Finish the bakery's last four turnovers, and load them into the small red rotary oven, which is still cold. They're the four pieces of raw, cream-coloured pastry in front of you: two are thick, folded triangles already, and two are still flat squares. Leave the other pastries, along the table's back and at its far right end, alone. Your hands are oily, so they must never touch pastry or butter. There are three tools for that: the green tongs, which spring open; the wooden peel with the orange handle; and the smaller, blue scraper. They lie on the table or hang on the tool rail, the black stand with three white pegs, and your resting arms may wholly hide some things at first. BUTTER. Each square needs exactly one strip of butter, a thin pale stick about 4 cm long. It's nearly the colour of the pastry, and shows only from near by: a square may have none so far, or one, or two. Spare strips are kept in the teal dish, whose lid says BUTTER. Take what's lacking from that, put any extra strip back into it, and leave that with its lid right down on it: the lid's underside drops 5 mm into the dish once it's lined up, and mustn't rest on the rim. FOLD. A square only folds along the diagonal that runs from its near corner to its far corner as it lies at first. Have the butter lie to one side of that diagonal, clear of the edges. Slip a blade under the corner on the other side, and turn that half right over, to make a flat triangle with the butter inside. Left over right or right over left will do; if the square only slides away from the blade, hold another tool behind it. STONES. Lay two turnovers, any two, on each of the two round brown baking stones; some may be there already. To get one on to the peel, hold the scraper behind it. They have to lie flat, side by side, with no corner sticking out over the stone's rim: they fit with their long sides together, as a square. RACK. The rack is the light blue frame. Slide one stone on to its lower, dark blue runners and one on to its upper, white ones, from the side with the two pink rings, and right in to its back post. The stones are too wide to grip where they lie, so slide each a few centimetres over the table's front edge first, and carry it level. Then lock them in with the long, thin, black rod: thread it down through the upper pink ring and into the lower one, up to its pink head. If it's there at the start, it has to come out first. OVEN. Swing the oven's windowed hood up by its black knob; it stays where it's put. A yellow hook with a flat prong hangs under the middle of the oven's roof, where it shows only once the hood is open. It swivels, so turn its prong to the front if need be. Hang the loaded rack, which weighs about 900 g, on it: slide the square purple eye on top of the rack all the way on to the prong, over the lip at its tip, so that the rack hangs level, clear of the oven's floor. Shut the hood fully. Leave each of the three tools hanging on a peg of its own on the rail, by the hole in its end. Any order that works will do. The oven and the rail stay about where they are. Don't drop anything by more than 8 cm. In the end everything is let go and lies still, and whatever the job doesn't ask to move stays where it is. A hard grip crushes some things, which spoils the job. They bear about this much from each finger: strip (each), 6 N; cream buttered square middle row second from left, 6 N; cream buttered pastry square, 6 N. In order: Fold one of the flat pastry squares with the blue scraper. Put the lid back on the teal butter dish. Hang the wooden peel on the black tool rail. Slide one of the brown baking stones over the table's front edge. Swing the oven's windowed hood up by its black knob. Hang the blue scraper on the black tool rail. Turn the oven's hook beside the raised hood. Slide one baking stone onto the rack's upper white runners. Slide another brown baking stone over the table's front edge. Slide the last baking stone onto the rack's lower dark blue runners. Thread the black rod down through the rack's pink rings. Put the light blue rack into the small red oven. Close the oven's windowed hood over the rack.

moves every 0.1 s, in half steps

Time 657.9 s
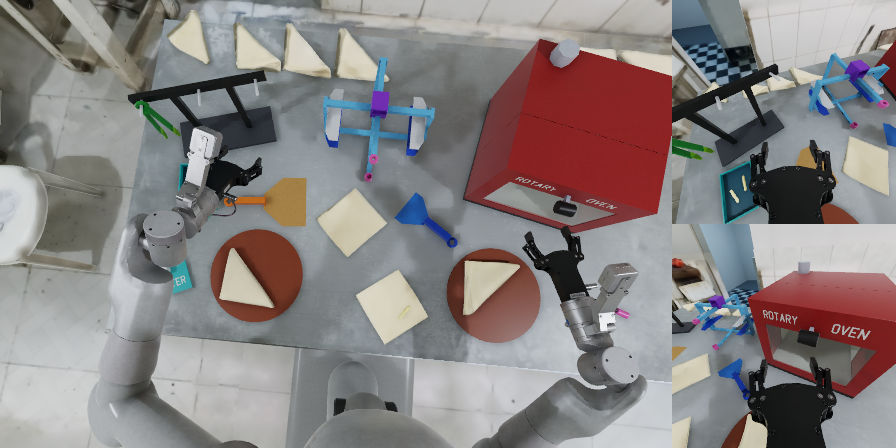C580 R612695281484528595599502516071e591718159 L451692319528558577594500466071e406680200

R468530504494484495471 L482500496501520522471
R434562510487468492471 L462500493503538543471
R420582510483460491480 L440498493503542553480
R422580509483460488495 L444498492504544552495
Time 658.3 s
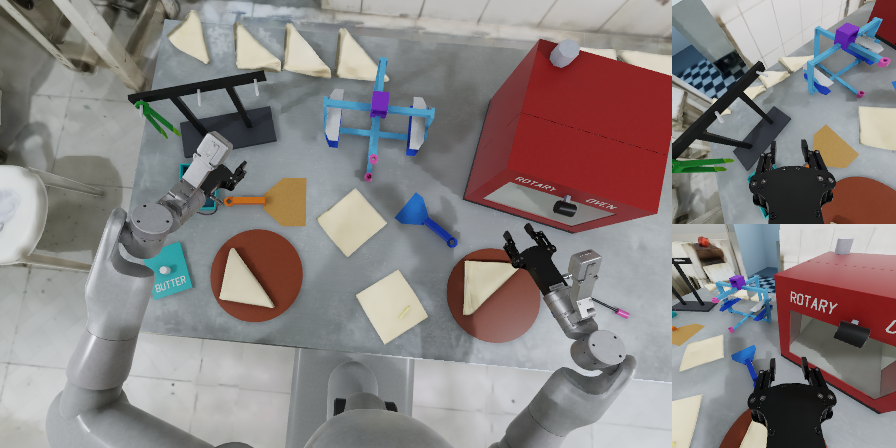C580 R602704283468535588594500534043e596717158 L446693318530563571581522446043e400668199

R423580508483460488500 L445496494504544552500
R423576511484460489500 L446496496503542550500
R424574512484460489500 L449496499503542550500
R424572512484460489500 L446498501503544550500
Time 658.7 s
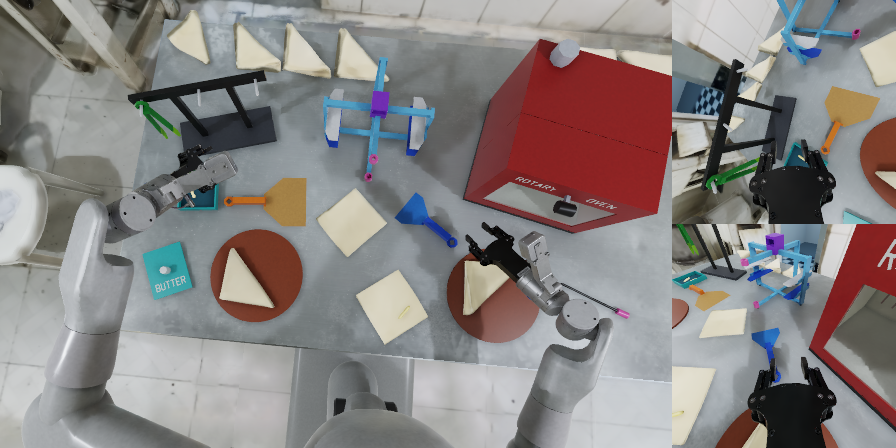C580 R583722285446549569578499562042e606713163 L435693317526574562540551424042e399660201

R434562512487464490500 L446498506505544549500
R444554512488470491500 L449498509505544549500
R462536509492480493500e532480536 L450502510503544550500
R472524506496486495500e531480527 L448502512505544549500
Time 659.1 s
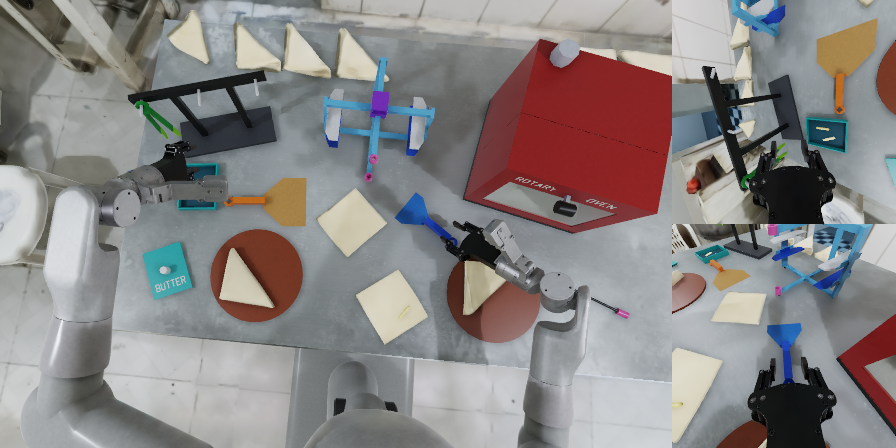C580 R573731286437555555566501575042e611710171 L425693318518579558498559420042e400657204

R492514503496492495500 L448502514505544549500
R497504502 L448504517503544550500
L453504523502544549500
L454504525502544549500e510482523
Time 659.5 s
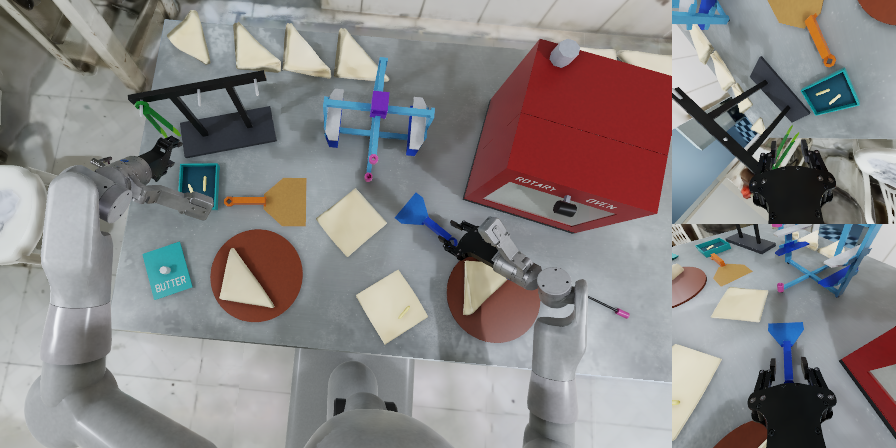C580 R572733287437557552563500577042e614709173 L413695321505583556446549432042e402656209

L459504531505544549500e510482523
Re516490498 L460504533505544549500
Re518488497 L469506539503544548500
R506502501 L473506543503544550500
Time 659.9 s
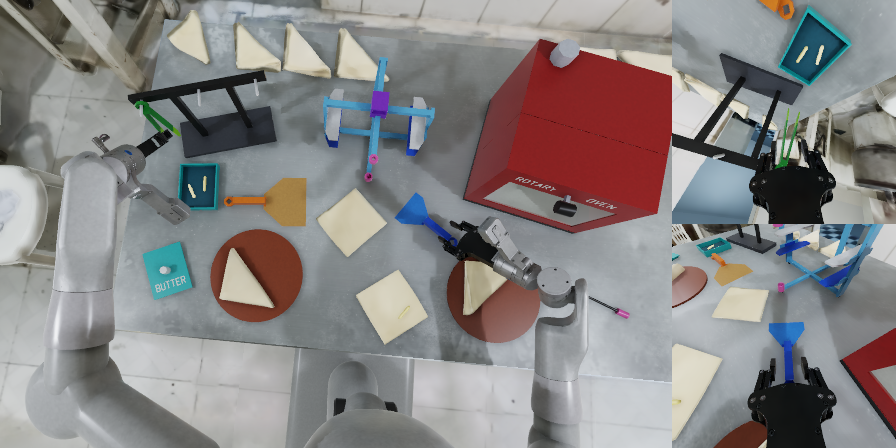C580 R572733286437558551563500577042e616708173 L404696328494581559416528453042e404654213

L480506540503540543500
L485506536501534534500
L488504527501524524500
L496504518501516517500
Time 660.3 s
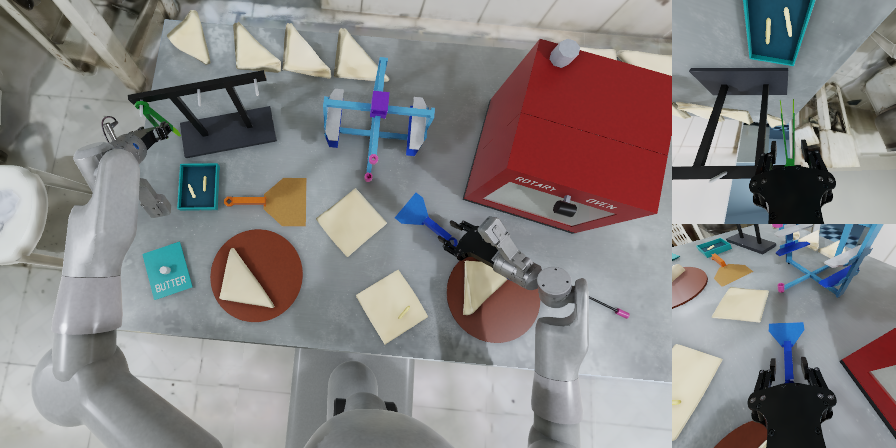C580 R572733286436558552563501577042e616708173 L400697335487577563403503477042e407653217

L499502508502508509500
hold
hold
hold
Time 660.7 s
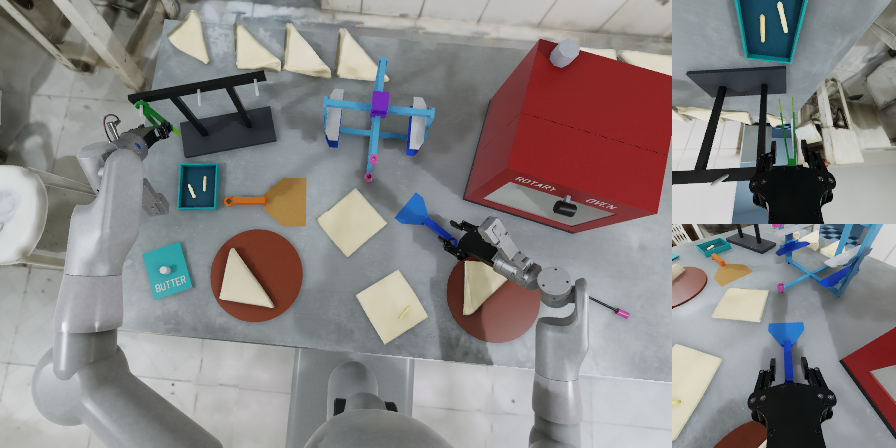C580 R572733287437558552563500577042e616707173 L400697336487576563402501480042e408652218

hold
R495516504 L496514508499500498500
R492530506 L494526515498500497500
R491532504 L496530518
R494518502 L498518511
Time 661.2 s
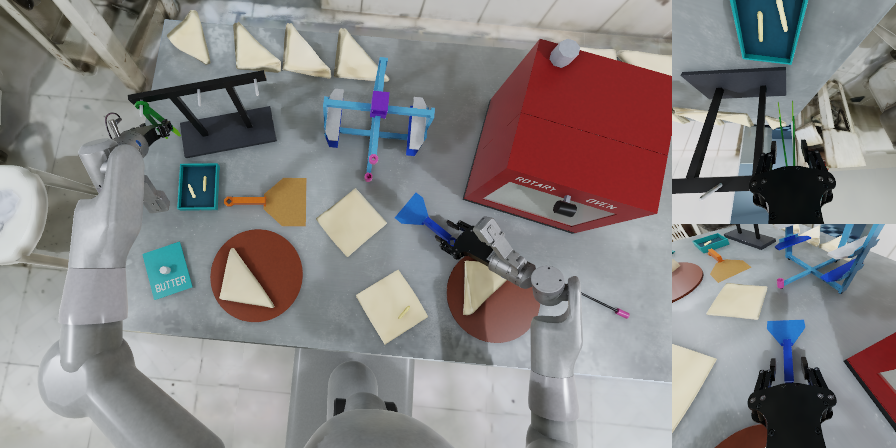C580 R571737287437558552563500577042e615708173 L399701339488577563402502480042e410653220

R495516504 L499516508496500498500
R494516505 L499516508
R494516505 L502514509
R495514504 L499512508
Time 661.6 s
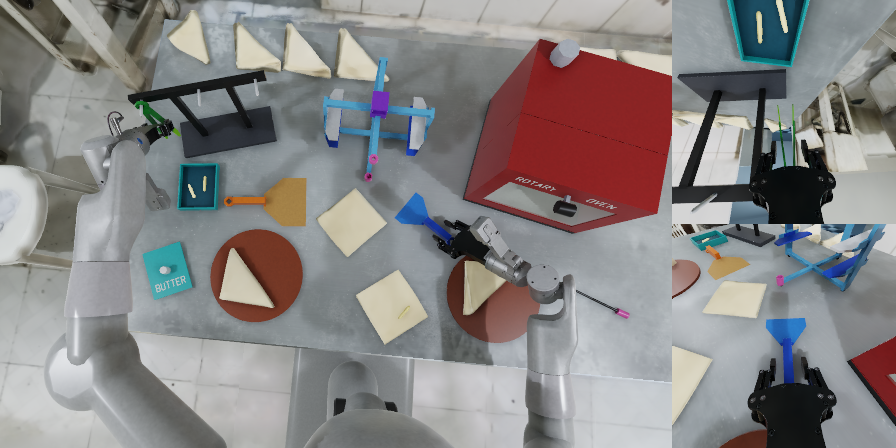C580 R570740288437558552563500577042e614709174 L399704340489578561402502480042e412653223

R495514504 L500514510499502498500e508488511
R494514502 L502514509e510488513
R494512502 L496508508
R496508501 L499506506
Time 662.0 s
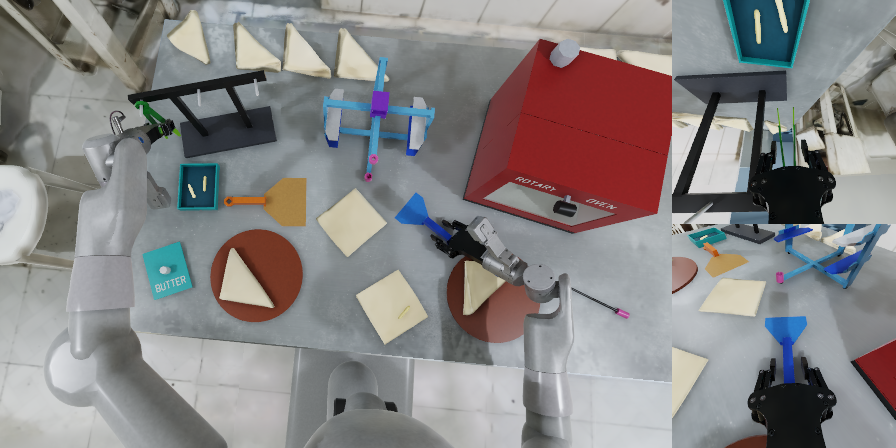C580 R570743289437558552563500577042e613709174 L398706341490579561402503480042e413652224

R498504501501500502460 L502502503499500498472
R498502501503500500460 L504500502499500498472
R500502500500502500470 L503500500500500500482
R499502498500502500485
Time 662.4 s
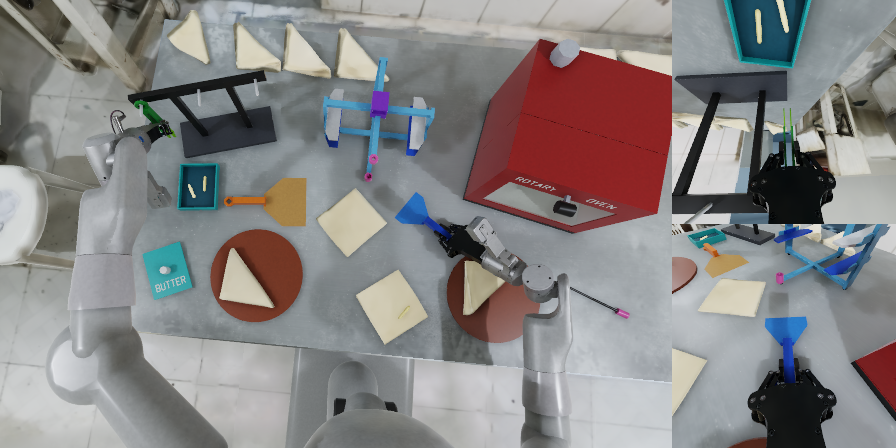C580 R569743289436557552563500577016e613709174 L399706342490579561402503481017e414652225

R499502498500500500485
R499502498500500500485
hold
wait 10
R506460488499498498490 L504492485
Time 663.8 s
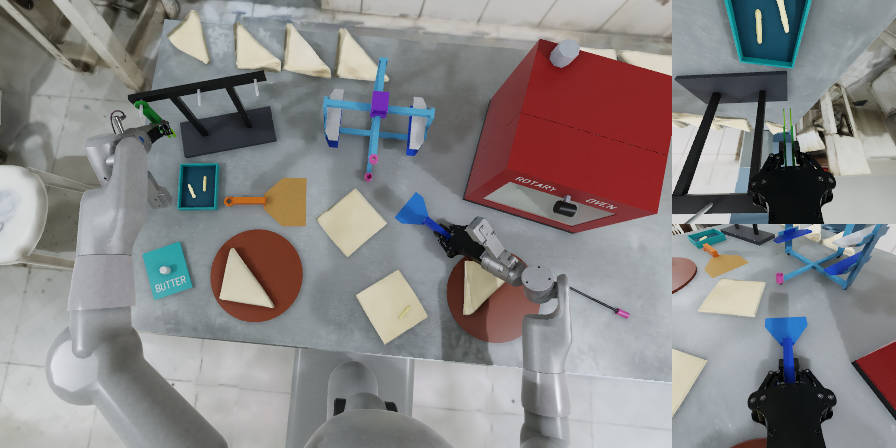C580 R569742288437557552563501577016e613709173 L399706341490579561402503480017e413652224

R509422476 L507484470
R524428446502492496490 L508484454
R533464415500486493490 L511488449
R541488396496486491490 L512494446500490493500
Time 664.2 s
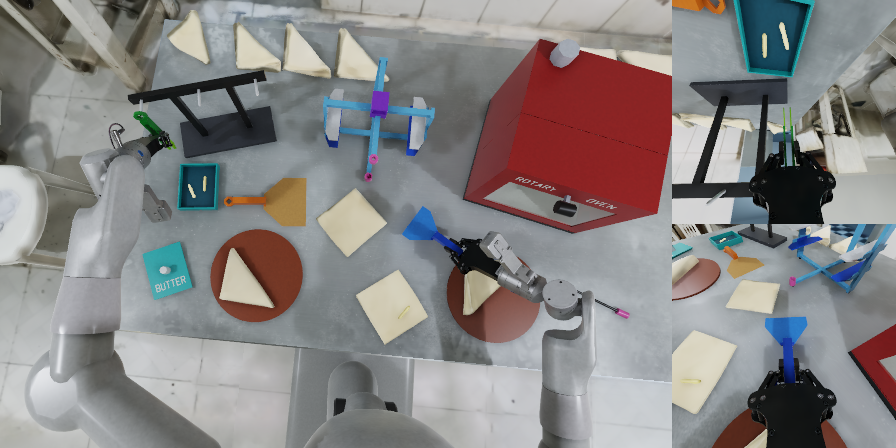C580 R574732275435560547558500581016e620704165 L401703332490579561402504478017e406652215

R539490393497486492490e557446416 L513498448502480486500
R539492393497486492490e555434413 L511510459502462476500
R543498392494486489490 L509520468501446469500
R539496390493486490490 L512524476502442466500
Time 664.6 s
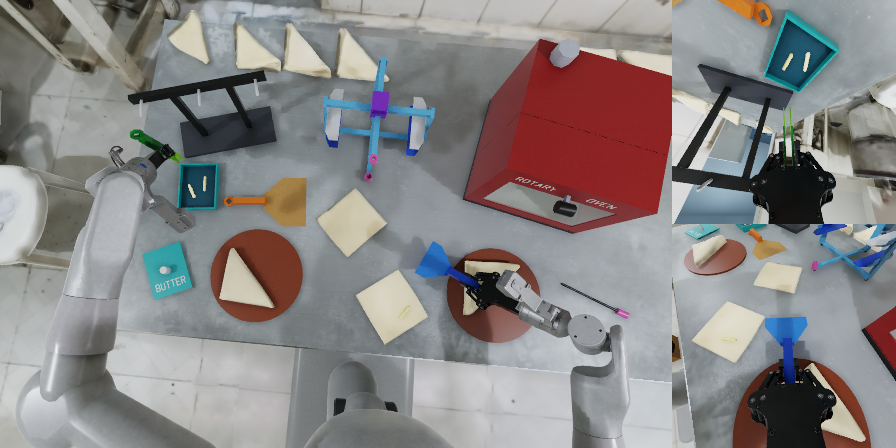C580 R581730254434564539550499586016e628693148 L403705325486580559417523449017e402654209

R535494391494486492490 L512524476503442465500
R535492391495486494490e520424417 L510524477503442465500
R535492391495486494490e513420418 L511524474502442463500
R532500400494486492490 L511524474502442463500
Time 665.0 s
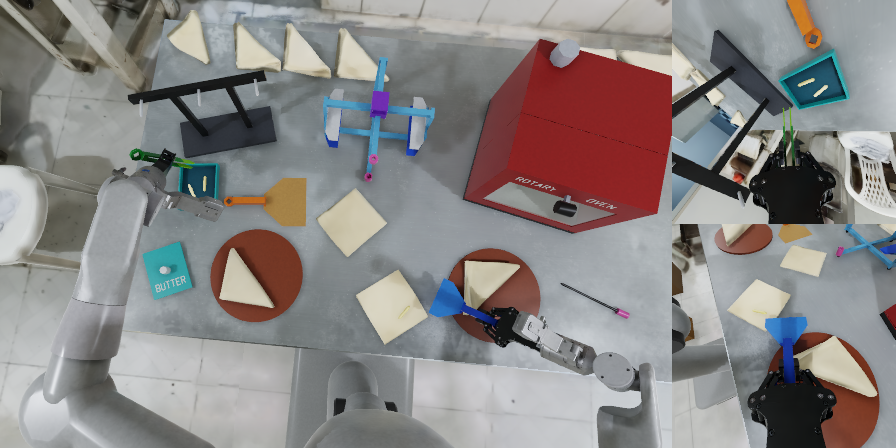C580 R589728233434568531541499591016e630681133 L405710320484583554455543421017e402656208

R525498413495488494490 L509524476502440466500
R518496441498494497490e496456458 L512524476502440466500
R513496460499496498490e505450471 L516522478503442465500
R506500478 L516524478503444465500
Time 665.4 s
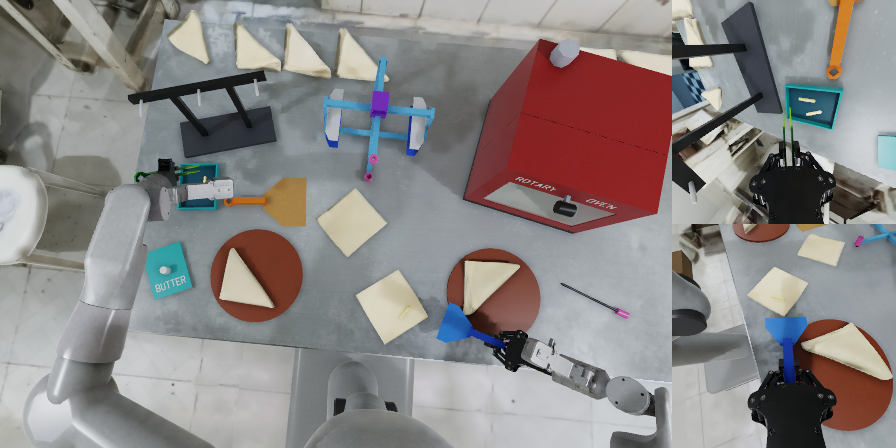C580 R592728222434571526538501593016e629674125 L407714315483586548506550413017e401658206

R500498493 L514524479503442465500e498500497
R497494502e518466504 L511522479503442465500e499502496
R498494504e522456506 L509518478502442466500
L509520478503440465500
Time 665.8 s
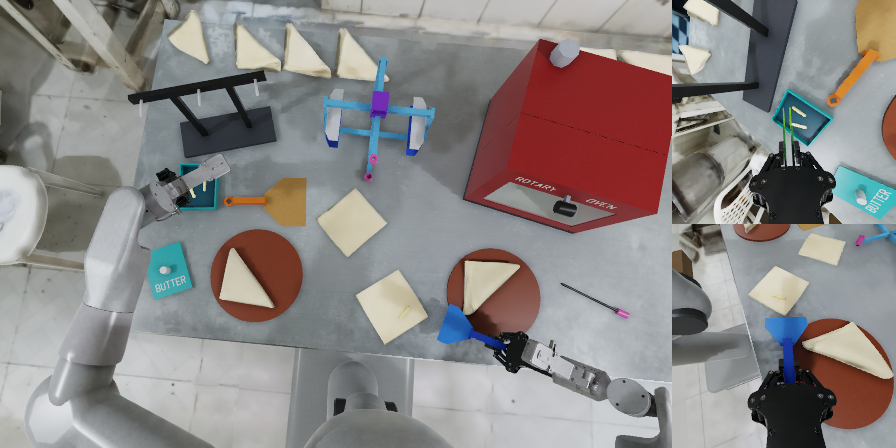C580 R592728222434571526538500593016e631669125 L409718311486589543549544425017e401659206

L511524479503442465500
R498496504e516464508 L513526478503442465500
R498498504e520456510 L513526478503442465500
R499502496 L515526476503442465500
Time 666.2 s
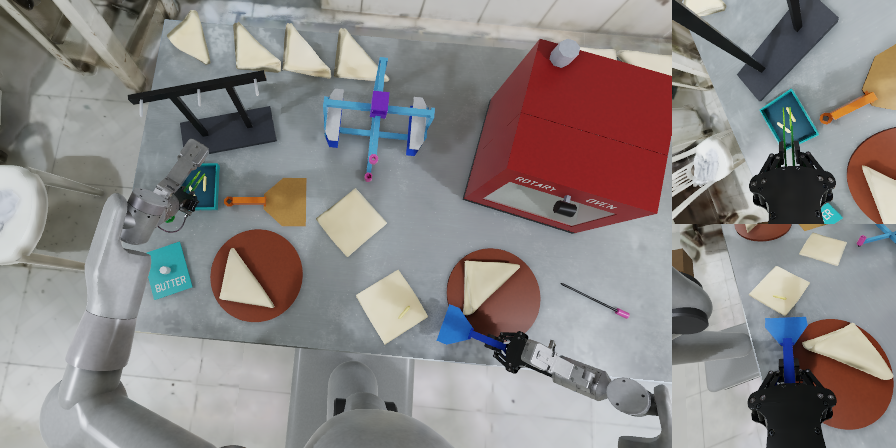C580 R592728222434571526537500593016e633665126 L412723306493591541588525459017e401665202

L512526476502440466500
R500498503 L501520474502436466500e487488477
Re510476507 L500522470499432463500e489498473
Re510476507 L499524468499442468500e491498474
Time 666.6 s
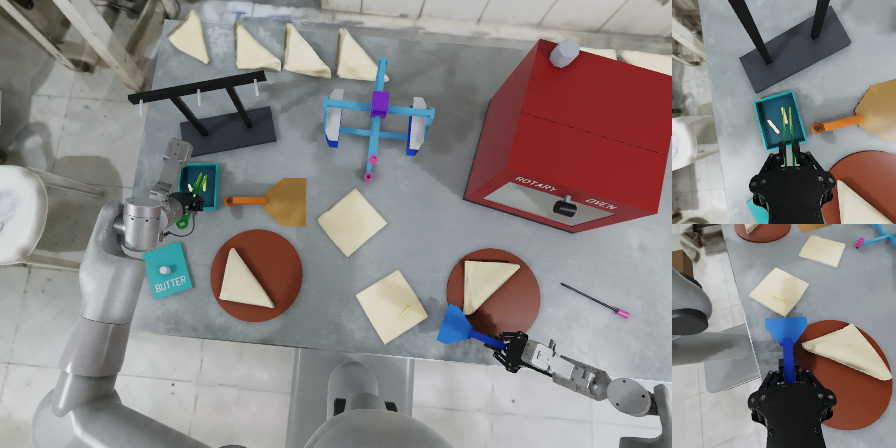C580 R592727222434570526537500593016e634663126 L414725304498591542599509486017e400664200

L497522470496452475500e491496479
L494514479498470487500
L494504495499492498500
hold
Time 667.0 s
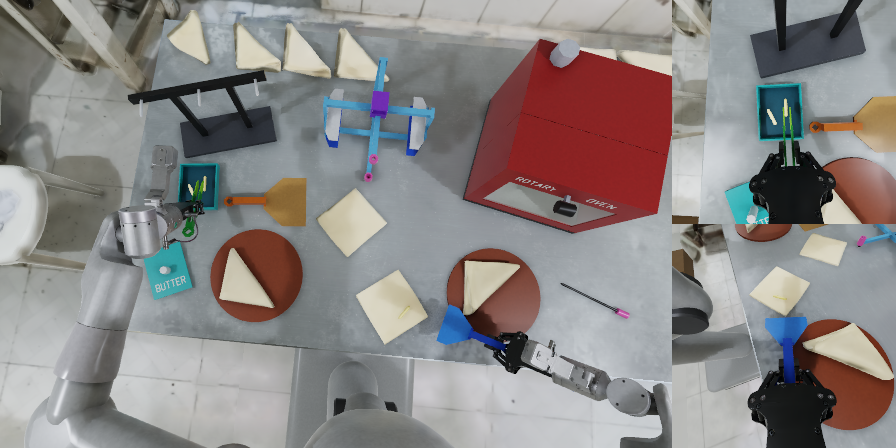C580 R592727222434571526537500593016e635662126 L414727301499591541600500503017e399664197

hold
hold
hold
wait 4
L498516501
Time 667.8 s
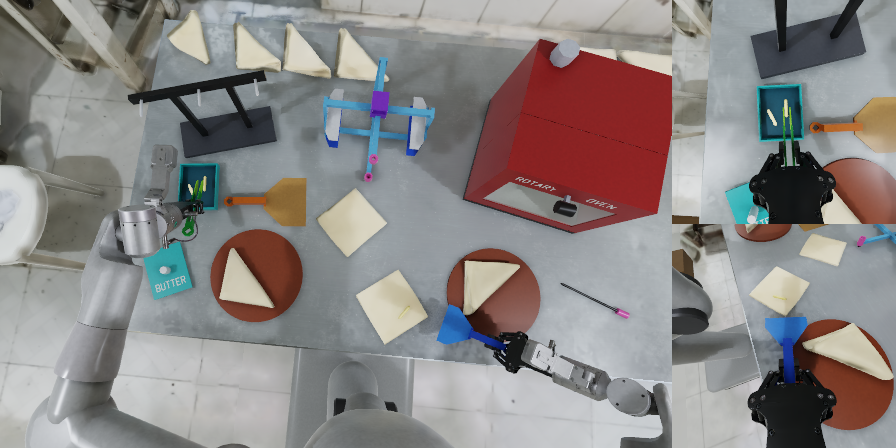C580 R592727222434571526537500593016e635661126 L414727302499591541600500503017e399664198

L498530504
L500538500
L500534500
L499528498
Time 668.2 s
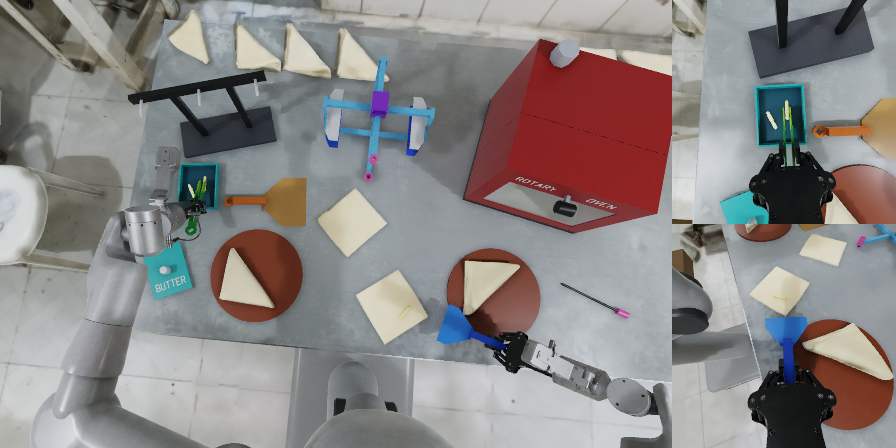C580 R592727222434571526537500593016e635661126 L413733303499591541600500503017e399665198

L500522497e498490501
L501514494e497486500
L495502496
L496500498500500500491
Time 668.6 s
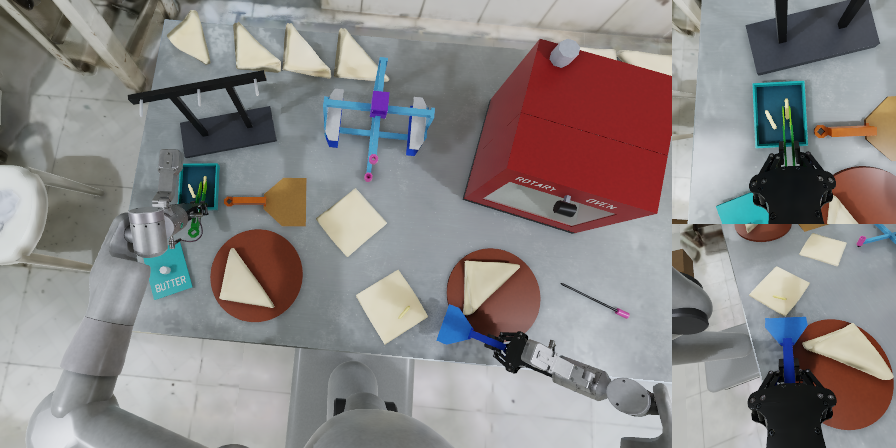C580 R592727222434571526537500593016e635661126 L413735302499591541600500503017e399664199

L499502498500502500491
L497502500501500502494
L496502498500500500495
L499502498498500501495
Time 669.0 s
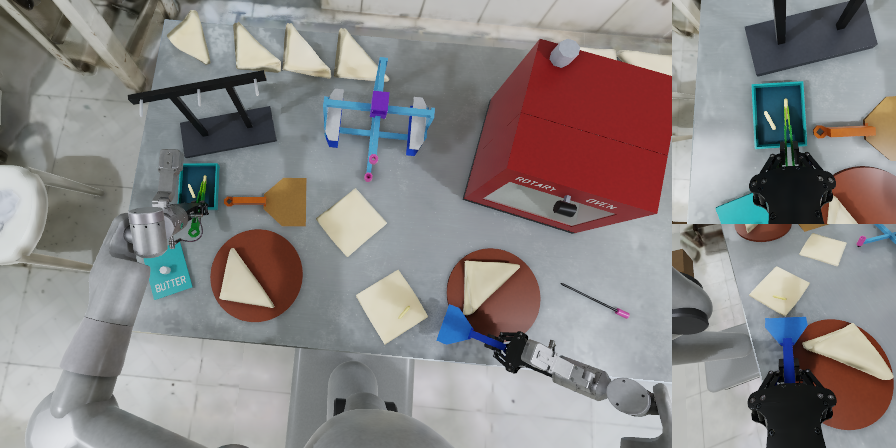C580 R592727222434571526537500593016e635661126 L413735302499591541600500502014e399664199

L498502497498500501495
L500486500500500500504
L503470500
L510446503
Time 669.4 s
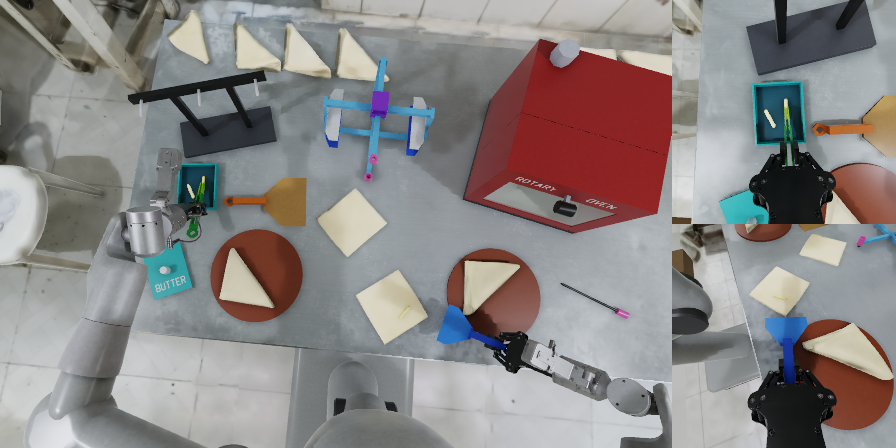C580 R592727222434571526537500593016e635661126 L413733302499592540600500502014e399663199

L521434504e495474504
L516454505e497478502
L502480503
hold
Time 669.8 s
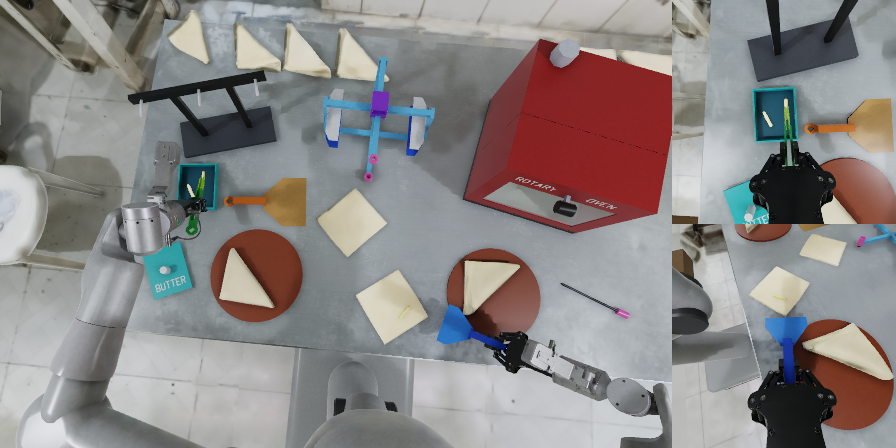C580 R592727222434571526537500593016e635661126 L416725302499591541600500502014e398660199

hold
hold
L546504488506500501500
L592508475513502500500
L617516462513504500500
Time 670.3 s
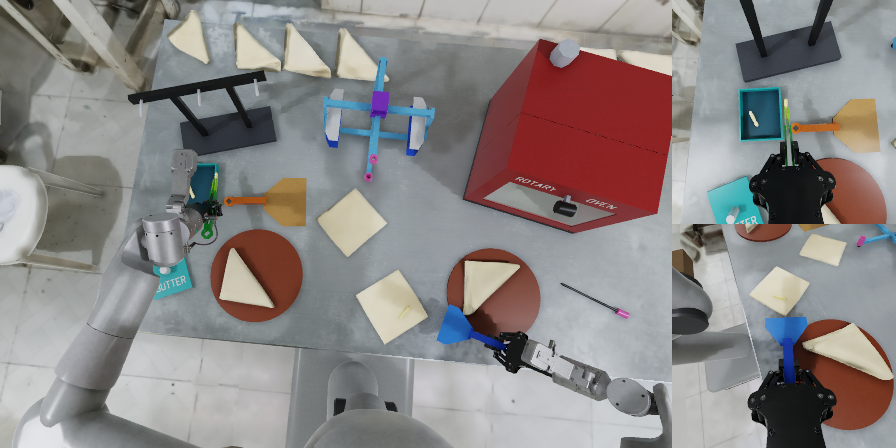C580 R592727222434571526537500593016e635661126 L425725301498589546600500503014e398660197

L613516460513502500500
L617516462512504499500
L618516463512504499500
L623516464512504499500
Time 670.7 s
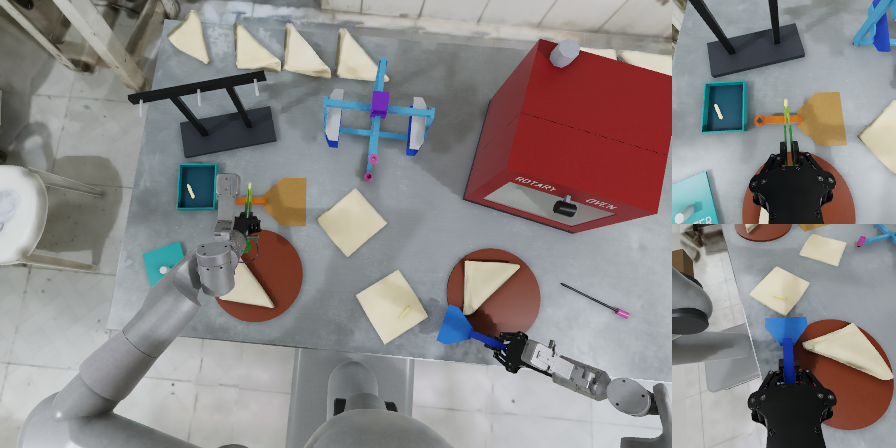C580 R592727222434571526537500593016e635661126 L450727293498583555600501502014e399664198

L622516462513504500500
L622516462513504498500
L624516461513504498500
L622516462513504498500
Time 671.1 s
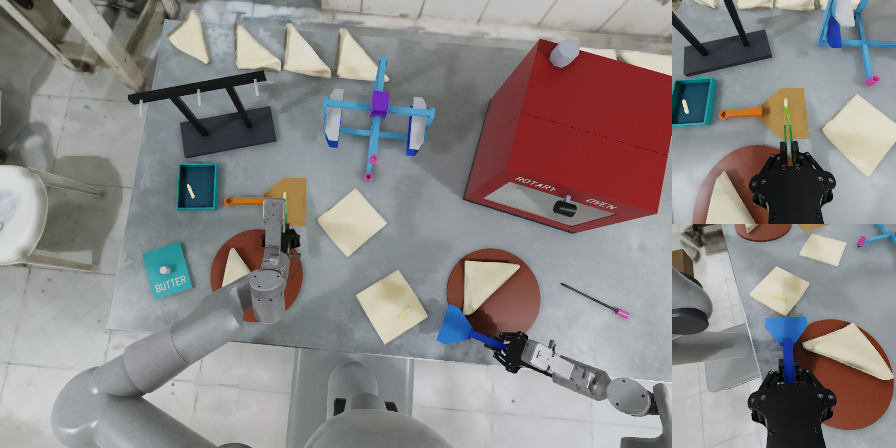C580 R592727222434571526537500593016e635661126 L472729286498577564600502502014e405673205

L627516462512504496500
L624516461510504497500
L627514462512504499500
L625514463512504499500e640290715
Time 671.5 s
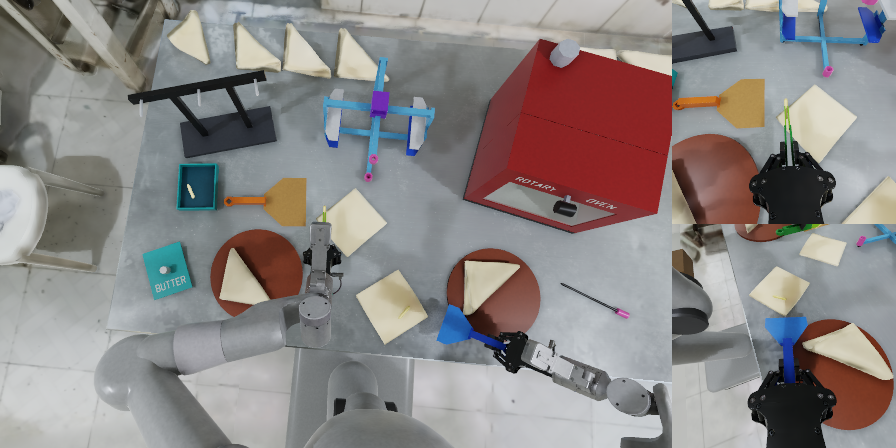C580 R592727222434571526537500593016e635661126 L494733279502573568600498500014e416681215

L613502474520500507500e725230726
L595500483525500513500e762256680
L567494499532498519500e771296618
L539486518532498519500e710366552
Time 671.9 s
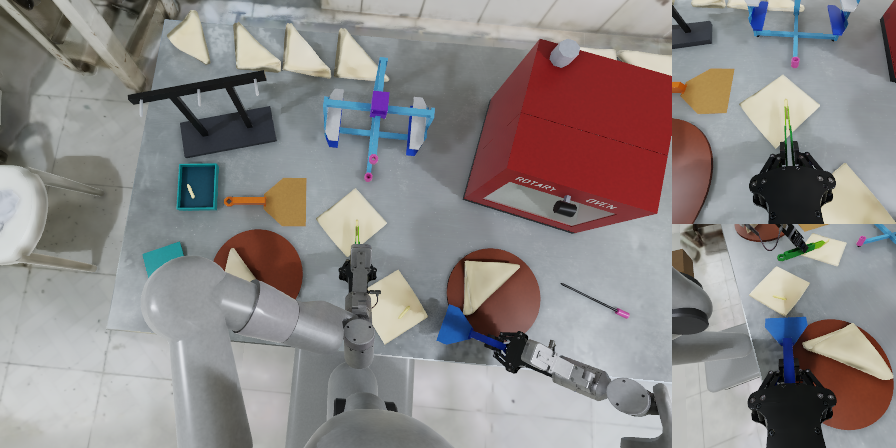C580 R592727222434571526537500593016e635661126 L515736271502570571600496501014e451649245

L538484514522504509500e623444510
L523498500507502502500
L510498500
hold
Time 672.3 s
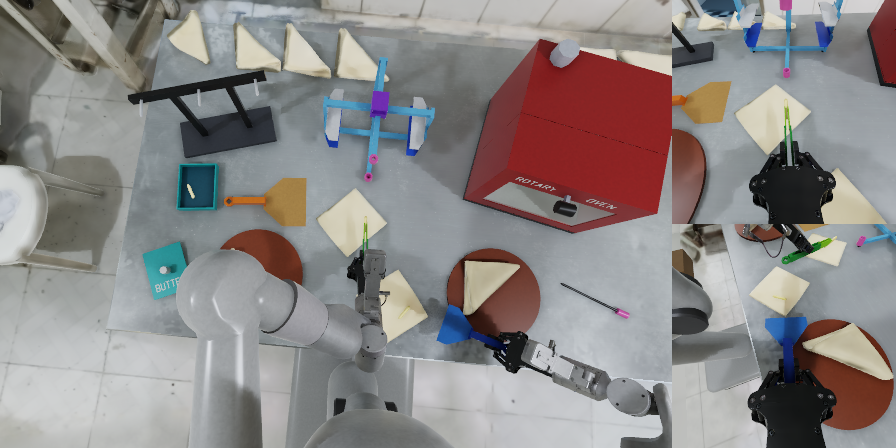C580 R592727222434571526537500593016e635661126 L519734272500563578600500499014e466642246

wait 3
L498516497500504500500
L494532495499508498500
L492536493499506498500
L490530497
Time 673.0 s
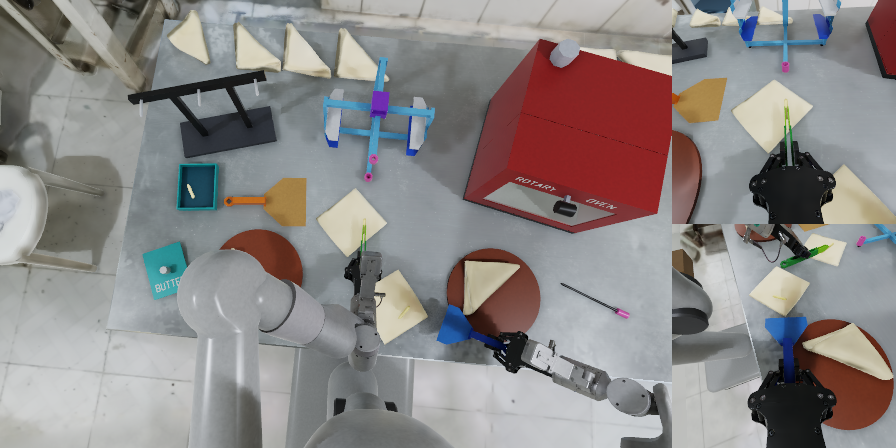C580 R592727222434571526537500593016e635661126 L518739272503563578600500496014e466645247

L498520497
L502516496
L502512496
L502508496
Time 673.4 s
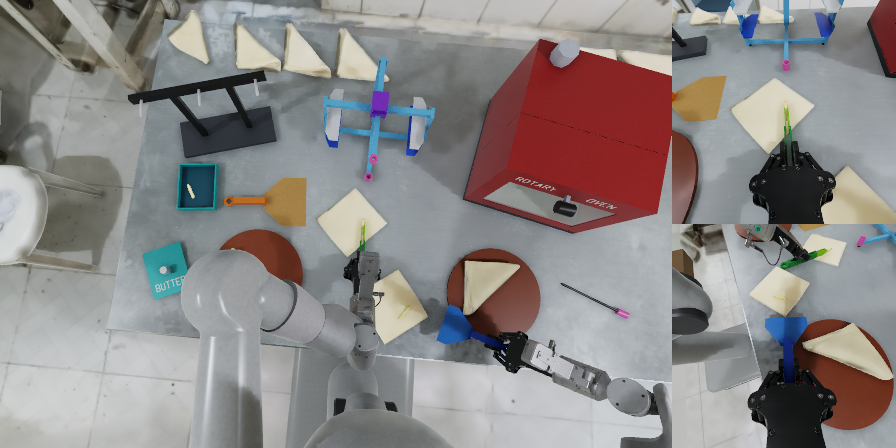C580 R592727222434571526537500593016e635661126 L518741272503562578600500496014e466646247

L501508494498502501514
L501508494498502501507
L499508496
L499506498
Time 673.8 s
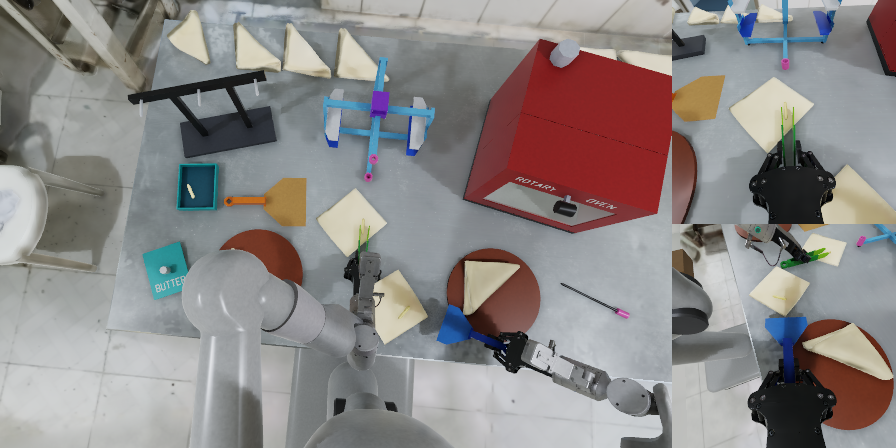C580 R592727222434571526537500593016e635661126 L518741272504563578600500495022e466646247

L500504497
L500502497
L500502497498500501493
L500502497498500501493
L500502497500500500494
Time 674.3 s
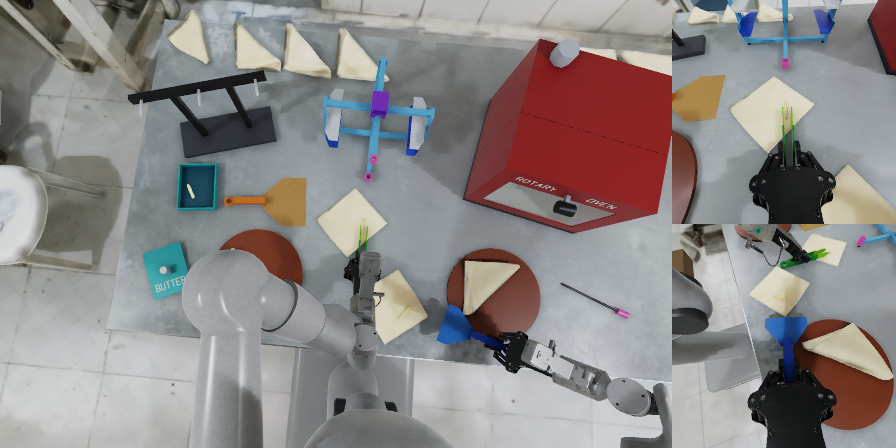C580 R592727222434571526537500593016e635661126 L518741272503563578600500495019e466647247

hold
hold
hold
L499466498500502500507
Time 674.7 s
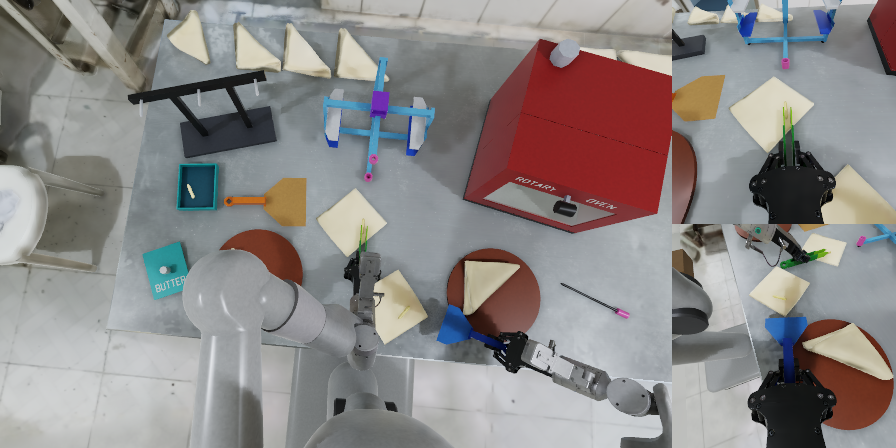C580 R592727222434571526537500593016e635661126 L518741272503563578600500495018e467647247

L499432498
L502440506
L504472509
L501492504
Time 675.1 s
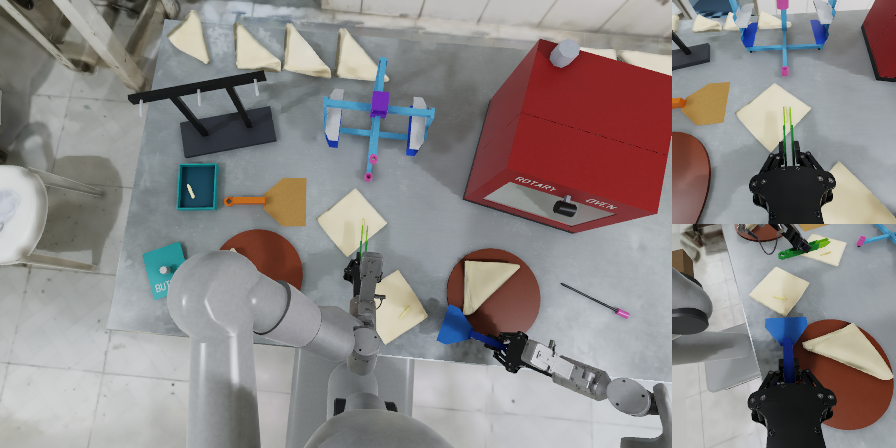C580 R592727222434571526537500593016e635661126 L518734271504563577600501494017e464640246

L502494506
L502492506
L502492506
L499494506
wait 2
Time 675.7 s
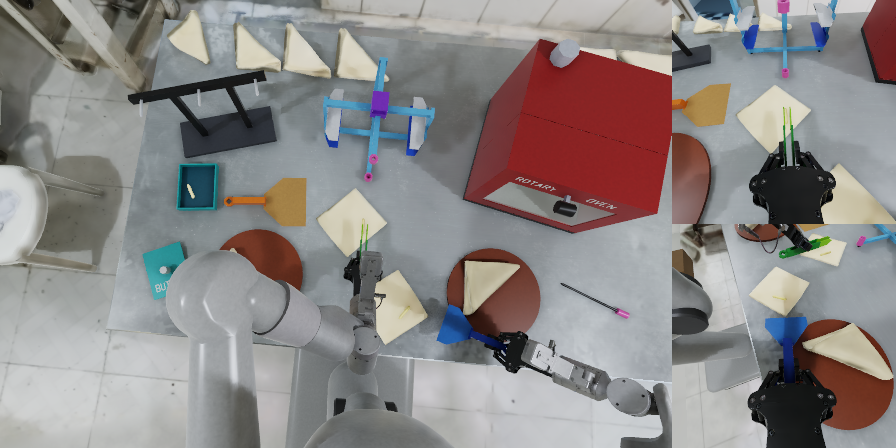C580 R592727222434571526537500593016e635661126 L518733271504563578600501495017e463639246

hold
hold
L471490522497518520490
L443480544496538541490
L421472558497542550494
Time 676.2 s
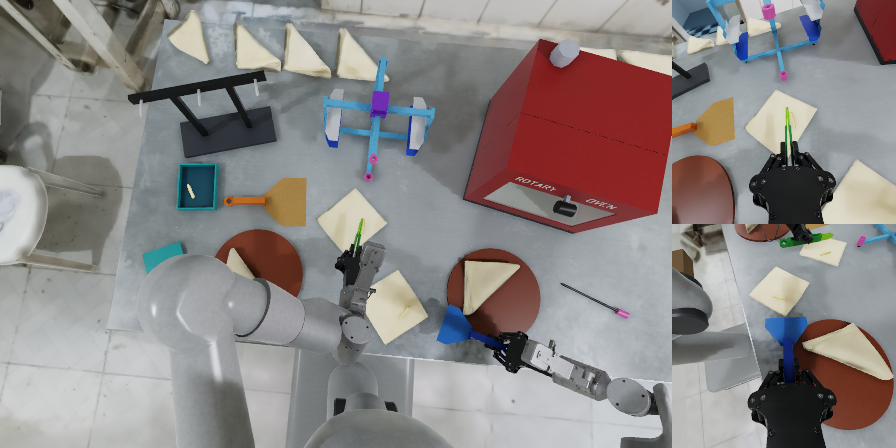C580 R592727222434571526537500593016e635661126 L512731277506566575595519476013e456632244

L422470556499544548500
L422468556499544548500e420442460
L421468558497542550500e416456459
L420474556495540546504
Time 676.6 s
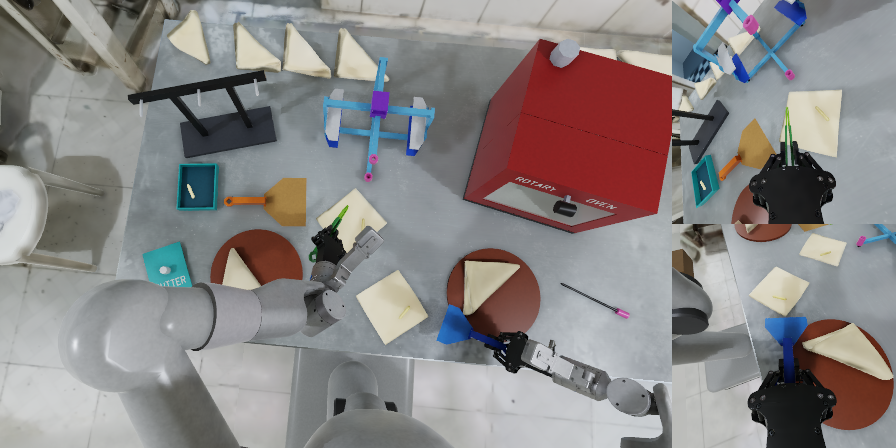C580 R592727222434571526537500593016e635661126 L498726287507570571569548446013e442620236

L422470559498542547500
L419470559499542548500e420498458
L421472558498540547500e427506460
L422472556497540545500
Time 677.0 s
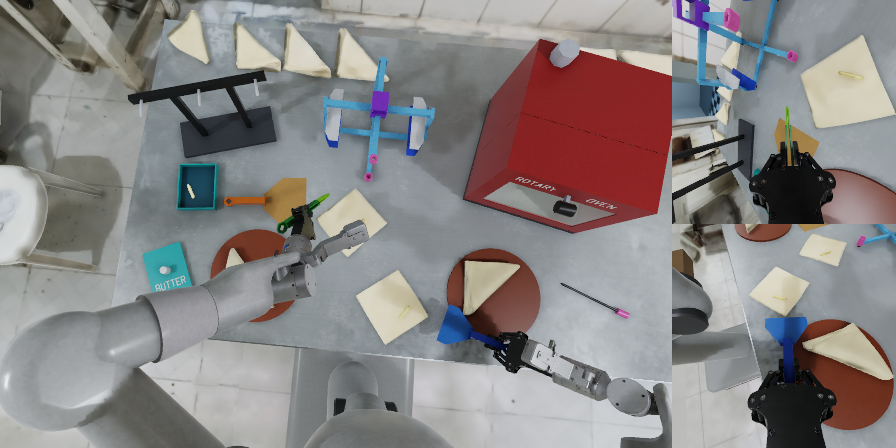C580 R592727222434571526537500593016e635661126 L483721298505574568527564428013e428618228

L424470558498540547500
L420472556499540548500e461506472
L421474555498542547500e462512476
L421474555495542546500
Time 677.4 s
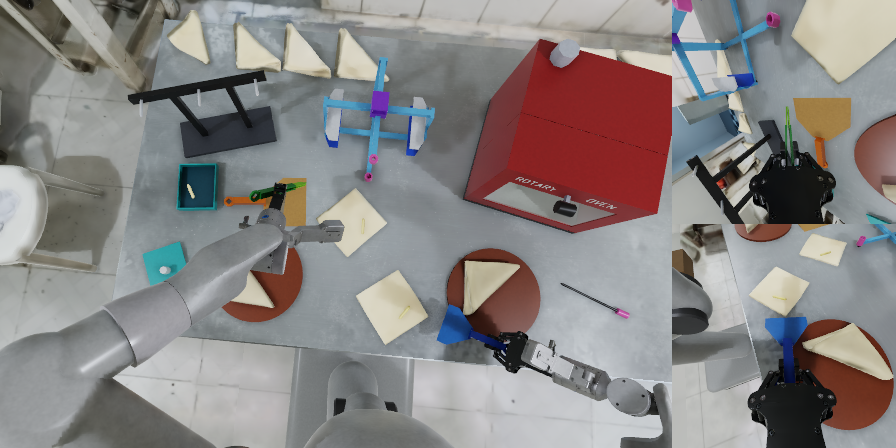C580 R592727222434571526537500593016e635661126 L468716309501576565478564426013e421618223

L421472555496540548500
L421474555498540547500
L423476554496542548500e485512494
L422476552496542548500
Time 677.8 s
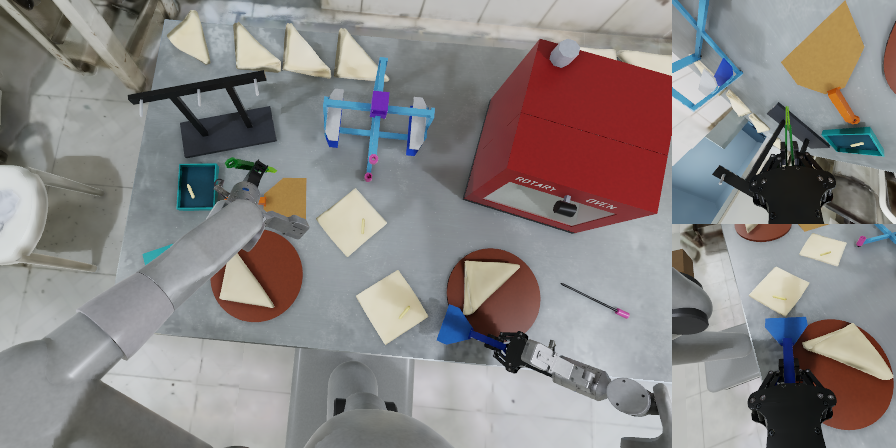C580 R592727222434571526537500593016e635661126 L453710320495576564435547440013e419619221

L424476552495542546500
L422476552496542548500
L424474555497542550500e500512507
L434482545497536542500
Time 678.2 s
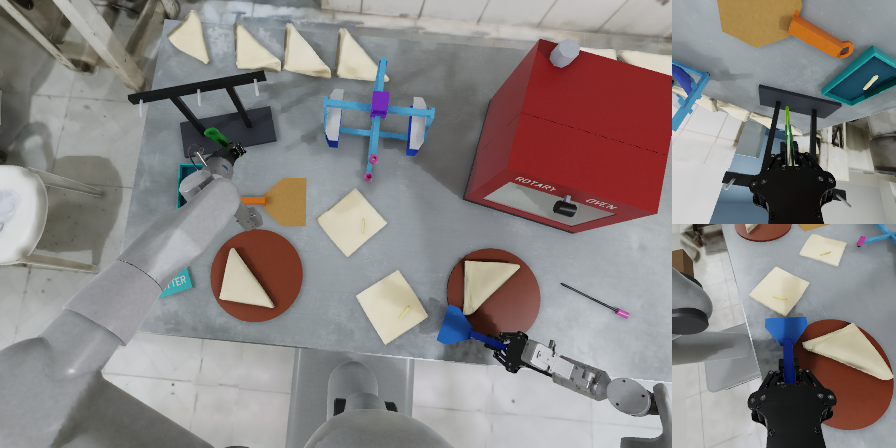C580 R592727222434571526537500593016e635661126 L440705329490575565410521462013e419619222

L445484540497530535500
L461490527497524525500
L473494521498516517500e490522503
L484500509499506508500e488522501
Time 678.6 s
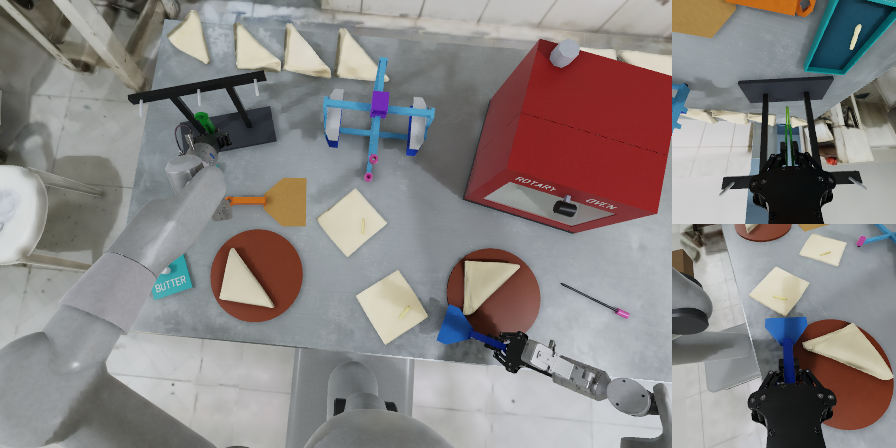C580 R592727222434571526537500593016e635661126 L431702335487574566402501480013e420621224

L494504502
hold
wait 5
L499506516
L499510531
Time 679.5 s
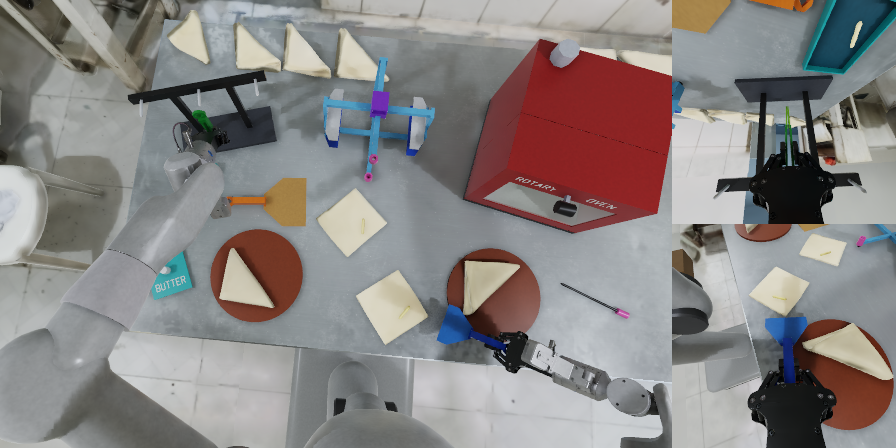C580 R592727222434571526537500593016e635661126 L430703338486574566402501478013e420624225

L500512533
L497510530e501538517
L496508528e495544514
L494512525
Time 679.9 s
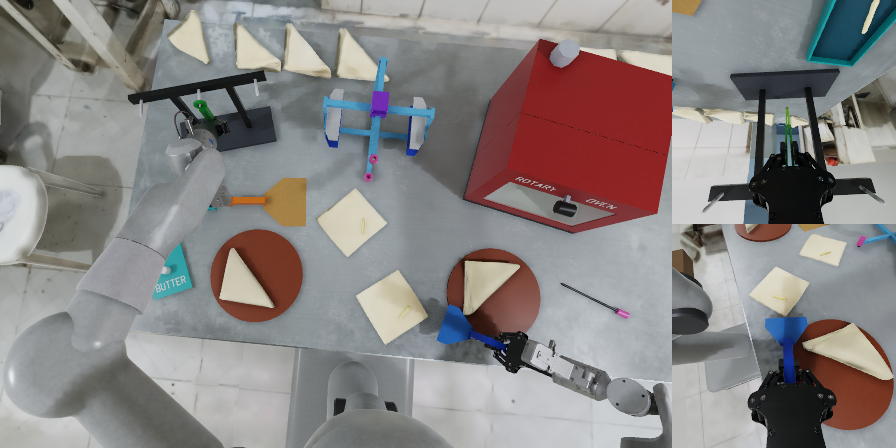C580 R592727222434571526537500593016e635661126 L429705344486574566402501479013e422629229

L495510526
L499508528
L499510521e508530514
L499512516e502530509
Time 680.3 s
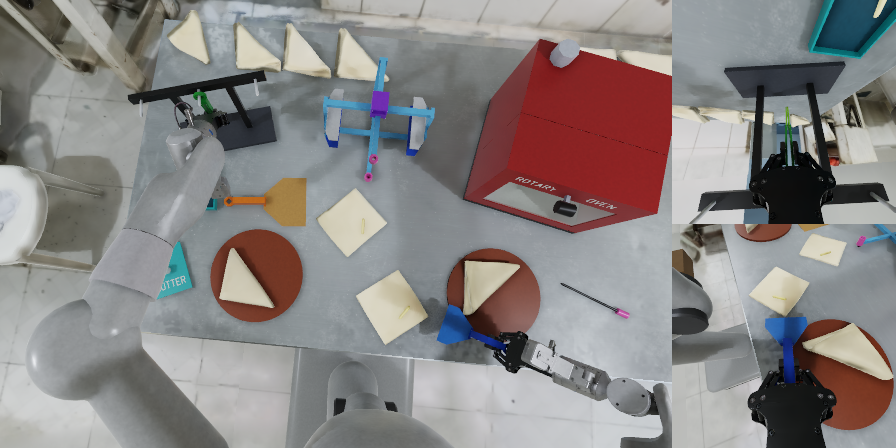C580 R592727222434571526537500593016e635661126 L429705349486574566402500479013e424633232

L499512506499500498532
L501506502499500498532
L503504498500502500524
L504504499500502500507
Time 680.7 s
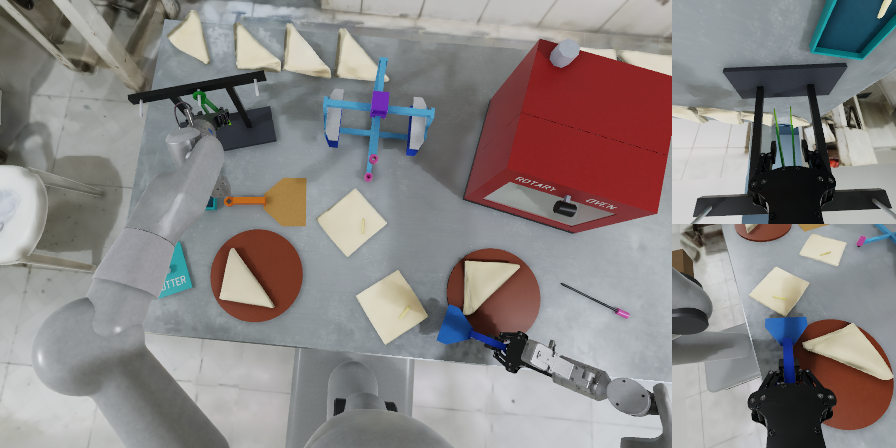C580 R592727222434571526537500593016e635661126 L428707349487574566402501479044e424635232

hold
hold
hold
hold
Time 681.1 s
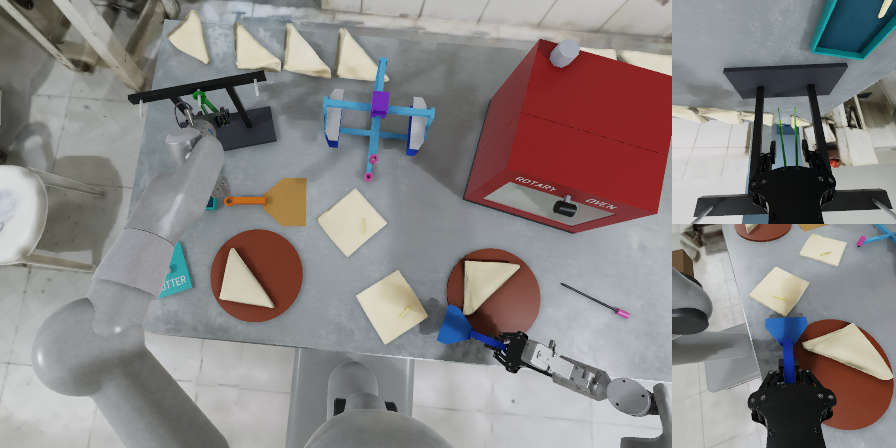C580 R592727222434571526537500593016e635661126 L428707349487574566402502479044e423635232

L504478479
L510456460
L507438452
L509438453
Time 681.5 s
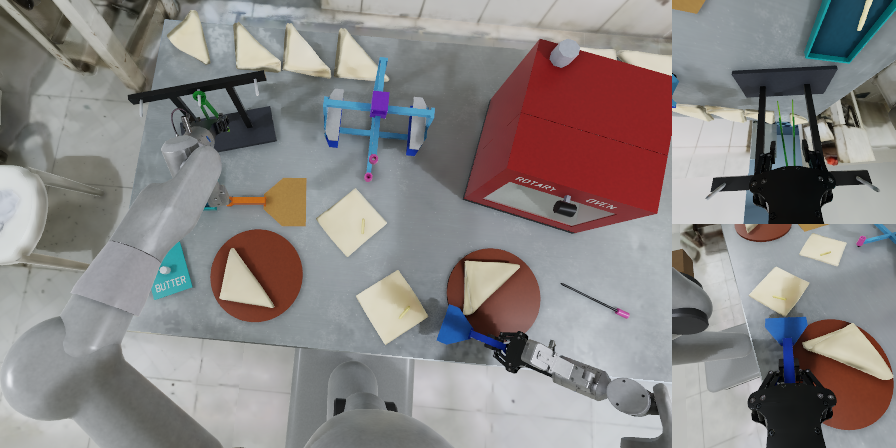C580 R592727222434571526537500593016e635661126 L430700341487574565402501479044e418631227

L507460472
L504482492
hold
hold
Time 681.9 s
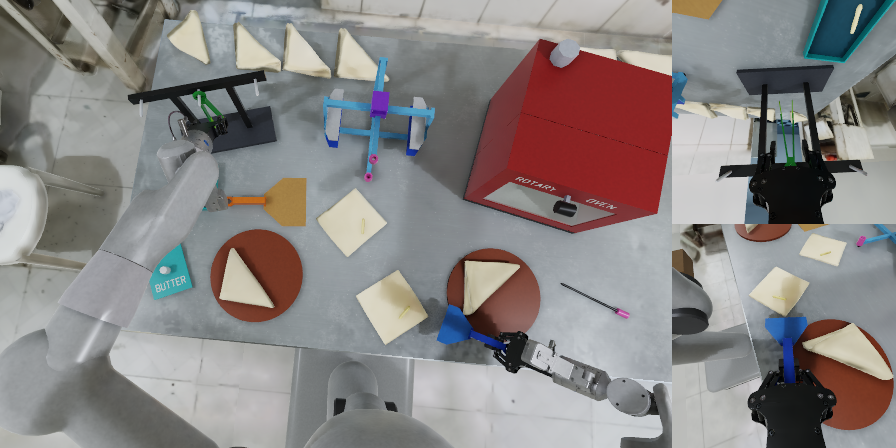C580 R592727222434571526537500593016e635661126 L431696339487574566402501480044e416629224

hold
hold
hold
hold
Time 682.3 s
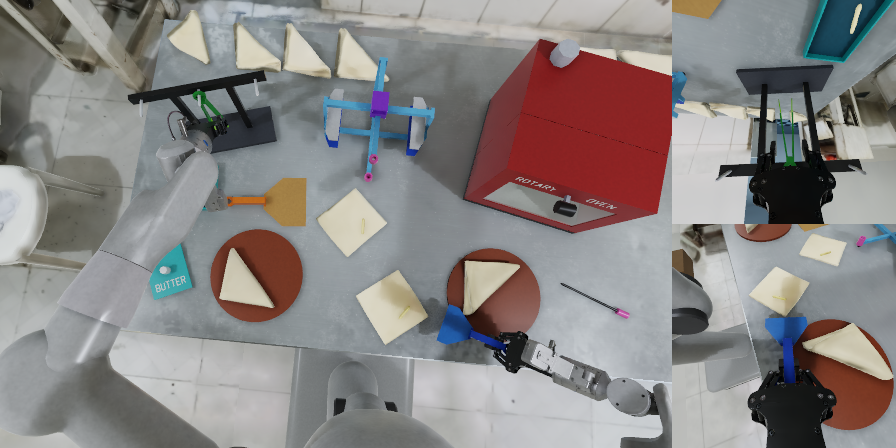C580 R592727222434571526537500593016e635661126 L430696339487574566402501479044e416629224

hold
hold
hold
hold
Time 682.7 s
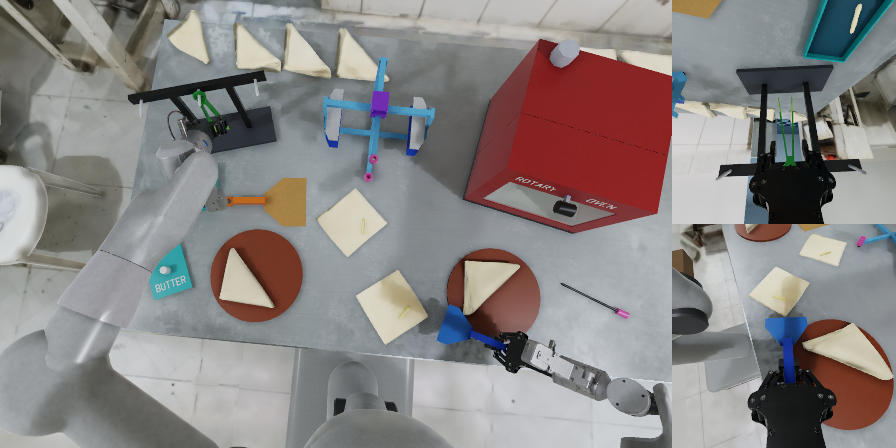C580 R592727222434571526537500593016e635661126 L430696339487574566402501479044e416629224

hold
hold
hold
hold
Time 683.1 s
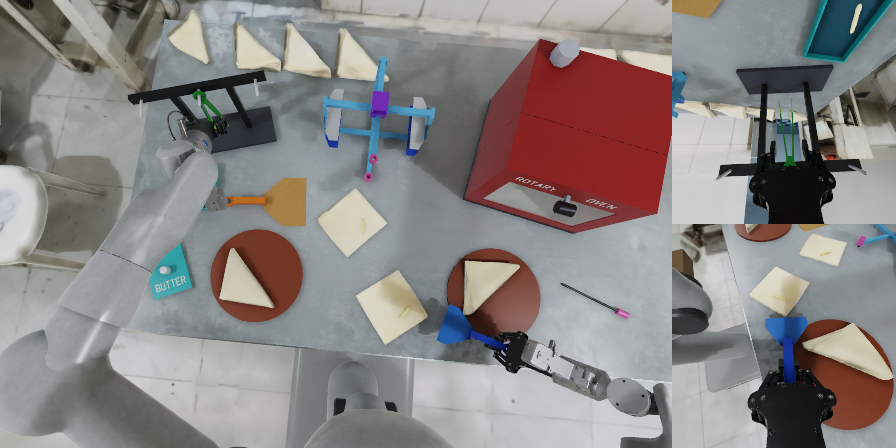C580 R592727222434571526537500593016e635661126 L430696339487574566402501479044e416629224

hold
hold
hold
hold
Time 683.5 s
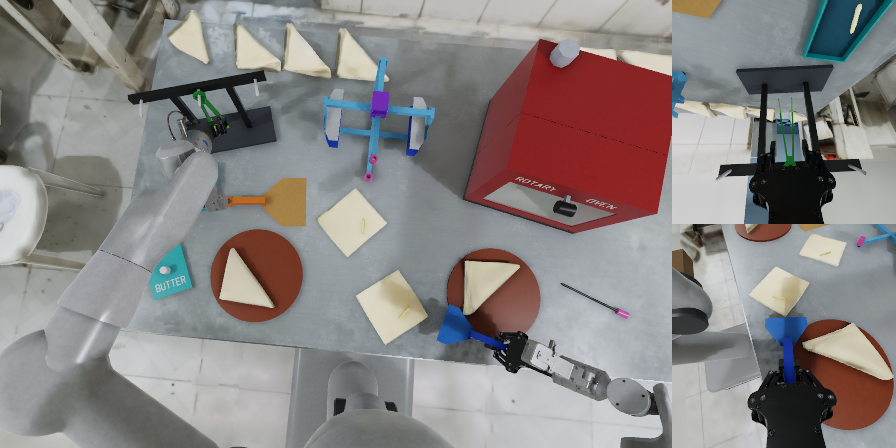C580 R592727222434571526537500593016e635661126 L430696339487574566402501479044e416629223

hold
hold
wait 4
L531530479492494473500
L562558456487488447500
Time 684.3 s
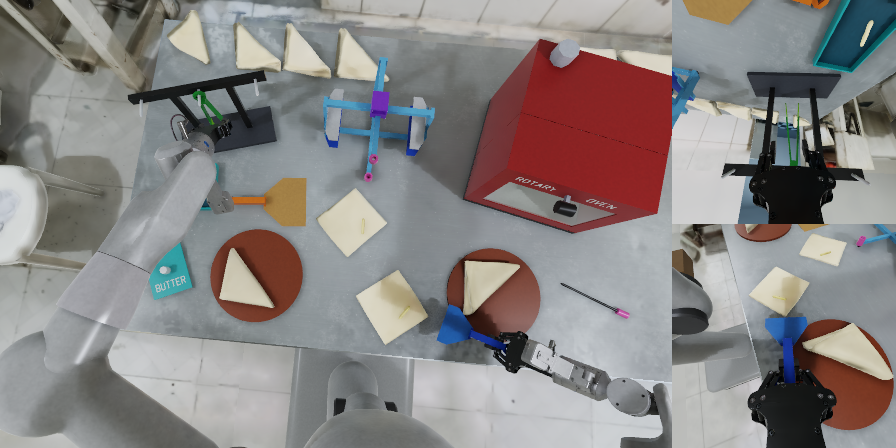C580 R592727222434571526537500593016e635661126 L435699336495577563404514476044e415630223

L570576444484488436500
L572576443484488436500
L568572444484486436500
L566568445484484436500
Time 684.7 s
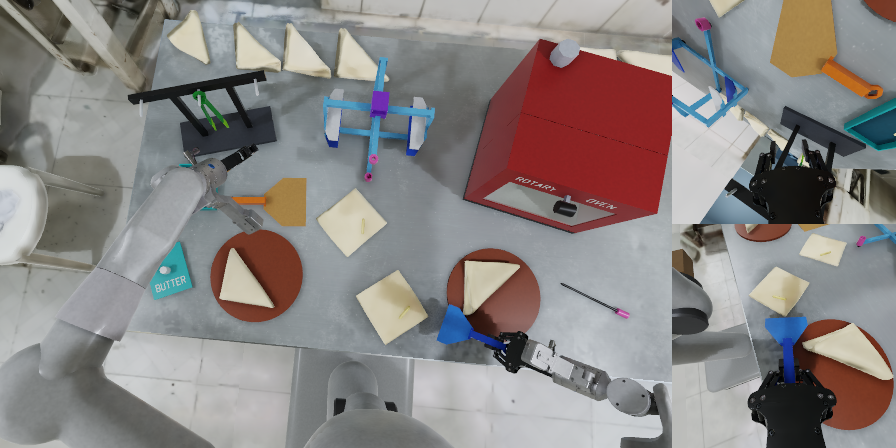C580 R592727222434571526537500593016e635661126 L450712326527578556423553464044e408638218

L548550451484478439500
L536536455484476439500
L522518463487470440500
L513512465486468442500
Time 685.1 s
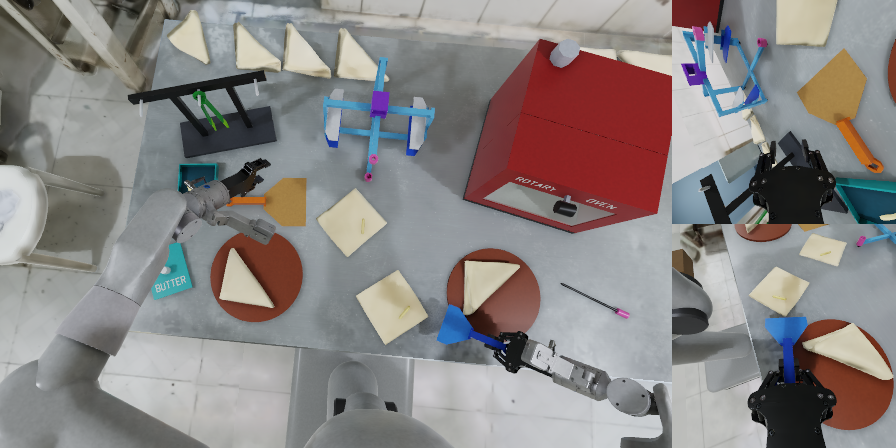C580 R592727222434571526537500593016e635661126 L458717318549566557462575446044e403644211

L501504469488466444500
L491502472486464445500
L473500475486460448500
L462498476485456451500e478522444
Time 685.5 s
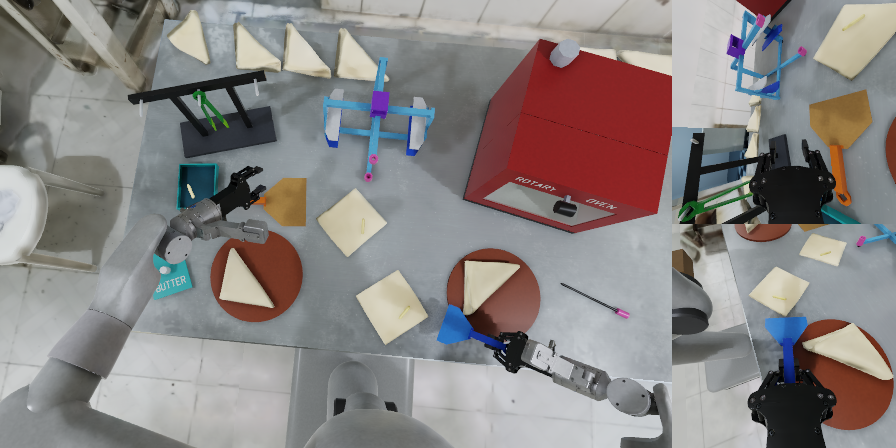C580 R592727222434571526537500593016e635661126 L457716313556552565504576435044e399648203

L446498478485454454500e478518441
L436498478485452454500
L425502477485450456500
L419504473483450458500
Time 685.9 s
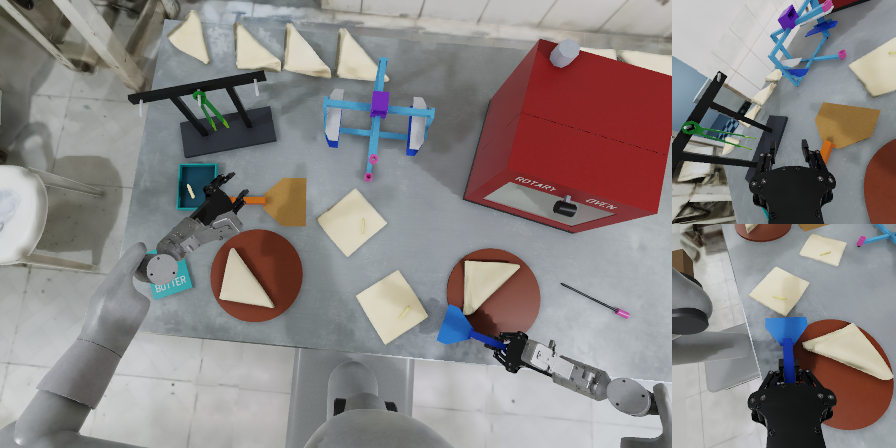C580 R592727222434571526537500593016e635661126 L442714309545541580556557440044e395650190

L409510466479448463500
L400514461477446467500
L398518452477444470500
L400522445475444471500
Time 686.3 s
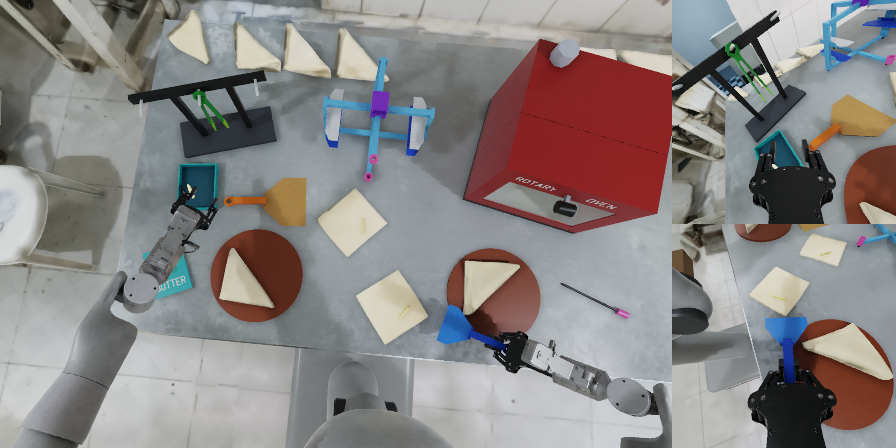C580 R592727222434571526537500593016e635661126 L421717301522546586587530462044e393648177

L408526435474446472500
L411526429472446476500
L421526422469448479500
L430526415468448481500
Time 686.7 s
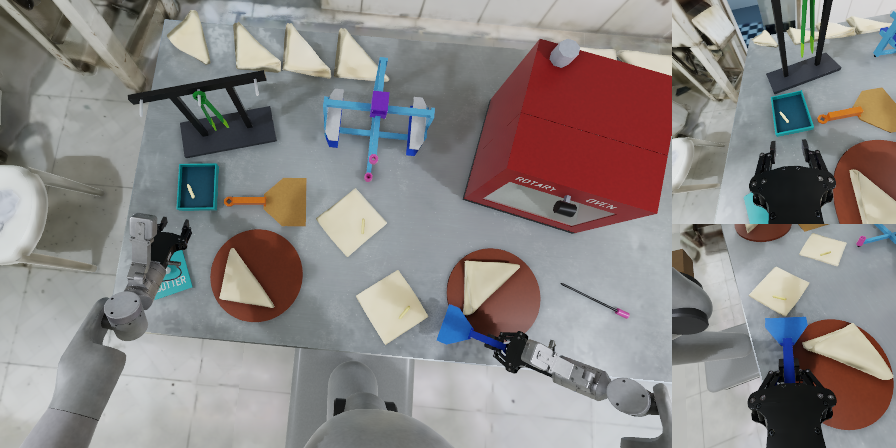C580 R592727222434571526537500593016e635661126 L404723286498563577600508496044e394646165

L446526406465452484500
L460528397462454483500e508482461
L473522408468462487500e507480472
L481524416470470493500
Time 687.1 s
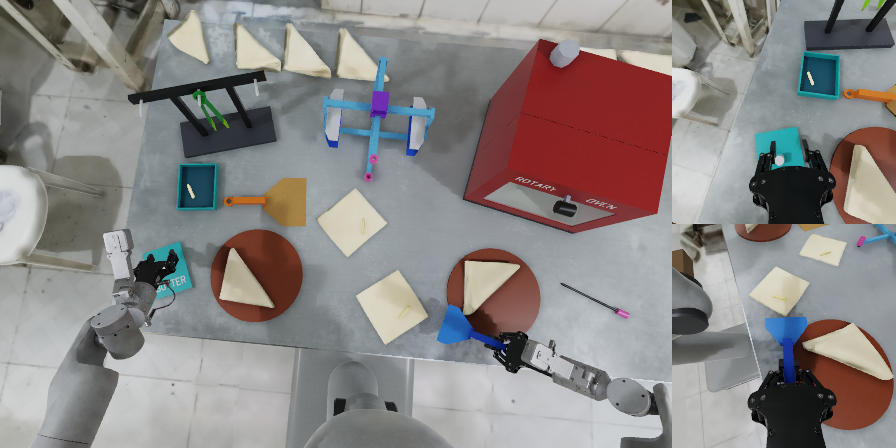C580 R592727222434571526537500593016e635661126 L396728269486580559597500523044e395644157

L487518440478478494500
L493512460485486496500
L494506479492494499500
L498502494
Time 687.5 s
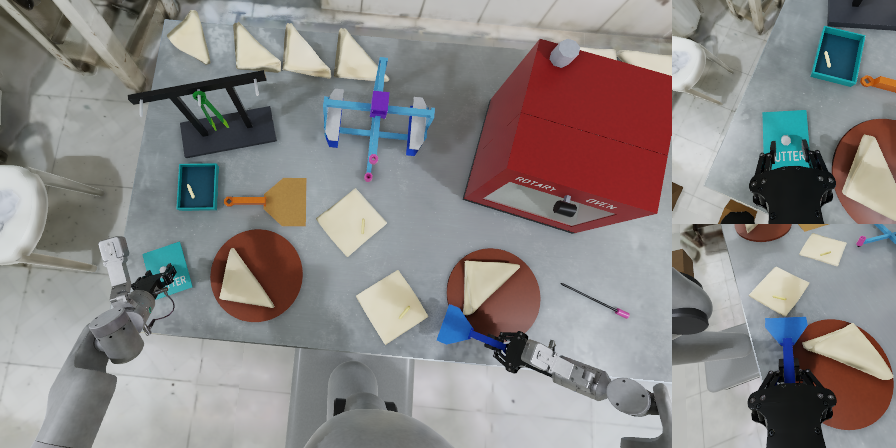C580 R592727222434571526537500593016e635661126 L395730260483587547594500534044e395644156

hold
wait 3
L495516504
L495530506
L496536505
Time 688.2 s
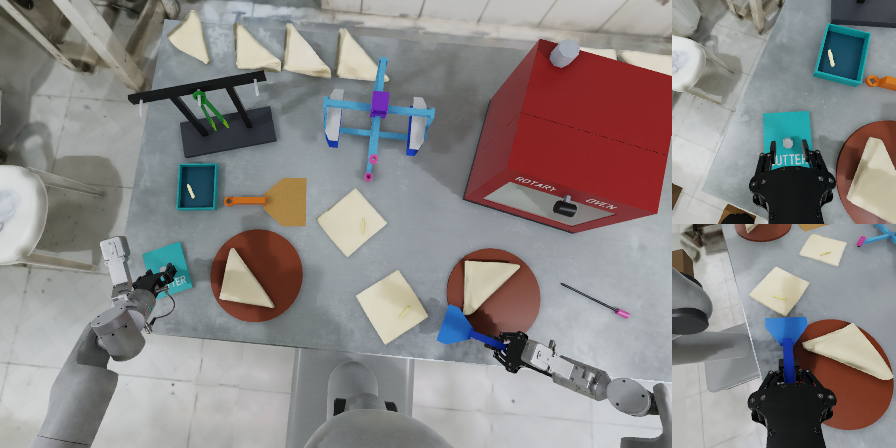C580 R592727222434571526537500593016e635661126 L394734260483586547594500534044e395644158

L498530504
L498524504
L500514503
L500512503
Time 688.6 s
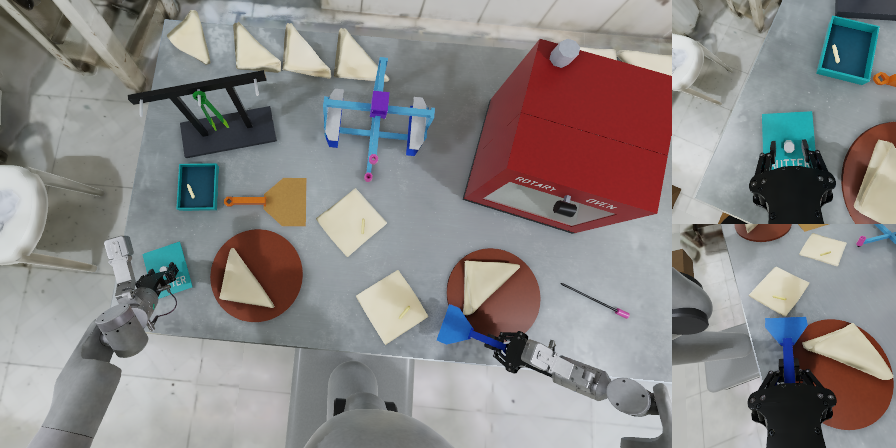C580 R592727222434571526537500593016e635661126 L393738261483587547594500534044e394644160

L500514503
L500518503
L500518503
L501516504
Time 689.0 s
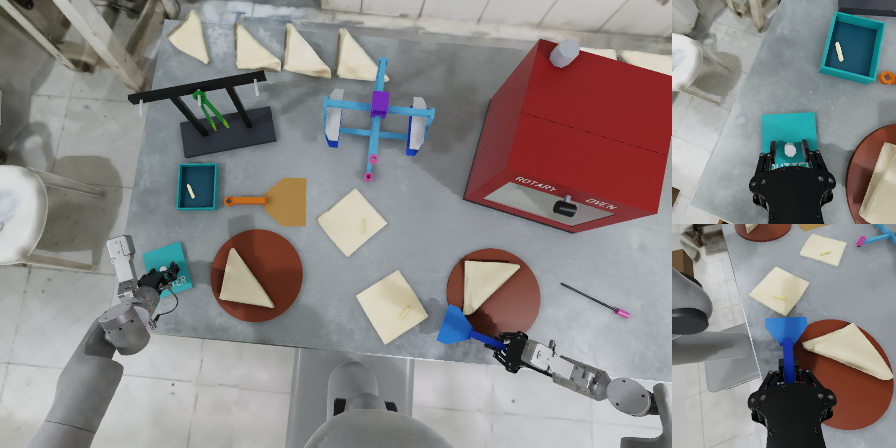C580 R592727222434571526537500593016e635661126 L393740261483587547594500534044e394644162

L501510502500500500460
L501504502500500500460
L503502500500500500467
L503502500500500500483
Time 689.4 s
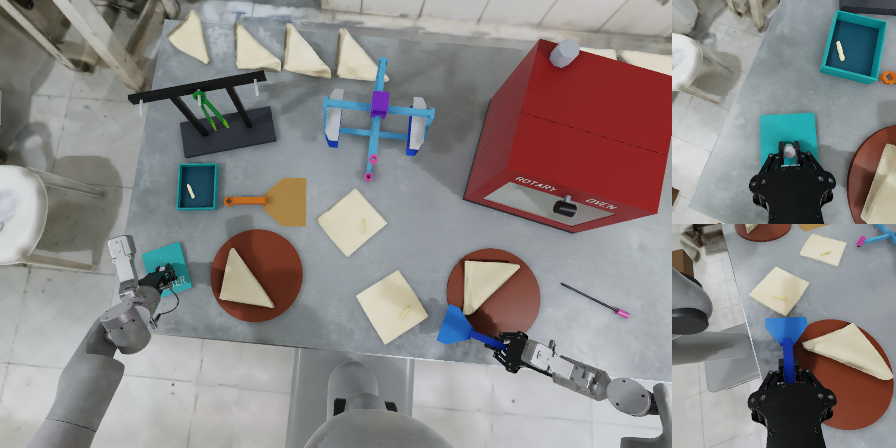C580 R592727222434571526537500593016e635661126 L393741262483587547594500534018e394645163

L503502500500500500483
L502502499500500500483
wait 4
L502484499
L502466499
L507452532500506500490
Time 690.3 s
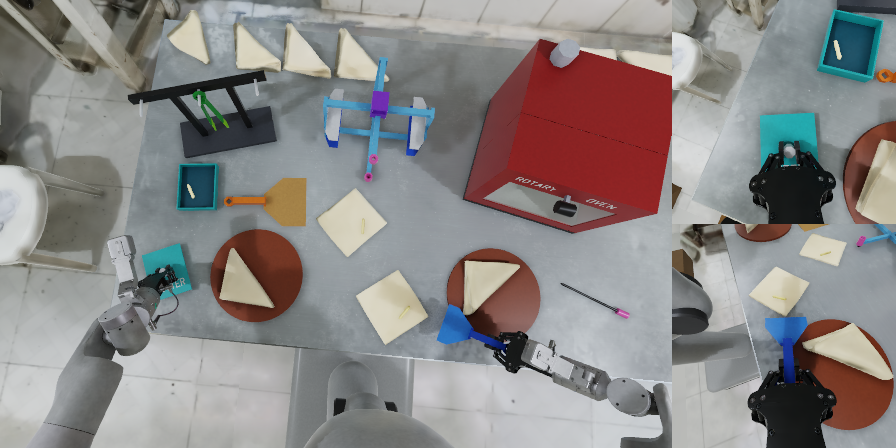C580 R592727222434571526537500593016e635661126 L394738261483587546594501533018e394645162

L516448564503512500490
L527464592506520501490
L530482603504522499490
L534490607503524500490
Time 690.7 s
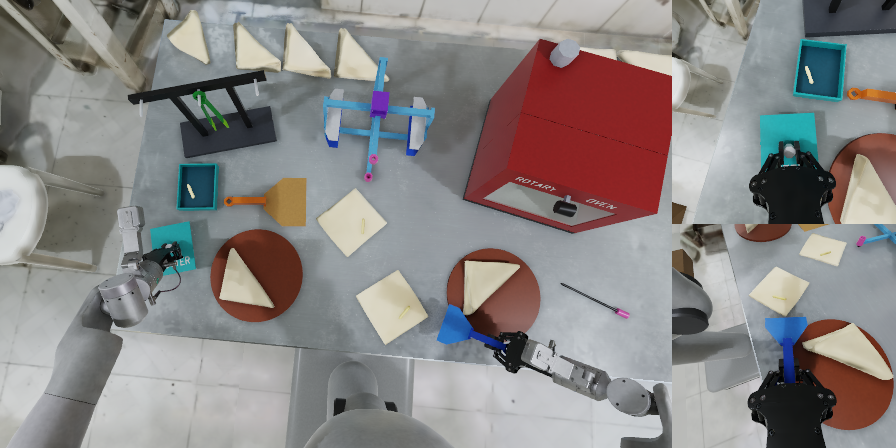C580 R592727222434571526537500593016e635661126 L399734278490587548598500520018e393647173

L534490607503524500490
L529490594503520500490
L523490583503518500490
L516490561502512499490
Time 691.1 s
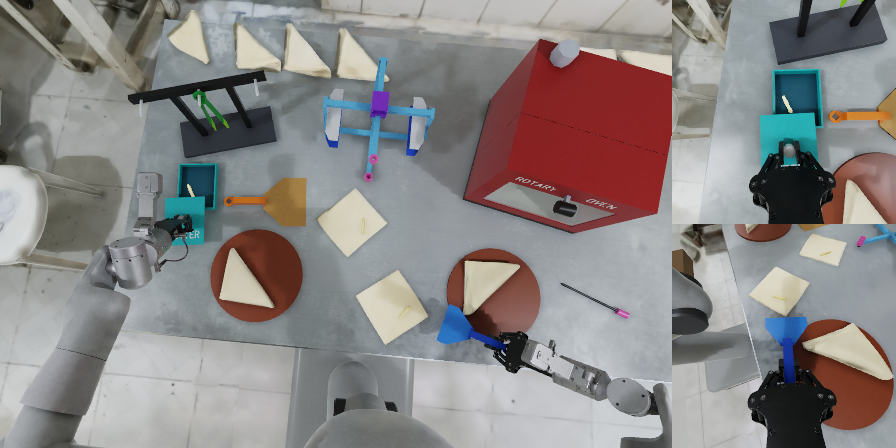C580 R592727222434571526537500593016e635661126 L405734294497587549600500505018e394649188

L511490544502508499490
L504490525
L500490513
L498492507
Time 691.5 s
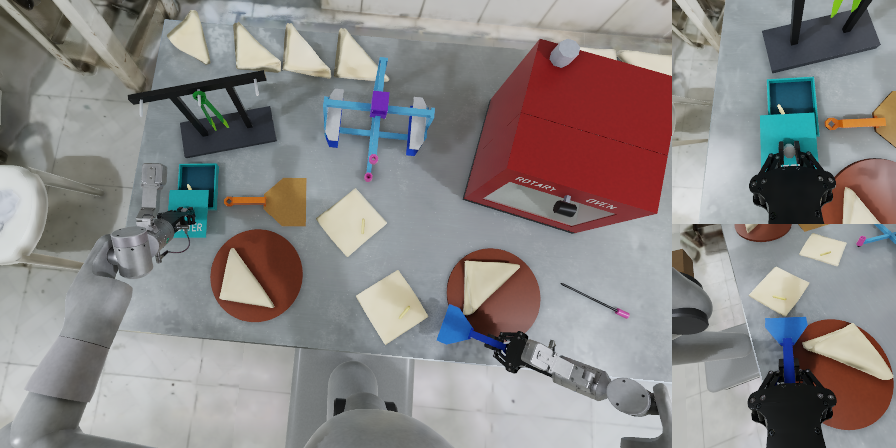C580 R592727222434571526537500593016e635661126 L407733298499587549600500502018e395650192

L498492507
L499492506
L499492506
L498494504
L500496503
hold
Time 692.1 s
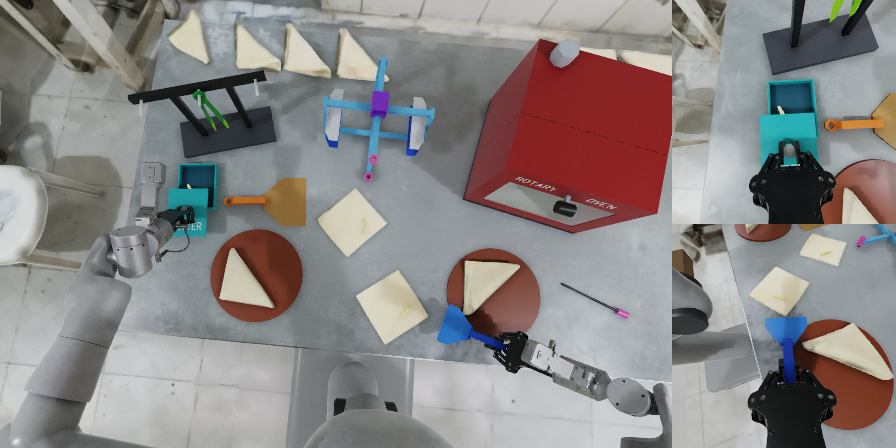C580 R592727222434571526537500593016e635661126 L407733298499587550600500502018e395650193

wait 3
L502502526
L505504549
L514506562
L513506560
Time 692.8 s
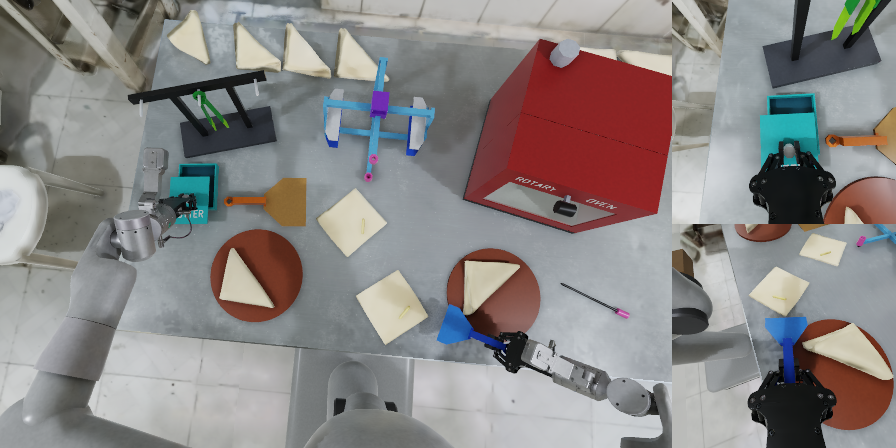C580 R592727222434571526537500593016e635661126 L407733308498587550600500503018e398651200

L515508559
L512508559
L509512536
L504518512
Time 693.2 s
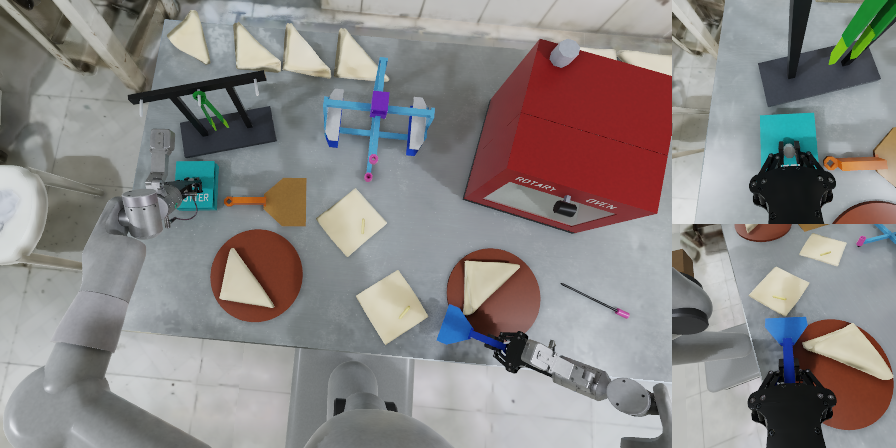C580 R592727222434571526537500593016e635661126 L409734317499586550600500503018e402653209

L500518500
L500516497
L503514498
L502516496
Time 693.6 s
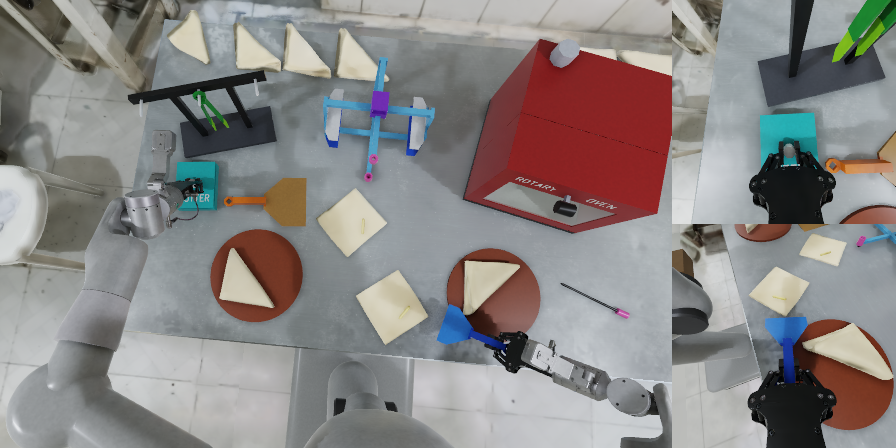C580 R592727222434571526537500593016e635661126 L409736317498586550600500503018e403653210

L503512498
L500508497
L502504499500500500524
L500504497500500500524
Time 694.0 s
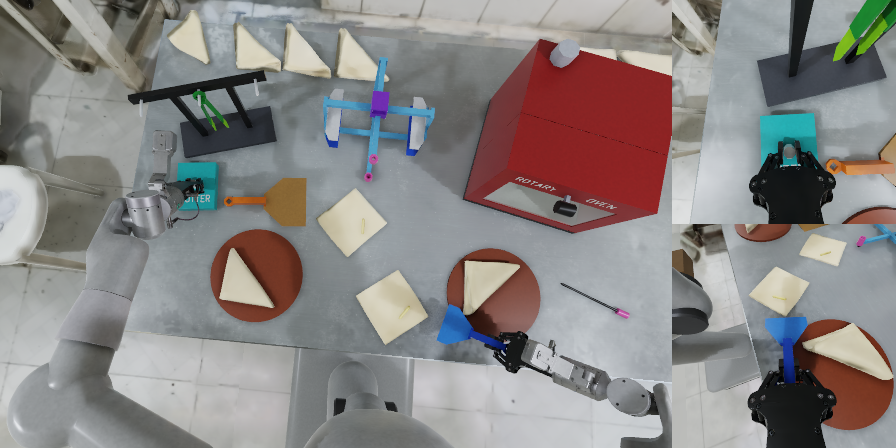C580 R592727222434571526537500593016e635661126 L409737318499586550600500503020e403653210

L502506496498500501521
L502506496498500501506
L502504496
L502504499
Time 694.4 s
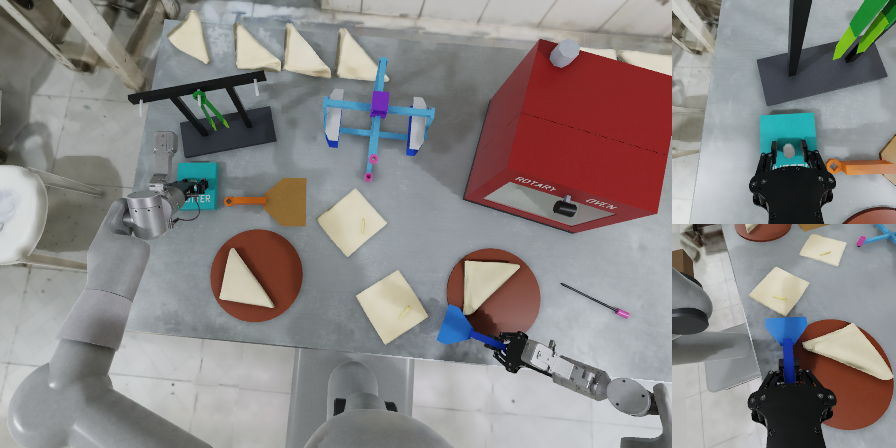C580 R592727222434571526537500593016e635661126 L409737317498586550600500503041e403654210

hold
hold
L500458490
L500414480
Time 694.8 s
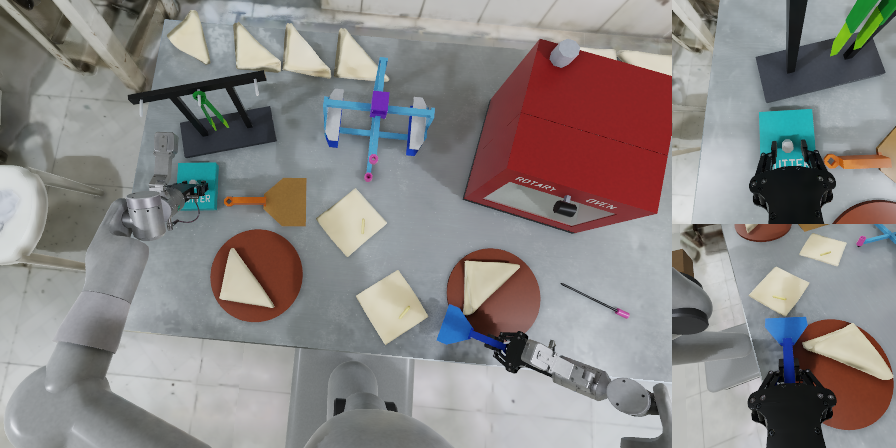C580 R592727222434571526537500593016e635661126 L409734315498587549600501503041e402653209

L497428492
L500470503
L500496500
hold
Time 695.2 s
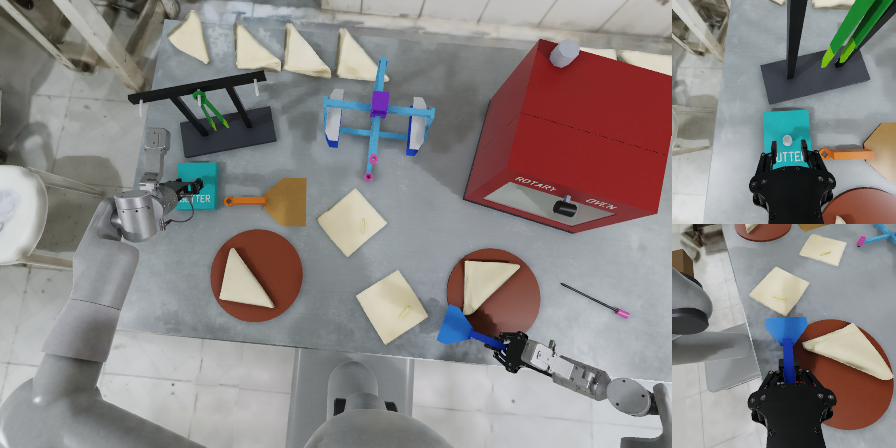C580 R592727222434571526537500593016e635661126 L409728315498587550600501503041e400651206

L497496500
L497496500
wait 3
L513500498500516500500
L528502497500534500500
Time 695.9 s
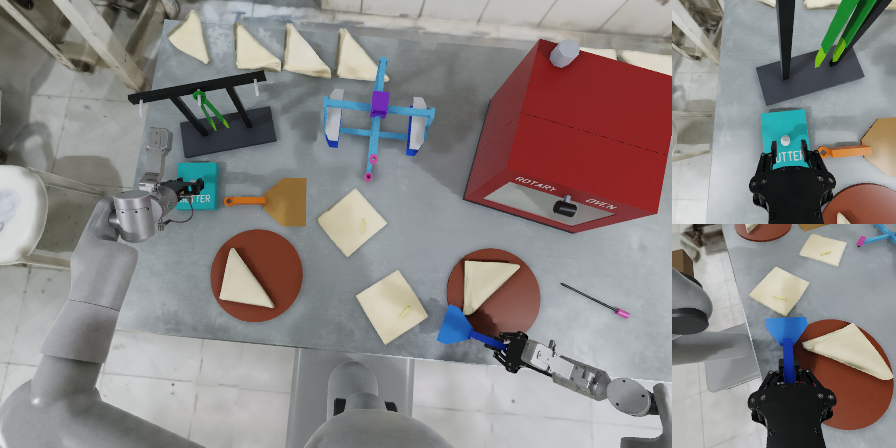C580 R592727222434571526537500593016e635661126 L411727315502586550600501494041e400650206

L531506494498538501500
L527506492498536501500
L531504494500538500500
L532504496500538500500
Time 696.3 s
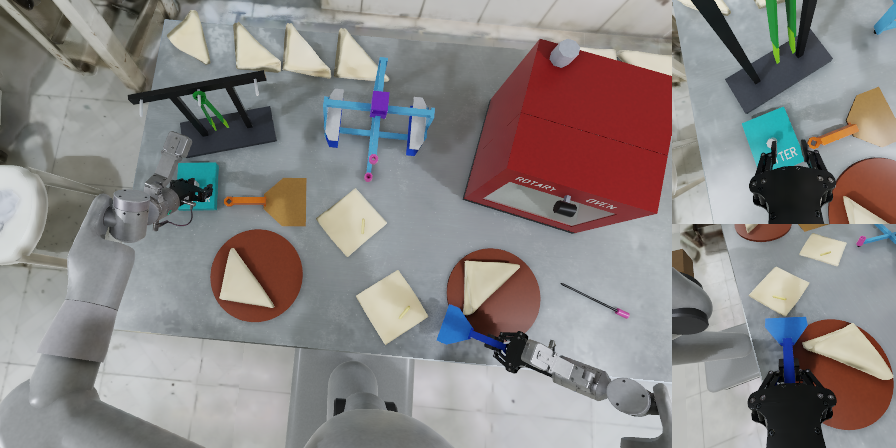C580 R592727222434571526537500593016e635661126 L418728313516587547594501467041e400649206

L532504496498538501500
L533504497498540501500
L533504497500540500500
L532506496498538501500
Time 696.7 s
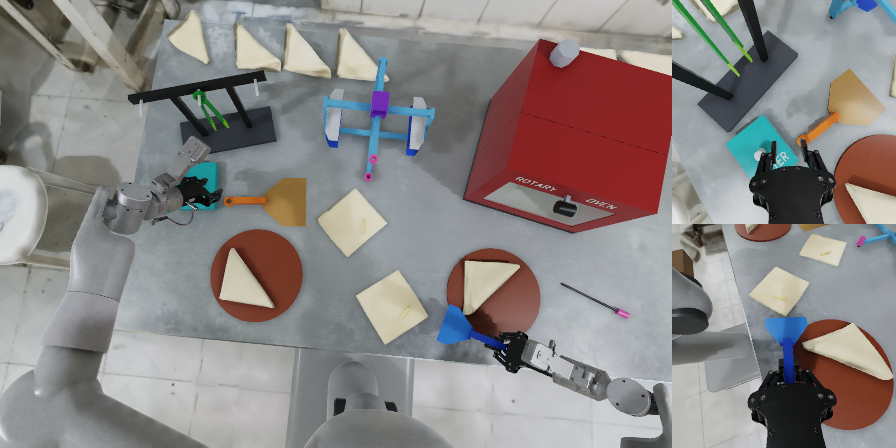C580 R592727222434571526537500593016e635661126 L424729312528587540581501441041e402648210

L529506495498538501500
L532504496500540500500
L529504495500538503500
L531506494500538503500
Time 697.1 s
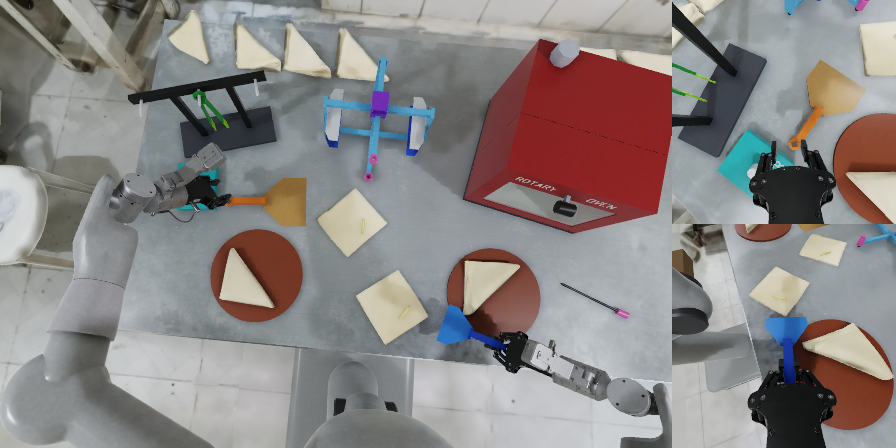C580 R592727222434571526537500593016e635661126 L431729310538587531561501421041e406648215

L534504495498540501500
L531506494498540501500
L531508494498538501500e528514534
L530510493498538501500e528516534
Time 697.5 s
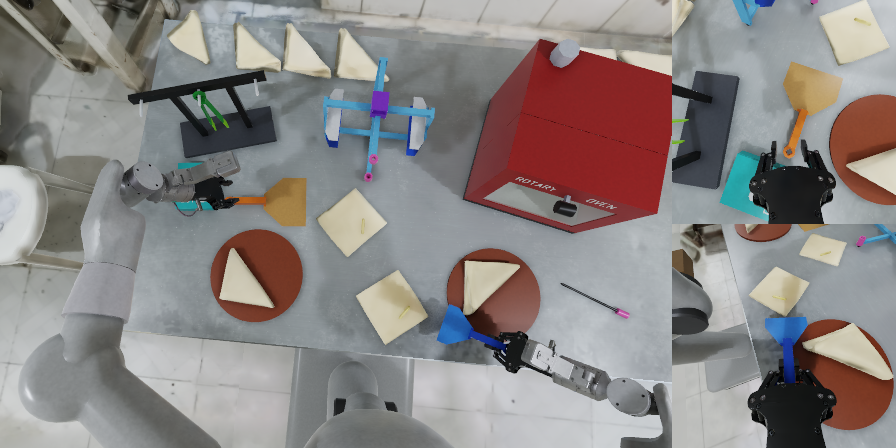C580 R592727222434571526537500593016e635661126 L437730309544588518537501407041e411649222

L534508495498538501500
L534508495498540501500
L532508493498540501500
L530510493500538503500
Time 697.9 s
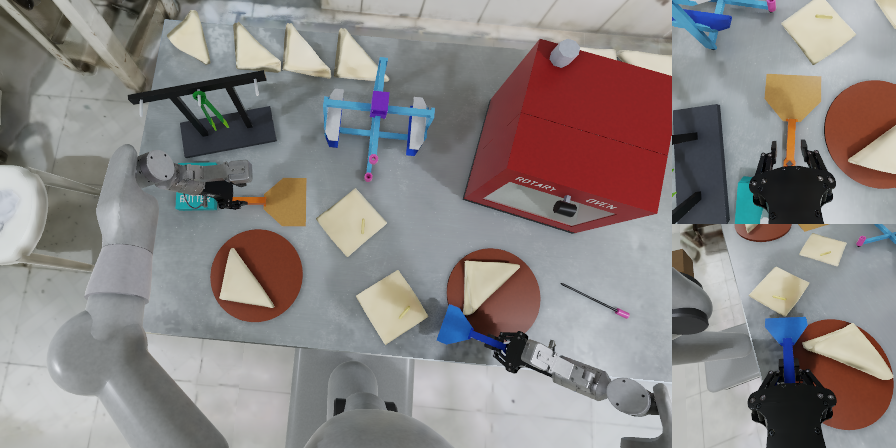C580 R592727222434571526537500593016e635661126 L443730308547588507512501401041e417651228

L519508495500522503500
L506506498498506501500
L498506497
L500504497
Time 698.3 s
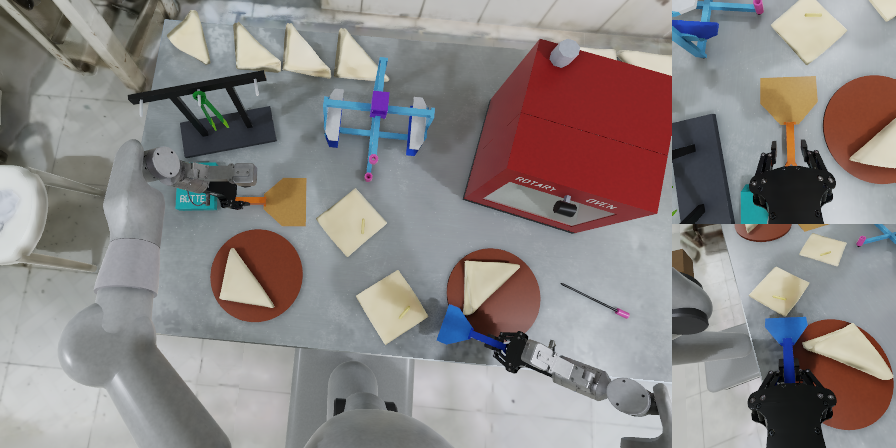C580 R592727222434571526537500593016e635661126 L445731307547588503504501400041e420652231

L503504498
L502504499
hold
hold
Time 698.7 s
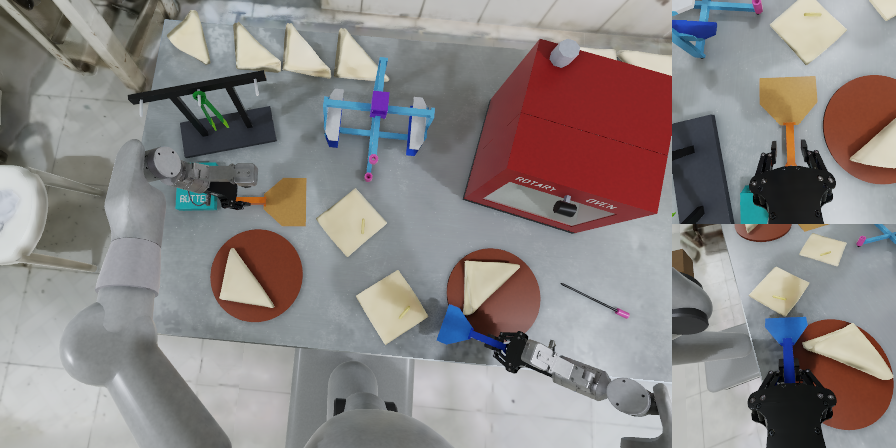C580 R592727222434571526537500593016e635661126 L445731307547588502503501400041e421652231

hold
hold
L503516498
L508532497
L509536496500502500500
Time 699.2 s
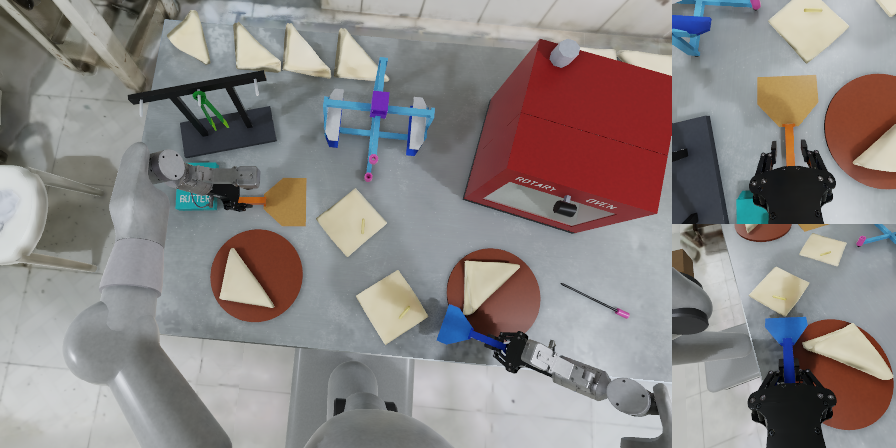C580 R592727222434571526537500593016e635661126 L446735307547588502503501400041e421654231

L508530497
L504524499
L503516500
L503512500
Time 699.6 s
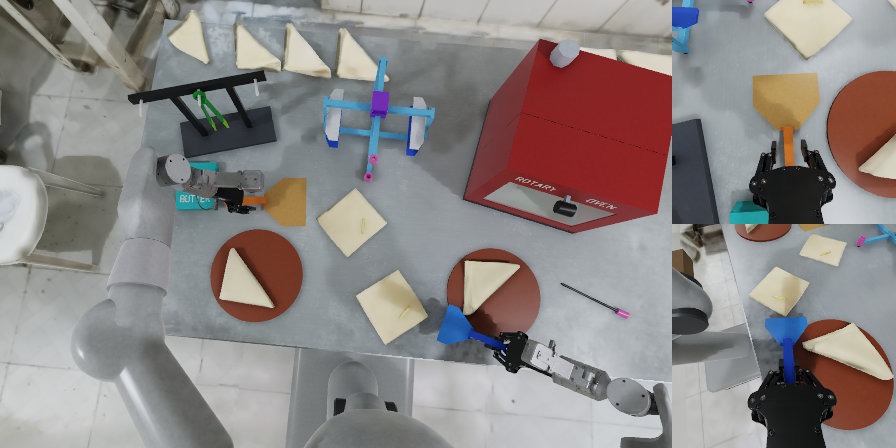C580 R592727222434571526537500593016e635661126 L447739306547588501502500400041e422656232

L503512500e510498507
L503514500e512498509
L498514501
L502512503
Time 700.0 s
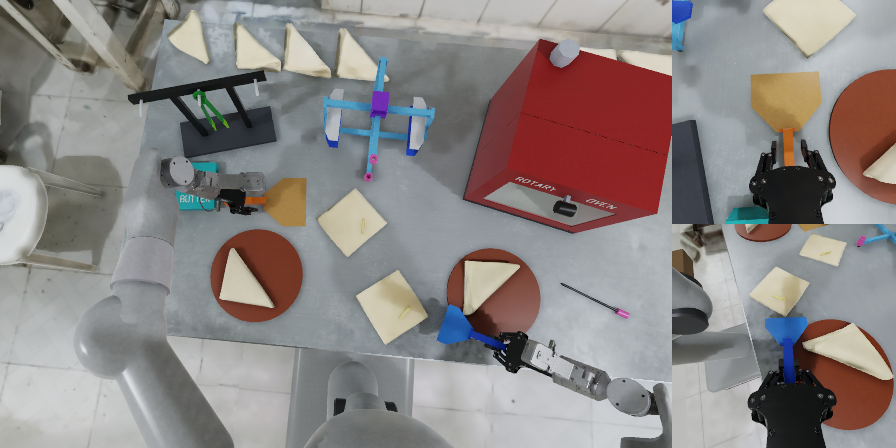C580 R592727222434571526537500593016e635661126 L448742306547588501502500400041e423656233

L501510502
L501506502500502500460
L500502503500500500460
L501500502500500500471
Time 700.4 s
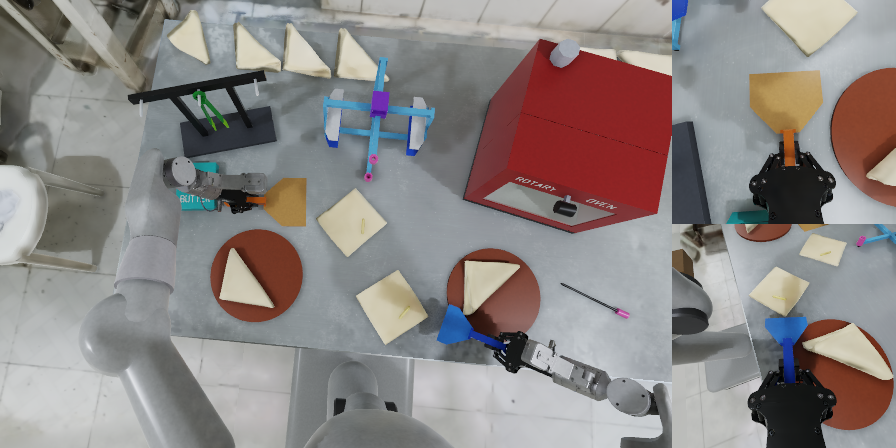C580 R592727222434571526537500593016e635661126 L448743306547588501501500400016e424656233

L500500500500500500485
L500500500500500500485
L500500500500500500485
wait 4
R490502500498494491490 L506460488501500502490
R482502499494490482490 L513420475500502503490
R476500501494486479490 L530430447502506506490
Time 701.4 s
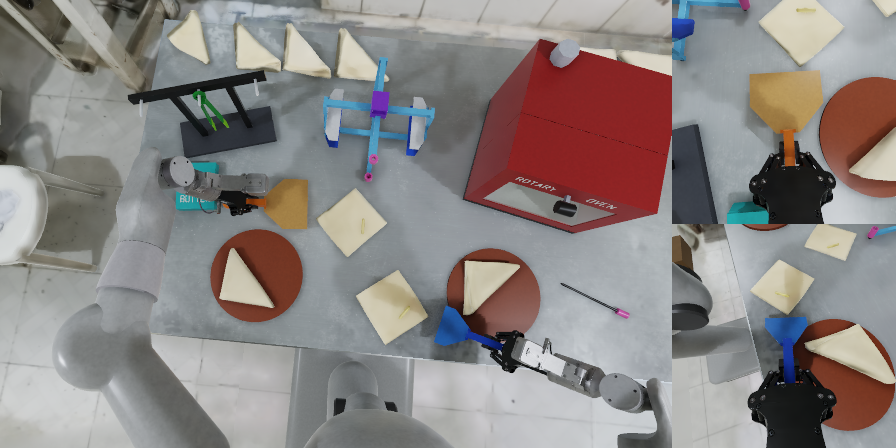C580 R590728222439576521533500594016e637660129 L451735302545589500501500400016e418650229

R477502500494486479490 L550468417503512510490
R484502499496492488490 L560490397502514509490
R493498500 L561488398502512509490
L558490398502512509490
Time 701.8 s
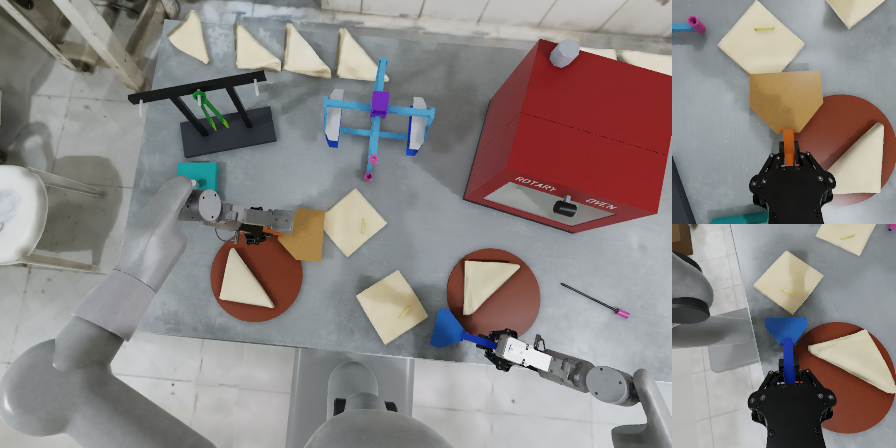C580 R588728222444581517529500596016e639658133 L460733285539592498494501400016e408643219

L559490400502512509490
L558492401502512509490
L559492400502512509490
L551492411502512509490
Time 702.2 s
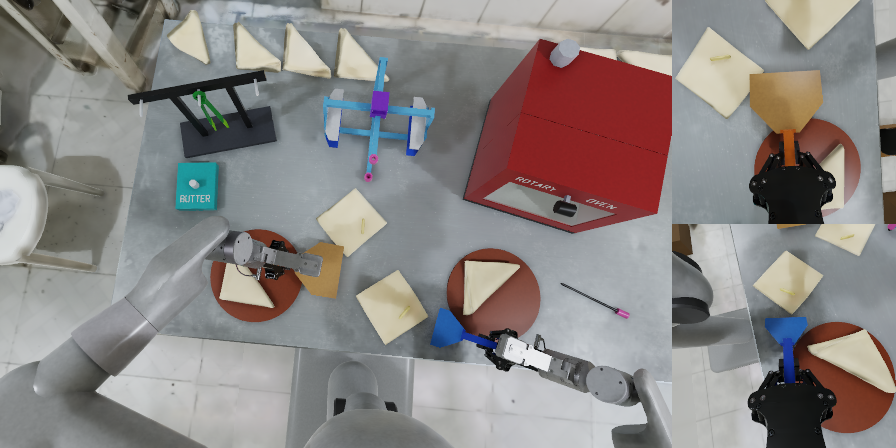C580 R588728222444581517529500596016e639658133 L472732265532595496486501401016e404640212

L545494423502510509490
L533496447502506506490
L523496460500506503490
L509498483
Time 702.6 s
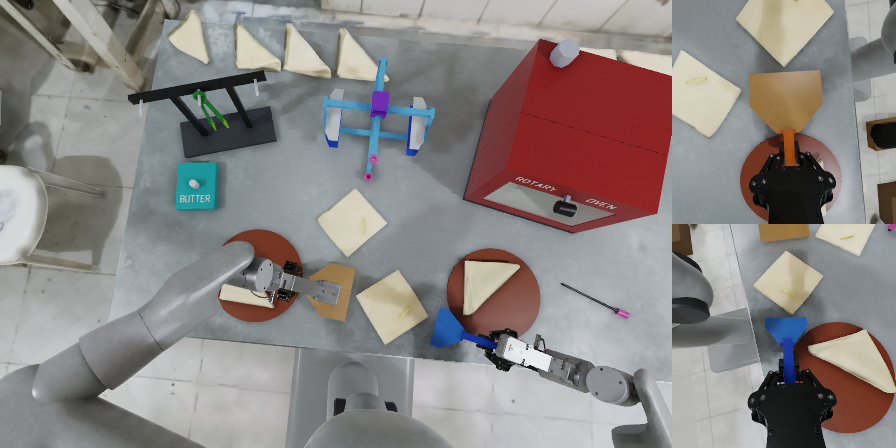C580 R588728222444581517529500596016e639658133 L480731252527596495480500402016e403640211

L502500496
hold
hold
R496514501 L501518494501498502490
R488526501500498500490 L503536490502498503490
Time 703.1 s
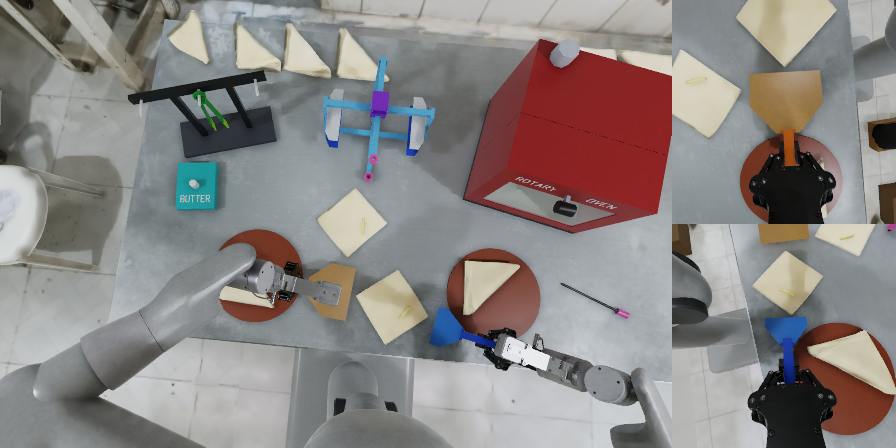C580 R587729222443581517529500596016e640658134 L480733252527596496481502402016e404640211

R486534501 L506534485
R488534501500498503490 L510520490
R494522499 L514510495
R500508500 L515508494
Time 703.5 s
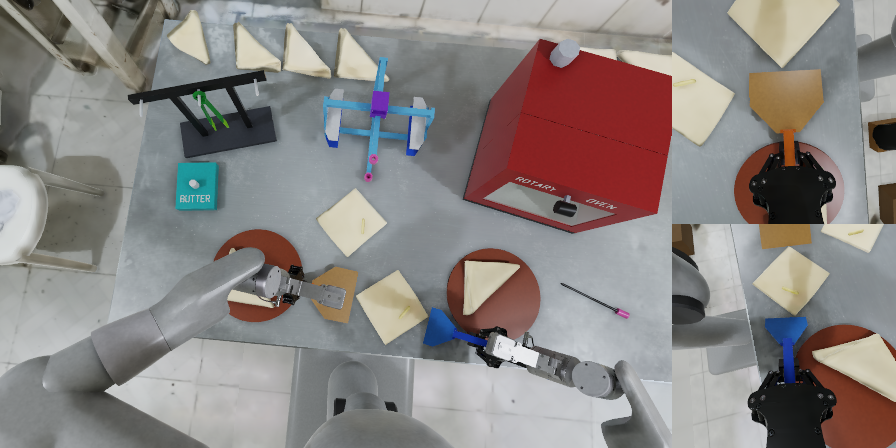C580 R585734222442580516527501596016e641657136 L482736251526596496481501402016e405641213

Re498512497 L514504495
Re496514495 L514504495
L514502495
L512502493503500500490
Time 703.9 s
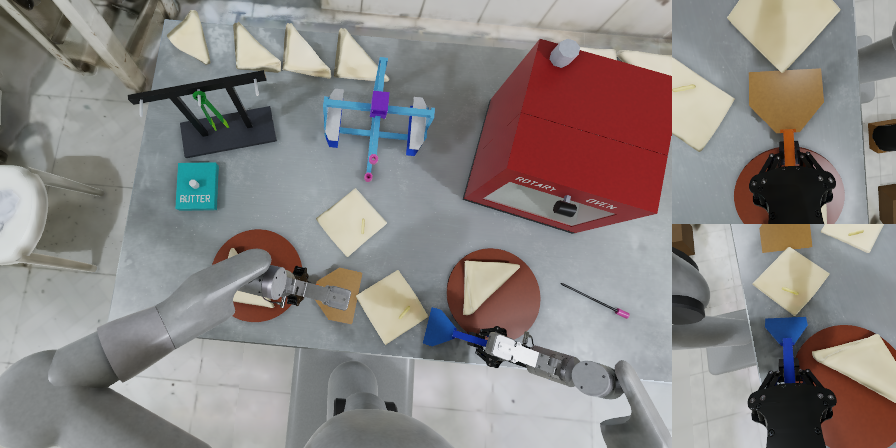C580 R585734222442580516527501596016e641658136 L484737250526597496481502402016e406641215

L512502496500500500490
L512504496
L512504499496500501490
L510502500494500502490
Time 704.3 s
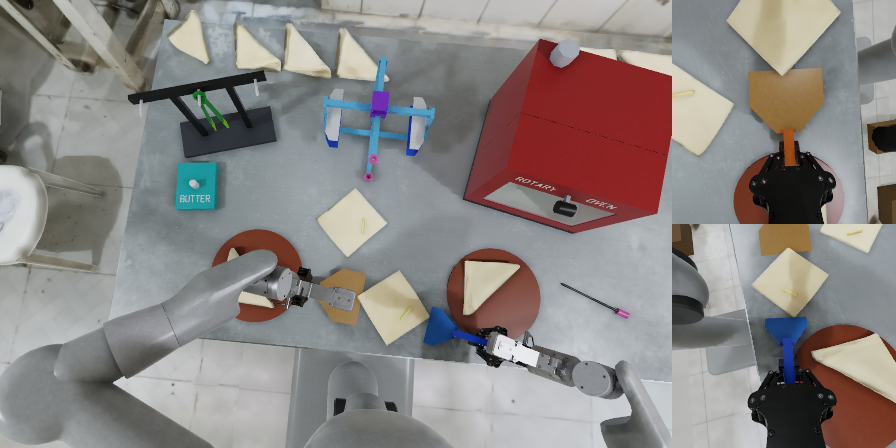C580 R585734222442580516527500596016e641659136 L486737250526597495481501402016e407642217

L516500498
L522502493500500500490
L524502492
L523500490
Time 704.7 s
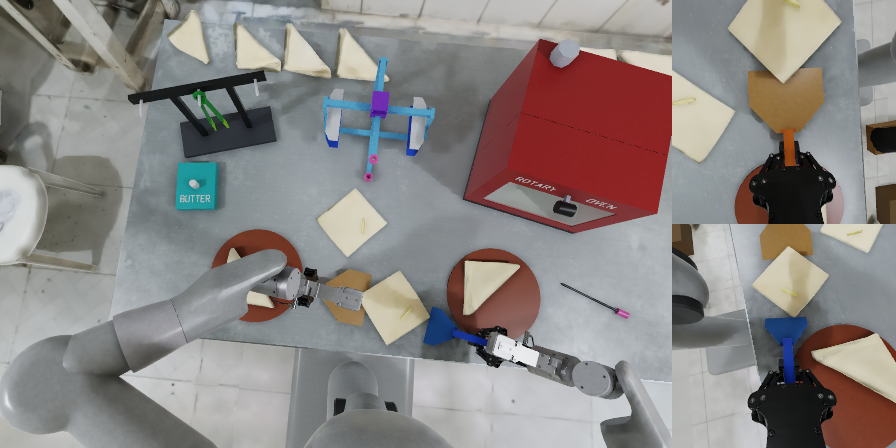C580 R585734222442580516527500596016e641659136 L490737249525597495481500402016e409642220

L520500493
L512500496
L510500497
L512500496
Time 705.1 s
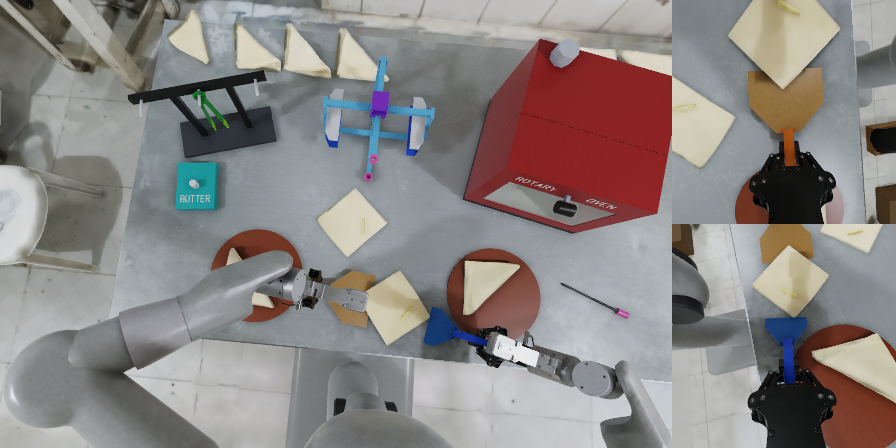C580 R585734222442580516527500596016e641659136 L493737249525597495481500402016e411642221

L515500496502500499490
L516500495
L511500494
L505500496
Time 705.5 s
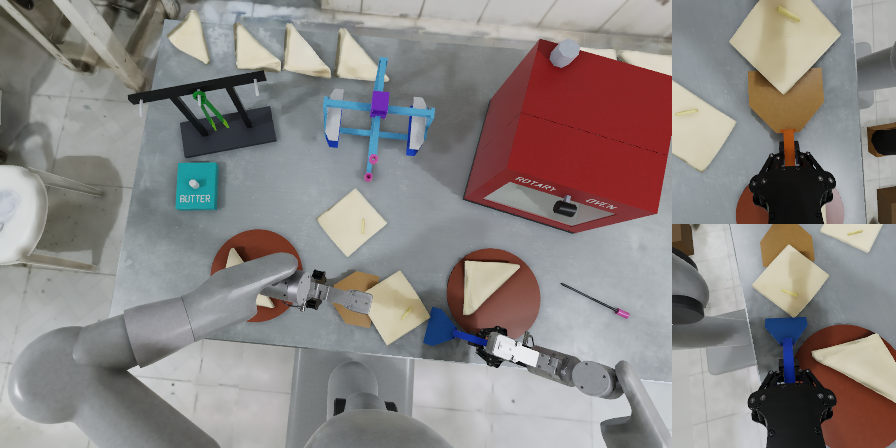C580 R585734222442580516527500596016e641659136 L495738248526597495481501402016e412642222

hold
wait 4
L506476495502500506490
L511450492502498513490
L525438493504500509490
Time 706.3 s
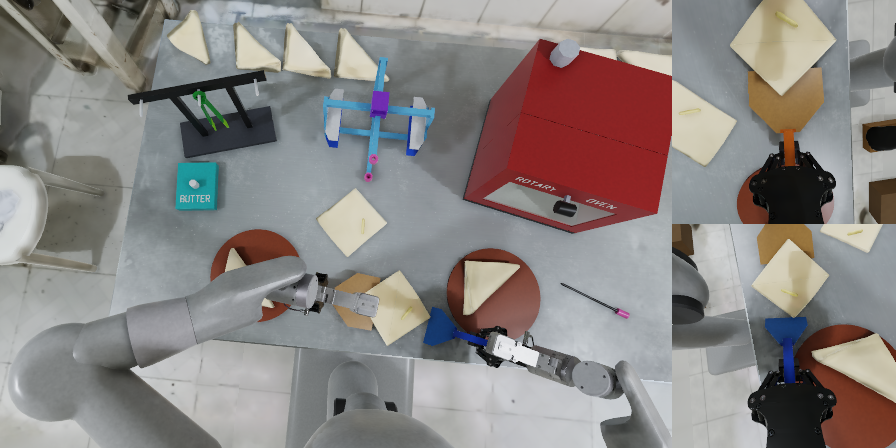C580 R585734222442580516527500596016e641659136 L496733247521598496482500402016e413640224

L533440497
L544452495
L551462494
L557480492
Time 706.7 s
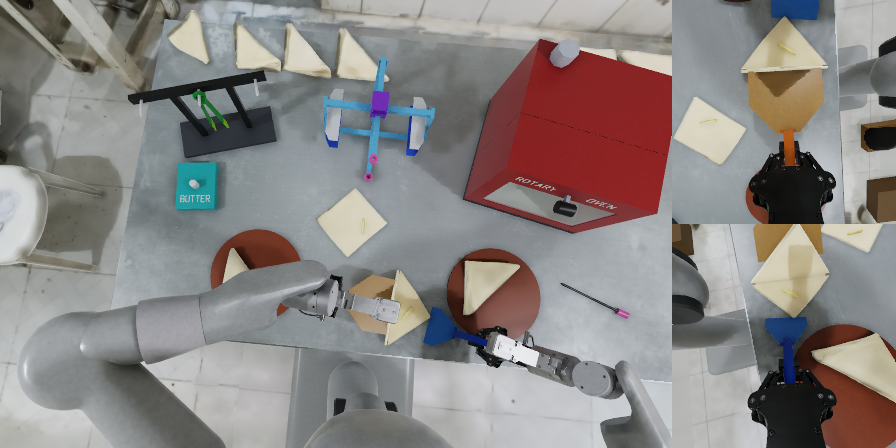C580 R585734222442580516527500596016e641659136 L505723245520598497482501402016e419637229

L561492491
L560510490e553502540
L558524491e556502538
L519526498
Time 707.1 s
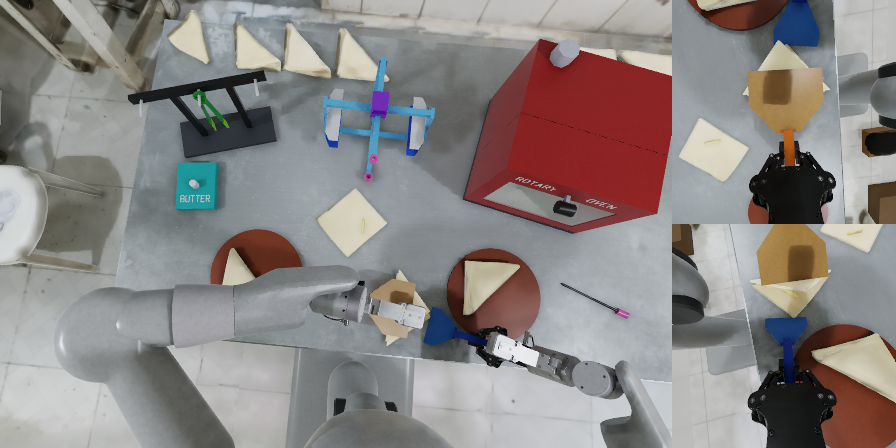C580 R585734222442580516527500596016e641659136 L516725243520598497481501402016e427638235

L485522504
L462508509
L458494507
L463488511e476462475
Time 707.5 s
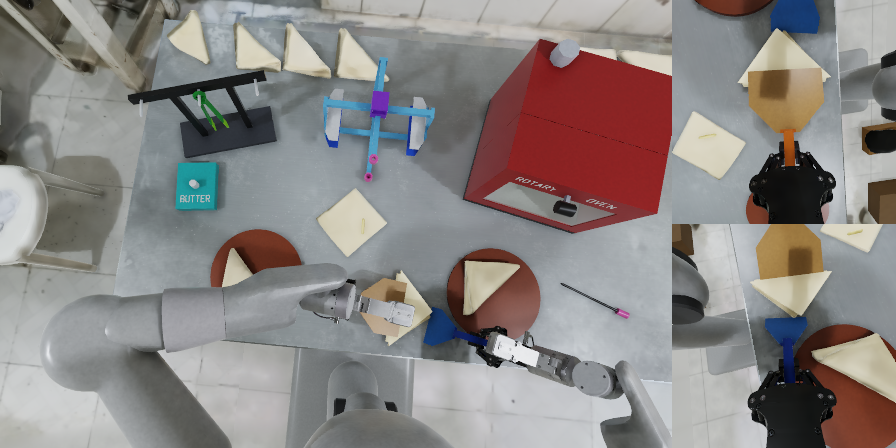C580 R585734222442580516527500596016e641659136 L511727244520598497481501402016e425637233

L469490509e484464479
L473492511
L478494507
L482496506
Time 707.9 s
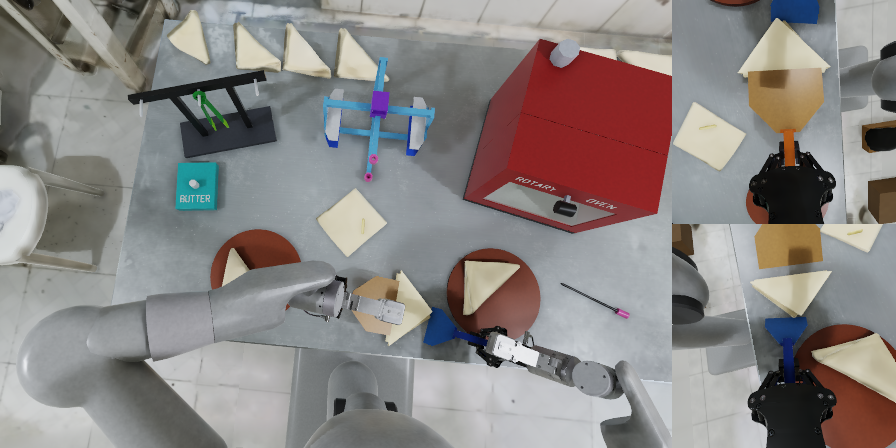C580 R585734222442580516527500596016e641659136 L506725245520598497481501402016e422632230

L484496505
L484494505
L484494505e493482488
L488496504e497482492
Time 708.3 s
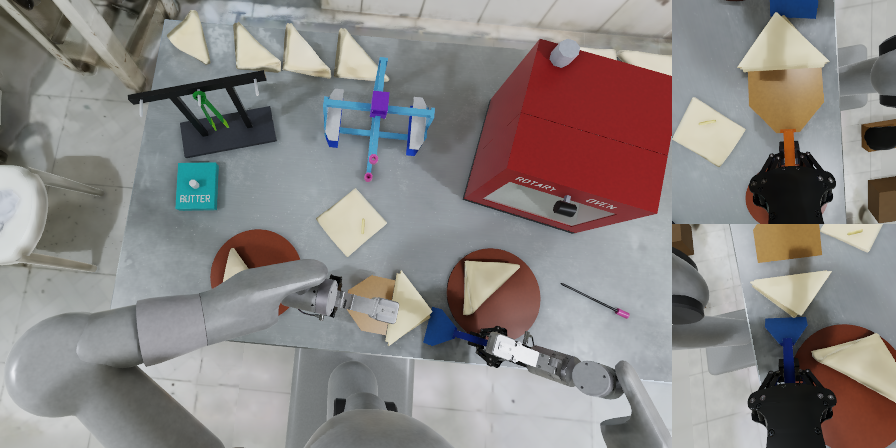C580 R585734222442580516527500596016e641659136 L503724245520598497481501402016e420630228

L494498505
hold
hold
hold
hold
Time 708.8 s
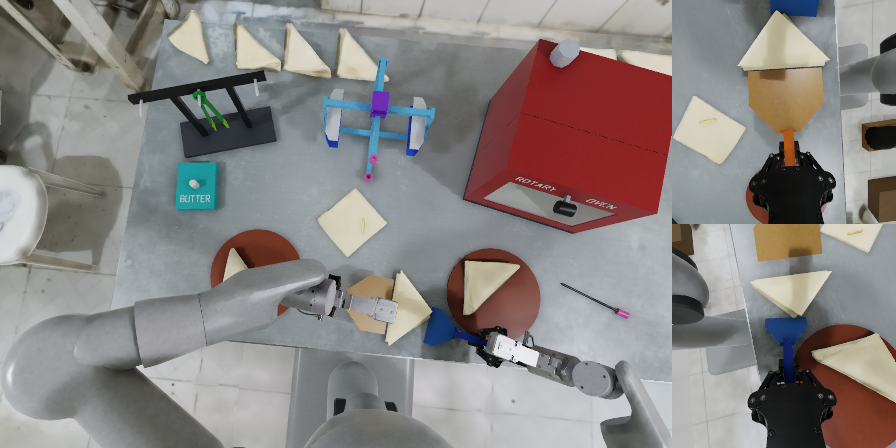C580 R585734222442580516527500596016e640659135 L503724246520598497481501402016e421629228

R507506490502502506490 L508504507502500513490
R514512482505504514490 L517508509503500528490
R521518474503508518490 L529510508505502534490
R522518473502510519490 L530512507506502531490
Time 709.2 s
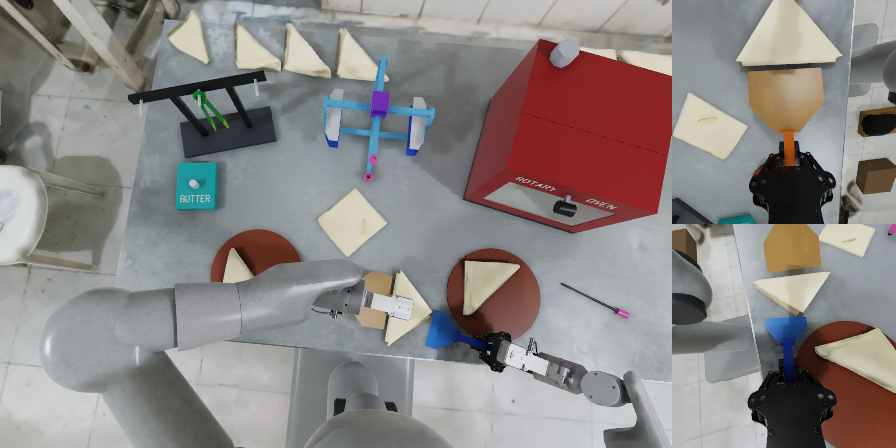C580 R587736219435573521530499596016e637660130 L506726247501600500482500402016e433627236

R509516483500506510490 L526516501503502518490e580476530
R498516494 L519520498e552476513
R490510503 L504512505
R486506505 L500504503
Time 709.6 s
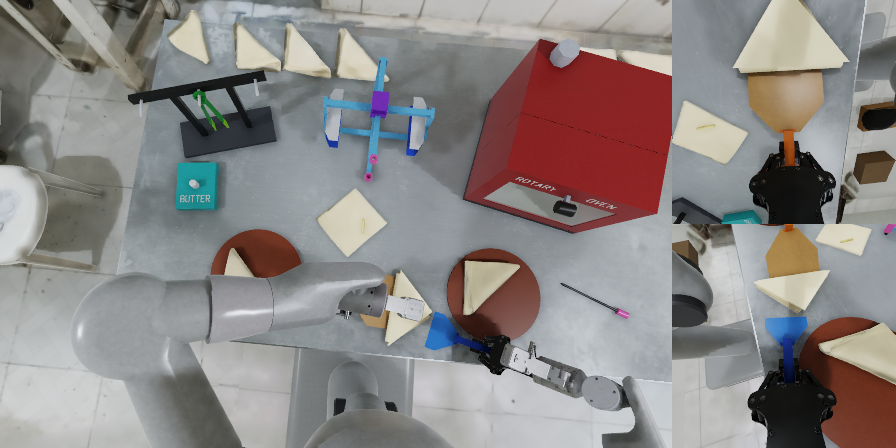C580 R587738218433571522532500595016e636661129 L509728247497600501482500402016e443624239

R488504504 Le519472495
R488504504e500508503 Le522464493
R490504503498500501490 L498498504
R490504503496500501490
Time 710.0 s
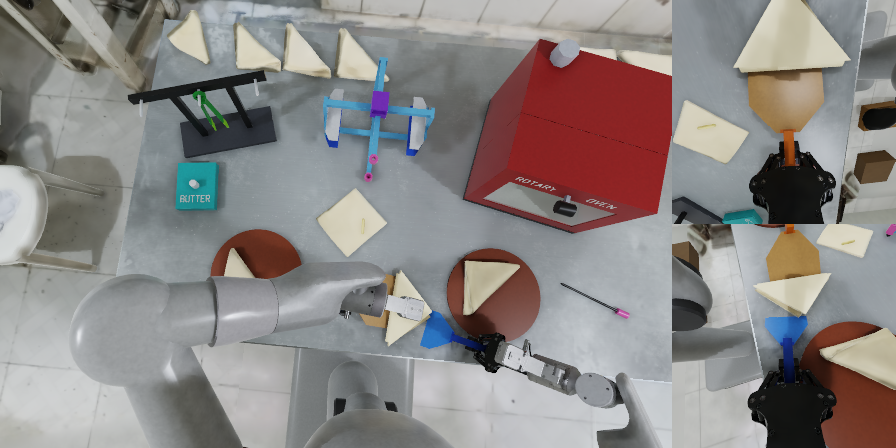C580 R584738219433571521532501595016e637662130 L509728247496600501481500402016e446620238

R492504503497500500490
R492504503503500498490 Le523468490
R492506499 Le526464491
R492504499503500498490 L496498505
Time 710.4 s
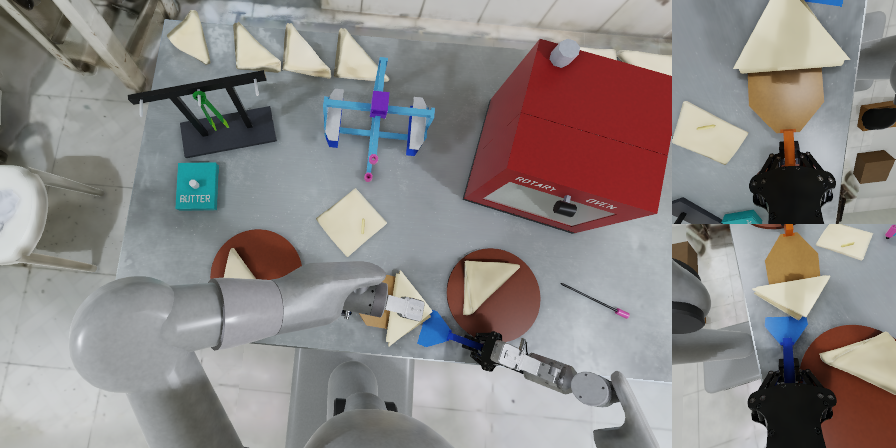C580 R582739220433571522532500595016e637662131 L509728247496600501481500402016e448617237

R480506503
R469506506498500501490
R465504507500500503490
R464502509 Le515480494
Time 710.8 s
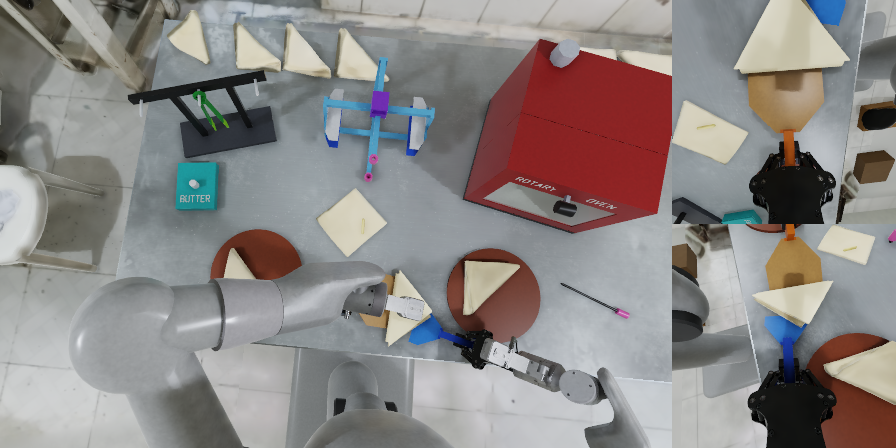C580 R577740221433570523532500595016e638663133 L509728247496600501482500402016e448616237

R464502509500498503490 Le516482495
R466502511
R468500514502498503490
R468500511
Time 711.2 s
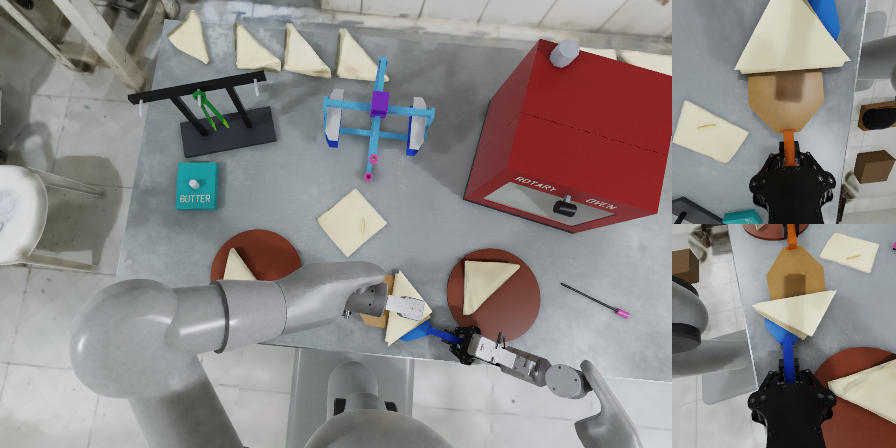C580 R570740223431569523532500595016e641663138 L509728247496600501481500402016e450614237

R468500511502500503490
R467500513
R479500509
R492498503
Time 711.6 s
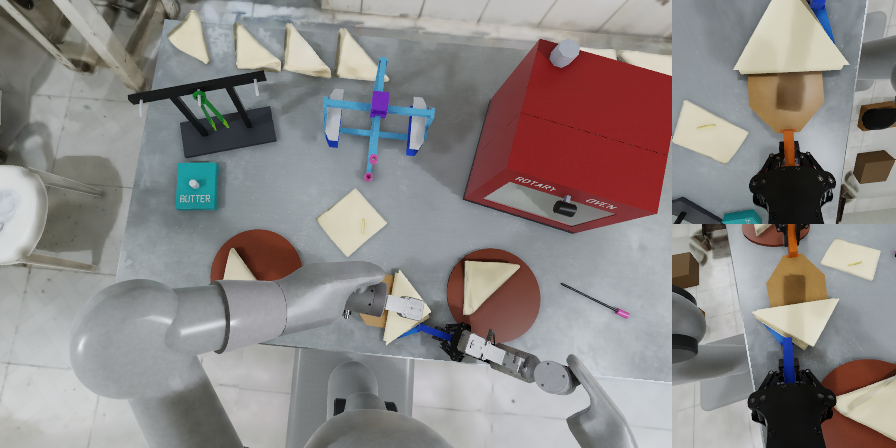C580 R565741225430568523532500595016e642662142 L509728247496600501482500402016e450614236

R500484503502500503490
R500472500
R500478500
R503484498502500506490
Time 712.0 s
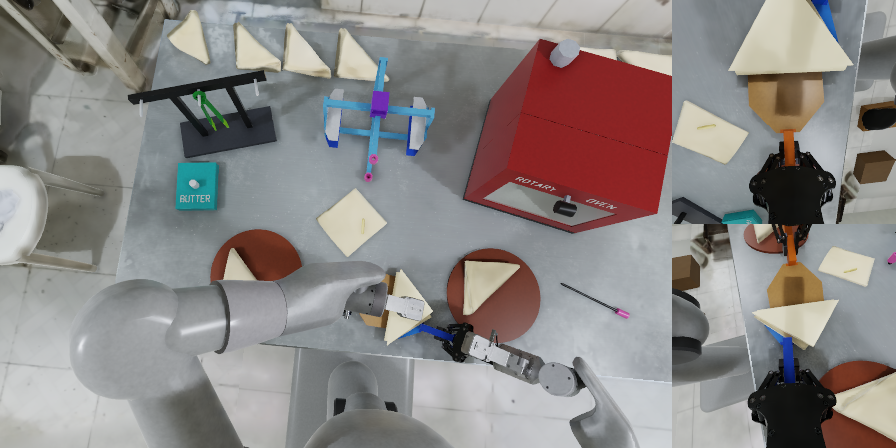C580 R566737225430567524532500595016e641663140 L509728247496600501481500402016e450614236

R505482496503500510490
R509484498502502509490
R509488498500502507490
R507488500503500508490
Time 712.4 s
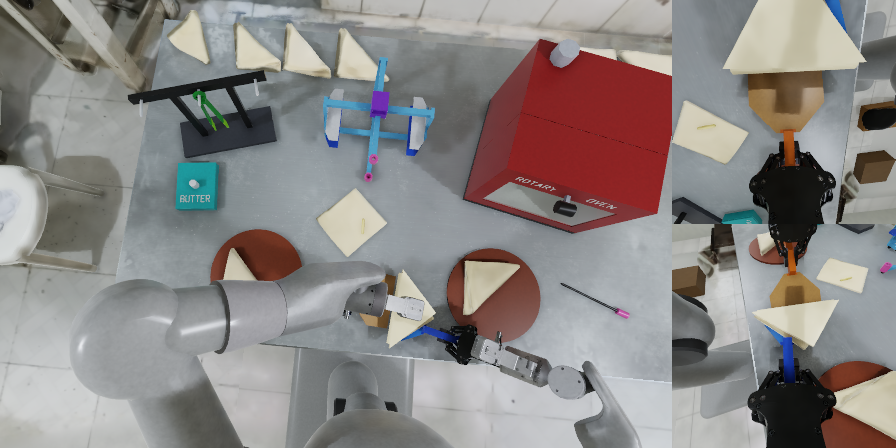C580 R566734224425561525531500595016e639664136 L509728247496600501481500402016e450614236

R507488500503500508490
R507488500502502506490
R507492500
R503496500
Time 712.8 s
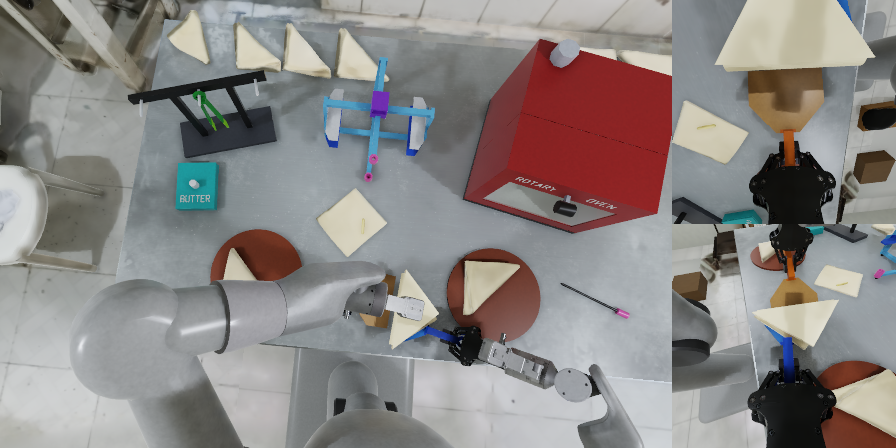C580 R567732224423559526532500595016e638665134 L509728247496600501481500402016e450614236

hold
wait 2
R514498499500504500490
R529498495500510500490
R550500493499518498490
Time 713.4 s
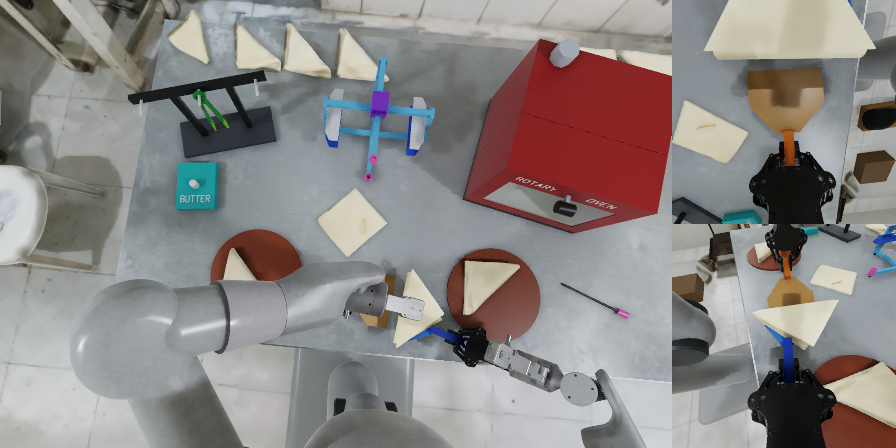C580 R571731224425559529536500593016e636665129 L509728247496600501481500402016e450613236

R562502488498522497490
R580502487496530498490 L480466513
R596502485495536496490 L457430525500498497490
R602500483495538496490 L434454558501496492490
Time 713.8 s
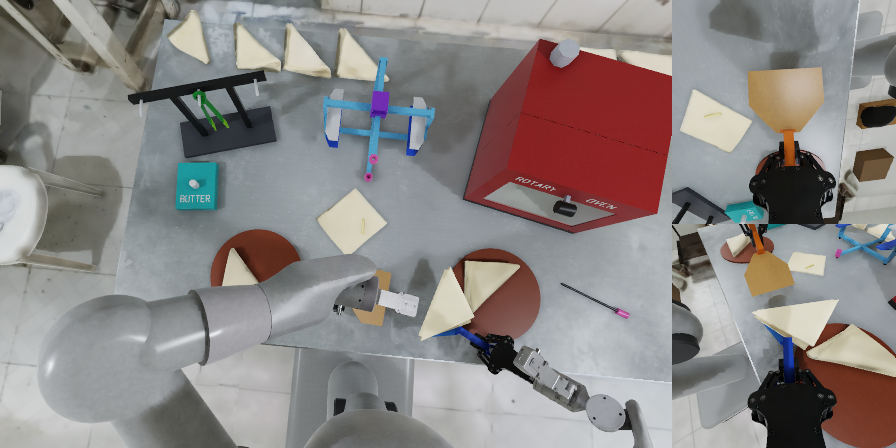C580 R588731222433561543554500584016e626665117 L503721251498600501481500402016e444610232

R604500481496536495490e431518442 L420496576500496490490
R598500483496534495490e434524452 L409518582498494491490e416546489
R591496491499536496490 L412518582497494490490e414558490
R577496492499528498490 L418524577495492486490
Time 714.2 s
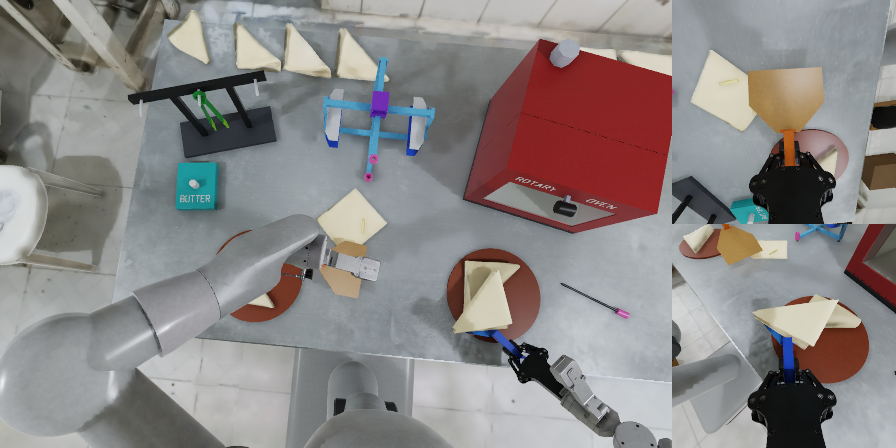C580 R606730219447564556572500569016e615667109 L487723268505600500482501402016e430616228

R569500488499524498490 L413522581497494490490
R556500490498520497490e476512488 L410522581497494490490e452556493
R544500492498516497490e477516490 L410522581497494490490e453568498
R532498499502512499490 L414524578498492487490
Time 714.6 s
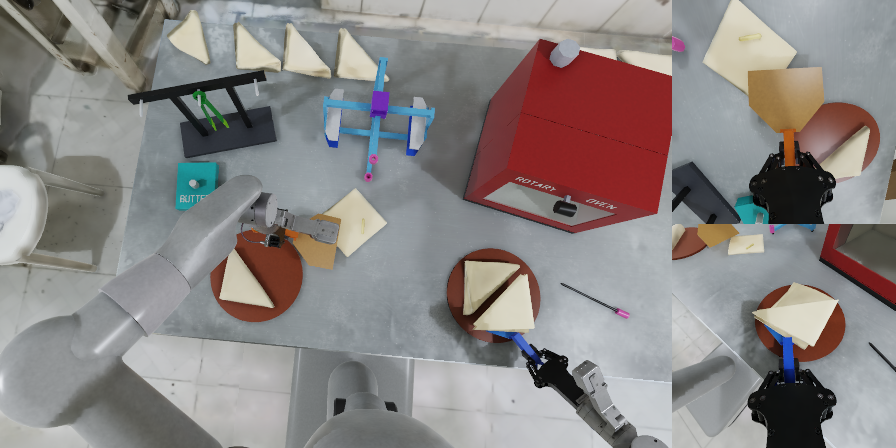C580 R615731217454565560580500560016e611668106 L471726283512599499484501401016e422624227

R524498499500508500490 L414524578497494490490
R514498499 L420520570497496492490
R506498501 L433520561498496494490e499556516
L454514542499496496490e497550510
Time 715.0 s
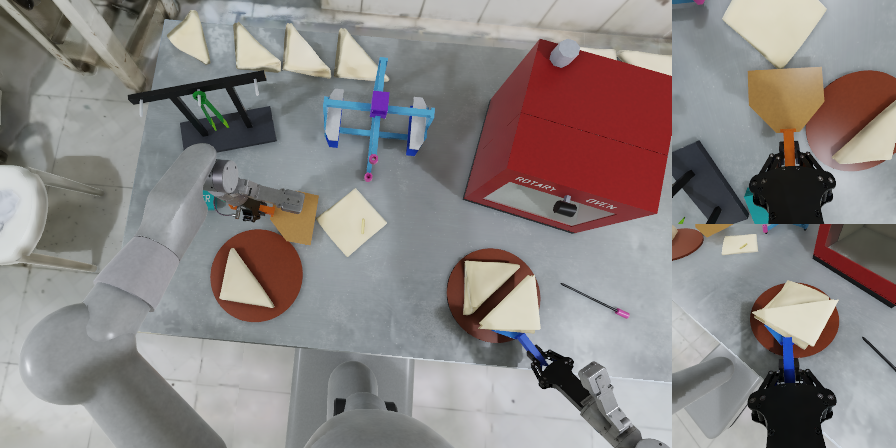C580 R618731216456565562582500557016e610669106 L456729298518598498486501401016e422633230

L468514527498496494490
L484508512
L497504502
hold
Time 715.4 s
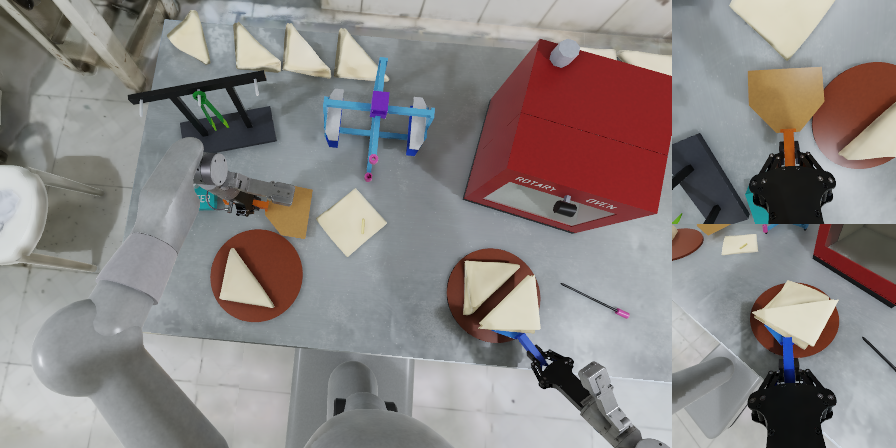C580 R618730217456565562582500557016e611669106 L452731301520598498488500401016e422638232

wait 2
R494516512491500492490
R489534521481500485490
R483530518486498491490
R487520510
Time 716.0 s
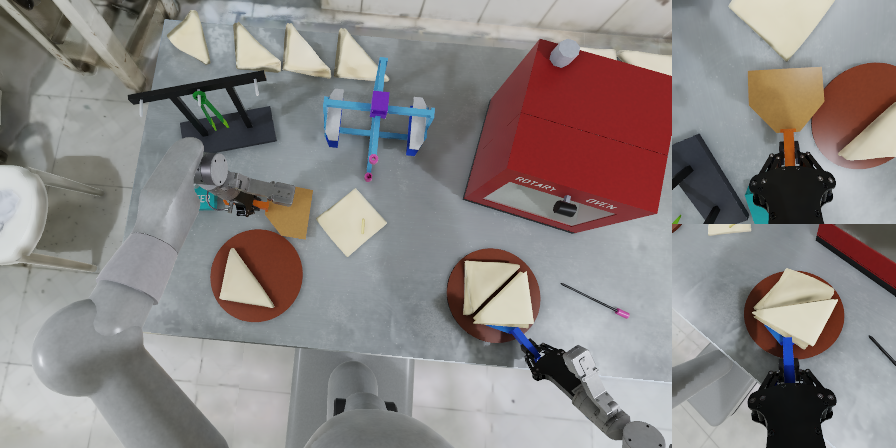C580 R617735219461573556582500557016e615668109 L452731301520598498488500401016e422638232

R495502506490500493490e507510510
R496488505482500486490e518502514
R493474510479498483490
R492474509479496483490
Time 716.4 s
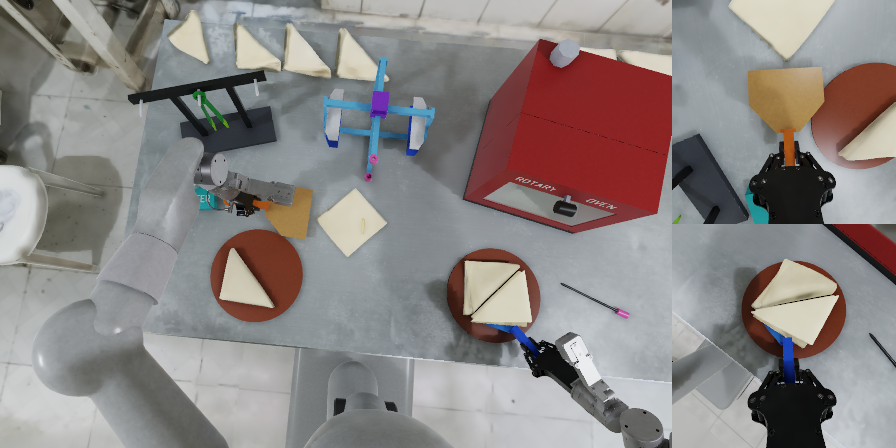C580 R617733220468583546583501556016e619668112 L452731301520598498488500401016e422638232

R497478502482496486490
R502484493485496486490
R511494482491498492490
R514500472e482498483
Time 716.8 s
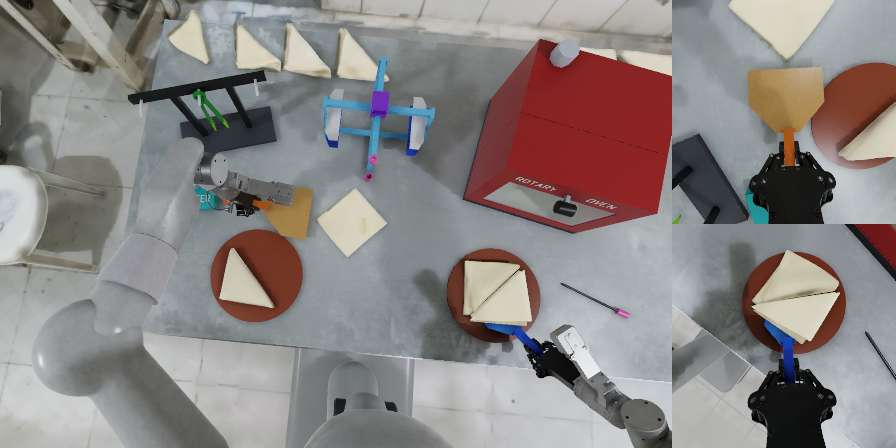C580 R618730219473588538582500558016e623665114 L452731301520598498488500401016e422638232

R526504458e467500470
R535502451
R537502447
R537502447
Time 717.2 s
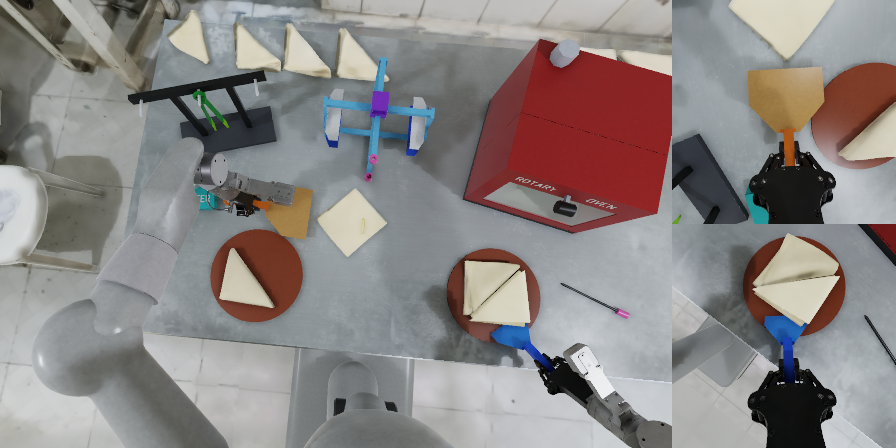C580 R623730211473588539581500558016e618664109 L452731301520598498488500401016e422638232

R534498452
R529494458
R518494471
R513472480
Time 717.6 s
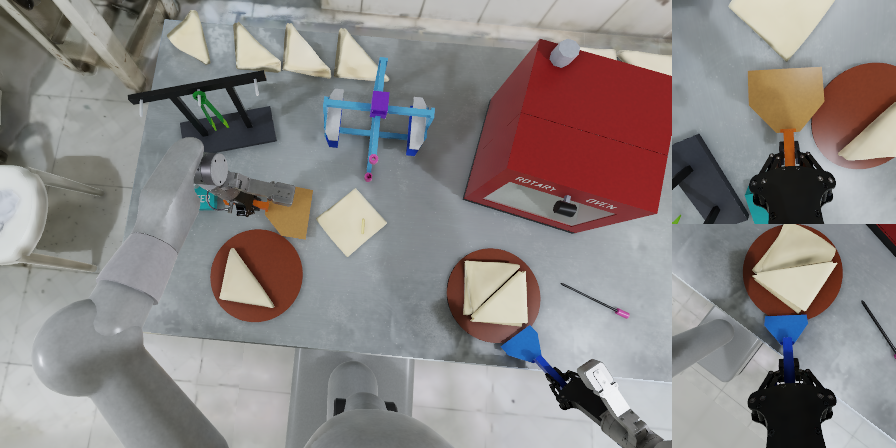C580 R628728204473588538582500558016e613662105 L452731301520598498488500401016e422638232

R511448484
R507464490
R502490493
R498502497
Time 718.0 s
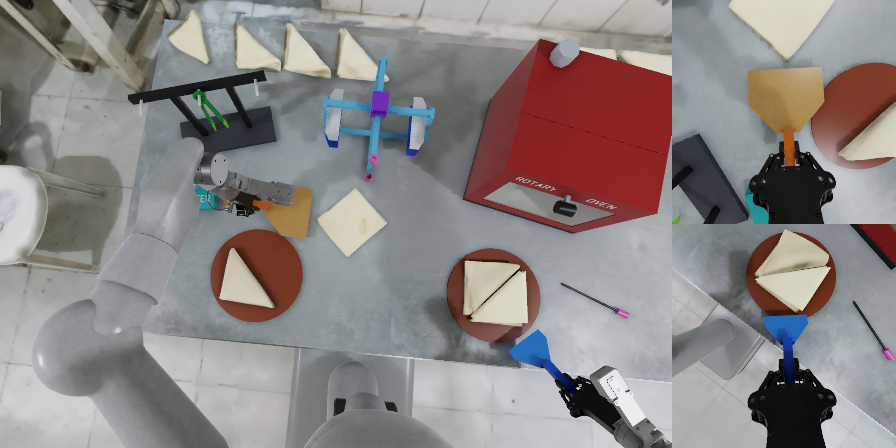C580 R629722202473588538582500557016e612661105 L452731301520598498488500401016e422638232

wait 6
R491502532514502509490
R484504565527502519490
R483504583534504522490
R482502589534504522490
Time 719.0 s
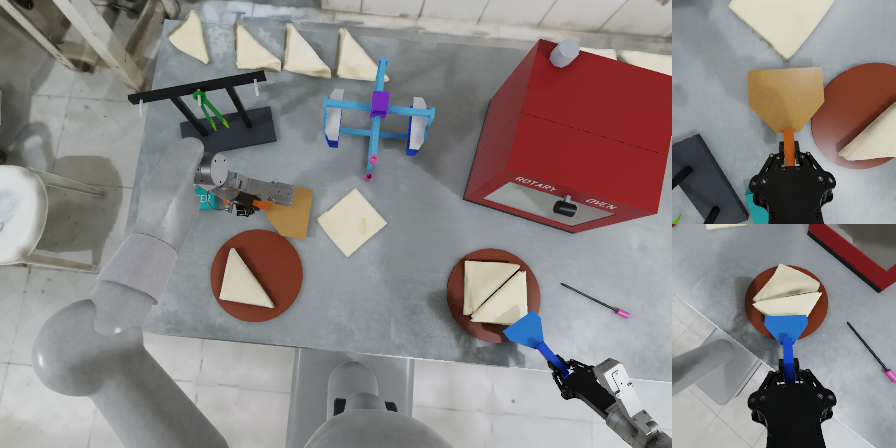C580 R625723214464577553583500556016e613668107 L452731301520598498488500401016e422638232

R473502596535500523490e523542530
R466502604534500522490e529542538
R452506602525496516490
R440502606521492514490
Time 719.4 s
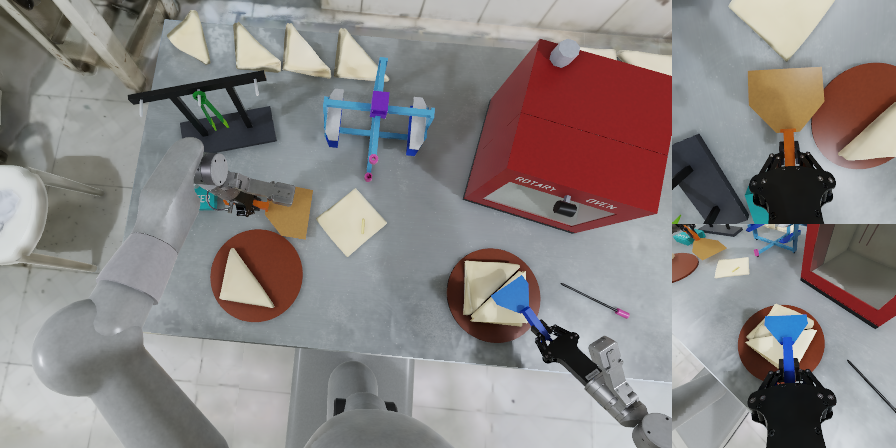C580 R619724231456560566583501555016e617676113 L452731301520598498488500401016e422638232

R427500603513488508490
R421500598506488501490
R416498594502486499490
R414496595503484500490
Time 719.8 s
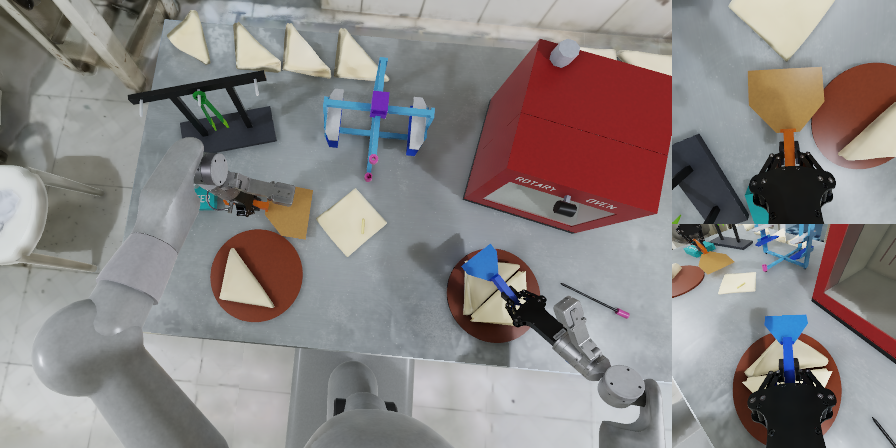C580 R601727252448556565578501562016e628682130 L452731301520598498488500401016e422638232

R417494596503484498490
R420494596503486498490
R419492592501480494490e530522623
R420492586497474490490e519522634
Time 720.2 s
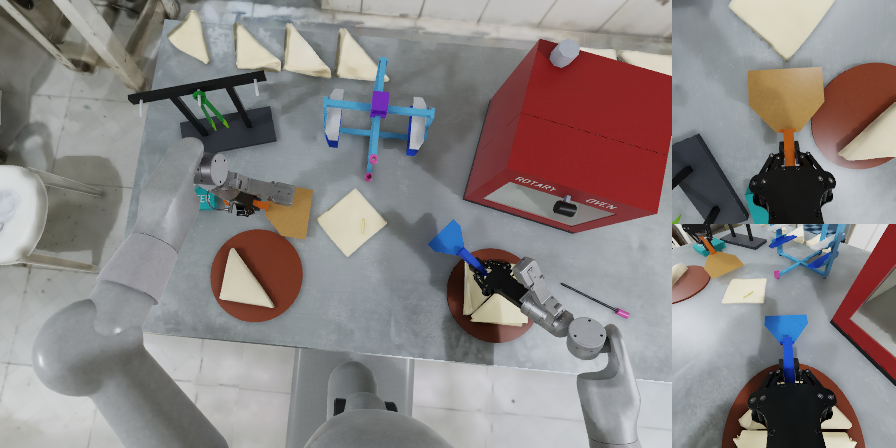C580 R586729266442558558572502570016e635685148 L452731301520598498488500401016e422638232

R430484573498470484490
R439480559497468480490
R448482544494468479490
R451480537494468479490
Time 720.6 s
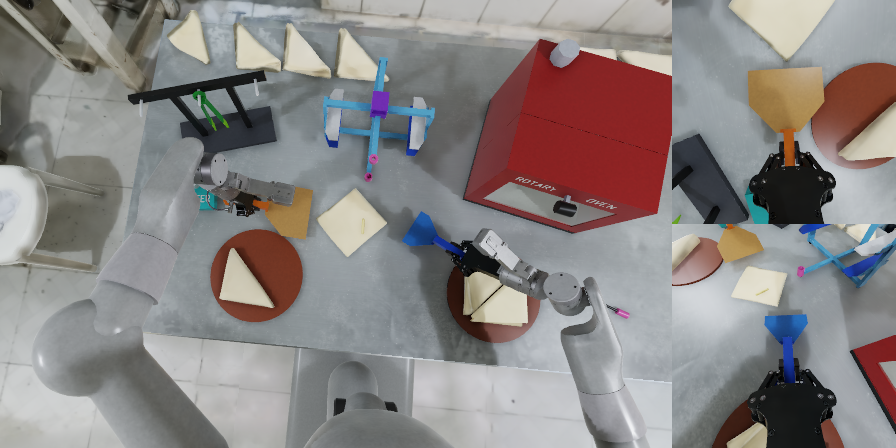C580 R572730276440571537552499585016e636687175 L452731301520598498488500401016e422638232

R454482532494468479490
R456482528493468480490
R458484524491468479490
R457484523491468479490
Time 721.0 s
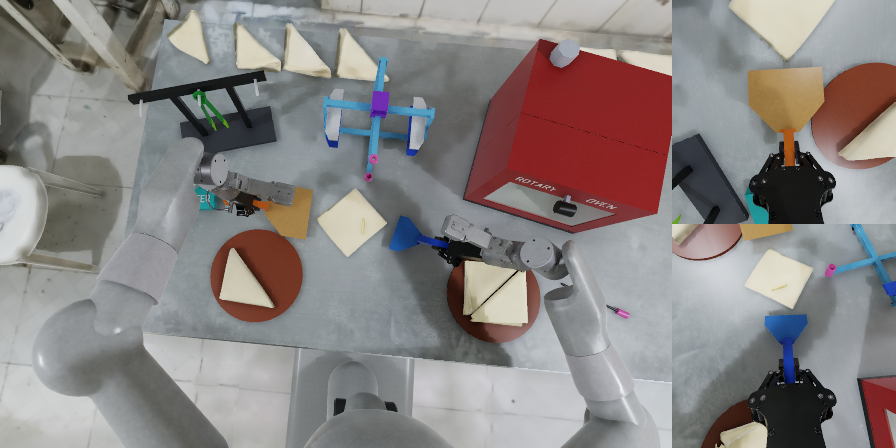C580 R563730279445582517530501595016e632684193 L452731301520598498488500401016e422638232

R472484519497482490490
R489484516e500480523
R501496504e506484505
R508498504
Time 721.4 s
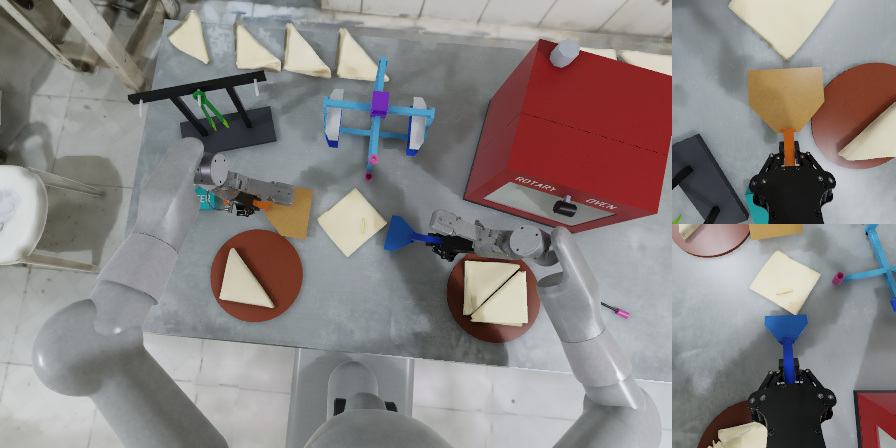C580 R560729280446583514526500597016e631681199 L452731301520598498488500401016e422638232

R505496504
R502498503
R502498503
hold
hold
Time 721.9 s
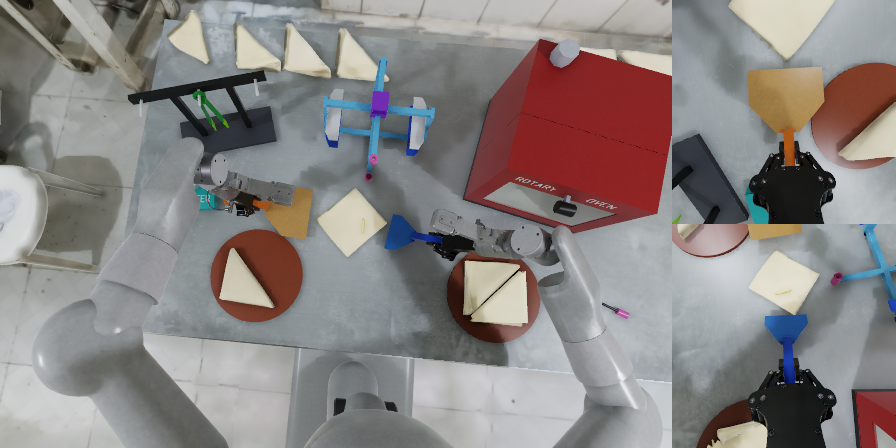C580 R561728281446583514526500597016e631681199 L452731301520598498488500401016e422638232

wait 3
R499512498 L506518501501500502490
R496524498 L513536500502502503490
R494534495 L515534496
R491536492e503496500 L512520496
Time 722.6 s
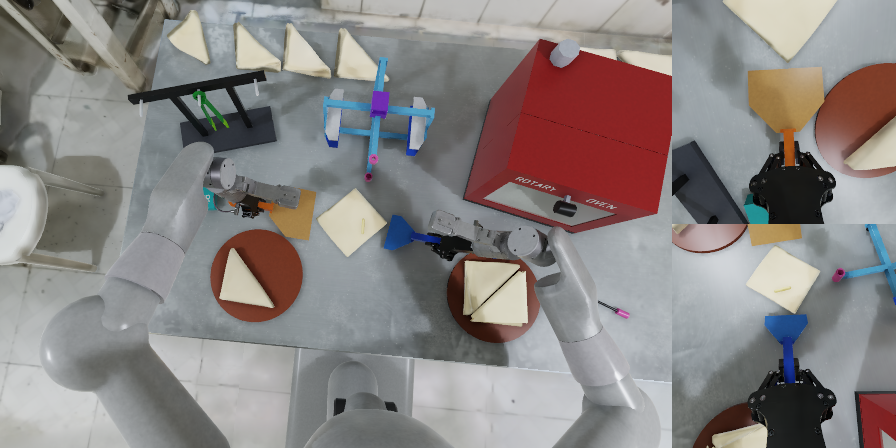C580 R560732281446583515526500597016e631682199 L454736301519598498487501401016e423639233

R494524495e505488504 L512510499
R503508500 L513508498
L515506496
L516504495
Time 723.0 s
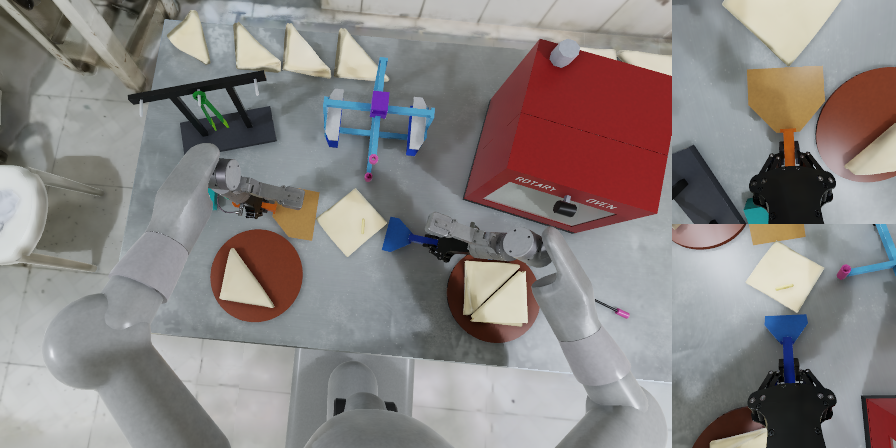C580 R560734280446583514526500597016e631680199 L456737301519598498488501401016e424640233

L515504496
Re505486504 L513504498502500499490
Re508484504 L513504498
R506498501 L513502498497500500490
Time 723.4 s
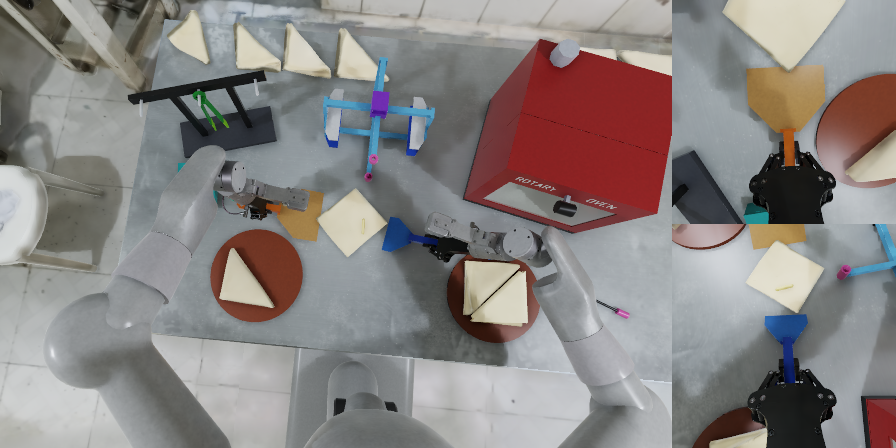C580 R560734280446583514526500597016e632679199 L459737300519598499488501401016e425640234

L510502500
L511502502496502501490
L516500498
R498500497 L525502496
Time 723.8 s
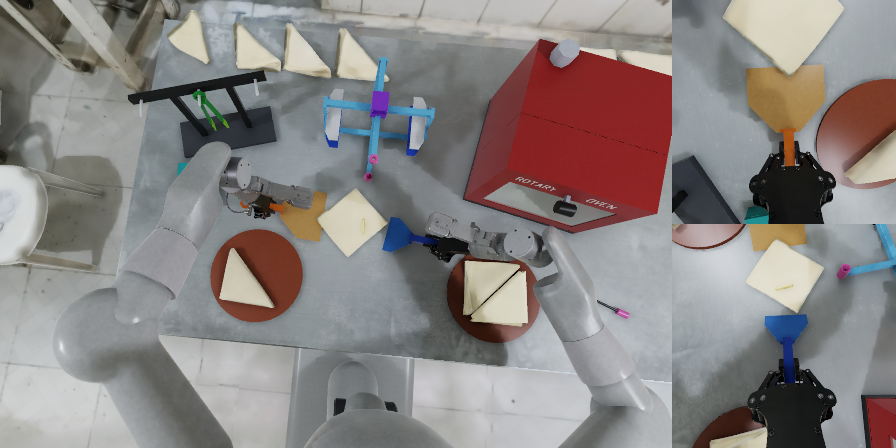C580 R560734280446583514526500597016e632678199 L461737300519598496487499401016e427640235

L528502494502500499490
Re504486505 L525500496
Re505484506 L519498495
L510498500
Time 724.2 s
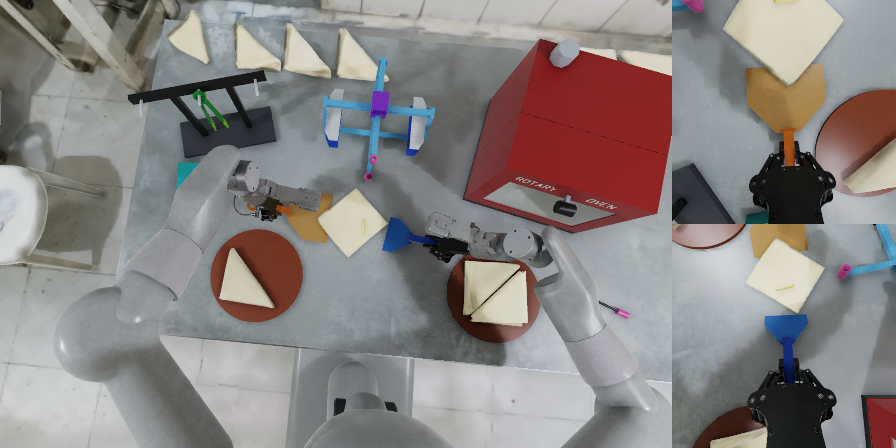C580 R560734280447583514526500597016e633677200 L465738299519598497488499401016e427640235

L513498500
L514498499
L517498499
L517498499503502500490
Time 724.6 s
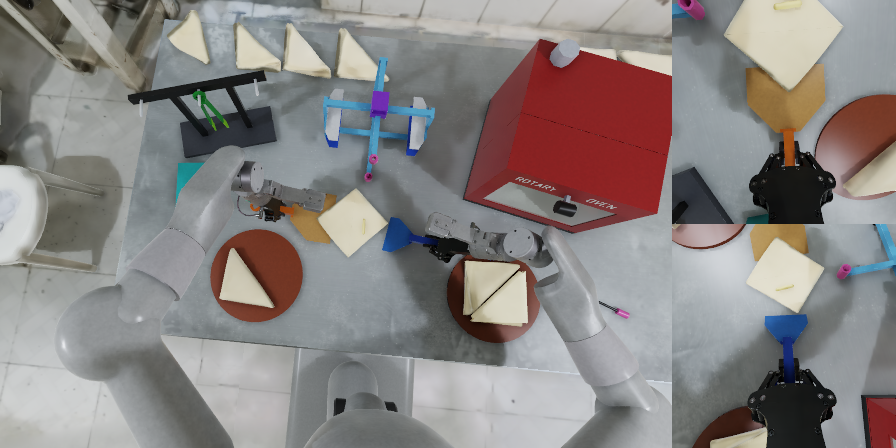C580 R560734280447583514526500597016e633676200 L467738299519598497488499401016e428640235

L511498502
L504498499
L501498502
hold
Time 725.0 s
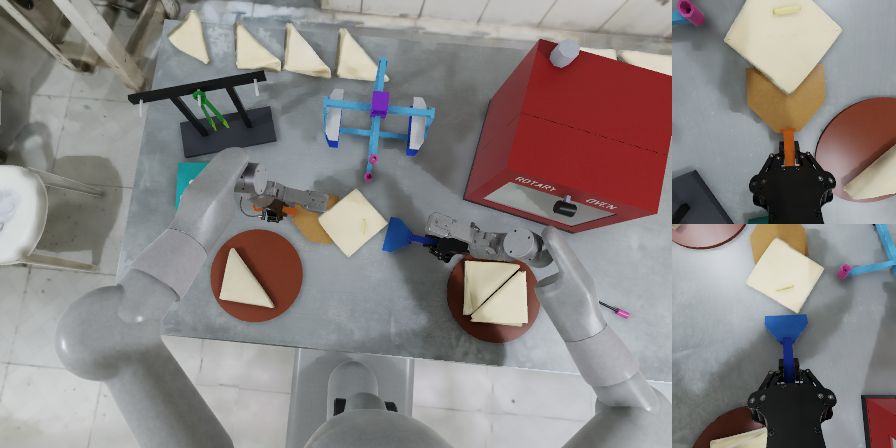C580 R560734280446583514526500597016e633676200 L468738299519598497487500401016e428639236

L500496503
L500496503
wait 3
L502476493500496507490
L504452489502494516490
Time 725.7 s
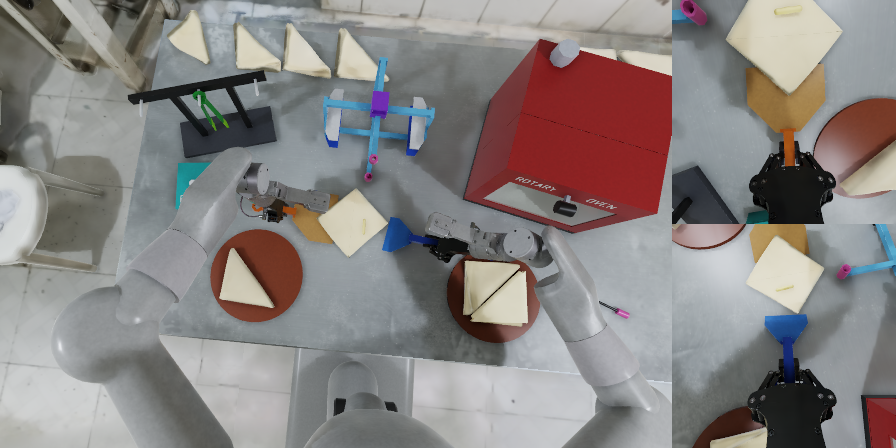C580 R560734280446583514526500597016e633676200 L469735298515599498489500401016e428637235

L517440492503498510490
L526442495
L541454494
L554462494
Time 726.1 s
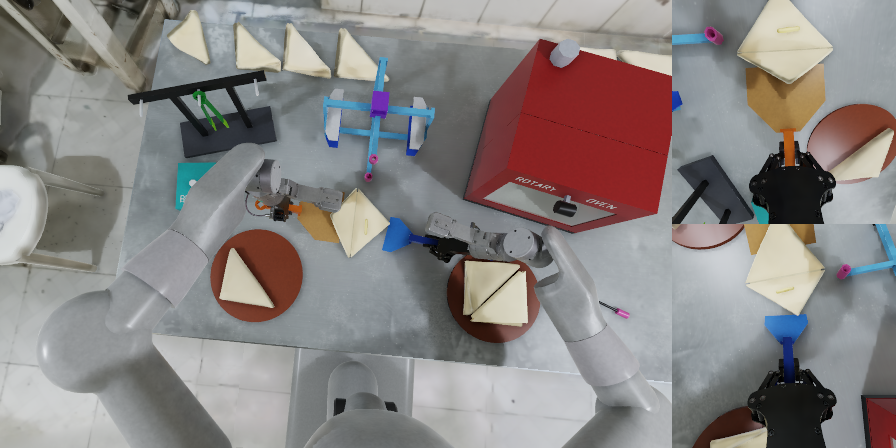C580 R560734280446583514526500597016e633676200 L474725297512599500490501401016e429631235

L562480493
L564492492
L564510492
L560526490
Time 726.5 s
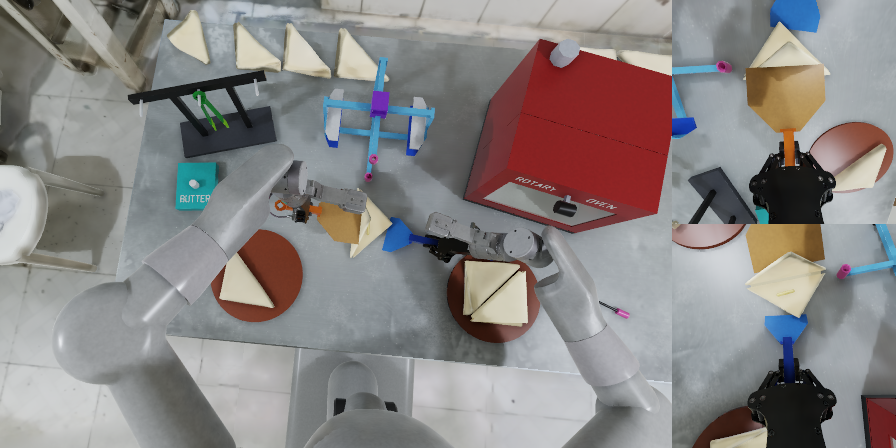C580 R560734280446583514526500597016e633676200 L487724296512599500490501401016e434630237

L524528492
L489524498
L462508503
L455498504
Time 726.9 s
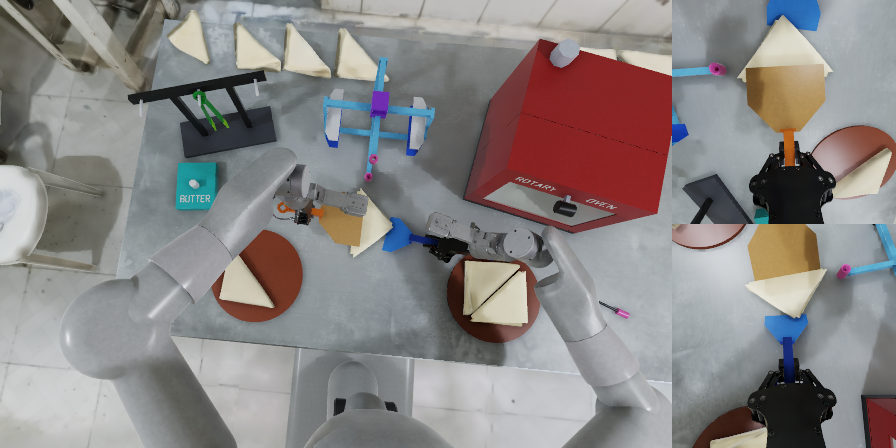C580 R560734280446583514526500597016e633676200 L485727296512599499489501401016e434632238

L460492503
L470492503
L474494502
L477494503
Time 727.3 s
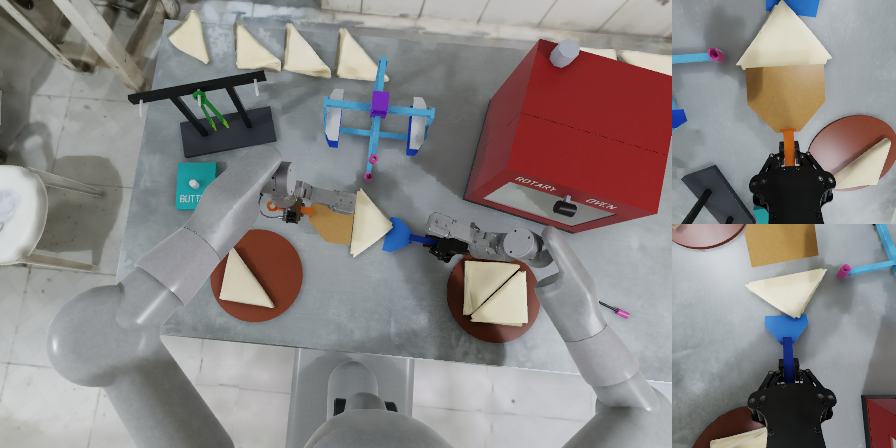C580 R560734280446583514526500597016e633676200 L479725297512599499489501401016e431631236

L480496503
L481496502
L481496502
L481496502
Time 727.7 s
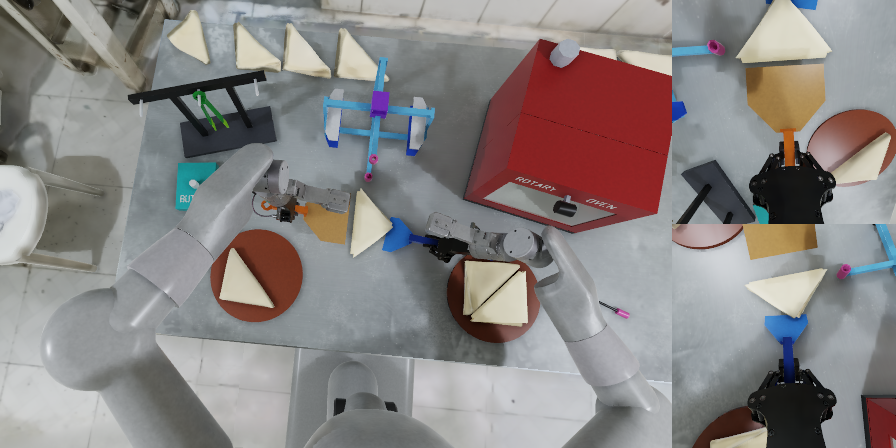C580 R560734280446583514526500597016e633676200 L476724297512599499489501401016e430631235

L486498501
L493500500
L496500501
hold
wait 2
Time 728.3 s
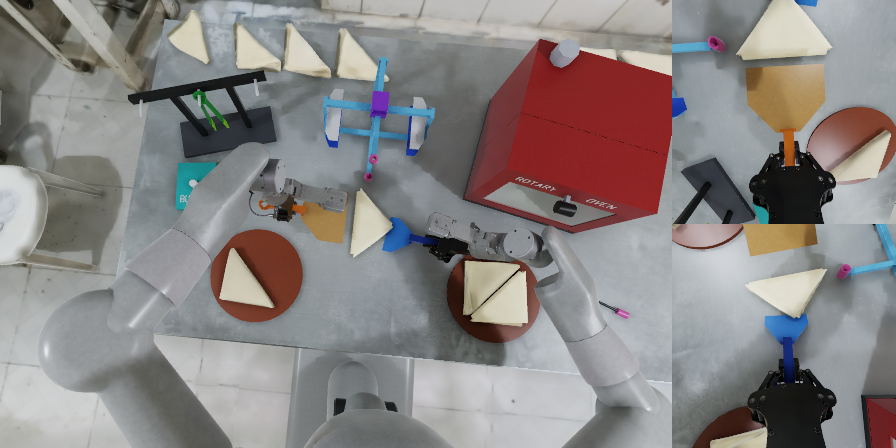C580 R560734280446583514526500597016e633676199 L475724297512599500489501401016e431630235

R498504497501506502490 L514504509501500514490
R495508494501512504490 L531508521502498529490
R496512488500512507490 L547510525501500532490
R498514487500512507490 L543514523501500532490
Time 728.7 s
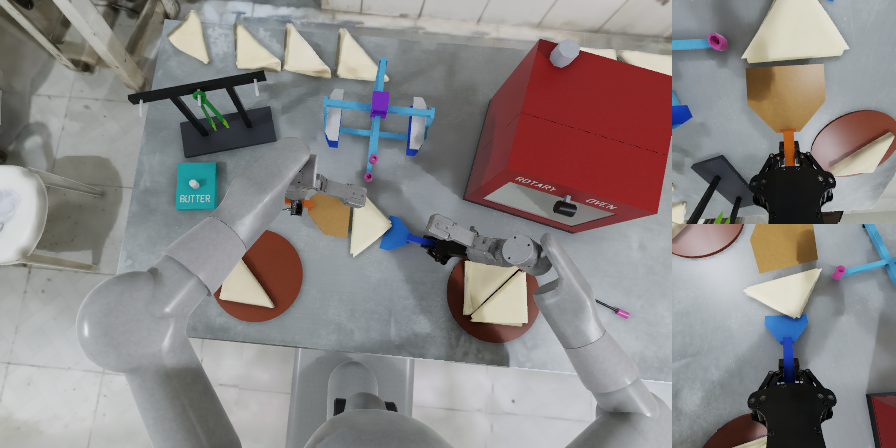C580 R559735280445581519531499595016e634678197 L480725301497600501491500400016e441630240

R499514486502514506490 L530520513502502519490
R499514486502514506490 L522524503500502507490
R496516488500510507490 L506516501
R493516490500508507490 L506510498
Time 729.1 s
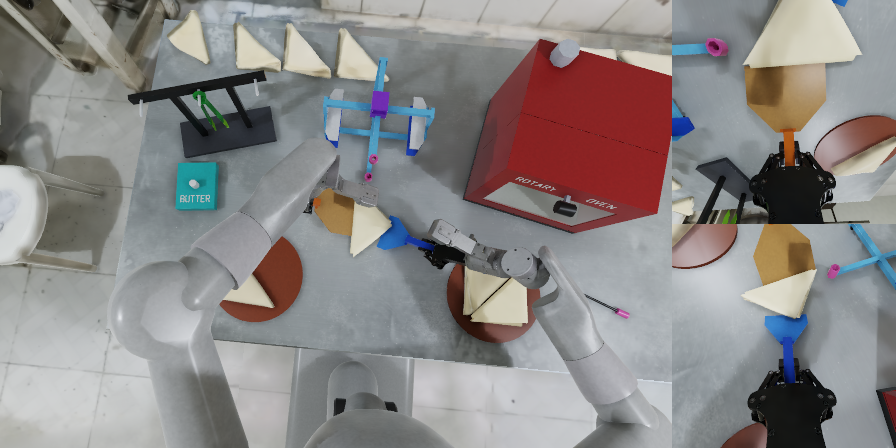C580 R557737278442578526540499592016e635680191 L484728303488599501490500400016e450631243

R485514494500506507490 L505506496
R481516495502502506490 L505506496
R472514496 L505506496
R467512493 L502502496
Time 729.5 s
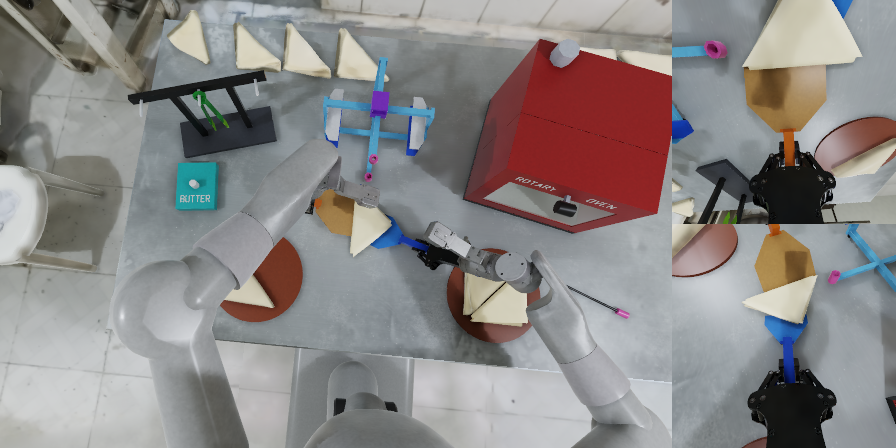C580 R553738278440575528542499591016e634683190 L484728303488599501490500401016e450632243

R465510494498500501490
R464510495500500503490
R463510498
R463510498500498503490
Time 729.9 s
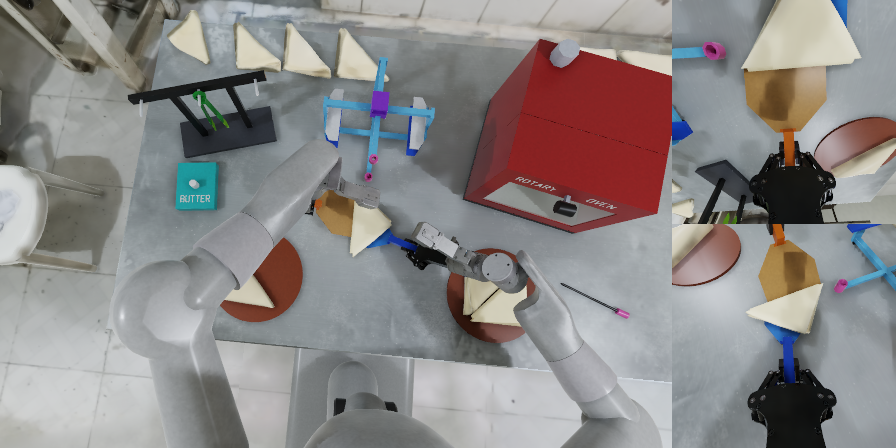C580 R547739278439574529542499591016e632685192 L484729302488599501490500401016e450632243

R464512499501498504490
R468512504501500504490
R480510500
R493506498
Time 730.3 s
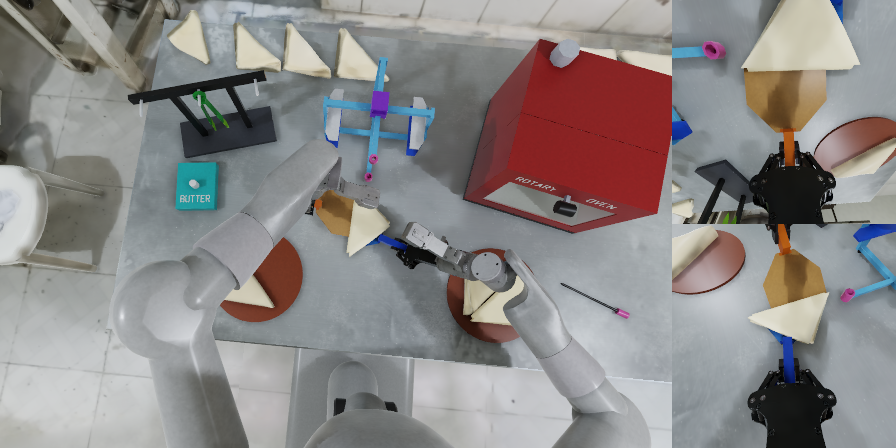C580 R541739279437572529541500591016e629688194 L484729302488599501490500401016e450632243

R502492496500500503490
R503480498
R503482498502500503490
R504480499505500506490e504506485
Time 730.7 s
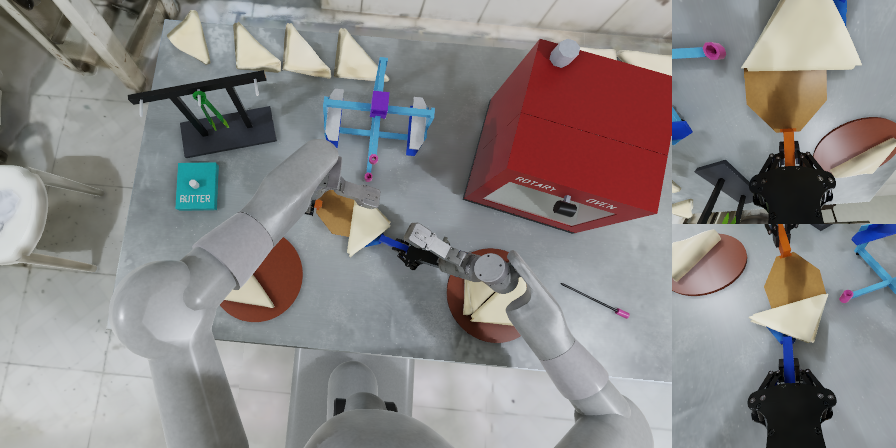C580 R542737278436571529541500591016e630688192 L485728302489599501490500400016e450632243

R504478499504500509490e504506479
R503478498503500510490
R503480498504500509490
R503480498504500509490
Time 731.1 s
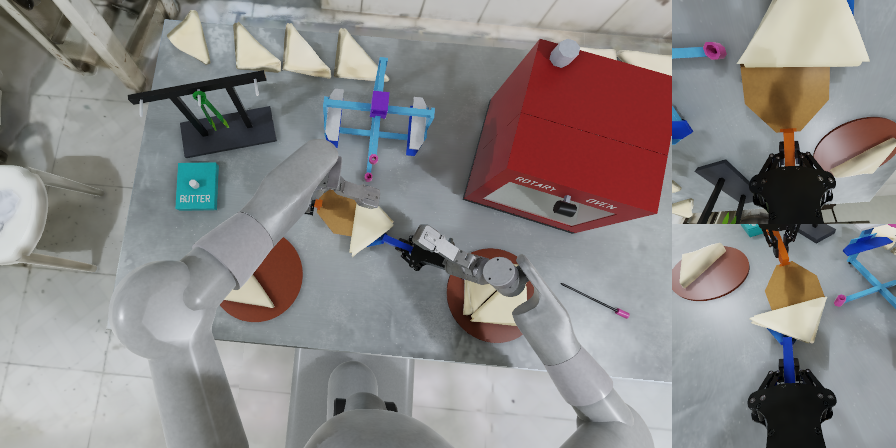C580 R543735278432567531542500591016e631688189 L485728302489599501490500400016e450632243

R502482496503500508490
R502482496503500508490
R500486497502500506490
R499490498
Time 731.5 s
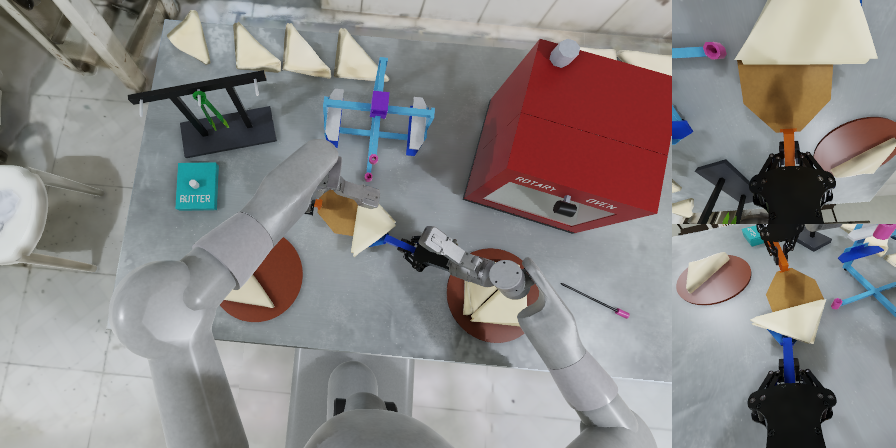C580 R544733277430564532542500591016e632688187 L484728302488599501490500400016e450632243

R497494500
R497494500
R497494500
R497494500
R497494500
R497496500
hold
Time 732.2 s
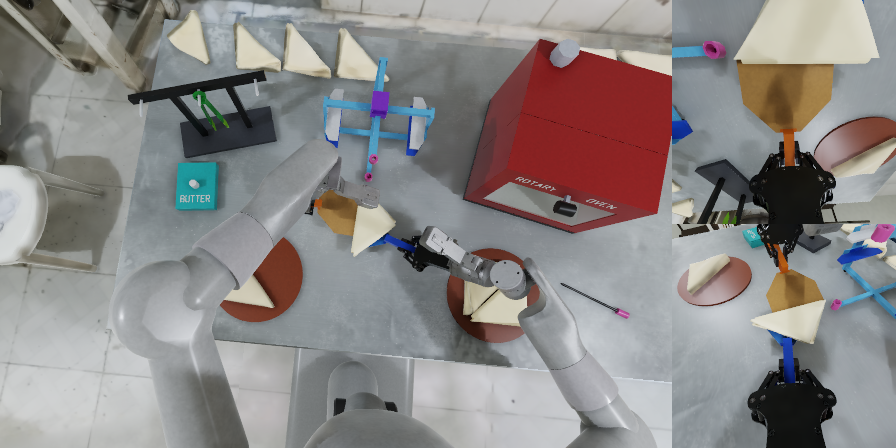C580 R544732277430563533542500591016e632688187 L484728302488599501490500400016e449631243

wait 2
R499502496504498505490 L474462505503500500490
R502506493506500511490 L444424510504500502490
R510516493503502510490 L427404530517498512490
R516526491503504508490 L433406544530496523490
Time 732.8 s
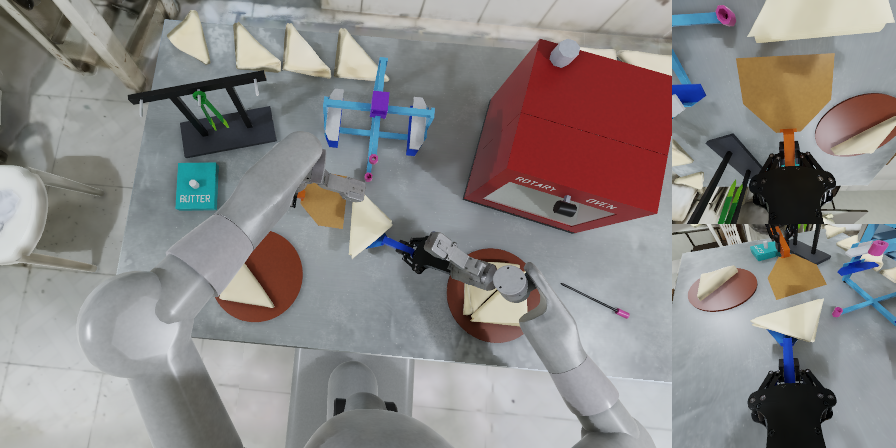C580 R542731276424555534541499591016e633688184 L473715306482598509491508401016e444623239

R502522493502498506490 L435410544535506523490
R491522492500494503490 L430410540536514521490
R468516494500486500490 L423410531538526514490
R449510496499480498490 L423412521538538511490e386482423
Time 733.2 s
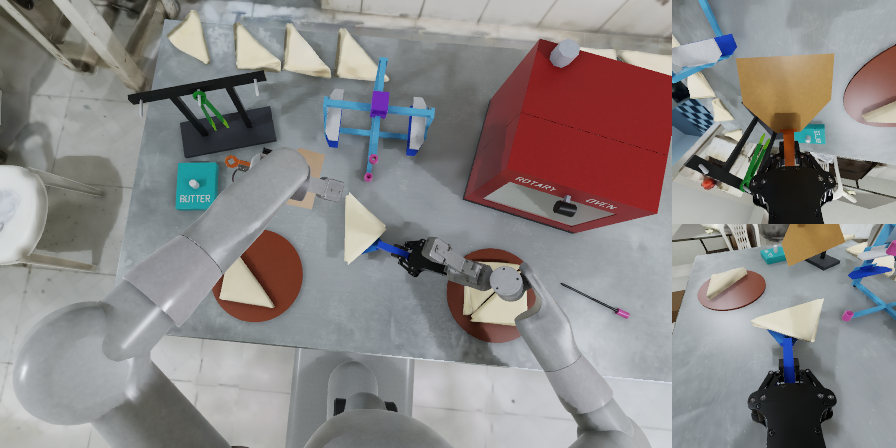C580 R538733274420553528533500594016e631690185 L458698315472588539473532409016e433614229

R437504500499476498490 L420414513538544507490e367506408
R434502500500474497490 L426418511537546502490
R433502501500474497490 L420416513538546507490
R432500499500474497490 L417420513539546508490
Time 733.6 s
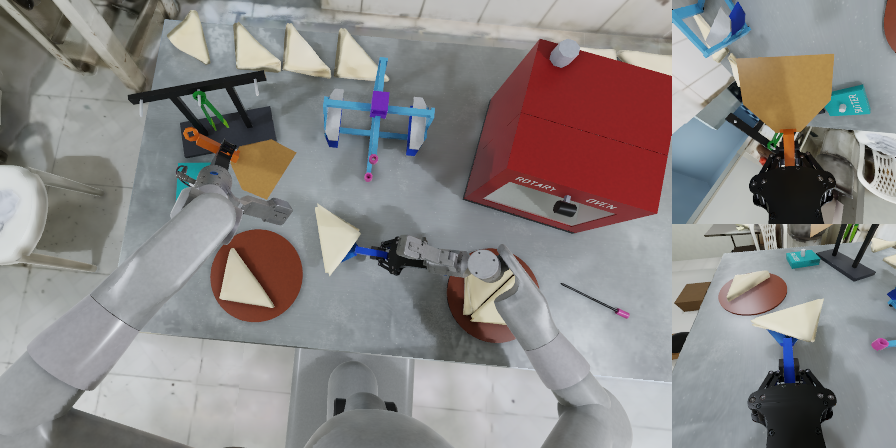C580 R524733272416553512515500599016e623693196 L442681319486571569442551436016e410618209

R430502500500474497490 L406448516536544521490e409588403
R430502500500474497490e442510556 L396476519533542530490e428604419
R430502500500474497490e440508556 L403528518522530539490
R429502499502474499490 L406562519516518548490
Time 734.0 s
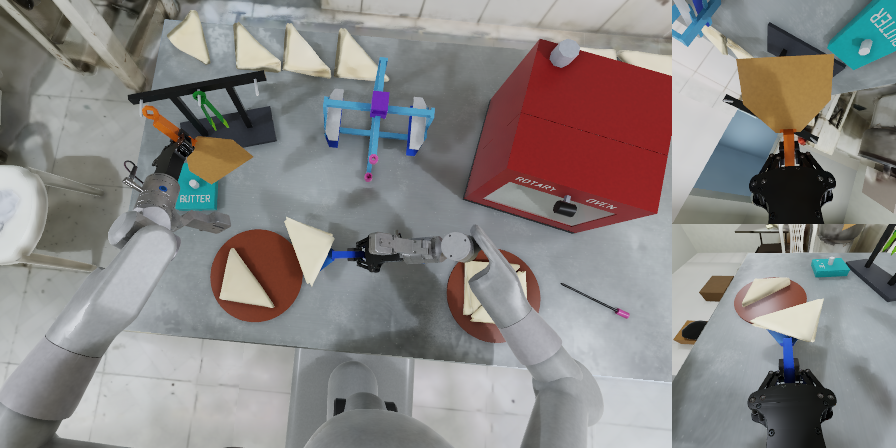C580 R510732271415553496495500600016e612694208 L422679324491551586415542467016e398632196

R432502499500474497490 L418584517513514553490e493540500
R432502499500474497490 L416590516512510552490e496540511
R430502500502474496490 L419594516510510550490
R429504499502474496490 L419592519510510553490
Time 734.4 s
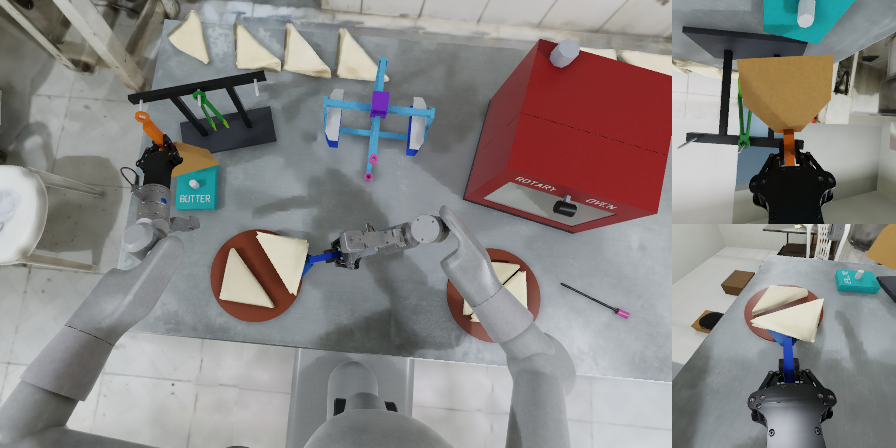C580 R496732269418553479475500597016e600692218 L405695328483536592403509478016e398638198

R440504500500480497490 L453558511504504532490
R453504501500484497490e450464543 L486524501498500511490e498524501
R477506503499492496490e476470528 Le493522490
R497508510502498493490 L493500498
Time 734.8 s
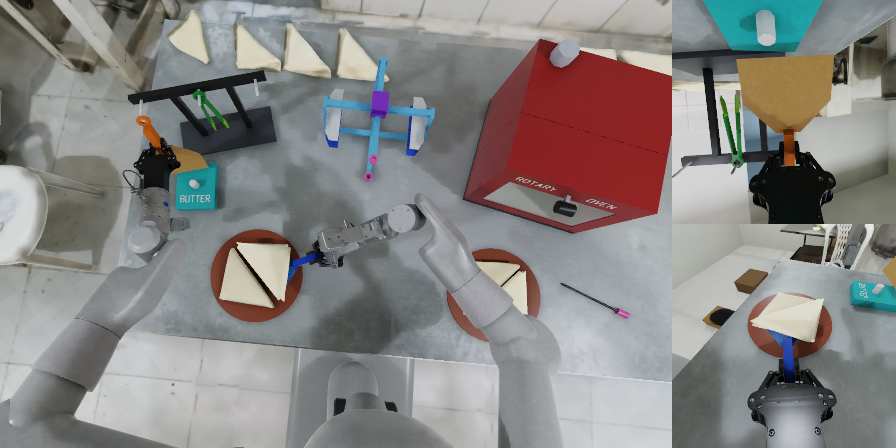C580 R488731268420553471465500594016e591687225 L402701329481534592402499480016e398641200

R504508509
R504510505 L498496501
R504510505 L500494503
R505510504 L501496502
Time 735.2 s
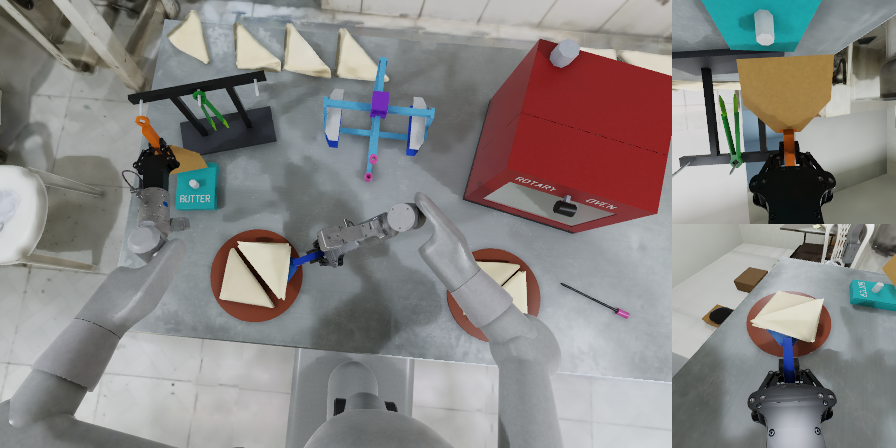C580 R488731269421554471465500594016e590687225 L401701329480533592402500479016e398641200

R504508502
R502504503
R502502503
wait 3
R491510494502506493490 L498500504507500500490
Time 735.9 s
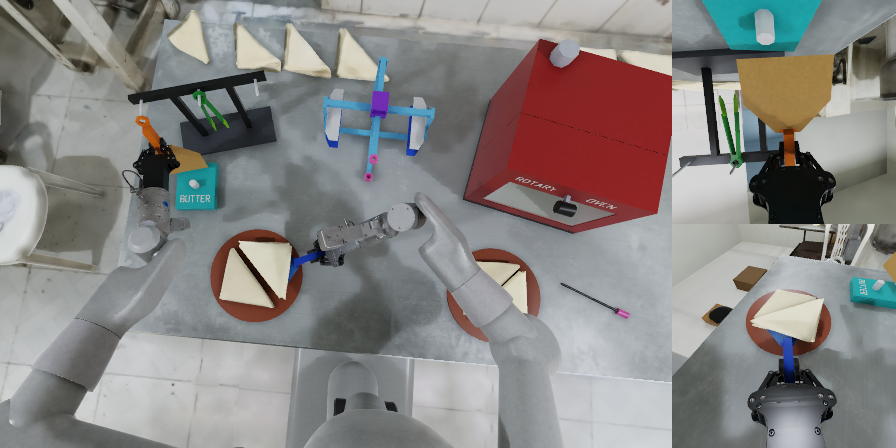C580 R488732269421555471466500594016e590687225 L401701329480534592402499479016e398641200

R480520487505508486490 L496500508516502501490
R481522479504504489490 L496504511518502504490
R487520482502502493490 L494508509516502505490e502526509
R493518490e504494505 L495508514512502503490e504528512
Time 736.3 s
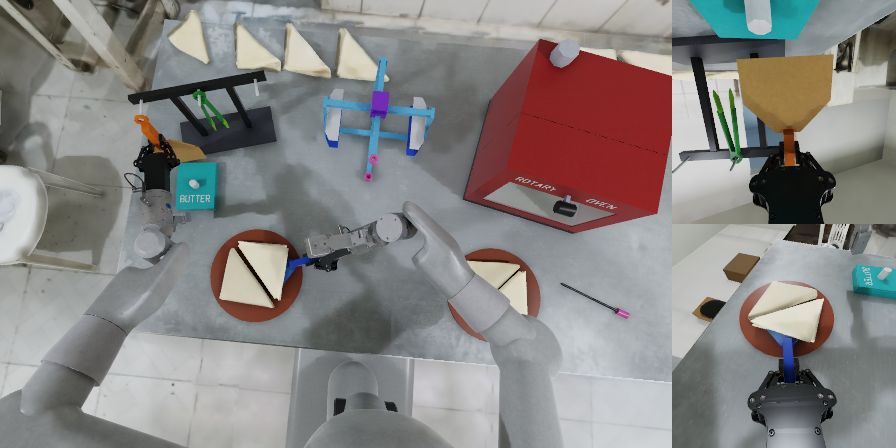C580 R485736267425561477470500595016e591687225 L401700331481520596402500480016e399644203

R496518495e502490506 L491510517510500500490
R500500500503500488490 L493510528506500501490
R497482500506502478490 L497508532
R494472499511500474490 L495506534
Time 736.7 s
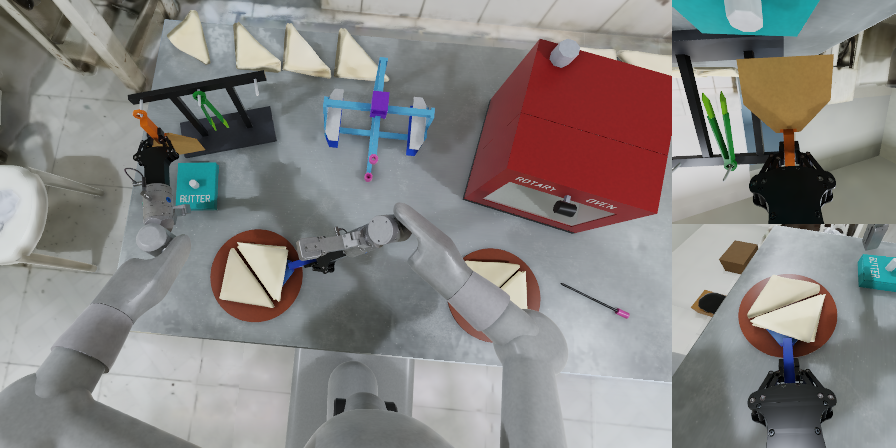C580 R485736267430568478471501596016e591684227 L399702336480517597402501480016e401647207

R494472499511498474490 L495506534
R508480504507498482490 L496510528
R522490506504498489490 L497512522
R537498509e525474506 L498508511500500500529
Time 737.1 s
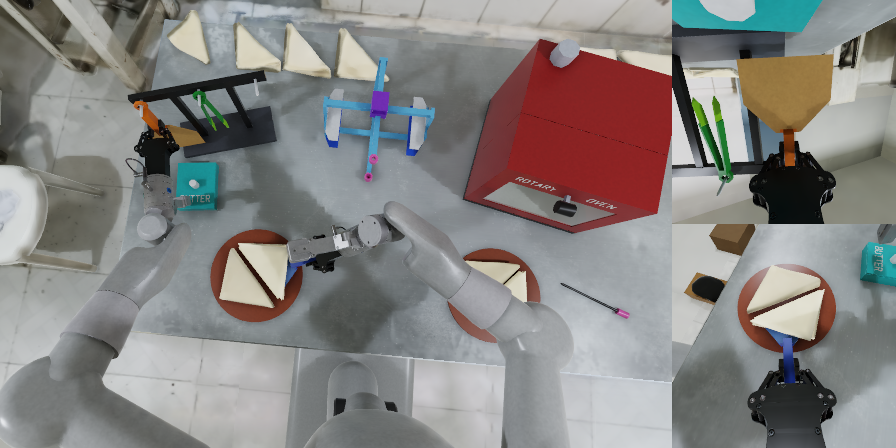C580 R487733267439577481471500596016e591678230 L398704341481517597402501480018e404648212

R547498512e532476503 L500504503500500500529
R556498520 L500502500500500500525
R559498518 L500502500500500500508
R554494514
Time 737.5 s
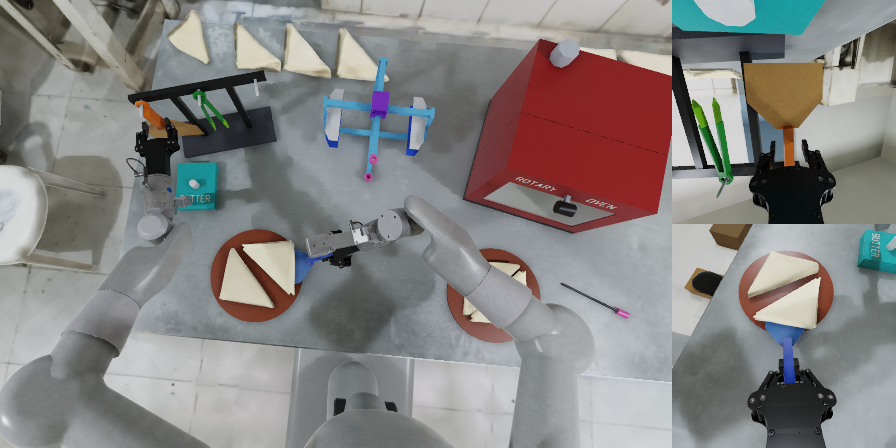C580 R497732271440578482471500596016e597674230 L398704341481517597402500480044e404648213

R551488514
R536460511
R522436509e523454507
R508452504e514458509 L504494482
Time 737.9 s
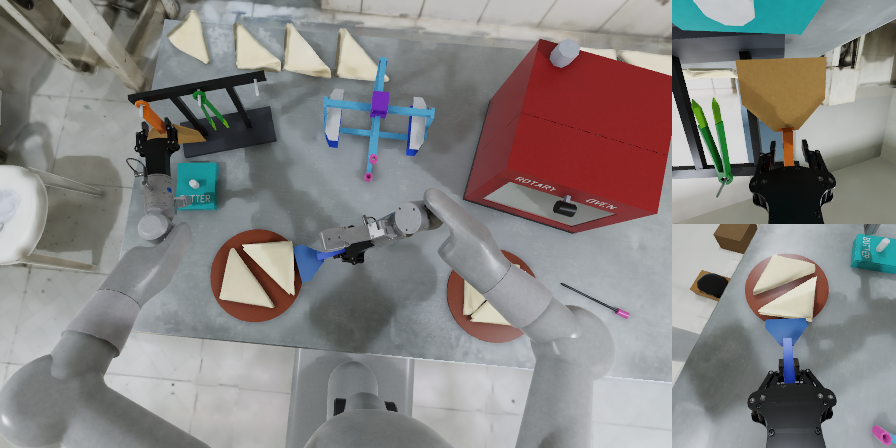C580 R503725272440577481471500596016e602670230 L398704341481517597402500480044e403648212

R506484505 L508486461
L506482455
L505484464e477502457
L505488471e482504463
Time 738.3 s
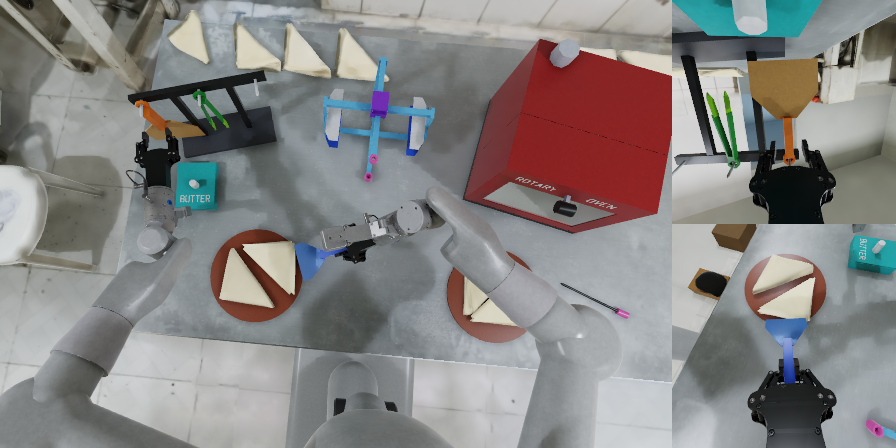C580 R504724273440578482471500596016e603667230 L400701334481517597402500481044e400647205

Re502480506 L500494480
Re502476506 L501496484
R504498505 L501490484
L501492484
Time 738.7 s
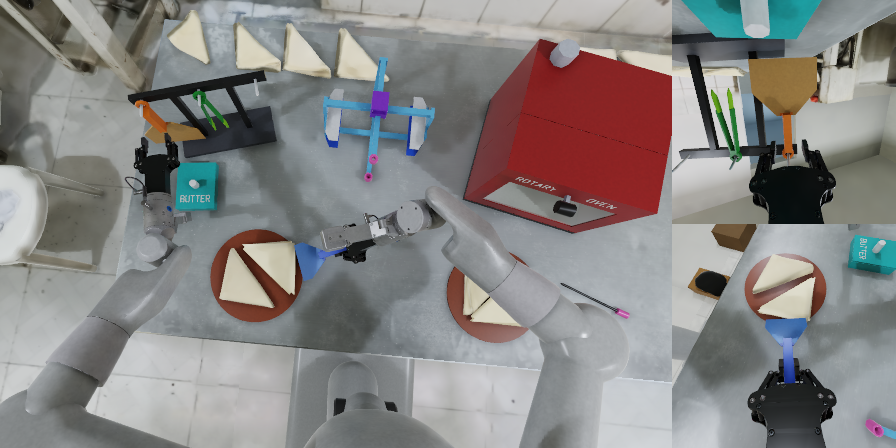C580 R504724273440578482471500596016e603665231 L401700330481517597402501481044e398647201

L502494486
L502494486
L500494487
Re501480504 L500494487
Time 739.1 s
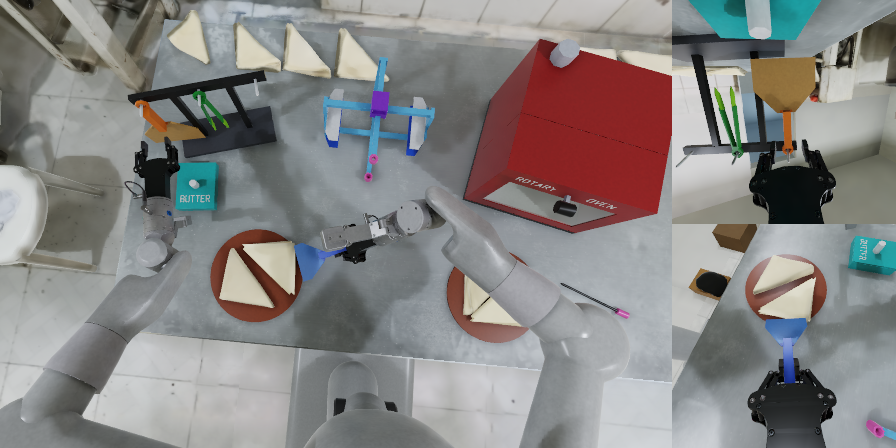C580 R503724272440578481471500596016e603664231 L401700328481517597402501481044e397647199

Re501480504 L498496491
R505500504 L499496496
hold
hold
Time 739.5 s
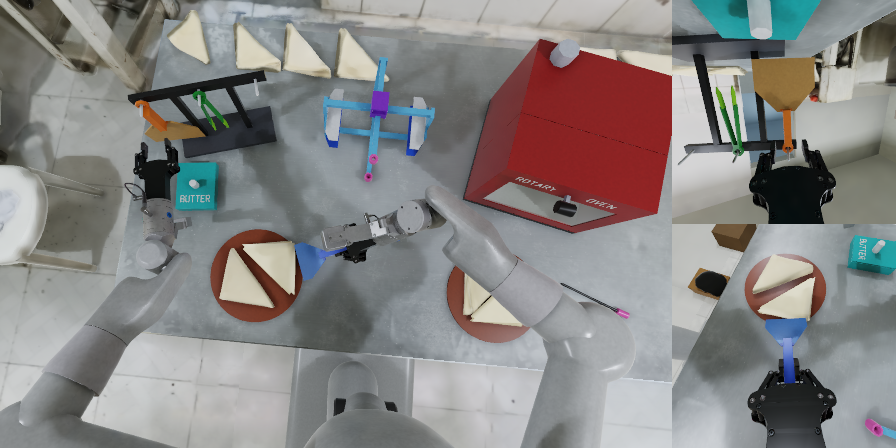C580 R504724273440578482471500596016e603662231 L401699327481517597402501481044e397647198

hold
hold
hold
hold
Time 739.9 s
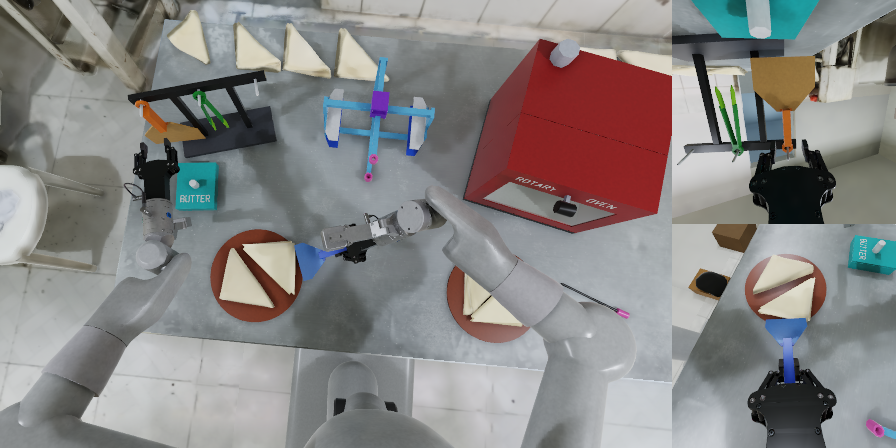C580 R504724273440578482471500596016e603662231 L401699327481517597402501480044e397647198

hold
hold
hold
hold
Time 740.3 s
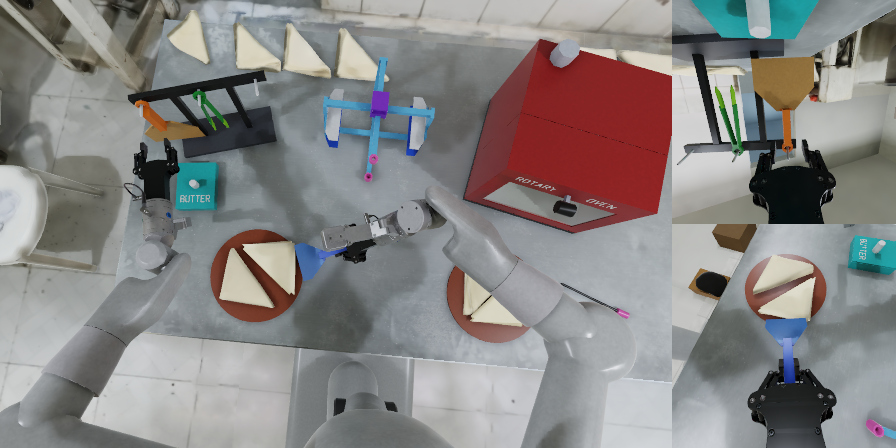C580 R504724273440578482471500596016e603662231 L401699327481517597402501480044e397647198

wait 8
R495502496501514492490
R488504491502528483490
R486506485504526485490
R486508488503522488490
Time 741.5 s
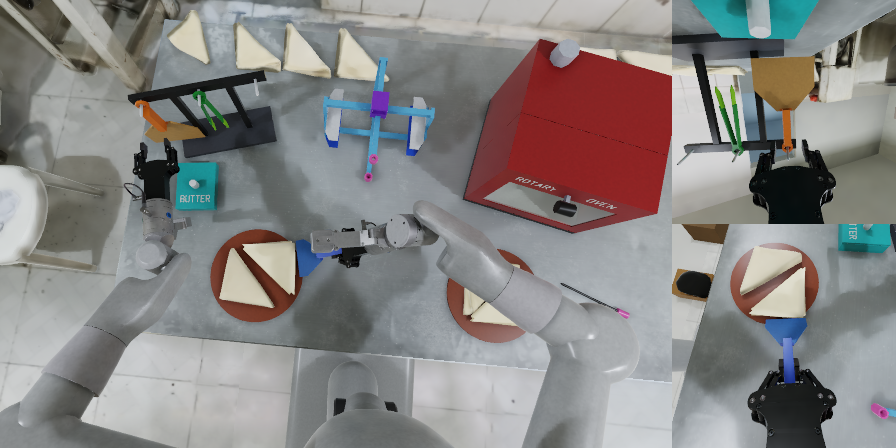C580 R502725272446584493488500599016e604662231 L401699327481517597402501480044e397647198

R490518490501512492490
R488524491
R494518495
R498510497
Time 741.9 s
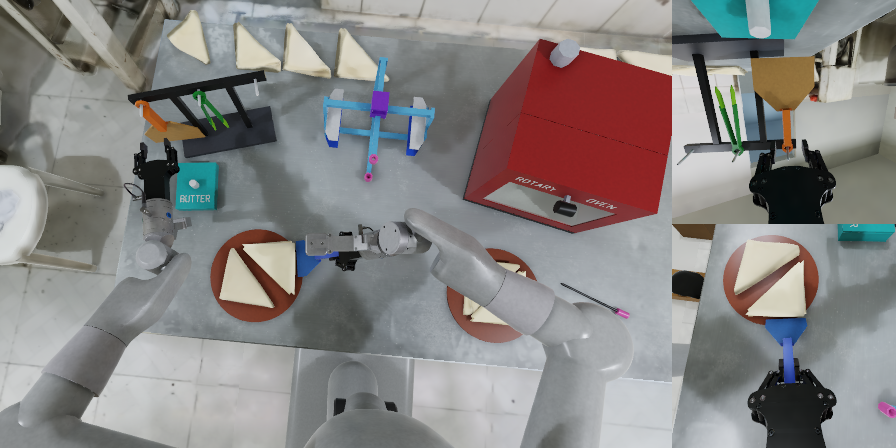C580 R501728271448585495491500600016e603664231 L401699327481517597402501480044e397647198

R490504497
R482504496
R480502490498506501490
R482502486498510501490
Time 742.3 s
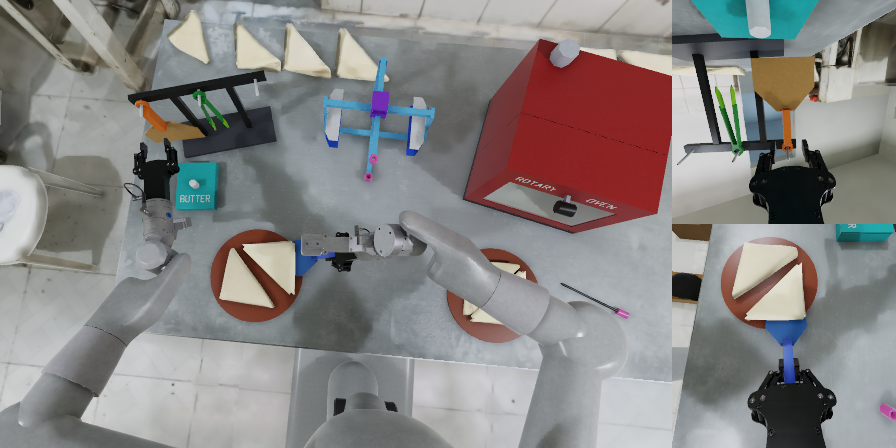C580 R499729270448585497494500600016e602665231 L401699327481517597402501480044e397647198

R484500479498508501490
R485500481498508501490
R485500481498508501490
R485500481500508500490
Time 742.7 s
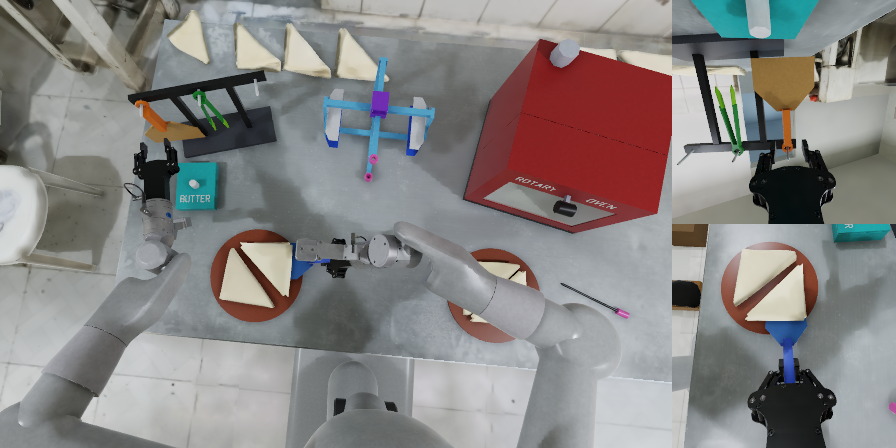C580 R496729267448585500499500600016e602668230 L401699327481517597402501480044e397647198

R484500479500508500490
R483500478498508501490
R482500476497508502490
R481500479498508501490
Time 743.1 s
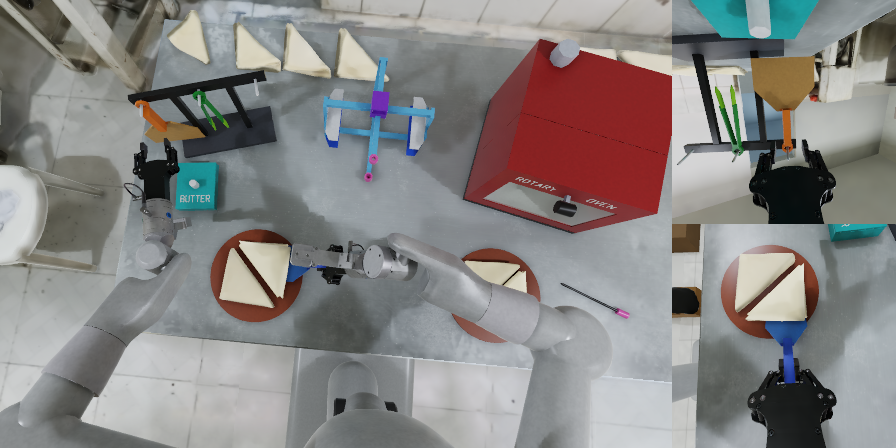C580 R494729264448585503506500600016e601672229 L401699327481517597402501480044e397647198

R486500485
R492500489
R508496494
R521494494
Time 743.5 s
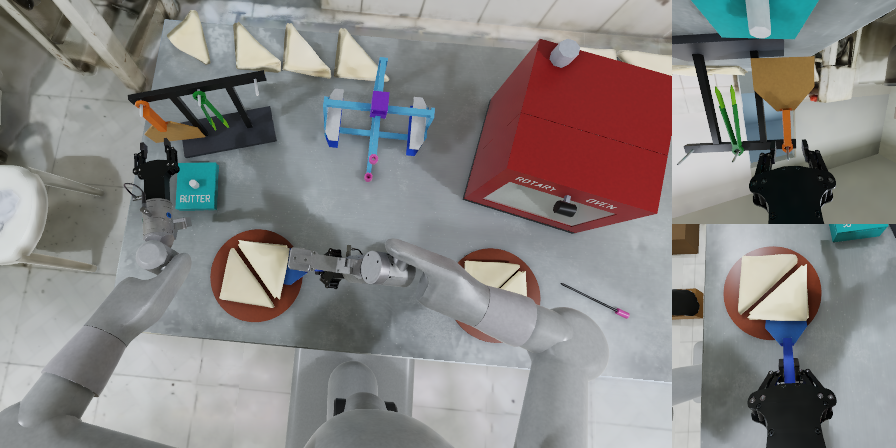C580 R494728262448585504508500600016e602673229 L401699327481517597402501480044e397647198

R528462497e530466500
R526426498e531448504
R517444509
R506478508
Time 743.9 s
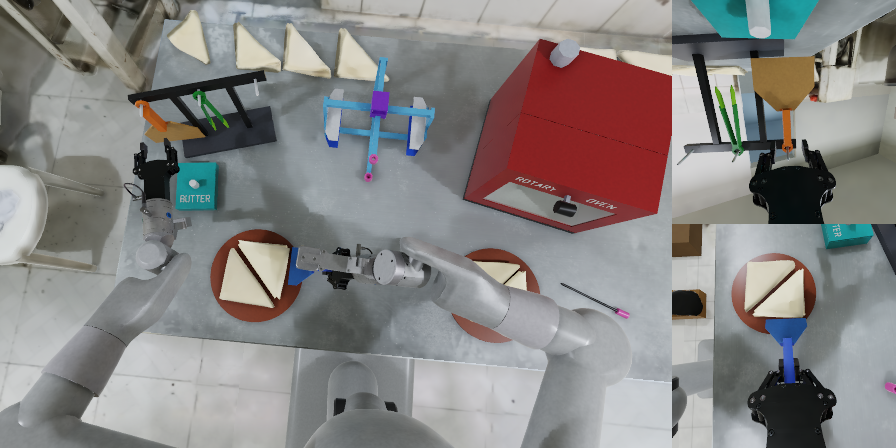C580 R498719262448585504508500600016e606667229 L401699327481517597402501480044e397647198

hold
hold
R518520517503510518490 L522514499499492473460
R534542535507520535490 L544528495497484447460
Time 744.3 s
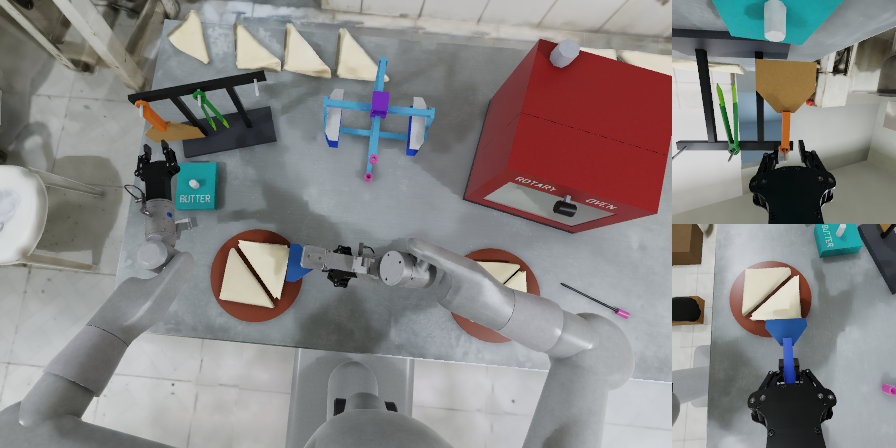C580 R498719263443582507509498600016e608669227 L401700326479519596403508477033e397647198

R553564540505526539490 L565532496498484438467
R552566536505526539490 L563530497498484438487
R547560529503522533490 L562526496498482438500
R544556525502520529490 L562520496500480440500
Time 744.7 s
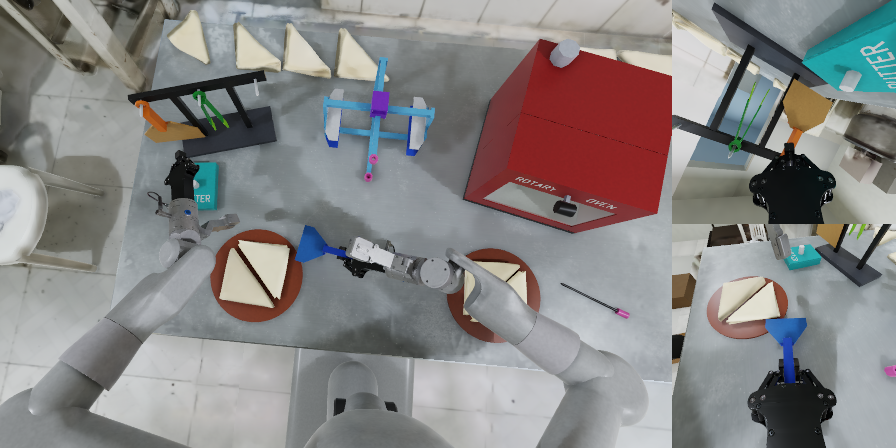C580 R507730272423560523527498596016e622681210 L414707325476532592425554462000e398649202

R531540521501514522490 L562516498501480439500
R524534512500510513490 L560514497502480440500
R512518506499506506490 L555510496501476442500
R507510502 L552512496501474442500
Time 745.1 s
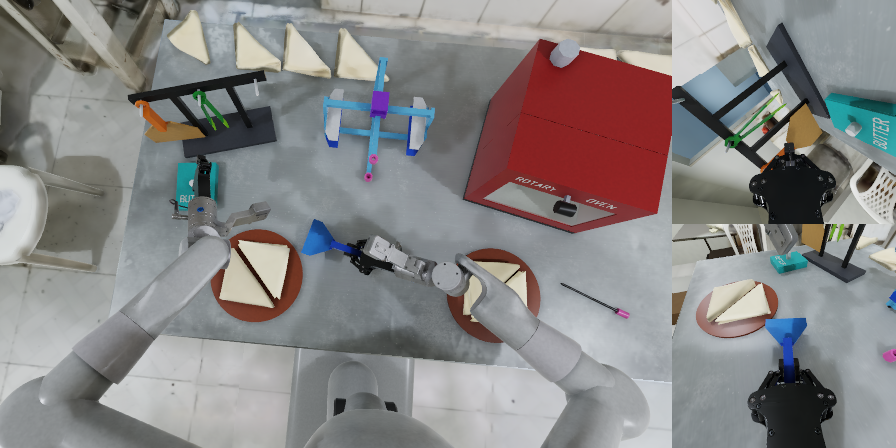C580 R511735274420553528533500595016e624685205 L424709324477542588463579452000e400651205

L549508495502472443500
L545512493499470443500
L542512493499470443500
L538514491499468446500
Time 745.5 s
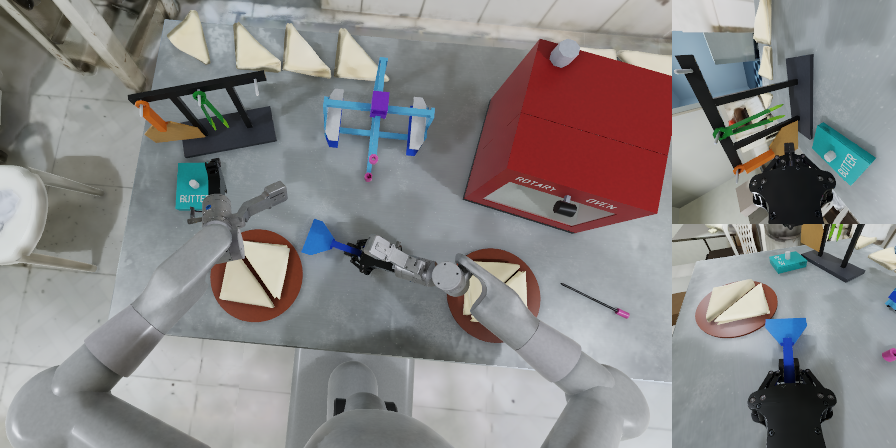C580 R511735275420553528533500594016e624685205 L432711322477552582510585449000e402655208

L535522486497464447500
L534524485496464448500
L533530480493462448500
L529532478491460449500
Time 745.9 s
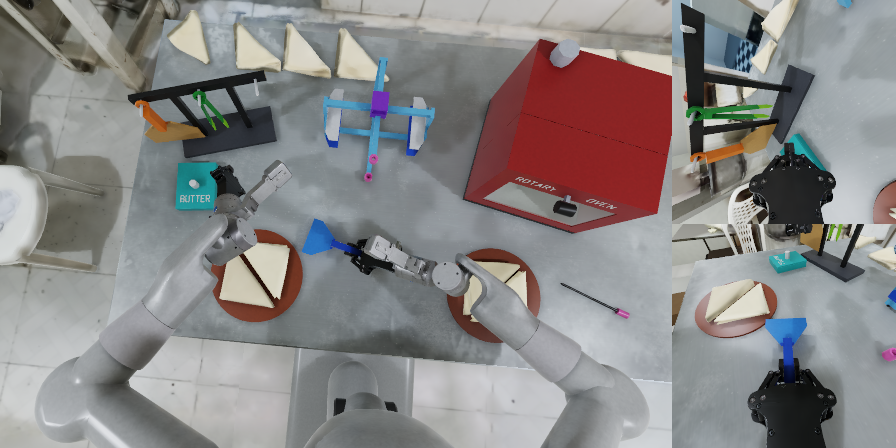C580 R511735275420554528533500594016e624685205 L438715319477564574555571455000e404664210

L530540470488460451500
L532546463485458451500
L536550455481458452500
L538550451479458453500
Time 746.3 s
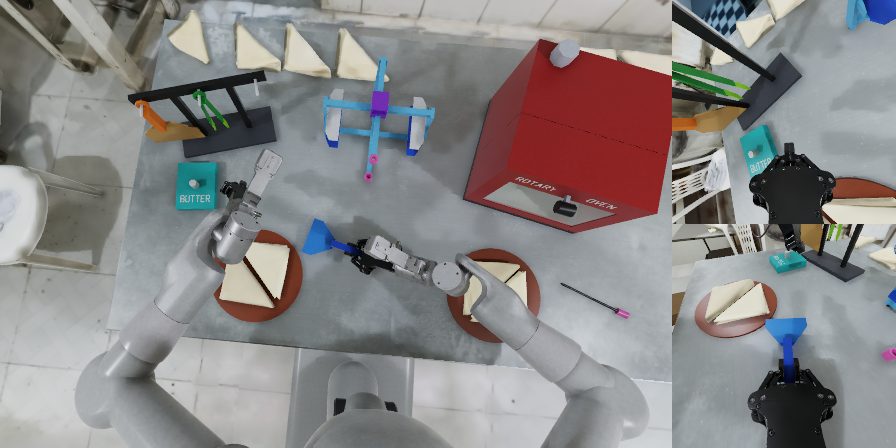C580 R511735275420554528533500594016e624685205 L445723311482579559586542471000e409676210

L540548444478458454500
L549554433473458455500e509520496
L542546436474464462500e493490498
L529534445478470471500
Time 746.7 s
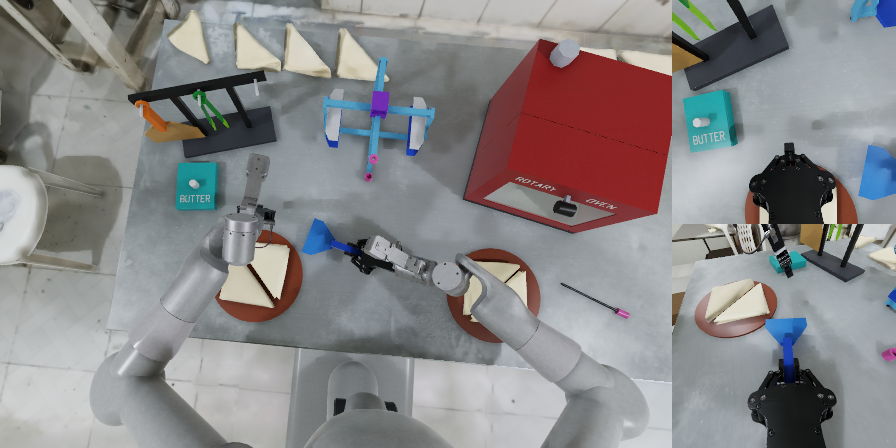C580 R511735275420554528533500594016e624685205 L454732299495591541599509493000e411680209

L521524461485478481500
L517520469489486486500e488480497
L508512484494494492500e487478500
L496502495
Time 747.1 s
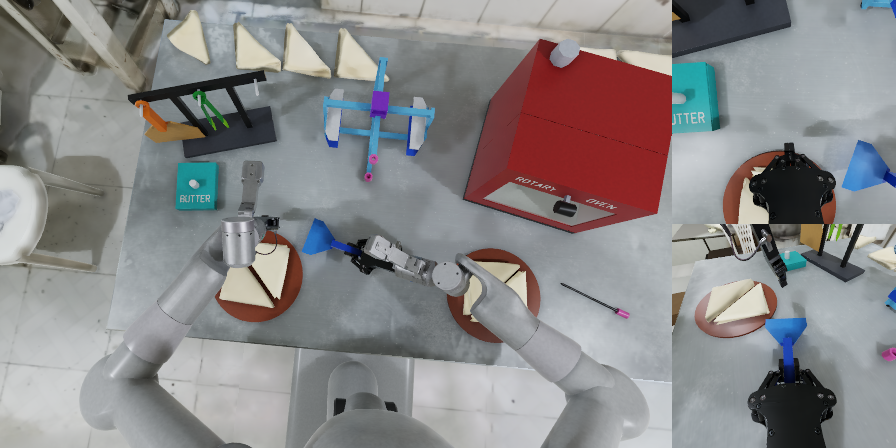C580 R511735275420554528533500594016e624685205 L457735294499594535600500502000e409678208

hold
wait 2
R500514500 L498518497
R500528500 L494536495
R498538497 L490548490
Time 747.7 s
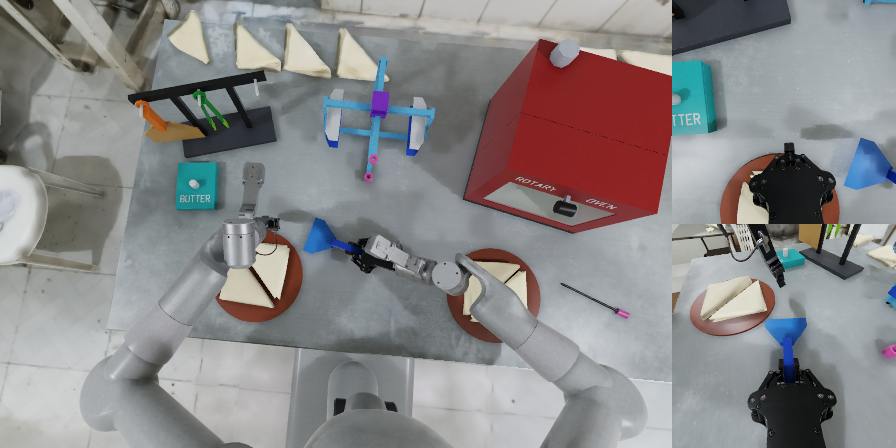C580 R511738276421553529534500594016e624686204 L456739294500594535600500501000e409678208

R498540494 L492548489e492492493
R498524494 L494536492e492488499
R497510492 L492520496
R495502494500496500527 L494508489
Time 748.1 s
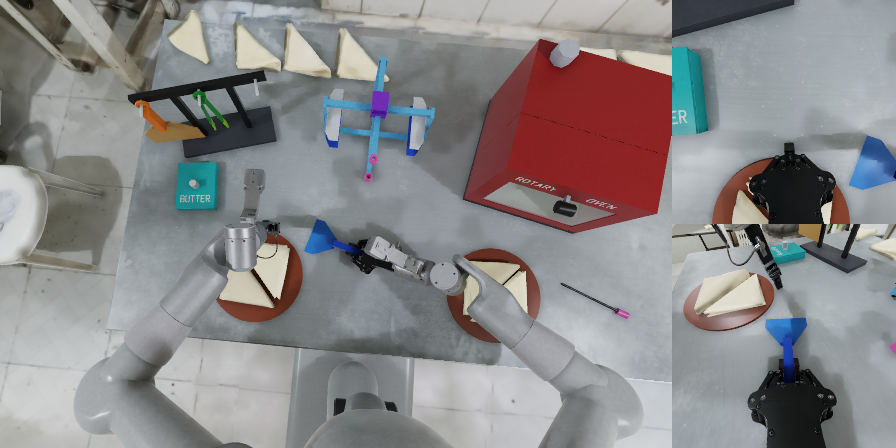C580 R512742275421554529534500594017e623687204 L455745292500594535600500501000e408677207

R495502494500496500527 L496504478
R495500496500498500523 L498504481
R497498500500500500506 L500504493
L499504496
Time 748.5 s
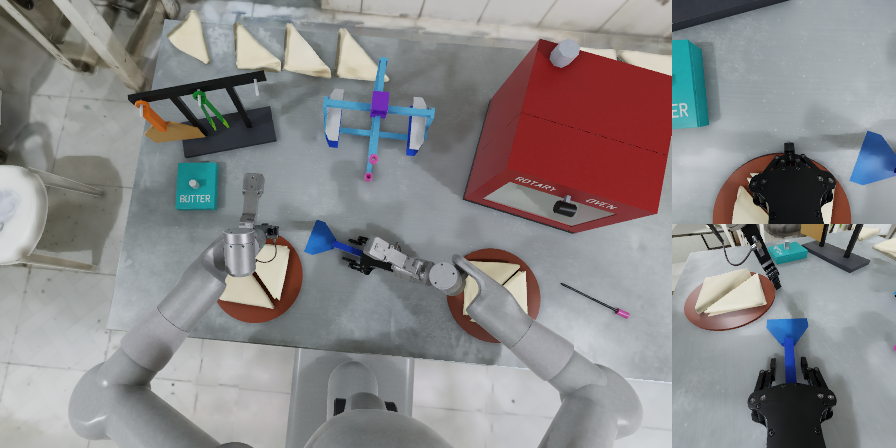C580 R511742275420554528533500594041e623687204 L455745290499594535600500501000e406677205

L499504496
L499504496
L500504497
R505484496
R511470494
R517466499
R515472504
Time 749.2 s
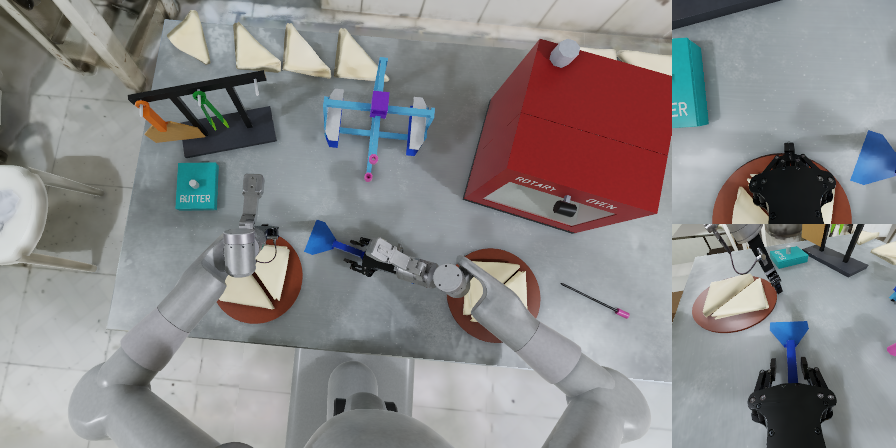C580 R512738273420554527533500594041e625685204 L455745290499594535600500501000e406676205

R512478503 Le496488505
R511482502 Le496486505
R510484500
R508484501
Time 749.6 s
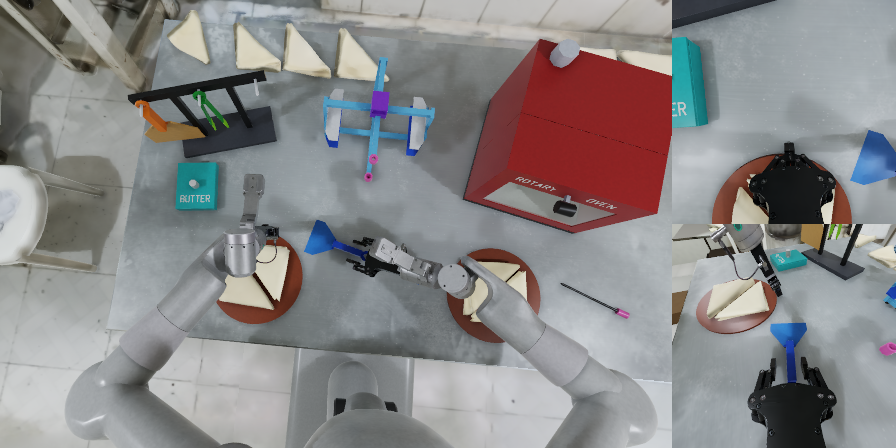C580 R514735273420554527533500594041e626684203 L455745290499594534600500501000e406675206

R508484501
R508484501
R507490502
R505494504e501506494
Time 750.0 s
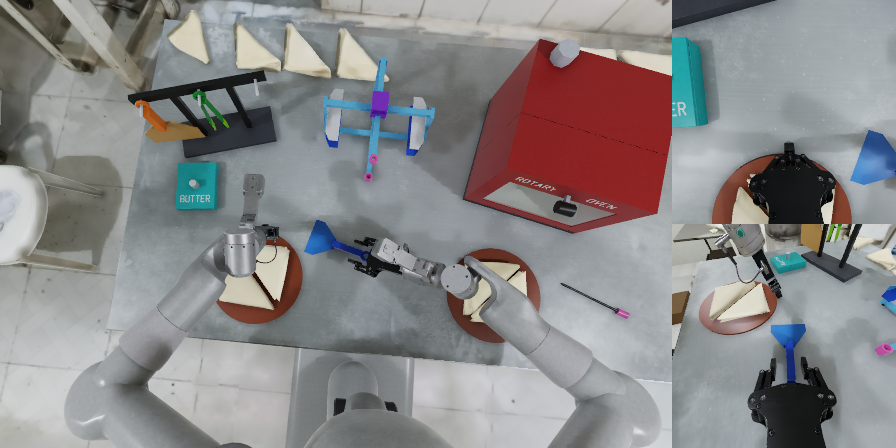C580 R515732273420554528533500594041e627683202 L455745290499594534600500501000e406675206

R504498502
hold
hold
hold
hold
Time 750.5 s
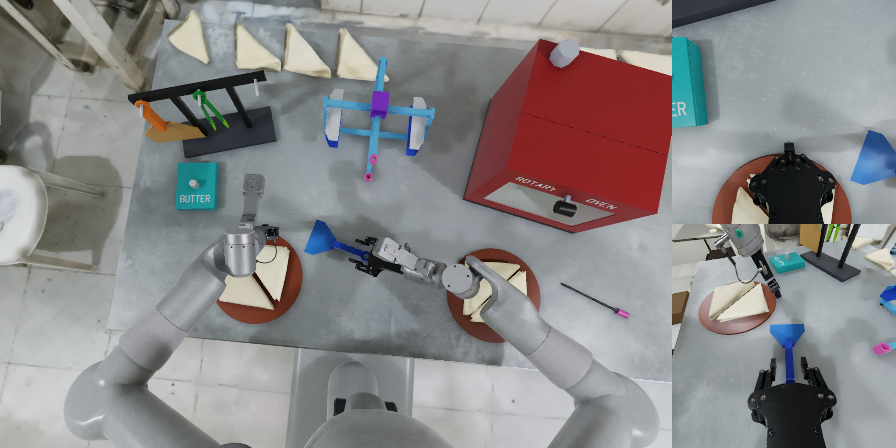C580 R515732273420554528533500594041e628683201 L455745290499594534600500501000e406675205

R527484502496512501514 L498500484
R554470504488526501514 L496500468
R549480505490522500510 L497500472
R550482503490522500500 L498502471
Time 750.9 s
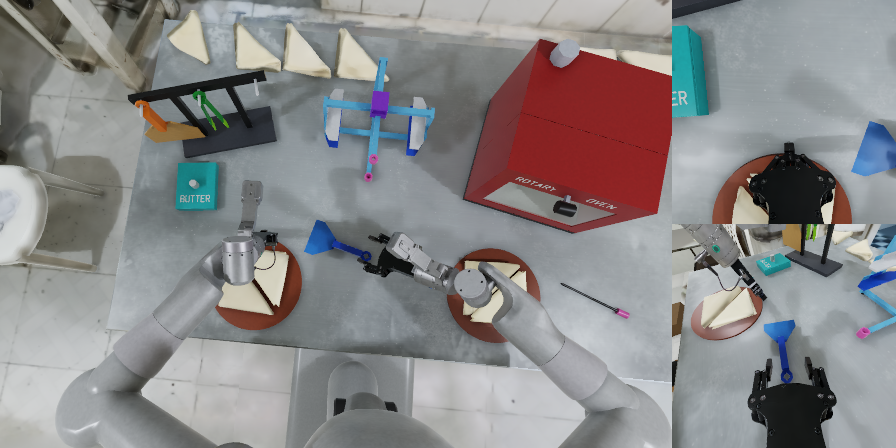C580 R522728274424555535545507589055e632681197 L455745285499594535600500502000e404673203

R559472505487528502500 L499500466
R549478505491522502500 L497502470
R551482504493520500500 L498502471
R561476504490526500500 L497500467
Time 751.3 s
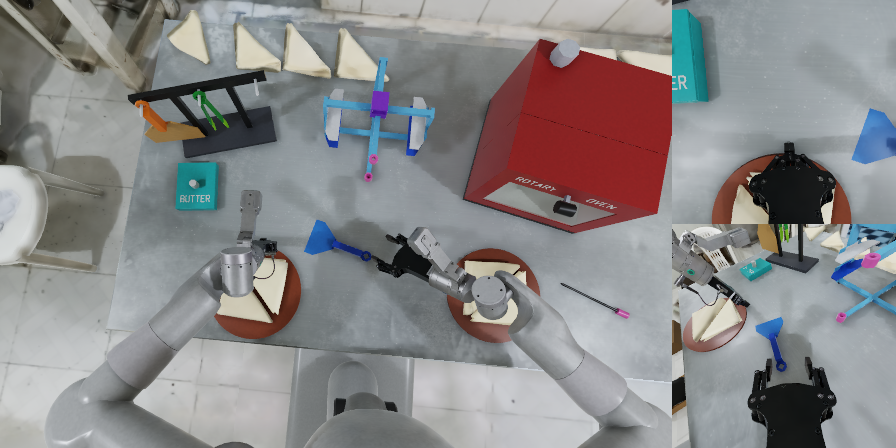C580 R532722275429556543559514579055e636679191 L454745280499594535600500502000e402671199

R558478506492522499500e519490465 L498500471
R555478503493520498500e516490465 L498502471
R562476503492526499500 L500502470
R568474504493526498500 L496502468
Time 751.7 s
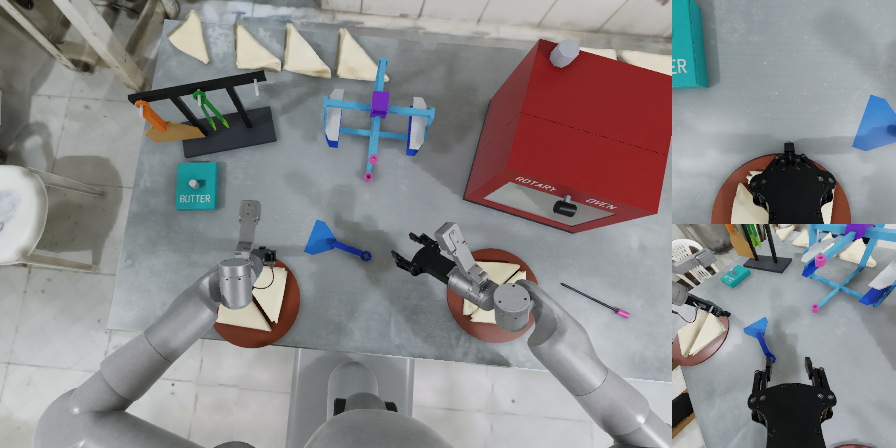C580 R542717275436559550570518569055e640676185 L454745275500594535600500502000e400669196

R569474505494522495500 L497502470
R572474506495522494500 L497502470
R574470509498522494500 L499502468
R549484505498514497500 L497500480
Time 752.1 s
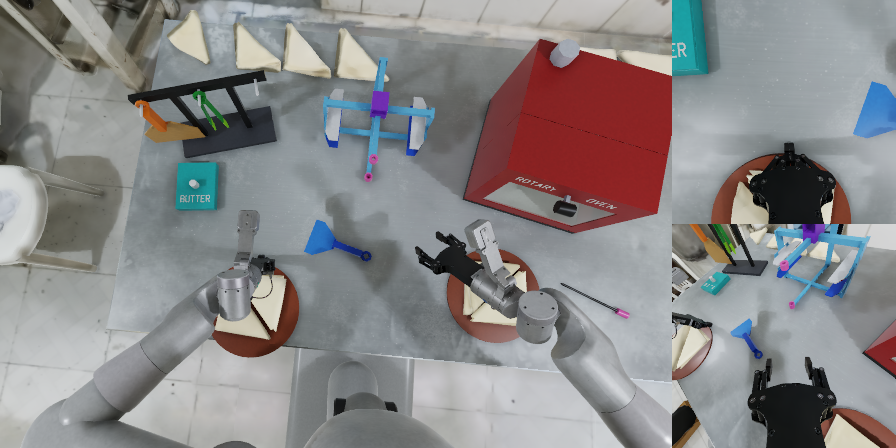C580 R556711276446562557581518556055e644668178 L453745269500594535600500502000e398666193

R550484507498514494500 L499492496
R562478506497518492500 L501480504
R574468509498522491500 L501472512
R549478505499514496500 L501478512
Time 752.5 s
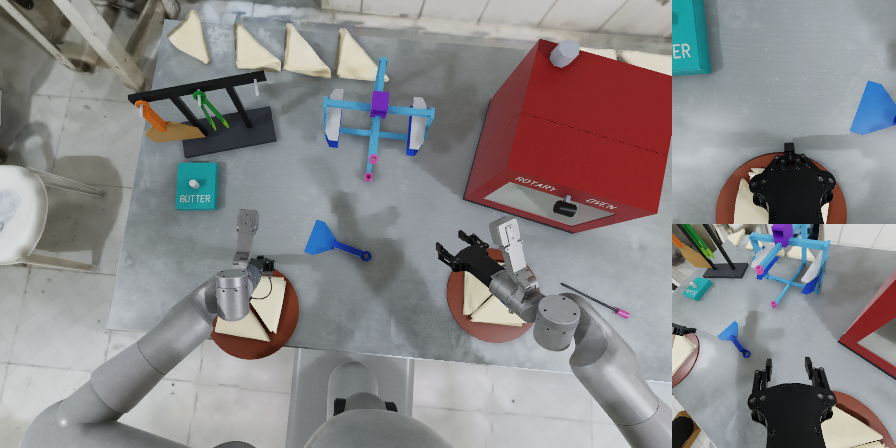C580 R567707277456566561587516546055e646663174 L453743269500594534600500502000e398665193

R549478505499512496500 L499464508e496482505
R560474507499518496500e506476478 L501444504e495474504
R576466510500522493500e506472475 L497428510
R547486502498514494500 L499452508
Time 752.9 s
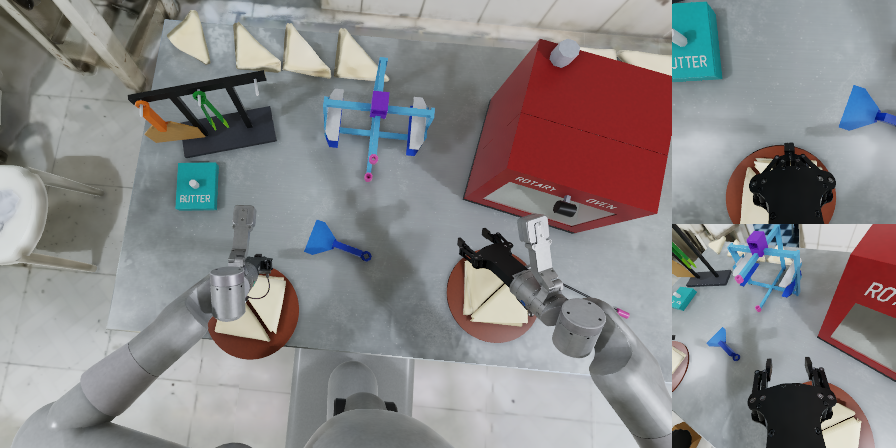C580 R578702279465567565592514536055e647658170 L454733269500594533600500502000e397662193

R549484505500516493500 L497478510
R559476505501522494500 L500494503
R570468510502524493500 L500496503
R570468510504526492500 L500496503
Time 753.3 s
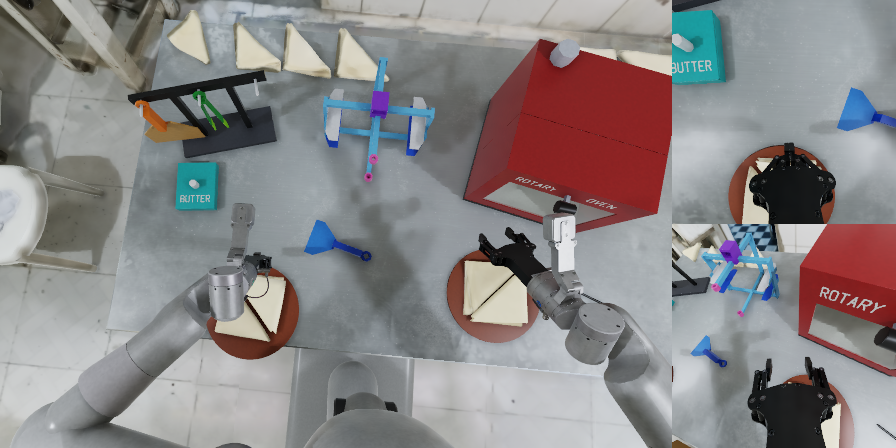C580 R587699279475568569596511524055e648654167 L454732270500594534600500502000e397661193

R571464511507530492500 L500496503
R553472507505524494500 L500496503
R552472508507526492500
R558468511510532493500
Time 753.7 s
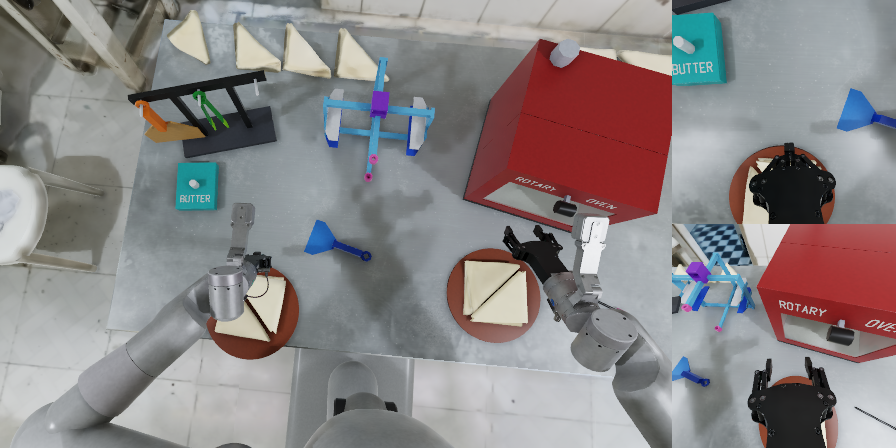C580 R601692282495566575600505502055e648650165 L453732270499594534600500502000e397661193

R539476505506520495500
R534480505506518495500
R540478507506522495500 Le498488504
R536478508508520497500 Le498488504
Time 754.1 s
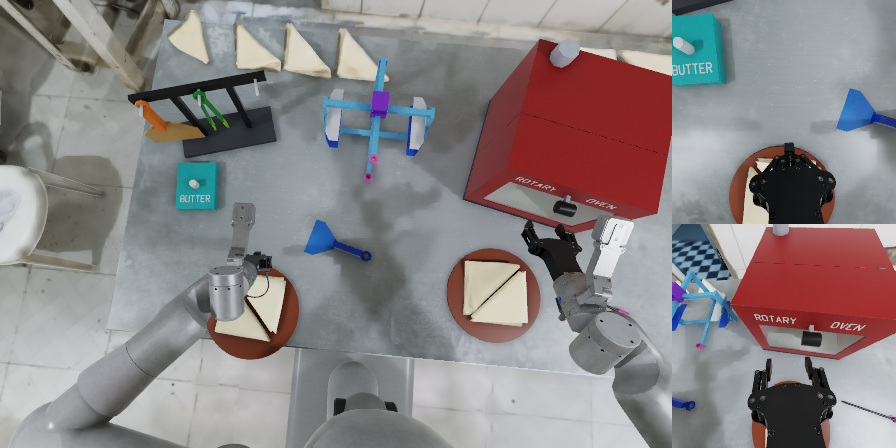C580 R608689282508563577599502489055e648650165 L454732270499594534600500501000e397660194

R519484505506512498500
R516488505503510498500
R519486505503512498500 L500502497
R519486505504512499500
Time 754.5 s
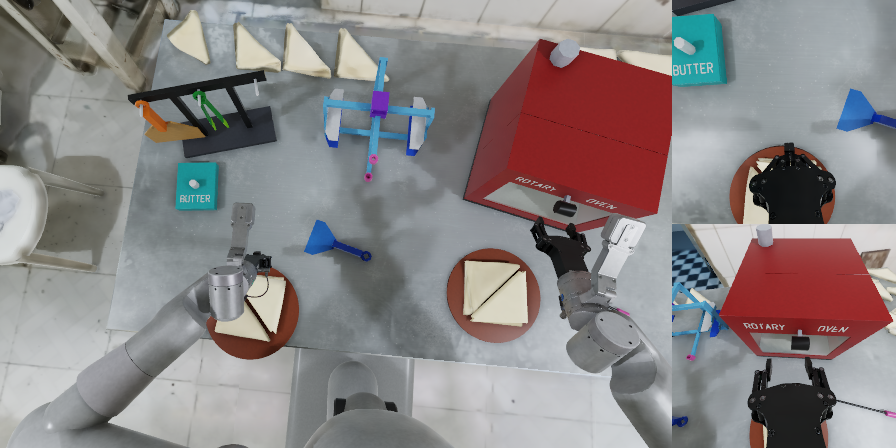C580 R612686283516560578598501479055e648652167 L453732270499594534600500501000e397660194

R515488504504510499500
R515490504504508499500
R514490505504506499500
R515492504503508498500
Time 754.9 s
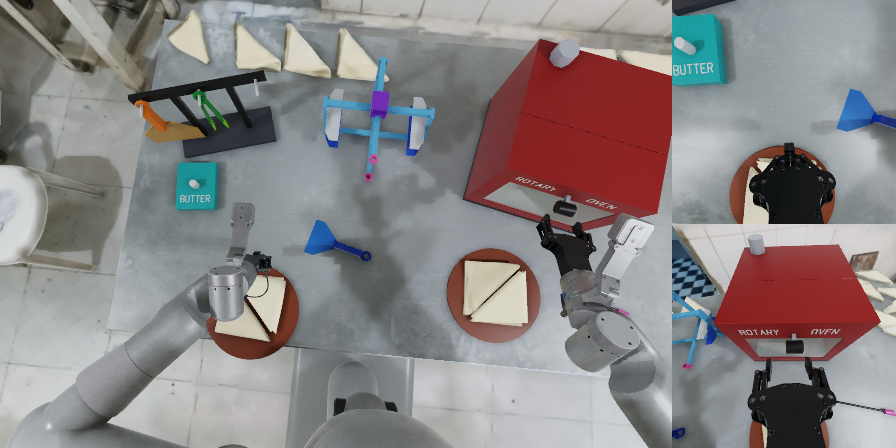C580 R615685284521558579597501474055e648653167 L453732270499594534600500501000e397660194

R517492502503508498500
R508492504
R507496502e499508506
R506496501
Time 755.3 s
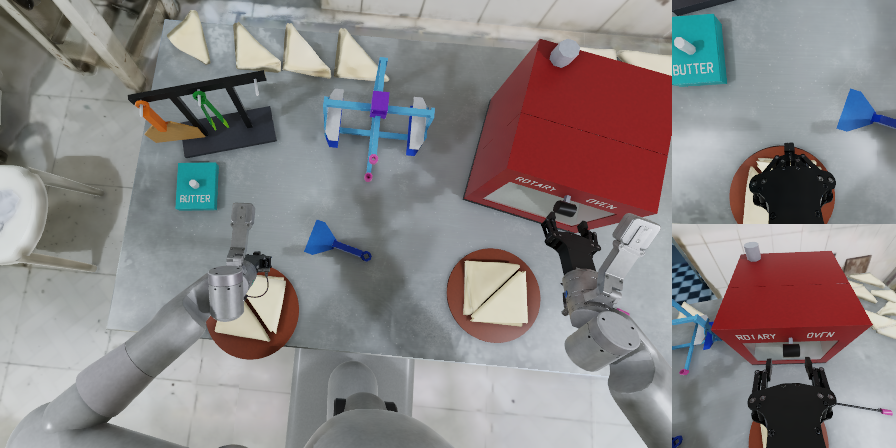C580 R616683285523557579596500472055e648654168 L453732270499594534600500501000e397660194

R503506498
R504504499
hold
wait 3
R509516518499502498500 L517500502498516504540
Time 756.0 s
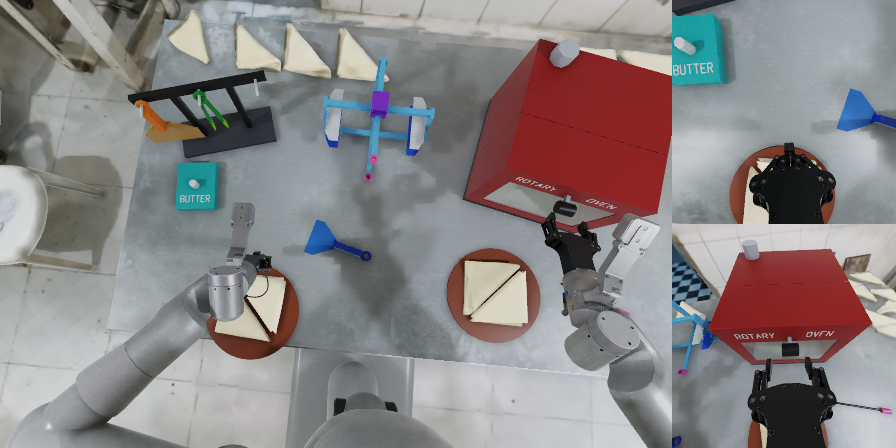C580 R617684285524557579596500471055e647655168 L454732270500594534600501499004e397660194

R517532539 L532500503496532505540
R515542549500502503500 L540500507496538505534
R515540549 L539500508496536508514
R505526529500500503460 L542500509496536508500
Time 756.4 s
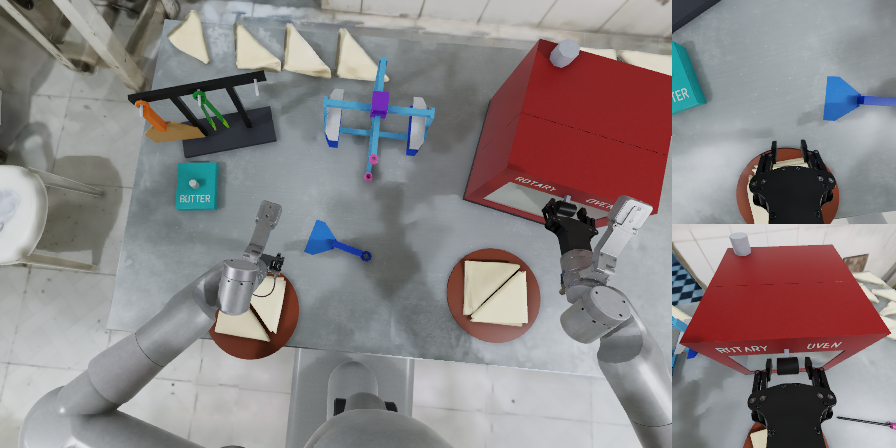C580 R621691293525557578595499470055e646663174 L460732270503595531597505477041e399663199

R497510510498500501460 L540498510496538505500
R497500502500500500460 L539498508496538505500e516500538
R500498500500500500466 L539498508495536506500e519496541
R500500500500500500466 L539498508496536508500
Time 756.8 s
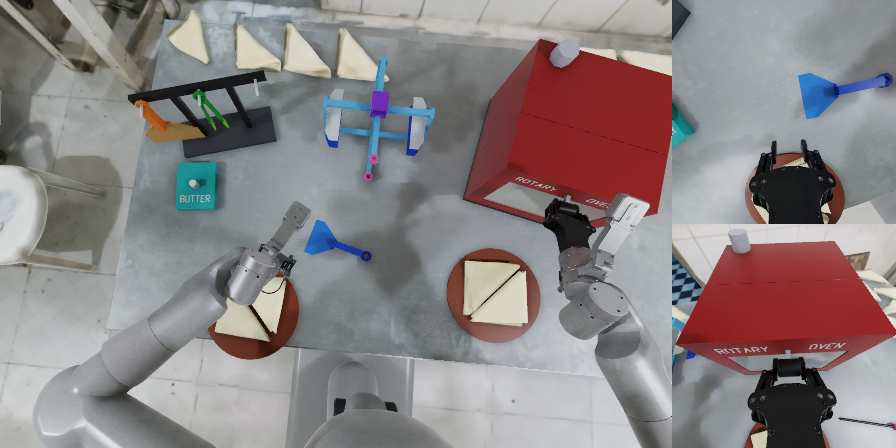C580 R621692294525557578595499470034e645665175 L468732271506596526587507451041e402664206

R498500501500500500466 L540498510498538507500
L540500507496538505500
L536496511496536508500
R499488498 L534492512497536510500
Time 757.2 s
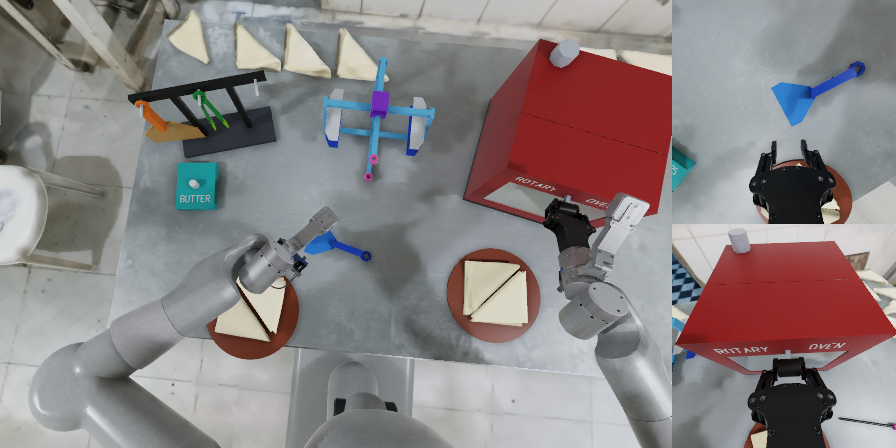C580 R621692294525558578595499470034e645665175 L478732272509598520568508427041e407655217

R498476494 L534494512497538510500
R497460492 L534494512497538510500
R496450491 L536496511496538508500
R496436491504500499490 L537498509498538507500
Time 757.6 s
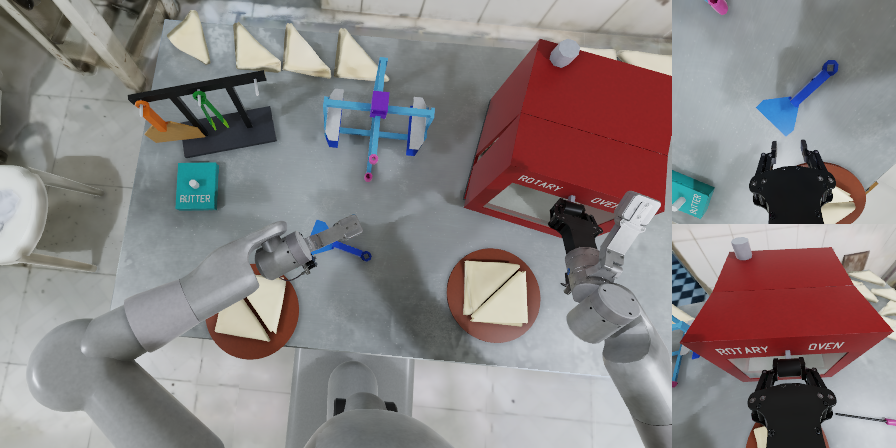C580 R621686293525558577595500469034e646663175 L486731273509599514545509411041e415645226

R497426492e504480505 L537498509498536507500e551440541
R498420497 L538498507496536508500e559430541
R500416503505500496490 L532494513498538511500
R500500500500500500490 L500500500500500500500
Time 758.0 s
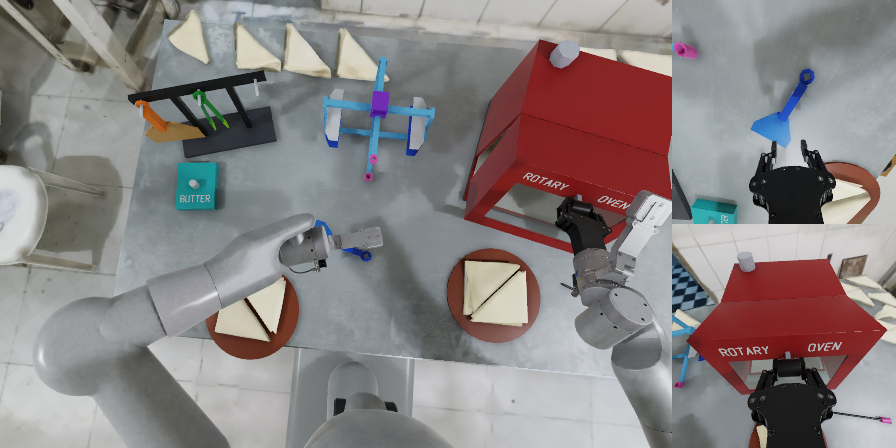C580 R620680292525557578595500469034e646662176 L493731274508599509523507403041e424635232

R500500500 L500500500500500500500
L500504497497508502500
L510498503501506502500
L499500506
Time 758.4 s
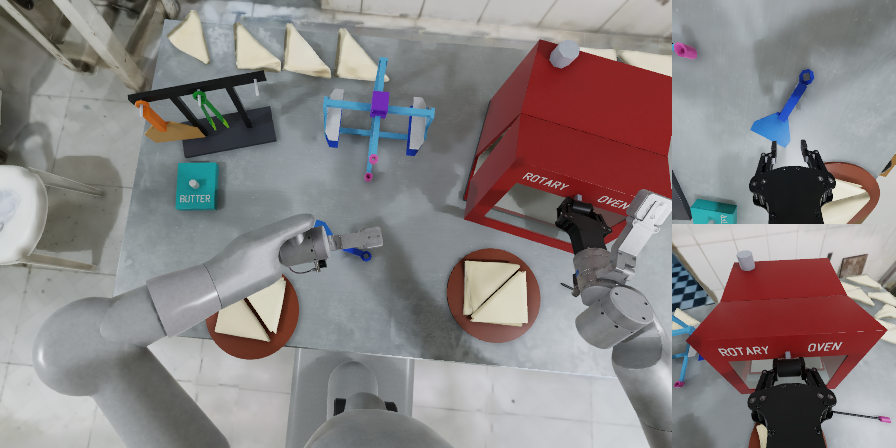C580 R620680292525558578595500469034e646662176 L493731274508599509523507403041e424635232

hold
R500480500503500500490 L501500504501502502500
R501460502504498499490 L502498506
R500442503506498498490 L503498508501504502500
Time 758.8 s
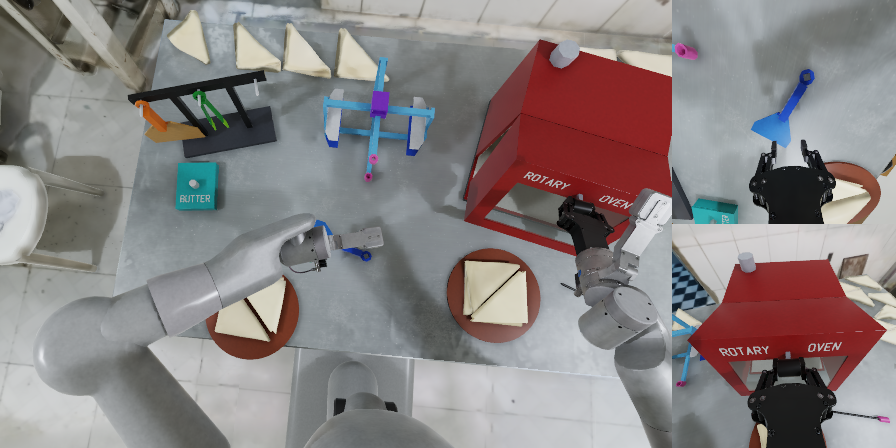C580 R620678292524558578595500470034e646662176 L493731274508599509522508403041e425634233

R500432503508498497490 L503498510502504503500e523470507
R502438506509498498490 L510498510501510504500e534460512
R502442509509500498490 L514496512501518504500
R503444510509500498490 L518498507500520503500
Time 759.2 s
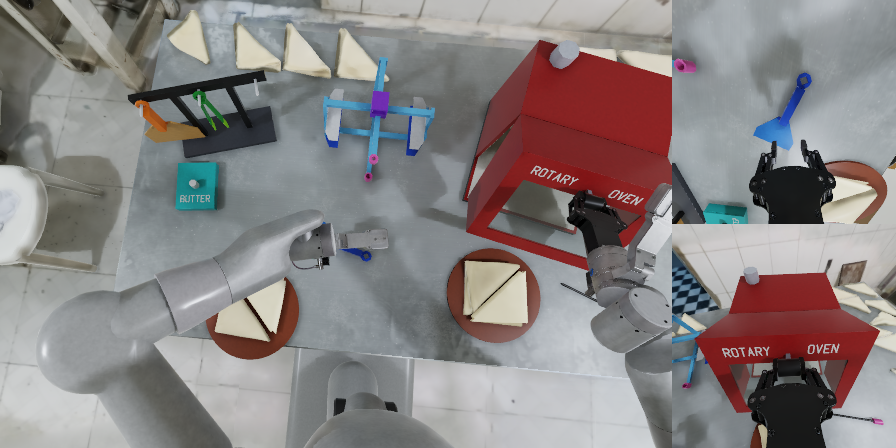C580 R621671293524556579596500471034e646661178 L495731275507599508513507401041e430629235

R502440513509500498490e500484513 L516498505498518504500
R504442515509500498490e501482512 L519498505499518506500
R505442516510500497490 L520498507501518504500
R506444518510500497490 L519500505498520504500
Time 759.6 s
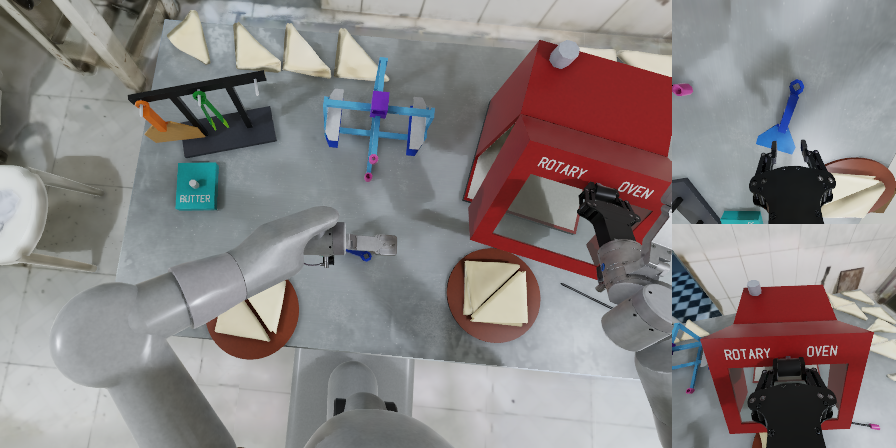C580 R621664295525553581596500471034e645659181 L499731275505600506499506400041e436627237

R505446519509500498490 L518500507498520504500
R504460512507500500490 L519498508500518503500
R501474504507500500490e503484498 L519498505500518503500
R500480503e504480492 L519498505499518506500
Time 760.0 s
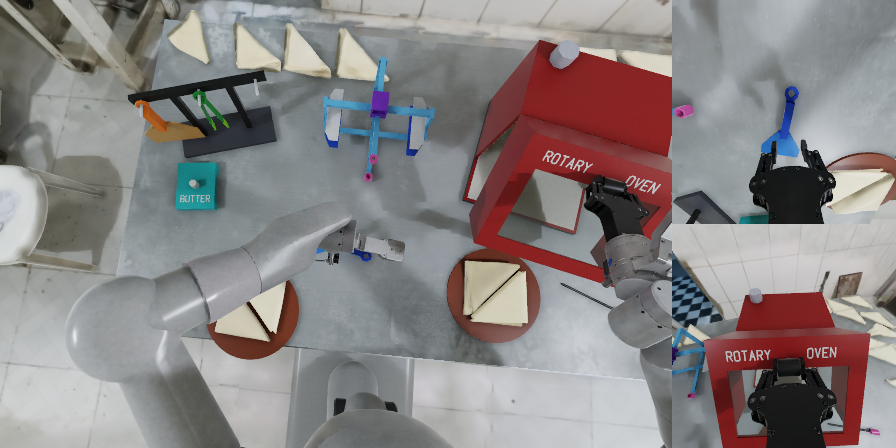C580 R622660297525552582596500471034e645659183 L502731276504600504487504401041e441625238

R501480502 L519500505499520506500
R501480502 L520500507500520503500e522508509
R498480501 L519498505500518503500e517510509
R500482500 L524500502497518502500
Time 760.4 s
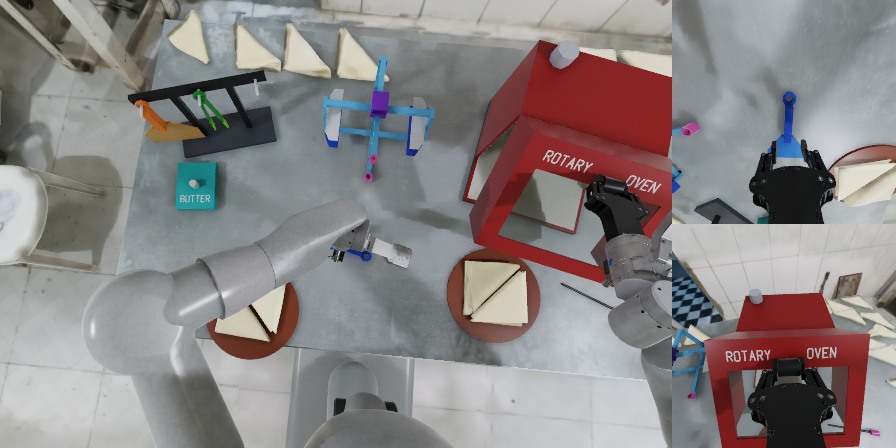C580 R622660297525551582596500471034e645658182 L506731276502600502474503403041e446625240

R500484500 L524500502498520504500
R500484500503500500523e502484496 L512502503500510503500
R500484500503500500523e502484496 L504502502
R500486500503500500520
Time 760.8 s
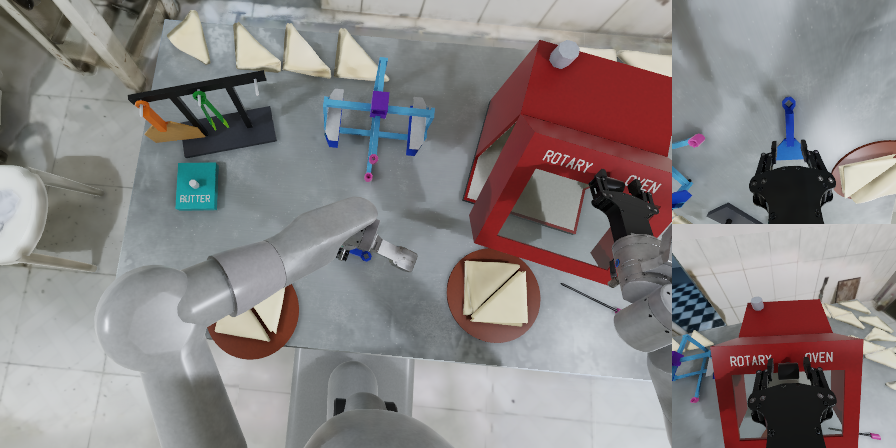C580 R622656297526548584596501470053e646656182 L508730277500600501466501406041e450625241

R497514500497500500505
R497516500
R500512500
hold
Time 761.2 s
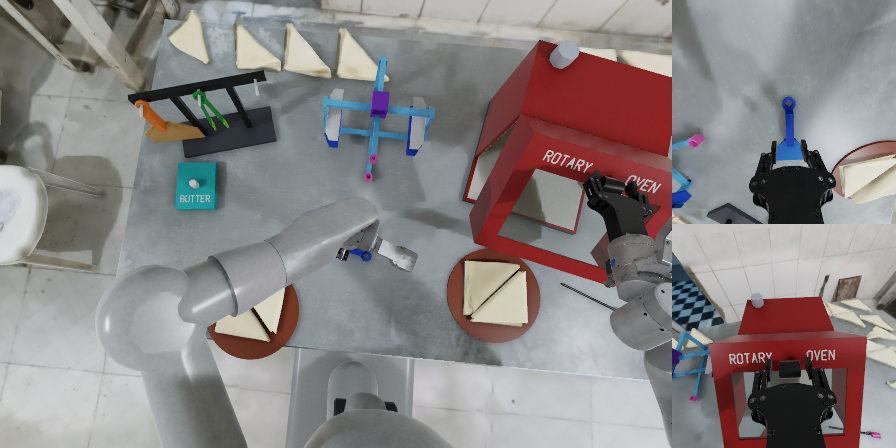C580 R622658297525550583596500471055e646656182 L509731277500600501466501406041e450625241

hold
hold
hold
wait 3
R496492488
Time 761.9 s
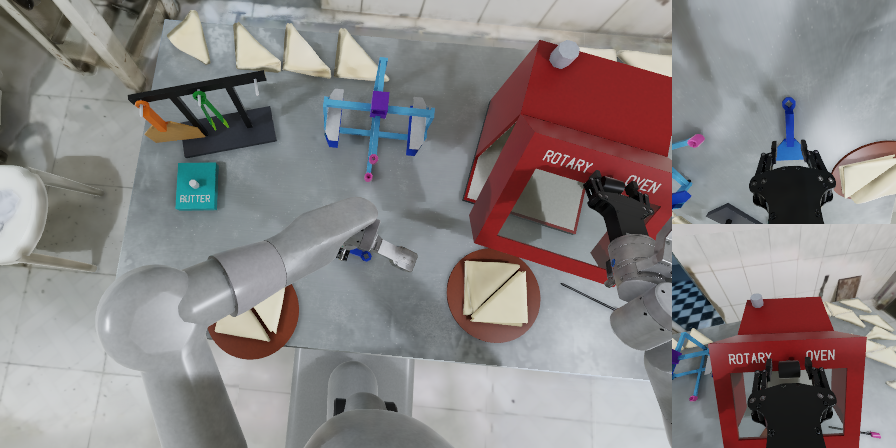C580 R622658297525550583596500470055e646656182 L509731277500600501466501406041e450625241

R493486478
R493482475
R494482479 Le491512502
R495486484 Le491512502
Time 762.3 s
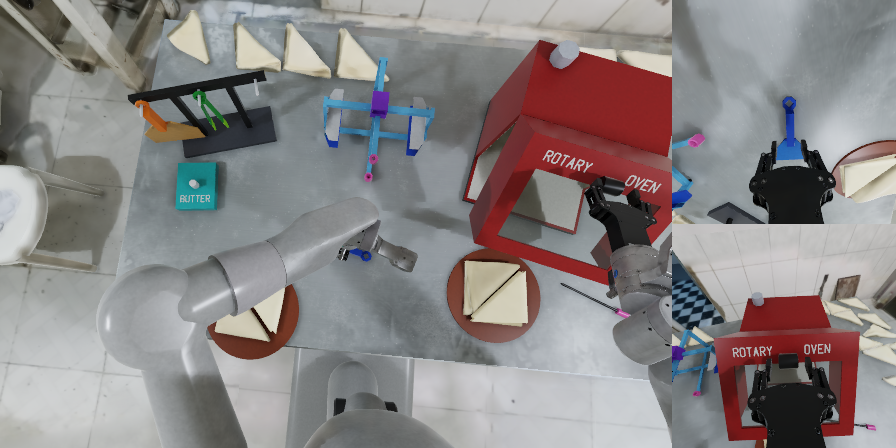C580 R621656293525550583596500470055e646654179 L508731277499600502466501406041e450626241

R495488486
R496488485500500500500e503484490
R498488487e503482490
R499486488
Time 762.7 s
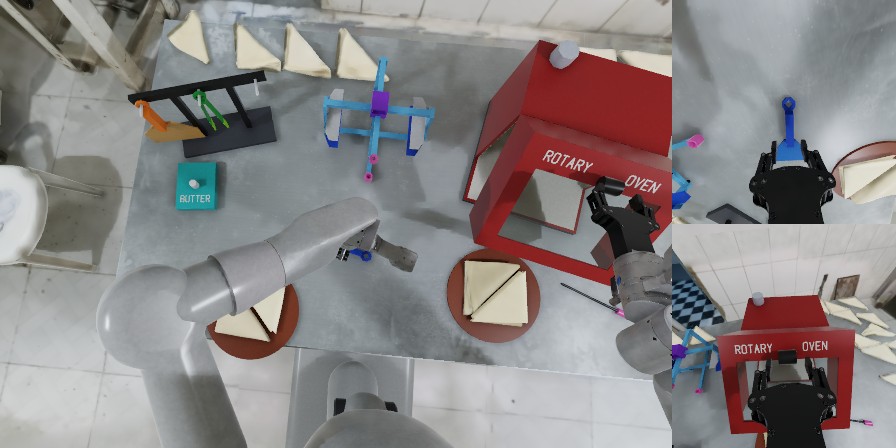C580 R620654291525550583595500470055e647652178 L509731277500600501466501406041e449626241

R494490489
R495496494
hold
hold
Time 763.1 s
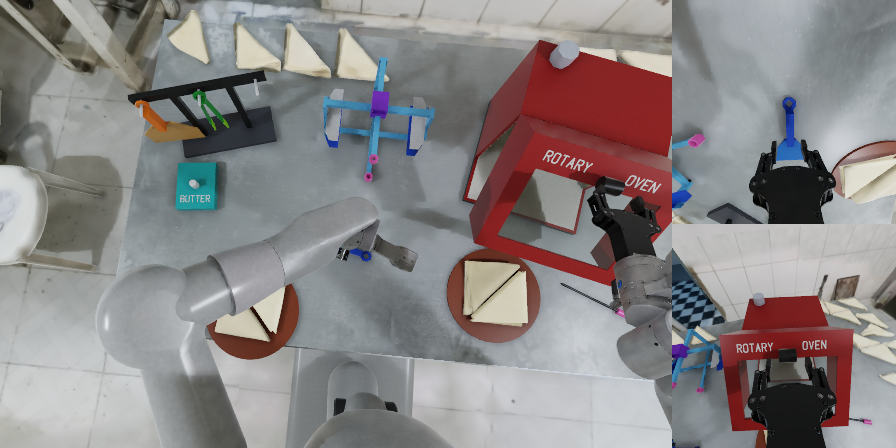C580 R620653290525550583596500470055e647651176 L509731277500600501466501406041e449626241

hold
R527492489502500506515 L500510500
R553486480503500510515 L499522498
R579482472504504512510 L497528500
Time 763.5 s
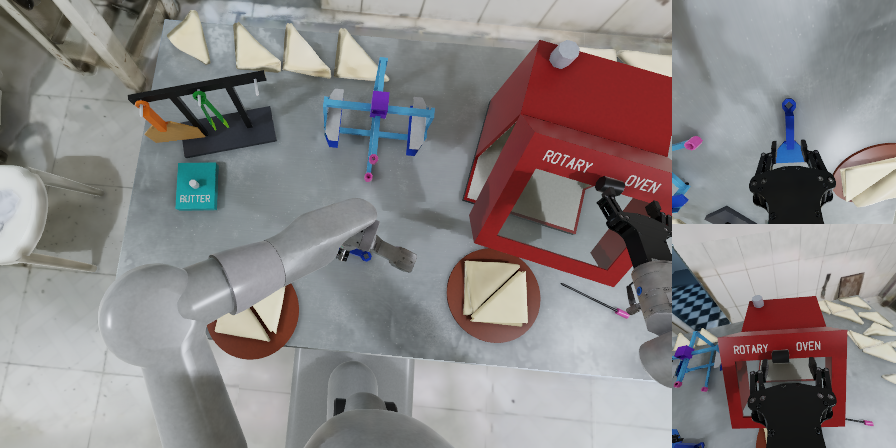C580 R625651287521550584596506472069e648648169 L508733276500600501466501406041e449628242

R559490478503502508500 L497520500
R561488478503504508500 L498520501
R566486478504502512500 L498524501
R579486472504504512500 L497530500
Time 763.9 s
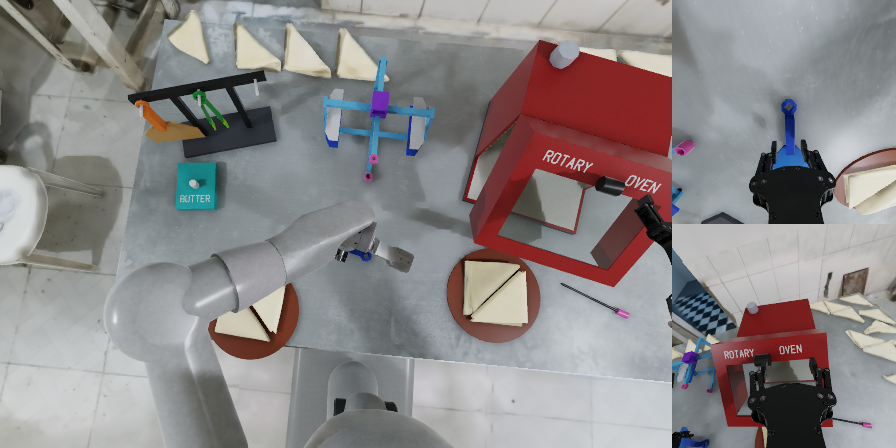C580 R634648284518548586595514473070e647643157 L508737277500600501467501406041e449630243

R559494478502504509500 L499520498e495522504
R557492479502502509500 L499520498e495522504
R560486477504500512500 L499524498
R578482471506504511500 L498528501
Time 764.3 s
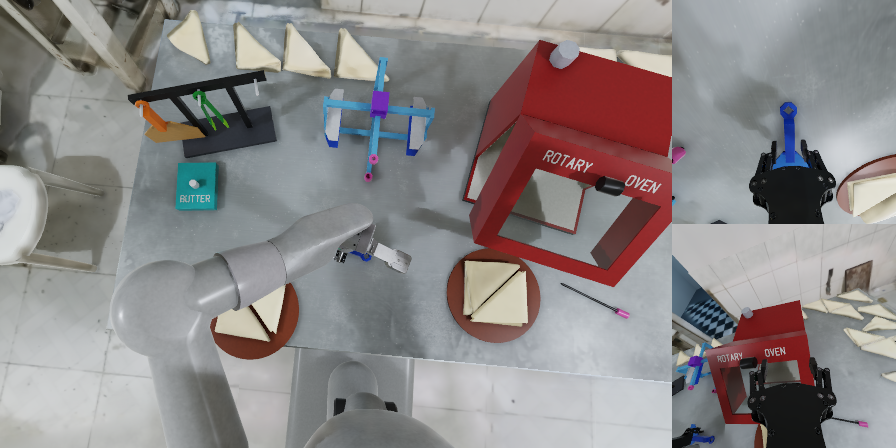C580 R647645279513547587594523473070e645639146 L507742276500600501467501406041e449634243

R557488479503504508500 L498520501
R557492479503502508500 L500510500500502500460
R560494477506498511500 L501502502500502500460
R580496470507502512500 L501502502500502500471
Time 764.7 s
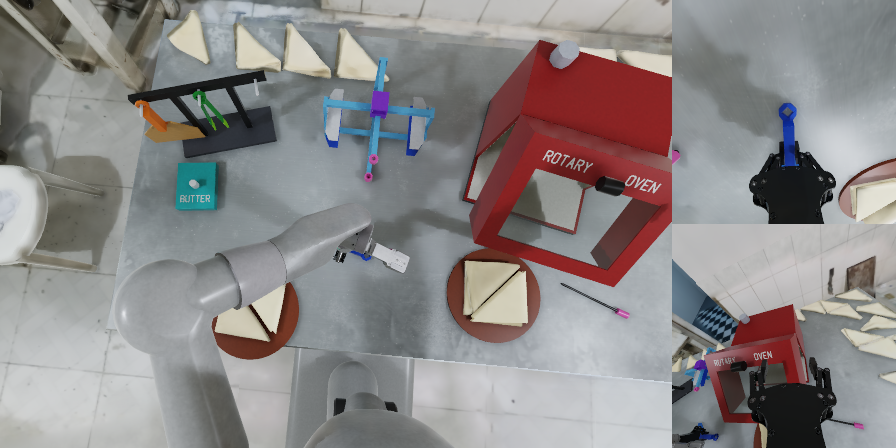C580 R658643275510544589592531475070e643638141 L507744276500600501466501406016e449636244

R556498478503502508500 L502502499500500500485
R541524481504500502500 L502502499500500500485
R534548482508496501500 L502500499500500500485
R543566475507498502500
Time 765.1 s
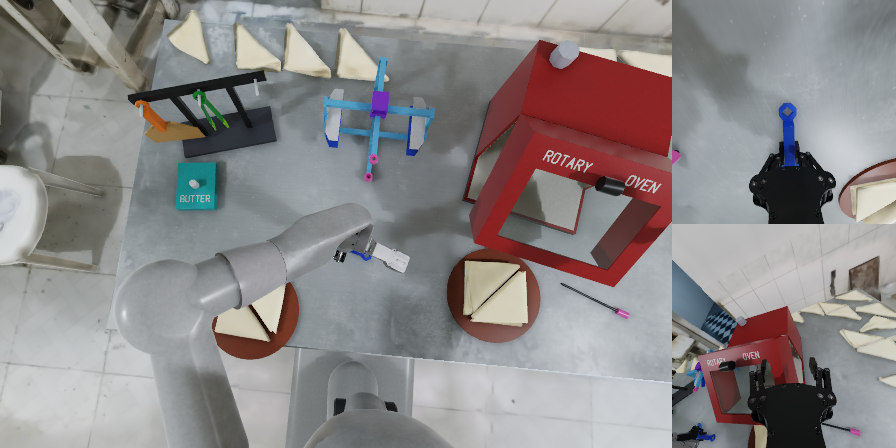C580 R666647272507541591591534477070e641637136 L507744277500600501466501406016e449636244

R529542483
R516546488503500498500e495512486
R506558491506496495500e494512485
R500574490506494495500
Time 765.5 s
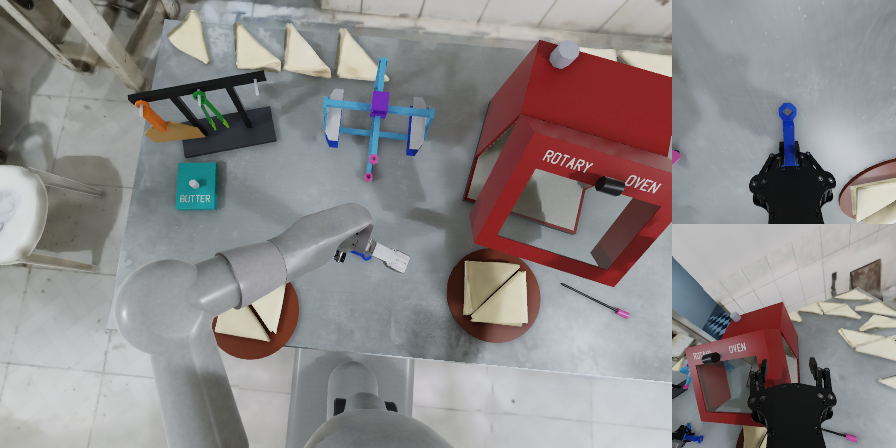C580 R669658270506537593592534480070e639638132 L507744277500600501466501406016e449636244

R504552492
R501556492502498496500
R501566492505496494500 Le494508499
R500584487504494495500 Le493508500
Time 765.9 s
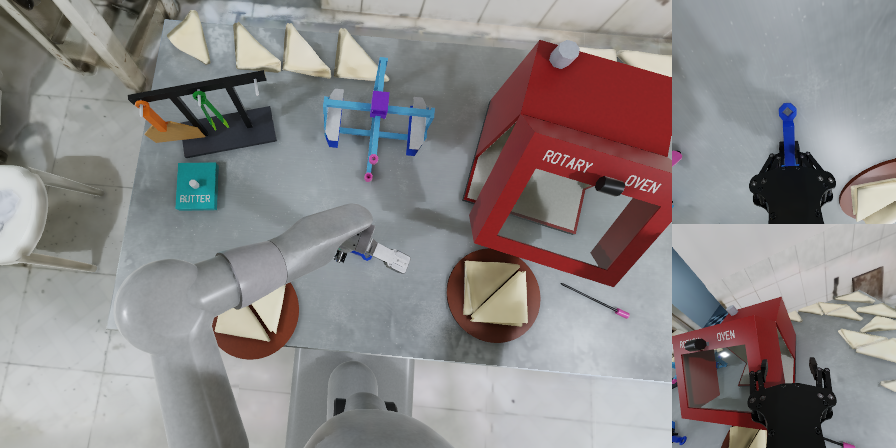C580 R670669269506532595594530484070e638638131 L507743277500600501466501406016e449636244

R501560492
R504560492500498497500
R502568493505496494500
R502584489504494495500
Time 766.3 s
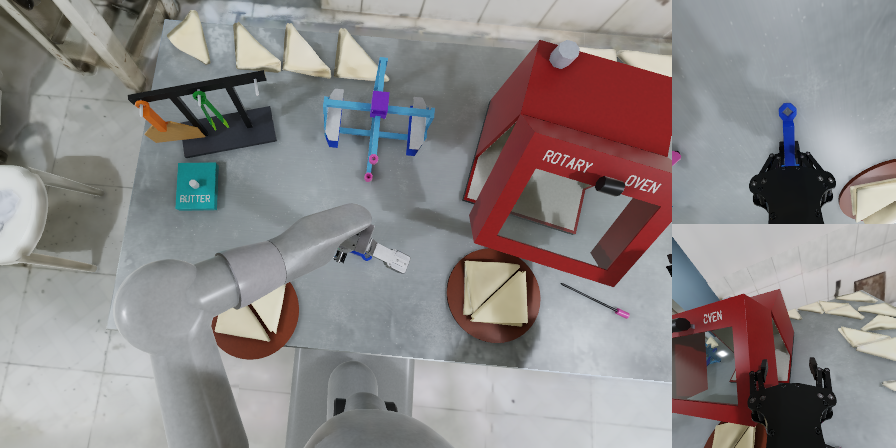C580 R671681267504528596595527488070e639638132 L507744276500600501466501406016e448636244

R500562493
R501560494500496497500
R501568494505494494500
R500584490504494495500
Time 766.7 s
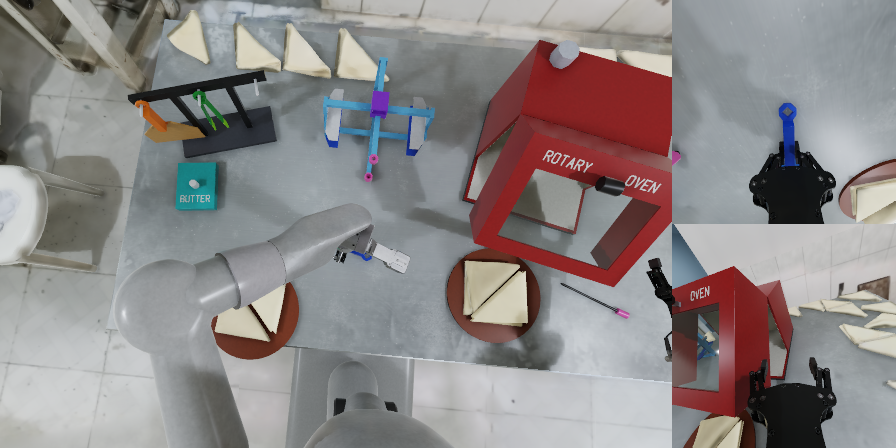C580 R672695266502524597597524492070e641639137 L507744276500600501466501406016e448637244

R500564493
R500562493502496496500
R501568494505496494500
R498584491504494495500
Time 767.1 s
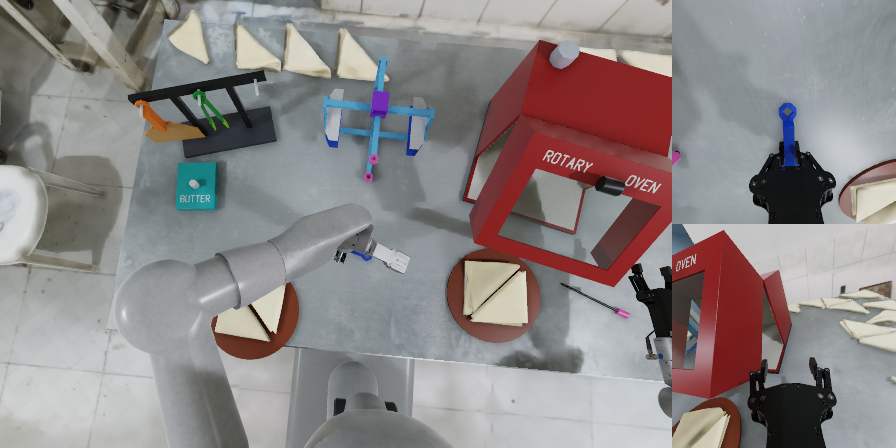C580 R672705264501520598598521495070e644641142 L507744276500600501466501406016e448637244

R496562495
R494564495500496497500
R492568496505496496500
R488584494505494496500
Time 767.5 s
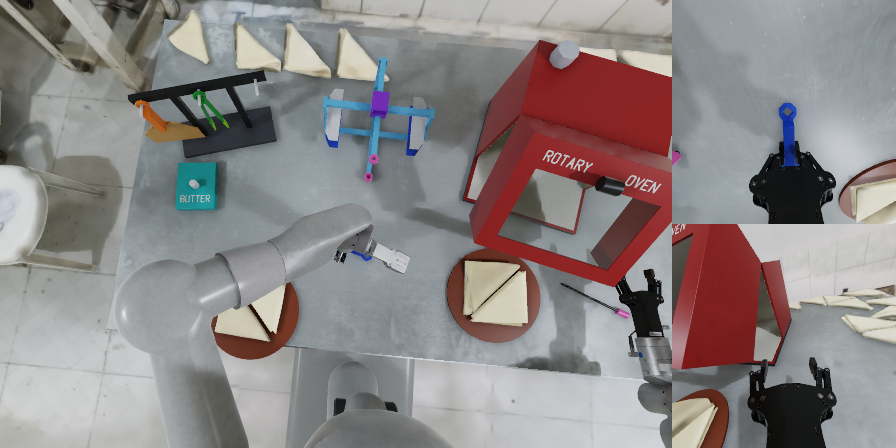C580 R672717263499516599598519498070e647645152 L507744276500600501466501406016e448637244

R488564497
R462550506502498506500
R444536515510502513500
R428540517509502516500
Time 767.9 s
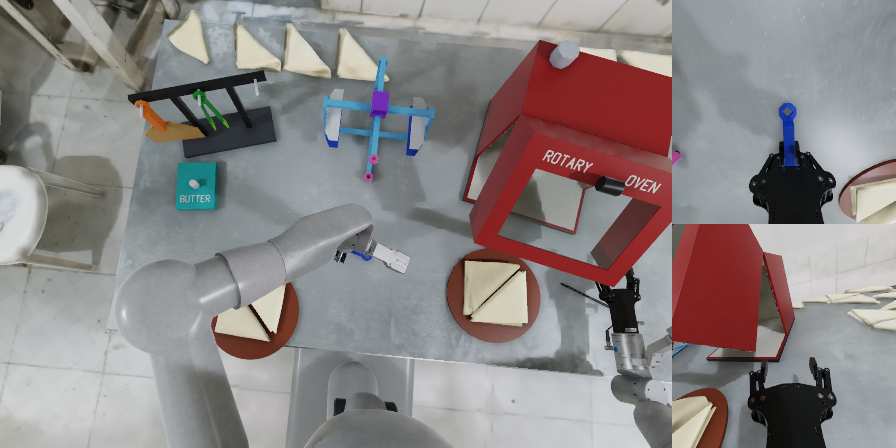C580 R666726265500509600597523498070e648650164 L507744276500600501466501406016e448637244

R447532510503500510500
R456516508500500510500
R463502511503502510500
R461498512504502512500
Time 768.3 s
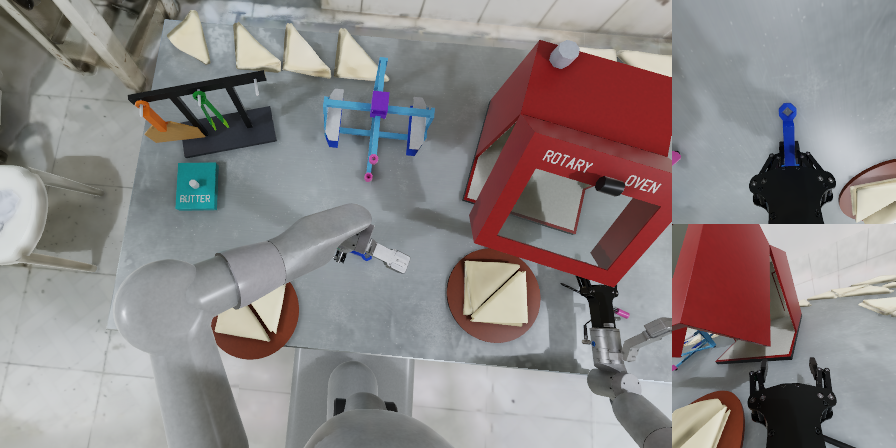C580 R658728267501506600595530497070e648652168 L507744276500600501466501406016e448637244

R468498511504502509500
R473500508502502506500
R478500507502502506500e499508496
R480498507
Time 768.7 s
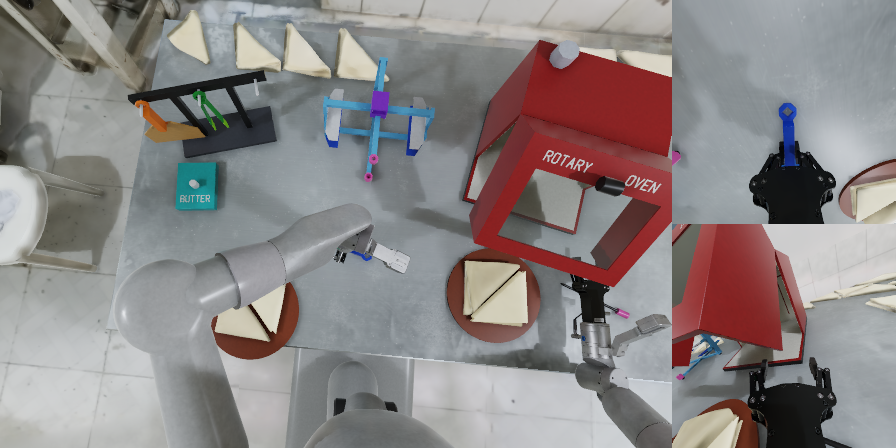C580 R653726270502503600594534497070e648653168 L507744276500600501466501406016e448637244

R485510496498502504500
R486506498499502506500
R485498504
R485500504
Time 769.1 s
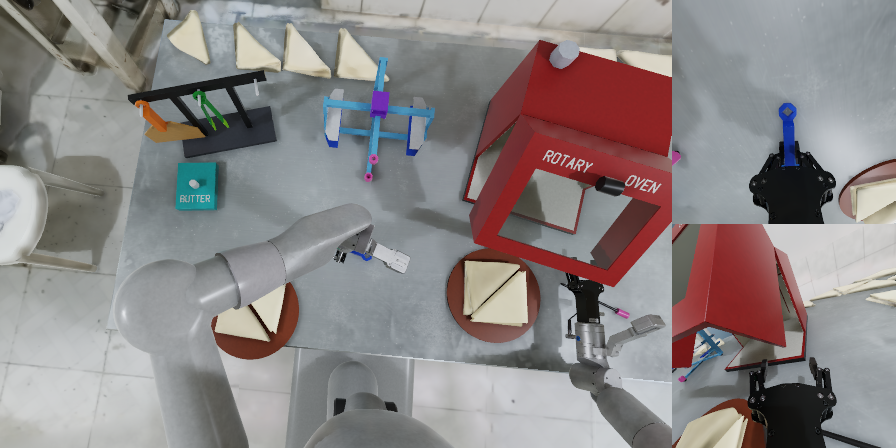C580 R651727269504504600593536495070e648653168 L507744276500600501466501406016e448637244

R490500503
R494500502
hold
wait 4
R499500526501500502500 L496472505503498498490
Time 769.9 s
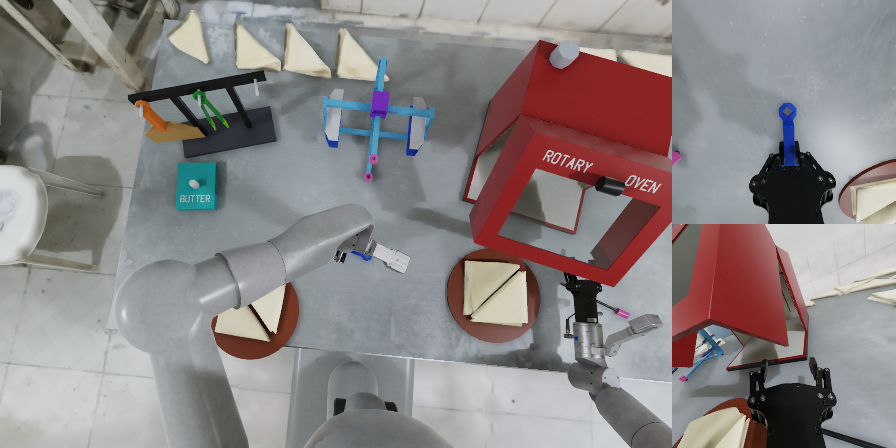C580 R650727270503504600593537496070e648654169 L507743276500600501466501406016e447636243

R502500552 L493442508505494494490
R502498559 L497430512507492492490
R503496563 L491448522510486487490
R504498572 L486466531515482481490
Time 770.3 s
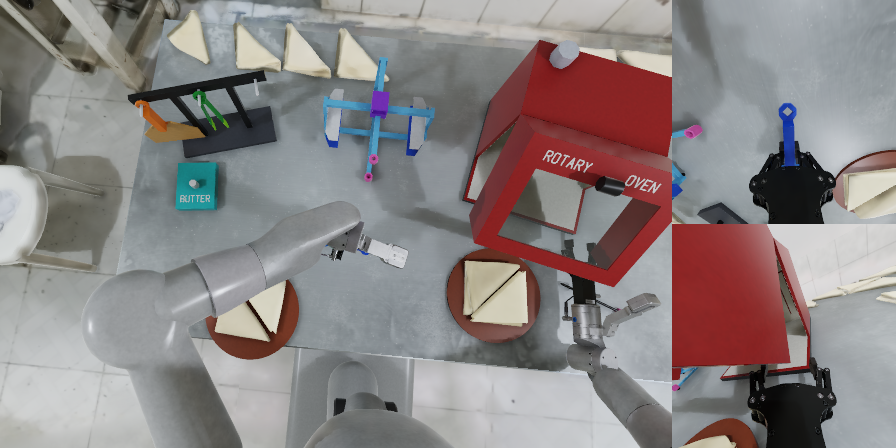C580 R650728282503504600593537496070e647656174 L505733279507599507474509404016e440632240

R502496559 L484480525512484486490
R501472524504502499500e501502492 L485482524514482485490
R503452500505502496500e506484465 L484480532517478479490
R505446474502502496500 L479480531516476478490
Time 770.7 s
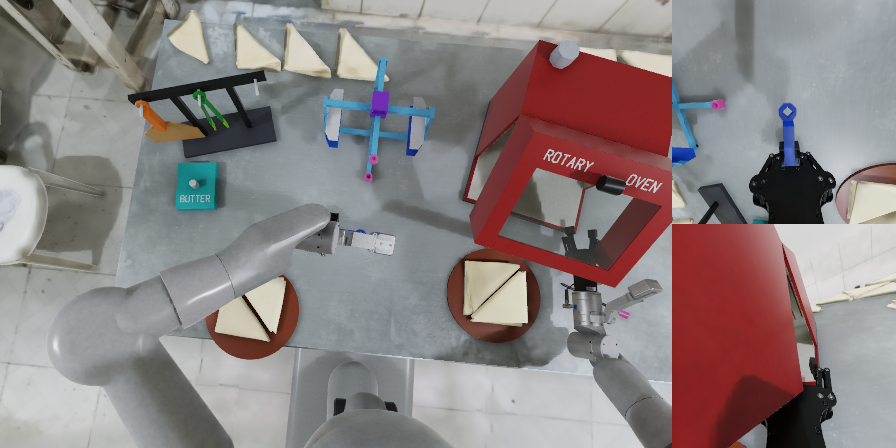C580 R649722286503502600593536497070e647656173 L501729286517596520490522403016e428634235

R506430465506504495500 L482480529515480481490
R511434472506504495500 L487486522512484486490
R512430476508504494500 L487486522511484484490
R511420474510506493500 L485482526514482482490
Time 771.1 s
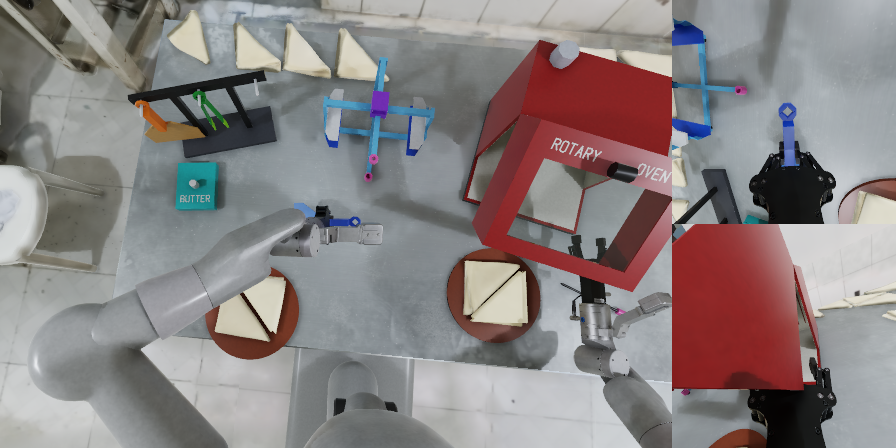C580 R647713280503501600594534497070e648650164 L497726291524592532506532405016e420638230

R514426479511506494500 L485484524512484486490
R515422484511506492500 L489486521512484486490
R516412485510508487500 L485484526514482482490
R516420488510508490500 L484486522511484484490
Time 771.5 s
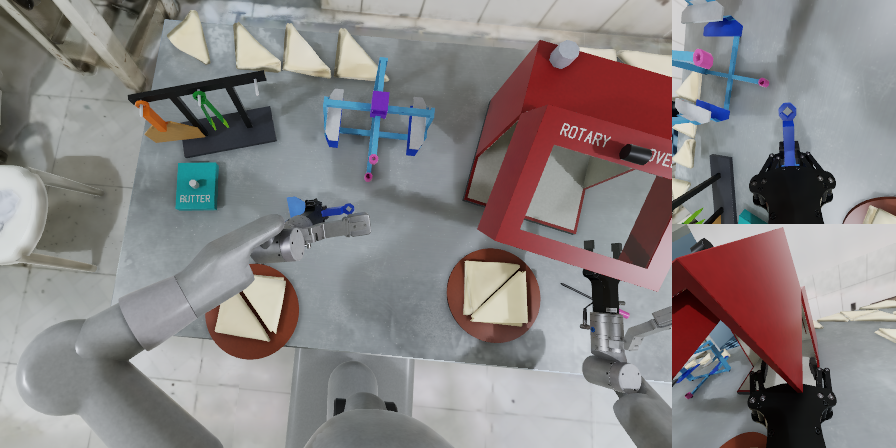C580 R646701276505497600596528496070e647645155 L494724296529585543521539410016e413642224

R518420491509508488500 L487486522511484484490
R520418490508510484500 L488482527515482481490
R520422490509508486500 L484486522512484486490e479526476
R520426493506508485500 L484486522512484486490
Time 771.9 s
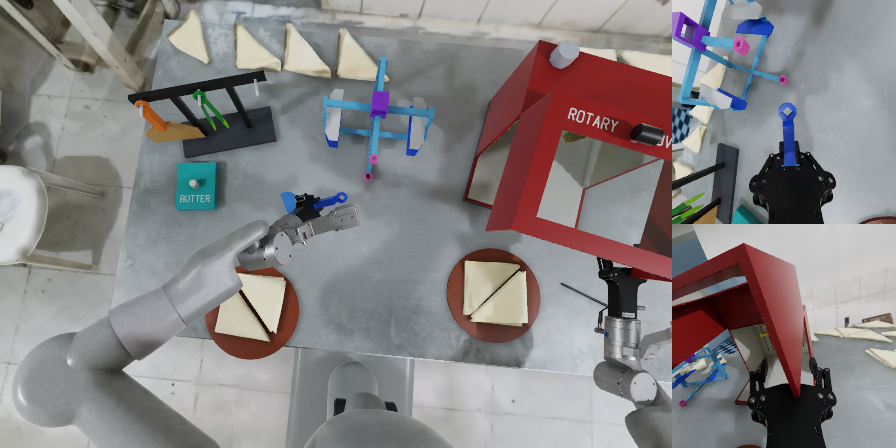C580 R648688275508494599598520494070e645641148 L490721301532578554535544417016e409647220

R522422496507510482500 L485482529515482484490
R520426497508508487500e491476479 L486486521511484484490
R517428502506508488500e491476482 L486486521511484484490
R516430505503508488500 L483482528515482484490
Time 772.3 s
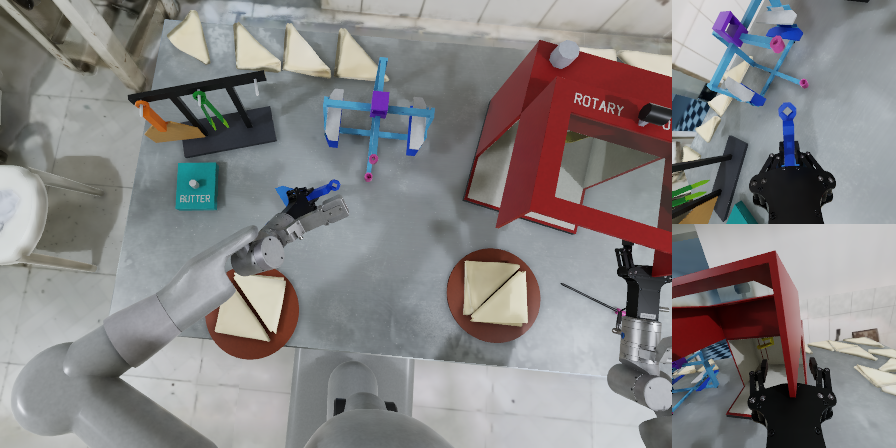C580 R650676275511490599599510490070e644637144 L487718306532569565550546427016e406650216

R514436505504506489500 L485486524512484486490
R514430509506506491500 L487486522511484484490
R515422514506506491500 L483482528514482482490
R512426513507504492500 L484486522512484486490
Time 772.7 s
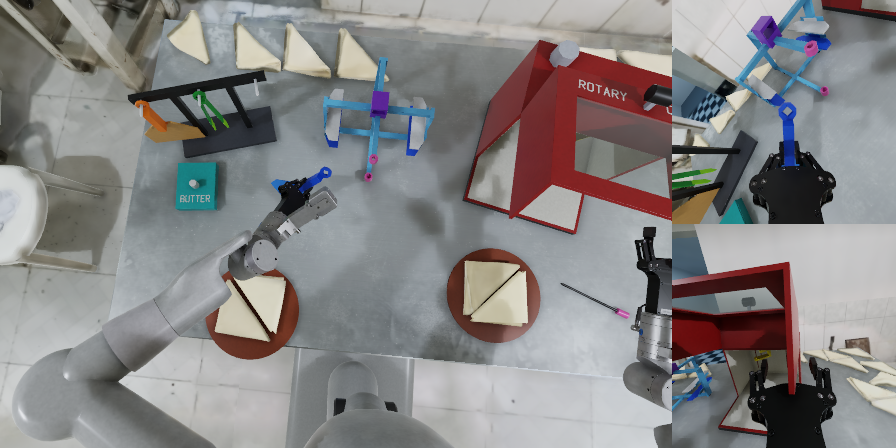C580 R651666277514489598599505487070e642636141 L484715311531560574562546436016e405653214

R515430519507504492500 L484486522512484486490
R517426525504504492500 L483482528515482484490
R514432522505504494500 L483486523512484486490
R510460510505502496500 L479486529512480483490
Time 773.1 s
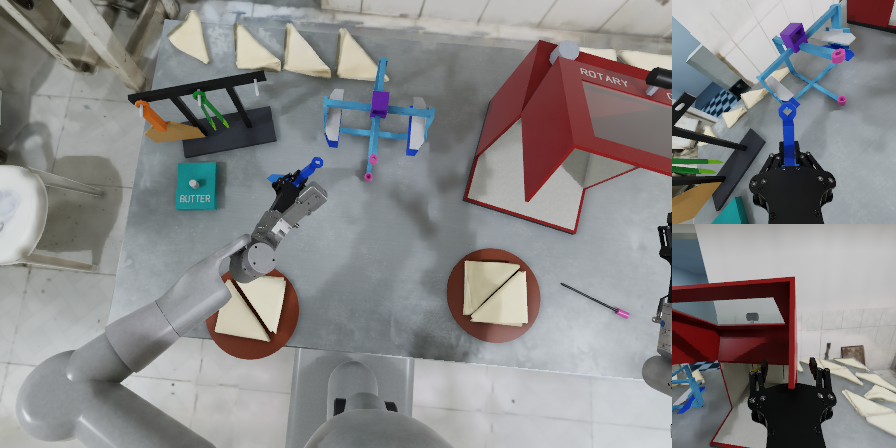C580 R653654281515487598599500485070e642636140 L480712316527549583575544450016e404655213

R505482504 L475478537519476478490
R500516490501500502500 L479482531517478479490
R497544480501498504500 L484488525512482483490
R495570474498498507500 L487486525512484486490
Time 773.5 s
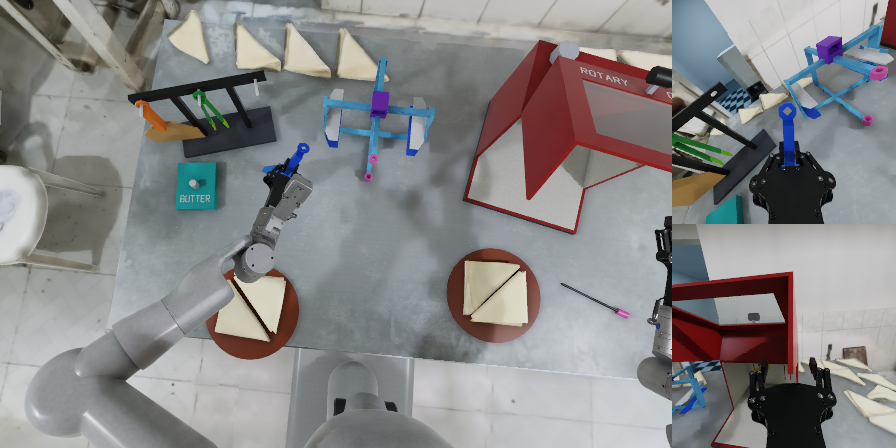C580 R653655280514485598599502486070e642636141 L475709321520537591585539465016e405658213

R494576472496498508500 L485484526514484485490
R489578473496498508500 L485484526514482485490
R489576476495496506500 L485486526512482486490
R482578489494498505500 L488486527512484483490
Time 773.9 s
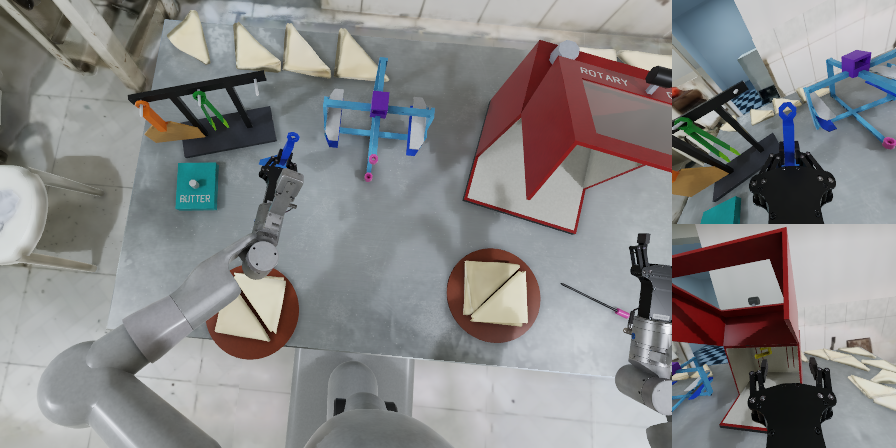C580 R651669275513486598599507487070e643636142 L472706326512527596592533480016e407661215

R480578500495502504500 L483484528514484482490e514528509
R475574507494500505500 L484486525514484485490
R470562523492502503500 L485488524512482486490
R465550539493506498500 L487486525514482485490
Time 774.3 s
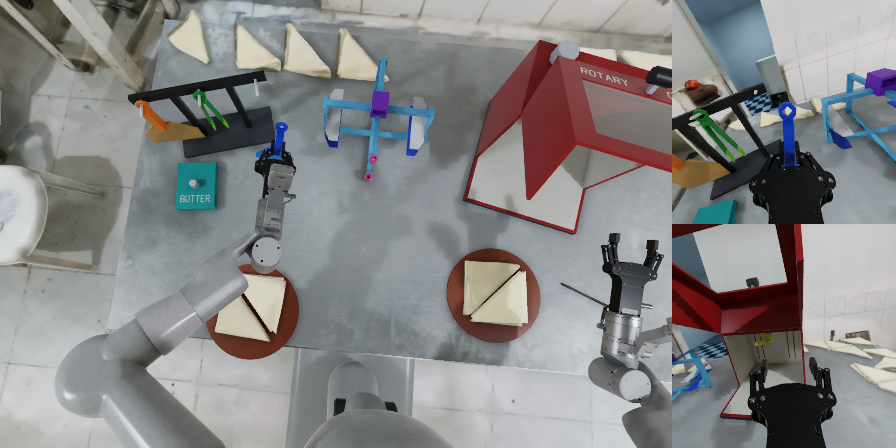C580 R646683278516490598598507484070e646640150 L467703332501516599597523496016e410667217

R458544547493506498500 L487484525512484483490
R459540549494506499500 L484486525512484483490
R459538551494506499500 L482484526514482485490
R457536553494504499500 L487486525512484486490
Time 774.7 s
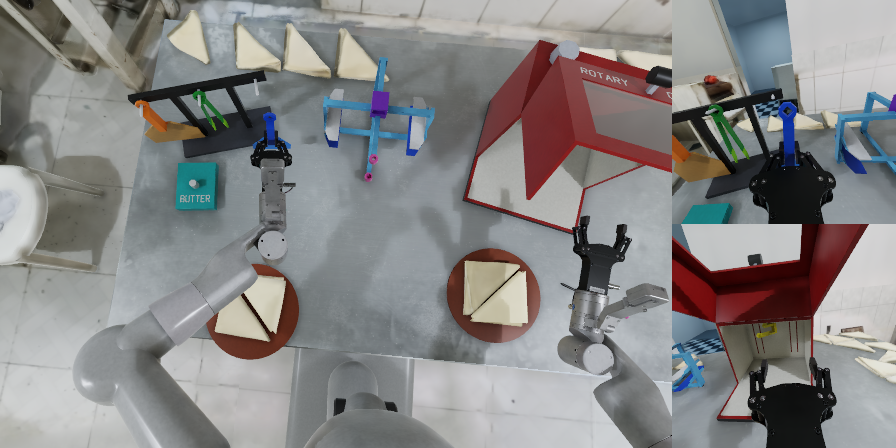C580 R638691287521494598598505479070e648648162 L464701336490507599599512509016e415670221

R457532553496504498500 L487484525514484485490
R459532551495506496500 L484484525514482485490
R459530549496506498500 L487486522512484486490
R473518533 L494490515507490490490
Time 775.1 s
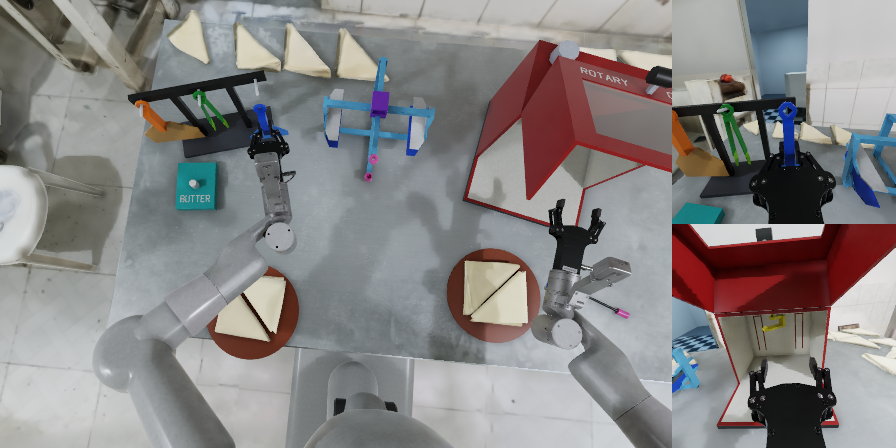C580 R631697296525497597597503475070e647656174 L460698340480501598598502520016e419674224

R478516527497502500500 L498494507504496495490
R485516524e493528523 L500496503
R481514525499502498500e491530522
R488524517496504498500
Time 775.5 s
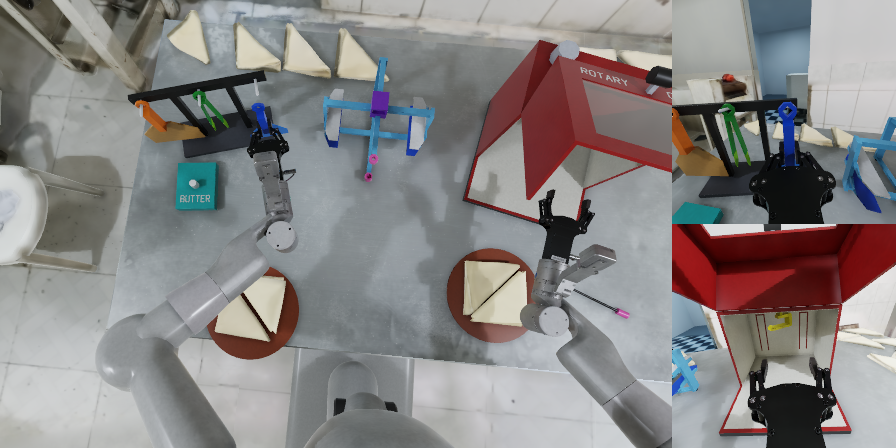C580 R627699301527497596596502473070e646660178 L460698341479500598598500521016e420674224

R488520514
R491512512
R494510509497502500500
R494510509
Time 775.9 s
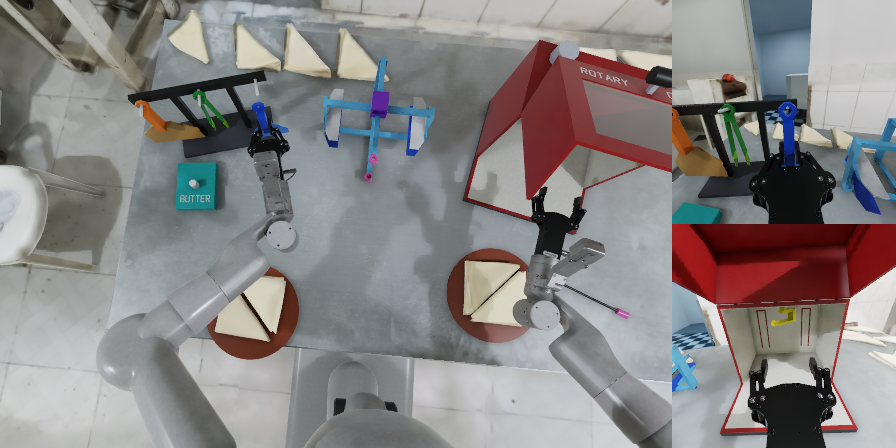C580 R625701303528499596596501472070e645662181 L460698341479500598598500521016e420674224

R496508511
R496508511499502498500
R498504507 Le501510494
R498500504 Le501510494
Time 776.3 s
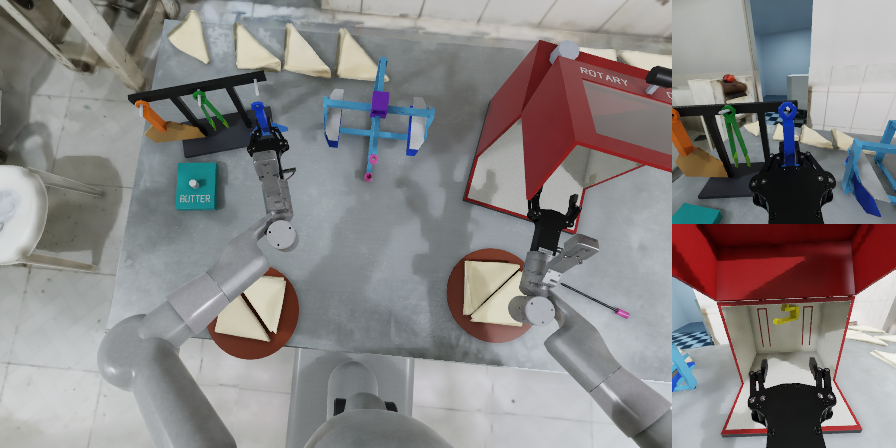C580 R624702305529499596596500471070e644664183 L460697341479500598598499521016e420675224

L502506499
hold
hold
hold
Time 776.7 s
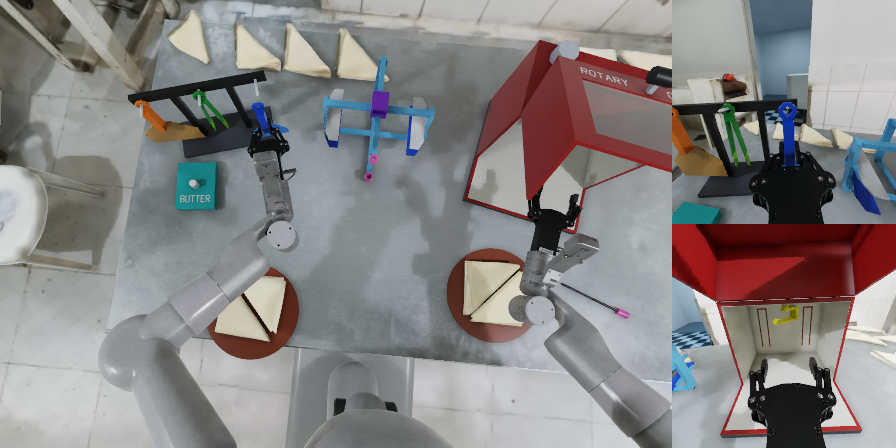C580 R624702305529499596596500471070e644664183 L460698341479500598598500521016e420675224

hold
hold
hold
hold
R504484525 L500500513503500500490
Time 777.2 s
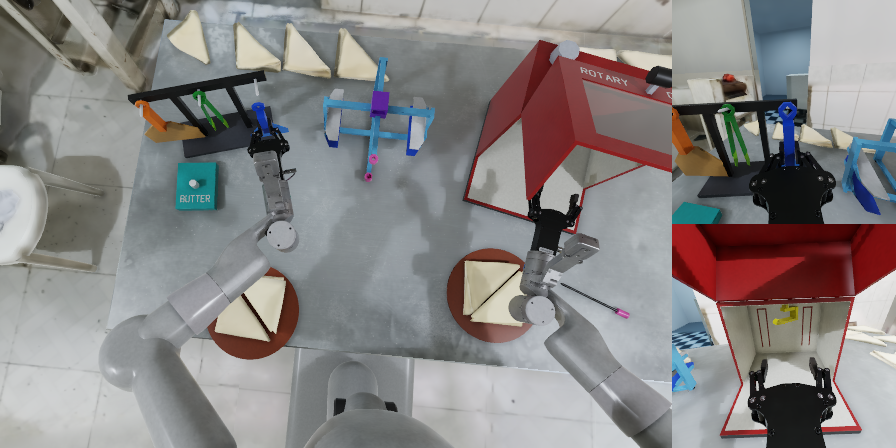C580 R625702306529500596596500471070e644664184 L460698342479500598598500521016e421676224

R507468550497500502500 L500502523504498499490
R507452562 L498502527504496499490
R503466538 L501500517
R505474539500500500500 L498500517
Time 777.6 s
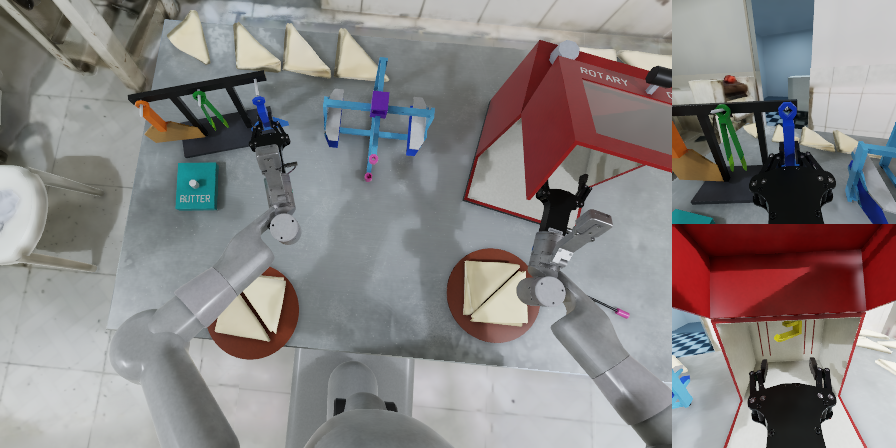C580 R626696315529501596596500471070e643663188 L460699346477498597597499523016e424677226

R508476554 L496498521504500499490
R508470554498500501500 L495498519
R509482548 L496500521
R512490549 L495502526
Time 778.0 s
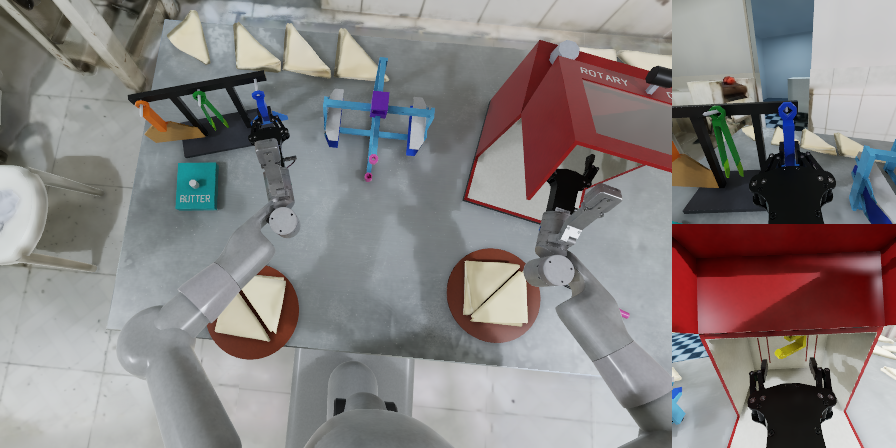C580 R629692325529503596596500470070e641664193 L459700350478497597597499522016e427678228

R513496553e482520529 L493502530
R513498553e480524530 L492502529
R511506542 L494504522
R510508533 L495506516
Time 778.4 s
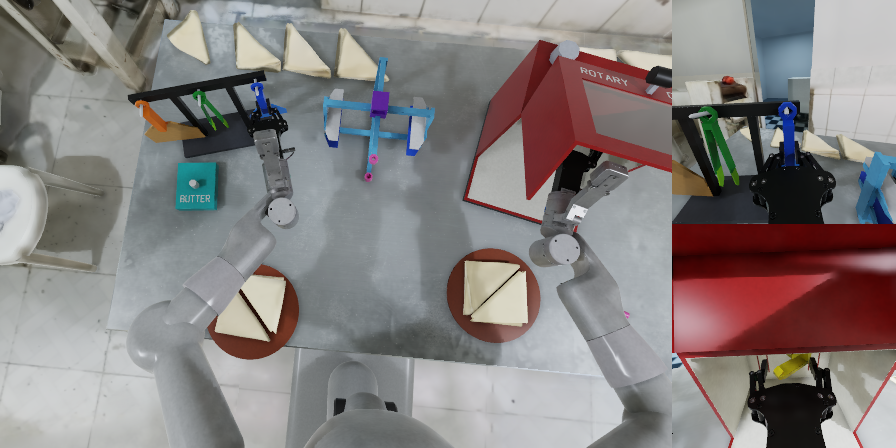C580 R632691335530503596596500470070e638667198 L458701355477496597597499523016e430678230

R510504510 L497504510500500500529
R510500490 L500500503500500500530
R508500487500500500460 L500500500500500500525
R504504492500500500460 L500498500500500500507
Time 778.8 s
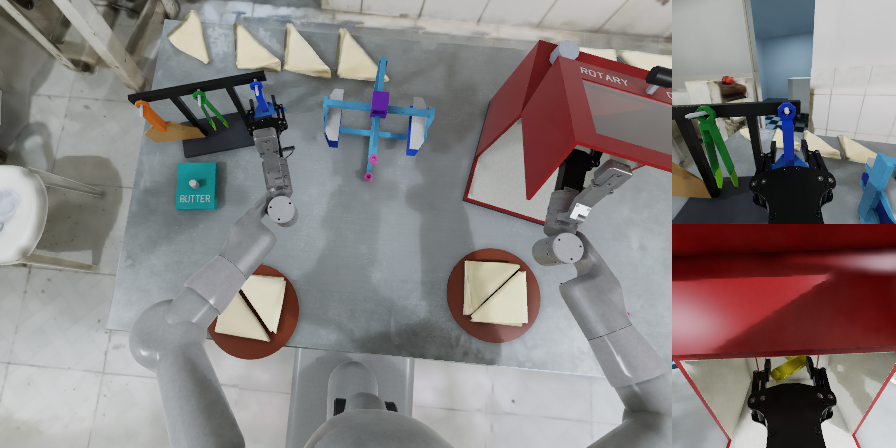C580 R632691334529502596596500471056e638667198 L458702356478496597597499522044e431679230

R502506496500500500462
R509504498500500500469
R509504498498500501470
R509504498497502500470
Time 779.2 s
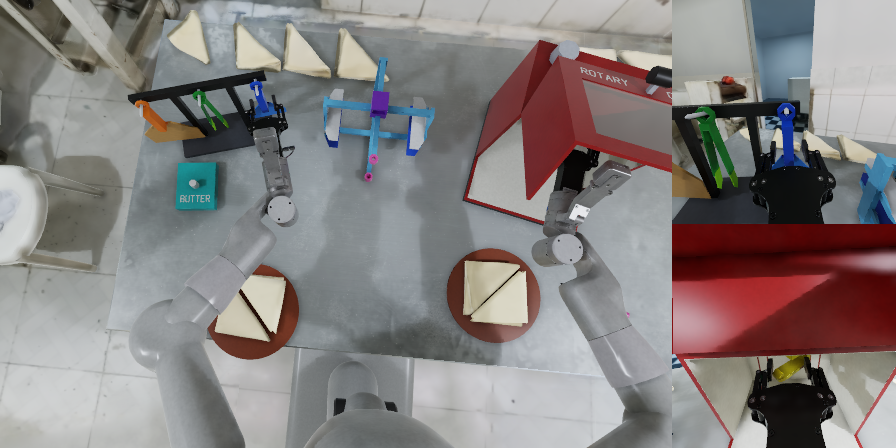C580 R632691334528502596596501472052e638667198 L458701356478496597597499522044e431679230

R510506497
R509506498
R509504498
R510504497
R510506497 L505502471
R509506498 L511502442
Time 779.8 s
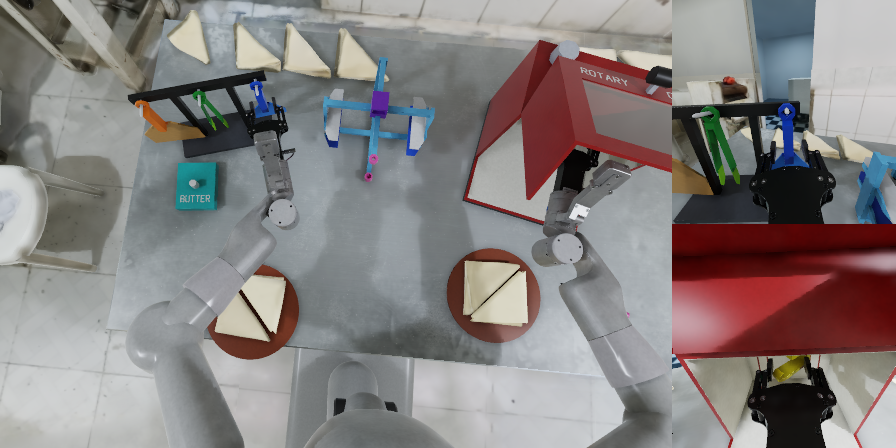C580 R632691334528503596596500472052e638667198 L458701354477496597597499523044e430678229

R509504498 L516508428
R510504497 L517508427
R510506497 L512508456e482514476
R509506498 L505506486e496514488
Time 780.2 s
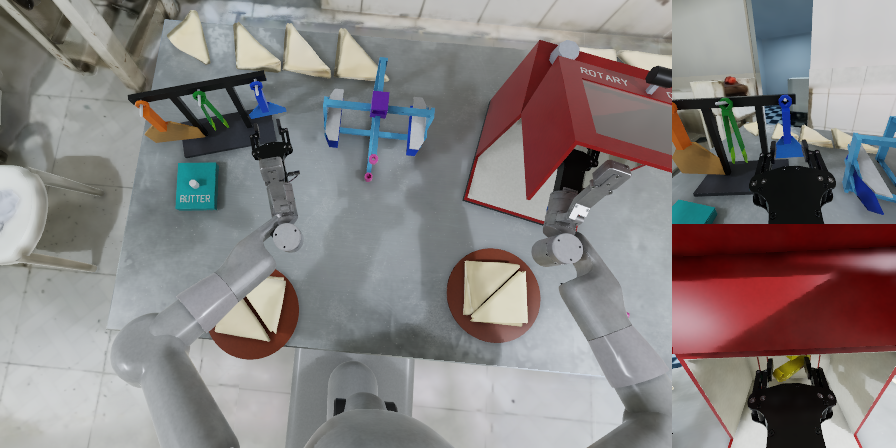C580 R632691334528503596596500472052e638667197 L461702341477496597597499523044e423679224

R509504498
R509504498
R501508469
R492510440
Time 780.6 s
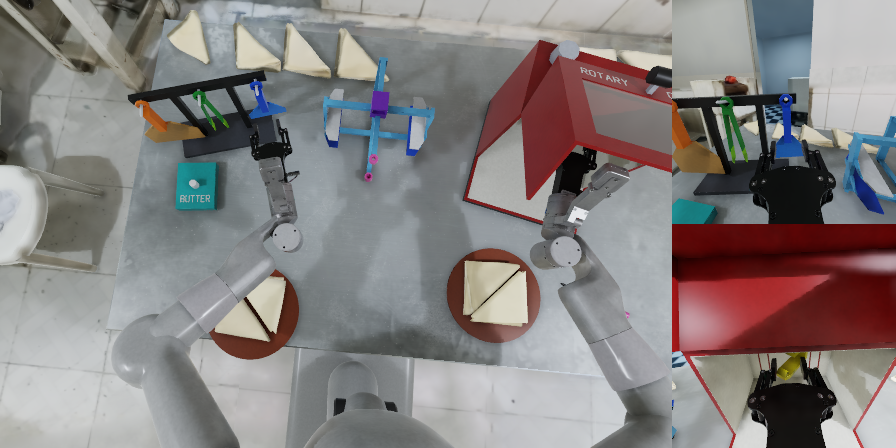C580 R631691331529503596596501471032e639666196 L461702341477496597597499523044e423680224

R491512429
R484524429502500499540
R478536431502498499540
R482542436499498498537
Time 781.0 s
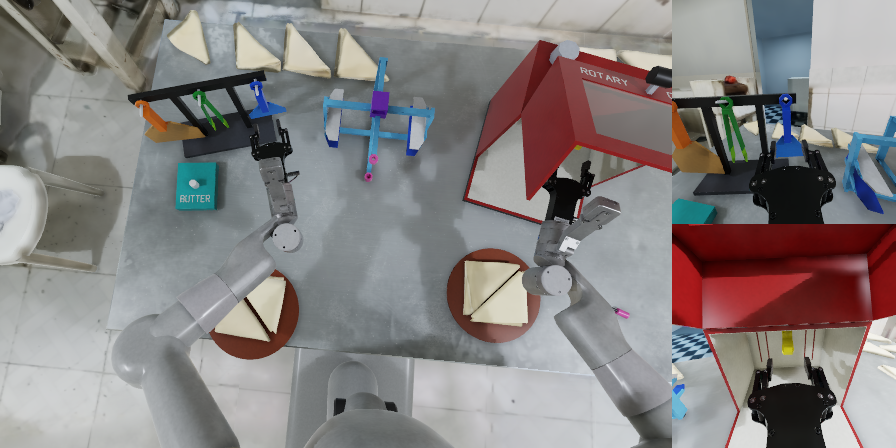C580 R628694318529500596596501471058e642665188 L461702341478496597597499522044e423680224

R489528458497500500518e507508472
R493526468498500501507e504510479
R493526468
R493530468
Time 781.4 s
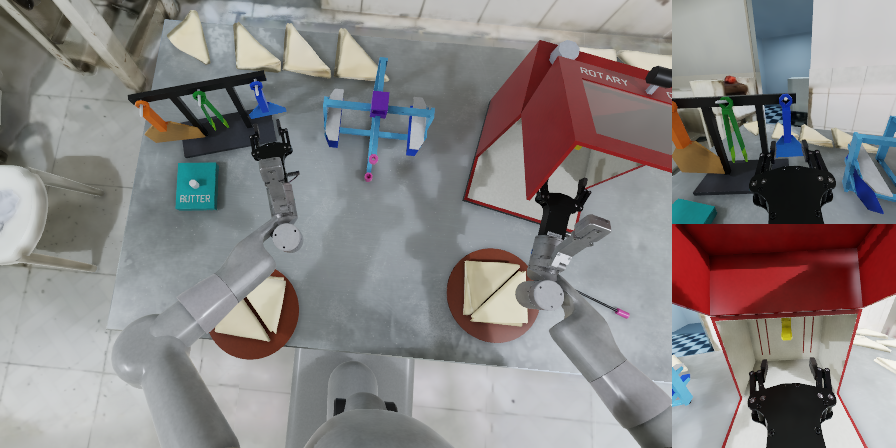C580 R626697312529500596596501471070e643666185 L461702341478496597597499522044e423680224

R492524473
R493520478499500498500
R494516482
R495518484
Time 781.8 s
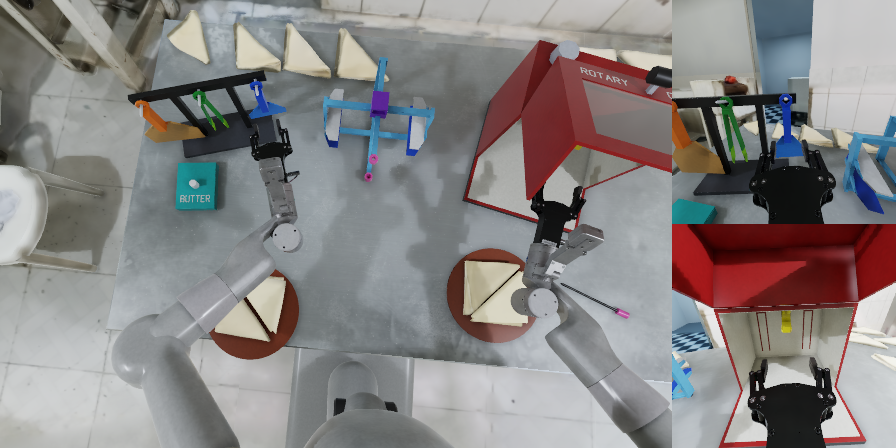C580 R625700308529500596596500471070e643666183 L461702341478496597597499522044e423680224

R496516485
R496514485
R496514485500500500500 Le501510494
R498512487 Le501510494
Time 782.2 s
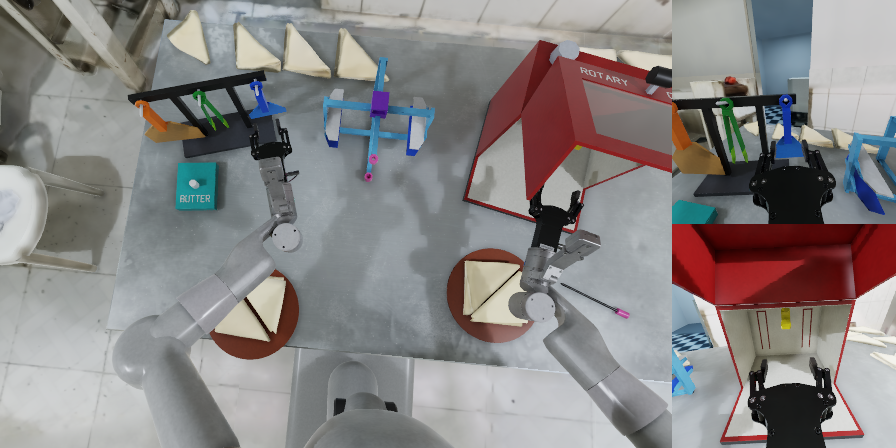C580 R624701306530499595595500470070e643666183 L461702341478496597597499522044e423681223

R498512491
R499506496
R499506496
R499506496
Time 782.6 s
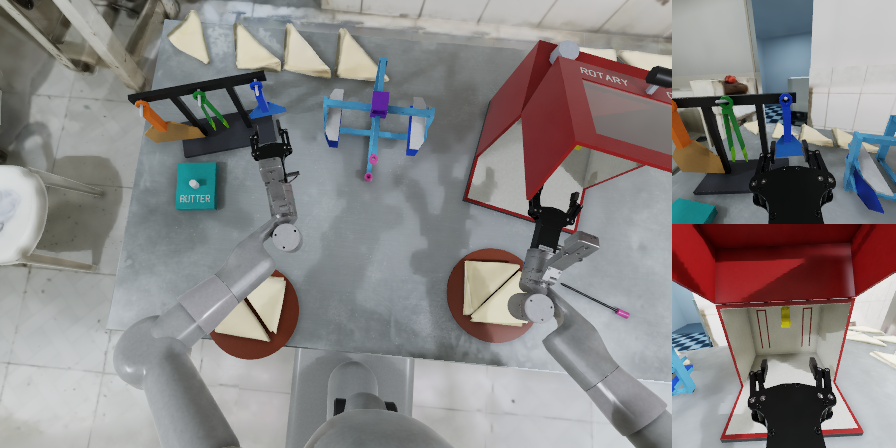C580 R624701306530499596596501470070e643666182 L461702341478496597597499522044e423681223

R499506496
R500504497
hold
hold
hold
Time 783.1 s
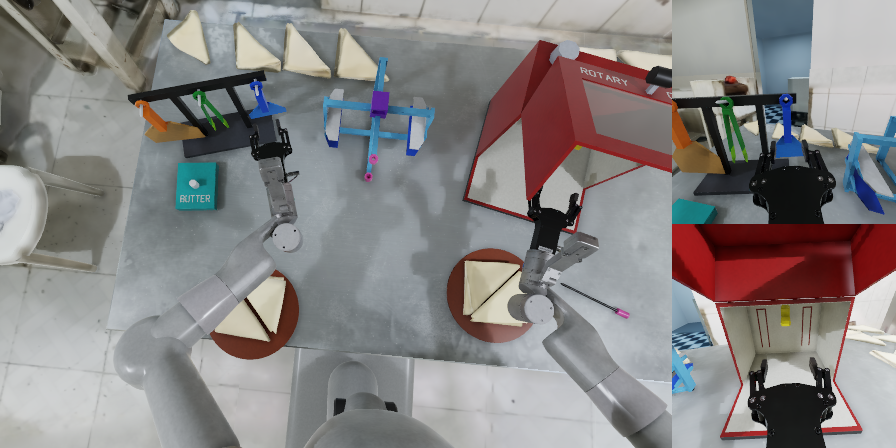C580 R624702305530500596596500470070e644666182 L461702341477496597597499523044e423681223

R494510495491496502460 L501496469500500500486
R490520490481494502460 L502492440500500500486
R490520487477494503460 L497494427499500498490
R494508492487496502460 L498498451
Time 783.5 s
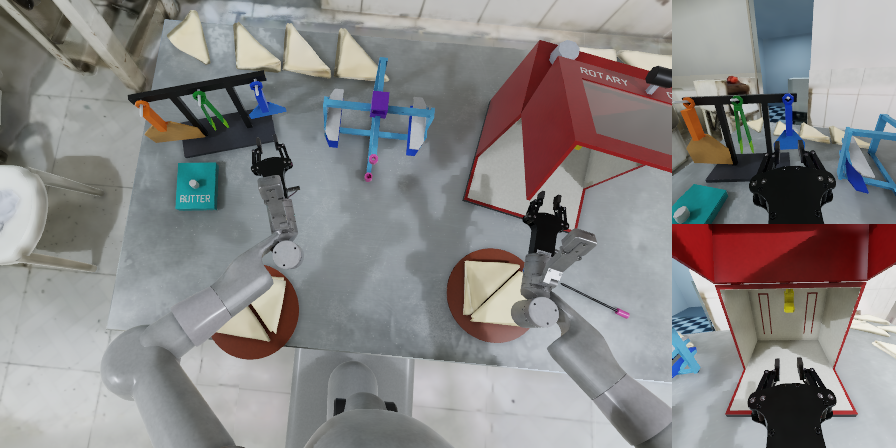C580 R622707303526512596597498474020e645664180 L462700331478496597597498522031e418680218

R494504492487498502472 L498496451
R490514490480496503487 L497492437e473510461
R488510491480494503500 L496494425e471514452
R495502496488496501500 L494500449
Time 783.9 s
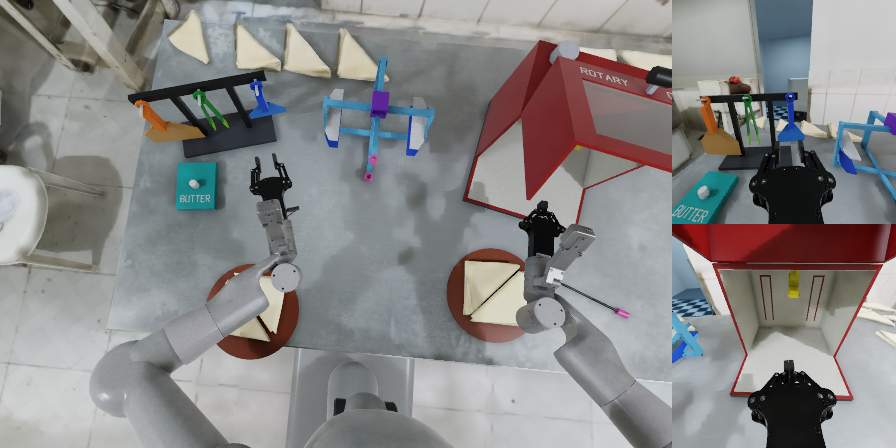C580 R621711301523525594597497477000e646661178 L462699320478496597597498522031e414681213

R494502495487496502500 L497500450
R488512491481496505500 L500494437501500502500
R488510491480496503500 L502496426
R492504496487496502500 L500500450e488516461
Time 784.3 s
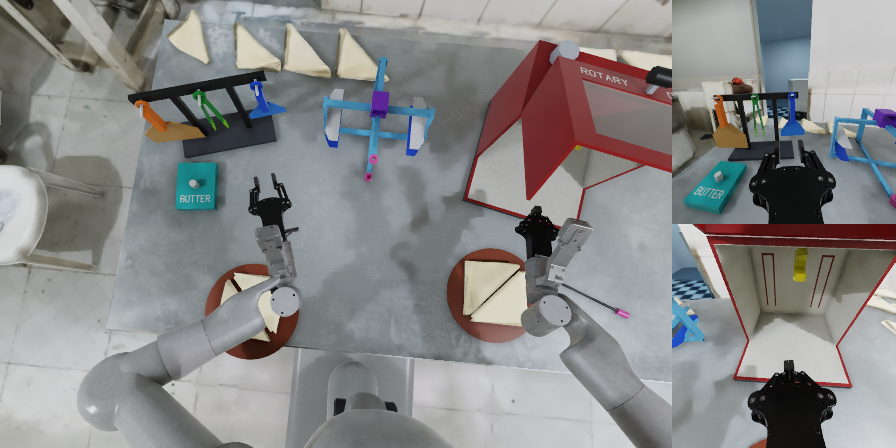C580 R619715298520539590598496480000e646659176 L462697307478495597598499522031e410681207

R492502496488496504500 L507506452500502507500e493526458
R491512492482496503500 L513512438502502509500
R488512491480494503500 L518516428501502512500
R492502496487496502500 L512512453500502507500
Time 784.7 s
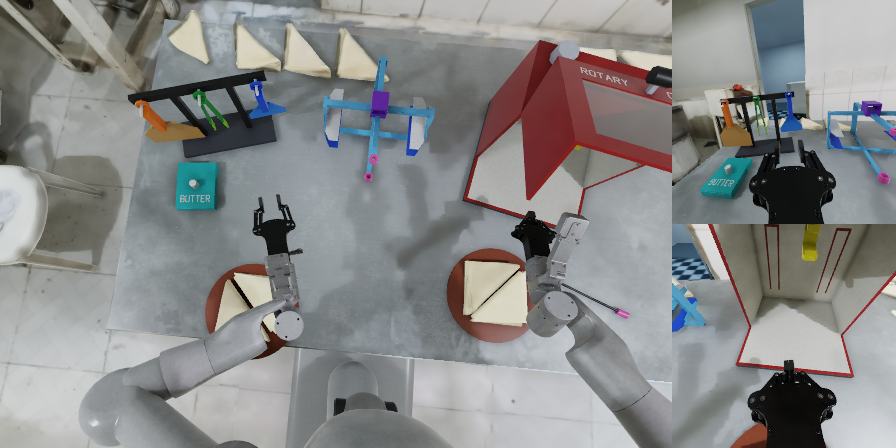C580 R617719296516551585599495484000e647658176 L465698296480492598598505520031e409686199

R493502498487496502500 L507516452500500510500
R490512493482496503500 L507512440505500516500e503540435
R490512493480496503500 L509526426502500516500
R492504499487496502500 L505524451499500508500
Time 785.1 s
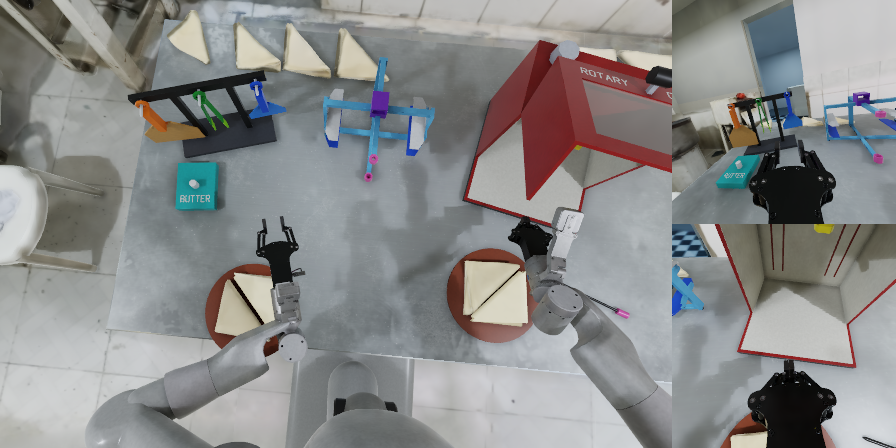C580 R615722293513562577599495487000e647657177 L467701285482487597597515520031e409691188

R492502499488496504500 L498518451498496511500e506522445
R490512493481496505500 L491512439502494519500e508524424
R488514494480494503500 L489526426499494521500
R490504500490496503500 L493520450497496512500
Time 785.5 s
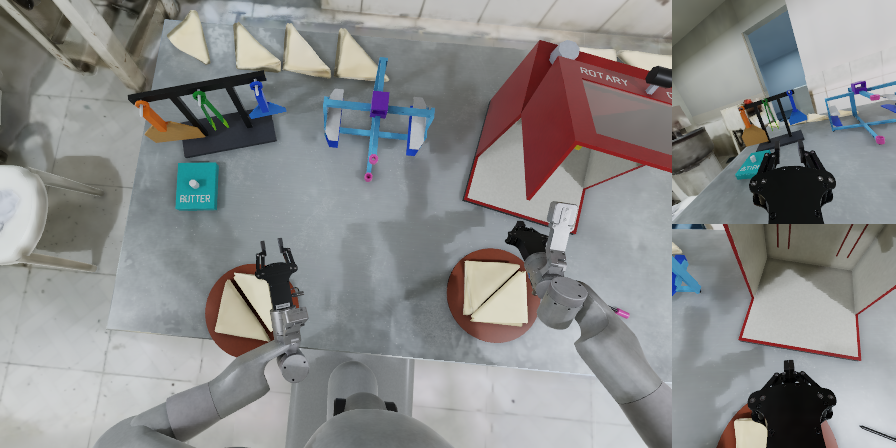C580 R613726290509572569599495491000e646657178 L466703273481483597594527523031e410694176

R489506498485496504500 L489516453498494514500e506506442
R487514492478496504500 L482510441501492522500e509506423
R486512495480496503500 L480524435497492522500
R485514494478494504500e493518523 L480524435495492524500
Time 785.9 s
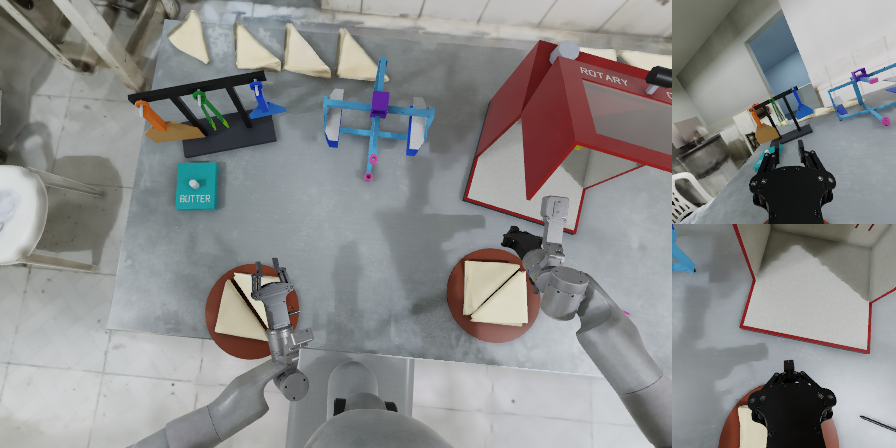C580 R611729288506582557600497495000e645658182 L464705262479479596587540528031e411694164

R484518489474494505500e491520527 L478520431493490528500e507484420
R486520491478496504500 L481518442494492522500e508486428
R484522489476494505500 L481518442493494523500
R483522488472494506500 L480518437493492530500
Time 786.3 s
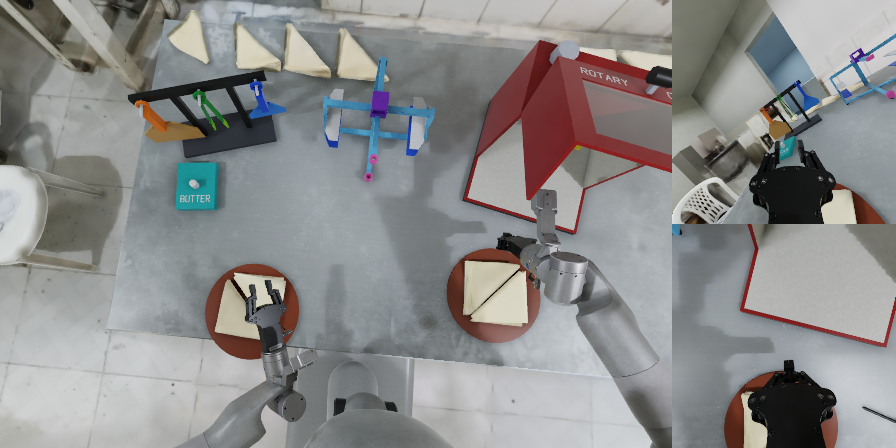C580 R608735284501592540600499499000e644661187 L460708250478478595576557530031e412691151

R488514497480496503500 L485516451494494522500e512478440
R491502504494498502500 L484518449491494522500e511474442
R496496505 L482518436490496530500
R498498504 L487516452493498520500
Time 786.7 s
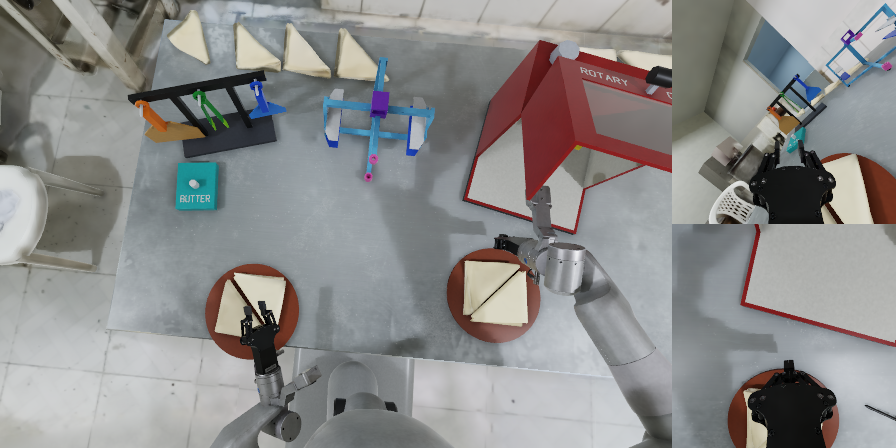C580 R607736283499594535600501501000e642662190 L458710240479478595565570530031e413685141

L488516454493498523500e509468456
L486514442490496533500e513458445
L484524429484496535500
L487522430484500535500
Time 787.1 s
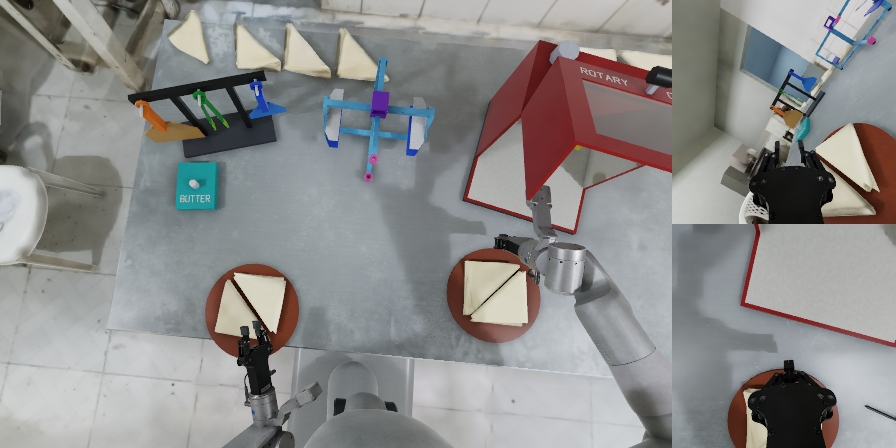C580 R607736283499594535600501501000e642662190 L456713229481481596549583526031e414678133

L488520431485502536500e507440457
Re501488504 L488518431482502536500e512440456
Re501486504 L486520432481502535500
R503496500 L489518433481504535500
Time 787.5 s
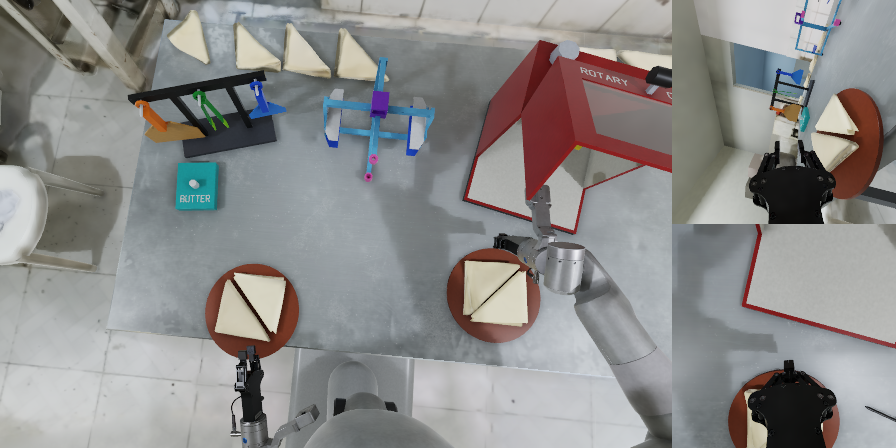C580 R607736284499594535600501501000e642661191 L453717214488489599522597514031e415665125

L493526435481506535500e511448474
L493534435481506535500e518456471
R500502497 L491526459487500520500
L494540479493500508500
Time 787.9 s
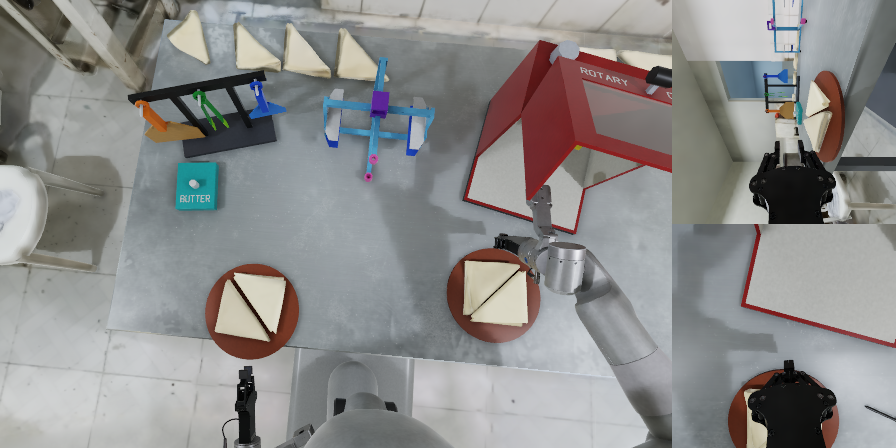C580 R607736284499594535600501501000e642660190 L452723204492497600504600503031e418659121

L498558487496502508500
L499566486496502508500e540538477
L501544492e541524474
L496538498
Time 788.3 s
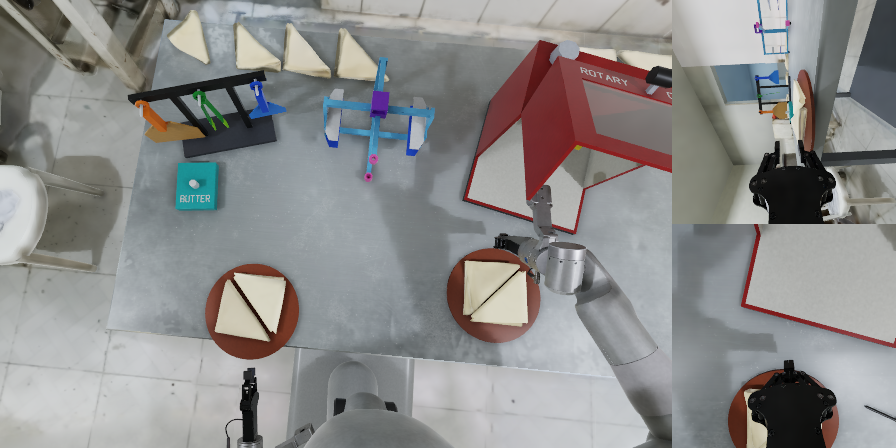C580 R607736284499594535600501501000e642660191 L452733202493500600500600501031e423664117

L498536501
L500536503
Re501488504 L501528502e532522486
Re501488504 L501522502e535516483
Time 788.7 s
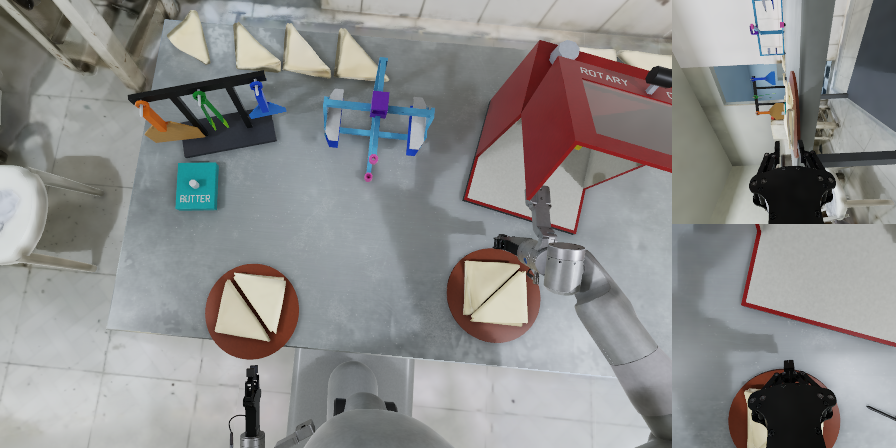C580 R607736283499594535600501501000e643659191 L452740202494499600500600501031e428669116

R502496503 L496518501
L500514503
R500504497 L500514503
L501514502e527510489
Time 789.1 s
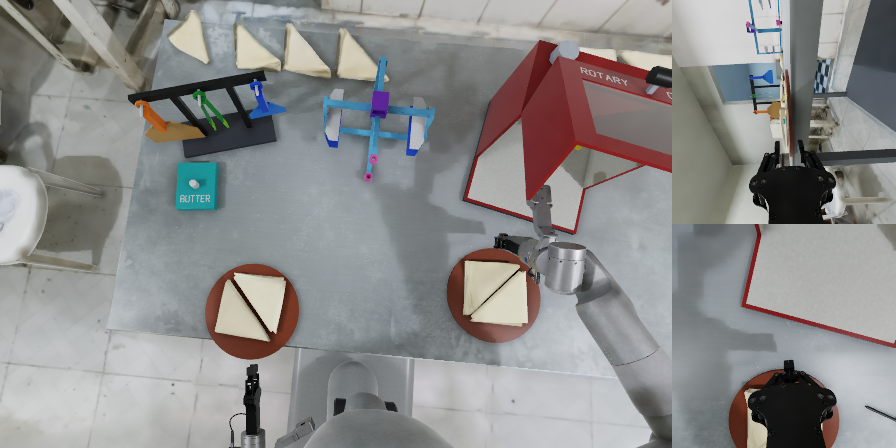C580 R607736284499594535600501501000e643659191 L452743202493499600500600501031e431671115

L501512502e532508486
L496510501
L498506501
hold
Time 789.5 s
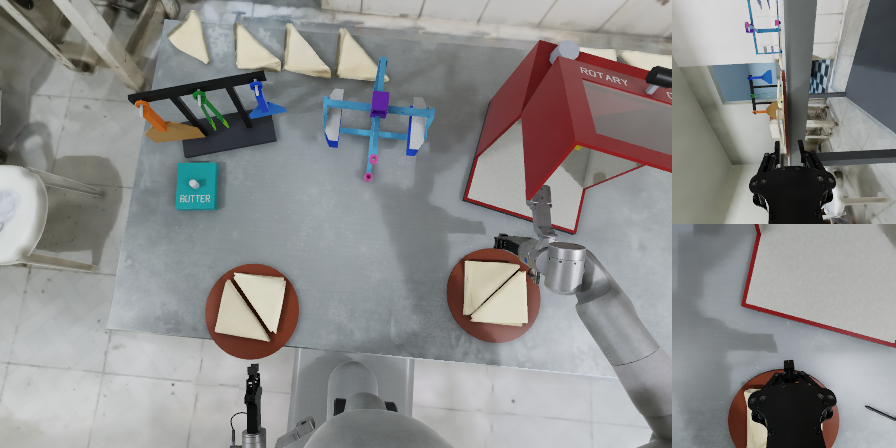C580 R607736284499594535600501501000e643659191 L452745202493499600500600501031e434673113

hold
hold
R502516496 L501500514
R502534493 L500498530
R504548485 L499494538
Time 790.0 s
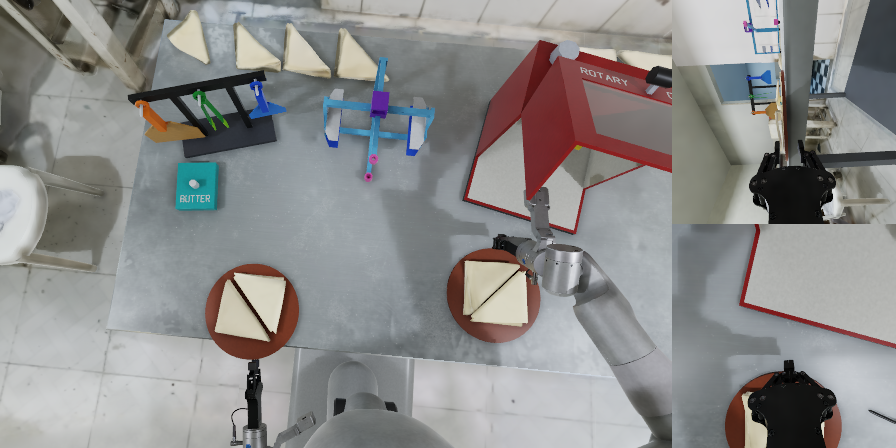C580 R607739283499593536600501501000e643659190 L452745205493500600501600500031e434674114

R504546485 L498494534e507508500
R503532488 L498496524e514504495
R502520493 L499496521
R502514496 L500496523
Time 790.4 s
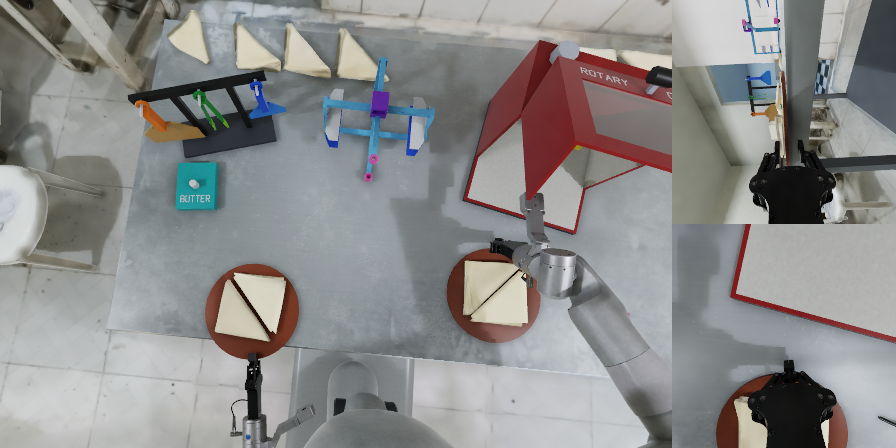C580 R608744282499593536600501501000e643661190 L452745210493500600501600500031e435675114

R500514497 L500494523
R499512498 L499494516
R500508493 L499496508501500502469
R498504487 L499498506501500502469e512500493
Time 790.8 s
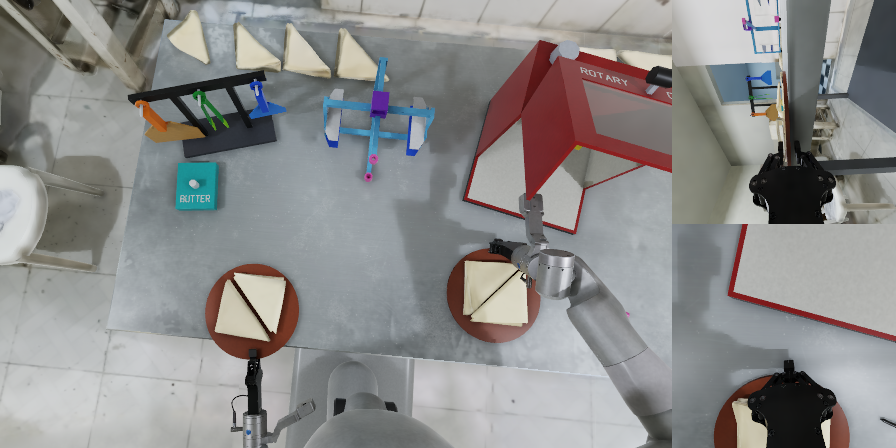C580 R608745281499593536600501501000e643661190 L452745212493499600500600501013e436676114

R499504483 L500498503500502500481e515500494
R499504483 L497500500500500500495
R500504487 L497500500500500500494
R501504492 L500500500500498500494
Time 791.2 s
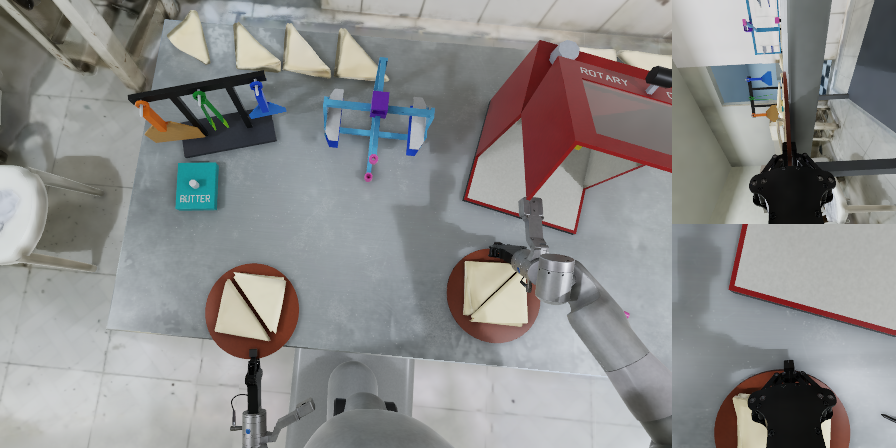C580 R607745280499593536600501501000e643660188 L452745213494499600500600501006e437676113

R501506494 L500500500
R501506494
R501506494
R501506494
R502504496
R500504497
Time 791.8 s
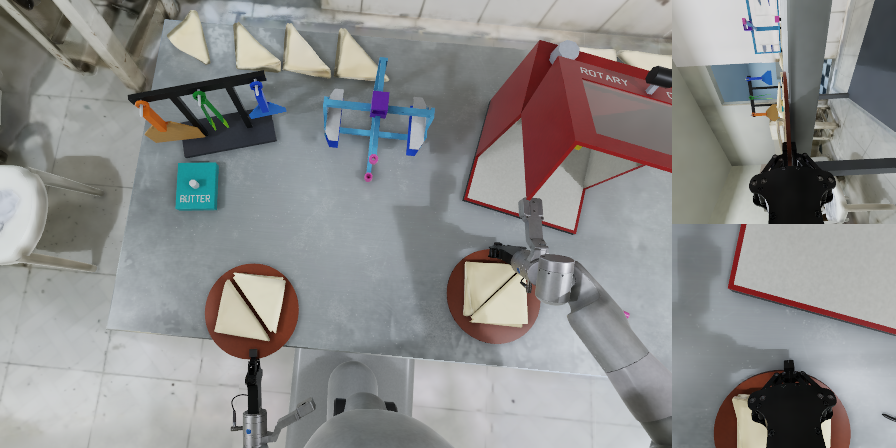C580 R607746279499594535600501501000e643660188 L452745212493499600500600501006e438675113

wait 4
R499500483 L500488500
R498500464 L500476500
R497500457497498500500 L500448500
R499502458 L498428501
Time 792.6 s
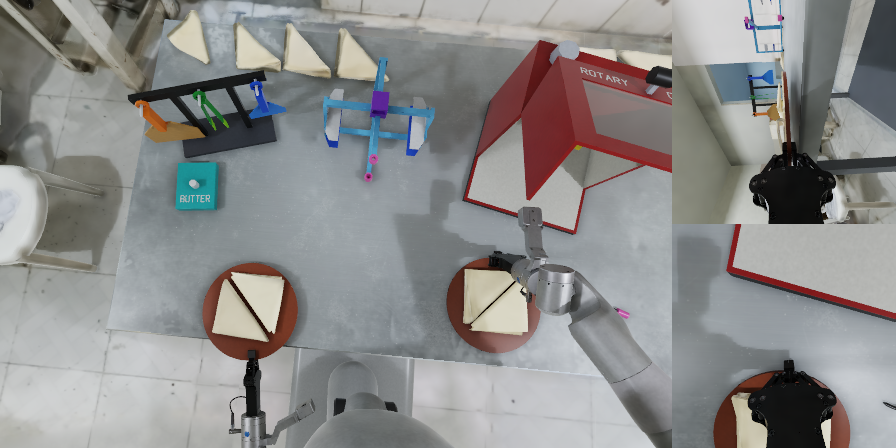C580 R607746273499594534600501501000e645659184 L452739213492500600500600500006e436671112

R498500471 L500436500
R500500470 L515448516501510502494
R497500467 L531448534501516502494
R499502468 L533448537503516500494
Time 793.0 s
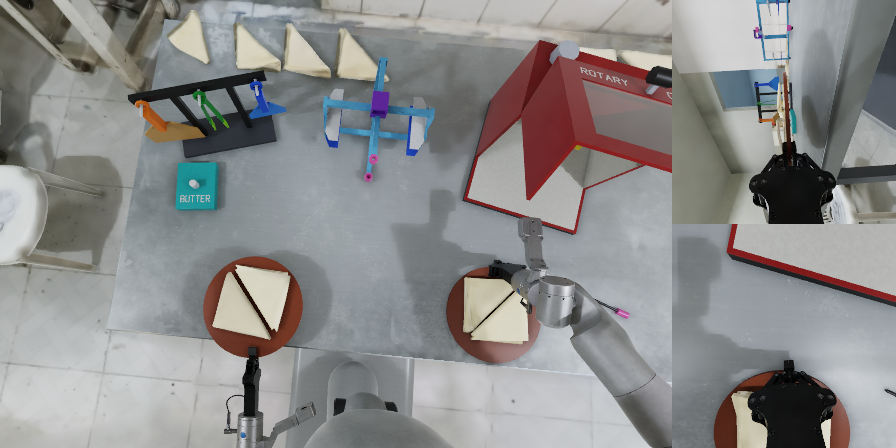C580 R607746268499594534600501501000e646657180 L454730216498501600500600499006e432664112

R498502471 L537464542504518499494
R498500471 L544478552503522500494e451518535
R500500470 L550480560504522499494e447528543
R500500480 L535482539504514499494
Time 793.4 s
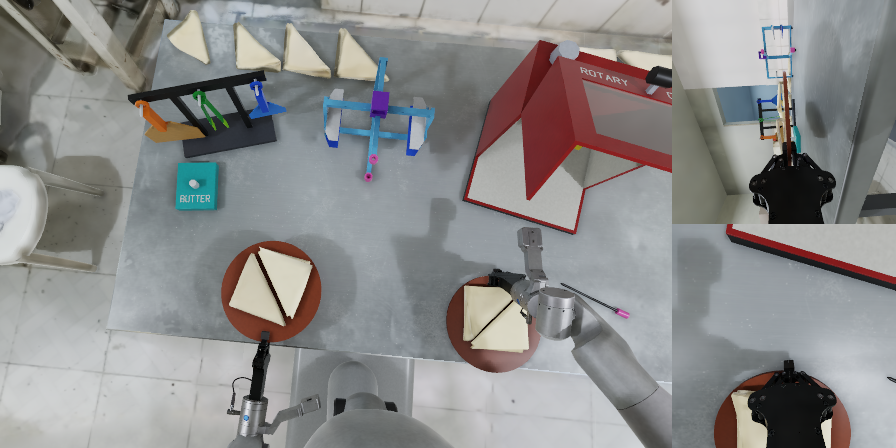C580 R606746262499594534600501501000e647656176 L462726225511501599500600499006e424666117

R500500480 L533482540504512499494
R497498477 L543484550503514500494
R498500471 L553478560504516499494
R500500480 L535482539504510499494
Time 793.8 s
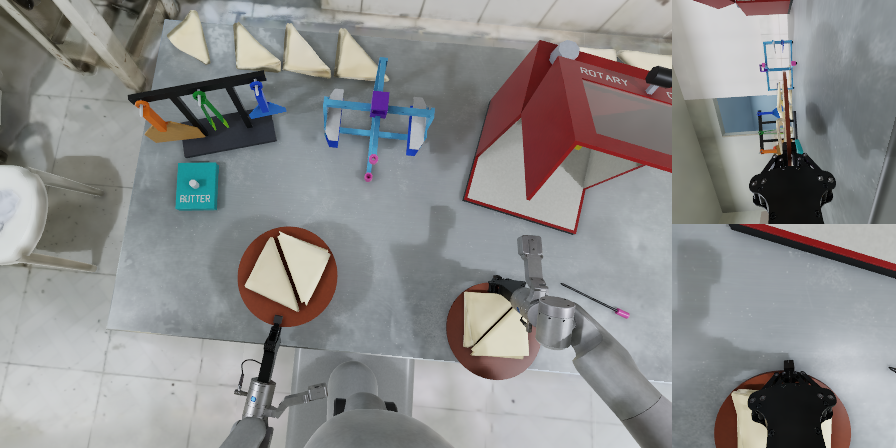C580 R606746258499594534600501501000e647654173 L470725235520502598500600498006e421672123

R501490494 L535480539506508498494
R500480507 L545484549504508499494
R501470514 L552476558506510498494
R501474517 L535478539504508499494e489532531
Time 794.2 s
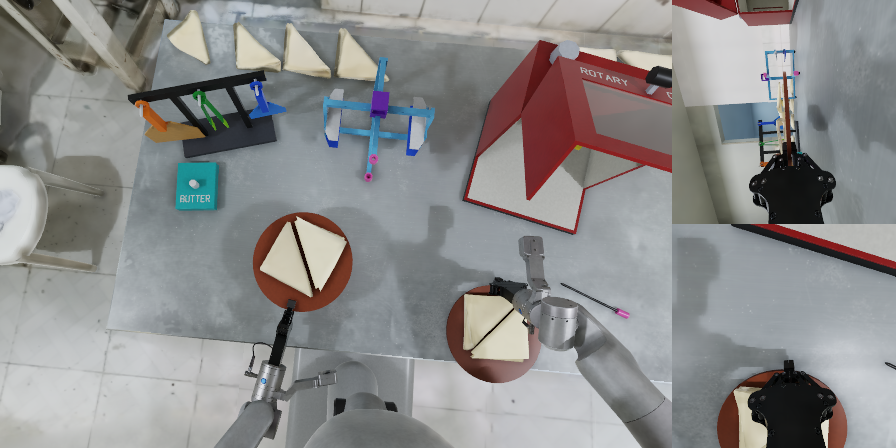C580 R606744257499595532600501502000e647654173 L477724243524502597500600498006e421679126

R501458514 L535478539504508499494e490532533
R498438511 L543484547504508499494
R502424516 L549476558506510498494
R502446516 L532482539504506499494
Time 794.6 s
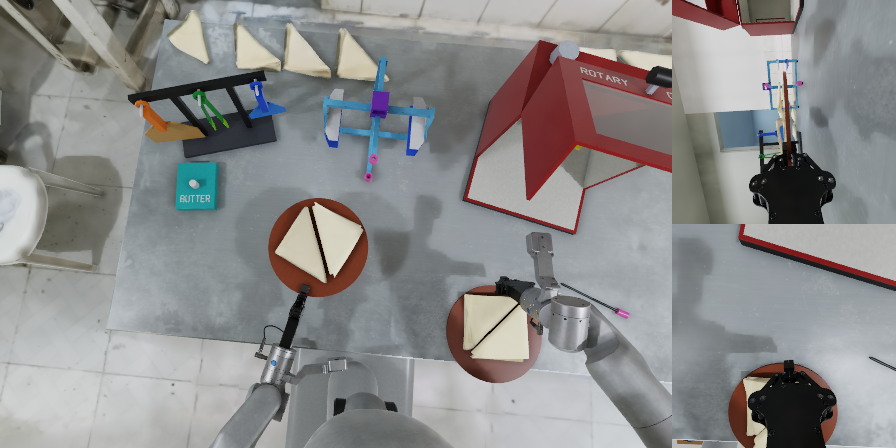C580 R606736257499595532600501502000e648652171 L485722252530501595500600499006e420687133

R502472513 L532482539504504499494
R499488508 L542486549502506499494
R500490507 L545478556504508499494e509548551
R499490508 L531480541506506498494e503532540
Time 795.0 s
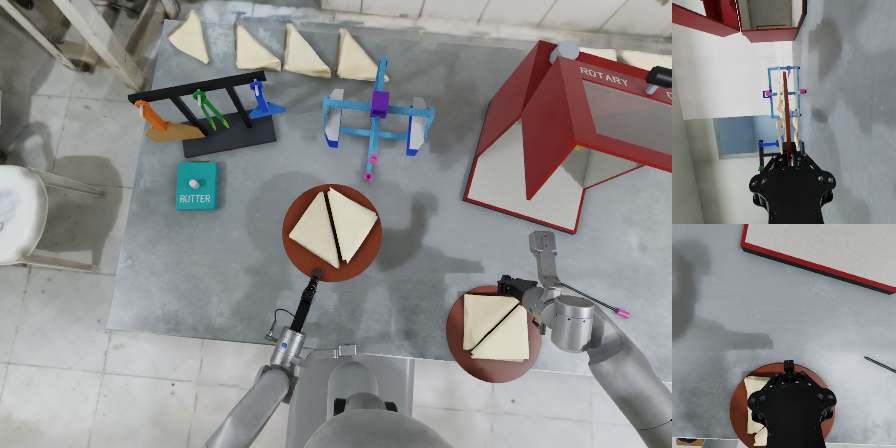C580 R606733258499594533600501501000e648651171 L493721261534501594500600499006e423696141

R499490508 L527482532504504499494
R499492508 L526488531503504500494
R499494506 L525484529504504499494
R500496503 L520486523
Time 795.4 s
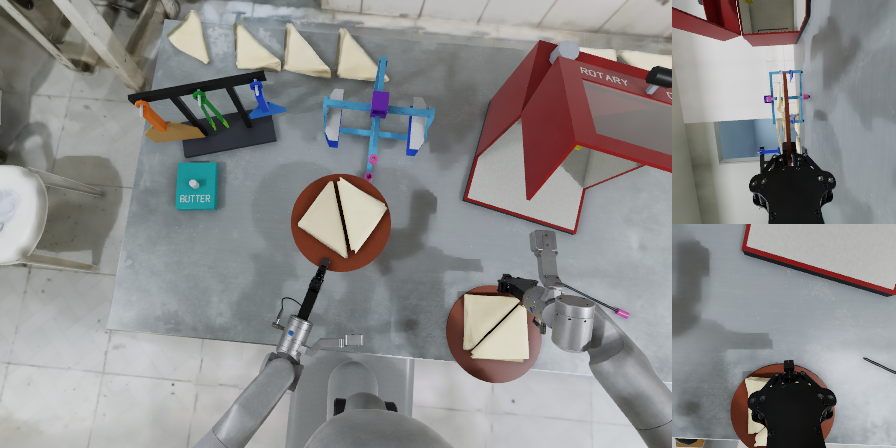C580 R606733259499594534600501502000e648651171 L497720267536501593500600499006e424700146

L516488518503504498494
L514490515
L511490514
L511490512
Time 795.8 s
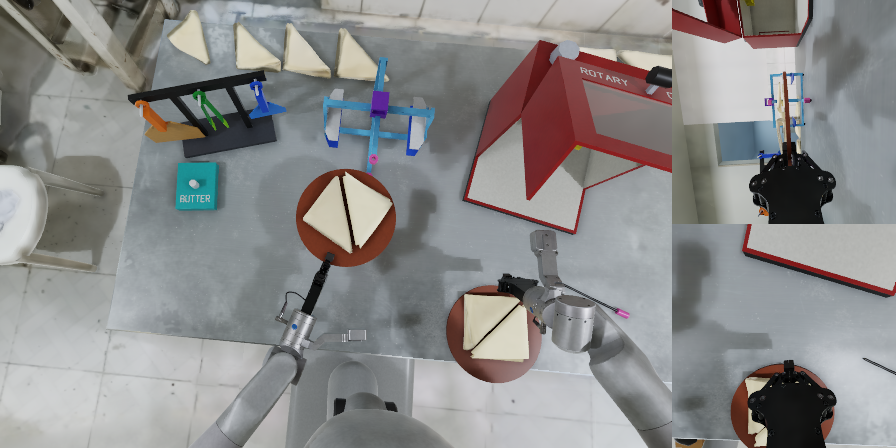C580 R606732259499594534600500502000e648651171 L499719270538500593500600499006e425703149

L511490512
L510490510503502500494
L507490510
L504492505
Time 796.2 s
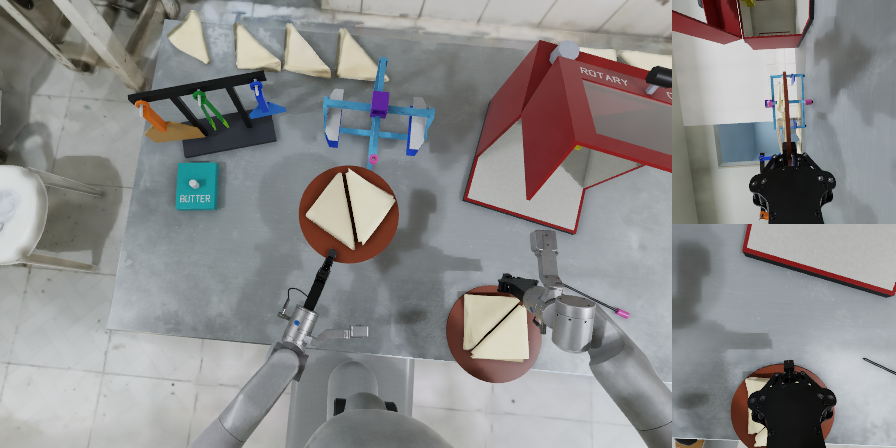C580 R606732259499594534600501502000e648651171 L501719272538500592500600500006e426704150

L504494502
L503492500
L503492500
L503492500
L503492500
L502492499
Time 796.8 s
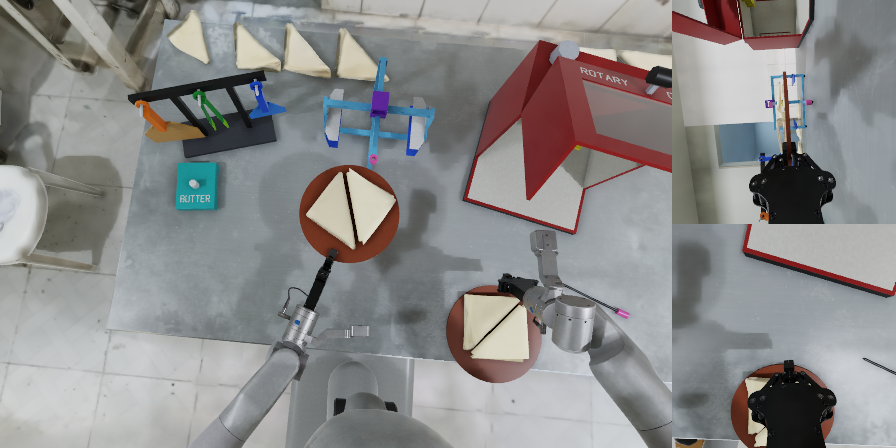C580 R606732259499594534600501502000e648651171 L501718272538500592500600500006e426704150

L502494499
hold
hold
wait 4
R494488525514502492530 L506500508
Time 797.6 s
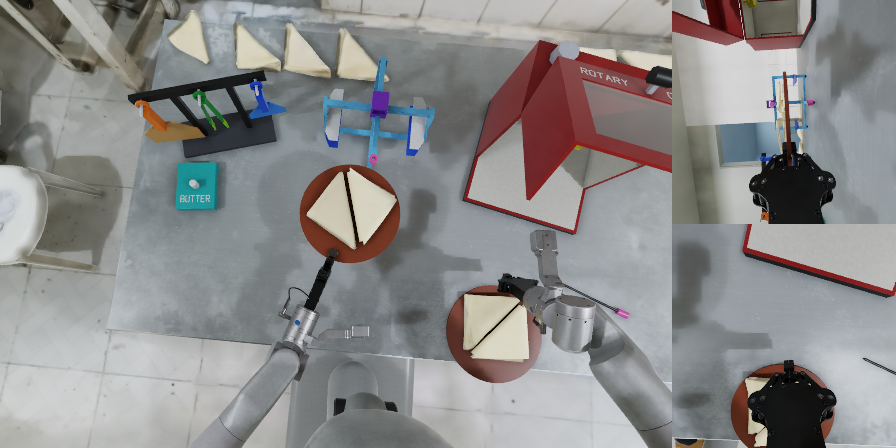C580 R606732260500593536600499501003e648652171 L501718272539499592500600501006e427705151

R489478548528502484530 L512498516
R478476554531498481524 L521498527500502500494
R477480550531498481507 L525496533501504502494
R478484544528500484500 L532496549
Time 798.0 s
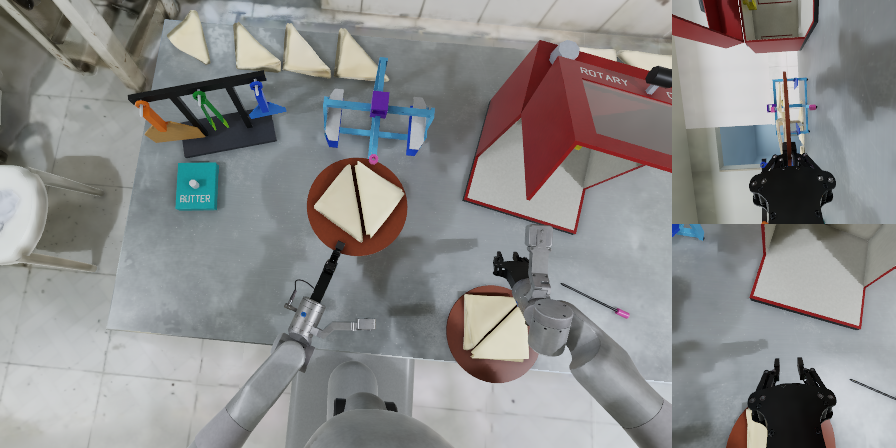C580 R605725272513581557599486498029e647654175 L506717277540499592500600501006e430708156

R479488539524500485500 L533498563
R483494528517500489500 L526498553
R482494529519498488500 L521498554
R485490539524500485500 L524502562
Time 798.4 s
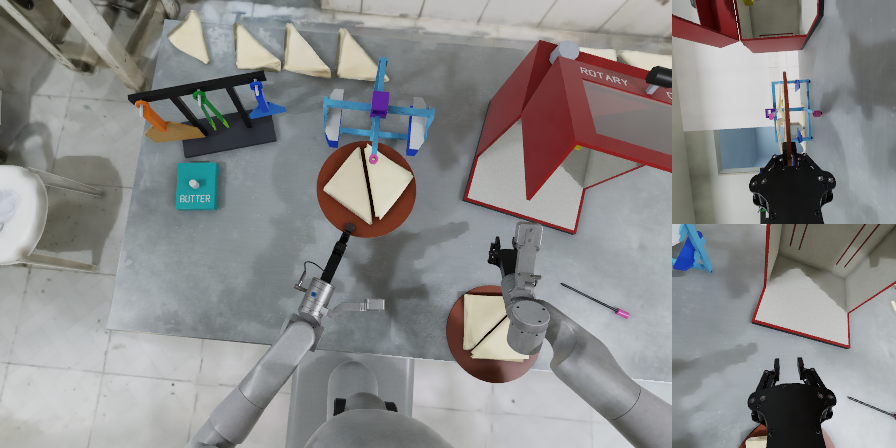C580 R602721281521568571597476494030e646658181 L511717288540499592499600501006e436713165

R482496529516500491500 L520498553
R483496531519500488500 L514498555e514508555
R488484544527500482500 L511504564e513506563
R481490535528500481500 L508498577
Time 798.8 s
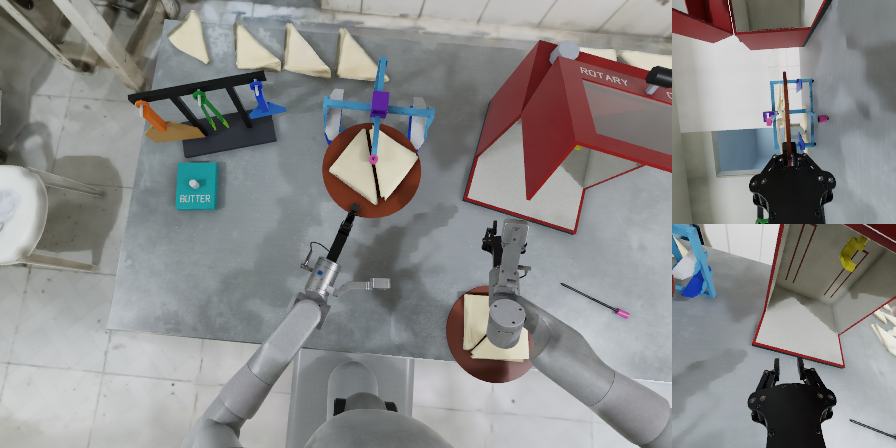C580 R600716289528550582594467488030e643663187 L514717300540499592500600501006e440716176

R483490528528500481500e479546526 L508498577
R485498504527498479500e485544506 L508498577
R491502482527498479500 L506498578
R497514450517496482500 L505496569
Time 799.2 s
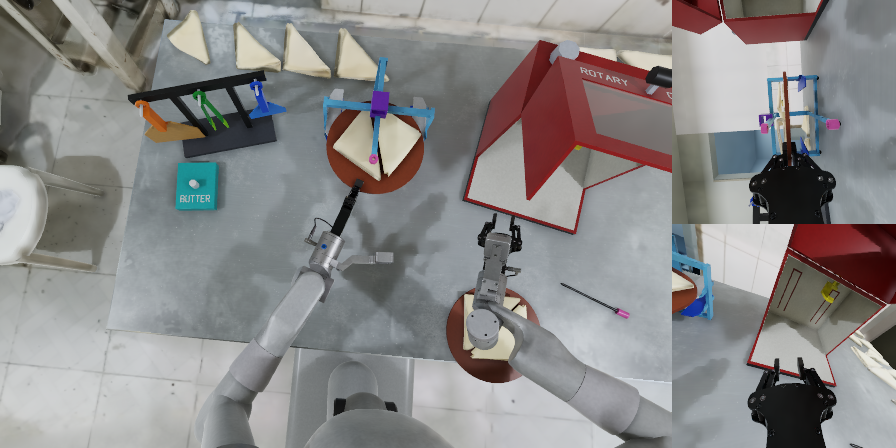C580 R598711291533528590589458481030e641669189 L516717313541499591499600501006e445716187

R501518429509494483500 L504496558
R506516422508496484500 L503498550
R508518421505496486500e510516437 L501498542e506490538
R511520419503496488500 L500496533e503490533
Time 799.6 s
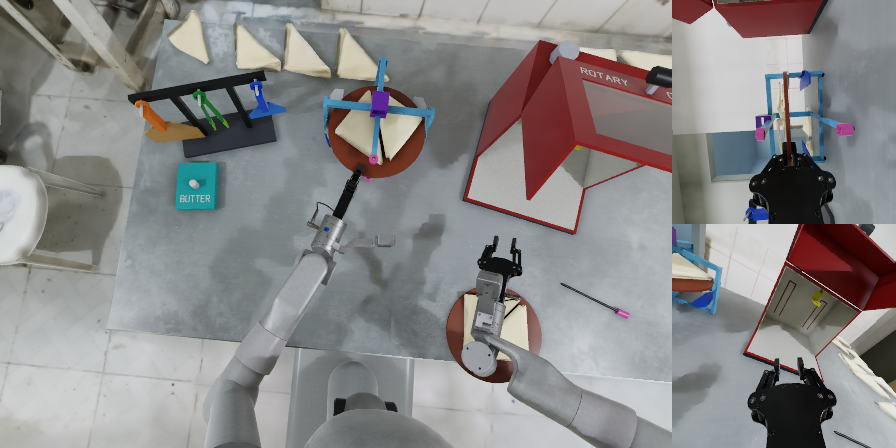C580 R598711277530514594584449480030e643671180 L517717323540499592500600501006e448715196

R513526415503498488500 L501498527
R510524440500500493500 L499500518
R510532437497500492500 L502500516
R508514431504496489500 L503500518
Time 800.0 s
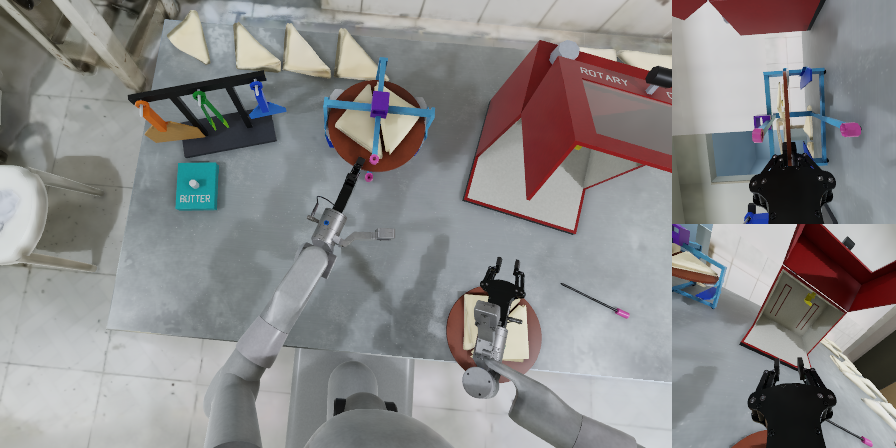C580 R600711265529506595580444479030e643672168 L517717327540499592499600501006e449714199

R510524414503496488500 L503498520
R508526438498498491500 L501498514
R508530438497500492500 L501500514
R508514431503500488500e488500428 L502500519
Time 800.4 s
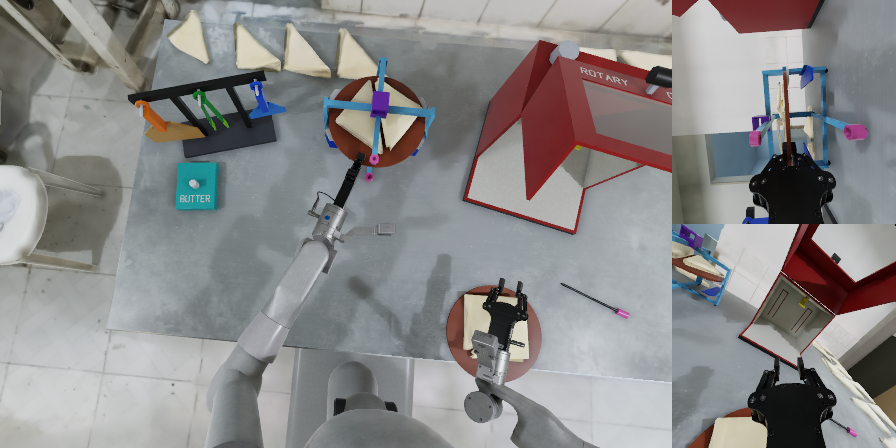C580 R601711254527498596576439478030e643672156 L517717330540499592499600501006e450713201

R510528414499500486500 L503498520
R507532437494500492500 L501498514
R507530440494502492500 L500500507
R505518431499502486500e476498425 L500504503
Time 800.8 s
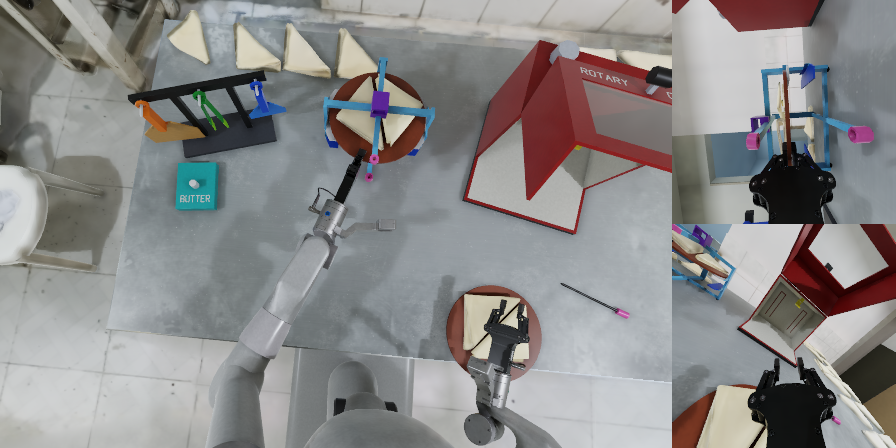C580 R601713242525494597571433478030e641671145 L517717332540499592499600501006e451713203

R509530416494506482500 L500504503
R508530438492506489500 L500504503
R505524444492506489500 L501502502497500500514
R502520433494506482500e464494429 L501502502497500500514
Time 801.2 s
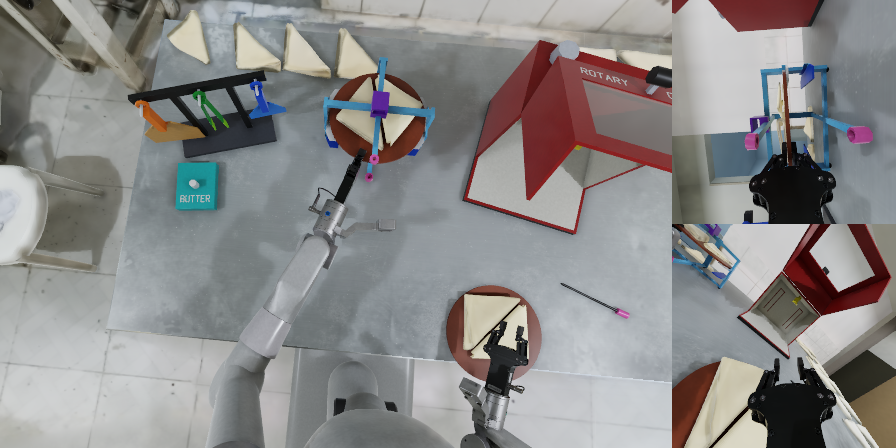C580 R601716232526494596564427478030e637670135 L517718332540499592499600501008e451713203

R504530419490510480500e453492418 L500500503499500498512
R506528442490510487500 L497506502
R505524444490508487500 L498508501
R503520435491508482500e455488441 L500504500
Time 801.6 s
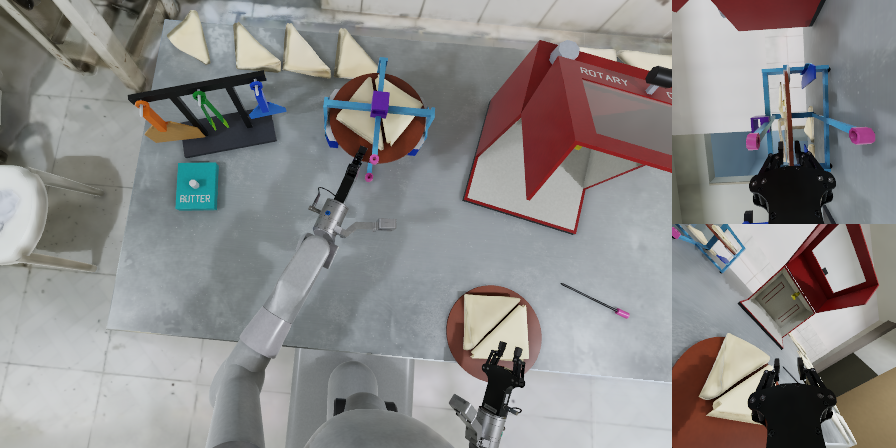C580 R601719219530494595553418478030e629669122 L517717332540499592500600501019e451713203

R502528420489510478500e439484426
R503524445490510487500
R504524446489510486500
R502522436490508480500
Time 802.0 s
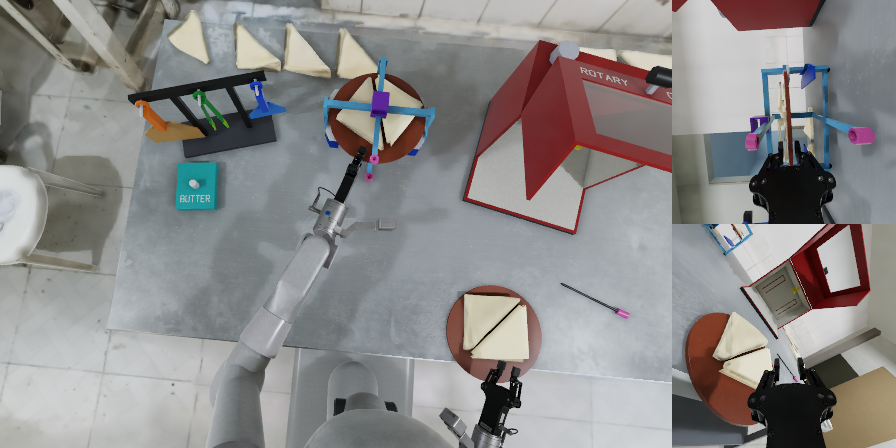C580 R601722209534495594543412480030e621667113 L517717332540499592500600501019e451713203

R501526422489510478500e422478436
R503518445492510486500e429482446
R503526445491510484500 L491502482
R497532437490506477500 L483502465
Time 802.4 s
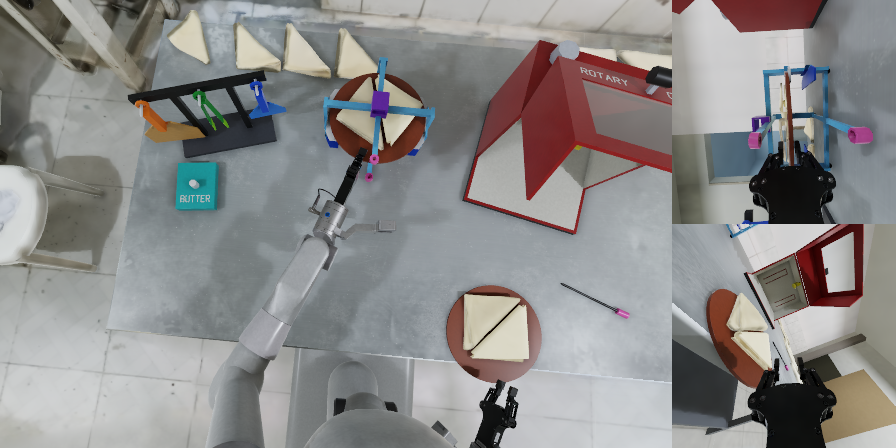C580 R601727196537494593527405483030e608665104 L517717330541499591501600501019e450713202

R494534439489504478500e431492465 L479504463
R491544459486500478500 L480502460
R485554476485496476500 L479502459
R483546488490496480500e456522491 L481504465
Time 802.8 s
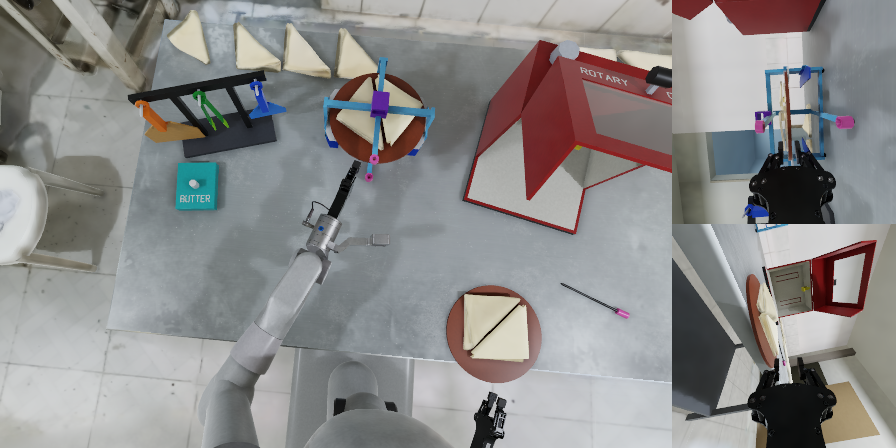C580 R599734190535496594513401491030e600666100 L514717323541499591501600501019e446714195

R484536499492494486500e454518489 L488504481e479496489
R492532503493496490500 L495502494e487496500
R493526508494496492500
R493520508495496494500 L500496500
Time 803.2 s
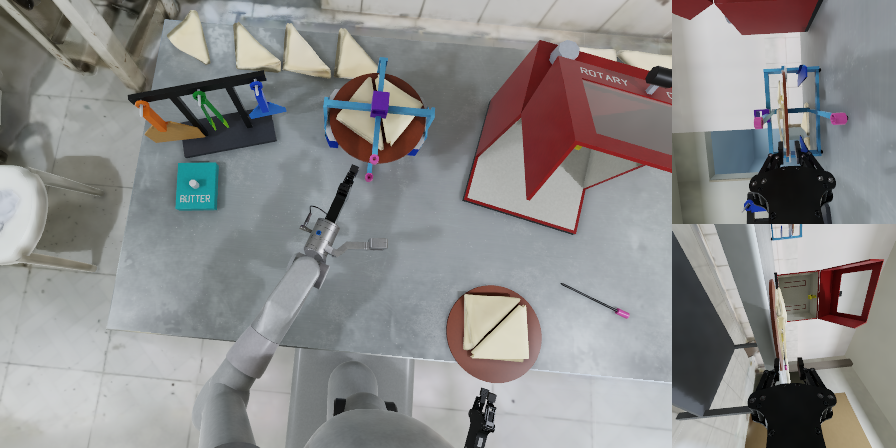C580 R596740191530498595505400497030e595669099 L512718321540500592500600500019e443714194

R492516506496496495500e475508497 L500496500
R492516503496496495500e470506493 L500496500
R497514500
R496514501496500495500
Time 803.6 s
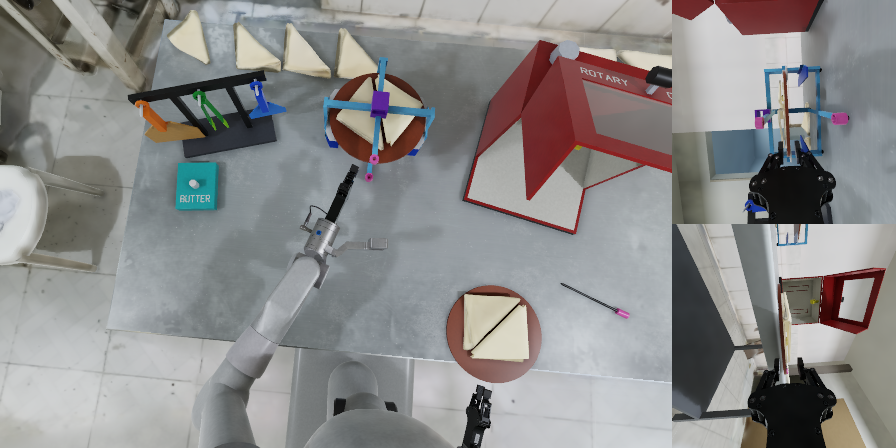C580 R594743192528499596502400499030e591671099 L512718321540499592500600501019e443714194

R495514504496498495500
R496512501
R497506500e483502498
R496504498e482498496
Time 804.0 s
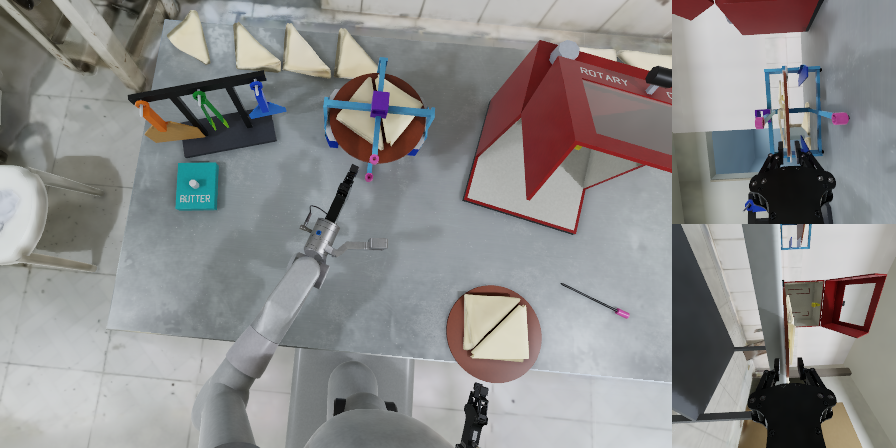C580 R593744193526499597500400499030e590672099 L512718321540499592500600501019e443714194

R502502496
R501504494
R501504494
R499502496
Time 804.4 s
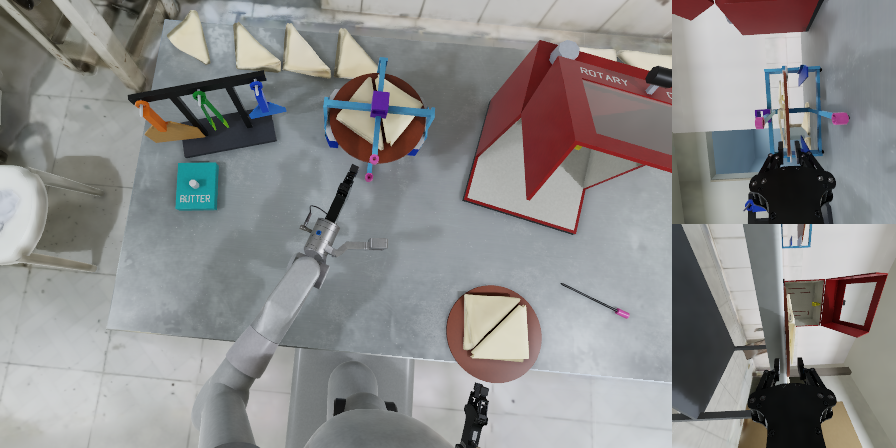C580 R593745193527500596500400500030e589672099 L512718321540499592500600501019e443714194

hold
hold
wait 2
R502500509 L479498479
R506500518 L459496456
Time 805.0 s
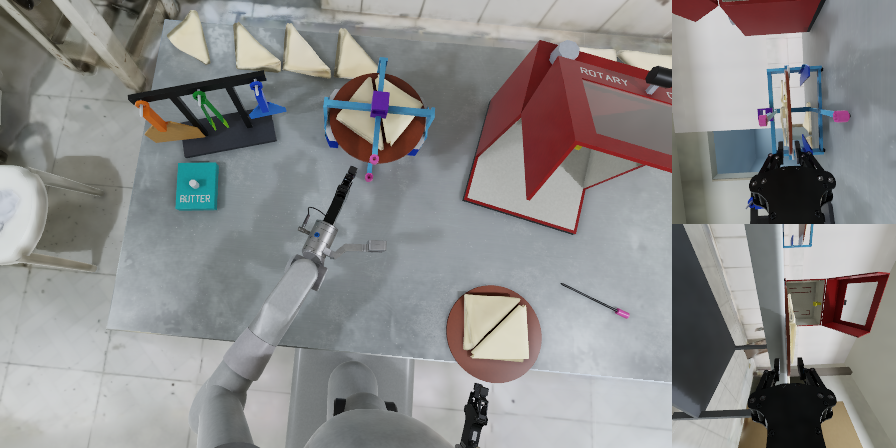C580 R594745193527501596500400501030e589672099 L510716318541498591500600502019e441714192

R508498524 L445502444498502501500
R506498518 L466504465
R505498516e489504498 L459500479498504501500
R506498521e487506500 L444492480
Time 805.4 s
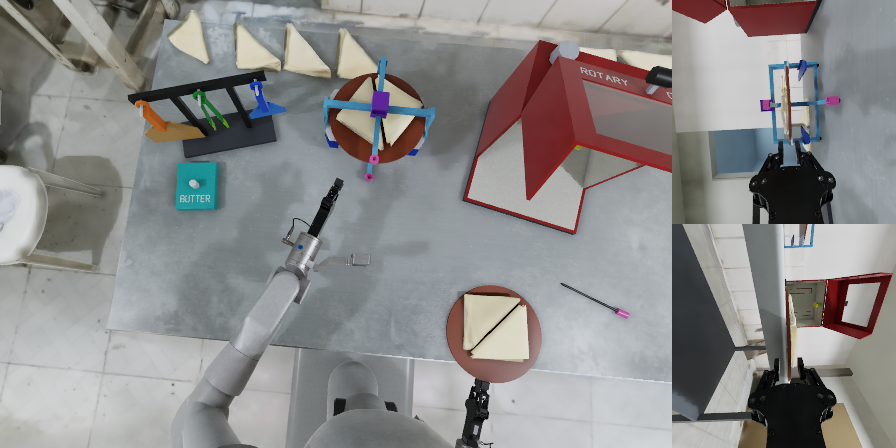C580 R594745196527501596500400501030e589673099 L501716311543499590500600501019e432711185

R508498524 L424492480500504500500
R506498518 L452496483e455474484
R505498519 L448496484498504501500e455470484
R506498521 L443494478
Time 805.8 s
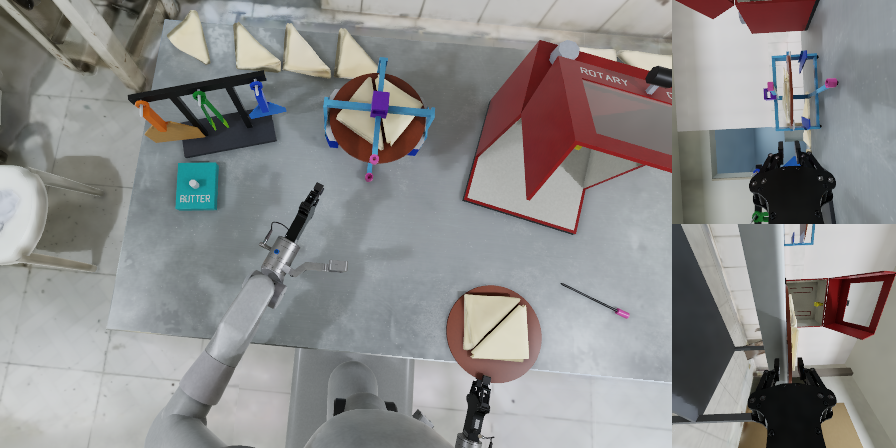C580 R595745199527501596500400501030e588674099 L492714308545499589501600501019e423707181

R507496525 L426492478500504503500
R506498518 L452496483
R504498512502498499470e489502498 L449496486500504500500
R504498505500498500470e486500498 L441492479
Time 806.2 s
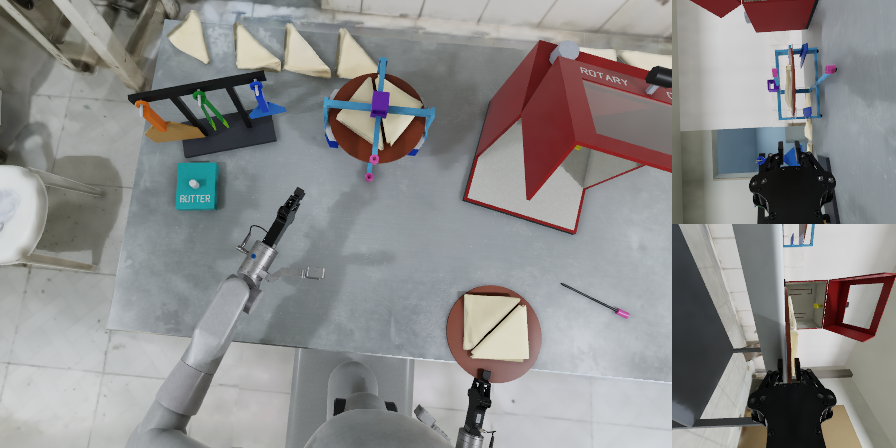C580 R596745202526500597500400500019e588675100 L481712305548498588501600502019e416701176

R503500500500502500481 L424494480498504501500
R500500500500502500495 L452498483e463460488
R501500502500500500495 L449498486498504501500e464456489
R501500502500500500495 L440498480
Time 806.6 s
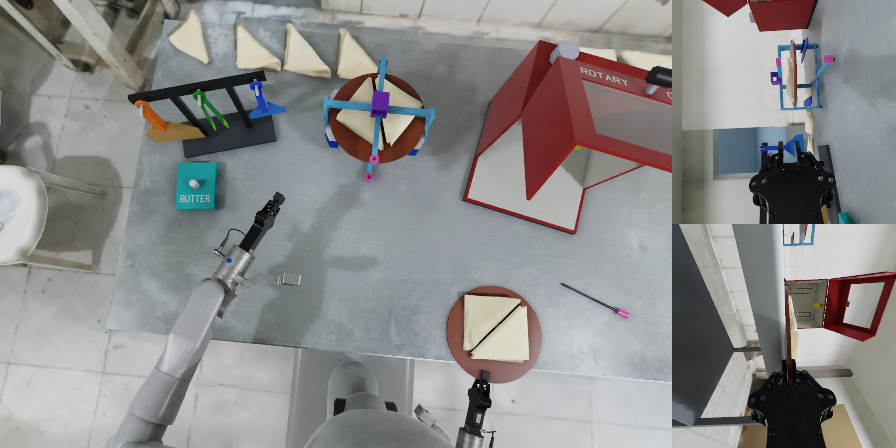C580 R596745202526500596500400500006e586675099 L470710301551498586501600502019e408692173

L429496479500504503500
L449500483
L456502488
L460500487497502500500
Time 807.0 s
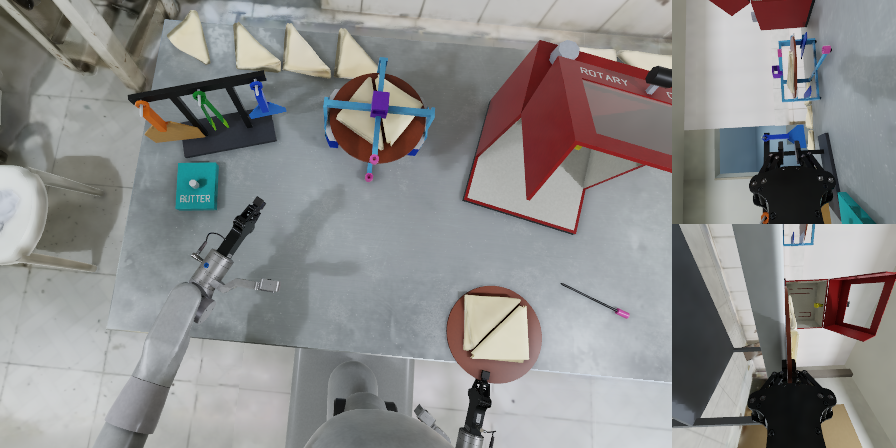C580 R596745202526500596500400500006e587675099 L458708298553498585500600502019e403684170

L462500489
L468500491498502501500
L475500494
L478500494
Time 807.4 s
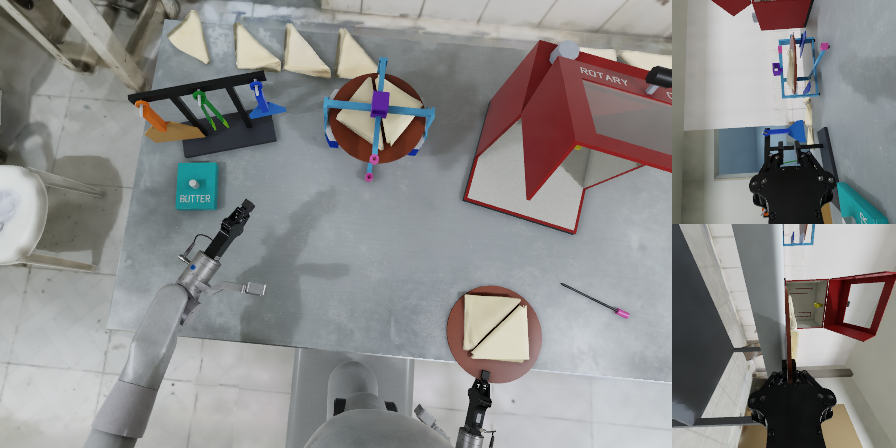C580 R596745202526500596500400500006e586675099 L453707296554499584500600501019e401680169

Re489500498 L481502495
Re489500498 L484502495499502498500
L485500496
L483500498
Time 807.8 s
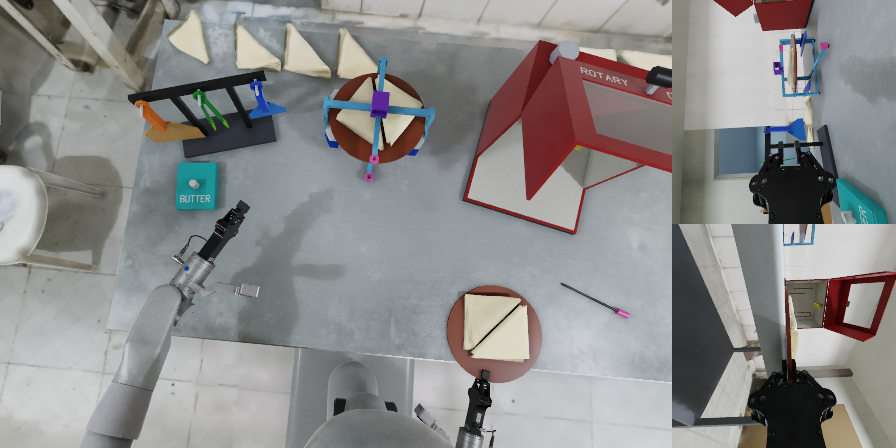C580 R596745202526500596500400500006e585675099 L450707295555499583500600501019e400678169

L485502496e493484500
L490502497e494486502
L496506498
L497504500
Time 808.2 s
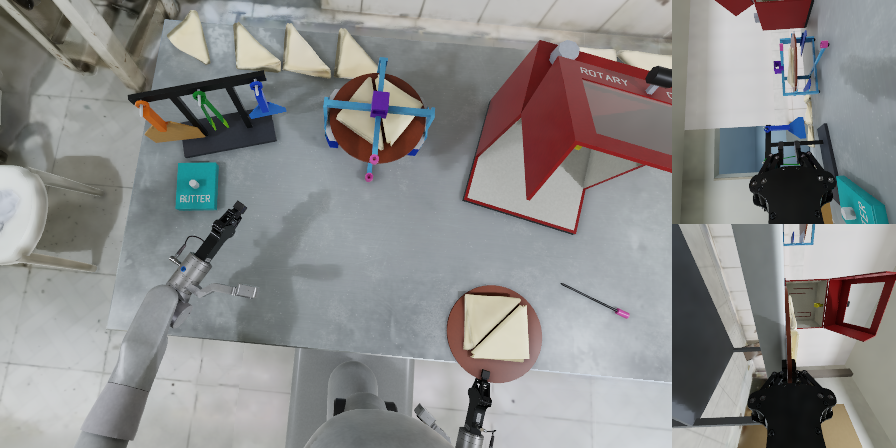C580 R596745202526500596500400500006e585675099 L449707295555499583500600501019e399676169

L497504500
L497504500
L497504500
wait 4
R500488500
R500476500
R500444500
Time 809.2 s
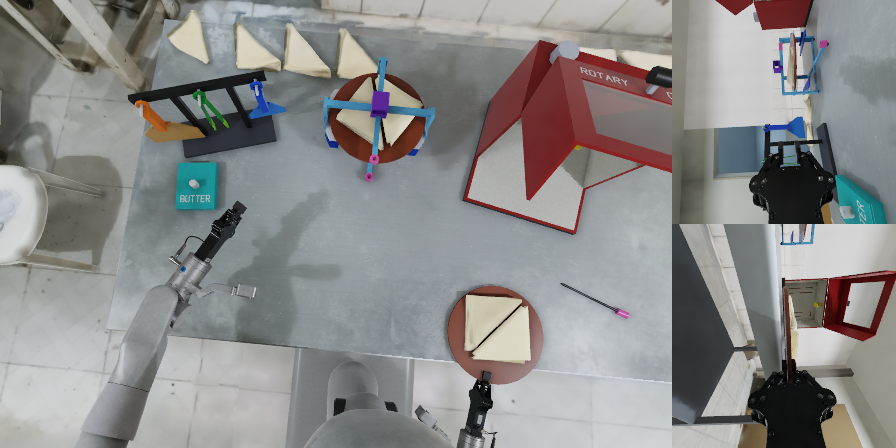C580 R596743202527501596501400501006e585673099 L448707295555499583500600501019e399676169

R500420503
R480420523502490499495
R460434543502480499495
R441460568503470500495
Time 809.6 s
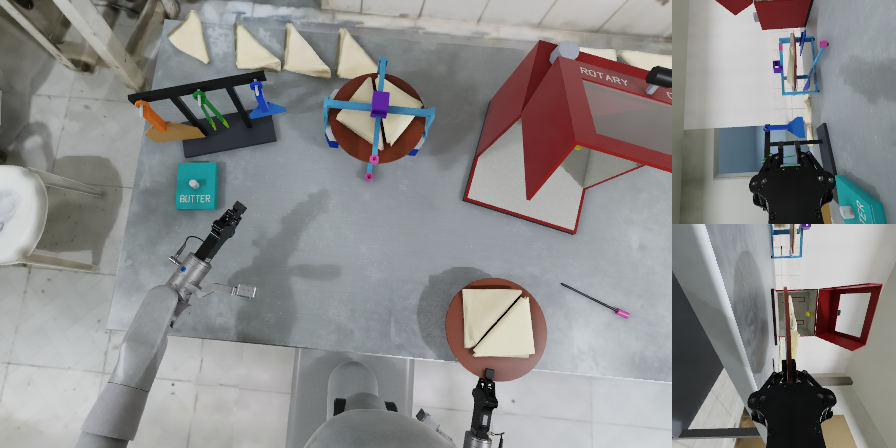C580 R591729208518502598500400502006e590664097 L449707295555499583500600501019e399676169

R428484580503466500495
R421492590503464500495
R421490595506466501495e556566540
R423488596506468501495e551572547
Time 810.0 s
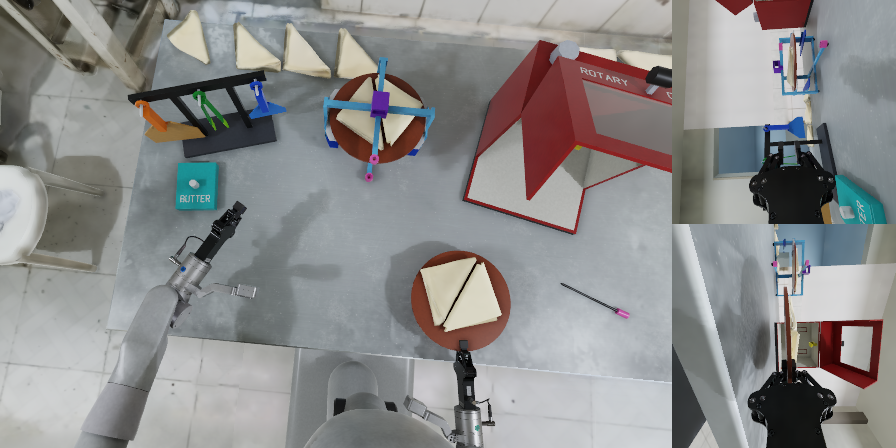C580 R576730224495503600499400503006e599674102 L449707295555499583500600501019e399676169

R423486596506468501495
R424482595507472502495
R425482597508474501495
R424486595507478500495
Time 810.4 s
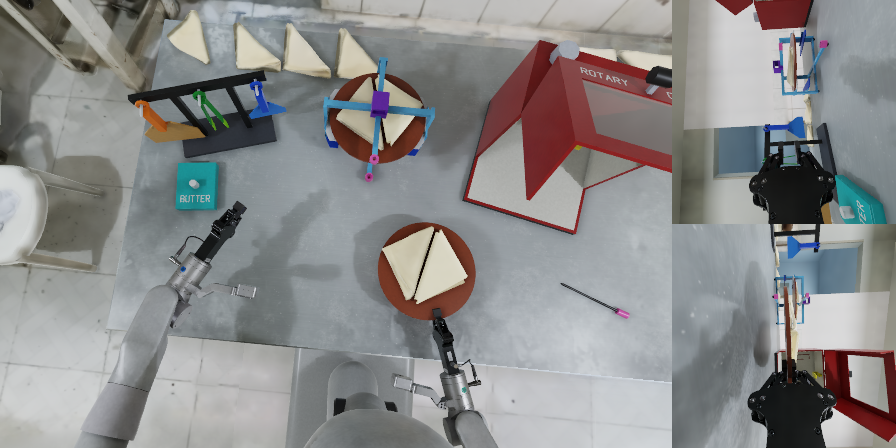C580 R561730242476503597499400503006e603688113 L449707295555499583500600501019e399676169

R424486595506482501495
R428484590506486501495
R433482586506490501495
R443482574506492501495
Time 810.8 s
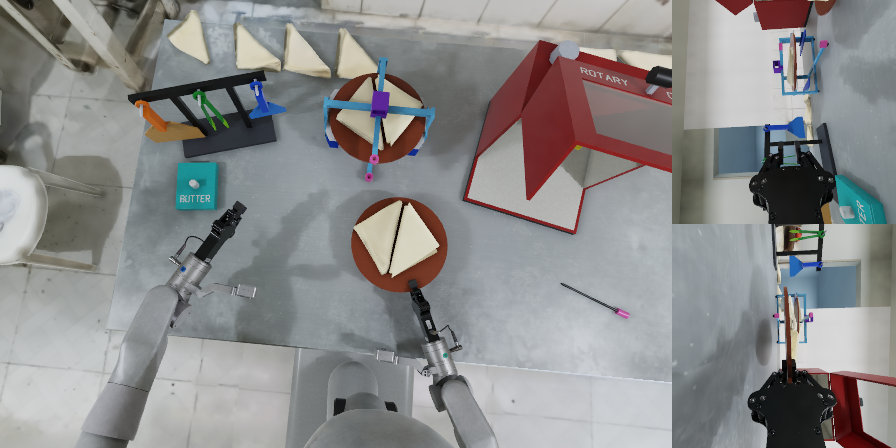C580 R548730258467503594499400503006e601702125 L449707295555499583500600501019e399676169

R450482566505494504495
R460486553504496502495
R464486542504496502495
R473488531
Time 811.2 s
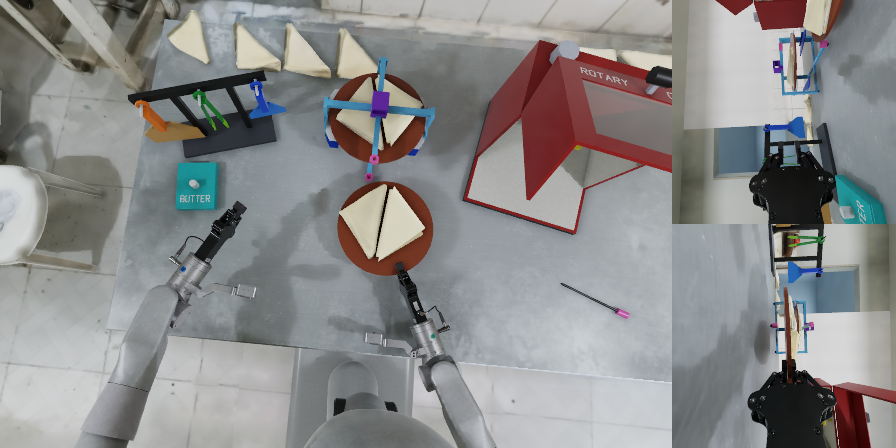C580 R540730267464502593499400502006e597709133 L449707295555499583500600501019e399676169

R480488523
R488490514e503508518
R495490506e508502511
R497492502
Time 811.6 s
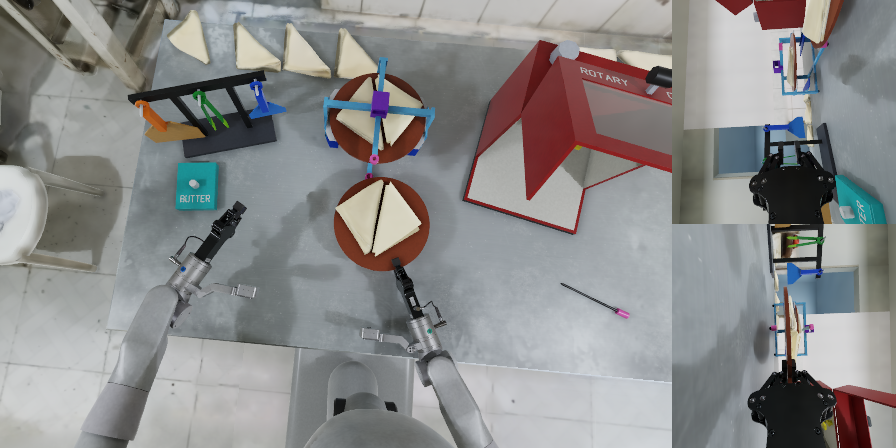C580 R539729269464501593500400501006e596710136 L449707295555499583500600501019e399676169

R497492502
R497492502
R497492502
R498494501
R498494501
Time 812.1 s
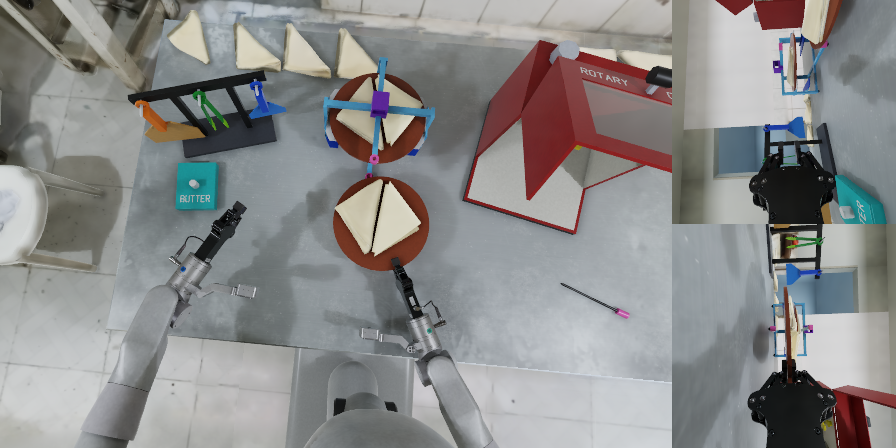C580 R538729269464501593500400501006e597711136 L449707295555499583500600501019e399676169

hold
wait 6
R499502508500498500495
R495502516502496499495
R493504530
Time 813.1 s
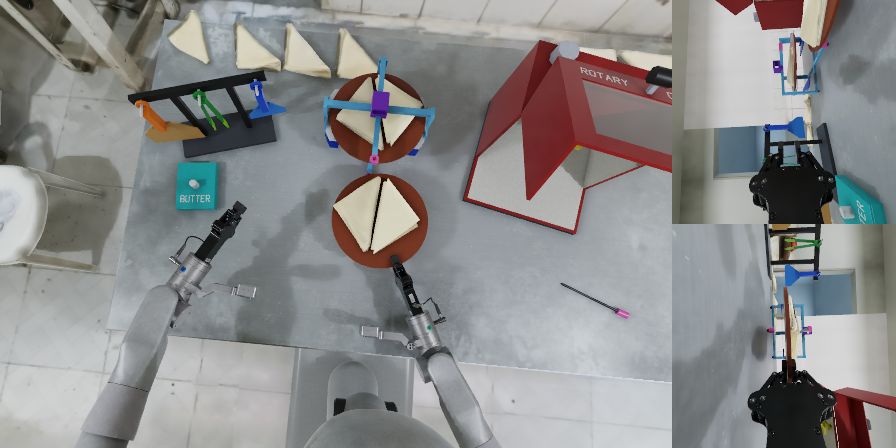C580 R538728271463500593500400500006e596712139 L449707295555499583500600501019e399676169

R489506538500496497495
R484504555
R482502569
R487498552
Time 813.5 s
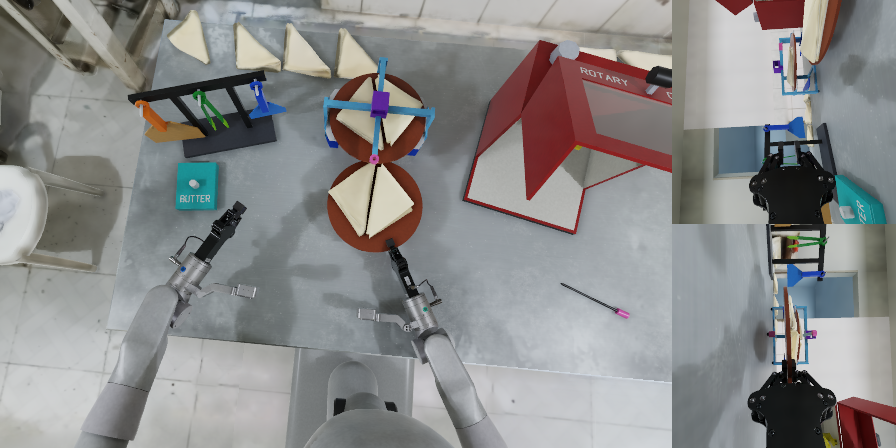C580 R535729280461501592498400500006e594715147 L449707295555499583500600501019e399676169

R487496552
R483502563
R487498552
R493496550
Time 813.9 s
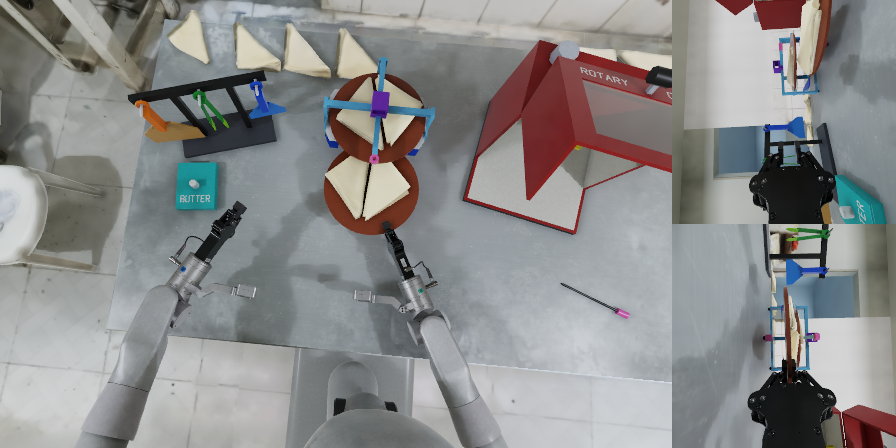C580 R533729292461500592499400499006e590718158 L449707295555499583500600501019e399676169

R495504559
R499500571
R506496574
R510498573
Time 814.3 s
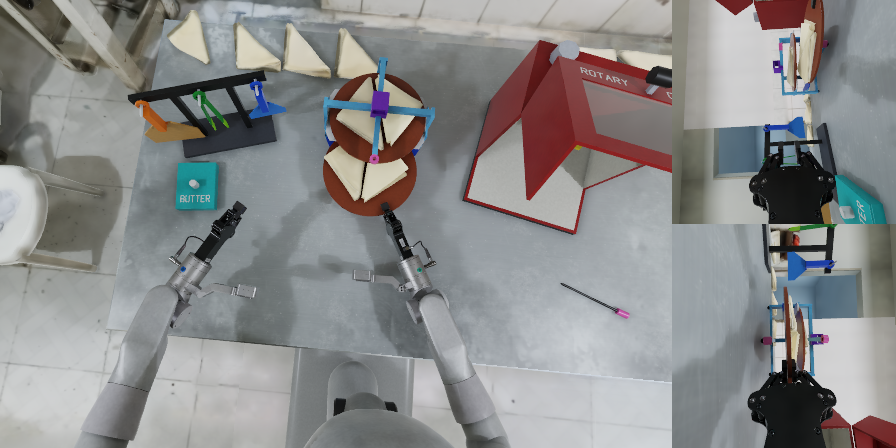C580 R532729303461500592499400500006e588719167 L449707295555499583500600501019e399676169

R508498574
R508498574e500490573
R510498573e503488573
R509496571
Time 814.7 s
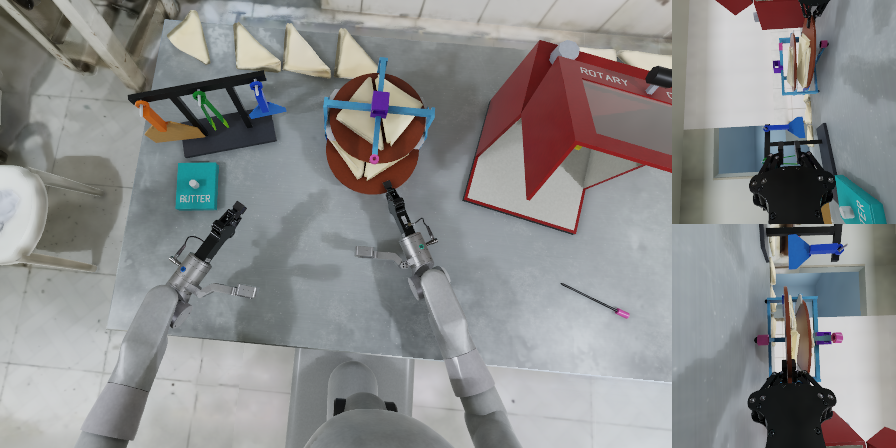C580 R534729318461500592499400500006e587717182 L449707295555499583500600501019e399676169

R508496570
R503498553
R505498539
R503498530
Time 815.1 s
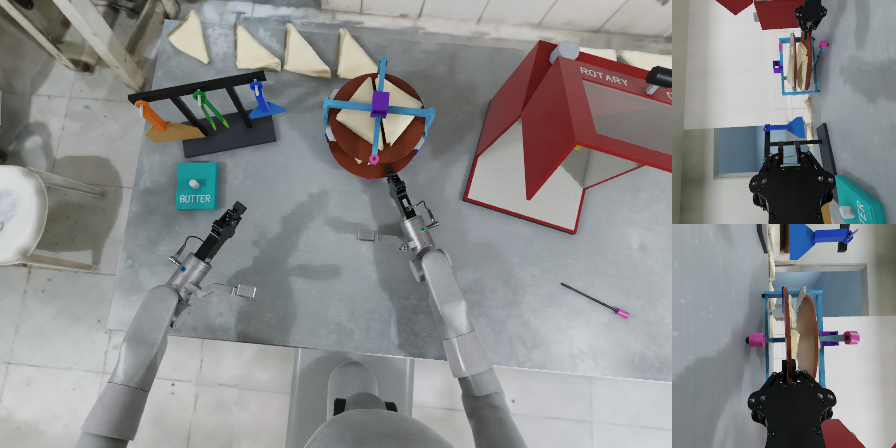C580 R535729328461500592498400500006e585715191 L449707295555499583500600501019e399676169

R505498529e505486534
R505500529e507484535
R505500529
R503504520
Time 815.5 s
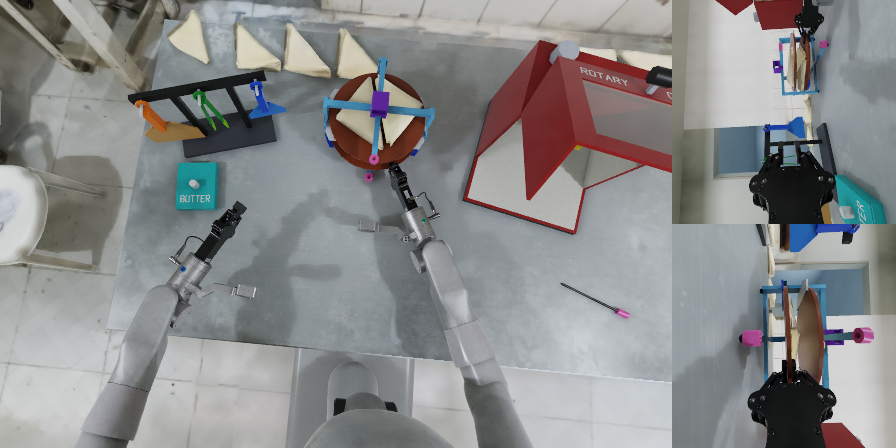C580 R536729333461500592498400499006e586713196 L449707295555499583500600501019e399676169

R499506508
R498506501498500501515
R497504500498500501515
R497506500498500501512
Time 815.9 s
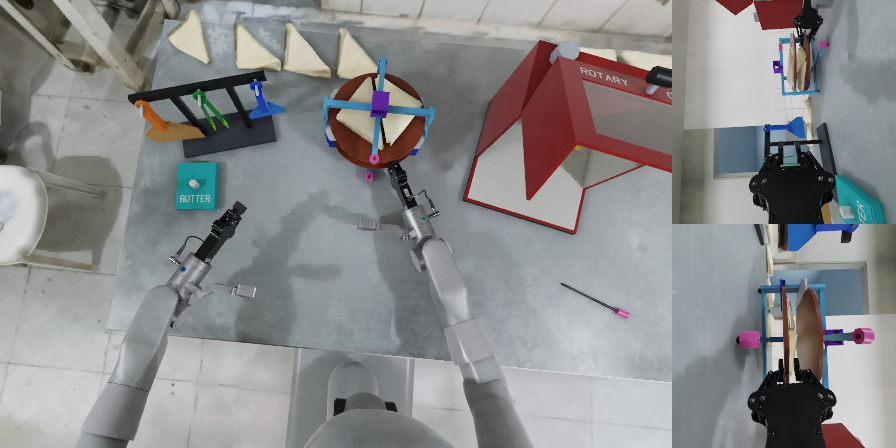C580 R536729333461499592499400499017e585712197 L449707295555499583500600501019e399676169

R500508500
R500512500
R500510500
R500506500
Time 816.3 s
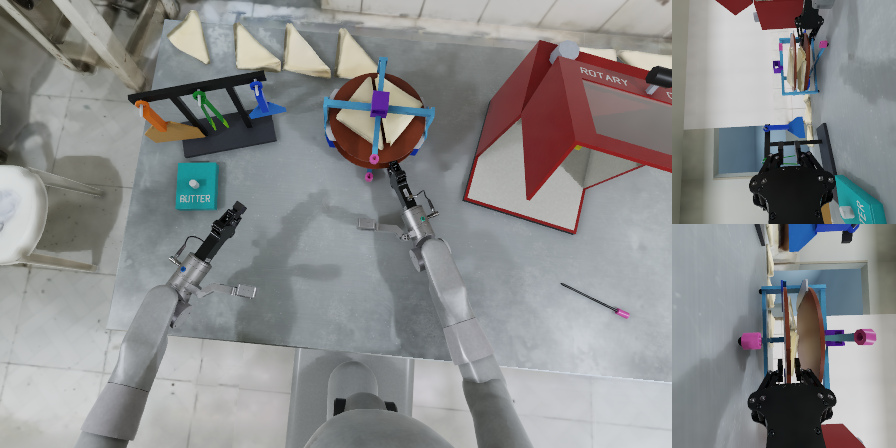C580 R535729333461500592499400499019e586712197 L449707295555499583500600501019e399676169

R508504481
R515502466
R521508461e535508466
R515510476e525502481
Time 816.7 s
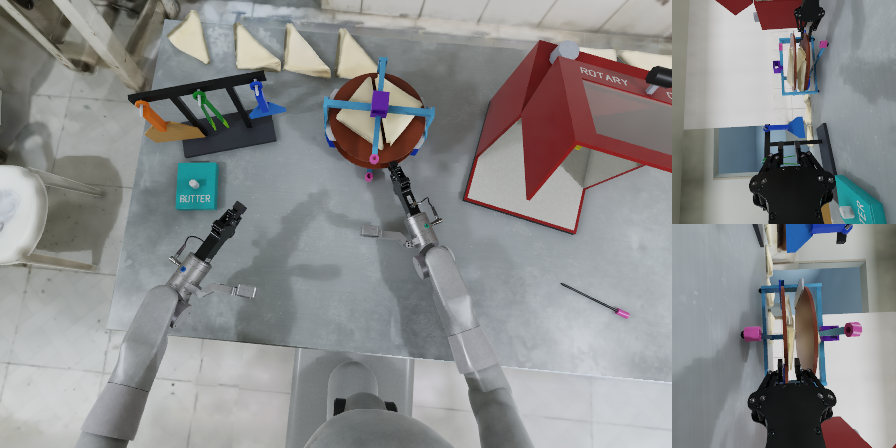C580 R538729329462499592500400499019e589714193 L449707295555499583500600501019e399676169

R507508480
R507504480
R509508478
R508508481
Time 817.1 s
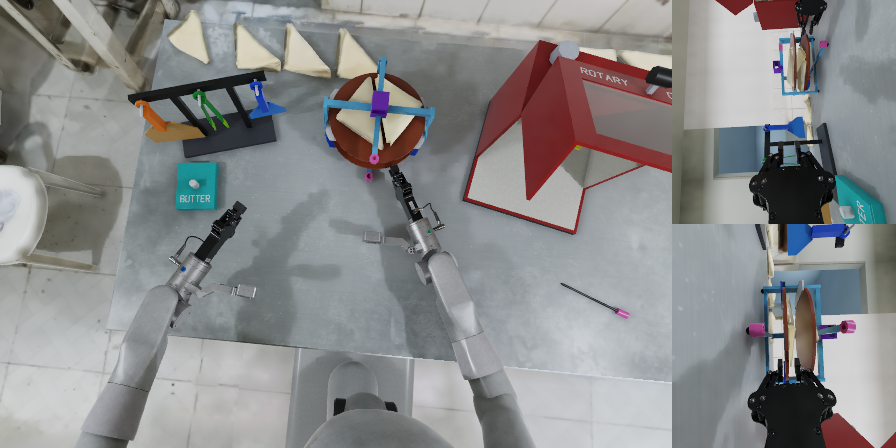C580 R539729326461499592500400499019e591714190 L449707295555499583500600501019e399676169

R508506484
R509504486
R509504486
R508504487
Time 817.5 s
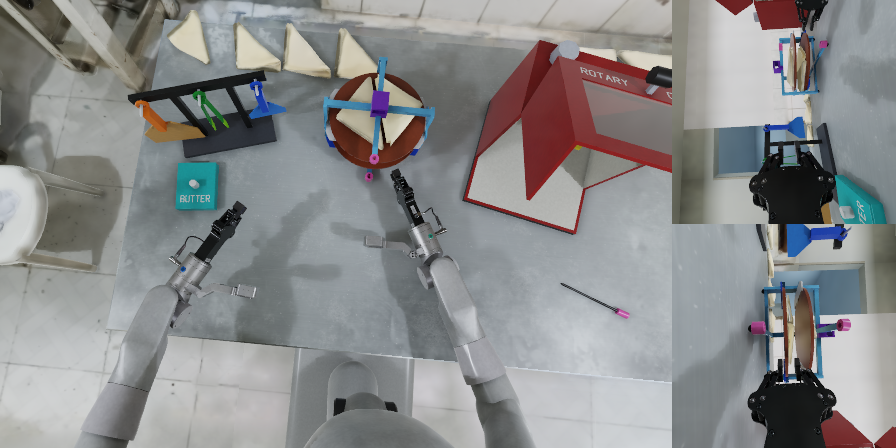C580 R540729323461499592500400499019e593715187 L449707295555499583500600501019e399676169

R507506492
R505506496
R503504498
R503504498
R503504498
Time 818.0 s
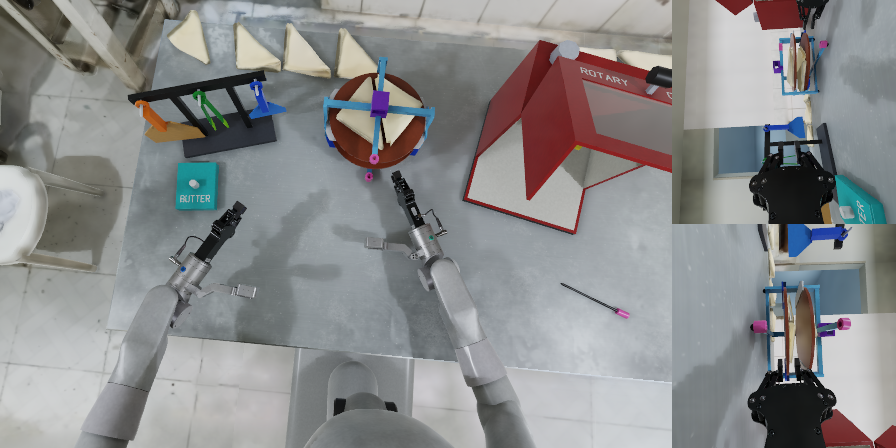C580 R540730322461500592499400499019e593715186 L449707295555499583500600501019e399676169

R503502500
hold
hold
R540500477487504500523
R583502454473510501522
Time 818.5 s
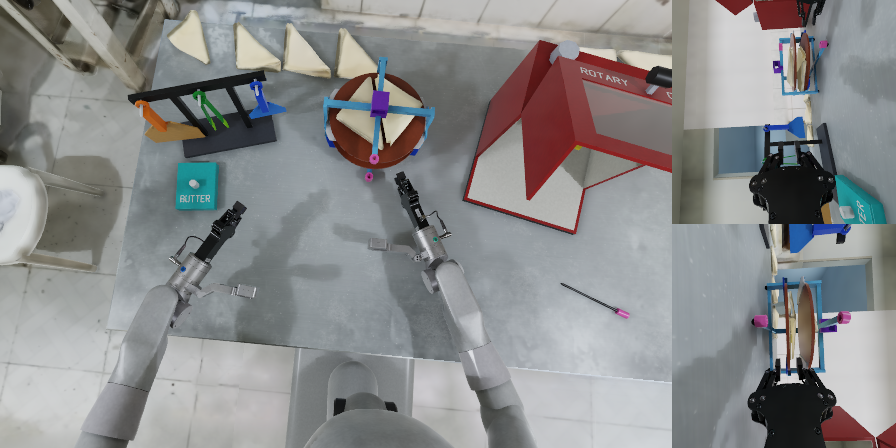C580 R545730320463506593500400506032e596715183 L449707295555499583500600501019e399676169

R605504440470514500515
R602506435470512500500
R600508437469512499500
R601506438469514499500
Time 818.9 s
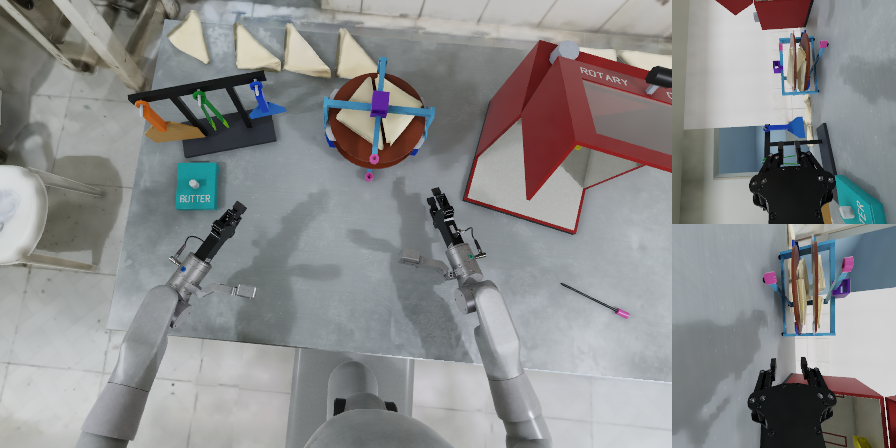C580 R566731308472527592503404529041e608712169 L449707295555499583500600501019e399676169

R600504439469512499500
R600504439469512499500
R602504440469514499500
R601504438469512499500
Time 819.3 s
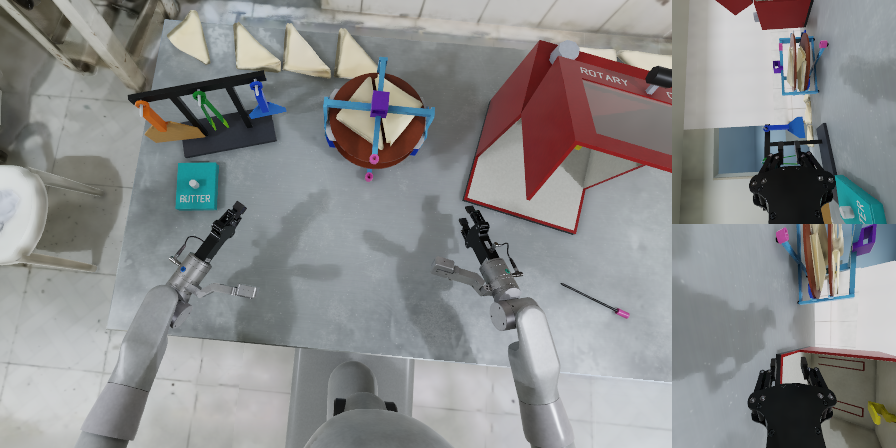C580 R587731296480547586507413549041e617706160 L449707295555499583500600501019e399676169

R601504438469512499500
R602502440469514499500
R601502441469512499500
R602502443469512499500
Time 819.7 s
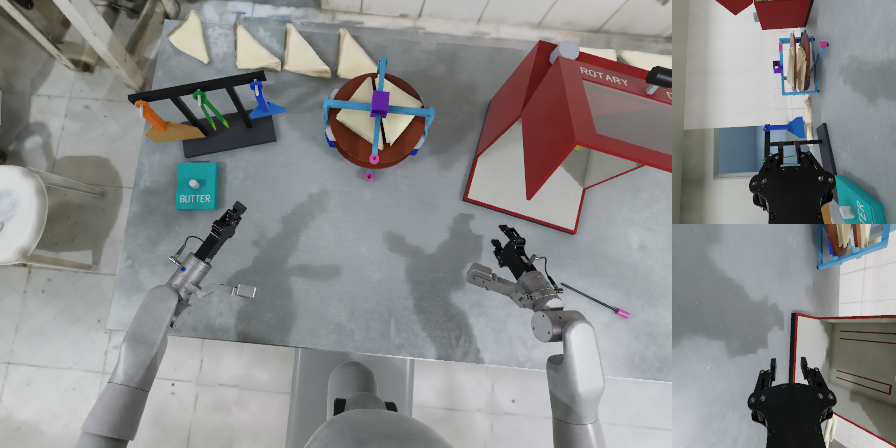C580 R604732285486564576512425565041e625700155 L449707295555499583500600501019e399676169

R604504441469514499500
R604504441469514499500
R605504440467514500500
R606502442467514500500
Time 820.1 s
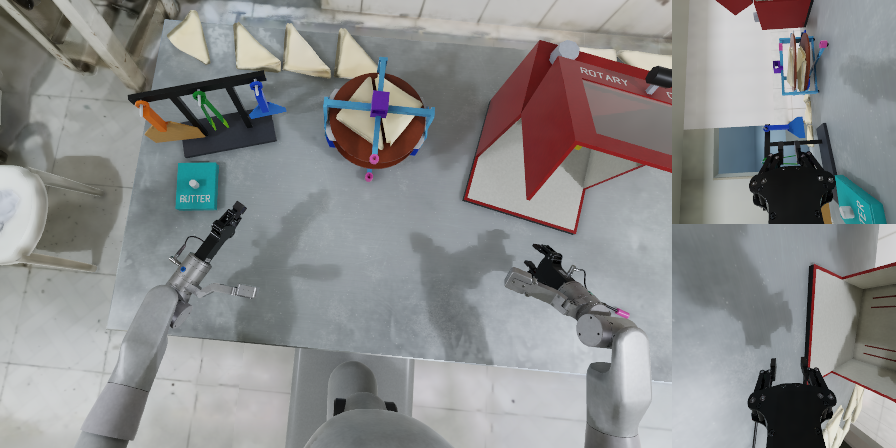C580 R627733271493581558520444581041e632690153 L449707295555499583500600501019e399676169

R606502442469514499500e548428497
R604502441469514499500e550416497
R610504437466512495500
R608504438466514498500
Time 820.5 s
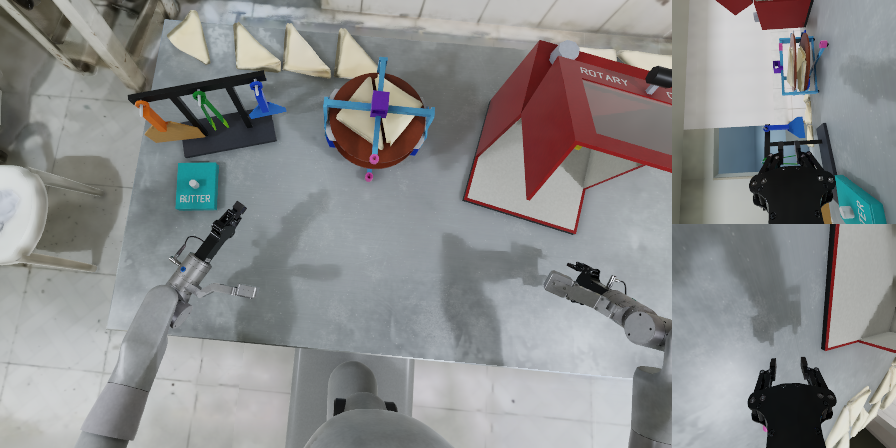C580 R647733259497592538528464589041e640677154 L449707295555499583500600501019e399676169

R605502440467514500500e535422516
R605498443470514500500e534408522
R611502438466512495500
R608506433465512497500
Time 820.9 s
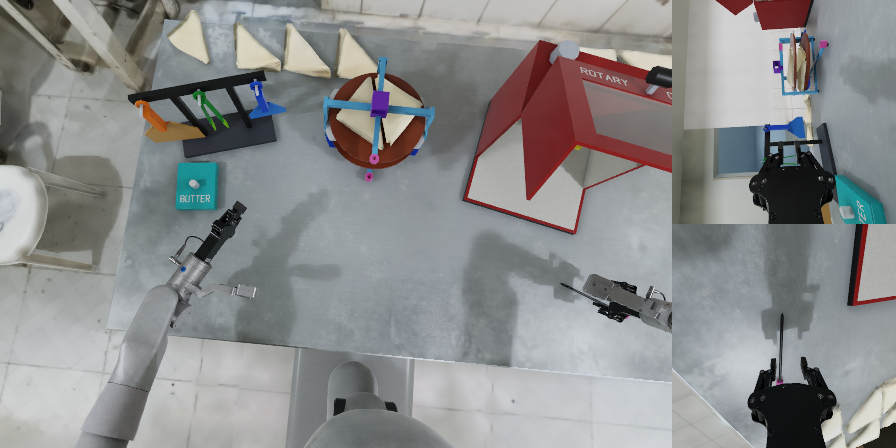C580 R667735247498599517537485592041e646662158 L449707295555499583500600501019e399676169

R596496447470512497500
R587488459476512498500e507464542
R561482484487508500500e504474535
R550480490492506499500
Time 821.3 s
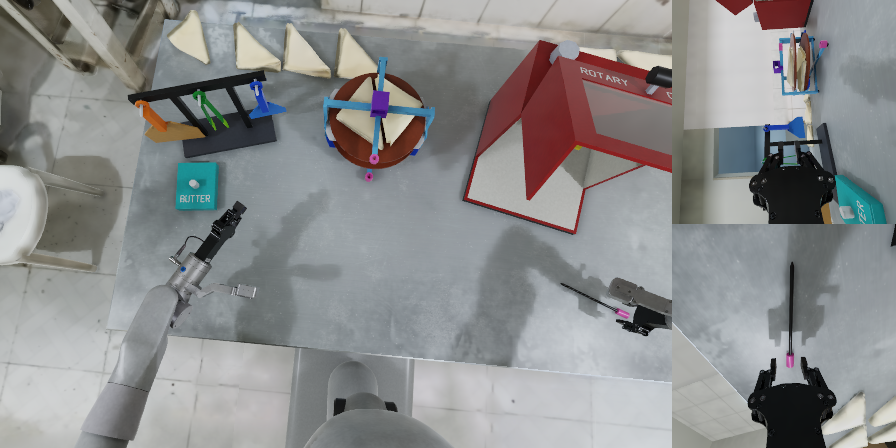C580 R679736238499600501542499591041e648655165 L449707295555499583500600501019e399676169

R534480499
R519480508
R506486511
R502492506
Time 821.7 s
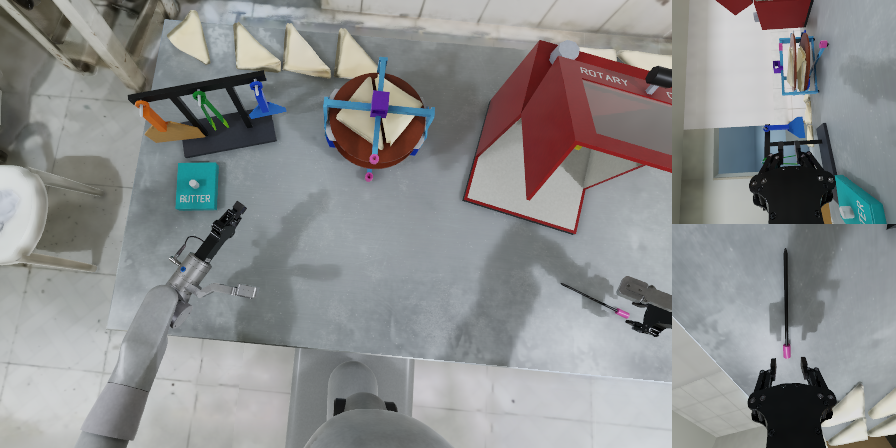C580 R683734238500600500543500590041e648652167 L449707295555499583500600501019e399676169

hold
hold
hold
hold
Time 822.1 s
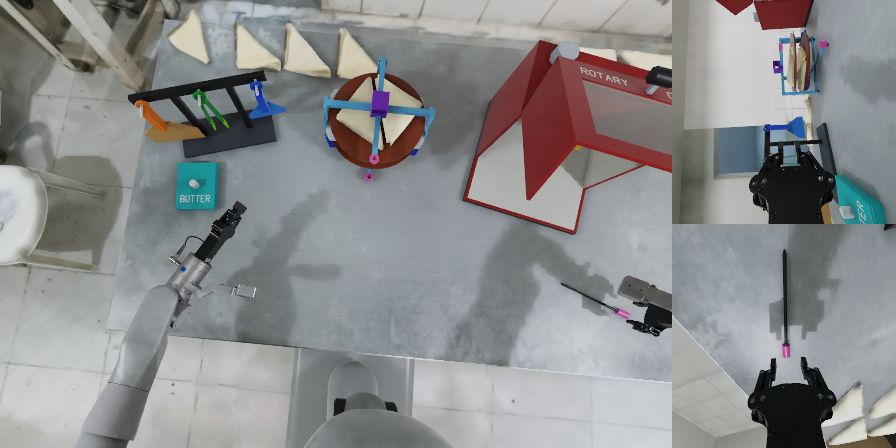C580 R683734238500600500543500590041e648652167 L449707295555499583500600501019e399676169

hold
hold
hold
R499516498
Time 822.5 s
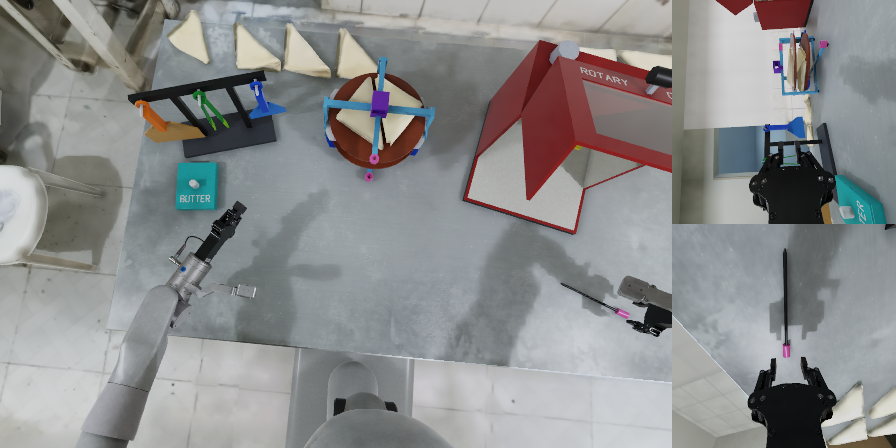C580 R683734238500600500543500590041e648652168 L449707295555499583500600501019e399676169

R500530497499502498500
R500536497
R499534498
R499528498499500498500
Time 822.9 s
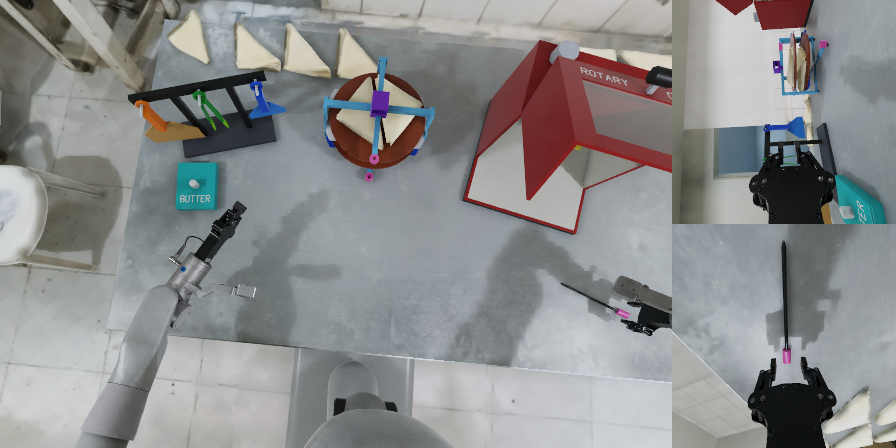C580 R684739238500600500544500590041e648654168 L449707295555499583500600501019e399676169

R499518498
R499516498
R497518500499500498500
R499520498
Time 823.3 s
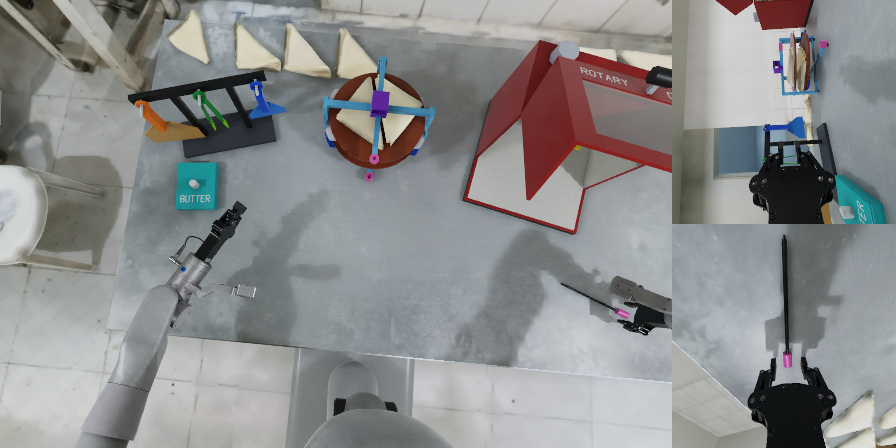C580 R684742238501600499545500589041e648654169 L449707295555499583500600501019e399676169

R499518498
R499518498499500498500
R497514500
R497510500499500498460
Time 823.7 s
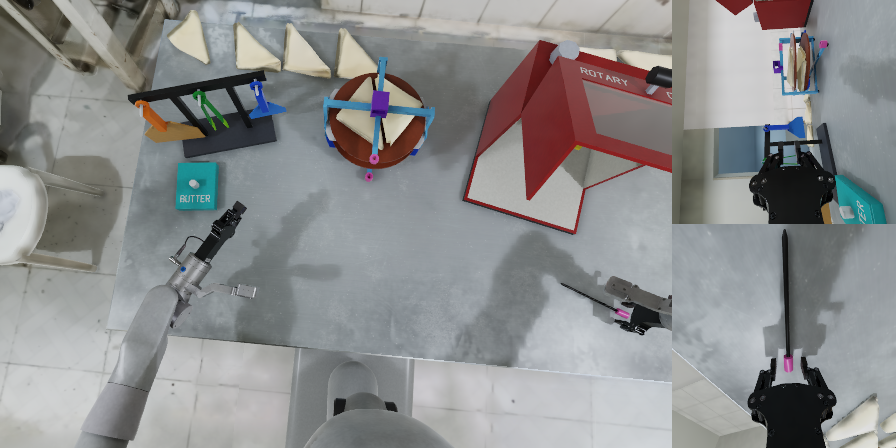C580 R684744237502600499545500589035e647655169 L449707295555499583500600501019e399676169

R498506501499500498460
R498506501500500500471
R497504502500500500487
R498504501500500500487
R498504501500500500487
R498504501
R498504501
R498504501
R498504501
R498504501
R498504501
R498504501
R498504501
R498504501
R498504501
R498504501
R498504501
R498504501
R492456503500498500490
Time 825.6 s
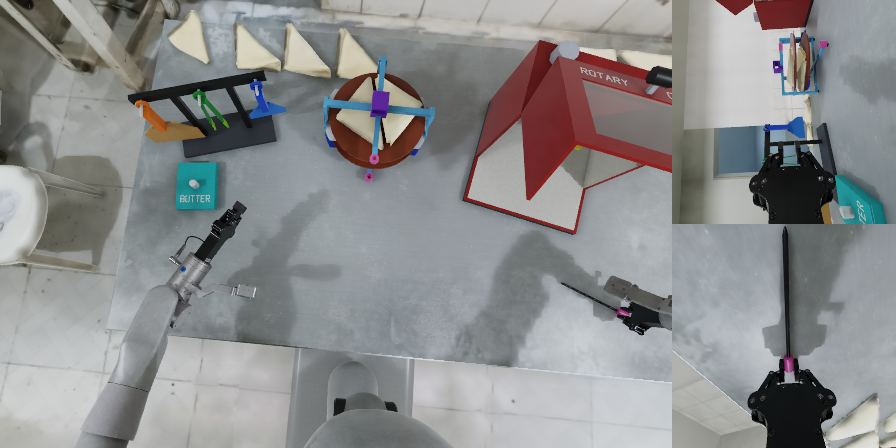C580 R683744237502600498545501589014e648654168 L449707295555499583500600501019e399676169

R488408507502496499490
R466394528510482493490
R439414542514470492490
R413436548516460491490
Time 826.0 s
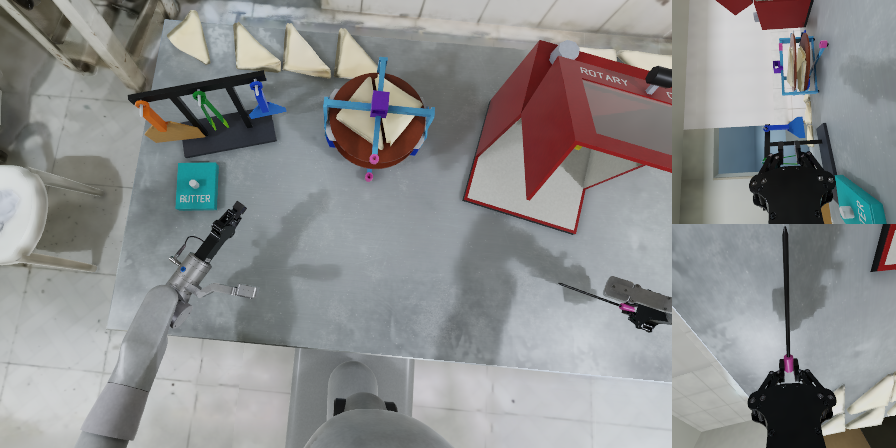C580 R675729241504600502534496594014e648649164 L449707295555499583500600501019e399676169

R409444552517458489490
R404450553516458488490
R404450555516458488490
R401450555516458488490
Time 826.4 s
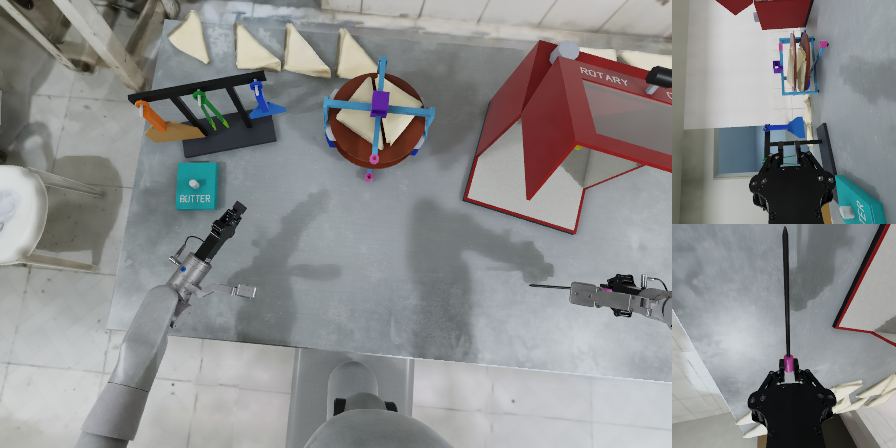C580 R654718253510598516501483599014e648646162 L449707295555499583500600501019e399676169

R401450555516460488490
R398450555516462488490
R397450556515466486490
R396450554514468485490
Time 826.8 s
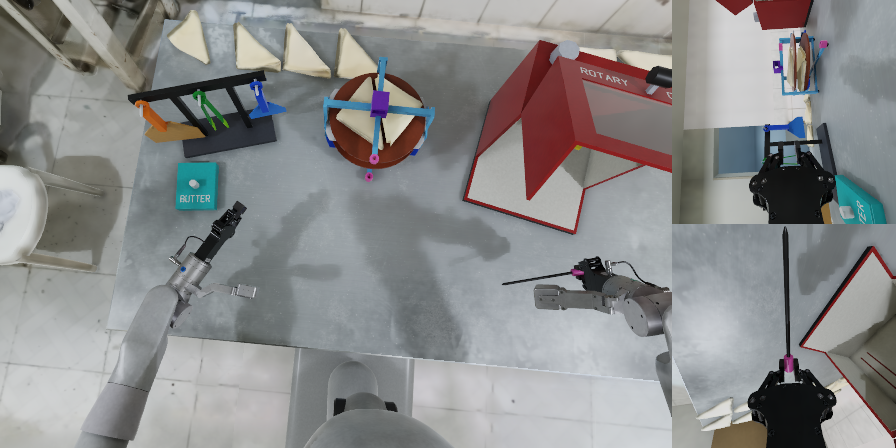C580 R635710263514595528474476594014e648649167 L449707295555499583500600501019e399676169

R391450555514470485490
R394434563515470481490
R384420573519468475490e490448586
R369410579524462472490e482436599
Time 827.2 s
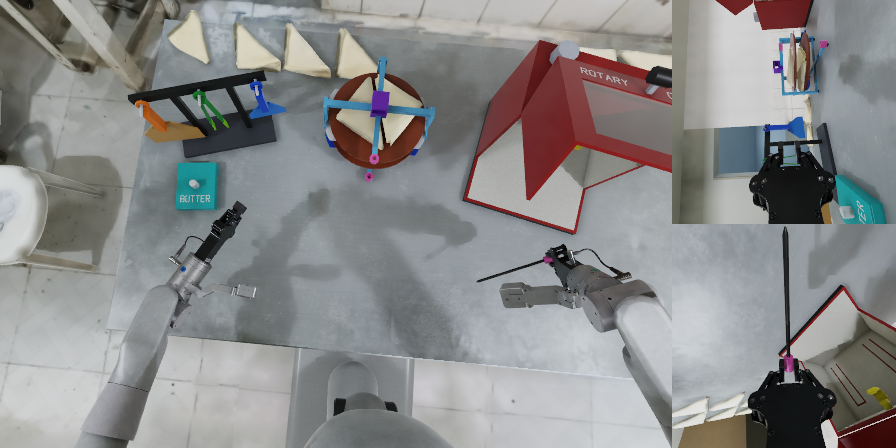C580 R621706269515593534461474589014e647648175 L449707295555499583500600501019e399676169

R365406580524460469490e473428603
R373412574522462473490
R389430562519466478490
R396446551515470481490
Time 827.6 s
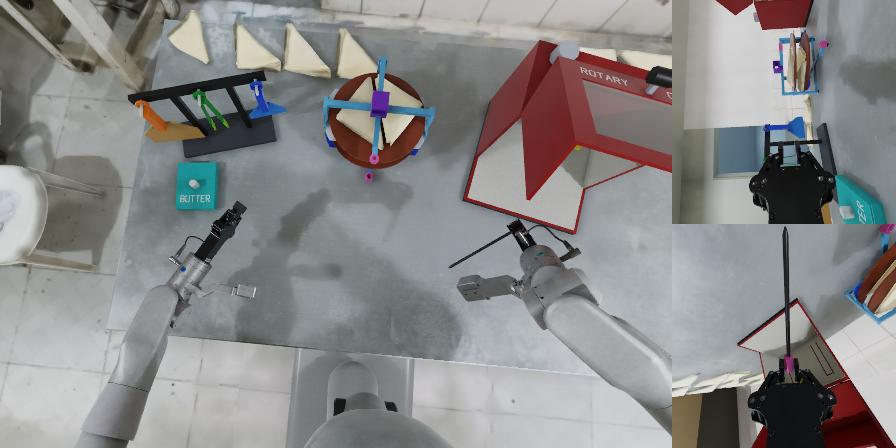C580 R594690284521583552434472570014e640635195 L449707295555499583500600501019e399676169

R395452550513472480490
R396450551513472480490e440440573
R397448553513470480490
R397448553515470481490
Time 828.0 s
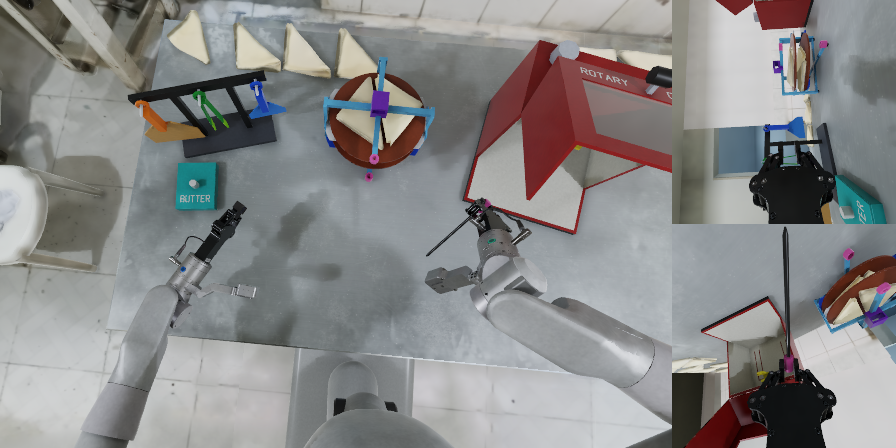C580 R576682292520577561420477555014e630626208 L449707295555499583500600501019e399676169

R396450554518472481490
R394452555527470479490e425446544
R395452557534470479490e424442535
R402450559545470476490
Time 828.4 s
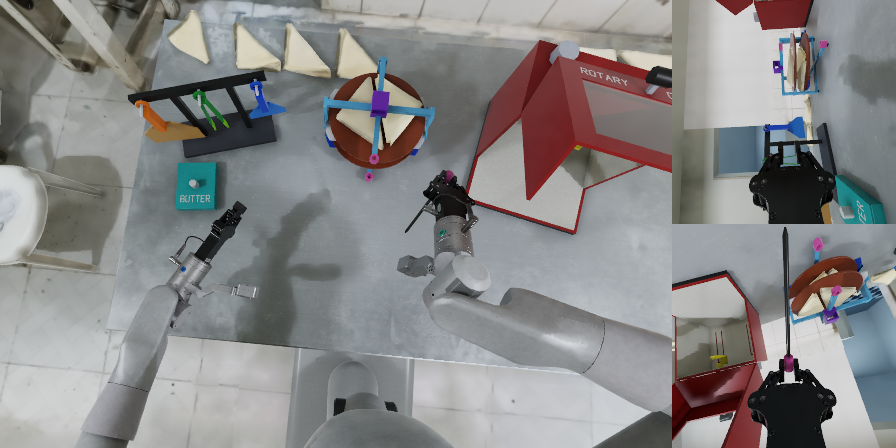C580 R553672305515557581407481531014e615617218 L449707295555499583500600501019e399676169

R400454563550468477490
R402464559552468476490
R402468559555470476490e412486537
R413476551549474478490e416490531
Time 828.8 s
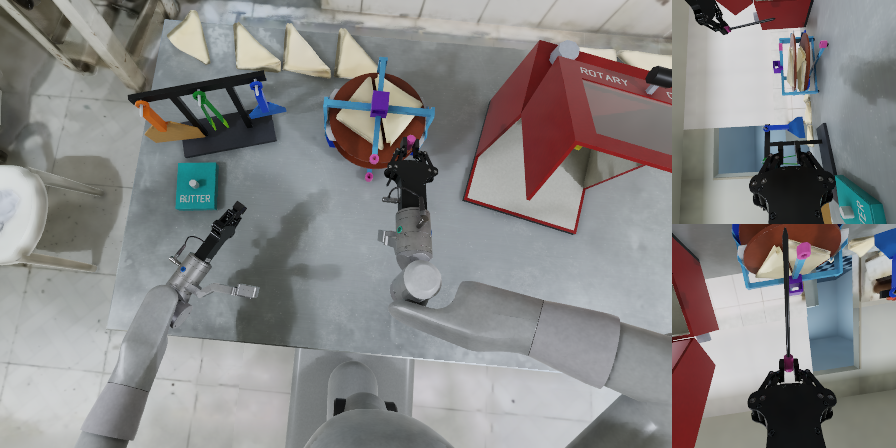C580 R534663318502520598401490504014e600614225 L449707295555499583500600501019e399676169

R423476544543476480490
R445484534530482487490
R464494522518488491490
R483498511509496496490
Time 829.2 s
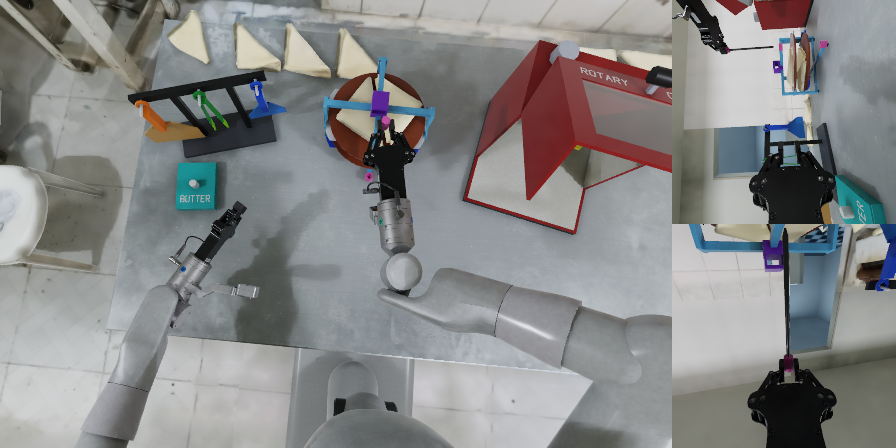C580 R524659324492501600400500492014e591615229 L449707295555499583500600501019e399676169

R492500503
hold
hold
hold
R502506499
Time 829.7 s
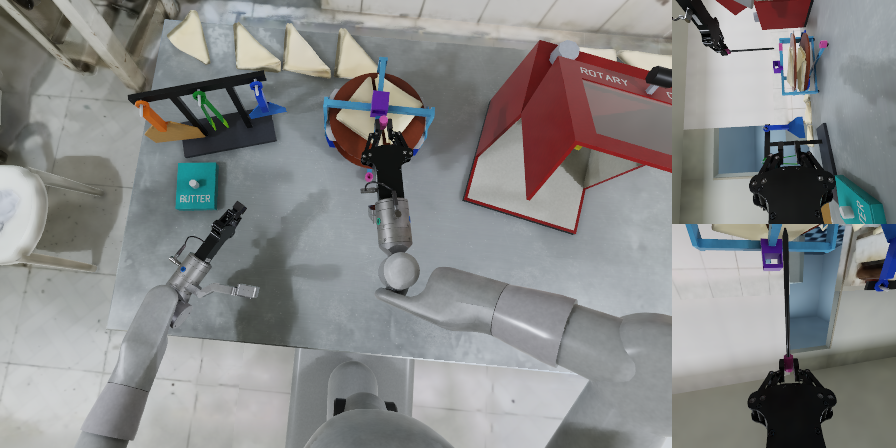C580 R524659324492500600400500492014e590615229 L449707295555499583500600501019e399676169

R502512499
R502516496
R502516496
R500520497
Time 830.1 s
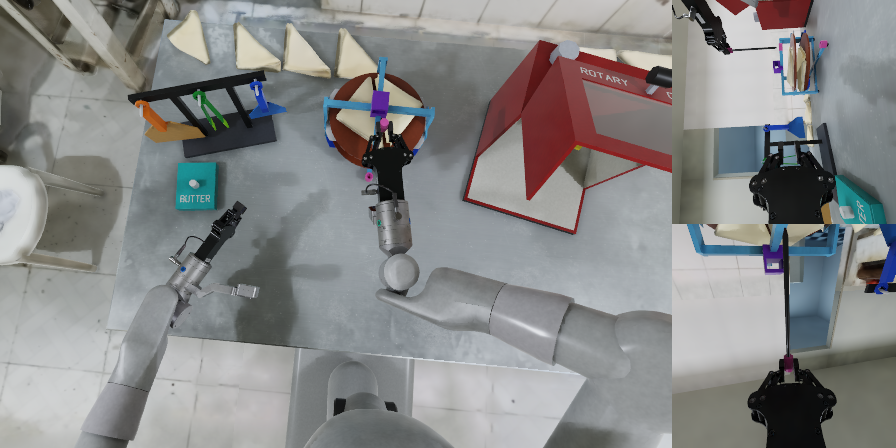C580 R524662324492500600400500492014e590617230 L449707295555499583500600501019e399676169

R499524498
R499526498e506526511
R500524500e507528510
R503546500
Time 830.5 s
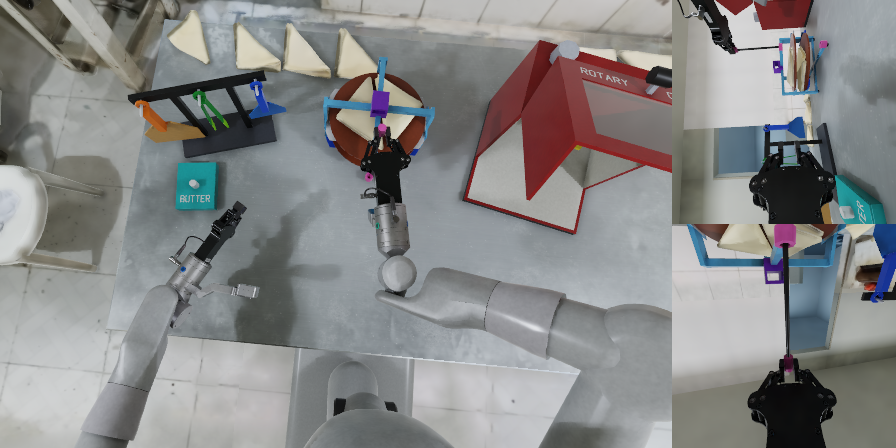C580 R524667324492500600400500492014e590621232 L449707295555499583500600501019e399676169

R502562499
R499578498
R499580498e497564520
R500572500e503568518
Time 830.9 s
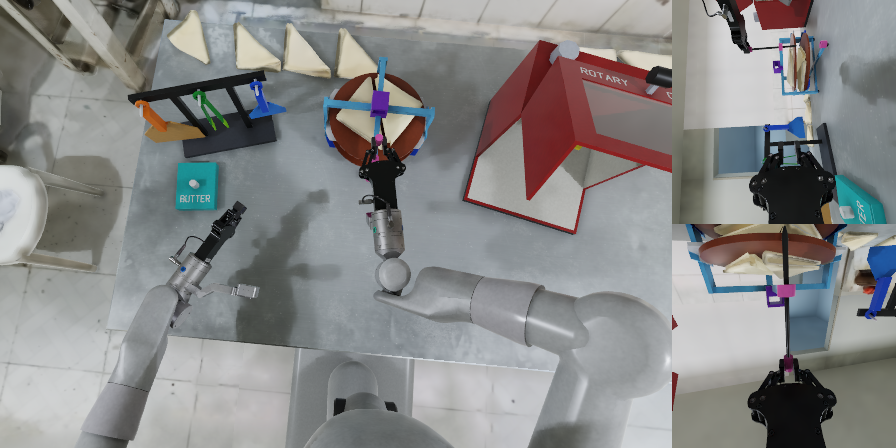C580 R524678324491498600400501491014e588629235 L449707295555499583500600501019e399676169

R503566500
R502550499
R499530498
R499524498e512536503
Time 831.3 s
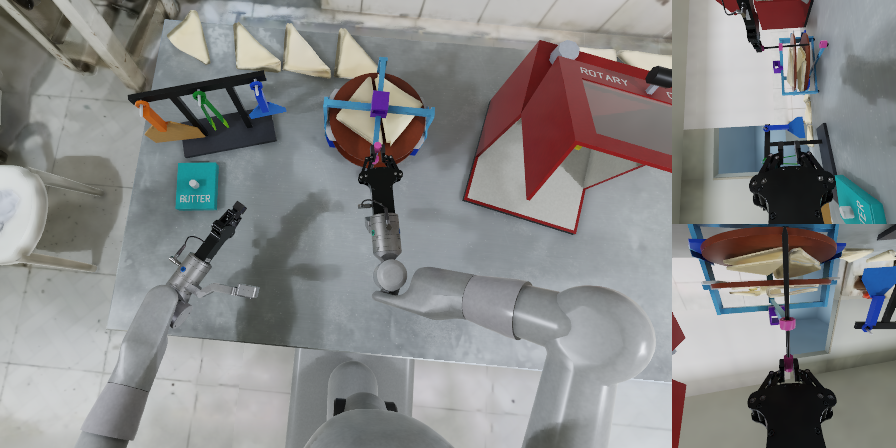C580 R524688324492500600400500492014e587637237 L449707295555499583500600501019e399676169

R500522500e517540502
R503528500
R502522499
R500516500
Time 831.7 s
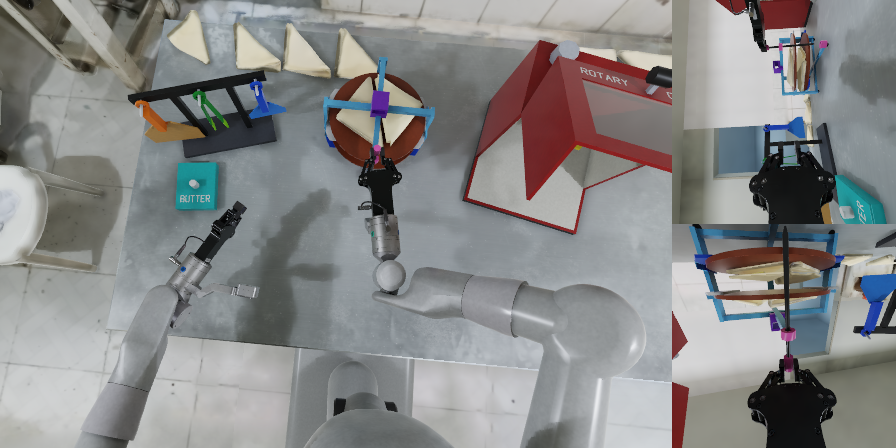C580 R524692324492500600400500492014e589643237 L449707295555499583500600501019e399676169

R498516501e510526500
R498516501e512530499
R502518499
R502516499
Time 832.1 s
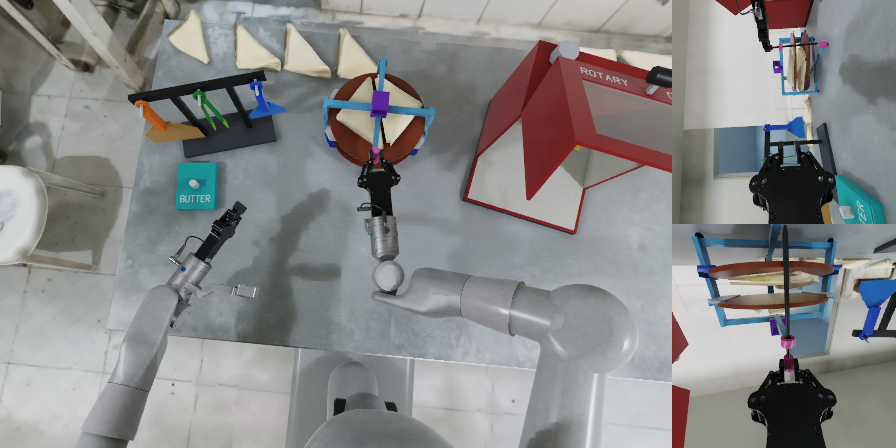C580 R524695324492500600400500492014e590647237 L449707295555499583500600501019e399676169

R500504500
hold
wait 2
R498504501
R498508504
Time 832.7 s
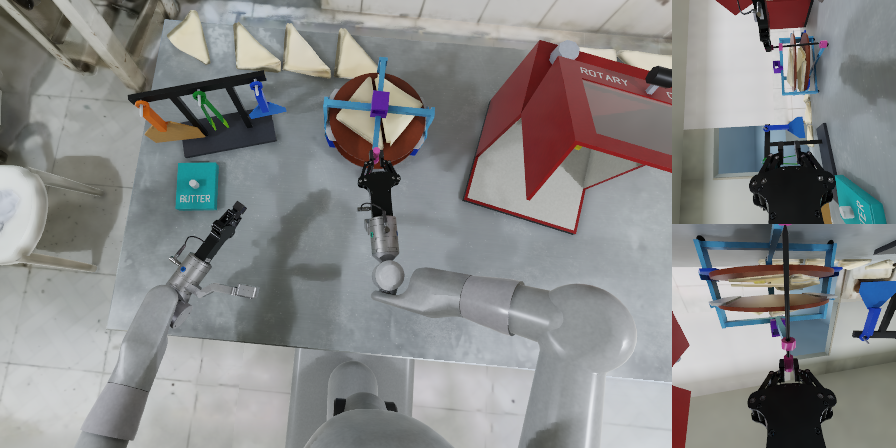C580 R524696324492500600400500492014e590647237 L449707295555499583500600501019e399676169

R498514501
R498518501
R500526500e506530498
R499532498e508534497
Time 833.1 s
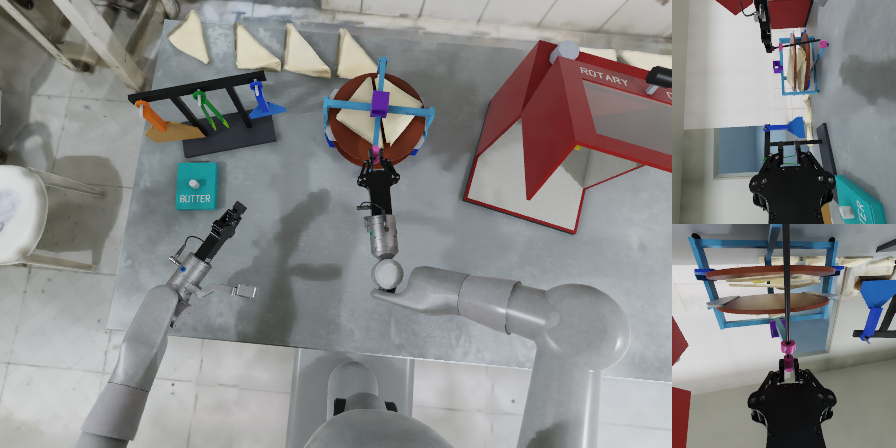C580 R524697325492498600400500492014e590650237 L449707295555499583500600501019e399676169

R501532494496500498526
R499522496496500498526
R499518496496500498522
R499502498499500498506
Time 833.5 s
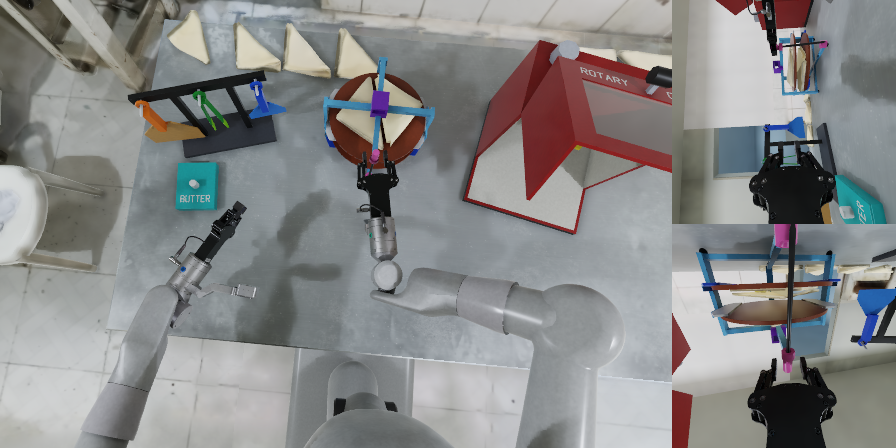C580 R524700324492500600400500492039e590653237 L449707295555499583500600501019e399676169

hold
hold
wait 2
R501498482
R503498468
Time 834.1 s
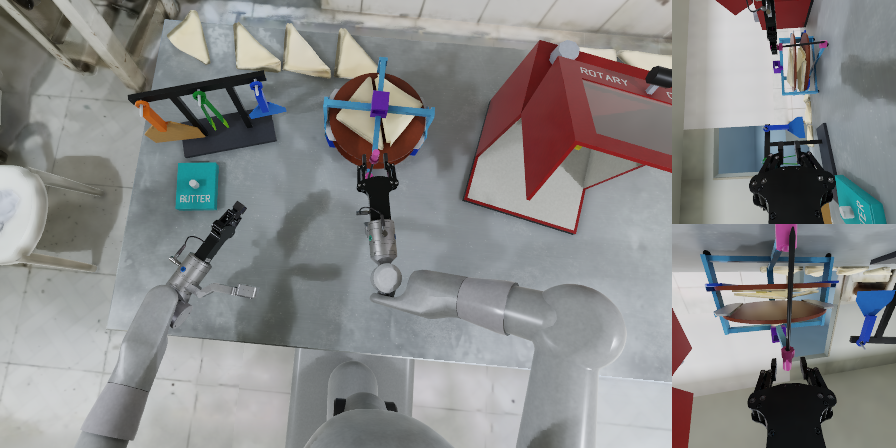C580 R524700323492500600400501492039e590652237 L449707295555499583500600501019e399676169

R503498468
R506498475e521510494
R504498479e521514494
R508504484
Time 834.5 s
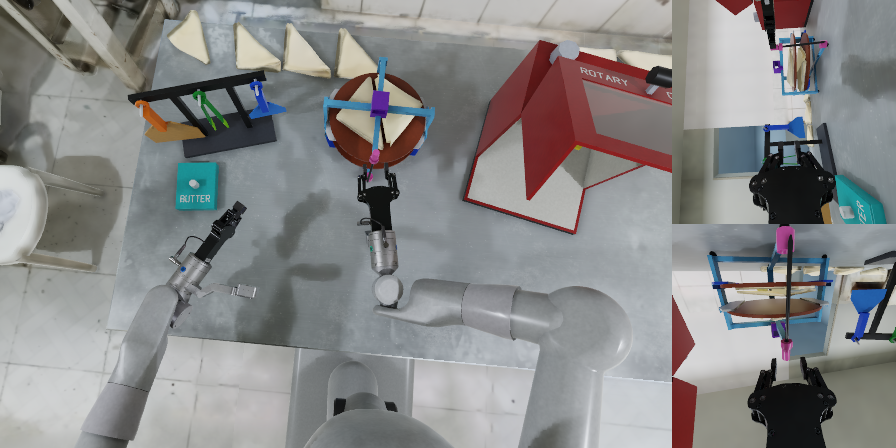C580 R524700317492500600400501492039e593653236 L449707295555499583500600501019e399676169

R504504485
R503500488
R503502488
R505502486e516514495
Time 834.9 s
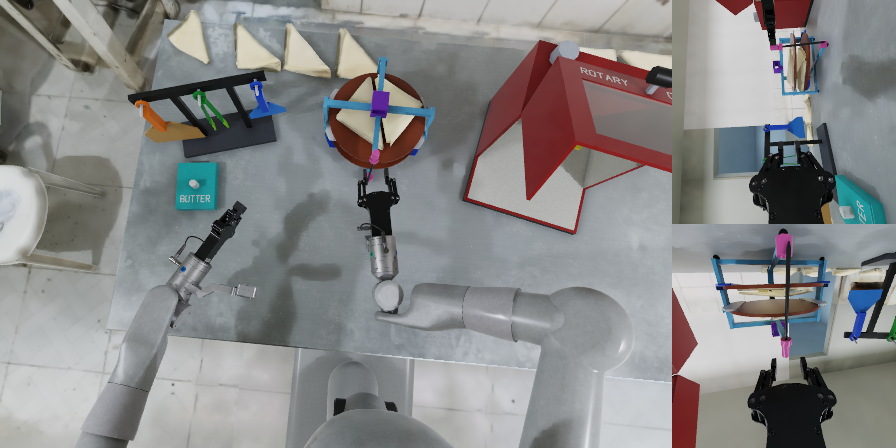C580 R524700314491500600400501491039e594653236 L449707295555499583500600501019e399676169

R504500489e518518494
R506504495
R504502499
hold
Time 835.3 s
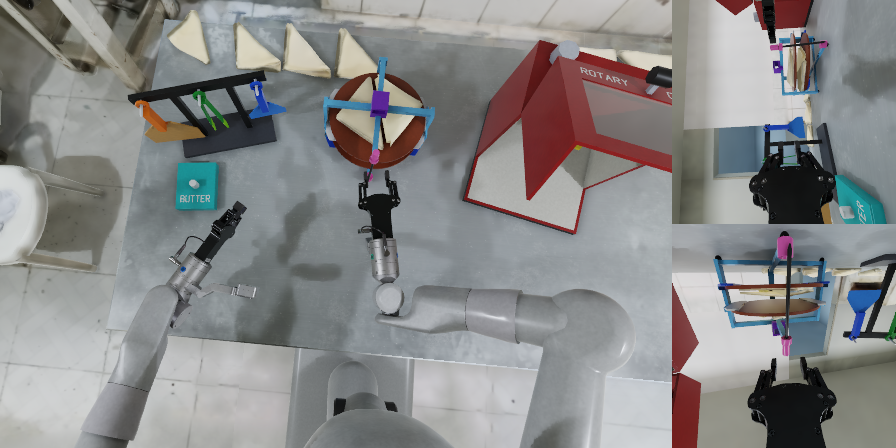C580 R525700313492500600400501492039e595655235 L449707295555499583500600501019e399676169

hold
R501500517495500504488
R498500534491500504488
R501498544492500503492
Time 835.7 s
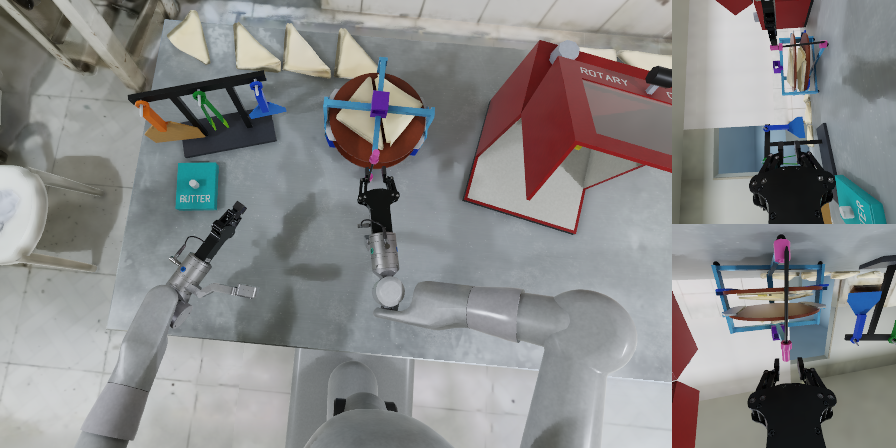C580 R524701317491505599400499491029e596655235 L449707295555499583500600501019e399676169

R501496544494500505500
R503494543492502503500
R502496539492502503500
R499494528e502508499
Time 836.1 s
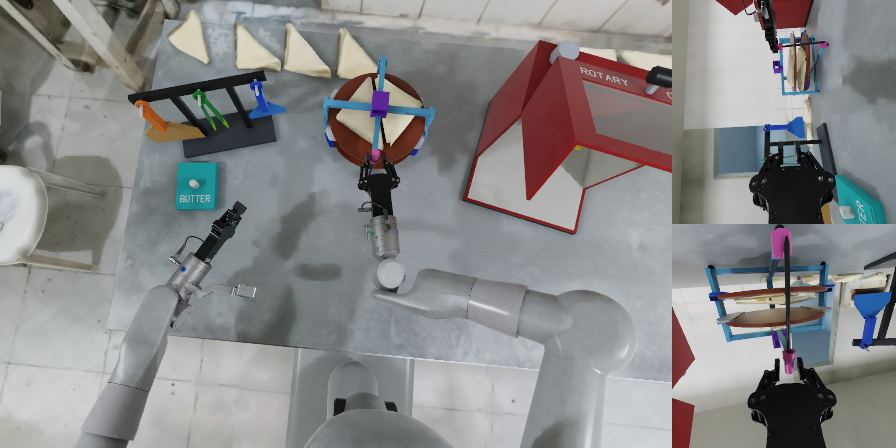C580 R524701324492510599400496492028e596655235 L449707295555499583500600501019e399676169

R498494514498500501472
R500502503498500501472
R503502500500500500482
R500502500500500500486
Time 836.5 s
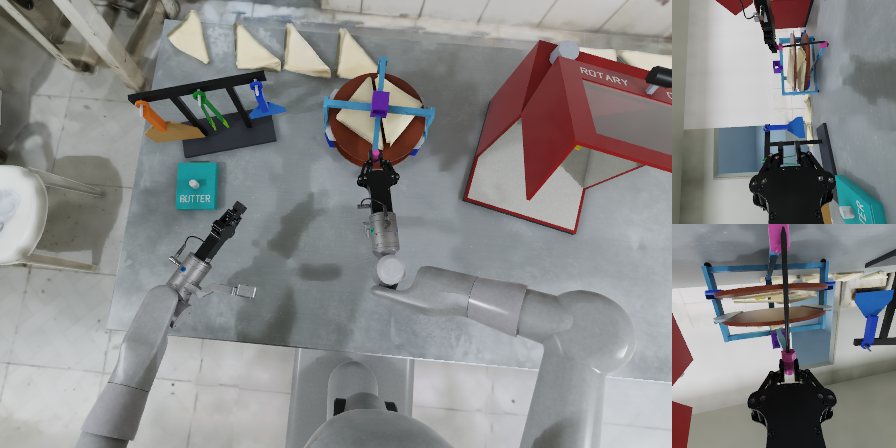C580 R524700325492510599400496492014e596656235 L449707295555499583500600501019e399676169

R501502502500500500486
R500502500500500500486
R501492502
R501482502
R501476502
R500470503504500499490
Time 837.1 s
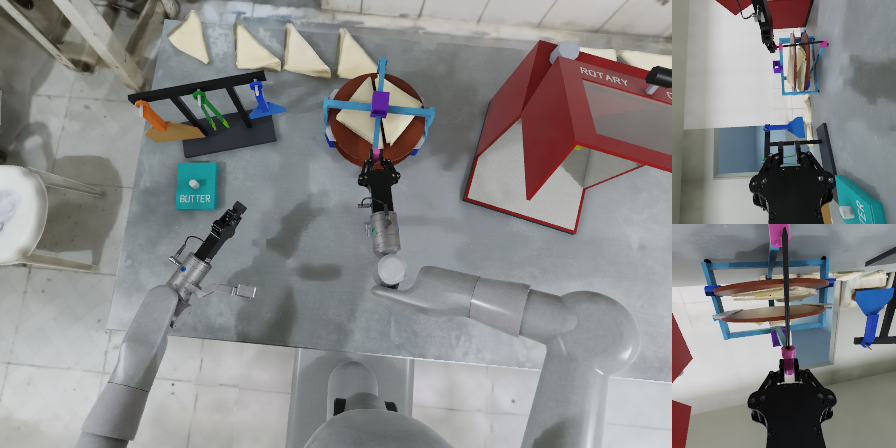C580 R524698325492510599400496492014e597655235 L449707295555499583500600501019e399676169

R500478500509500498490
R499486498512500496490
R499494496512500496490
R498498494510500497490
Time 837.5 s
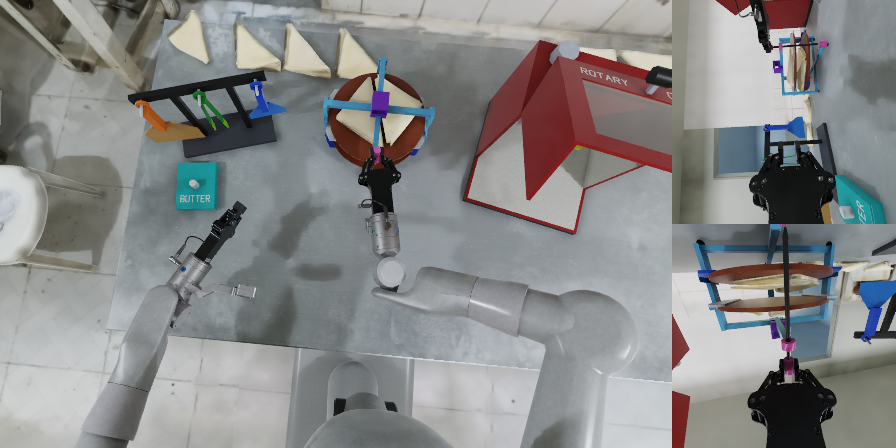C580 R524695325492503600400498492014e596654235 L449707295555499583500600501019e399676169

R498502497506500498490
hold
hold
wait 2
R499504498
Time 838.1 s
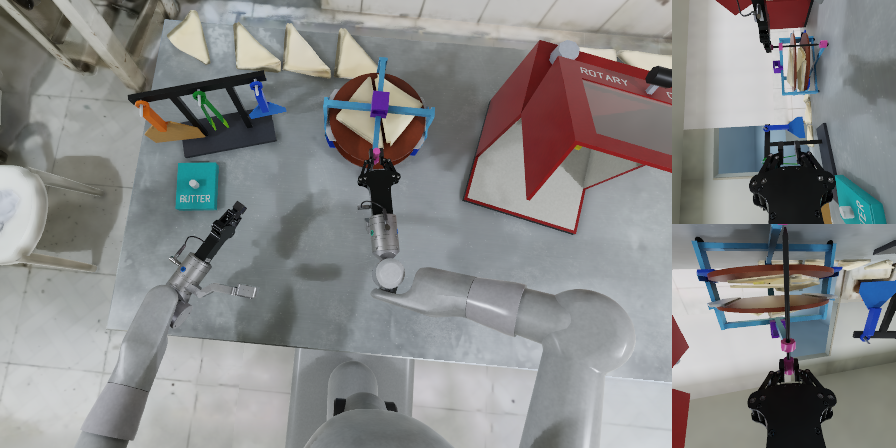C580 R524696325492501600400499492014e595655235 L449707295555499583500600501019e399676169

R500510500
R500516500
R499516498
R499510498
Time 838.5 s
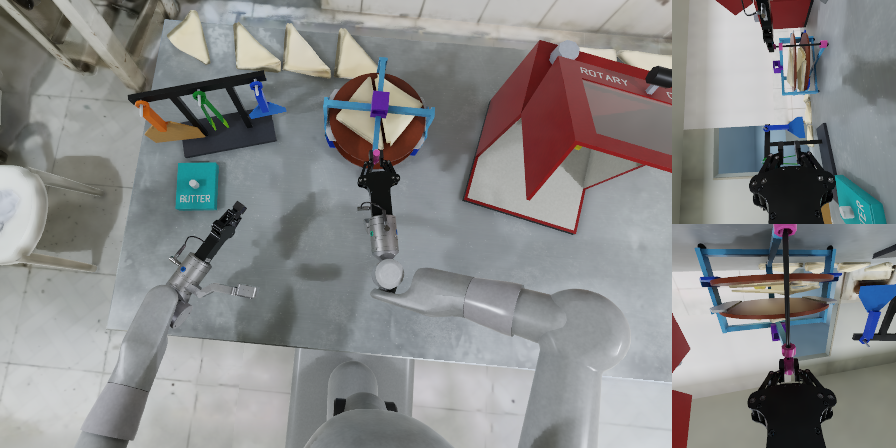C580 R524698325492501600400499492014e595656235 L449707295555499583500600501019e399676169

R499510498
R500512500
R499510498
R499506498
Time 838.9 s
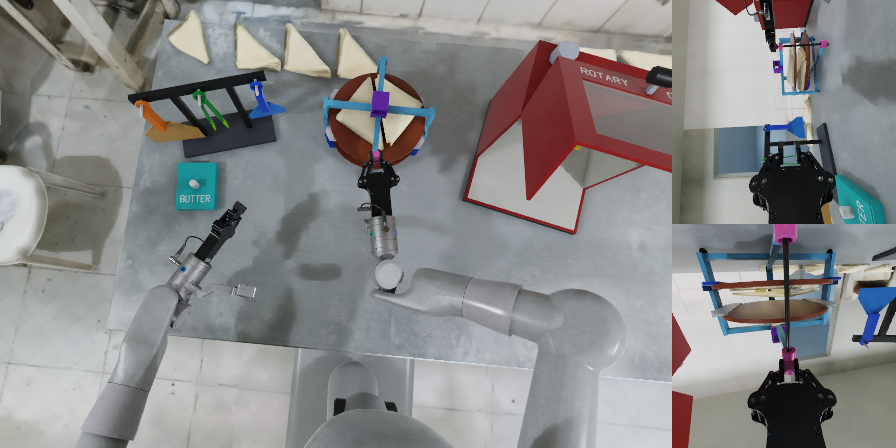C580 R524699324492501600400499492014e594657235 L449707295555499583500600501019e399676169

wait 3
R500504500
R500508500
R500506500500500500526
R500502500500500500526
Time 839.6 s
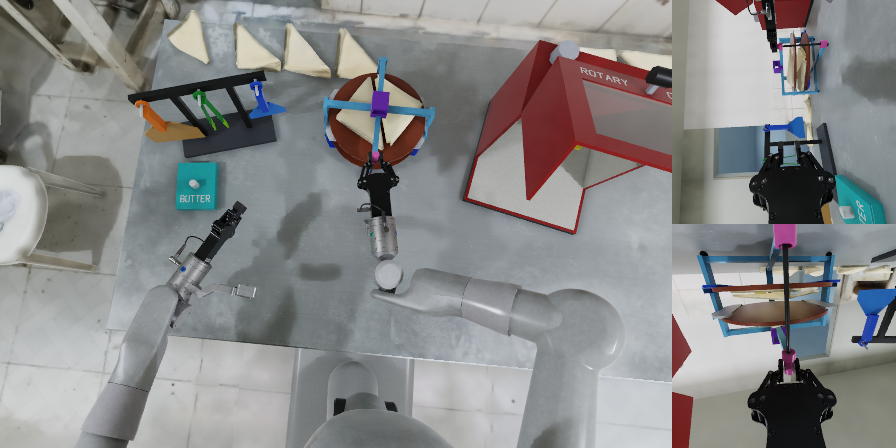C580 R524700324492501600400499492017e594658235 L449707295555499583500600501019e399676169

R500500500500500500522
R498498501500500500506
hold
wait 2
R502498483
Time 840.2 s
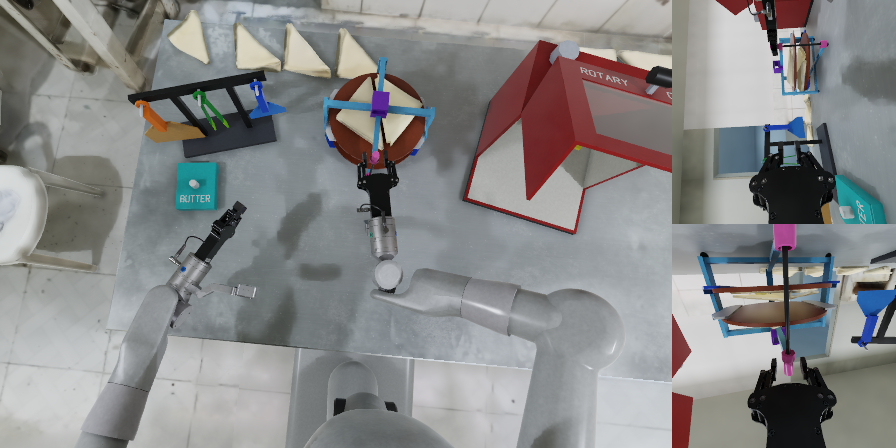C580 R524701324492501600400499492039e594658235 L449707295555499583500600501019e399676169

R503498468
R505498466
R505496474
R504496479
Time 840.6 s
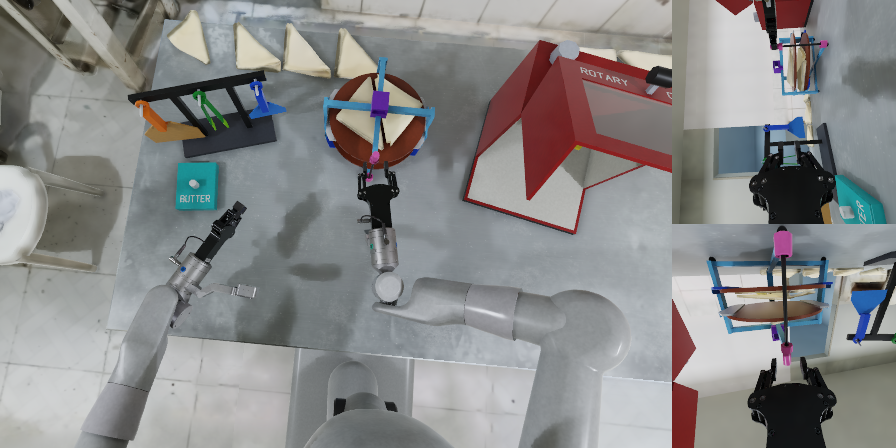C580 R524701318492501600400499492039e596657235 L449707295555499583500600501019e399676169

R502496483e515514494
R505496486e517518492
R508504487
R505502486
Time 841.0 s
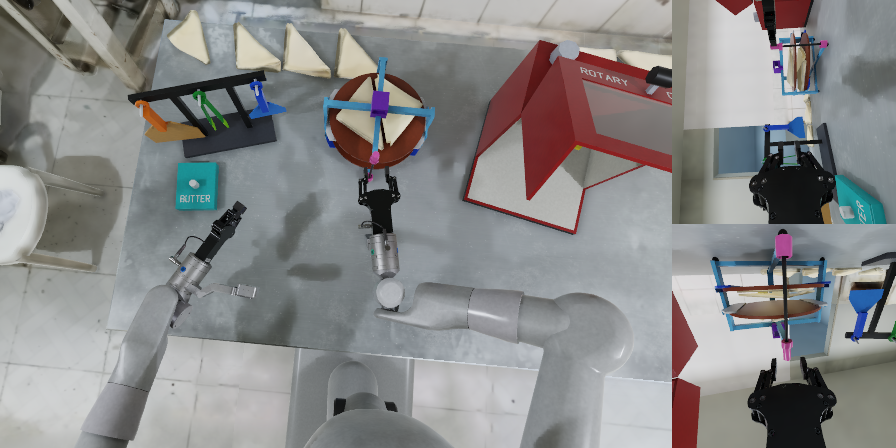C580 R525701315491501600400500491039e598659234 L449707295555499583500600501019e399676169

R502500486
R503500488
R504500495e511516494
Re510516493
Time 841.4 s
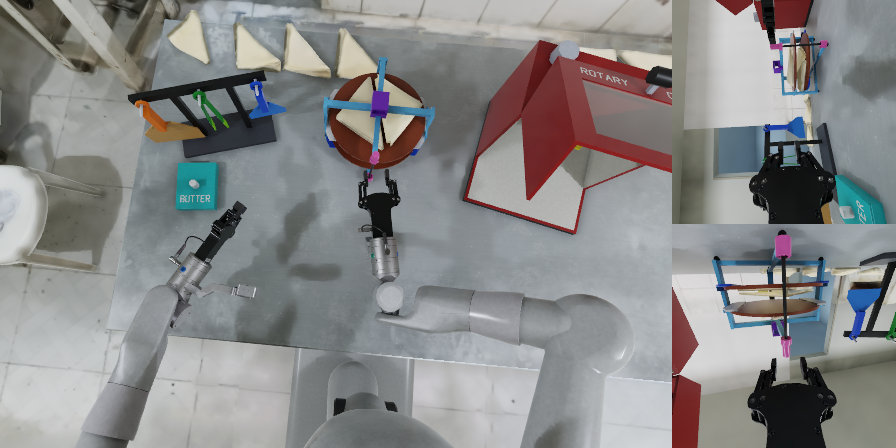C580 R525700313491501600400500491039e599660233 L449707295555499583500600501019e399676169

R504502499
hold
hold
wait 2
R492492499492498526525
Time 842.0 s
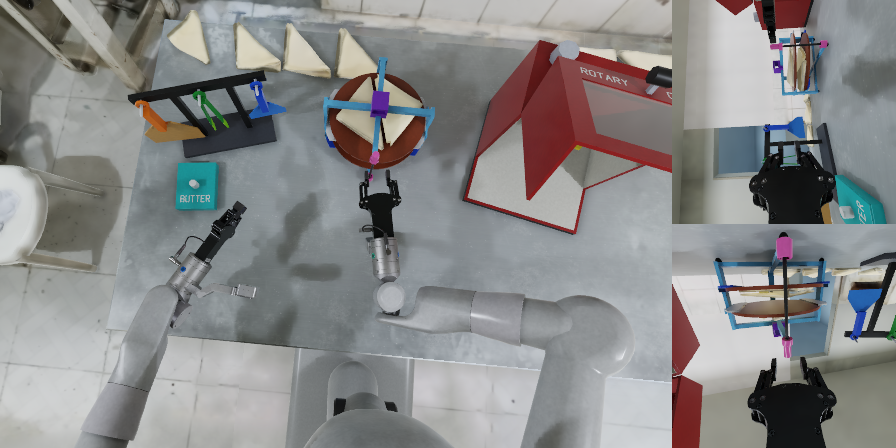C580 R525700313491502600400496491043e600661233 L449707295555499583500600501019e399676169

R484488499483494553525
R484486499480492563517
R487486500480494563500
R487488500480496563500e531548471
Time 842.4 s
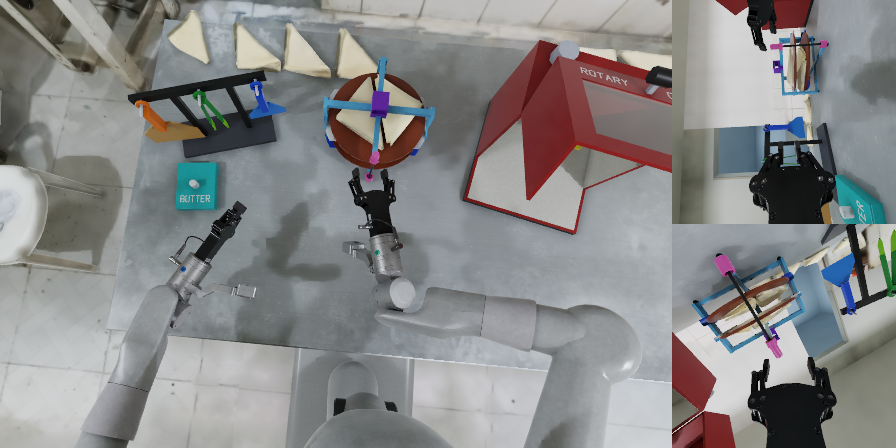C580 R520696313483509598413453489064e606666229 L449707295555499583500600501019e399676169

R487488500478496564500e529554468
R491494502476496564500
R491490504477498563500
R490490507476500561500
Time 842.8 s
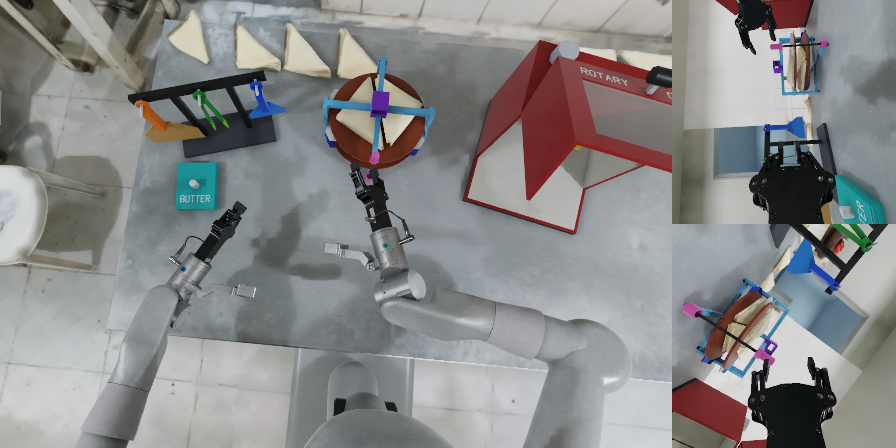C580 R518693314474515595443418498064e609676223 L449707295555499583500600501019e399676169

R488492507474500562500
R488490511472502562500
R487492512470504560500
R486488515470506560500
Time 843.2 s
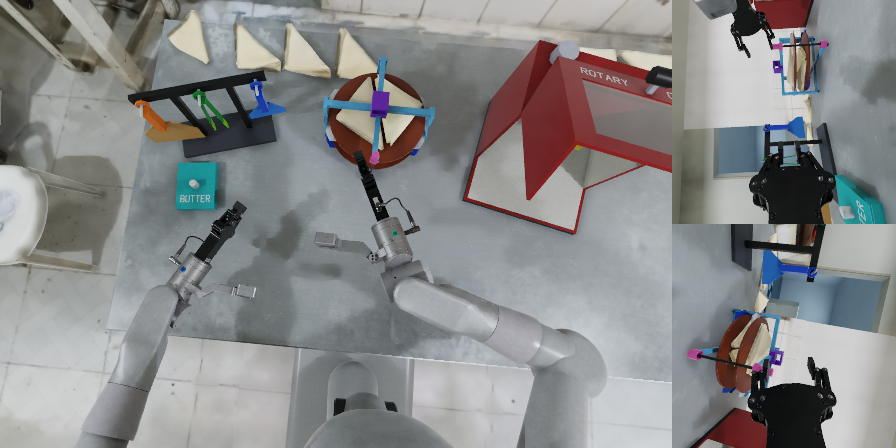C580 R515690317468521592484403516064e607686219 L449707295555499583500600501019e399676169

R485492516470506560500
R487492520470508560500
R489494521468510560500
R492494526469514559500
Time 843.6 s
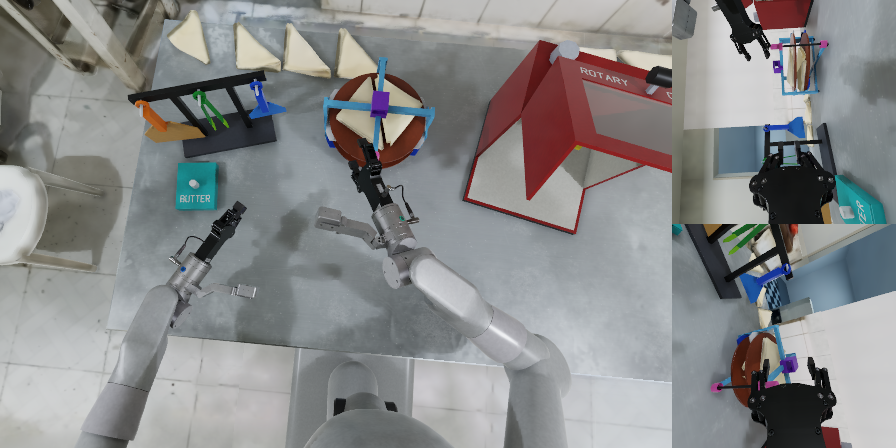C580 R514688321464525590526411536064e598695216 L449707295555499583500600501019e399676169

R495496529472518559500e424548482
R496502531472522559500e414544483
R499506531469524559500
R502506536472528556500
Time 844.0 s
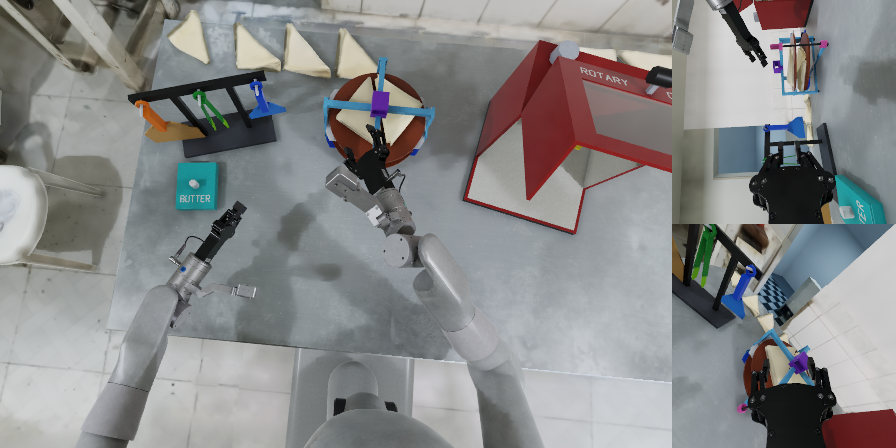C580 R515687329468529590565437543064e582702213 L449707295555499583500600501019e399676169

R506506538474532555500
R507514540476536554500
R513514543479540551500e428486507
R515522544482542549500e473470528
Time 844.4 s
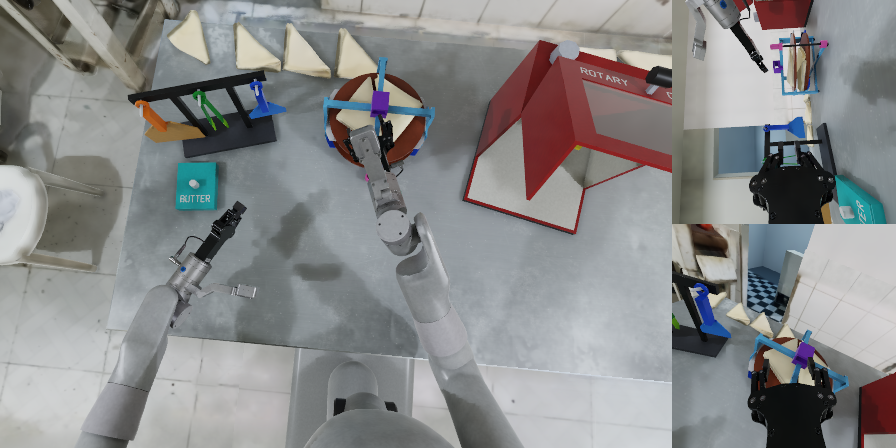C580 R518689336480533592590470531064e566703212 L449707295555499583500600501019e399676169

R532518551487548540500
R529516545493544530500
R525512539495538524500
R519508528495528516500
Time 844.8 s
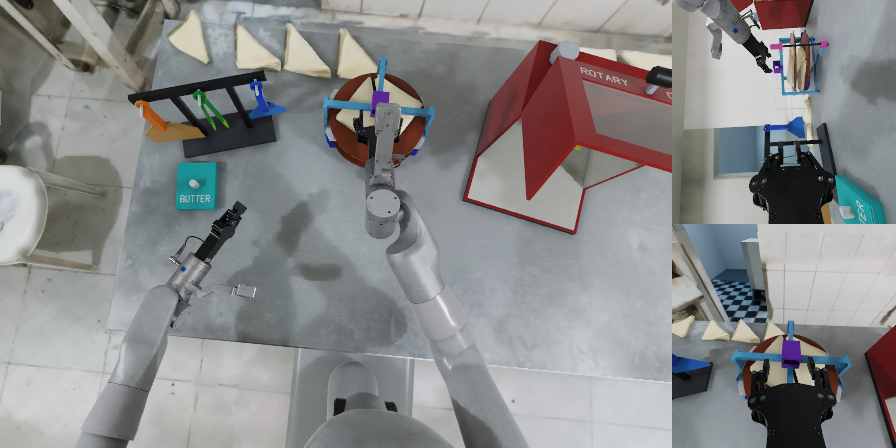C580 R526694345503538593600498498064e565695220 L449707295555499583500600501019e399676169

R511502522497520510500
R503496510501510504500
R498496504
R496498501
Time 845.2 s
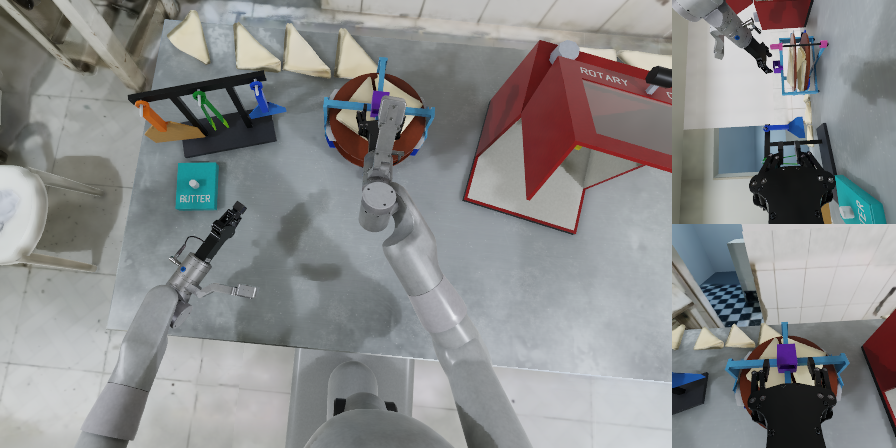C580 R527694347508538592600501491064e565691223 L449707295555499583500600501019e399676169

R496498501
R496498501
R494500499
hold
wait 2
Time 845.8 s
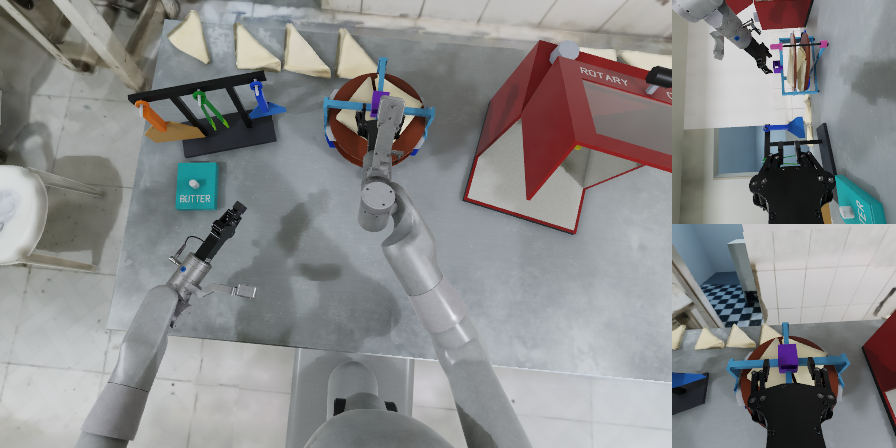C580 R527694347508538592600501491064e565691223 L449707295555499583500600501019e399676169

hold
R501508512
R501516524
R502516529
R501510524
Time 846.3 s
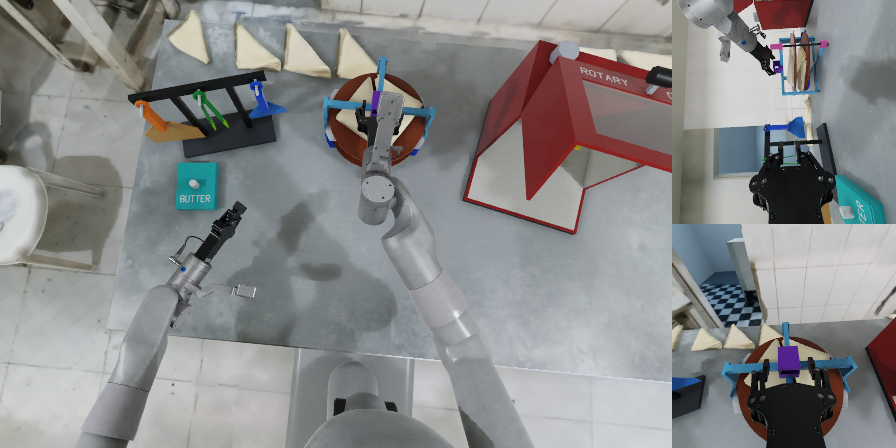C580 R527697352508538592600501491064e565688225 L449707295555499583500600501019e399676169

R502508519e516476518
R501504512e519480515
R512498513
R507502512502500496500
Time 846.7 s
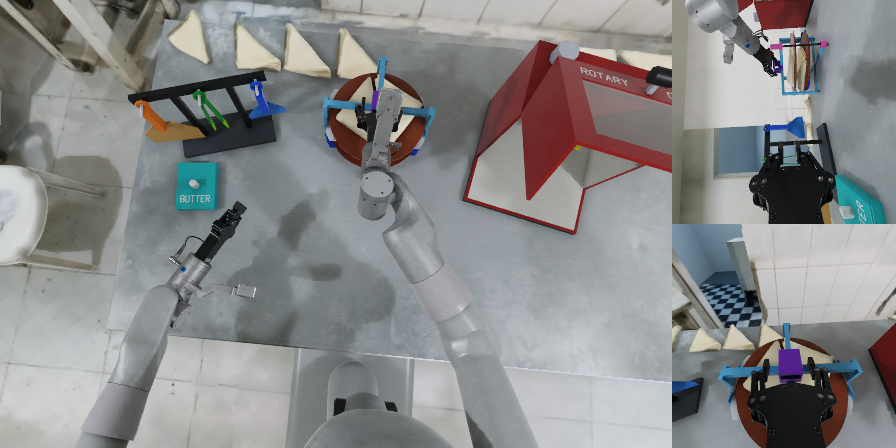C580 R527699354508538592600501491064e567685228 L449707295555499583500600501019e399676169

R504506512
R501504512
R500504513e510480513
R499502508e512480513
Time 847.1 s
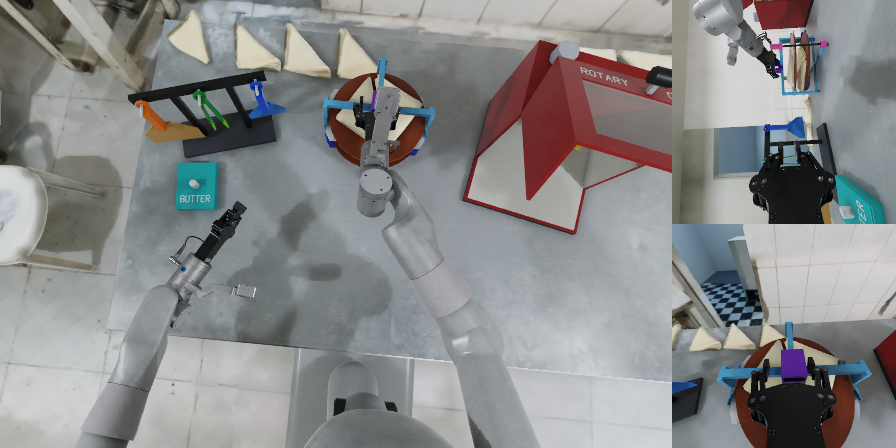C580 R526701356507539592600501492064e567683229 L449707295555499583500600501019e399676169

R510494507503502498460
R508496504502502499460
R504500502500500500460
R498500501500498500464
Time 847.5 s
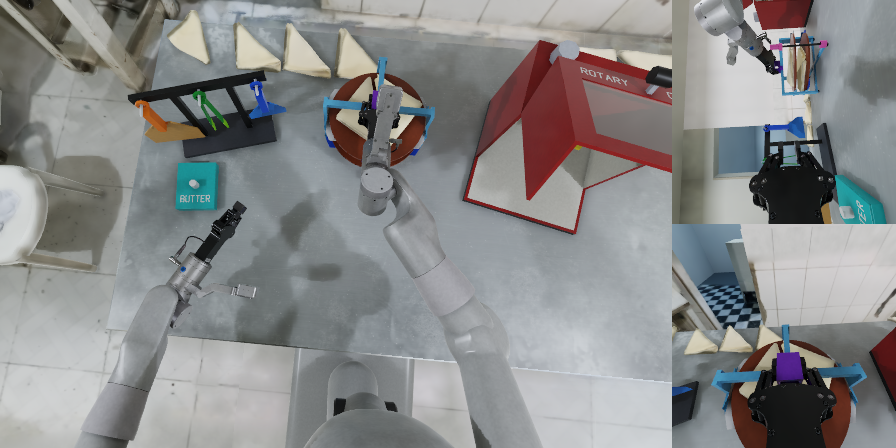C580 R527700356508537592600500491037e568681230 L449707295555499583500600501019e399676169

R498500501500498500463
R497500500500498500464
R499500498
hold
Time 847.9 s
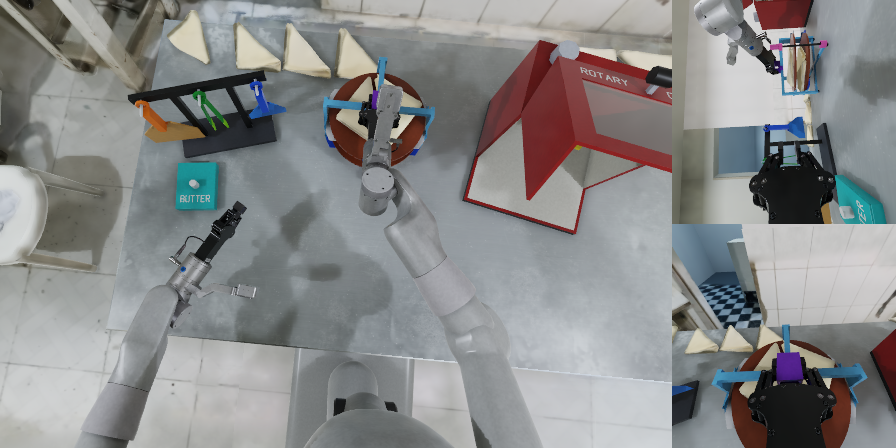C580 R527700356508538592600500492037e568681230 L449707295555499583500600501019e399676169

hold
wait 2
R498486501
R498472501
R502452496
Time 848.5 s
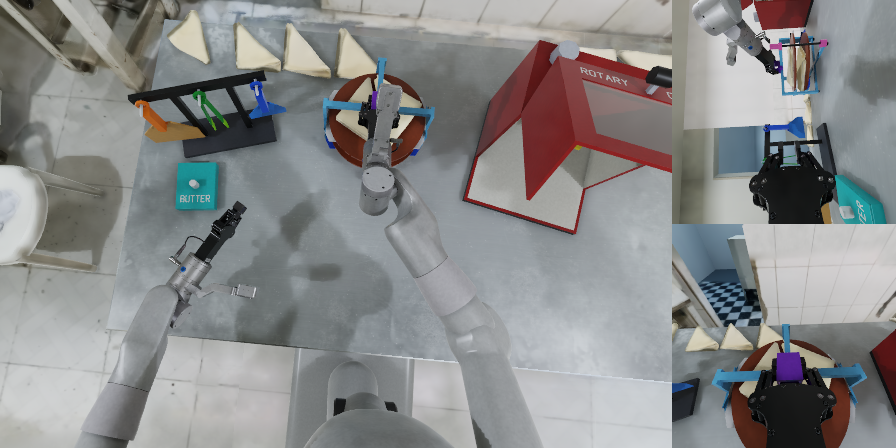C580 R527700356507539592600499492037e568681230 L449707295555499583500600501019e399676169

R506432495
R526438478506506501490e540500503
R544456459506508501490e557520492
R545474461506506498490
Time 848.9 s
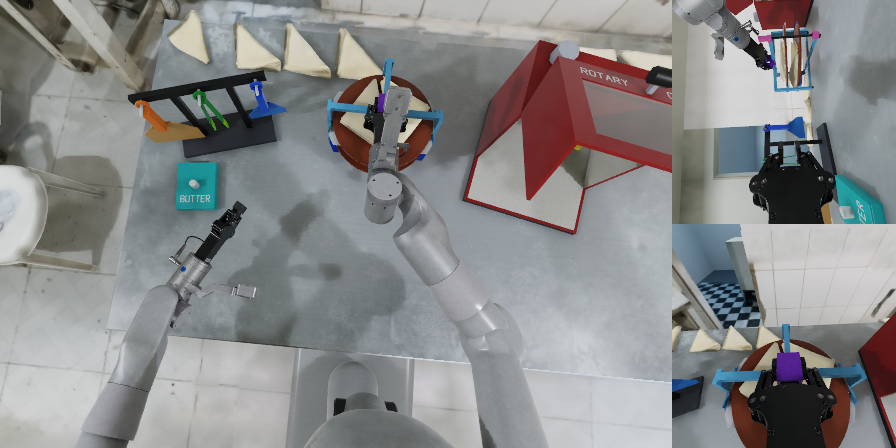C580 R531692350509539592600499491037e576683229 L449707295555499583500600501019e399676169

R547488457503508500490
R548488448502508503490
R545488453504506502490
R548490454504506502490
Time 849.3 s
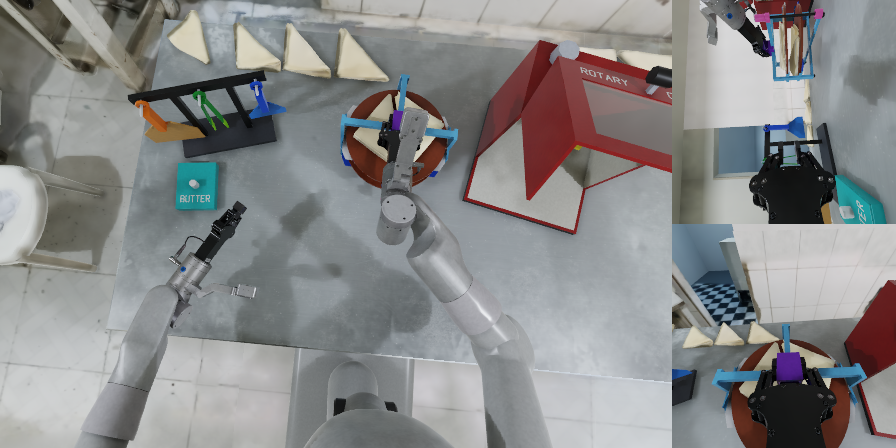C580 R538692341511539591599499488037e583689225 L449707295555499583500600501019e399676169

R551490448503508500490
R546488455503508500490
R546490455504508502490
R548488448504508502490
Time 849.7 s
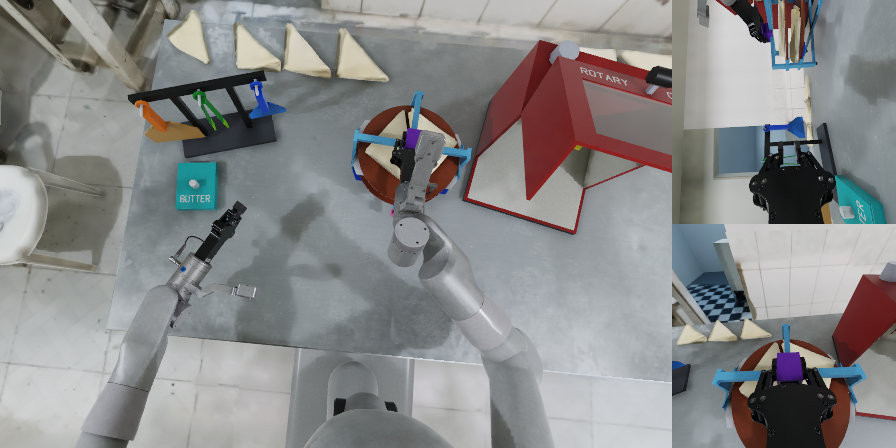C580 R546693329515538591599499484037e590696218 L449707295555499583500600501019e399676169

R549490453503508500490
R549490453501508502490e510538457
R551488448501508502490e504544449
R547492452502508503490
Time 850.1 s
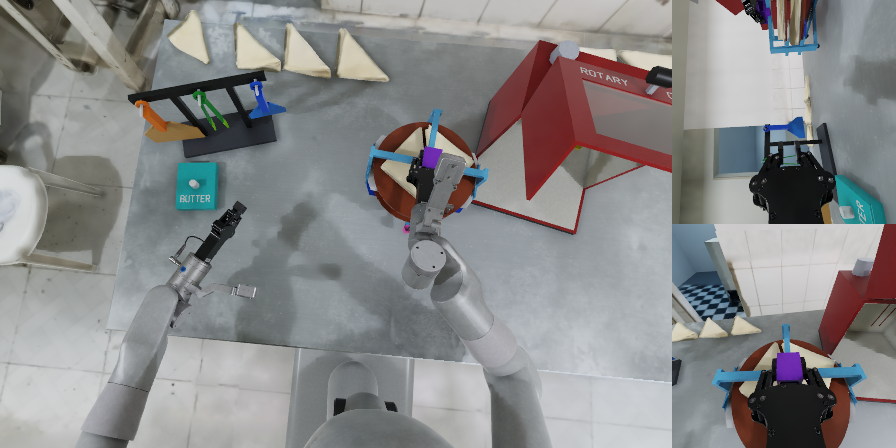C580 R553692320518539590598499481037e593702211 L449707295555499583500600501019e399676169

R544494452504506502490
R554490446503508500490e500538444
R552490453503510500490e486540445
R548496454502508503490
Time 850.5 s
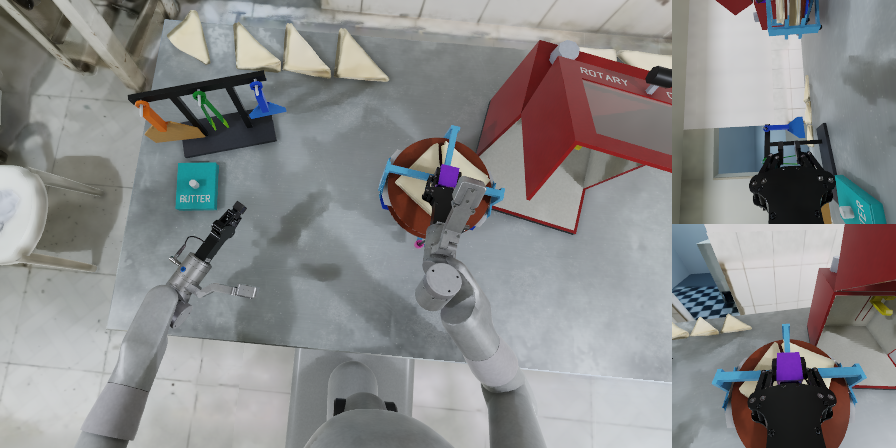C580 R562693310521538590598499478037e593709200 L449707295555499583500600501019e399676169

R548496448501506502490
R556490455503508500490e494526446
R563490460503508500490e490526444
R561494458502506503490
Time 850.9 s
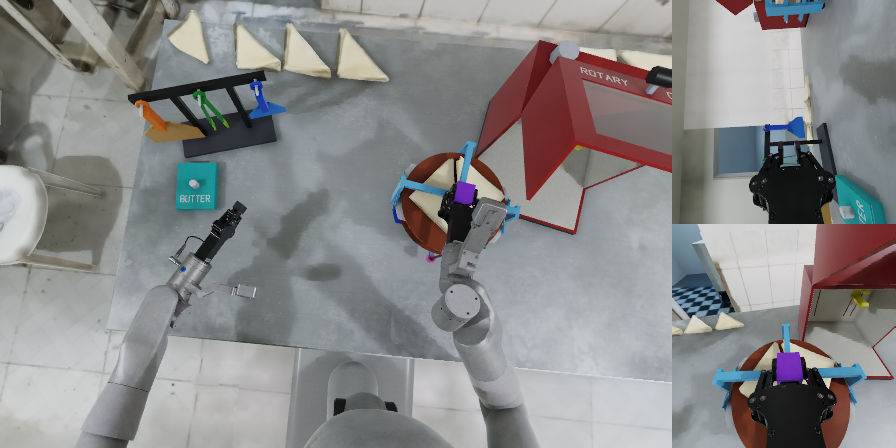C580 R570693302523538589597499476037e594713191 L449707295555499583500600501019e399676169

R558494464
R566492468e515508454
R570490467e515508451
R570492470503508500490
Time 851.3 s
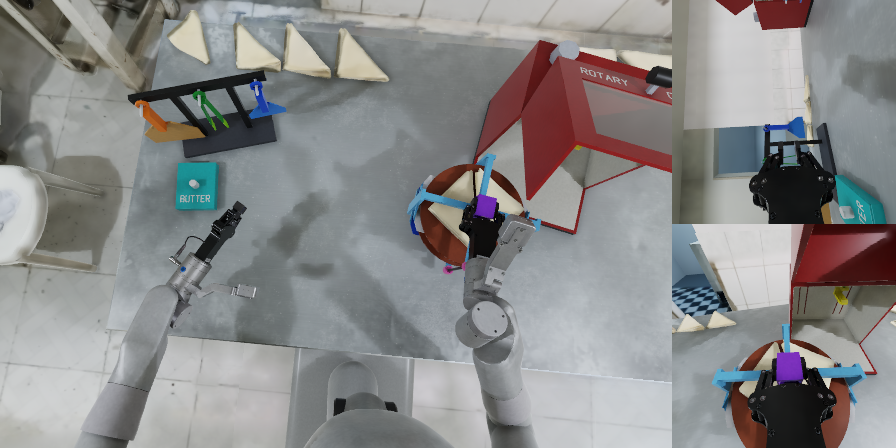C580 R581693295523539589597500476037e598715181 L449707295555499583500600501019e399676169

R572492483502508499490
R577490492503506500490
R576486495504506499490
R575486503503508498490
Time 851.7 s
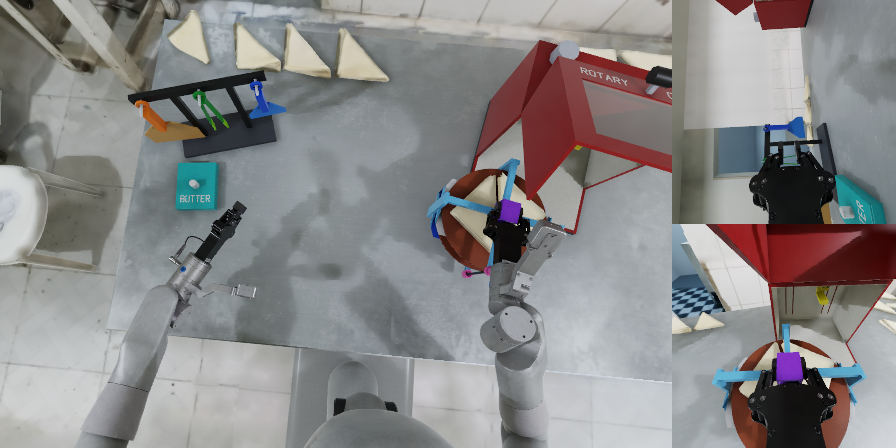C580 R594694293525539589596500473037e605713175 L449707295555499583500600501019e399676169

R576488515502506499490
R573486517504508499490
R574482522504508499490e548474504
R575484529504506499490e550470510
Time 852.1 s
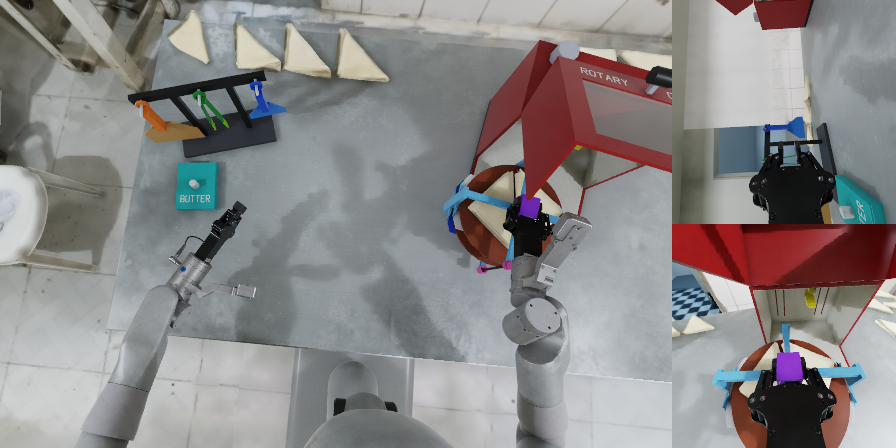C580 R605695296525540588596501472037e612710175 L449707295555499583500600501019e399676169

R575480529505506496490
R574476532505508496490
R572478538506506498490
R569476535506506498490
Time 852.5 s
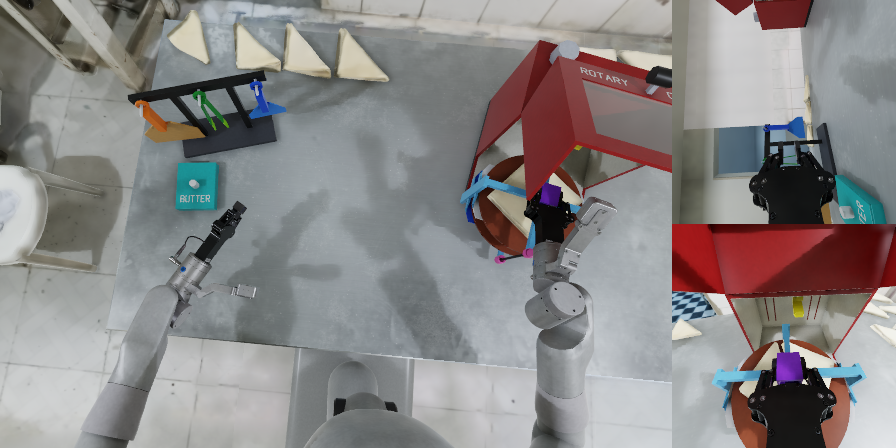C580 R617695303527540588596500471037e618706177 L449707295555499583500600501019e399676169

R558474536506506498490
R546474538506506498490
R537474535506506498490
R527476525504504499490
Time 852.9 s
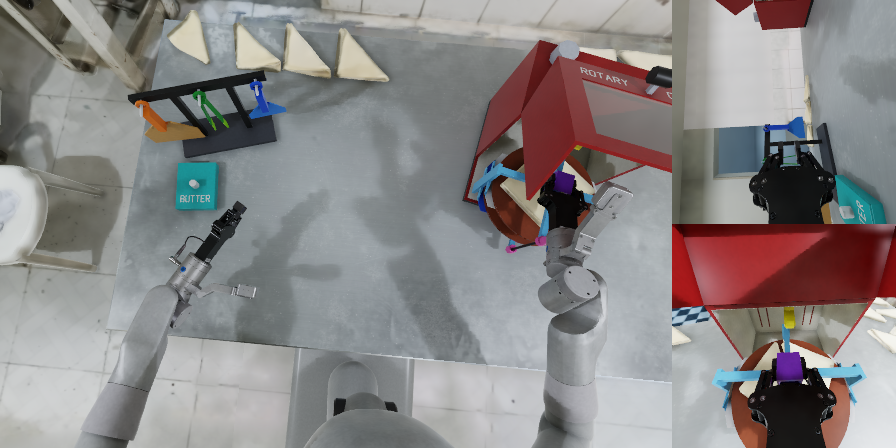C580 R623695309528540587595500469037e620703181 L449707295555499583500600501019e399676169

R521476521506504498490
R519476521506502498490
R519478521504502499490
R517476519504504499490
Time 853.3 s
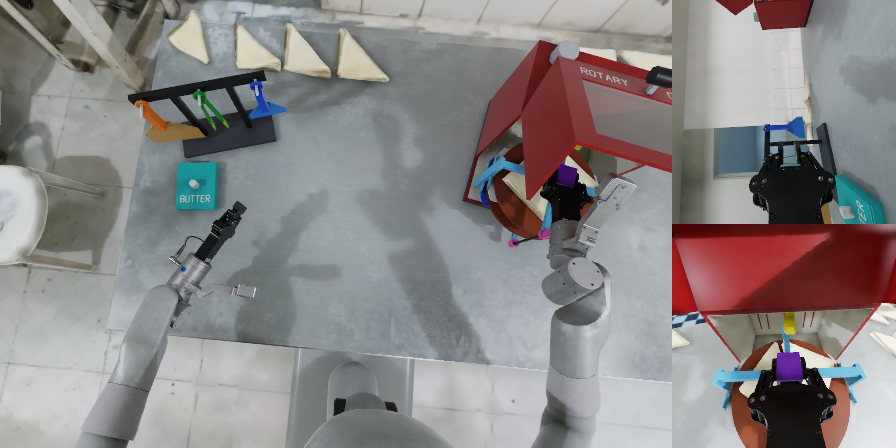C580 R625695312528540587595500470037e620702184 L449707295555499583500600501019e399676169

R516476518506504498490
R514478515506504498490
R514478515506504501490
R514476515506504501490
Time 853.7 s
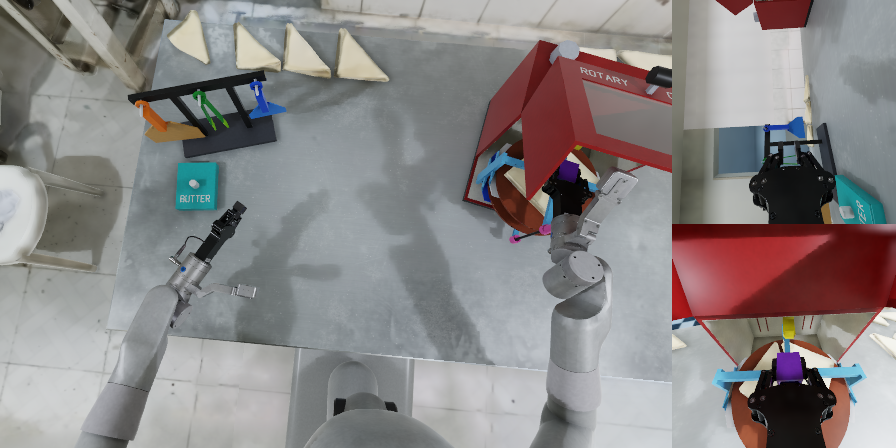C580 R626695315528540587595500469037e620701186 L449707295555499583500600501019e399676169

R511476512506502498490e508490507
R509478506506502498490e510492503
R511478502504502499490
R514478502504504499490
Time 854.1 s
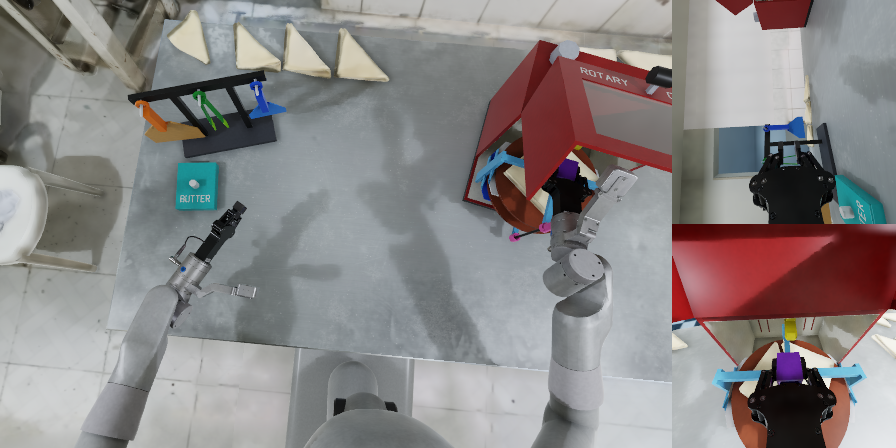C580 R625695316528540587595500470037e621700186 L449707295555499583500600501019e399676169

R514478502504504499490
R514478502506504498490
R511482502
R507488500
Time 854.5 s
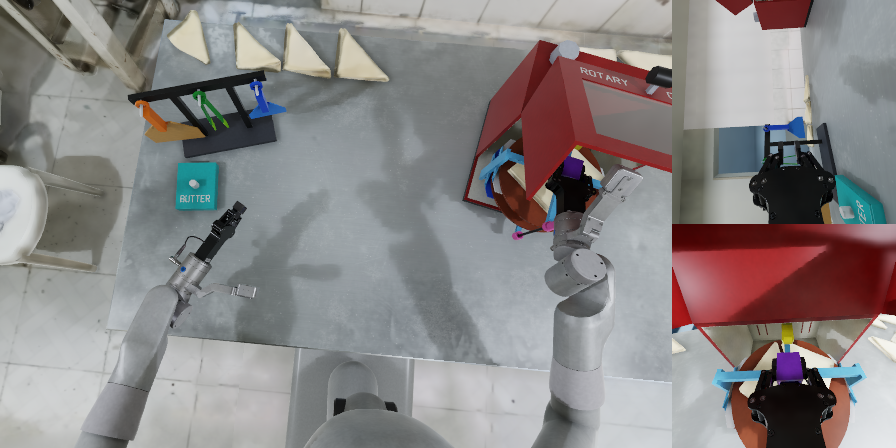C580 R627693316529538588595499468037e621700187 L449707295555499583500600501019e399676169

R500492500
R500494500
hold
hold
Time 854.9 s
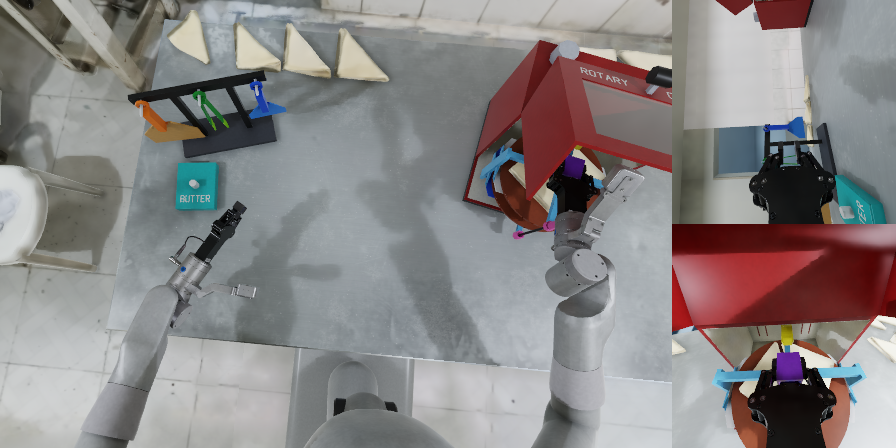C580 R627692316530538588595499468037e621700187 L449707295555499583500600501019e399676169

hold
R505498514498500501490
R512498529496500501490
R509500536
R507502535
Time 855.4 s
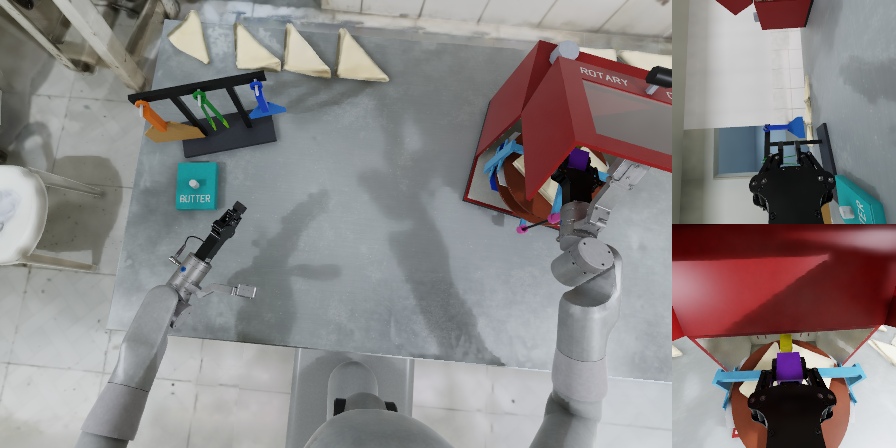C580 R629692321530539587595499468037e621698191 L449707295555499583500600501019e399676169

R507502532
R507502530
R505502529
R505502529
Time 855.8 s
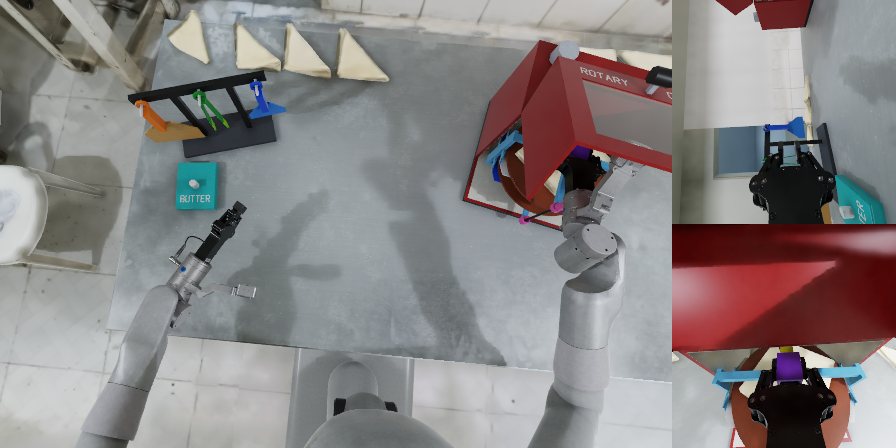C580 R631692326530539587595499468037e621696195 L449707295555499583500600501019e399676169

R507502530
R507502530
R507502530
R506502528
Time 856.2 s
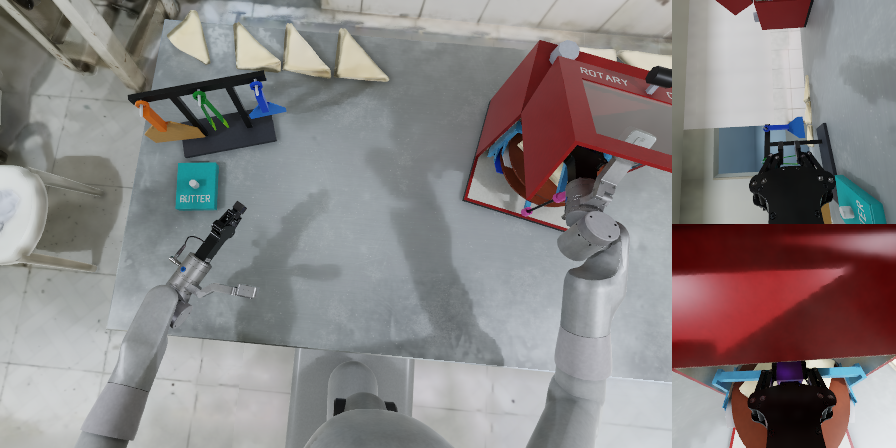C580 R633692332529539587595499468037e620693200 L449707295555499583500600501019e399676169

R505502524
R503502518
R502502516
R502502516
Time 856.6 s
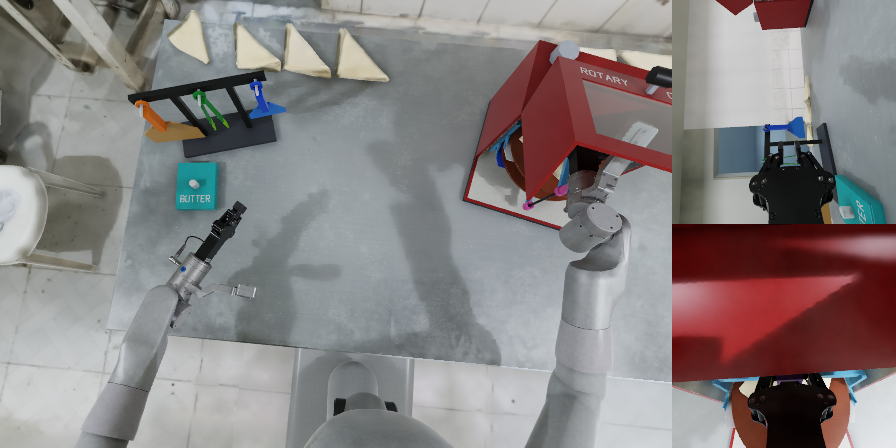C580 R634692336530539587595499468037e620692203 L449707295555499583500600501019e399676169

R500504510
R498508504
R498512504
R497514502
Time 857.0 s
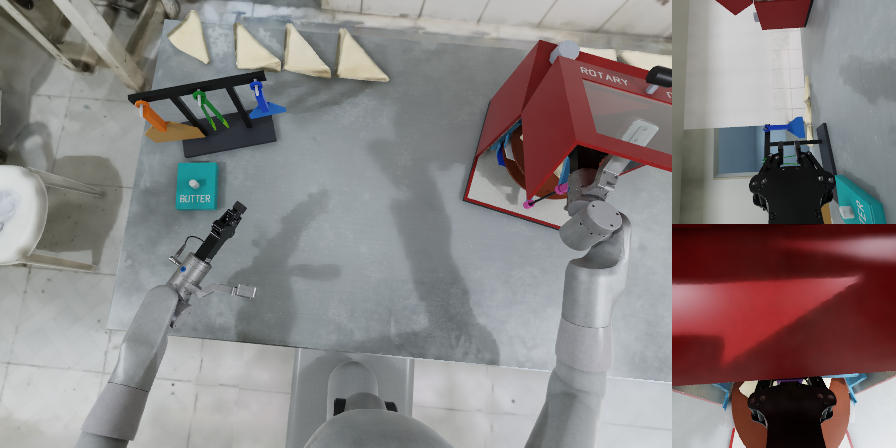C580 R634692336530539587595499468037e620691203 L449707295555499583500600501019e399676169

R498518501
R498520501
R497522500
R497526500
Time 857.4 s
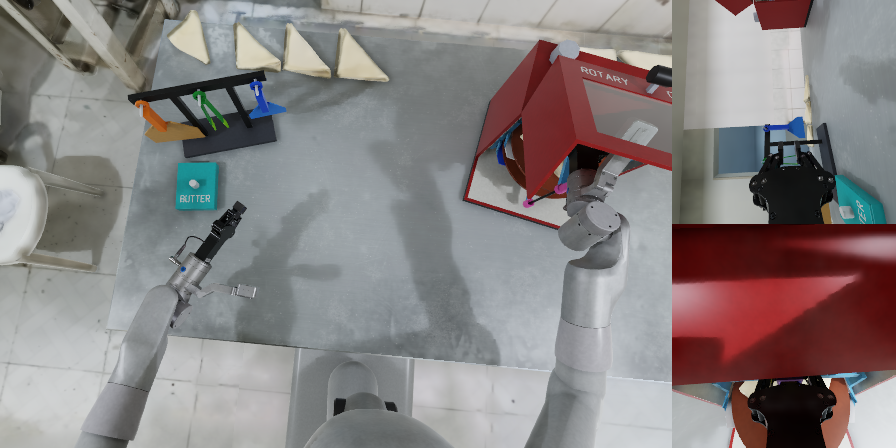C580 R634692336530538587595499468037e620692203 L449707295555499583500600501019e399676169

R497528500
R497530500
R497530500
R497530500494498502490
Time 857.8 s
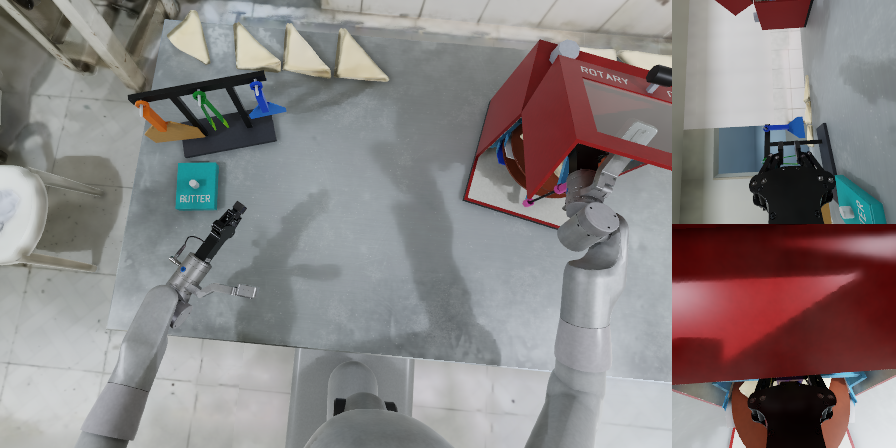C580 R634692336530537588595499468037e620692203 L449707295555499583500600501019e399676169

R497530500494498502490
R497530500494500502490
R497526500494500502524
R497524500494500502524
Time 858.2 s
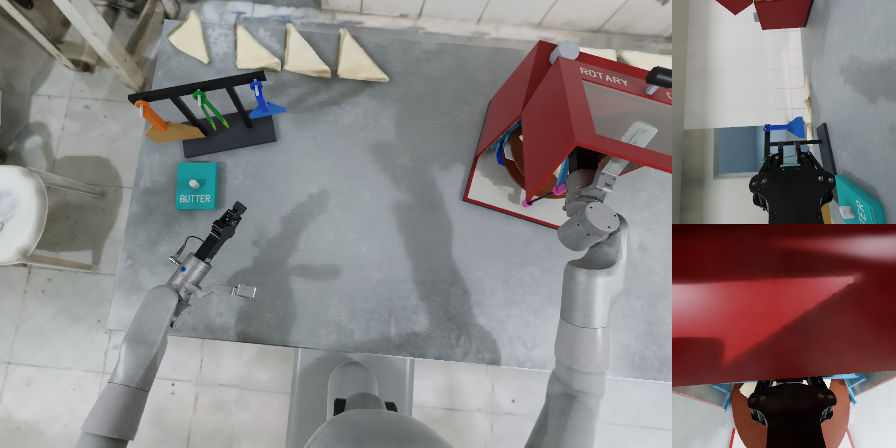C580 R635692337530537588595500468046e620692203 L449707295555499583500600501019e399676169

R497520500494498502521
R495518496494498502505
R490512480
R486506465
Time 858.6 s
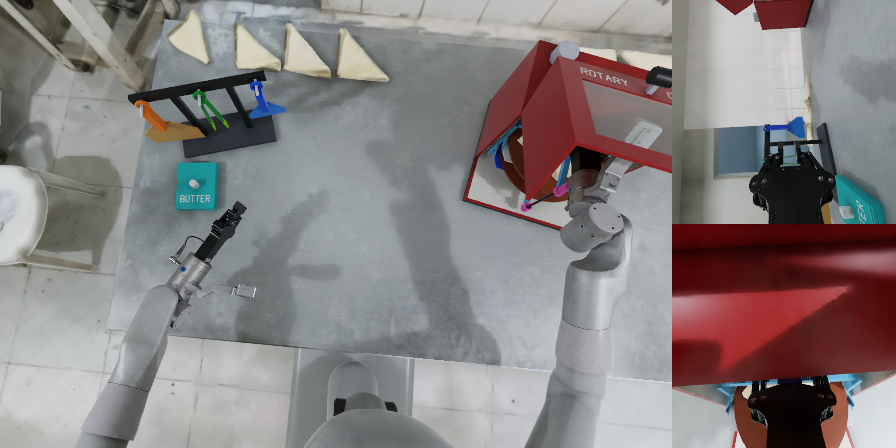C580 R634689335530537588595500468059e620692202 L449707295555499583500600501019e399676169

R485512464
R490522477494498499500
R493522480494498499500
R493522480493500500500e493514490
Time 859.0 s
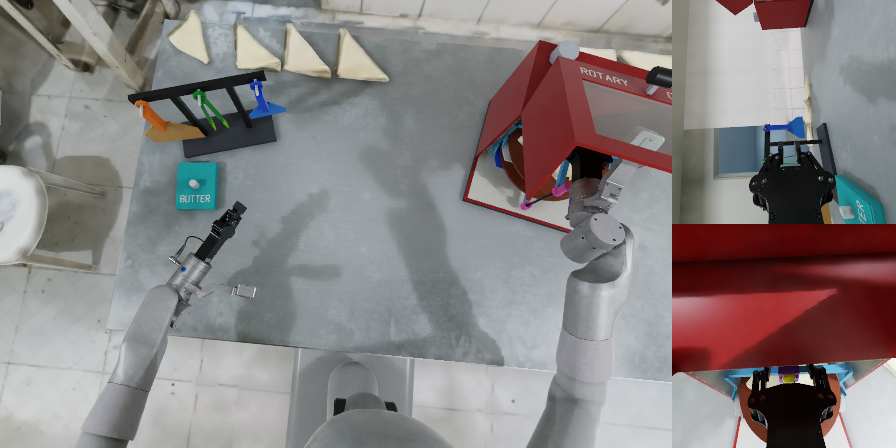C580 R633686331530537588595500468059e621694199 L449707295555499583500600501019e399676169

R491520479493500500500e491514492
R488524484494498502500
R489524486494498502500
R491524484493498500500
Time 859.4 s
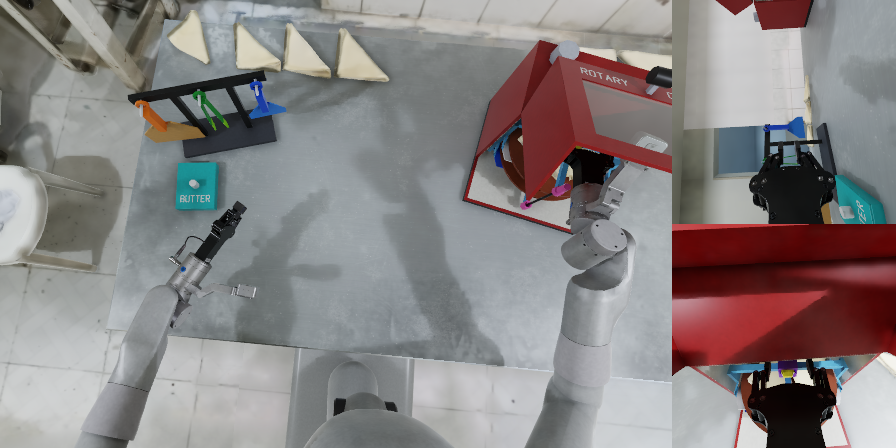C580 R632685328530537588595500468059e620695198 L449707295555499583500600501019e399676169

R491522484493498500500
R492524486493500500500
R494526492493500500500
R492530496494498502500
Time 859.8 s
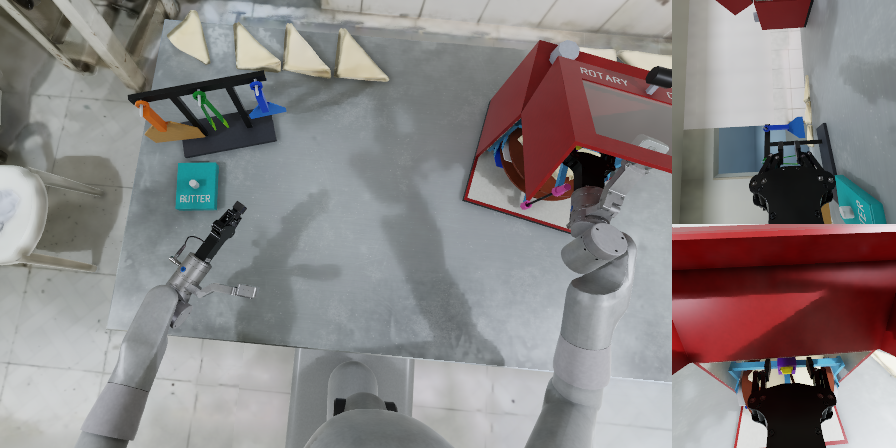C580 R631684326530537588595500467059e620696197 L449707295555499583500600501019e399676169

R493530498494498502500
R493530498493498500500
R493528498493498500500
R493528498493498500500
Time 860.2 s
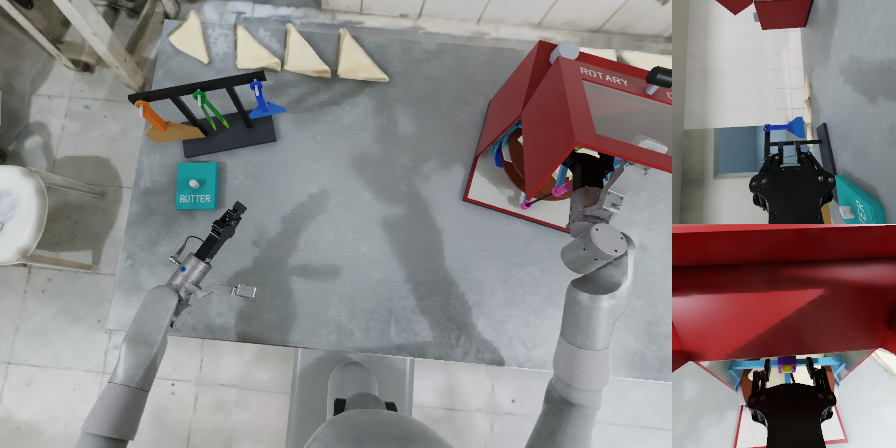C580 R631685326530538588595500468059e620696197 L449707295555499583500600501019e399676169

R494522499
R497516500
R497508500
R497504500
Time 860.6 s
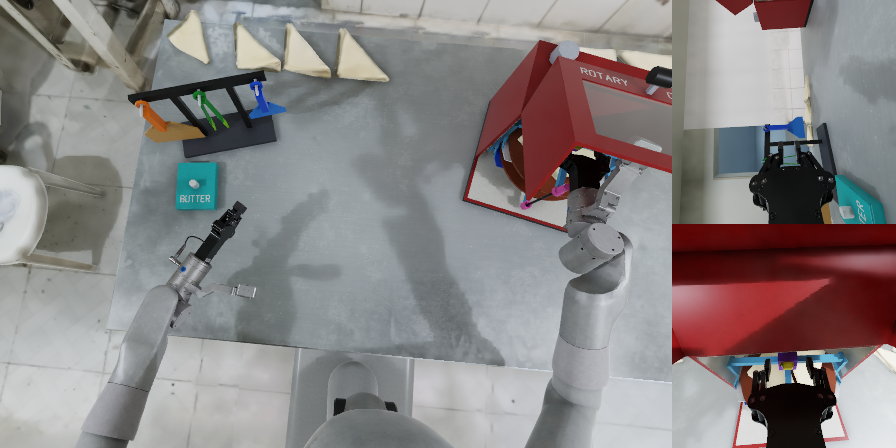C580 R631687326530539587595499468059e620696196 L449707295555499583500600501019e399676169

hold
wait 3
R486494455512496499500
R471488409524492495500
R470496385526490491500
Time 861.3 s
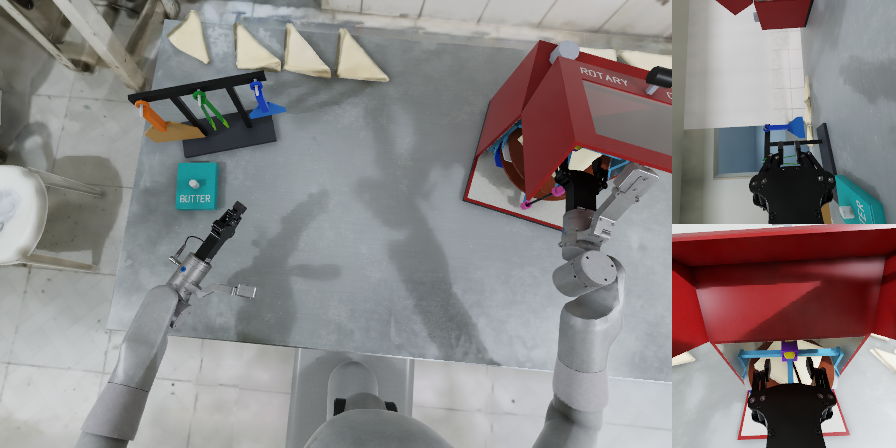C580 R627684318527531591596501471059e622699187 L449707295555499583500600501019e399676169

R468504381523490490500
R472494383524490492460e506508350
R473486385522488493460e495496351
R488458401519484495460
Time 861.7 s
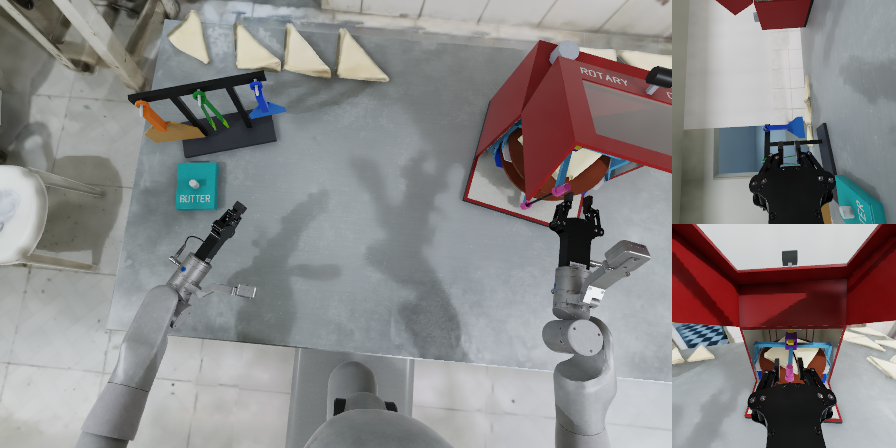C580 R620679294519509598598502481023e624700156 L449707295555499583500600501019e399676169

R501434419515480496471
R516408435512478496483
R518402444510478497500
R521394449512478496500e497490472
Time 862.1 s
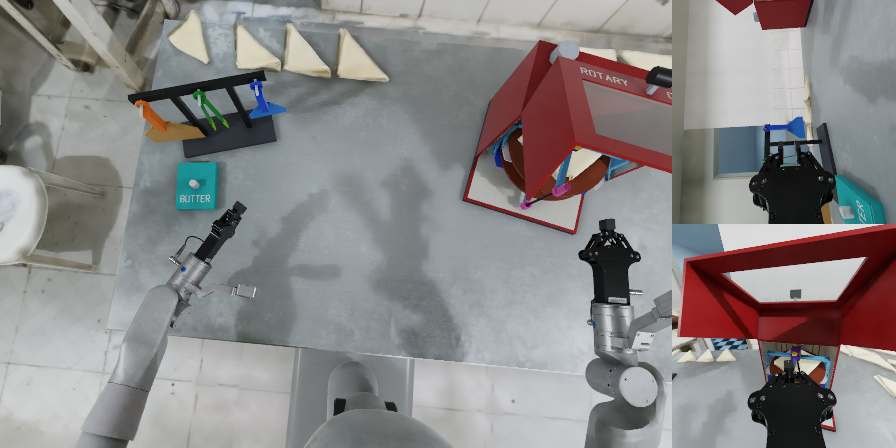C580 R622660281502500600600502498000e625695142 L449707295555499583500600501019e399676169

R521392449513478498500e496498488
R530390450514480499500
R534392452514480499500
R550394467510482497500
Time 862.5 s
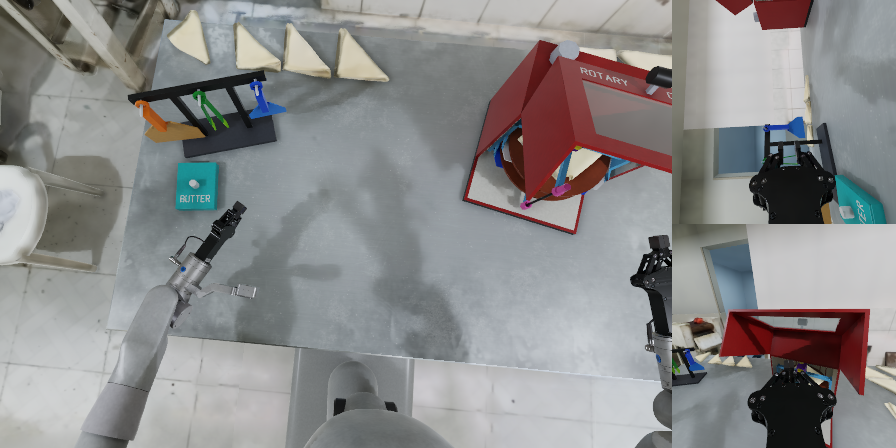C580 R625642272487492599599502514000e626694142 L449707295555499583500600501019e399676169

R565396480509484498500
R582404498506486498500
R590414509505488496500
R596420517503488498500
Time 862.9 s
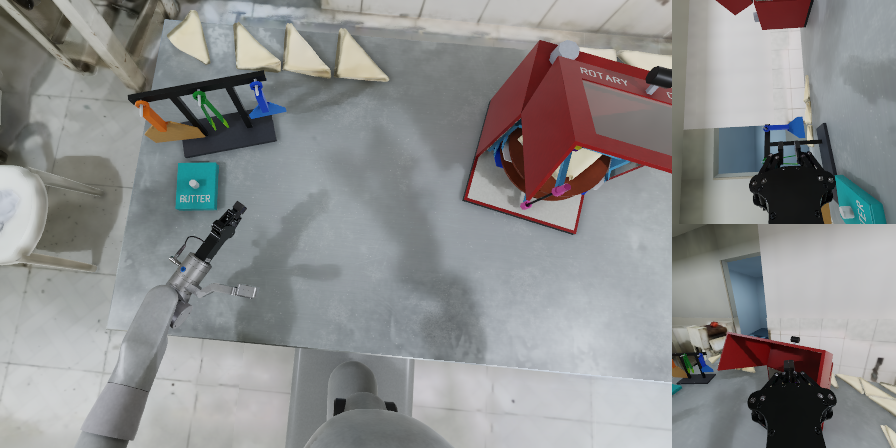C580 R643624271474489596596501526000e637681149 L449707295555499583500600501019e399676169

R597422519502490499500
R572436548502492499500e545408549
R544450577502494499500
R507472582
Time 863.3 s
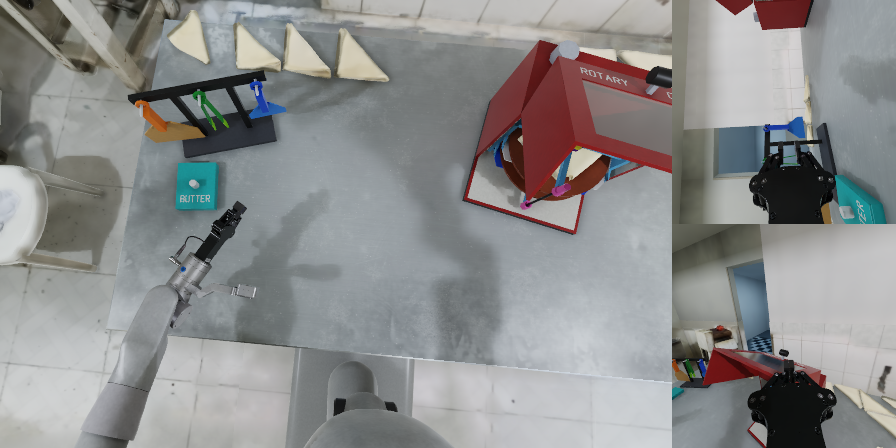C580 R655614280469487594595502532000e645665157 L449707295555499583500600501019e399676169

R482488579
R479500561
R483502543
R491502522
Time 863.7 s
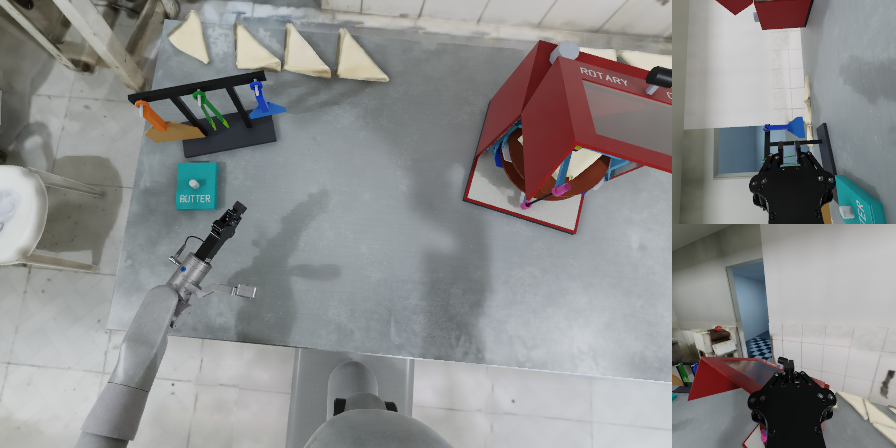C580 R652613293469487594595501532000e648653161 L449707295555499583500600501019e399676169

R496502508
hold
hold
R494520482500498497500
R487542462
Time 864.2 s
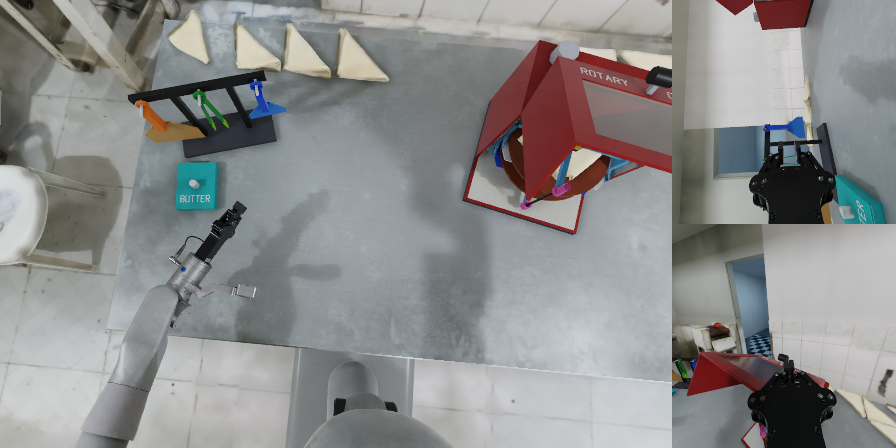C580 R651615293468489594595499532000e647654160 L449707295555499583500600501019e399676169

R484548452501496502500
R483542448501494502500
R483546445498494501500
R484548446498494501500
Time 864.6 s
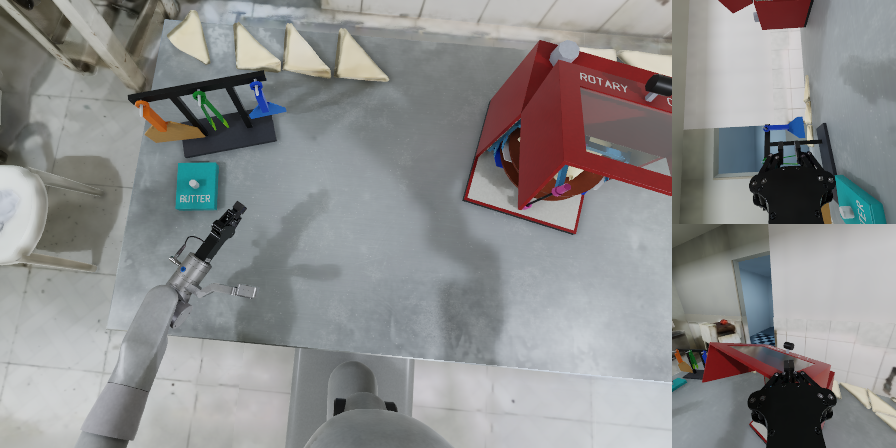C580 R648625281465489593593499536000e643670155 L449707295555499583500600501019e399676169

R484552449497492500500
R485556451497492500500
R485556454497494500500
R487560457496494501500
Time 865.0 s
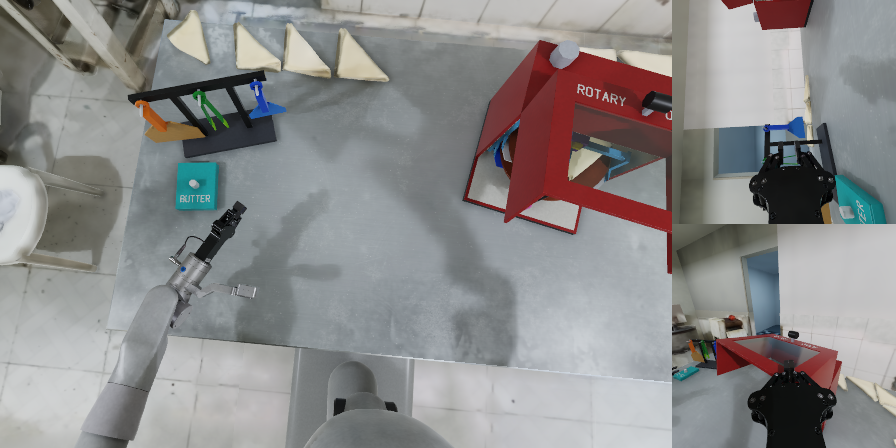C580 R644635272460490591591499540000e638679149 L449707295555499583500600501019e399676169

R489564458496494501500
R488564461497494500500
R491566464
R493570468497498500500
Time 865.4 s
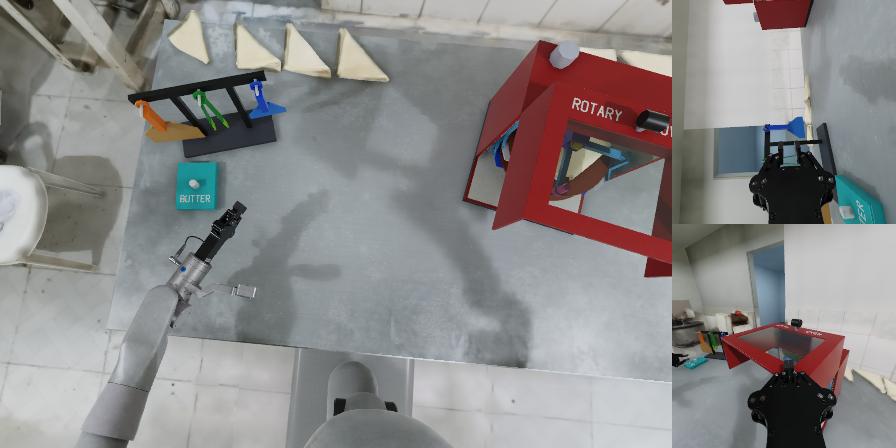C580 R642647264456492589590499544000e633685142 L449707295555499583500600501019e399676169

R493568470494496499500
R493570475e470528480
R494574479e467530480
R495572481497502500500
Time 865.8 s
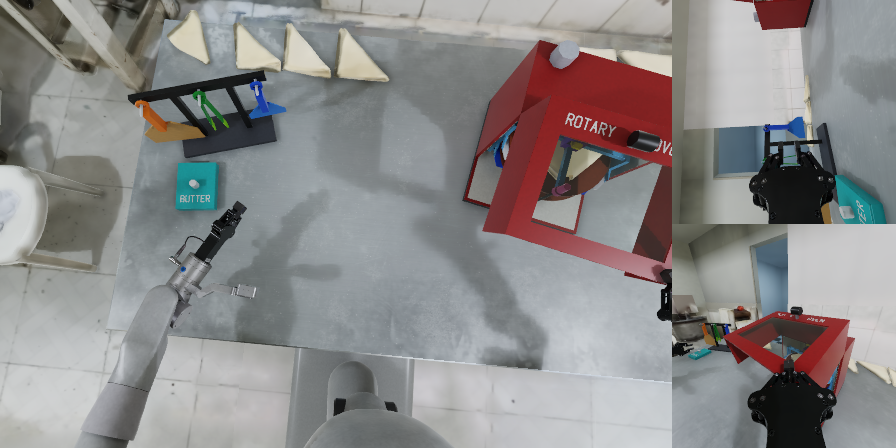C580 R641658260455493589589499546000e628690138 L449707295555499583500600501019e399676169

R496576485
R497580490494502499500
R498580491493500500500
R500580497492502499500
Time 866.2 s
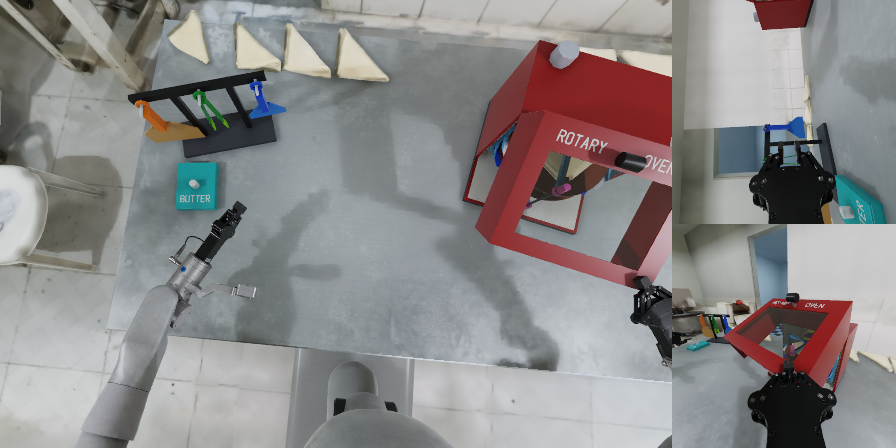C580 R640672258455496589589499545000e623693135 L449707295555499583500600501019e399676169

R503582500490506497500
R504578502490508497500
R505576506490510497500
R507578512488512497500
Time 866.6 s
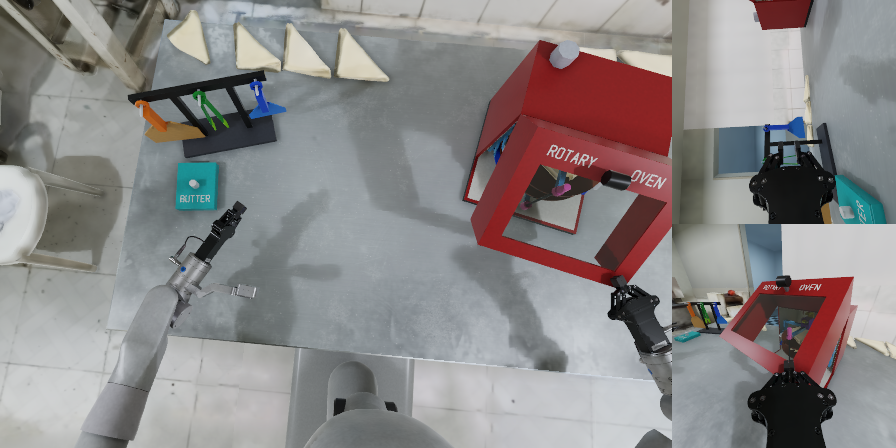C580 R640689259460503592592499540000e620695133 L449707295555499583500600501019e399676169

R508576514486514495500
R509572518486514495500
R507570522488512497500
R508568524489512498500
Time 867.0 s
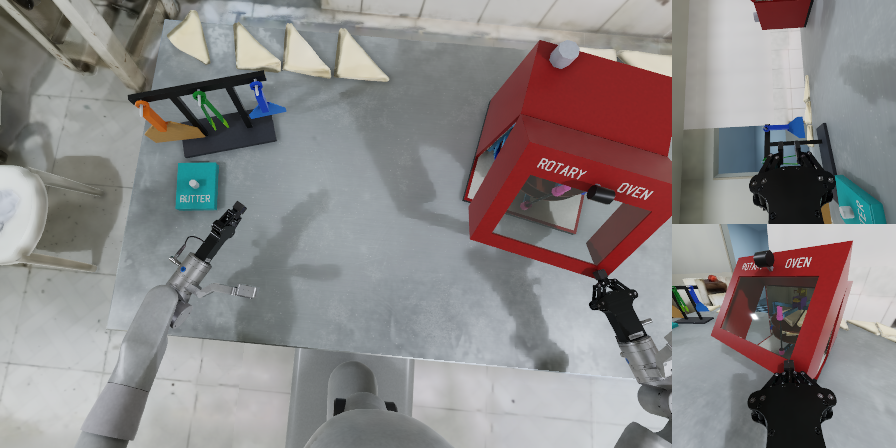C580 R642703263469513594595500531000e618696133 L449707295555499583500600501019e399676169

R510564530489512498500
R511564534488512497500
R512560536489512496500
R513554540489512496500
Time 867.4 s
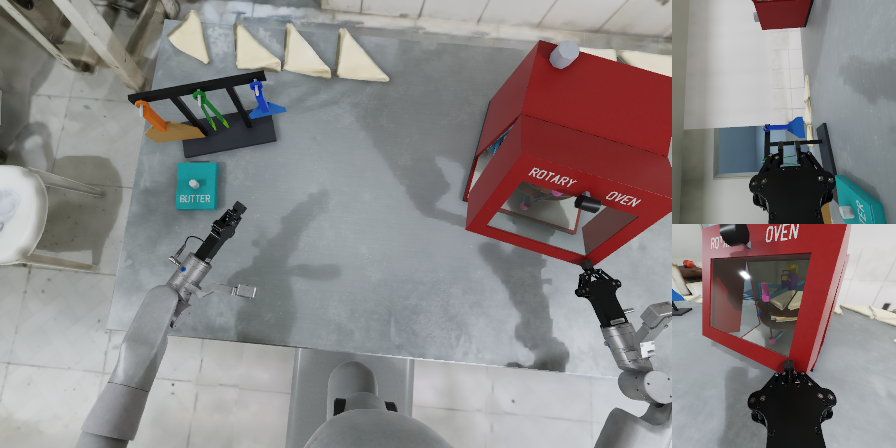C580 R644716269478521595597500522000e618698136 L449707295555499583500600501019e399676169

R515554546488512497500
R515548546489512498500
R517546549489512498500e501520544
R517544552488512497500
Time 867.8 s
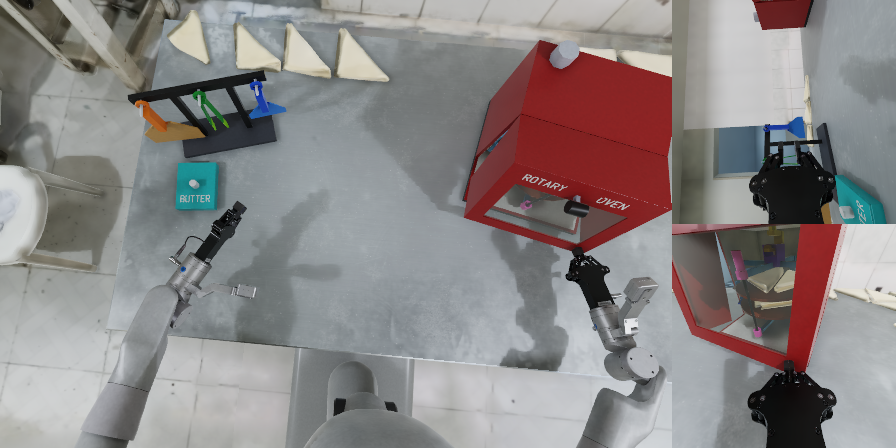C580 R647728278487530594599500514000e620701143 L449707295555499583500600501019e399676169

R515530549493512498500
R512520539494508499500
R511516534494506499500
R511516534495506496500
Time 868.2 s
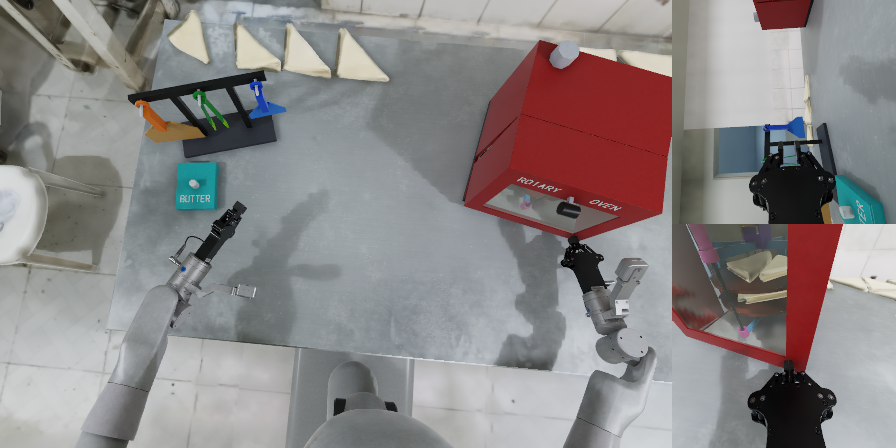C580 R649733284492535593600501508000e620703150 L449707295555499583500600501019e399676169

R511510527496506498500
R507504520
R506502515
R506502515499502498500
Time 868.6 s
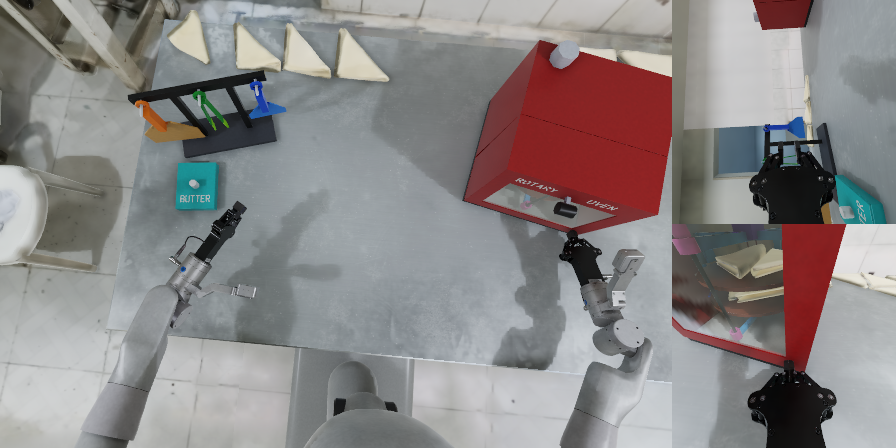C580 R651736288494537593600501506000e620703154 L449707295555499583500600501019e399676169

R506498511
R503496508
R493464475502502499540
R483432445502502499540
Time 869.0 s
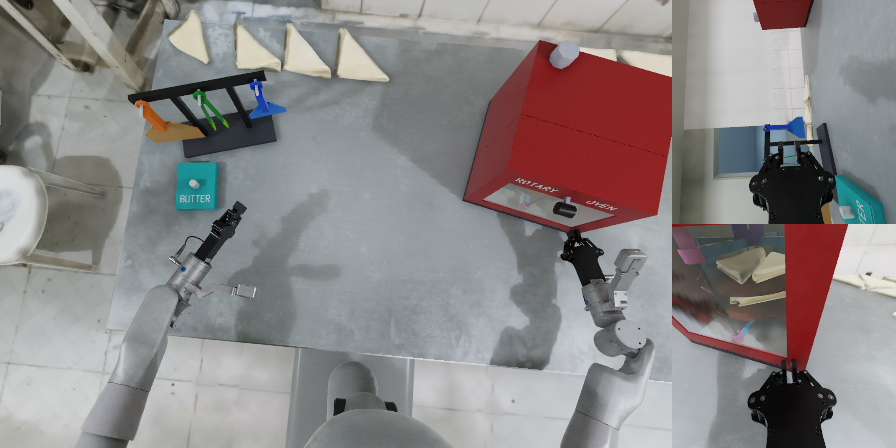C580 R650731286496537593600501505017e620703151 L449707295555499583500600501019e399676169

R478422424502500499540
R477430420499500498522
R487462450499500498510
R495490481
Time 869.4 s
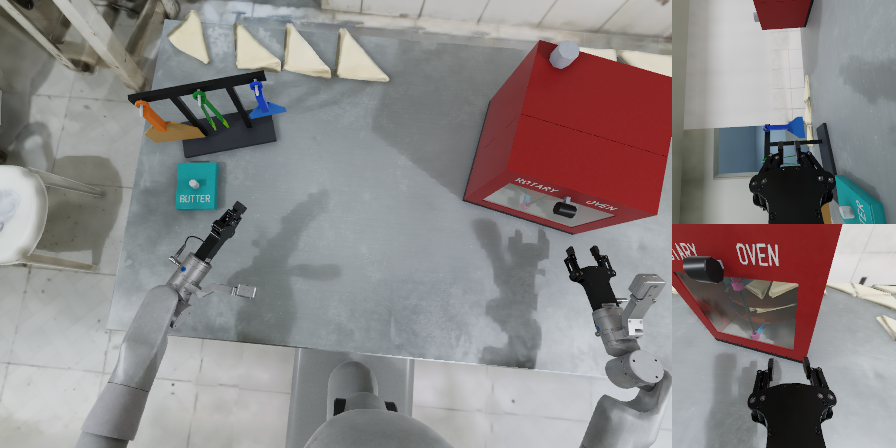C580 R646721275496538593600500504049e618700139 L449707295555499583500600501019e399676169

hold
R500496500
R500496500
R500496500
hold
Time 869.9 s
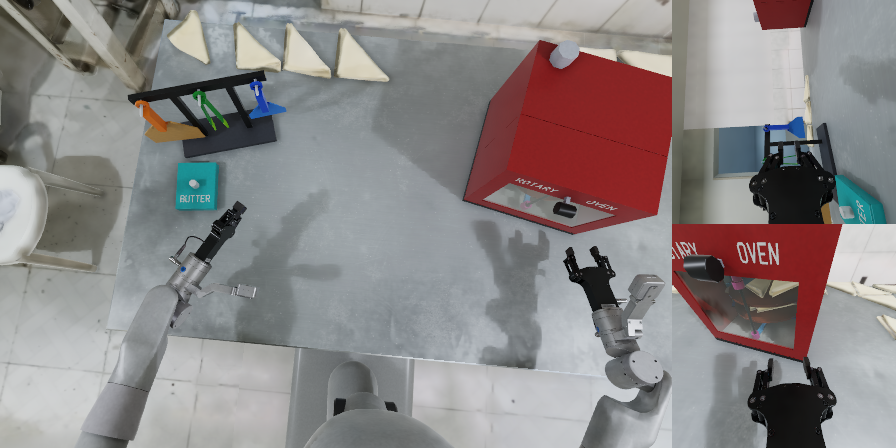C580 R646720275496537593600500505049e618700139 L449707295555499583500600501019e399676169

hold
hold
hold
hold
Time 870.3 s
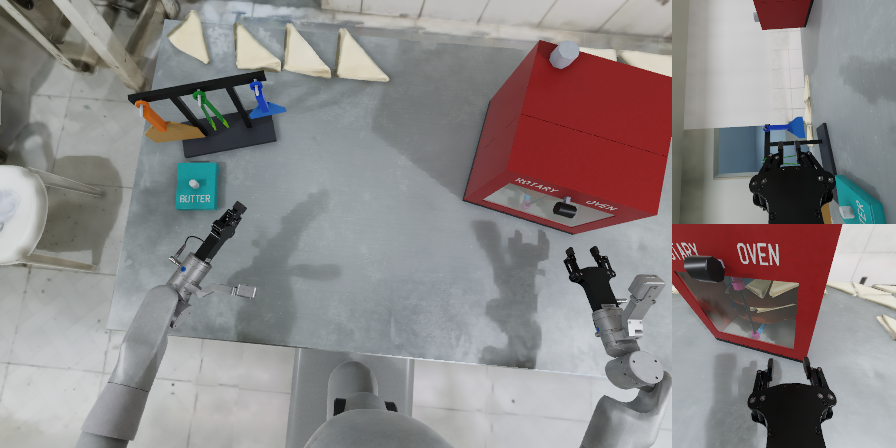C580 R646720275496537593600500505049e618700139 L449707295555499583500600501019e399676169

hold
hold
hold
hold
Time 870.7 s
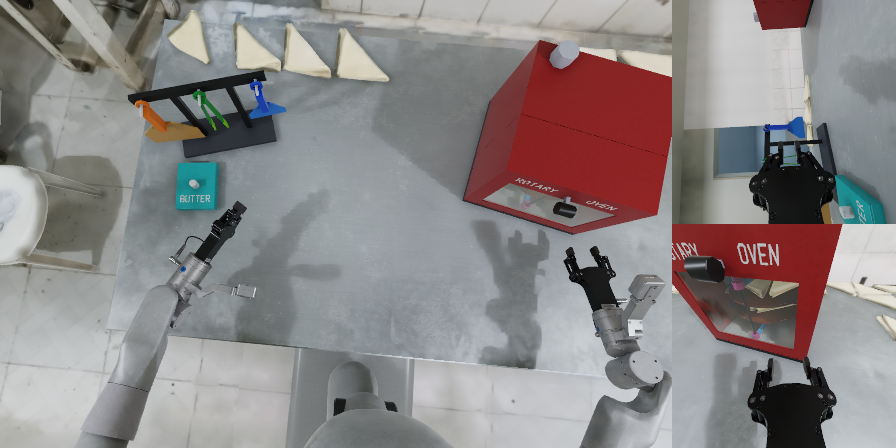C580 R646720275496537593600500505049e618700139 L449707295555499583500600501019e399676169

hold
hold
hold
hold
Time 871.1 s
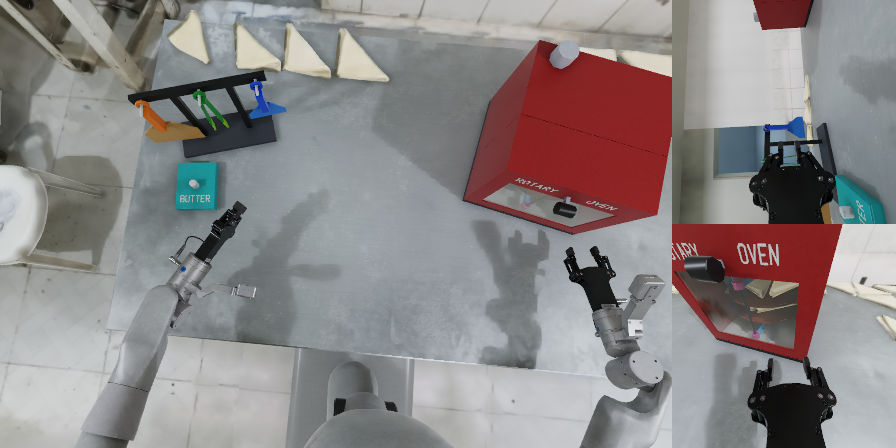C580 R646720275496537593600500505049e618700139 L449707295555499583500600501019e399676169

done
